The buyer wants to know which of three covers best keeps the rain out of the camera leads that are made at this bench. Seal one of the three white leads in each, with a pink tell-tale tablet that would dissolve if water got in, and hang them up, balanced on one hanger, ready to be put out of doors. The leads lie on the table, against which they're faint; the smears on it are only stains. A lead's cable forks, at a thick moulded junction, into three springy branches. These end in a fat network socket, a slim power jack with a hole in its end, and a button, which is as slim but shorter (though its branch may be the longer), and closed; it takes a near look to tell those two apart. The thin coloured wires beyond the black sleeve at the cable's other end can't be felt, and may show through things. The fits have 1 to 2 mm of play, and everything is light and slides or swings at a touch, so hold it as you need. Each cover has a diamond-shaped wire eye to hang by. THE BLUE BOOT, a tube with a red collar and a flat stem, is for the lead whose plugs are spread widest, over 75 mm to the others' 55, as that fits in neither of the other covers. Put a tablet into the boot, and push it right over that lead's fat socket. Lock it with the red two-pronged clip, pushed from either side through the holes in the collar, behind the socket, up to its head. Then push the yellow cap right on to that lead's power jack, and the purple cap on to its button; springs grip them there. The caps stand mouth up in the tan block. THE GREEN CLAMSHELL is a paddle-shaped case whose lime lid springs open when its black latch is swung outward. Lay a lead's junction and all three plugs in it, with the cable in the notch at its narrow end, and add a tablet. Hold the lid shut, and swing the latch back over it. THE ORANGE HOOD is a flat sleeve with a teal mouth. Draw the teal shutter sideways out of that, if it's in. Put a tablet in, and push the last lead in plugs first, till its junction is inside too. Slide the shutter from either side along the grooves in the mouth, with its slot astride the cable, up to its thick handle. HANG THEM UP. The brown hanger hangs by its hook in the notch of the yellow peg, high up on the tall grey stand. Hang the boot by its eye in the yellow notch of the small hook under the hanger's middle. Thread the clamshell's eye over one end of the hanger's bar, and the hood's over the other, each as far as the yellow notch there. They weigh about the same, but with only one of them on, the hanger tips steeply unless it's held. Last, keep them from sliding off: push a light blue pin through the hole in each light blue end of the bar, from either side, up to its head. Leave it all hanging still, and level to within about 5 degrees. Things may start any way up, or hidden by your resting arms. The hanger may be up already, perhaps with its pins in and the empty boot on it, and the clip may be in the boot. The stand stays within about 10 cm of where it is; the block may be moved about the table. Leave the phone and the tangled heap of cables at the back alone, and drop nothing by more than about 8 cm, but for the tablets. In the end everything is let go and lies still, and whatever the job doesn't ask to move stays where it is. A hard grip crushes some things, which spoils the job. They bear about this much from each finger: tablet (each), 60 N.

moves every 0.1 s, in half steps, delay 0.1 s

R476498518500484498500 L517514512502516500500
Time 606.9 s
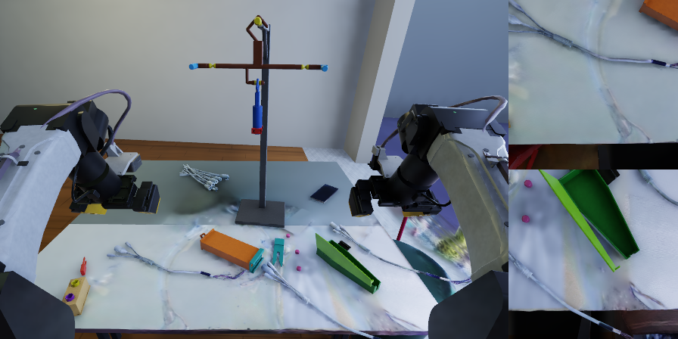C526 R569582361501589546600499499094 L432581362503588547600498498094

R455496536498470496500 L532528525504534500500
R442514545501462494500 L542536530504544500500
R444526547505460492500 L548534528504546498500
R450532540507466493500 L544530526504542498500
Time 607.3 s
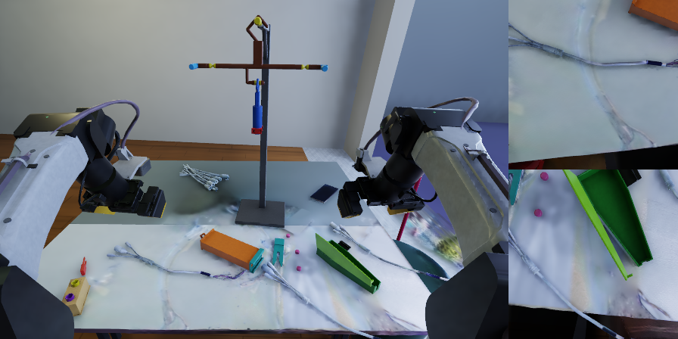C526 R562585367496589545599497514094 L435585366509587548598500482094

R451552534501466494500 L542530524502542496500
R451558536501466494500 L542532524502542496500
R451564536499466494500 L544532526504542496500
R449564534498464496500 L546532526504542496500
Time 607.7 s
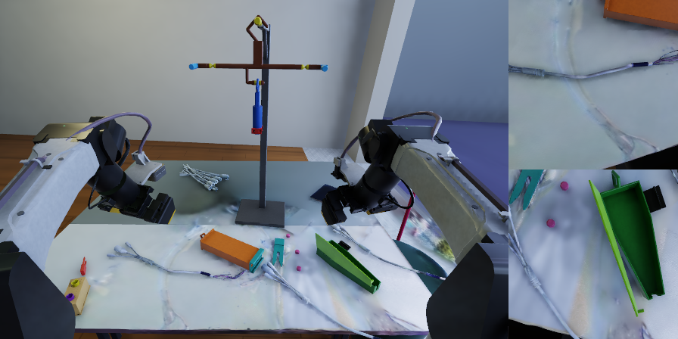C526 R555594373492590544595494531094 L440590370518587547593501464094

R447564535500464496500 L546530524504542496500
R447564533500464496500 L544530524502542496500
R445566531498464498500 L544530524502542496500
R445568531498464498500 L544530524504542496500
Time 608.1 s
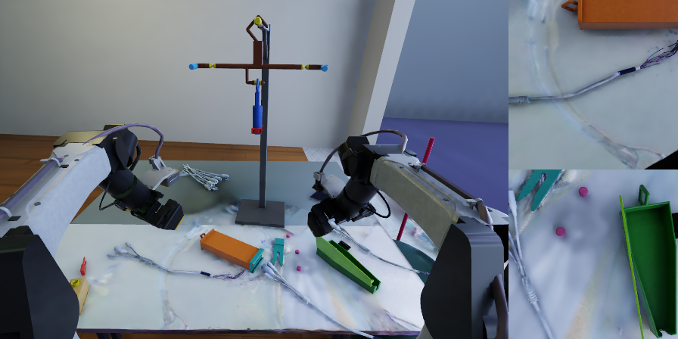C526 R548605379488590542588491546094 L445595374526586543585501447094

R445568531498466498500 L544530522504542496500
R448572526498468498500 L546530522504542496500
R452574524500470498500 L546532524505542494500
R456574520500472500500 L544532522505542494500
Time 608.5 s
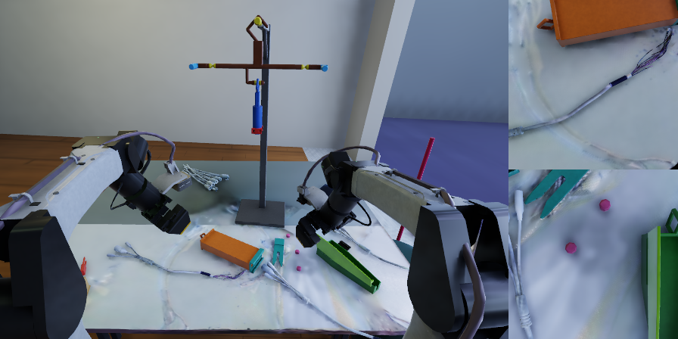C526 R542617385485591539580488558094 L450599379533586539573503432094

R461578515496476500460 L546532522505544494500
R465582511494480501460 L550532524505546494500
R469572507494484501464 L546526522507542495500
R471574506488486501483 L548524528508546495500
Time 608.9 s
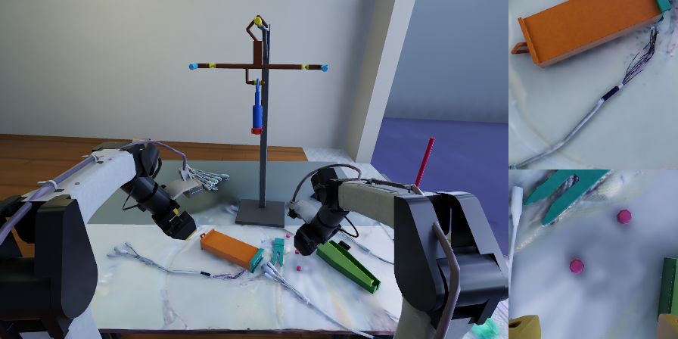C526 R539630388483592536575489565047 L456606382541586531558502419094

R473576506484490501492 L553522535512550495500
R475554506490492503500 L559524541513556493500
R480526504496494504500 L558524543513558493500
R482500504502494504500 L558522543515560493500
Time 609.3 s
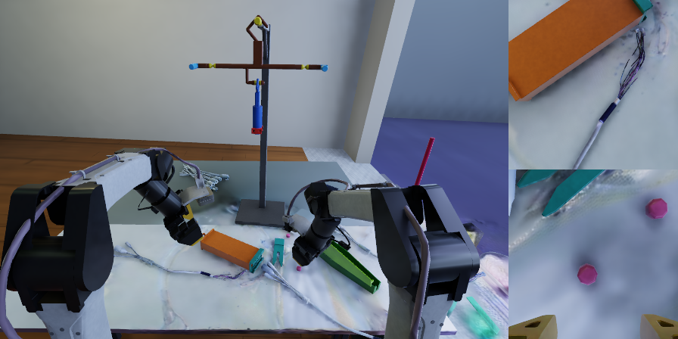C526 R537640388483595528574493567039 L462613387547586521536503407094

R482496504504494504500 L559522539515560493500
R482496504504494504500 L561522535513560491500
R482498504504494504500 L561524535513560491500
R486498501502496504500 L559526537513560491500
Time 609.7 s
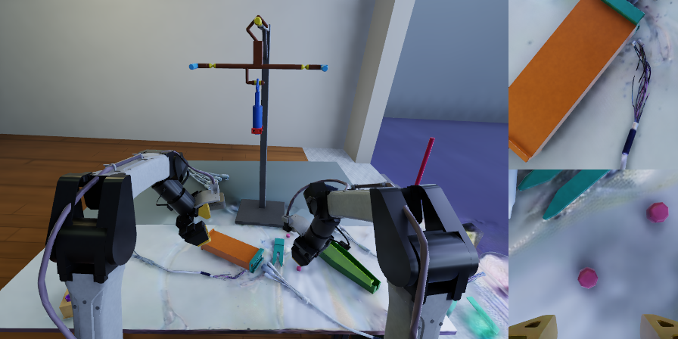C526 R536640388482594529573493568039 L470619394552585509508506401094

R490500501 L559526537513560491500
R496500500 L559528539513558491500
L559528539515558491500
L557534535511556491500
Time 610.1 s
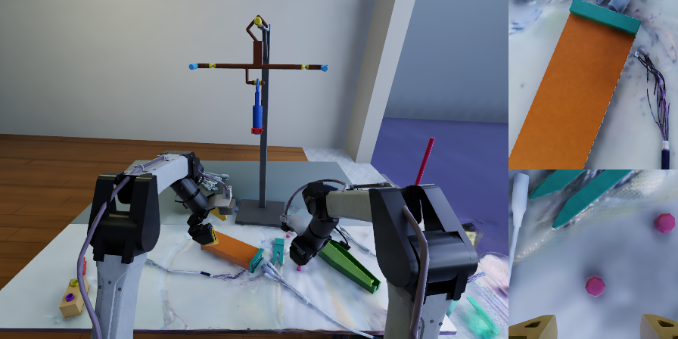C526 R535640388481594529572494569039 L478626400552585496480508402094

L554536529509550491500
L546534524509542491500
L535532513505528490500
L528524504503518492500
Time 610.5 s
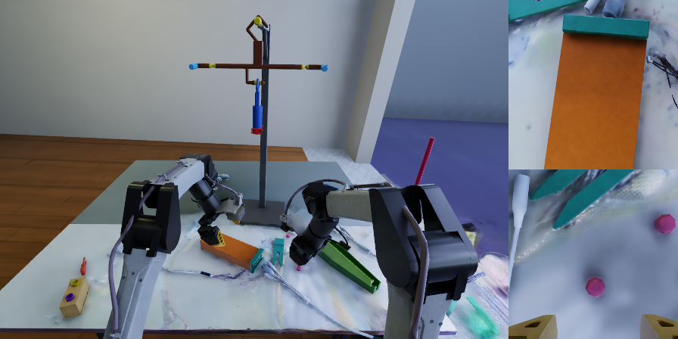C526 R535640388481594529572494569039 L484633403551585486458510410094

L522520500499510492500
L520518500497506494500
L520518500497504494500
L520518500497504494500
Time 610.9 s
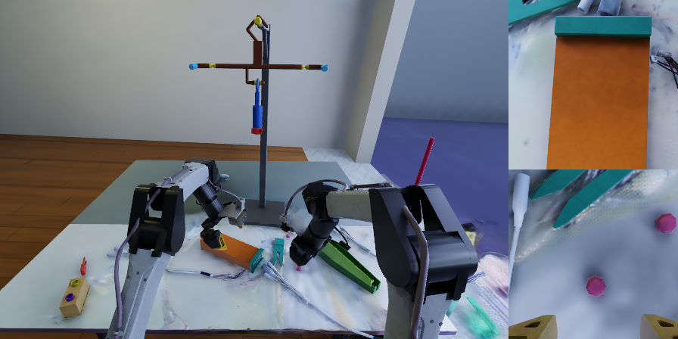C526 R535640388481594529572494569039 L485636403550585483455509411094

L520516498497504494500
L520520500495504493500
L518518500497504494500
L516512501497502494500
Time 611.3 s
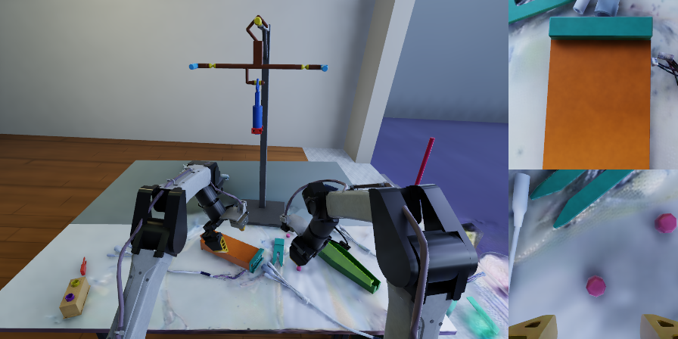C526 R535640388481594529572494569039 L486639403550585481454507412094

L514504499499502494500
L514502501499500494500
L514502499499500494500
L514502499499500494500
L512502499499502494500
L508502499
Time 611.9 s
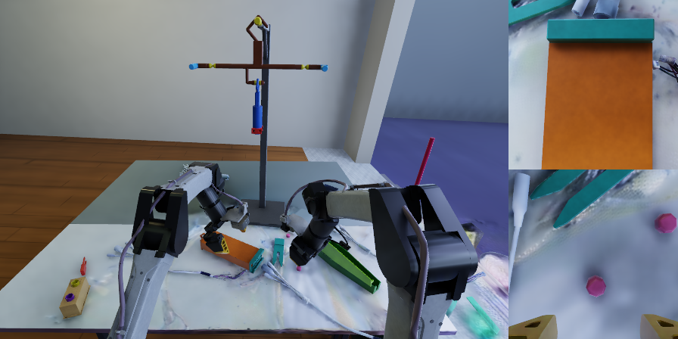C526 R535640388481594529572494569039 L487639402551584480453507412094

L506502503
L504498502
L502494504
L500496502
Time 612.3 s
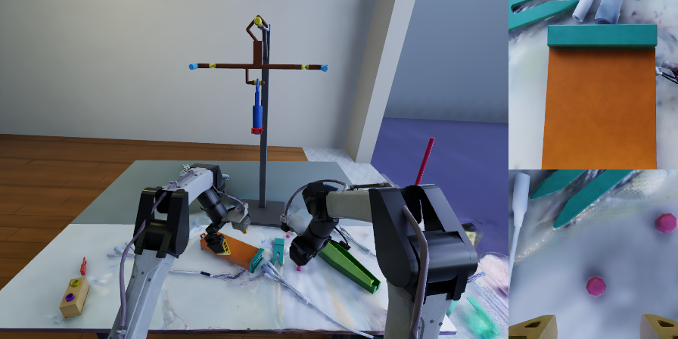C526 R535640388481594529572494569039 L488640402552583479453507412094

hold
hold
hold
R500518502496500500500 L504518496496500502500
R501536506492500499500 L510534495492502501500
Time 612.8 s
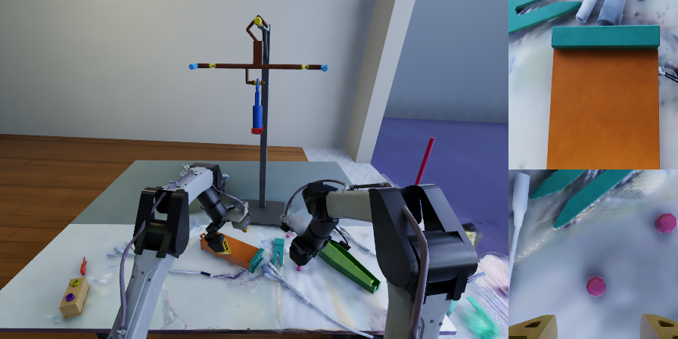C526 R535640388481594529572493569039 L488640403552583480453508412094

R502534504490500499500 L510534495492502501500
R500536504490498499500 L510540495492502501500
R497528508494498499500 L510532497494502501500
R495526510494498499500 L510528497
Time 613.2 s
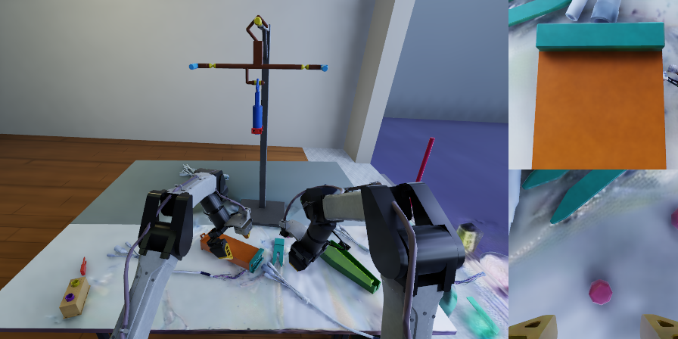C526 R535647388482596523572497570039 L490645402551582475452504413094

R495516512 L508522499
R495512514 L505520494496500502500
R495508516500498500500 L503524490492500503500
R495510516 L503530490492500503500
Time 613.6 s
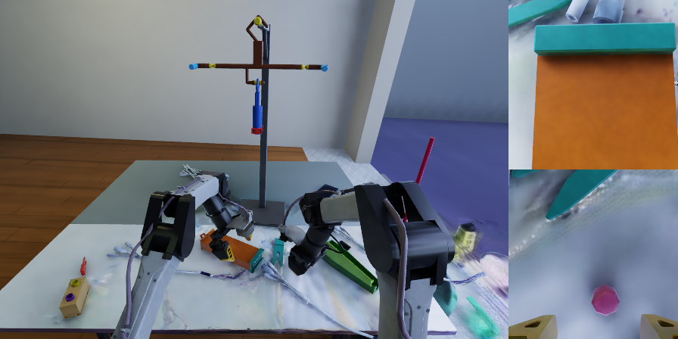C526 R535650388482596521572499570039 L491647402551582475451504413094

R493512513498498500500 L505530494494500501500
R492508517 L505526494494500501500
R492508519500498500500 L505522494494500501500
R492500519 L502520496
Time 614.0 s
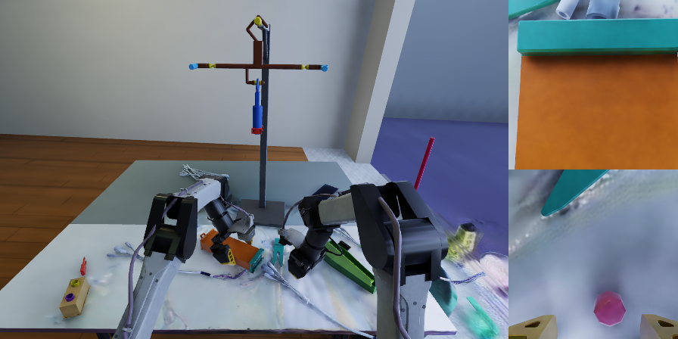C526 R535654387482597517572501570039 L492651400550582472450500413094

R492494521 L502512500
R492488521 L502504502
R492488521
R492490519
R492490519
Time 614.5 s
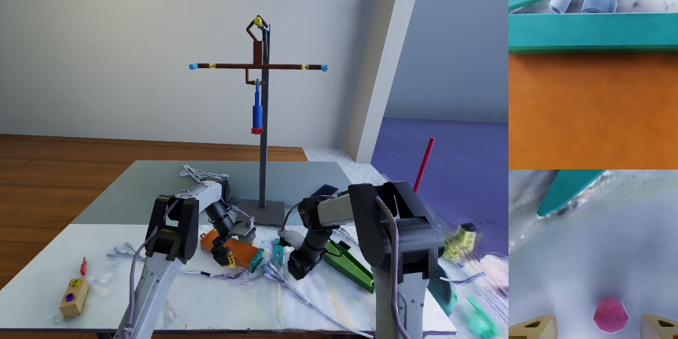C526 R535654388482597517572501570039 L492652400550582471450499414094

R493492515
R495494508
R498498504
hold
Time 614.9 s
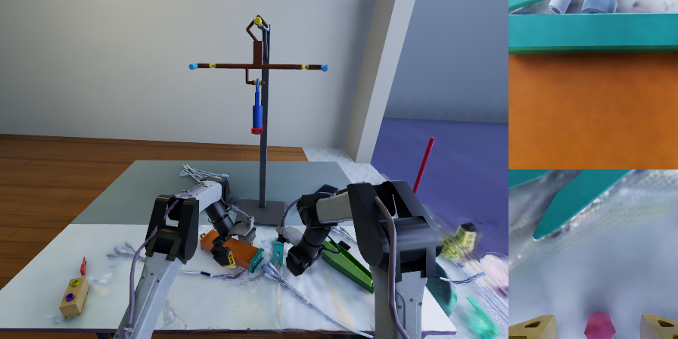C526 R534653390482597519571499570039 L492652400550582470450499414094

hold
R500500498500500500471 L500500500500500500460
R500500498500500500471 L500500500500500500460
R500500498500500500486 L500500500500500500460
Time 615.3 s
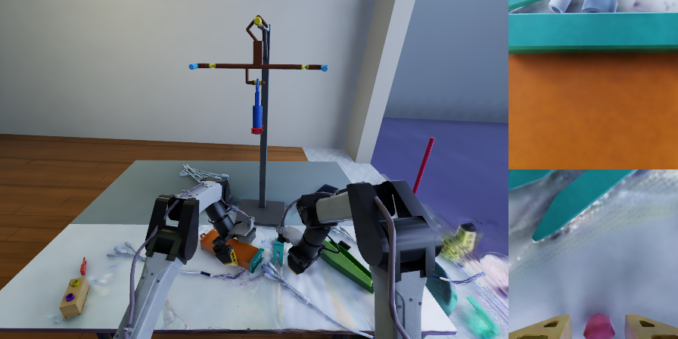C526 R534653390482597519571499570014 L492653400550582470450499413070

L500500500500500500460
L500500500500500500460
L500500500500500500460
R500500498500500500506
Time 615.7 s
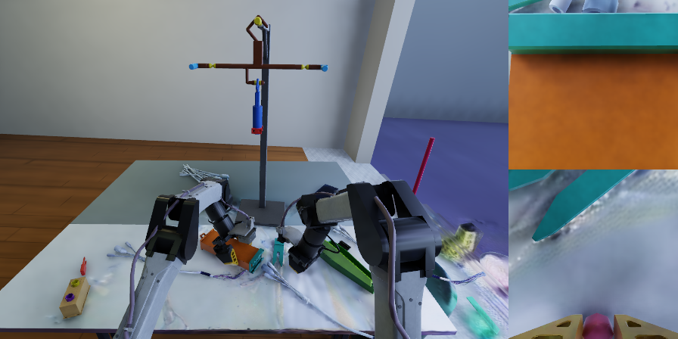C526 R534653390482597519571499570014 L492653400550582470450499413070

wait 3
R504466498 L500464502502498498490
R506432499 L500428502504498496490
R511394517509502509500 L523406514512492483490
R514362541527504516500 L544398524517486469490
R518356550534506523500 L552400525517484463490
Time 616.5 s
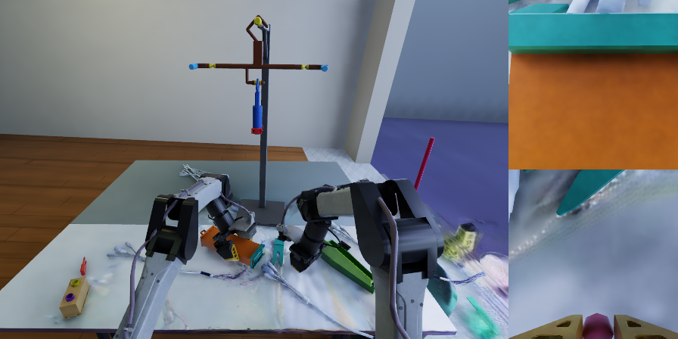C526 R534645389481597516570503571014 L494648402554580474453504412070

R526370544532506525500 L555394517513484461490
R527388536526504524500 L553398513511486461490
R523394532524504526500 L549406510509486461490
R521390534528502527500 L548408506507486462490
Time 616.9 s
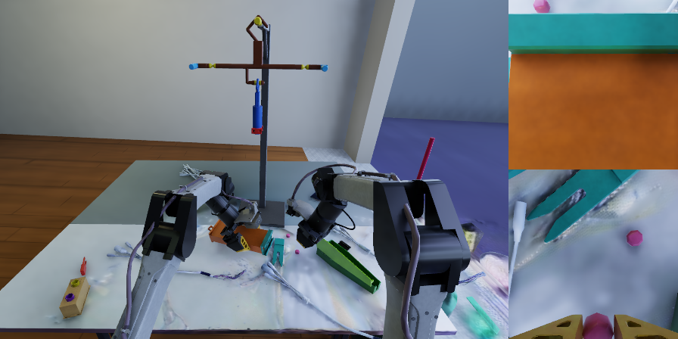C526 R538629395471592528573502569014 L502641408570570485461519410070

R519384532530502527500 L546406504507486462490
R521380532530502527500 L546402504507486462490
R521380530528502527500 L546400502505486462490
R521382530528504527500 L544402500503486462490
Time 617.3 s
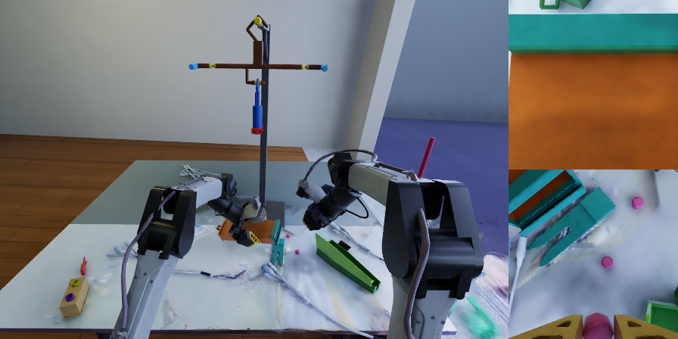C526 R542616400461584539574503567014 L510636412581558495472531409070

R524384528530504529500 L544402500501486462490
R524382528531504531500 L544402498499486462490
R524388526530504529500 L539406495497486466490
R524384528531504531500 L539408493495486463490
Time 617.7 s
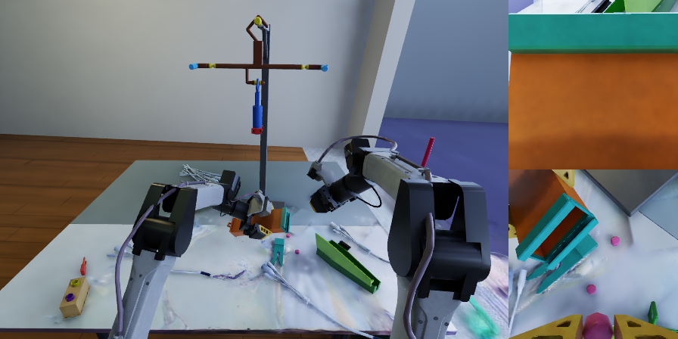C526 R546603405452573549575505566014 L518629416591541505486542411070

R525382530533504533500 L542406498495486461490
R522396526530504529500 L533416495491488469490
R524398526529504533500 L535418495489486469490
R526398528529504535500 L540412504495484463490
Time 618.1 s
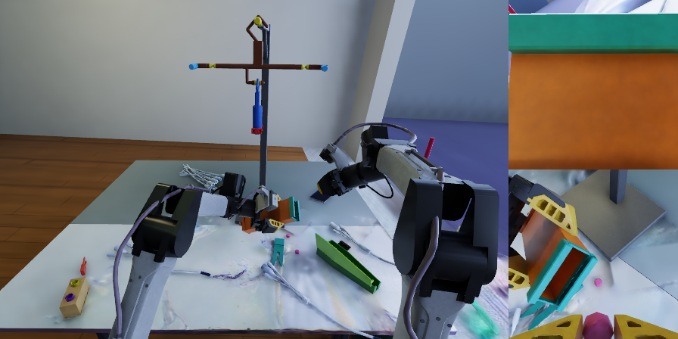C526 R549591411445558559575504566014 L525622419597523513500549413070

R524414520523504530500 L530422505492486471490
R526414522521504534500 L533436511487482471490
R530412527525504536500 L538444525491476465490
R535412535526506542500 L545450536494472459490
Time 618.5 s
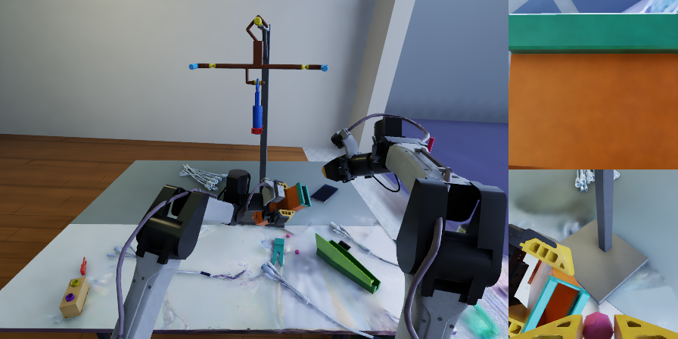C526 R553578417439539569576502565014 L533607419599500516513556418070

R533426537522506546500 L552470543486472457490
R512490527505502539500 L548464550488472459490
R494552518485498531500 L535448553492470459490
R491582515478500522500 L522434550497472464490
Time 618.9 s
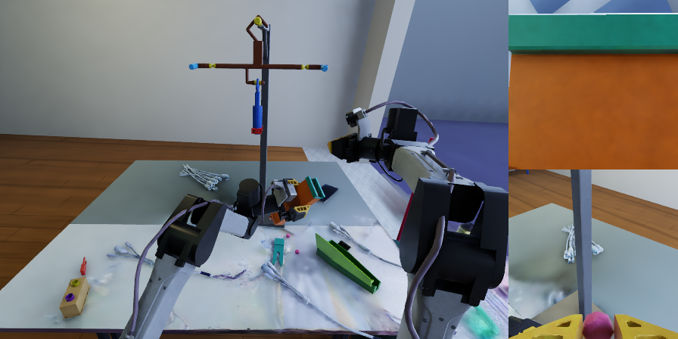C526 R555566422436516575576502565014 L543607422596482522528549418070

R495566514483502515500 L506440543498474472490
R495540508487500509500 L503448538500476474490
R500524504491502507500 L503452536502478476490
R502520504493502505500 L505456533502480478490
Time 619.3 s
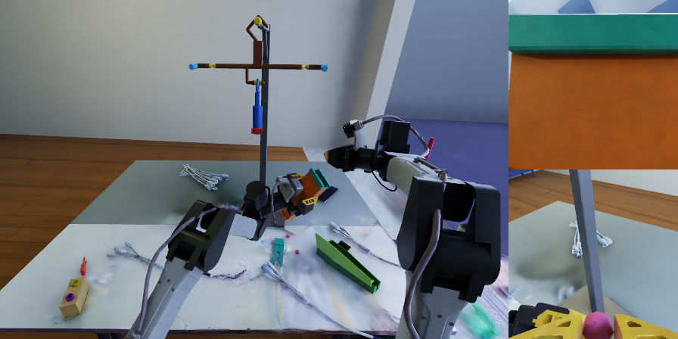C526 R555572423435517574576508565014 L547602425592472528539546420070

R502520502493502505500 L504460528502482480490
R502522502492502505500 L502456526504482480490
R502522502492502503500 L500456524504482480490
R502518502494502503500 L498456524504482480490
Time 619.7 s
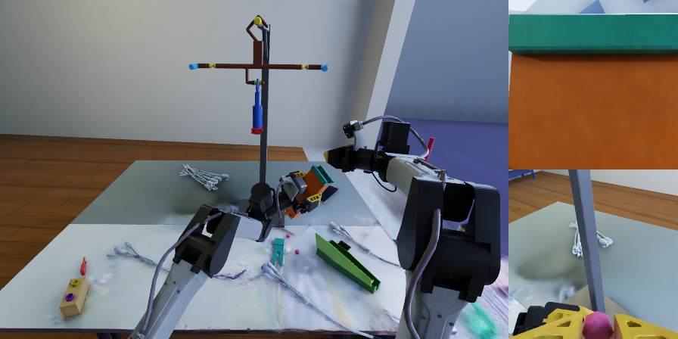C526 R555573424435517574576509564014 L550601427589466531544544422070

R504514502 L498458522504482482490
R502512502 L494462522503484484490
R502504502 L488466519503486488490
L486468517503488490490
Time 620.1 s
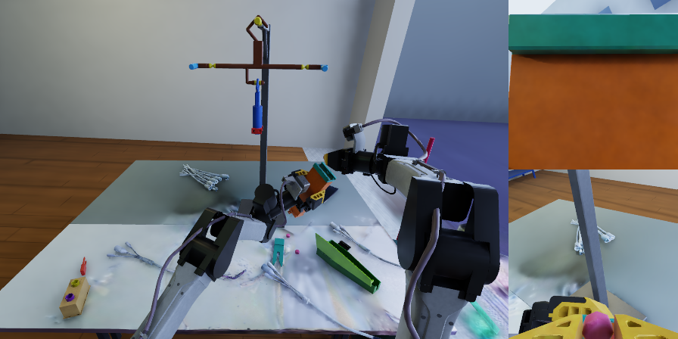C526 R555575424435518574576512564014 L551599428587463533547543423070

L485468515503488490490
L485468515503488490490
L485468515503488490490
L487472513501490492490
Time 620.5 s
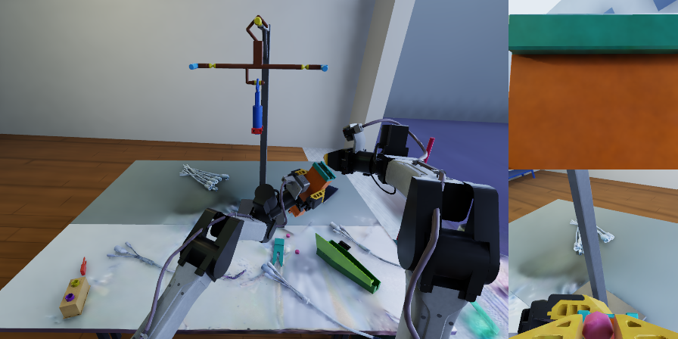C526 R555575424435518574576512563014 L551598429585461534550542424070

L491478509501494494490
L493482505
L496484502
L498492500
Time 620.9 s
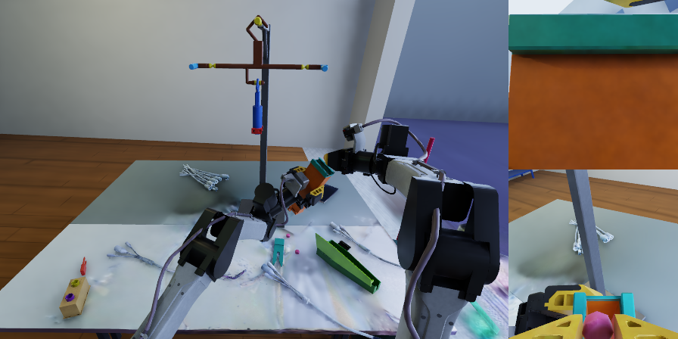C526 R555575424436518574576512563014 L550596430583459537553541426070

L500492498
L500494496
L500494498
L500494498
L500494498
L500494498
L500494496
L500494496
L500494498
L500494498
L500494498
L500494496
L500494498
L500496498
R500506502 L500496498
R498512504 L500496498
R495518506 L500496498
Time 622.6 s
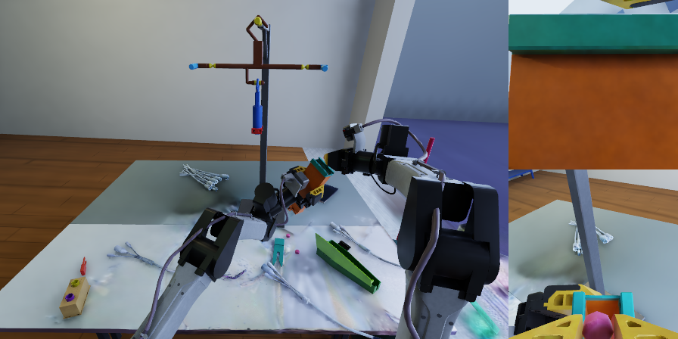C526 R555575424436517575577511563014 L550596430584459537553541425070

R495522508 L500496498
R493522507 L500496500
R493522507 L500496500
R495516506 L500496500
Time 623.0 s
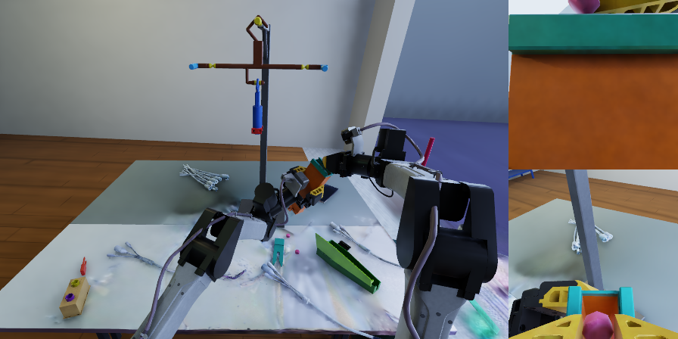C526 R554578425436517574576511564014 L550596430584459536553541425070

R498510504 L500496498
R498506502 L500496500
R498504502 L500496500
L498496500
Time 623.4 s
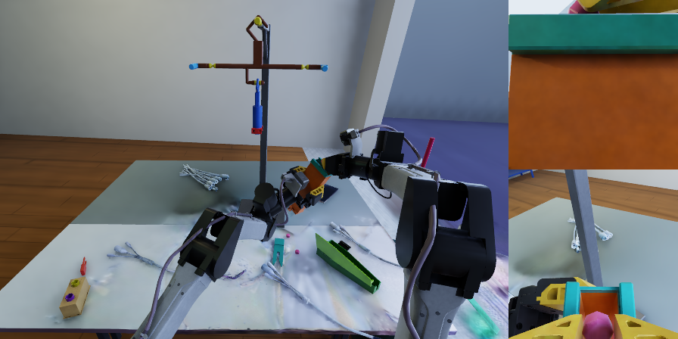C526 R554579425436518574576511563014 L550596430584459536553541425070

L500496500
L500496500
L500496500
L500496500
L500496500
L500496500
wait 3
R500500500500500500514
R500500498500500500511
R500500500500500500506
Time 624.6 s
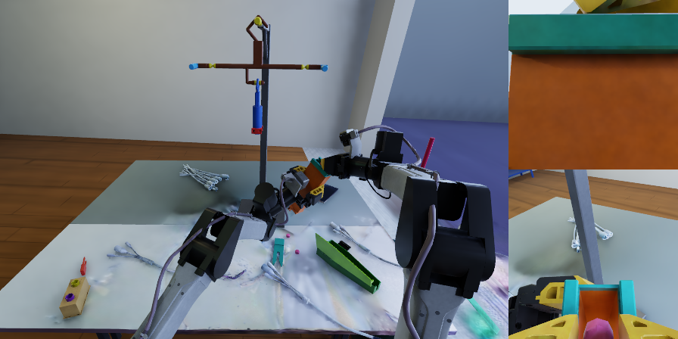C526 R554579425436518574576511563025 L550596430584459536553541425070

hold
hold
hold
hold
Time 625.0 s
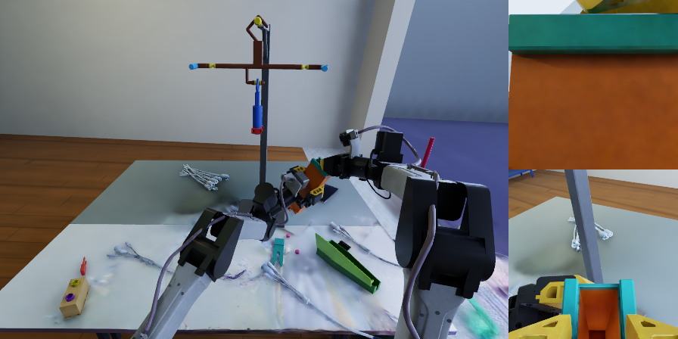C526 R554579425436518574576512563025 L550596430584459536553541425070

hold
R516484479
R532468459
R536462451500500498500
R528470432507498491505
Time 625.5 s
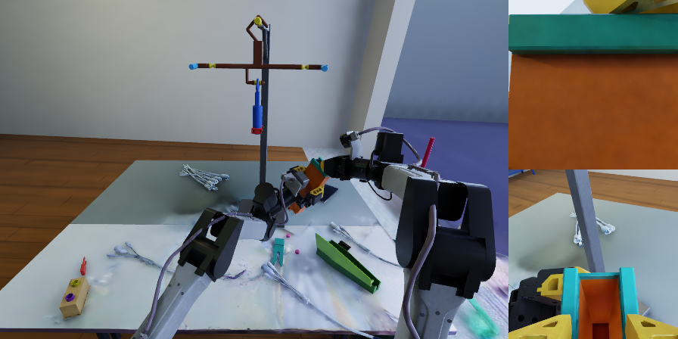C526 R556582423436521574577517562025 L550596430584459536553541425070

R511484419511496485505
R498504409512494481500
R500498434511496485500
R501504438512496483500
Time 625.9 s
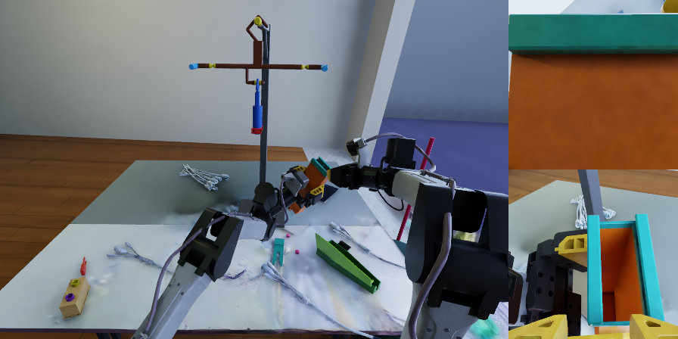C526 R556585413437525573577512562029 L550596430584459536553541425070

R502514432510496483500
R499526420508498481500
R501508440512498483500
R503510442512498483500
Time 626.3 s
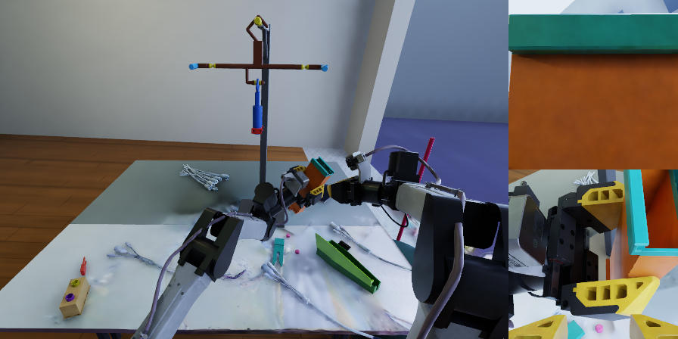C526 R555592403437529572577508564029 L550596430584459536553541425070

R506520436510500483500
R504532426508500481500
R505514444508500483500
R505514446510500481500
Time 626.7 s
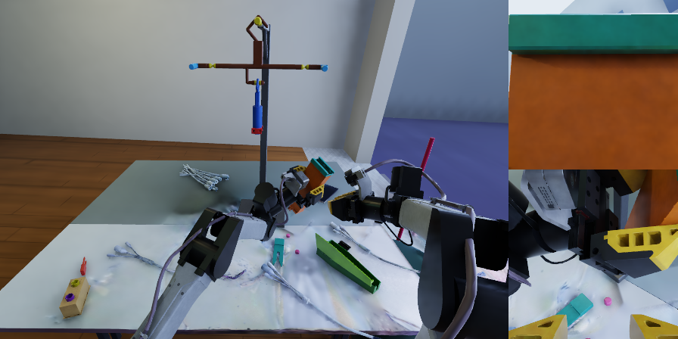C526 R554599394438533571576504564029 L550596430584459536553541425070

R505524440510500481500
R504536428506500480500
R505522446508500483500
R505520448508500483500
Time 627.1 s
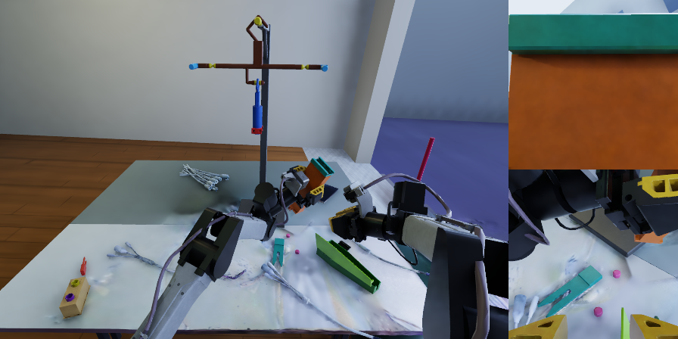C526 R553606385440538571576499565029 L550596430584459536553541425070

R503528442508500481500
R502540432506500480500
R504524450508500483500
R504526450508500483500
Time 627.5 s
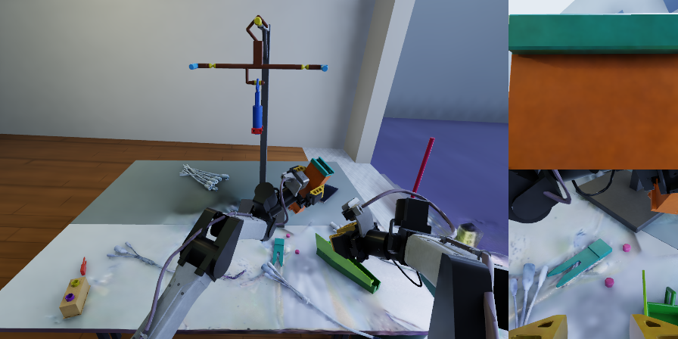C526 R552613376443542570576494565029 L550596430584459536553541425070

R503532444506500482500
R500544432504498480500
R502528450505498484500
R504528452508498483500
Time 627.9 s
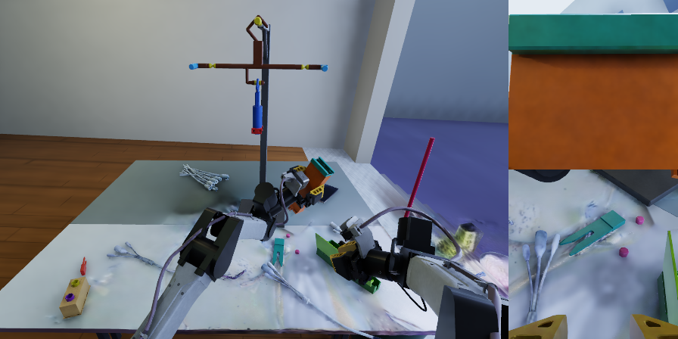C526 R551620367446547570575490565029 L550596430584459536553541425070

R503534446508498483500
R498546434506498480500
R500530452505498484500
R500532458503498484500
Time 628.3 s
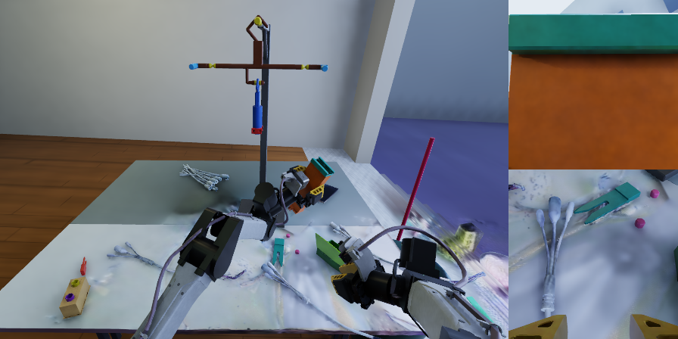C526 R550627357448550569574485566029 L550596430584459536553541425070

R498538460501496486500
R496546457499496488500
R497536466501496488500
R495530484499496492500
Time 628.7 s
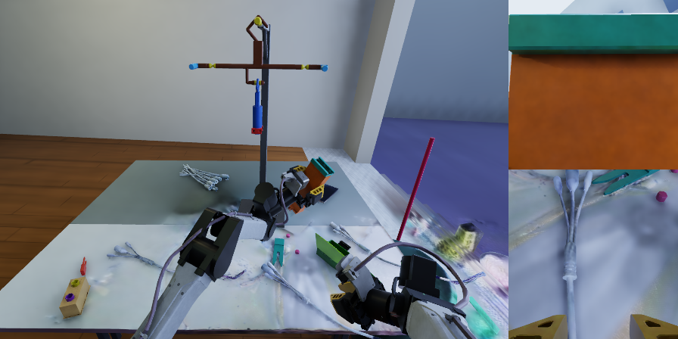C526 R549634351450555567572484567029 L550596430584459536553541425070

R494524495498496496500
R494522503496496498500
R490520501496494500500
R490518501496496502500
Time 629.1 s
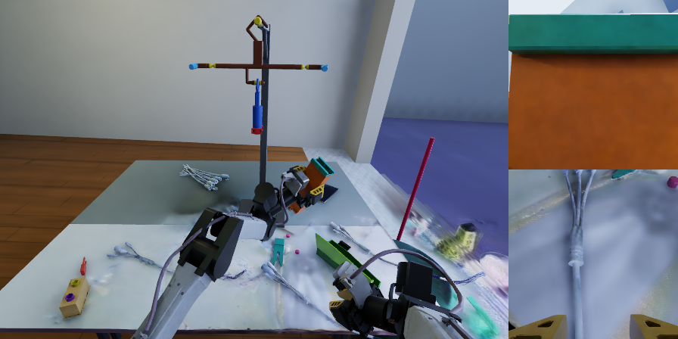C526 R548638351450557565570483569029 L550596430584459536553541425070

R492514501496498502500
R490512501496498502500
R490512501496498504500
R492510501
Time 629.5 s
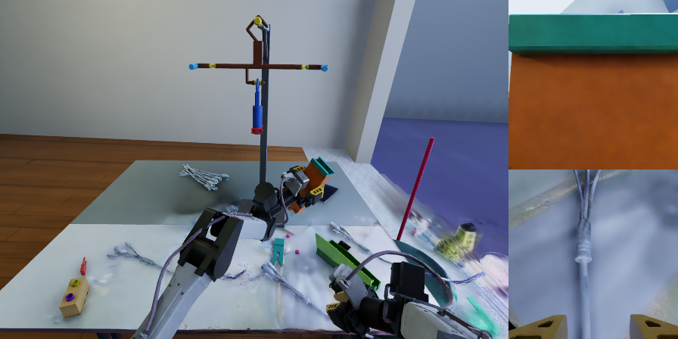C526 R547641352449559563569485571029 L550596430584459536553541425070

R496504500
hold
R496496500
R496496500
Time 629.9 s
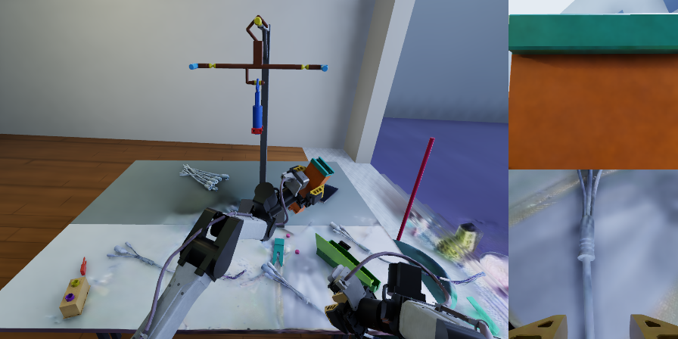C526 R547642352449560562570487571029 L550596430584459536553541426070

R498496498
R498496498
R498496500
R498496500
R498496500
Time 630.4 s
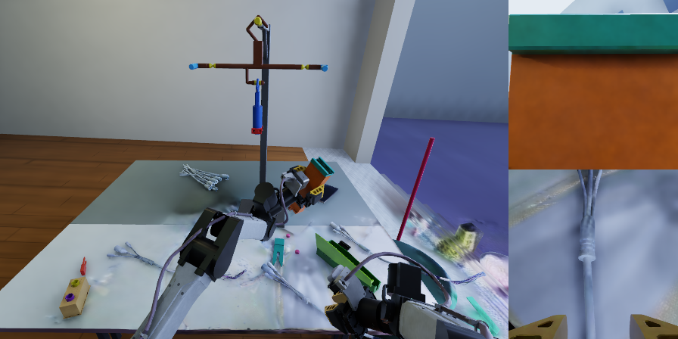C526 R547643352448559562570487571029 L550596430584459536553541426070

R498496500
hold
hold
hold
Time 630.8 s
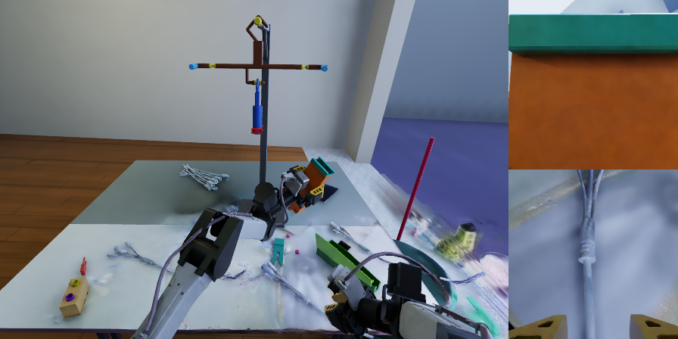C526 R546642352448559562569487571029 L550596430584459536553541426070

hold
hold
R500516504498498500500
R497532508
R497530506
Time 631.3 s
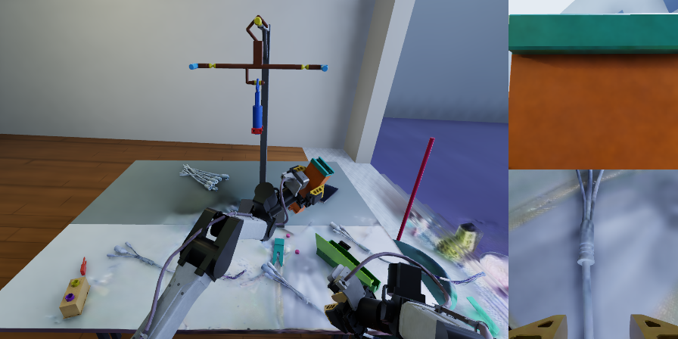C526 R547643353448558563569485571029 L550596430584459536553541426070

R490532499488494503500
R490528505486494503500
R491526511488494501500
R497510516496496498500
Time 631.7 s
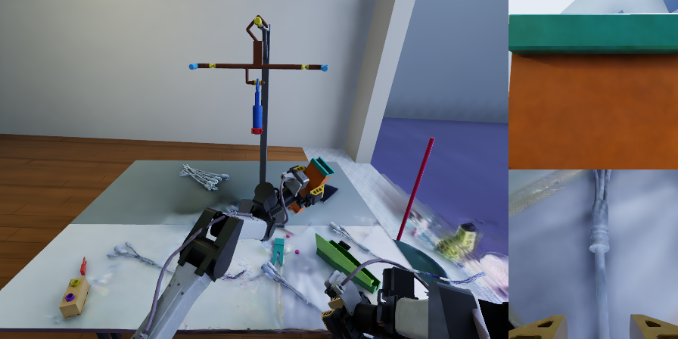C526 R544650352444561556567494574029 L550596430584459536553541426070

R500504518496496498500
R502504522496496498500
R502504526496496498500
R502502528498496496500
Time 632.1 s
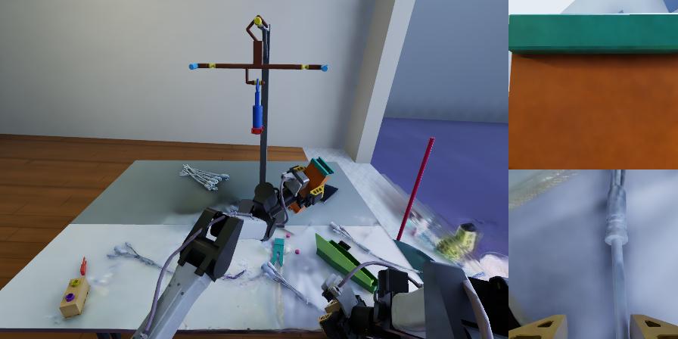C526 R543653351442563552566499575029 L550596430584459536553541426070

R502504528496496498500
R504502526
R506496527
R506496521503500494500
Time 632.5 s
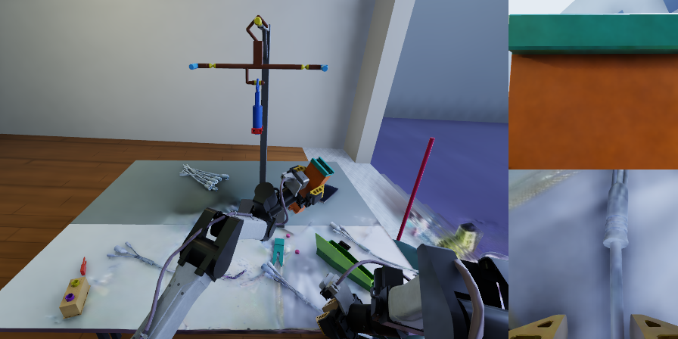C526 R542654353440563549564502576029 L550596430584459536553541426070

R508496521503500494500
R508496519503500494500
R508496519503500494500
R509496517503500494500
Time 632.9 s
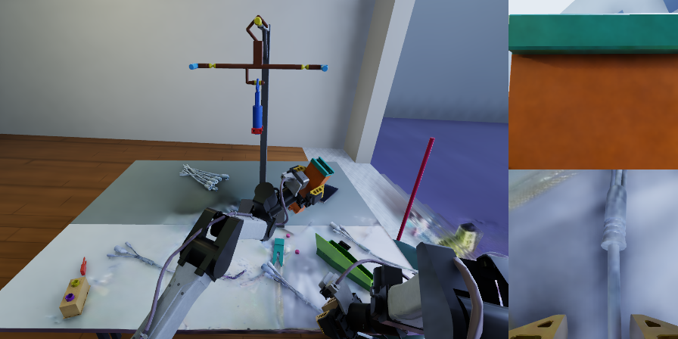C526 R543654353440564549564502576029 L550596430584459536553541426070

R505496512
R503496508
hold
R500498502500500500471
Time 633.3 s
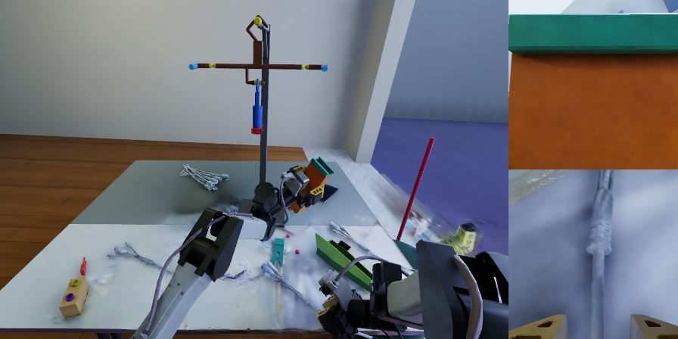C526 R543653355442565549565500576029 L550596430584459536553541426070

R500500500500500500471
R500500498500500500491
hold
hold
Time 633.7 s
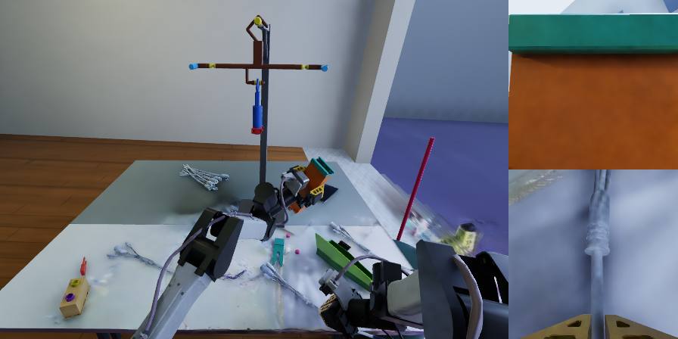C526 R543653355442565549565500576005 L550596430584459536553541426070

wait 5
R498478500 L472510496503498508490
R498456500502498498496 L443520491507496517490
R499436508508498497496 L423532485508496525490
R501444516512498495496 L432528492508498521490
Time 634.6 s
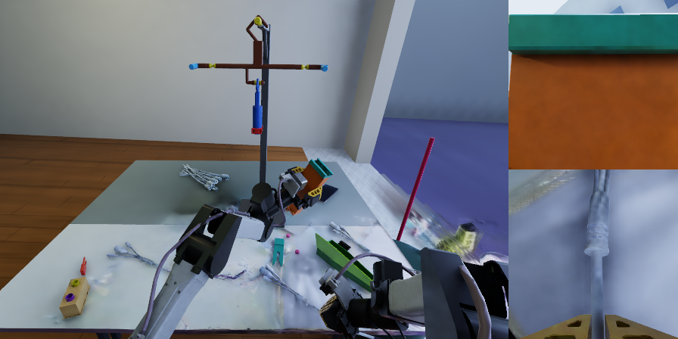C526 R543649354442566548565502576005 L545597428585463537551544427070

R494458518517496489496 L433536490510498525490
R491472515519492486496 L436550478508502529490
R489472515522492482496 L430556470509504533490
R488480517524492480496 L420554471511502533490
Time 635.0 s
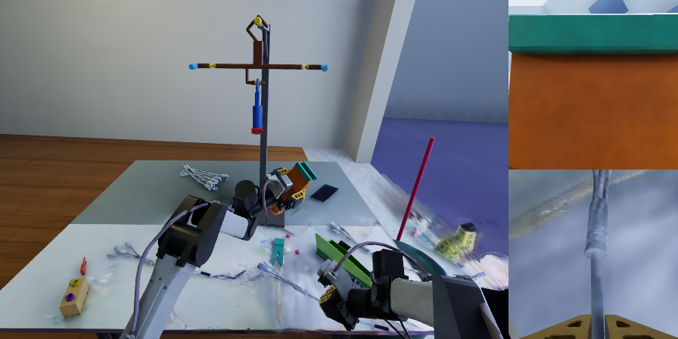C526 R542643356444565552561490578005 L533600427588472538548553430070

R488486517526492478496 L416552471513502533490
R489496511522492478496 L418554471511502533490
R492508497511496485496 L448548475508504525490
R492514495512496483496 L450550474508506525490
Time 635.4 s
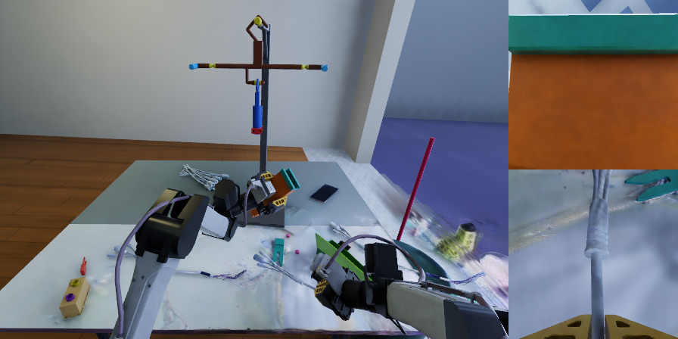C526 R540639360448562558555473579005 L519603425590481539542563435070

R492514499514494481496 L443556469506506529490
R490512501518492477496 L427562465505504533490
R494514497512494483496 L442544475508504523490
R494516495514496483496 L442542473510504523490
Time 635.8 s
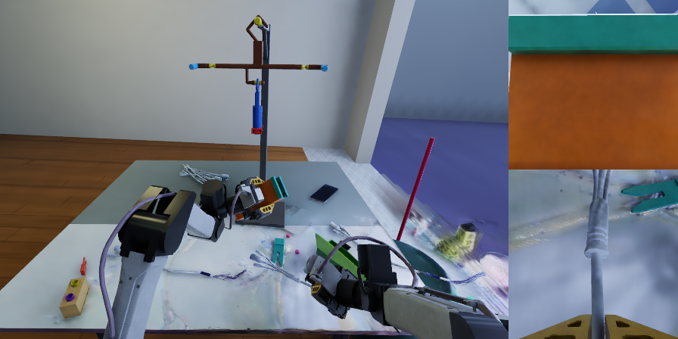C526 R538639361451561562549461578005 L509607423591491541535570437070

R492514499516494481496 L441552469508506527490
R490512499518492477496 L427560463507506531490
R496512498512496483496 L444546471508506521490
R498512500514496481496 L445544469510506521490
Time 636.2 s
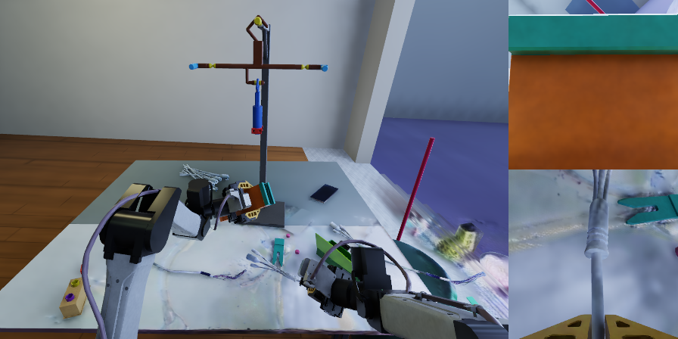C526 R536638362453559566542450575005 L498611421591501542527575440070

R496510502518494479496 L441552463508508525490
R494508503520492478496 L427558459508508529490
R498514498512496483496 L445542469512506521490
R500512500512496481496 L445538467514508521490
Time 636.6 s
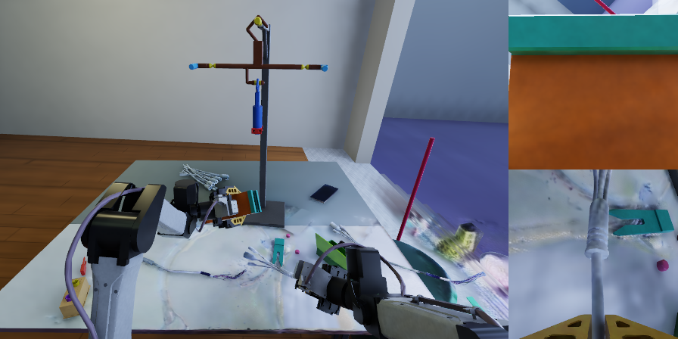C526 R534637364455555570534438571005 L487616419589512544518579442070

R498510502516494479496 L441548461510508523490
R497508506520492478496 L429554458510510527490
R500516500512496483496 L447542467512508519490
R502516500510496481496 L449536467516510520490
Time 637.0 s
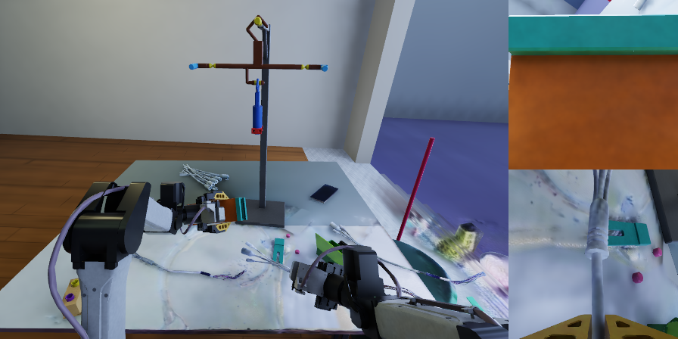C526 R533635367457551575526428564005 L477620417586522545509582444070

R502508504512494479496 L445542461512510521490
R501500510518492477496 L431546460512510523490
R503502506514494481496 L448534469515510515490
R507488515518492477496 L478520478515512507490
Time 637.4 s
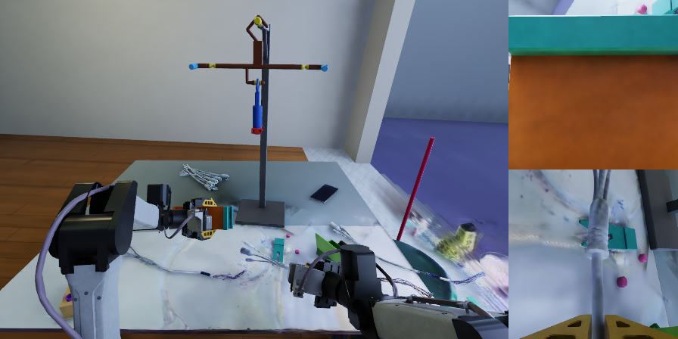C526 R533634369458548577517421558005 L466625413583532547498584446070

R512472527524490474496 L502512480508512501490
R518448542531486473496 L510512479500512496490
R524424552532484475496 L510510479499510494490
R522418552532484479496 L510510481497510494490
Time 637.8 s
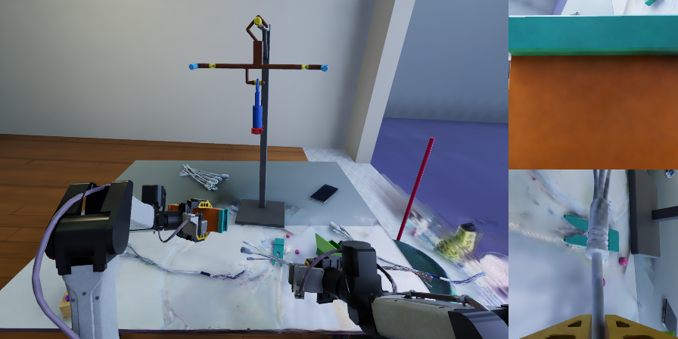C526 R535628373459544580504413549005 L466625413583532547495587451070

R514422549528482480496 L508512483495508493490
R506434545524482482496 L505512484494506495490
R504440541521484484496 L503514488494502495490
R503452532517486487496 L501514494
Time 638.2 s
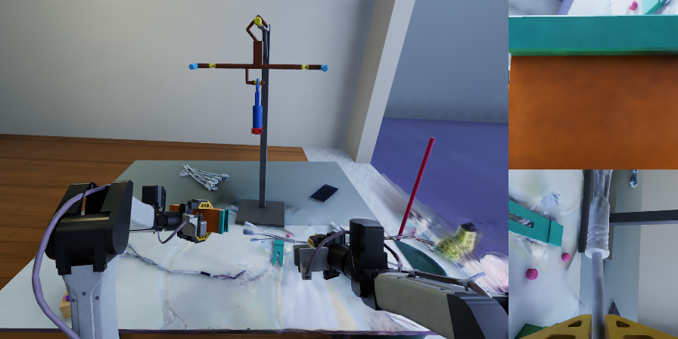C526 R537617381457537582492407537005 L467625411585530543495587450070

R490472523509490493496 L500510498
R480486518504494496496 L498504502
R479494516 L498506502
R477494514 L498506502
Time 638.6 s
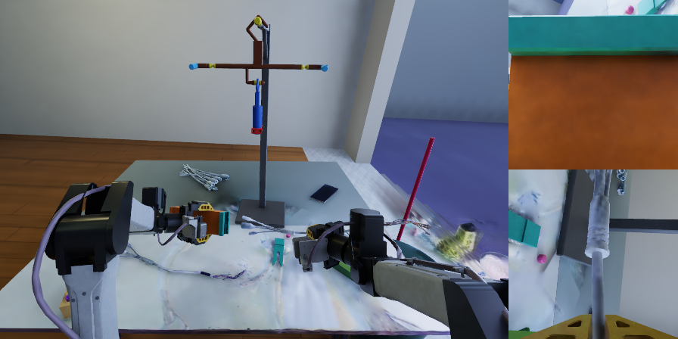C526 R535615383454536581488407535005 L467626411585530543495586450070

R482490517 L498506502
R486486519506504501496 L498506502
R488486519506504501496 L498506502
R488488519 L498506502
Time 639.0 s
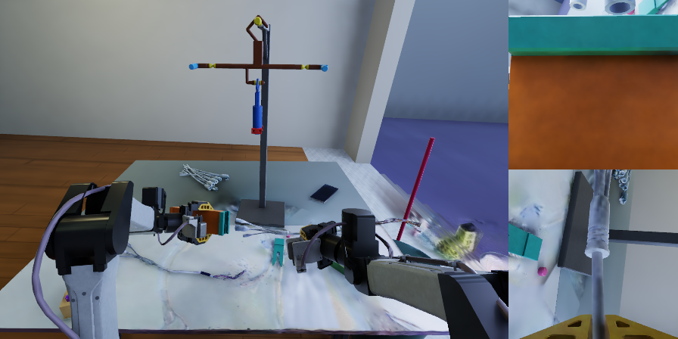C526 R532616384453536581486407534005 L467626411585529543496586449070

R490488517 L498506502
R495486516504504502496 L498506502
R499486514504506502496 L498506502
R501486512502504502496 L500506502
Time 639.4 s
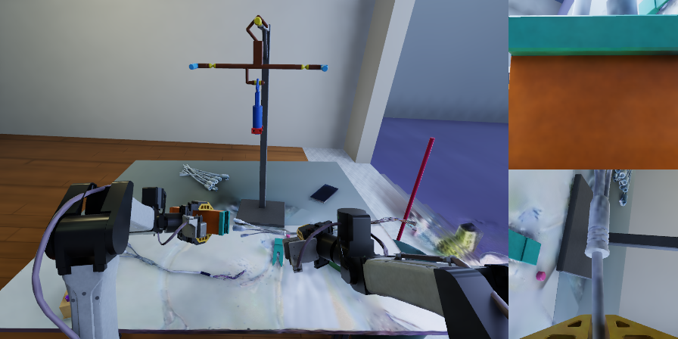C526 R530616384453536581486407534005 L467626411585529543496586449070

R501486512 L500506500
R501484512504504502496 L500506500
R501488510 L500504500
R501492506
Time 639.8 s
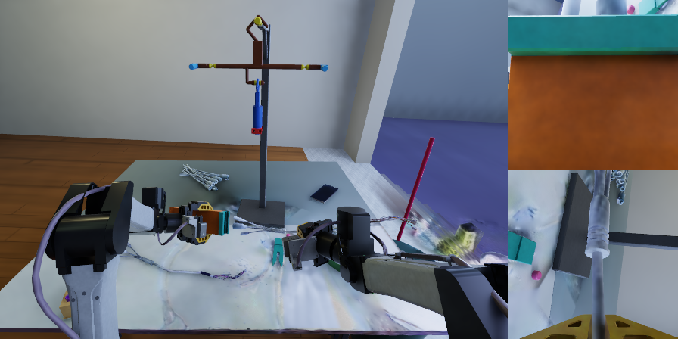C526 R530615385454536581486407533005 L467626411585529543496586449070

R499494506
R500494504
hold
hold
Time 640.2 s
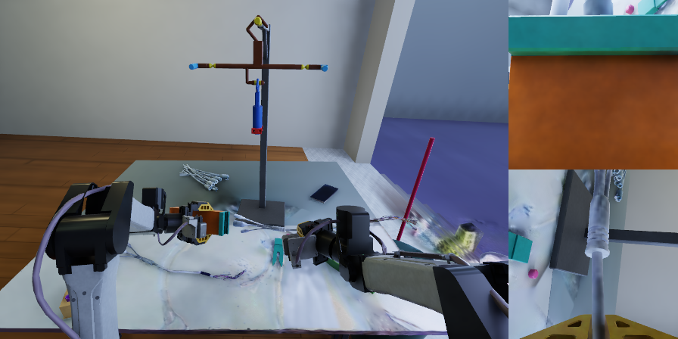C526 R530614386455535582487406533005 L467626411585529543496586449070

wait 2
R494498497500498500496
R488494497498496500496
R486492495498494500496
R487492493498494500496
R485496491498494500496
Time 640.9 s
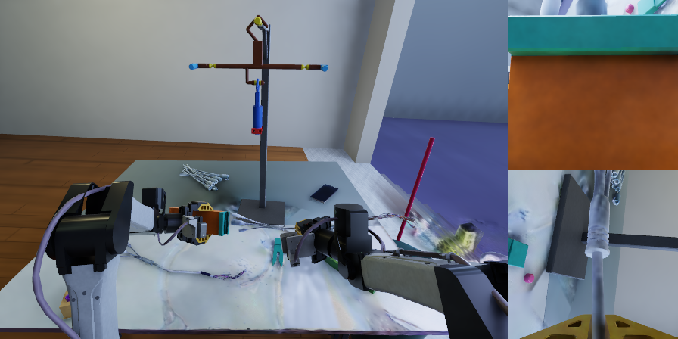C526 R529613386453535581487406533005 L467626411585530543496586449070

R483494488498492500496
R489492491500494500496
R495492493
R495492493
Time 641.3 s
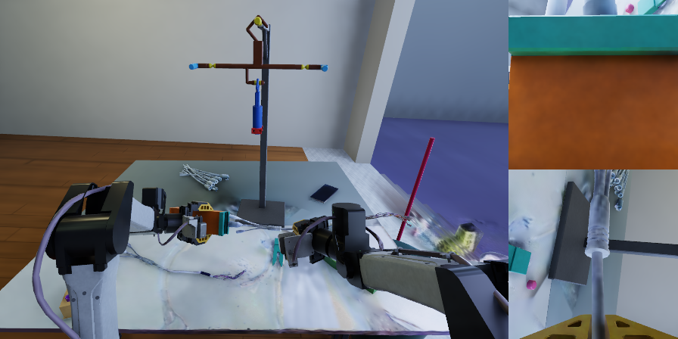C526 R527613386452536580486407533005 L467626411585530543496586449070

R495492493
R495492493
R497494494
R497494494
R497494494
R498496496
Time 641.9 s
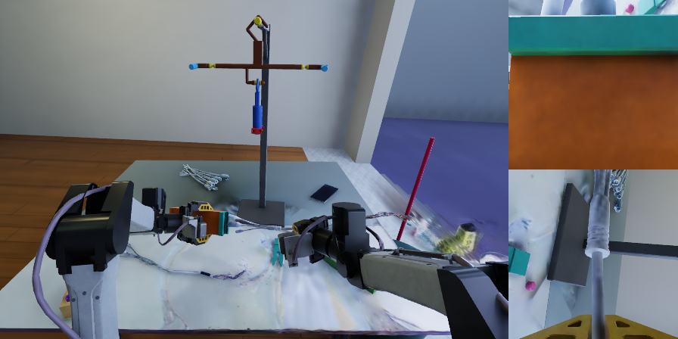C526 R527612385451535580486407533005 L467626411585530543496586449070

hold
hold
hold
hold
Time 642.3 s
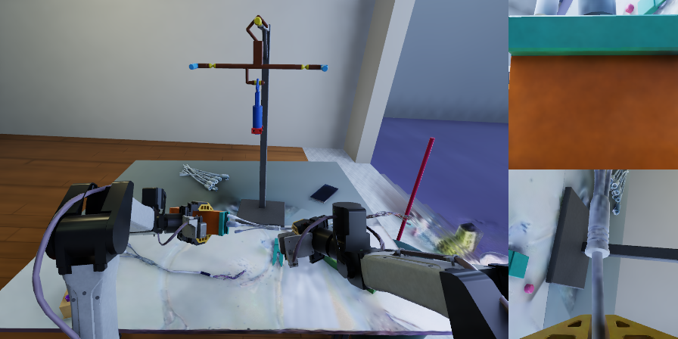C526 R526612385450535579486406533005 L467626411585530543496586449070

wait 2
R500502504
R499504506
R499504506
R499504506
R499504506
R499504506
R500506504
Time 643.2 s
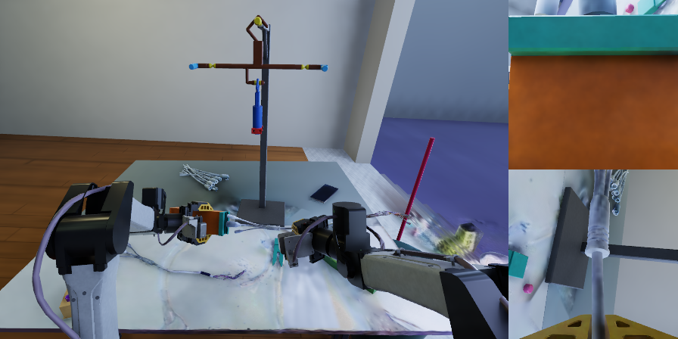C526 R526612385450535579486406532005 L467626411585530543496586449070

R500506504
hold
hold
hold
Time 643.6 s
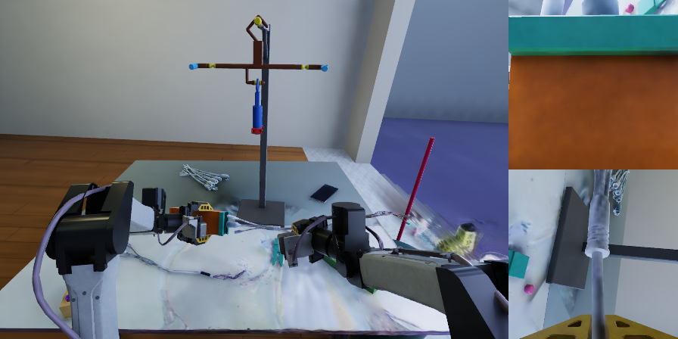C526 R526613385450535579486407533005 L467626411585530543496586449070

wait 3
R496500502
R492500501
R486500505
R483500509
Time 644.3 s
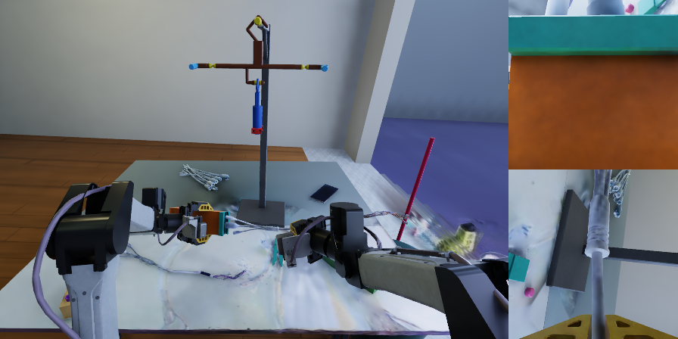C526 R525613385450535579485407532005 L467626411585530543496586449070

R485502509
R487502509
R489502509
R489500509
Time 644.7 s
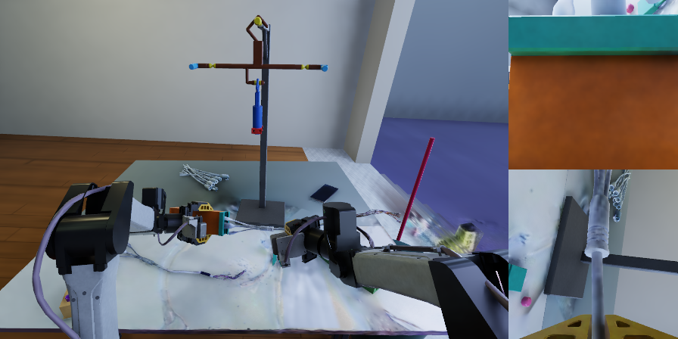C526 R521613386449535579484407532005 L467626411585530543496586449070

R493500507
R497500506
R502498504
R502498504
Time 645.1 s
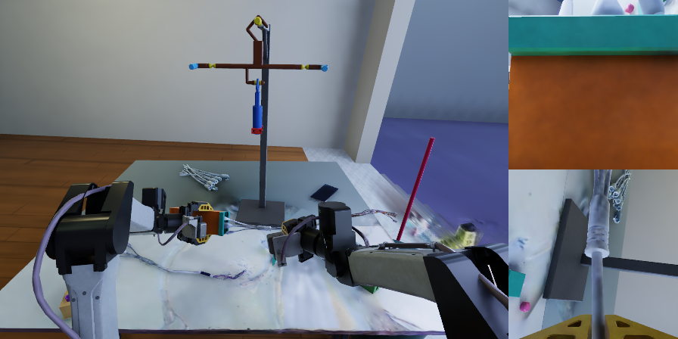C526 R520614387450536579484407532005 L467626411585530543496586449070

R502498504
hold
hold
hold
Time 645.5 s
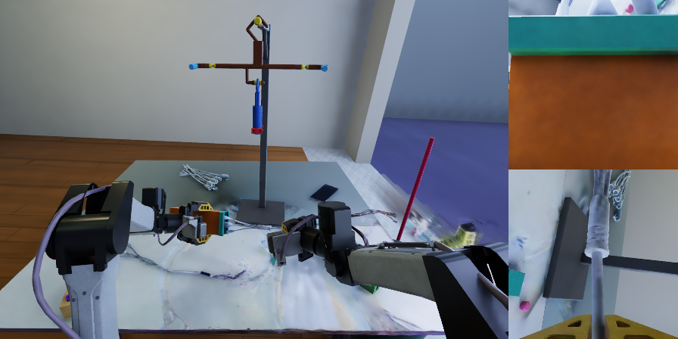C526 R520614387450536579485407532005 L467626411585530543496586449070

hold
hold
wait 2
R498500504
R495500510
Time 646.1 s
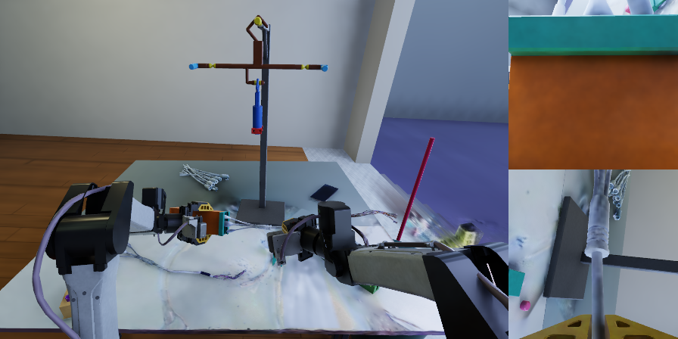C526 R520614388451535579486407533005 L467626411585530543496586449070

R487502511
R483504509
R477506508
R475506512
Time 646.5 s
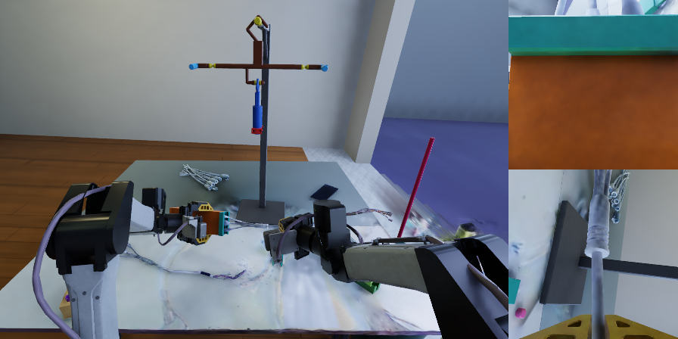C526 R517614389450535579485406532005 L467626411585530543496586449070

R458510518
R446512523
R437516527498504502496
R439518527
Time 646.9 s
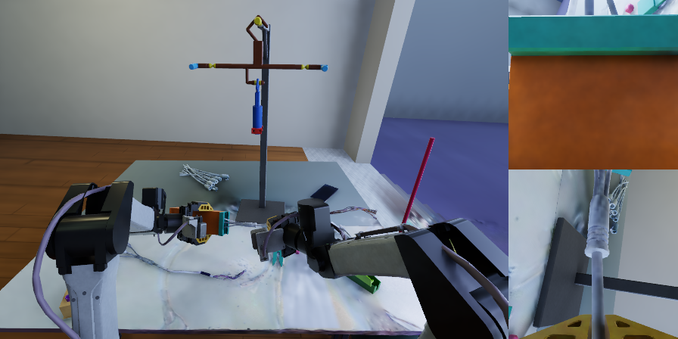C526 R507615393448535578485406532005 L467626411585530543496586449070

R439516529498506502496
R439516529498506500496
R464510521
R468510519
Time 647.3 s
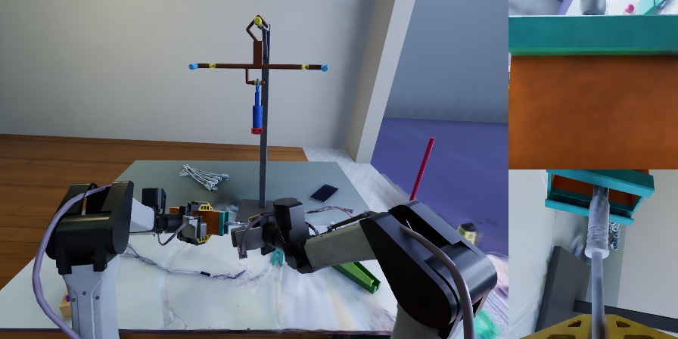C526 R495618397448535578485407532005 L467626411585530543496586449070

R470508519
R462510519
R479510510
R483508511
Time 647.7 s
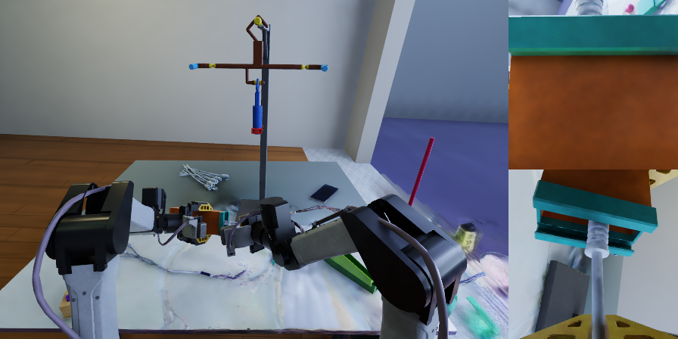C526 R489619399449535578485407532005 L467626411585530543496586449070

R485506511
R483508511
R485510507
R487508507
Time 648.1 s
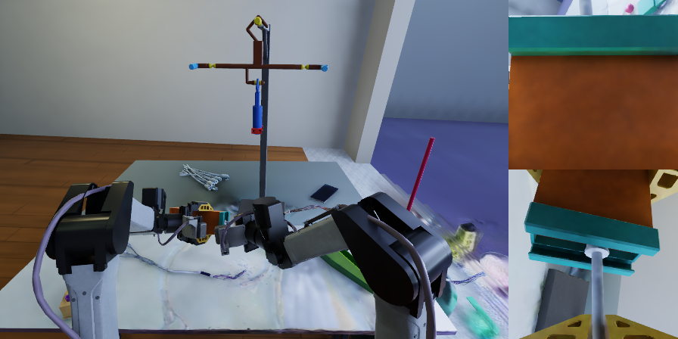C526 R486619401449535579486406532005 L467626411585530543496586449070

R487506507
R487506509
R489508507
R494508503
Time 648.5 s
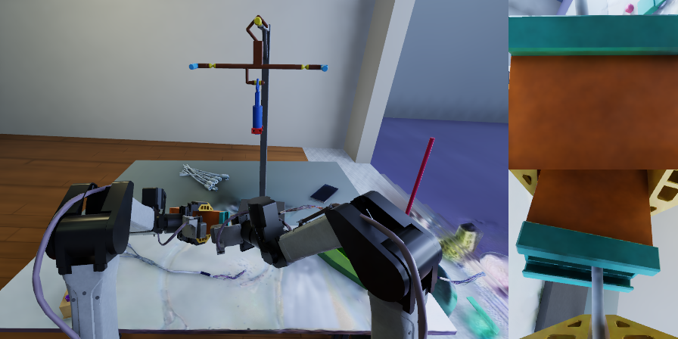C526 R484619402449535579486406532005 L467626411585530543496586449070

R500508502
R502506502
R502506502
R502506502
R502506500
R502506500
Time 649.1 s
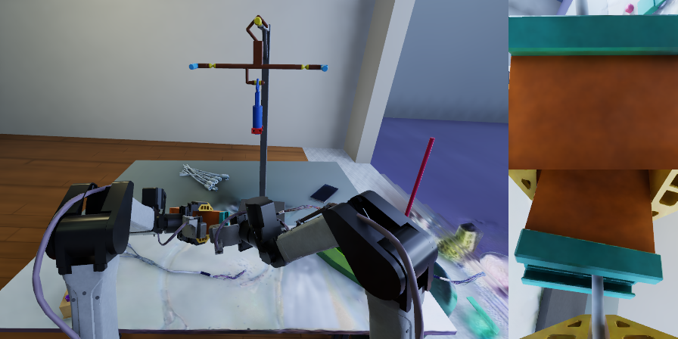C526 R483620402450535579486406532005 L467626411585530543496586449070

R502504500
hold
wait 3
R502502500500500500524
R502502500500500500524
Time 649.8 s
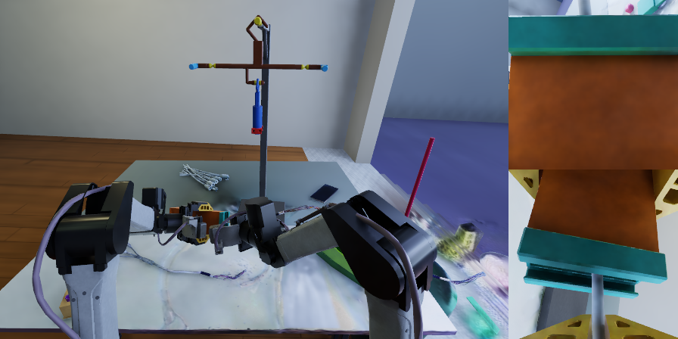C526 R483620402450535579486407532011 L467626411585530543496586449070

R502502500498500500516
hold
hold
hold
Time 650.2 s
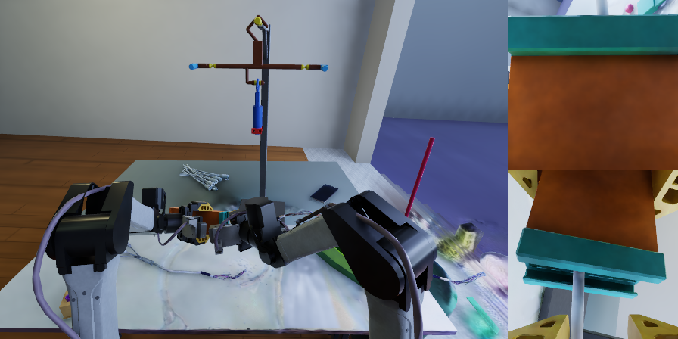C526 R483620402450535579486406532027 L467626411585530543496586449070

R496486474498502502500
R490472449496504504500
R490468451498504504500
R509470465495516514500
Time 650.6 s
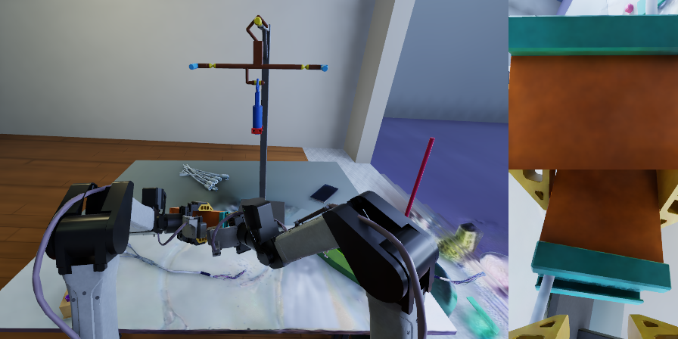C526 R480618398449536578487407534027 L467626411585530543496586449070

R532490481484530519500
R543510490476536520530 L480496522502496500490
R545510496478538522530 L460494545502490500490
R540502500484532521514 L451490556502486500490
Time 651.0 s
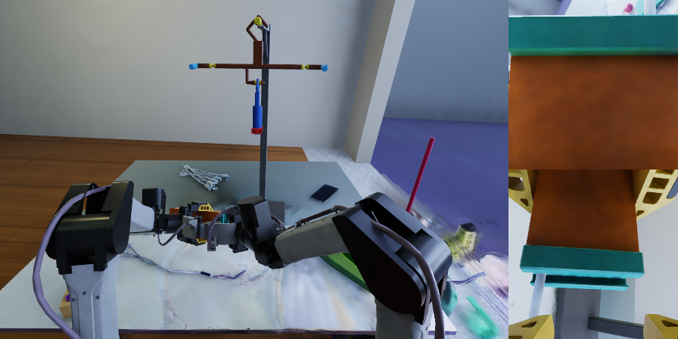C526 R484618398458540582500410543056 L465628412585530544497585448070

R538498501484532521500 L442478567504482502490
R538496503484532523500 L439470573504482500490
R534488507488530521500 L446472568504484500490
R531480513490532523500 L442476569502482500490
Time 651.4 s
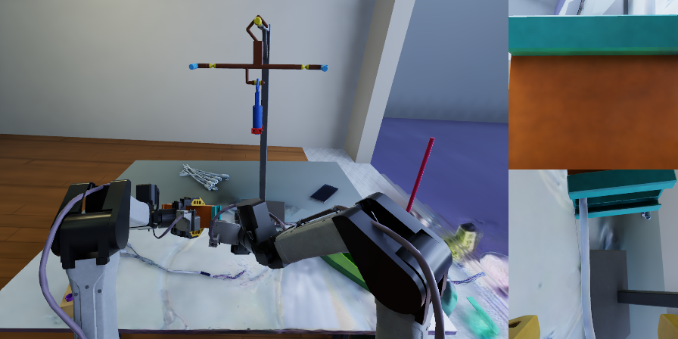C526 R488622398467546583514416552056 L457626422580530551500586449070

R533478517490534525500 L440478571500480500490
R531476517492532523500 L444478565502482500490
R533482517490532523500 L440476567502480500490
R535488517488534523500 L438474571502480498490
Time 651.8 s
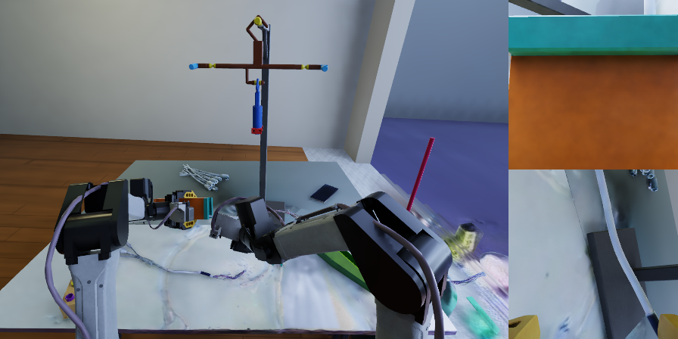C526 R491622399474549583528421555056 L449625431576531557504586449070

R535488517488532521500 L442476567502482498490
R538492521486536525500 L458480544500486498490
R540498522484540527500 L476482524500492500490
R544502524481544528500 L489480515
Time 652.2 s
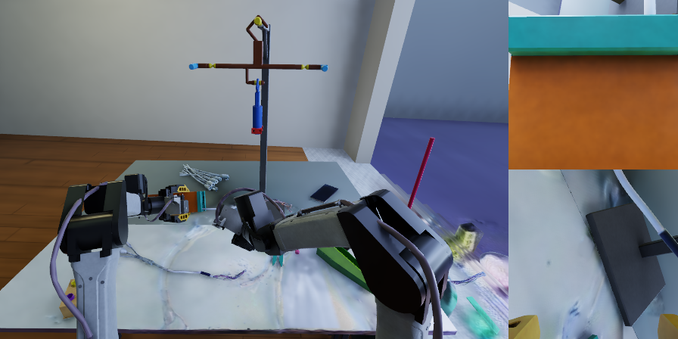C526 R495621401482554582545430556056 L443625437572531562508585448070

R544508524479546530500 L491478515
R544510526479546530500 L491480515506496501490
R544508526481546530500 L491480515506496501490
R542508524481546530500 L491484513
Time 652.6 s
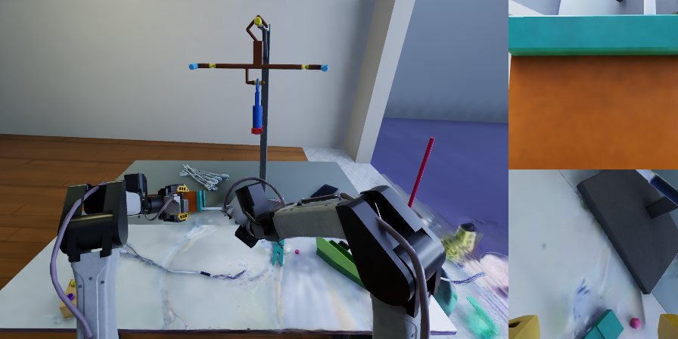C526 R501623404492563577565445553056 L442624438572531562508585448070

R542508524481548530500 L493488509
R540508524479548530500 L495494506
R540508524481546530500 L496498502
R538508523481546532500
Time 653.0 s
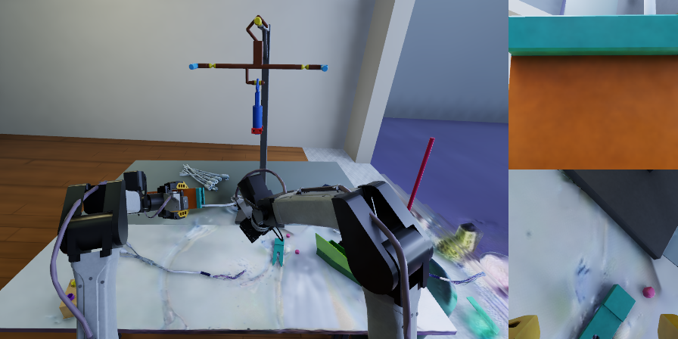C526 R507625407500572569582460541056 L442623439571530563508586450070

R536510521481544532500
R534512519479544532500
R532514519479542532500
R530514519479542534500
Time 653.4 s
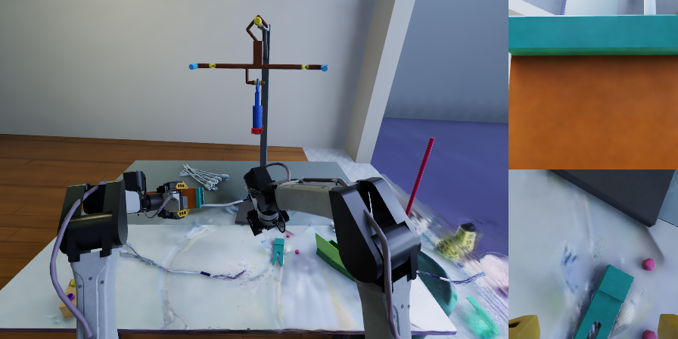C526 R513626409505580560594475525056 L442623439571530564509586450070

R530514519479542534500
R528514519479542532500
R528516519479542532500
R526524518477542532500
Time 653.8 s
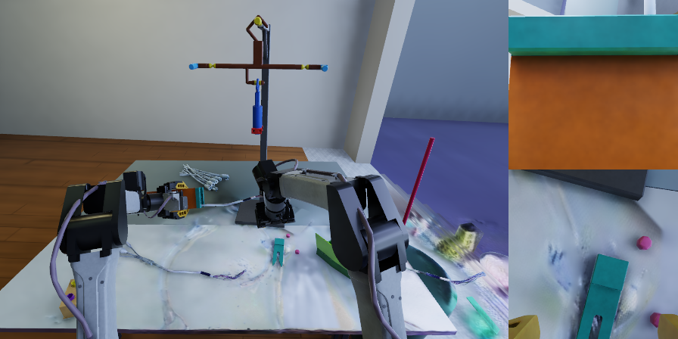C526 R518628412505587549599491505056 L442623439571530564509586450070

R526532518475540530500
R519528512482530523500
R509530507489518515500
R504530502491510509500
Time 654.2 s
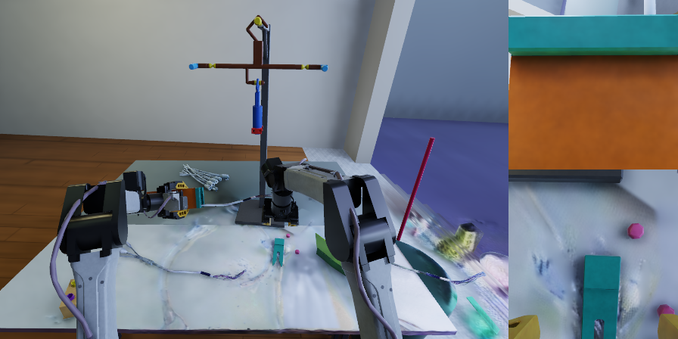C526 R522632415503592539599502488056 L442623439571530564509586450070

R502530504493504505500
R504530504494504503500
R508526505494502501500
R507524507496502502500
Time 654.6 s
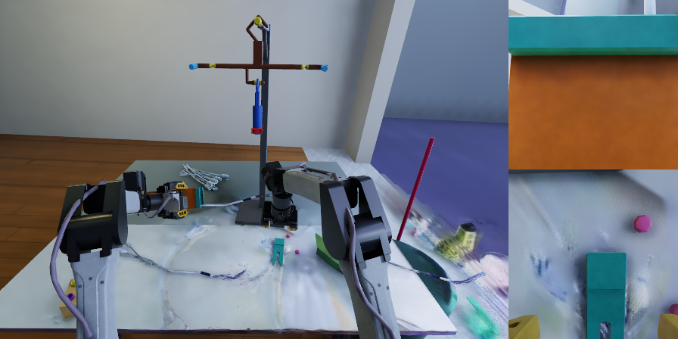C526 R521636415503593536599503486056 L442623439571530564509586450070

R509522507496502502500
R509522507
R507518509
R507512507
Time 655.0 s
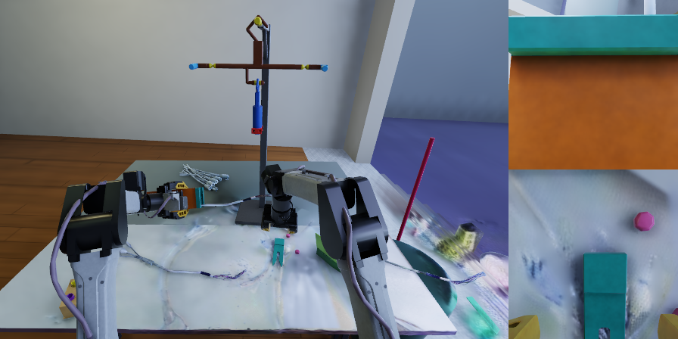C526 R522639415503594535599502486056 L442623439571530564509586450070

R508508505
R508506505
R508506505
R508506505
R506506503
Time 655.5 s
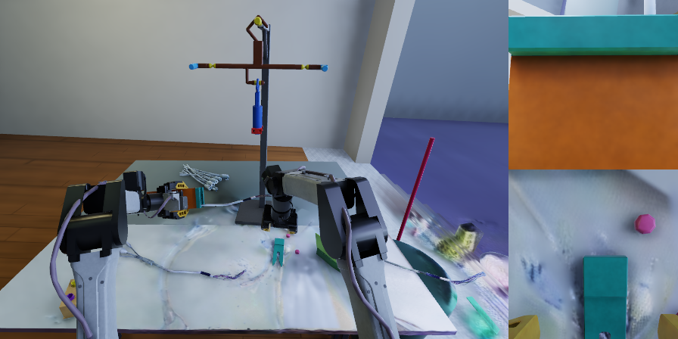C526 R522639415502594535599503485056 L442623439571530564509586450070

R504506502
R500504500
hold
hold
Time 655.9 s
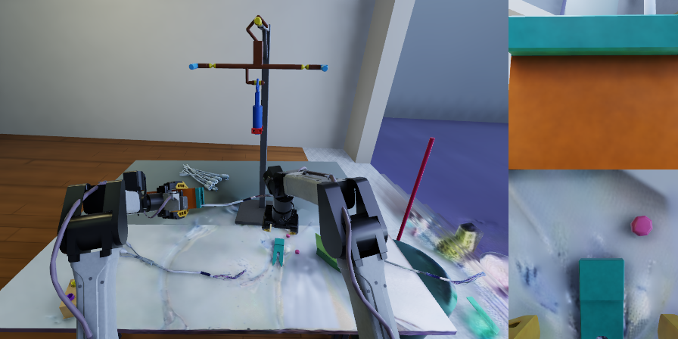C526 R522640416502594534599503485056 L442623439571530564509586450070

hold
R502518502496500500500
R504536504494502497500
R502532504494502497500
R502534504
R501524508498502500500
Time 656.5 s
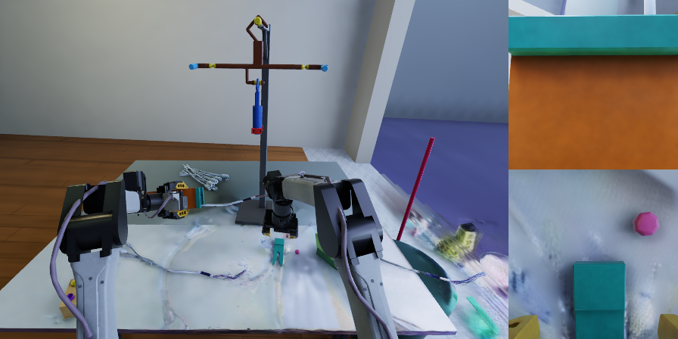C526 R523646416503595531599502485056 L442623439571530564509586450070

R501524508498502500500
R502520504
R502516504
R499510506500500500500
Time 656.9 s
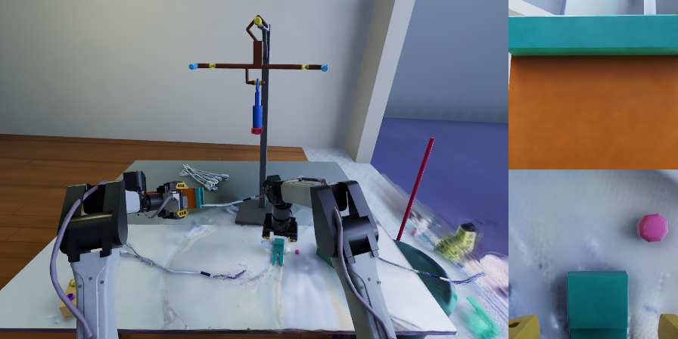C526 R523650417504595530599501484056 L442623439571530564509586450070

R499512506
R500516504498500498500
R500518504496500498500
R502516504
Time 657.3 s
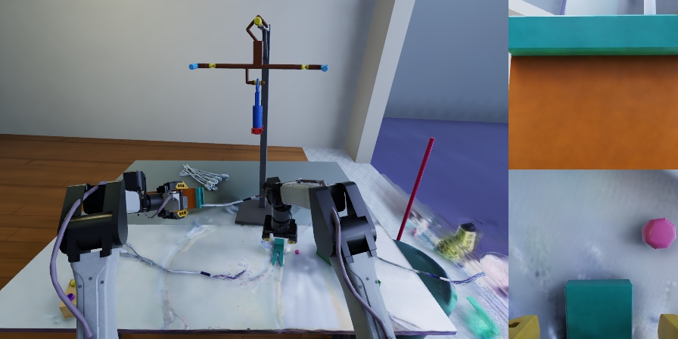C526 R523653417504596529599501484056 L442623439571530564509586450070

R502508502
hold
hold
hold
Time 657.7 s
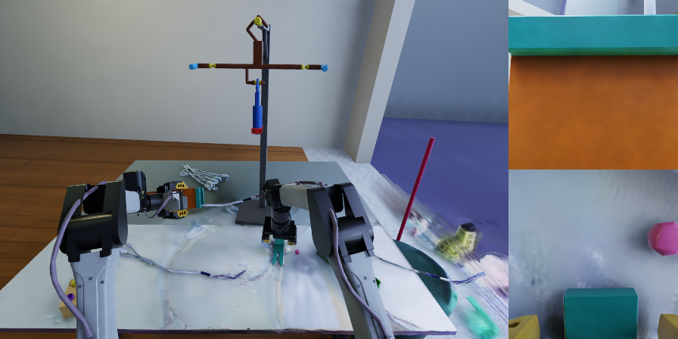C526 R523654418504596528599501484056 L442623439571530564509586450070

R502498500500500500460
R502500500500500500460
R502500498500500500464
R500500498500500500469
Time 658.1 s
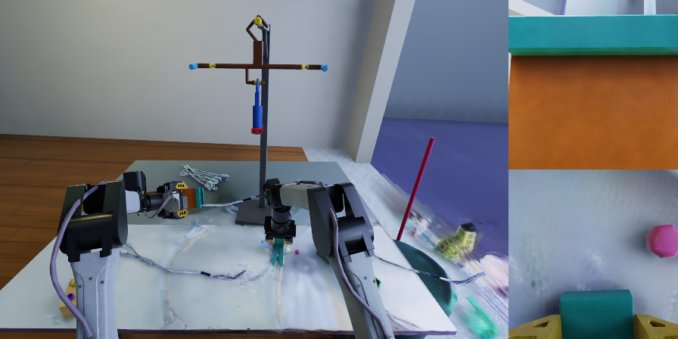C526 R523654418504596529599501484032 L442623439571530564509586450070

R500500498500500500469
R500500498500500500469
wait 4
R496466496
R493432493498502500490
R481422484502518500490
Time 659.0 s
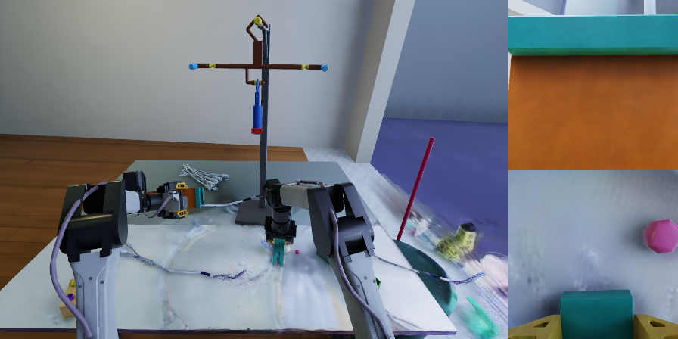C526 R524653415506597524599498484032 L442623439571530564509586450070

R469420485510534503490
R467438469510546503490
R459440464512552501490
R461442464514556501490
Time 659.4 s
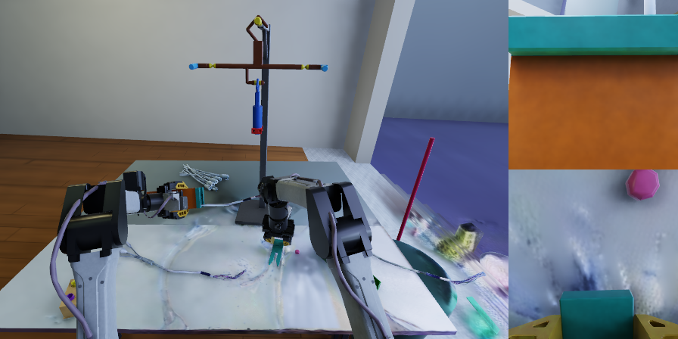C526 R520649411509597521595498467032 L442623439571530564508586450070

R465448459512560501490
R470454457512560499490
R472458457512562499490
R470456457514562499490
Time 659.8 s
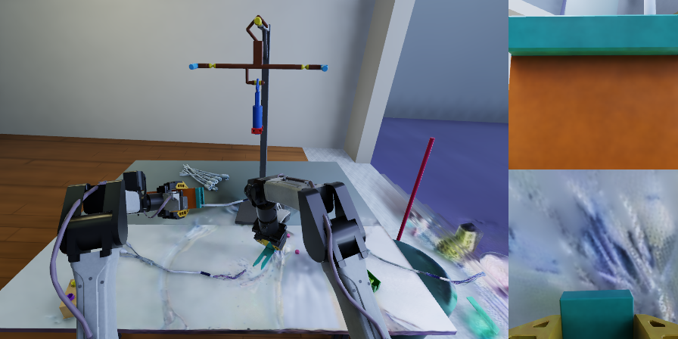C526 R515647404516597518582497444032 L442623439571530564508586450070

R469454459514562499490
R469454461516560501490
R467452465518560502490
R465454465516560501490
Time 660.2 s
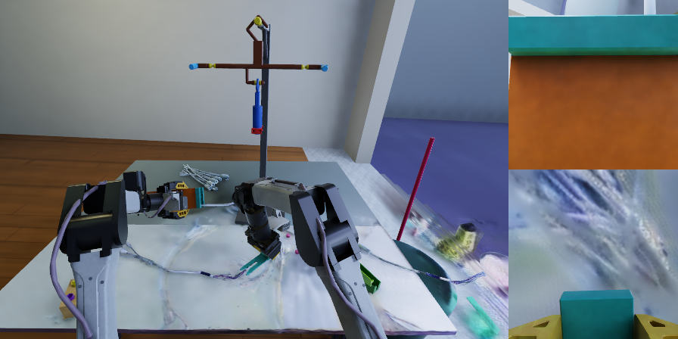C526 R510647395522597511564494423032 L442623439571530564508586450070

R463454465516560501490
R461460466516560501490
R463472463514560499490
R469498469512552499490
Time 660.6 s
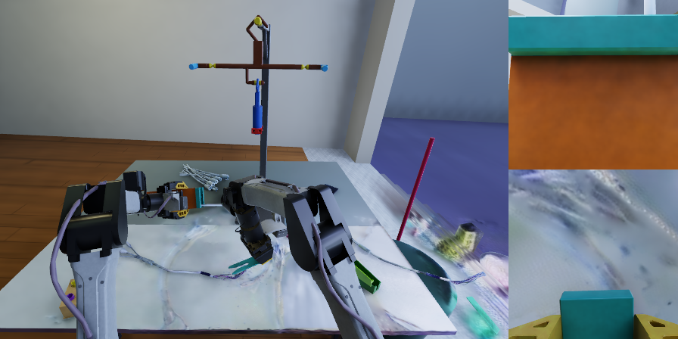C526 R505643388526596507540497408032 L442623439571530564508586450070

R474520476510544499490
R482532478506534499490
R490540479500522496490
R496546482498512496490
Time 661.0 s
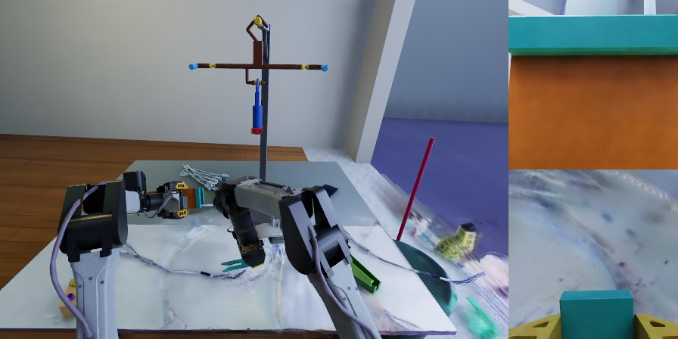C526 R502644386526596508522502403032 L442623439571530564508586450070

R498544482496506496490
R498538482495502493490
R498534482495500493490
R497534484496500496490
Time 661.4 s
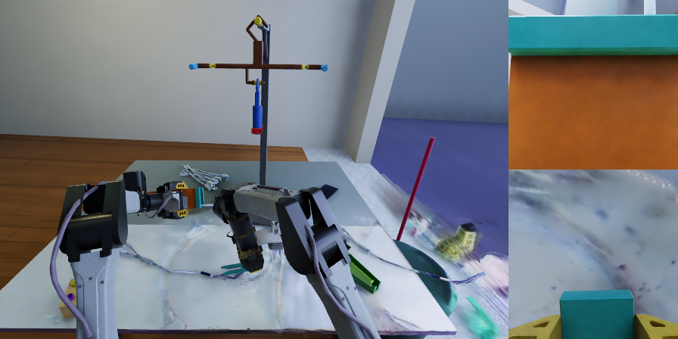C526 R502648386526596507520502402032 L442623439571530564508586450070

R497534484
R500530482497500494490
R499524484497500494490
R499522484495500493490
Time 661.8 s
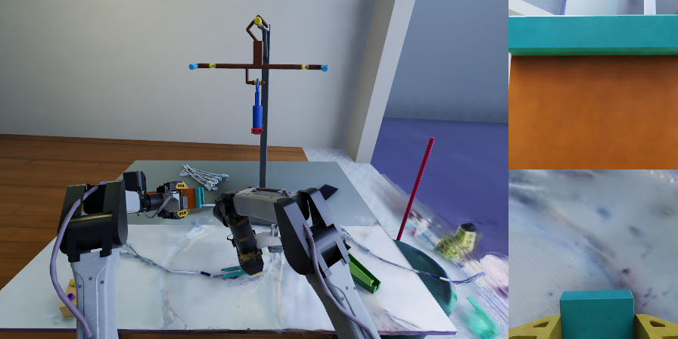C526 R502650386526596507520502402032 L442623439571530564508586450070

R497520484496500496490
R497518484496500496490
R497514484
R497512484496500496490
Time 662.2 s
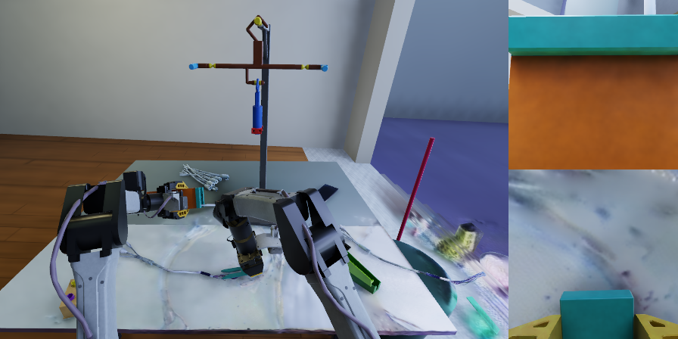C526 R502651386526596507520502402032 L442623439571530564508586450070

R497512486
R501510490
R503506494
hold
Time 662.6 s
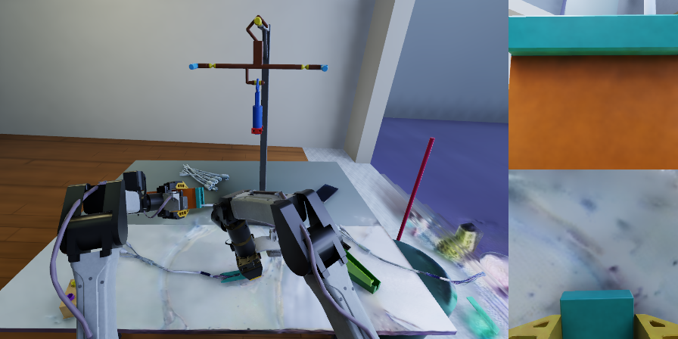C526 R502653384527596506520500402032 L442623439571530564508586450070

hold
hold
R502500502500500498524
R502500502500500498524
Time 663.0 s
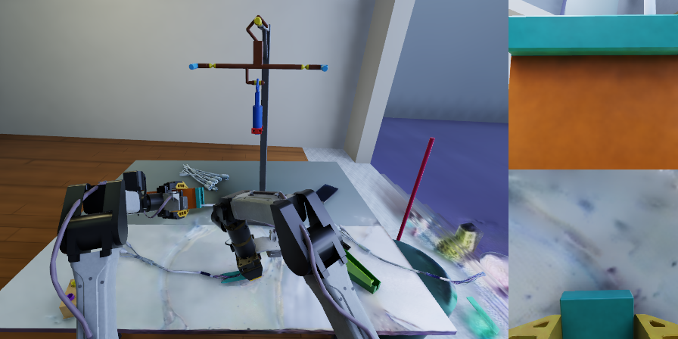C526 R502653384527596506520500402035 L442623439571530564508586450070

R500500504502498500520
R500496504
R502496502
R502496502
R498464500506498503500
R492432499511498507500
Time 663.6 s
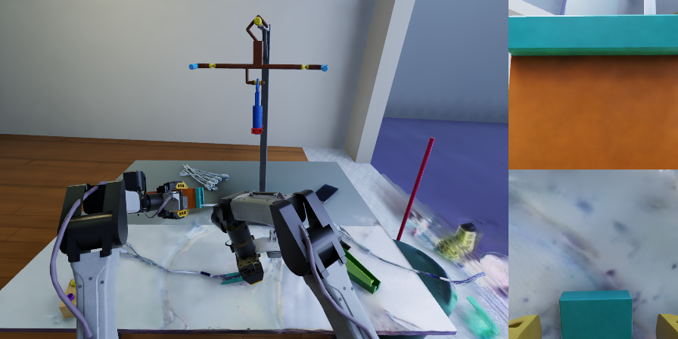C526 R502653384528596505520500402055 L442623439571530564508586450070

R490416503519486510500
R492404503525474512500
R497414508527462510500
R503434508524454506500
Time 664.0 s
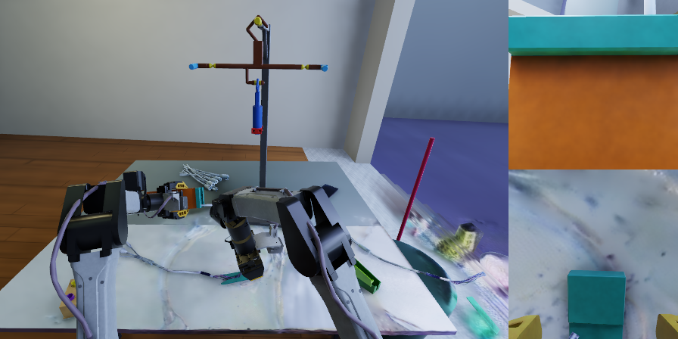C526 R501645384522596517528510404055 L442623439571530564508586450070

R508454505520448500500
R510464501520444496500
R512464503520444496500
R514460503520444496500
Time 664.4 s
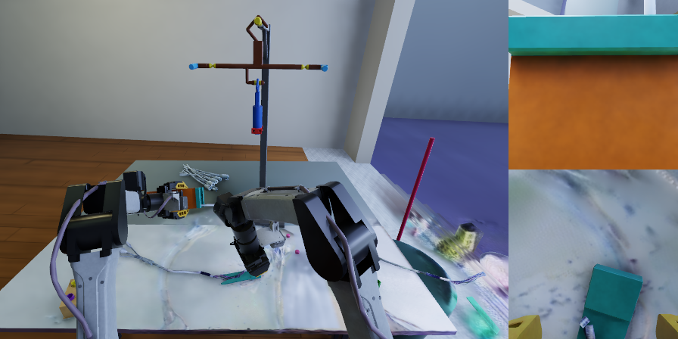C526 R502643385515594531550520416055 L442623439571530564508586450070

R512460505520444496500
R514462505521442494500
R513466507521444494500
R514466505521444494500
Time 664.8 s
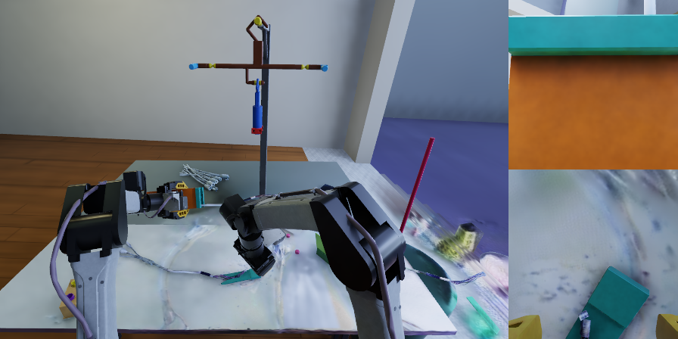C526 R502641385505589545571528435055 L442623439571530564508586450070

R516468505521444494500
R516470505518442496500
R512472505518442496500
R508472503518442498500
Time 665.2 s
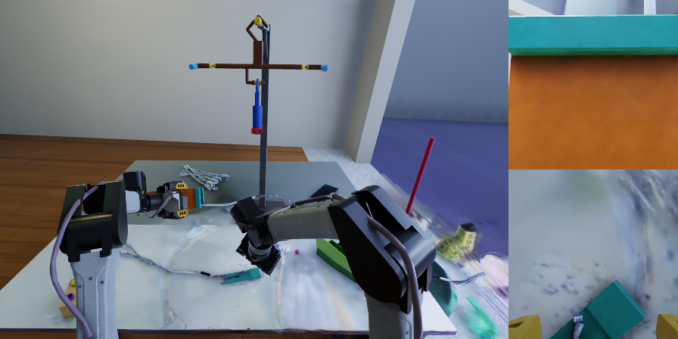C526 R504640386495584554586531459055 L442623439571530564508586450070

R506472501518440498500
R504472500518440498500
R502472502520438498500
R500472500520438498500
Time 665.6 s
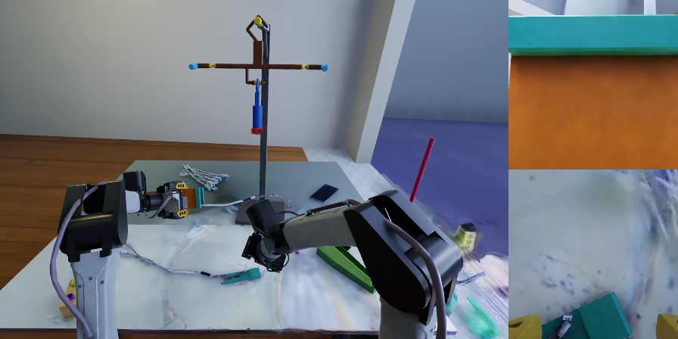C526 R506640387482579558594532486055 L442623439571530564508586450070

R500472498520438500500
R498472498522438500500
R494470499522436502500
R494470497522436502500
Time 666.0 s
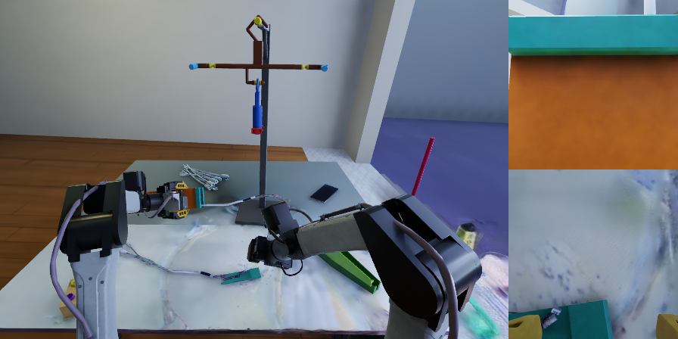C526 R508640388469576558595530513055 L442623439571530564508586450070

R492468497524436502500
R492466495526436502500
R490464495528434504500
R492464495528434504500
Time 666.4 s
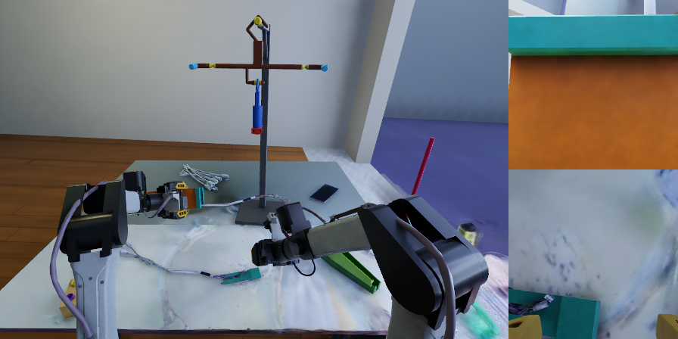C526 R509640388455572553588526540055 L442623439571530564508586450070

R492466495528434504500
R491468493528434504500
R490472495526434504500
R490474497526434504500
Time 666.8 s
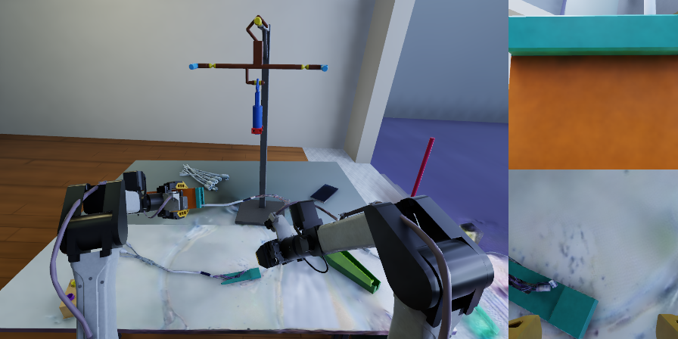C526 R510639387442568544574521564055 L442623439571530564508586450070

R490468505528434506500
R489458511531436509500
R489456513533436509500
R489458511535436511500
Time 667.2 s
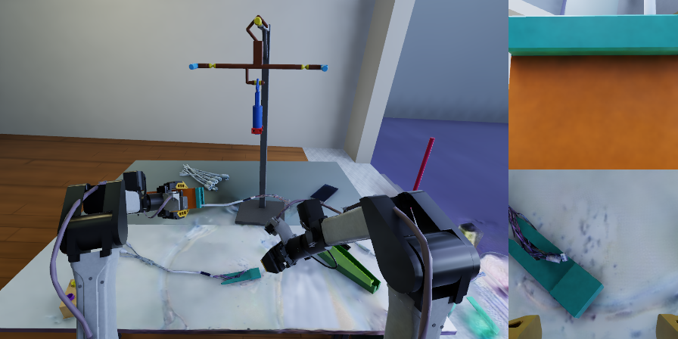C526 R511640386432567530553516583055 L442623439571530564508586450070

R491460511535436511500
R493462511535436511500
R493462515537436513500
R492462517539438515500
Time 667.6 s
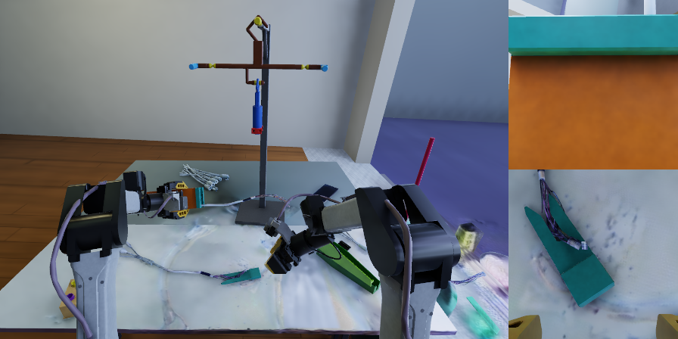C526 R511640385426566513527511596055 L442623439571530564508586450070

R492466519539438515500
R492472519539440515500
R486480521535452517500
R484486519529466517500
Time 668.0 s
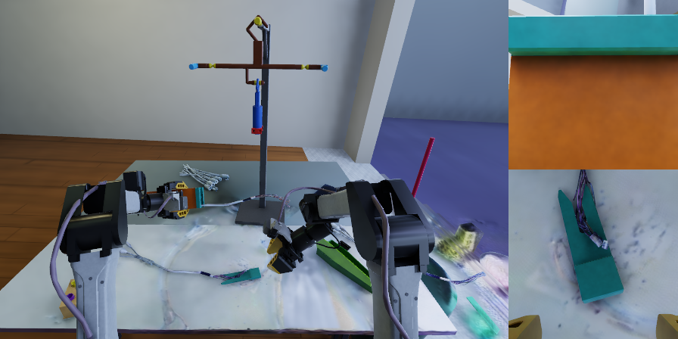C526 R510641385424565497498502600055 L442623439571530564508586450070

R483488515519478516500
R483486515513486515500
R483484513509490515500
R481484510507490515500
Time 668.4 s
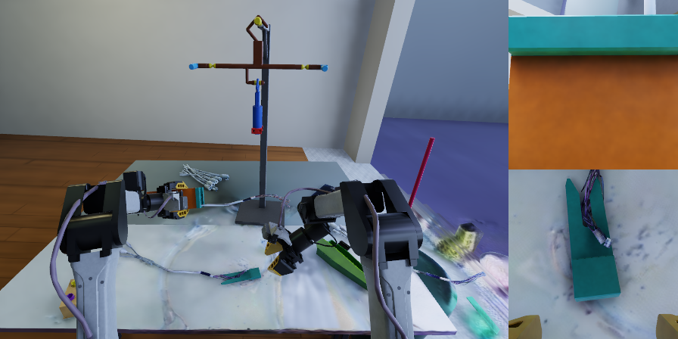C526 R510643386424565494490497599055 L442623439571530564508586450070

R477484510505490514500
R475484510505490514500
R477480510505494514500
R481476510505496514500
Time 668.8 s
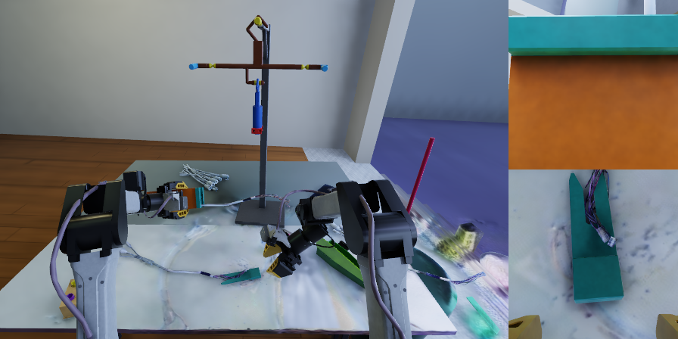C526 R509645385424565491486497599055 L442623439571530564508586450070

R485472511505496514500
R485472511505498514500
R485472513505498514500
R485472511503498514500
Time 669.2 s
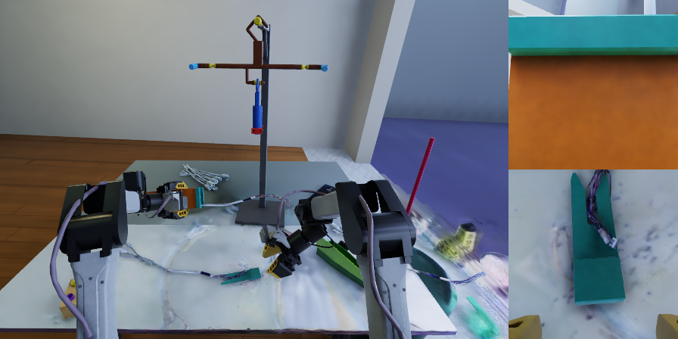C526 R508645385424564491486496599055 L442623439571530564508586450070

R487476509503498512500
R490484505501498510500
R494494499
hold
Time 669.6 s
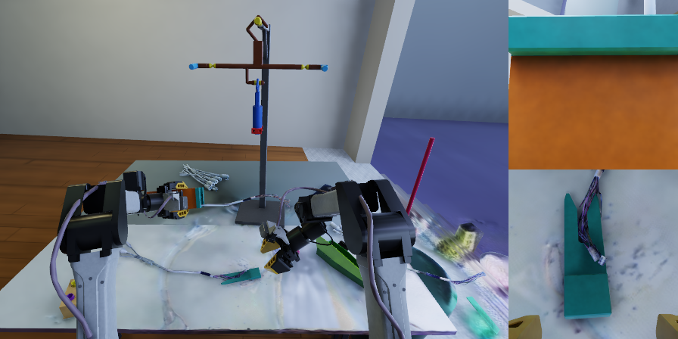C526 R507642387421560492485494599055 L442623439571530564508586450070

hold
hold
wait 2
R492516495498498498500
R485530491498496498500
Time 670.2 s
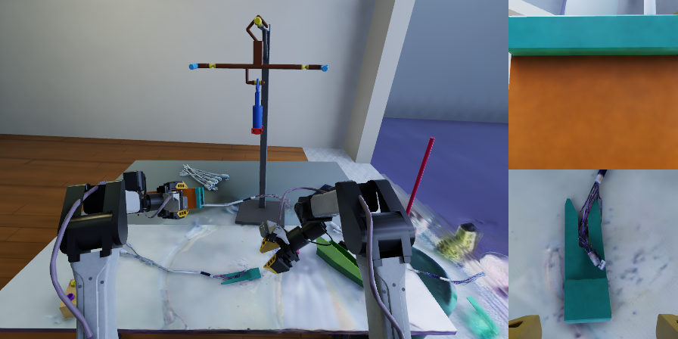C526 R506642387420560491485494599055 L442623439571530564508586450070

R487528491
R487532491496496498500
R489532491496496498500
R489536493496496496500
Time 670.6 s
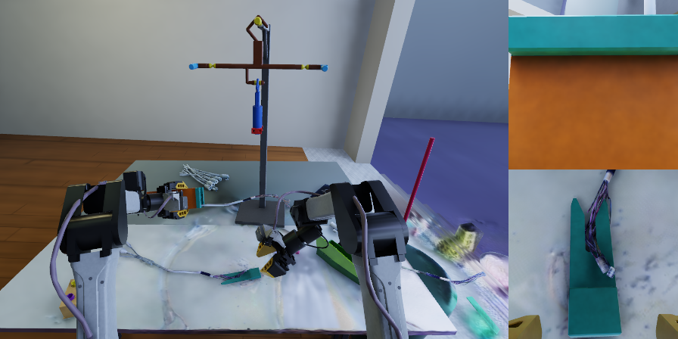C526 R504646385421560487482497598055 L442623439571530564508586450070

R490524495
R494518499
R496518502502500498500
R496522500498498498500
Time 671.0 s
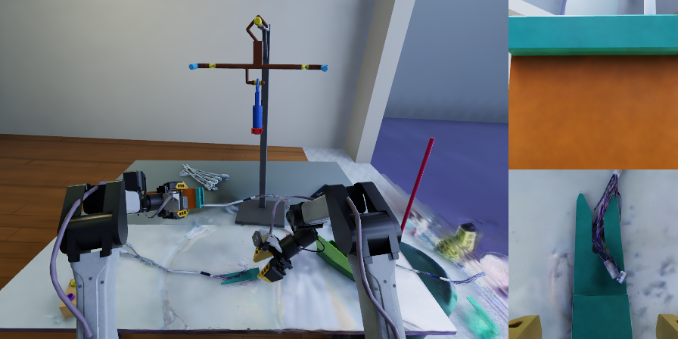C526 R502649385421560486480497598055 L442623439571530564508586450070

R494526497
R492524499
R494516501500498498500
R496508504
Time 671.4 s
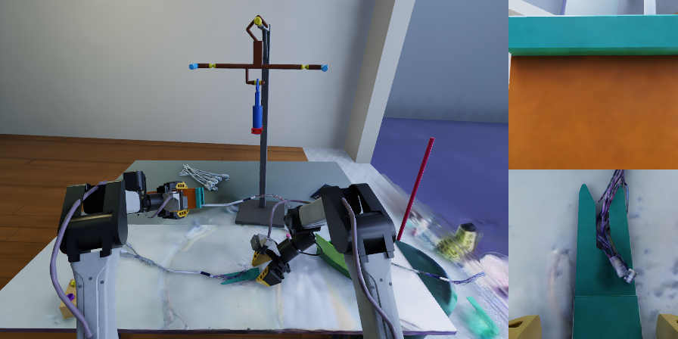C526 R500652383421560483479500598055 L442623439571530564508586450070

R500506504
R500502504
R500502504
R500502504
R502502504
R502502504
R502502504
R502502504
hold
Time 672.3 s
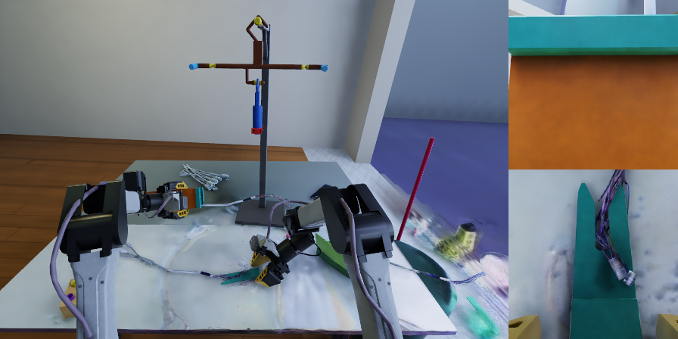C526 R500653384422560483479500598055 L442623439571530564508586450070

hold
R500502500500500498460
R500502500500500498460
R500500500500500498466
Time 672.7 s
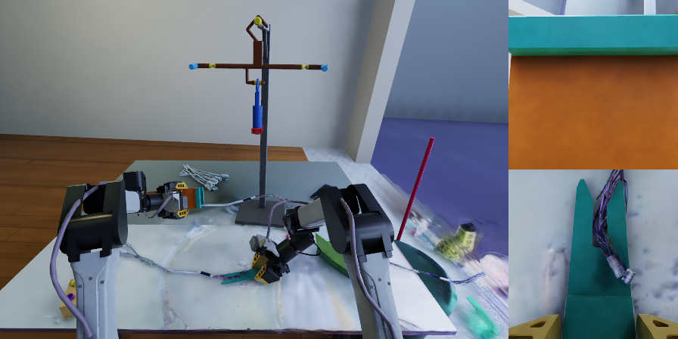C526 R500653384422560483479499598033 L442623439571530564508586450070

R500500500500500500469
R500500500500500500469
R500500500500500500469
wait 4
R502470500 L521492488497496488490
R506440501500502500490 L542482476492490475490
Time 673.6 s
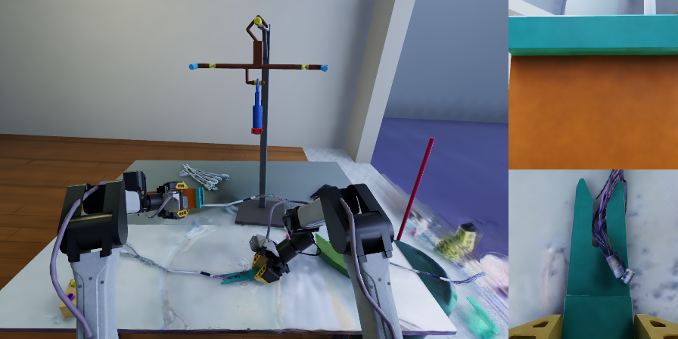C526 R500653384422561483479499598033 L441622439571528565509588453070

R504436502 L545484470485490471490
R515416511499508506490 L551460468483488466490
R526394518497516510490 L551436472489486465490
R530392521497518512490 L542436474489484467490
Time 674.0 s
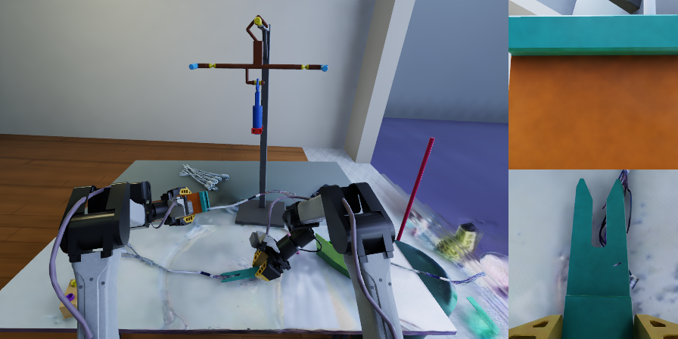C526 R501648383423561480479505598033 L448624434572521567523583450070

R540386528493524515490 L543444472485482465490
R546386528486528519490 L543450472483480462490
R540398524488526519490 L538456475483480464490
R542394524488528521490 L538454475483480462490
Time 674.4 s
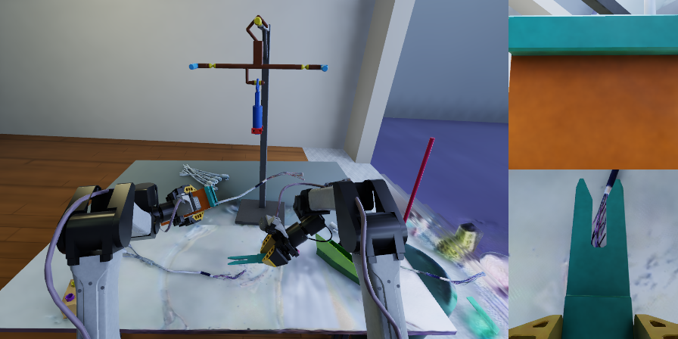C526 R508637387419556485491513599033 L456619429571513570539576447070

R544388522486530523490 L538450475485478461490
R540392520488528521490 L532452479485478465490
R544388522488528521490 L534452479485478463490
R544386520484528521490 L534448477487476463490
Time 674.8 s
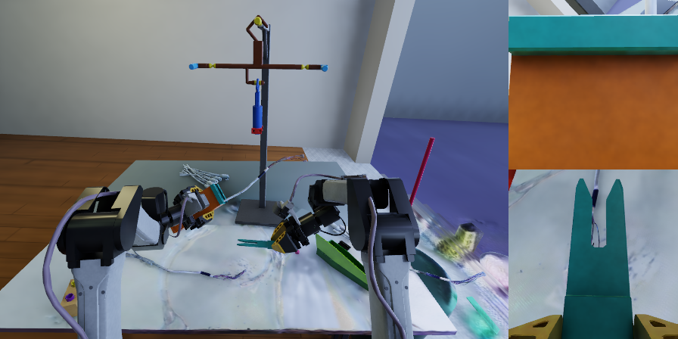C526 R515627390414550490502523597033 L463616425568506573553565445070

R540394520488526521490 L528450480489476465490
R544394520488528521490 L530450479489476463490
R547392518484530521490 L528448478491474461490
R543396516486528519490 L524452480491474463490
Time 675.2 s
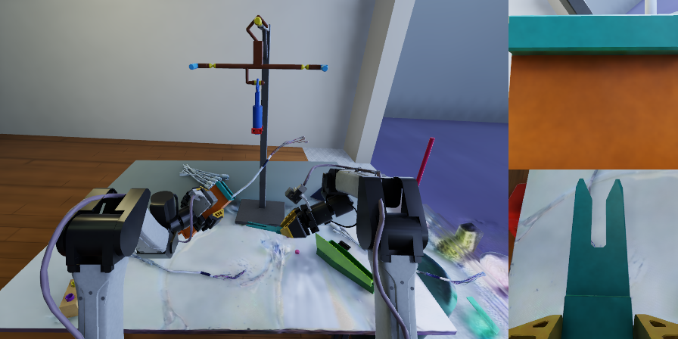C526 R521616393410544497513533593033 L471612420563500577566552446070

R536394519488528521490 L526450480491474463490
R529398517486526519490 L520450480493474463490
R523398516486526519490 L518450481495474465490
R517416510491520515490 L507456489496478472490
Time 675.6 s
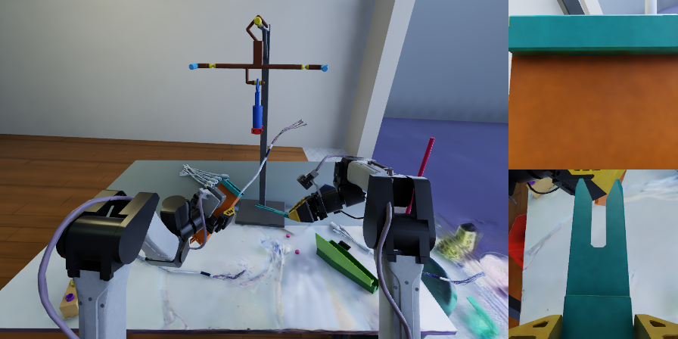C526 R526606398408539505522541589033 L478609416557496582576538448070

R502432504493514513490 L501460490496478476490
R490440503499508510490 L499460490498480478490
R484442503501506508490 L501458486500482478490
R482442500505506508490 L501460488502484480490
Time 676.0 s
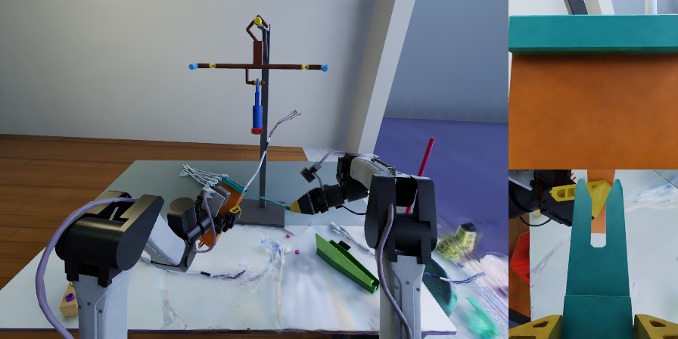C526 R526604400407537508525546585033 L481608414552494585582529451070

R478444496503504508490 L499462490502484482490
R477446490501502508490 L499464490501486484490
R479452490499502508490 L499462488503486484490
R479454492501502508490 L499462488503486484490
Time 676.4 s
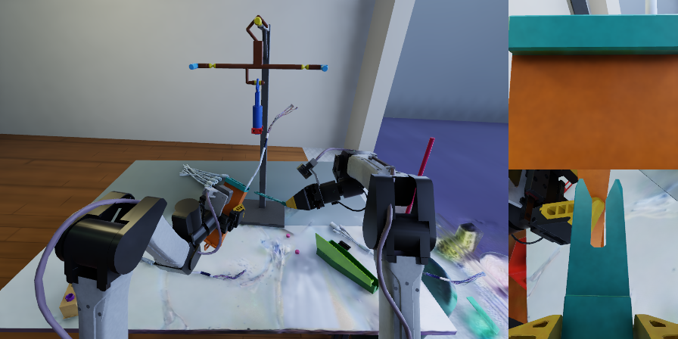C526 R523602402407537509526546585033 L483607413549493587585524454070

R485454491503502508490 L497466490503488486490
R489454485501502508490 L493468491505490488490
R493456483501500508490 L489468493505490490490
R495458484503500508490 L488470495505492492490
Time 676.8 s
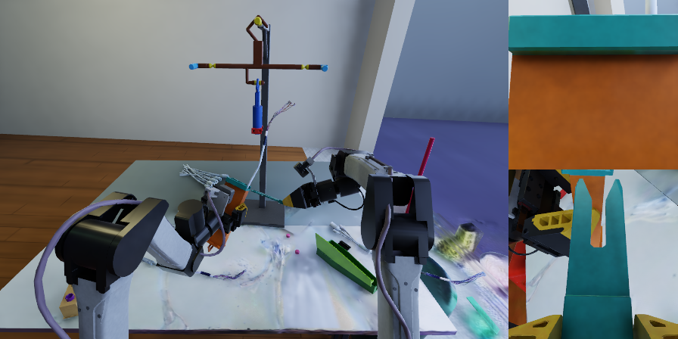C526 R522602403407536509527546585033 L483606413547492588587521455070

R495458484505500507490 L490470495505492494490
R495458484503500506490 L493470493505492494490
R495464486503500506490 L494474495505494494490
R497478490 L496488498
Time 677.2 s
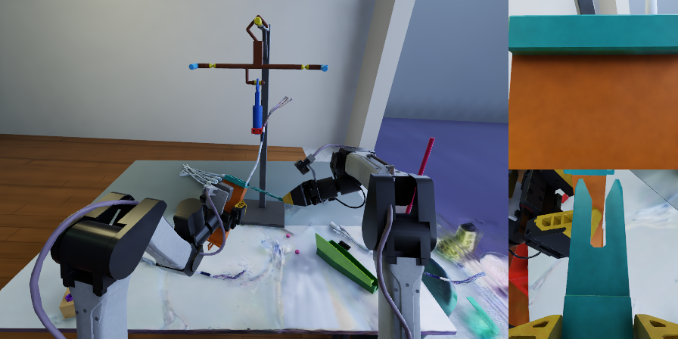C526 R522597402407534510526544586033 L483602412545489589588520458070

R499494494 L496500500
R500506496
R500510498
R500510498
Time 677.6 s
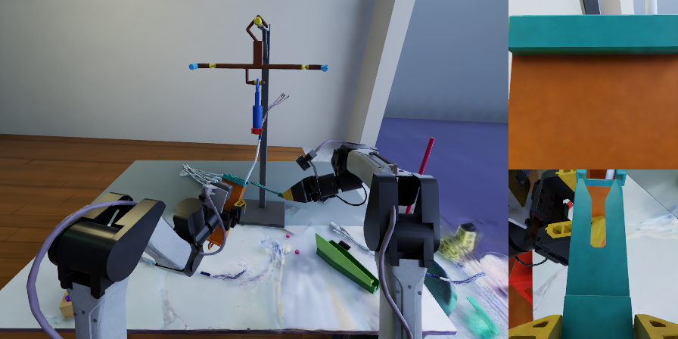C526 R521595401406533510525544586033 L482602412543489589589519459070

R500508500
R500504500
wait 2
R496504502498500500490
R490504503496498500490
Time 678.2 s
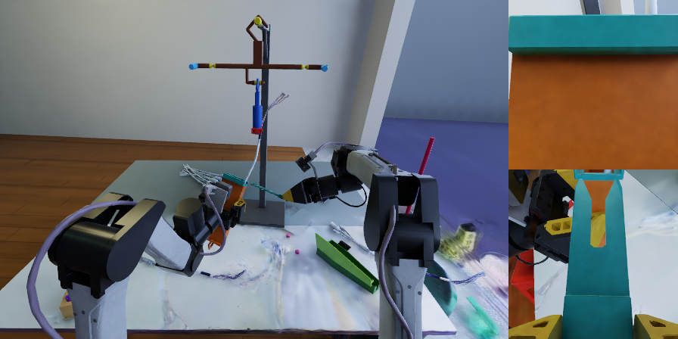C526 R521596401406533510525545586033 L482602412543488589589519459070

R488504503
R487502507
R489502511
R493502511
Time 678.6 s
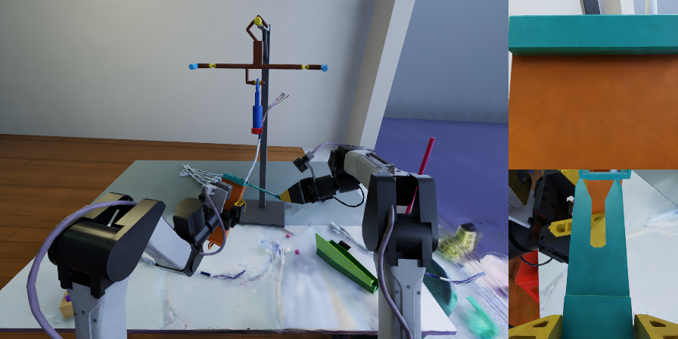C526 R519596400406533508524548585033 L482602412543488589589519459070

R497502512
R501502512
R501502512
R501502512
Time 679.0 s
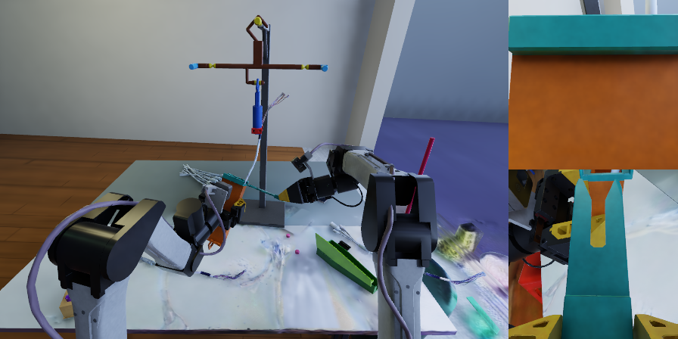C526 R518596400406533508524549584033 L482602412543488589589519459070

R501502512
R501502510
R501502508
R501504508
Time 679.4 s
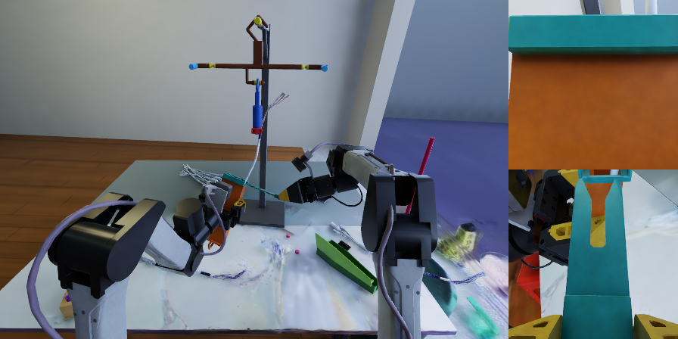C526 R519596401406533508524547585033 L482602412543488589589519459070

R501506506
R501506506
R502508504
R502506502
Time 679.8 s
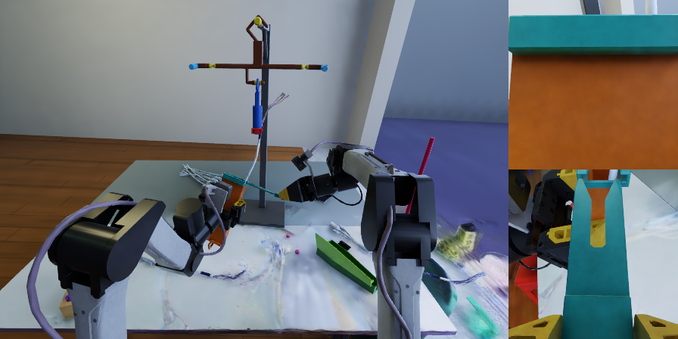C526 R519596401406533509524547585033 L482602412543488589589519459070

R500504500
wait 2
R498502502
R496502504
R496500504
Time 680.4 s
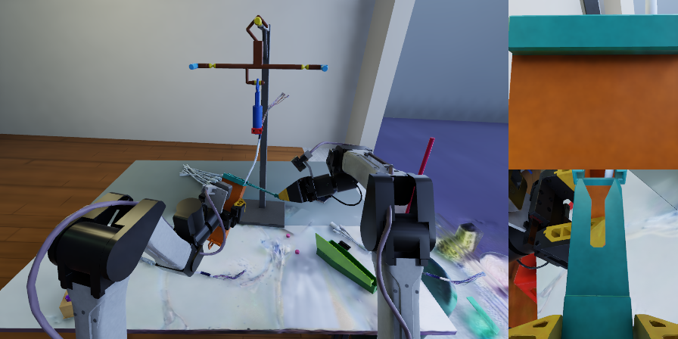C526 R519596402406533509524546585033 L482602412543488589589519459070

R496500502
hold
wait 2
R496498502
R494498503
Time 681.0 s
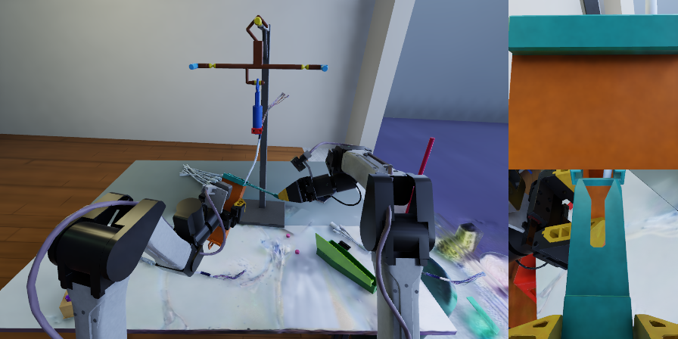C526 R518596402406533509524547585033 L482602412543488589589519459070

R494498503
R494500501
R494500501
R494500501
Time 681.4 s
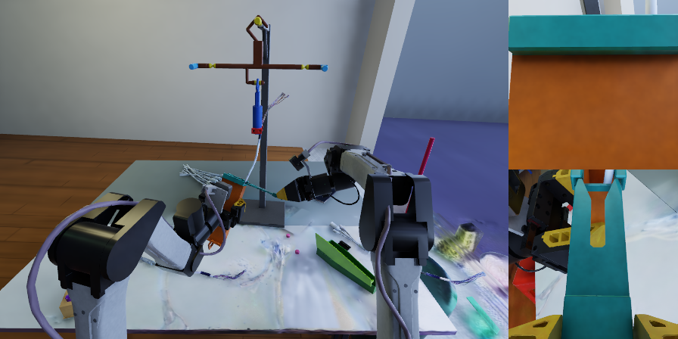C526 R517596403406533509524546585033 L482602412543488589589519459070

R494500501
R494500499
R498500500
hold
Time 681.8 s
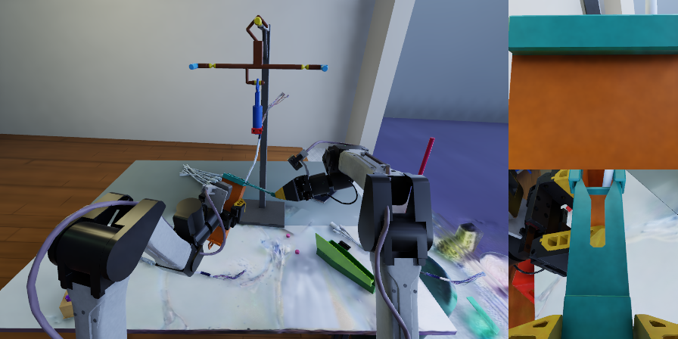C526 R516596403406533509524546585033 L482602412543488589589519459070

hold
hold
R494498501
R490498503
R488498505
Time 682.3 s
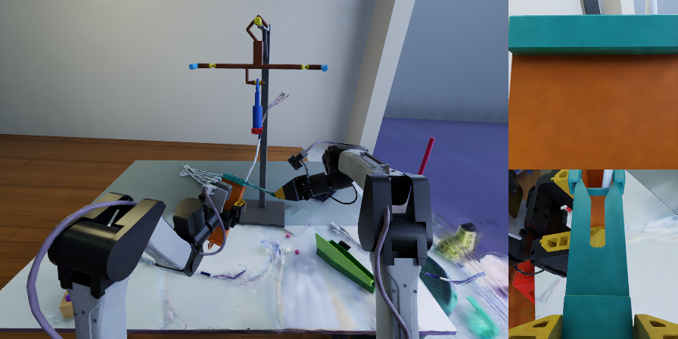C526 R516596403406533509524546585033 L482602412543488589589519459070

R486496505
R485496507
R486496505
R486496505
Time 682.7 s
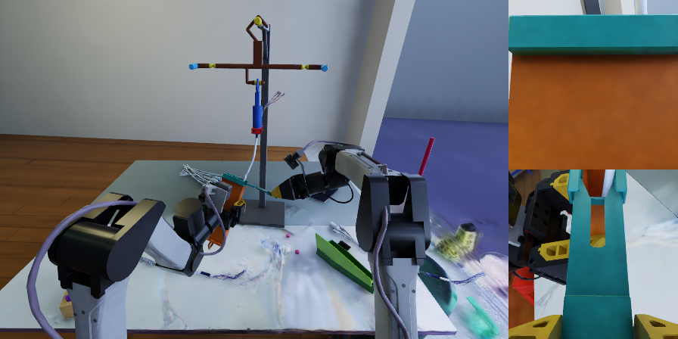C526 R513595404406533509524546585033 L482602412543488589589519459070

R485496507
R487496507
R485494507
R485496507
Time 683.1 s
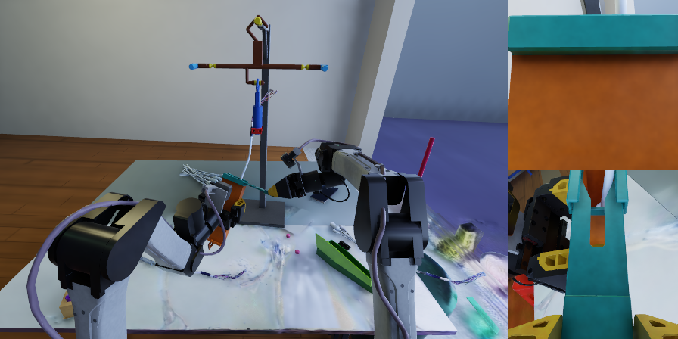C526 R511595405406533509524547585033 L482602412543488589589519459070

R485496507
R485496507
R485496507
R485496507
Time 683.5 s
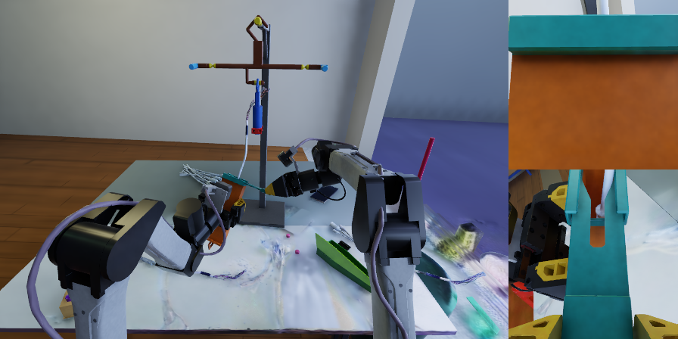C526 R509594406406533509525547585033 L482602412543488590590519460070

R483496509
R481494508
R481494508 L504500498
R481494508 L504500498
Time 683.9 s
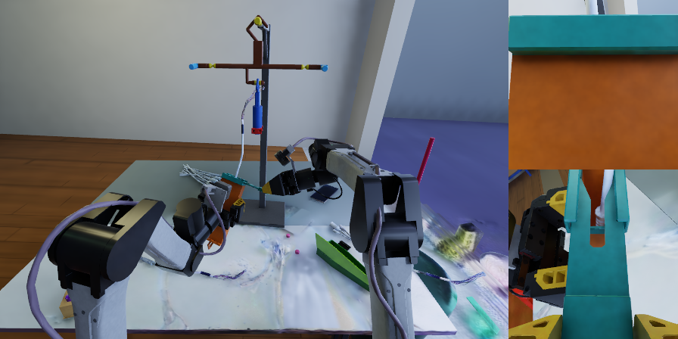C526 R507594407406533509525547585033 L481602412542488590590519461070

R481496508 L504500498
R483496507 L504502498
R483496507 L504500498
R481496508 L504500498
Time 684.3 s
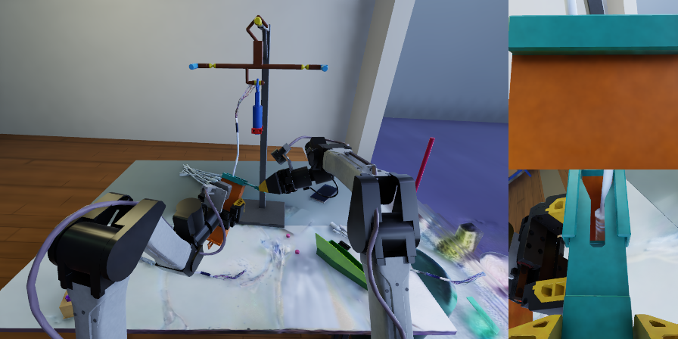C526 R505593408406533509525547584033 L482602412542488590590519460070

R481496508
R481496508
R481496508
R483496509
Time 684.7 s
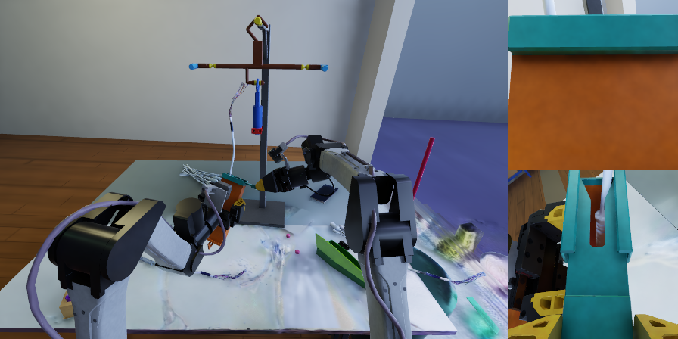C526 R502593409406533509525548584033 L482602412543488590590519460070

R483496509
R481496508
R481496508
R481496508
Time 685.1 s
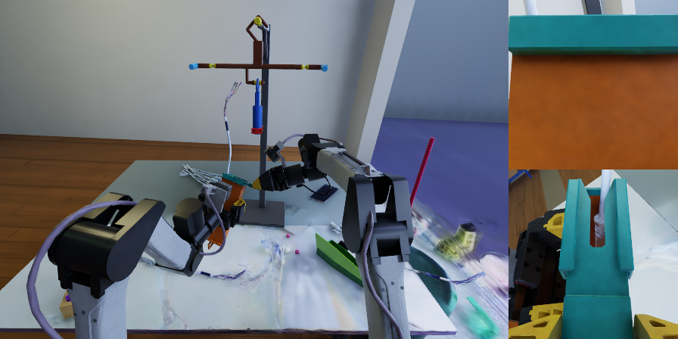C526 R500592410406533509525548584033 L482602412543488589589519460070

R481496510
R481496508
R481496510
R481496510
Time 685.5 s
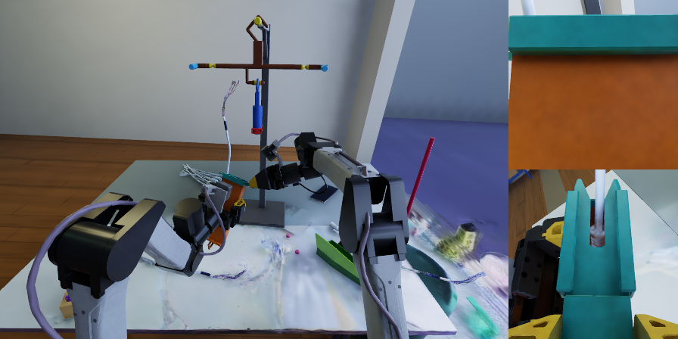C526 R498592411406533509525548584033 L482602412543488589589519459070

R483496509
R481494508
R479494510 L506500499
R477492510 L506500497
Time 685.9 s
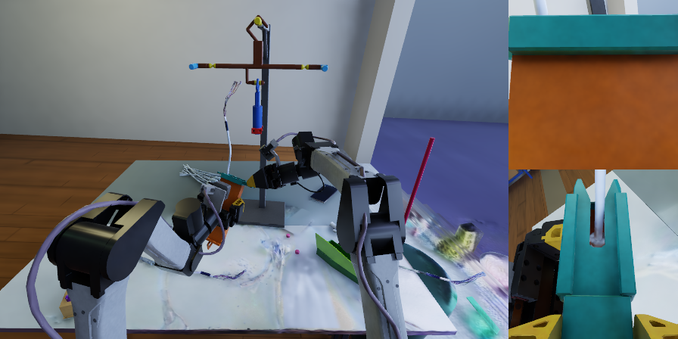C526 R496592412406533508524548584033 L480602413541488590590519461070

R500500500500500500490 L510500497
R500500500 L514500495
L514500495
L514500495
R500500500500500500520 L514500495
R500500500500500500520 L512500495
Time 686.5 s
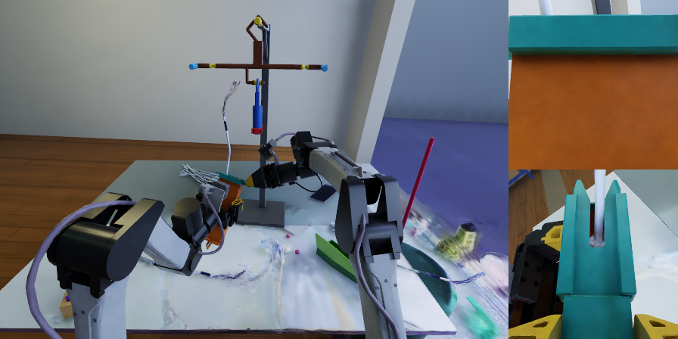C526 R495592412406533508524549584034 L480602413541488590590518461070

R500500500500500500517 L512500495
L479500508500492500490
L463498515500486498490
L463498515498484498490
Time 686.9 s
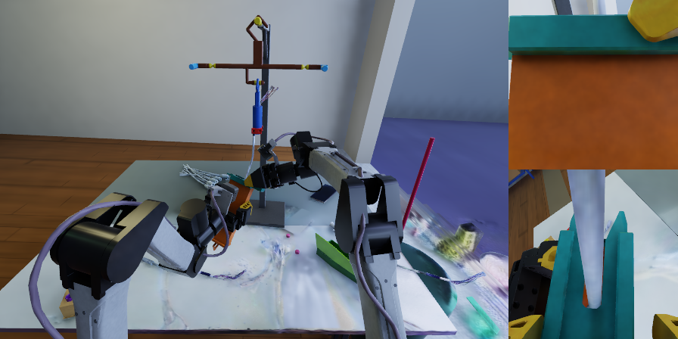C526 R495592412406533508524549584051 L487602410549489586586520453070

R528492500 L469498513498486498490
R558482499 L479498508500490498490
R558480501 L485498507500492498490
R576490507512506497500 L490498505
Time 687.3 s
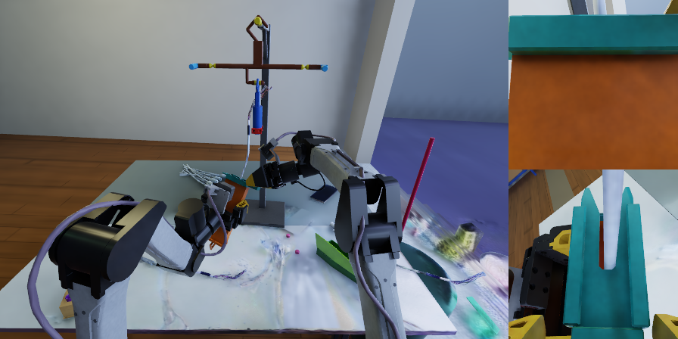C526 R499590410406534507525552582051 L484602411546489588588520457070

R583504497509508491500 L496500502
R577508491505508488500
R579518487508512481500 L489512485493508507490
R582524483510516473500 L480524472487516515490
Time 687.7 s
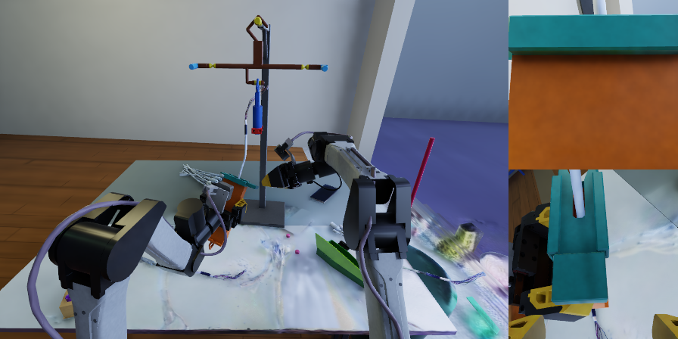C526 R511593411409539511531551580051 L482603412544490589589520459070

R577524475507516470500 L477524464486520517490
R581518475509518469500 L486512453490528519490
R585520473509518467500 L495512445490536521490
R581522475507518468500 L501514446490536519490
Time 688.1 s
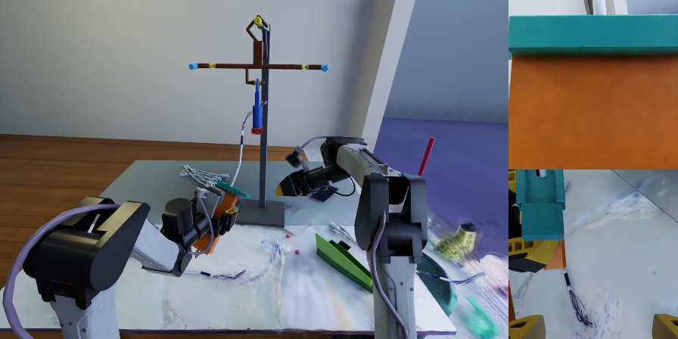C526 R521599408417552518545546577051 L475609407549505587584522451070

R584526475505520466500 L501516446492538519490
R586530475503520464500 L501522442490538521490
R582528475503520466500 L499520444490536519490
R585528473503520466500 L499516444492538519490
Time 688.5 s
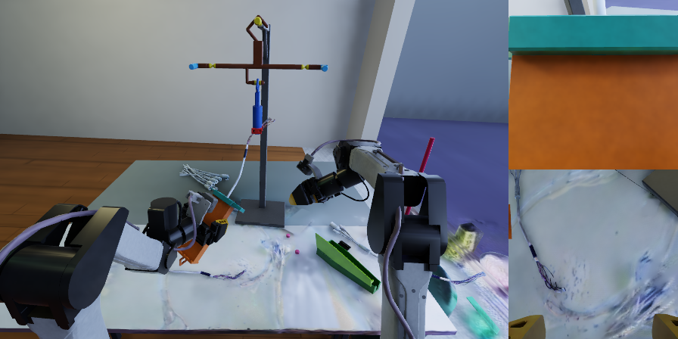C526 R533605406428564526559538571051 L471614401558520579576523439070

R589532470503520464500 L499516442492540521490
R583528471501518466500 L501510448496538518490
R585530471501520466473 L500498454500540518490
R589532472501520464473 L498494456502542518490
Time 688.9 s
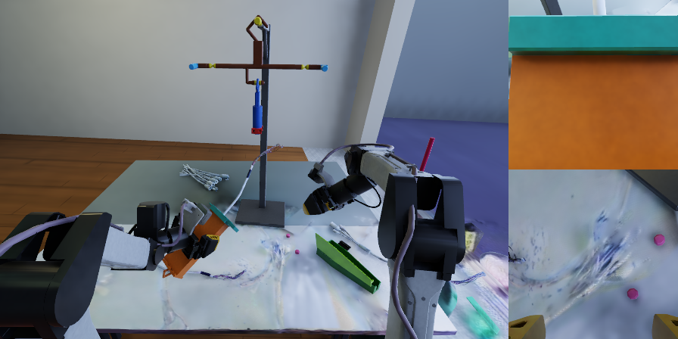C526 R544611404442575532571528565038 L467622393565537567565520426070

R583530469501520468486 L497486462507540517490
R587530468499520466500 L497480466509540517490
R589532466499522464500 L495484463507542517490
R583528467499520466500 L495482469509540513490
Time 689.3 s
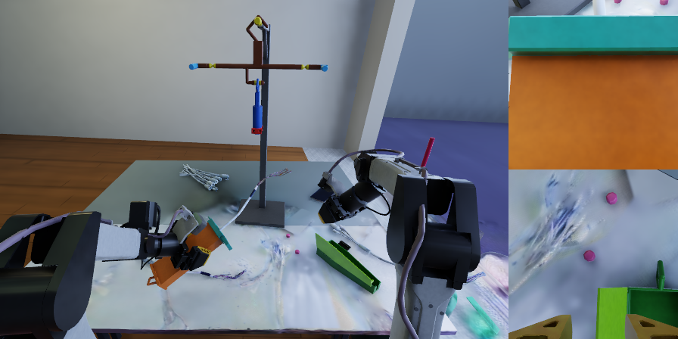C526 R555618401458583537581516557024 L464627385568552552552515416070

R585530465499520466500 L492484471511540513490
R590532464497522464500 L491494469507540513490
R586530463497520466500 L492502473505538510490
R583536465495520467500 L490510475503538512490
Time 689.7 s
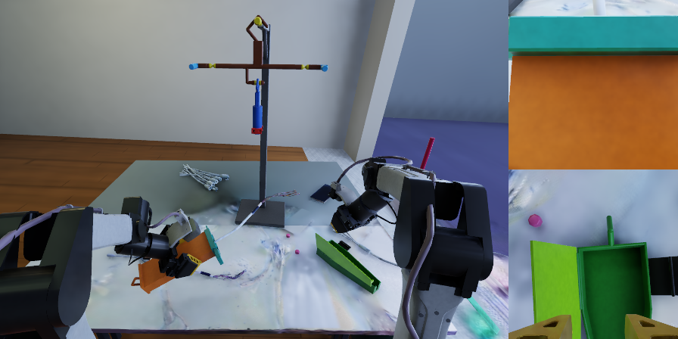C526 R567624398475589539588503548024 L460629378569561538538515409070

R583544465495520467500 L488514473499538512490
R573542466492518471500 L486514477501534512490
R551554470488510479500 L480522474499534514490
R530566483485504487500 L475528468494536518490
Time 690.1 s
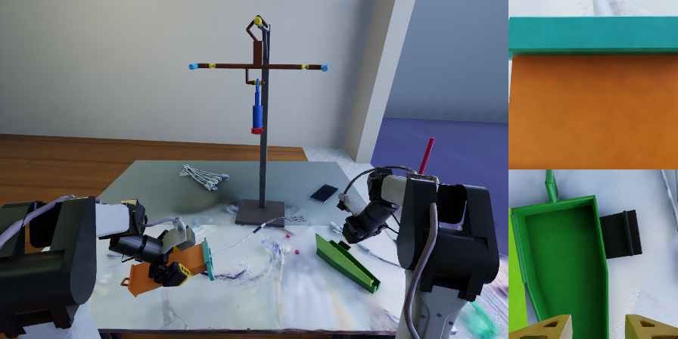C526 R576631397490592539591493541024 L456632372568569523522511403070

R518560483485502493500 L482522476497530512490
R512554479484500497500 L478528476495530516490
R510532477488500497500 L475530466488532517490
R510520479492500497500 L477546466487530515490
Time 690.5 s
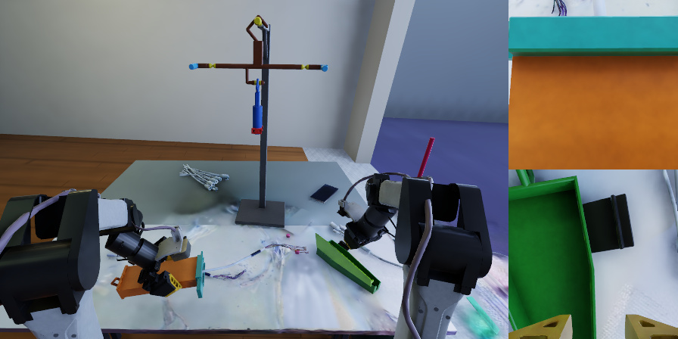C526 R577636397492593536591493540024 L452637365562578508507505400070

R510518481492500497500 L482554478491524511490
R510518481492500497500 L489552483493518505490
R508516483494500499500 L497538488494512499490
R503514486 L503536486494506495490
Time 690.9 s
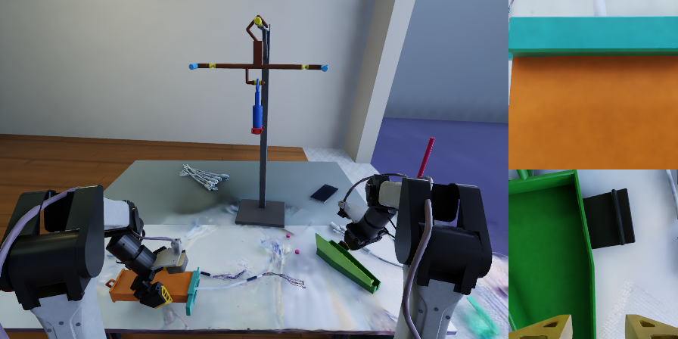C526 R578637396493594534591492541024 L448643363556583500496502400070

R505508490 L509538487493504493490
R502502496 L513536485491502491490
L514534483491502489490
L515530485491500489490
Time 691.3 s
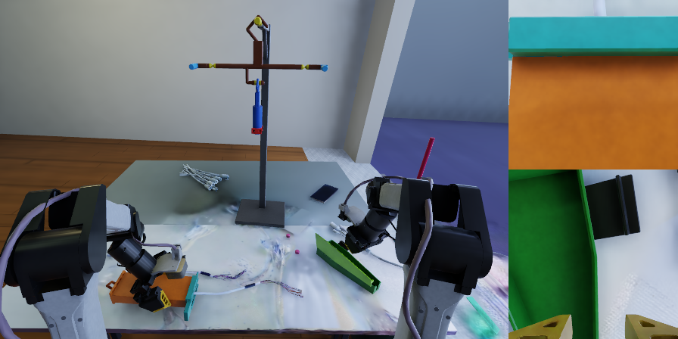C526 R578638395493594533591493541024 L448647363554584499495502400070

L515528485491500489490
L515528485491500489490
L516526483491500489490
L516520483491500489490
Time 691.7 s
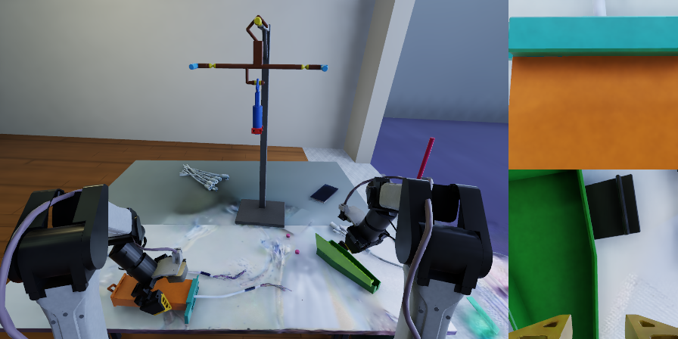C526 R578638395493594533591493541024 L448650363554584499495502400070

L516514483491500489490
L515512485493500489490
L515512485493500489490
L515512485491500489490
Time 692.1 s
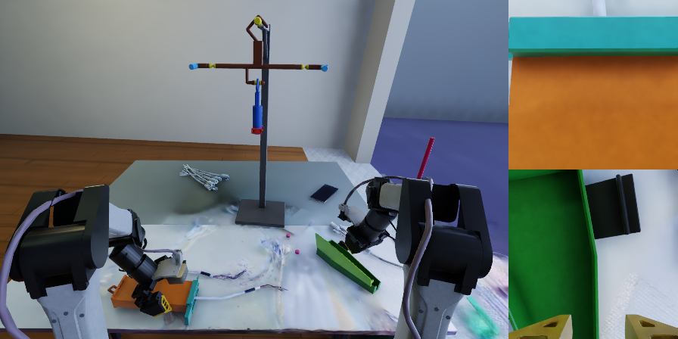C526 R578638395493594533591493541024 L448651363554584499495502400070

L515508489493500489490
L511506493497500494490
L507504495
L504502496
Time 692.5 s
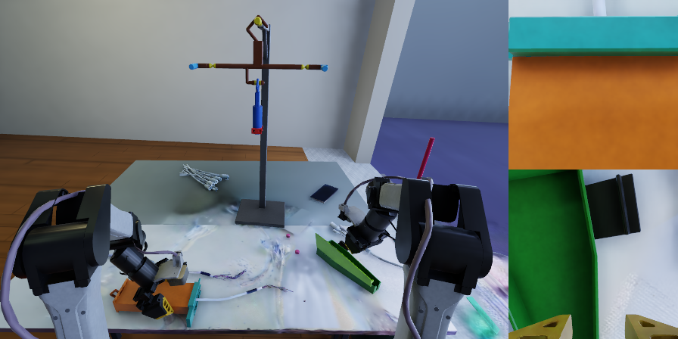C526 R578638395493594533591493541024 L449652362558582497495500400070

hold
hold
R504518500494502501500 L502502498500500500524
R508536501490502503500 L500502498500500500524
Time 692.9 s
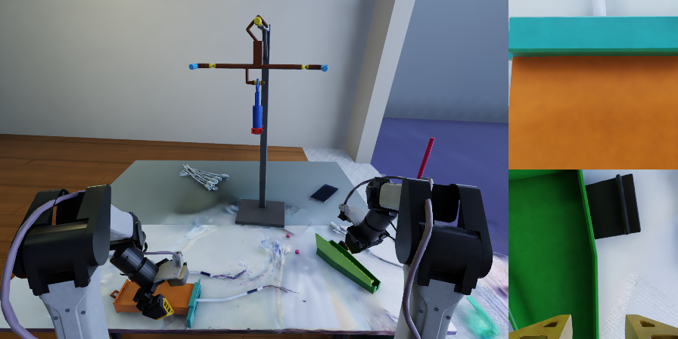C526 R578639395492594533591493541024 L449652362558582497495500400072

R504552504488502503500 L496484500506498501520
R501552512490500503500 L490464503514496503500
R498546518492498503500 L488448505520494504500
R498542524494498501500 L483434509526494506500
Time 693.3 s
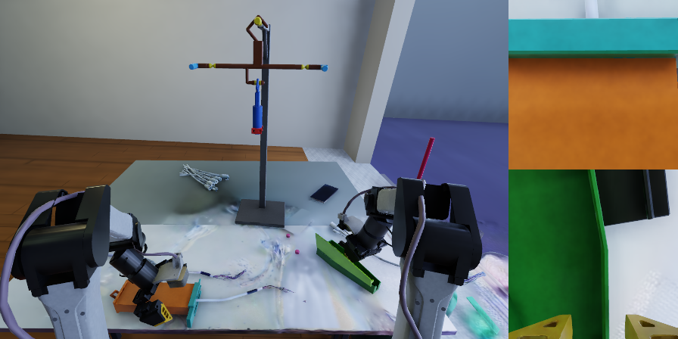C526 R578650393490597522591500540024 L449650361557582500496502400092

R500520528 L487448507520494504500
R503496532506500499500 L490454503516496503500
R505484533510500497500 L490458499514494503500
R505486531510500497500 L488454501514494503500
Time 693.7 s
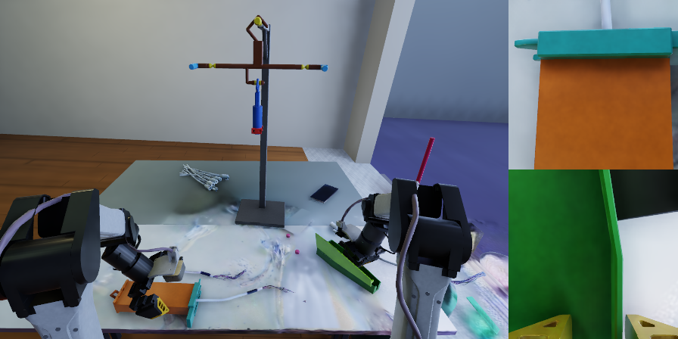C526 R578654392489598518591503540024 L447644362555583508498511401092

R505486531510500497500 L490462501512496503500
R504486528508500497500 L492468501510496503500
R502488524506500499500 L492468503512496503500
R501492516 L492464501512496503500
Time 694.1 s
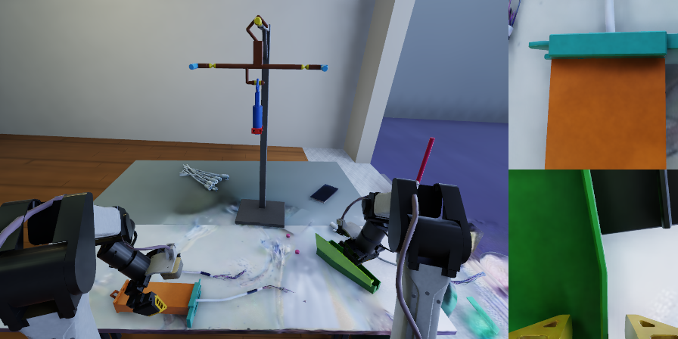C526 R579653395489597521591501540024 L446641362554583512499515401092

R499498508 L492464501512496503500
R498500504 L492466499512496501500
L492468501510496501500
L494474499508496501500
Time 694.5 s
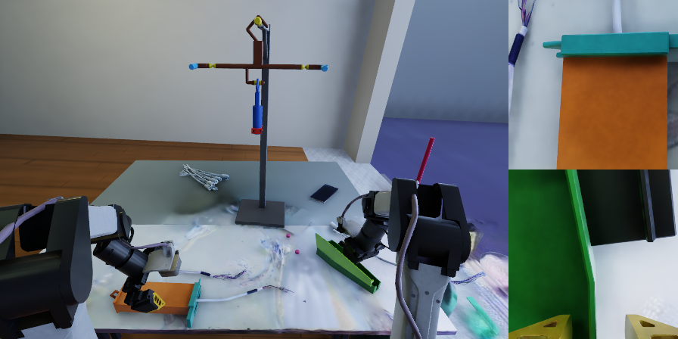C526 R579653396490597522592501540024 L445638362553583516500519402092

L496478500506498501500
L496480502506498501500
L496482502506498501500
L498482502506498501500
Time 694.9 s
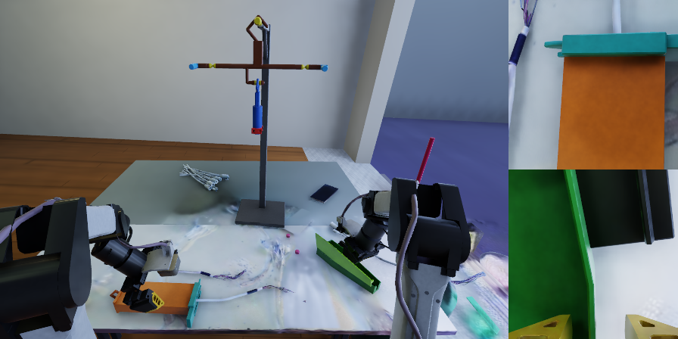C526 R579652396490597522592501540024 L445637362553583516500519402092

L496482502506498501500
L498484502
L498490502
L500494502
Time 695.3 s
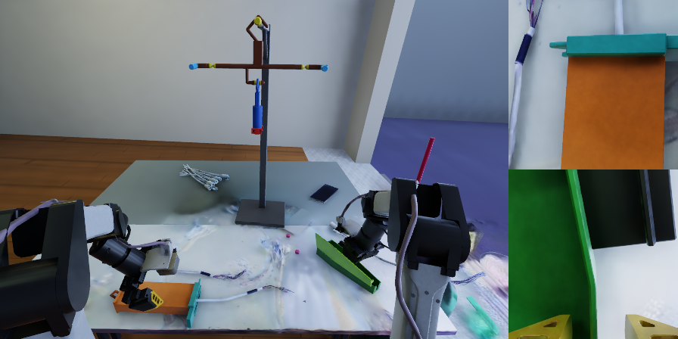C526 R579652396490597522592501540024 L445636362553583518501521402092

L500496502
L500496502
L500498502
L500498504
L500498504
hold
L500498504
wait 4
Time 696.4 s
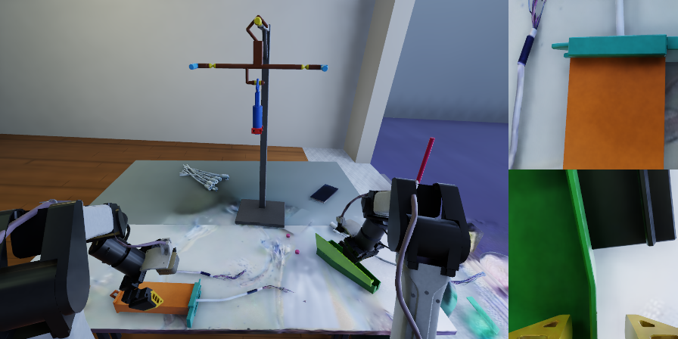C526 R579652396490597522592501540024 L445635362553583518501521402092

R500500500500500500476
R500500500500500500476
R500500500500500500494
hold
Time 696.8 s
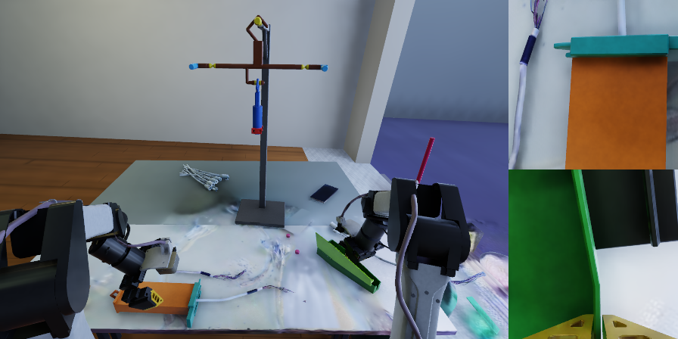C526 R579652396490597522591501540003 L445635362553583519501522402092

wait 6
R494472497500506500499
R490444495500514500499
R481440492502528500499
R474440496508540499499
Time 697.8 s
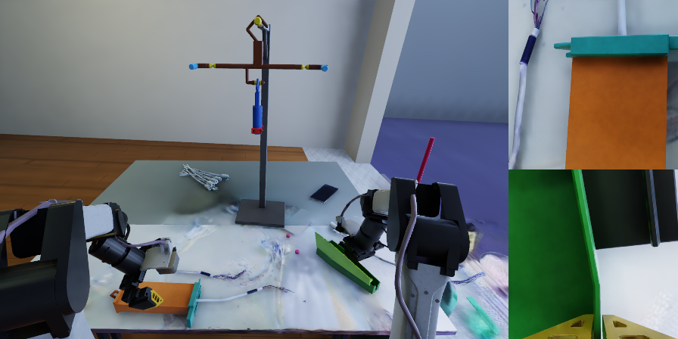C526 R577651395490598519593503536003 L445635362553583519501522402092

R471444491508550497499
R470456481506556499499
R472474473502558500499
R475480470500560500499
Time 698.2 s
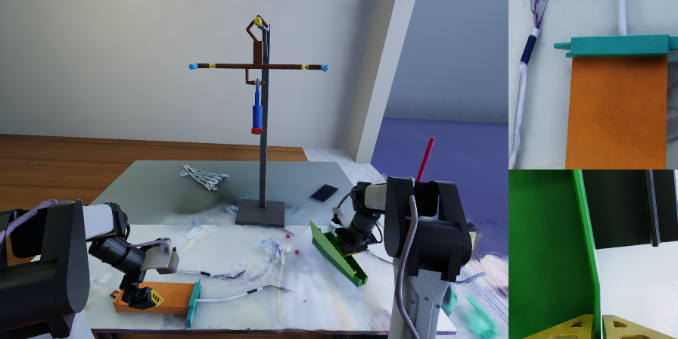C526 R571645395496597524599501514003 L445635362553583519501521402092

R475478470502560500499
R474474472504560498499
R476472474504560498499
R478474474504562498499
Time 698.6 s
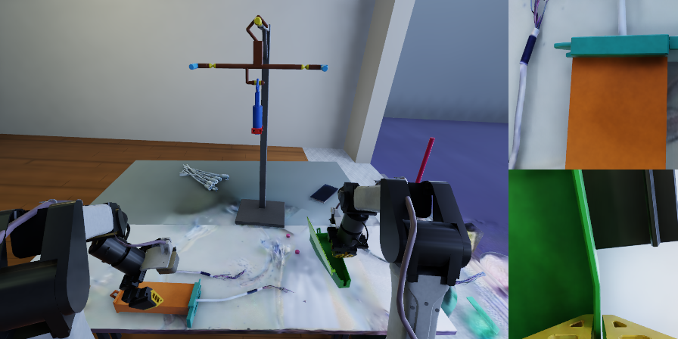C526 R565644393501597523599501488003 L445635362553583519501522402092

R481476470504562498499
R481478466502562498499
R481480464502562498499
R481482466502562496499
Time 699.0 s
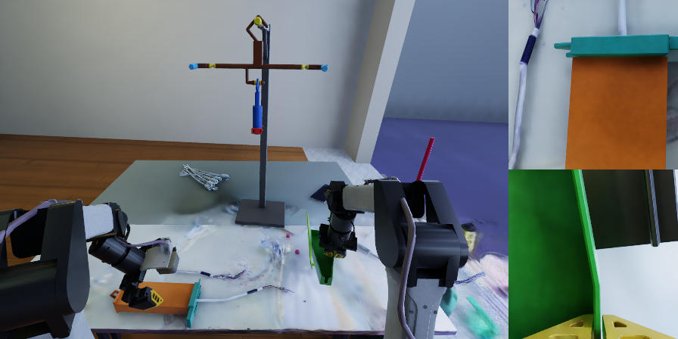C526 R559643391507597522592502462003 L445635362553583519501522402092

R487502469504556496499
R492514473504548496499
R502518476502536496499
R508520481503524494499
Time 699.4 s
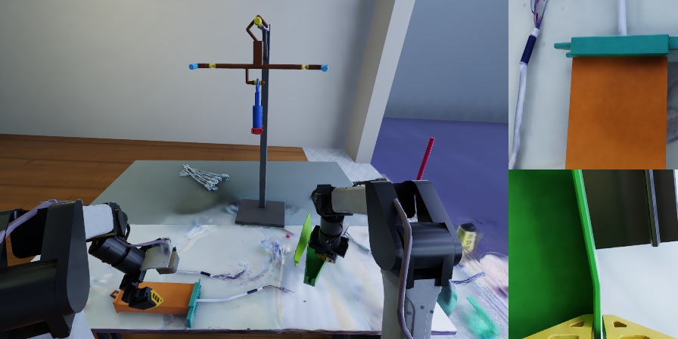C526 R555645389512597520581502442003 L445635362553583519501522402092

R512524483501516494499
R512528479499510494499
R512528479497506494499
R510530479495504493499
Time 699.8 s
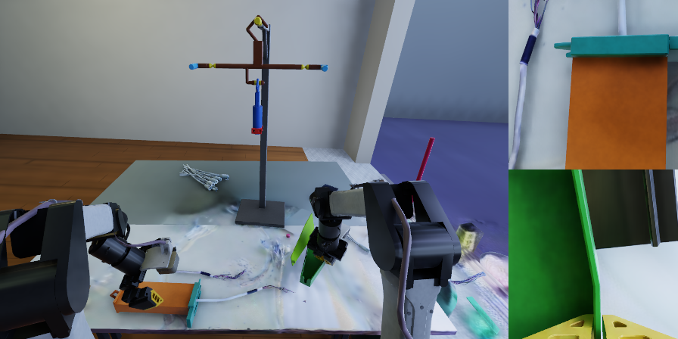C526 R555647389513596523578504438003 L445635362553583519501522402092

R510532479495502493499
R510532479495502493499
R510528477495502493499
R510522479495502493499
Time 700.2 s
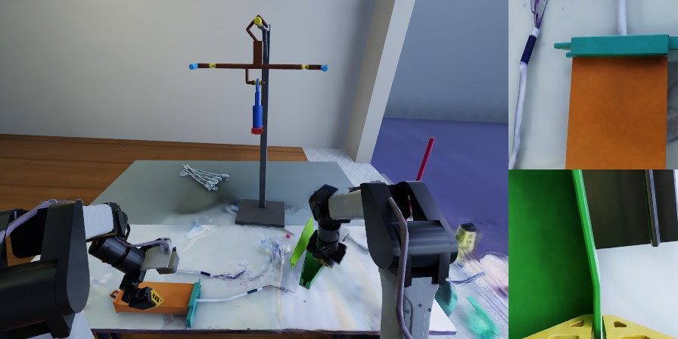C526 R555650389513597523578504437003 L445635362553583519501522402092

R512516479495502493499
R512514479495502493499
R512512481495502493499
R512512481495502493499
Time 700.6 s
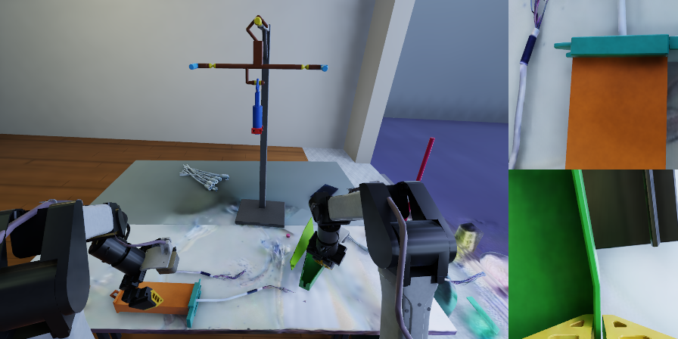C526 R555651389514597522578503437003 L445635362553583519501522402092

R509510485496502496499
R507506489
R503502494
hold
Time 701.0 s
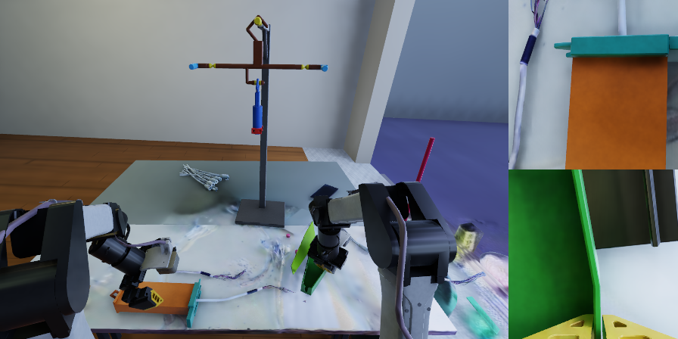C526 R556652387515597520578501437003 L445635362553583519501522402092

hold
R502498498500500498524 L482498500498484502500
R502498498500500498524 L464496501494468501500
R500476498506500501516 L448494497490456503500
R496454498512498501500 L442492499490452505500
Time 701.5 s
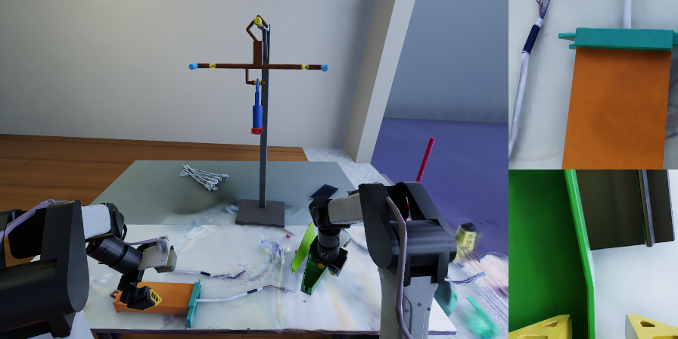C526 R557653386517597519577499437025 L441635362552583521512518402092

R494434499518498504500 L440490499489450507500
R492420503522496504500 L440488499489448507500
R492420501520496504500 L438488499489448509500
R490426495518496504500 L438486499491446509500
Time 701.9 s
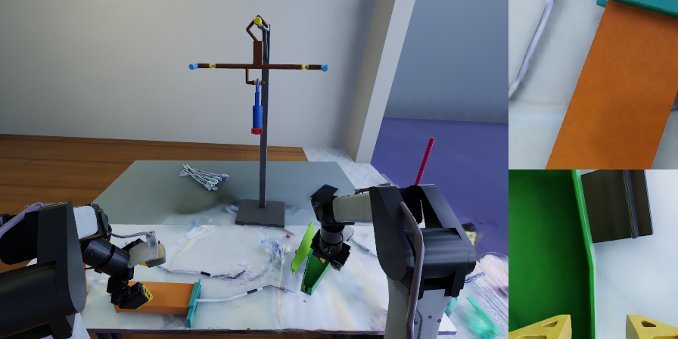C526 R557643387516594530577507437025 L433635362545585528536511407092

R508438495512484499505 L436484500491446509500
R524448498508472497505 L434484500491446509500
R542466502503458492500 L434484500489446509500
R552480503499450492500 L432482500491446509500
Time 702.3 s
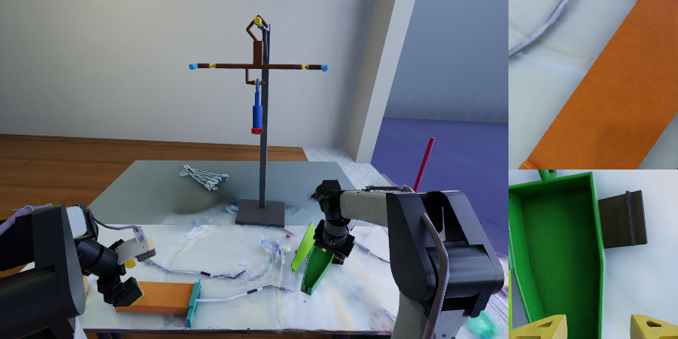C526 R559635387515592537582509444029 L424634363535588533559506419092

R550488506497442492500 L432482500491446511467
R545488512497436492500 L432482500491444511467
R543486514499434492500 L432482500489444511485
R542484520501434492500 L430482498489444509500
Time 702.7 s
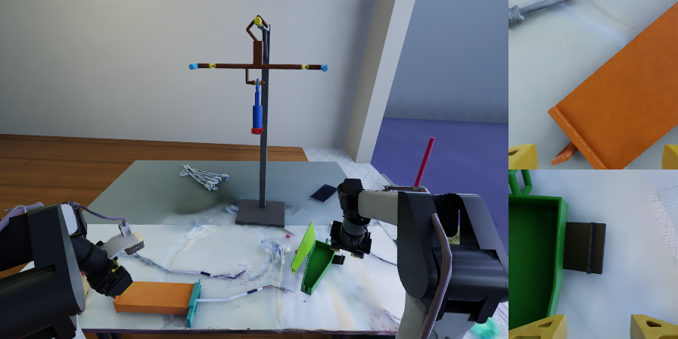C526 R569635387512593536593502464029 L415632363524591535578504437060

R542482526501434494500 L428484498489444509500
R543480532503432494500 L430490496487444509500
R543480534501432494500 L432496494485444509500
R544482528501432494500 L430498494485442507500
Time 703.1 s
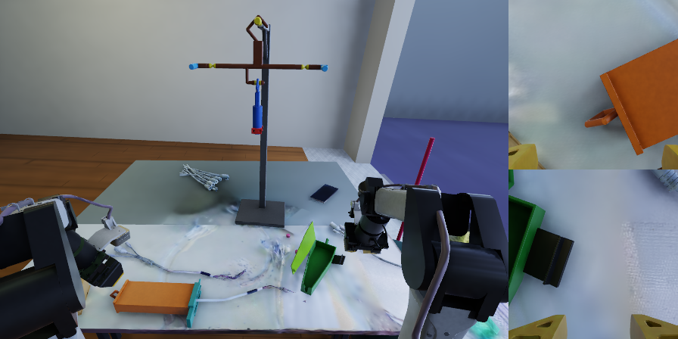C526 R579634388507593536599497490029 L406630364512593535591504459060

R544482530503432492500 L428496492485442507500
R546482530503432492500 L428494492485442509500
R546482528503434494500 L430494492485442509500
R546484528503434494500 L431494488483442507500
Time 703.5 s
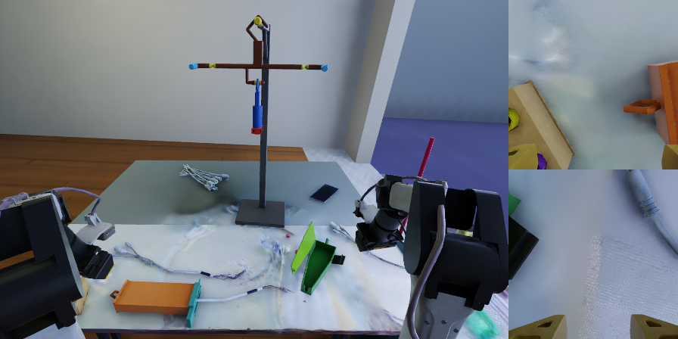C526 R587633390501594534598492518029 L397628365501595532599504484060

R548484528505434494500 L431496486483442507500
R548482530505434494500 L429496486483442507500
R548482530505434494500 L433504484481442506500
R550484530507434495500 L433514484479444506500
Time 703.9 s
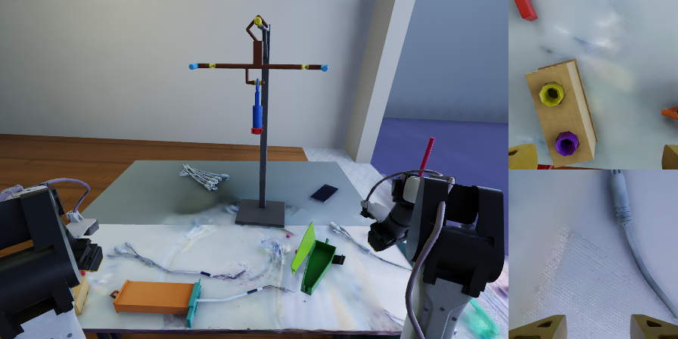C526 R596633392496595530589489545029 L388628365494597525599504511060

R546492528506438497500 L449538483478458502500
R538500525506444499500 L463552483478472498500
R528504523504452500500 L477554482480482496500
R516498520506464503500 L481532484486488501500
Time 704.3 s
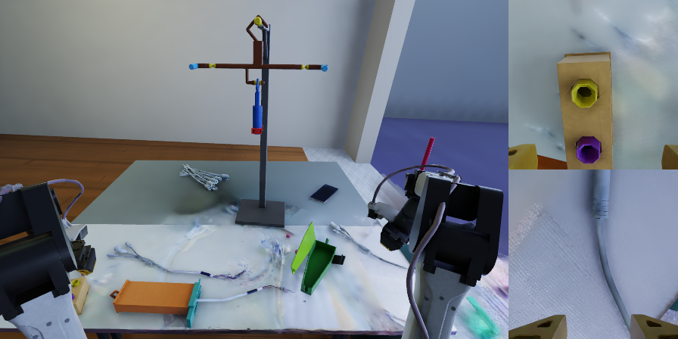C526 R603634395492596527575488565029 L384636364494599514597502526060

R506506519506476505500 L483512486492492505500
R500510518505484507500 L483500488495494508500
R497516516503488510500 L485498489495496508500
R497516516503490510500 L485498489495496506500
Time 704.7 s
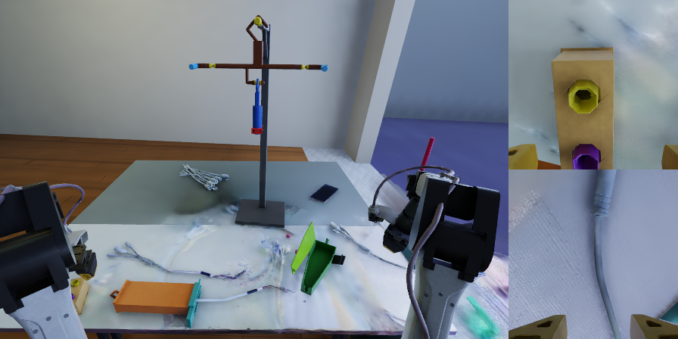C526 R603637395491596525569488572029 L384637364495599512596501528060

R496512518503490510500 L485498489495496506500
R498510520505492508500 L487498491495498506500
R498508520505492508500 L490498495
R498510518503494508500 L496498498
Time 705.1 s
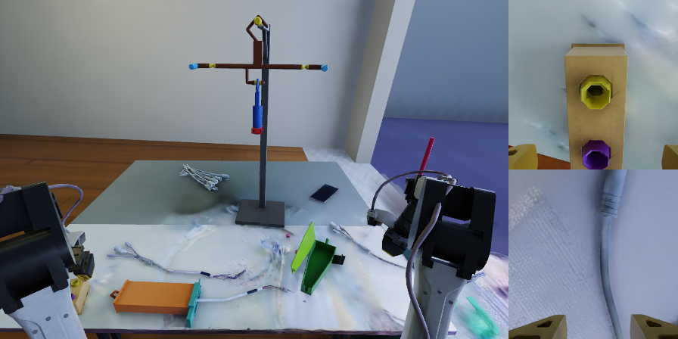C526 R603640395489597522568491573029 L382637363492599510596504529060

R498506518505494508500
R500500518507494509500
R500494518507494509500
R500494518507494507500
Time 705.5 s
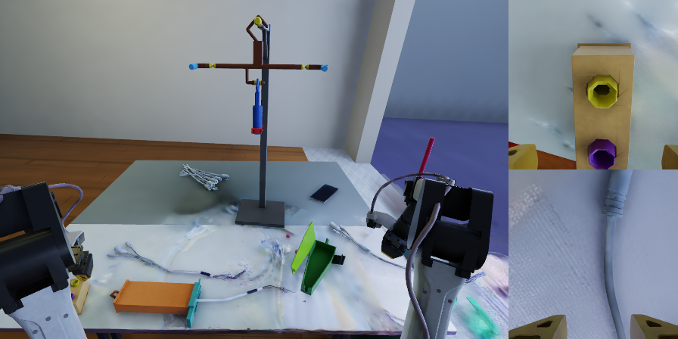C526 R603642395488597521567492573029 L382637363492599510596505529060

R498494518507496507500
R499494516507496509500
R499494512505496507500
R497496508503496506500
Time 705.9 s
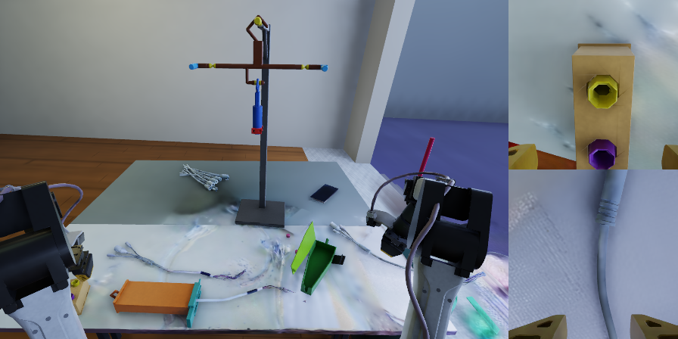C526 R603641398486596524566491574029 L381637363492599510596505529060

hold
hold
hold
R502500498
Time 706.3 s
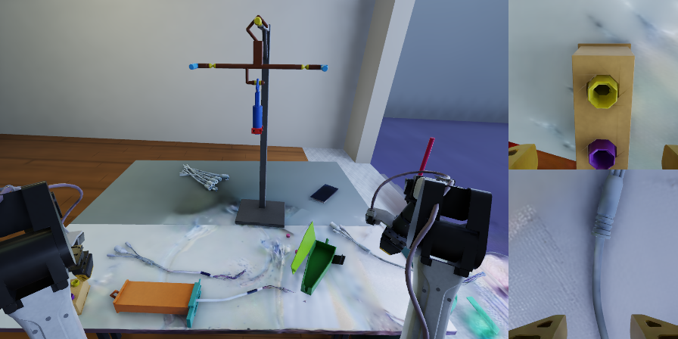C526 R602641398484596525565491575029 L381637363492599510596505529060

hold
hold
hold
R502518502496506500500 L502520500496500498500
R503538506494510501500 L504538498490500495500
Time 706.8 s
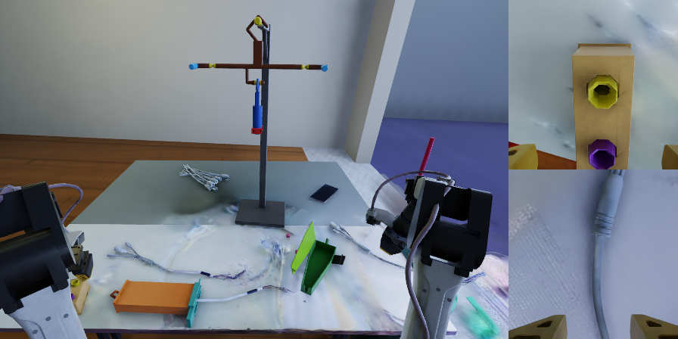C526 R603641398484596525565492575030 L382637363492599510596505529060

R502534504494510503500 L504536496490500495500
R501536506494508501500 L504536498490500495500
R501528510496508500500 L502532498492500495500
R501528512498506500500 L502534498492500495500
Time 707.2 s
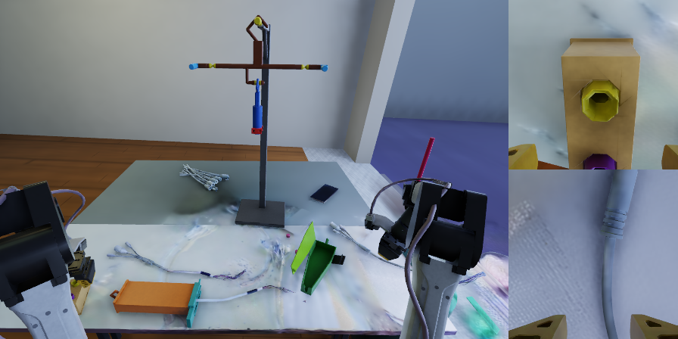C526 R602647398482596521568497573030 L382643362496600504596503529060

R503520508 L500522500
R501518508 L500516504
R501514508498504498500 L500516504498500500500
R499518506 L500520504
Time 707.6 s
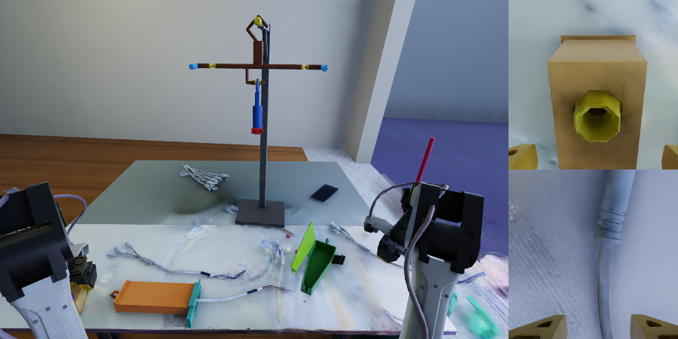C526 R603650399482596520569498573030 L382647361498600501596502529060

R500522504 L500522502496500498500
R498522504496502500500 L498520504
R497520506 L498520504498500498500
R497516506 L498514504
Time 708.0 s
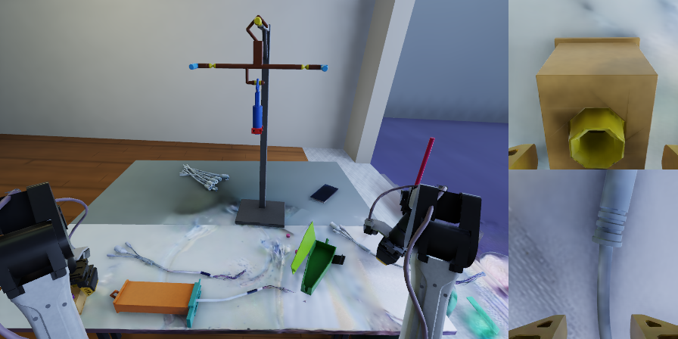C526 R603654398480596518569500572030 L382650361500600499596500529060

R497508506 L499508506
R499502508 L499502506
R499500508 L497500506
R499500508 L497500506
R499500508 L497502506
R497500506 L500502504
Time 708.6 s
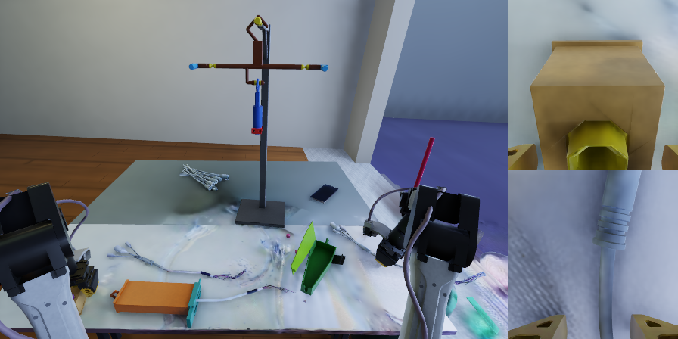C526 R603654399480596518569500572030 L382651361500600499596500529060

R498502504
R496502502
R496502500
hold
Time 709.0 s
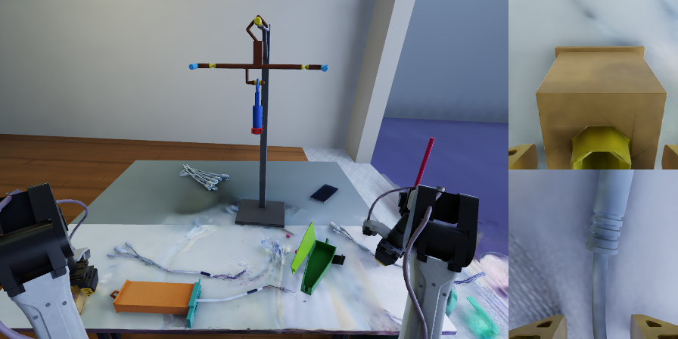C526 R603654399482597518570500572030 L382651362500600499596500529060

hold
R500500498500500500471 L502502498498500500460
R500500498500500500471 L502502498498500500460
R498500498500500500490 L500502498498498500462
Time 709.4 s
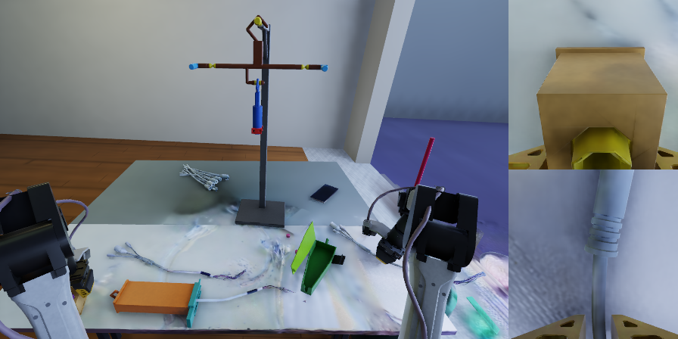C526 R603654400482597519570499572006 L382651362500600499596500529036

L500502498498498500465
L500502498498498500465
L500502498498498500465
hold
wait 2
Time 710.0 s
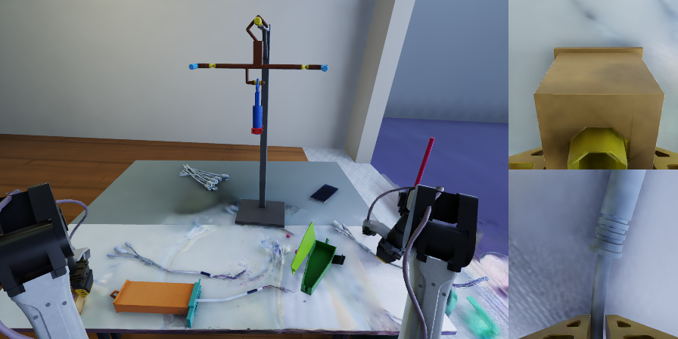C526 R603654400482597519570499572006 L382651362500600499596500529036

hold
R498502496
R498500496
hold
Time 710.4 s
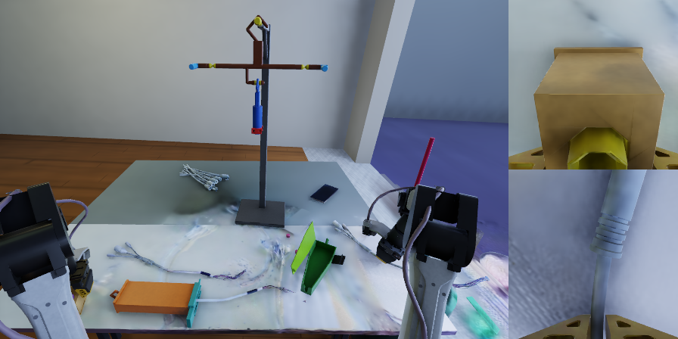C526 R603654400482597519570499572006 L382651362500600499596500530036

hold
hold
R498478498 L502464498
R498456498 L506428501
R500442502 L526418518502504504490
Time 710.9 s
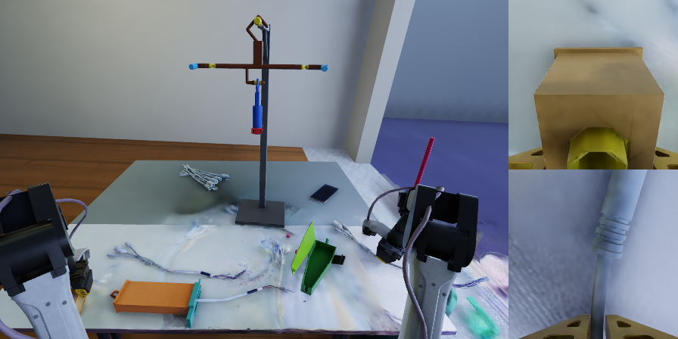C526 R602655398481597516570502572006 L383649359503600494595499530036

R507426515506500497496 L542420544507508511490
R514414527513500493496 L564424550505510510490
R515424529515500493496 L570424550507510513490
R515436529515500493496 L566426552509506515490
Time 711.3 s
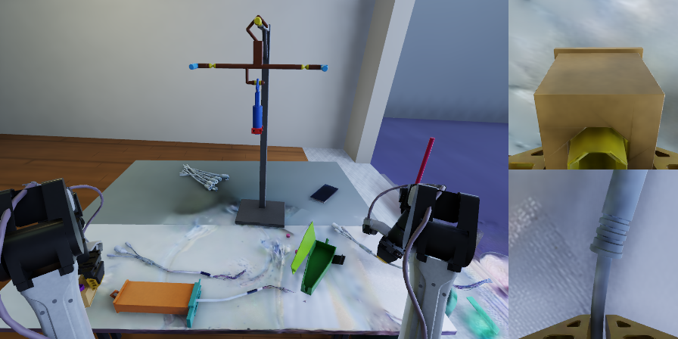C526 R601650396479597513570506572006 L393643365501599488597502523036

R514446525515500493496 L566428548509504513490
R514450525515500493496 L547436536509502511490
R512452525513500493496 L549440536509502511490
R512452523513500493496 L557442539507504511490
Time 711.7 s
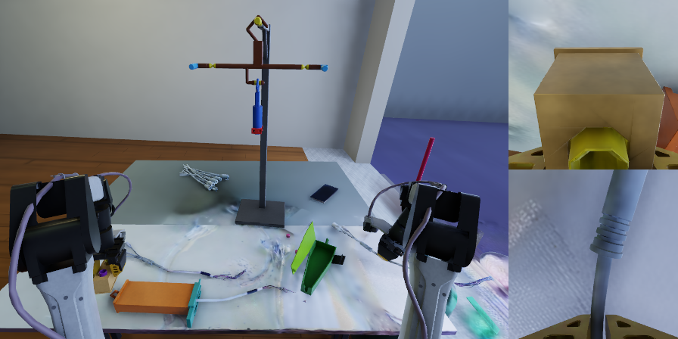C526 R601649397479597514570505572006 L403639371496599485598507518036

R510458519512500495496 L569444542505504510490
R507470513508500497496 L555454537507504507490
R503486506 L555466535506504505490
L561474532502506502490
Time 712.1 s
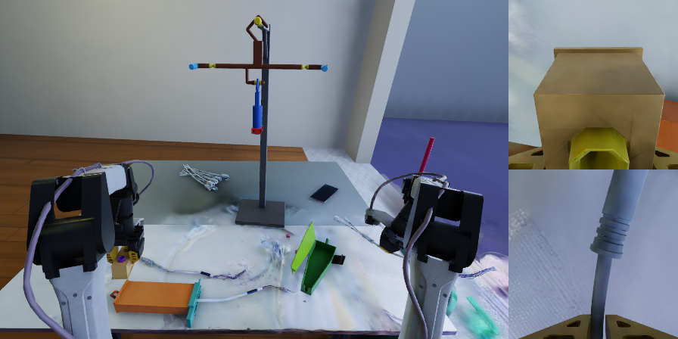C526 R603643400482597519570499572006 L413633376491598485599511513036

L571474536500506502490
L561474532504506502490
L561478532506508501490
L565480532506510499490
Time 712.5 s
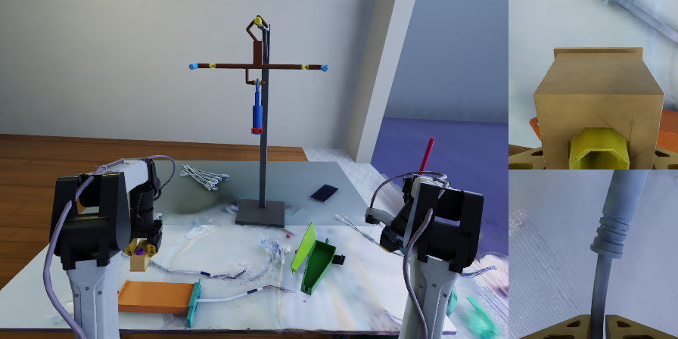C526 R603643400482597519570499572006 L424632381489598483599512507036

L573482537506514497490
L562484528506512497490
L566488526509512493490
L572492526509514491490
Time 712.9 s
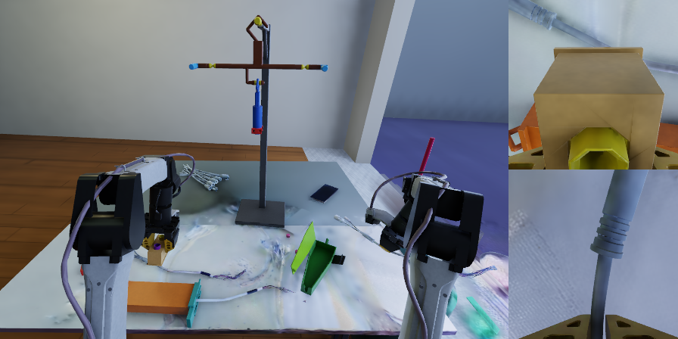C526 R603643400482597519570499572006 L434632386487598484599513499036

L584494531511518489490
L572494526511516489490
L574494529511518485490
L577496533514520483490
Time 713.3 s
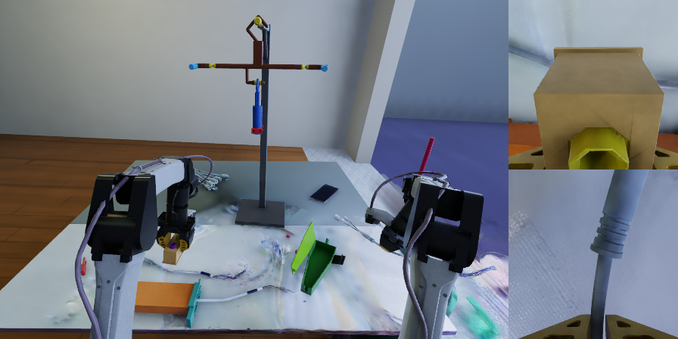C526 R603643400482597519570499572006 L445634389487598486599512490036

L587500538514524481490
L574498527512520483490
L580498527512524483490
L582496531512526481490
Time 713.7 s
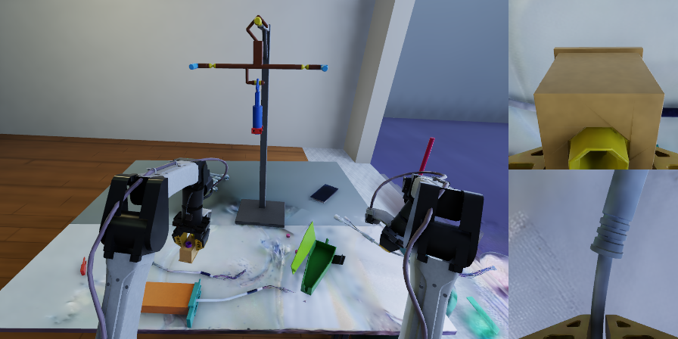C526 R603643400482596519570499572006 L455637393490599491598508482036

L591500536514528481490
L576496527512524483490
L565508520510520483490
L551514519509518485490
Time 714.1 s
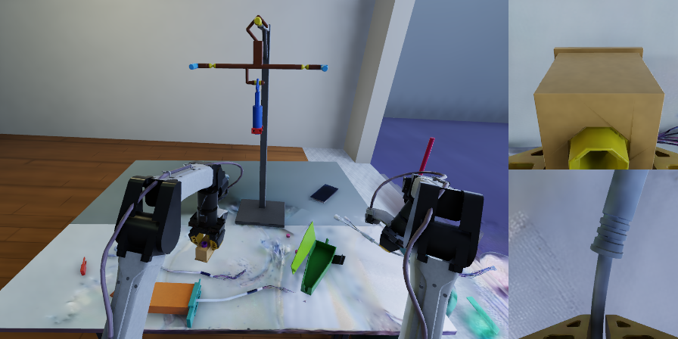C526 R603643400482596519570499572006 L466640397494600496596505471036

L545520516507516487490
L534518503501512488490
L529522494499510490490
L521522492499508490490
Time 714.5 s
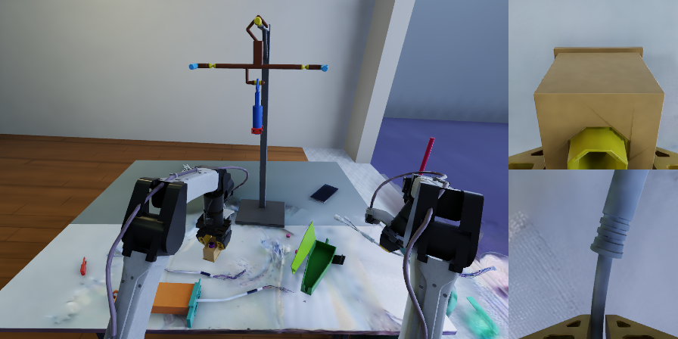C526 R603643400482596519570499572006 L469645401496600501595504468036

L517520489499508492490
L515516489497508492490
L515512491499508492490
L515512493499506492490
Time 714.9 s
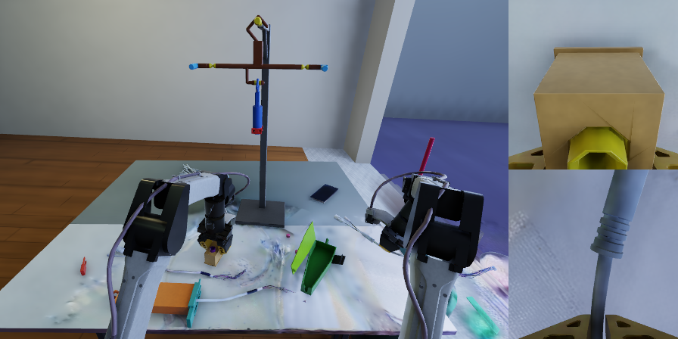C526 R603643400482596519570499572006 L470648401496600500595504468036

L515512491499506492490
L515512491499506492490
L515506491499506492490
L515500491499506492490
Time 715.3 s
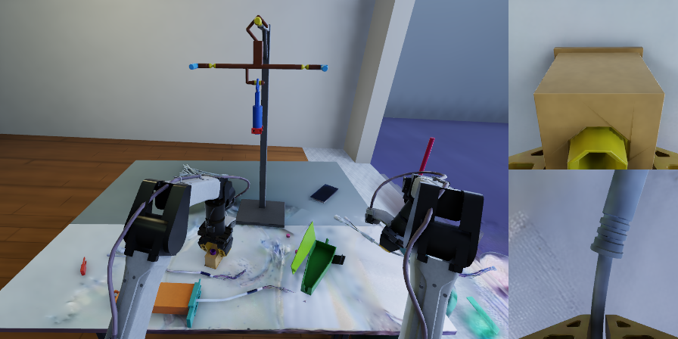C526 R603643400482596519570499572006 L470651401496600500595504468036

L515500491499506492490
L515500491499506492490
L515500491499506492490
L515500491499506492490
L515500491499506492490
L515500491499506492490
L515500491499506492537
L515500491499506492537
L515500491499506492529
L513496491499506492500
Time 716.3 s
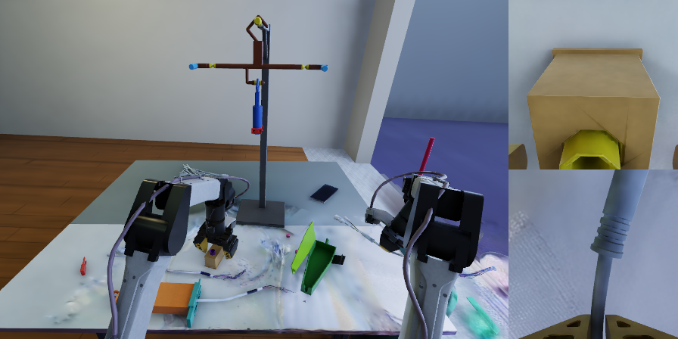C526 R603643400482596519570499572006 L470652400497600500594502467071

L510492495501504494500
L506488499
L504486502
L497466506508500497500
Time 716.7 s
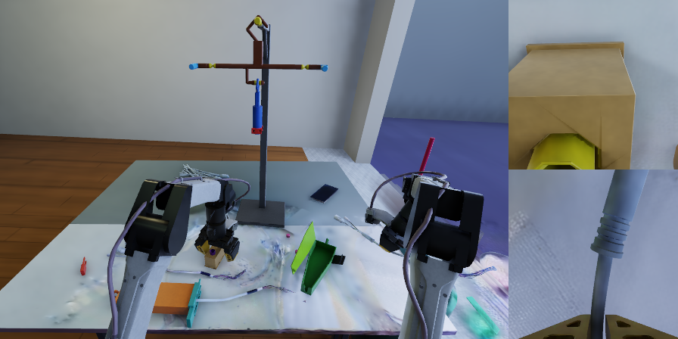C526 R603643400482596519570499572006 L471652399500600498594500465071

L491446507512500497500
L489428509516500495500
L491418511518498496500
L491420509516498495500
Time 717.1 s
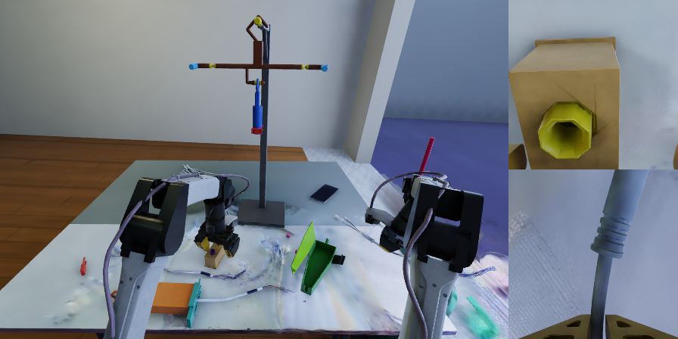C526 R603643400482596519570499572006 L472645400502600504593500464071

L487426507514498497500
L515432513521500494500
L540434524527502490500
L535448517523502492500
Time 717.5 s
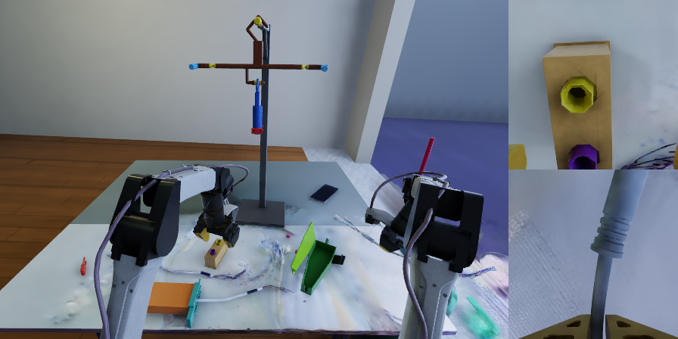C526 R603643400482596519570499572006 L473637402505599514593501463071

L551468515521502490500
L563482518521502488500
L572490520521502488500
L579488517521502486500
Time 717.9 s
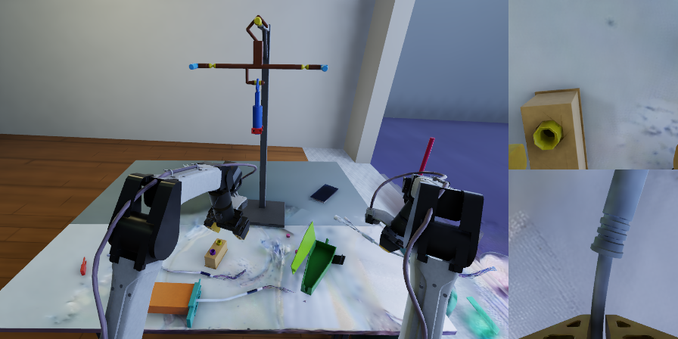C526 R603643400482596519570499572006 L484634406512596526591501458071

L579488519523500486500
L575490519521498486500
L573490518521498486500
L572492520521498488500
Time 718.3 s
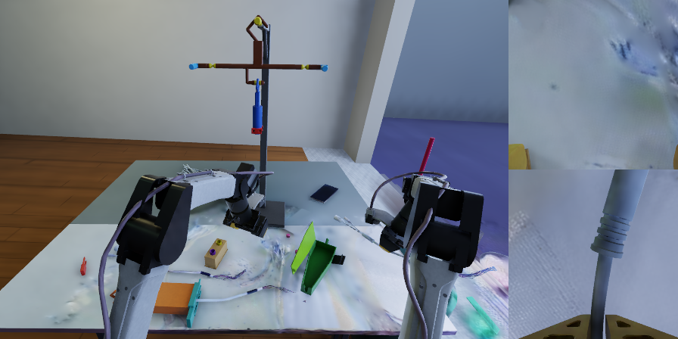C526 R603643400482596519570499572006 L499634411521589540588499453071

L569498520519498488500
L570504522519498490500
L568516522519498492500
L566528524517498493500
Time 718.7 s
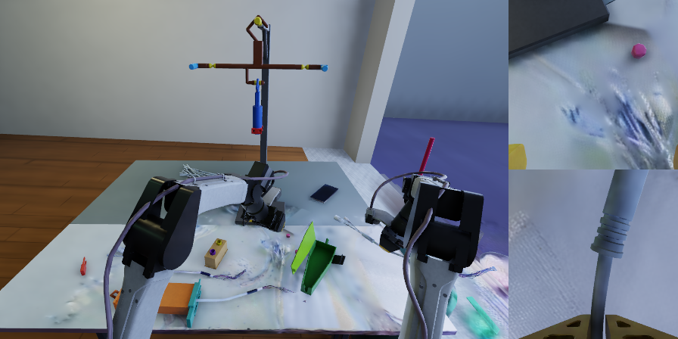C526 R603643400482596519570499572006 L514628415533579552586498449071

L560548525512496497466
L548558526508494499466
L540552528508494499485
L528536527508492499500
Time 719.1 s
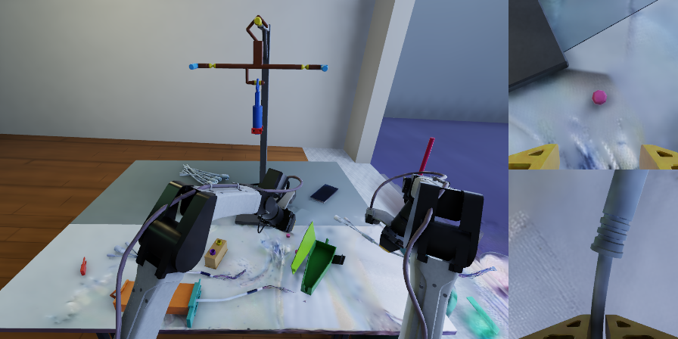C526 R603643400482596519570499572006 L525634417538573557584499446038

L516530527506492499500
L508530527502490500500
L502534526500490500500
L502532526502490500500
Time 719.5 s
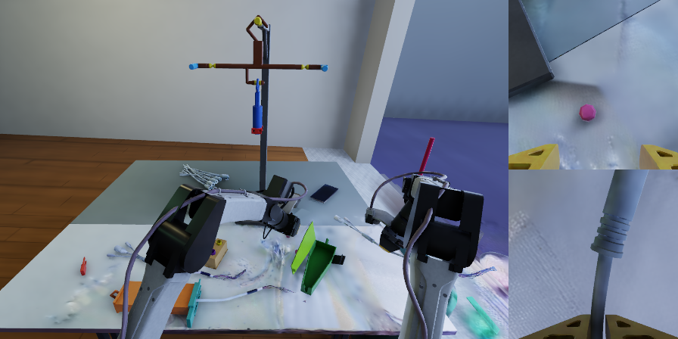C526 R603643400482596519570499572006 L528638418539572558584499445038

L502524526502492500500
L500524524502492500500
L502524526502492500500
L502524526502492500500
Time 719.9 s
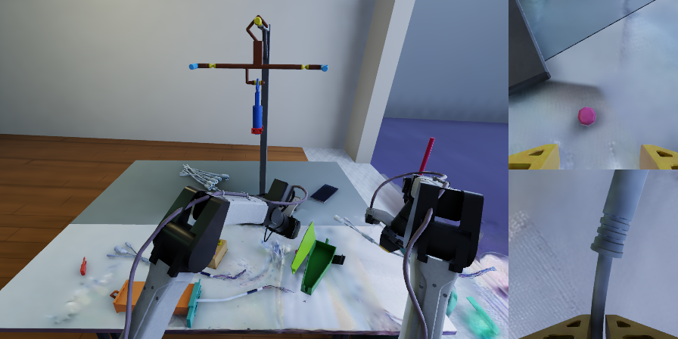C526 R603643400482596519570499572006 L529640420539571559584499446038

L500520524502492500500
L498512520502492500500
L498506520502492500500
L496506520502492500500
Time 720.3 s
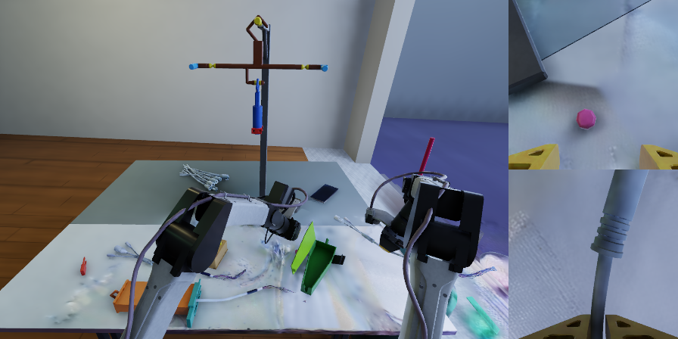C526 R603643400482596519570499572006 L529642420539571559584499445038

L496506520502492500500
L496508518502492500500
L495508516500492500500
L495506510500494500500
L497502506
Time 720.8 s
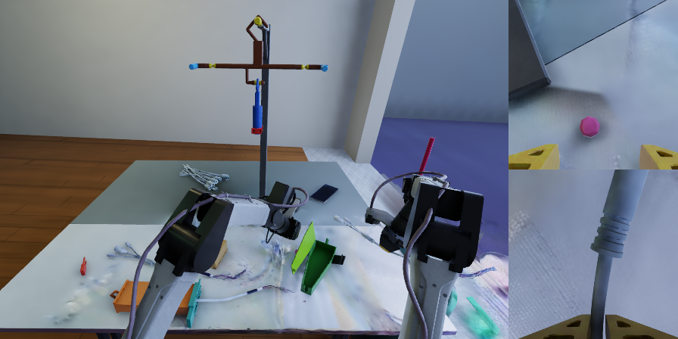C526 R603643400482596519570499572006 L530643422537571560585499448038

hold
hold
hold
hold
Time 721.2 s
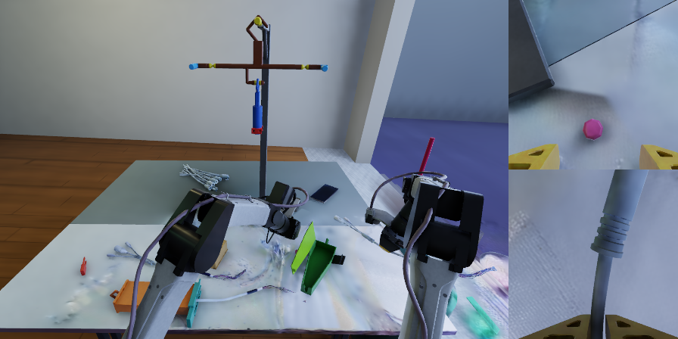C526 R603643400482596519570499572006 L529643422537571560586499448038

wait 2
L499514510
L498528520500498502500
L499528516
L499530514
L499524516
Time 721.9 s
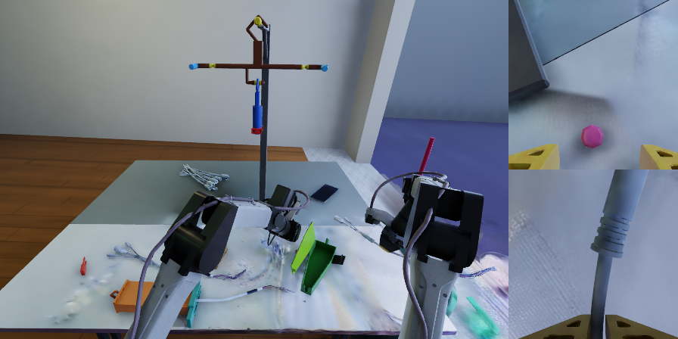C526 R603643400482596519570499572006 L530648424536572559586500449038

L500520520
L497514514
L495514512
L495510514
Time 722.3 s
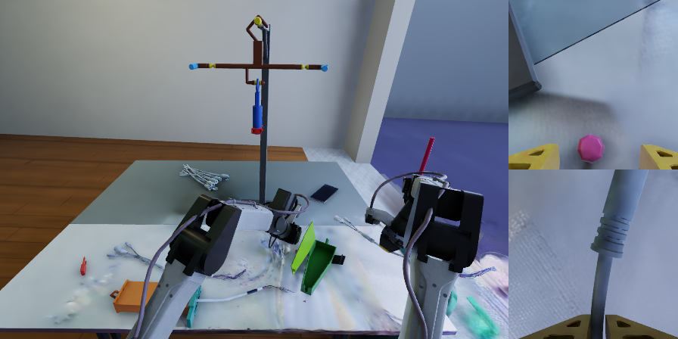C526 R603643400482596519570499572006 L531651425536572560586500449038

L497510516
L495514514
L495516514
L493514511
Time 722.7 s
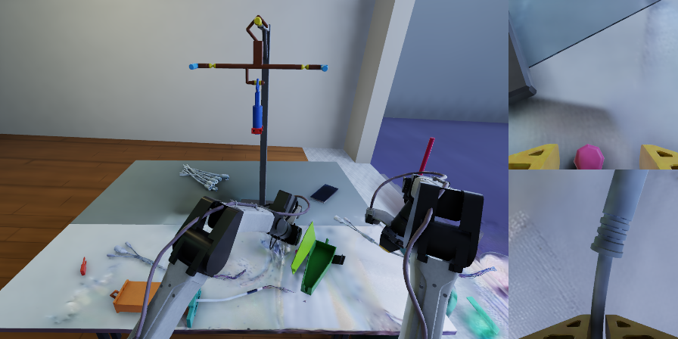C526 R603643400482596519570499572006 L532653426536571560586500449038

L493508509
L491500509
L491498509
L491498507
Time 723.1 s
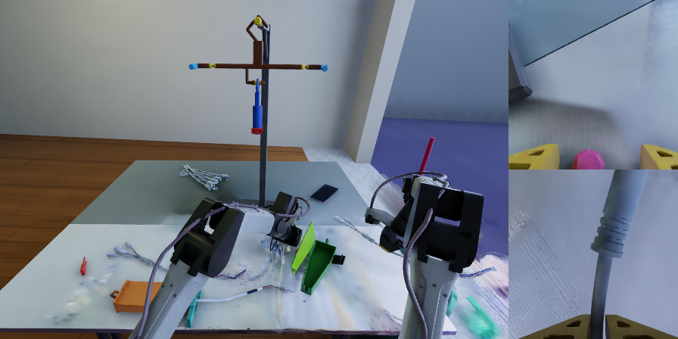C526 R603643400482596519570499572006 L532654427536571560586500449038

L491500507
L493502505
L496502504
hold
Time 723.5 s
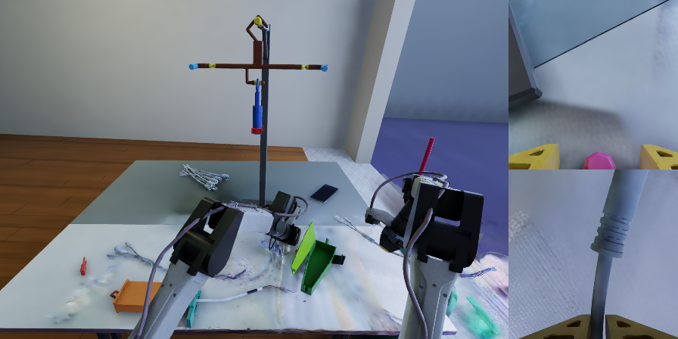C526 R603643400482596519570499572006 L531654428536571560586500449038

hold
hold
L500500500500500500471
L500500500500500500471
L500500500500500500487
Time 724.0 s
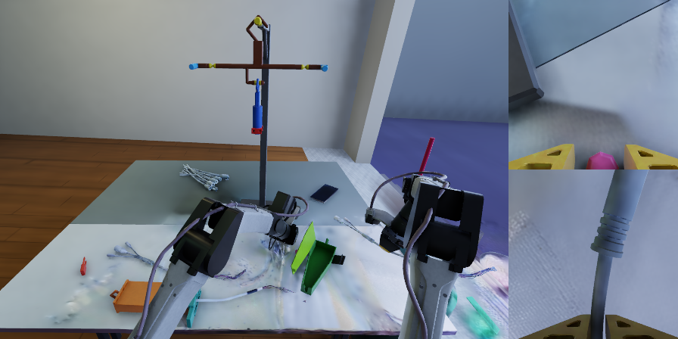C526 R603643400482596519570499572006 L531654428536571560586500449014

hold
hold
hold
L500500500500500500506
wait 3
R475488488500510502496 L500478498
R450478474502520504496 L500456498
R433458468504528502496 L500434498
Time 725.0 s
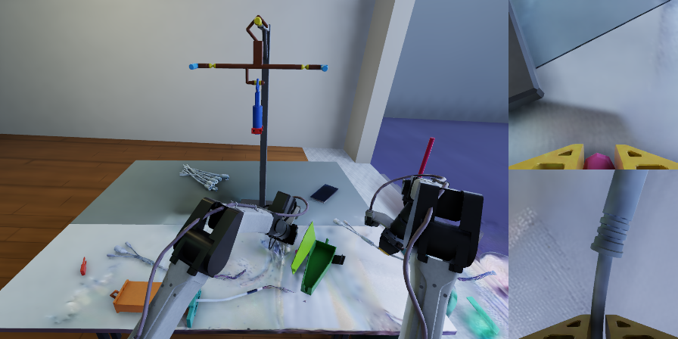C526 R600648395479597514572506569006 L531654427535572560586500449014

R447432489512524499496 L502432500
R446422495514526497496 L501416488507510495500
R441432487514532499496 L498400474507518495500
R428438474510536503496 L496384459507524495500
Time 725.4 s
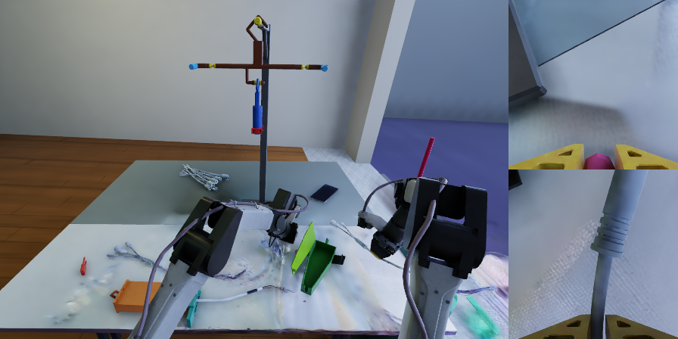C526 R590642390481596518580505560006 L530651427535573558585501447014

R443444485510528501496 L499394464507520495500
R447446487510530501496 L500406452505526494500
R441450481510534501496 L495424437500530496500
R428450472510538503496 L492428427498536498500
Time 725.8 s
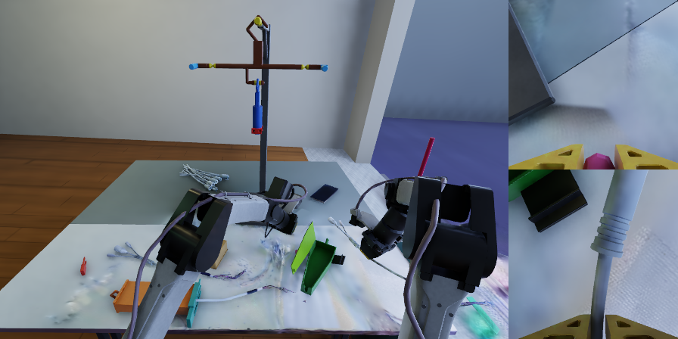C526 R580638385481596521587507549006 L530640422542571556579502439014

R449452485510530501496 L495432443498528496500
R451458484510532501496 L497424442501530494500
R448468477508536501496 L496424433500534496500
R431468466508540503496 L493420423500538496500
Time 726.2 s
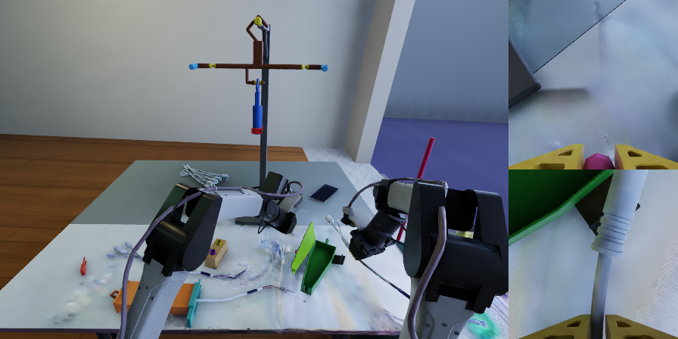C526 R570635380482595524593508536006 L528634415548573549571501429014

R453466484510532499496 L499428442503530494500
R455470484510534499496 L499426440503532494500
R450480480508538501496 L494430429500534496500
R435482466506540503496 L491426421498538496500
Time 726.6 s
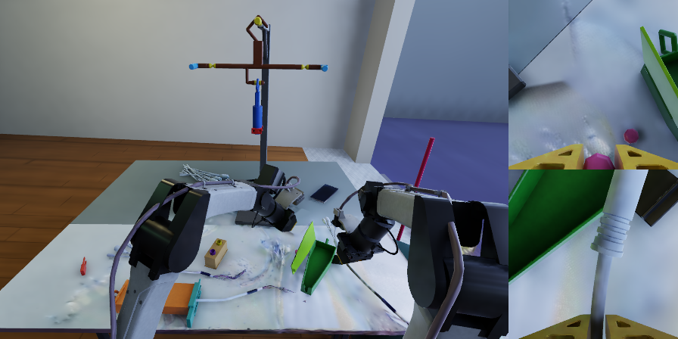C526 R560633375484595527597510524006 L527627408554573542560501420014

R433482468510544503496 L495432439501530492500
R434484470510548501496 L502444458503520490500
R437488468510550503496 L501466468501512492500
R463488483510540501496 L499478470498508496500
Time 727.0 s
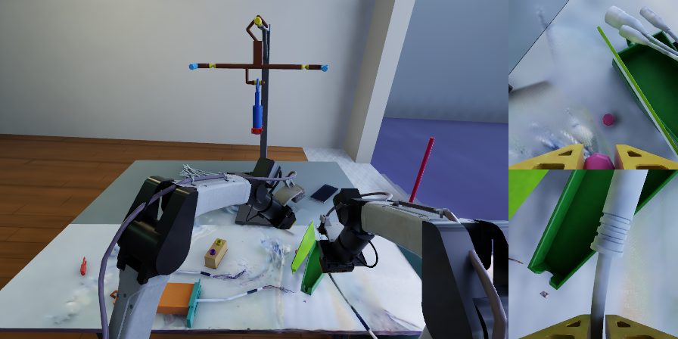C526 R546634367486594530599512509006 L527621404559572537552501414014

R467492485510540501496 L498476472498506496500
R465498485510540501496 L498474474499506494500
R458502480510536501496 L500474478500506496500
R469496489512534501496 L499482486
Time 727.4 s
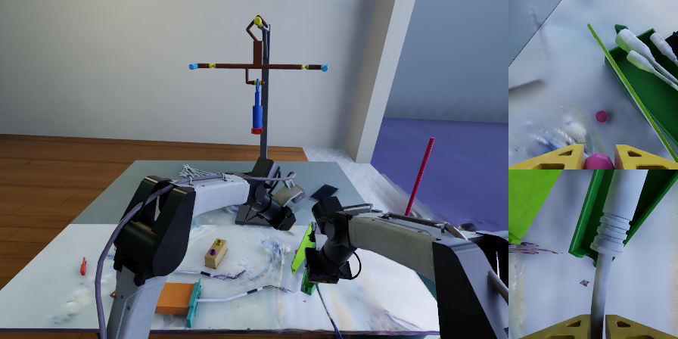C526 R538637362489595531599514495006 L527619402561571535550500413014

R486500501512528499496 L501494492
R499504510512522497496 L500504496
R505508510512514497496 L500508498
R505508508510510497496 L500504500
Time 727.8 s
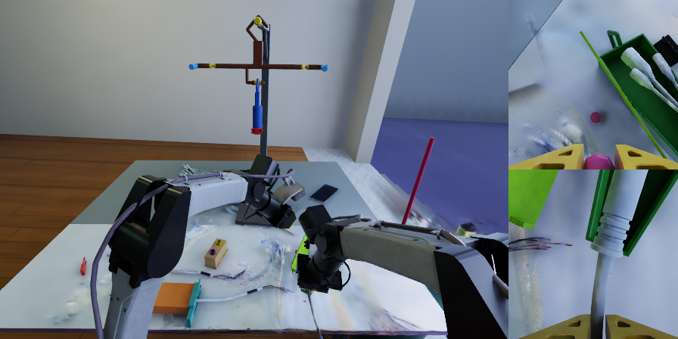C526 R535639361491594533598515485006 L527617401562571535549500413014

R503508508508506497496 L500504500
R503506510508506495496 L500504500
R501508510508504495496 L500504500
R503510508507504495496 L500504500
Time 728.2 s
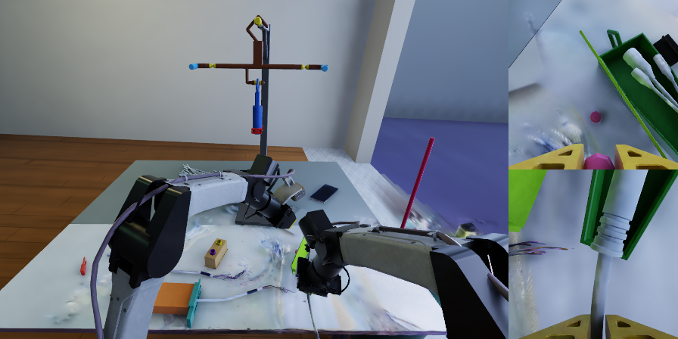C526 R535642361491593534598515484006 L527617401562571535549500413014

R503508508507504495496
R503500510507504495496
R503496510508504495496
R503494510508504495496
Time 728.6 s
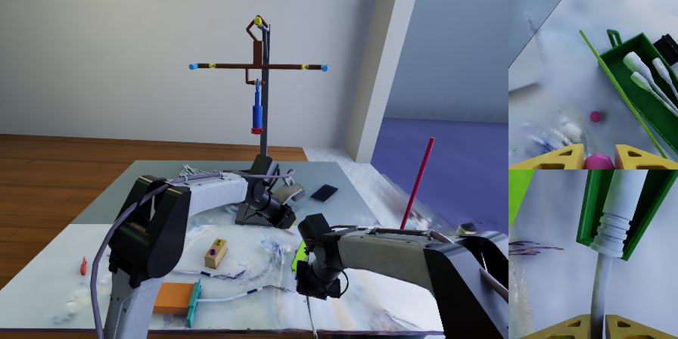C526 R535644361491594534598515484006 L527617401562571535549500413014

R503494510508504495496
R503492510508504497496
R503492510508504497496
R503492508506502497496
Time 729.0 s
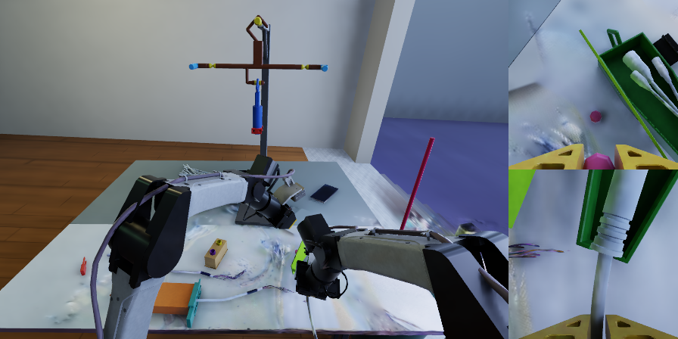C526 R536644361492593535598514483006 L527617401562571535549500413014

R501492506
R502492504
R500494504
R500494504
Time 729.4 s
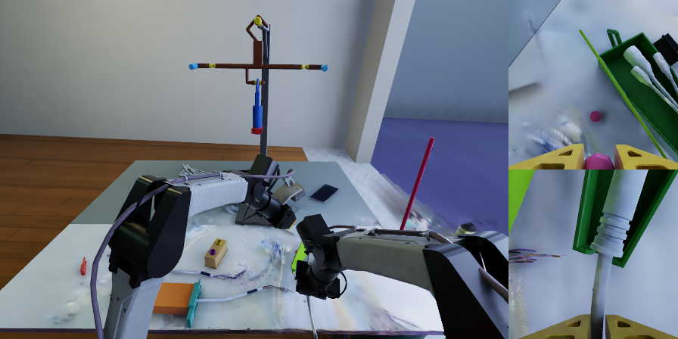C526 R536644362494593536598513483006 L527617401562571535549500413014

R498494502
R498496500
hold
hold
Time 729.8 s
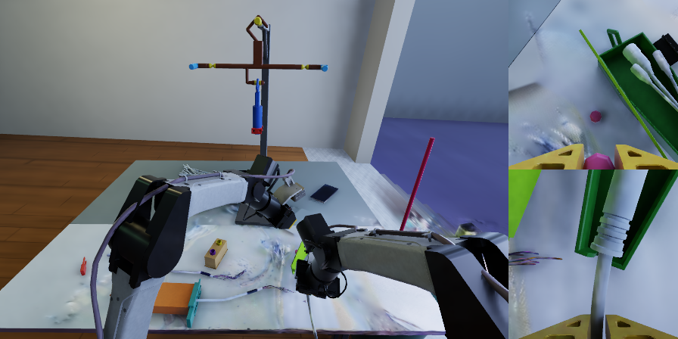C526 R536643362494593537598513483006 L527617401562571535549500413014

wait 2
R498504502
R498510504
R498516504
R498524500
R501524494494498497496
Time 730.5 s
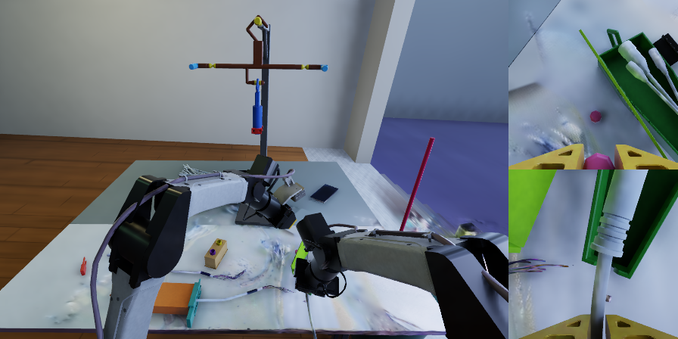C526 R535643363493591540597515483006 L527617401562571535549500413014

R501528494492498497496
R501530494494498497496
R503528494494498497496
R503524492492498497496
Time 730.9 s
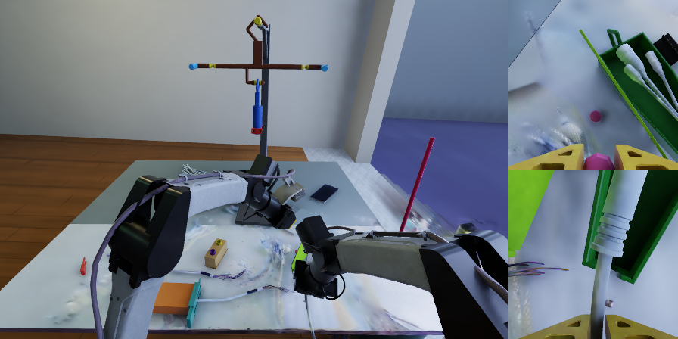C526 R535645363493592540598515484006 L527617401562571535549500413014

R503518494494498497496
R500516496494498497496
R500516496
R502516496494498497496
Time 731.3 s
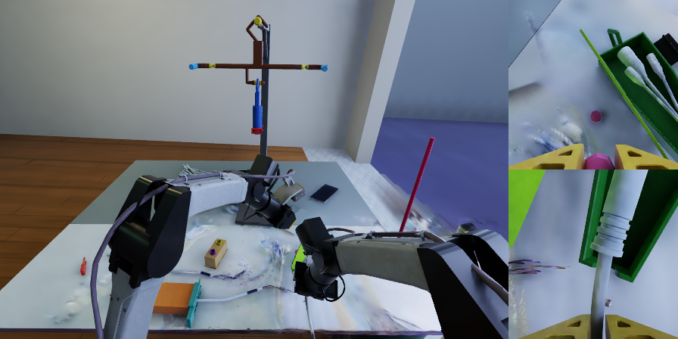C526 R535646363493592539598514483006 L527617401562571535549500413014

R500512496
R500506498
hold
hold
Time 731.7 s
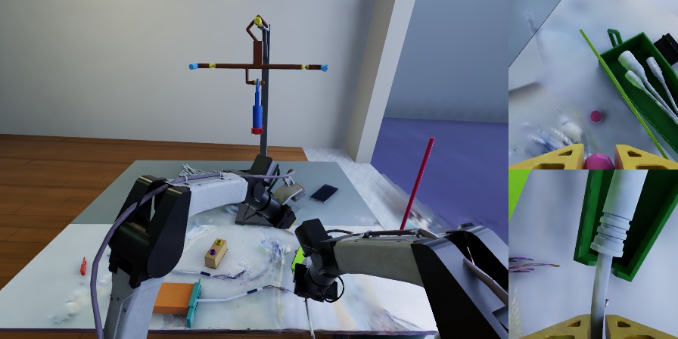C526 R535647363494593537598513483006 L527617401562571535549500413014

hold
hold
hold
R500508500
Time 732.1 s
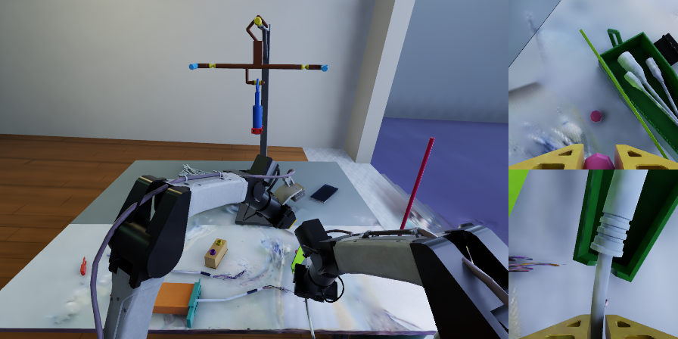C526 R535647362494593537598513484006 L527617401562571535549500413014

R500514500
R500518498
R502518496
R500516498
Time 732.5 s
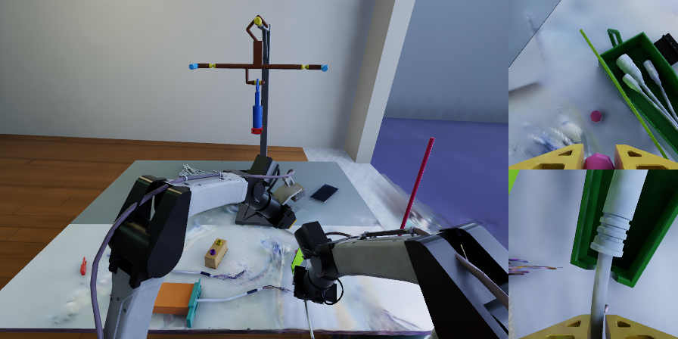C526 R535650363494593537598513484006 L527617401562571535549500413014

R500516498
R500512498
R502508496
R502504498
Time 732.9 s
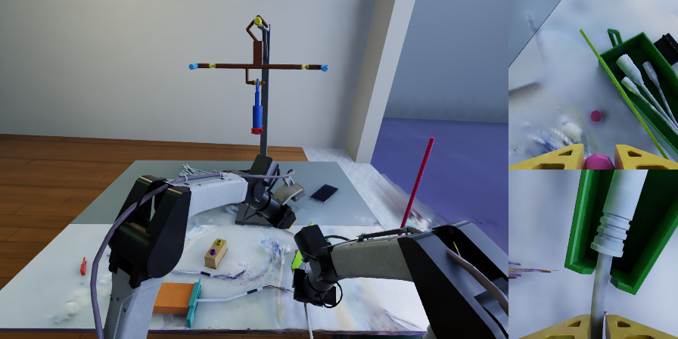C526 R535652363494593537598513484006 L527617401562571535549500413014

R500502498
hold
R500500498500502502520
R500500498500502502520
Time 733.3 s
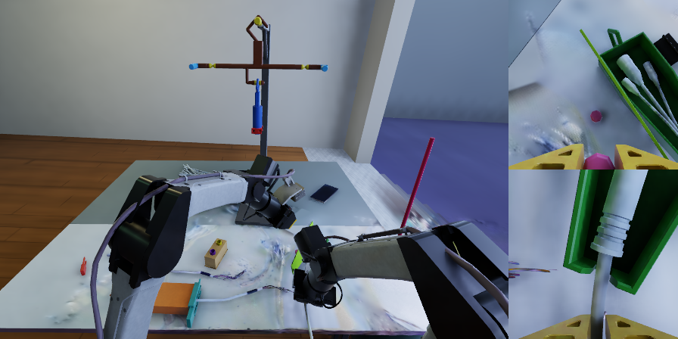C526 R535652363494593537598513484010 L527617401562571535549500413014

R500500498500502502514
hold
hold
hold
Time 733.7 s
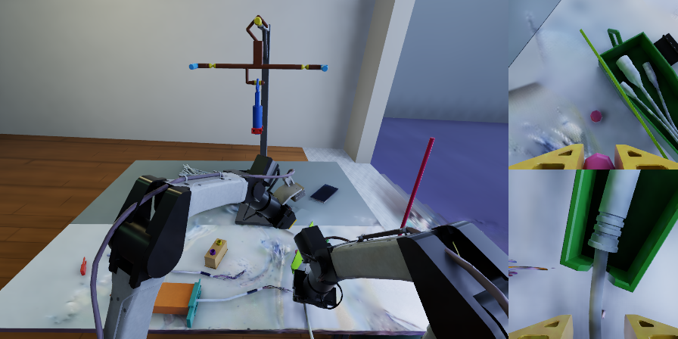C526 R535652362494593537598513484024 L527617401562571535549500413014

R501470494
R503440488
R501438494
R510426527520492506500
R527422538526484506500
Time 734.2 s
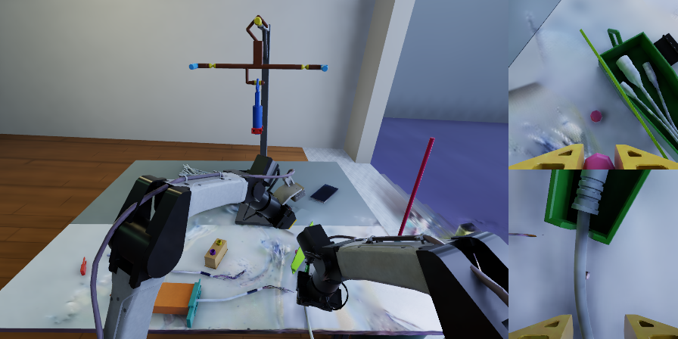C526 R537648359494593535598513484024 L527617401562571535549500413014

R546438546530472505536
R552456553536460505536
R550476553536452503518
R549494536530446501500
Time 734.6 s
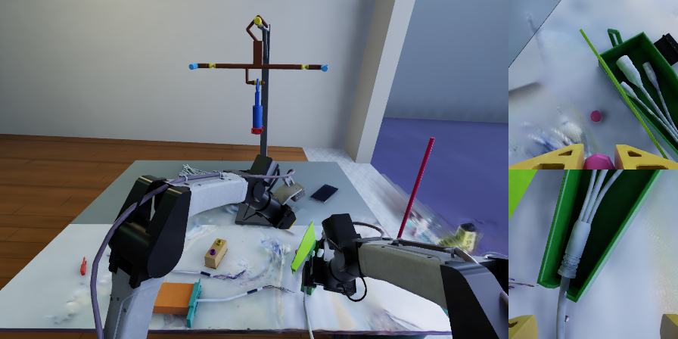C526 R548640368488585551598518495059 L527617401562571535549500413014

R543500532530444501500 L525506484496486502500
R539502532530442503500 L549512470492472505500
R517506516520452502500 L545512472492470505500
R516502520522452502500 L551512470489462507500
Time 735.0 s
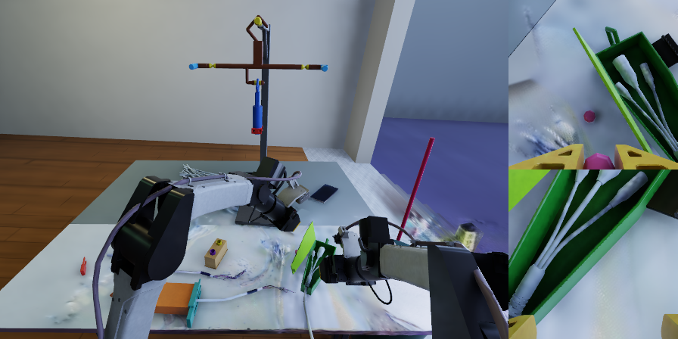C526 R558641373477577559597517516060 L533619396557573537554500416014

R527496533530452505500 L548512476487452509500
R545496540534450505500 L554512481489442509500
R546482550540448504500 L566500482493438507500
R545466560548446502500 L562510483496440504500
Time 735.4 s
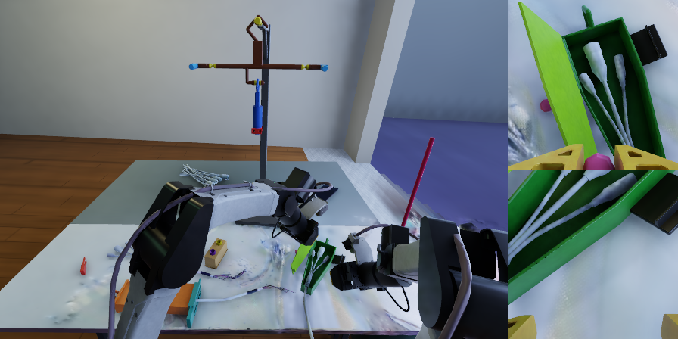C526 R565646377463571560592519535060 L542625388542582539569499428014

R543462560548448502500 L553522493498442502500
R530466547542456502500 L532524503500452500500
R529468541540458504500 L517536512502464498500
R533470539538460503500 L507544515504474496500
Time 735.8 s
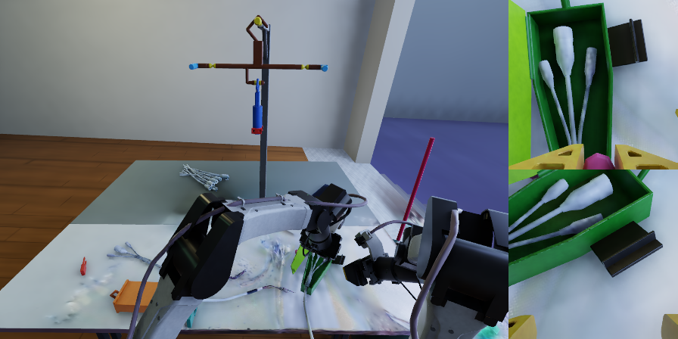C526 R572644383449560562583514555060 L550633384530585543582501442014

R537472539536464503500 L505542514507482495500
R541470538538462501500 L495564508502488500500
R543470536540462502500 L493574505500490502500
R543470536540466498500 L493566505500492502500
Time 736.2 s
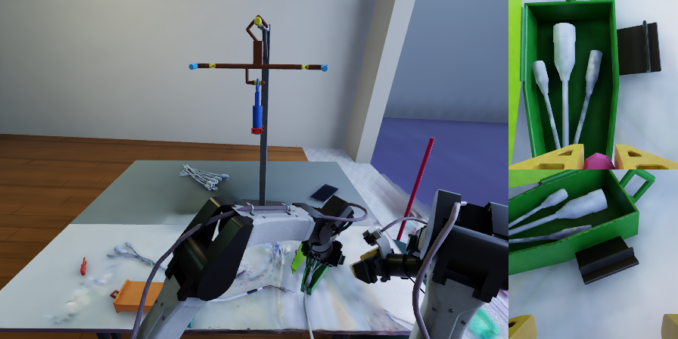C526 R578644387437552557572512568060 L551641386530583547585500447014

R538466521537462495500 L494540503500494502500
R534462507531456493500 L496514504500494500500
R531468511533466489500 L499498506502494498500
R521488518535476485500 L499496508502494498500
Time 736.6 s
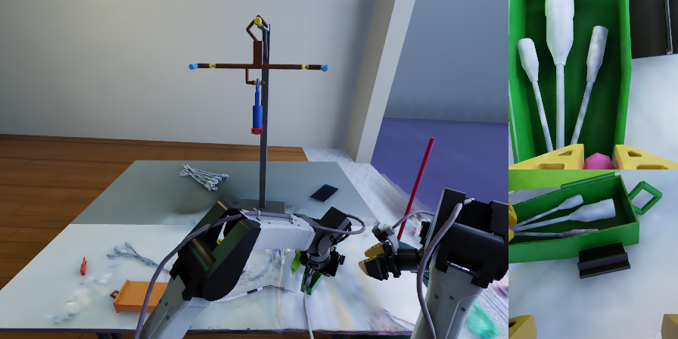C526 R582641387426548547558510581060 L550647385528584546585500447014

R503498516525484490500 L499496508502494498500
R495502514514490497500 L501496508502494498500
R493504513508494499500 L501496506
R489504513506494501500 L501496506
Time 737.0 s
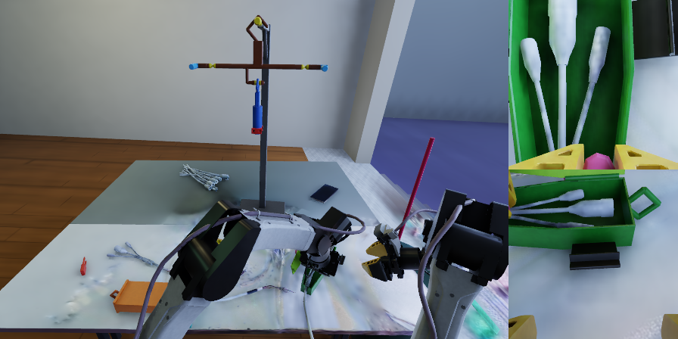C526 R582641388426548546553501585060 L549647385528584547586500449014

R485506513504492502500 L502496504
R483510513502492502500 L504496504
R489510513502494500500 L504496502
R493502511 L504496502
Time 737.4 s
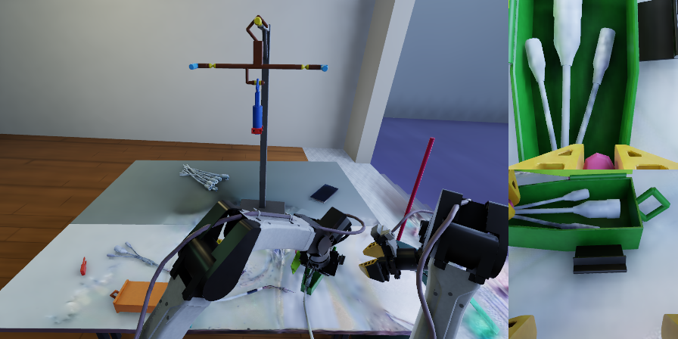C526 R580643388424548544551502586060 L549647386527584547587500450014

R497498510 L504494502
R499498510 L504492502
R499498510 L504492502
R499498510 L504494502
R499498510
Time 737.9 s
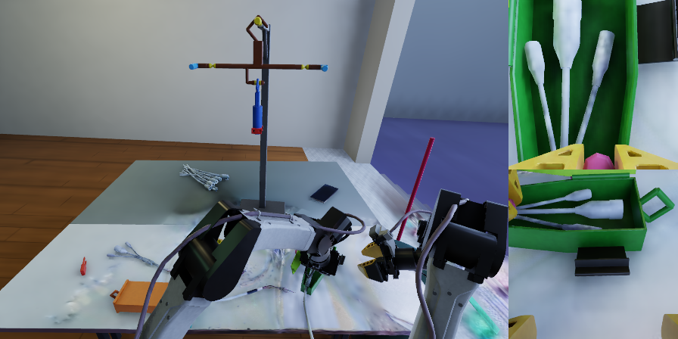C526 R580643388424548544550501586060 L550647386528584548587500450014

R501498508
R501498506
R500498504
R500498502
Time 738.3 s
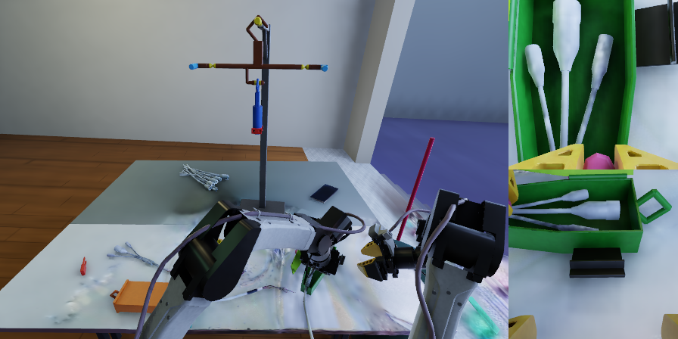C526 R580643389424548544550500587060 L550646386528583548587500450014

hold
hold
L500500498500502500514
L500502498500502500511
L500502498500500500505
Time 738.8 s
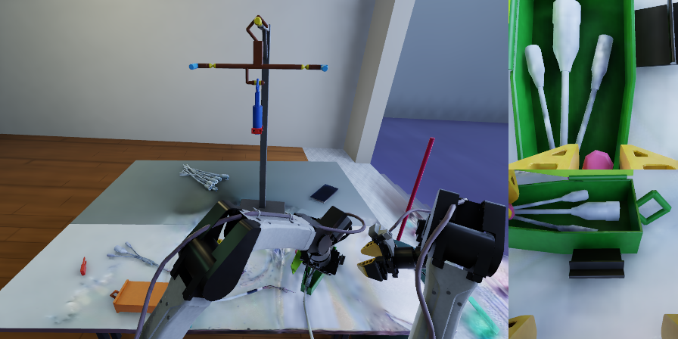C526 R580643389424548544550500587060 L550646386528583548587500450025

hold
hold
hold
hold
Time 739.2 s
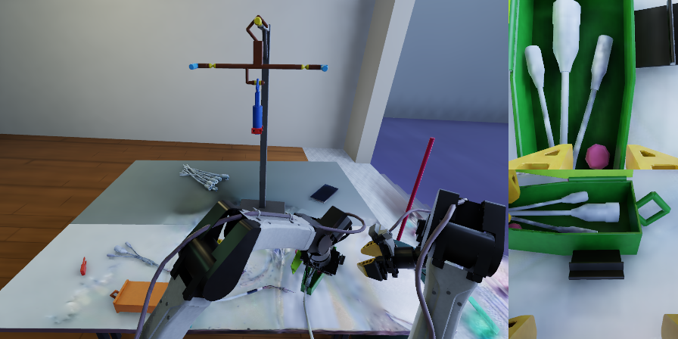C526 R580643389424548544550500587060 L550646386528583548587500450025

hold
L491474489
L484448479
L482434474
L482402478504504498500
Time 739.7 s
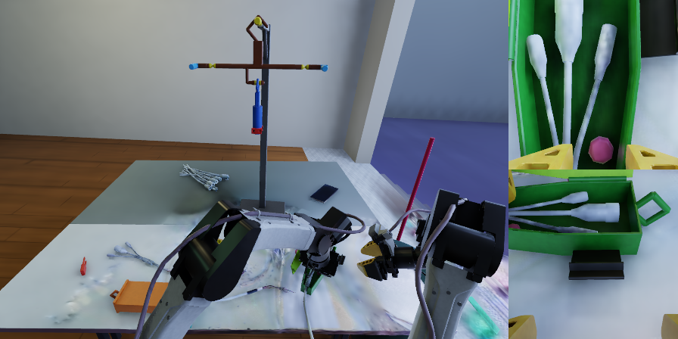C526 R580643389424548544550500587060 L548646384525585546586502450025

L481376482508508495500
L481376488510510495500
L482382498512524495500
L480394504514536495500
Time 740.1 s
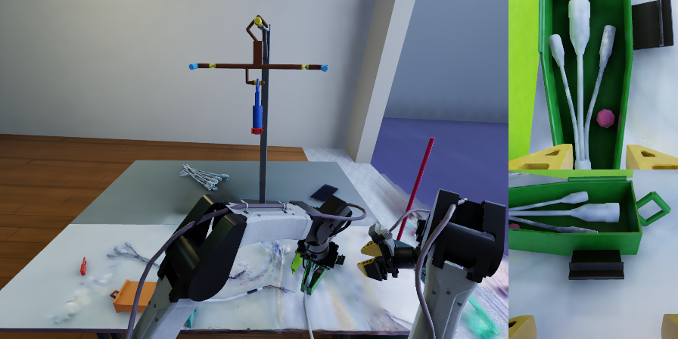C526 R580643389424548544550500587060 L546634382527584547584503446025

L477414506514548497500
L469432509512552497500
L469450507512556499500
L474462502512560501500
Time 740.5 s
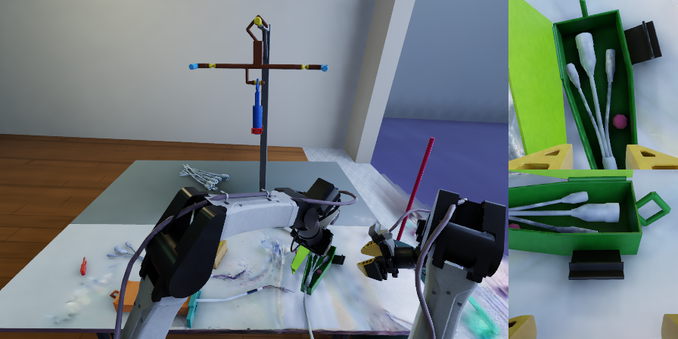C526 R580643389424548544550500587060 L542626386537581545572506430025

L478466498512562499500
L480462496514562497500
R487510507502500502500 L478460496514562497500
R473522514 L478458494514562495500
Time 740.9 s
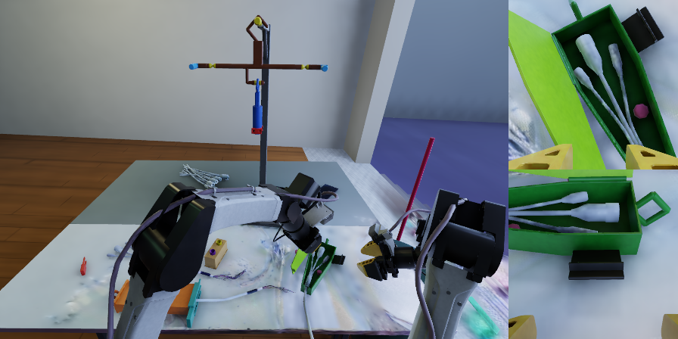C526 R580643390424548545550498587060 L538626389546580538551511415025

R457532514499500506500 L480460494514562495475
R445542505491502513500 L480462494514564495475
R444544501487504515500 L481464492515564493494
R446544501485504515500 L482464494515564493500
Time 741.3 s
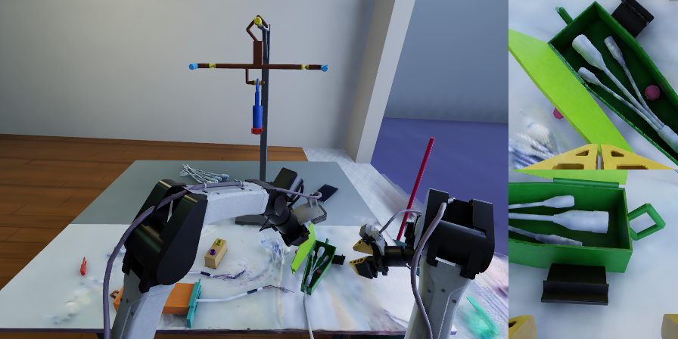C526 R575648396425546547548490587060 L534626391554579528526516405000

R461532493483504513500 L484466497517564493500
R473522484481504512500 L488468501517564491500
R486516481485504509500 L490484503515564491500
R490514481487504507500 L490502503513564493500
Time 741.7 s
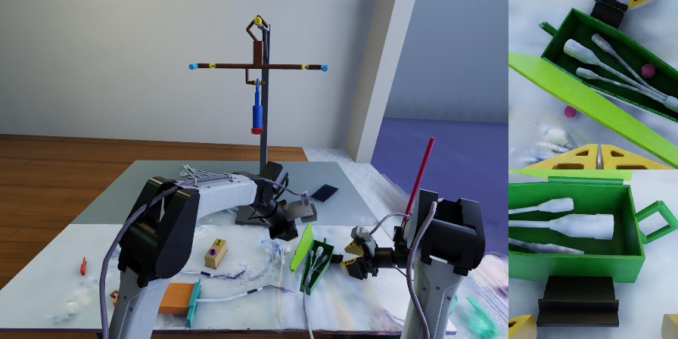C526 R571650397424545546549494587060 L529623393560578517500522402000

R490514481489502507500 L494528499511556493500
R489514483489502507500 L500536496511548491500
R493510487493502505500 L505536492509538491500
R495506492496502504500 L505526490505528492500
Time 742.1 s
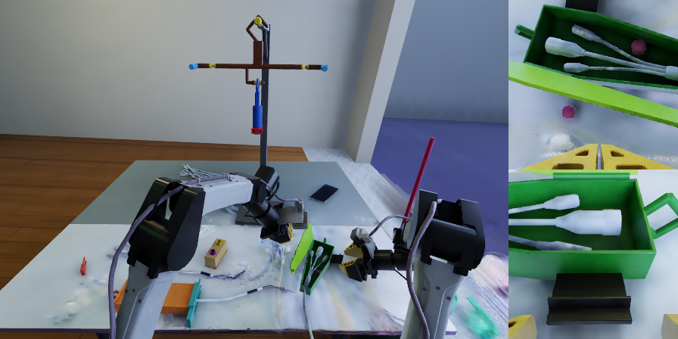C526 R570651395423545545550499587060 L528630394563578508478527406000

R496502496 L507524487501520492500
L508526483497514494500
L508528481495510493500
L508530479492508495500
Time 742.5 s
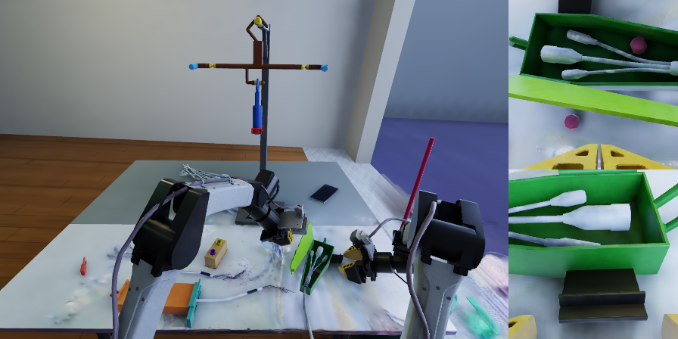C526 R569652395423545545550501586060 L529632395564576507473531409000

L508528477492508495500
L510526477492506495500
L510526477492506497500
L508524477490506497500
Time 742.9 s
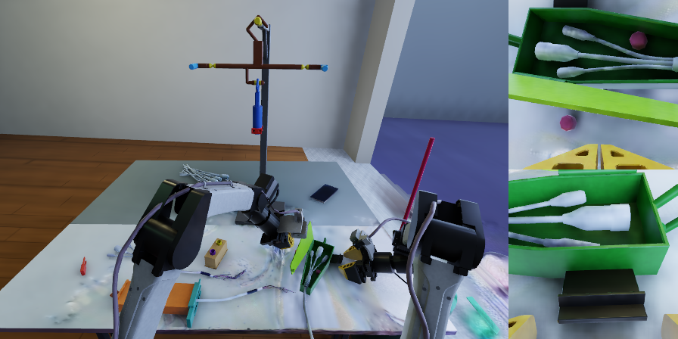C526 R569652395423545545550500586060 L529635395564576507473531409000

L508520477490506497500
L506516478492506497500
L506512478492506495500
L506510478492506495500
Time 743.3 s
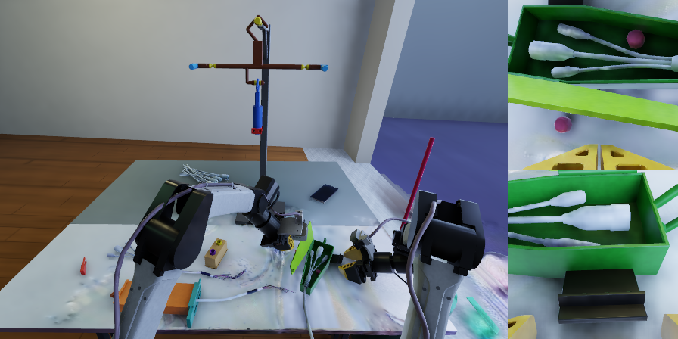C526 R569652395423545545550500586060 L529637394564576507473531409000

L506510478492506497500
L506508478492506495500
L506506482492504495500
L503504486494504497500
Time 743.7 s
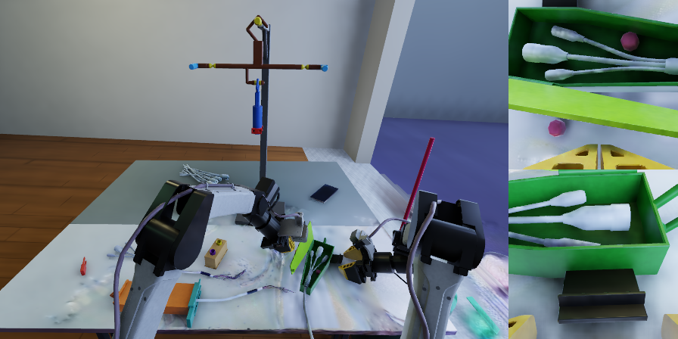C526 R569652395423545545550500586060 L530638392565576504472529408000

L505498494
hold
hold
hold
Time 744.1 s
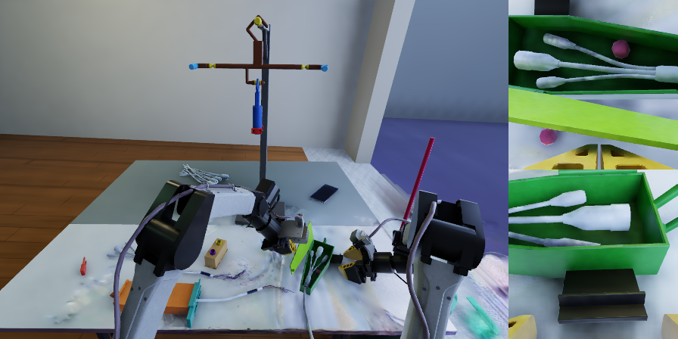C526 R569652395423545545550500586060 L530638392566575502471528409000

hold
hold
L500498504
L500496504
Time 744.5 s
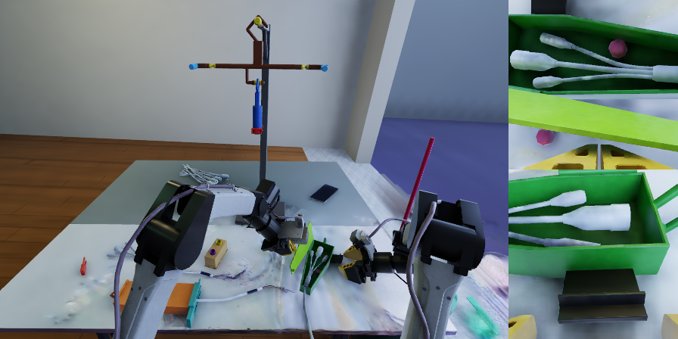C526 R569652395423545545550500586060 L530638391566576501471527408000

L500496504
L500494504
L500494504
R500498500500500500475 L500494504
R500498500500500500475 L502494504
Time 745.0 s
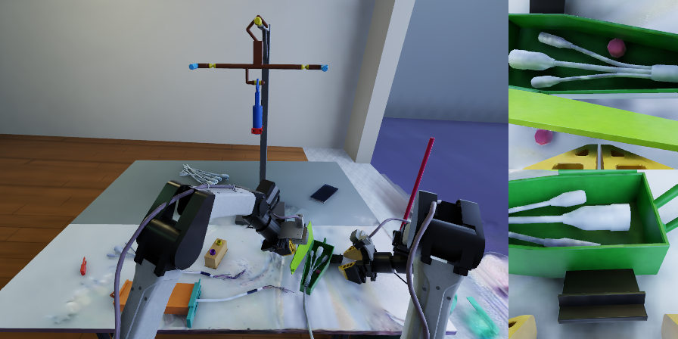C526 R569652395423545545550500586048 L530638391565576501470527408000

R502498500500500500487 L502494504
L500496504
hold
hold
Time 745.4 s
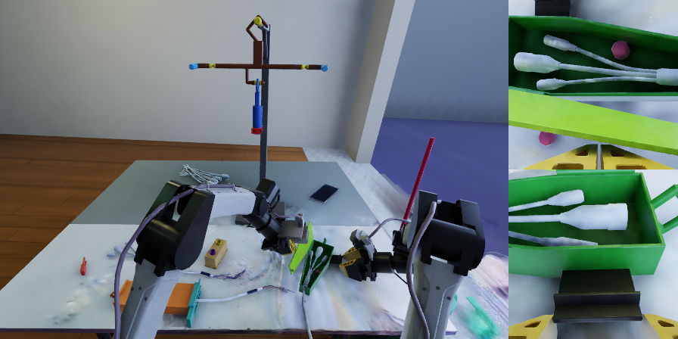C526 R569652395423545545550500586039 L530638392566575502471528409000

R502498500500500498506
hold
L511496491500496500500
L522492482502492500500
L532490477500492500500
L533490467498492502500
L535488469498494500500
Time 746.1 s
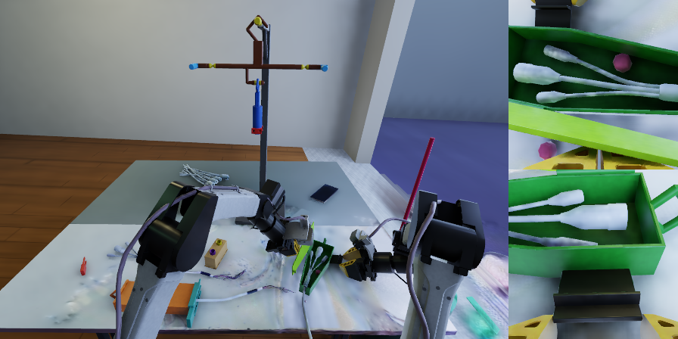C526 R569652395423545545550500586039 L535638390565576503471528408000

L537490471
L535496471
L535504471
L531516471
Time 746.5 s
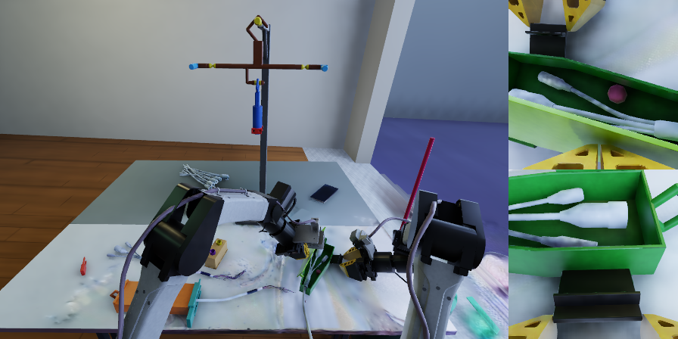C526 R570652395423546545550500586039 L541637387566575505472530409000

L527530470496496502500
L514530477494496503500
L508538481494494503500
L503548484494494503500
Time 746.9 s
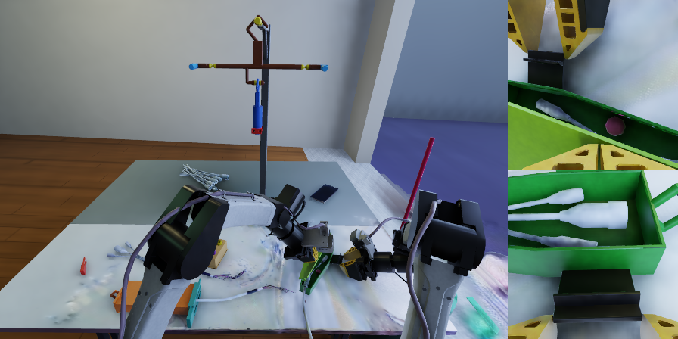C526 R570652395423546545550500586039 L546638385567574506473532409000

L502554482492496505500
L498552482491496507500
L493550483491496507500
L493550485491496507500
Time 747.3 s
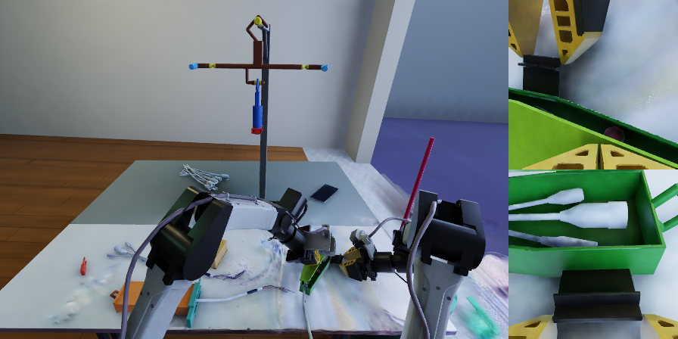C526 R570652395423546545550500586039 L547640384568574506473532409000

L493552485491496507500
L493556485491496507500
L493554485493496505500
L491548485493496505500
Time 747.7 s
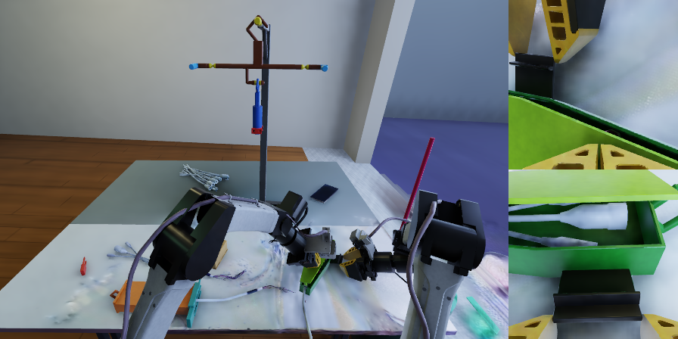C526 R570652395423546545550500586039 L547643384568573506473532409000

L489542485491496507500
L489538487491496507500
L489538487491496507500
L489536487491496507500
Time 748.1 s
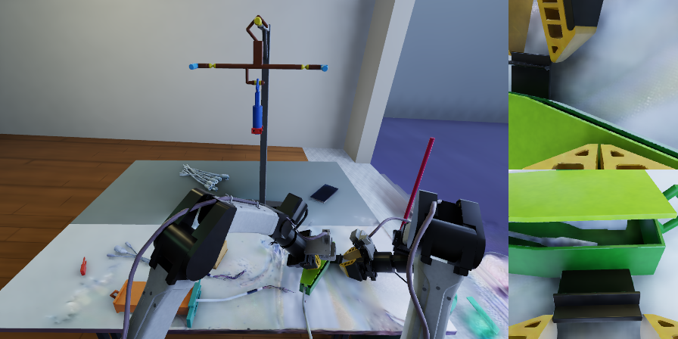C526 R570652395423546545550500586039 L548644384568573506473532409000

L489536487493496507500
L491532487493496507500
L495524492495496506500
L496514496
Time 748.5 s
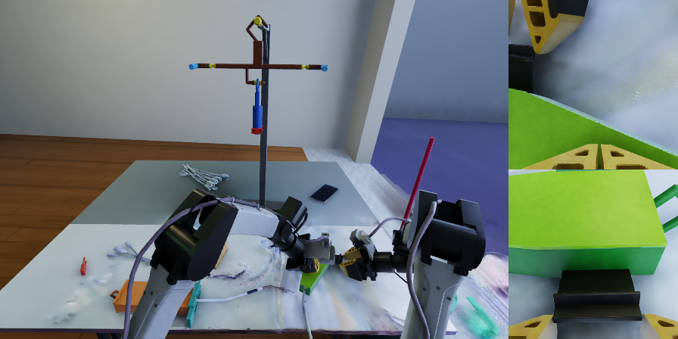C526 R570652395423546545550500586039 L547646383566575505474529408000

L496514496
L496512496
L496514496
R496494504498500496500 L496512496
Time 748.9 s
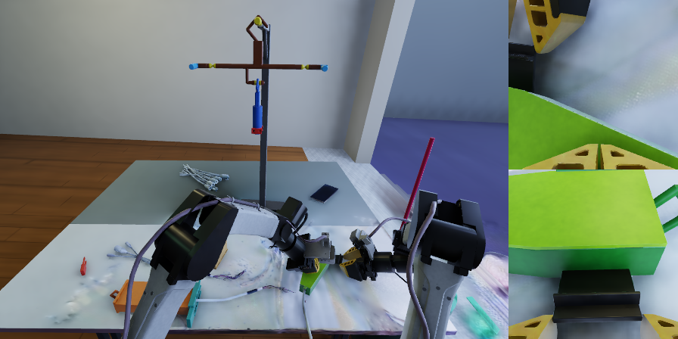C526 R570652395423546545550500586039 L547646383566575505474529408000

R494488503495500492500 L496514496
R490482505489500483500 L496512496
R487478507488500477500 L496512496
R485476509486500475500 L496512496
R481476510484500475500 L496512496
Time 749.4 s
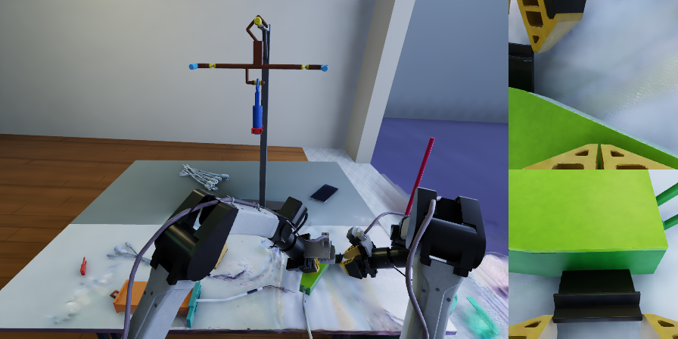C526 R569651395429557542550500586039 L547646383566575505474529408000

R479476514486500475500 L496514496
R477476516486500475500 L494512495
R474476518486500475500 L494512495
R472478518486500475500 L494514495
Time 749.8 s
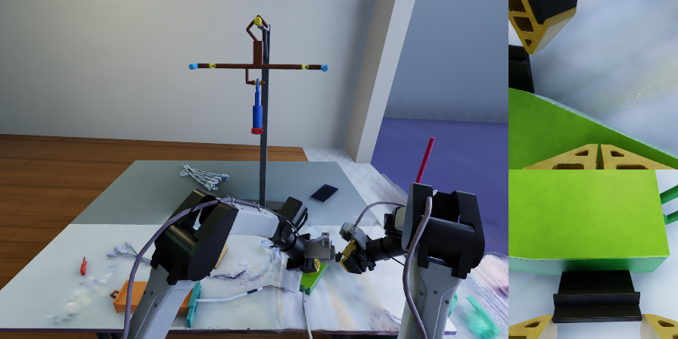C526 R569649395440572536550499586039 L547646383567574505475529408000

R472480518486500475500 L494514495
R472482518484502477500 L494514495
R474484518484502477500 L494512495
R474484518484504475500 L494512495
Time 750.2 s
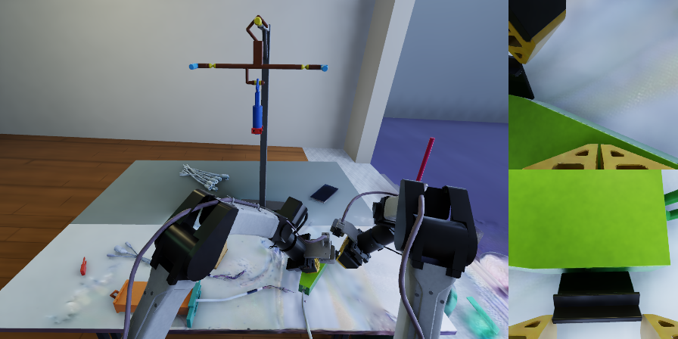C526 R567648396452583528548498588039 L547646383566575505475529408000

R477486516489506485500 L494512495
R481488512495506493500 L494512495
R481490510498506502500 L494512495
R481490510500506504500 L495512493
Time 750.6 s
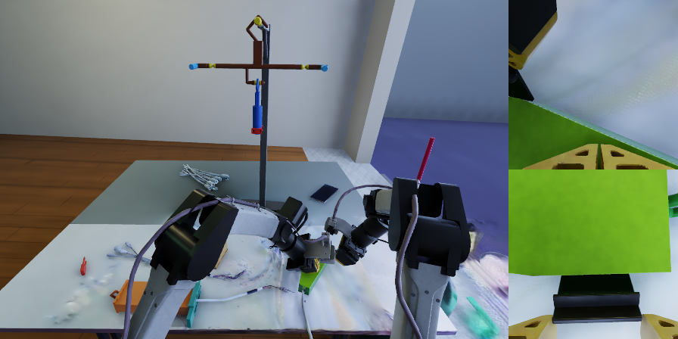C526 R566648397459588524548498588039 L547646383566575505475529408000

R481490510500506504500 L495512493
R481490508498506504500 L495512493
R481492508499504506500 L495512493
R483492509499504506500 L495512493
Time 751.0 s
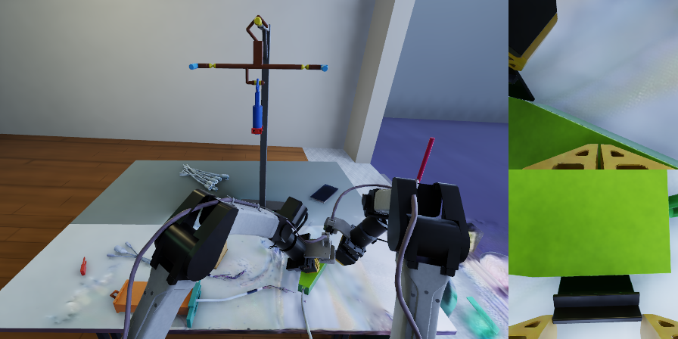C526 R566648397461589524549498587039 L547646383566575506475529408000

R485492507501502508500 L495512493
R487492507501502508500 L495512493
R489494507501502508500 L495512493
R490494505501500506500 L495512493
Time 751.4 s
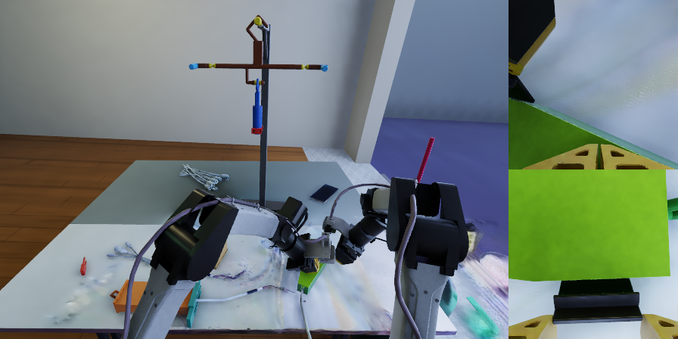C526 R565647397461589524550499587039 L547646383566575506475530408000

R492494505501500506500 L495512493
R494496503 L497512494
R496496504 L497512494
L495512493
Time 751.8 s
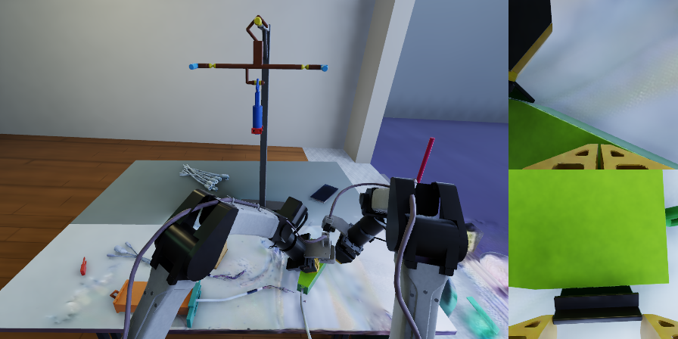C526 R564647398460588524551500586039 L547646383566575506475530408000

L495512493
L495512493
L495514493
L495514493
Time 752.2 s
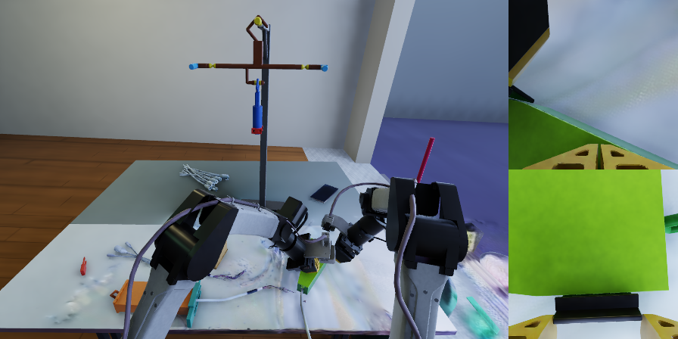C526 R563646398458587525551500586039 L547646383566575506475530408000

R504504498 L495514493
R504502498 L495514493
R502502500497498492500 L495514493
R500502502493498485500 L495514493
R502502504495498486500 L495514493
R504504500497500490500 L495514492
R508506499497502494500 L495516492
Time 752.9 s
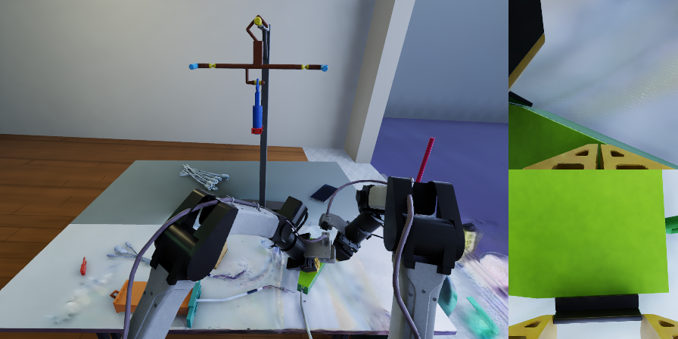C526 R562646399461589523549499587040 L547646383567574506475530408000

R508508497497504494500 L495516492
R508508499497504494500 L495516492
R506508497497504494500 L495516492
R507508495496504496500 L495516492
R507506495496504496500 L495516492
R507506495496502496500 L495516492
R506506497 L495514492
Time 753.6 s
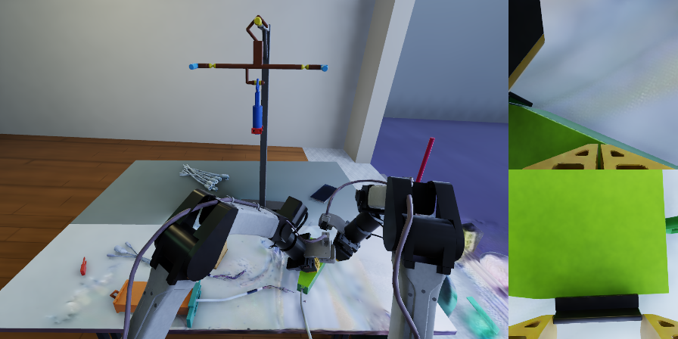C526 R562646399462589523550499587040 L547646383567574506475530408000

R506506497 L495514492
R506504497 L495514493
R506504497 L495514493
R506504499 L495514493
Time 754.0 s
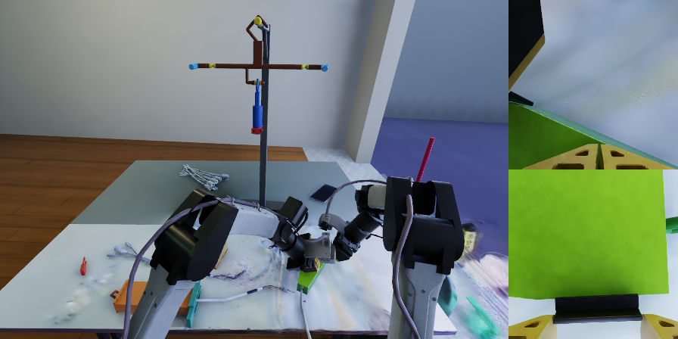C526 R563646399462590522550499586040 L547646383566574506475530408000

R504504498 L495512493
R504504498 L496512496
R504504498 L496512496
R504504498 L496512496
R504504498 L496512496
R504504498 L496512496
R504504498 L496512496
R504504498 L496512496
R504504498 L496512496
R504504498 L496512496
R504504498 L496512496
R502502500497500492500 L496512496
R500502500493500487500 L496512496
R500502504492500481500 L494512495
R497502506492500479500 L494512497
R497500506492500477500 L494512497
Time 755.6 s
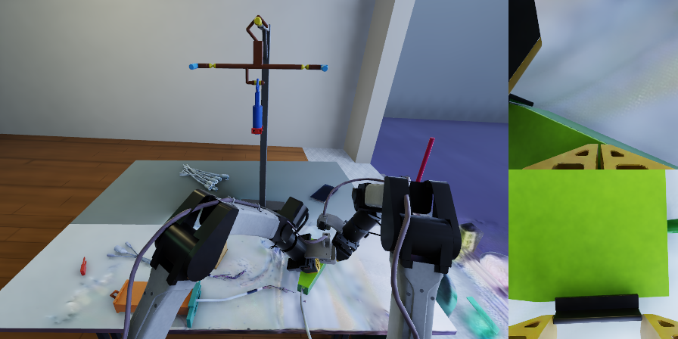C526 R562646399468593519550499587040 L547646383566575506475530408000

R497502506490502477500 L494512497
R497502506490500477500 L494512497
R497502508490500477500 L494512497
R499502506493502483500 L494512497
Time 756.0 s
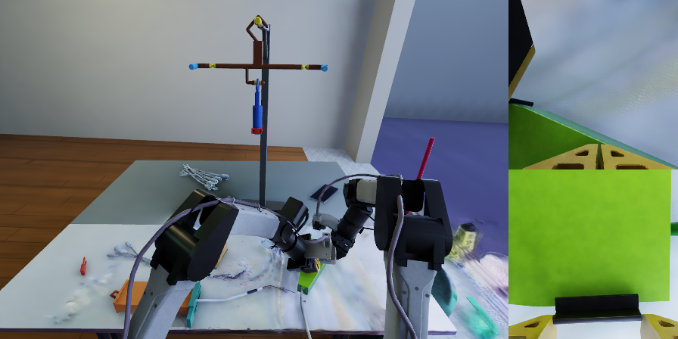C526 R562646399478597513550499587040 L547646383566575506475530408000

R499502506497502490500 L494512497
R500502504 L494512497
L494512497
L494510497
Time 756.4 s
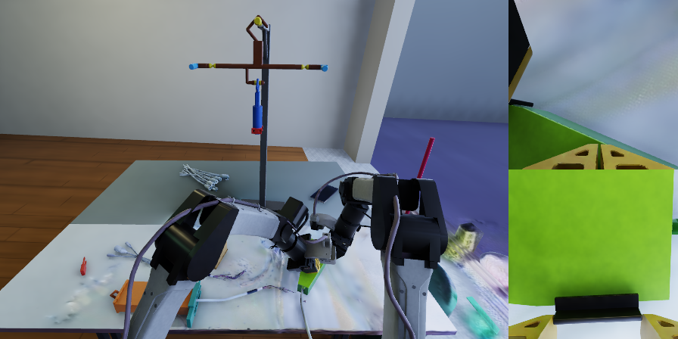C526 R562646399481597512550499587039 L547646383566575506475530408000

L494510497
L494510497
L494510497
L494510497
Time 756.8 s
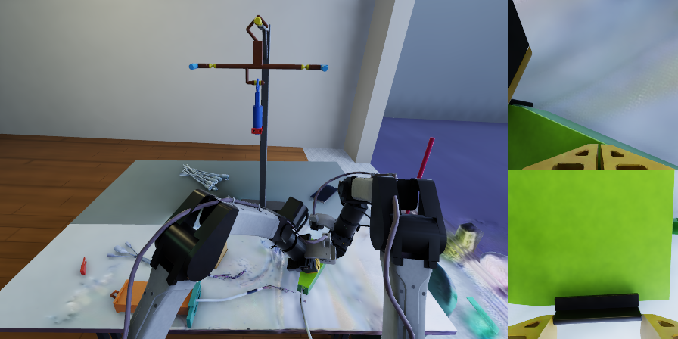C526 R562646399482598511550499587039 L547646383566575506475530408000

L494510497
L494510497
L494510497
R500500502500500500517 L494510497
R500500500500500500517 L494510497
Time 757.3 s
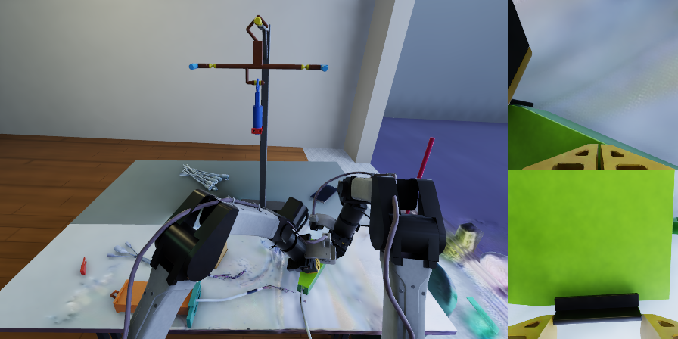C526 R561646399483598511550499587046 L547646383566575506475530408000

R502500500500500500510 L494510497
R504504496 L494510497
R504504496 L494510497
R504504496 L494510497
R519478492 L494510497
R533452487500502502500 L494510497
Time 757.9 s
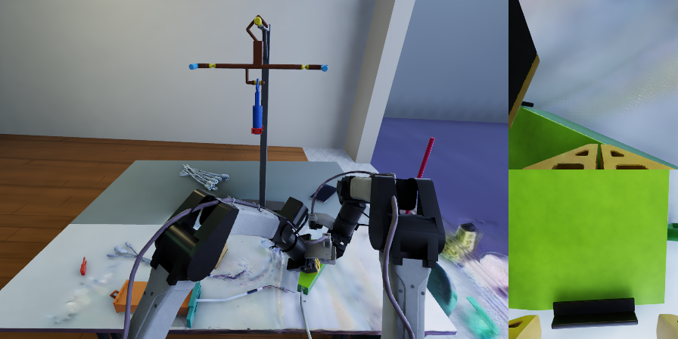C526 R561645399483598511550499587055 L547646383566575506475530408000

R531448491 L494510497
R552434529507498517500 L480480498
R561420556505494531500 L468452501
R546410572521498540500 L454418502494496495500
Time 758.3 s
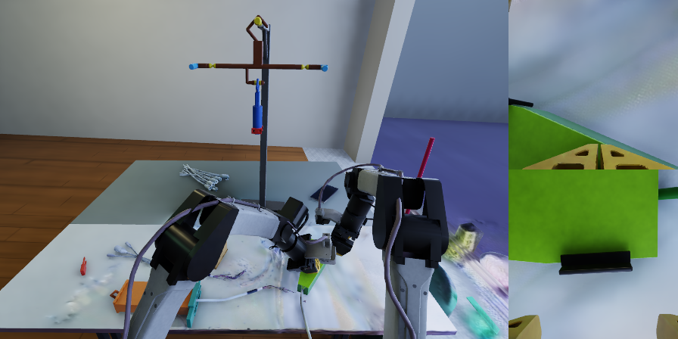C526 R568635401478597508552505586055 L546646381564576504474527407000

R517420560528500543500 L453386508497494488500
R469412529535502541500 L446362519492486473528
R438400519541506538500 L450338526490480459528
R446420501530504529500 L472352522496486459517
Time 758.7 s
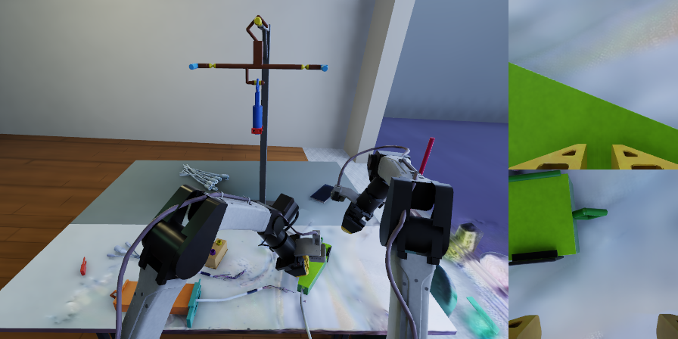C526 R571626410462590524554500584055 L535642380563577500481516403027

R439402485530510527500 L475350514492484457500
R429396482536514525500 L469352509486482455500
R418390473538518529500 L459340510480478450500
R434412470524514524500 L473354516492484457500
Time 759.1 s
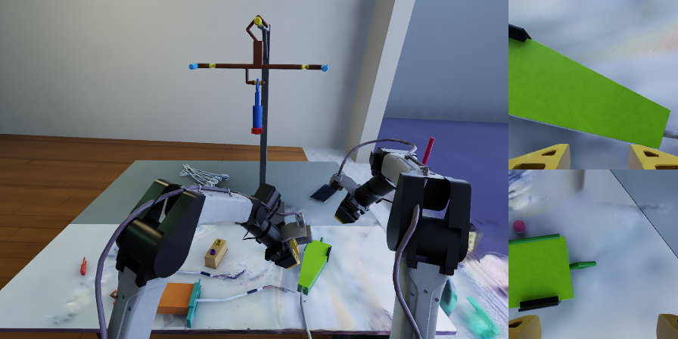C526 R564613410458579545560488579055 L528632381572569500495506400027

R435416468522514526500 L471350511490484457500
R434422472526518526485 L465350505486484455500
R425414467530520529485 L451340506482478452500
R441428467518514524492 L465356507494484459500
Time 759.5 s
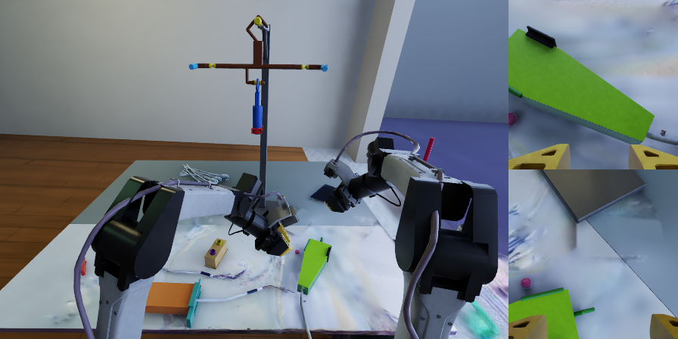C526 R555600409456565562568479570041 L522621383581559502508493401027

R445426465518514526500 L466354503492486459500
R444430471524518526500 L460356498488484457500
R433422466528520529500 L444346501482480454500
R453442466516516521500 L458362498489486463500
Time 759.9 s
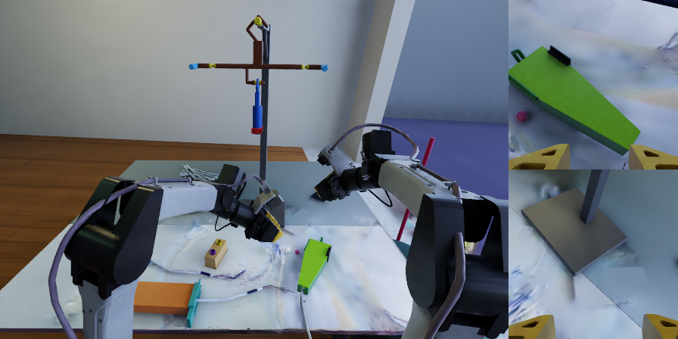C526 R545586407454547575575474561041 L515611385588548507518480404027

R461440468516520521500 L458358494489486461500
R462440477522524522500 L455358492488484459500
R448430473528528525500 L438350493482480456500
R448418469530530525500 L435342490480478456500
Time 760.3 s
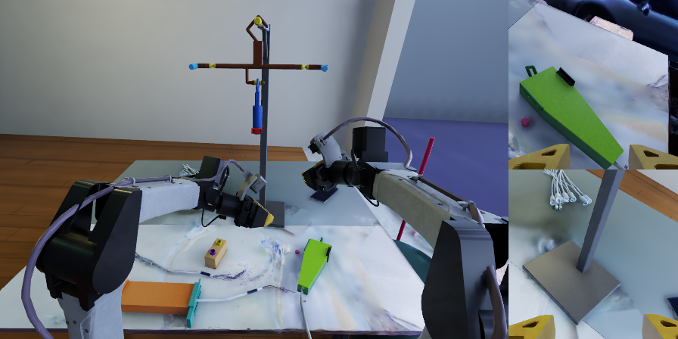C526 R536573404456529585581473552041 L508600387593535514526466410027

R456418470530532525500 L435342486478480456500
R464420475532536525500 L435348482474480458500
R468426479532536527500 L433352480472480457500
R472428479530538527500 L433356480472480457500
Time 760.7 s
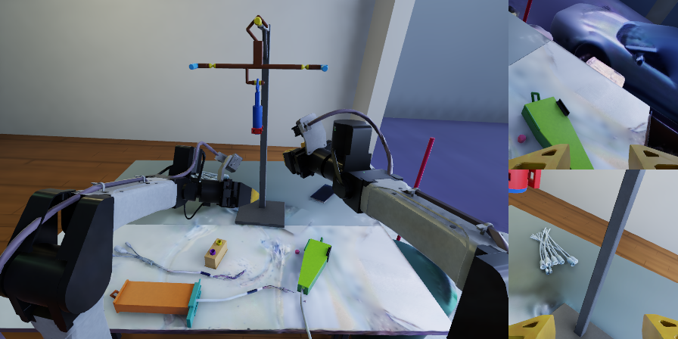C526 R523556401462503592589473537041 L499585389595520525532448420027

R476428480530538525500 L434358478471480459500
R478426480532538525500 L432362476469480461500
R477426484532540525500 L432362474469480461500
R475432490530540523500 L432362474471478461500
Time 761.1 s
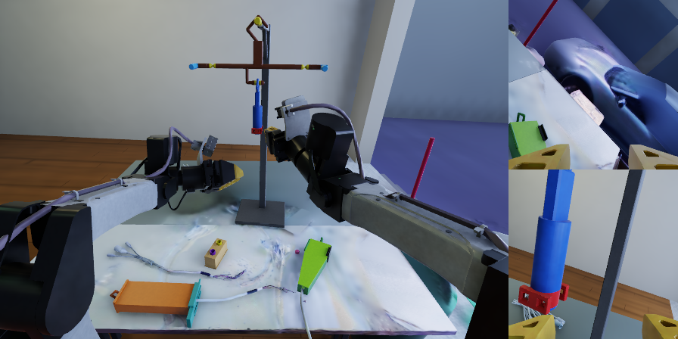C526 R514541397475476594596481521041 L489571391593508536531429436028

R473426492530540521500 L434364474473478462500
R475412488532540519500 L432364476475476462500
R475406484533540517500 L430362478477474464500
R475408490531538515500 L430354478479472464500
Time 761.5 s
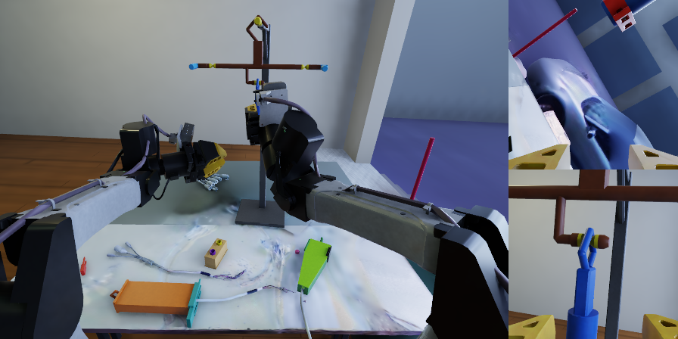C526 R504526395492454588600493505041 L479561391588501547523412458028

R490446497515530507500 L450366474494480475500
R488448503514530505500 L450360470498480476500
R502440524512524505500 L445356469496478474500
R508432547508516501500 L434344470492472471500
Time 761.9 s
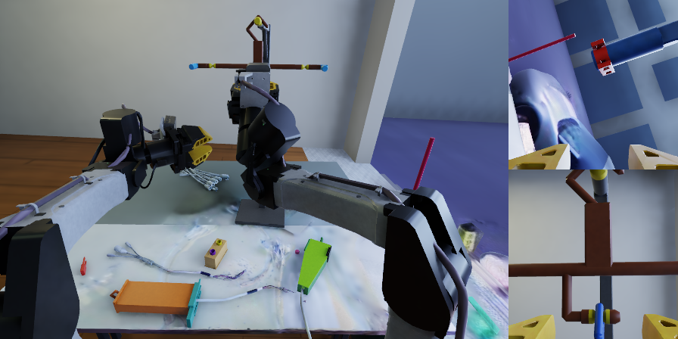C526 R500516396507443582600501492041 L471551393582498557515404475028

R515460537502512498500 L453362464502478480500
R520478520502508498500 L455360460506478480500
R514490505 L451360462502478478500
R512492503 L455370462506480482500
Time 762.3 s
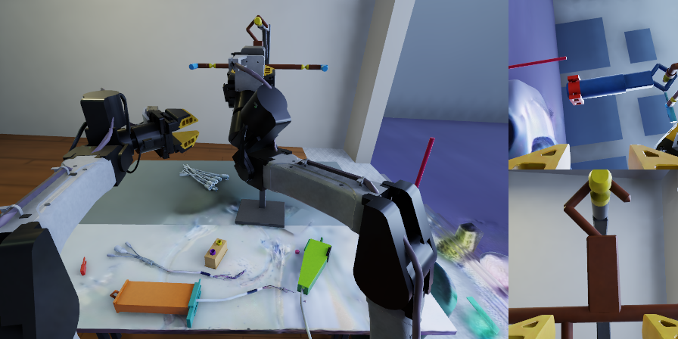C526 R500511401509443582599501489041 L464541394574497567504401490028

R510494503 L453366462504478482500
R510494503 L449370463498476480500
R508494501 L455378464503480484500
R504496500 L460382472503480484500
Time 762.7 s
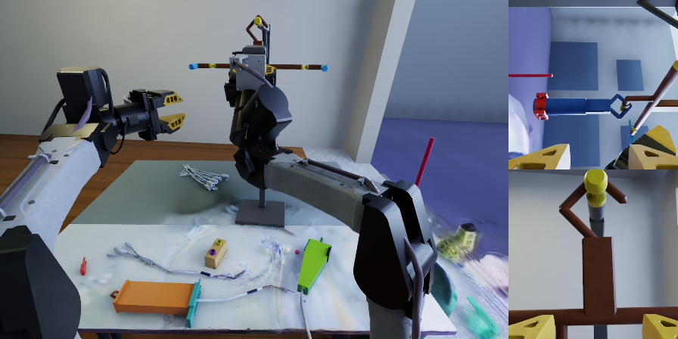C526 R501511401510443581599500488041 L457530394566496575494400500028

R502496500 L464392481499480484500
L463394483501480484500
L472406473509484491500
L492418477514490497500
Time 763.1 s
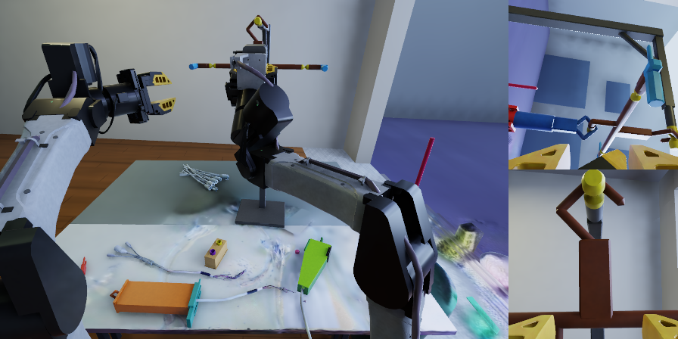C526 R501511401510443581599499487041 L453523396560498580485402509028

L506428482516492501500
L511434485518494504500
L514436483518496504500
L512434477520496504500
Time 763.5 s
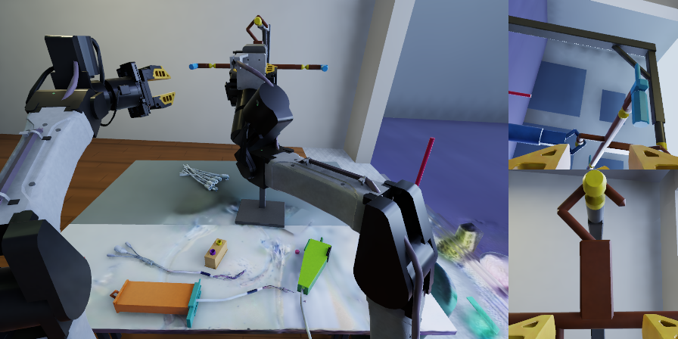C526 R501511401510443581599499488041 L453522400558499582483402511028

L510432473520496504500
L510432473520498504500
L510430473520498504500
L509434471520498504500
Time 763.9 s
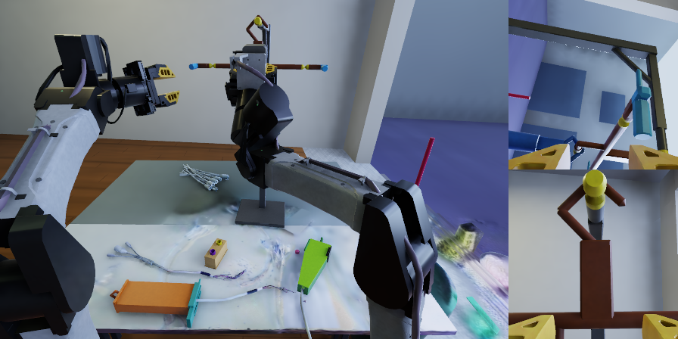C526 R501511401510443581599499488041 L455522403558499582483402511028

L505434466520498504500
L501434462520498504500
L502434460520498504500
L502434458520498504500
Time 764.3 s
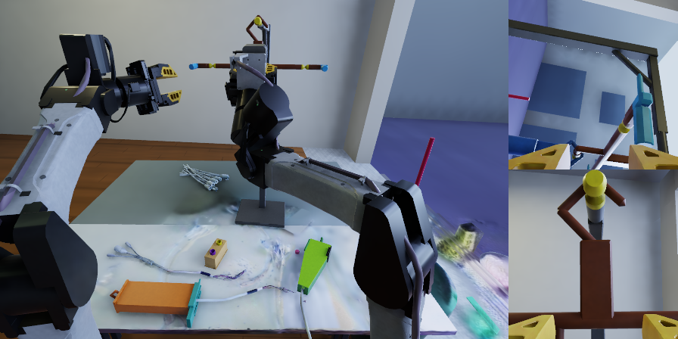C526 R501511401510443581599499488041 L455522404557499582483402511028

L502434458520498504500
L503444462518500504500
L501460468514500503500
L502470474510500503500
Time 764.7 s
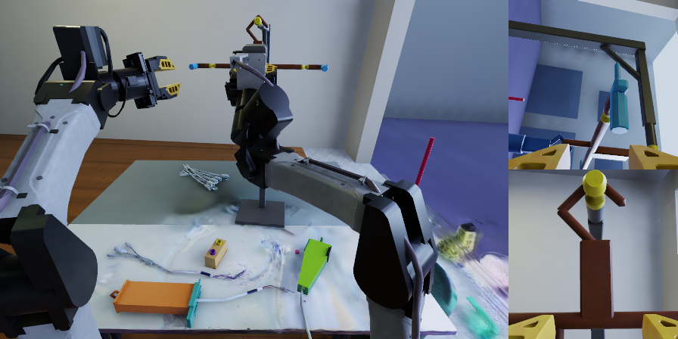C526 R501511401510443581599499488041 L456517401557495582483402506028

L502476478508500503500
L501484486
L501496494
hold
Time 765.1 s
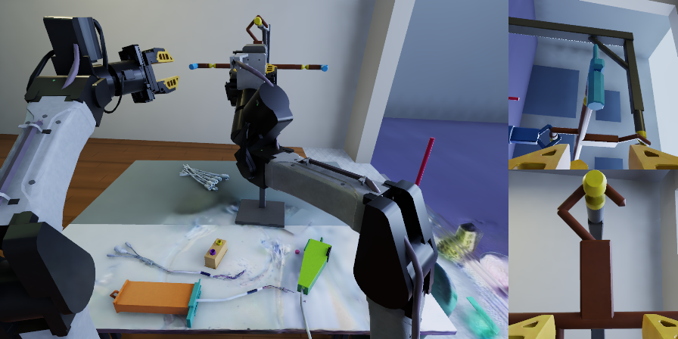C526 R501511401510443581599499488041 L456513398557493582484401502028

L502506504
L500506504
L500506504
L500506504
L500506504
L500504504
L500506504
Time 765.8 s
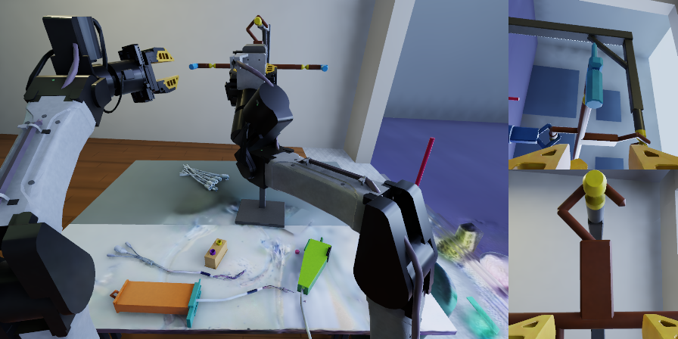C526 R501511401510443581599499488041 L456513398557493582485401502028

L500504504
L500506504
L500504504
L500504504
L500504504
L500504504
R503490516 L500504504
R503478534 L500504504
R504472547500502502500 L498504504
R497482554 L500504504
R491488553 L500504504
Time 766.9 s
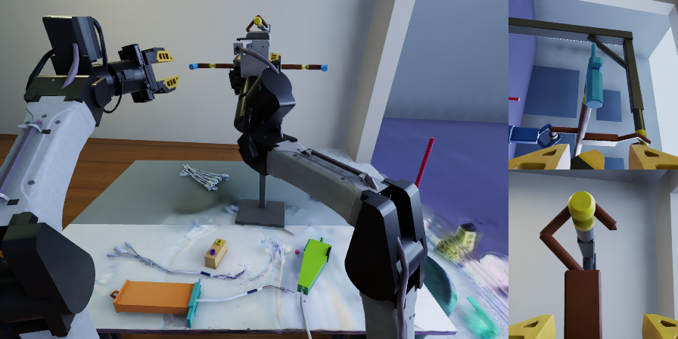C526 R503504406512443581599499485041 L456513398557493582485401502028

R491488551 L500504504
R493494536 L500504504
R492502519 L500504504
R489510511 L500504504
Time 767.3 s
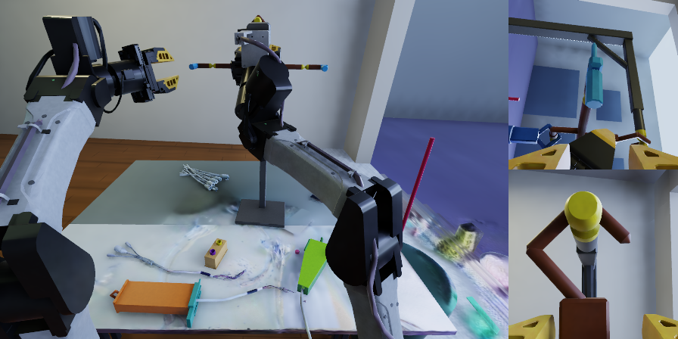C526 R504501412512443581599499484041 L456513398557493582485401502028

R487514511 L500504502
R487514511
R489514511
R491510507
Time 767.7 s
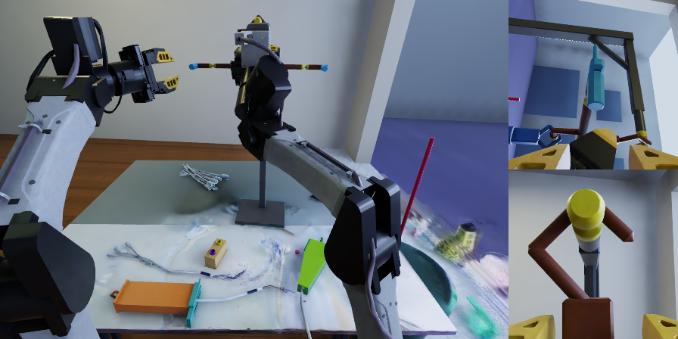C526 R503502413511443581599499486041 L456513398557493582485401502028

R496504502
hold
hold
hold
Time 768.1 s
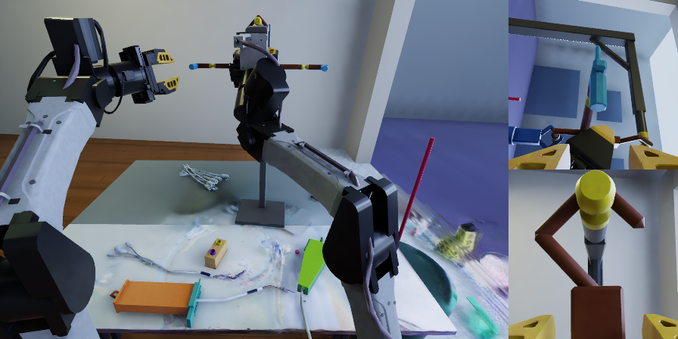C526 R502503413511443582599500486041 L456514399557493582484401503028

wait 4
R502500500500500498460
R502500500500500498460
R500500498500500498480
R498500498500500498479
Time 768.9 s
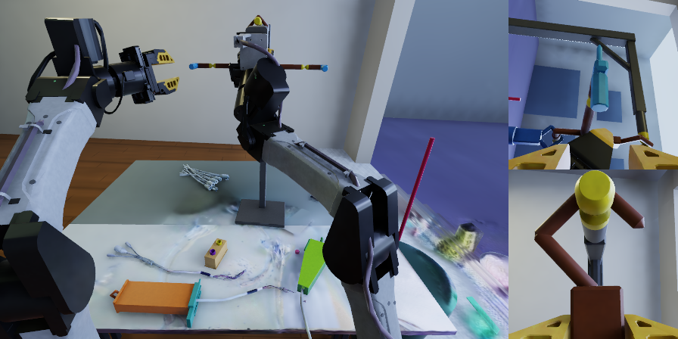C526 R502503413511443582599500486022 L456514399557493582484401503028

R498500500500500498479
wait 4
L511496517502502498500
L519496532502504498500
L517500534
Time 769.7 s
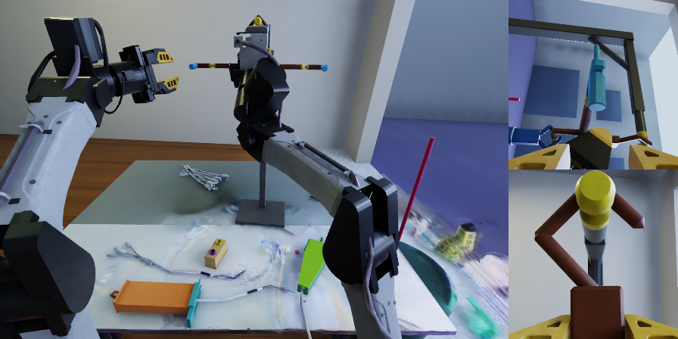C526 R502503413511443582599500486022 L457513399558492581485401501028

L517500540498502498500
L515490533
L518484528504502498500
L512488521
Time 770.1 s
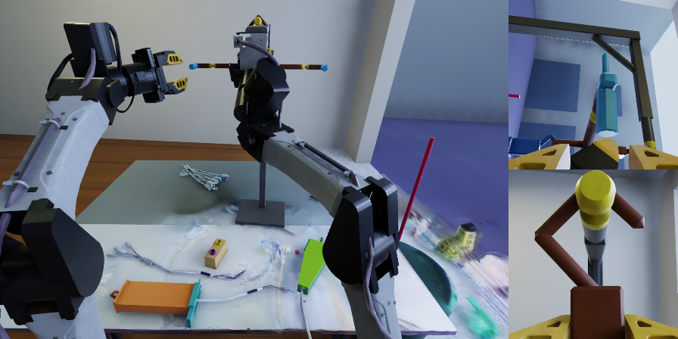C526 R502503413511443582599499486022 L460514405560492580485401502028

L508492521
L508490521
L510490519
L510492521
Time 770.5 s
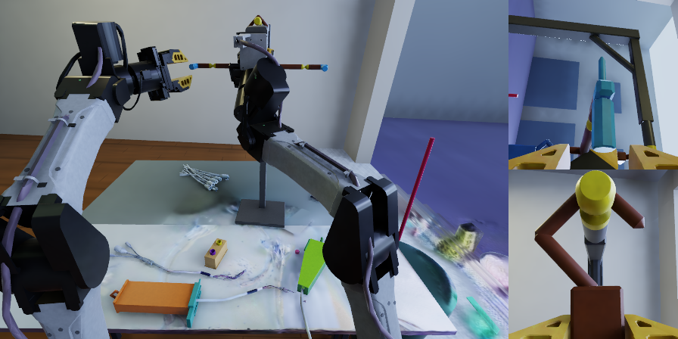C526 R502503413511443582599499486022 L462513407561492579485401501028

L510494521
L508496521
L505496516
L501496510
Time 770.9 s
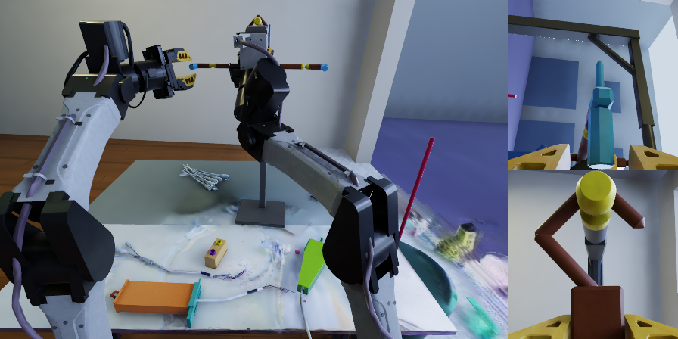C526 R502503413511443582599499486022 L464513410561492579484401502028

L499496508
L499496506
L499496506
L499496506
L501498506
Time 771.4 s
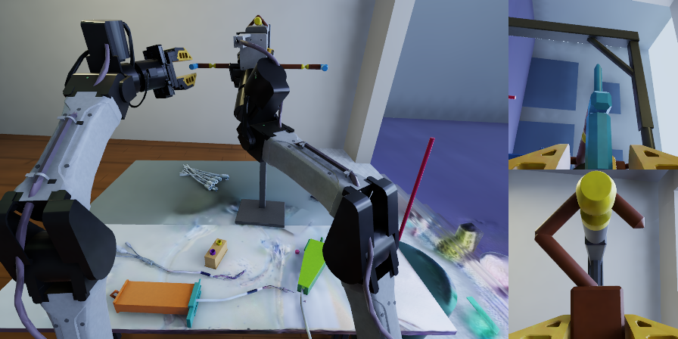C526 R502503413511443582599499486022 L463513410560491579484401501028

L502502504
hold
hold
L500502500500500500472
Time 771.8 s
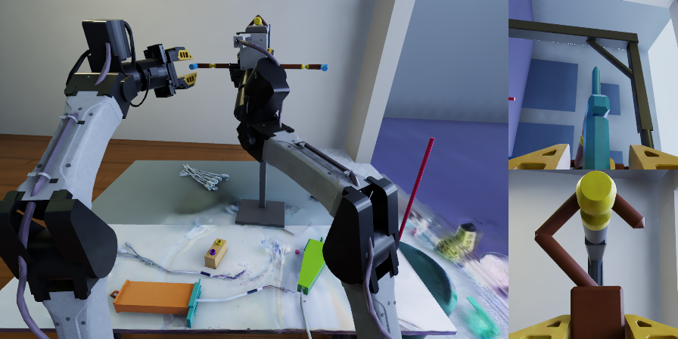C526 R502503413511443582599499486022 L464513410560491580484401501028

L500502500498500500472
L500502500498500500489
L500500500500500500489
L500500502500500500489
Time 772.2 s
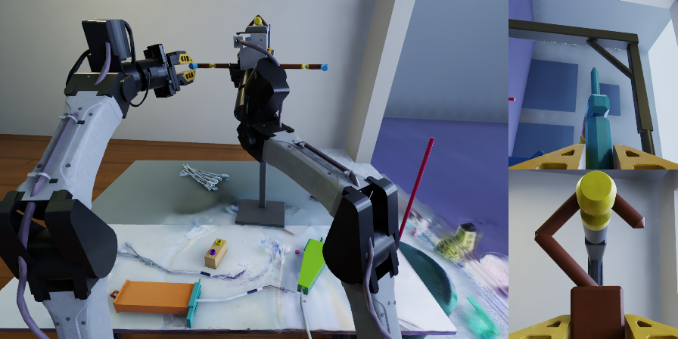C526 R502503413511443581599499486022 L464513410560492580484401502012

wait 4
L497500492
L491500483
L490502475
L493502465
L496500459
L494500459
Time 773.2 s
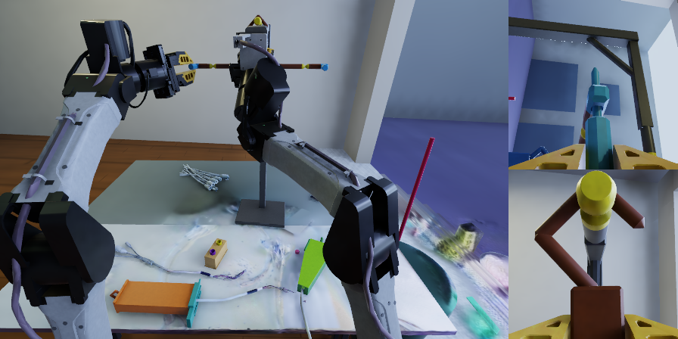C526 R503503413511443581599498486022 L464513408559492580484401502012

L493500461
L493500463
L493500467
L493500467
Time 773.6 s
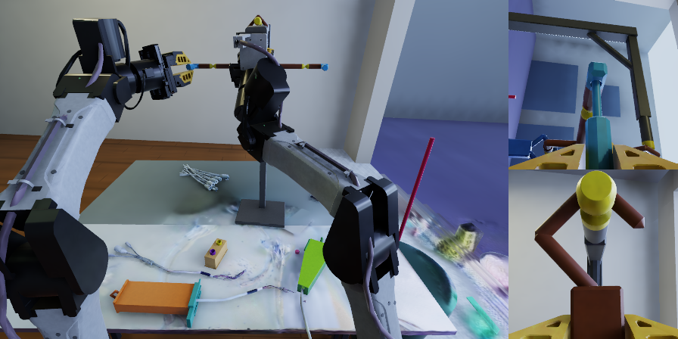C526 R503503413511443581599498486022 L463513404559492580484401502012

L493500467
L493500465
L494500471
L496498478
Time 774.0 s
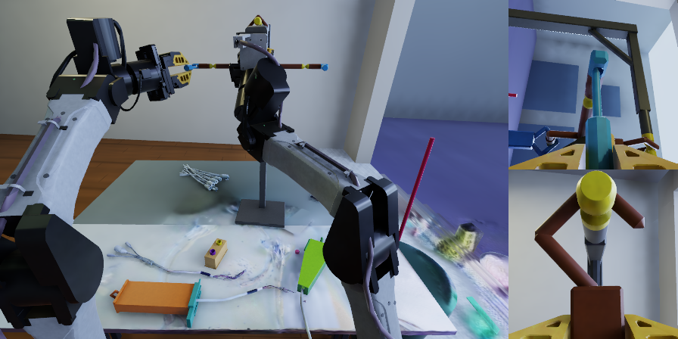C526 R502503413511443581599499486022 L462513402559492580484401502012

L498496480
L498496480
L498496480
L498496480
L498492482
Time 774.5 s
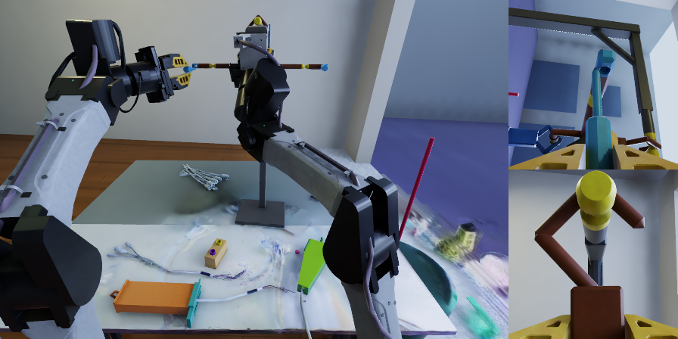C526 R502503413511443581599499486022 L462514402559493580484401503012

L499490484
L501492488
L500498496
hold
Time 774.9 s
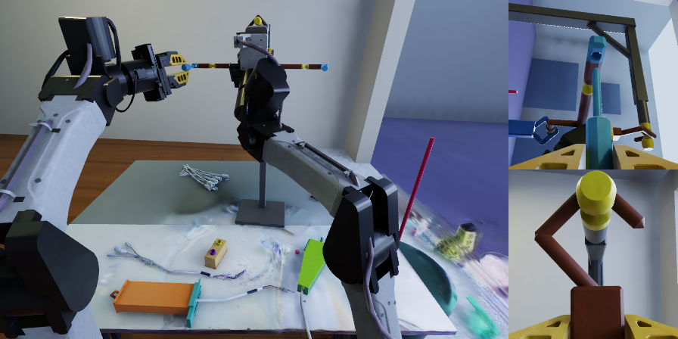C526 R502503413511443581599499486022 L462512399560492580484401501012

L500504504
L500502504
L500502504
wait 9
R500500500500500500518 L482504478
R502500500500500500518 L464508455
R500500500500500500515 L463506447
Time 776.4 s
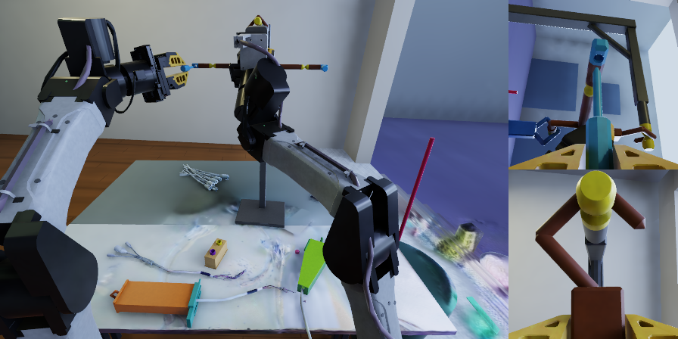C526 R502503413511443581599499486038 L459515399558493581484401503012

L476518448503502510490
L488544457504506522490
L488556473504506526490
R498512482 L491570491505506533490
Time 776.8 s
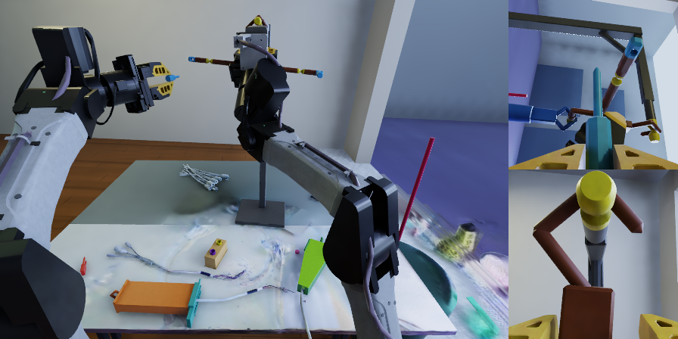C526 R502503413511443581599499486038 L453520393558496581489401503012

R493524463 L496578500505506537490
R492526451 L498582502507504539490
R493516437 L500580502510504543490
R500512430 L500578500510504543490
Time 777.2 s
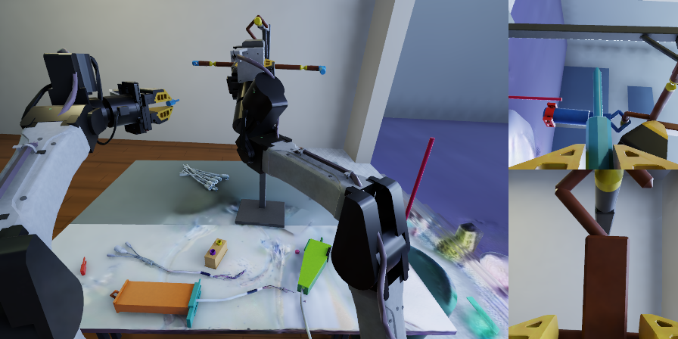C526 R500510410508444582599496488038 L452535396559506581505400505012

R506512432501502506500 L500574500512504543490
R508502453499502506500 L498574504512504545490
R509494471499502506500 L495578506510504545490
R512488481501504506500 L495578508510502545490
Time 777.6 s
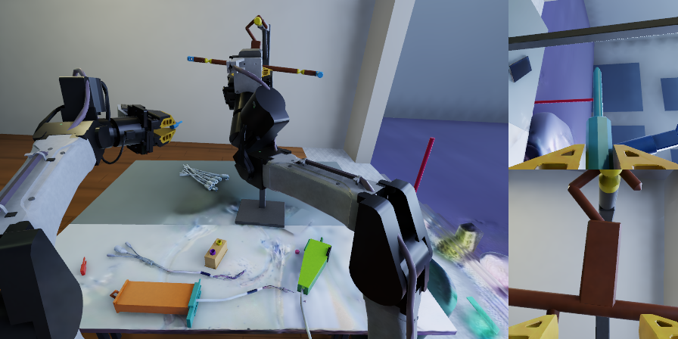C526 R499513403508444582599497488038 L451548397559516579523403502012

R510488483502502504500 L495582512510502545490
R510488483502502504500 L493586513508500545490
R508488483503502506500 L491586513508500543490
R507486485503502506500 L493588515506500543490
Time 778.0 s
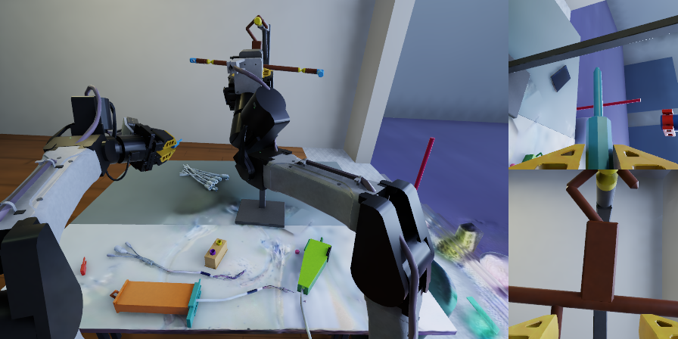C526 R500513402509444582599497487038 L449562399554526580541409501012

R505490488 L494588518508502545490
R504496496 L494584518508502545490
R502496498 L492590519506502545490
L490598523504502545490
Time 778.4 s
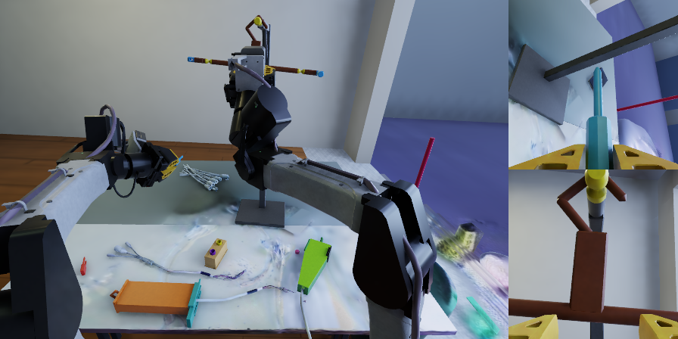C526 R501512401511444582599499486038 L448574401549533581558419498012

L490600523502502542490
L490602523500500542490
L492602521502500544490
L492598521500500542490
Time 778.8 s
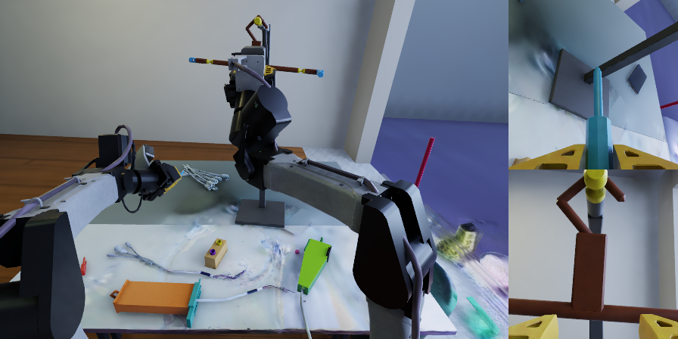C526 R501512401511444582599499486038 L446588405542540582573431496012

L490602519500500542490
L488604521500500544490
L488602517498500542490
L488604517496500544490
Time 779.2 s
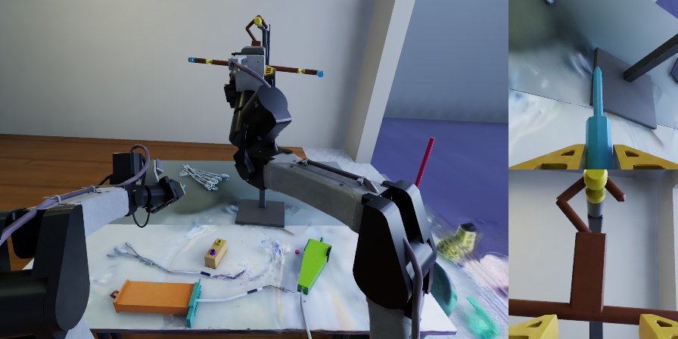C526 R501512401511444582599499486038 L445602408533546582584446496012

L488604517498500544490
L488602517498502542490
L489604515496500542490
L487604513496500544490
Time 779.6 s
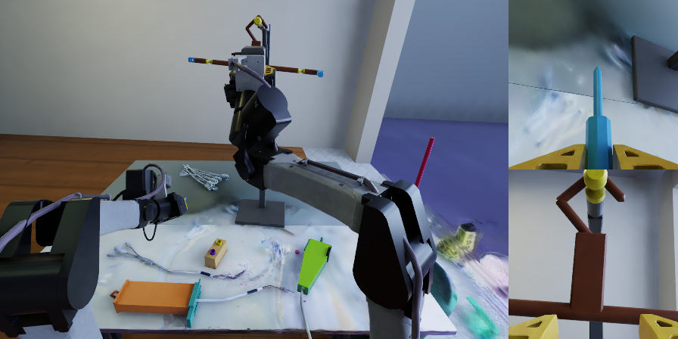C526 R501512401511444582599499486038 L443616412524550583593463495012

L489602513496500544490
L489604511496500544490
L487606511494500544490
L487606509494500542490
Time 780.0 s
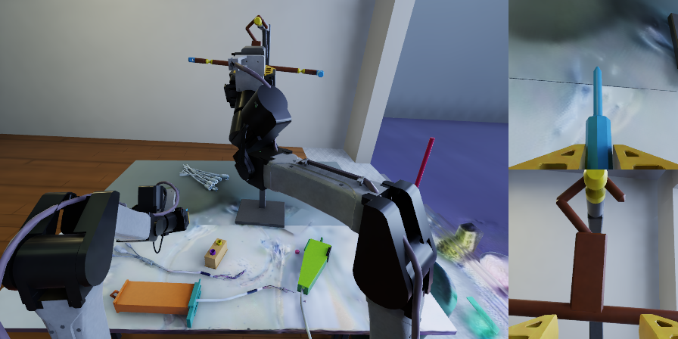C526 R501512401511444582599499486038 L442630415514552584598482494012

L490600505493500534490
L492590499494500526490
L496578496494500520490
L499562494493500515490
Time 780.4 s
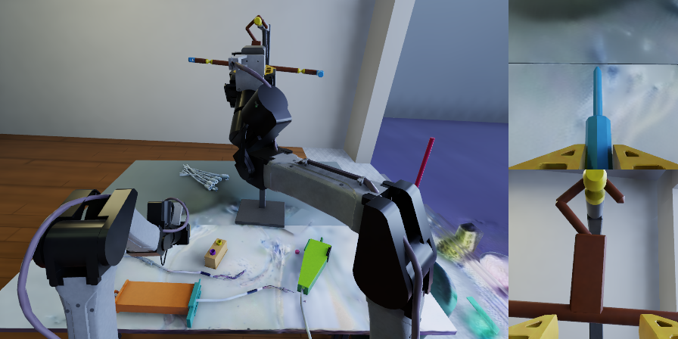C526 R501511401511443582599499486038 L440642417507553585600494495012

L501554492493502511490
L503546494495502508490
L505544492493502505490
L505544490493502505490
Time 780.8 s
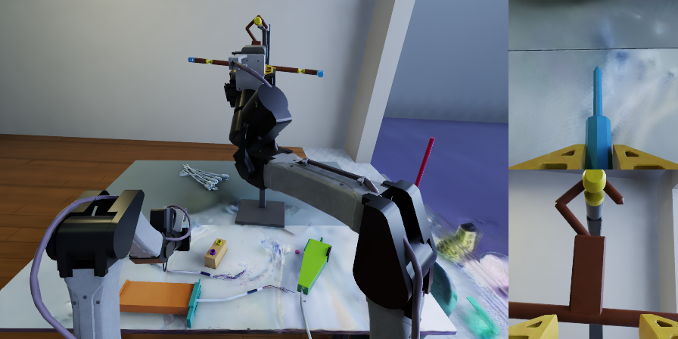C526 R501511401511443582599499486038 L440647417506554584600497495012

L505540490493502505490
L505540492493502505490
L505540490494502503490
L505538490494502503490
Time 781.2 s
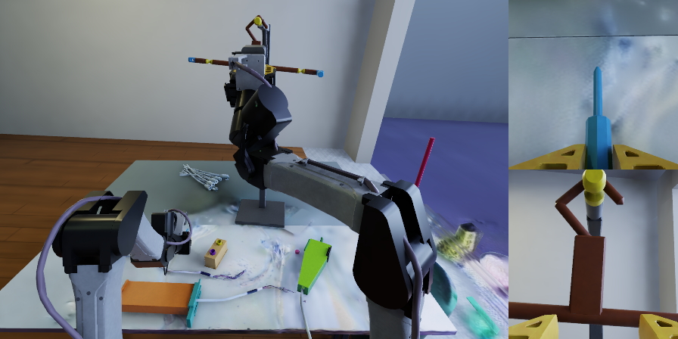C526 R501511401511443582599499486038 L440650417506554584600497495012

L505532490494502503490
L505526492494502503490
L505522492496502504490
L505520492496502504490
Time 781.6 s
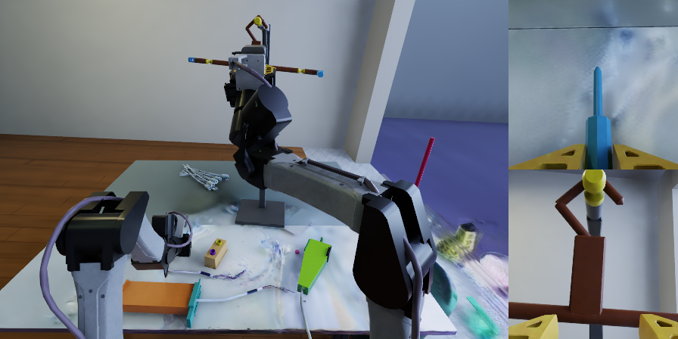C526 R501511401511443582599499486038 L440652417506554584600497495012

L505520492496502504490
L505522490494502503490
L505518492496502504490
L504510496
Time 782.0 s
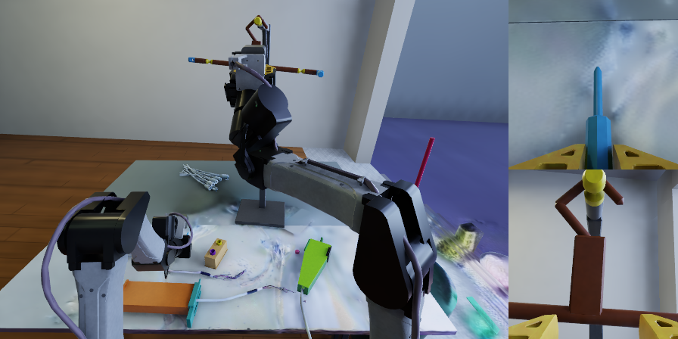C526 R501511401511443582599499486038 L440653416506555583600498494012

L502506498
hold
hold
R514502495493492511500 L500502498498500500524
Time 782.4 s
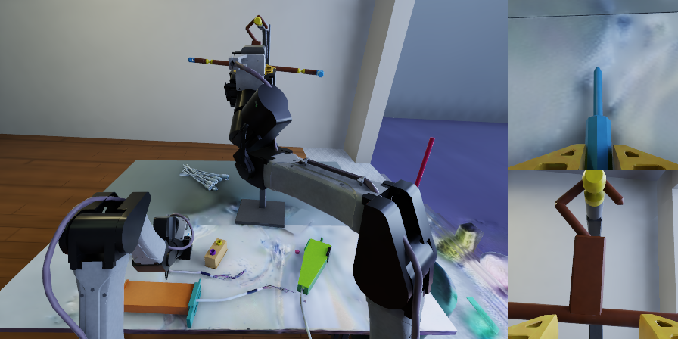C526 R501511401511443582599499486038 L440654416505555583600499494012

R531504491488486525500 L500502498498500500524
R548500480485480537500 L499474486504498500517
R565494470484478547500 L500446474508498501500
R569496470483480551500 L505418468514498501500
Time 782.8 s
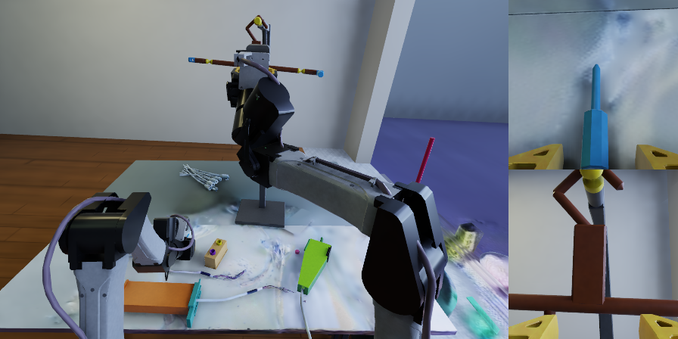C526 R503511399508451587600508495038 L440654413505556582600500494034

R564506478484480549500 L508390475522498500500
R551518488486486541500 L509392489522498500500
R547524496485488537500 L517396491524498498506
R542528498483488533500 L525400492524498496506
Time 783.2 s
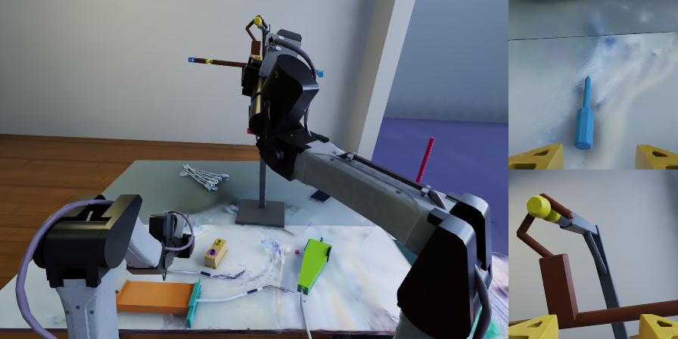C526 R509509395507459591596527505038 L443642410505549587600501494037

R547524496483488533500 L531394489526500496500
R551516488487488535500 L531384493529498494500
R549510486489488537500 L531380493531498495500
R545510486489486537500 L531384491529496492500
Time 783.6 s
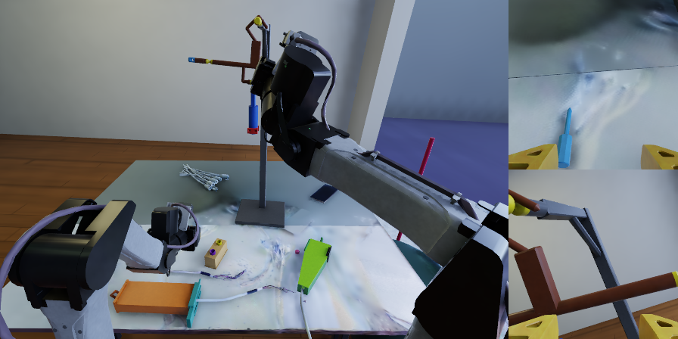C526 R514511394506468594591541508038 L449629408507539592600503491040

R533510491492490527500 L517416493521496494500
R531504491492488527500 L515416491521496494500
R535504489490488527500 L519412490523496494500
R544496484491486533500 L529392487527498492500
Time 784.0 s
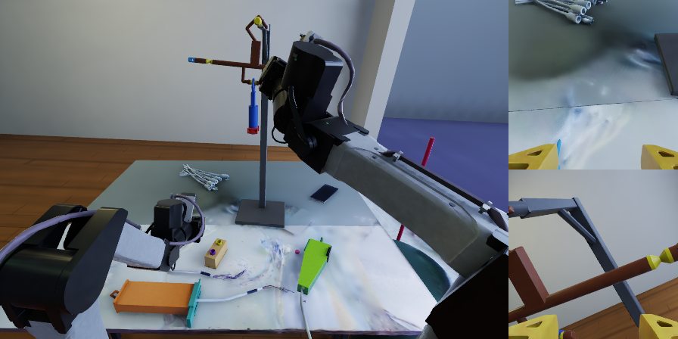C526 R517515394503477597586550509038 L454619407507531595600503491040

R538482479499490530500 L517412489523498494500
R538478475499490530490 L515412489523496494500
R540484477495488530490 L519406490523496494500
R544490480491486531494 L529386487529498492500
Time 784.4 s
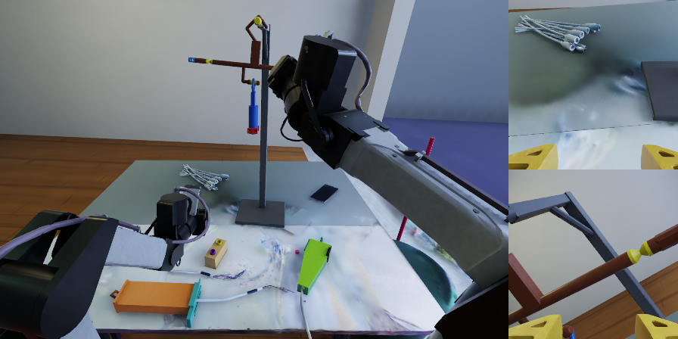C526 R521514391500481598579561511029 L459610406509523597599504490040

R544488478493486536500 L529372489533498491500
R540484475493484538500 L529368490533498491500
R540486473493484538500 L529360492535498491500
R538488475491484537500 L527354490537498491500
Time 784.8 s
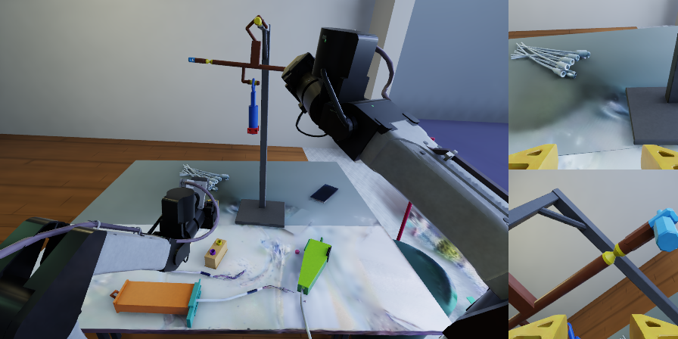C526 R526514389496488599568572512029 L465599404510513599599503489040

R536490475491484535500 L527352488537496491500
R534490477491482535500 L525354486537496493500
R534490475491482535500 L525354484537498493500
R532492475491482535500 L524354482537498493500
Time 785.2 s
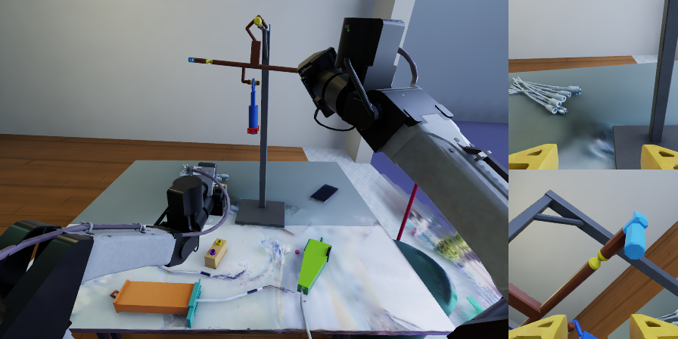C526 R532514387490494599555583511029 L472585403511500599599503489040

R531492473491482535500 L524354480537498493500
R531492473489482535500 L524354478535498493500
R528492474489482535500 L522356478535498493500
R526492474489482533500 L522354476537498493500
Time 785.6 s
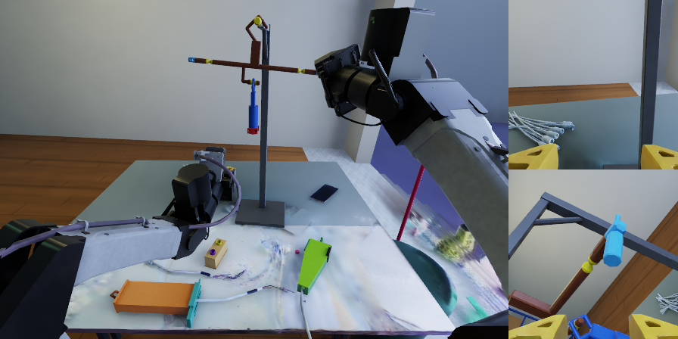C526 R537514385483497599541591509029 L478571402513488598599504488040

R527496472489480533500 L522358476535498493500
R527496472487480533500 L524364476533498495500
R523496470487480533500 L524372478531498495500
R518494476487480533500 L524380480530498497500
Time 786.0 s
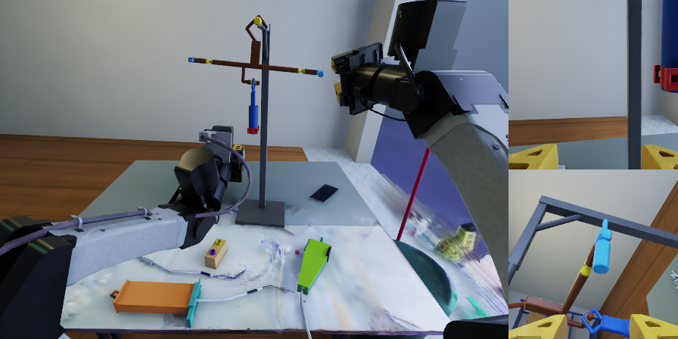C526 R542514383476501597526596506029 L484553399513472595599503487040

R516500483487480533500 L526386482528498496500
R515502489487480533500 L526388482526498498500
R501508514486482525500 L526386480528500496500
R489510535488486517500 L526382478528500496500
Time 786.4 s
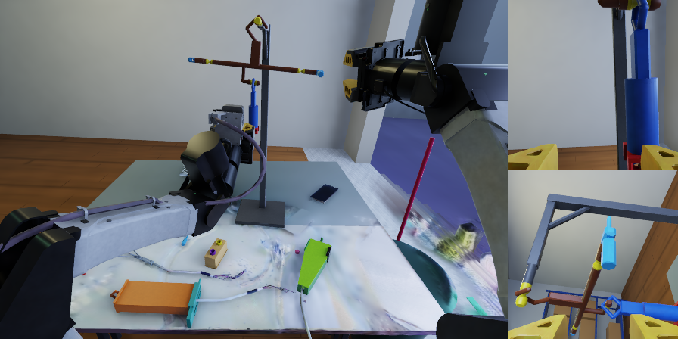C526 R544512381467500595511599504029 L490540397513460591599504488040

R481514553489492511500 L526384478528500496500
R492518541491498509500 L525388484526500496500
R498512522493500505500 L519396490524498496500
R504502504 L515406493520498498500
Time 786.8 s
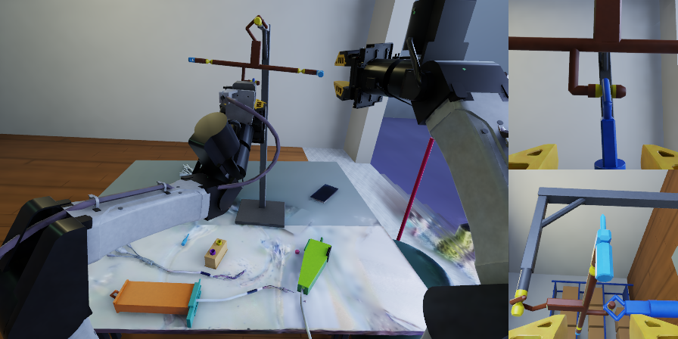C526 R542514388463503593507600500029 L496526397513450586599505487040

R504500500 L509422491518500498500
R504504502 L502434498512500497500
R504508504 L497444506510500499500
R504508504 L497450508508502499500
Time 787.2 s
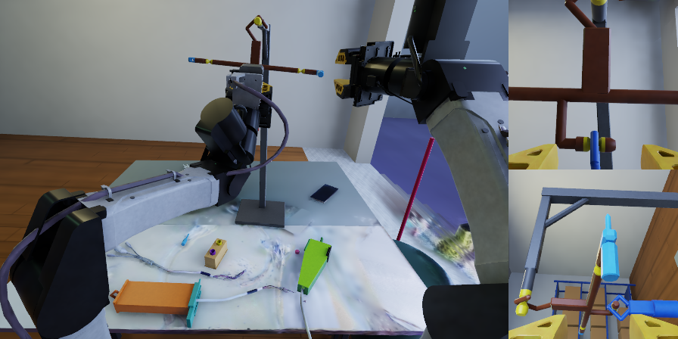C526 R542513387463502593506600501029 L499519398512446583599505489040

R504508504 L495456508506502499500
R504508504 L495456506506502499500
R502508504 L492456503508502499500
R502506504 L490456505508502499500
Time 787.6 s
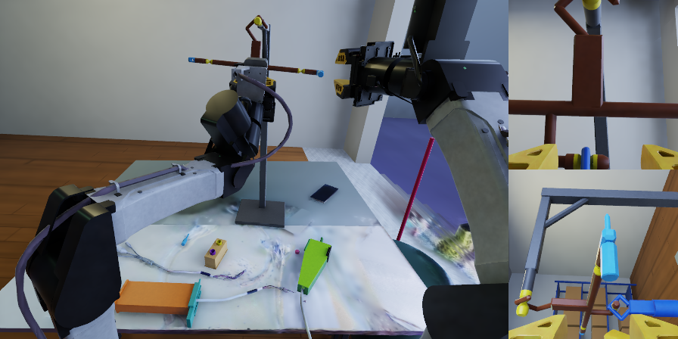C526 R542513387463502593506600500029 L500517401512446583599505489040

R502506504 L490458505508502499500
R502504504 L492460501508504499500
L492464497508504499500
L491466493506504499500
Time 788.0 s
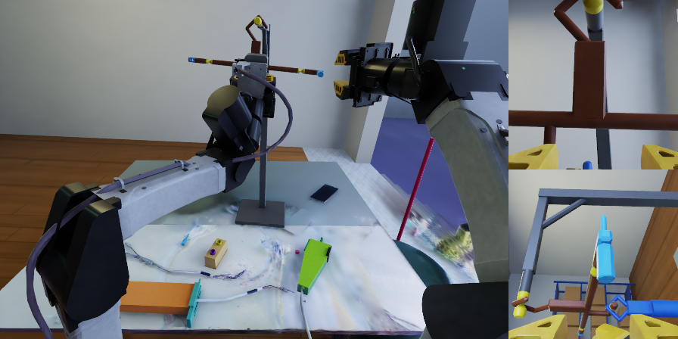C526 R542514387463503593506600499029 L500516402512446583599506489040

L489468493506504499500
L489468491506504497500
L489466491508504497500
L491472491506504497500
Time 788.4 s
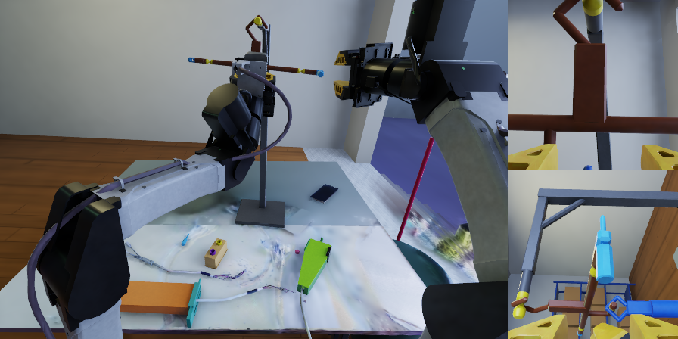C526 R542514388464503593506600499029 L500514402512445583599506489040

L495482493
L496490496
L496492496
L496494496
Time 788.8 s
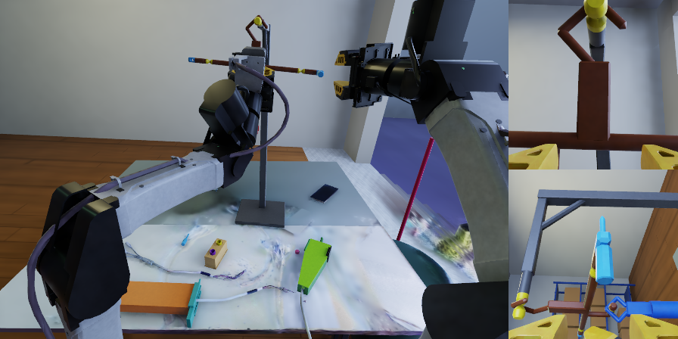C526 R542514388464503593506600499029 L499512402513444582599505488040

L496494496
L496496496
L496496496
L496496496
L496496496
L496496496
L496496496
L496496496
L496496496
L496496496
L496496498
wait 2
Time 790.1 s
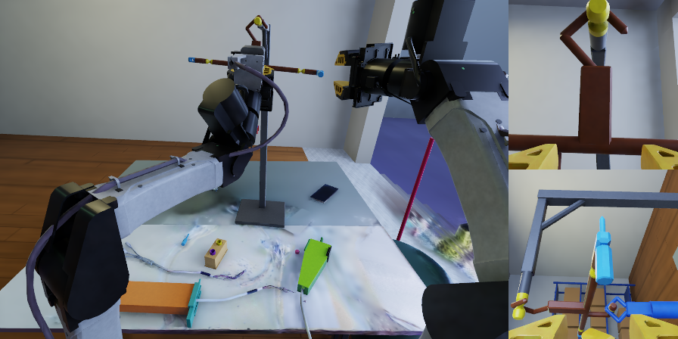C526 R542514388464503593506600499029 L499512402513443581599505488040

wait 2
L500488518500500502500
L503476536502500504500
L506468549
L522486564499504508500
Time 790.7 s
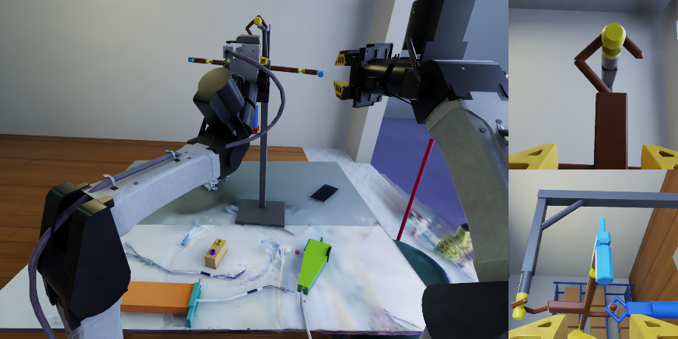C526 R542514388464503593506600499029 L495503402511440580599504490040

L536508575495506510500
L536510573495506508500
L531514553495506506500
L525520534496506504500
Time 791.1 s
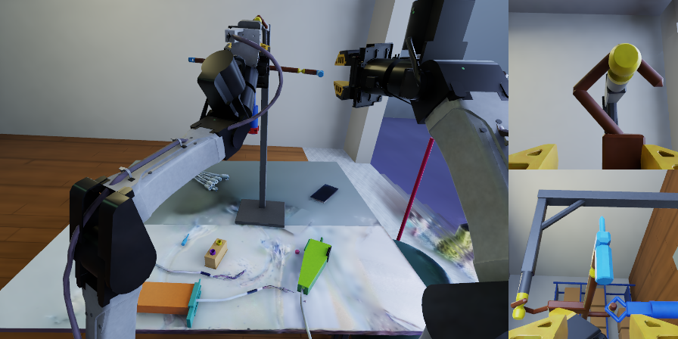C526 R542514388464503593506600499029 L497500410512442580599506489040

L522524526496504504500
L522526526496504504500
L522530528496504504500
L524532528495504506500
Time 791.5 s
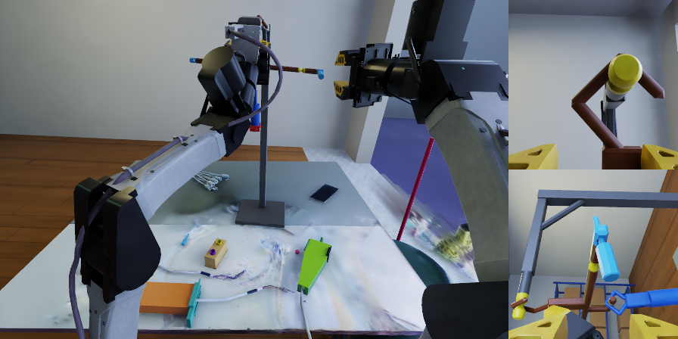C526 R542514388464503593506600499029 L498499410513441580599506488040

L522532528495502506500
L514522519
L503508506
L498496498
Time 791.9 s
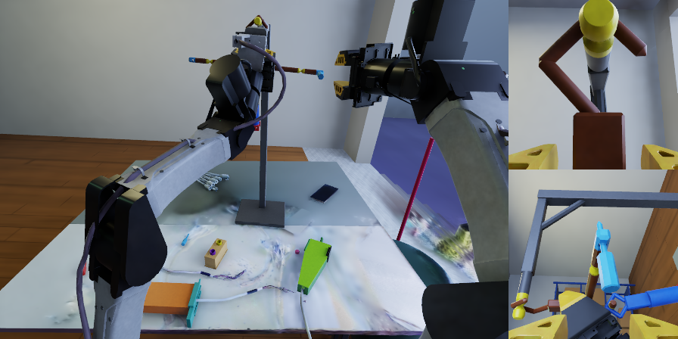C526 R542514388464503593506600499029 L501504414516444581599508487040

L496494496
L496494496
L496496496
L496496496
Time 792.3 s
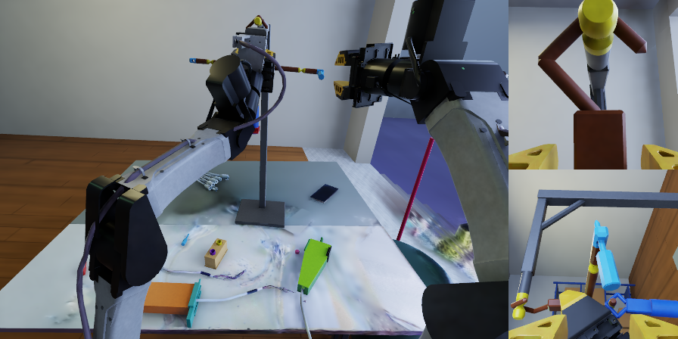C526 R542514388464503593506600499029 L501504414515444581599508487040

L498496496
L498496496
L498496496
L498496496
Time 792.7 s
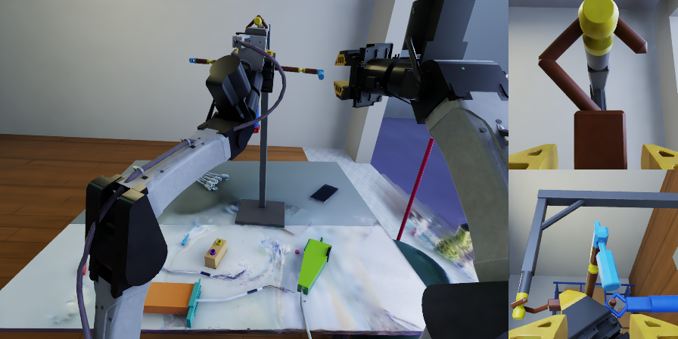C526 R542514388464503593506600499029 L501504414515443581599508487040

L498498498
L498498498
L498498498
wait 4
L498498498500500500460
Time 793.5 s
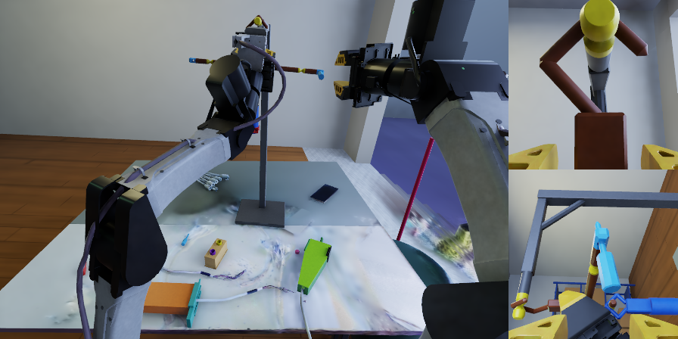C526 R542514388464503593506600499029 L501504414515443581599508487040

L498498498500500500460
L498498498500500500479
L498498498500500498479
L498498498500500498479
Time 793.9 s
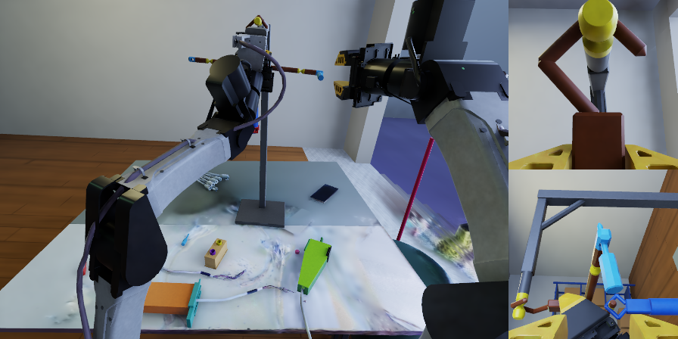C526 R542514388464503593506600499029 L501504414516443581599508487022

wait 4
R489504515503502488509
R479508528504502476509
R481510528504504476505
R487510531504504476500
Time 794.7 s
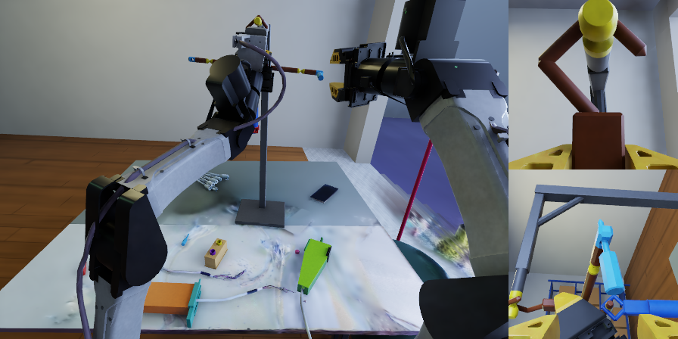C526 R539515391463505593513599500037 L501504414515443581599508487022

R490504527506506480500
R488500525506504482500
R492500517505504486500
R495500516503504490500
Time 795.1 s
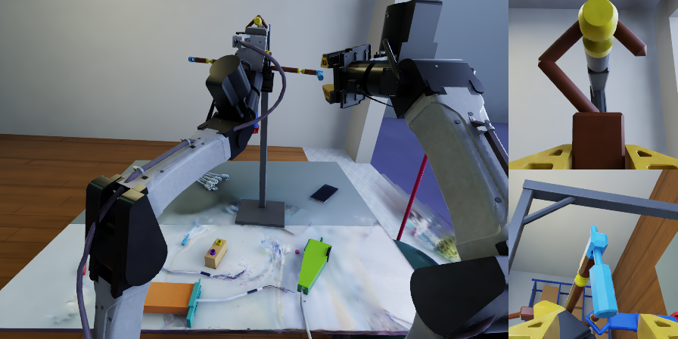C526 R537516395465506594521598501037 L501504414515443581599508487022

R495498516503502494500
R494498518
R494502518
R492500517
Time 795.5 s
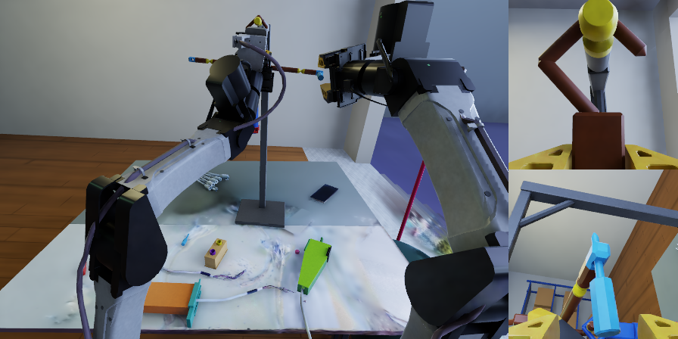C526 R537516398466507594523597501037 L501504414515443581599508487022

R493498513
R493496507
R496498502
R498496500
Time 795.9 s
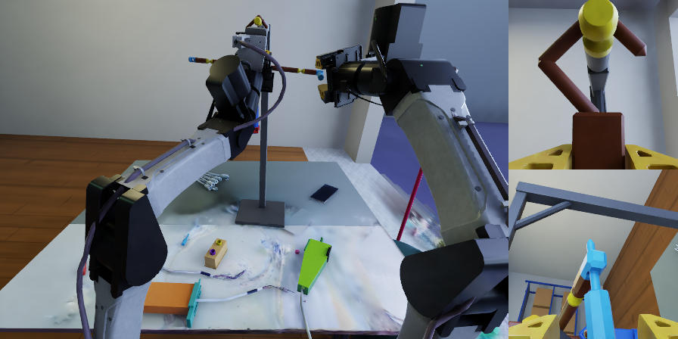C526 R536516399466507594523597501037 L501504414516443581599508487022

R498496500
R498496500
R498496500
hold
R498498500502500500463
R500498502500500500463
R500500502500500500487
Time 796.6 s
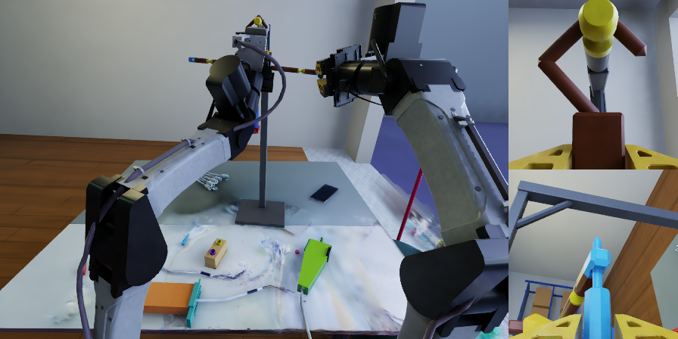C526 R536516399466506594523597502012 L501504414516443581599508487022

R500500500500500500490
R500500498500500500490
R500502500500500500490
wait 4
R499502490
R498502482
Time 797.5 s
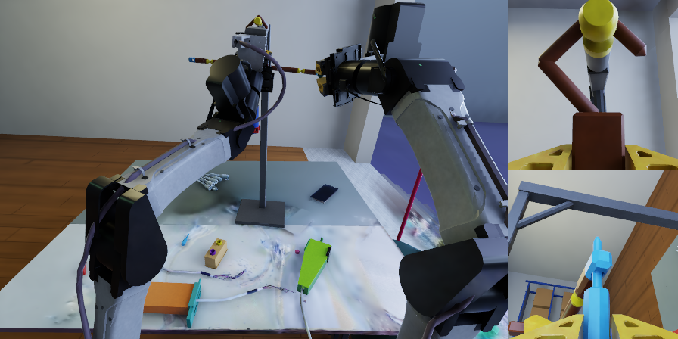C526 R536516400466506594523597502012 L501504414516443581599508487022

R496502472
R495502463
R495502465
R497502470
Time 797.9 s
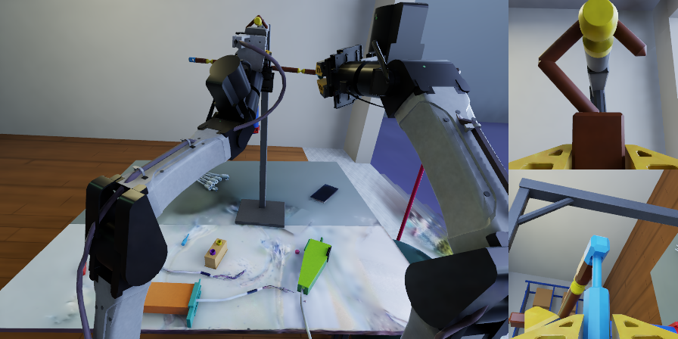C526 R535516396466506594524597502012 L501504414516443581599508487022

R498502476
R498502478
R498502476
R498500474
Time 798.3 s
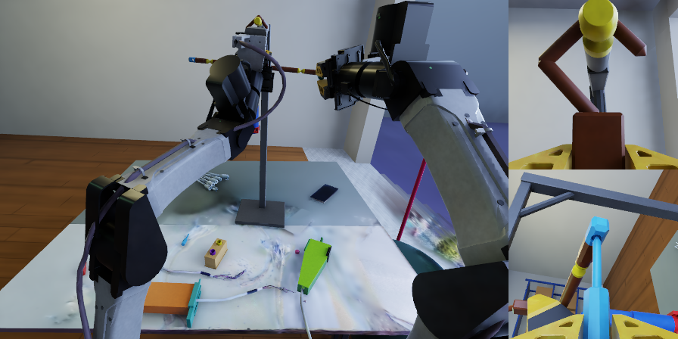C526 R535516393466506594524597502012 L501504414516443581599508487022

R500500480
R501500486
R503502492
R501506494
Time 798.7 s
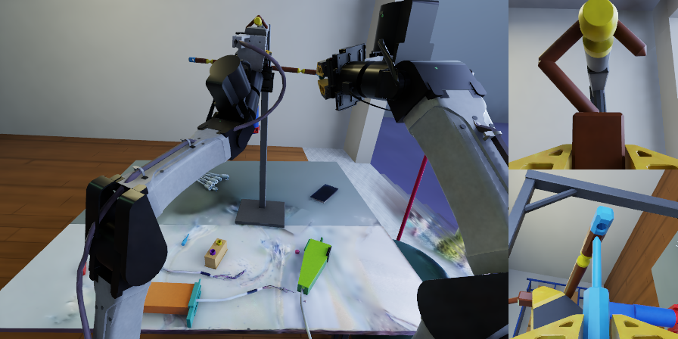C526 R535516391466506594524597503012 L501504414516443581599508487022

R501504494
R501502494
R501500494
R501500494
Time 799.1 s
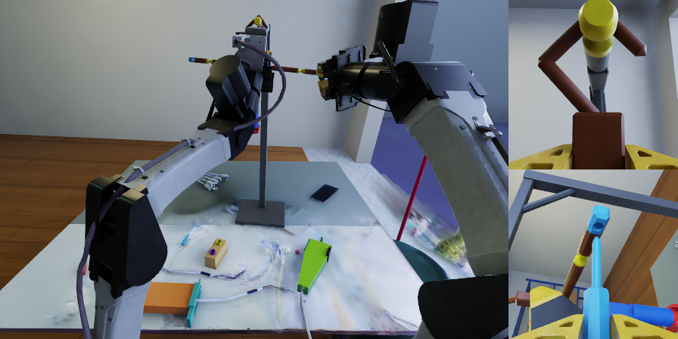C526 R535516391466506594524597502012 L501504414516443581599508487022

hold
hold
R500504502
R500504502
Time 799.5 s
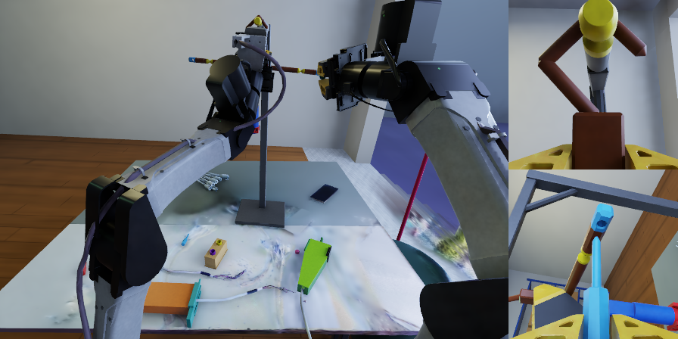C526 R535516390466506594524597503012 L501504414516443581599508487022

R500504502
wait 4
R512500473 L500500500500500500518
R523498446 L500500500500500500518
R525492440 L500500500500500500515
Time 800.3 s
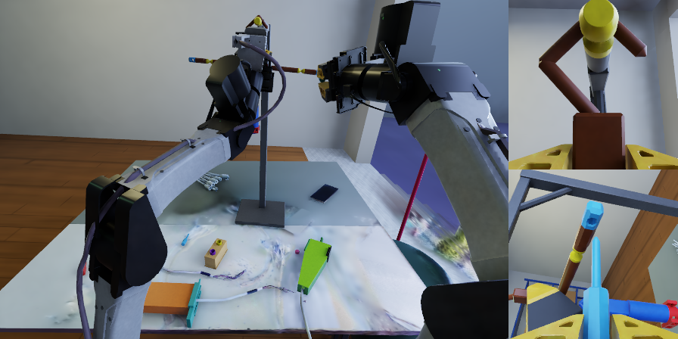C526 R535518388467509594524597499012 L500502413515442580599507487038

R532506451503502494490 L505510508
R537540471499500486490 L509520517496500504500
R533558491496500482490 L511520517496500504500
R529566509494496477490 L508532501496500504500
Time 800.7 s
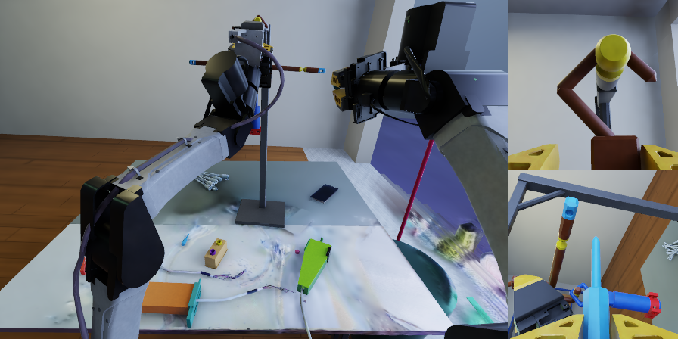C526 R542523380470512595528596497012 L499501412514441580599507487038

R527564516498496474490 L507542485496500504500
R529566517498496472490 L503544468
R519542510502496478490 L497516466
R521540510502496478490 L494508453500500500500
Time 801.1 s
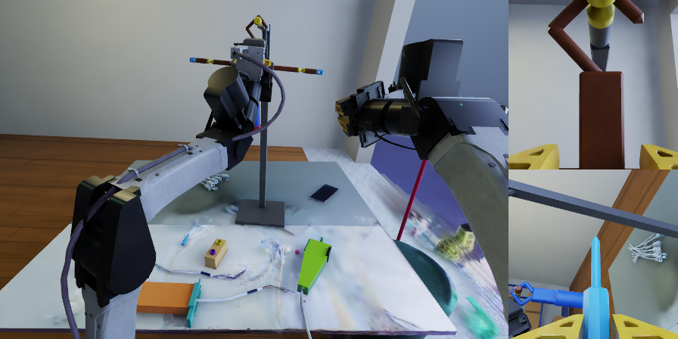C526 R546536383472521594538592491012 L500509410515444582599507487038

R525546510502496476490 L490516449498500498500
R533562515500496472490 L493530447
R523542512502496478490 L495520463
R523544512502496478490 L500530472488496497507
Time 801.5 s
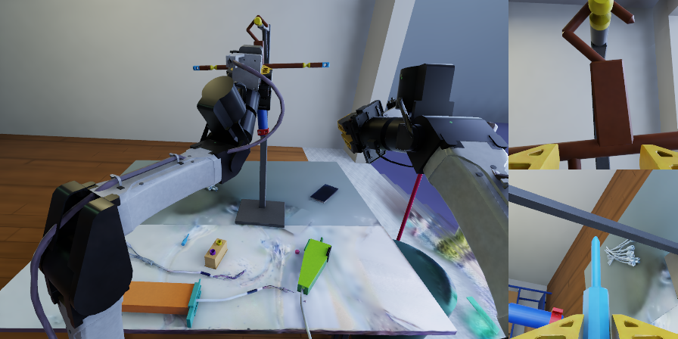C526 R550546385474526593548587489012 L498513403515444582599505486038

R525548512502496476490 L506544474481496492507
R533566517498498472490 L509556469475496490500
R525544512500496478490 L502540478481496490500
R525544514500496478490 L497548486485496491500
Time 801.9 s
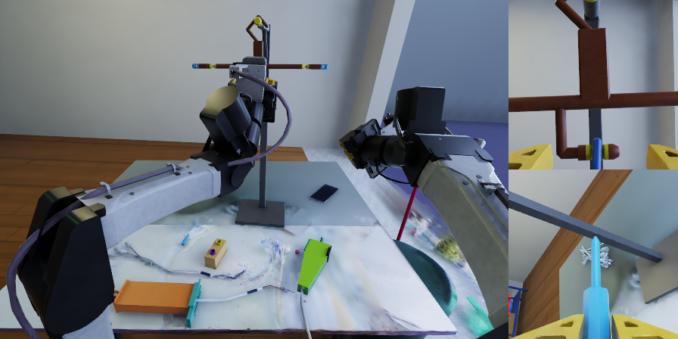C526 R554556387477532592557581486012 L501520398513453587599501486045

R529548517502498476490 L497564490485496491500
R534570521498498474490 L503582488483498490500
R529550515498498480490 L503558490489498491500
R531548515498500478490 L501554492495498493500
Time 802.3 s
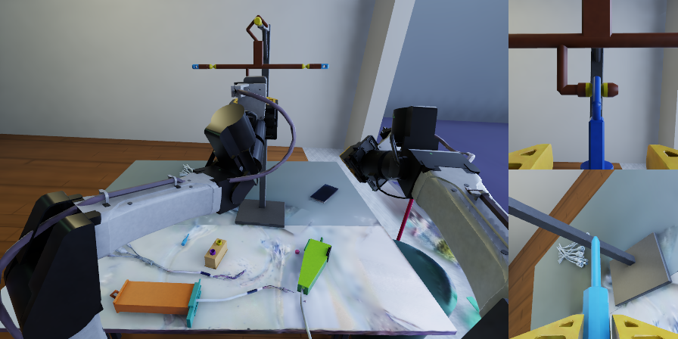C526 R557566389479536591565575485012 L501532397510460591599497488045

R534556521498500476490 L497558494499500494500
R542578524496500472490 L500578498
R536560521496502478490 L504560500
R536562521494502477490 L506532519
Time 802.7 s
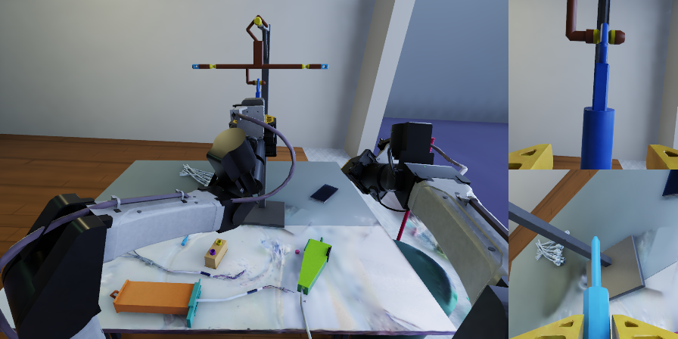C526 R561575391482540590573567485012 L500541396508460591599494489045

R540564524496502476490 L505510535498500500500
R548580526494504473490 L510506551
R538566521494504479490 L510504547
R538566519492504477490 L511502531
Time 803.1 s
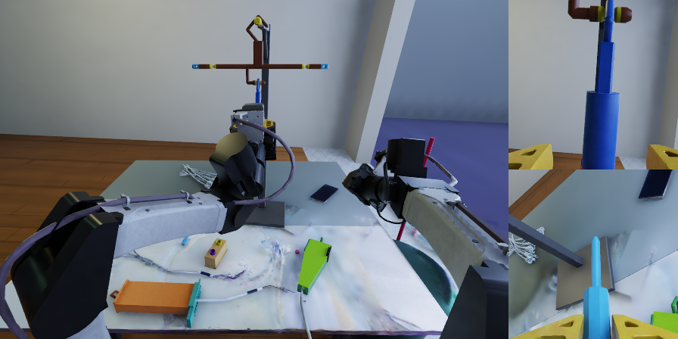C526 R564586394487544589579559483012 L500543400506460592599493490045

R542564522494502475490 L515500515
R550580524492504473490 L513496513
R540566520494504479490 L513498513
R541568518492504477490 L511502511
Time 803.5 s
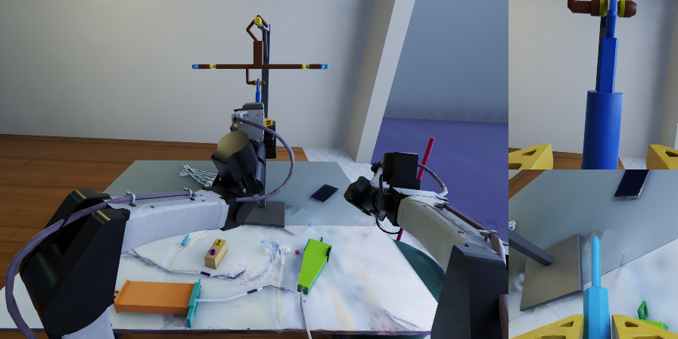C526 R569596396492548587585549481012 L500542402507460591599493489045

R542568520494502475490 L507504507
R548584522492504473490 L504502504
R541570514492504479490
R541568514492504479490
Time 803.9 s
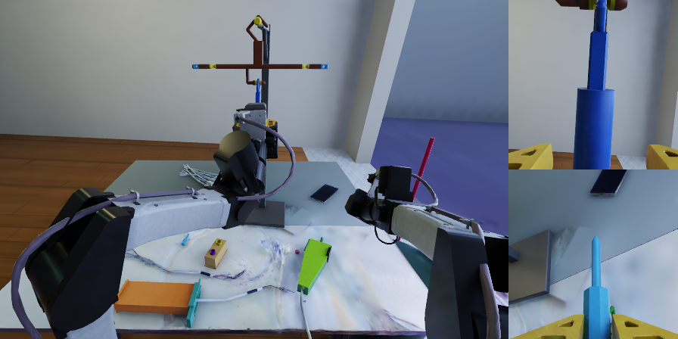C526 R573607399498551586590539479012 L501543402509460591599494488045

R545566518494504475490
R548584520492504473490
R541574512490504481490
R541572510490504479490
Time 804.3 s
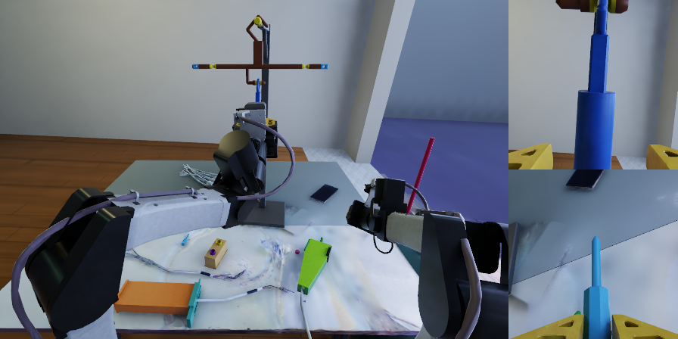C526 R577617402504553585593529478012 L501542402509460591599494488045

R545568516492504475490
R549584518490504473490
R541574508490504481490
R542574506490504479490
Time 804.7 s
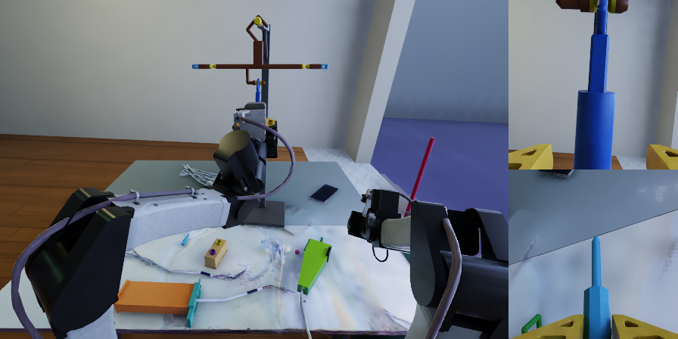C526 R581627404510555583596518477012 L501542402509460591599494488045

R545570512492504477490
R549586516490504475490
R540572505490504481490
R532568499491504487490
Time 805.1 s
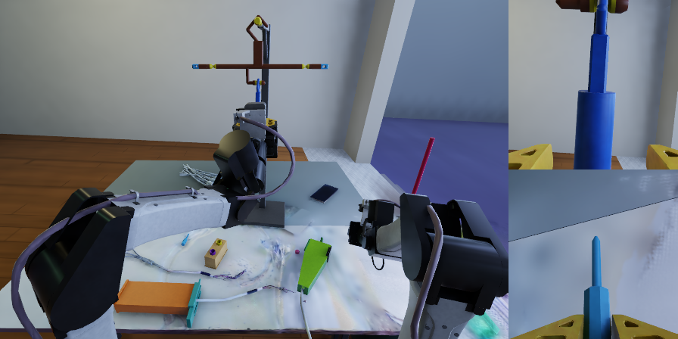C526 R585637407516556581597507476012 L501542402509460591599494488045

R528558500495504490490
R526562502495504492490
R522560496492504495490
R518550496496504496490
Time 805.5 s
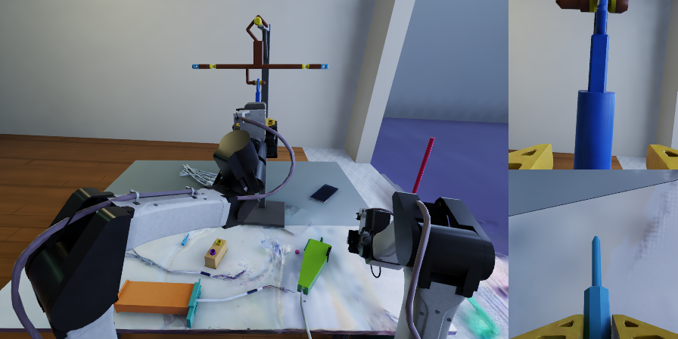C526 R587644408519556581597502476012 L501542402509460591599494488045

R518540496
R516540495
R515540493
R514536495
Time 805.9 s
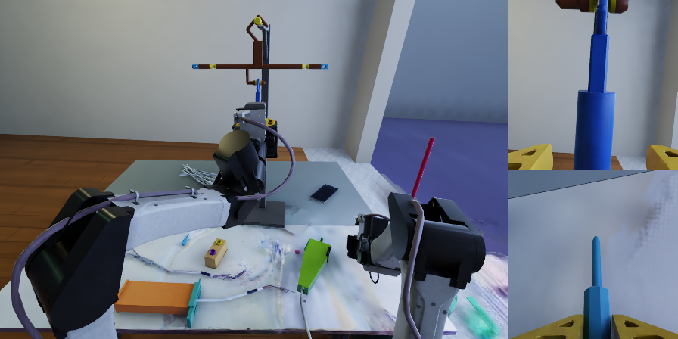C526 R587648408520555581597501476012 L501542402509460591599494488045

R514534495
R514536495
R514534495
R514528495
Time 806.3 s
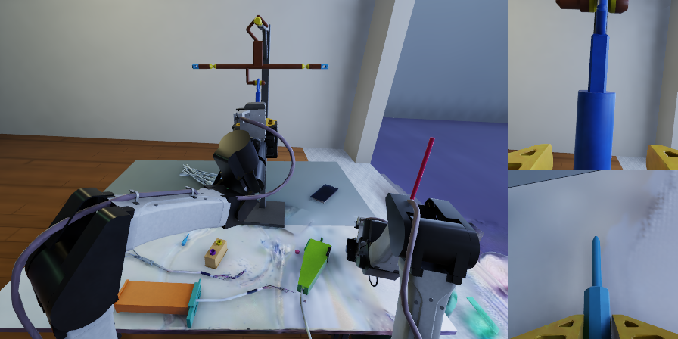C526 R587651408520555581597501476012 L501542402509460591599494488045

R514520495
R514516495
R514516497
R512514495
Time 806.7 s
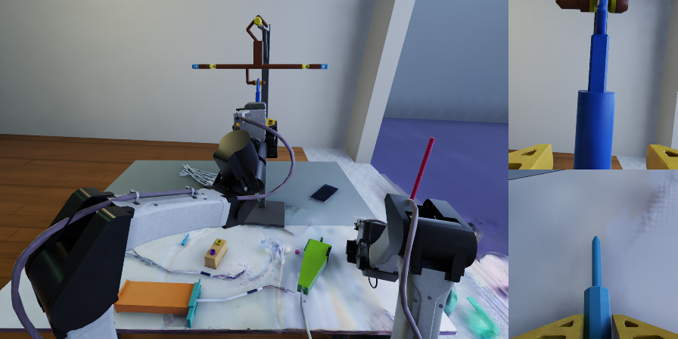C526 R588653408520556581597501475012 L501542402509460591599494488045

R508510497
hold
hold
hold
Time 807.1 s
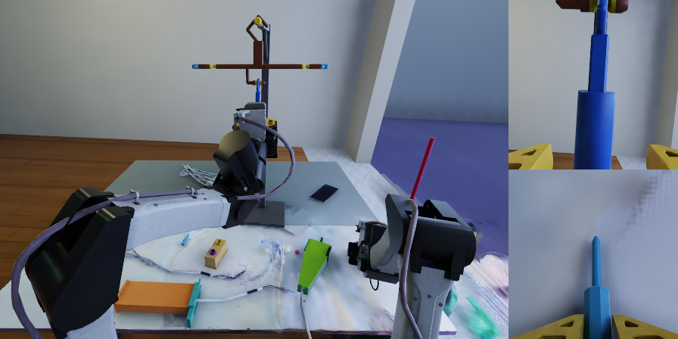C526 R589654407521556580597501474012 L501542402509460591599494488045

hold
R500500500500500502524 L500490520493502507500
R500500500500500502524 L498482540487506515500
R497480492502500500517 L500470544493508509500
R493464485506498499500 L507464535502510502500
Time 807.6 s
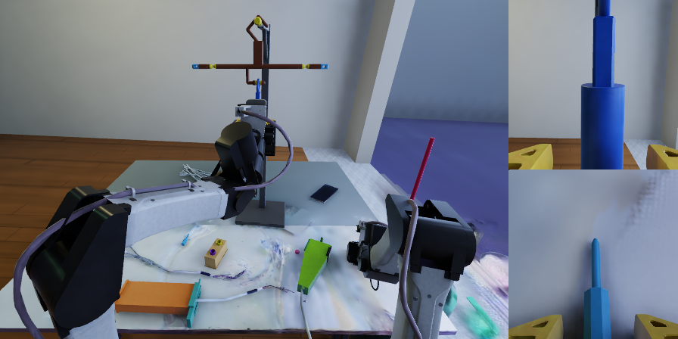C526 R589654407521556580597501474034 L499541409510468594599499490045

R492452481508498499500 L518476526504512500500
R495452490508498499500 L519492518502510502500
R496444498510498497500 L513498507502508502500
R496448496510498497500 L510494499502506500500
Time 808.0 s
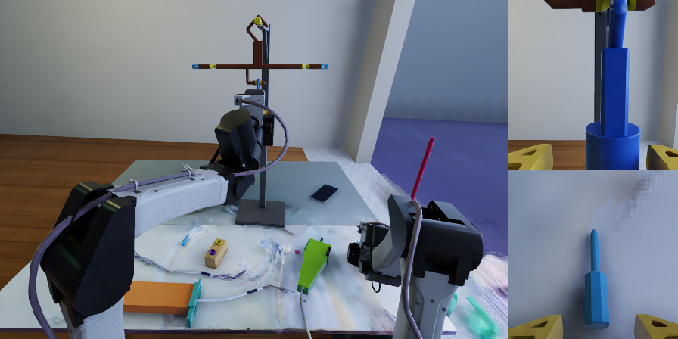C526 R589651405521555581597500474034 L501539412512468594599500487045

R495450493508498499500 L508492497502506500500
R495454493508498499500 L508492497
R496454496508498499500 L508494497
R496456496508498499500 L506496497
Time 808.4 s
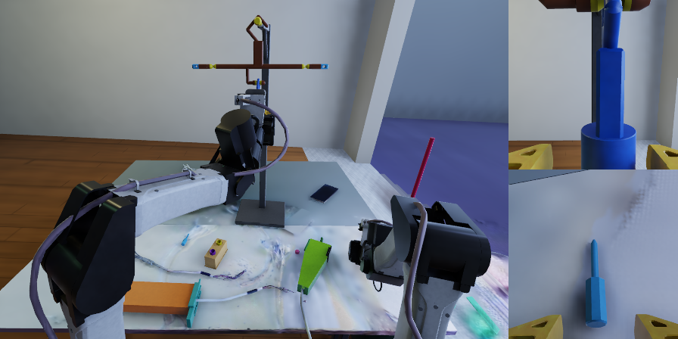C526 R588647403522553582597500474034 L501539412513467594599500486045

R494456495508498499500 L504496498
R494458495508498499500 L502498498
R494464497506498499500
R494470499506498499500
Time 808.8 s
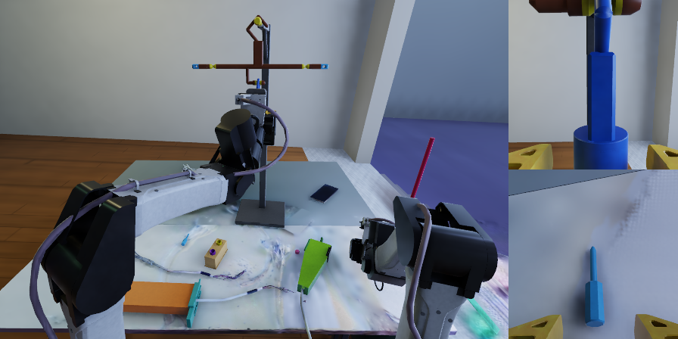C526 R588645402522552583597500474034 L502539412514467593599500485045

R496474500
R496474500
R496472502506498499500
R496472502506498499500
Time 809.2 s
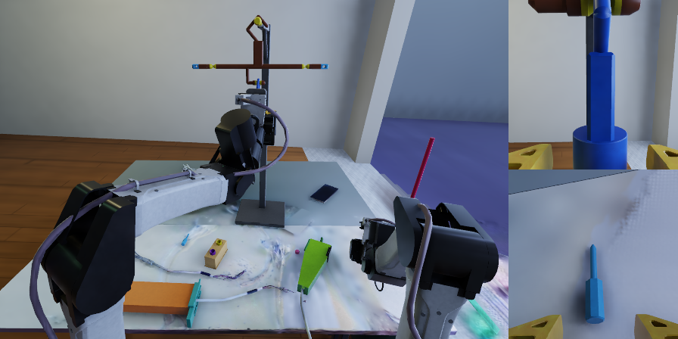C526 R588644402522552583597500474034 L502539412515467593599500485045

R496476502 L500500500500500500495
R496486502 L500500500500500500495
R496498500
R496502500
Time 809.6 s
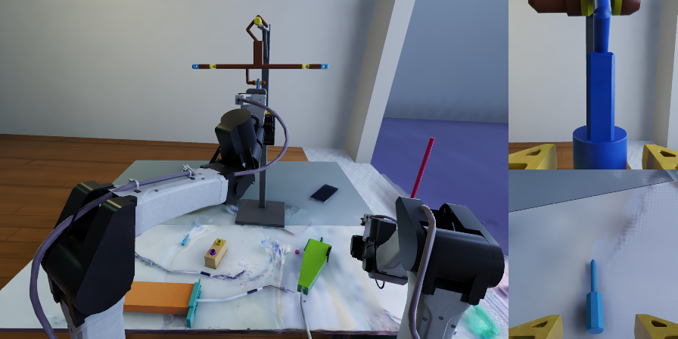C526 R588641402523549584597500474034 L502539412515467593599500485041

R496502500
hold
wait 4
L500500500500500500460
L500500500500500500460
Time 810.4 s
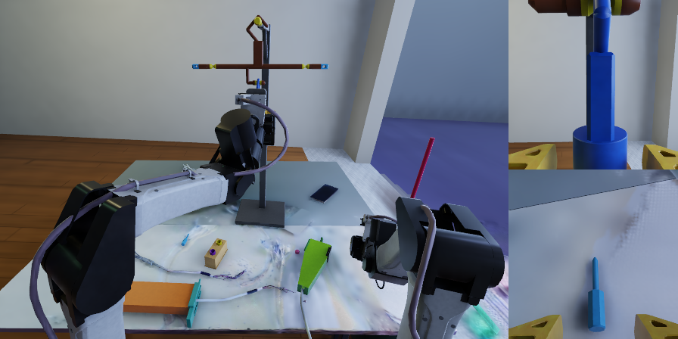C526 R588641402522550584597500475034 L502539412515467593599500485024

L500500500500500500477
L500500500500500500477
L500500500500500500477
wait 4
L502492504510498497490
L503482508521498494490
L505490508516498497490
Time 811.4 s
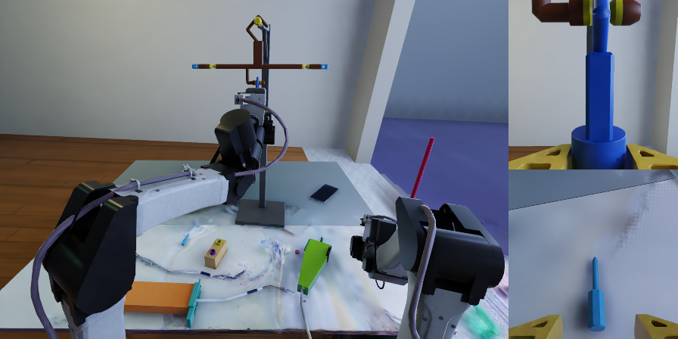C526 R588641402522550584597500475034 L502536412513460591599496484024

L505504510506498505490
L502502504
L500494500
L500494500
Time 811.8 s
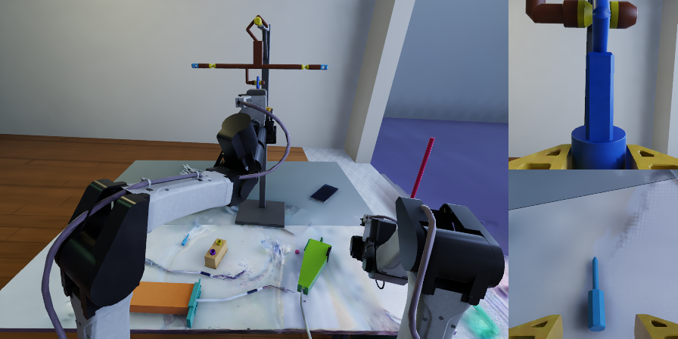C526 R588641402522550584597500475034 L502537413513459590599497485024

L500494500
hold
hold
hold
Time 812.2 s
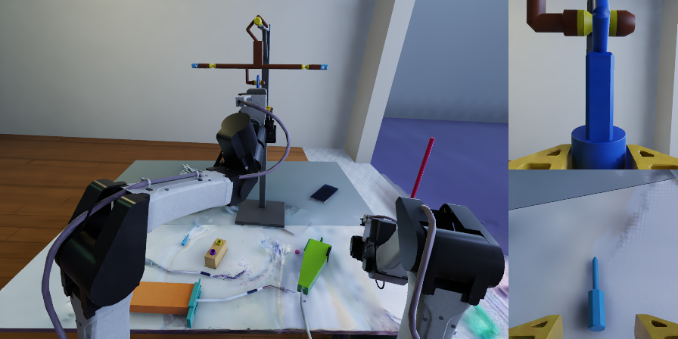C526 R588641402522550584597500475034 L502536413513458590599498485024

hold
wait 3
L510500495
L521500492500502498490
L523502492
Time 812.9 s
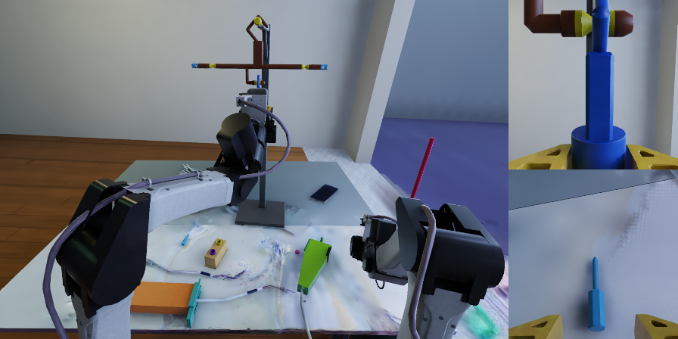C526 R588641402522550584597500475034 L503536413513458590599499485024

L523502494
L525502492
L523502492
L521504492
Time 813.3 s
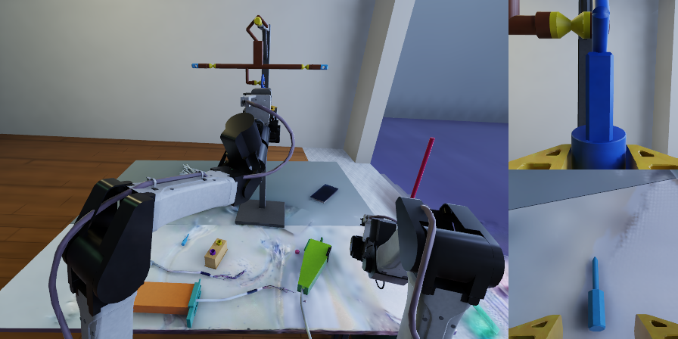C526 R588641402522550584597500475034 L506536413514457589599499484024

L519504494
L521504494
L517502493
L510502495
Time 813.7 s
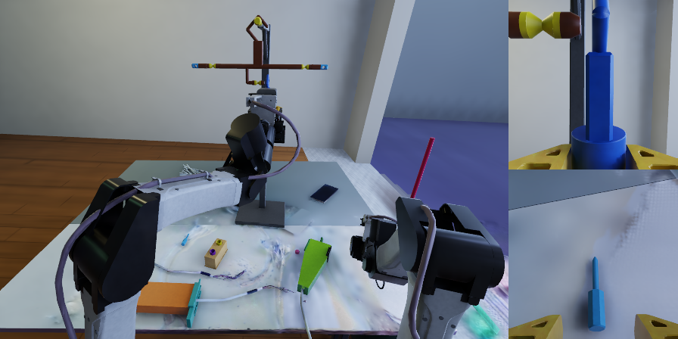C526 R588641402522550584597500475034 L509536413515457589599499484024

L505502494
L502502496
L502504496
L504504496
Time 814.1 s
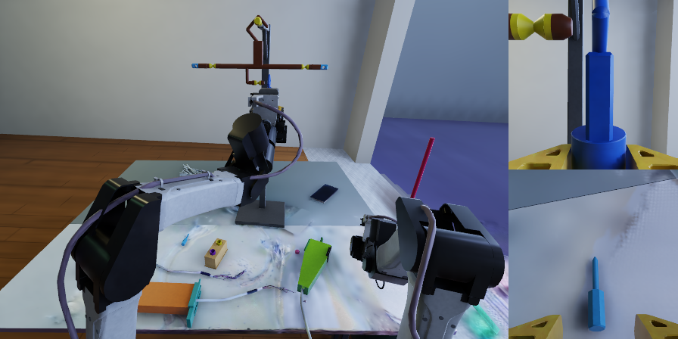C526 R588641402522550584597500475034 L509536412514457589599499484024

L504504496
L502502498
hold
hold
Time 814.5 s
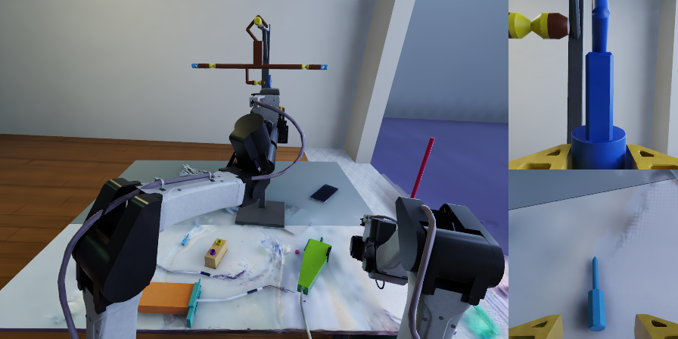C526 R588641402522550584597500475034 L509536412513458590599498485024

hold
hold
R494482501495500516500 L504520476
R486462501491500531500 L506536452
R482428517498500542500 L517566445501508508490
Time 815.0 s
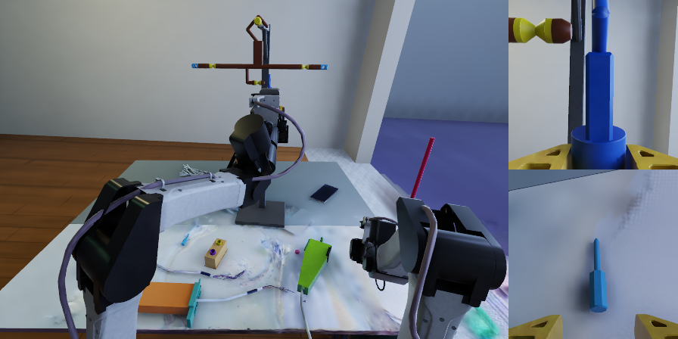C526 R586646398517561577597504475034 L511538410513457589599497485024

R487394535510502545500 L519570447507512515490
R493410536513502533500 L505536460507510511490
R487422531509502535500 L514530481513516517490
R484428525502500542500 L523530492522524522490
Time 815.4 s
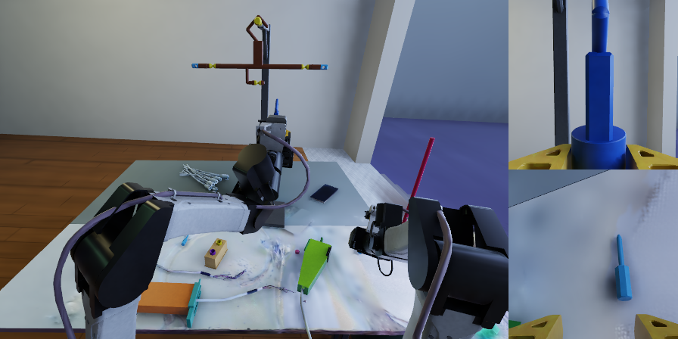C526 R583636399506565576594522473034 L514549405518455588598502481024

R482414524502502548500 L538550501525532530490
R483398529506502549500 L553586519520534542490
R479396530506502551500 L560604525518534546490
R477400528504500551500 L561598519520536544490
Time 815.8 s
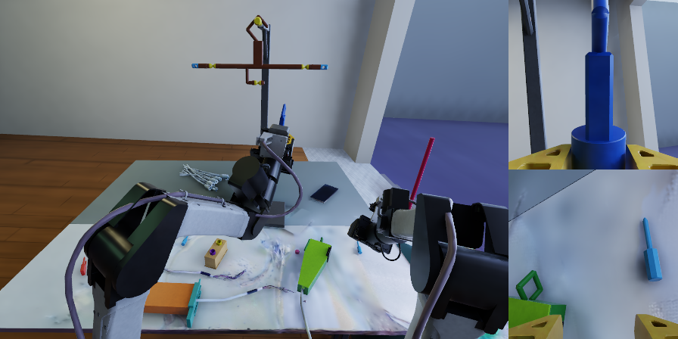C526 R580628399491571570585542469034 L519554407535446576594517469024

R478404526503500553500 L559590513522538542490
R478408524501500552500 L557582511525538540490
R476416524499500554500 L555570509527538538490
R476424524497500554500 L554562505529538537490
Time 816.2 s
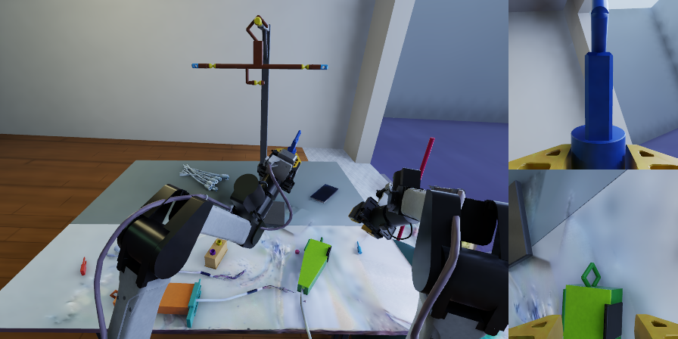C526 R577615400474568568572561467034 L527569411557447563582538457024

R476432522493500556500 L552560505529538537490
R476436520491498557500 L550562504529538537490
R476432522493498556500 L548566504529538535490
R476430522493498556500 L546568504529538535490
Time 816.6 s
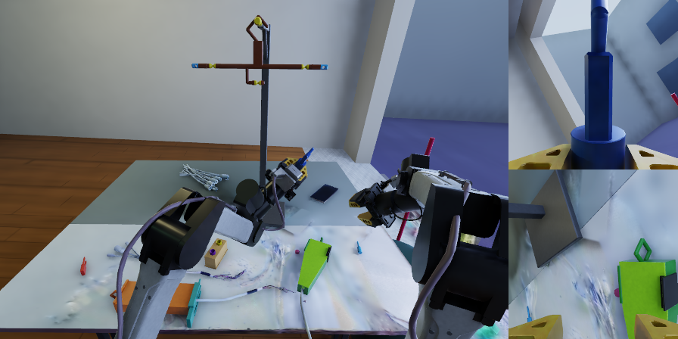C526 R573606400456564563553575461034 L536578414575451544566557451024

R476430520493498556500 L544572504529536535490
R478430520493500558500 L542574506527536536490
R472438522491498555500 L539574507525534534490
R468448523491494551500 L534568505523530532490
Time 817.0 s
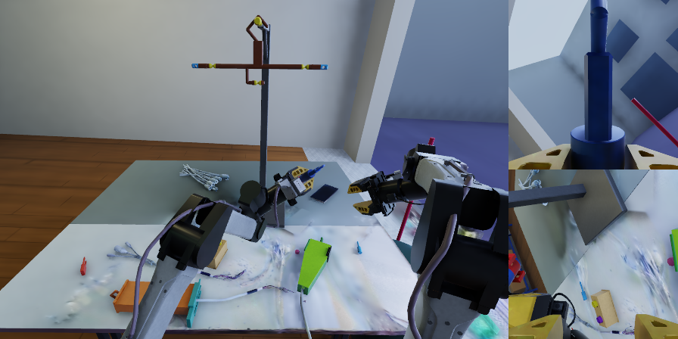C526 R569596401441554560532584456034 L544588416588459523547573450024

R468458523492494541500 L524558502518526526490
R470476525495492530500 L516546501516520521490
R470490525498492520500 L510538503513516517490
R467500527499490514500 L503534506509512515490
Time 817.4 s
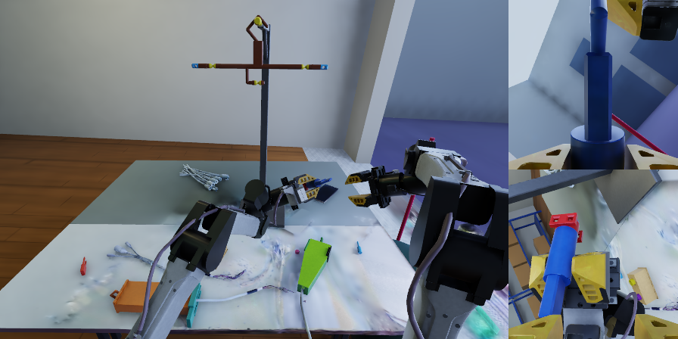C526 R566592403433547558520586453034 L549595416594467508533582453024

R470504525499490510500 L501532508505510512490
R475502528501492506500 L499530510503508510490
R479500528504492504500 L497530510503508510490
R479498528504492504500 L497530510503506510490
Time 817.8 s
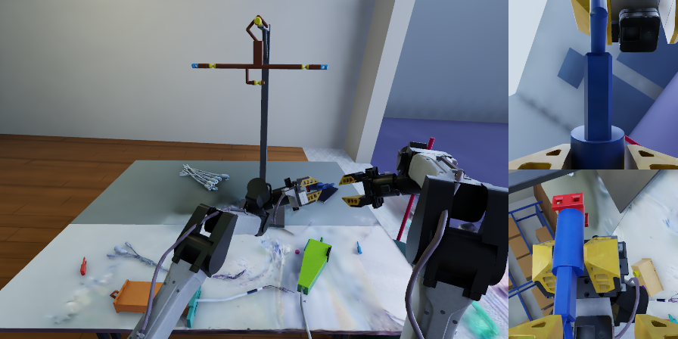C526 R562594404430546555519586452034 L550597417596471502527585455024

R477500528504492504500 L497530512501506510490
R482500524504492504500 L495526512501504508490
R486498523504494504500 L491520509
R492496519504496504500 L489518509
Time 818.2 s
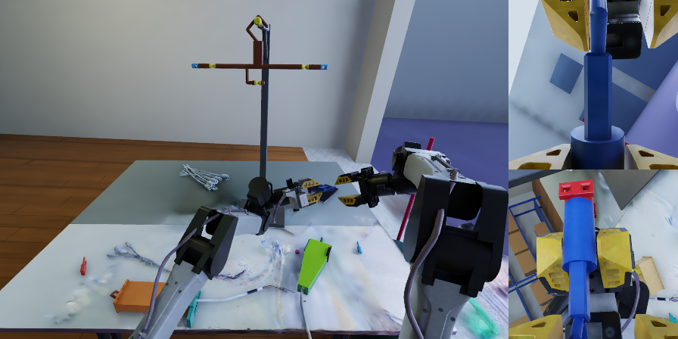C526 R560595405429546553519586452034 L551599417596474499523587457024

R492494519504496504500 L489516511
R492494519504496504500 L489514511
R492494519504496504500 L489514513494498501490
R493498513 L491514511
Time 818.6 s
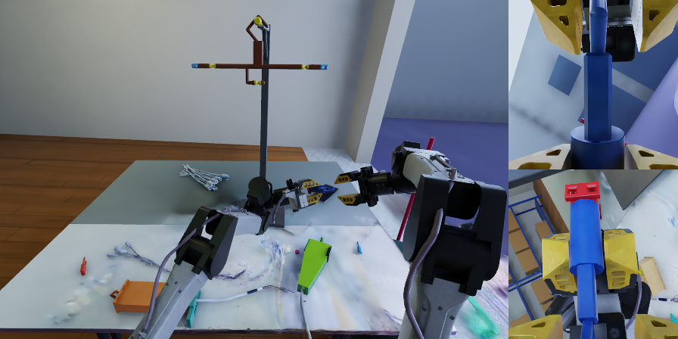C526 R560594406428545553519586453034 L551599417597474499523587457024

R495498508 L495512508
R498498504 L500506502
hold
hold
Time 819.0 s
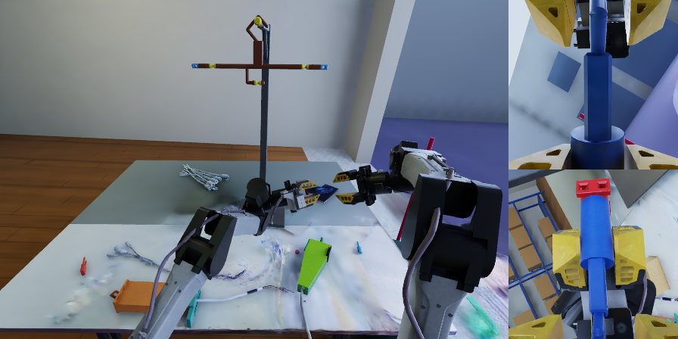C526 R559594407427543553518587454034 L550601418597475499523587456024

hold
hold
R487506507502498496500
R477512514503496494500
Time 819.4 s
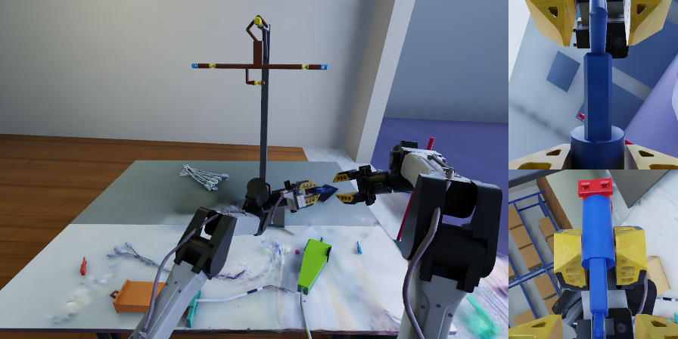C526 R559594408427543553519587455034 L550601418597475499522587455024

R479514508
R483522509496498498500
R489524511496500496500
R487526511
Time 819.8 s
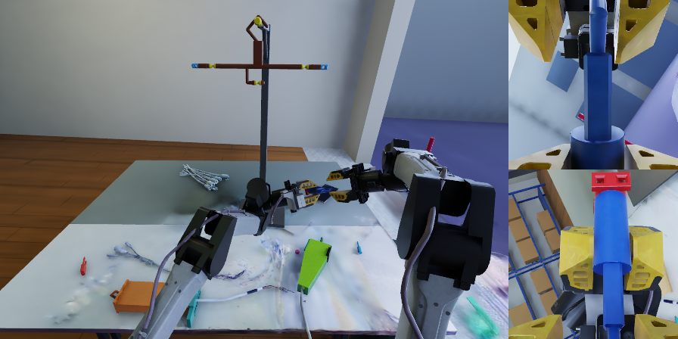C526 R555594410425542551521589459034 L550601418597475499522587455024

R490524505494500495500
R494522503494500497500
R496524504494500497500
R493524505
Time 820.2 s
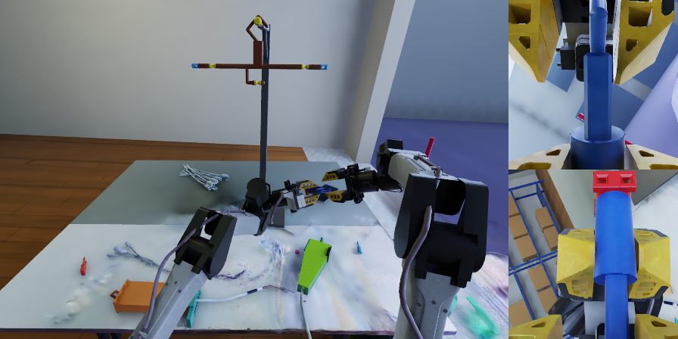C526 R552596411424542550522588458034 L550601418597475499522587455024

R491522507496498496500
R491520507
R495518506
R502512502
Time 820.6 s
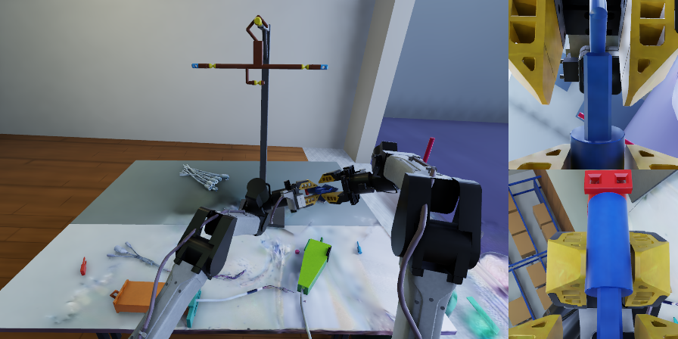C526 R550598412423543548522588458034 L550601418597475500523586455024

R504508500
R506508501
R506506501
R506508501
R504506500
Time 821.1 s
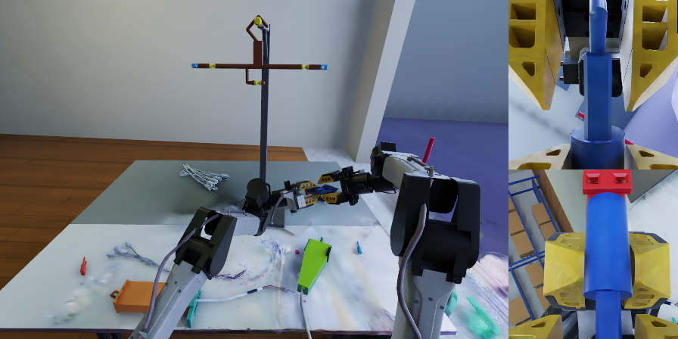C526 R550598413424543548523588458034 L550601418597475500523586455024

R504504500
hold
hold
hold
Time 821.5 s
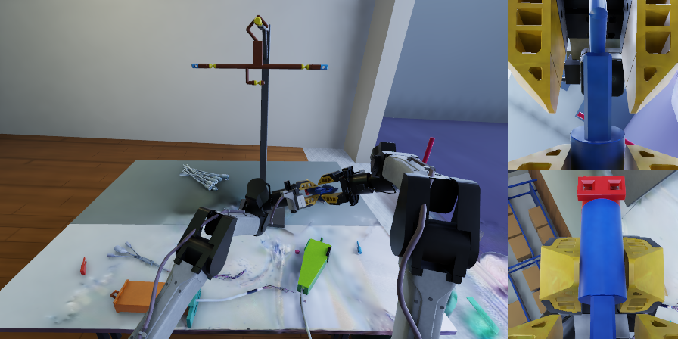C526 R551599413425545549524587457034 L550601418597475500523586455024

R500500498500500500466
R500500498500500500466
R500500498500500500488
R498498498502498502491
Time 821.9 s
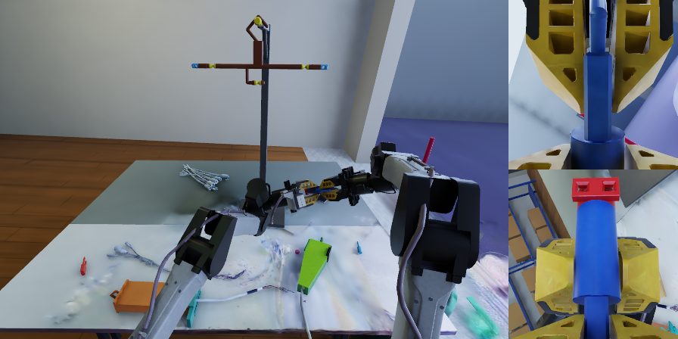C526 R551599413425545549524587457010 L550601419597474501523586455024

R498498498502498502491
R498498498500498502491
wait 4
L500500498502502502526
L500500498502502502526
L500500498502502500520
hold
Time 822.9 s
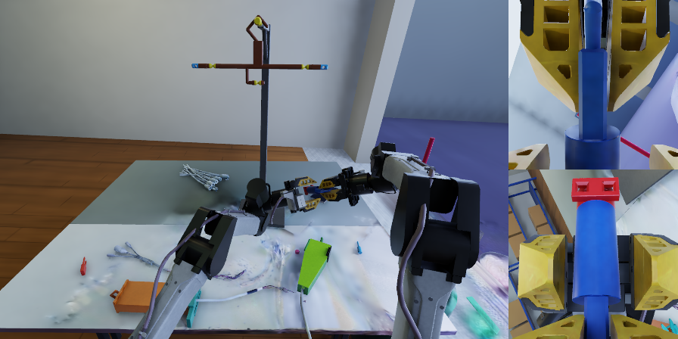C526 R550599412424544548524587457010 L550601418597475500522586455048

R504500502
R504502502
R504502504 L470504501
R504502502 L442512501
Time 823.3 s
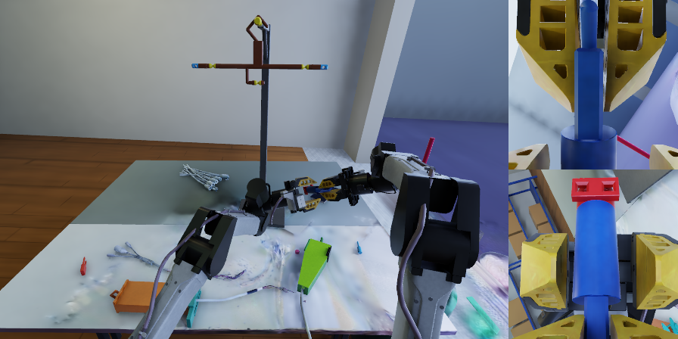C526 R550599412424544548524587457010 L550601417597474499523587457048

L439520505
L437516507481496510500
L444502495473494516500
L459492482468492519500
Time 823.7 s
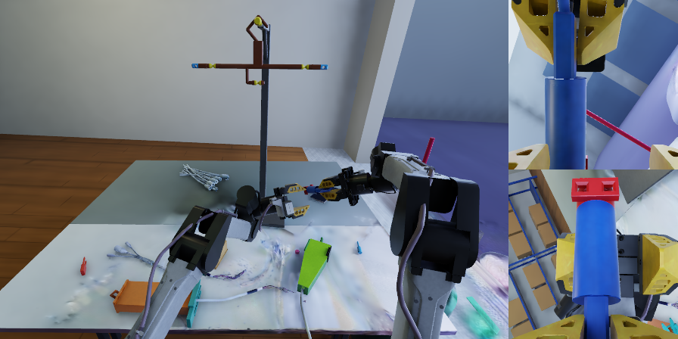C526 R550599413424544548524587457010 L540610418598480503518583448048

L470480479472490520500
L480480480476488520500
L485486483478486520500
L485492487478484520500
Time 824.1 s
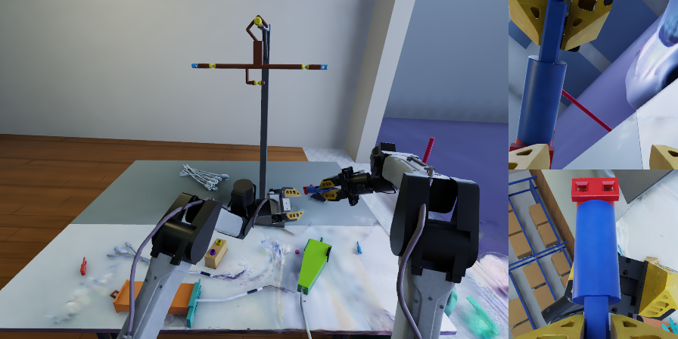C526 R550599413424544548524587457010 L537612414600496509509571430048

L487494487478484522500
L487494489476484522500
L485492489478484522500
L487494489478484522500
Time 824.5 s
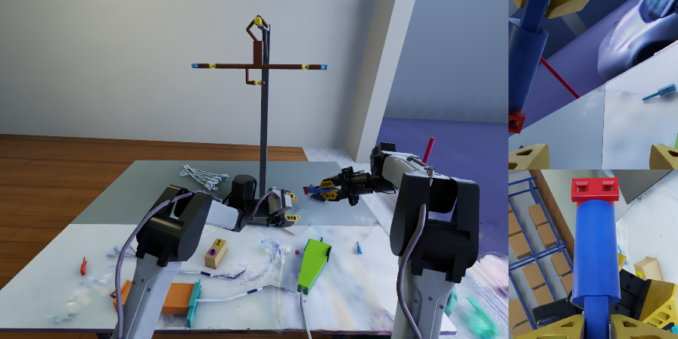C526 R550599413424544548524587457010 L534615413598514515505555416048

L489498487478484524500
L491500485476486524490
L491500487478486524490
L493492493480488522495
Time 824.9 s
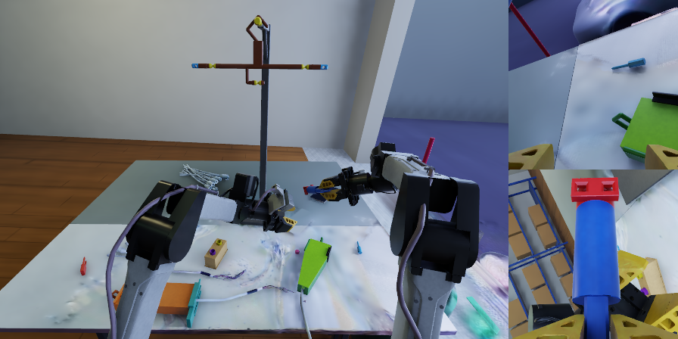C526 R550599413424544548524587457010 L532622408593534516504534406039

L494484499482488523500
L496480502484490523500
L496486502486492525500
L497504506486494527500
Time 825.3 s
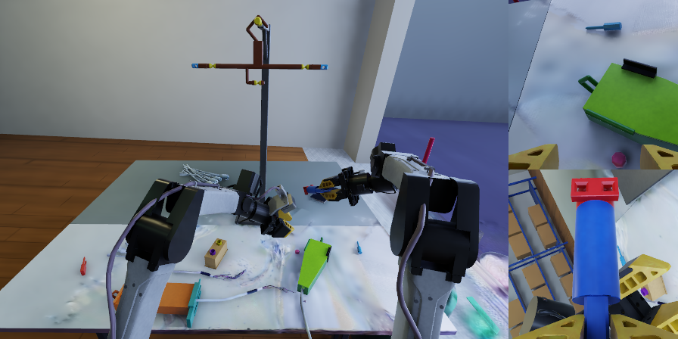C526 R550599413424544548524587457010 L529625406585552512505515401039

L497526508483496529500
L503558512483498529500
L505584510482500526500
L507586509484500525500
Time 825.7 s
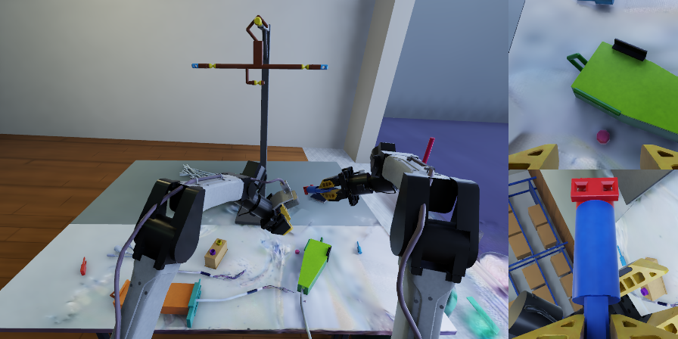C526 R550599413424544548524587457010 L528628406576565507506504400039

L507558507493502515500
L511538507499502508500
L514530505
L516536503
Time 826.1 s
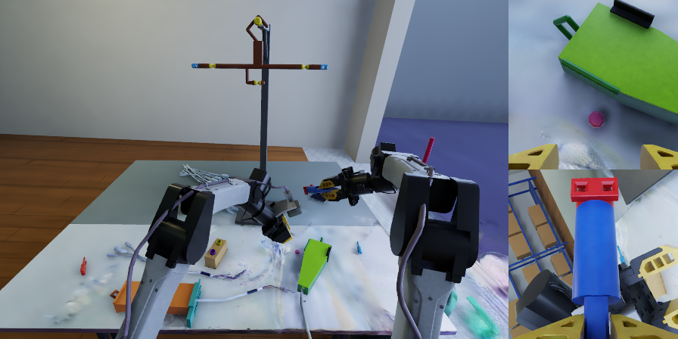C526 R550599413424544548524587457010 L529635406571570504506500400039

L516540503500504502500
L514542501
L514540503
L516534503
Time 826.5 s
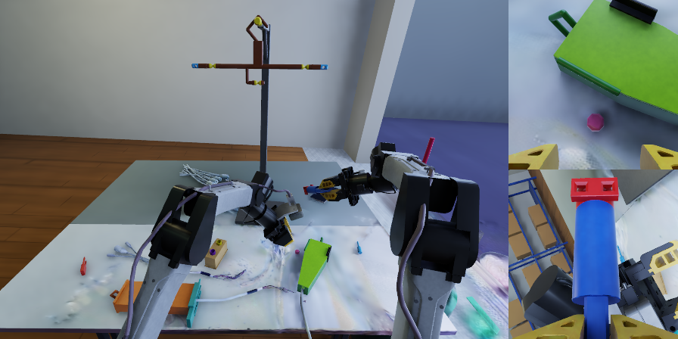C526 R550599413424544548524587457010 L530638406571570504505500400039

L516536501500504502500
L512532501
L510526503
L508520505
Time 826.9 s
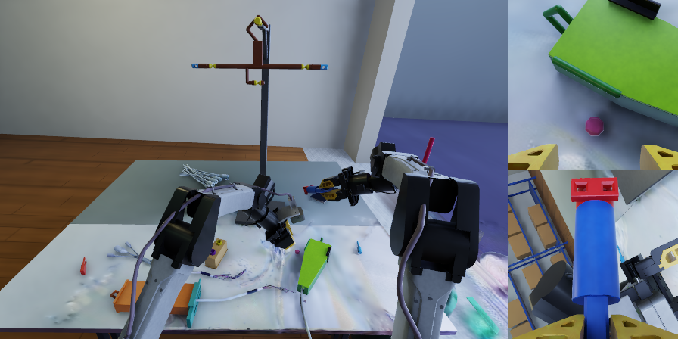C526 R550599413424544548524587457010 L531641406571571503504500400039

L508514505
L508516505
L508516505
L506516501
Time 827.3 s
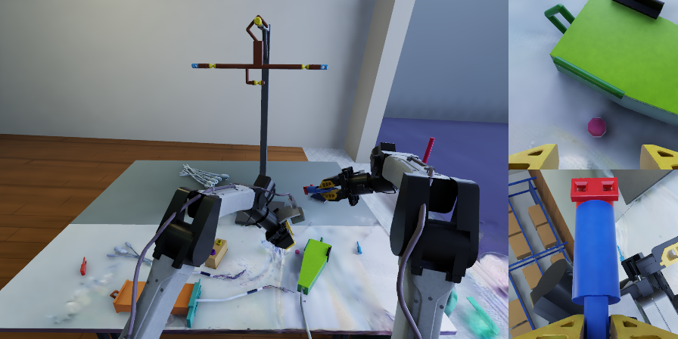C526 R550599413424544548524587457011 L532641407571571503504500400039

L504510498
hold
hold
hold
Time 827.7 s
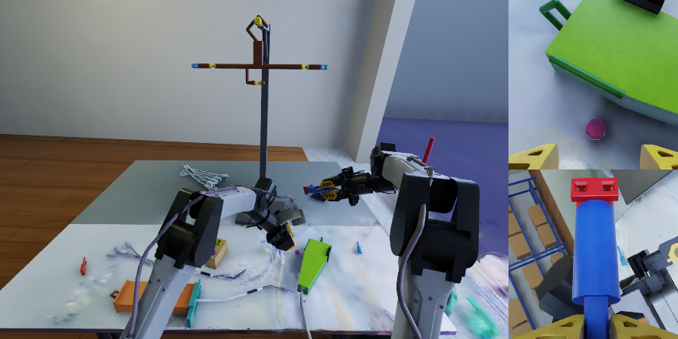C526 R550599413424544548524587457011 L532643406570571503503500400039

hold
L508516503498502500500
L516530505
L512528501
L512530497498502500500
L514522499
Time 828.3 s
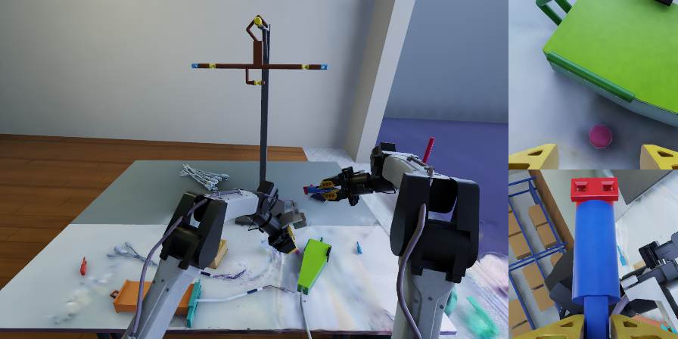C526 R550599413424544548524587457011 L534647407570571502502500400039

L514522499500502500500
L508520497
L506516497
L506512501498502500500
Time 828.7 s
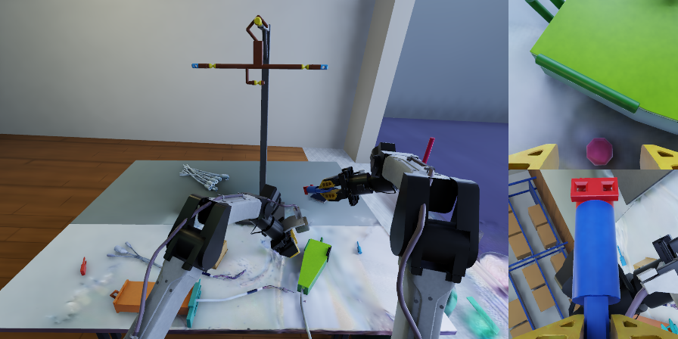C526 R550599413424544548524587457011 L536651407570571501501500400039

L506512501
L506518499
L507520495
L506514497
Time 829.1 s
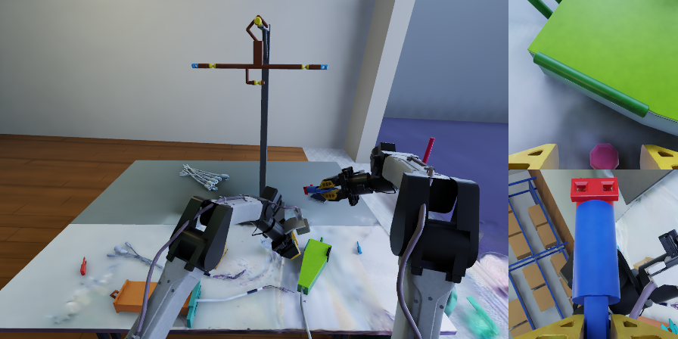C526 R550599413424544548524587457011 L537653407570571500500500400039

L506506499
hold
hold
hold
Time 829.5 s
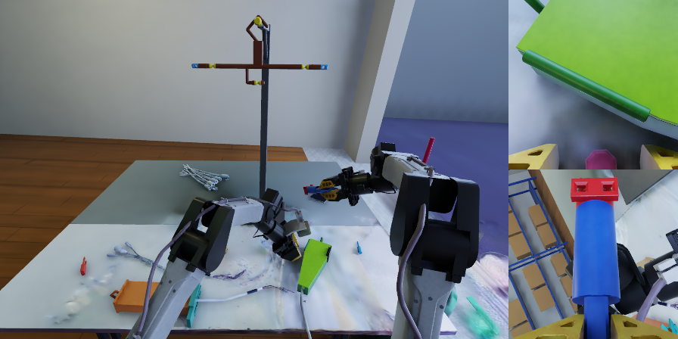C526 R550599413424544548524587457011 L538654407570571500500500400039

hold
L500500498500500498471
L500500498500500498471
L498502496498500500487
L497504494
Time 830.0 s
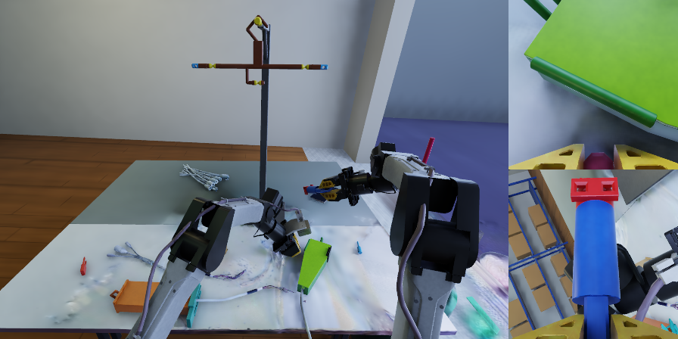C526 R550599413424544548524587457011 L538654408571571501500502400013

L497502494
L499502494
L499502494
L499502494
L499504494
L499502494
L498502496
L496502498
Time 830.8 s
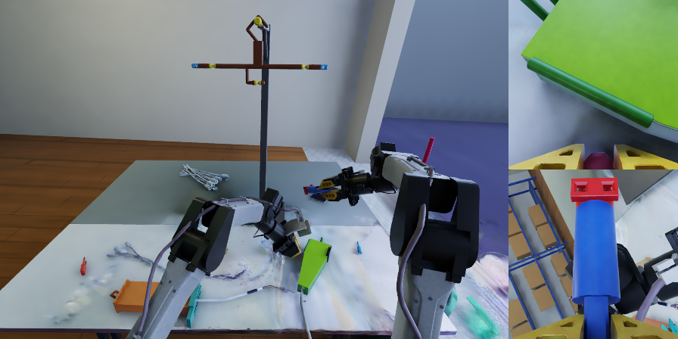C526 R550599413424544548524587457011 L538654408571570500499501400013

L496502498
hold
hold
hold
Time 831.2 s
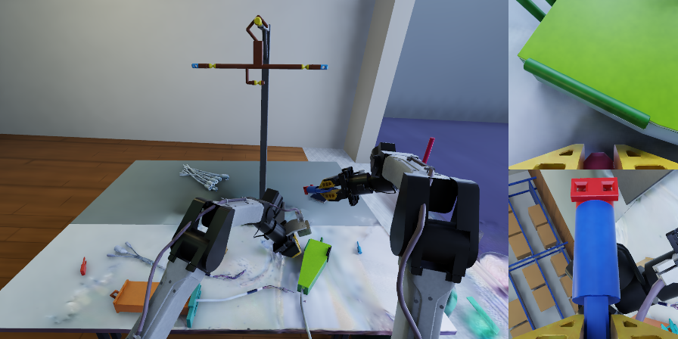C526 R550599413424544548524587457011 L538654407572570500499500400013

hold
hold
hold
hold
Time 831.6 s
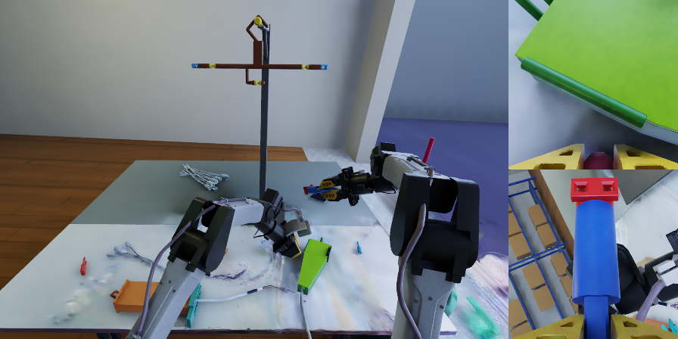C526 R550599413424544548524587457011 L538654407571570499499500400013

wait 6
R480492502514502497491 L496472504
R457486504529504494491 L493442505
R451484492522504498491 L495430510
R439472483518502500491 L488408521511496489500
R443468487522504498491 L480384524516492481500
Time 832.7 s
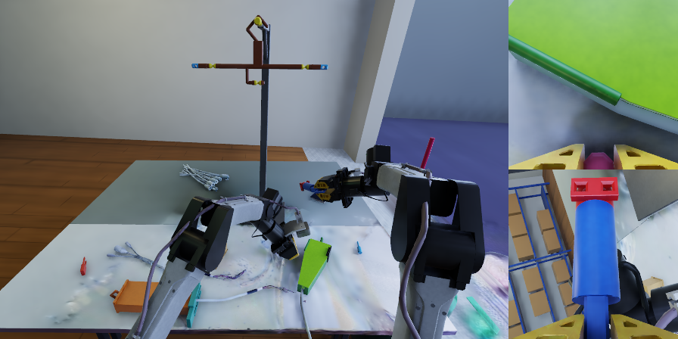C526 R545598415426537556526593473011 L535654404567574496501494400013

R447474489522506496491 L470366523516490477500
R447480489520506496491 L457358528518486474500
R449482491522508496491 L452366526516486473500
R450482494524508496491 L448378516512486473500
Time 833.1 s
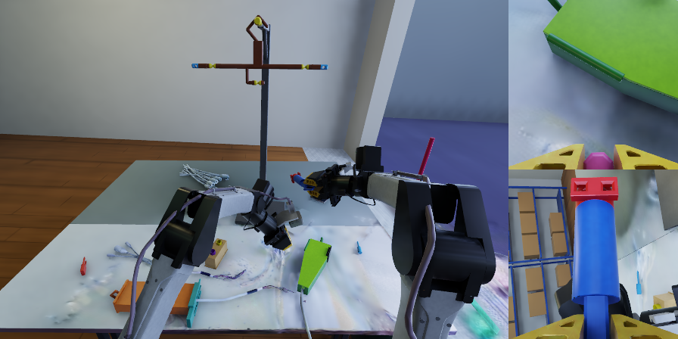C526 R537594415427529562528595489011 L527641406570571506510499400013

R464486493514508497491 L469402511510492475500
R466486493514508497491 L471400510510494475500
R462482497520508496491 L467396507510494473500
R452478496527508494491 L455384508511490471500
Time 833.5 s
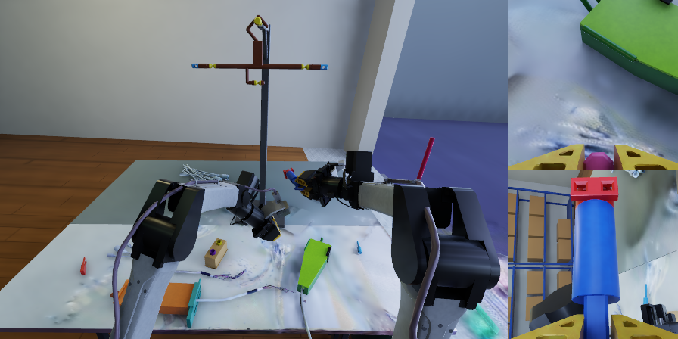C526 R531593416429522567529596499011 L519635407572568513518500402013

R464482493518506496491 L467390511512494473500
R468482493518508496491 L467388509512494473500
R466478497524510496491 L465390505512494473500
R456474496529508494491 L453388504512492473500
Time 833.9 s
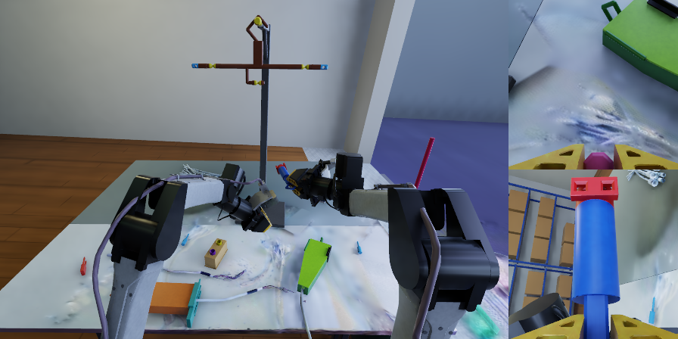C526 R525591416430514570531594512011 L510626408575563520526500403013

R466482493518508496491 L467398507512496475500
R470482495520508496491 L467394505514496475500
R468478497527510494491 L464394503514496475500
R456476496531510493491 L452388502514492473500
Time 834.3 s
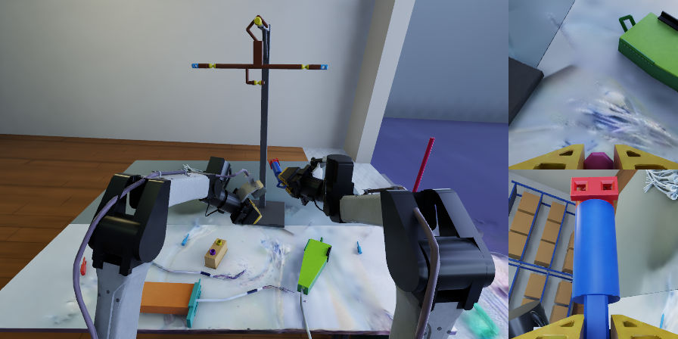C526 R519587416431506572532592523011 L502618409577558527533500406013

R466490497521508494491 L465396505514496475500
R470496499521510494491 L466396501514496477500
R470498503525510492491 L462396499514496477500
R457502504527510492491 L450390500514492475500
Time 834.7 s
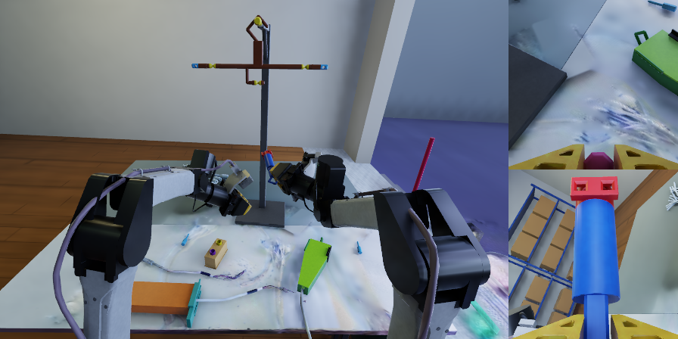C526 R512582415432495573534586537011 L494609410577553535541500409013

R467518507517508491491 L464398501516496477500
R469528509515510491491 L464398499516498477500
R467522511519512492491 L462400495514496477500
R457518508525512492491 L448392497514494477500
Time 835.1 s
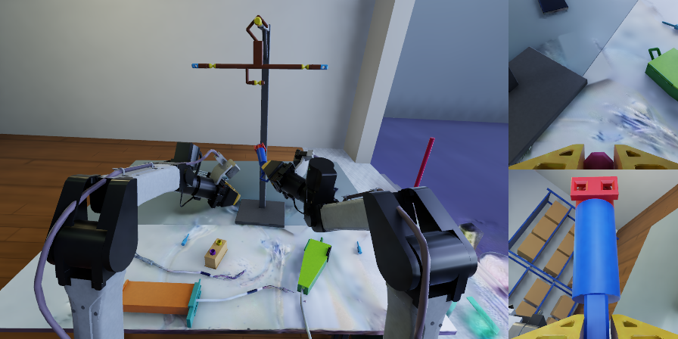C526 R506580416433486573536580548011 L486601411577547542548499412013

R467522507517510491491 L462402495516498481500
R469524509517510491491 L464398495516498479500
R467516509521512492491 L462394495518496479500
R455514508525510492491 L448384495518494477500
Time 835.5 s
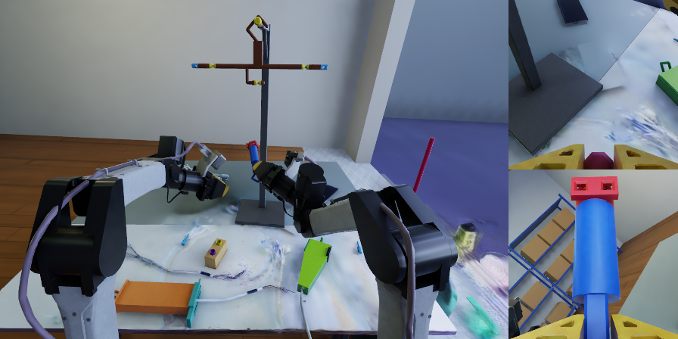C526 R501580416434478572539572557011 L478593413576542549555497417013

R465514507519510494491 L463398491518498481500
R467506511521510494491 L465396491518498481500
R465494511527512494491 L462392493518498481500
R455490512533512493491 L448382493518494481500
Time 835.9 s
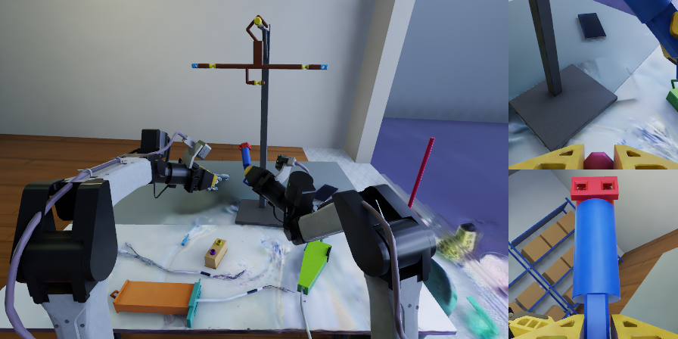C526 R495582416435472571542565564011 L469587413575536556562494421013

R463492509525510494491 L462390493521498484500
R465492511525510494491 L465378491523498484500
R463488511531510495491 L461372491523498484500
R453486510535510495491 L447364491523494484500
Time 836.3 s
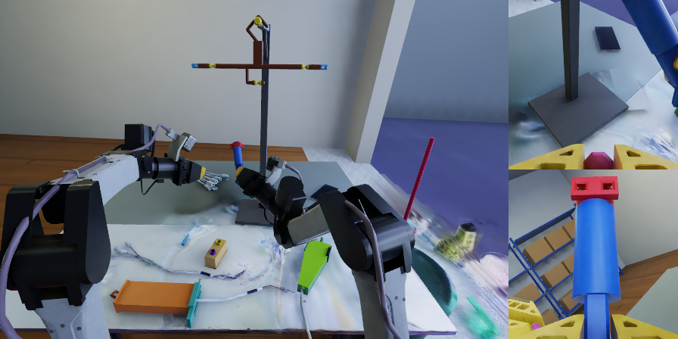C526 R489581417435464567544554572011 L461580414572531562567490427013

R463496507524510496491 L463378489523498488500
R463498507524510496491 L467378485525498488500
R461492509528510496491 L463374487525498488500
R453492510533510495491 L449366487523494486500
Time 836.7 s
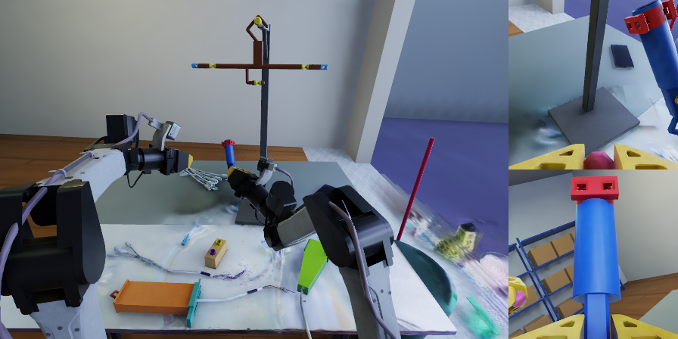C526 R483581417435456563546543578011 L452571415568526568573488432013

R461500507522510496491 L463382485523498490500
R461500505524510496491 L465386483523498488500
R457496504530510497491 L461386485521496488500
R451496506535510495491 L447376483521494486500
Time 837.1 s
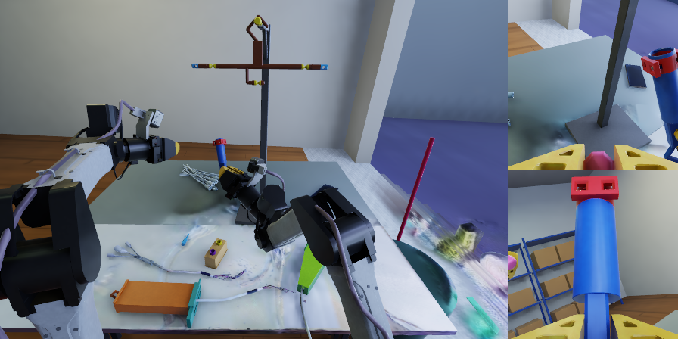C526 R477581418435449557548530582011 L443563416563519575577485438013

R439504505537510493491 L475422488521498492500
R431504504543512494491 L507476493519504494500
R446502501533510495491 L523500492510508497500
R442506499535510493491 L517494489504508496500
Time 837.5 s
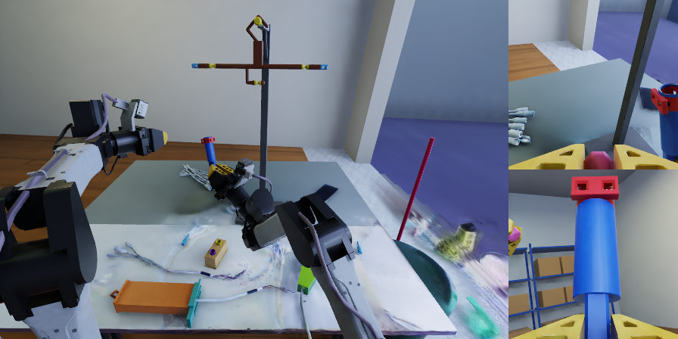C526 R468581419436441549552513585011 L438561417560513579580485441013

R436500498543510494491 L515468487510508501500
R430502498547510492491 L513462487512506503500
R430512494541508490491 L513462487514506503500
R441512491535506491491 L513464487514506503500
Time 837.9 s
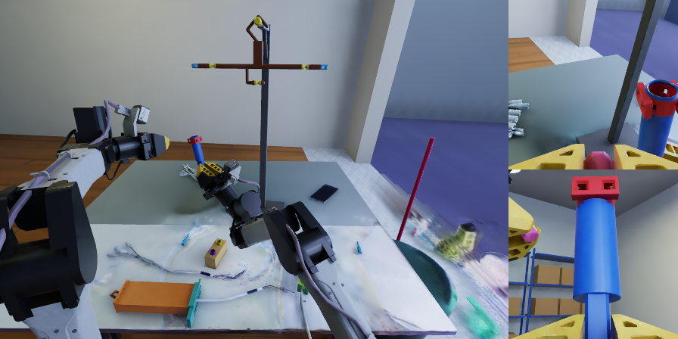C526 R459581419436433537555493583011 L439561417561512579579484441013

R459508492525506494491 L511466487512506503500
R464508495519506494491 L509474487508506501500
R464510499516504495491 L509482493506506501500
R464512499514504495491 L504488496
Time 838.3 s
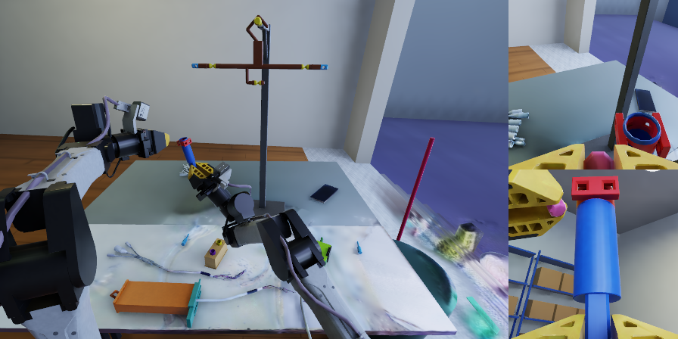C526 R454580419435430529556481581011 L440558416562510578578487439013

R464516497512502495491 L502492498
R466516497512502495491 L502492500
R466514495512502497491 L500494500
R468514495512504497491 L500494500
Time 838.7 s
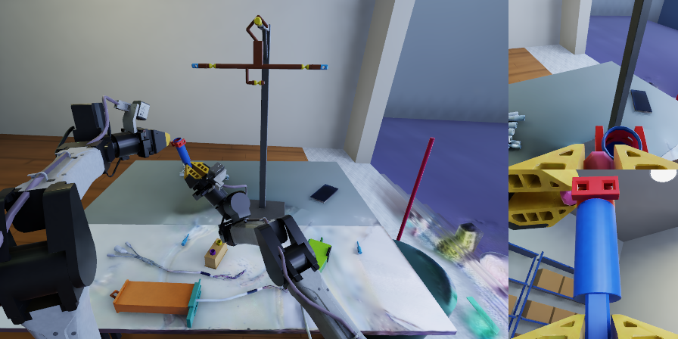C526 R451580419434429524556474579011 L440557416563509577578487438013

R472514496508502497491 L498494500
R478514496 L498496500
R484512497 L500496500
R486512497 L498496502
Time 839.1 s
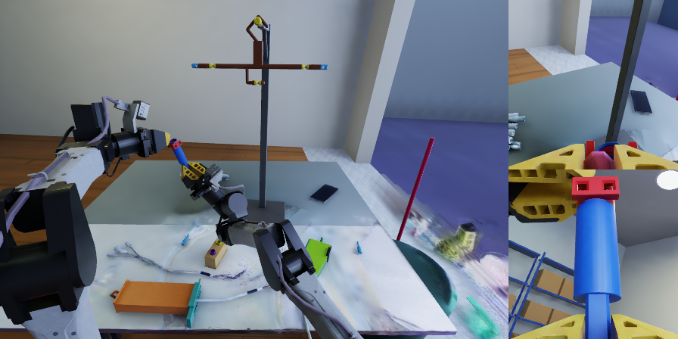C526 R449580419433429522556470577011 L440557416563509577577487438013

R486512499 L498496502
R486514499
R488512499
R492508499 L500504502
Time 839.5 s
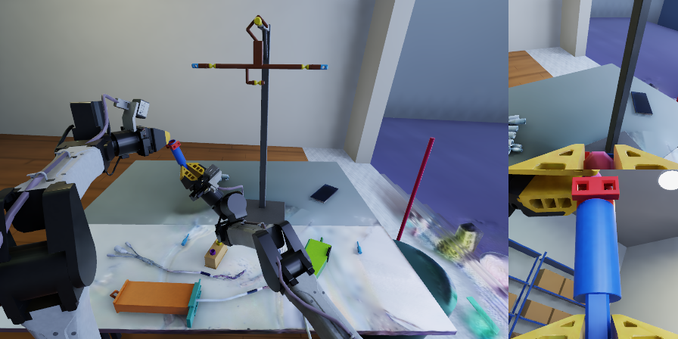C526 R448582418432430521556470577011 L440556415563509577578488438013

hold
R504496502
R504496504
R504496504
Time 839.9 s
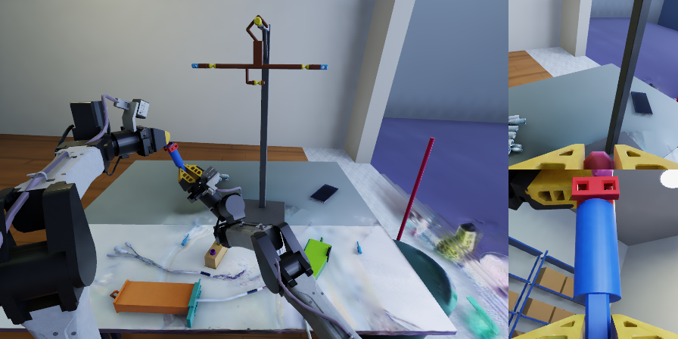C526 R447582418432430521556470577011 L440556415563509577578488438013

R504498502
hold
hold
hold
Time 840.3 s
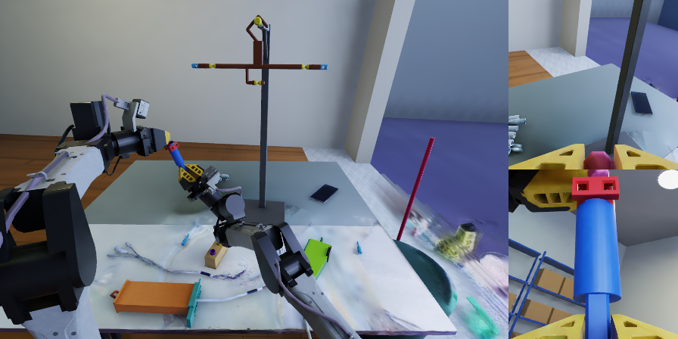C526 R447582418433429522557470577011 L440556415563509577578488438013

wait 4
L502508502
L504512504
L508520505
L506526505
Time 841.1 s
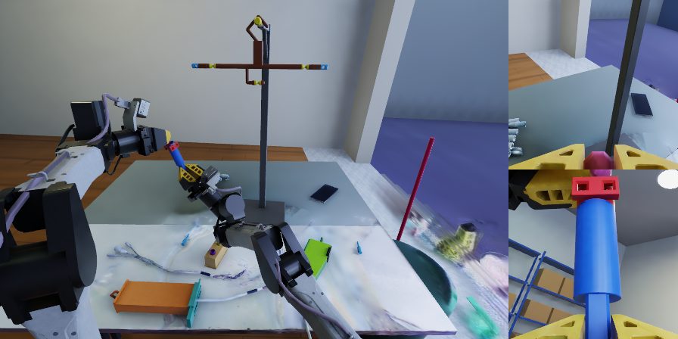C526 R447582419433429522556470577011 L441555416564507577577490437013

L502528504494498499500
L498522502494496499500
L498518502494496499500
R502496500 L498518502
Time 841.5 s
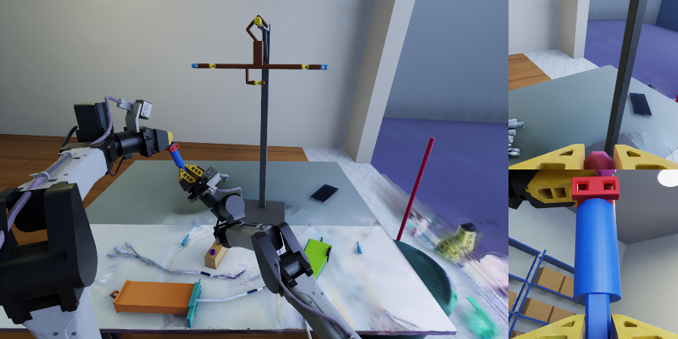C526 R447583419433430522556471577011 L442557416564508577577490437013

R502496500 L498518502
R502496500 L498514500
R502496500 L498510500
R502496500 L500504498
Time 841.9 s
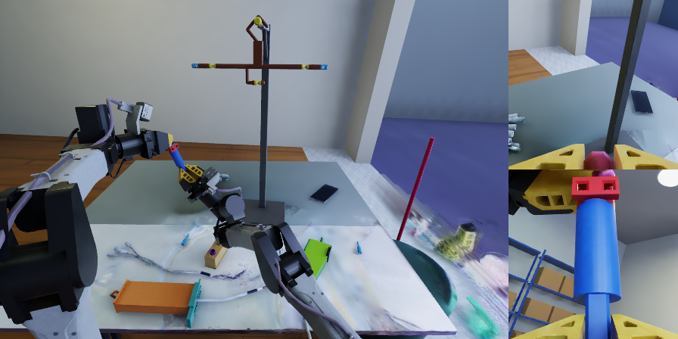C526 R447583419433430522556471577011 L441559416563509577578488439013

R502496500
R502496500
R502496500 L500496498
R500496500 L500496498
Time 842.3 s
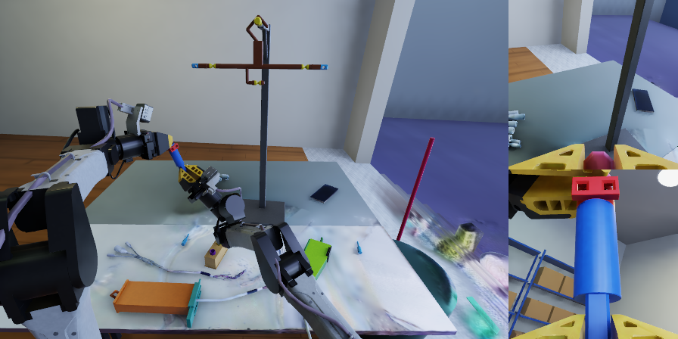C526 R447583419433430522556471577011 L441559416562510578578487439013

L500496498
R500496498 L500496498
R500496500 L500496498
L502496498
R500496498
R500496498
hold
R502496500
R500496500
R500496498
hold
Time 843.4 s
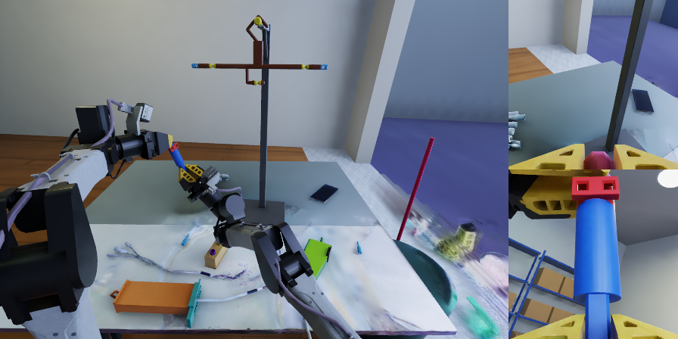C526 R447582419433429522557470577011 L442559416562510578578487439013

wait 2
L494500497
L488500497
L490500497
L494498495
L496498496
L496498496
L496498496
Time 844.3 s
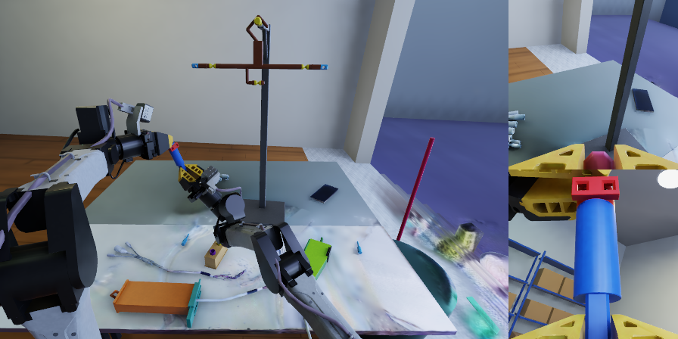C526 R447582419433429522557470577011 L442559416562510577578488439013

L496498496
L496498498502502500511
L496498498500500500511
L496500500500500500507
hold
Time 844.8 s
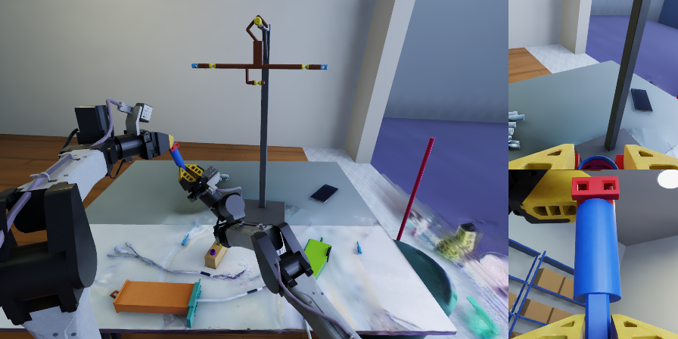C526 R447582419433429522557470577011 L441559416563510577578488438023

hold
hold
hold
hold
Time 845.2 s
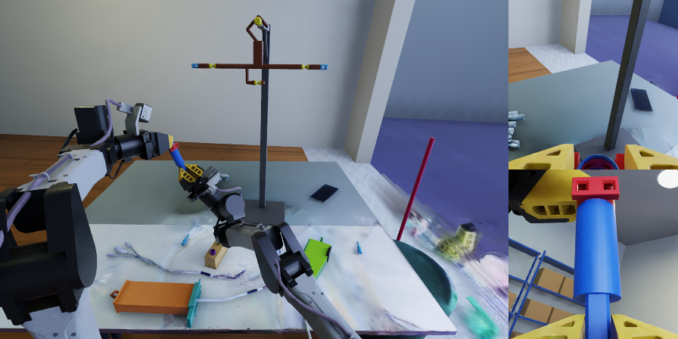C526 R447582419433429522556470577011 L441559416563510577578488438024

L481482482
L465464465
L463454461
L455454462507510509513
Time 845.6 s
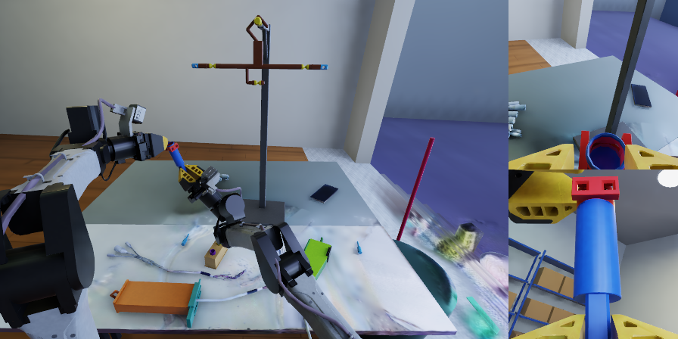C526 R447582419433430522556470577011 L435558412561512578579484441024

L447470463507518515513
L452484476509518517506
L466522493508522529500
L480556502501526538500
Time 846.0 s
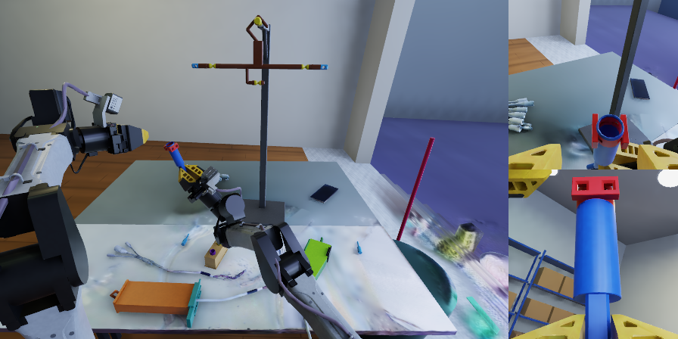C526 R447582419433430522556471577011 L428554405565518574576485437036

L481568508508528551500
L477566512519530560500
L483568513520532564500
L483572515520530566500
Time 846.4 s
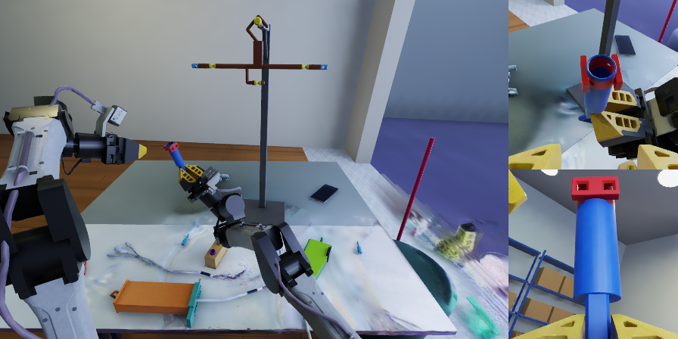C526 R447582419433430522556471577011 L427563402570535562568493427036

L480580516516528566500
L483588515508528565500
L483592511501526562500
L487596511497526560500
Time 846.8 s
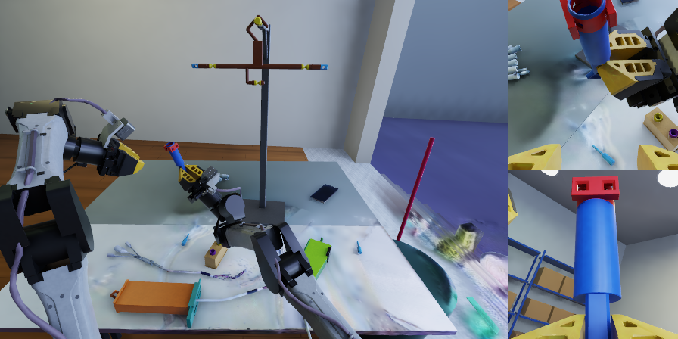C526 R447582419433430522556471577011 L425572401564552556557516420036

L487596509495524558500
L488598505491524555500
L488604499485522553500
L488598499487522555500
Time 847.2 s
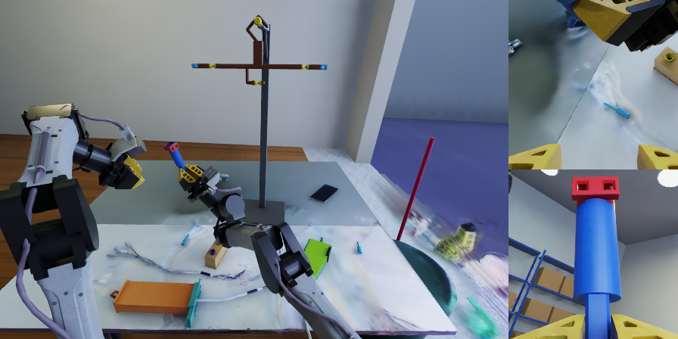C526 R447582419433430522556471577011 L423585401554570548541528413036

L488590495489522555500
L491578489489522555500
L491568485491520555500
L489568485491520555500
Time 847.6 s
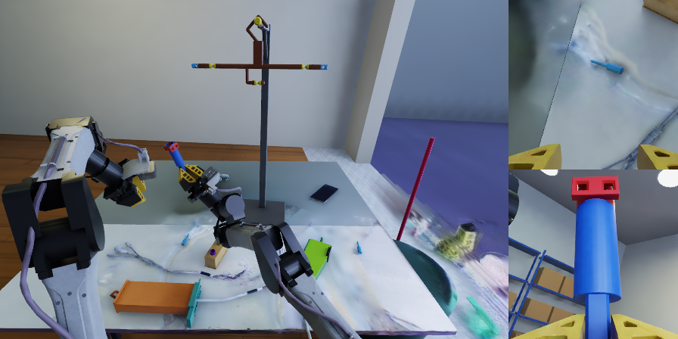C526 R447582419433430522556471577011 L422598401538584539523532408036

L489570485489520555500
L487572485489520555500
L485574485489520555500
L485572483489520557500
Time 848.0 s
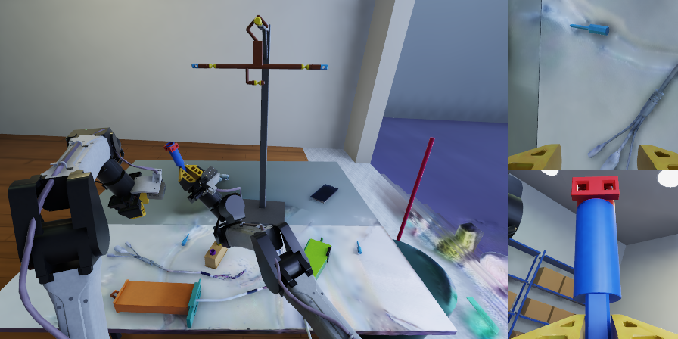C526 R447582419433430522556471577011 L422609400519592533504533406036

L483568482487518557500
L483566482487518557500
L481566484489518557500
L481566484489518557500
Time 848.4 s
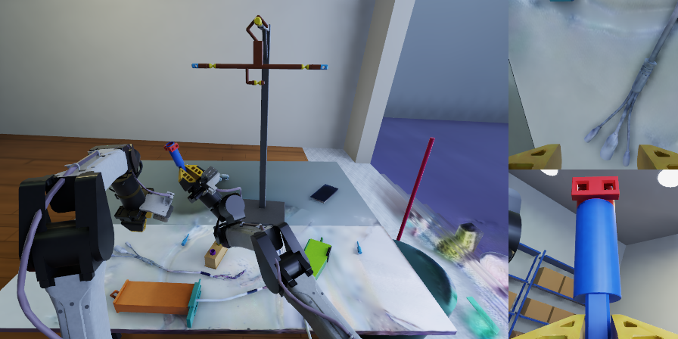C526 R447582419433430522556471577011 L421620398498596528485528405036

L481568482487516553500
L481564484486514547500
L481556484486510541500
L481546490487506529500
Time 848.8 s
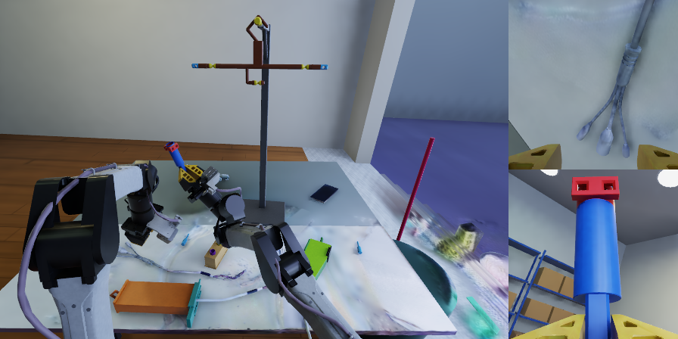C526 R447582419433430522556471577011 L420630397479594526472519406036

L483544490486502519500
L486544495487500513500
L490552495487498509500
L492556495485498507500
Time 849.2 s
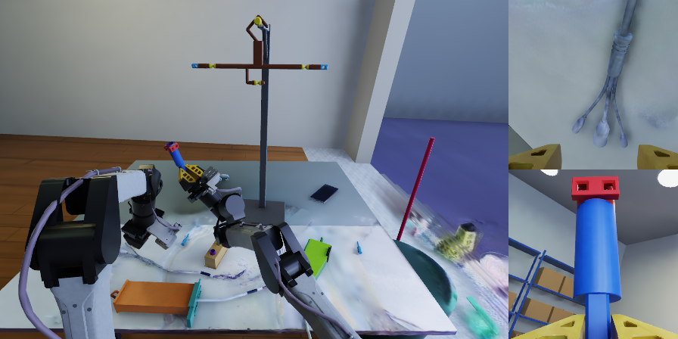C526 R447582419433430522556471577011 L418632397474593524470516406036

L493554493486498505500
L495552493488498505500
L494550495488500505500
L497548494488500505500
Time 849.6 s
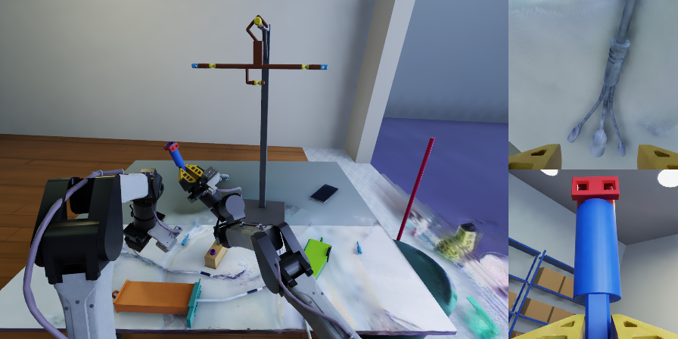C526 R447582419433430522556471577011 L418635397473594522470514406036

L499544494488500505500
L499538492490500505500
L499536494490500505500
L499536492490500505500
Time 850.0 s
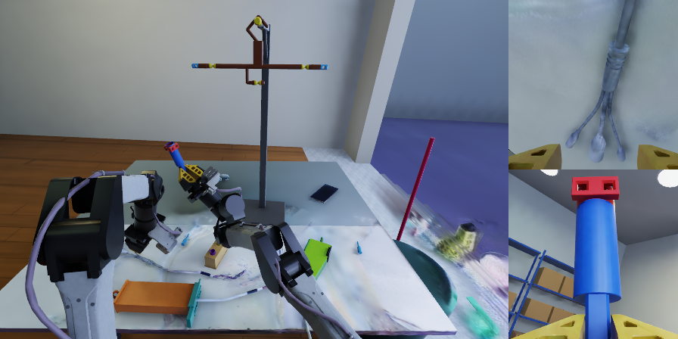C526 R447582419433430522556471577011 L418637397473594521469513406036

L499534494490498505500
L499528494492498503500
L498516496
L498506498
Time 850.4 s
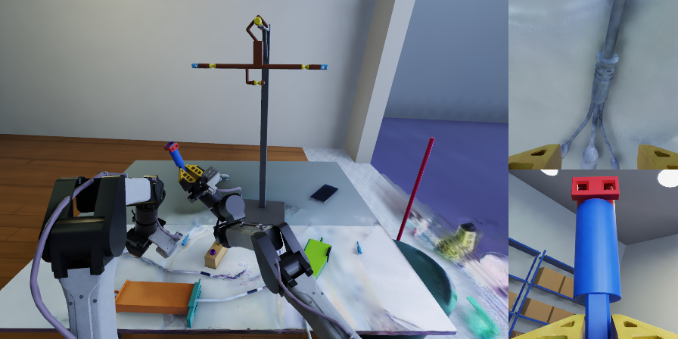C526 R447582419433430522556471577011 L417641396472594517470508405036

hold
hold
hold
L506518503496500500500
L511536507494502499500
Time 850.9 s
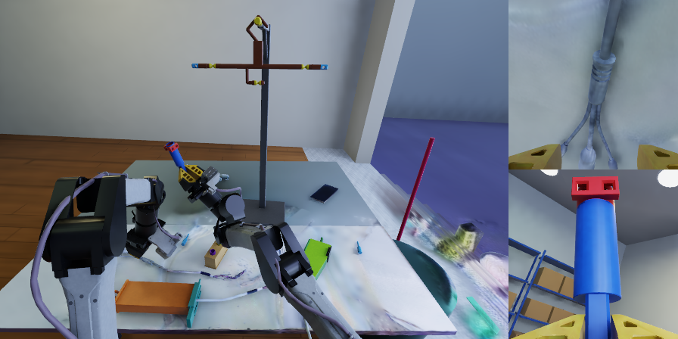C526 R447582419433430522556470577011 L417641396471594517470507405036

L509532507
L504528504494500499500
L496524504496498498500
L493526505496498500500
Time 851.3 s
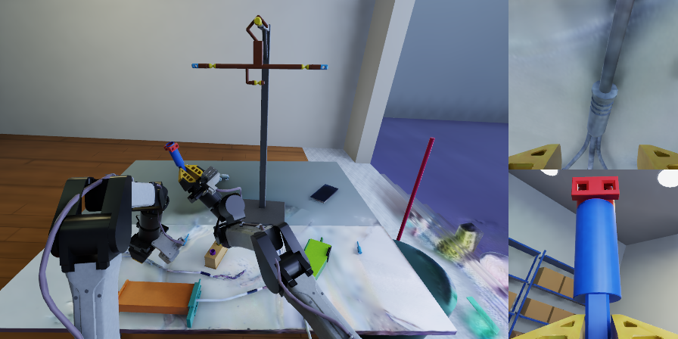C526 R447582419433430522556471577011 L418648396472595512469503405036

L495516506
L495510508500498500500
L495506508500498498500
L495510508
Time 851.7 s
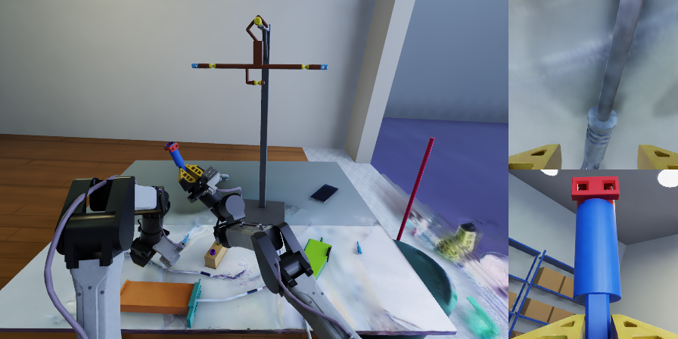C526 R447582419433430522556471577011 L418652396472595510469501405036

L495510510498498498500
L495508512
L495506514
L495498514
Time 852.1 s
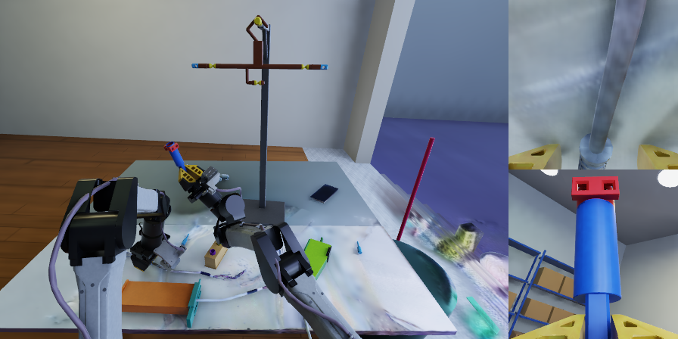C526 R447582419433430522556470577011 L418655395472596507469498405036

L495498514
L495498512
L495498512
L495498512
L495498512
L495498510
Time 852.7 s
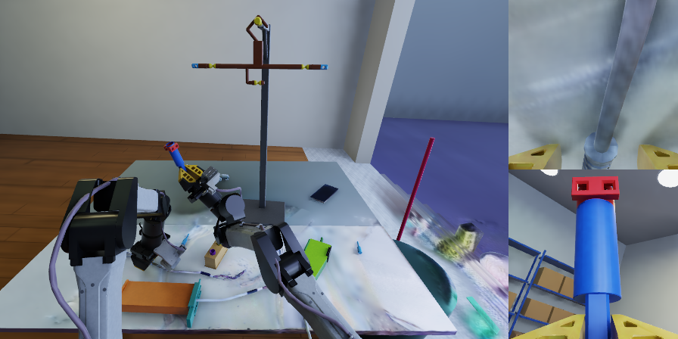C526 R447582419433430522556470577011 L417655396472596508469499405036

L495498506
L498498504
L498496502
hold
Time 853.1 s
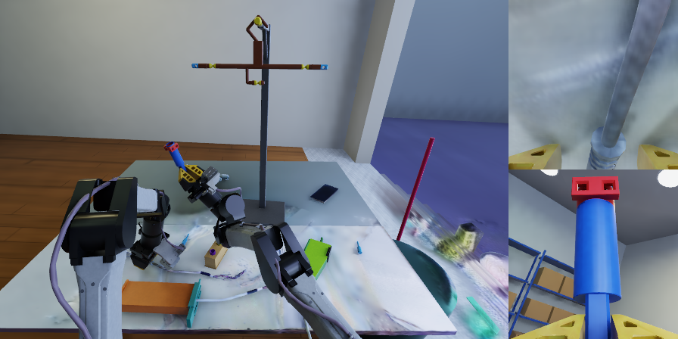C526 R447582419433430522556470577011 L417655397472596509470500405036

hold
hold
hold
L502498502
L502498502
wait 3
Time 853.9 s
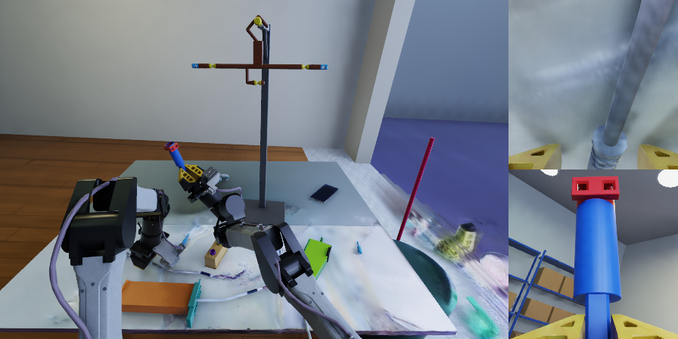C526 R447582419433430522556470577011 L417655397472596509470500405036

L500498500500500502464
L500498500498500502464
L500498500498500502487
L500500500500500502488
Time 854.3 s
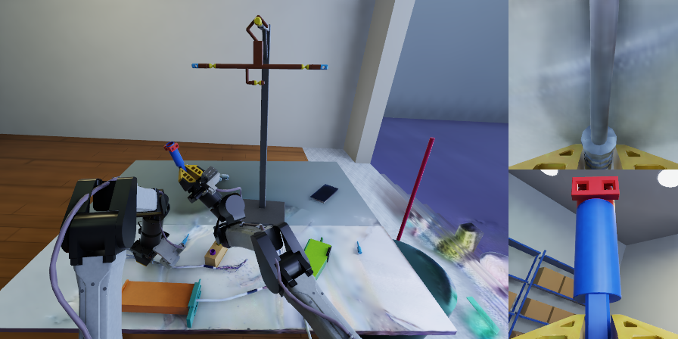C526 R447582419433430522556470577011 L417654398472596509470501405013

L502500498500500500488
L500500496498500502488
L500500496
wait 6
R525502516497502490491 L500472500
R549504534494504477491 L502446500500500498490
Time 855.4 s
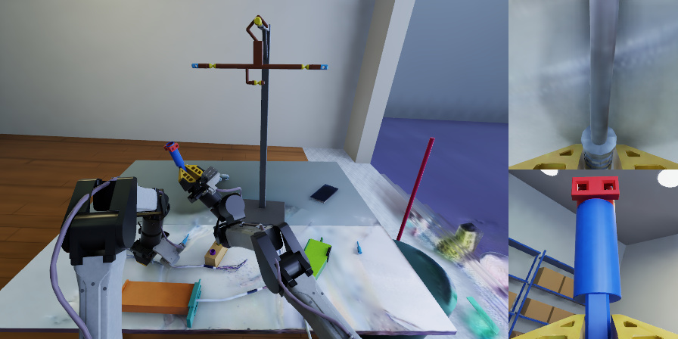C526 R447584419432431523556471578011 L417654397472596507471499404013

R557496535494504473491 L501434506
R575484543496506472491 L513426515511492489490
R573486541497504466491 L527418516514484477490
R550496526499502470491 L530424519518484476490
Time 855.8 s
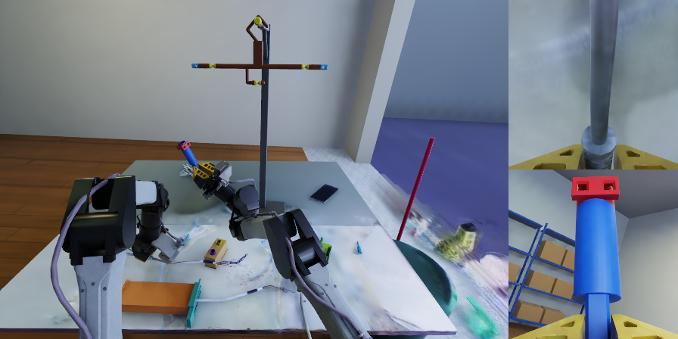C526 R459583427423444530554469578011 L418647396475597502473495404013

R548504524499500466491 L538432523521480470490
R554512529495500461491 L543436518519478466490
R544510520499500466491 L539442517519480468490
R554498521503500466491 L539442517519478466490
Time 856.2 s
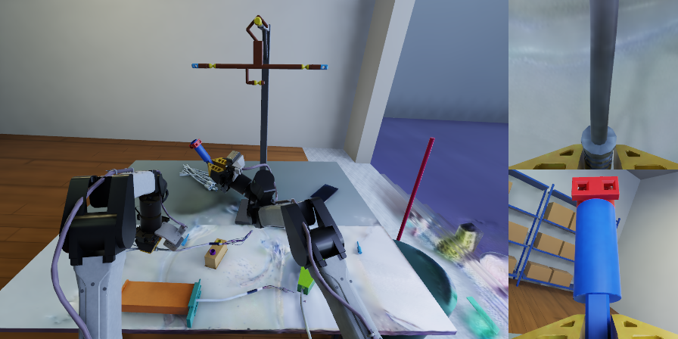C526 R468584433415460535549465580011 L423642398487599504483502402013

R560498527501500464491 L541440514517476461490
R550498520503500468491 L537442513517478465490
R556496521507500468491 L541438516517478463490
R560496523505498464491 L547434514517476461490
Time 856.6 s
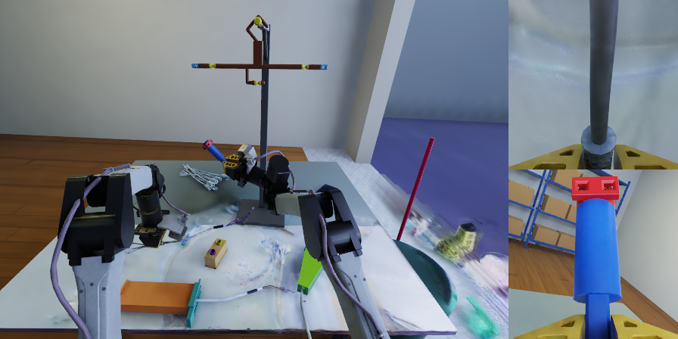C526 R478587439410478539544463582011 L427638399501600506494506400013

R547488516509496471491 L541438516517480465490
R555474511513496469491 L543432514517476461490
R560474507509496465491 L549426514520474458490
R557482493507494464491 L555418517520470452490
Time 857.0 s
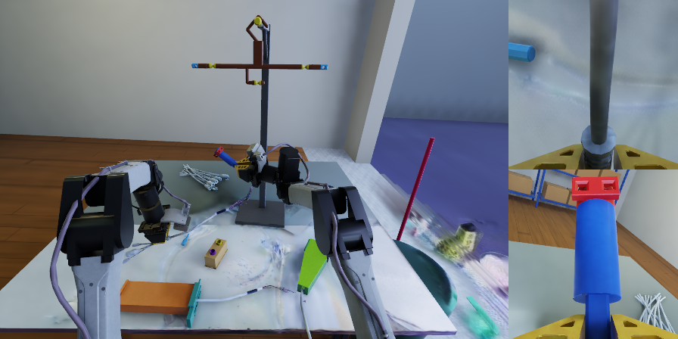C526 R487594444409502540538469587011 L433635400515598509507508401013

R556488481509492465491 L559412517520468450490
R537506463502490472491 L559414515520470450490
R520516452502488478491 L555418513518472451490
R508518453499488484491 L547426510518476459490
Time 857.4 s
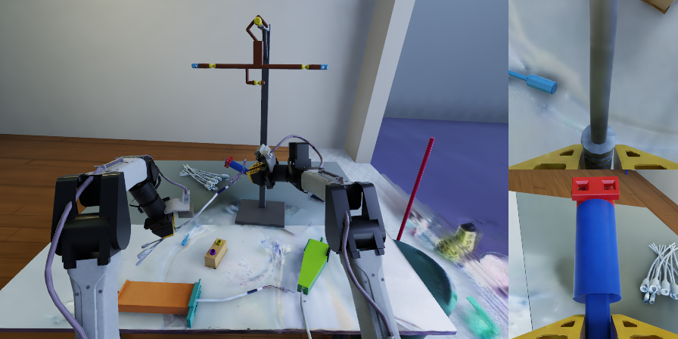C526 R496598441410521539532471590011 L440627402533593518524510404013

R499538446491488487491 L546436504513480461490
R493554441487488491491 L546444500511480461490
R492566435481490490491 L548444498511482461490
R492544453486492495491 L539450493509486469490
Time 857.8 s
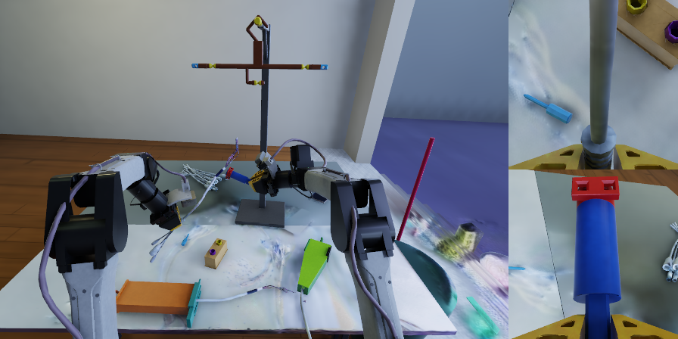C526 R497607432411530534528478594011 L445623404543586526537510407013

R488538453486492495491 L541446494509488469490
R487542445482492494491 L543444496511486467490
R484554434477492492491 L547442496511484463490
R482562430475490492491 L549440494509482461490
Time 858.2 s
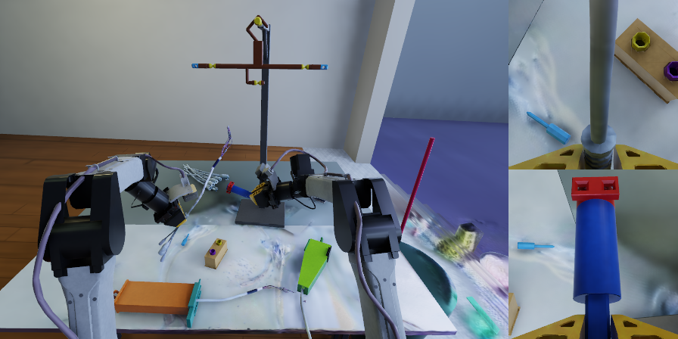C526 R498614425412537529527489596011 L448619406550580533546508412013

R482564430475490492491 L551438492510482459490
R484564432477492492491 L551438490508484459490
R486540453486492495491 L559434489508482455490
R487516471494492497491 L565430492509480449490
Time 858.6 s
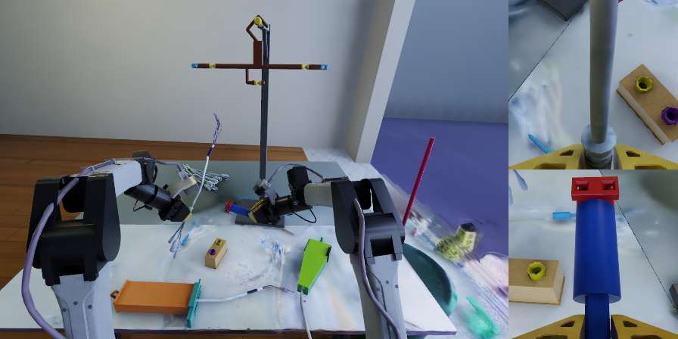C526 R497625416413545522525502597011 L452614408557570543557505418013

R487500485500492500491 L567428488507478444490
R487496487502494500491 L568428484503476442490
R487496487502494502491 L566432480499476442490
R487496487502494502491 L564434478495476441490
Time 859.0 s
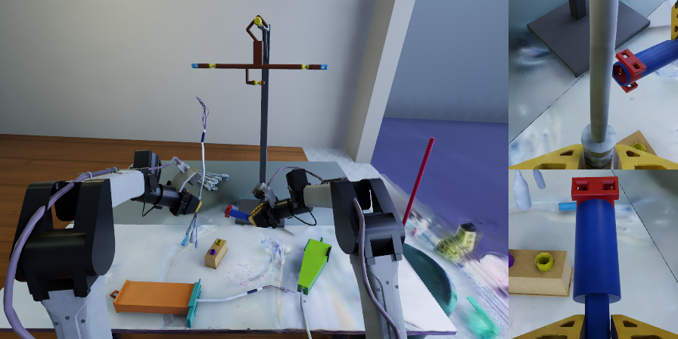C526 R497626415414546521525502597011 L460606411563551558569498427013

R487496489502494502491 L560446477495478443490
R491498491 L556456479495478443490
R495498493 L540472477492484459490
R498498496 L522498478486490473490
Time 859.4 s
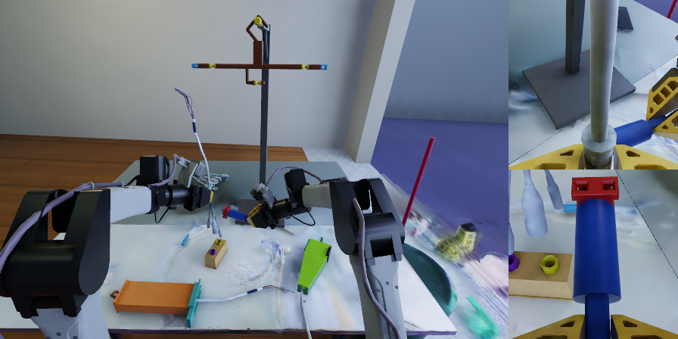C526 R496626414413546520523502597011 L469601411567533566574481435013

L508506483493494485490
L503508484501496492490
L505510484
L507510487
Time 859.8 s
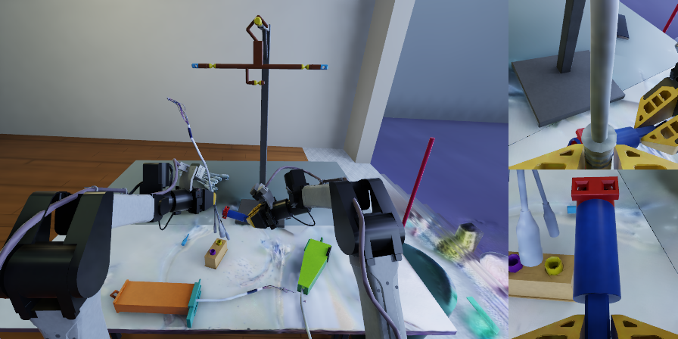C526 R495625413413545519523502597011 L469604411566532568575474439013

L507510487
L507512489
L507518489502502498490
L507516489
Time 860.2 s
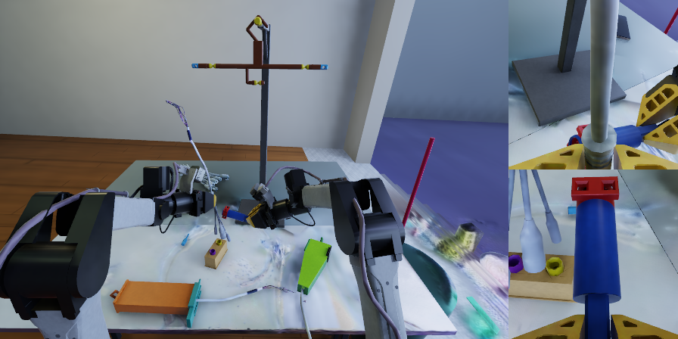C526 R495625413413545519523502597011 L469604411566530569575475439013

L507516489
L507514489
L507512489
L507510489
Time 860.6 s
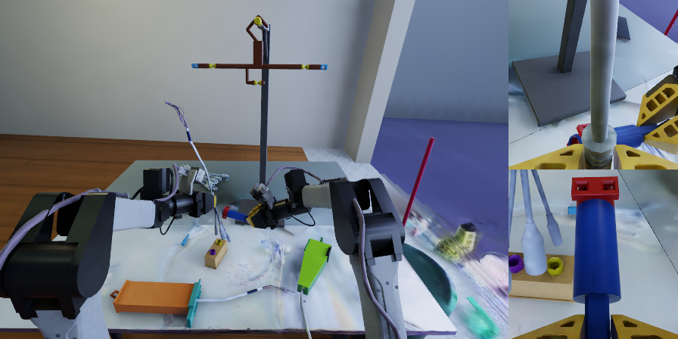C526 R495625413413545519523502597011 L470605410566530569575474439013

L507510489
L505506492
L503500494
L502496496
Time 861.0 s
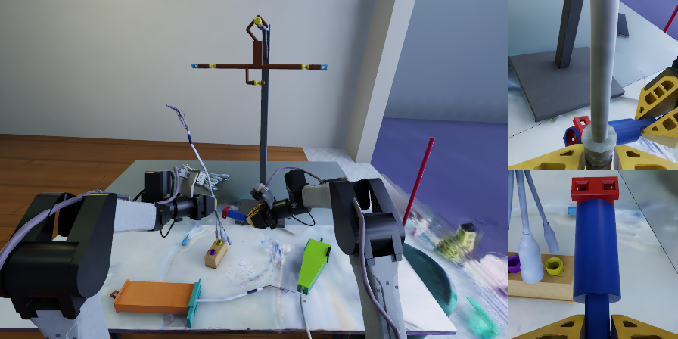C526 R495625413413545519523502597011 L470607409567531568575474439013

L502496496
L502494498
L502494498
L502494498
L502494498
L502494498
L500496498
L500494498
L500496498
L500496498
L500496500
L500496500
hold
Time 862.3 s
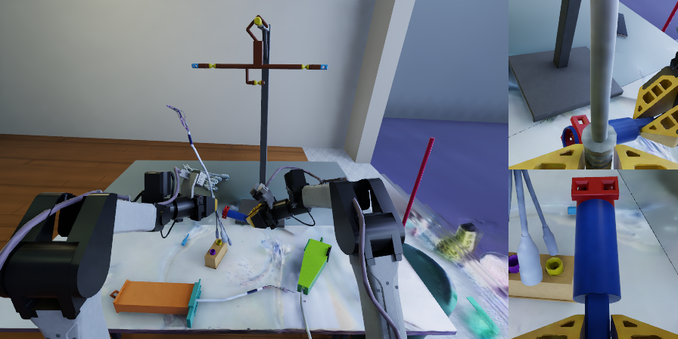C526 R495625413413545519523502597011 L470607409567530568574473438013

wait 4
L498502500500500498490
L496508500498498496490
L494514499496498496490
L496520498494498495490
L498522500494498495490
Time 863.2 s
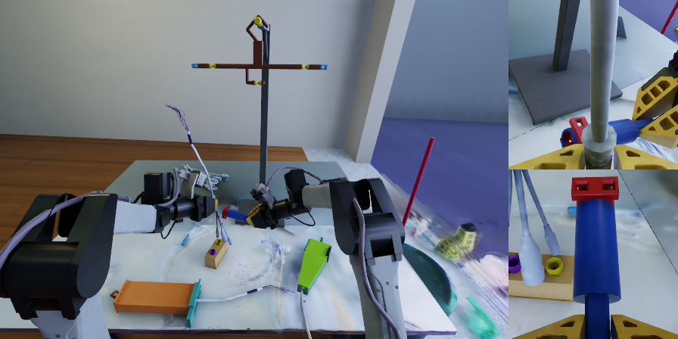C526 R495625413413545519523502597011 L471607409568528568574475437013

L498520500492498495490
L498518502492498497490
L498518502492498497490
L496518502492498497490
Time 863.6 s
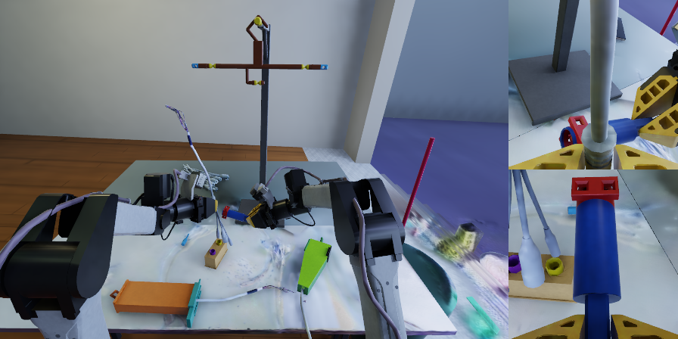C526 R495625413413545519523502597011 L471607409568528568574475437013

L496518502492498497490
L498518502492498497490
L498518502492500497490
L498516502492500497490
L500516502494500499490
L498514502
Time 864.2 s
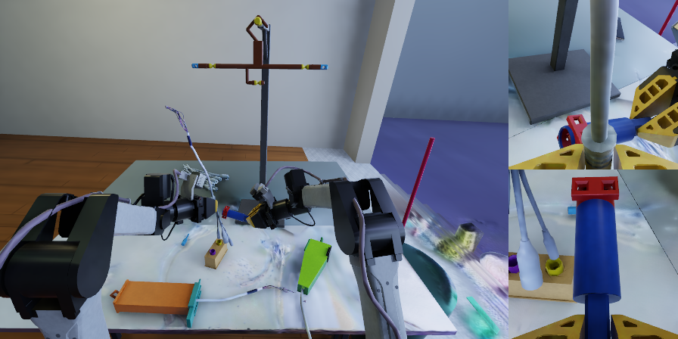C526 R495625413413545519523502597011 L471608409568528568573473438013

L498510502
L498504502
hold
hold
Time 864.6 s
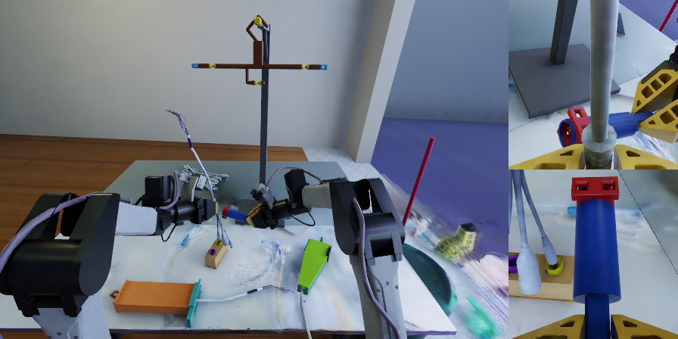C526 R495625413413545519523502597011 L471609408568530567573472438013

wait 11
L500500502
L500502502
L500504502
L500506500
L500506500
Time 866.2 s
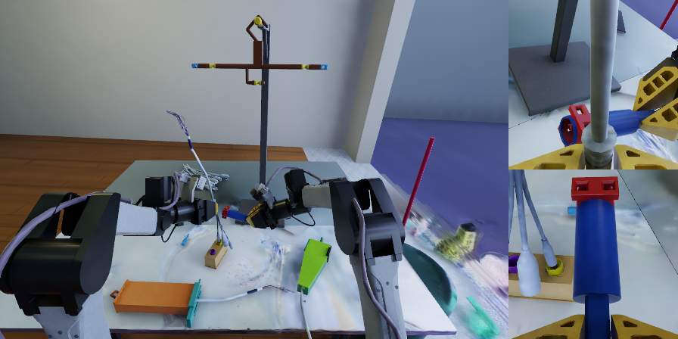C526 R495625413413545519523502597011 L471610409568530567573471439013

L502506500
L502510498
L502512498
L502510496
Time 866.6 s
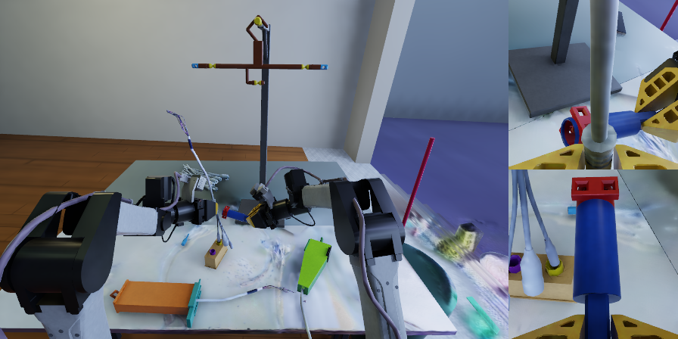C526 R495625413413545519523502597011 L471610409568529567573472438013

L502512496
L502510496
L500510496
L500510496
L501510494
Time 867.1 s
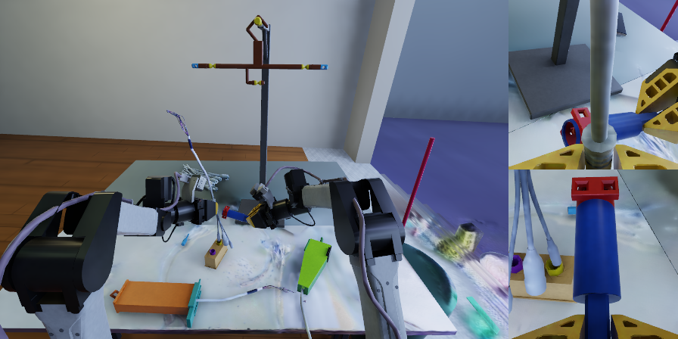C526 R495625413413545519523502597011 L471610409568529567573472438013

L500510496
L500508496
L500508496
L500508496
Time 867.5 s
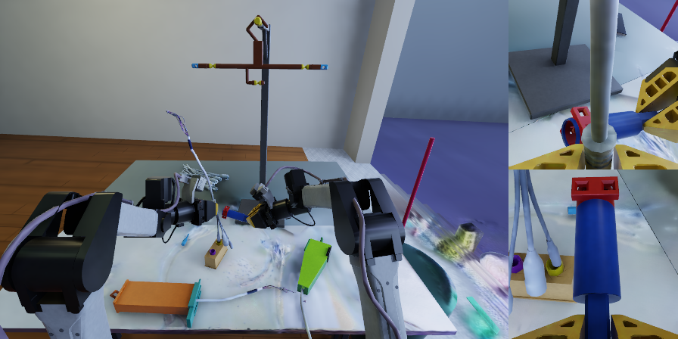C526 R495625413413545519523502597011 L471610409568529567573472438013

L502508496
L500508496
L500508498
L500506498
L500502498
L498496498
L498492498
L498484500
L500478500
L500474502
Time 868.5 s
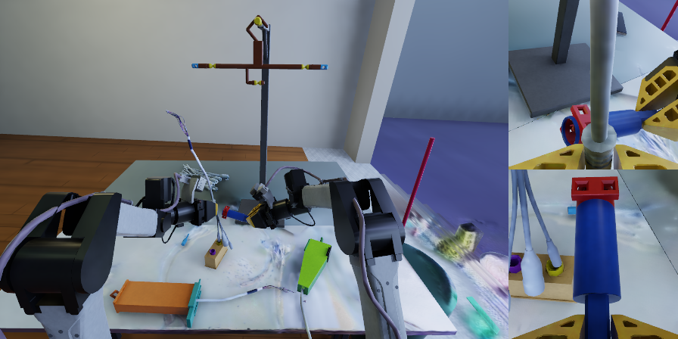C526 R495625413413545519523502597011 L471610409568530568574472439013

L500474504
L501464508508502499490
L501464508508502499490
L501464508510502499490
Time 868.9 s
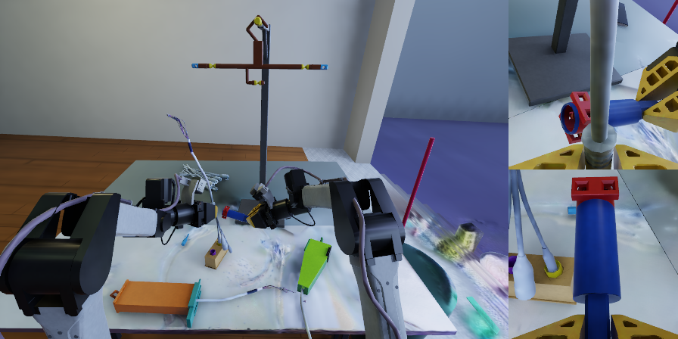C526 R495625413413545519523502597011 L470612408567533567574470440013

L503464508510502499490
L501464508508502499490
L501464508508502499490
L501464508510502499490
L501468506510502499490
L502476504508502499490
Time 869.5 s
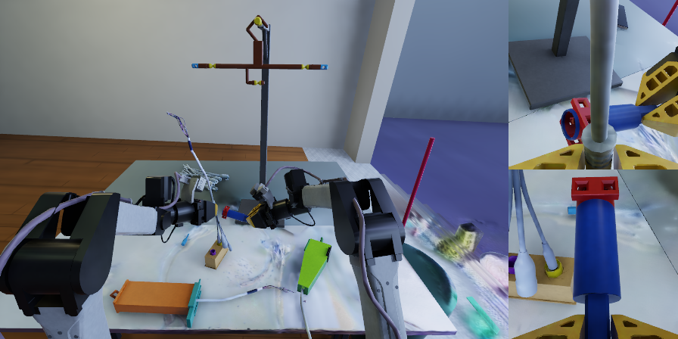C526 R495625413413545519523502597011 L470611408567532567574470440013

L502478502506502499490
L502482500
L500488500
L500492500
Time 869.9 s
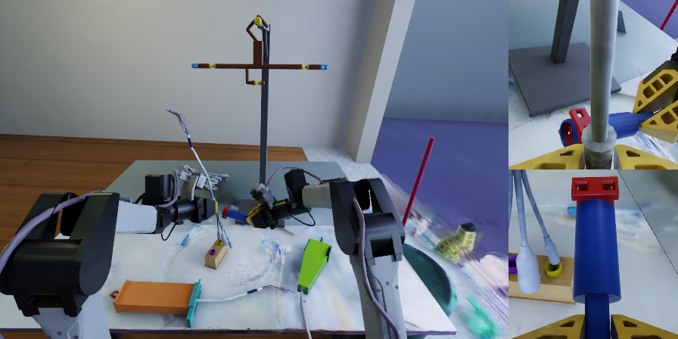C526 R495625413413545519523502597011 L471608409568530567573471438013

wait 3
L502504500498500502490
L508510501494500503490
L508512501494500503490
L506512501496500504490
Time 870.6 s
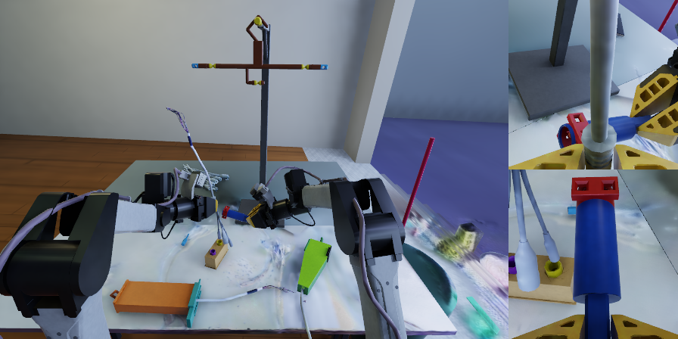C526 R495625413413545519523502597011 L471608409568530567573471438013

L504514500
L502514500
L502514500
L502514500
L502512502
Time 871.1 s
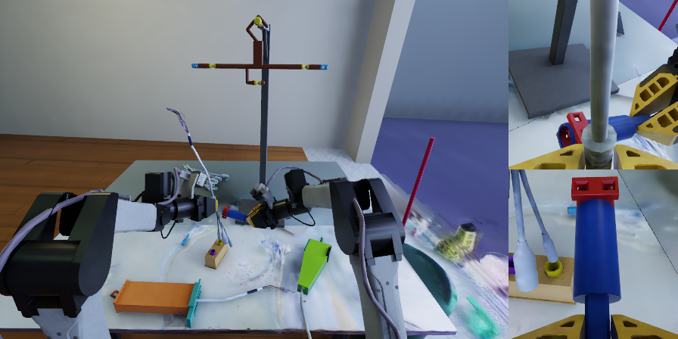C526 R495625413413545519523502597011 L471608409568531566573471439013

L502510502
L502510502
L502508500
L500508500
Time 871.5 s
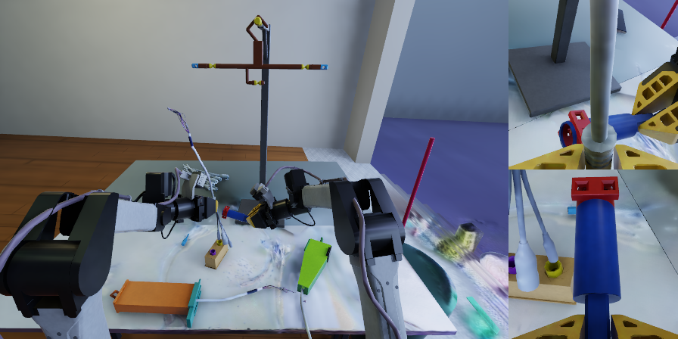C526 R495625413413545519523502597011 L471608409567532567574472439013

L502506500
L500506500
L500506500
L500506500
L500506500
L500504500
L500504500
L500504500
L500504500
L500504500
L500504500
hold
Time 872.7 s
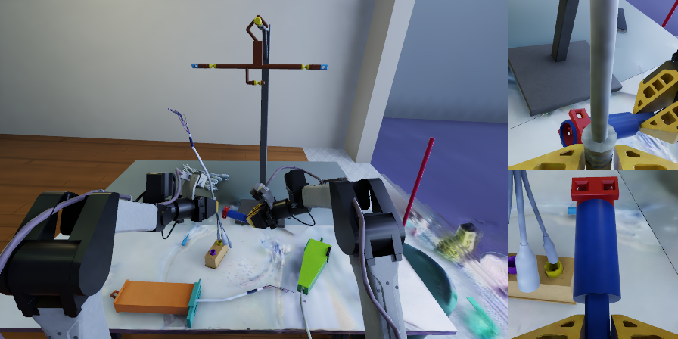C526 R495625413413545519523502597011 L471609409567532567574471439013

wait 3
L500502498
L502506498
L502506498
L502506498
L502504496
L502504496
L500504496
L500506496
L500506496
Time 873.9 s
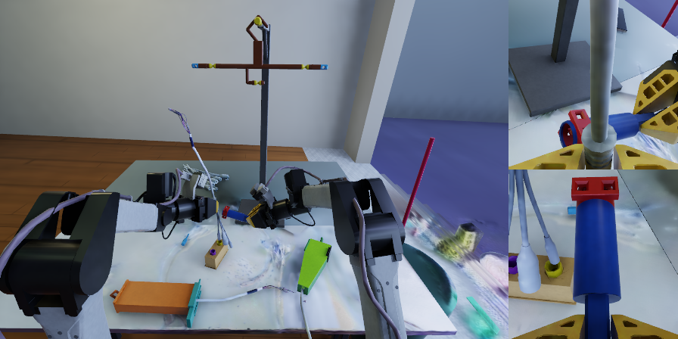C526 R495625413413545519523502597011 L471609409567532567574472439013

L500506496
L500504496
L500502498
hold
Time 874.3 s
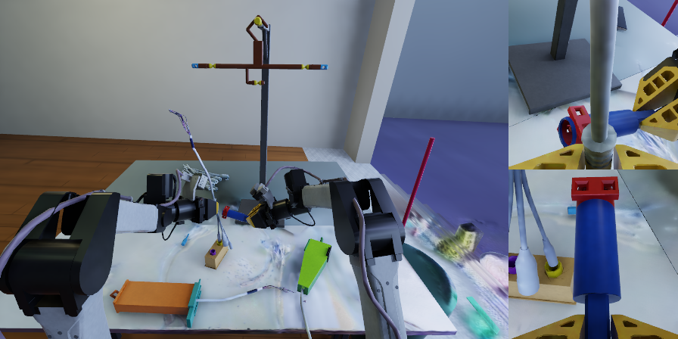C526 R495625413413545519523502597011 L471610409567532566574471439013

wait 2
L500500500
L500502500
L500504500
L500506500
L500506500
L500508502
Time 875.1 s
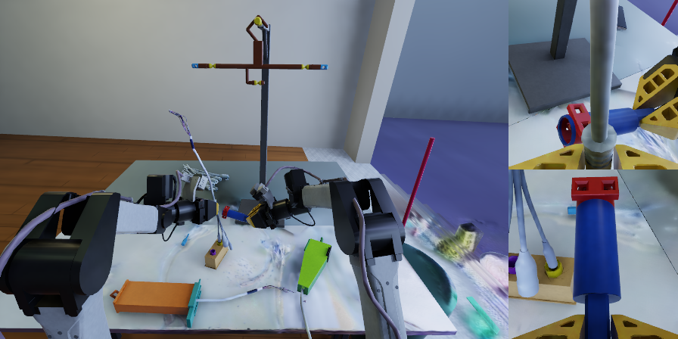C526 R495625413413545519523502597011 L471610408567532566574472439013

L500508502
L500510502
L498510502
L498510502
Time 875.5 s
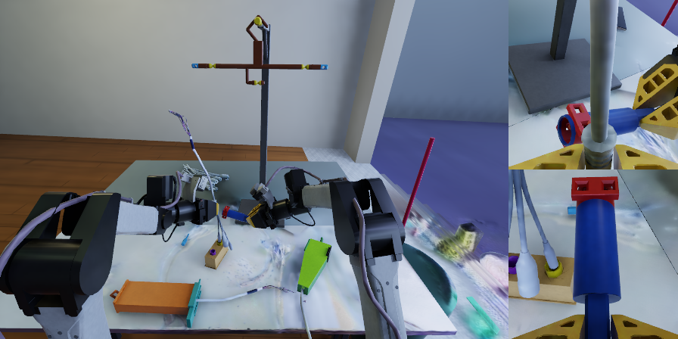C526 R495625413413545519523502597011 L471610408568532567574472439013

L498510502
L500508502
L498508502
hold
hold
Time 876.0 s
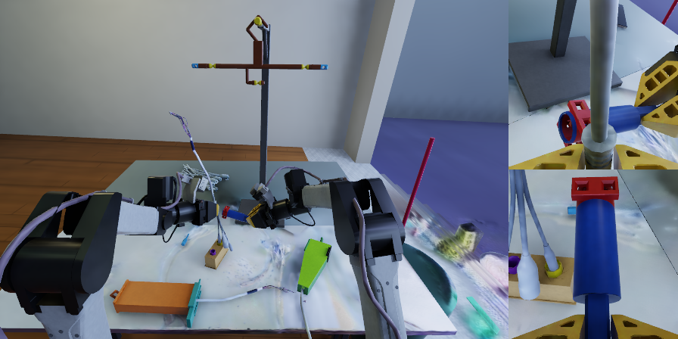C526 R495625413413545519523502597011 L471612409567532566574471439013

hold
hold
L498506500
L496512502
L496514500
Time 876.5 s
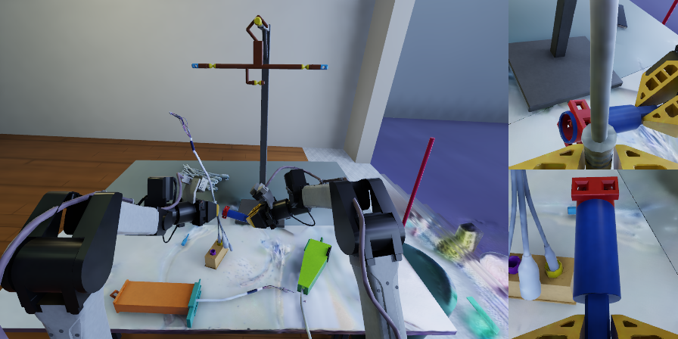C526 R495625413413545519523502597011 L471612409568532566574472439013

L496516500
L498518498
L498520498
L498522498
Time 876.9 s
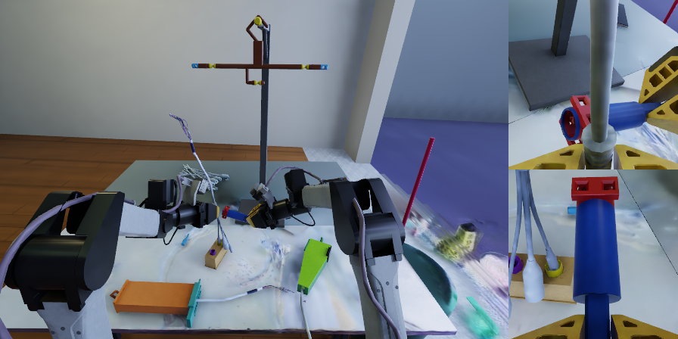C526 R495625413413545519523502597011 L471614409568532567574472439013

L498520498
L498522498
L496522496
L496522498494498499490
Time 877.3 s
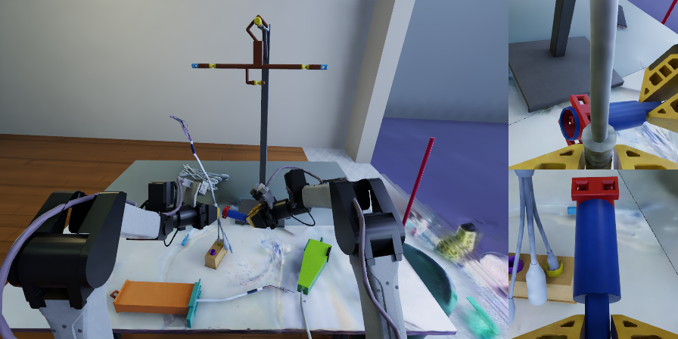C526 R495625413413545519523502597011 L472614409568530567573473437013

L496522498492498499490
L496522498492498501490
L496522498492498501490
L496520498492498501490
L496520498494498501490
L496520498494498501490
L496518498494498499490
L500500500500500500490
L500500500
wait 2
L498484496504500500490
L499468490508500501490
L499454486512500501490
L498438480514498499490
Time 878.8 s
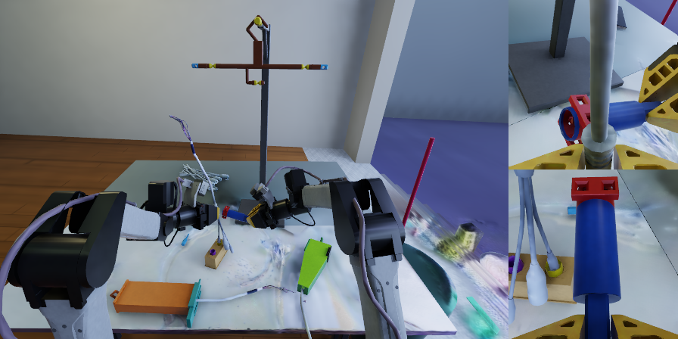C526 R495625413413545519523502597011 L472614408568530567573473438013

L500424478518500500490
L502408480522502498490
L504398482528502498490
L504394482530502499490
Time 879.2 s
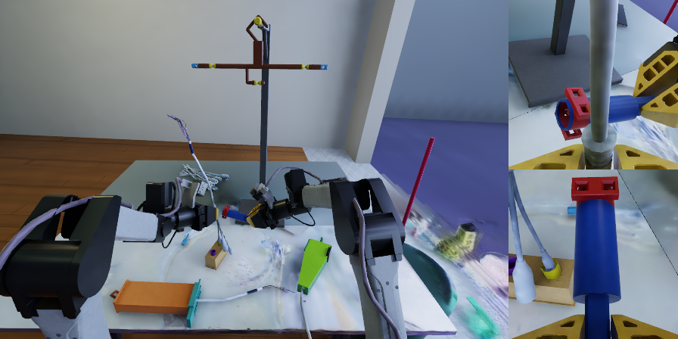C526 R495625413413545519523502597011 L471611406567530568574474438013

L504396480530504503490
L506396478532504505490
L504402474536502519490
L500410472541500532490
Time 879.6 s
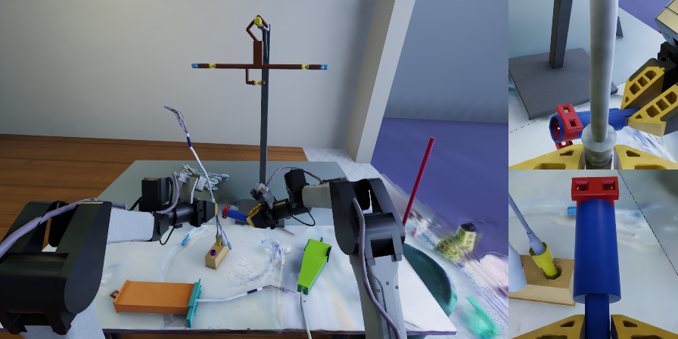C526 R495625413413545519523502597011 L471605403566528569575479437013

L496418472546500542490
L496426474550500547490
L496440474550500551490
L496450476548500550490
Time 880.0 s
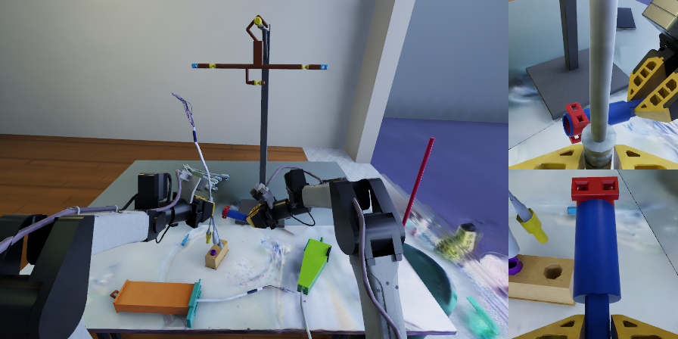C526 R495625413413545519523502597011 L469603399559532574577503436013

L498462482539500538490
L499468490532500523490
L501468494527500512490
L504462496525502508490
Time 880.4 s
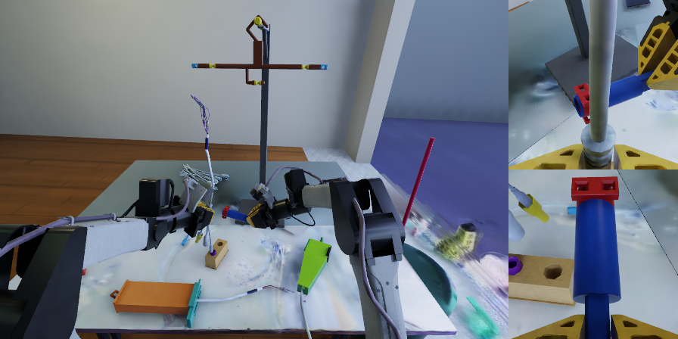C526 R495625413413545519523502597011 L468607397554535577576520438013

L506460497522504504490
L508460497522504504490
L508462499520504502490
L508466499518504502490
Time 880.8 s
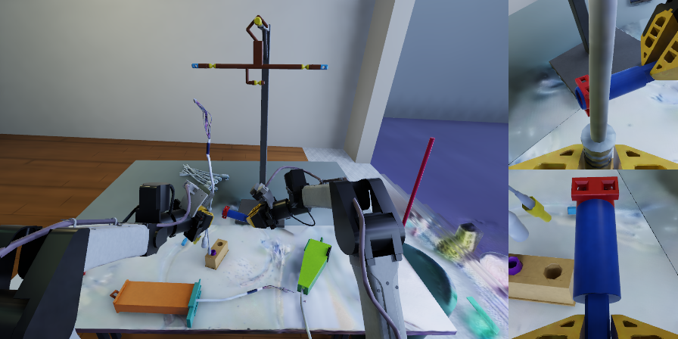C526 R495625413413545519523502597011 L468609397553535578575523438013

L508462499518504502490
L510460501516504501490
L510458501516504499490
L510456503516504499490
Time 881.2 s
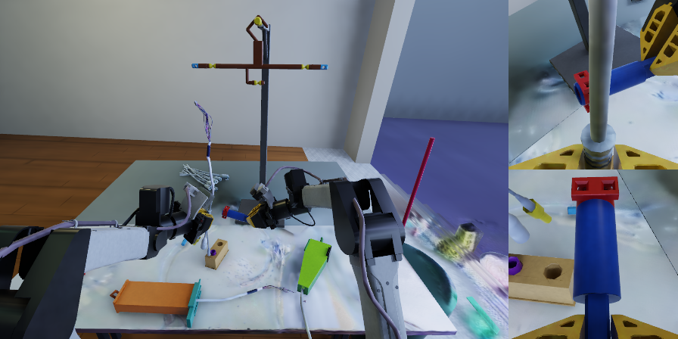C526 R495625413413545519523502597011 L468609397552535578575524439013

L510456503516504499490
L510456501516504499490
L508460501514504499490
L506466501512502499490
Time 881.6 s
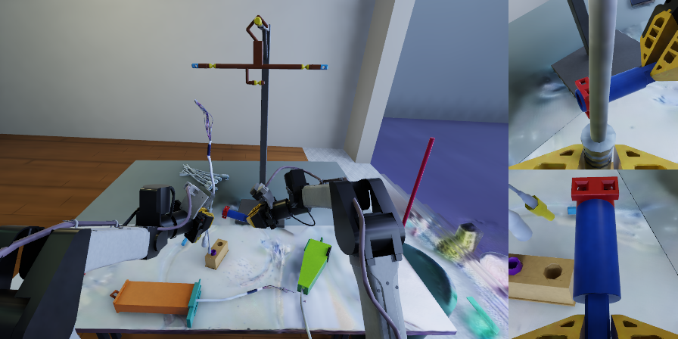C526 R495625413413545519523502597011 L468608397553532578575526439013

L504468498510502499490
L504474498508502499490
L502480500
L502490500
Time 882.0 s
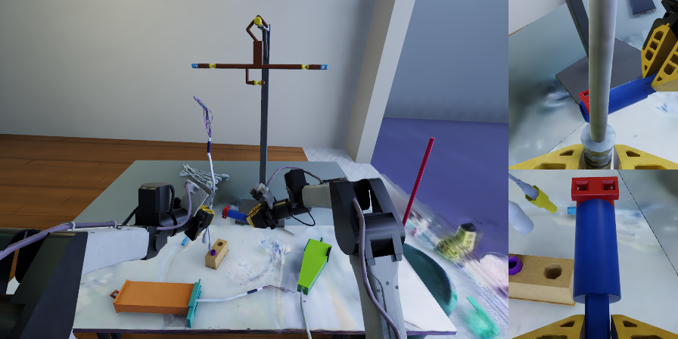C526 R495625413413545519523502597011 L469605397553529579575528439013

L502492500
L502494500
L502494500
L502494500
L500496500
L500496502
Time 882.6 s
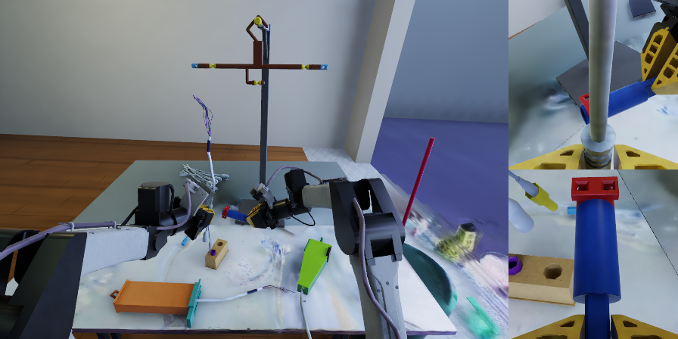C526 R495625413413545519523502597011 L469605397554529579574528439013

hold
hold
hold
hold
hold
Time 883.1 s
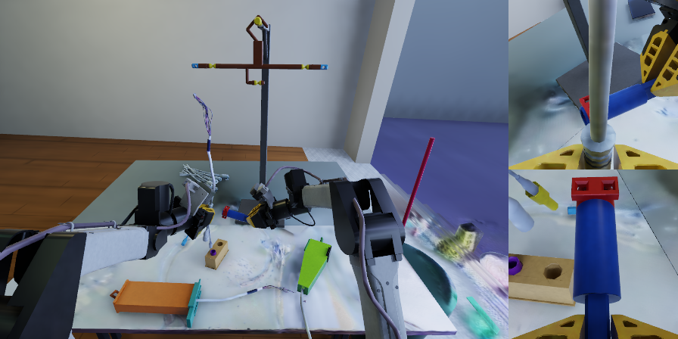C526 R495625413413545519523502597011 L469604397554529579574528439013

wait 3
L500508498
L502512498500500496490
L502518496
L501534492
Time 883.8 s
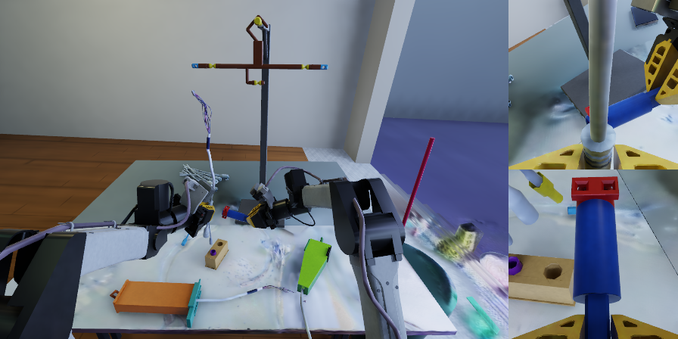C526 R495625413413545519523502597011 L469601398554524580574531441013

L501550490490500497490
L501552490488500497490
L499554490484500497490
L499554490484498497490
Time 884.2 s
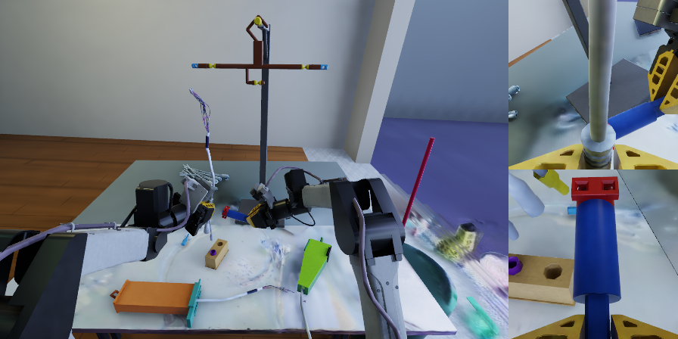C526 R495625413413545519523502597011 L469600398555521581574533441013

L499552490484498497490
L499552492484498499490
L499550492484498499490
L499542494486498499490
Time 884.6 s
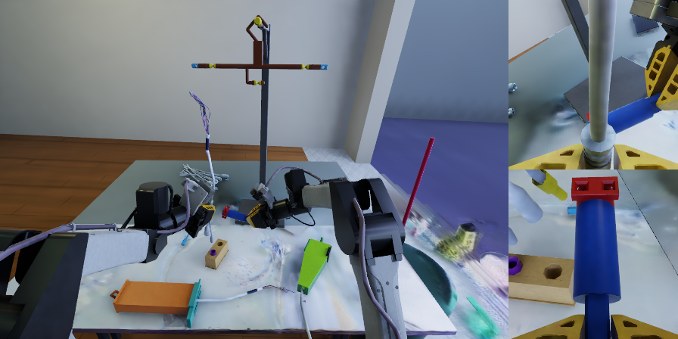C526 R495625413413545519523502597011 L469603397555523580574531440013

L498528496490498499490
L498514498
L500506500
L500504500
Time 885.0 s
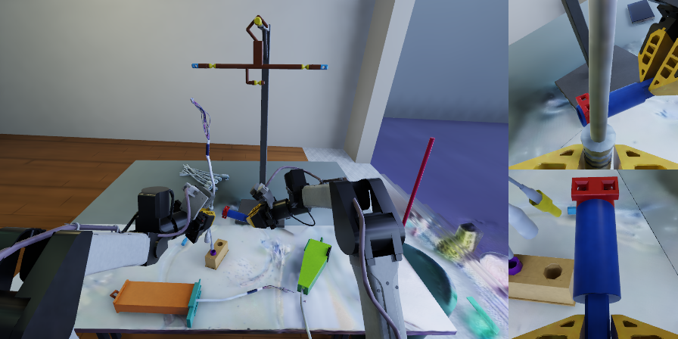C526 R495625413413545519523502597011 L469606396555526579574528439013

hold
hold
hold
L500504502
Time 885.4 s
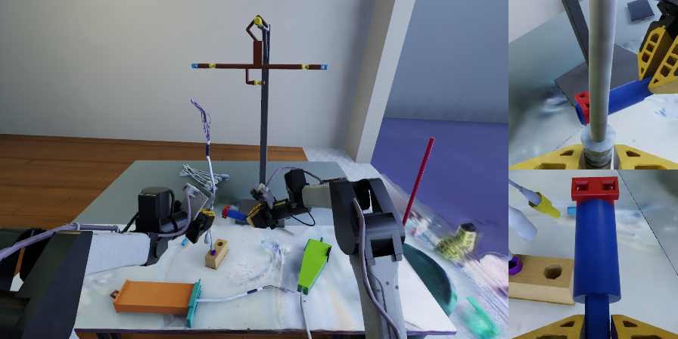C526 R495625413413545519523502597011 L469607396555526580575528440013

L500506502
L500508500
L502504500
L502500500
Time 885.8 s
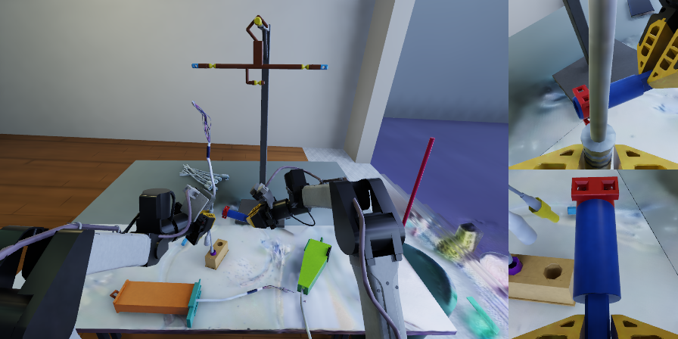C526 R495625413413545519523502597011 L469609396554528579575527439013

L500500502
L500502502
L500502502
hold
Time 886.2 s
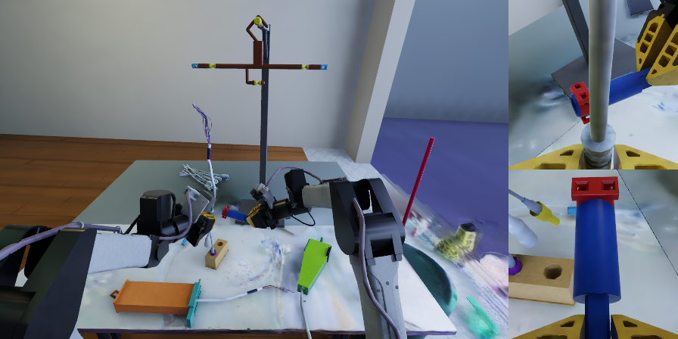C526 R495625413413545519523502597011 L470610396554528579575527439013

L500496502
L500494502
L500492502
L500494500
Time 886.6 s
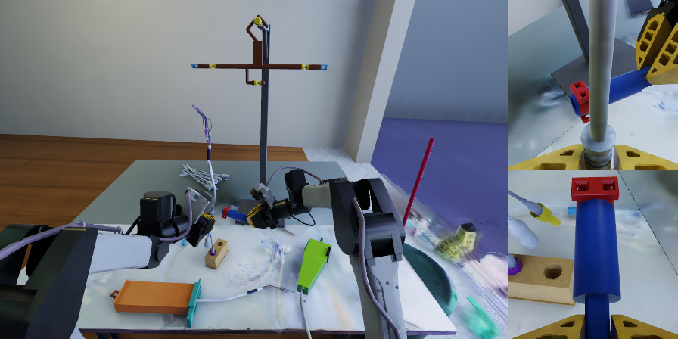C526 R495625413413545519523502597011 L470610396554527579575527439013

hold
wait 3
L498504500
L496510502
L496512502
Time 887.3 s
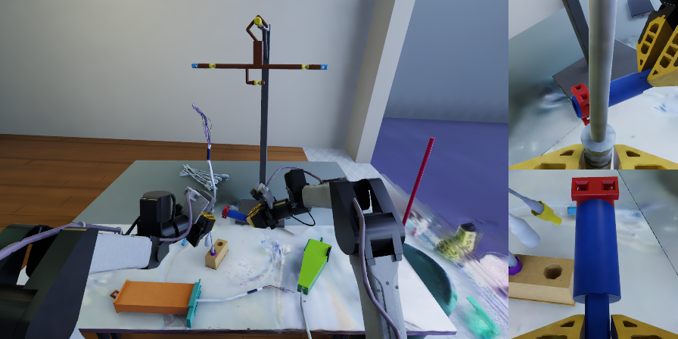C526 R495625413413545519523502597011 L470609396554526580575528440013

L496518500
L498522498
L500518498
L500522500
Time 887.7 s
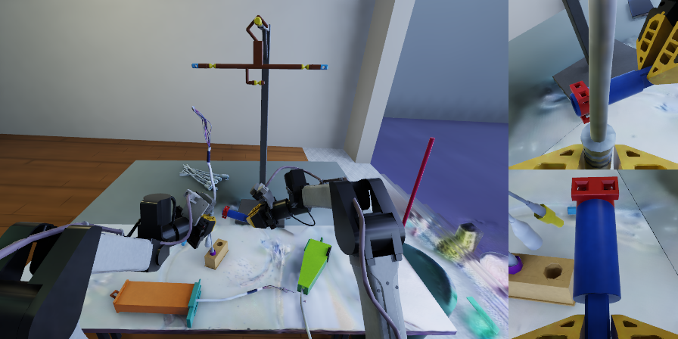C526 R495625413413545519523502597011 L470611397554525580575529440013

L498526498
L498528498
L498524498
L498522498
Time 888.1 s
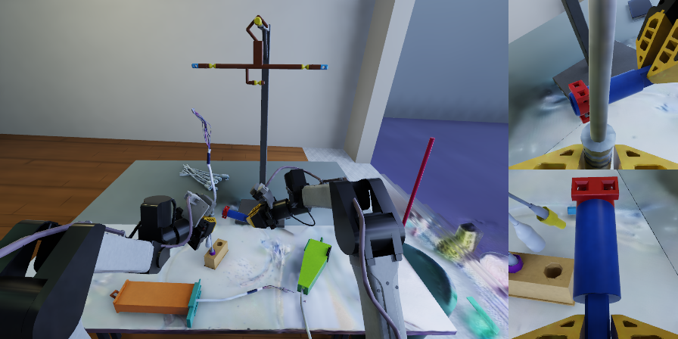C526 R495625413413545519523502597011 L470611397555524580575529440013

L496522498494500499490
L496522498494500499490
L496522498494500499490
L496522498492500501490
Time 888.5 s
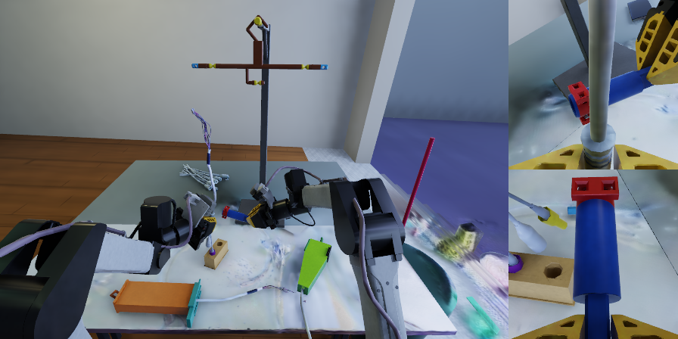C526 R495625413413545519523502597011 L470611397555523580574530440013

L496520496492498501490
L500500500500500500490
L500500500
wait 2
R507494491510504497490 L499486492502500500490
R512486481521510494491 L499470486508500499490
R519480472525514492491 L500454480512500499490
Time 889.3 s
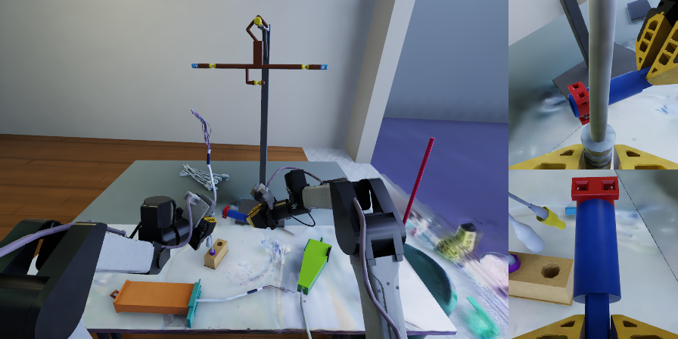C526 R496625412413544523524496597011 L470611396555523580574530440013

R519472470527516490491 L500438478516500499490
R519476472527516490491 L502422478522502498490
R519486470525518490491 L502408480528502498490
R517492469523518488491 L502404482528502498490
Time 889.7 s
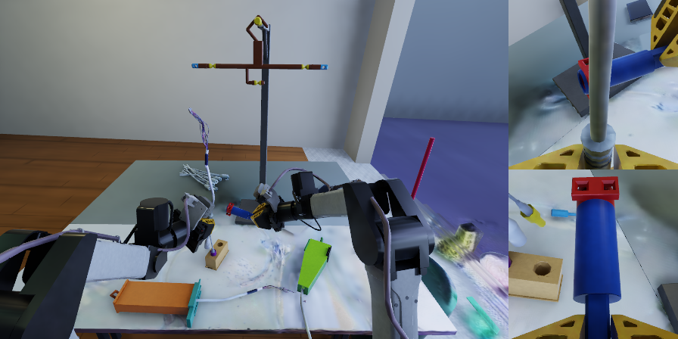C526 R500619408417541538531476592011 L469609393555522581575531441013

R517492469523518488491 L502406482528502498490
R517488471525518488491 L499408488521500494490
R517488471527518488491 L497408492515498489490
R519488472527518488491 L492408505502496478490
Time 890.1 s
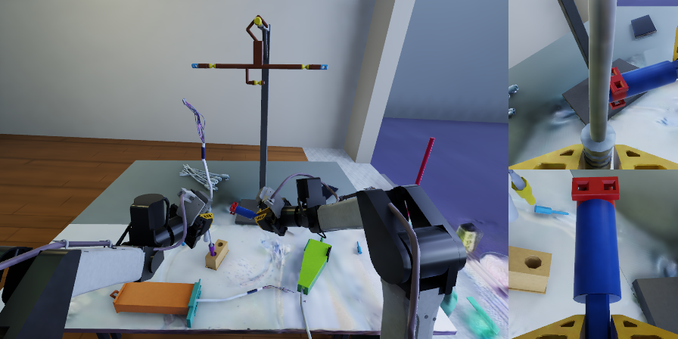C526 R503615403423537551537461584011 L469604391555519582575531442013

R519492472527518488491 L486398521495492469490
R518492474527518488491 L485388531491492463490
R518492474527520486491 L489386533488492459490
R520492474527520486491 L489394535484492458490
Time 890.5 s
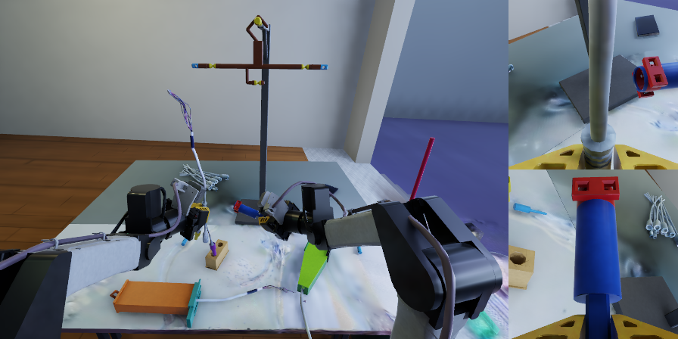C526 R506611398428530563541446573011 L465599394552523582582512444013

R522490474529520487491 L489402535482492458490
R524492476529520489491 L489404535482492458490
R522494476527520488491 L491402533484494458490
R522496474525520488491 L491400533484494458490
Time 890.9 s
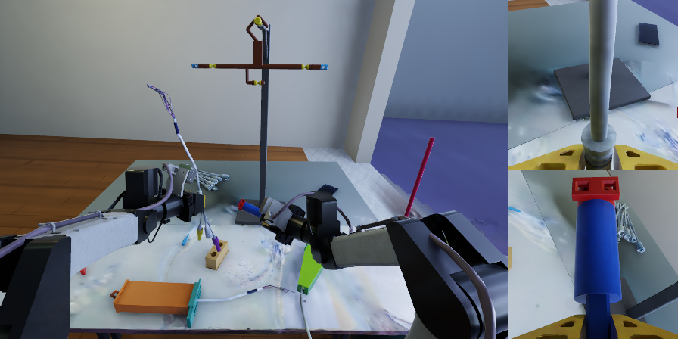C526 R509607393435520573544432558011 L462594399551530580586485451013

R524494474527522486491 L491402533482494458490
R524490476529522487491 L491402533482494458490
R526492476527522488491 L491402533482494458490
R526494476527522488491 L491402531483494460490
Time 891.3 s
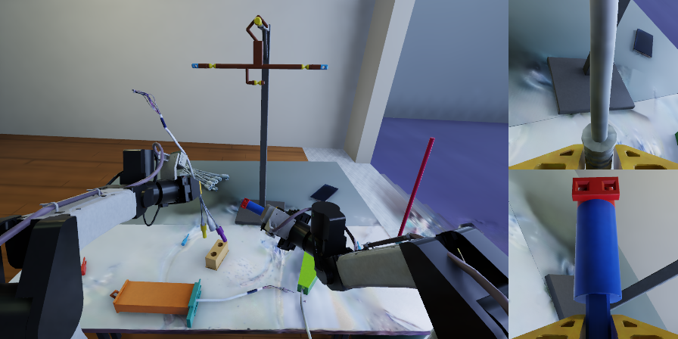C526 R511603388441509581544420541011 L459590405552537577583459463013

R526494476527522488491 L493402532483494460490
R524494476527522488491 L493402530483494460490
R524494476525524488491 L493404530481494460490
R522494478525524488491 L493404530481494460490
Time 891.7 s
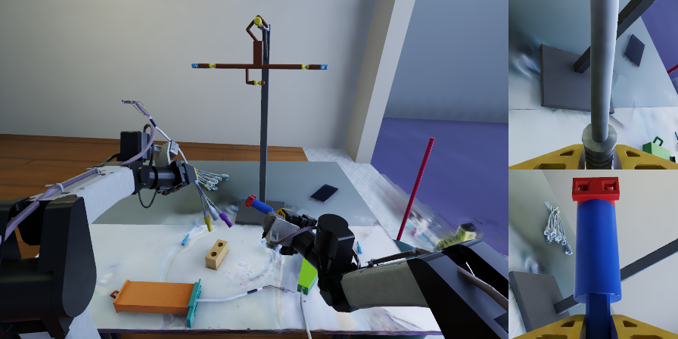C526 R514599383448496586544413522011 L456585410555542573575438479013

R522490480525524488491 L493404530481494460490
R513486487525524488491 L493404530483494460490
R503484492525524488491 L494406528483494460490
R485488509515520489491 L500410522481494460490
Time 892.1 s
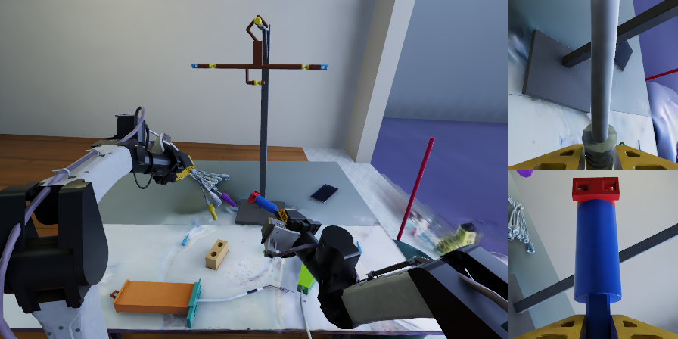C526 R515592379455480587542409501011 L453580416558545568563422497013

R476506524503516490491 L507414517481494462490
R482508526499512494491 L509422509492496471490
R486492527500510498491 L520432498504500480490
R486490525500508500491 L529444487509502489490
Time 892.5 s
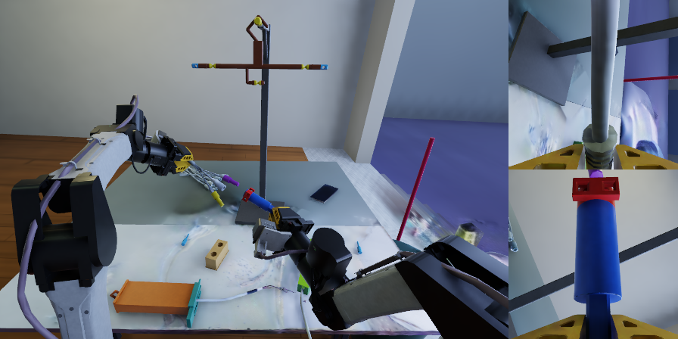C526 R512593380458480588538408498011 L453577418562545565550414512013

R484492523500508502491 L534448483511502493490
R484498523498506500491 L534452479510504495490
R488500521496506500491 L534446475512504497490
R488498519 L532436475518504498490
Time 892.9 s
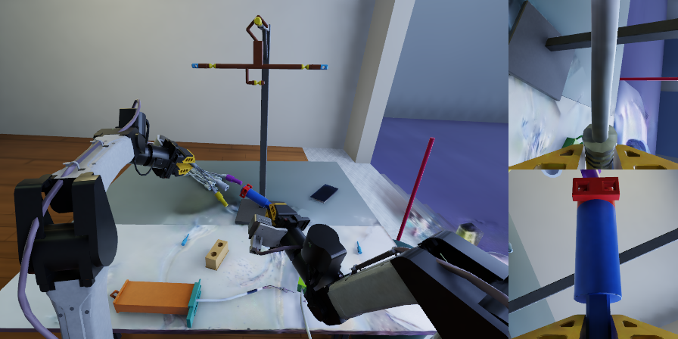C526 R510591382458480589538407497011 L455581418563546563547413516013

R486498519 L530432475518502500490
R486498519 L531430473518502500490
R488500519 L528428474518502500490
R487500515 L528430474518504500490
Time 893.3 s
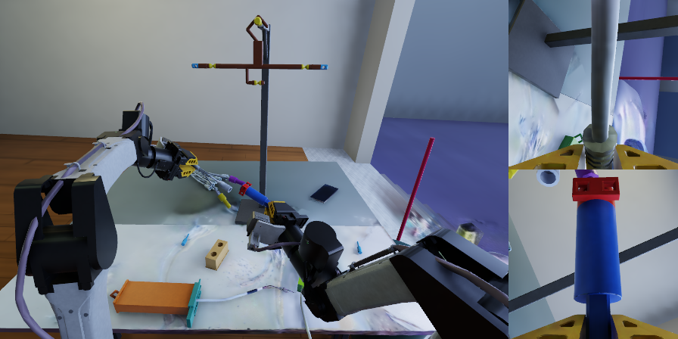C526 R509591383460480590538408497011 L456581417562546564546413518013

R485500513 L528430476520506500490
R485500511 L528430476520508500490
R485500511 L528428476520508500490
R485498511 L528428476520508500490
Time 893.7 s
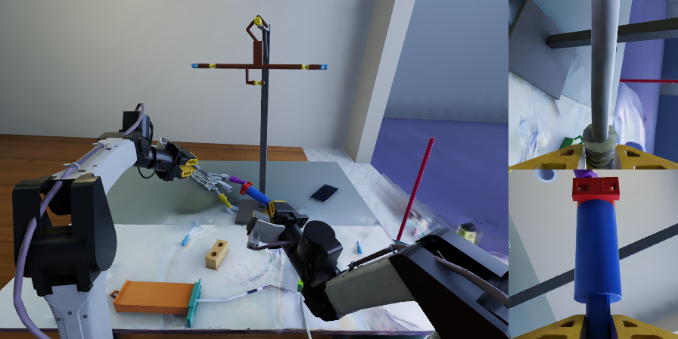C526 R510591384462480590538408496011 L456581417561546565547413518013

R485500507 L528434478518508498490
R484504501 L528450480512510497490
R486508499500494498491 L521474490506508497490
R484502497500492498491 L516490495500508496490
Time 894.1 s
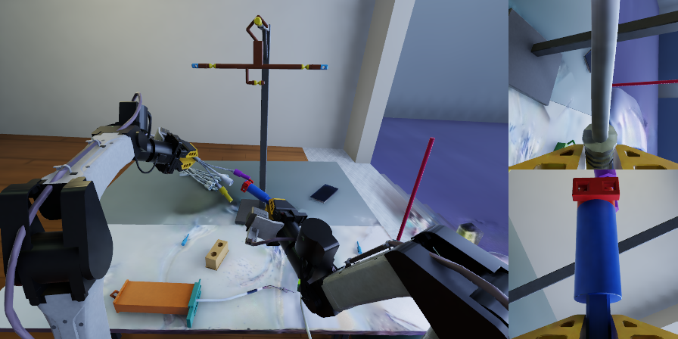C526 R510591385465481592538408496011 L458573415561541568548413510013

R486498495502492500491 L514494497500506496490
R500494498 L498496502
R516496503502506502491 L475500512500492502490
R514496503502506502491 L477500510500492502490
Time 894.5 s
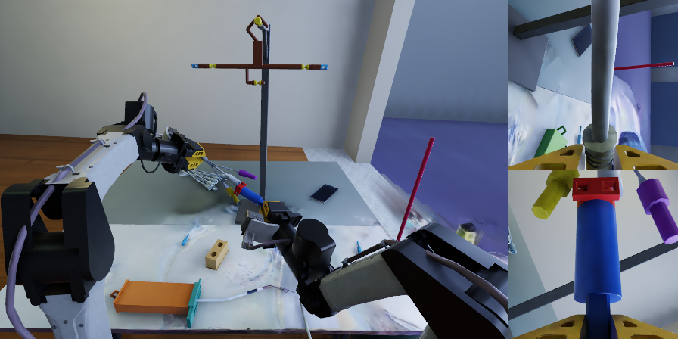C526 R506591384458481589537407498011 L464572413567539563546411507013

R514498505500506502491 L479502510500492502490
R514498505500506502491 L481510510498492504490
R514498503 L485512509498494504490
R510500503 L489510509498494504490
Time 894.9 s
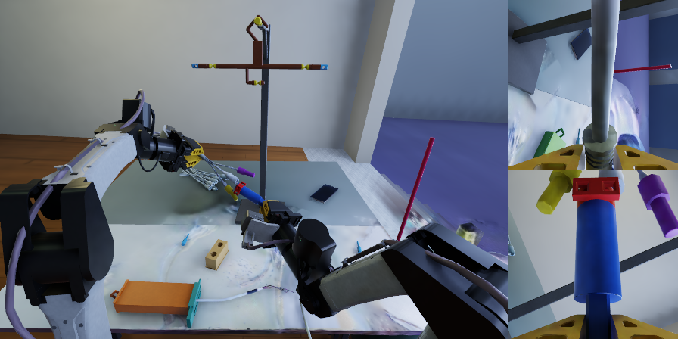C526 R506591384458481589538407498011 L462571413566539564546411507013

R508500503 L491510507
R508500503 L493508507
R508500501 L495508506
R506500501 L498508504
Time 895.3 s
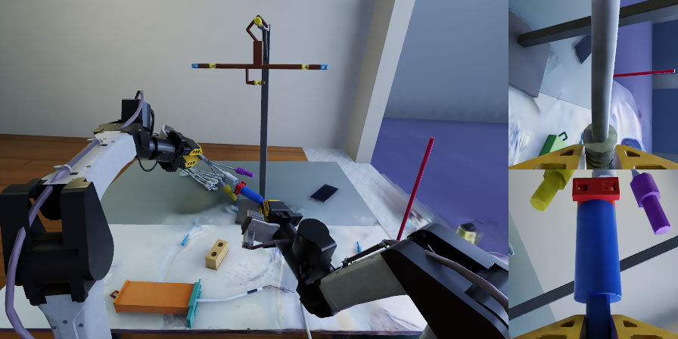C526 R506591384459481589538407497011 L461571414564540566547412508013

R504500500 L500508504
L500508502
L502506502
hold
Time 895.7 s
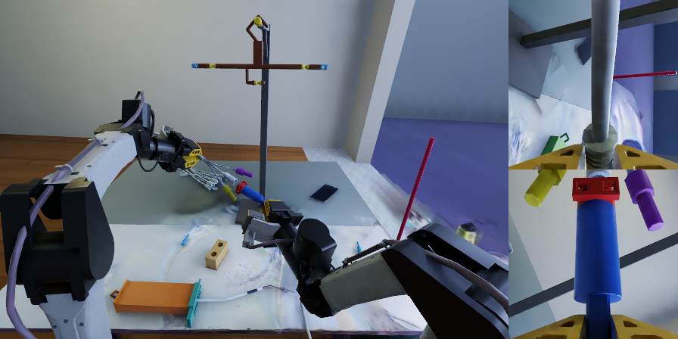C526 R507591384460481589538408497011 L461572414564540566547412509013

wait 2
L503506494500500498490
L505510490500498496490
L505514486500496496490
L506510480498494496490
L510494475
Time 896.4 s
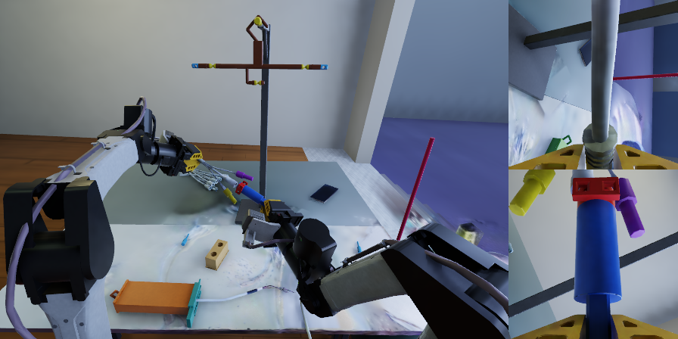C526 R507591385460481589538408497011 L461577416563541566546412511013

L517482471
L514480473
L514482477
L512484481
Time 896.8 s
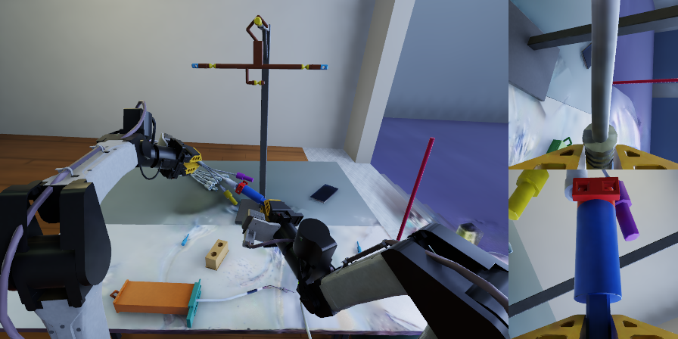C526 R507591384460480589538408497011 L460576414562540568545411512013

L512486483
L512484483
L512484481
L509484485
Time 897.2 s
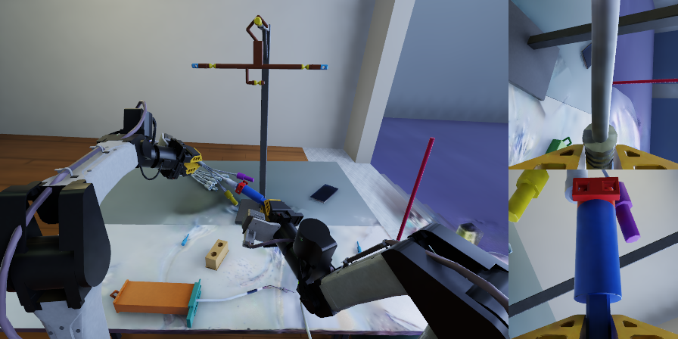C526 R507591384460480589538408497011 L461576413562540568545411512013

L507488491
L504498496
L502504500
L500506500
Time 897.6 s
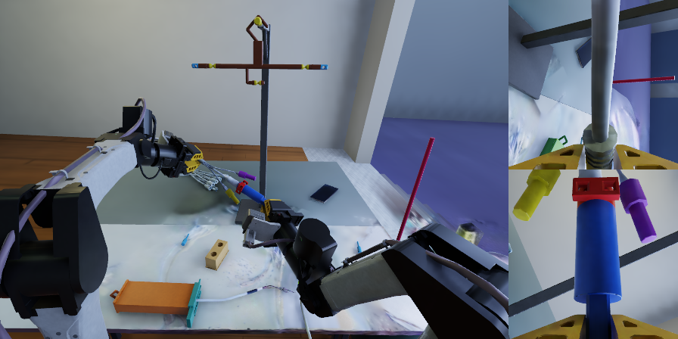C526 R507591384460480589538408497011 L462574412562539568545411510013

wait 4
L502496498
L507492495
L507494495
L505494494
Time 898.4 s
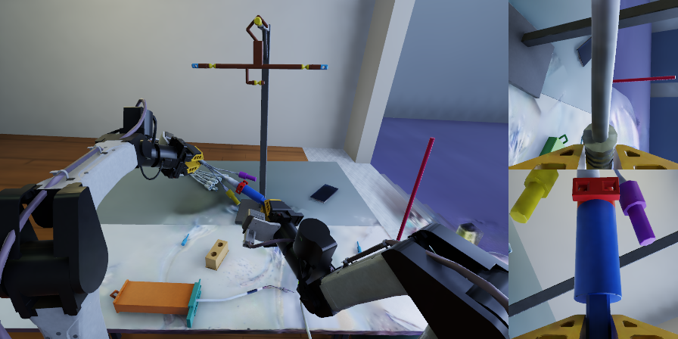C526 R507591384460480590538408497011 L463574412562539568545411510013

L502494496
L500494496
L500494496
L500494496
L500494496
L500496498
hold
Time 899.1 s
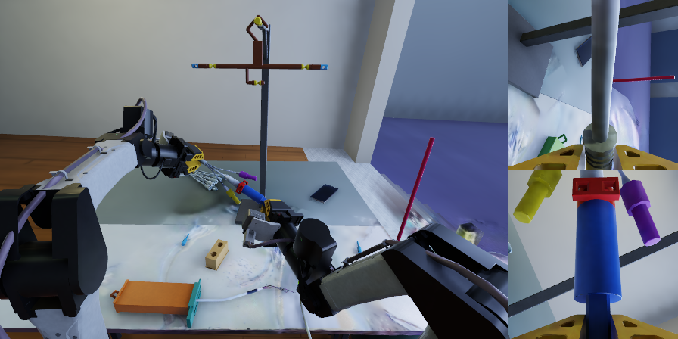C526 R507591384460480590538408497011 L463574411562539568545411510013

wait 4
L502498498
L504498498
L506500497
L507500495
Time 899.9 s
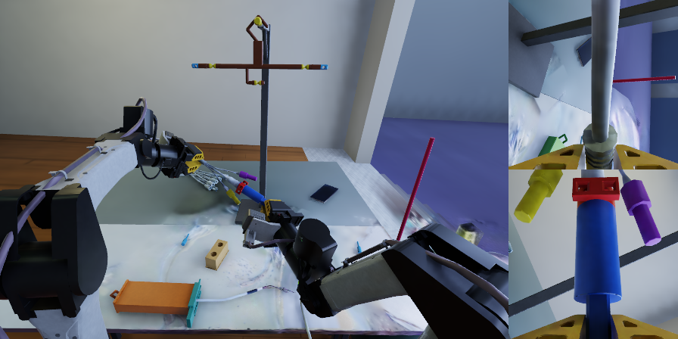C526 R507591384460481590538408497011 L463574411561539568545411510013

L508502495
L510504495
L510508495
L510510495
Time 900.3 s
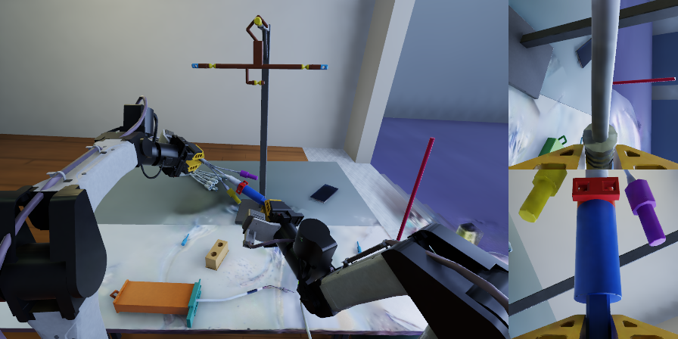C526 R507591385460481590538408497011 L463573411561539569546412510013

L513512493
L513512493
L513512493
L512512495498506498490
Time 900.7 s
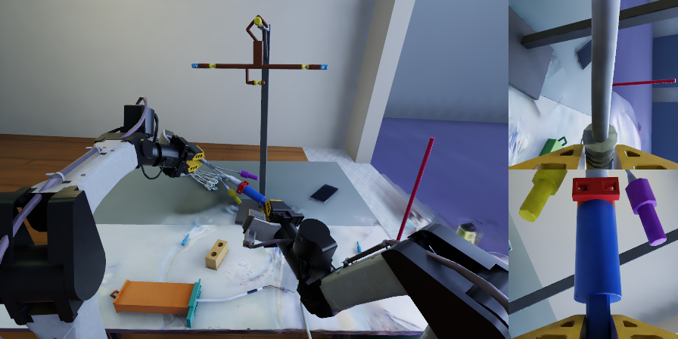C526 R507591385461481590538408497011 L463573410560539570546412510013

L512512497498506498490
L512512497498506498490
L512512495498506498490
L510510495498506498490
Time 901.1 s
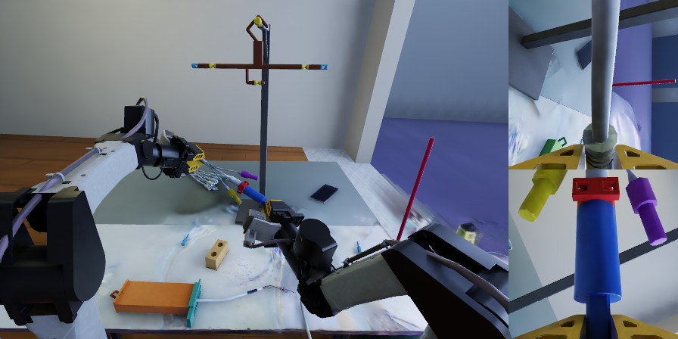C526 R508591385461481590538408497011 L463573411560539570545411511013

L510506495
R498496500 L508502495
R496494498 L508502497
R496494498 L508502497
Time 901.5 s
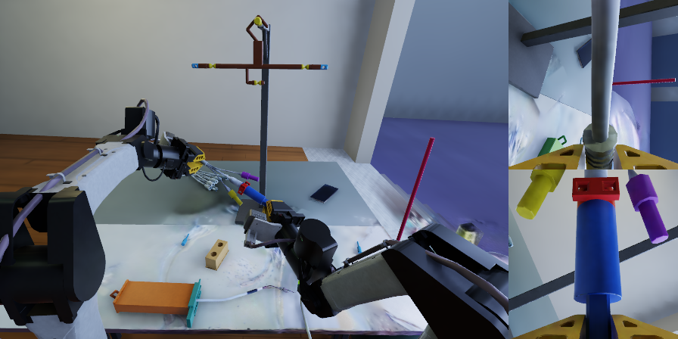C526 R508592385462482591538408497011 L464574410561539569545411511013

R496494498 L506502497
R494496497 L506502499
R494496497 L506502499
R494496497 L504502498
R494496497 L504502498
R494496497 L500502500
R494496497 L496502502500500500490
R494496497 L494502501
R494496497 L492504501
R494496497 L494504501
R494496497 L496504502
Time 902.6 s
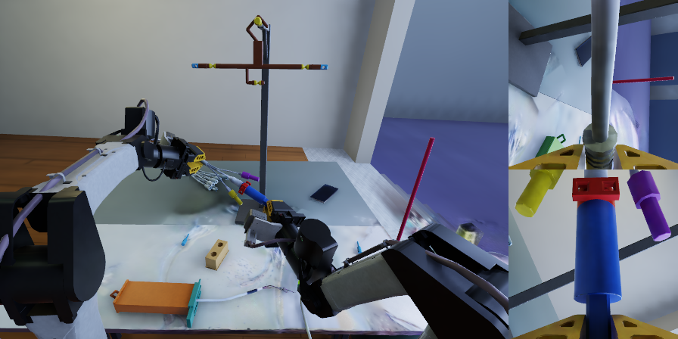C526 R509592385462482591538408497011 L464574410561539569544411510013

R494498497 L496504502
R496498498 L496504502
R496498500 L496504502
R496498500 L496504502
R496498500 L496504500
R496498500 L496504500
R496498500 L496504502
R496498500 L496504500
R496498500 L492502503
R496498500 L487502507
R496498500 L483498509
L483498511
L483496515
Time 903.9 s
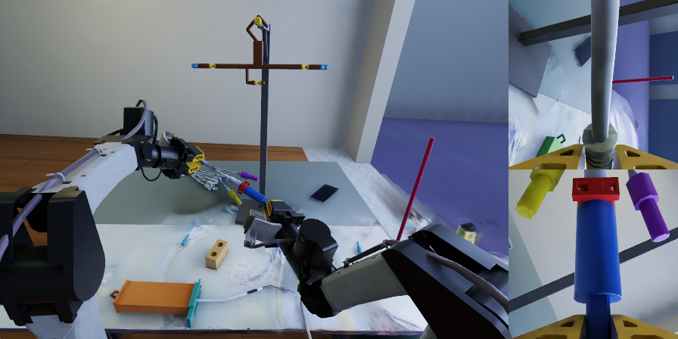C526 R508591385461481590538408497011 L463574410562538569544411510013

L480492516
L482494519
L482498519
L482498519
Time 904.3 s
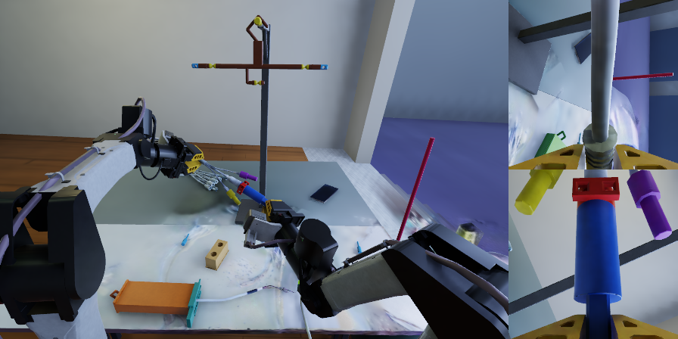C526 R508591385460481590538408497011 L463573410563538568545411509013

L482498519
L482498519
L482498519
L480498516
R504500502 L483496511
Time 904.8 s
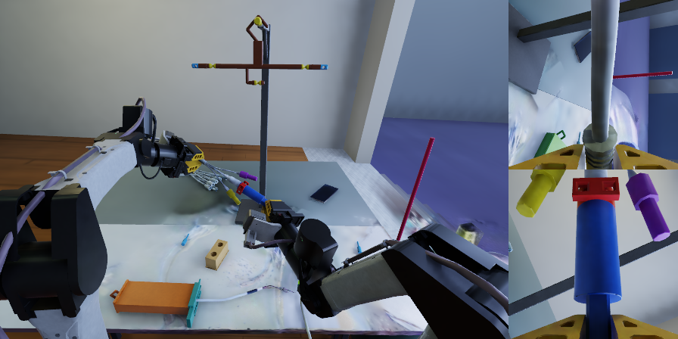C526 R507591384460480589538408497011 L463573411564539567544411509013

R506500503 L485496507
R506502503 L490496505
R506502503 L490498505
R506502503 L490498505
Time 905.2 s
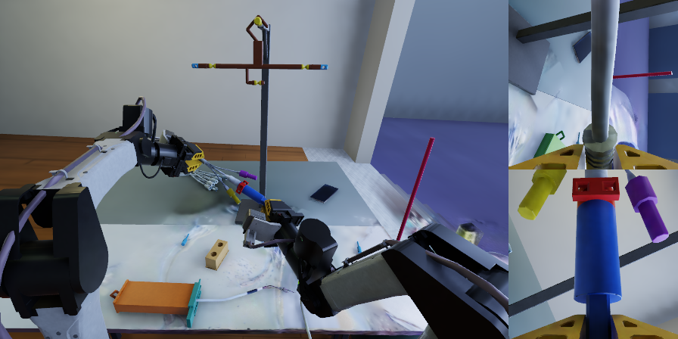C526 R507591384460480589538408497011 L463573411564538567544411509013

R506504503 L490500505
R506504503 L492502505
R506504503 L494502503
R506504503 L496502504
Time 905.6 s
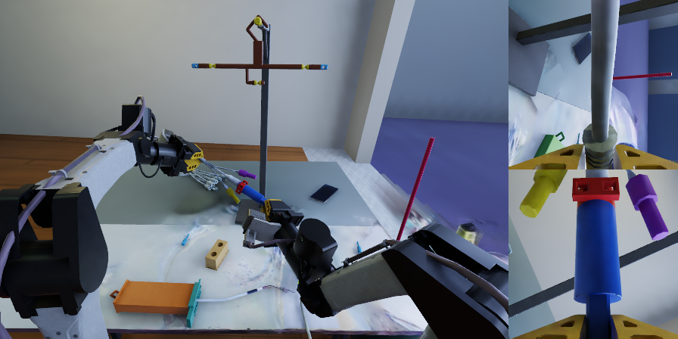C526 R507591384460480589538408497011 L462573411563538567544411509013

R504504502 L496502504
R504502502 L496502504
R504502502 L496502502
R504502502
R504502500
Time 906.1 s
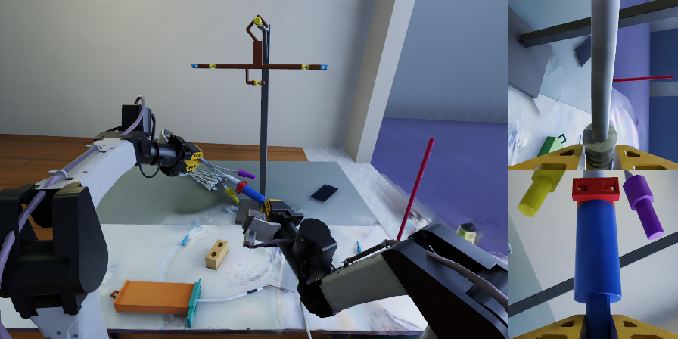C526 R507591384460480589538408497011 L462573412562539568545411510013

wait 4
L504504500496506498490
L508508503493510493490
L508506503494510495490
L510502499498510496490
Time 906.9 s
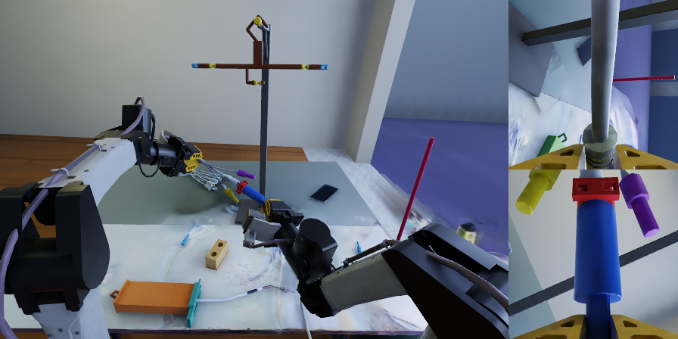C526 R507591385460480590538408497011 L461575413563540566544411513013

L511492493500508496490
L509488493502508498490
L509490493502506498490
L508492495502506498490
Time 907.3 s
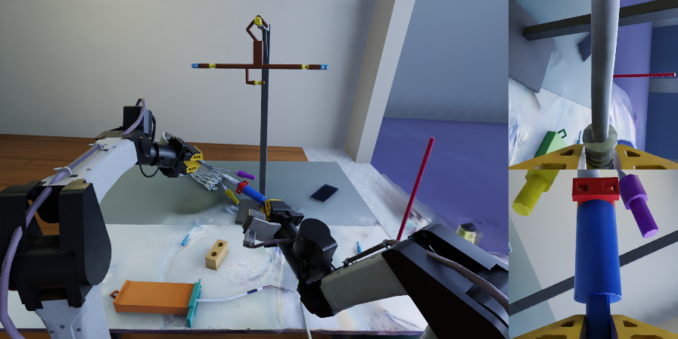C526 R507591385460480590538408497011 L462574413564540565543411513013

L506496497502506498490
L504496496
L502498498
hold
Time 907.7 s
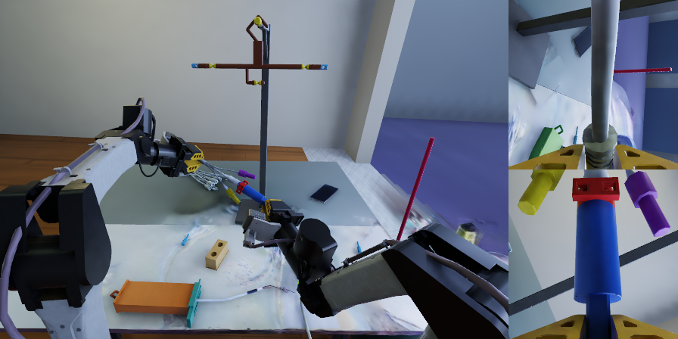C526 R507591385460480590538408497011 L463574412566539564542410511013

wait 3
L504502500
L508504501
L508504501
L508504501
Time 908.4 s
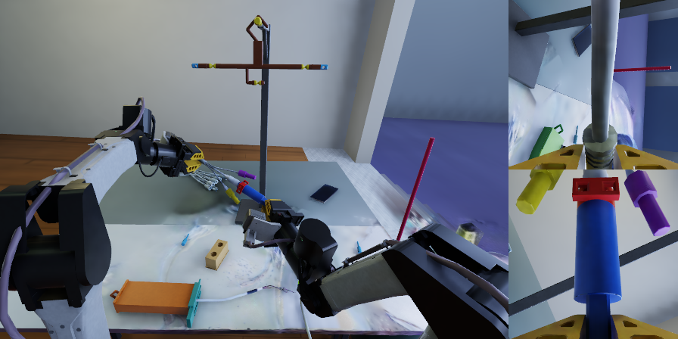C526 R507591384460480590538408497011 L463574412566539564543410510013

L506504501
L506504501
L506504501
L506504501
L502506500
L502506500
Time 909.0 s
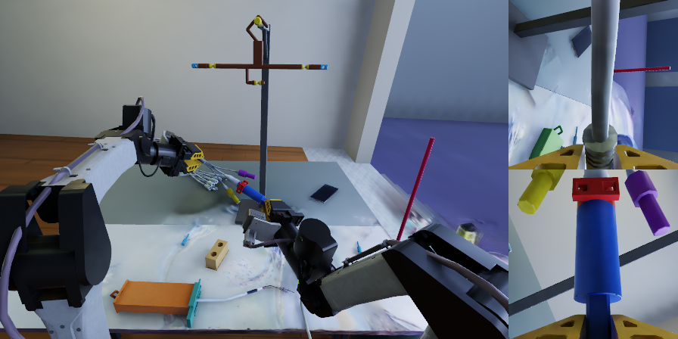C526 R507591384460480590538408497011 L463573412566538564543410510013

L502508500
L502508498
L502508498
L500506498
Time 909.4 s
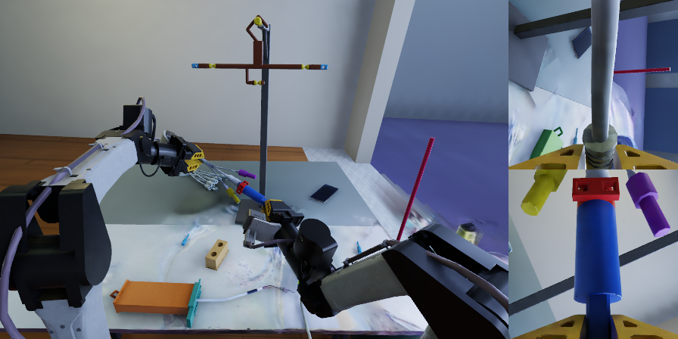C526 R507591384460480590538408497011 L463574413566539564543410510013

hold
hold
hold
L502500496
L503502494
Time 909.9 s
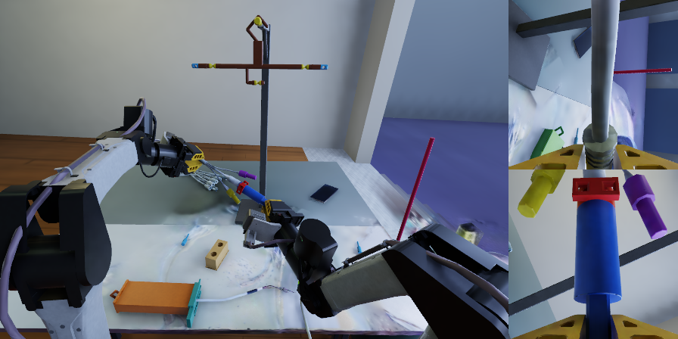C526 R507591384460481590538408497011 L463575413566539564543410511013

L505500492
L507496493
L509490491
L511488489
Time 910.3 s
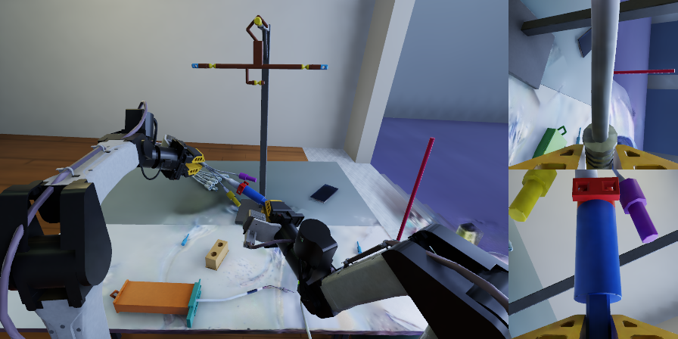C526 R507591384460481590538408497011 L463577413565540564543411513013

L513486487
L513484485504504500490
L516484483504504500490
L518484483504506500490
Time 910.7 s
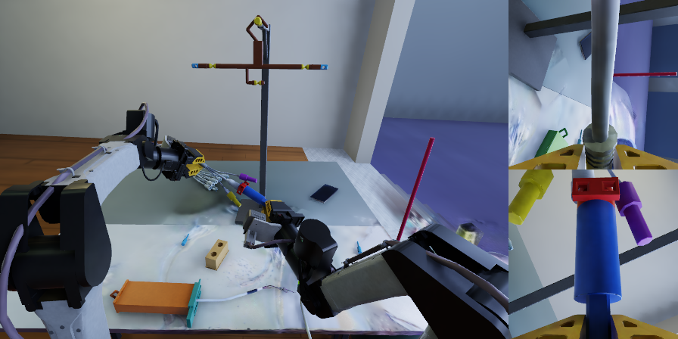C526 R508591384461481590538408497011 L463577413564541565543411514013

L518484483504506498490
L518484483504506498490
L516484483504506498490
L518484483504508498490
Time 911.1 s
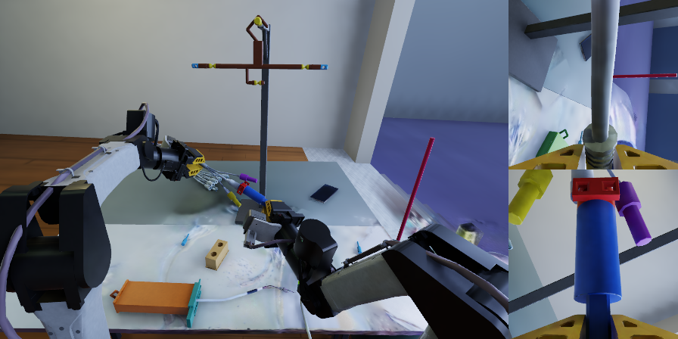C526 R508591385461481590538408497011 L463577413563541566543411514013

L518484483504508498490
L517486485504508498490
R496498500 L515488487504508498490
R494498499 L513492491502506498490
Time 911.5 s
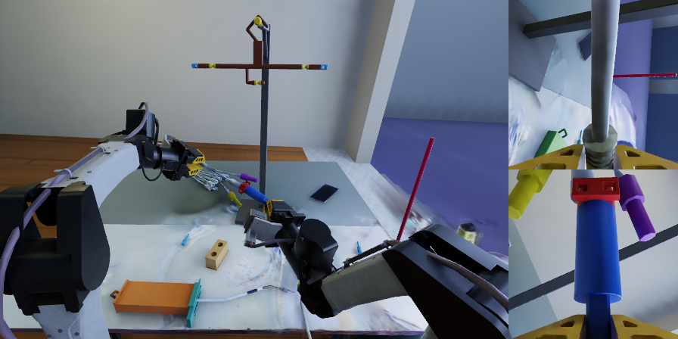C526 R509591385462481591538408497011 L463576412564540566543411513013

R492498499 L513494493502506498490
R492500499 L510496495500506498490
R492498499 L510496495
R494498499 L510496495
R494498499 L510496495
R494498499 L502494498
R494500499 L496492502
R494498499 L496492502
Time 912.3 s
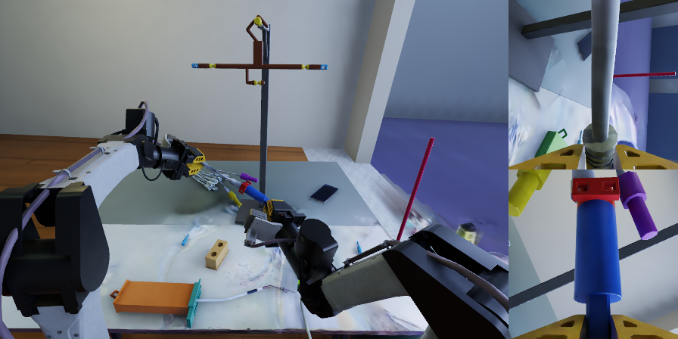C526 R509591385462481591538408496011 L463576411564540566544411512013

R494498499 L492490505
R492498499 L487490511
R492498499 L483490515
R494498499 L478494522
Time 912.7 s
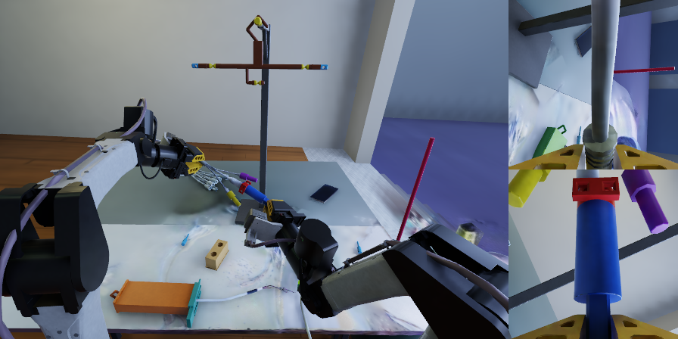C526 R509591385462481591538408497011 L464573410566539564544410509013

R494498499 L474506526
R494500499 L476508526498494500490
R496500500 L474506524498492500490
R496500500 L474506524498492500490
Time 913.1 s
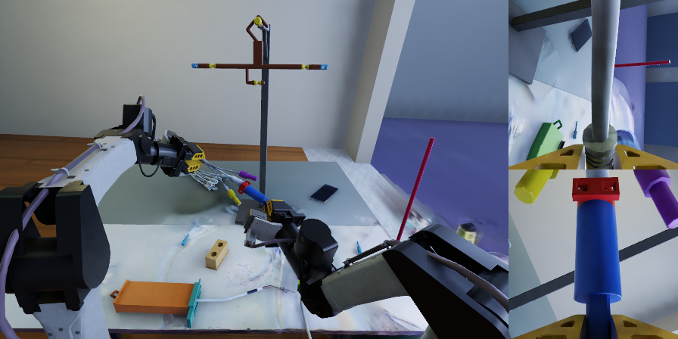C526 R508591385462481590538408497011 L464573410568539563543410509013

L474506524498492500490
L474508524498492500490
L476506522498492500490
L480506516498492502490
L485504511498494502490
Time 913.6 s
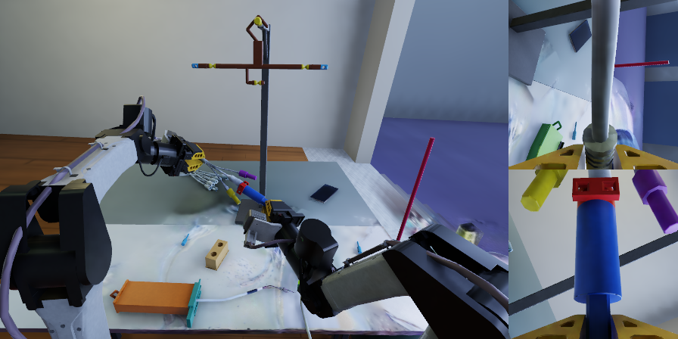C526 R507591384459481589538408497011 L464573412568538562543410509013

R506500505 L487504509500494502490
R508500505 L487504507500494502490
R508500505 L490504505500494502490
R508500505 L492504505
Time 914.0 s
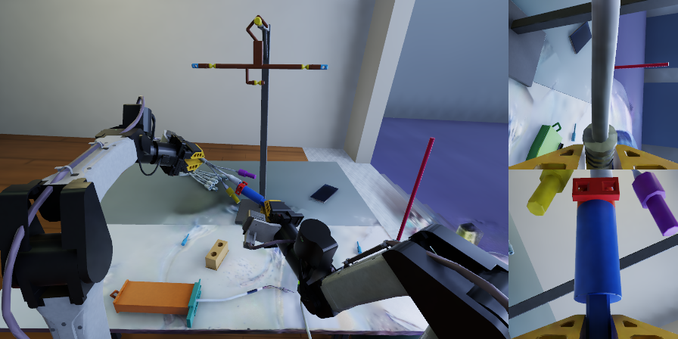C526 R507591384459481589538408498011 L463573412568538563542410510013

R506500505 L494504503
R506500505 L494504503
R506500503 L496504502
R506500503 L496504502
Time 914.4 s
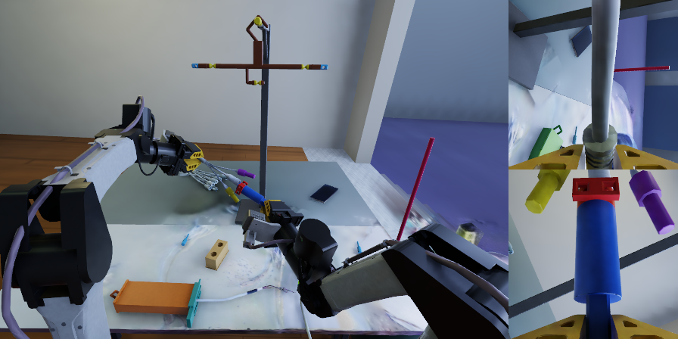C526 R507591384459481589538408497011 L462573413566539564543410510013

R504500502 L498504500
L500504498
L500504498
L502504498
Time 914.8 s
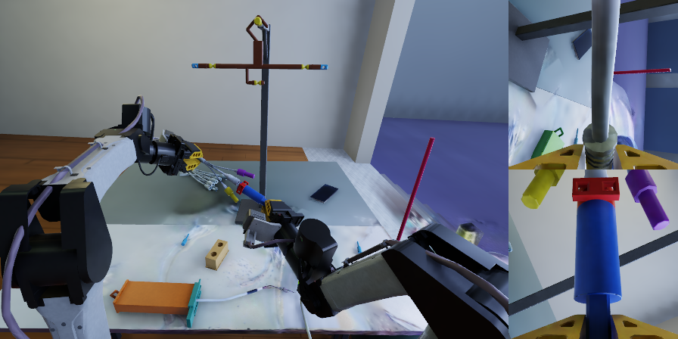C526 R507591385460481590538408497011 L462573413566539564543410510013

L502504498
L502504498
L502504498
hold
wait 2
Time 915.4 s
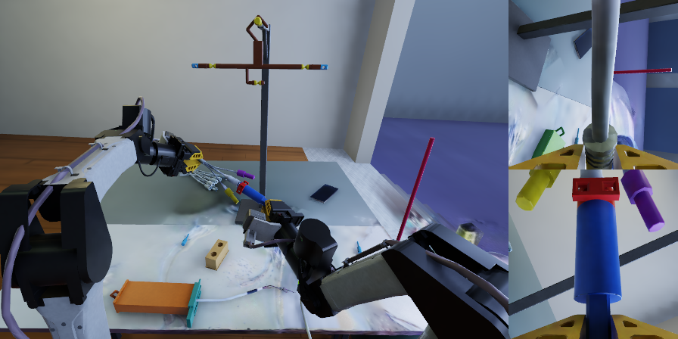C526 R507591385460481590538408497011 L462574413566539564543410511013

hold
L506498497500504500490
L512498495498506500490
L514498495498508502490
L514496497500506500490
L510490501504506500490
L508490503504506500490
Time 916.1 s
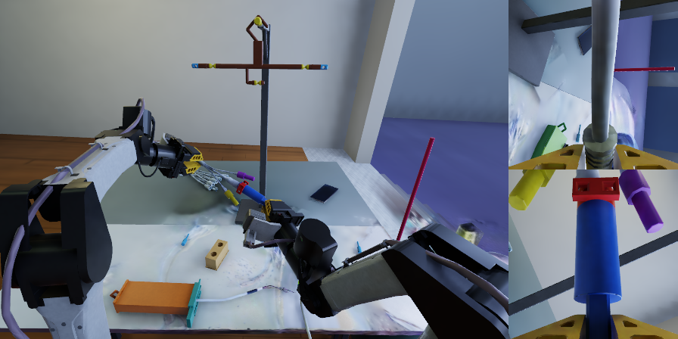C526 R507591385460481590538408497011 L462575412566541563543411513013

L508490503504506500490
L508490503504506500490
L508488503504506500490
L508490503504506500490
L508492501
L506498499
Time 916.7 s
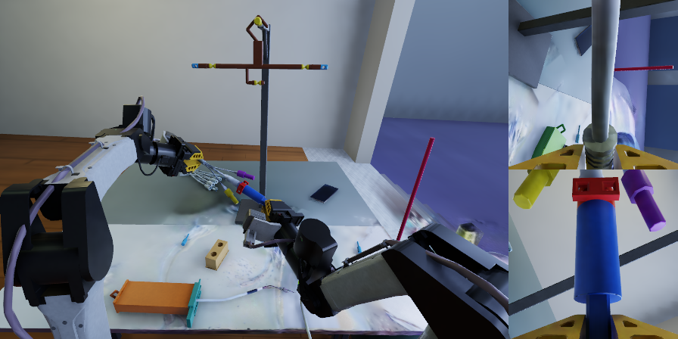C526 R507591385460481590538408497011 L462574413567540563543411511013

L504500498
hold
hold
hold
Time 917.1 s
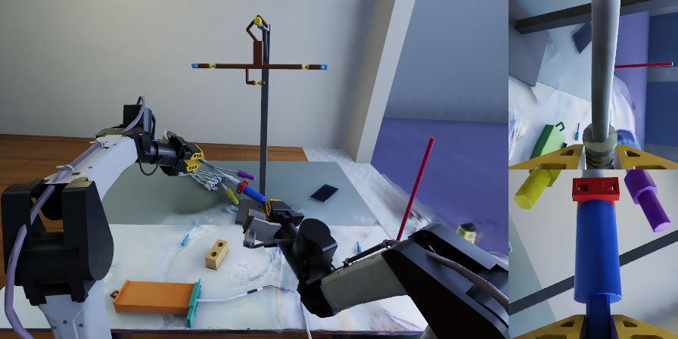C526 R507591385460481590538408497011 L463574413568540562543410510013

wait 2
L502500498
L504500498
L504502496
L504502496
L504504496
L505504494
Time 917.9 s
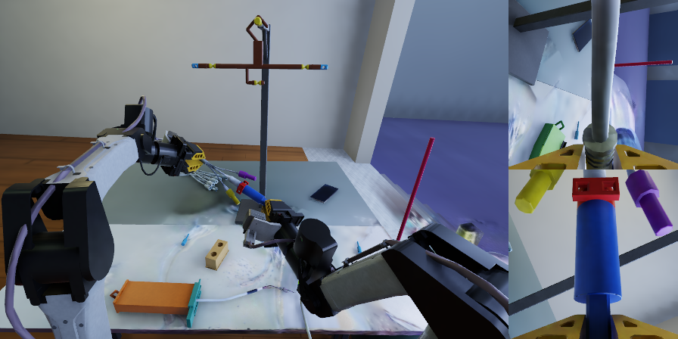C526 R507591385460481590538408497011 L464574413568540562544410509013

L507504495
L507506493
L509508491
L509508489
L509510487
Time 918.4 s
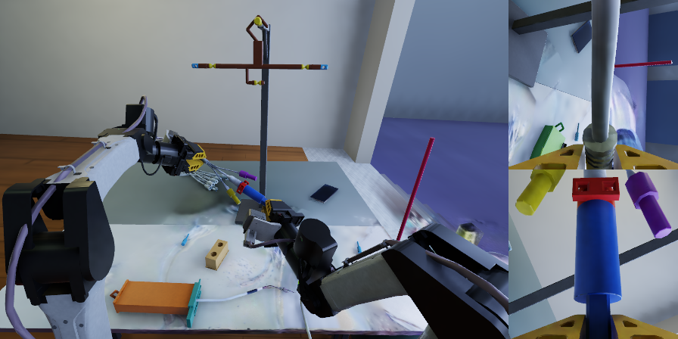C526 R508591385461481590538408497011 L464574413568539562544411508013

L511510485
L509508485
L510504483
L510502483
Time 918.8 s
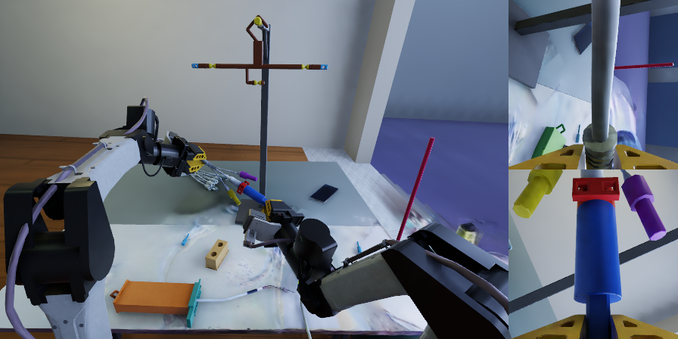C526 R508591385461481590538408497011 L464575414567540562544411510013

L510502483
L510502483
L511500485
L511500489
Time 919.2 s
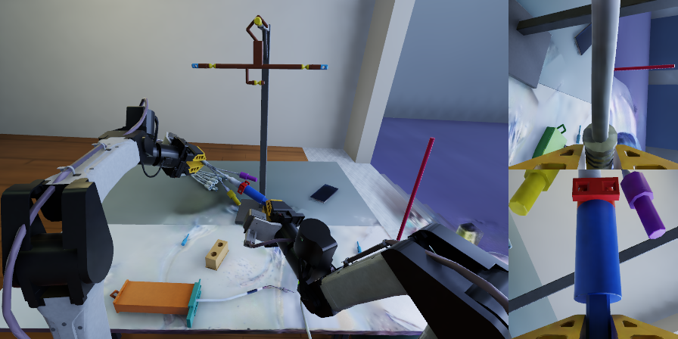C526 R508591385462481590538408497011 L464575412566540563544411510013

R496498498 L511502491
R496498498 L511504493
R496498498 L510504495
R496498498 L510502495
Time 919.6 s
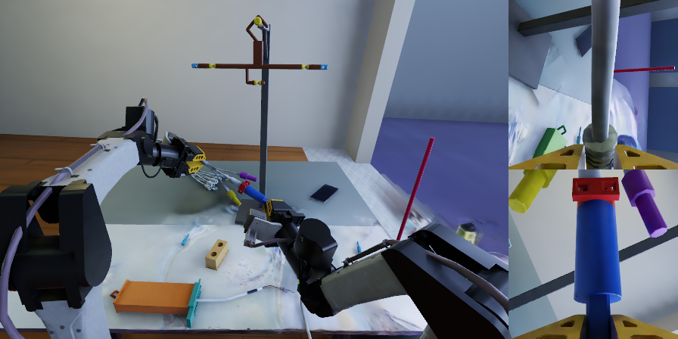C526 R508591385462481590538408497011 L464575412565540564544411511013

R496498498 L510502495
R496498498 L504500498
R496498498 L498500500498502498490
R496498498
R496498498 L496498502
R496498498 L492496505
R496500498 L487494507
R496498498 L483492511
R496500498 L483490515
R496498498 L480490518
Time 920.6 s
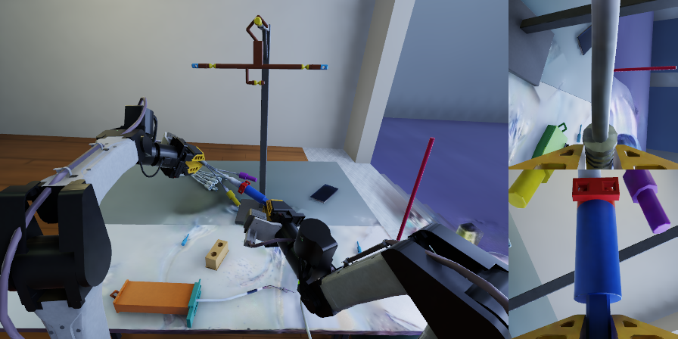C526 R508591385462481590538408497011 L463575411566541563544411512013

L480490518
L480490518
L480492516
L480492516
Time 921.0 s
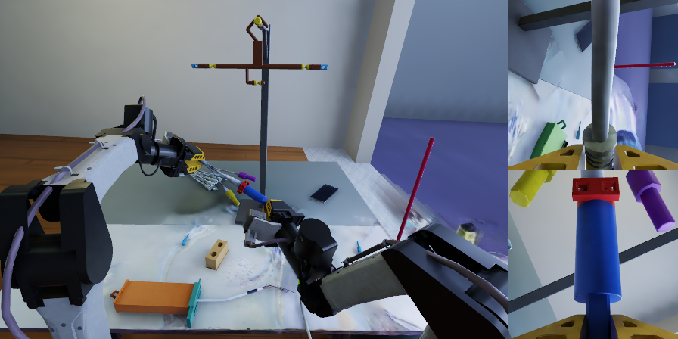C526 R508591385461481590538408497011 L463574411567541562544411511013

L480494518
L480494518
L483496515
L485498511
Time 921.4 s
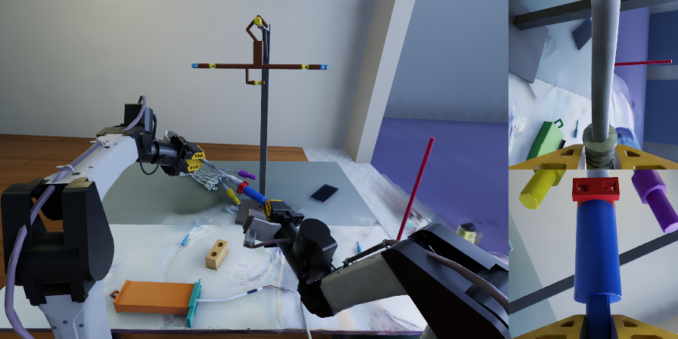C526 R507591385460481590538408497011 L464574412569540561543410510013

R506500503 L487498507
R508500503 L487498507
R508500503 L489500507
R508500503 L490502505
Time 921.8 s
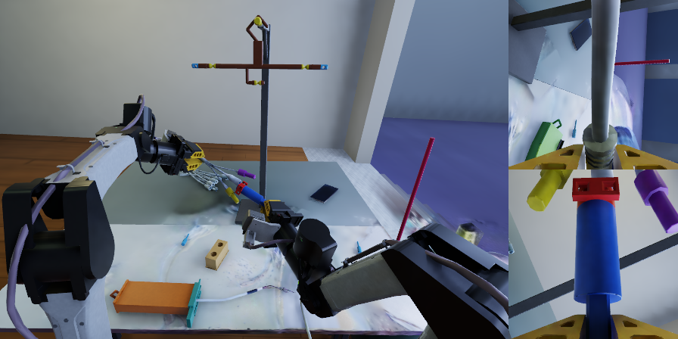C526 R507591384459481589538408498011 L463573413569539561543410510013

R508500503 L494504503
R508500503 L494504503
R506500503 L496504504
R506500503 L496504504
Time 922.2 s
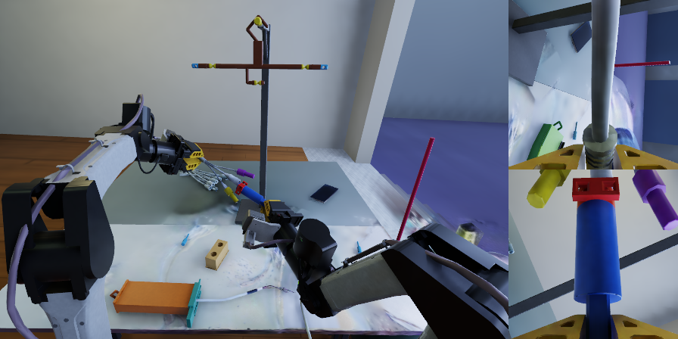C526 R507591384459481589538408498011 L462573413568539562543410510013

R506500503 L498504502
R506500503
R506500503
hold
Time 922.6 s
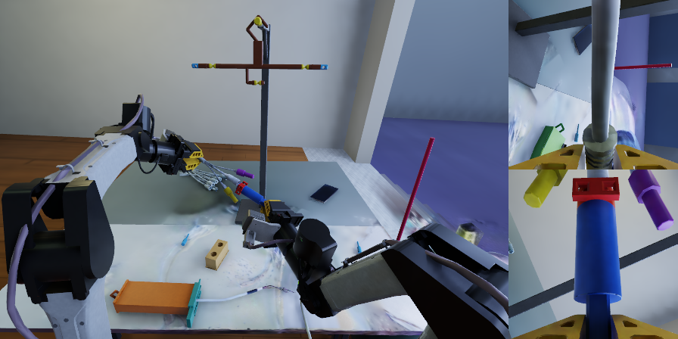C526 R507591384459481589538408498011 L462573413567540562543411510013

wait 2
L504504496500502500490
L509504491500504500490
L511506489
L511506491
L511506491
L509500491
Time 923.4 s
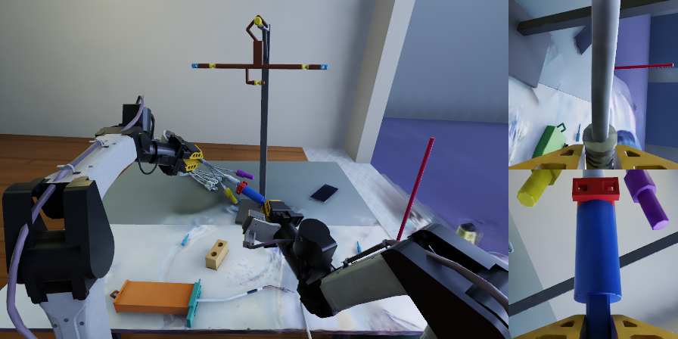C526 R507591384460481590538408497011 L462574413567540562544411511013

L509502491
L509500491
L511500491
L509496491
L505494492
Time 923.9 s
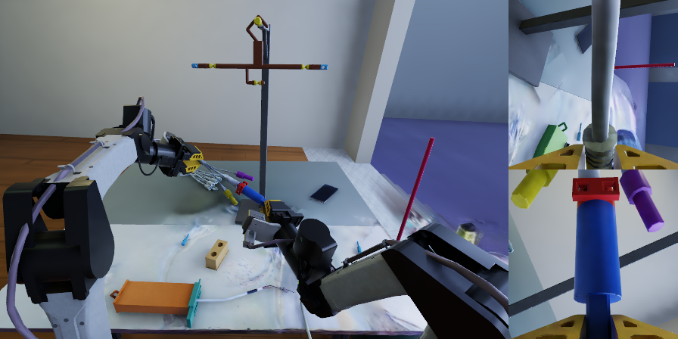C526 R507591384460481590538408497011 L462575413567541562544411511013

L503490492
L503488492
L503488492
L503488494
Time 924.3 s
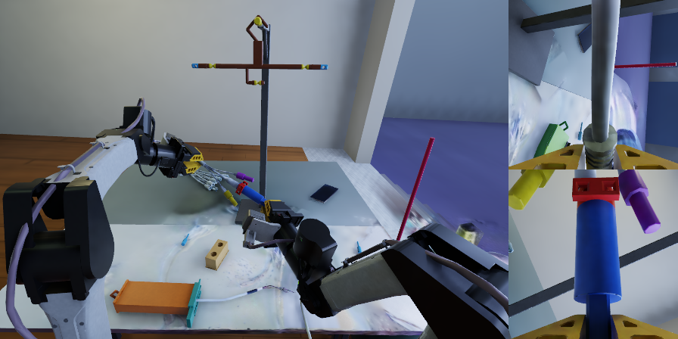C526 R507591384460481590538408497011 L462575413567541562544411511013

L502492496
hold
hold
hold
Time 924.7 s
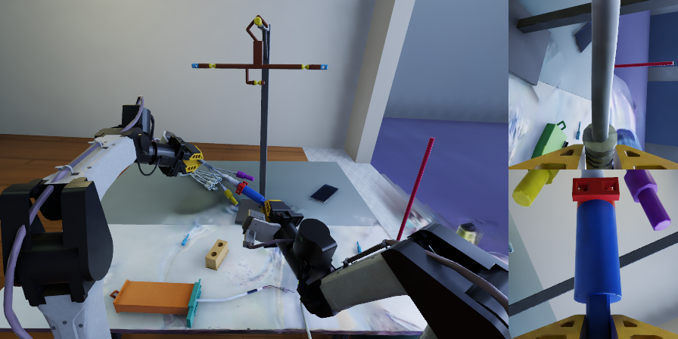C526 R507591384460481590538408497011 L462574412568540562544411510013

L502500498
L504500496
L504502496
L504500496
L504502498
L504502498
L504502498
hold
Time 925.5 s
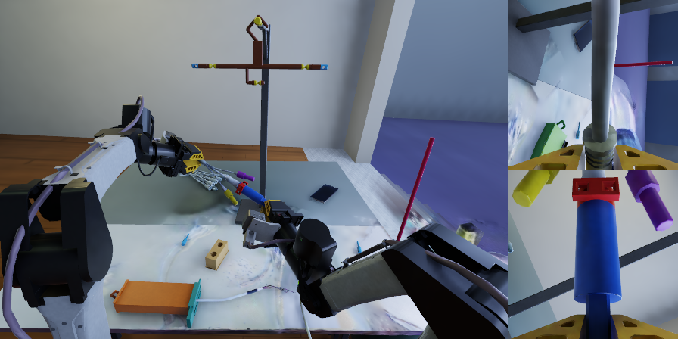C526 R507591384460481590538408497011 L463574412568540562544411510013

hold
hold
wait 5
L502502500
L504504500
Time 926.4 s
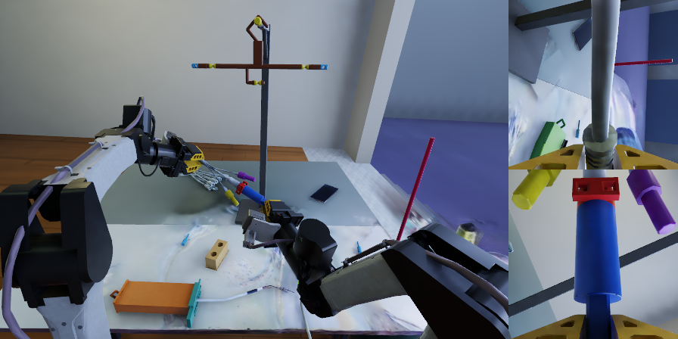C526 R507591384460481590538408497011 L463574412568540561544411509013

L504504498
L504504498
hold
L502502500
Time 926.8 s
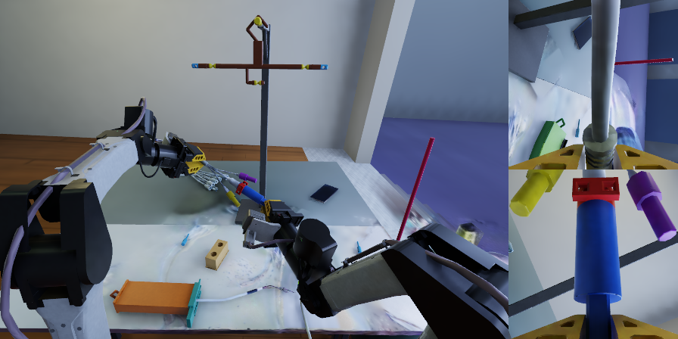C526 R507591384460481590538408497011 L464575411568540561544410509013

L502502500
L504504500
L504504500
hold
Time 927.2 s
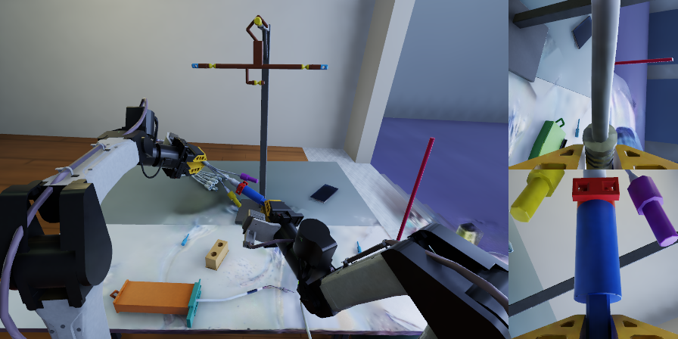C526 R507591384460481590538408497011 L465575411568540561544410509013

hold
hold
hold
hold
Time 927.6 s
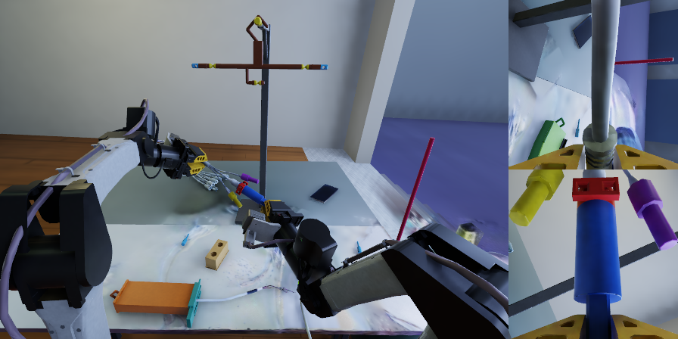C526 R507591384460481590538408497011 L465575411568540561544411510013

hold
hold
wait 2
L504502496
L510504495
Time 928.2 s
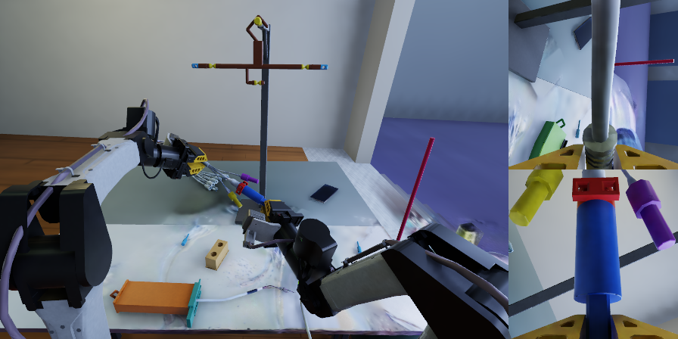C526 R507591384460481590538408497011 L465575411568540562544411510013

L513504493
L513506493
L513506493
L510506495
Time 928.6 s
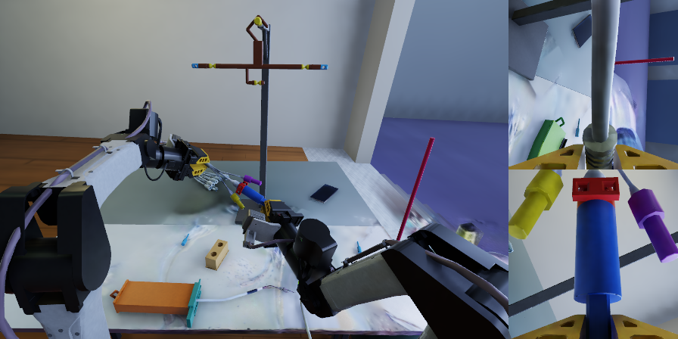C526 R507591384460481590538408497011 L467576410568540562544411509013

L511506493
L511506493
L511506493
L512506495
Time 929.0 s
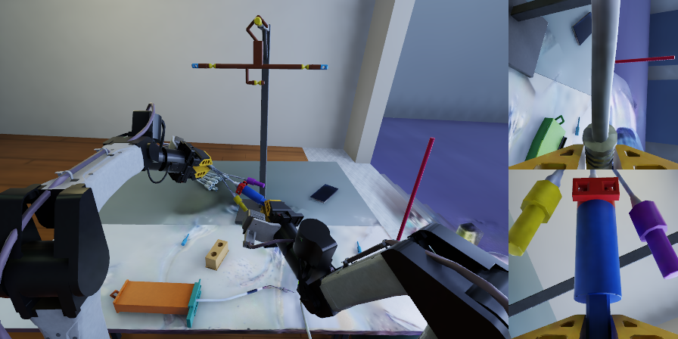C526 R507591384460481590538408497011 L469577408568540562544411509013

L512506495
L510506495
L511506493
L513506493
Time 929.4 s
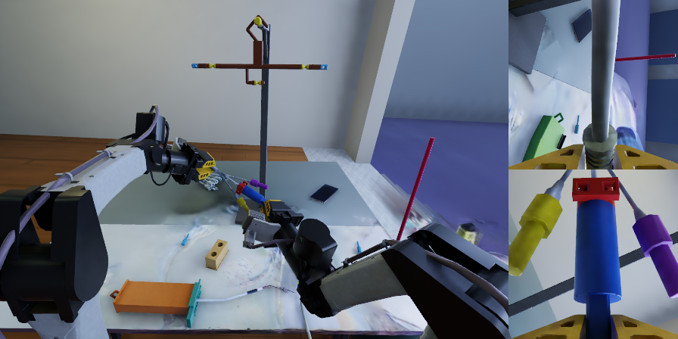C526 R507591384460481590538408497011 L471578407568540562544411509013

L510506495
L512508495
L512508495
L510508495
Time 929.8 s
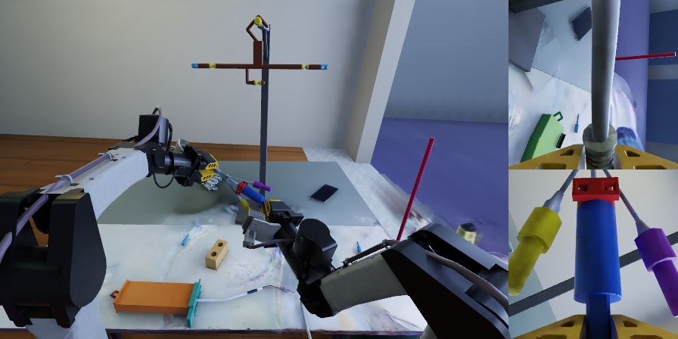C526 R507591384460481590538408497011 L474578406568540562544411509013

L510506495
L511508493
L515508493
L519510492
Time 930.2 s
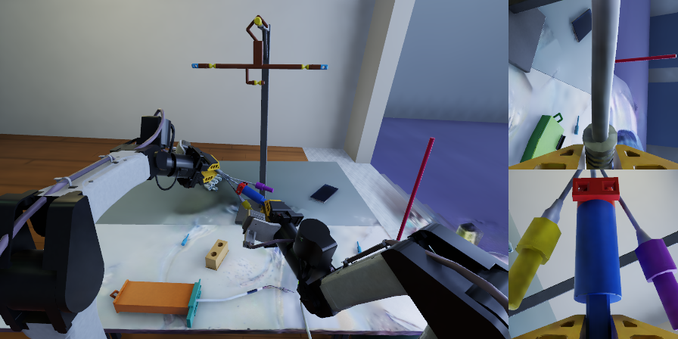C526 R507591385460481590538408497011 L474578406566539564544411509013

L523514490496504500490
L523514488494506499490
L521516488494508499490
L521516490494508497490
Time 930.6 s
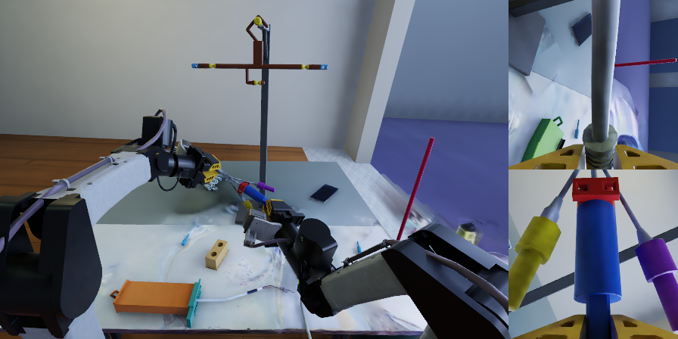C526 R508591385461481590538408497011 L475578405565539565545411509013

R496500498 L519516490494508497490
R496500498 L519516490494508497490
R496500498 L521516490494510497490
R496500498 L521516490494510499490
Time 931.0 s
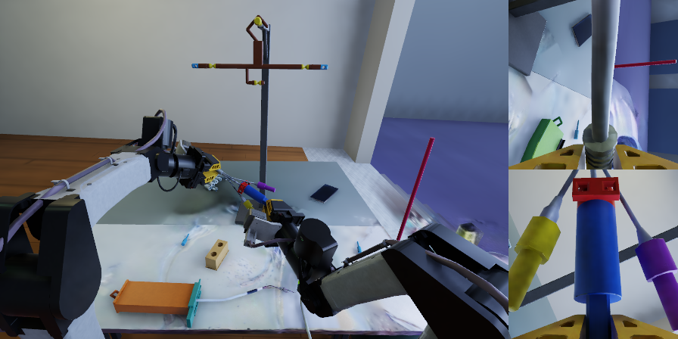C526 R508591385462481590538408497011 L475578405565539565544411510013

L521514492494510499490
R496500498 L519514492494508499490
R494500497 L500500500500500500490
R494500497
R494500497
R494500497
R494500497 L502502498500500500530
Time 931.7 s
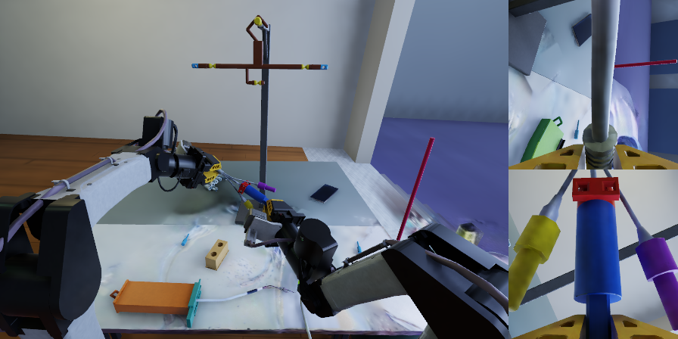C526 R508591385462481591538408497011 L475578405565540565545411510013

R496500498 L502502498500500500530
L500500500500500500520
R504500502 L485492507
R508500503 L483492509
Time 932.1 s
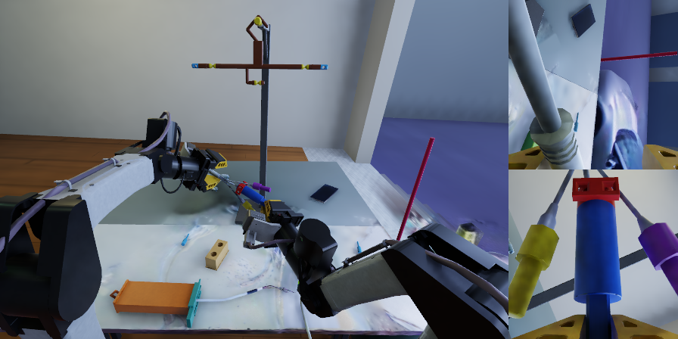C526 R507591384459481589538408498011 L478579404567540563544411510041

R508500503 L487492507
R506500503 L467482487
R506500503 L446470469
R506500503 L453466468
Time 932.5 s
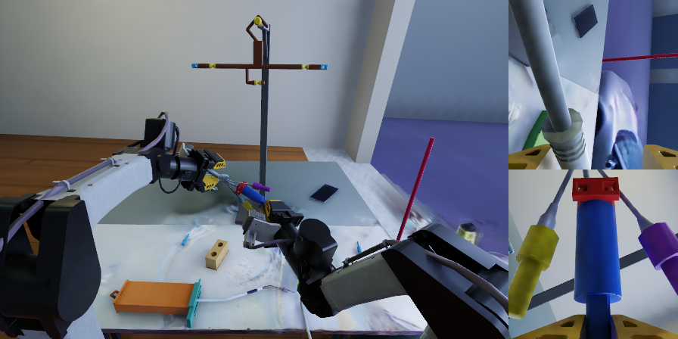C526 R507591384459481589538408498011 L473579402565542563544411513041

R506500503 L451478468509498509500
R504500502 L445504467507498515500
R504500502 L438518470504496518500
L436536474504494524500
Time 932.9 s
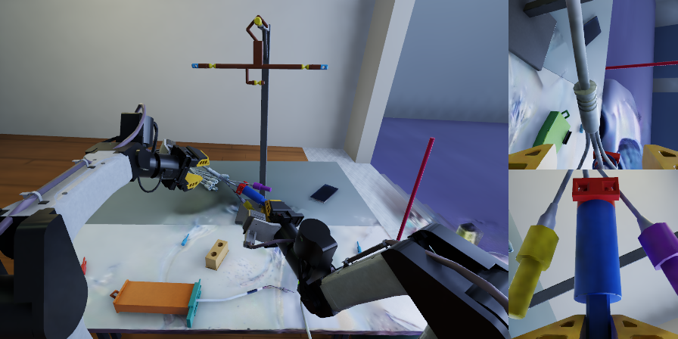C526 R507591385460481590538408497011 L464576397561542567547413512041

L435548480506494529500
L429558484505492533500
L445548491504492528500
L441550491503490530500
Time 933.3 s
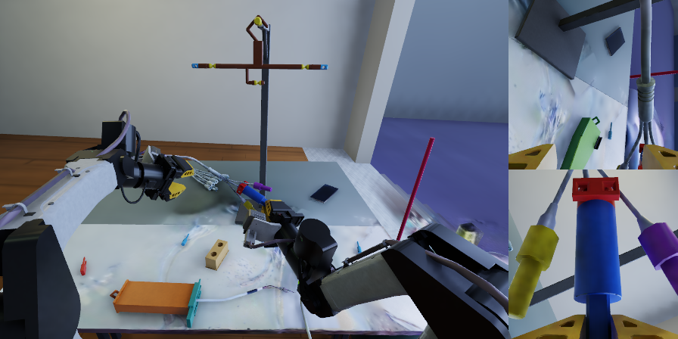C526 R507591385460481590538408497011 L455582393553547570556418512041

L433554488505488533500
L419560487505486537500
L438546493503490530500
L438544495505490531500
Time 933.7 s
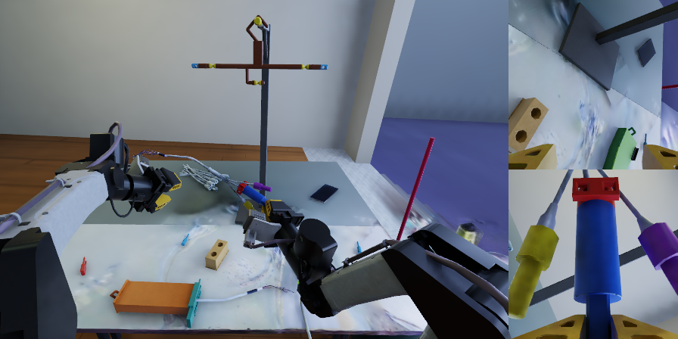C526 R507591385460481590538408497011 L445589391543553573566426515041

L430548492505490533500
L419558487505486537500
L437546490503490530500
L439546489501490530500
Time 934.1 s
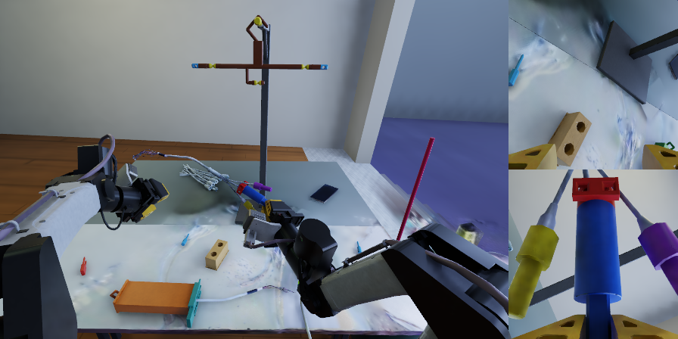C526 R507591385460481590538408497011 L435596389532556577574435517041

L431548488503488532500
L419558485503486536500
L437548486499488530500
L437548486499488530492
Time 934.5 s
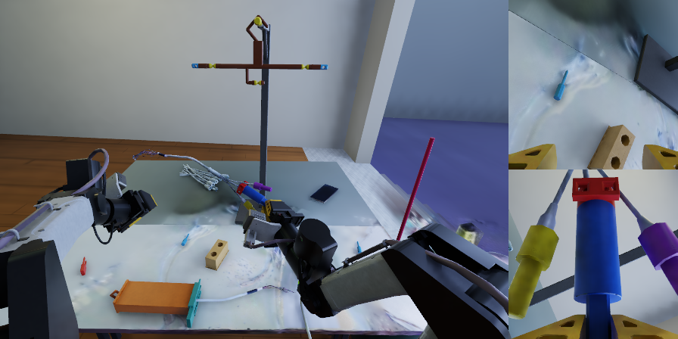C526 R507591385460481590538408497011 L426602387520557580581444520041

L429548486501488532492
L417558481501486536500
L437548482498490528500
L439548483498490528500
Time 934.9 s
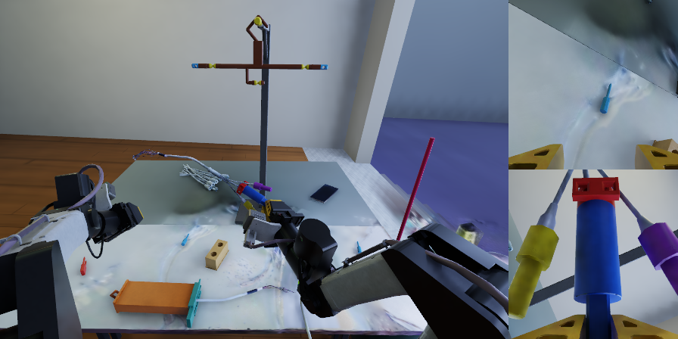C526 R507591385460481590538408497011 L416609385507557582586455524034

L433548484499488532500
L422560479499484534500
L439552481496488528500
L438556478494488526500
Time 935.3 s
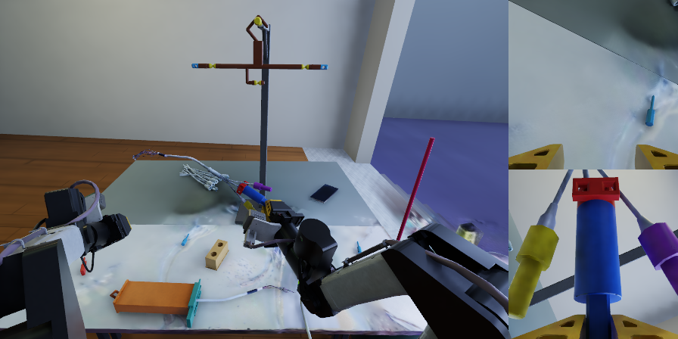C526 R507591385460481590538408497011 L406614383494554584590467528034

L431560480494488528500
L420574477493484530500
L441570481490488523500
L442570477488488523500
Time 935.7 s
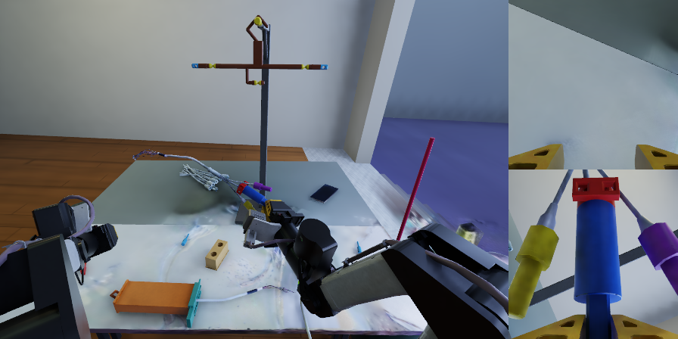C526 R507591385460481590538408497011 L396619381482550585592479532034

L434566478492486525500
L422576473492484527500
L442572475488486519500
L446576477486488517500
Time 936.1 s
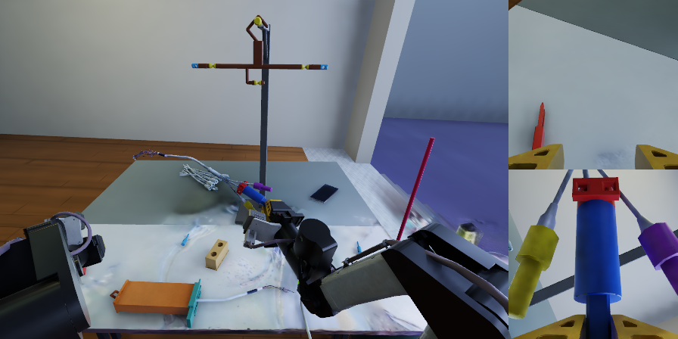C526 R507591385460481590538408497011 L386626379470545584592490538034

L445570485490488519500
L445576483488488517500
L458574480487490511500
L471566489488492505500
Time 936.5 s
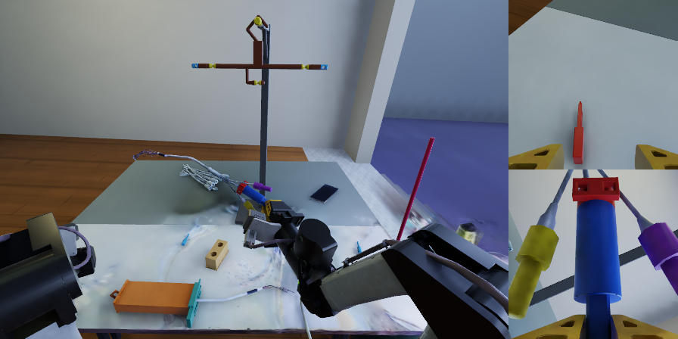C526 R507591385460481590538408497011 L378632378463541583591499541034

L480558498488496501500
L486554501488496499500
L486542505490496499500
L485530509492498501500
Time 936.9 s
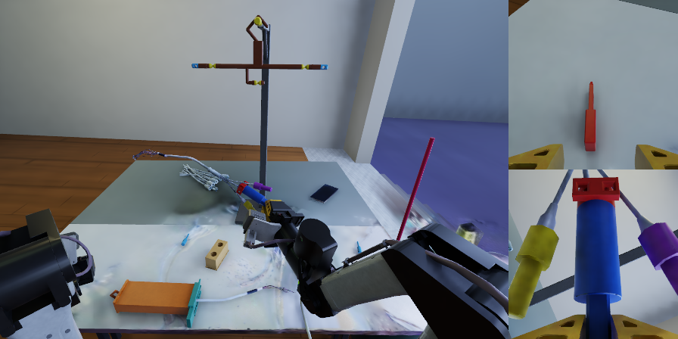C526 R507591385460481590538408497011 L377639378463545581591500542034

L483524511494498501500
L483522515496498504500
L485522515
L485520513494498501500
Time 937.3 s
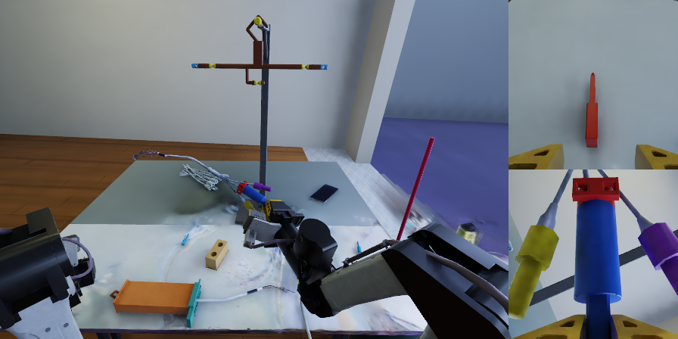C526 R507591385460481590538408497011 L376642379463547580591500542034

L485516509496498502500
L485510507
L490514503
L492512505
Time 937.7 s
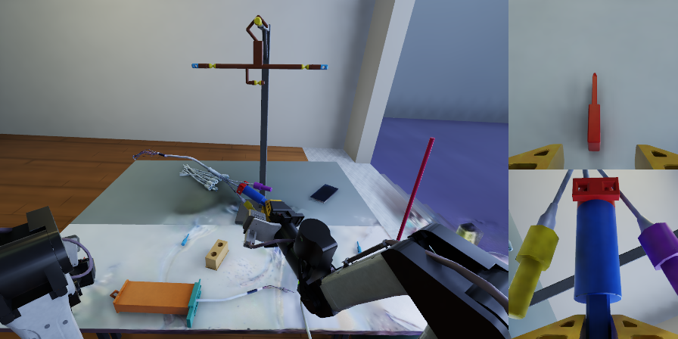C526 R507591385460481590538408497011 L376642380463547580591500542034

L492512505
L492508503
L492502501
L494498501
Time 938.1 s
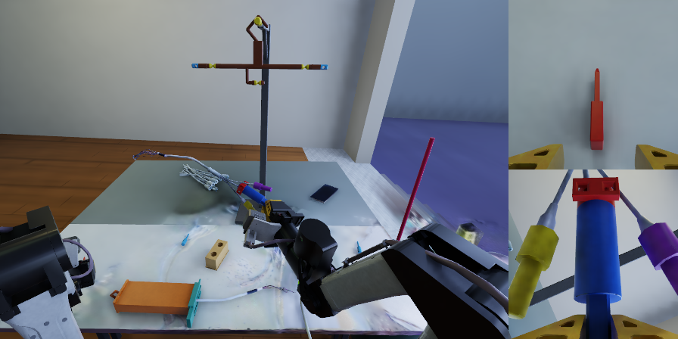C526 R507591385460481590538408497011 L375644380463548579591501542034

hold
hold
hold
hold
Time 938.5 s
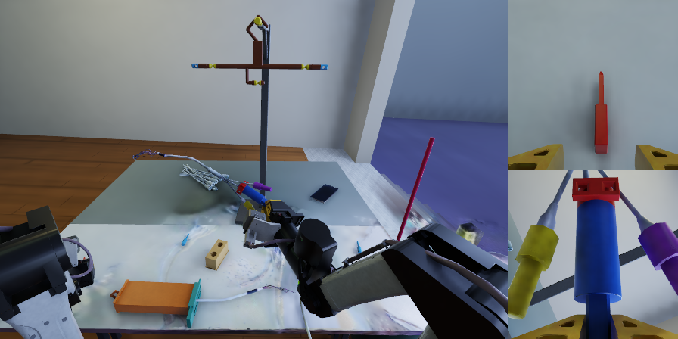C526 R507591385460481590538408497011 L374644380462548579590501543034

L497514510496500500500
L492526519494500497500
L495524516
L499524514
L499522514496502498500
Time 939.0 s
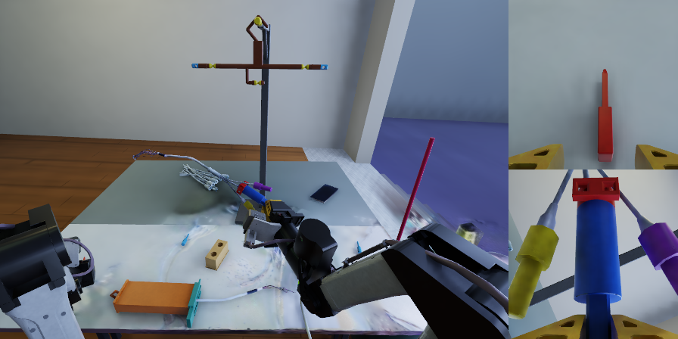C526 R507591385460481590538408497011 L373647382462550578590502543034

L497524516
L499516510
L501516508
L501514510498502498500
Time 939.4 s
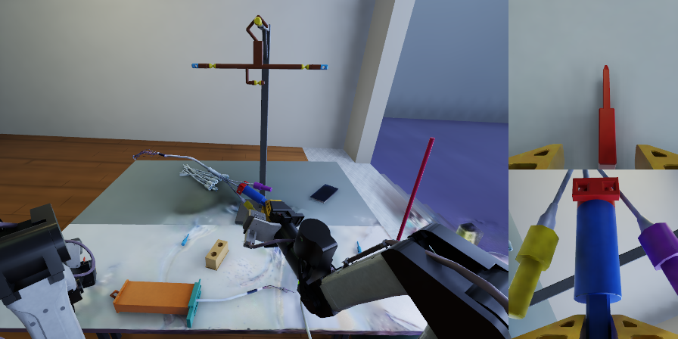C526 R507591385460481590538408497011 L372650384463551577590502543034

L501516512
L501516510496502496500
L503518510
L503514508
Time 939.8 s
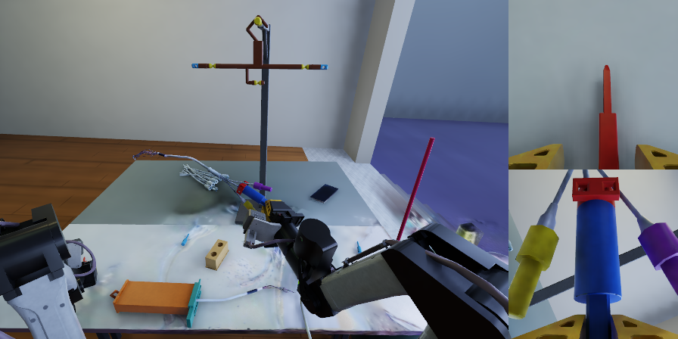C526 R507591385460481590538408497011 L370652386463552577591501542034

L506514503
L506508501
L506506501
L506504501
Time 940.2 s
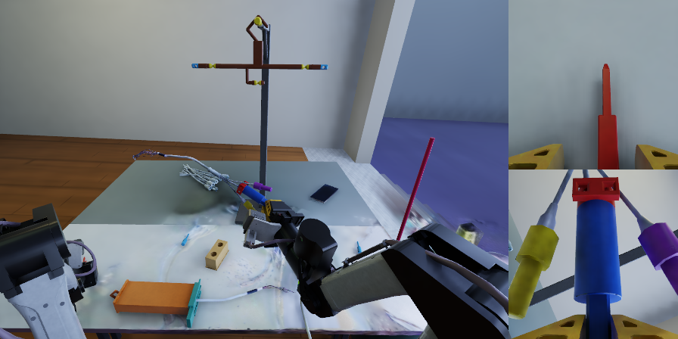C526 R507591385460481590538408497011 L371653386464552577591501542034

L506504501
L506504501
L504504500
L502504498
hold
L500502498500500500466
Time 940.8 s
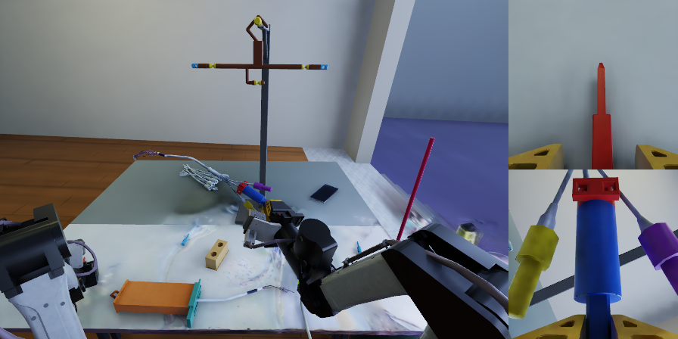C526 R507591385460481590538408497011 L371654386464553577591501542034

L500502498500500500466
L500502498500500500490
L500502500500500500493
L500502500500500500493
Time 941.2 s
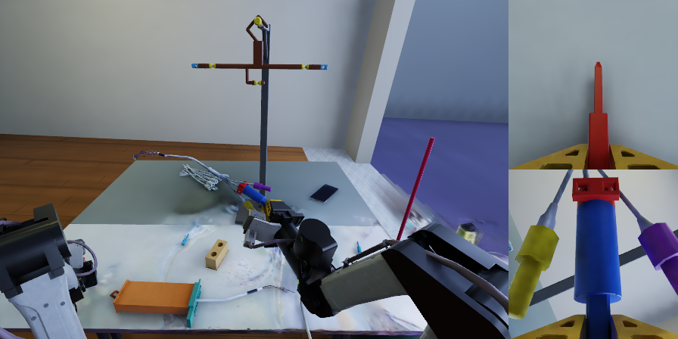C526 R507591385460481590538408497011 L371654386464553577591501542008

L500502498500500500493
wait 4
R471504506498504500491 L502478498
R443510511498508502491 L504454498
R424514515496510502491 L504434498
R424518519496514502491 L518414500502508504493
R430516520496518502491 L530396505505514512493
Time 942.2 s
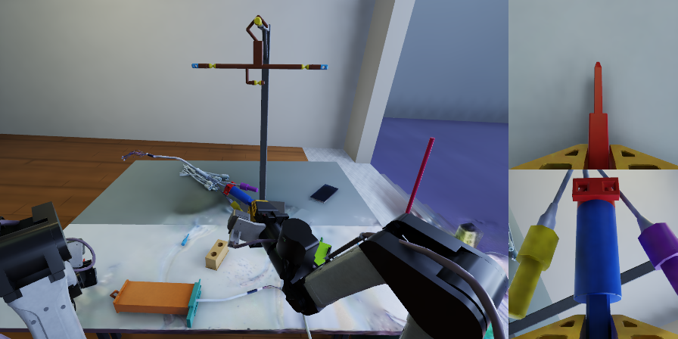C526 R495593386461482590539408499011 L373652384467559574591499542009

R432514520496520502491 L537388509509520517492
R432514518496520502491 L554394507507528517493
R432516520496520502491 L568410500503532514492
R432520518494520501491 L576416499503534516492
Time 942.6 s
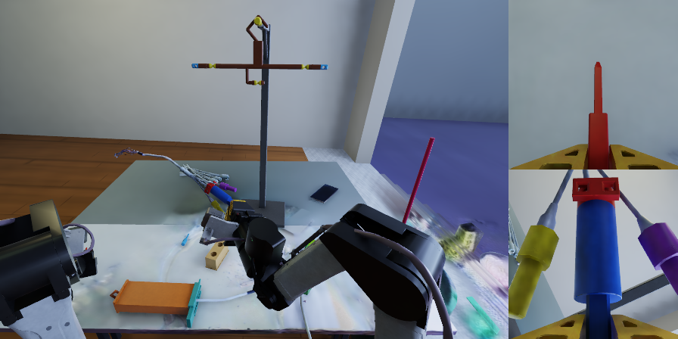C526 R482594389467482593541409497011 L380639384471558576594504532009

R459516512494516499491 L581418497503536516492
R484514505496512498491 L583426491501536516492
R500510502498508498491 L583428491501536516493
R498510502498506498491 L583426491503536516492
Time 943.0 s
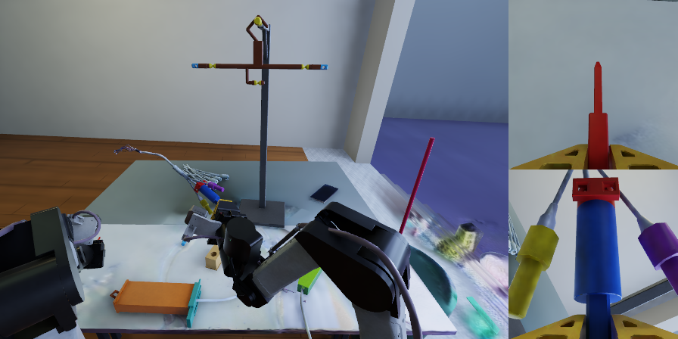C526 R477595391472483595541409496011 L391629383480558579598511516009

R496510500 L581424491503536514493
R494508499 L577420493505536514492
R494506497 L574412499507536517492
R494504497 L574400502508536519492
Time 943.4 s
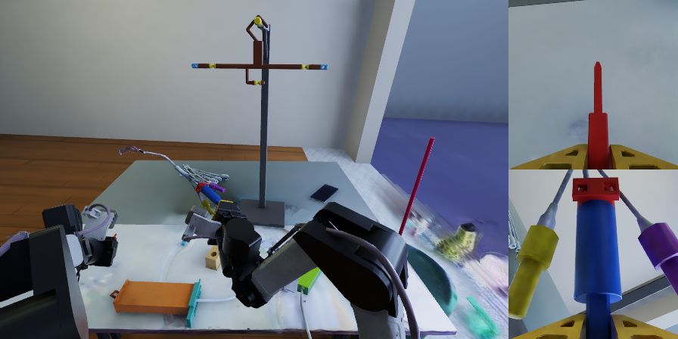C526 R477596391473484595541409496011 L404623380492562578599514499009

L574398502508536519493
L574400501511536517492
L574404499511536517492
L575406495509534517492
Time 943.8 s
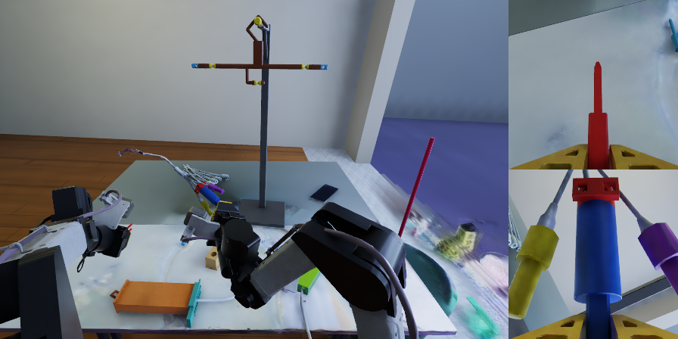C526 R477597391473484595540409496011 L415612380501564577596520482009

L575406495509534515492
L573404494509534515492
L571408492509534515492
L573408490509534515492
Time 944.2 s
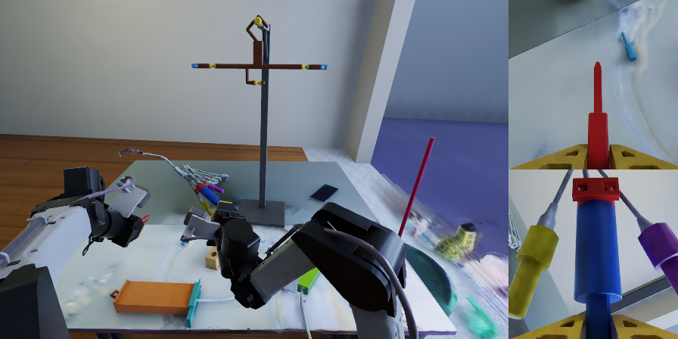C526 R477597391473484595540409496011 L427603379511567574590524464009

L573410488509532515492
L571410488509532515492
L569416494509528515492
L562428499509524513492
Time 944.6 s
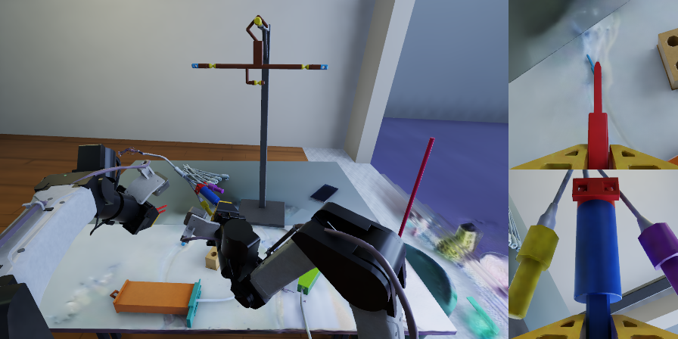C526 R477597391473484595540409496011 L439592378521568571580529448009

L554446505505518510492
L538462501501512508492
L525474508503506506492
L517480514506502505492
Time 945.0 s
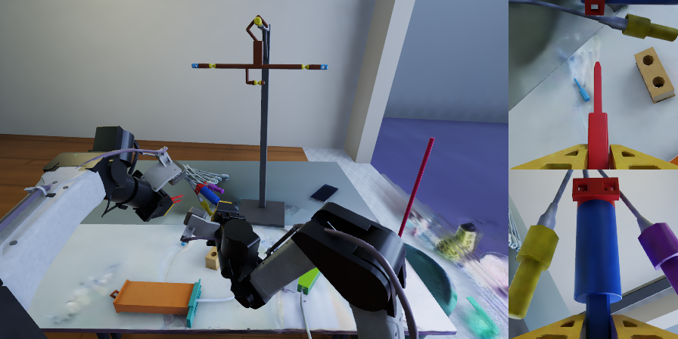C526 R477597391473484595540409496011 L447587379525569568574532441009

L515486517
L513484517
L511480515506498499492
L509478513506498499492
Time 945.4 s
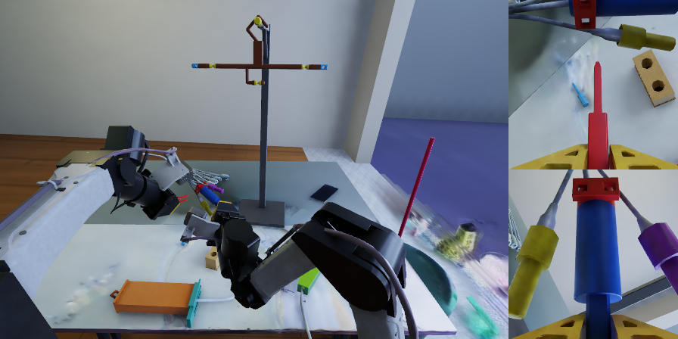C526 R477597391473484595540409496011 L450589382524570567572533439009

L511476515506498497492
L511478515506498497492
L509476509506496497492
L506476505506496499492
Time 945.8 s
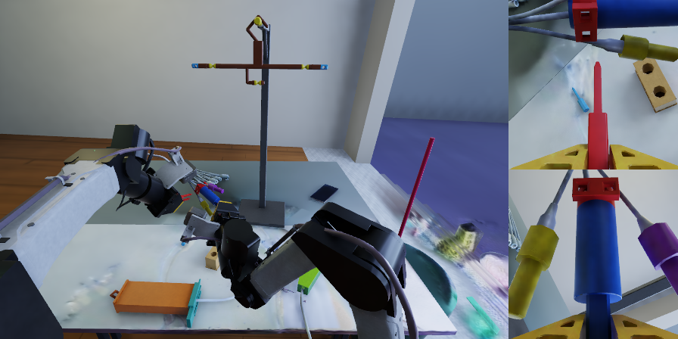C526 R477597391473484595540409496011 L451589384525570567572533439009

L504474502508496499492
L502474500508498497492
L502476500506498497492
L502478498506498497492
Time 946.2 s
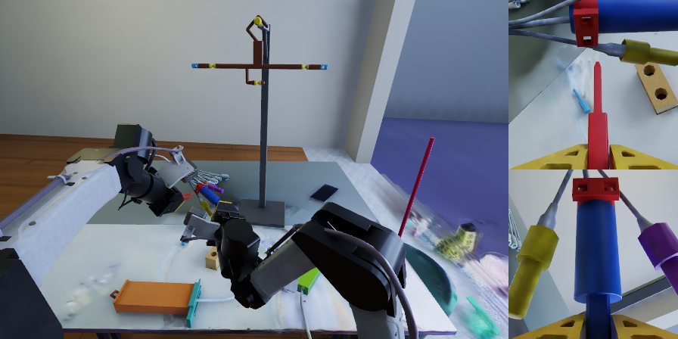C526 R477597391473484595540409496011 L451589384524570567572533440009

L502478498506498497492
L500484498
L500484496
L500486496
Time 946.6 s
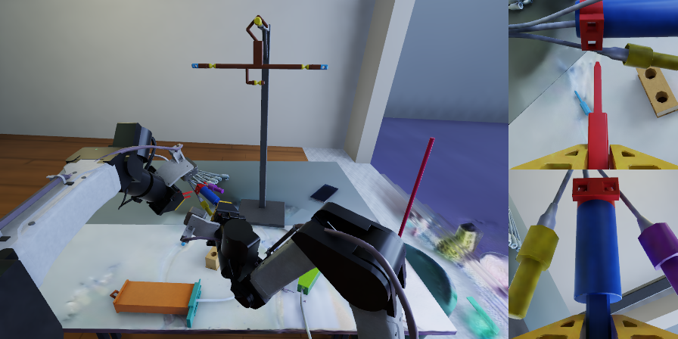C526 R477597391473484595540409496011 L451587385524569568573533441009

L500488496
L502494498
hold
hold
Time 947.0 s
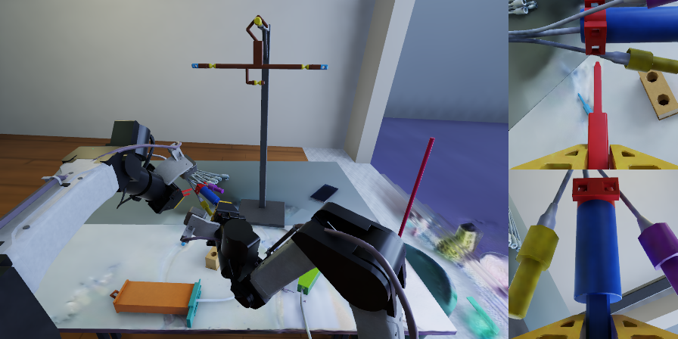C526 R477597391473484595540409496011 L451586384524568570573534441009

hold
L505504507
L507504513
L509506513
L509512517
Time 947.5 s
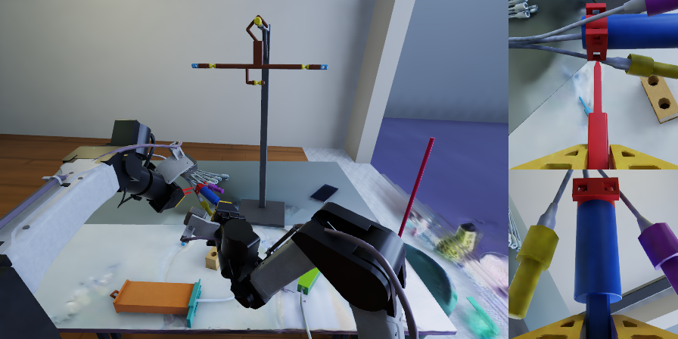C526 R477597391473484595540409496011 L452584385525566571573535442009

L508518519
L506522521494498501492
L504522518494498501492
L501518514494498503492
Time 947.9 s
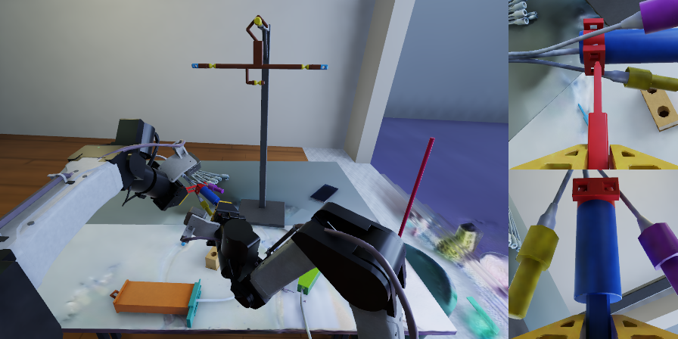C526 R477597391473484595540409496011 L454585387526566571573535441009

L499516512496498504492
L497516510496498504492
L497518508494496503492
L495518508494496503492
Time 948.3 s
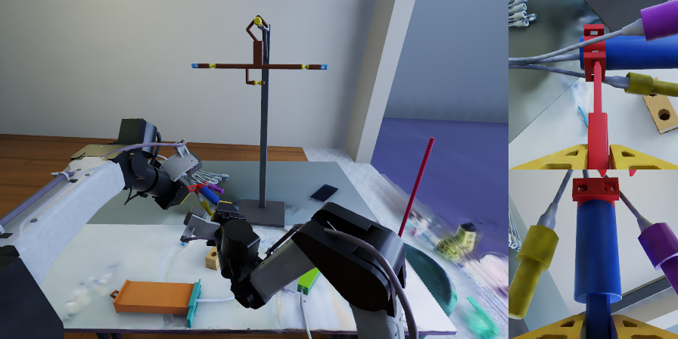C526 R477597391473484595540409496011 L454585387526566571573535441009

L495518508494498501492
L495516506
L496510502
L498506500
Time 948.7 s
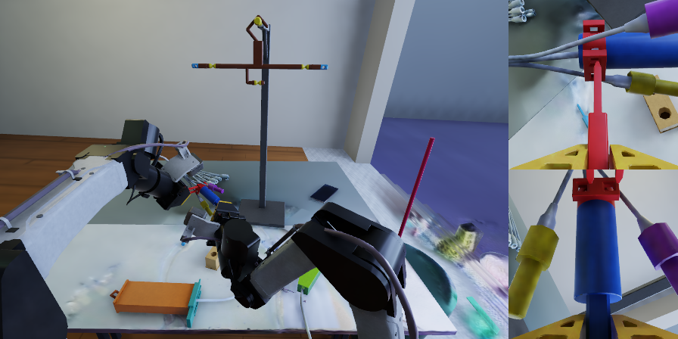C526 R477597391473484595540409496011 L454586388525567570573534441009

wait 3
L496504500
L494506501500498502492
L496506502
L496506502
L498506502
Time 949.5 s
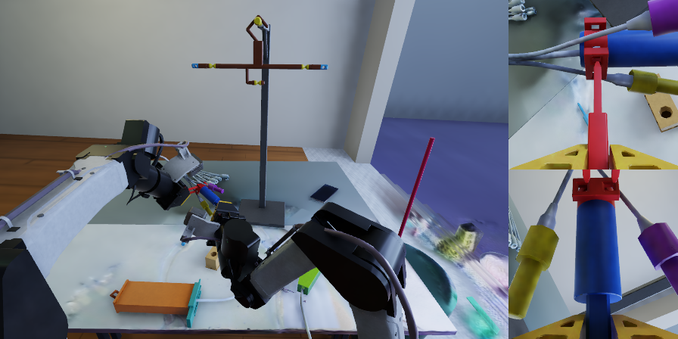C526 R477597391473484595540409496011 L454587388524567570573534441009

L498506502
L498506500
L500504500
L500506500
L500504500
L500506498
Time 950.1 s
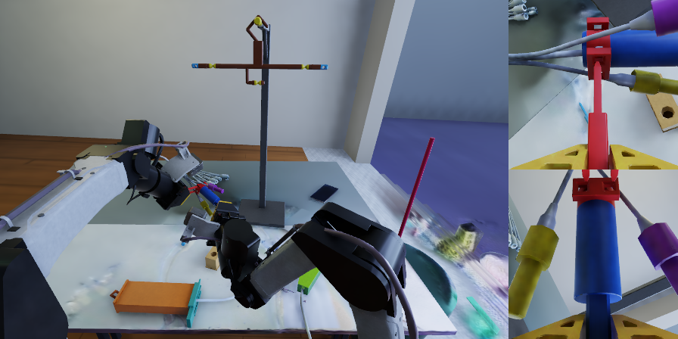C526 R477597391473484595540409496011 L454586389524567570573535442009

L500506498
L500506498
hold
hold
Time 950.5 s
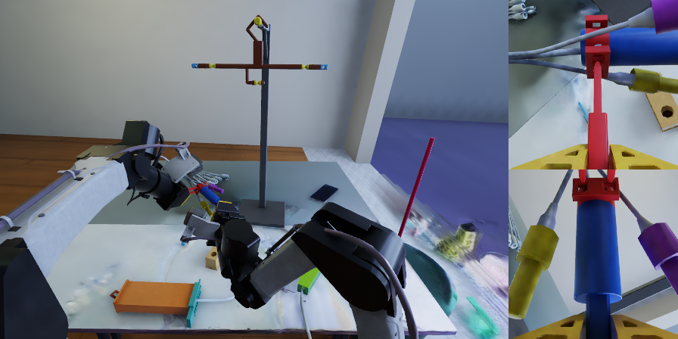C526 R477597391473484595540409496011 L454587389524568570573535441009

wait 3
L502500500
L506500503
L508500505
L505500507
L505502507
L507500507
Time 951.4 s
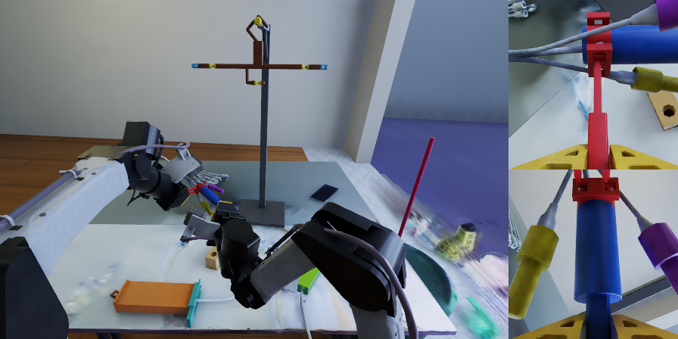C526 R477597391473484595540409496011 L453588389523568570573535442009

L507498507
L507498507
L507498507
L508498505
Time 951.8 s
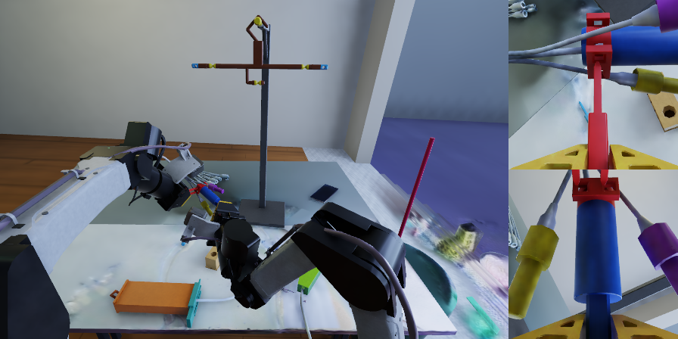C526 R477597391474484595540409496011 L454588390523568570573535441009

L506496505
L506496505
L506496505
L506496505
L504496504
L504496502
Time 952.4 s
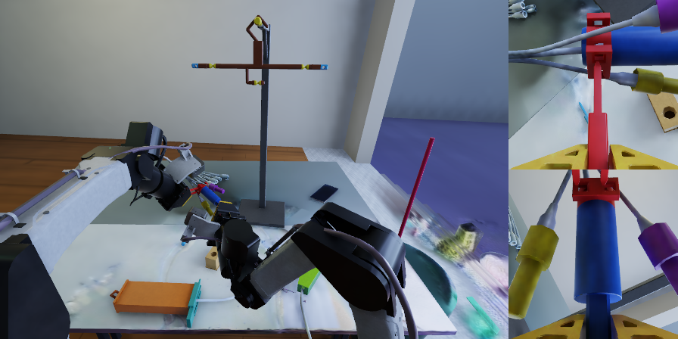C526 R477597391475485596540409496011 L454588390523568570573535442009

L502496502
R498498500 L502494502
L502494502
R496498500 L502494502
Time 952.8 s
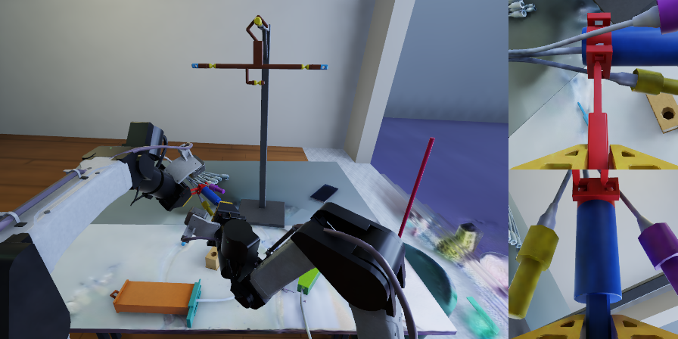C526 R477597391475485596540409496011 L454588390523568569573535442009

R496498500 L500496500
R498498500
hold
hold
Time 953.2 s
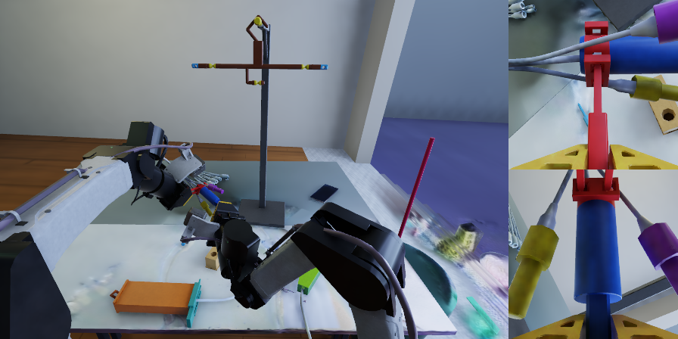C526 R476597391473484595540408496011 L455588390523568569574534442009

R504498500
R504498500
R504498500
R504498500
R504498500
hold
R504498500
R504498500
hold
L504498504
L507500509
L507500511
L509504515
L511506517
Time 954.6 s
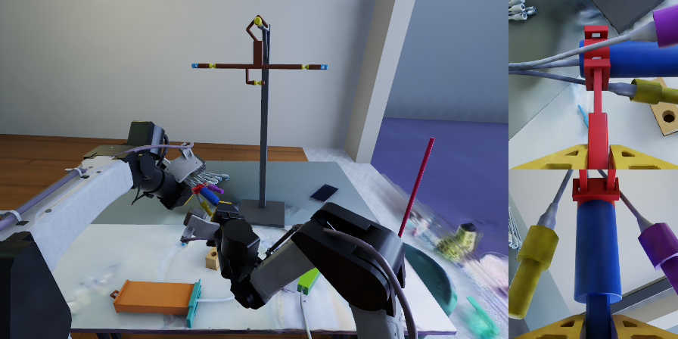C526 R477597391473484595540408496011 L455588391524568570573535442009

L509506517
L509506517
L508506519
L509506517
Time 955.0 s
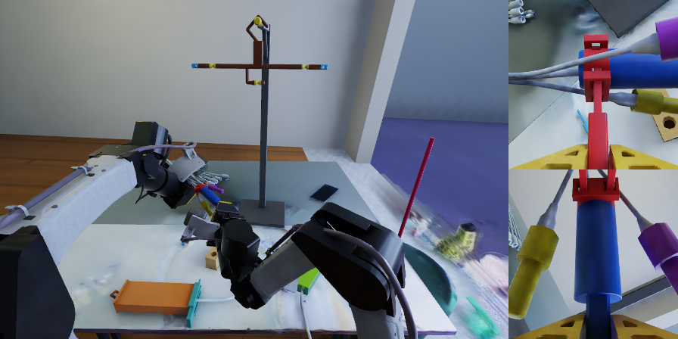C526 R477597391474484595540409496011 L457589393524568570573534441009

L509506517
L511506517
L509506517
L508506519
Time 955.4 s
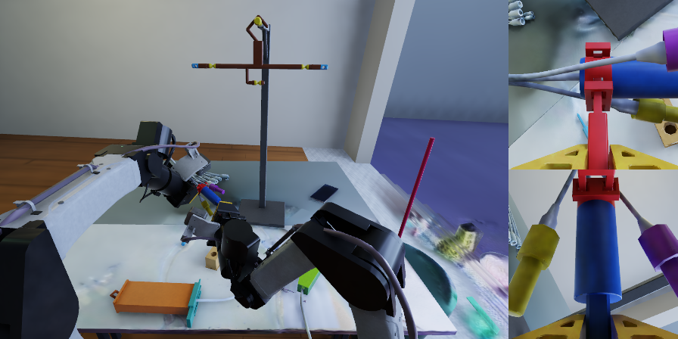C526 R477597391475485596540409496011 L458589394524568570573535441009

L510508519500500500493
L508508519
L505506512
L503504510
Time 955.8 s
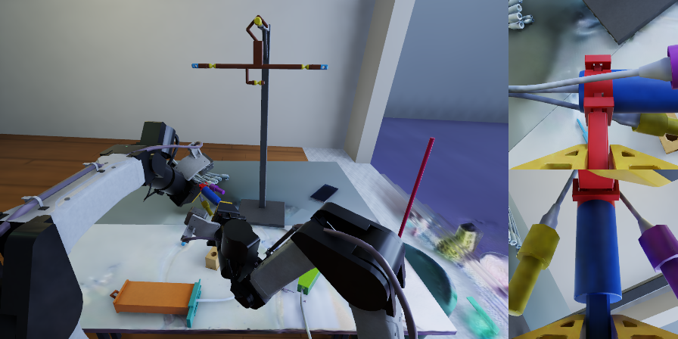C526 R477597391475485596540409496011 L459589396525567570573535441009

L501504508
L503504508
L503504508
L501504508
L501504508
R496500498 L499504506
R494500497 L498504504
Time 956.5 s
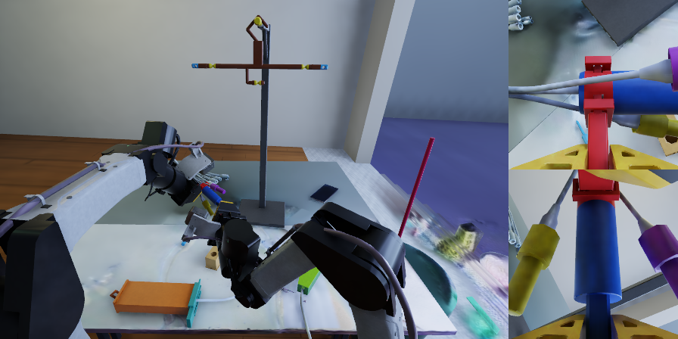C526 R478597392475485596540409496011 L459589397525567570573534441009

R494500497 L498504504
R494500497 L498504504
R494498497500496500522 L498504504
R494498495500496500522 L498504502
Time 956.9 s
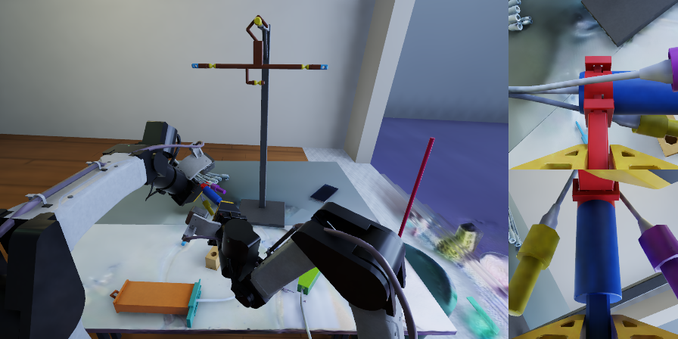C526 R477597391474485595540408496015 L459590397525567570573534441009

R496500498500498500517
R509508507498506500500 L499494494
R515512509496510498500 L499490492
R515512509496510498500 L501492492
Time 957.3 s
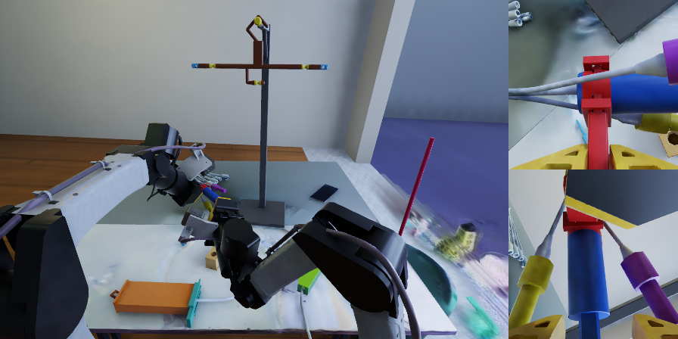C526 R475595390470483594541409497031 L459591398524568569573534441009

R513510509498508498500 L501490494
R511510509498508498500 L501492494
R518516479498506498500 L501492494
R522520450 L501492494
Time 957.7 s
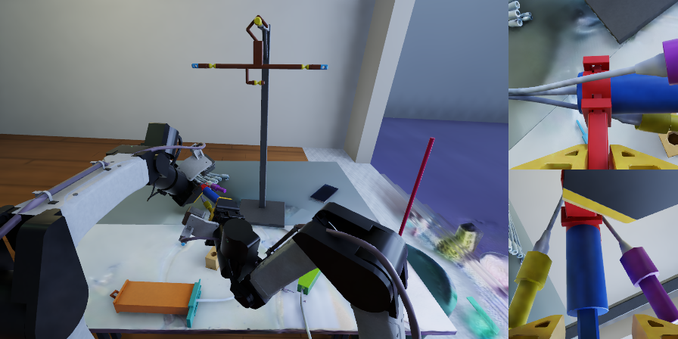C526 R476595390473483595542409496031 L459591398524568569573534441009

R521524448 L501494494
R520524433497500494500
R527520424 L500504498
R524518434 L500504498
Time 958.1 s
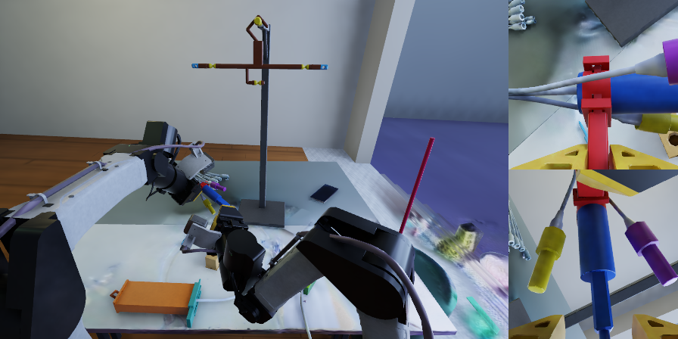C526 R479597381473483595543410496031 L459589398524567570573535442009

R538498455496496500500 L500504498
R559480471492492505500 L500504498
R565468474493490509500
R564456482492484517500
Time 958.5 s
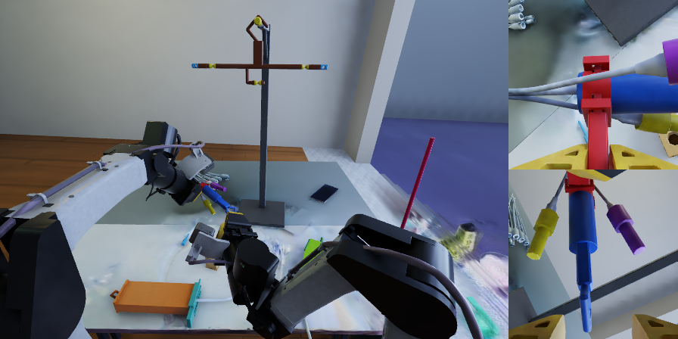C526 R487592374472484595545411498031 L459590397524567570573535442009

R557464489491480515500
R555466491488476517500
R551458490490474519500 L510496501497500490493
R547458490488470519500 L520490500494498481493
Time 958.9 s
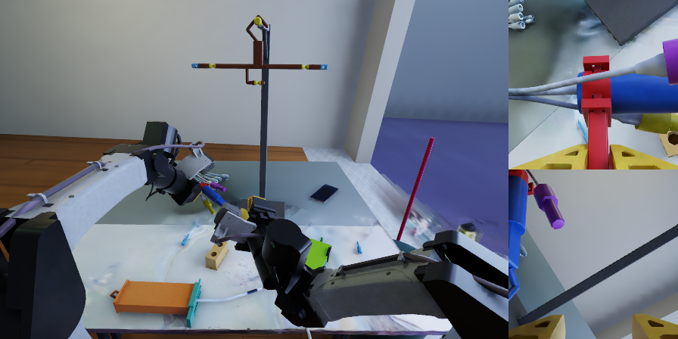C526 R498582374469486594553415504031 L459590397524568570573534441009

R539462491490470519500 L528484502494496475493
R531452495490468521500 L531474509495492469493
R524442498490468523500 L537472511493492465493
R518434498492468523500 L537476509493492465493
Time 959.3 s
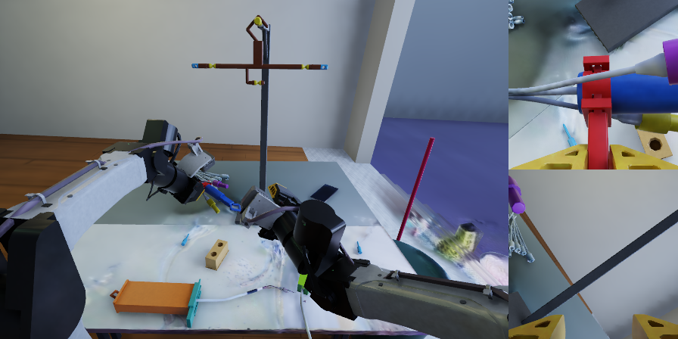C526 R508576375462490592559421515031 L462587396530566569578524443009

R514420497496468526500 L539482511491492465493
R512420501494466524500 L539484511489492463493
R508432503492470521500 L537482513491492467493
R504430502492468521500 L539480515489492465493
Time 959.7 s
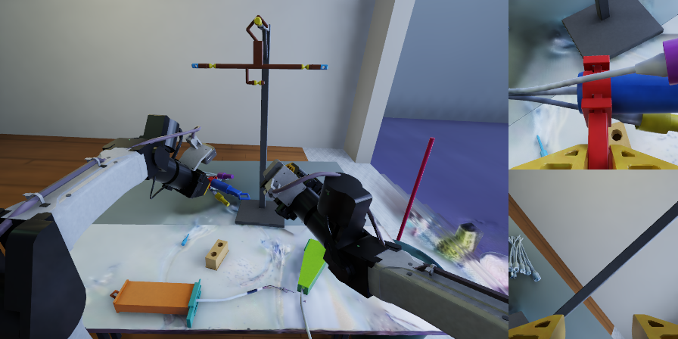C526 R514563377455487589567429523031 L467584396537564567583509445008

R504428504490468521500 L541480516489492463493
R501438506490472517500 L537482515491494467493
R497440512490470517500 L539482515491494465493
R496446520486470517500 L541478518489492463493
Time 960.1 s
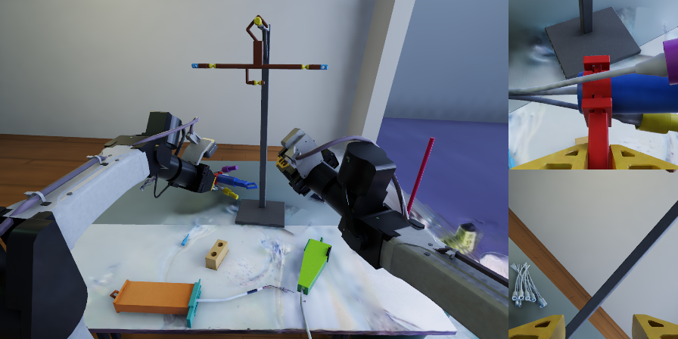C526 R518549378448483584571437531031 L471582396544560566585494448009

R496456518487474515500 L537480517491494467493
R497450516486472517500 L539480515489494465493
R500444518484472519500 L541480516489492463493
R502452520484476517500 L537482515491494467493
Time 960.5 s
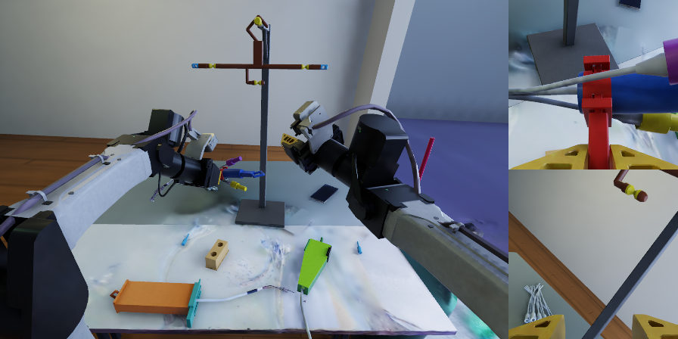C526 R520538382442481579573445540031 L476578396551555566585479452008

R502452518484474517500 L537482513489494467493
R504448520484472517500 L537484513487492465493
R502456520485476515500 L535488513489494469493
R502456520482474517500 L537490511487494467493
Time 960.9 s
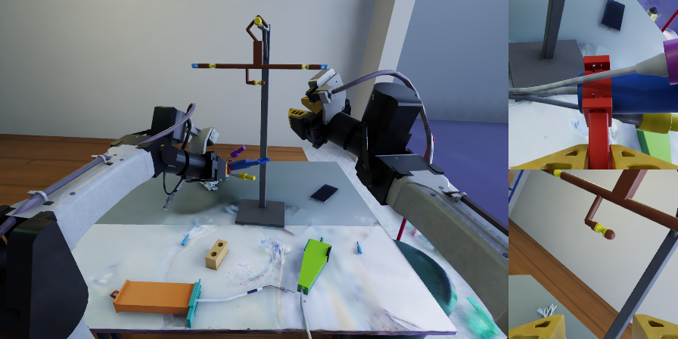C526 R522526385437478575574453549031 L481574397557548567582465455009

R504450524482474519500 L537492511485494465493
R506458525484478517500 L533498509485494469493
R500486518485482511500 L538502507481494466493
R497510512486488505500 L539502507479492462493
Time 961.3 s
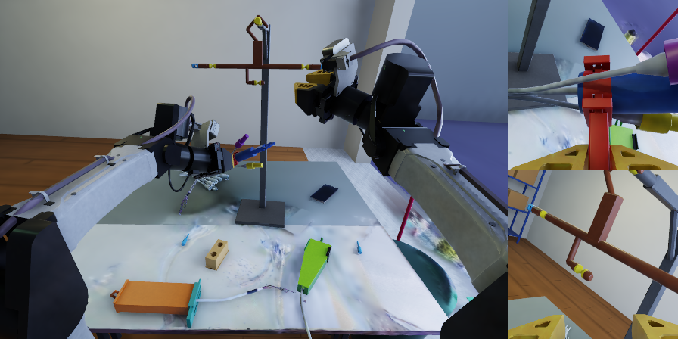C526 R524516387432475569573461557031 L485570398562540568577452459009

R497518512488492501500 L546498506480492456493
R499518514492494499500 L546498506476490454493
R499516514494496499500 L544498504476490454493
R499518514494496499500 L542492504476490454493
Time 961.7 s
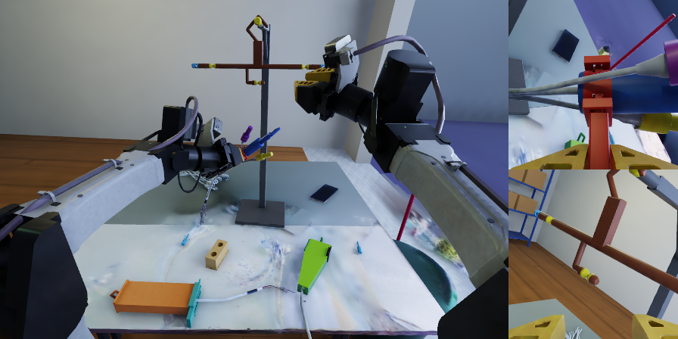C526 R523517387431476568571464560031 L493566399567529568566434464009

R499514512 L540492504476490454493
R501510508 L538490505476488454493
R500504504 L536490507476486456493
L533492509476484456493
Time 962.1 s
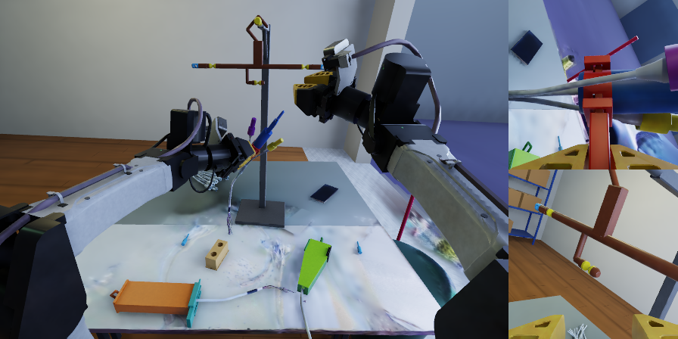C526 R523518388430478568570465562031 L500562398572518567549418470008

L531492513478484456493
L531494515476484456493
L531496517476482456493
L532498519476482456493
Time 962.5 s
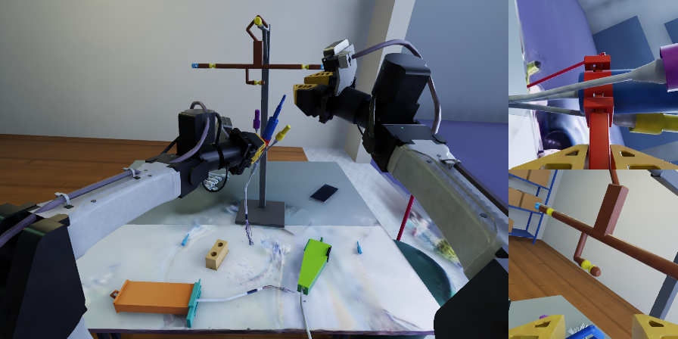C526 R523518388430478568570465562031 L507556397572505569530408476009

L532506523474482456493
L532510529474482458493
L521512534469484463493
L509510535471484469493
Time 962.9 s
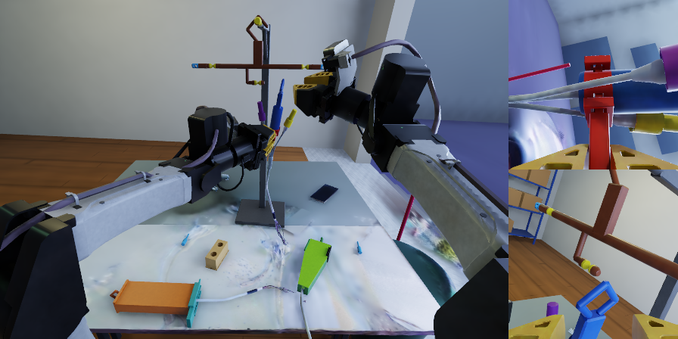C526 R523518388430478568570465562031 L513552397569496572510402485008

L499498534476486474493
L493486530483488482493
L490482525489490489493
L488486525493492493493
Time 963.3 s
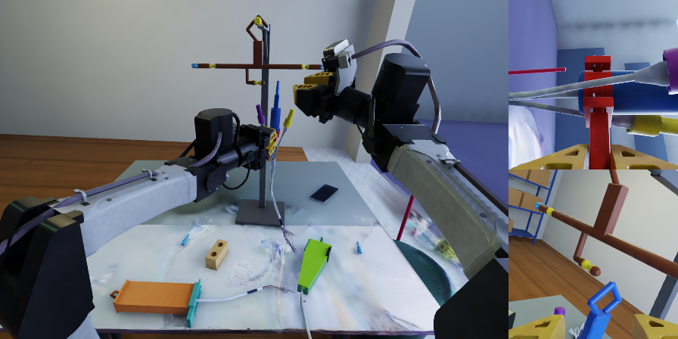C526 R523518388430478568570465562031 L512551398566498575502400496009

L486490525494492495493
L486490525494494497493
L484490525496494498493
L488490523498494498493
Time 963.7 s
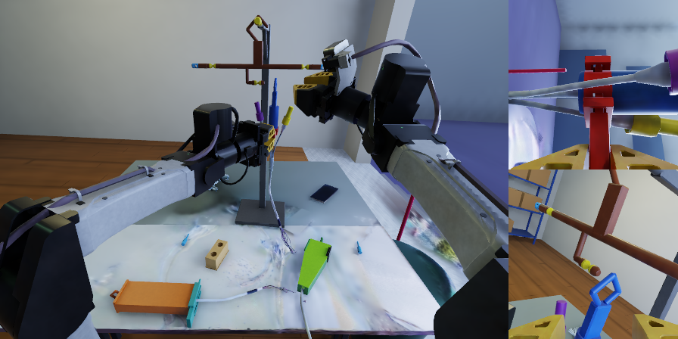C526 R523518388430478568570465562031 L510550399565500576501400499009

L494496522
L496498520
L498498520
L498498520
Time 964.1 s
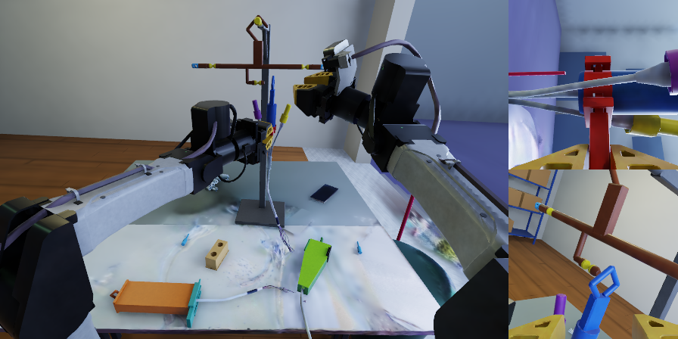C526 R523518388430478568570465562031 L510549399564500576501400499008

L498500520
L497502516
L497504512
L497500506
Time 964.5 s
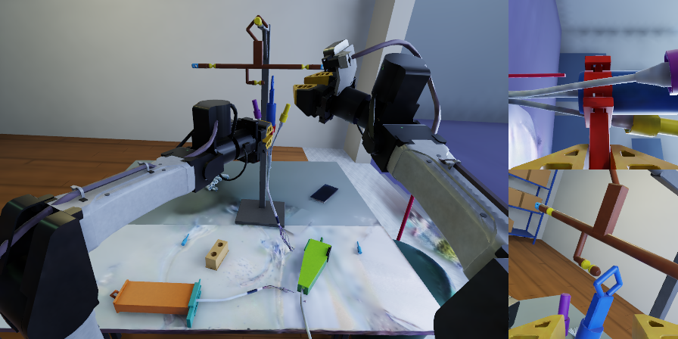C526 R523518388430478568570465562031 L510550401564500577501400500009

L498496502
L500496500
hold
hold
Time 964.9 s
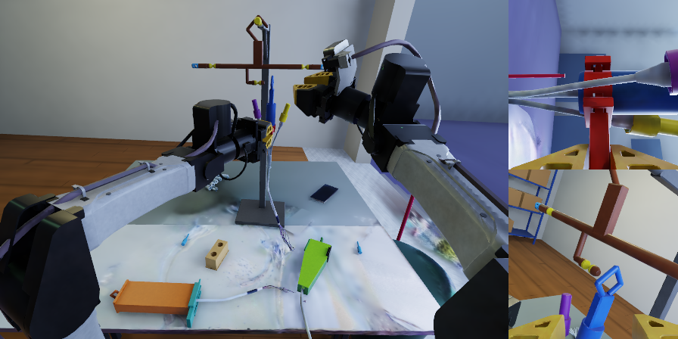C526 R523518388430478568570465562031 L510549401564500577501400500009

hold
L490500503
L482500504
L474500504
L474500500
L480500494
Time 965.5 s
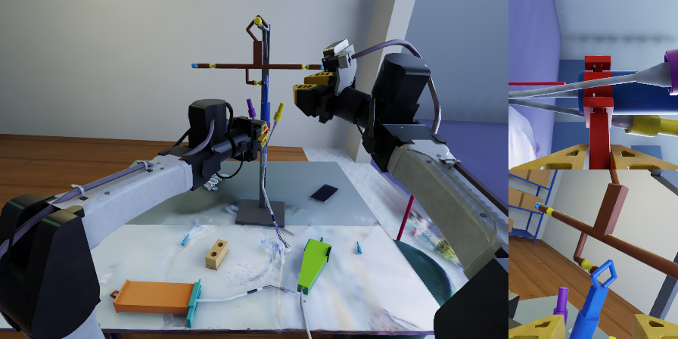C526 R523518388430478568570465562031 L506549404561500579501400500009

L491500489500506500493
L493500485500508500493
L489500485500508500493
L485500485500506500493
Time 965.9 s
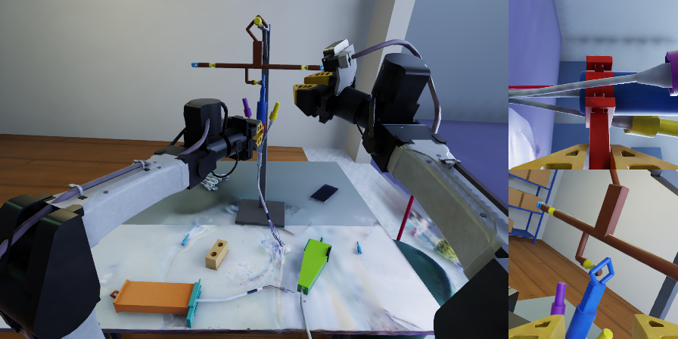C526 R523518388430478568570465562031 L503549405561500579501400500009

L483500484500506500493
L490500481500506500493
L496500480500506500493
L500500478500506500493
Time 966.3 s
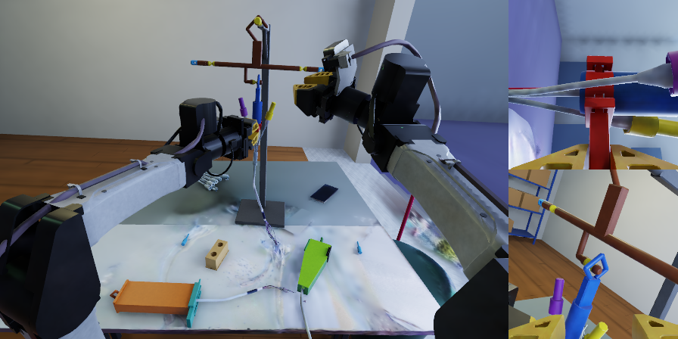C526 R523518388430478568570465562031 L501549406561500579501400500009

L500500478500506500493
L500500478500506500493
L500500478500506500493
L500500482
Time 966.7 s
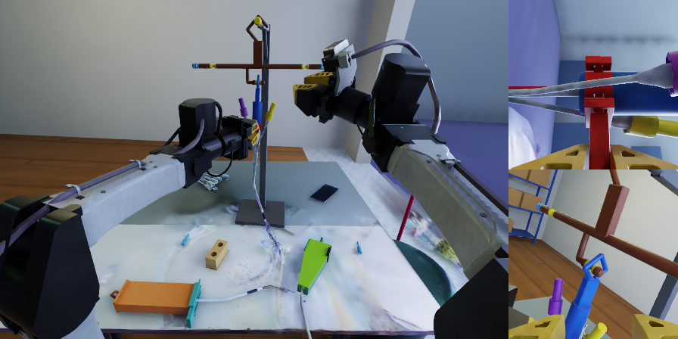C526 R523518388430478568570465562031 L501549405562500579501400500009

L499500488
L501504494
L500506500
L500504502
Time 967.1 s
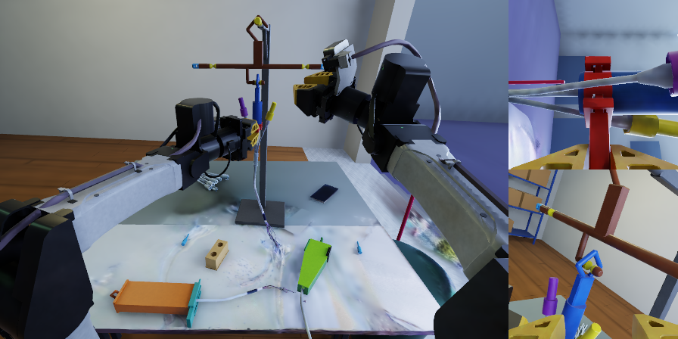C526 R523518388430478568570465562031 L501549403563500578500400500008

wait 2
L500504502
L500508502
L502512502
L502512502
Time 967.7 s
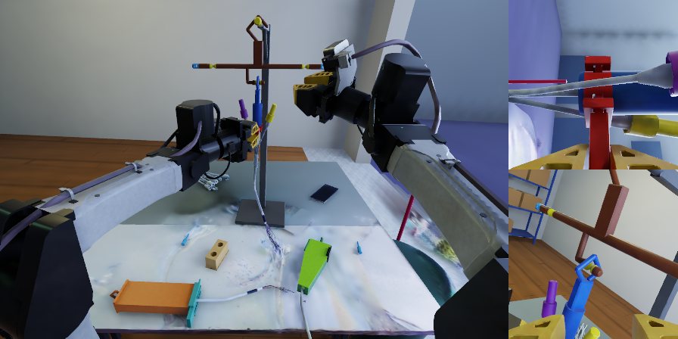C526 R523518388430478568570465562031 L501551403563501578501400500009

L500506500
hold
hold
hold
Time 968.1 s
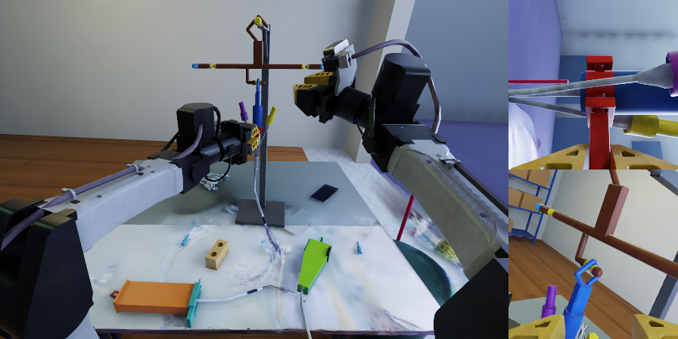C526 R523518388430478568570465562031 L501552403563500578501400500009

L500500500500500498520
L500500500500500498520
L500500500500500500514
L502506502
L502508504
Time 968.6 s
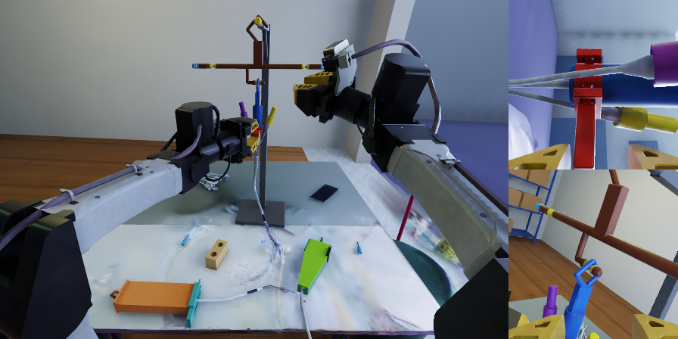C526 R523518388430478568570465562031 L501550403563499577500400499027

L502510504
L502508504
L502510504
L489508489
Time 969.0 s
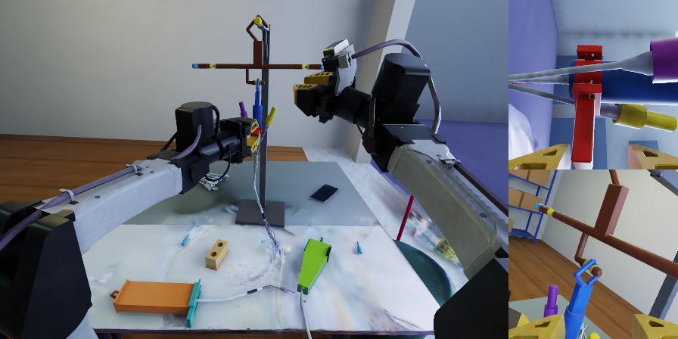C526 R523518388430478568570465562031 L501550403563499577500400499027

L478508476
L473504467
L479490470
L484488473
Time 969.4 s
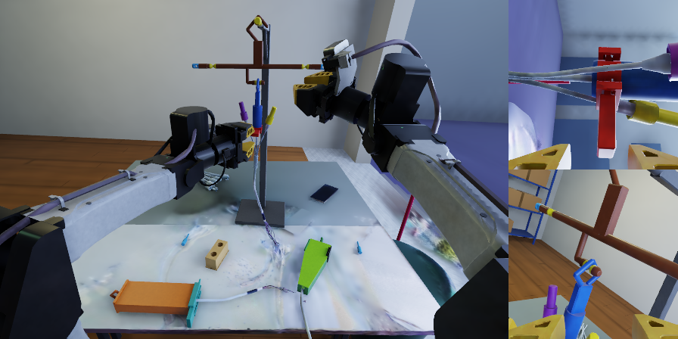C526 R523518388430478568570465562031 L498552399562500578500400500027

L486496479
L486502481
L488500481
L490498481
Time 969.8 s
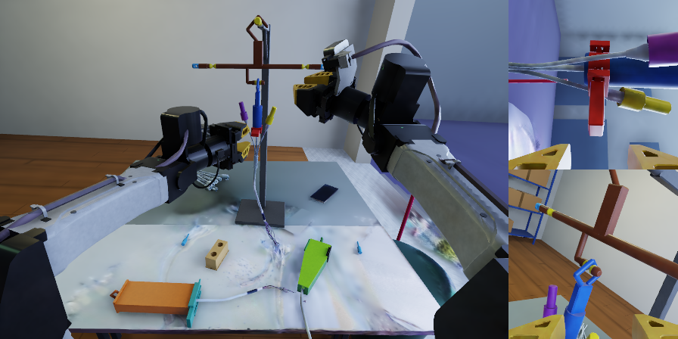C526 R523518388430478568570465562031 L495552397563500578500400500027

L490496481
L488498481
L491498485
L495500490
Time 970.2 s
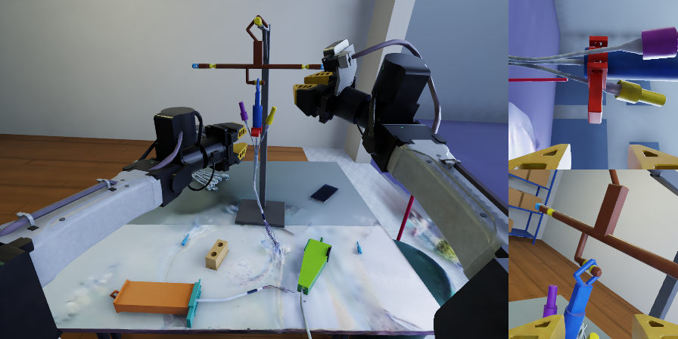C526 R523518388430478568570465562031 L494551394563499578500400499027

L499500494
L498502496
hold
hold
hold
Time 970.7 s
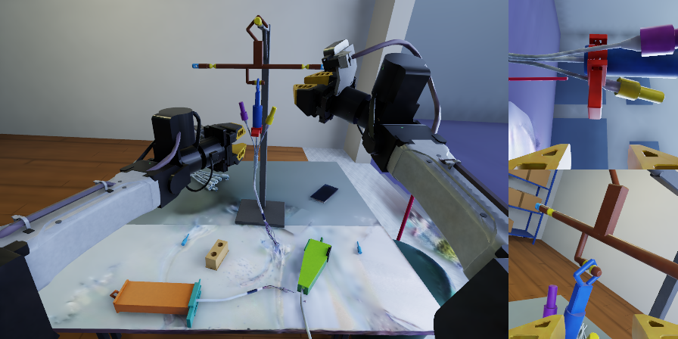C526 R523518388430478568570465562031 L494552394563500578500400500027

hold
hold
hold
hold
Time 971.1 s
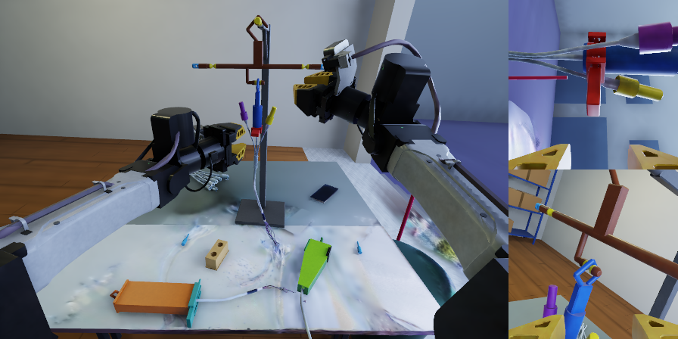C526 R523518388430478568570465562031 L493551393563500577500400499027

hold
R506530503490508501540 L481524492491492507540
R511558507480516502540 L463546485483486513540
R513568507476518504540 L459542484485484513540
R516578505474522504524 L453538488489480515528
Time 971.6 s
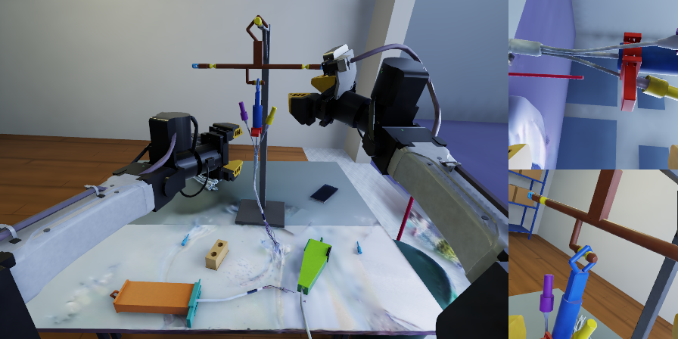C526 R525524390434483573574470560081 L490558390561510579504401510078

R516584503471524506512 L447548487484476519516
R512576501476522504500 L451546492486476519500
R514578503473522506500 L448544493488476519500
R516588505471524506500 L443550491486474521500
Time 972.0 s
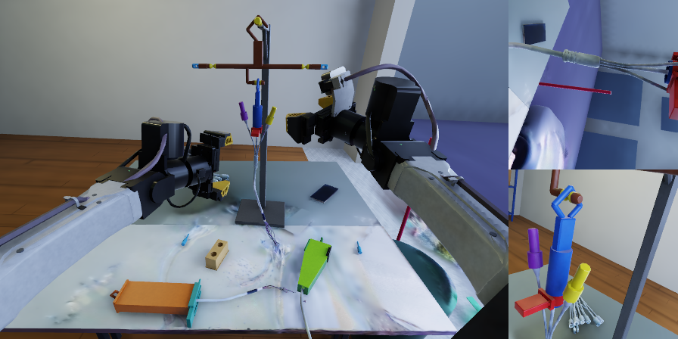C526 R528534391444491582582478554093 L483566387552524582511403521093

R514582503471522506500 L446546493486476519500
R516584503471522508500 L444548493486476521500
R518588502469524509500 L443552491484476523500
R514580499471520510500 L447548491486478521500
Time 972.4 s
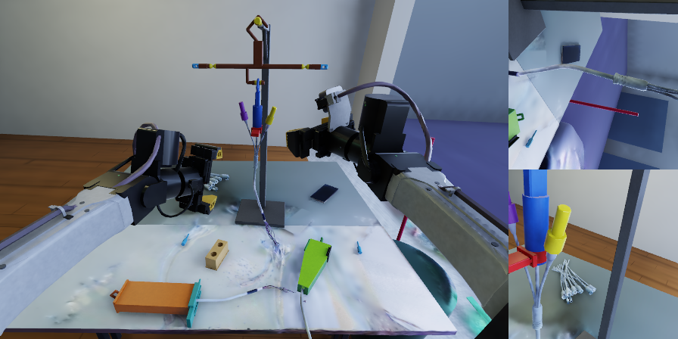C526 R531546393455503589588487545093 L475576383541539583517408535093

R514584499471522510500 L447548491486478521500
R516590499469524509500 L441554489482476523500
R512584497471522508500 L447548491484478521500
R516586499471522510500 L445550491484478523500
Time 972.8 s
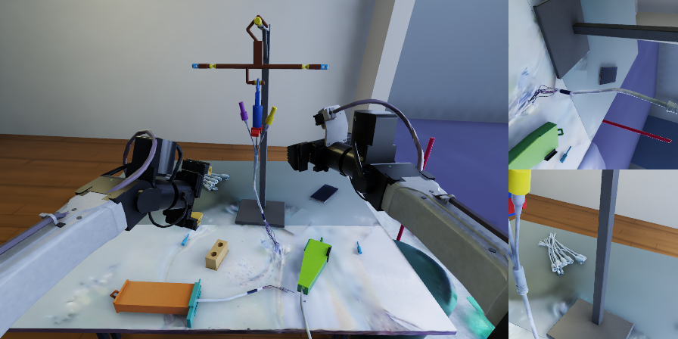C526 R534558394465515593593495536093 L468584380529551581521414547093

R516590499469524509500 L441554489484476525500
R514586497469522509500 L445550489484478523500
R512592499469522509500 L443550489484478523500
R514600501467524509500 L437554486482476524500
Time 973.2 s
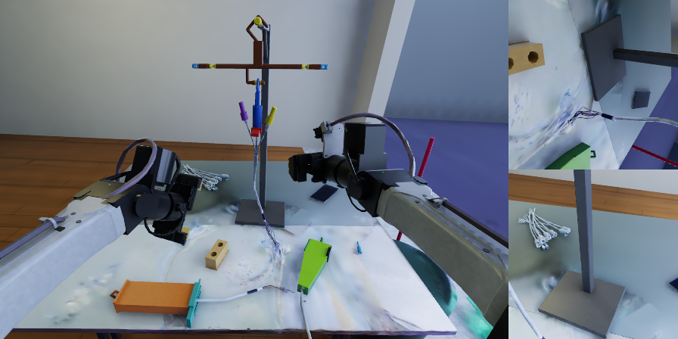C526 R537567395476525594597501525093 L461593377517562577523422558093

R512600503467522509500 L443550487484478523500
R514606503465524509500 L441552487482478524500
R514608503465524509500 L437554484480476526500
R510600499469522509500 L443550487482480524500
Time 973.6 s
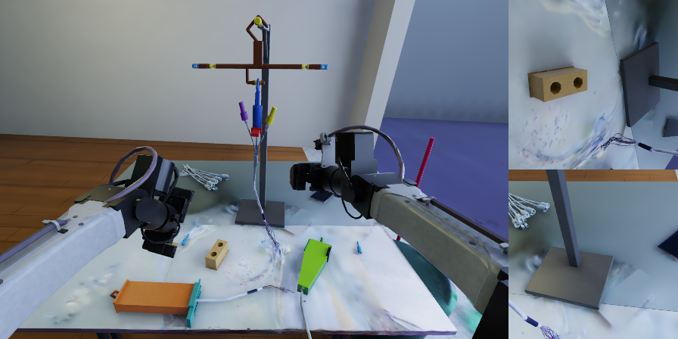C526 R540578396486538591599506512093 L453601373504572570524432569093

R512604499467522509500 L441556487480478524500
R512608499465524509500 L437564484478478526500
R510598497469522507500 L443560487478480526500
R512600497469524509500 L441562485476478526500
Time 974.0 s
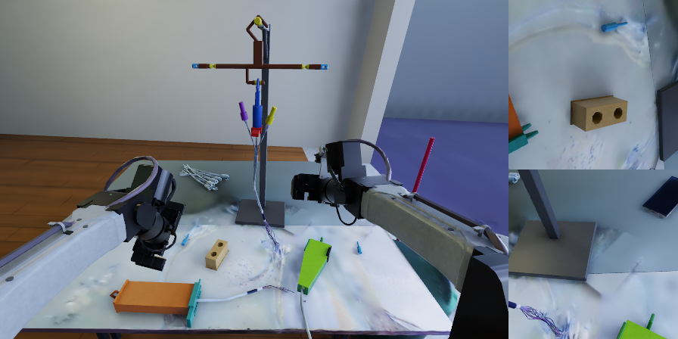C526 R543591398496551586600510499093 L445610369491578561522441578093

R516602495467526509500 L437564482475478528500
R514596495469524509500 L441558483478478524500
R514596495469524509500 L439560481476478526500
R516592497471526510500 L435560480473476528500
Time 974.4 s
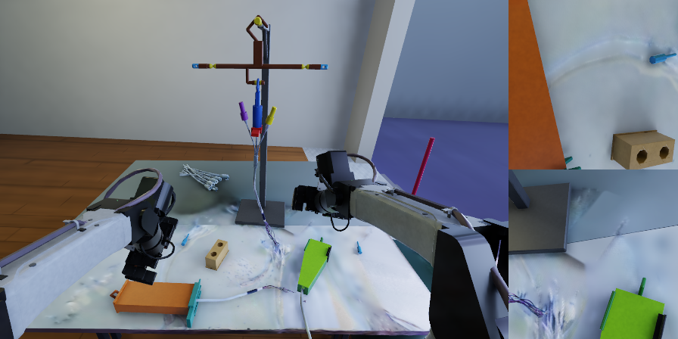C526 R546604399504564577598511486093 L438618366478583551520453586093

R516578497473524508500 L441556481476478524500
R518578500473526508500 L441562481474478524500
R520572504475528508500 L441566483474478524500
R517556508481526508500 L447562483476480522500
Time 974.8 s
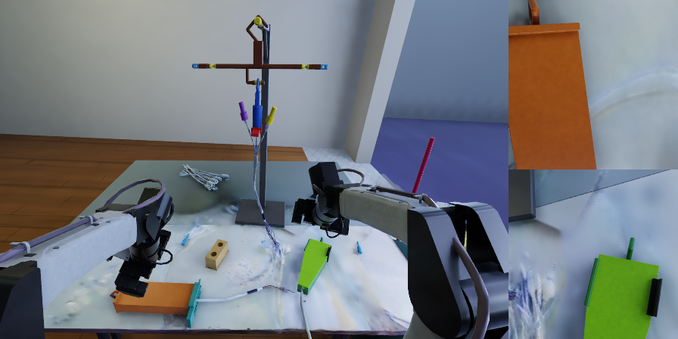C526 R547619398510576564596510474093 L430628363467587536515467593093

R517560508481526508500 L459558490477484516500
R519556508481524506500 L466550499481488512500
R517556508484522505500 L472550504481490510500
R516544503488518505500 L478538504487492509500
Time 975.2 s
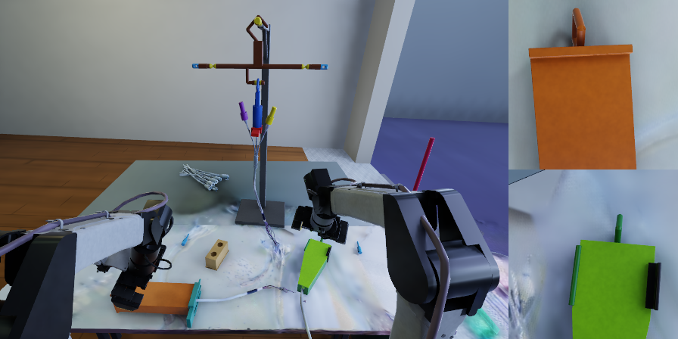C526 R550629400514583553593508463093 L426637361462590523511480597093

R512536503492514503500 L482522504491494509500
R512528505494510503500 L486508505497496510500
R509526507494508501500 L486504505499496510500
R507524507494508501500 L486502505499496510500
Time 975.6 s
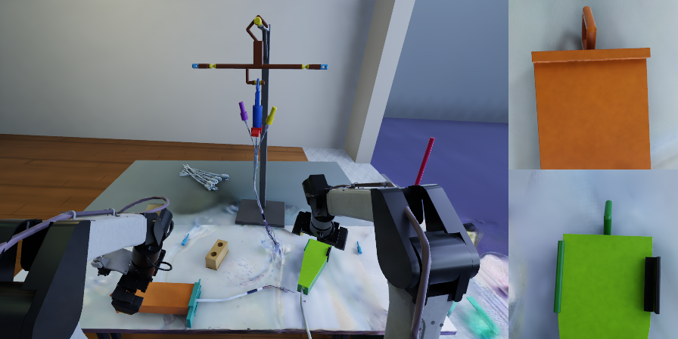C526 R551635400516586549591506459093 L426640361462590520510483598093

R506522505496506502500 L488504505499496510500
R506520505496506502500 L488504505499496508500
R508520503496506502500 L490502505499498508500
R508520505496506502500 L494500503
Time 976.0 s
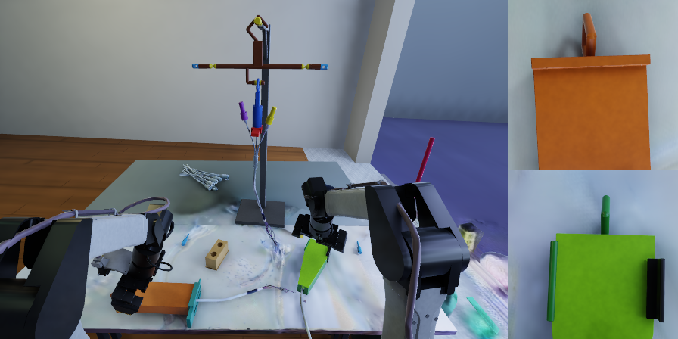C526 R551638401517587546591505458093 L424640361459589519509484598093

R506514505 L496498504
R504508504
R504504502
R504502502
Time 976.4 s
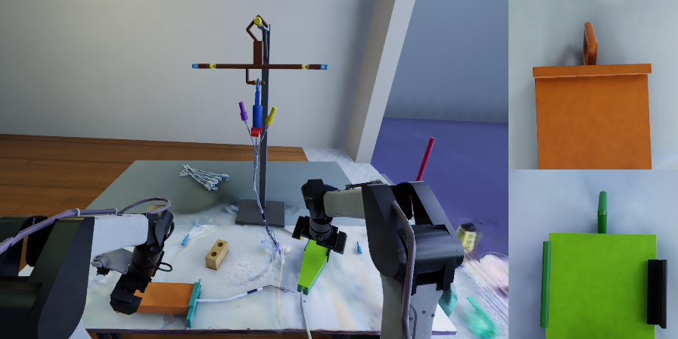C526 R551639401517588545590504458093 L424640361457588518509484598093

R504502502
R504502502
hold
hold
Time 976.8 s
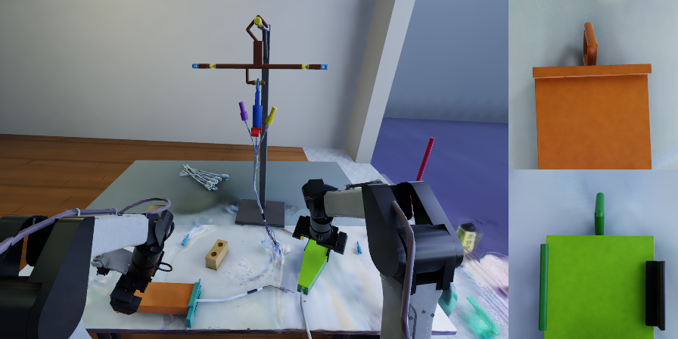C526 R552640401517588545590505456093 L424640361457588518509484598093

hold
hold
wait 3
R501516506498500498500 L498516504494498497500
R501534512494502497500 L493534507488498497500
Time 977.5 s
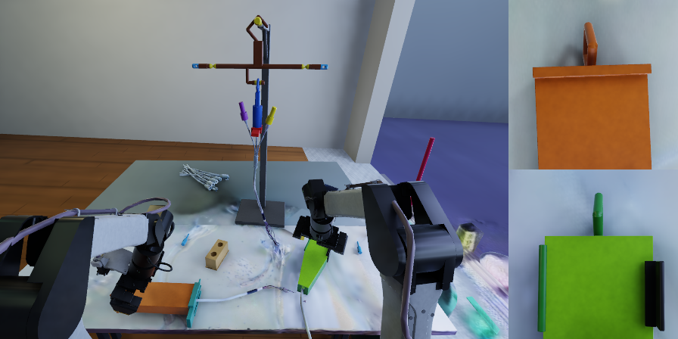C526 R552640402517588545589505456093 L424641362457589518509484598093

R503546510492502497500 L492544505484496497500
R505542507492502497500 L490540501486496497500
R505530507494502497500 L492532501490498495500
R505516507 L496518502494498495500
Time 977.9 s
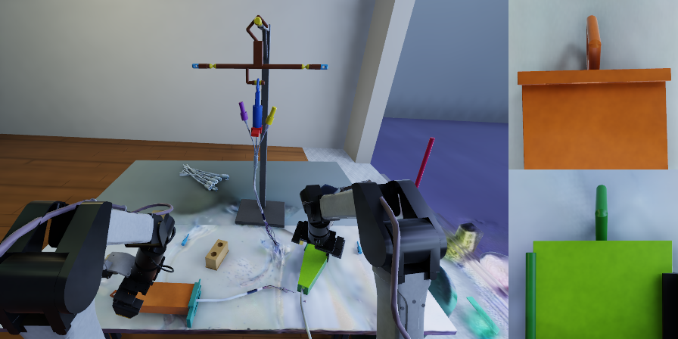C526 R552647403518590540589502455093 L422648362457590510507492599093

R504512504 L496516500494498495500
R504512502498502498500 L498516500494500497500
R506516503 L496520498492500497500
R506520501494502497500 L496520498492500497500
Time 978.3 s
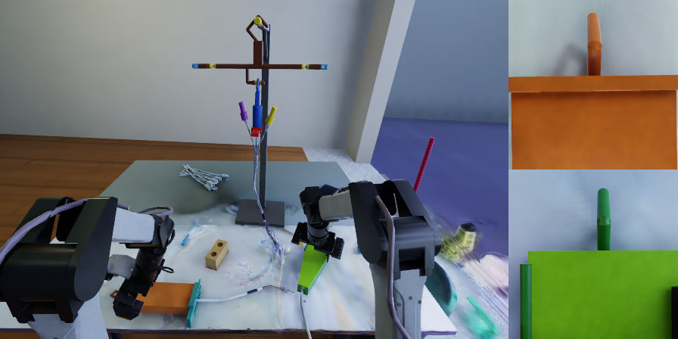C526 R552649404518590540589502454093 L422650362457590507506495600093

R506520501 L494518499492498497500
R504516500 L496516500494498497500
R504510498 L496510500
R502506498 L498506498
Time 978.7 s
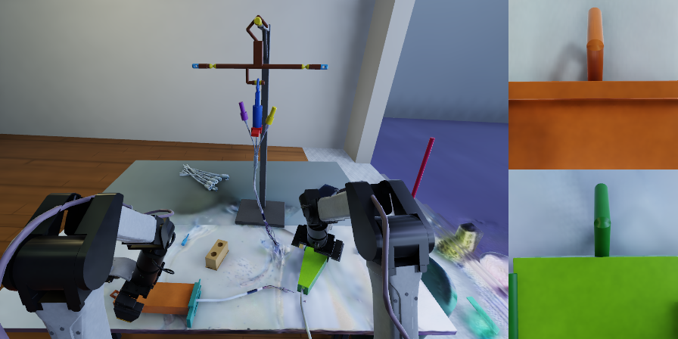C526 R553652405519590538589501454093 L421653362457590503505499600093

R502504498
R502502498
R502504498
R502504498
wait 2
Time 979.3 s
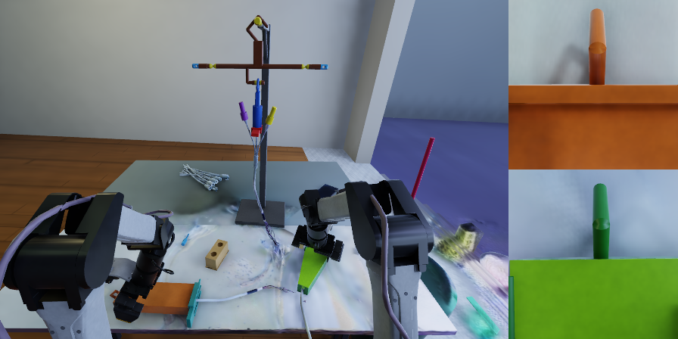C526 R553652405519590538589500454093 L421653362458590503504499600093

hold
R500500498498500500460 L500500500498502498460
R500500498498500500460 L500500500498502500460
R498500500498500502460 L500500500500500500460
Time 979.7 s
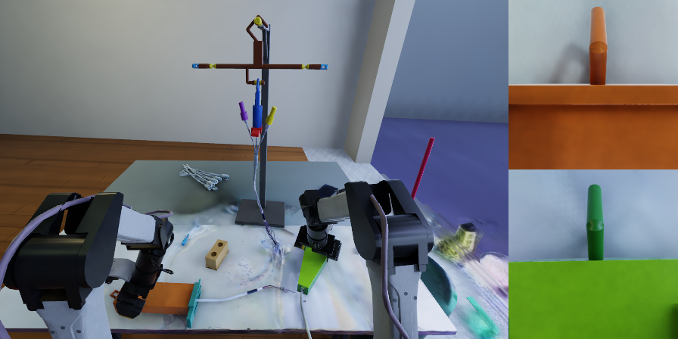C526 R553652405520590538589500454078 L421653362458591503505499600070

R500500500498500502460 L500500500500500500460
R500500498500500502460 L500500500500500500460
L500500500500500500460
hold
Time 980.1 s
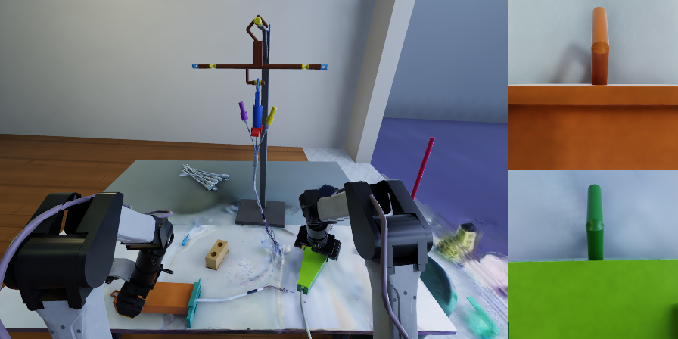C526 R553652405520590538588500453078 L421653362458591503505499600070

hold
R498500498
R496500498
R496500498
R496500498
R496500498
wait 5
R498464496 L502462500
R498430496 L504426500500502500490
R498392502508498497490 L510390523507514509490
R498362522525496494490 L514368547517526516490
R503336534541494492490 L517360562520536524490
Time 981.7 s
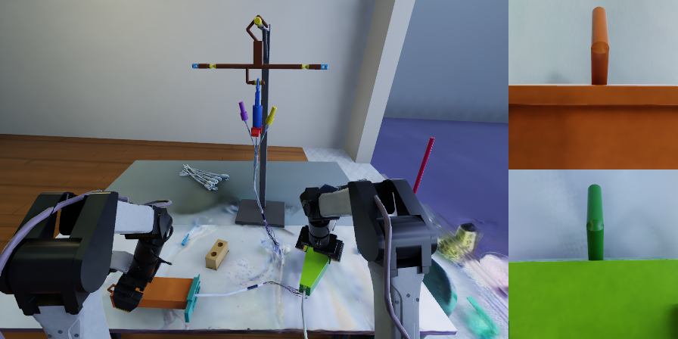C526 R553646401519593533589498453078 L422642364457590502509502600070

R507328531545494488490 L517364562517542530490
R510334521542494484490 L515366558517544534490
R511342517540492481490 L513364553515544535490
R511344515540492479490 L512360551517544538490
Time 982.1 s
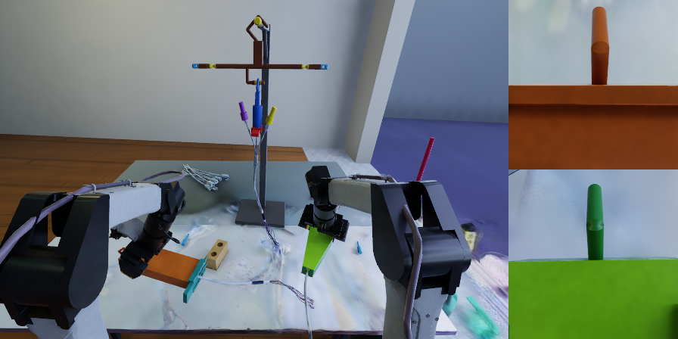C526 R554625403520584550589506455078 L426624374450584519531497595070

R509342513540492479490 L510358551519544538490
R509338513542492480490 L510360547523542538490
R509336513544492478490 L508362541523542538490
R509336511548492478490 L510364541527540538490
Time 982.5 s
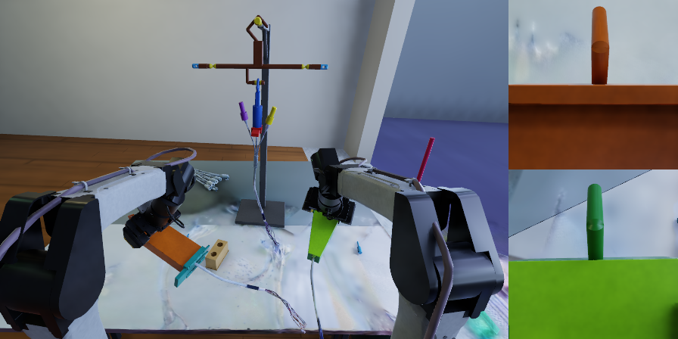C526 R556607403522574563591507459078 L429608384445574539553495585070

R507336511550492478490 L511364539527540538490
R509338507550494476490 L511366535527538538490
R510342501548494476490 L509368531529536539490
R512346499548496476490 L508372525531534539490
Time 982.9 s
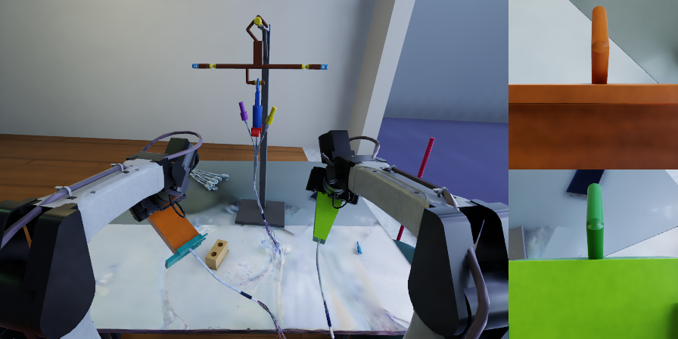C526 R557588405524555580593510465078 L432592393446558561570491571070

R512350495548496474490 L506376521529534539490
R513354493550496474490 L507392513525532538490
R513364487548496474490 L511408513521534536490
R513380485544496474490 L517418516521536532490
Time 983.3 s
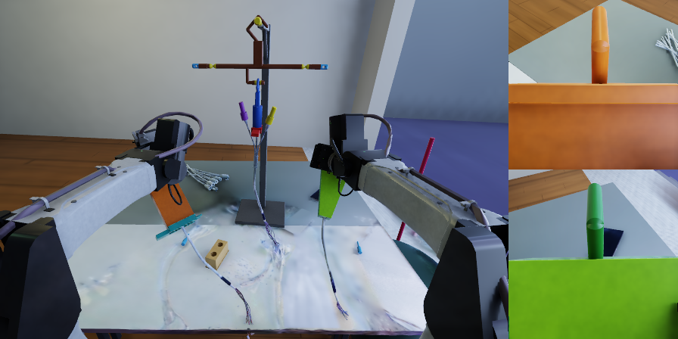C526 R557565407524528593595513472078 L434573401450534580582490556070

R515394485542496474490 L520418520523538530490
R511400487540496473490 L518416520528538527490
R513400485540496473490 L523414518528538525490
R509398485542494476490 L526414518530540523490
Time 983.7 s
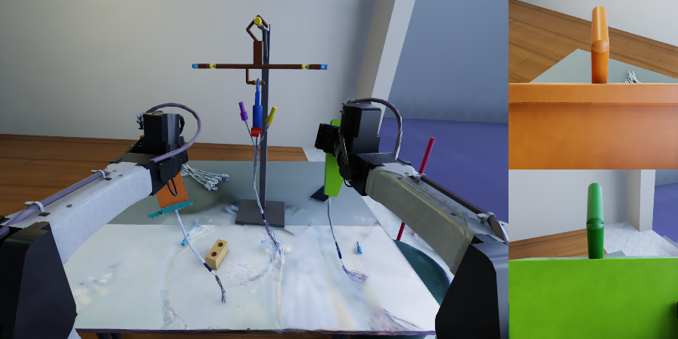C526 R559549407523501597597510477078 L436560408461514591591492540070

R507396485544494476490 L530412519532542521490
R505396484544494476490 L532414523535542517490
R503398484542494476490 L536418527535542515490
R481414492536494477490 L537420531535544513490
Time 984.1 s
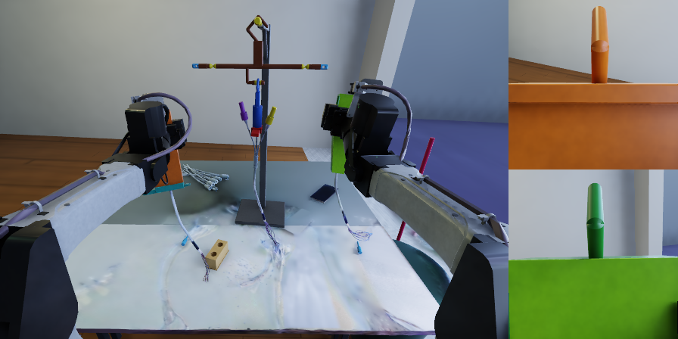C526 R560531405519473594598507483078 L438546412477492597597493522070

R458426502532494479490 L539414534537544513490
R433452512520496484490 L540402528541544512490
R411466512511498489490 L542392522543544510490
R436466500509500493490 L536418507531534509490
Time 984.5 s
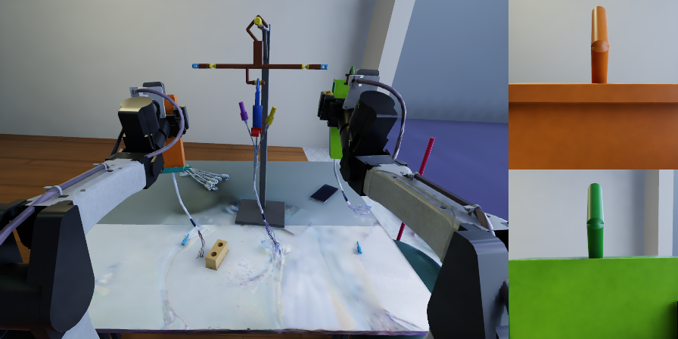C526 R551527408511463592599501489078 L441536420495472596600496503070

R477462492510506497490 L548432500526532506490
R507458487512510499490 L559436495524528504490
R507456487512510499490 L561432493526526502490
R505458488512508499490 L545444490520520502490
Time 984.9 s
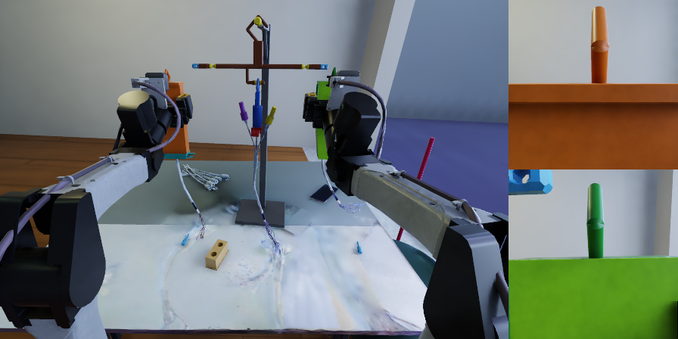C526 R547527408510463592599499489078 L445530423507462592600500493070

R503460488512506499490 L548458484512516499490
R501470490508504501490 L546464480510512499490
R498486496 L546464478510510497490
R498496498 L540464477510506497490
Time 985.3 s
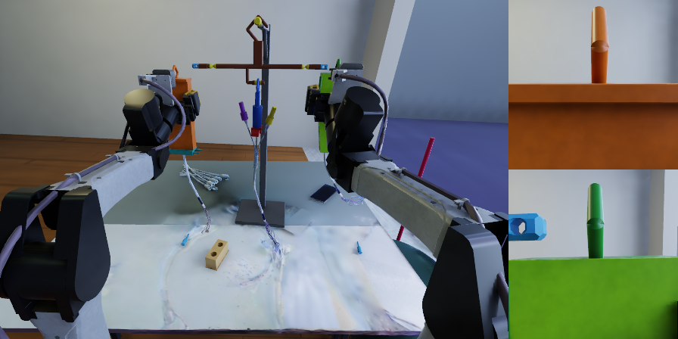C526 R548522406512458590599500486078 L451529424512461591599501487070

R498500500 L530464479510504497490
L526464478510502499490
L522464478510500499490
L522464478510500499490
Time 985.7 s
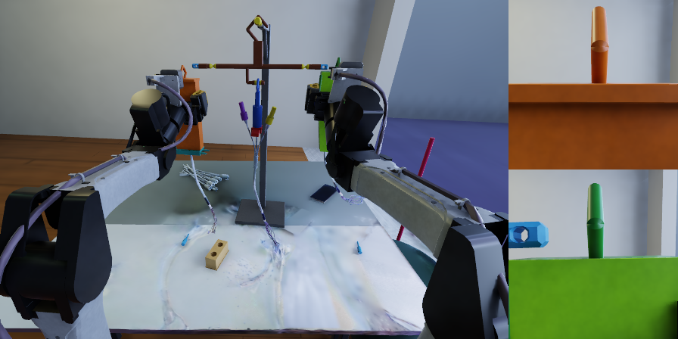C526 R548522406513458590599500486078 L455529423514461591599500485070

L518464477510500497490
L512464479508498497490
L506466478508498497490
L504464478510500499490
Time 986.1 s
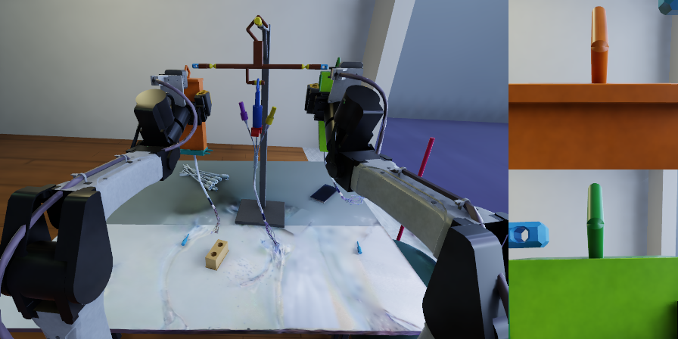C526 R548522406513458590599500486078 L457529423514461591599500485070

L504464478510500499490
L506466478510500499490
L506466480508500499490
L504468480508500499490
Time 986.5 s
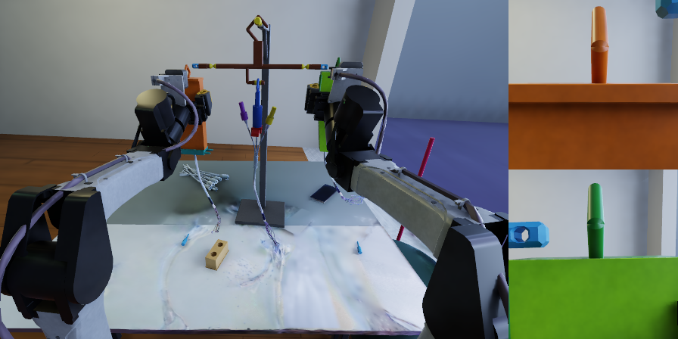C526 R548522406513458590599500486078 L458528423514460591599500485070

L499472484506500499490
L497482486
L499484488
L499486488
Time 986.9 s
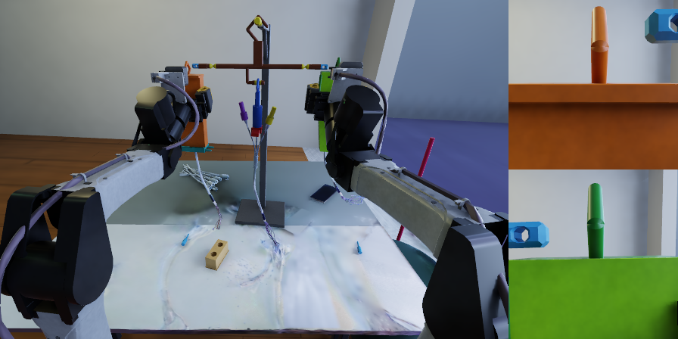C526 R548522406513458590599500486078 L458526422513458590599500485070

L499490492
L500496496
hold
L502504504
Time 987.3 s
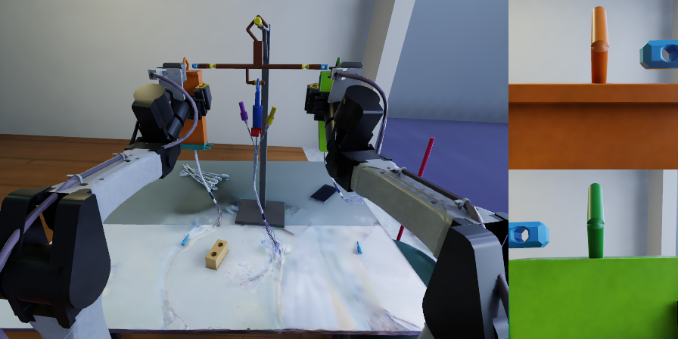C526 R548522406513458590599500486078 L458524420513457589599500485070

L500504504
L500504504
L502506504
L502506504
L500506504
L500504504
L502504502
L500504502
L500504502
L500504502
R488502501 L514502499
R474502500 L527502494
R460502502 L541502494
R453500506 L545500492
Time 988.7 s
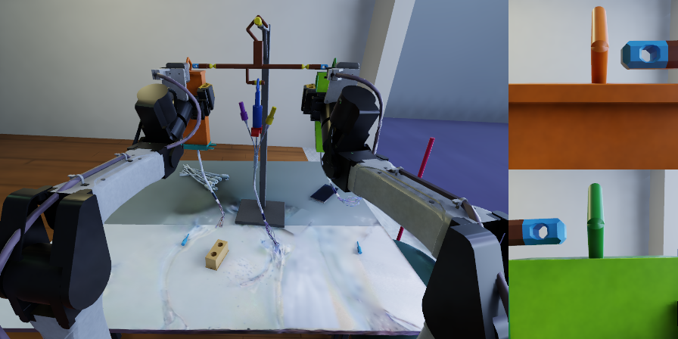C526 R543523407511459590599501488078 L462524420515457589599500484070

R457498506 L543500494
R466496503502506498490 L535500495
R476494500502506498490 L526500496
R490492497502506500490 L512502501
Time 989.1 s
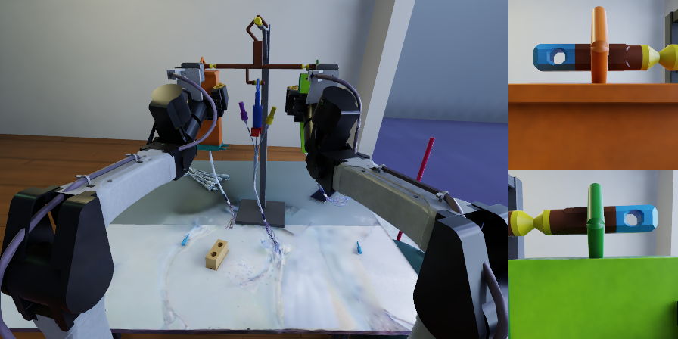C526 R535523408511460591599500488078 L470524418515457589599500483070

R492492497504506500490 L510504503
R492492499504504500490 L510504503
R486496501 L514504503
R486498501 L516504503
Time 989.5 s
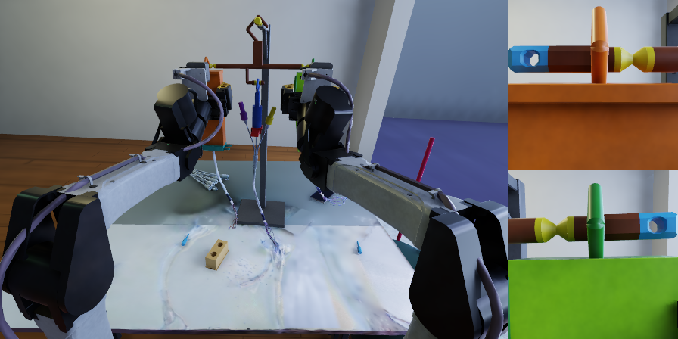C526 R533523408512459591599500487078 L472523417514457589599500484070

R486496501 L516506505
R486494499 L518508506
R492492497 L513508507
R498494498 L507510511
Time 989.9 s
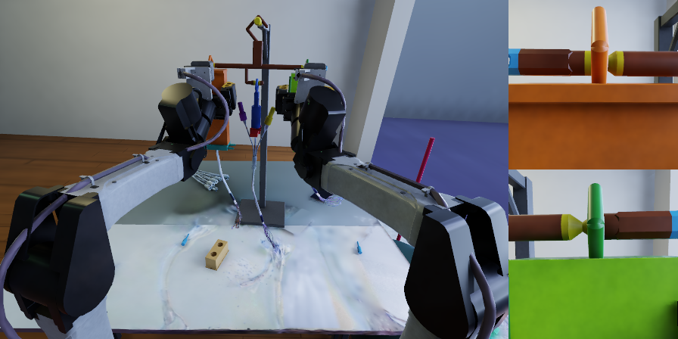C526 R530523409512460591599500487078 L474522416514456589599500484070

R502494498 L501512512
R502494498 L503512512
R502494498 L503512512
R502494498 L503512512
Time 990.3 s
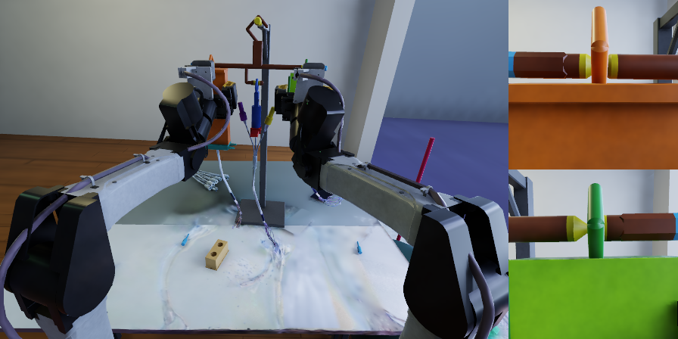C526 R530523409513459590599500486078 L474522416513456589599500485070

R502496498 L505514512
L503514510
L503510508
L502504504
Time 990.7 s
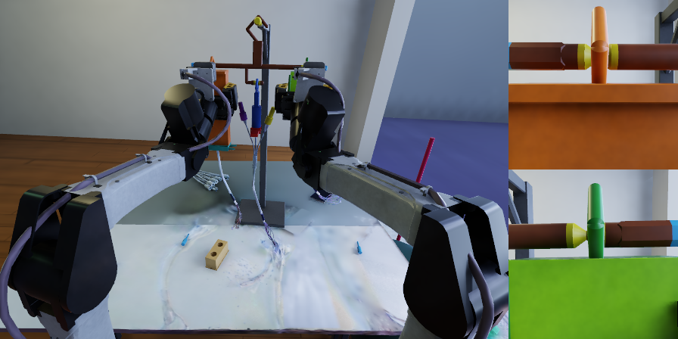C526 R530522408513458590599500486078 L475524418513457589599500485070

hold
hold
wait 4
R498504502 L498506500
R498508504 L498512500
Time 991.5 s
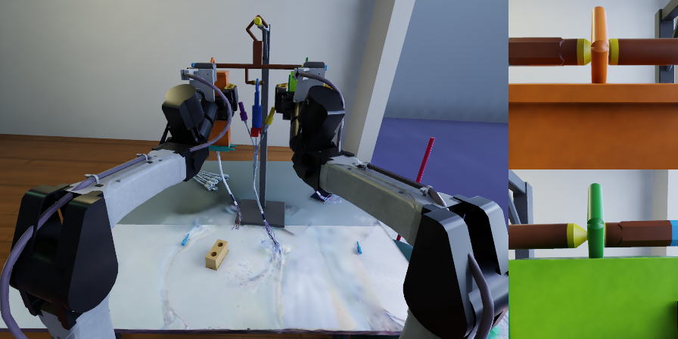C526 R530522408513458590599500486078 L475524418513457589599500485070

R496512504 L498516500
R495518508 L498520502
R493524507 L498524504
R493526509 L498526504
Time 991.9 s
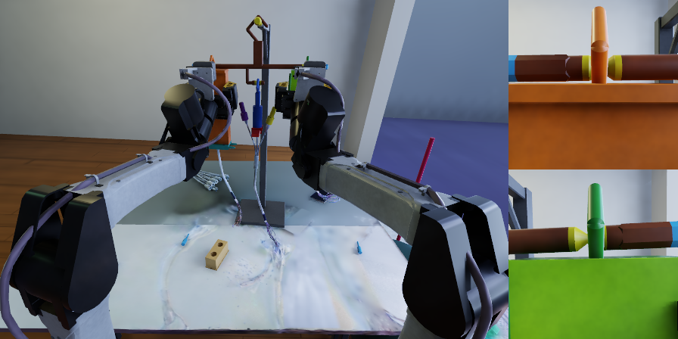C526 R531521408513456589599502486078 L474523417513455588599500485070

R493528509494500497490 L498526504
R493528507494500497490 L500526504
R493528507494500497490 L498520504
R493528507492500497490 L498506500
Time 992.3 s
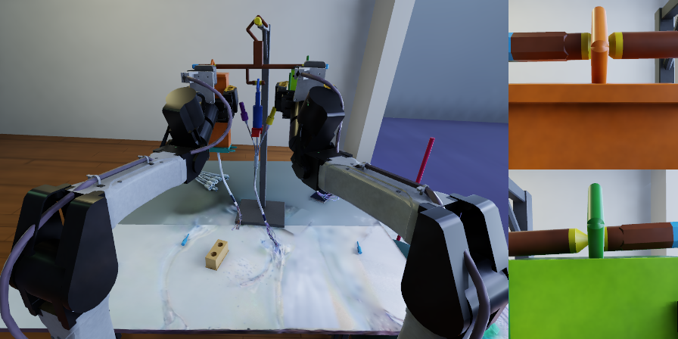C526 R531521408514455588599502486078 L475526418513457589599500485070

R493530509492500497490
R493526507492500497490
R493520505494500497490 L498498496
R496510504 L498498496
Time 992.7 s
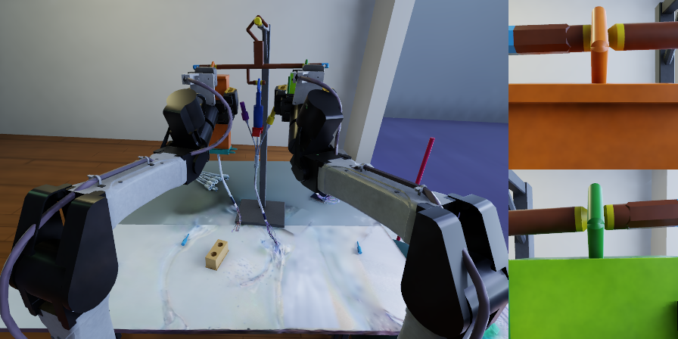C526 R530524409513457589599501486078 L475526418513458590599500485070

R498506502 L498496496
R498504502 L498496496
R498504502 L498496496
L498496496
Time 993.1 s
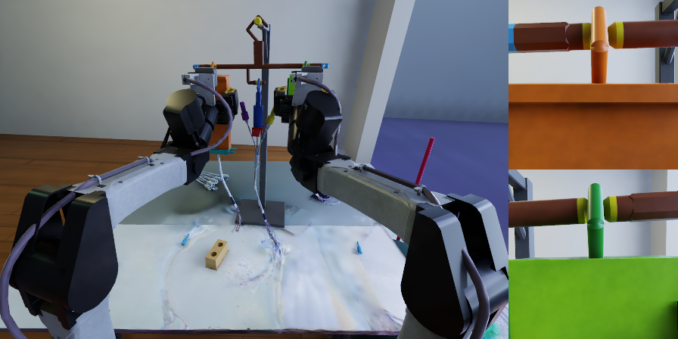C526 R530524409513458590599501486078 L475526418513458590599500485070

L498496496
L498496496
L500496498
L500498498
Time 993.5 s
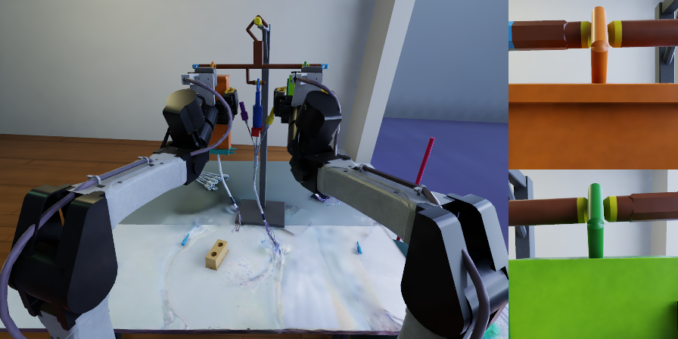C526 R530525409513458590599500486078 L475526418513457589599500485070

hold
hold
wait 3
R500500500500500500518 L500498498500500500518
R500500500500500500518 L500498500500500500518
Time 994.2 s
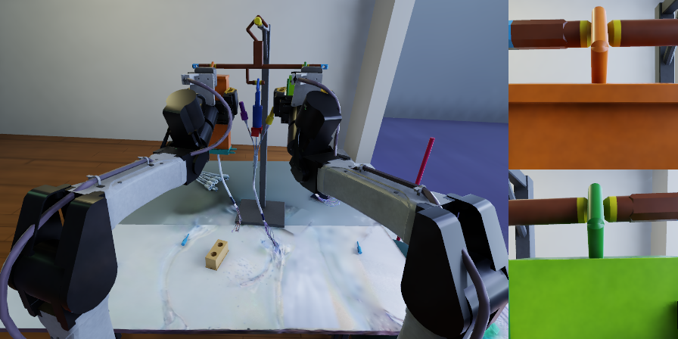C526 R530525409513458590599500486078 L475526418513457589599500485071

R500500500500500500515 L500498500500500500516
L502504504
L503512510
L503512510
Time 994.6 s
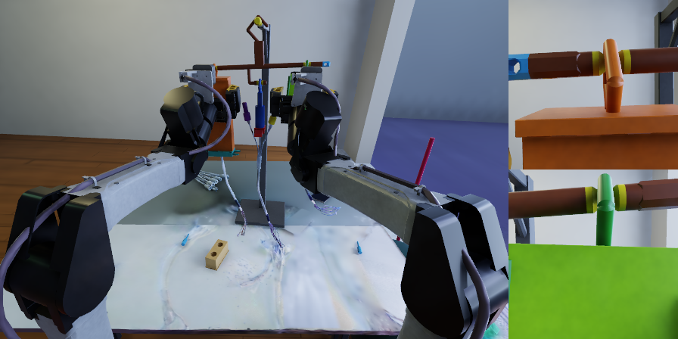C526 R530525409513458590599500486093 L474524416513456589599500485087

L503512510
L503512510
R496500472 L500512480
R493500441 L496512449
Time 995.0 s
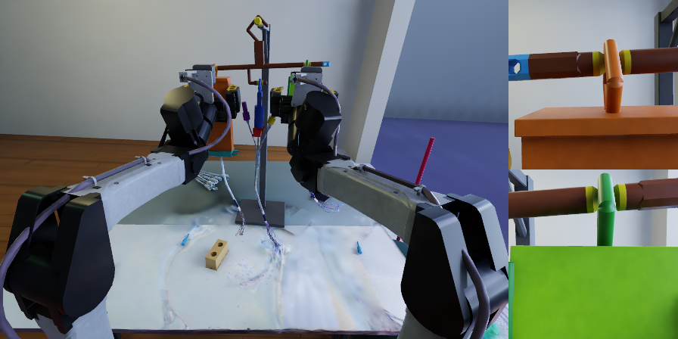C526 R529525409512459590599500486093 L474525416513457589599500485087

R497496440 L495508447
R509476420506504505500 L490486427
R514474411508506505500 L487486417
R512480427506506505500 L492496435
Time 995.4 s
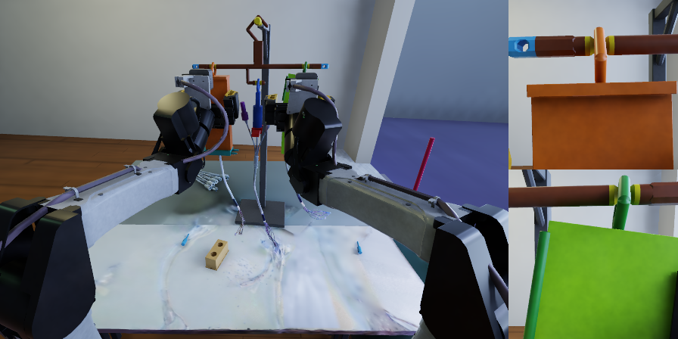C526 R525527399509460591599498489093 L473526407514458589599500485087

R526504438499508506500 L483520446496498500500
R537532447493508505500 L476554458488496501500
R536536455492508505500 L479560470486496503500
R545540472491508507500 L477562484484496503500
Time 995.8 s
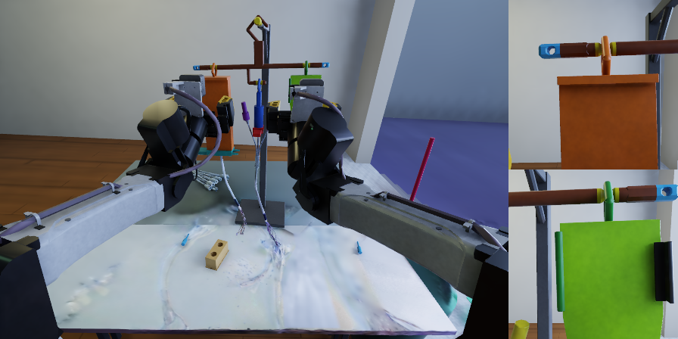C526 R528531391511462592599498487093 L470531398513460591599500486087

R549550486489506509500 L476570496484496501500
R556566497485506509500 L474588504480498500500
R550550500489506511500 L475572506482498498500
R550546498491504511500 L476568504482498498500
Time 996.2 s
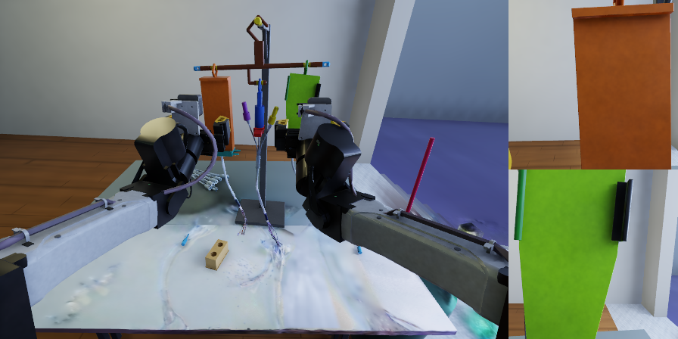C526 R533542391514471595599496484093 L467543399512470595599501488087

R551550496491502511500 L476570500484500499500
R556562497487502511500 L472582502480500498500
R542542498493502511500 L482566502484502499500
R538542497493500511500 L484566501484502497500
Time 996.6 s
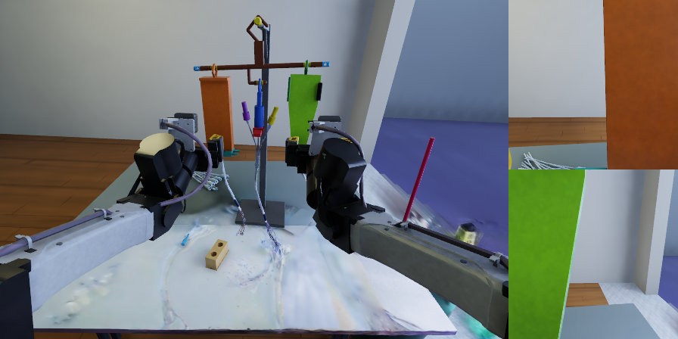C526 R540553391517479596598497482093 L463554400510479597600501490087

R542550498491500511500 L482572500484502499500
R552564499487502511500 L476586502480502498500
R540544498493502511500 L484566501484502499500
R538544497493500511500 L484564501484502497500
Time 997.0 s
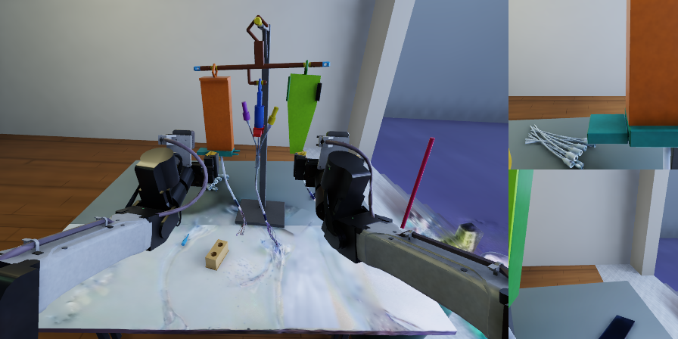C526 R546563392519488597598498481093 L460566400508488599600501492087

R540550498491500509500 L484574503482502496500
R550564498487502509500 L478590504478502498500
R536546497491500509500 L484572503482502498500
R536546499491500509460 L486578505480504498460
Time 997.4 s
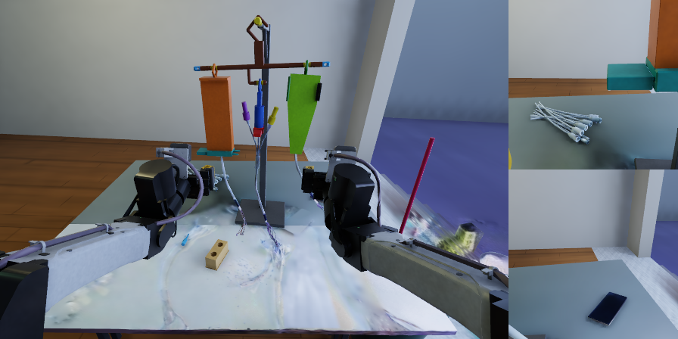C526 R551574393520496598598498480093 L456575400507496600600501493087

R540550500491500509460 L483590507478502498460
R548566500487502511463 L479608510474502498470
R536550499491502509482 L487590509478502498488
R534554501489502509491 L485584507480502498495
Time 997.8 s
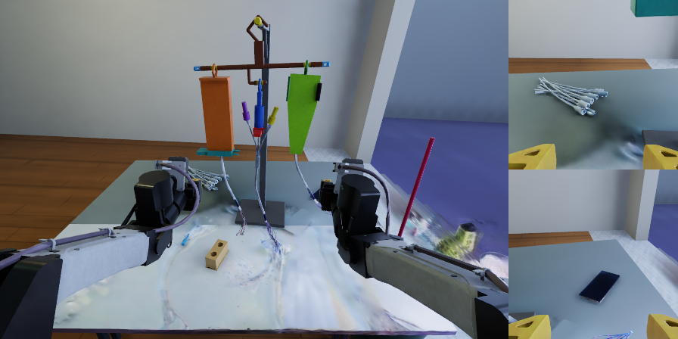C526 R557582393521503598598499479038 L453588401506506600600501494036

R538564505487502509500 L484584505480502498500
R548580506483502509500 L477600506476500498500
R536562505487502509500 L486584505480502496500
R534556505489500509500 L486580505482502496500
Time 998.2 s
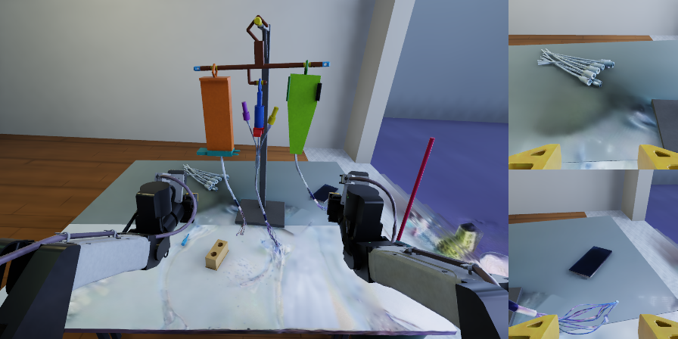C526 R563594393522513597597498478037 L449599402504516599600501496036

R538558505491502509500 L484582505482502496500
R548574506487504509500 L478600504476500498500
R536560503487502507500 L484586503480502498500
R534558503487502507500 L484582501480502498500
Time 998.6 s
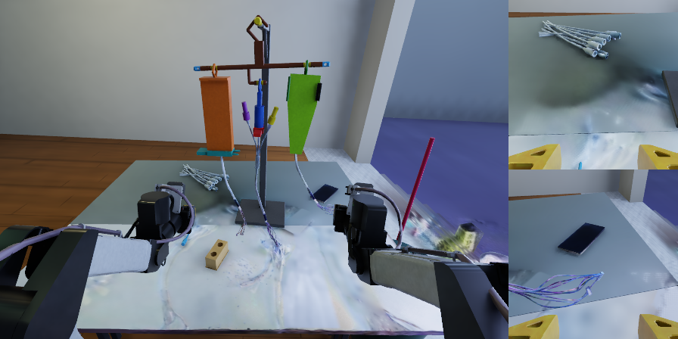C526 R569605394523521595597499477037 L446611403503525597600501497036

R538558503489502507500 L484584503480502498500
R548574504485502507500 L480598502476500500500
R538560501487502507500 L484582499480502498500
R536556503489502507500 L486578501482502498500
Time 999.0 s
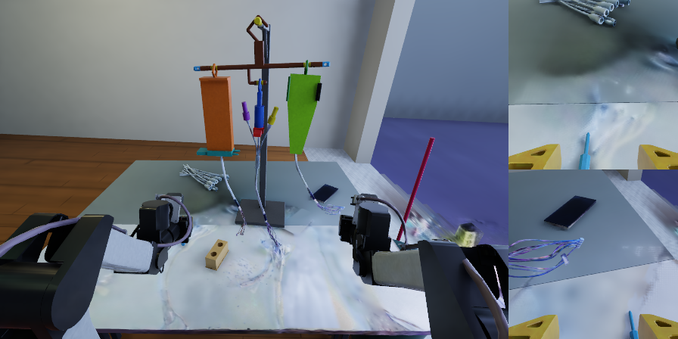C526 R575615395524529593597499476037 L443623404502535594600501498036

R538558503490502505500 L486576505484502501500
R548576502486504505500 L485592509480502500500
R536560499488502503500 L488570505484502501500
R534558503488500503500 L495556516488502499500
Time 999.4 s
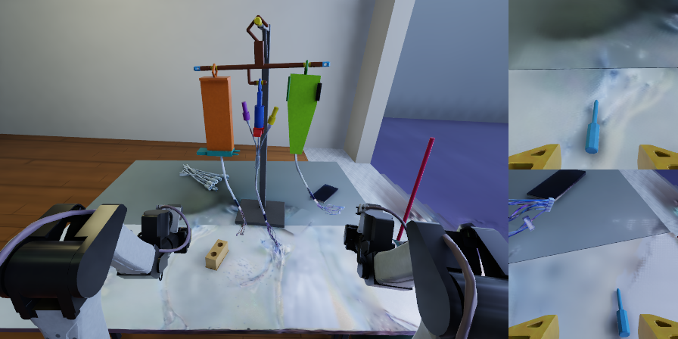C526 R580626396524537590597500474037 L440636405501544590600501499036

R533554509490500503500 L498542526494504499500
R537556511488502503500 L499542532494504499500
R531540513492502501500 L499534530
R526516522500502500500 L500514522
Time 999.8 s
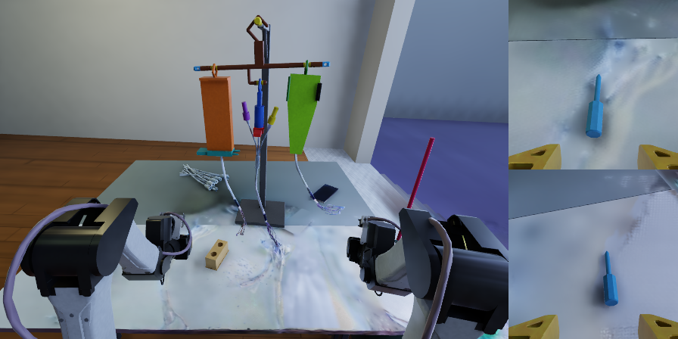C526 R583638395523547585597500474037 L440643408501548587600501498036

R525502530504502500500 L499502516
R523498532 L499496512
R523494530504502498500 L499496512
R522492528 L499498510
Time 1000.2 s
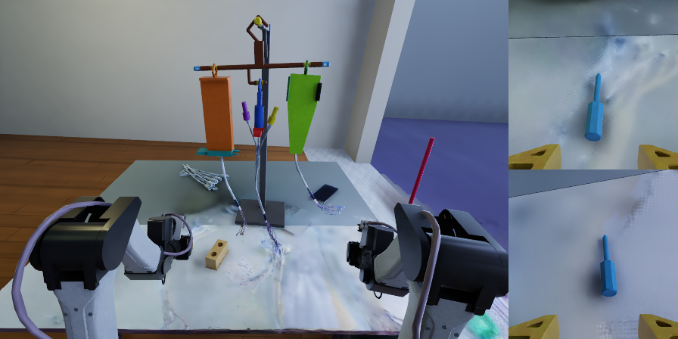C526 R584643397522549584597500475037 L440644408501549587600501498036

R522490526 L499498510
R522494524504504500500 L499500508
R522494524 L500500504
R522488524506504501500
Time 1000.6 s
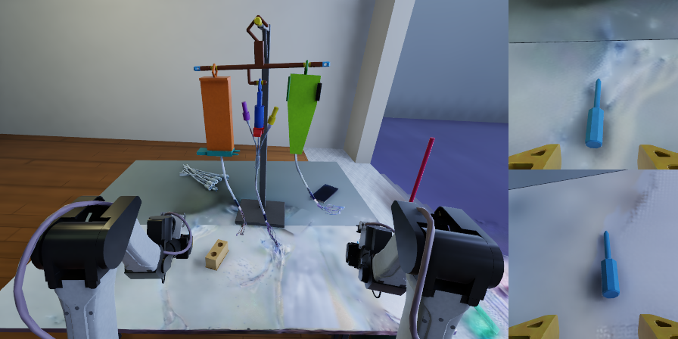C526 R584645399522550584597500475037 L440643409502548588600500497036

R522486520506504499500
R521480518506504499500
R521478518508504499500
R521478518508504499500
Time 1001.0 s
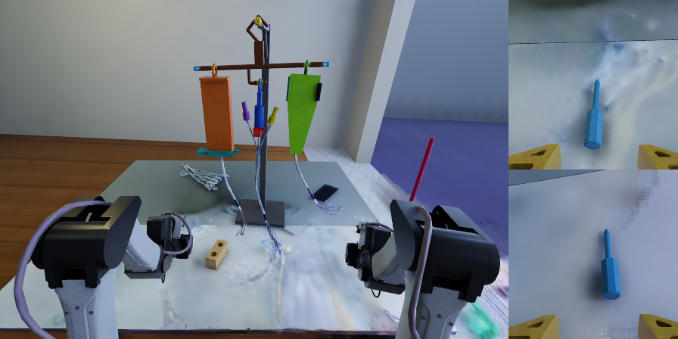C526 R585646399522551583597500475037 L440643409503548588600500497036

R521480518508504499500
R517482514506502499500
R509490507
R504496504
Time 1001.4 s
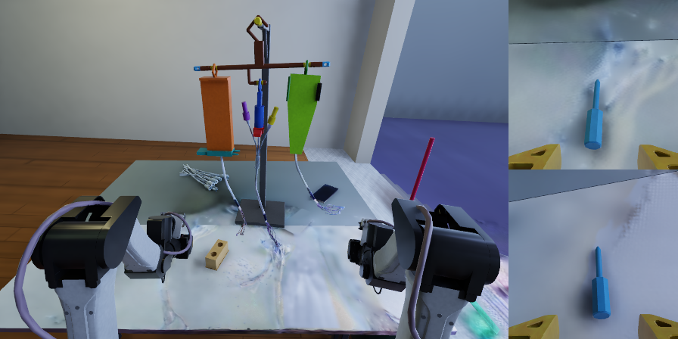C526 R587643401523548584596500473037 L440643409503548588600500497036

hold
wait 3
R503512508498498500500 L497512512496504500500
R508526519496496502500 L494526524494508501500
R508534521494496501500 L496536526492508501500
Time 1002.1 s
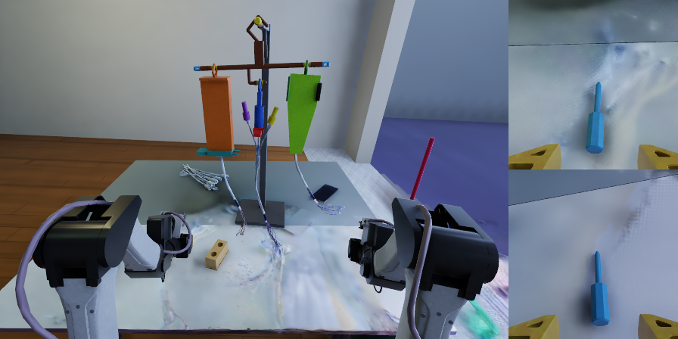C526 R588645403522549584597500474037 L439644412503547588600501496036

R504532518494496501500 L500538518492508499500
R503524514496496502500 L505534512492508499500
R501514510 L505522507494506499500
R499512508 L506516505496504500500
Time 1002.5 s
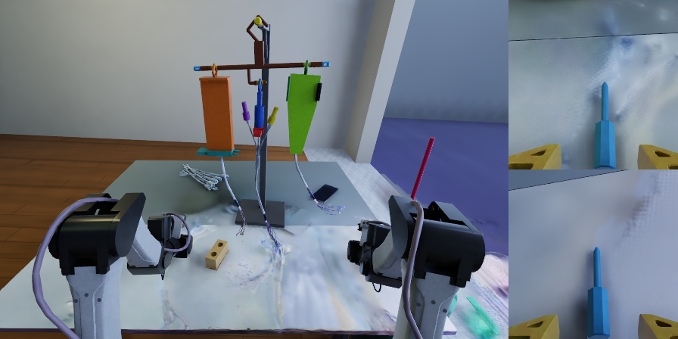C526 R589650406521551583597500476037 L439649415505550586600501493036

R499512508498498500500 L508518503494504499500
R499514508 L508522505494504499500
R497516508 L508522505494504499500
R497516508496498500500 L510522505494504499500
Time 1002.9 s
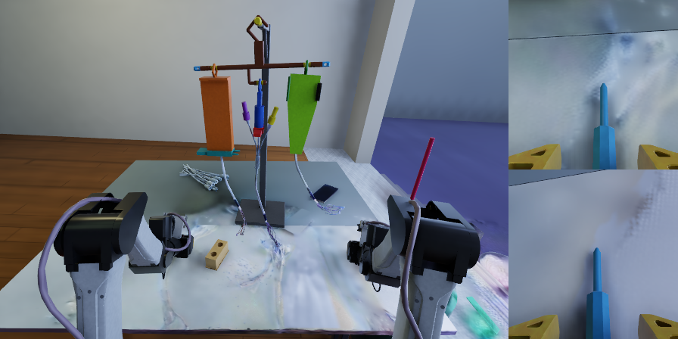C526 R589651407520552583597500476037 L439651417506551586600501492036

R497514506 L510520503494502499500
R498510504 L508514501
R496510500 L508512497
R494508497 L508508497
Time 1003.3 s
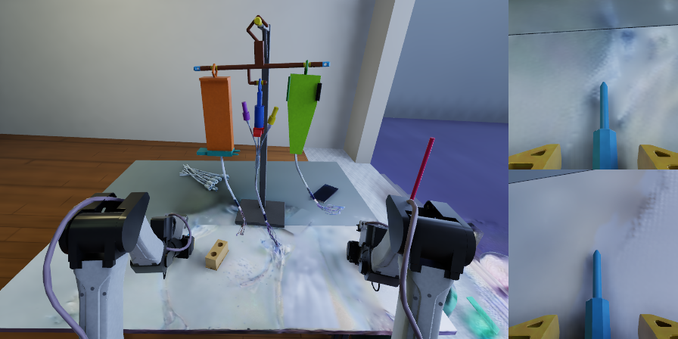C526 R589653408520552583597500477037 L439652418506552585600501492036

R494506497 L508510495
R496504498 L508510495
R496504498 L508510495
R496504498 L507508495
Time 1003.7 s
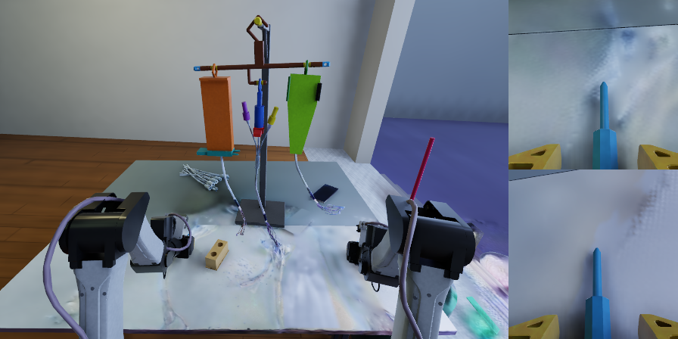C526 R589653408520552583597500477037 L439653418506552585600500492036

R496504498 L504506496
R498504498 L502504498
R498504498 L502504498
R500504498
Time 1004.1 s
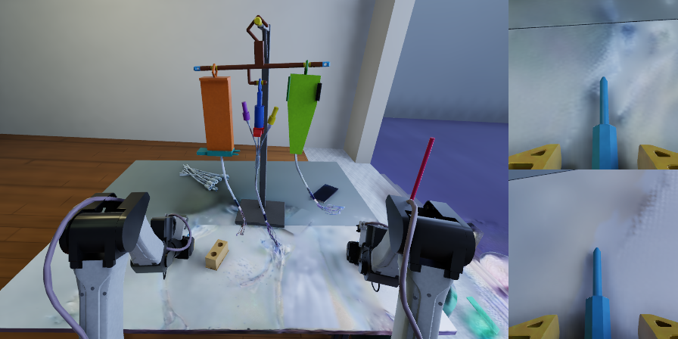C526 R589653408520552583597500477037 L439654417507553584600500492036

hold
hold
R498502500500500502463 L502500498500500500464
R498502500500500502463 L502500498500500500464
R500502500500500500487 L500500498500500500488
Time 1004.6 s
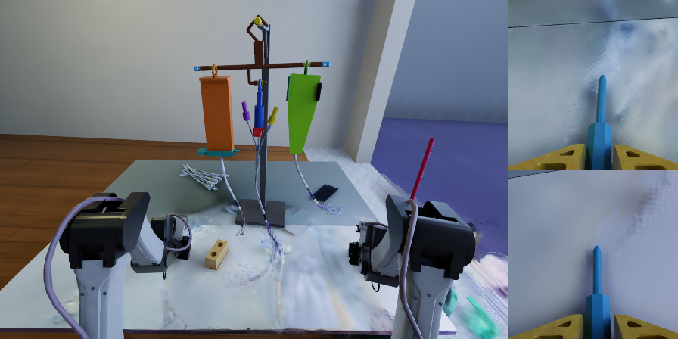C526 R589653408520553583597500477011 L439654417507553584600500492011

R500502500500500500490 L500500498500500500490
R500502500500500500490 L498500498500500500490
R500502500500502500490 L498500498500500500490
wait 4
R500464498 L498464498
R498428498500500502490 L496428498
R487386489505500514490 L499386494503498486490
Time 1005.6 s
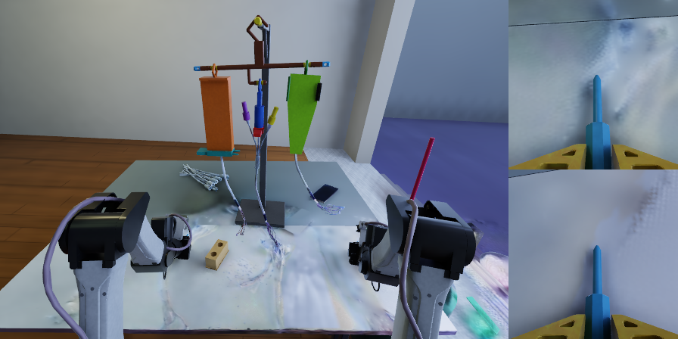C526 R589652407519557580597500477011 L439653415507557582600500492011

R479350488514500525490 L504350500510498473490
R468322493527502536490 L510324505518496457490
R475356506528500529490 L505356512519496466490
R468366499527500535490 L508366505516496459490
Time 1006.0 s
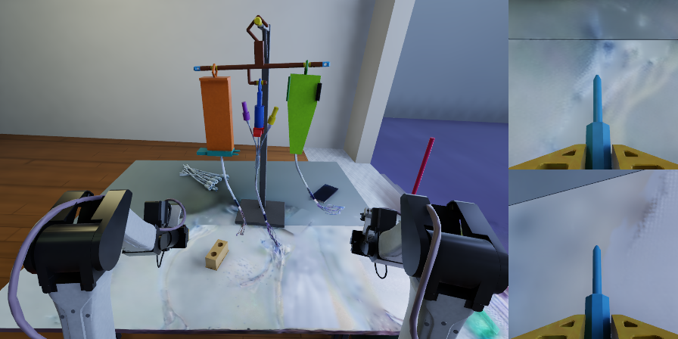C526 R585634404512556582596513476011 L440635413513556582599487493011

R461374485518498544490 L511372493508496453490
R452352476522500550490 L511348489509494445490
R468362493527500536490 L508360503518496459490
R467358491527500538490 L512356501518496457490
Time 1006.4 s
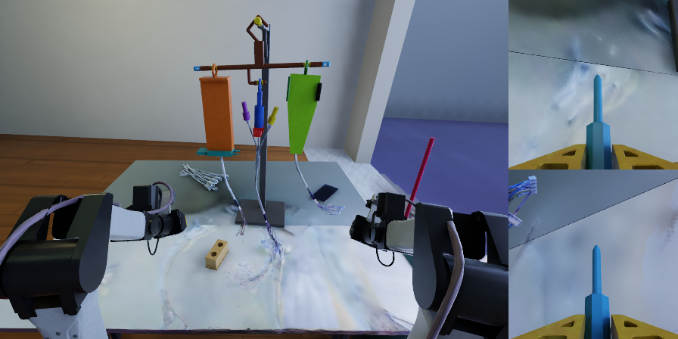C526 R579620401501554584591534477011 L442621411522553582594466496011

R460368480520498546490 L513364489508496453490
R450350472522498552490 L514346483507496444490
R446326473527498553490 L514322483513494443490
R460364480523498538490 L511358489516496457490
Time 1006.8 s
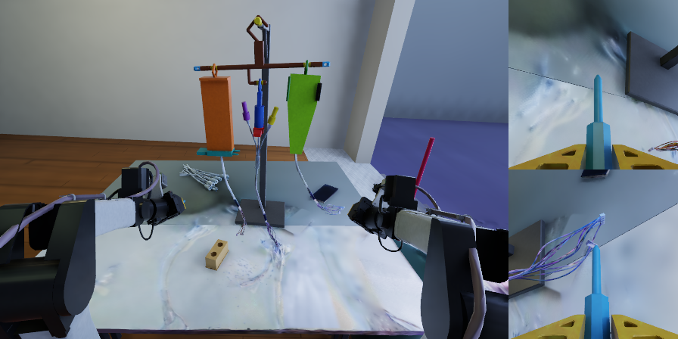C526 R573604397490549587581555479011 L443605408531548582584446500011

R458372478521498540490 L511366485512498457490
R454376470516498546490 L512370479506498452490
R447354463517498554490 L512348475507496444490
R443330461523498554490 L515326471511496443490
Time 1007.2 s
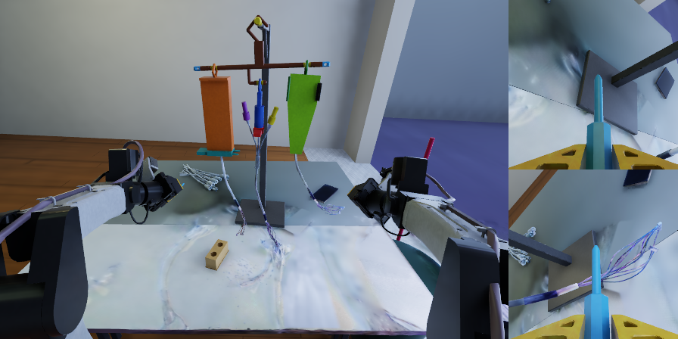C526 R568589395482542589567572480011 L445591406538540583570429502011

R439328459523496556490 L517322465509496441490
R436338456521494558490 L517330463507498440490
R434346454517494560490 L520338460505500438490
R434350450515494560490 L522342458503500438490
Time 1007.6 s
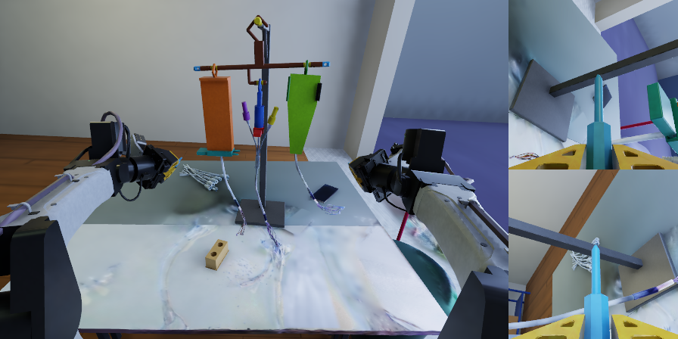C526 R561566391473526593545589488011 L447568403545526586548412501011

R434348448517494560490 L528346452501502438490
R436346446517494560490 L533346449503504438490
R439348444515496560490 L537348445503508438490
R443348445515496560490 L539348443503510438490
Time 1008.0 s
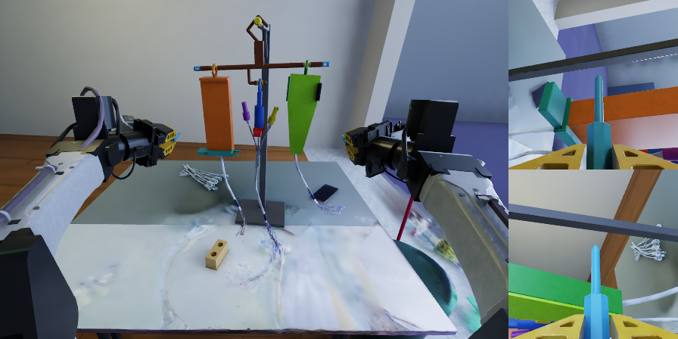C526 R551545387465510593518598496011 L450549399550512586520402502011

R449350443515498560490 L541350441503510440490
R455354444513500559490 L546352438503512440490
R460356452513502559490 L545352444505512440490
R465360463511504559490 L542354452505510440490
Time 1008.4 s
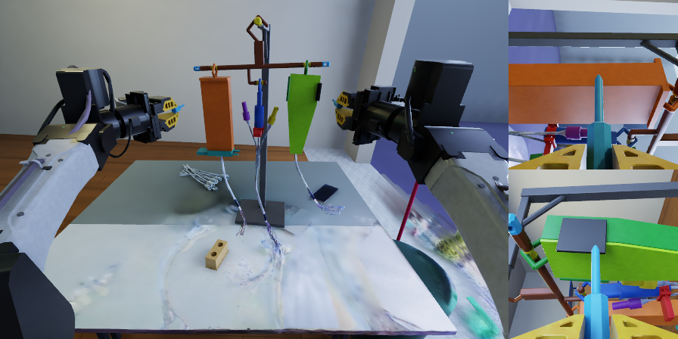C526 R542523381461493592490599504011 L457529393555495583492400500011

R487410491504506543490 L530394477502506456490
R505456512500508528490 L514434499500502472490
R512486519499508516490 L502466518499498484490
R507486513501504508490 L498482526499496490490
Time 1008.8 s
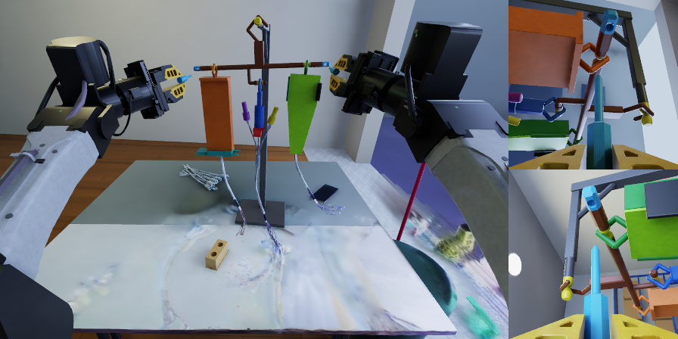C526 R540514384465487593474596504011 L462518392557486581476403501011

R506476501506502505490 L500478518501496492490
R505468494510502503490 L501470510505496494490
R505466492510502503490 L501466506507496495490
R507470495508502503490 L499470508506496497490
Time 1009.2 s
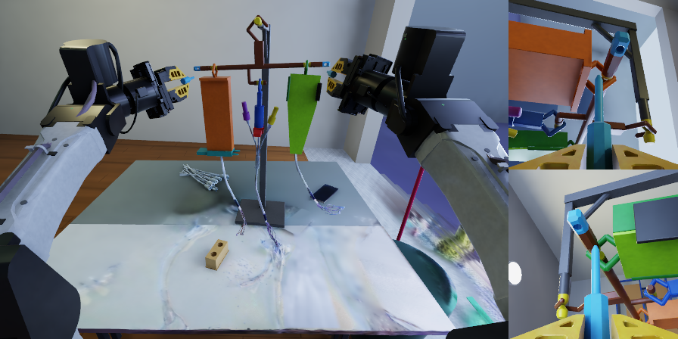C526 R540514387465487593472596503011 L462518396557486581474404502011

R507472493508502503490 L499474506506496497490
R505474486508502501490 L500476502506496497490
R504474482508502501490 L498474496506498497490
R504472478510502501490 L499472494506498497490
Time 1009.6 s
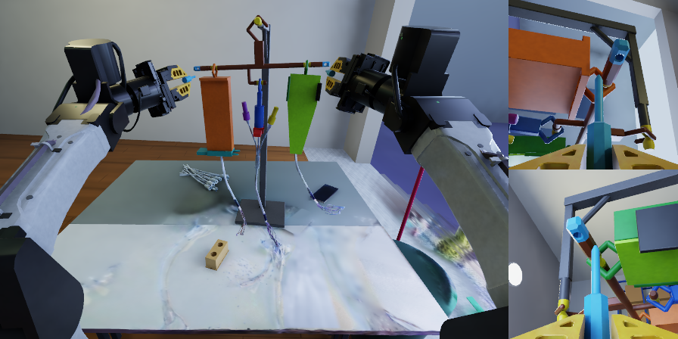C526 R540514389465487593472596502011 L462519397556486582473404503011

R506472478508502501490 L497474494506498497490
R506474480508502501490 L497474494506498499490
R504478480508502501490 L499480494506498499490
R501484484 L498486496
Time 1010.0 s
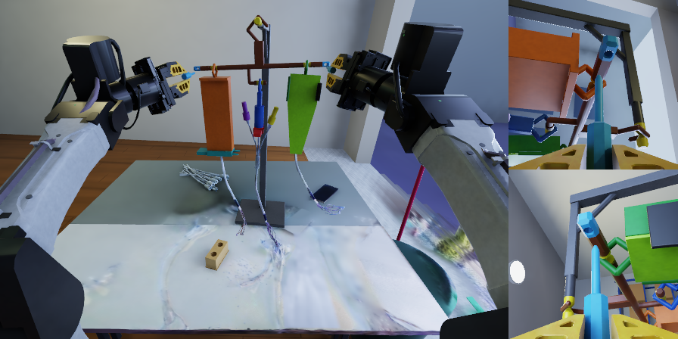C526 R540512388465485593471596504011 L462516397556484581473404500011

R503488486 L498496500
R503492488
R501496494
hold
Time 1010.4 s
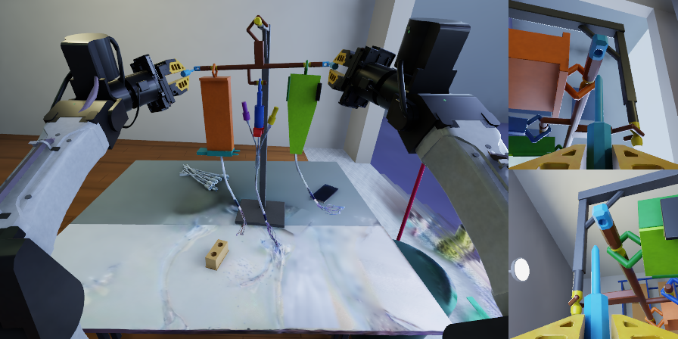C526 R540510386466483592471596507011 L462515397555483582472404500011

R500506504
R502506504
R500506504
R500506504
R500506504
R500506504
R498506504
R500506504
R500506504
R500506504
R500506504
R500506504
R500506504
R500504502
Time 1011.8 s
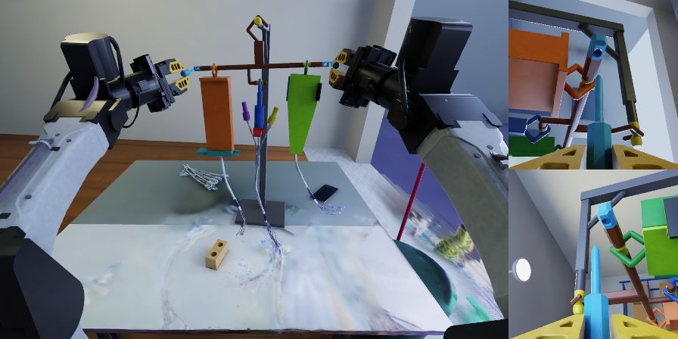C526 R540510386466483593471596507011 L462515397555483582472404499011

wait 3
L502500504
L503500510
L503500514
L502504522
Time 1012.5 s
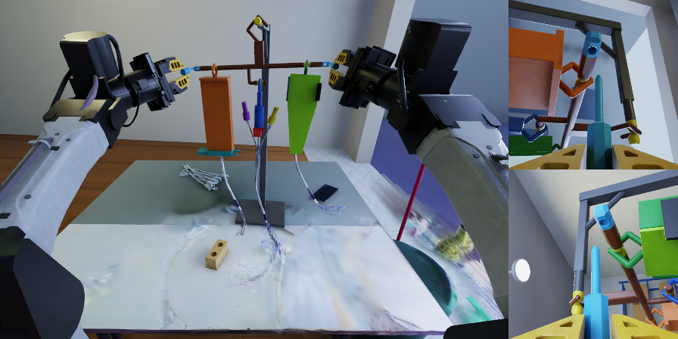C526 R540511386466483593471596507011 L462514397556482581472404498011

L502508526
L502508524
L502508518
L501508512
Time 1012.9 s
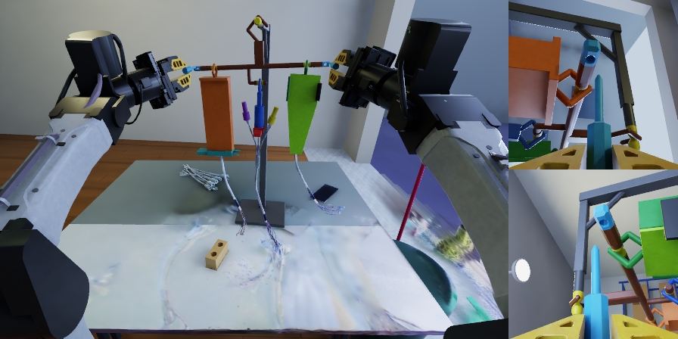C526 R540511386466483593471596507011 L463514399556483581472404499011

L499506508
L499506508
L499508508
L499508508
L499510508
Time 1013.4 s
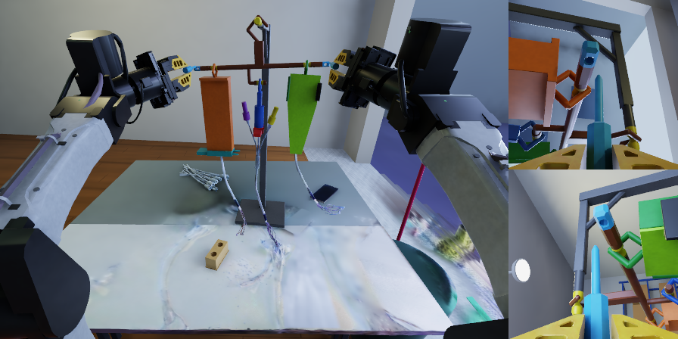C526 R540511386466483593471596507011 L463514400556482581472404498011

L499508508
L500506504
L500504502
hold
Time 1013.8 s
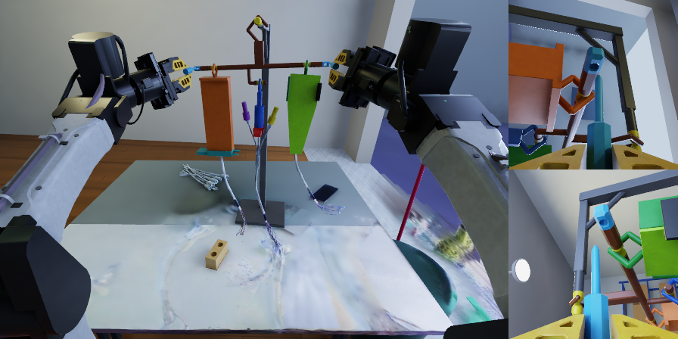C526 R540511386466483593471596507011 L463515400555483581472404499011

hold
L500502504
L497502506
L497502506
L498500504
L498496500
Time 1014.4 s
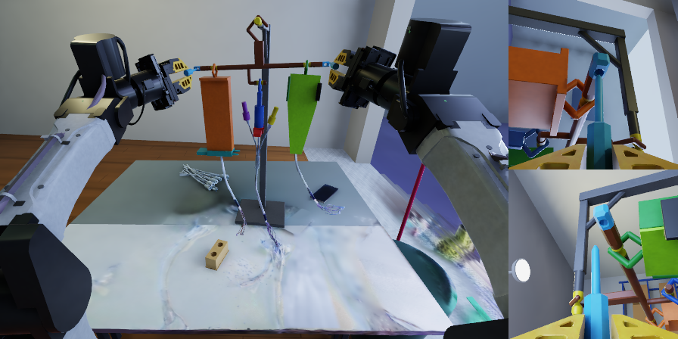C526 R540511386466483593471596507011 L463516401555484582472404500011

L498496498
L500496504
L503496508
L505498514
L505500516
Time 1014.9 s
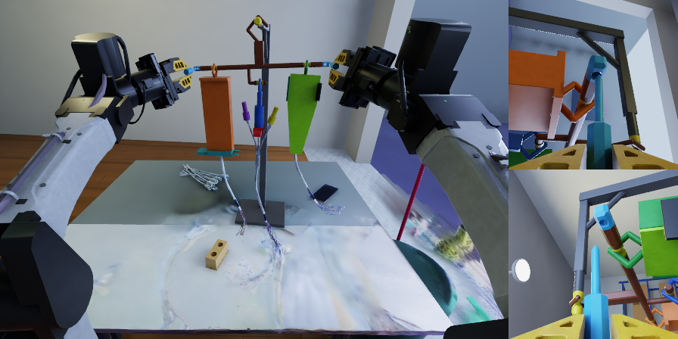C526 R540511386466483593471596507011 L463515403555483582472404499011

L505500516
L503500516
L501500512
L499500506
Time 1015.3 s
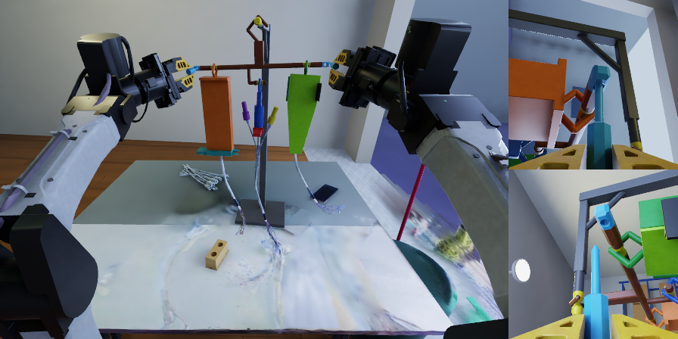C526 R540511386466483593471596507011 L463515405556483581472404500011

hold
hold
hold
hold
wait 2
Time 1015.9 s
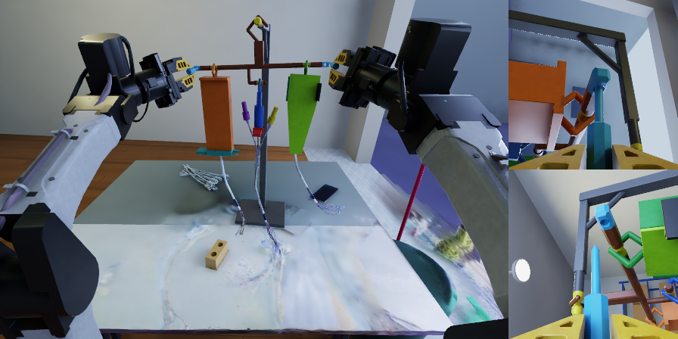C526 R540511386466483593471596507011 L463515405556483581472404500011

hold
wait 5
L501500506
L501500512
L503500516
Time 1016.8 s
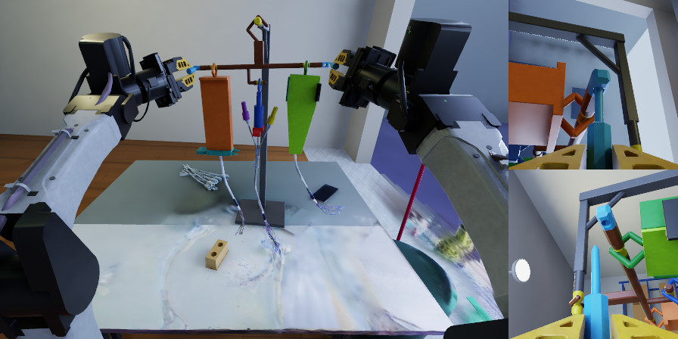C526 R540511386466483593471596507011 L463515406555483581472404499011

L503502516
L503502516
L503502516
L503502516
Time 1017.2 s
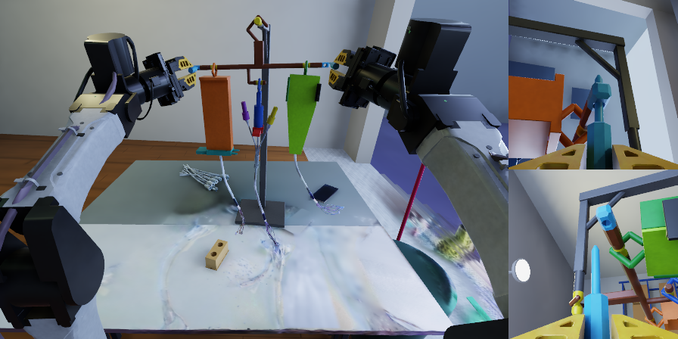C526 R540511386466483593471596507011 L464514409555483581472404499011

L503502516
L503502516
L503504516
L503504510
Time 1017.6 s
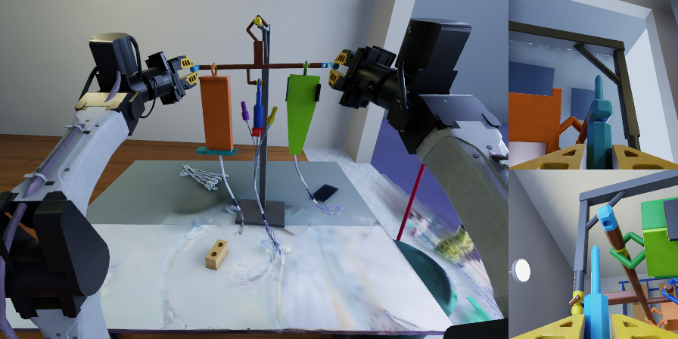C526 R540511386466483593471596507011 L464514412555482581472404498011

L501504506
L502504502
L502504500
L500504500
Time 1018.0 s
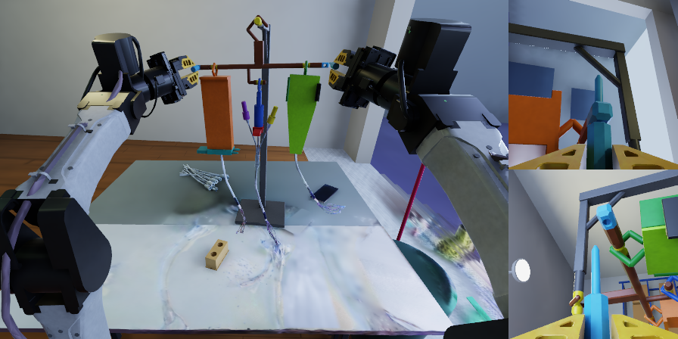C526 R540511386466483593471596507011 L464514412555482581472404498011

L500504500
L500504500
hold
hold
hold
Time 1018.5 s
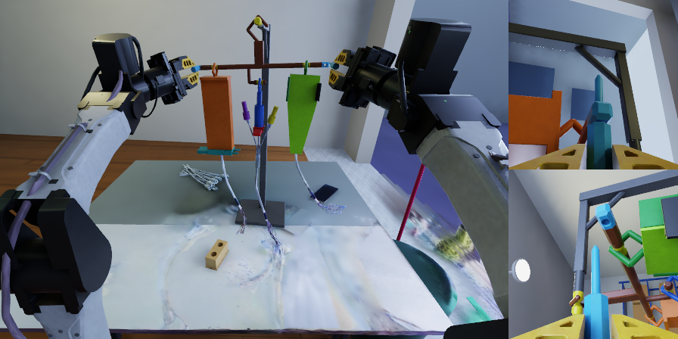C526 R540511386466483593471596507011 L464514412555483581472404499011

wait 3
L498502496
L495502492
L497502492
L499502492
L499502492
L499502492
L499502492
L499502492
L499502492498500500516
L499500492500498500516
L497496494500498500512
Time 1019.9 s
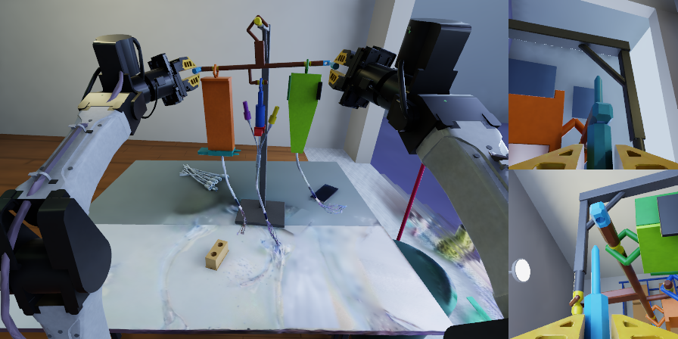C526 R540511386466483593471596507011 L465516412556484581472404501025

L497492492
L497488492
L499488492
L498492496
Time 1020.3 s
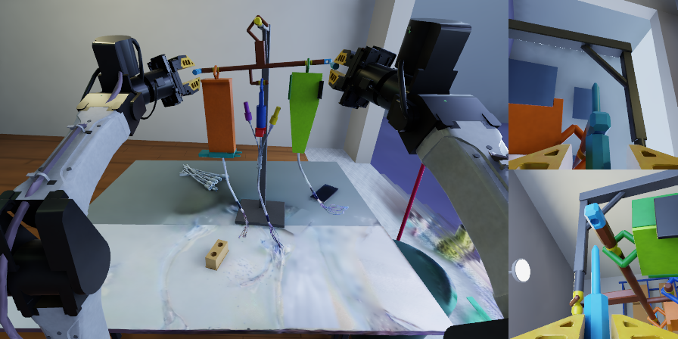C526 R540511386466483593471596507011 L465516412556484581472404500025

L498496500
hold
hold
L489502485
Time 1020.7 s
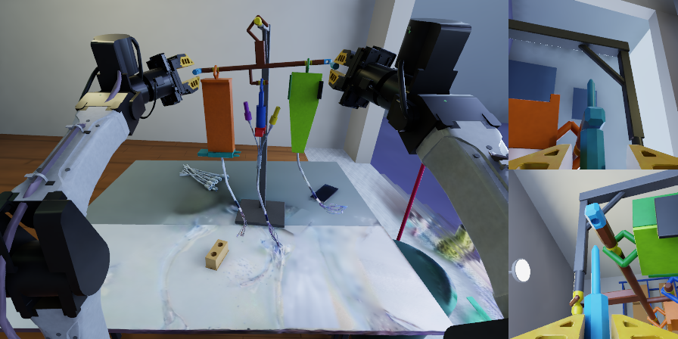C526 R540511386466483593471596507011 L464515411556484582472404500025

L479506468
L472508453
L474506448
L489508463502506500500
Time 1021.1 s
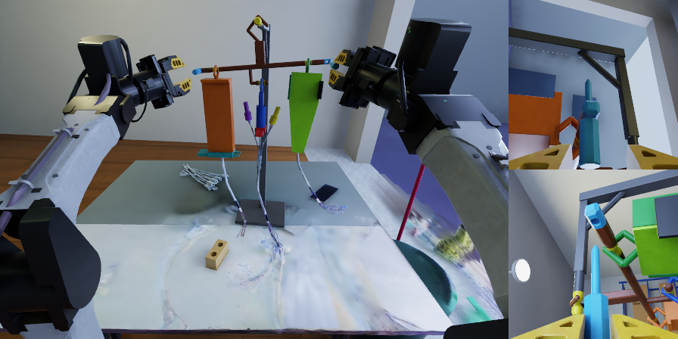C526 R540511386466483593471596507011 L458515406552483584472404498025

L495514469498508500500
L494520477496510498500
L492522477496508498500
L500516482496508498500
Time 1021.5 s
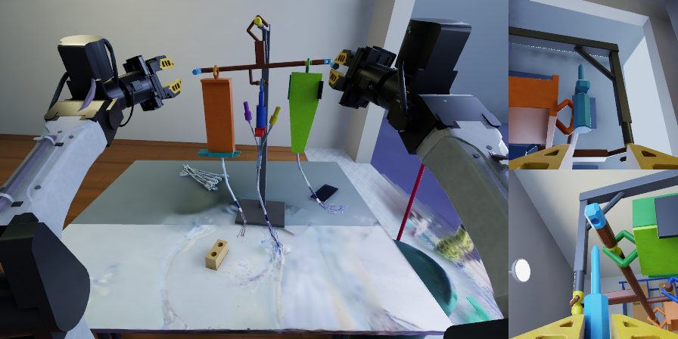C526 R540511386466483593471596507011 L455516401552483584473404497025

L502512482496510498500
L501512484496508498500
L499516486496508498500
L499514486496508498500
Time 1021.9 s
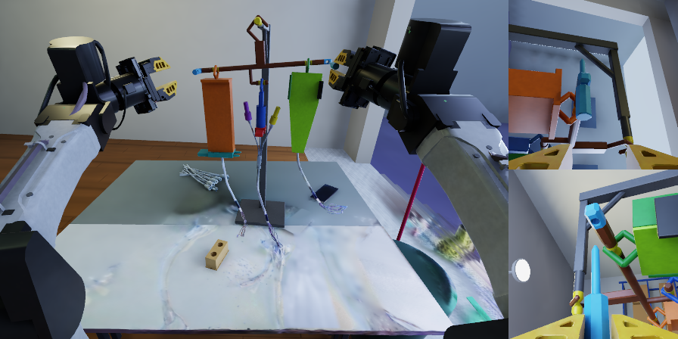C526 R540511386466483593471596507011 L454517398552483584473404497025

L499514486496508498500
L499514486496508498500
L503512490496508498500
L504510496498508498500
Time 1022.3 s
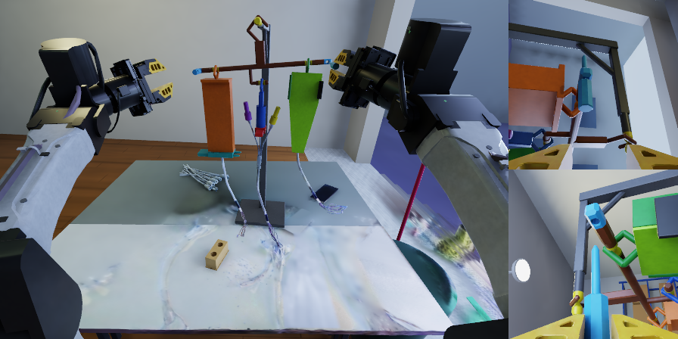C526 R540511386466483593471596507011 L452517395552483584473404497025

L508512501496508498500
L506514503496508498500
L506514503496508498500
L506514503496506498500
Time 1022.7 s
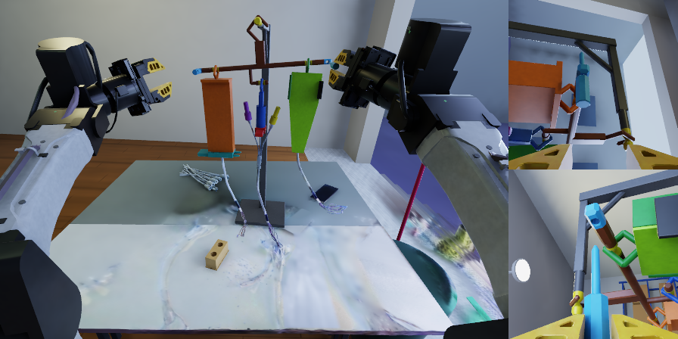C526 R540511386466483593471596507011 L452517395553482583473404497025

L506512503496506498500
L504506500
L504502500
hold
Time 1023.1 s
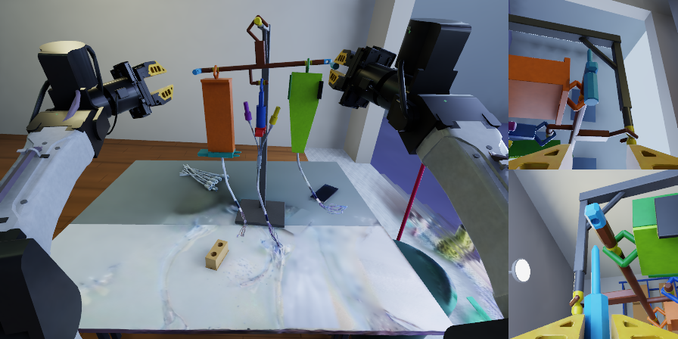C526 R540511386466483593471596507011 L453518395555483582472404499025

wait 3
R499500506
R499498512
R501498516
R500496518
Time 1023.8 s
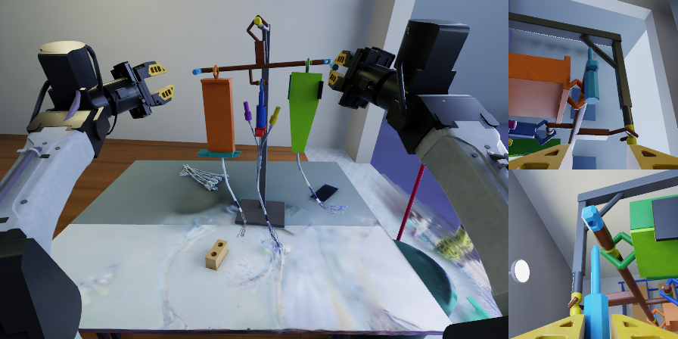C526 R540512388466485593471596505011 L453518395555483582472404499025

R501486514
R501480510
R500474502506500501490
R501470492508500501490
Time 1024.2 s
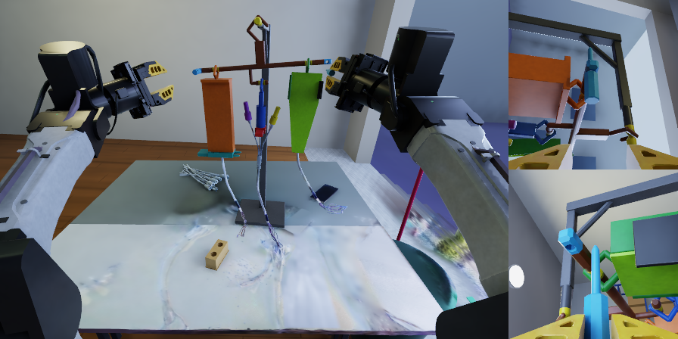C526 R540514392466487593471596503011 L453518395555483582472404499025

R501468486508500501490
R499468486508500501490
R499468486508500501490
R499468486508500501490
R499476490
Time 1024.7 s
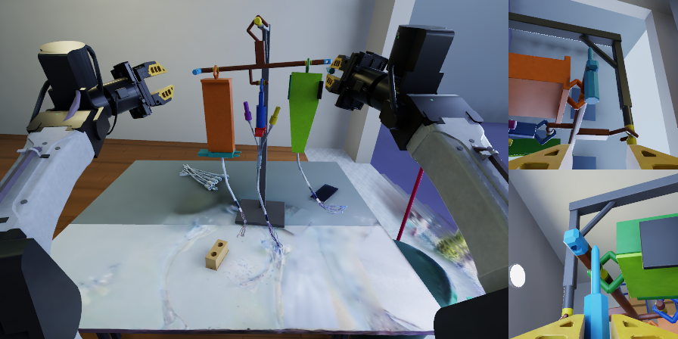C526 R540512391467485593471596506011 L453518395555483582472404499025

R499490494
hold
hold
hold
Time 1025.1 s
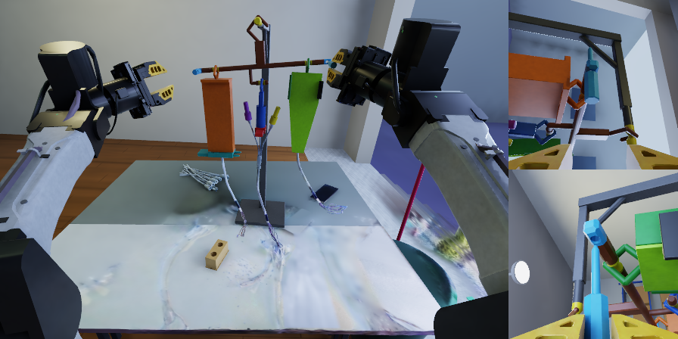C526 R540510391467483593471595507011 L453518395555483582472404499025

R500500504
R499498508
R501498512
R501500516
R502502520
R502502520
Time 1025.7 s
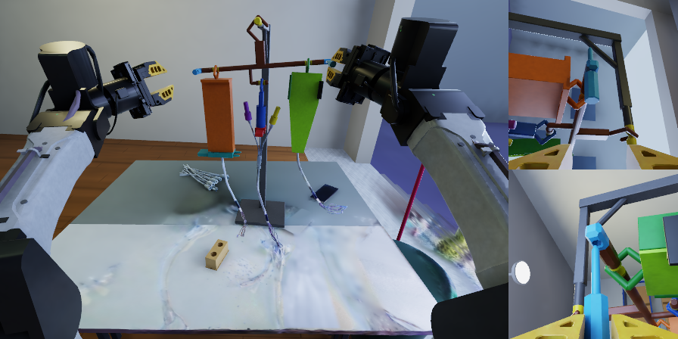C526 R540510393467483593471595507011 L453518395555483582472404499025

R504500518
R504498518
R503498512
R503500508
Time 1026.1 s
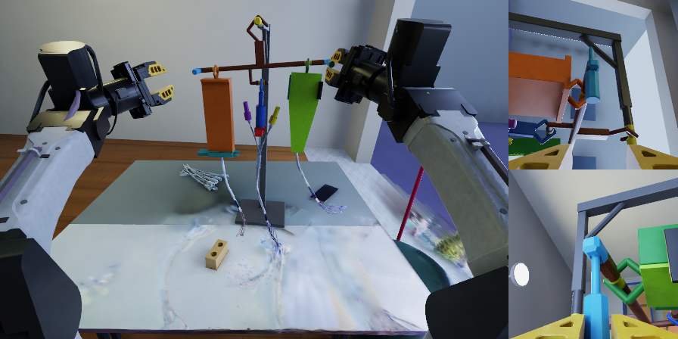C526 R541510395467484593471595506011 L453518395555483582472404499025

hold
hold
hold
hold
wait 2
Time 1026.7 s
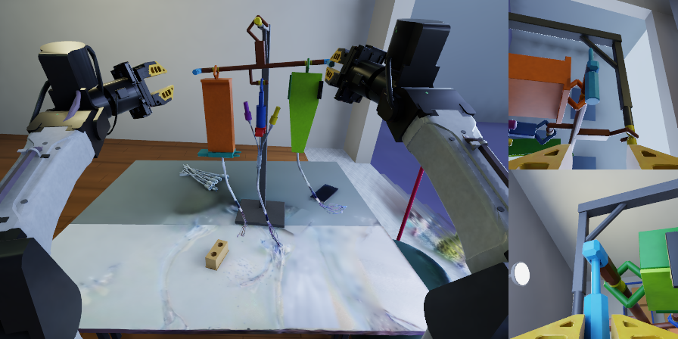C526 R541510395466483593471595507011 L453518395555483582472404499025

hold
hold
hold
hold
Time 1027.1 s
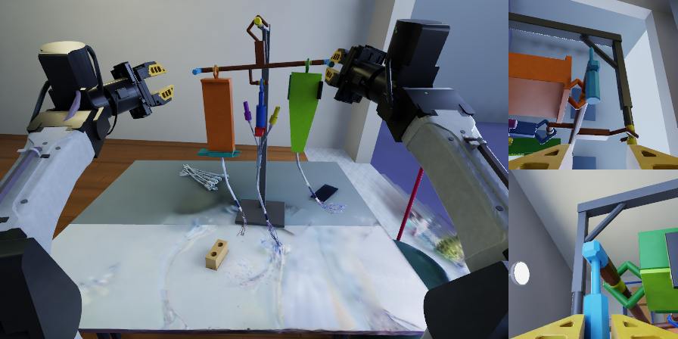C526 R541510396466483593471595506011 L453518395555483582472404499025

hold
R501498506
R501498512
R502500518
R502500518
R502500518
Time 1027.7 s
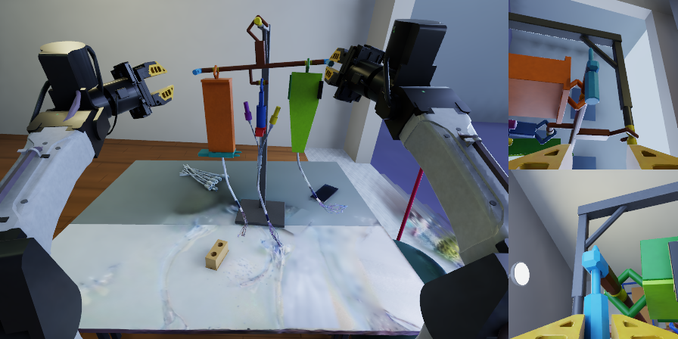C526 R541510398466483593471595506011 L453518395555483582472404499025

R501500516
R501500512
R501500512
R501500514
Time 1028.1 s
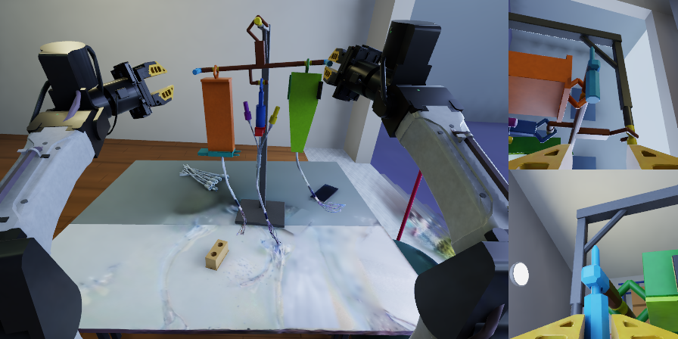C526 R541510401466484593471596506011 L453518395555483582472404499025

R501500512
R501500506
hold
hold
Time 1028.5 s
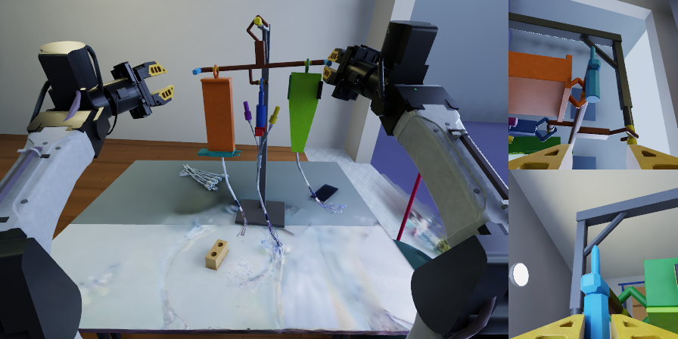C526 R541510402466483593471596506011 L453518395555483582472404499025

hold
hold
hold
hold
hold
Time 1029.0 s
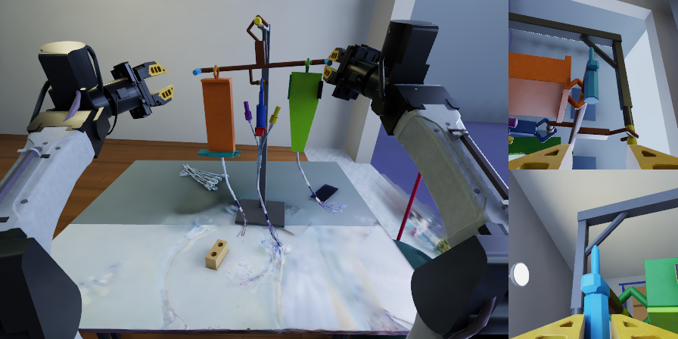C526 R541510402466483593471595507011 L453518395555483582472404499025

R500500502500500500516
R500500502500500500516
R500502500500500500512
hold
hold
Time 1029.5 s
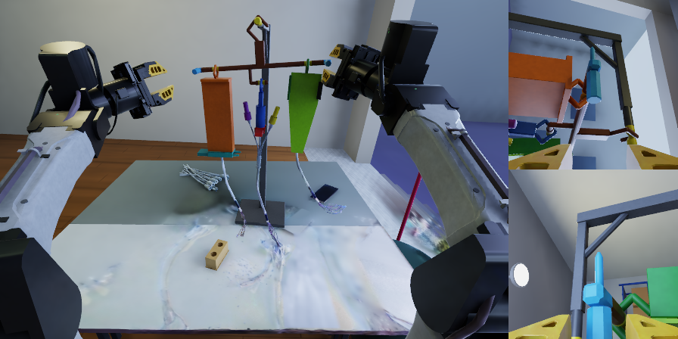C526 R542510402466483593471595506025 L453518395555483582472404499025

hold
hold
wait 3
R506506480
R511510463
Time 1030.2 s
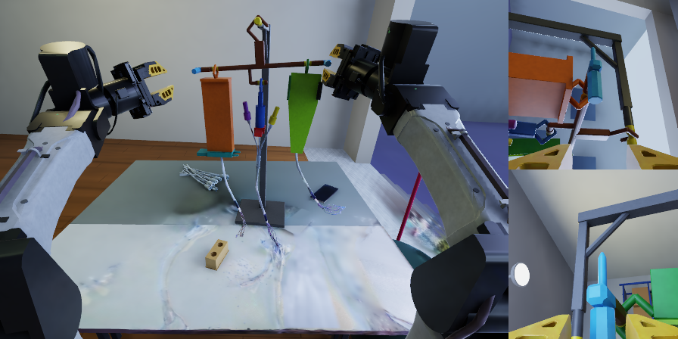C526 R542510402466483593471595507025 L453518395555483582472404499025

R517512445
R518504435
R508498451
R506504458
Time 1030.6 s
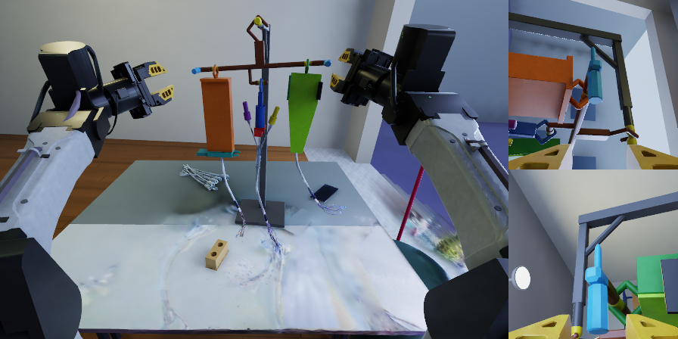C526 R546511394468482593471595508025 L453518395555483582472404499025

R505514468
R509520471
R502512478
R500508478
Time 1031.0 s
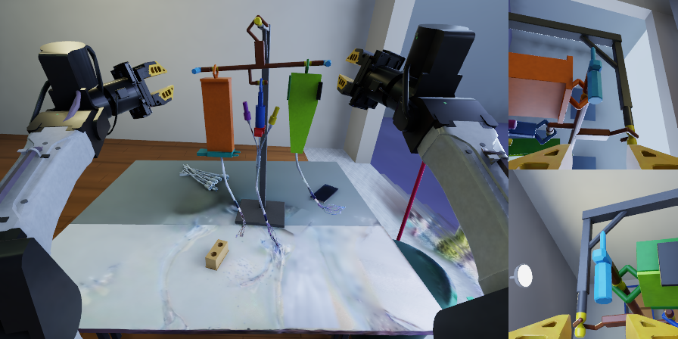C526 R547512389468482593471595508025 L453518395555483582472404499025

R500510480
R504512480
R504510480
R502508478
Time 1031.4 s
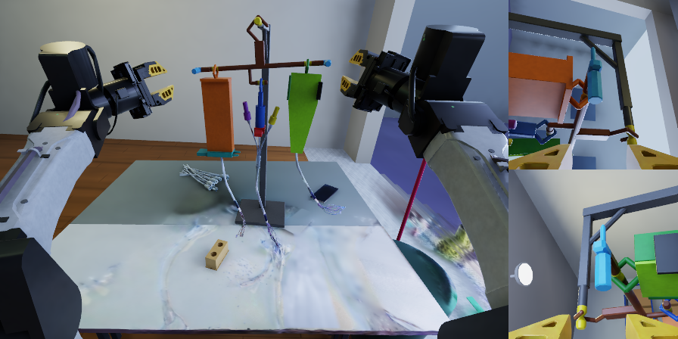C526 R548512387468482593471595508025 L453518395555483582472404499025

R502510480
R499510484
R499510490
R498510496
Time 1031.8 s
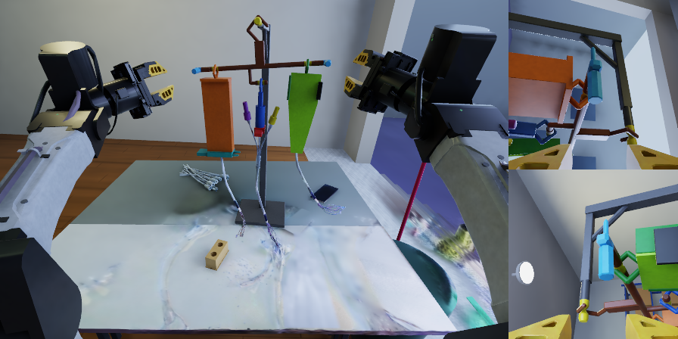C526 R548512384467482593471595509025 L453518395555483582472404499025

R498512498
R498512500
R498512500
R498508498
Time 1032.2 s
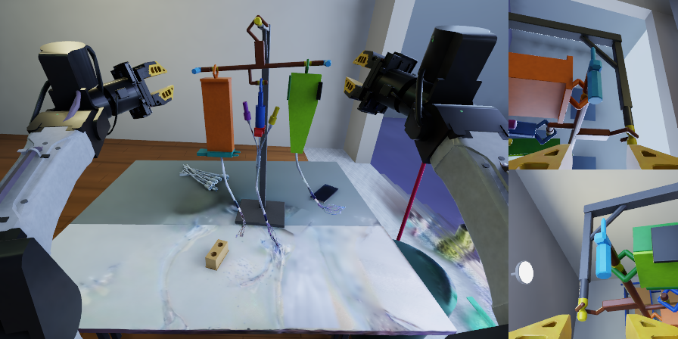C526 R548513384467482593471595508025 L453518395555483582472404499025

R498504498
hold
hold
hold
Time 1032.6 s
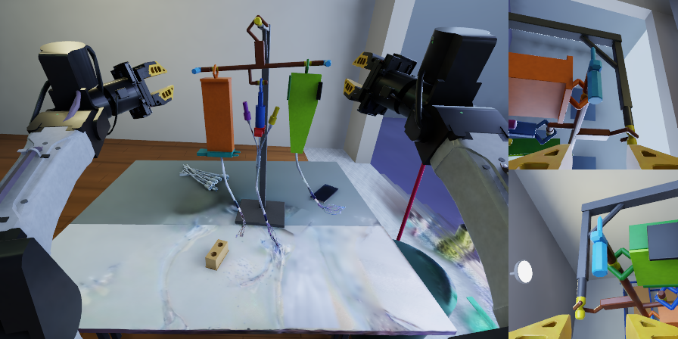C526 R548513384467483593471595507025 L453518395555483582472404499025

hold
hold
hold
hold
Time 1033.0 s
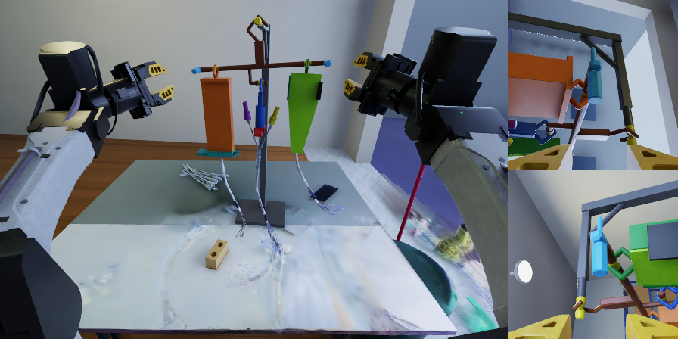C526 R548513384467483593471595507025 L453518395555483582472404499025

hold
hold
hold
hold
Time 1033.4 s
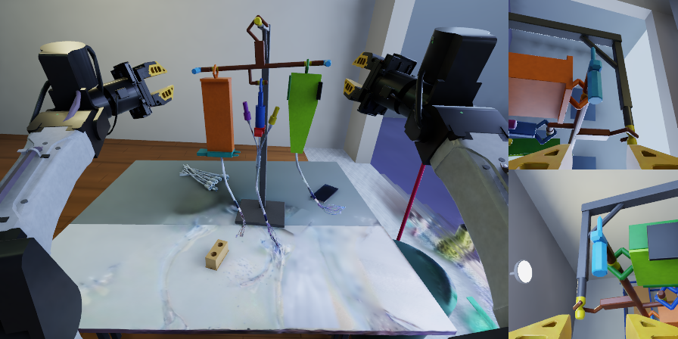C526 R548513384467483593471595507025 L453518395555483582472404499025

hold
hold
hold
hold
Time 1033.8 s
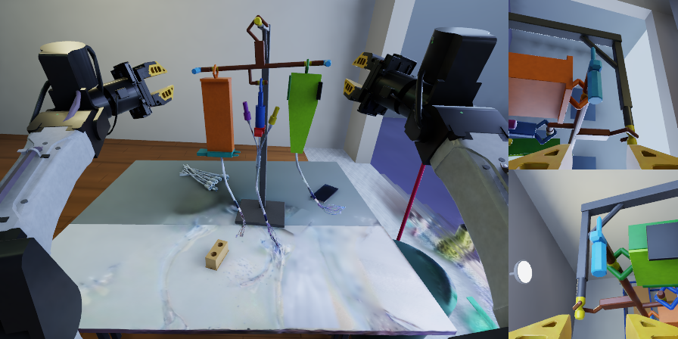C526 R548513384467483593471595507025 L453518395555483582472404499025

done
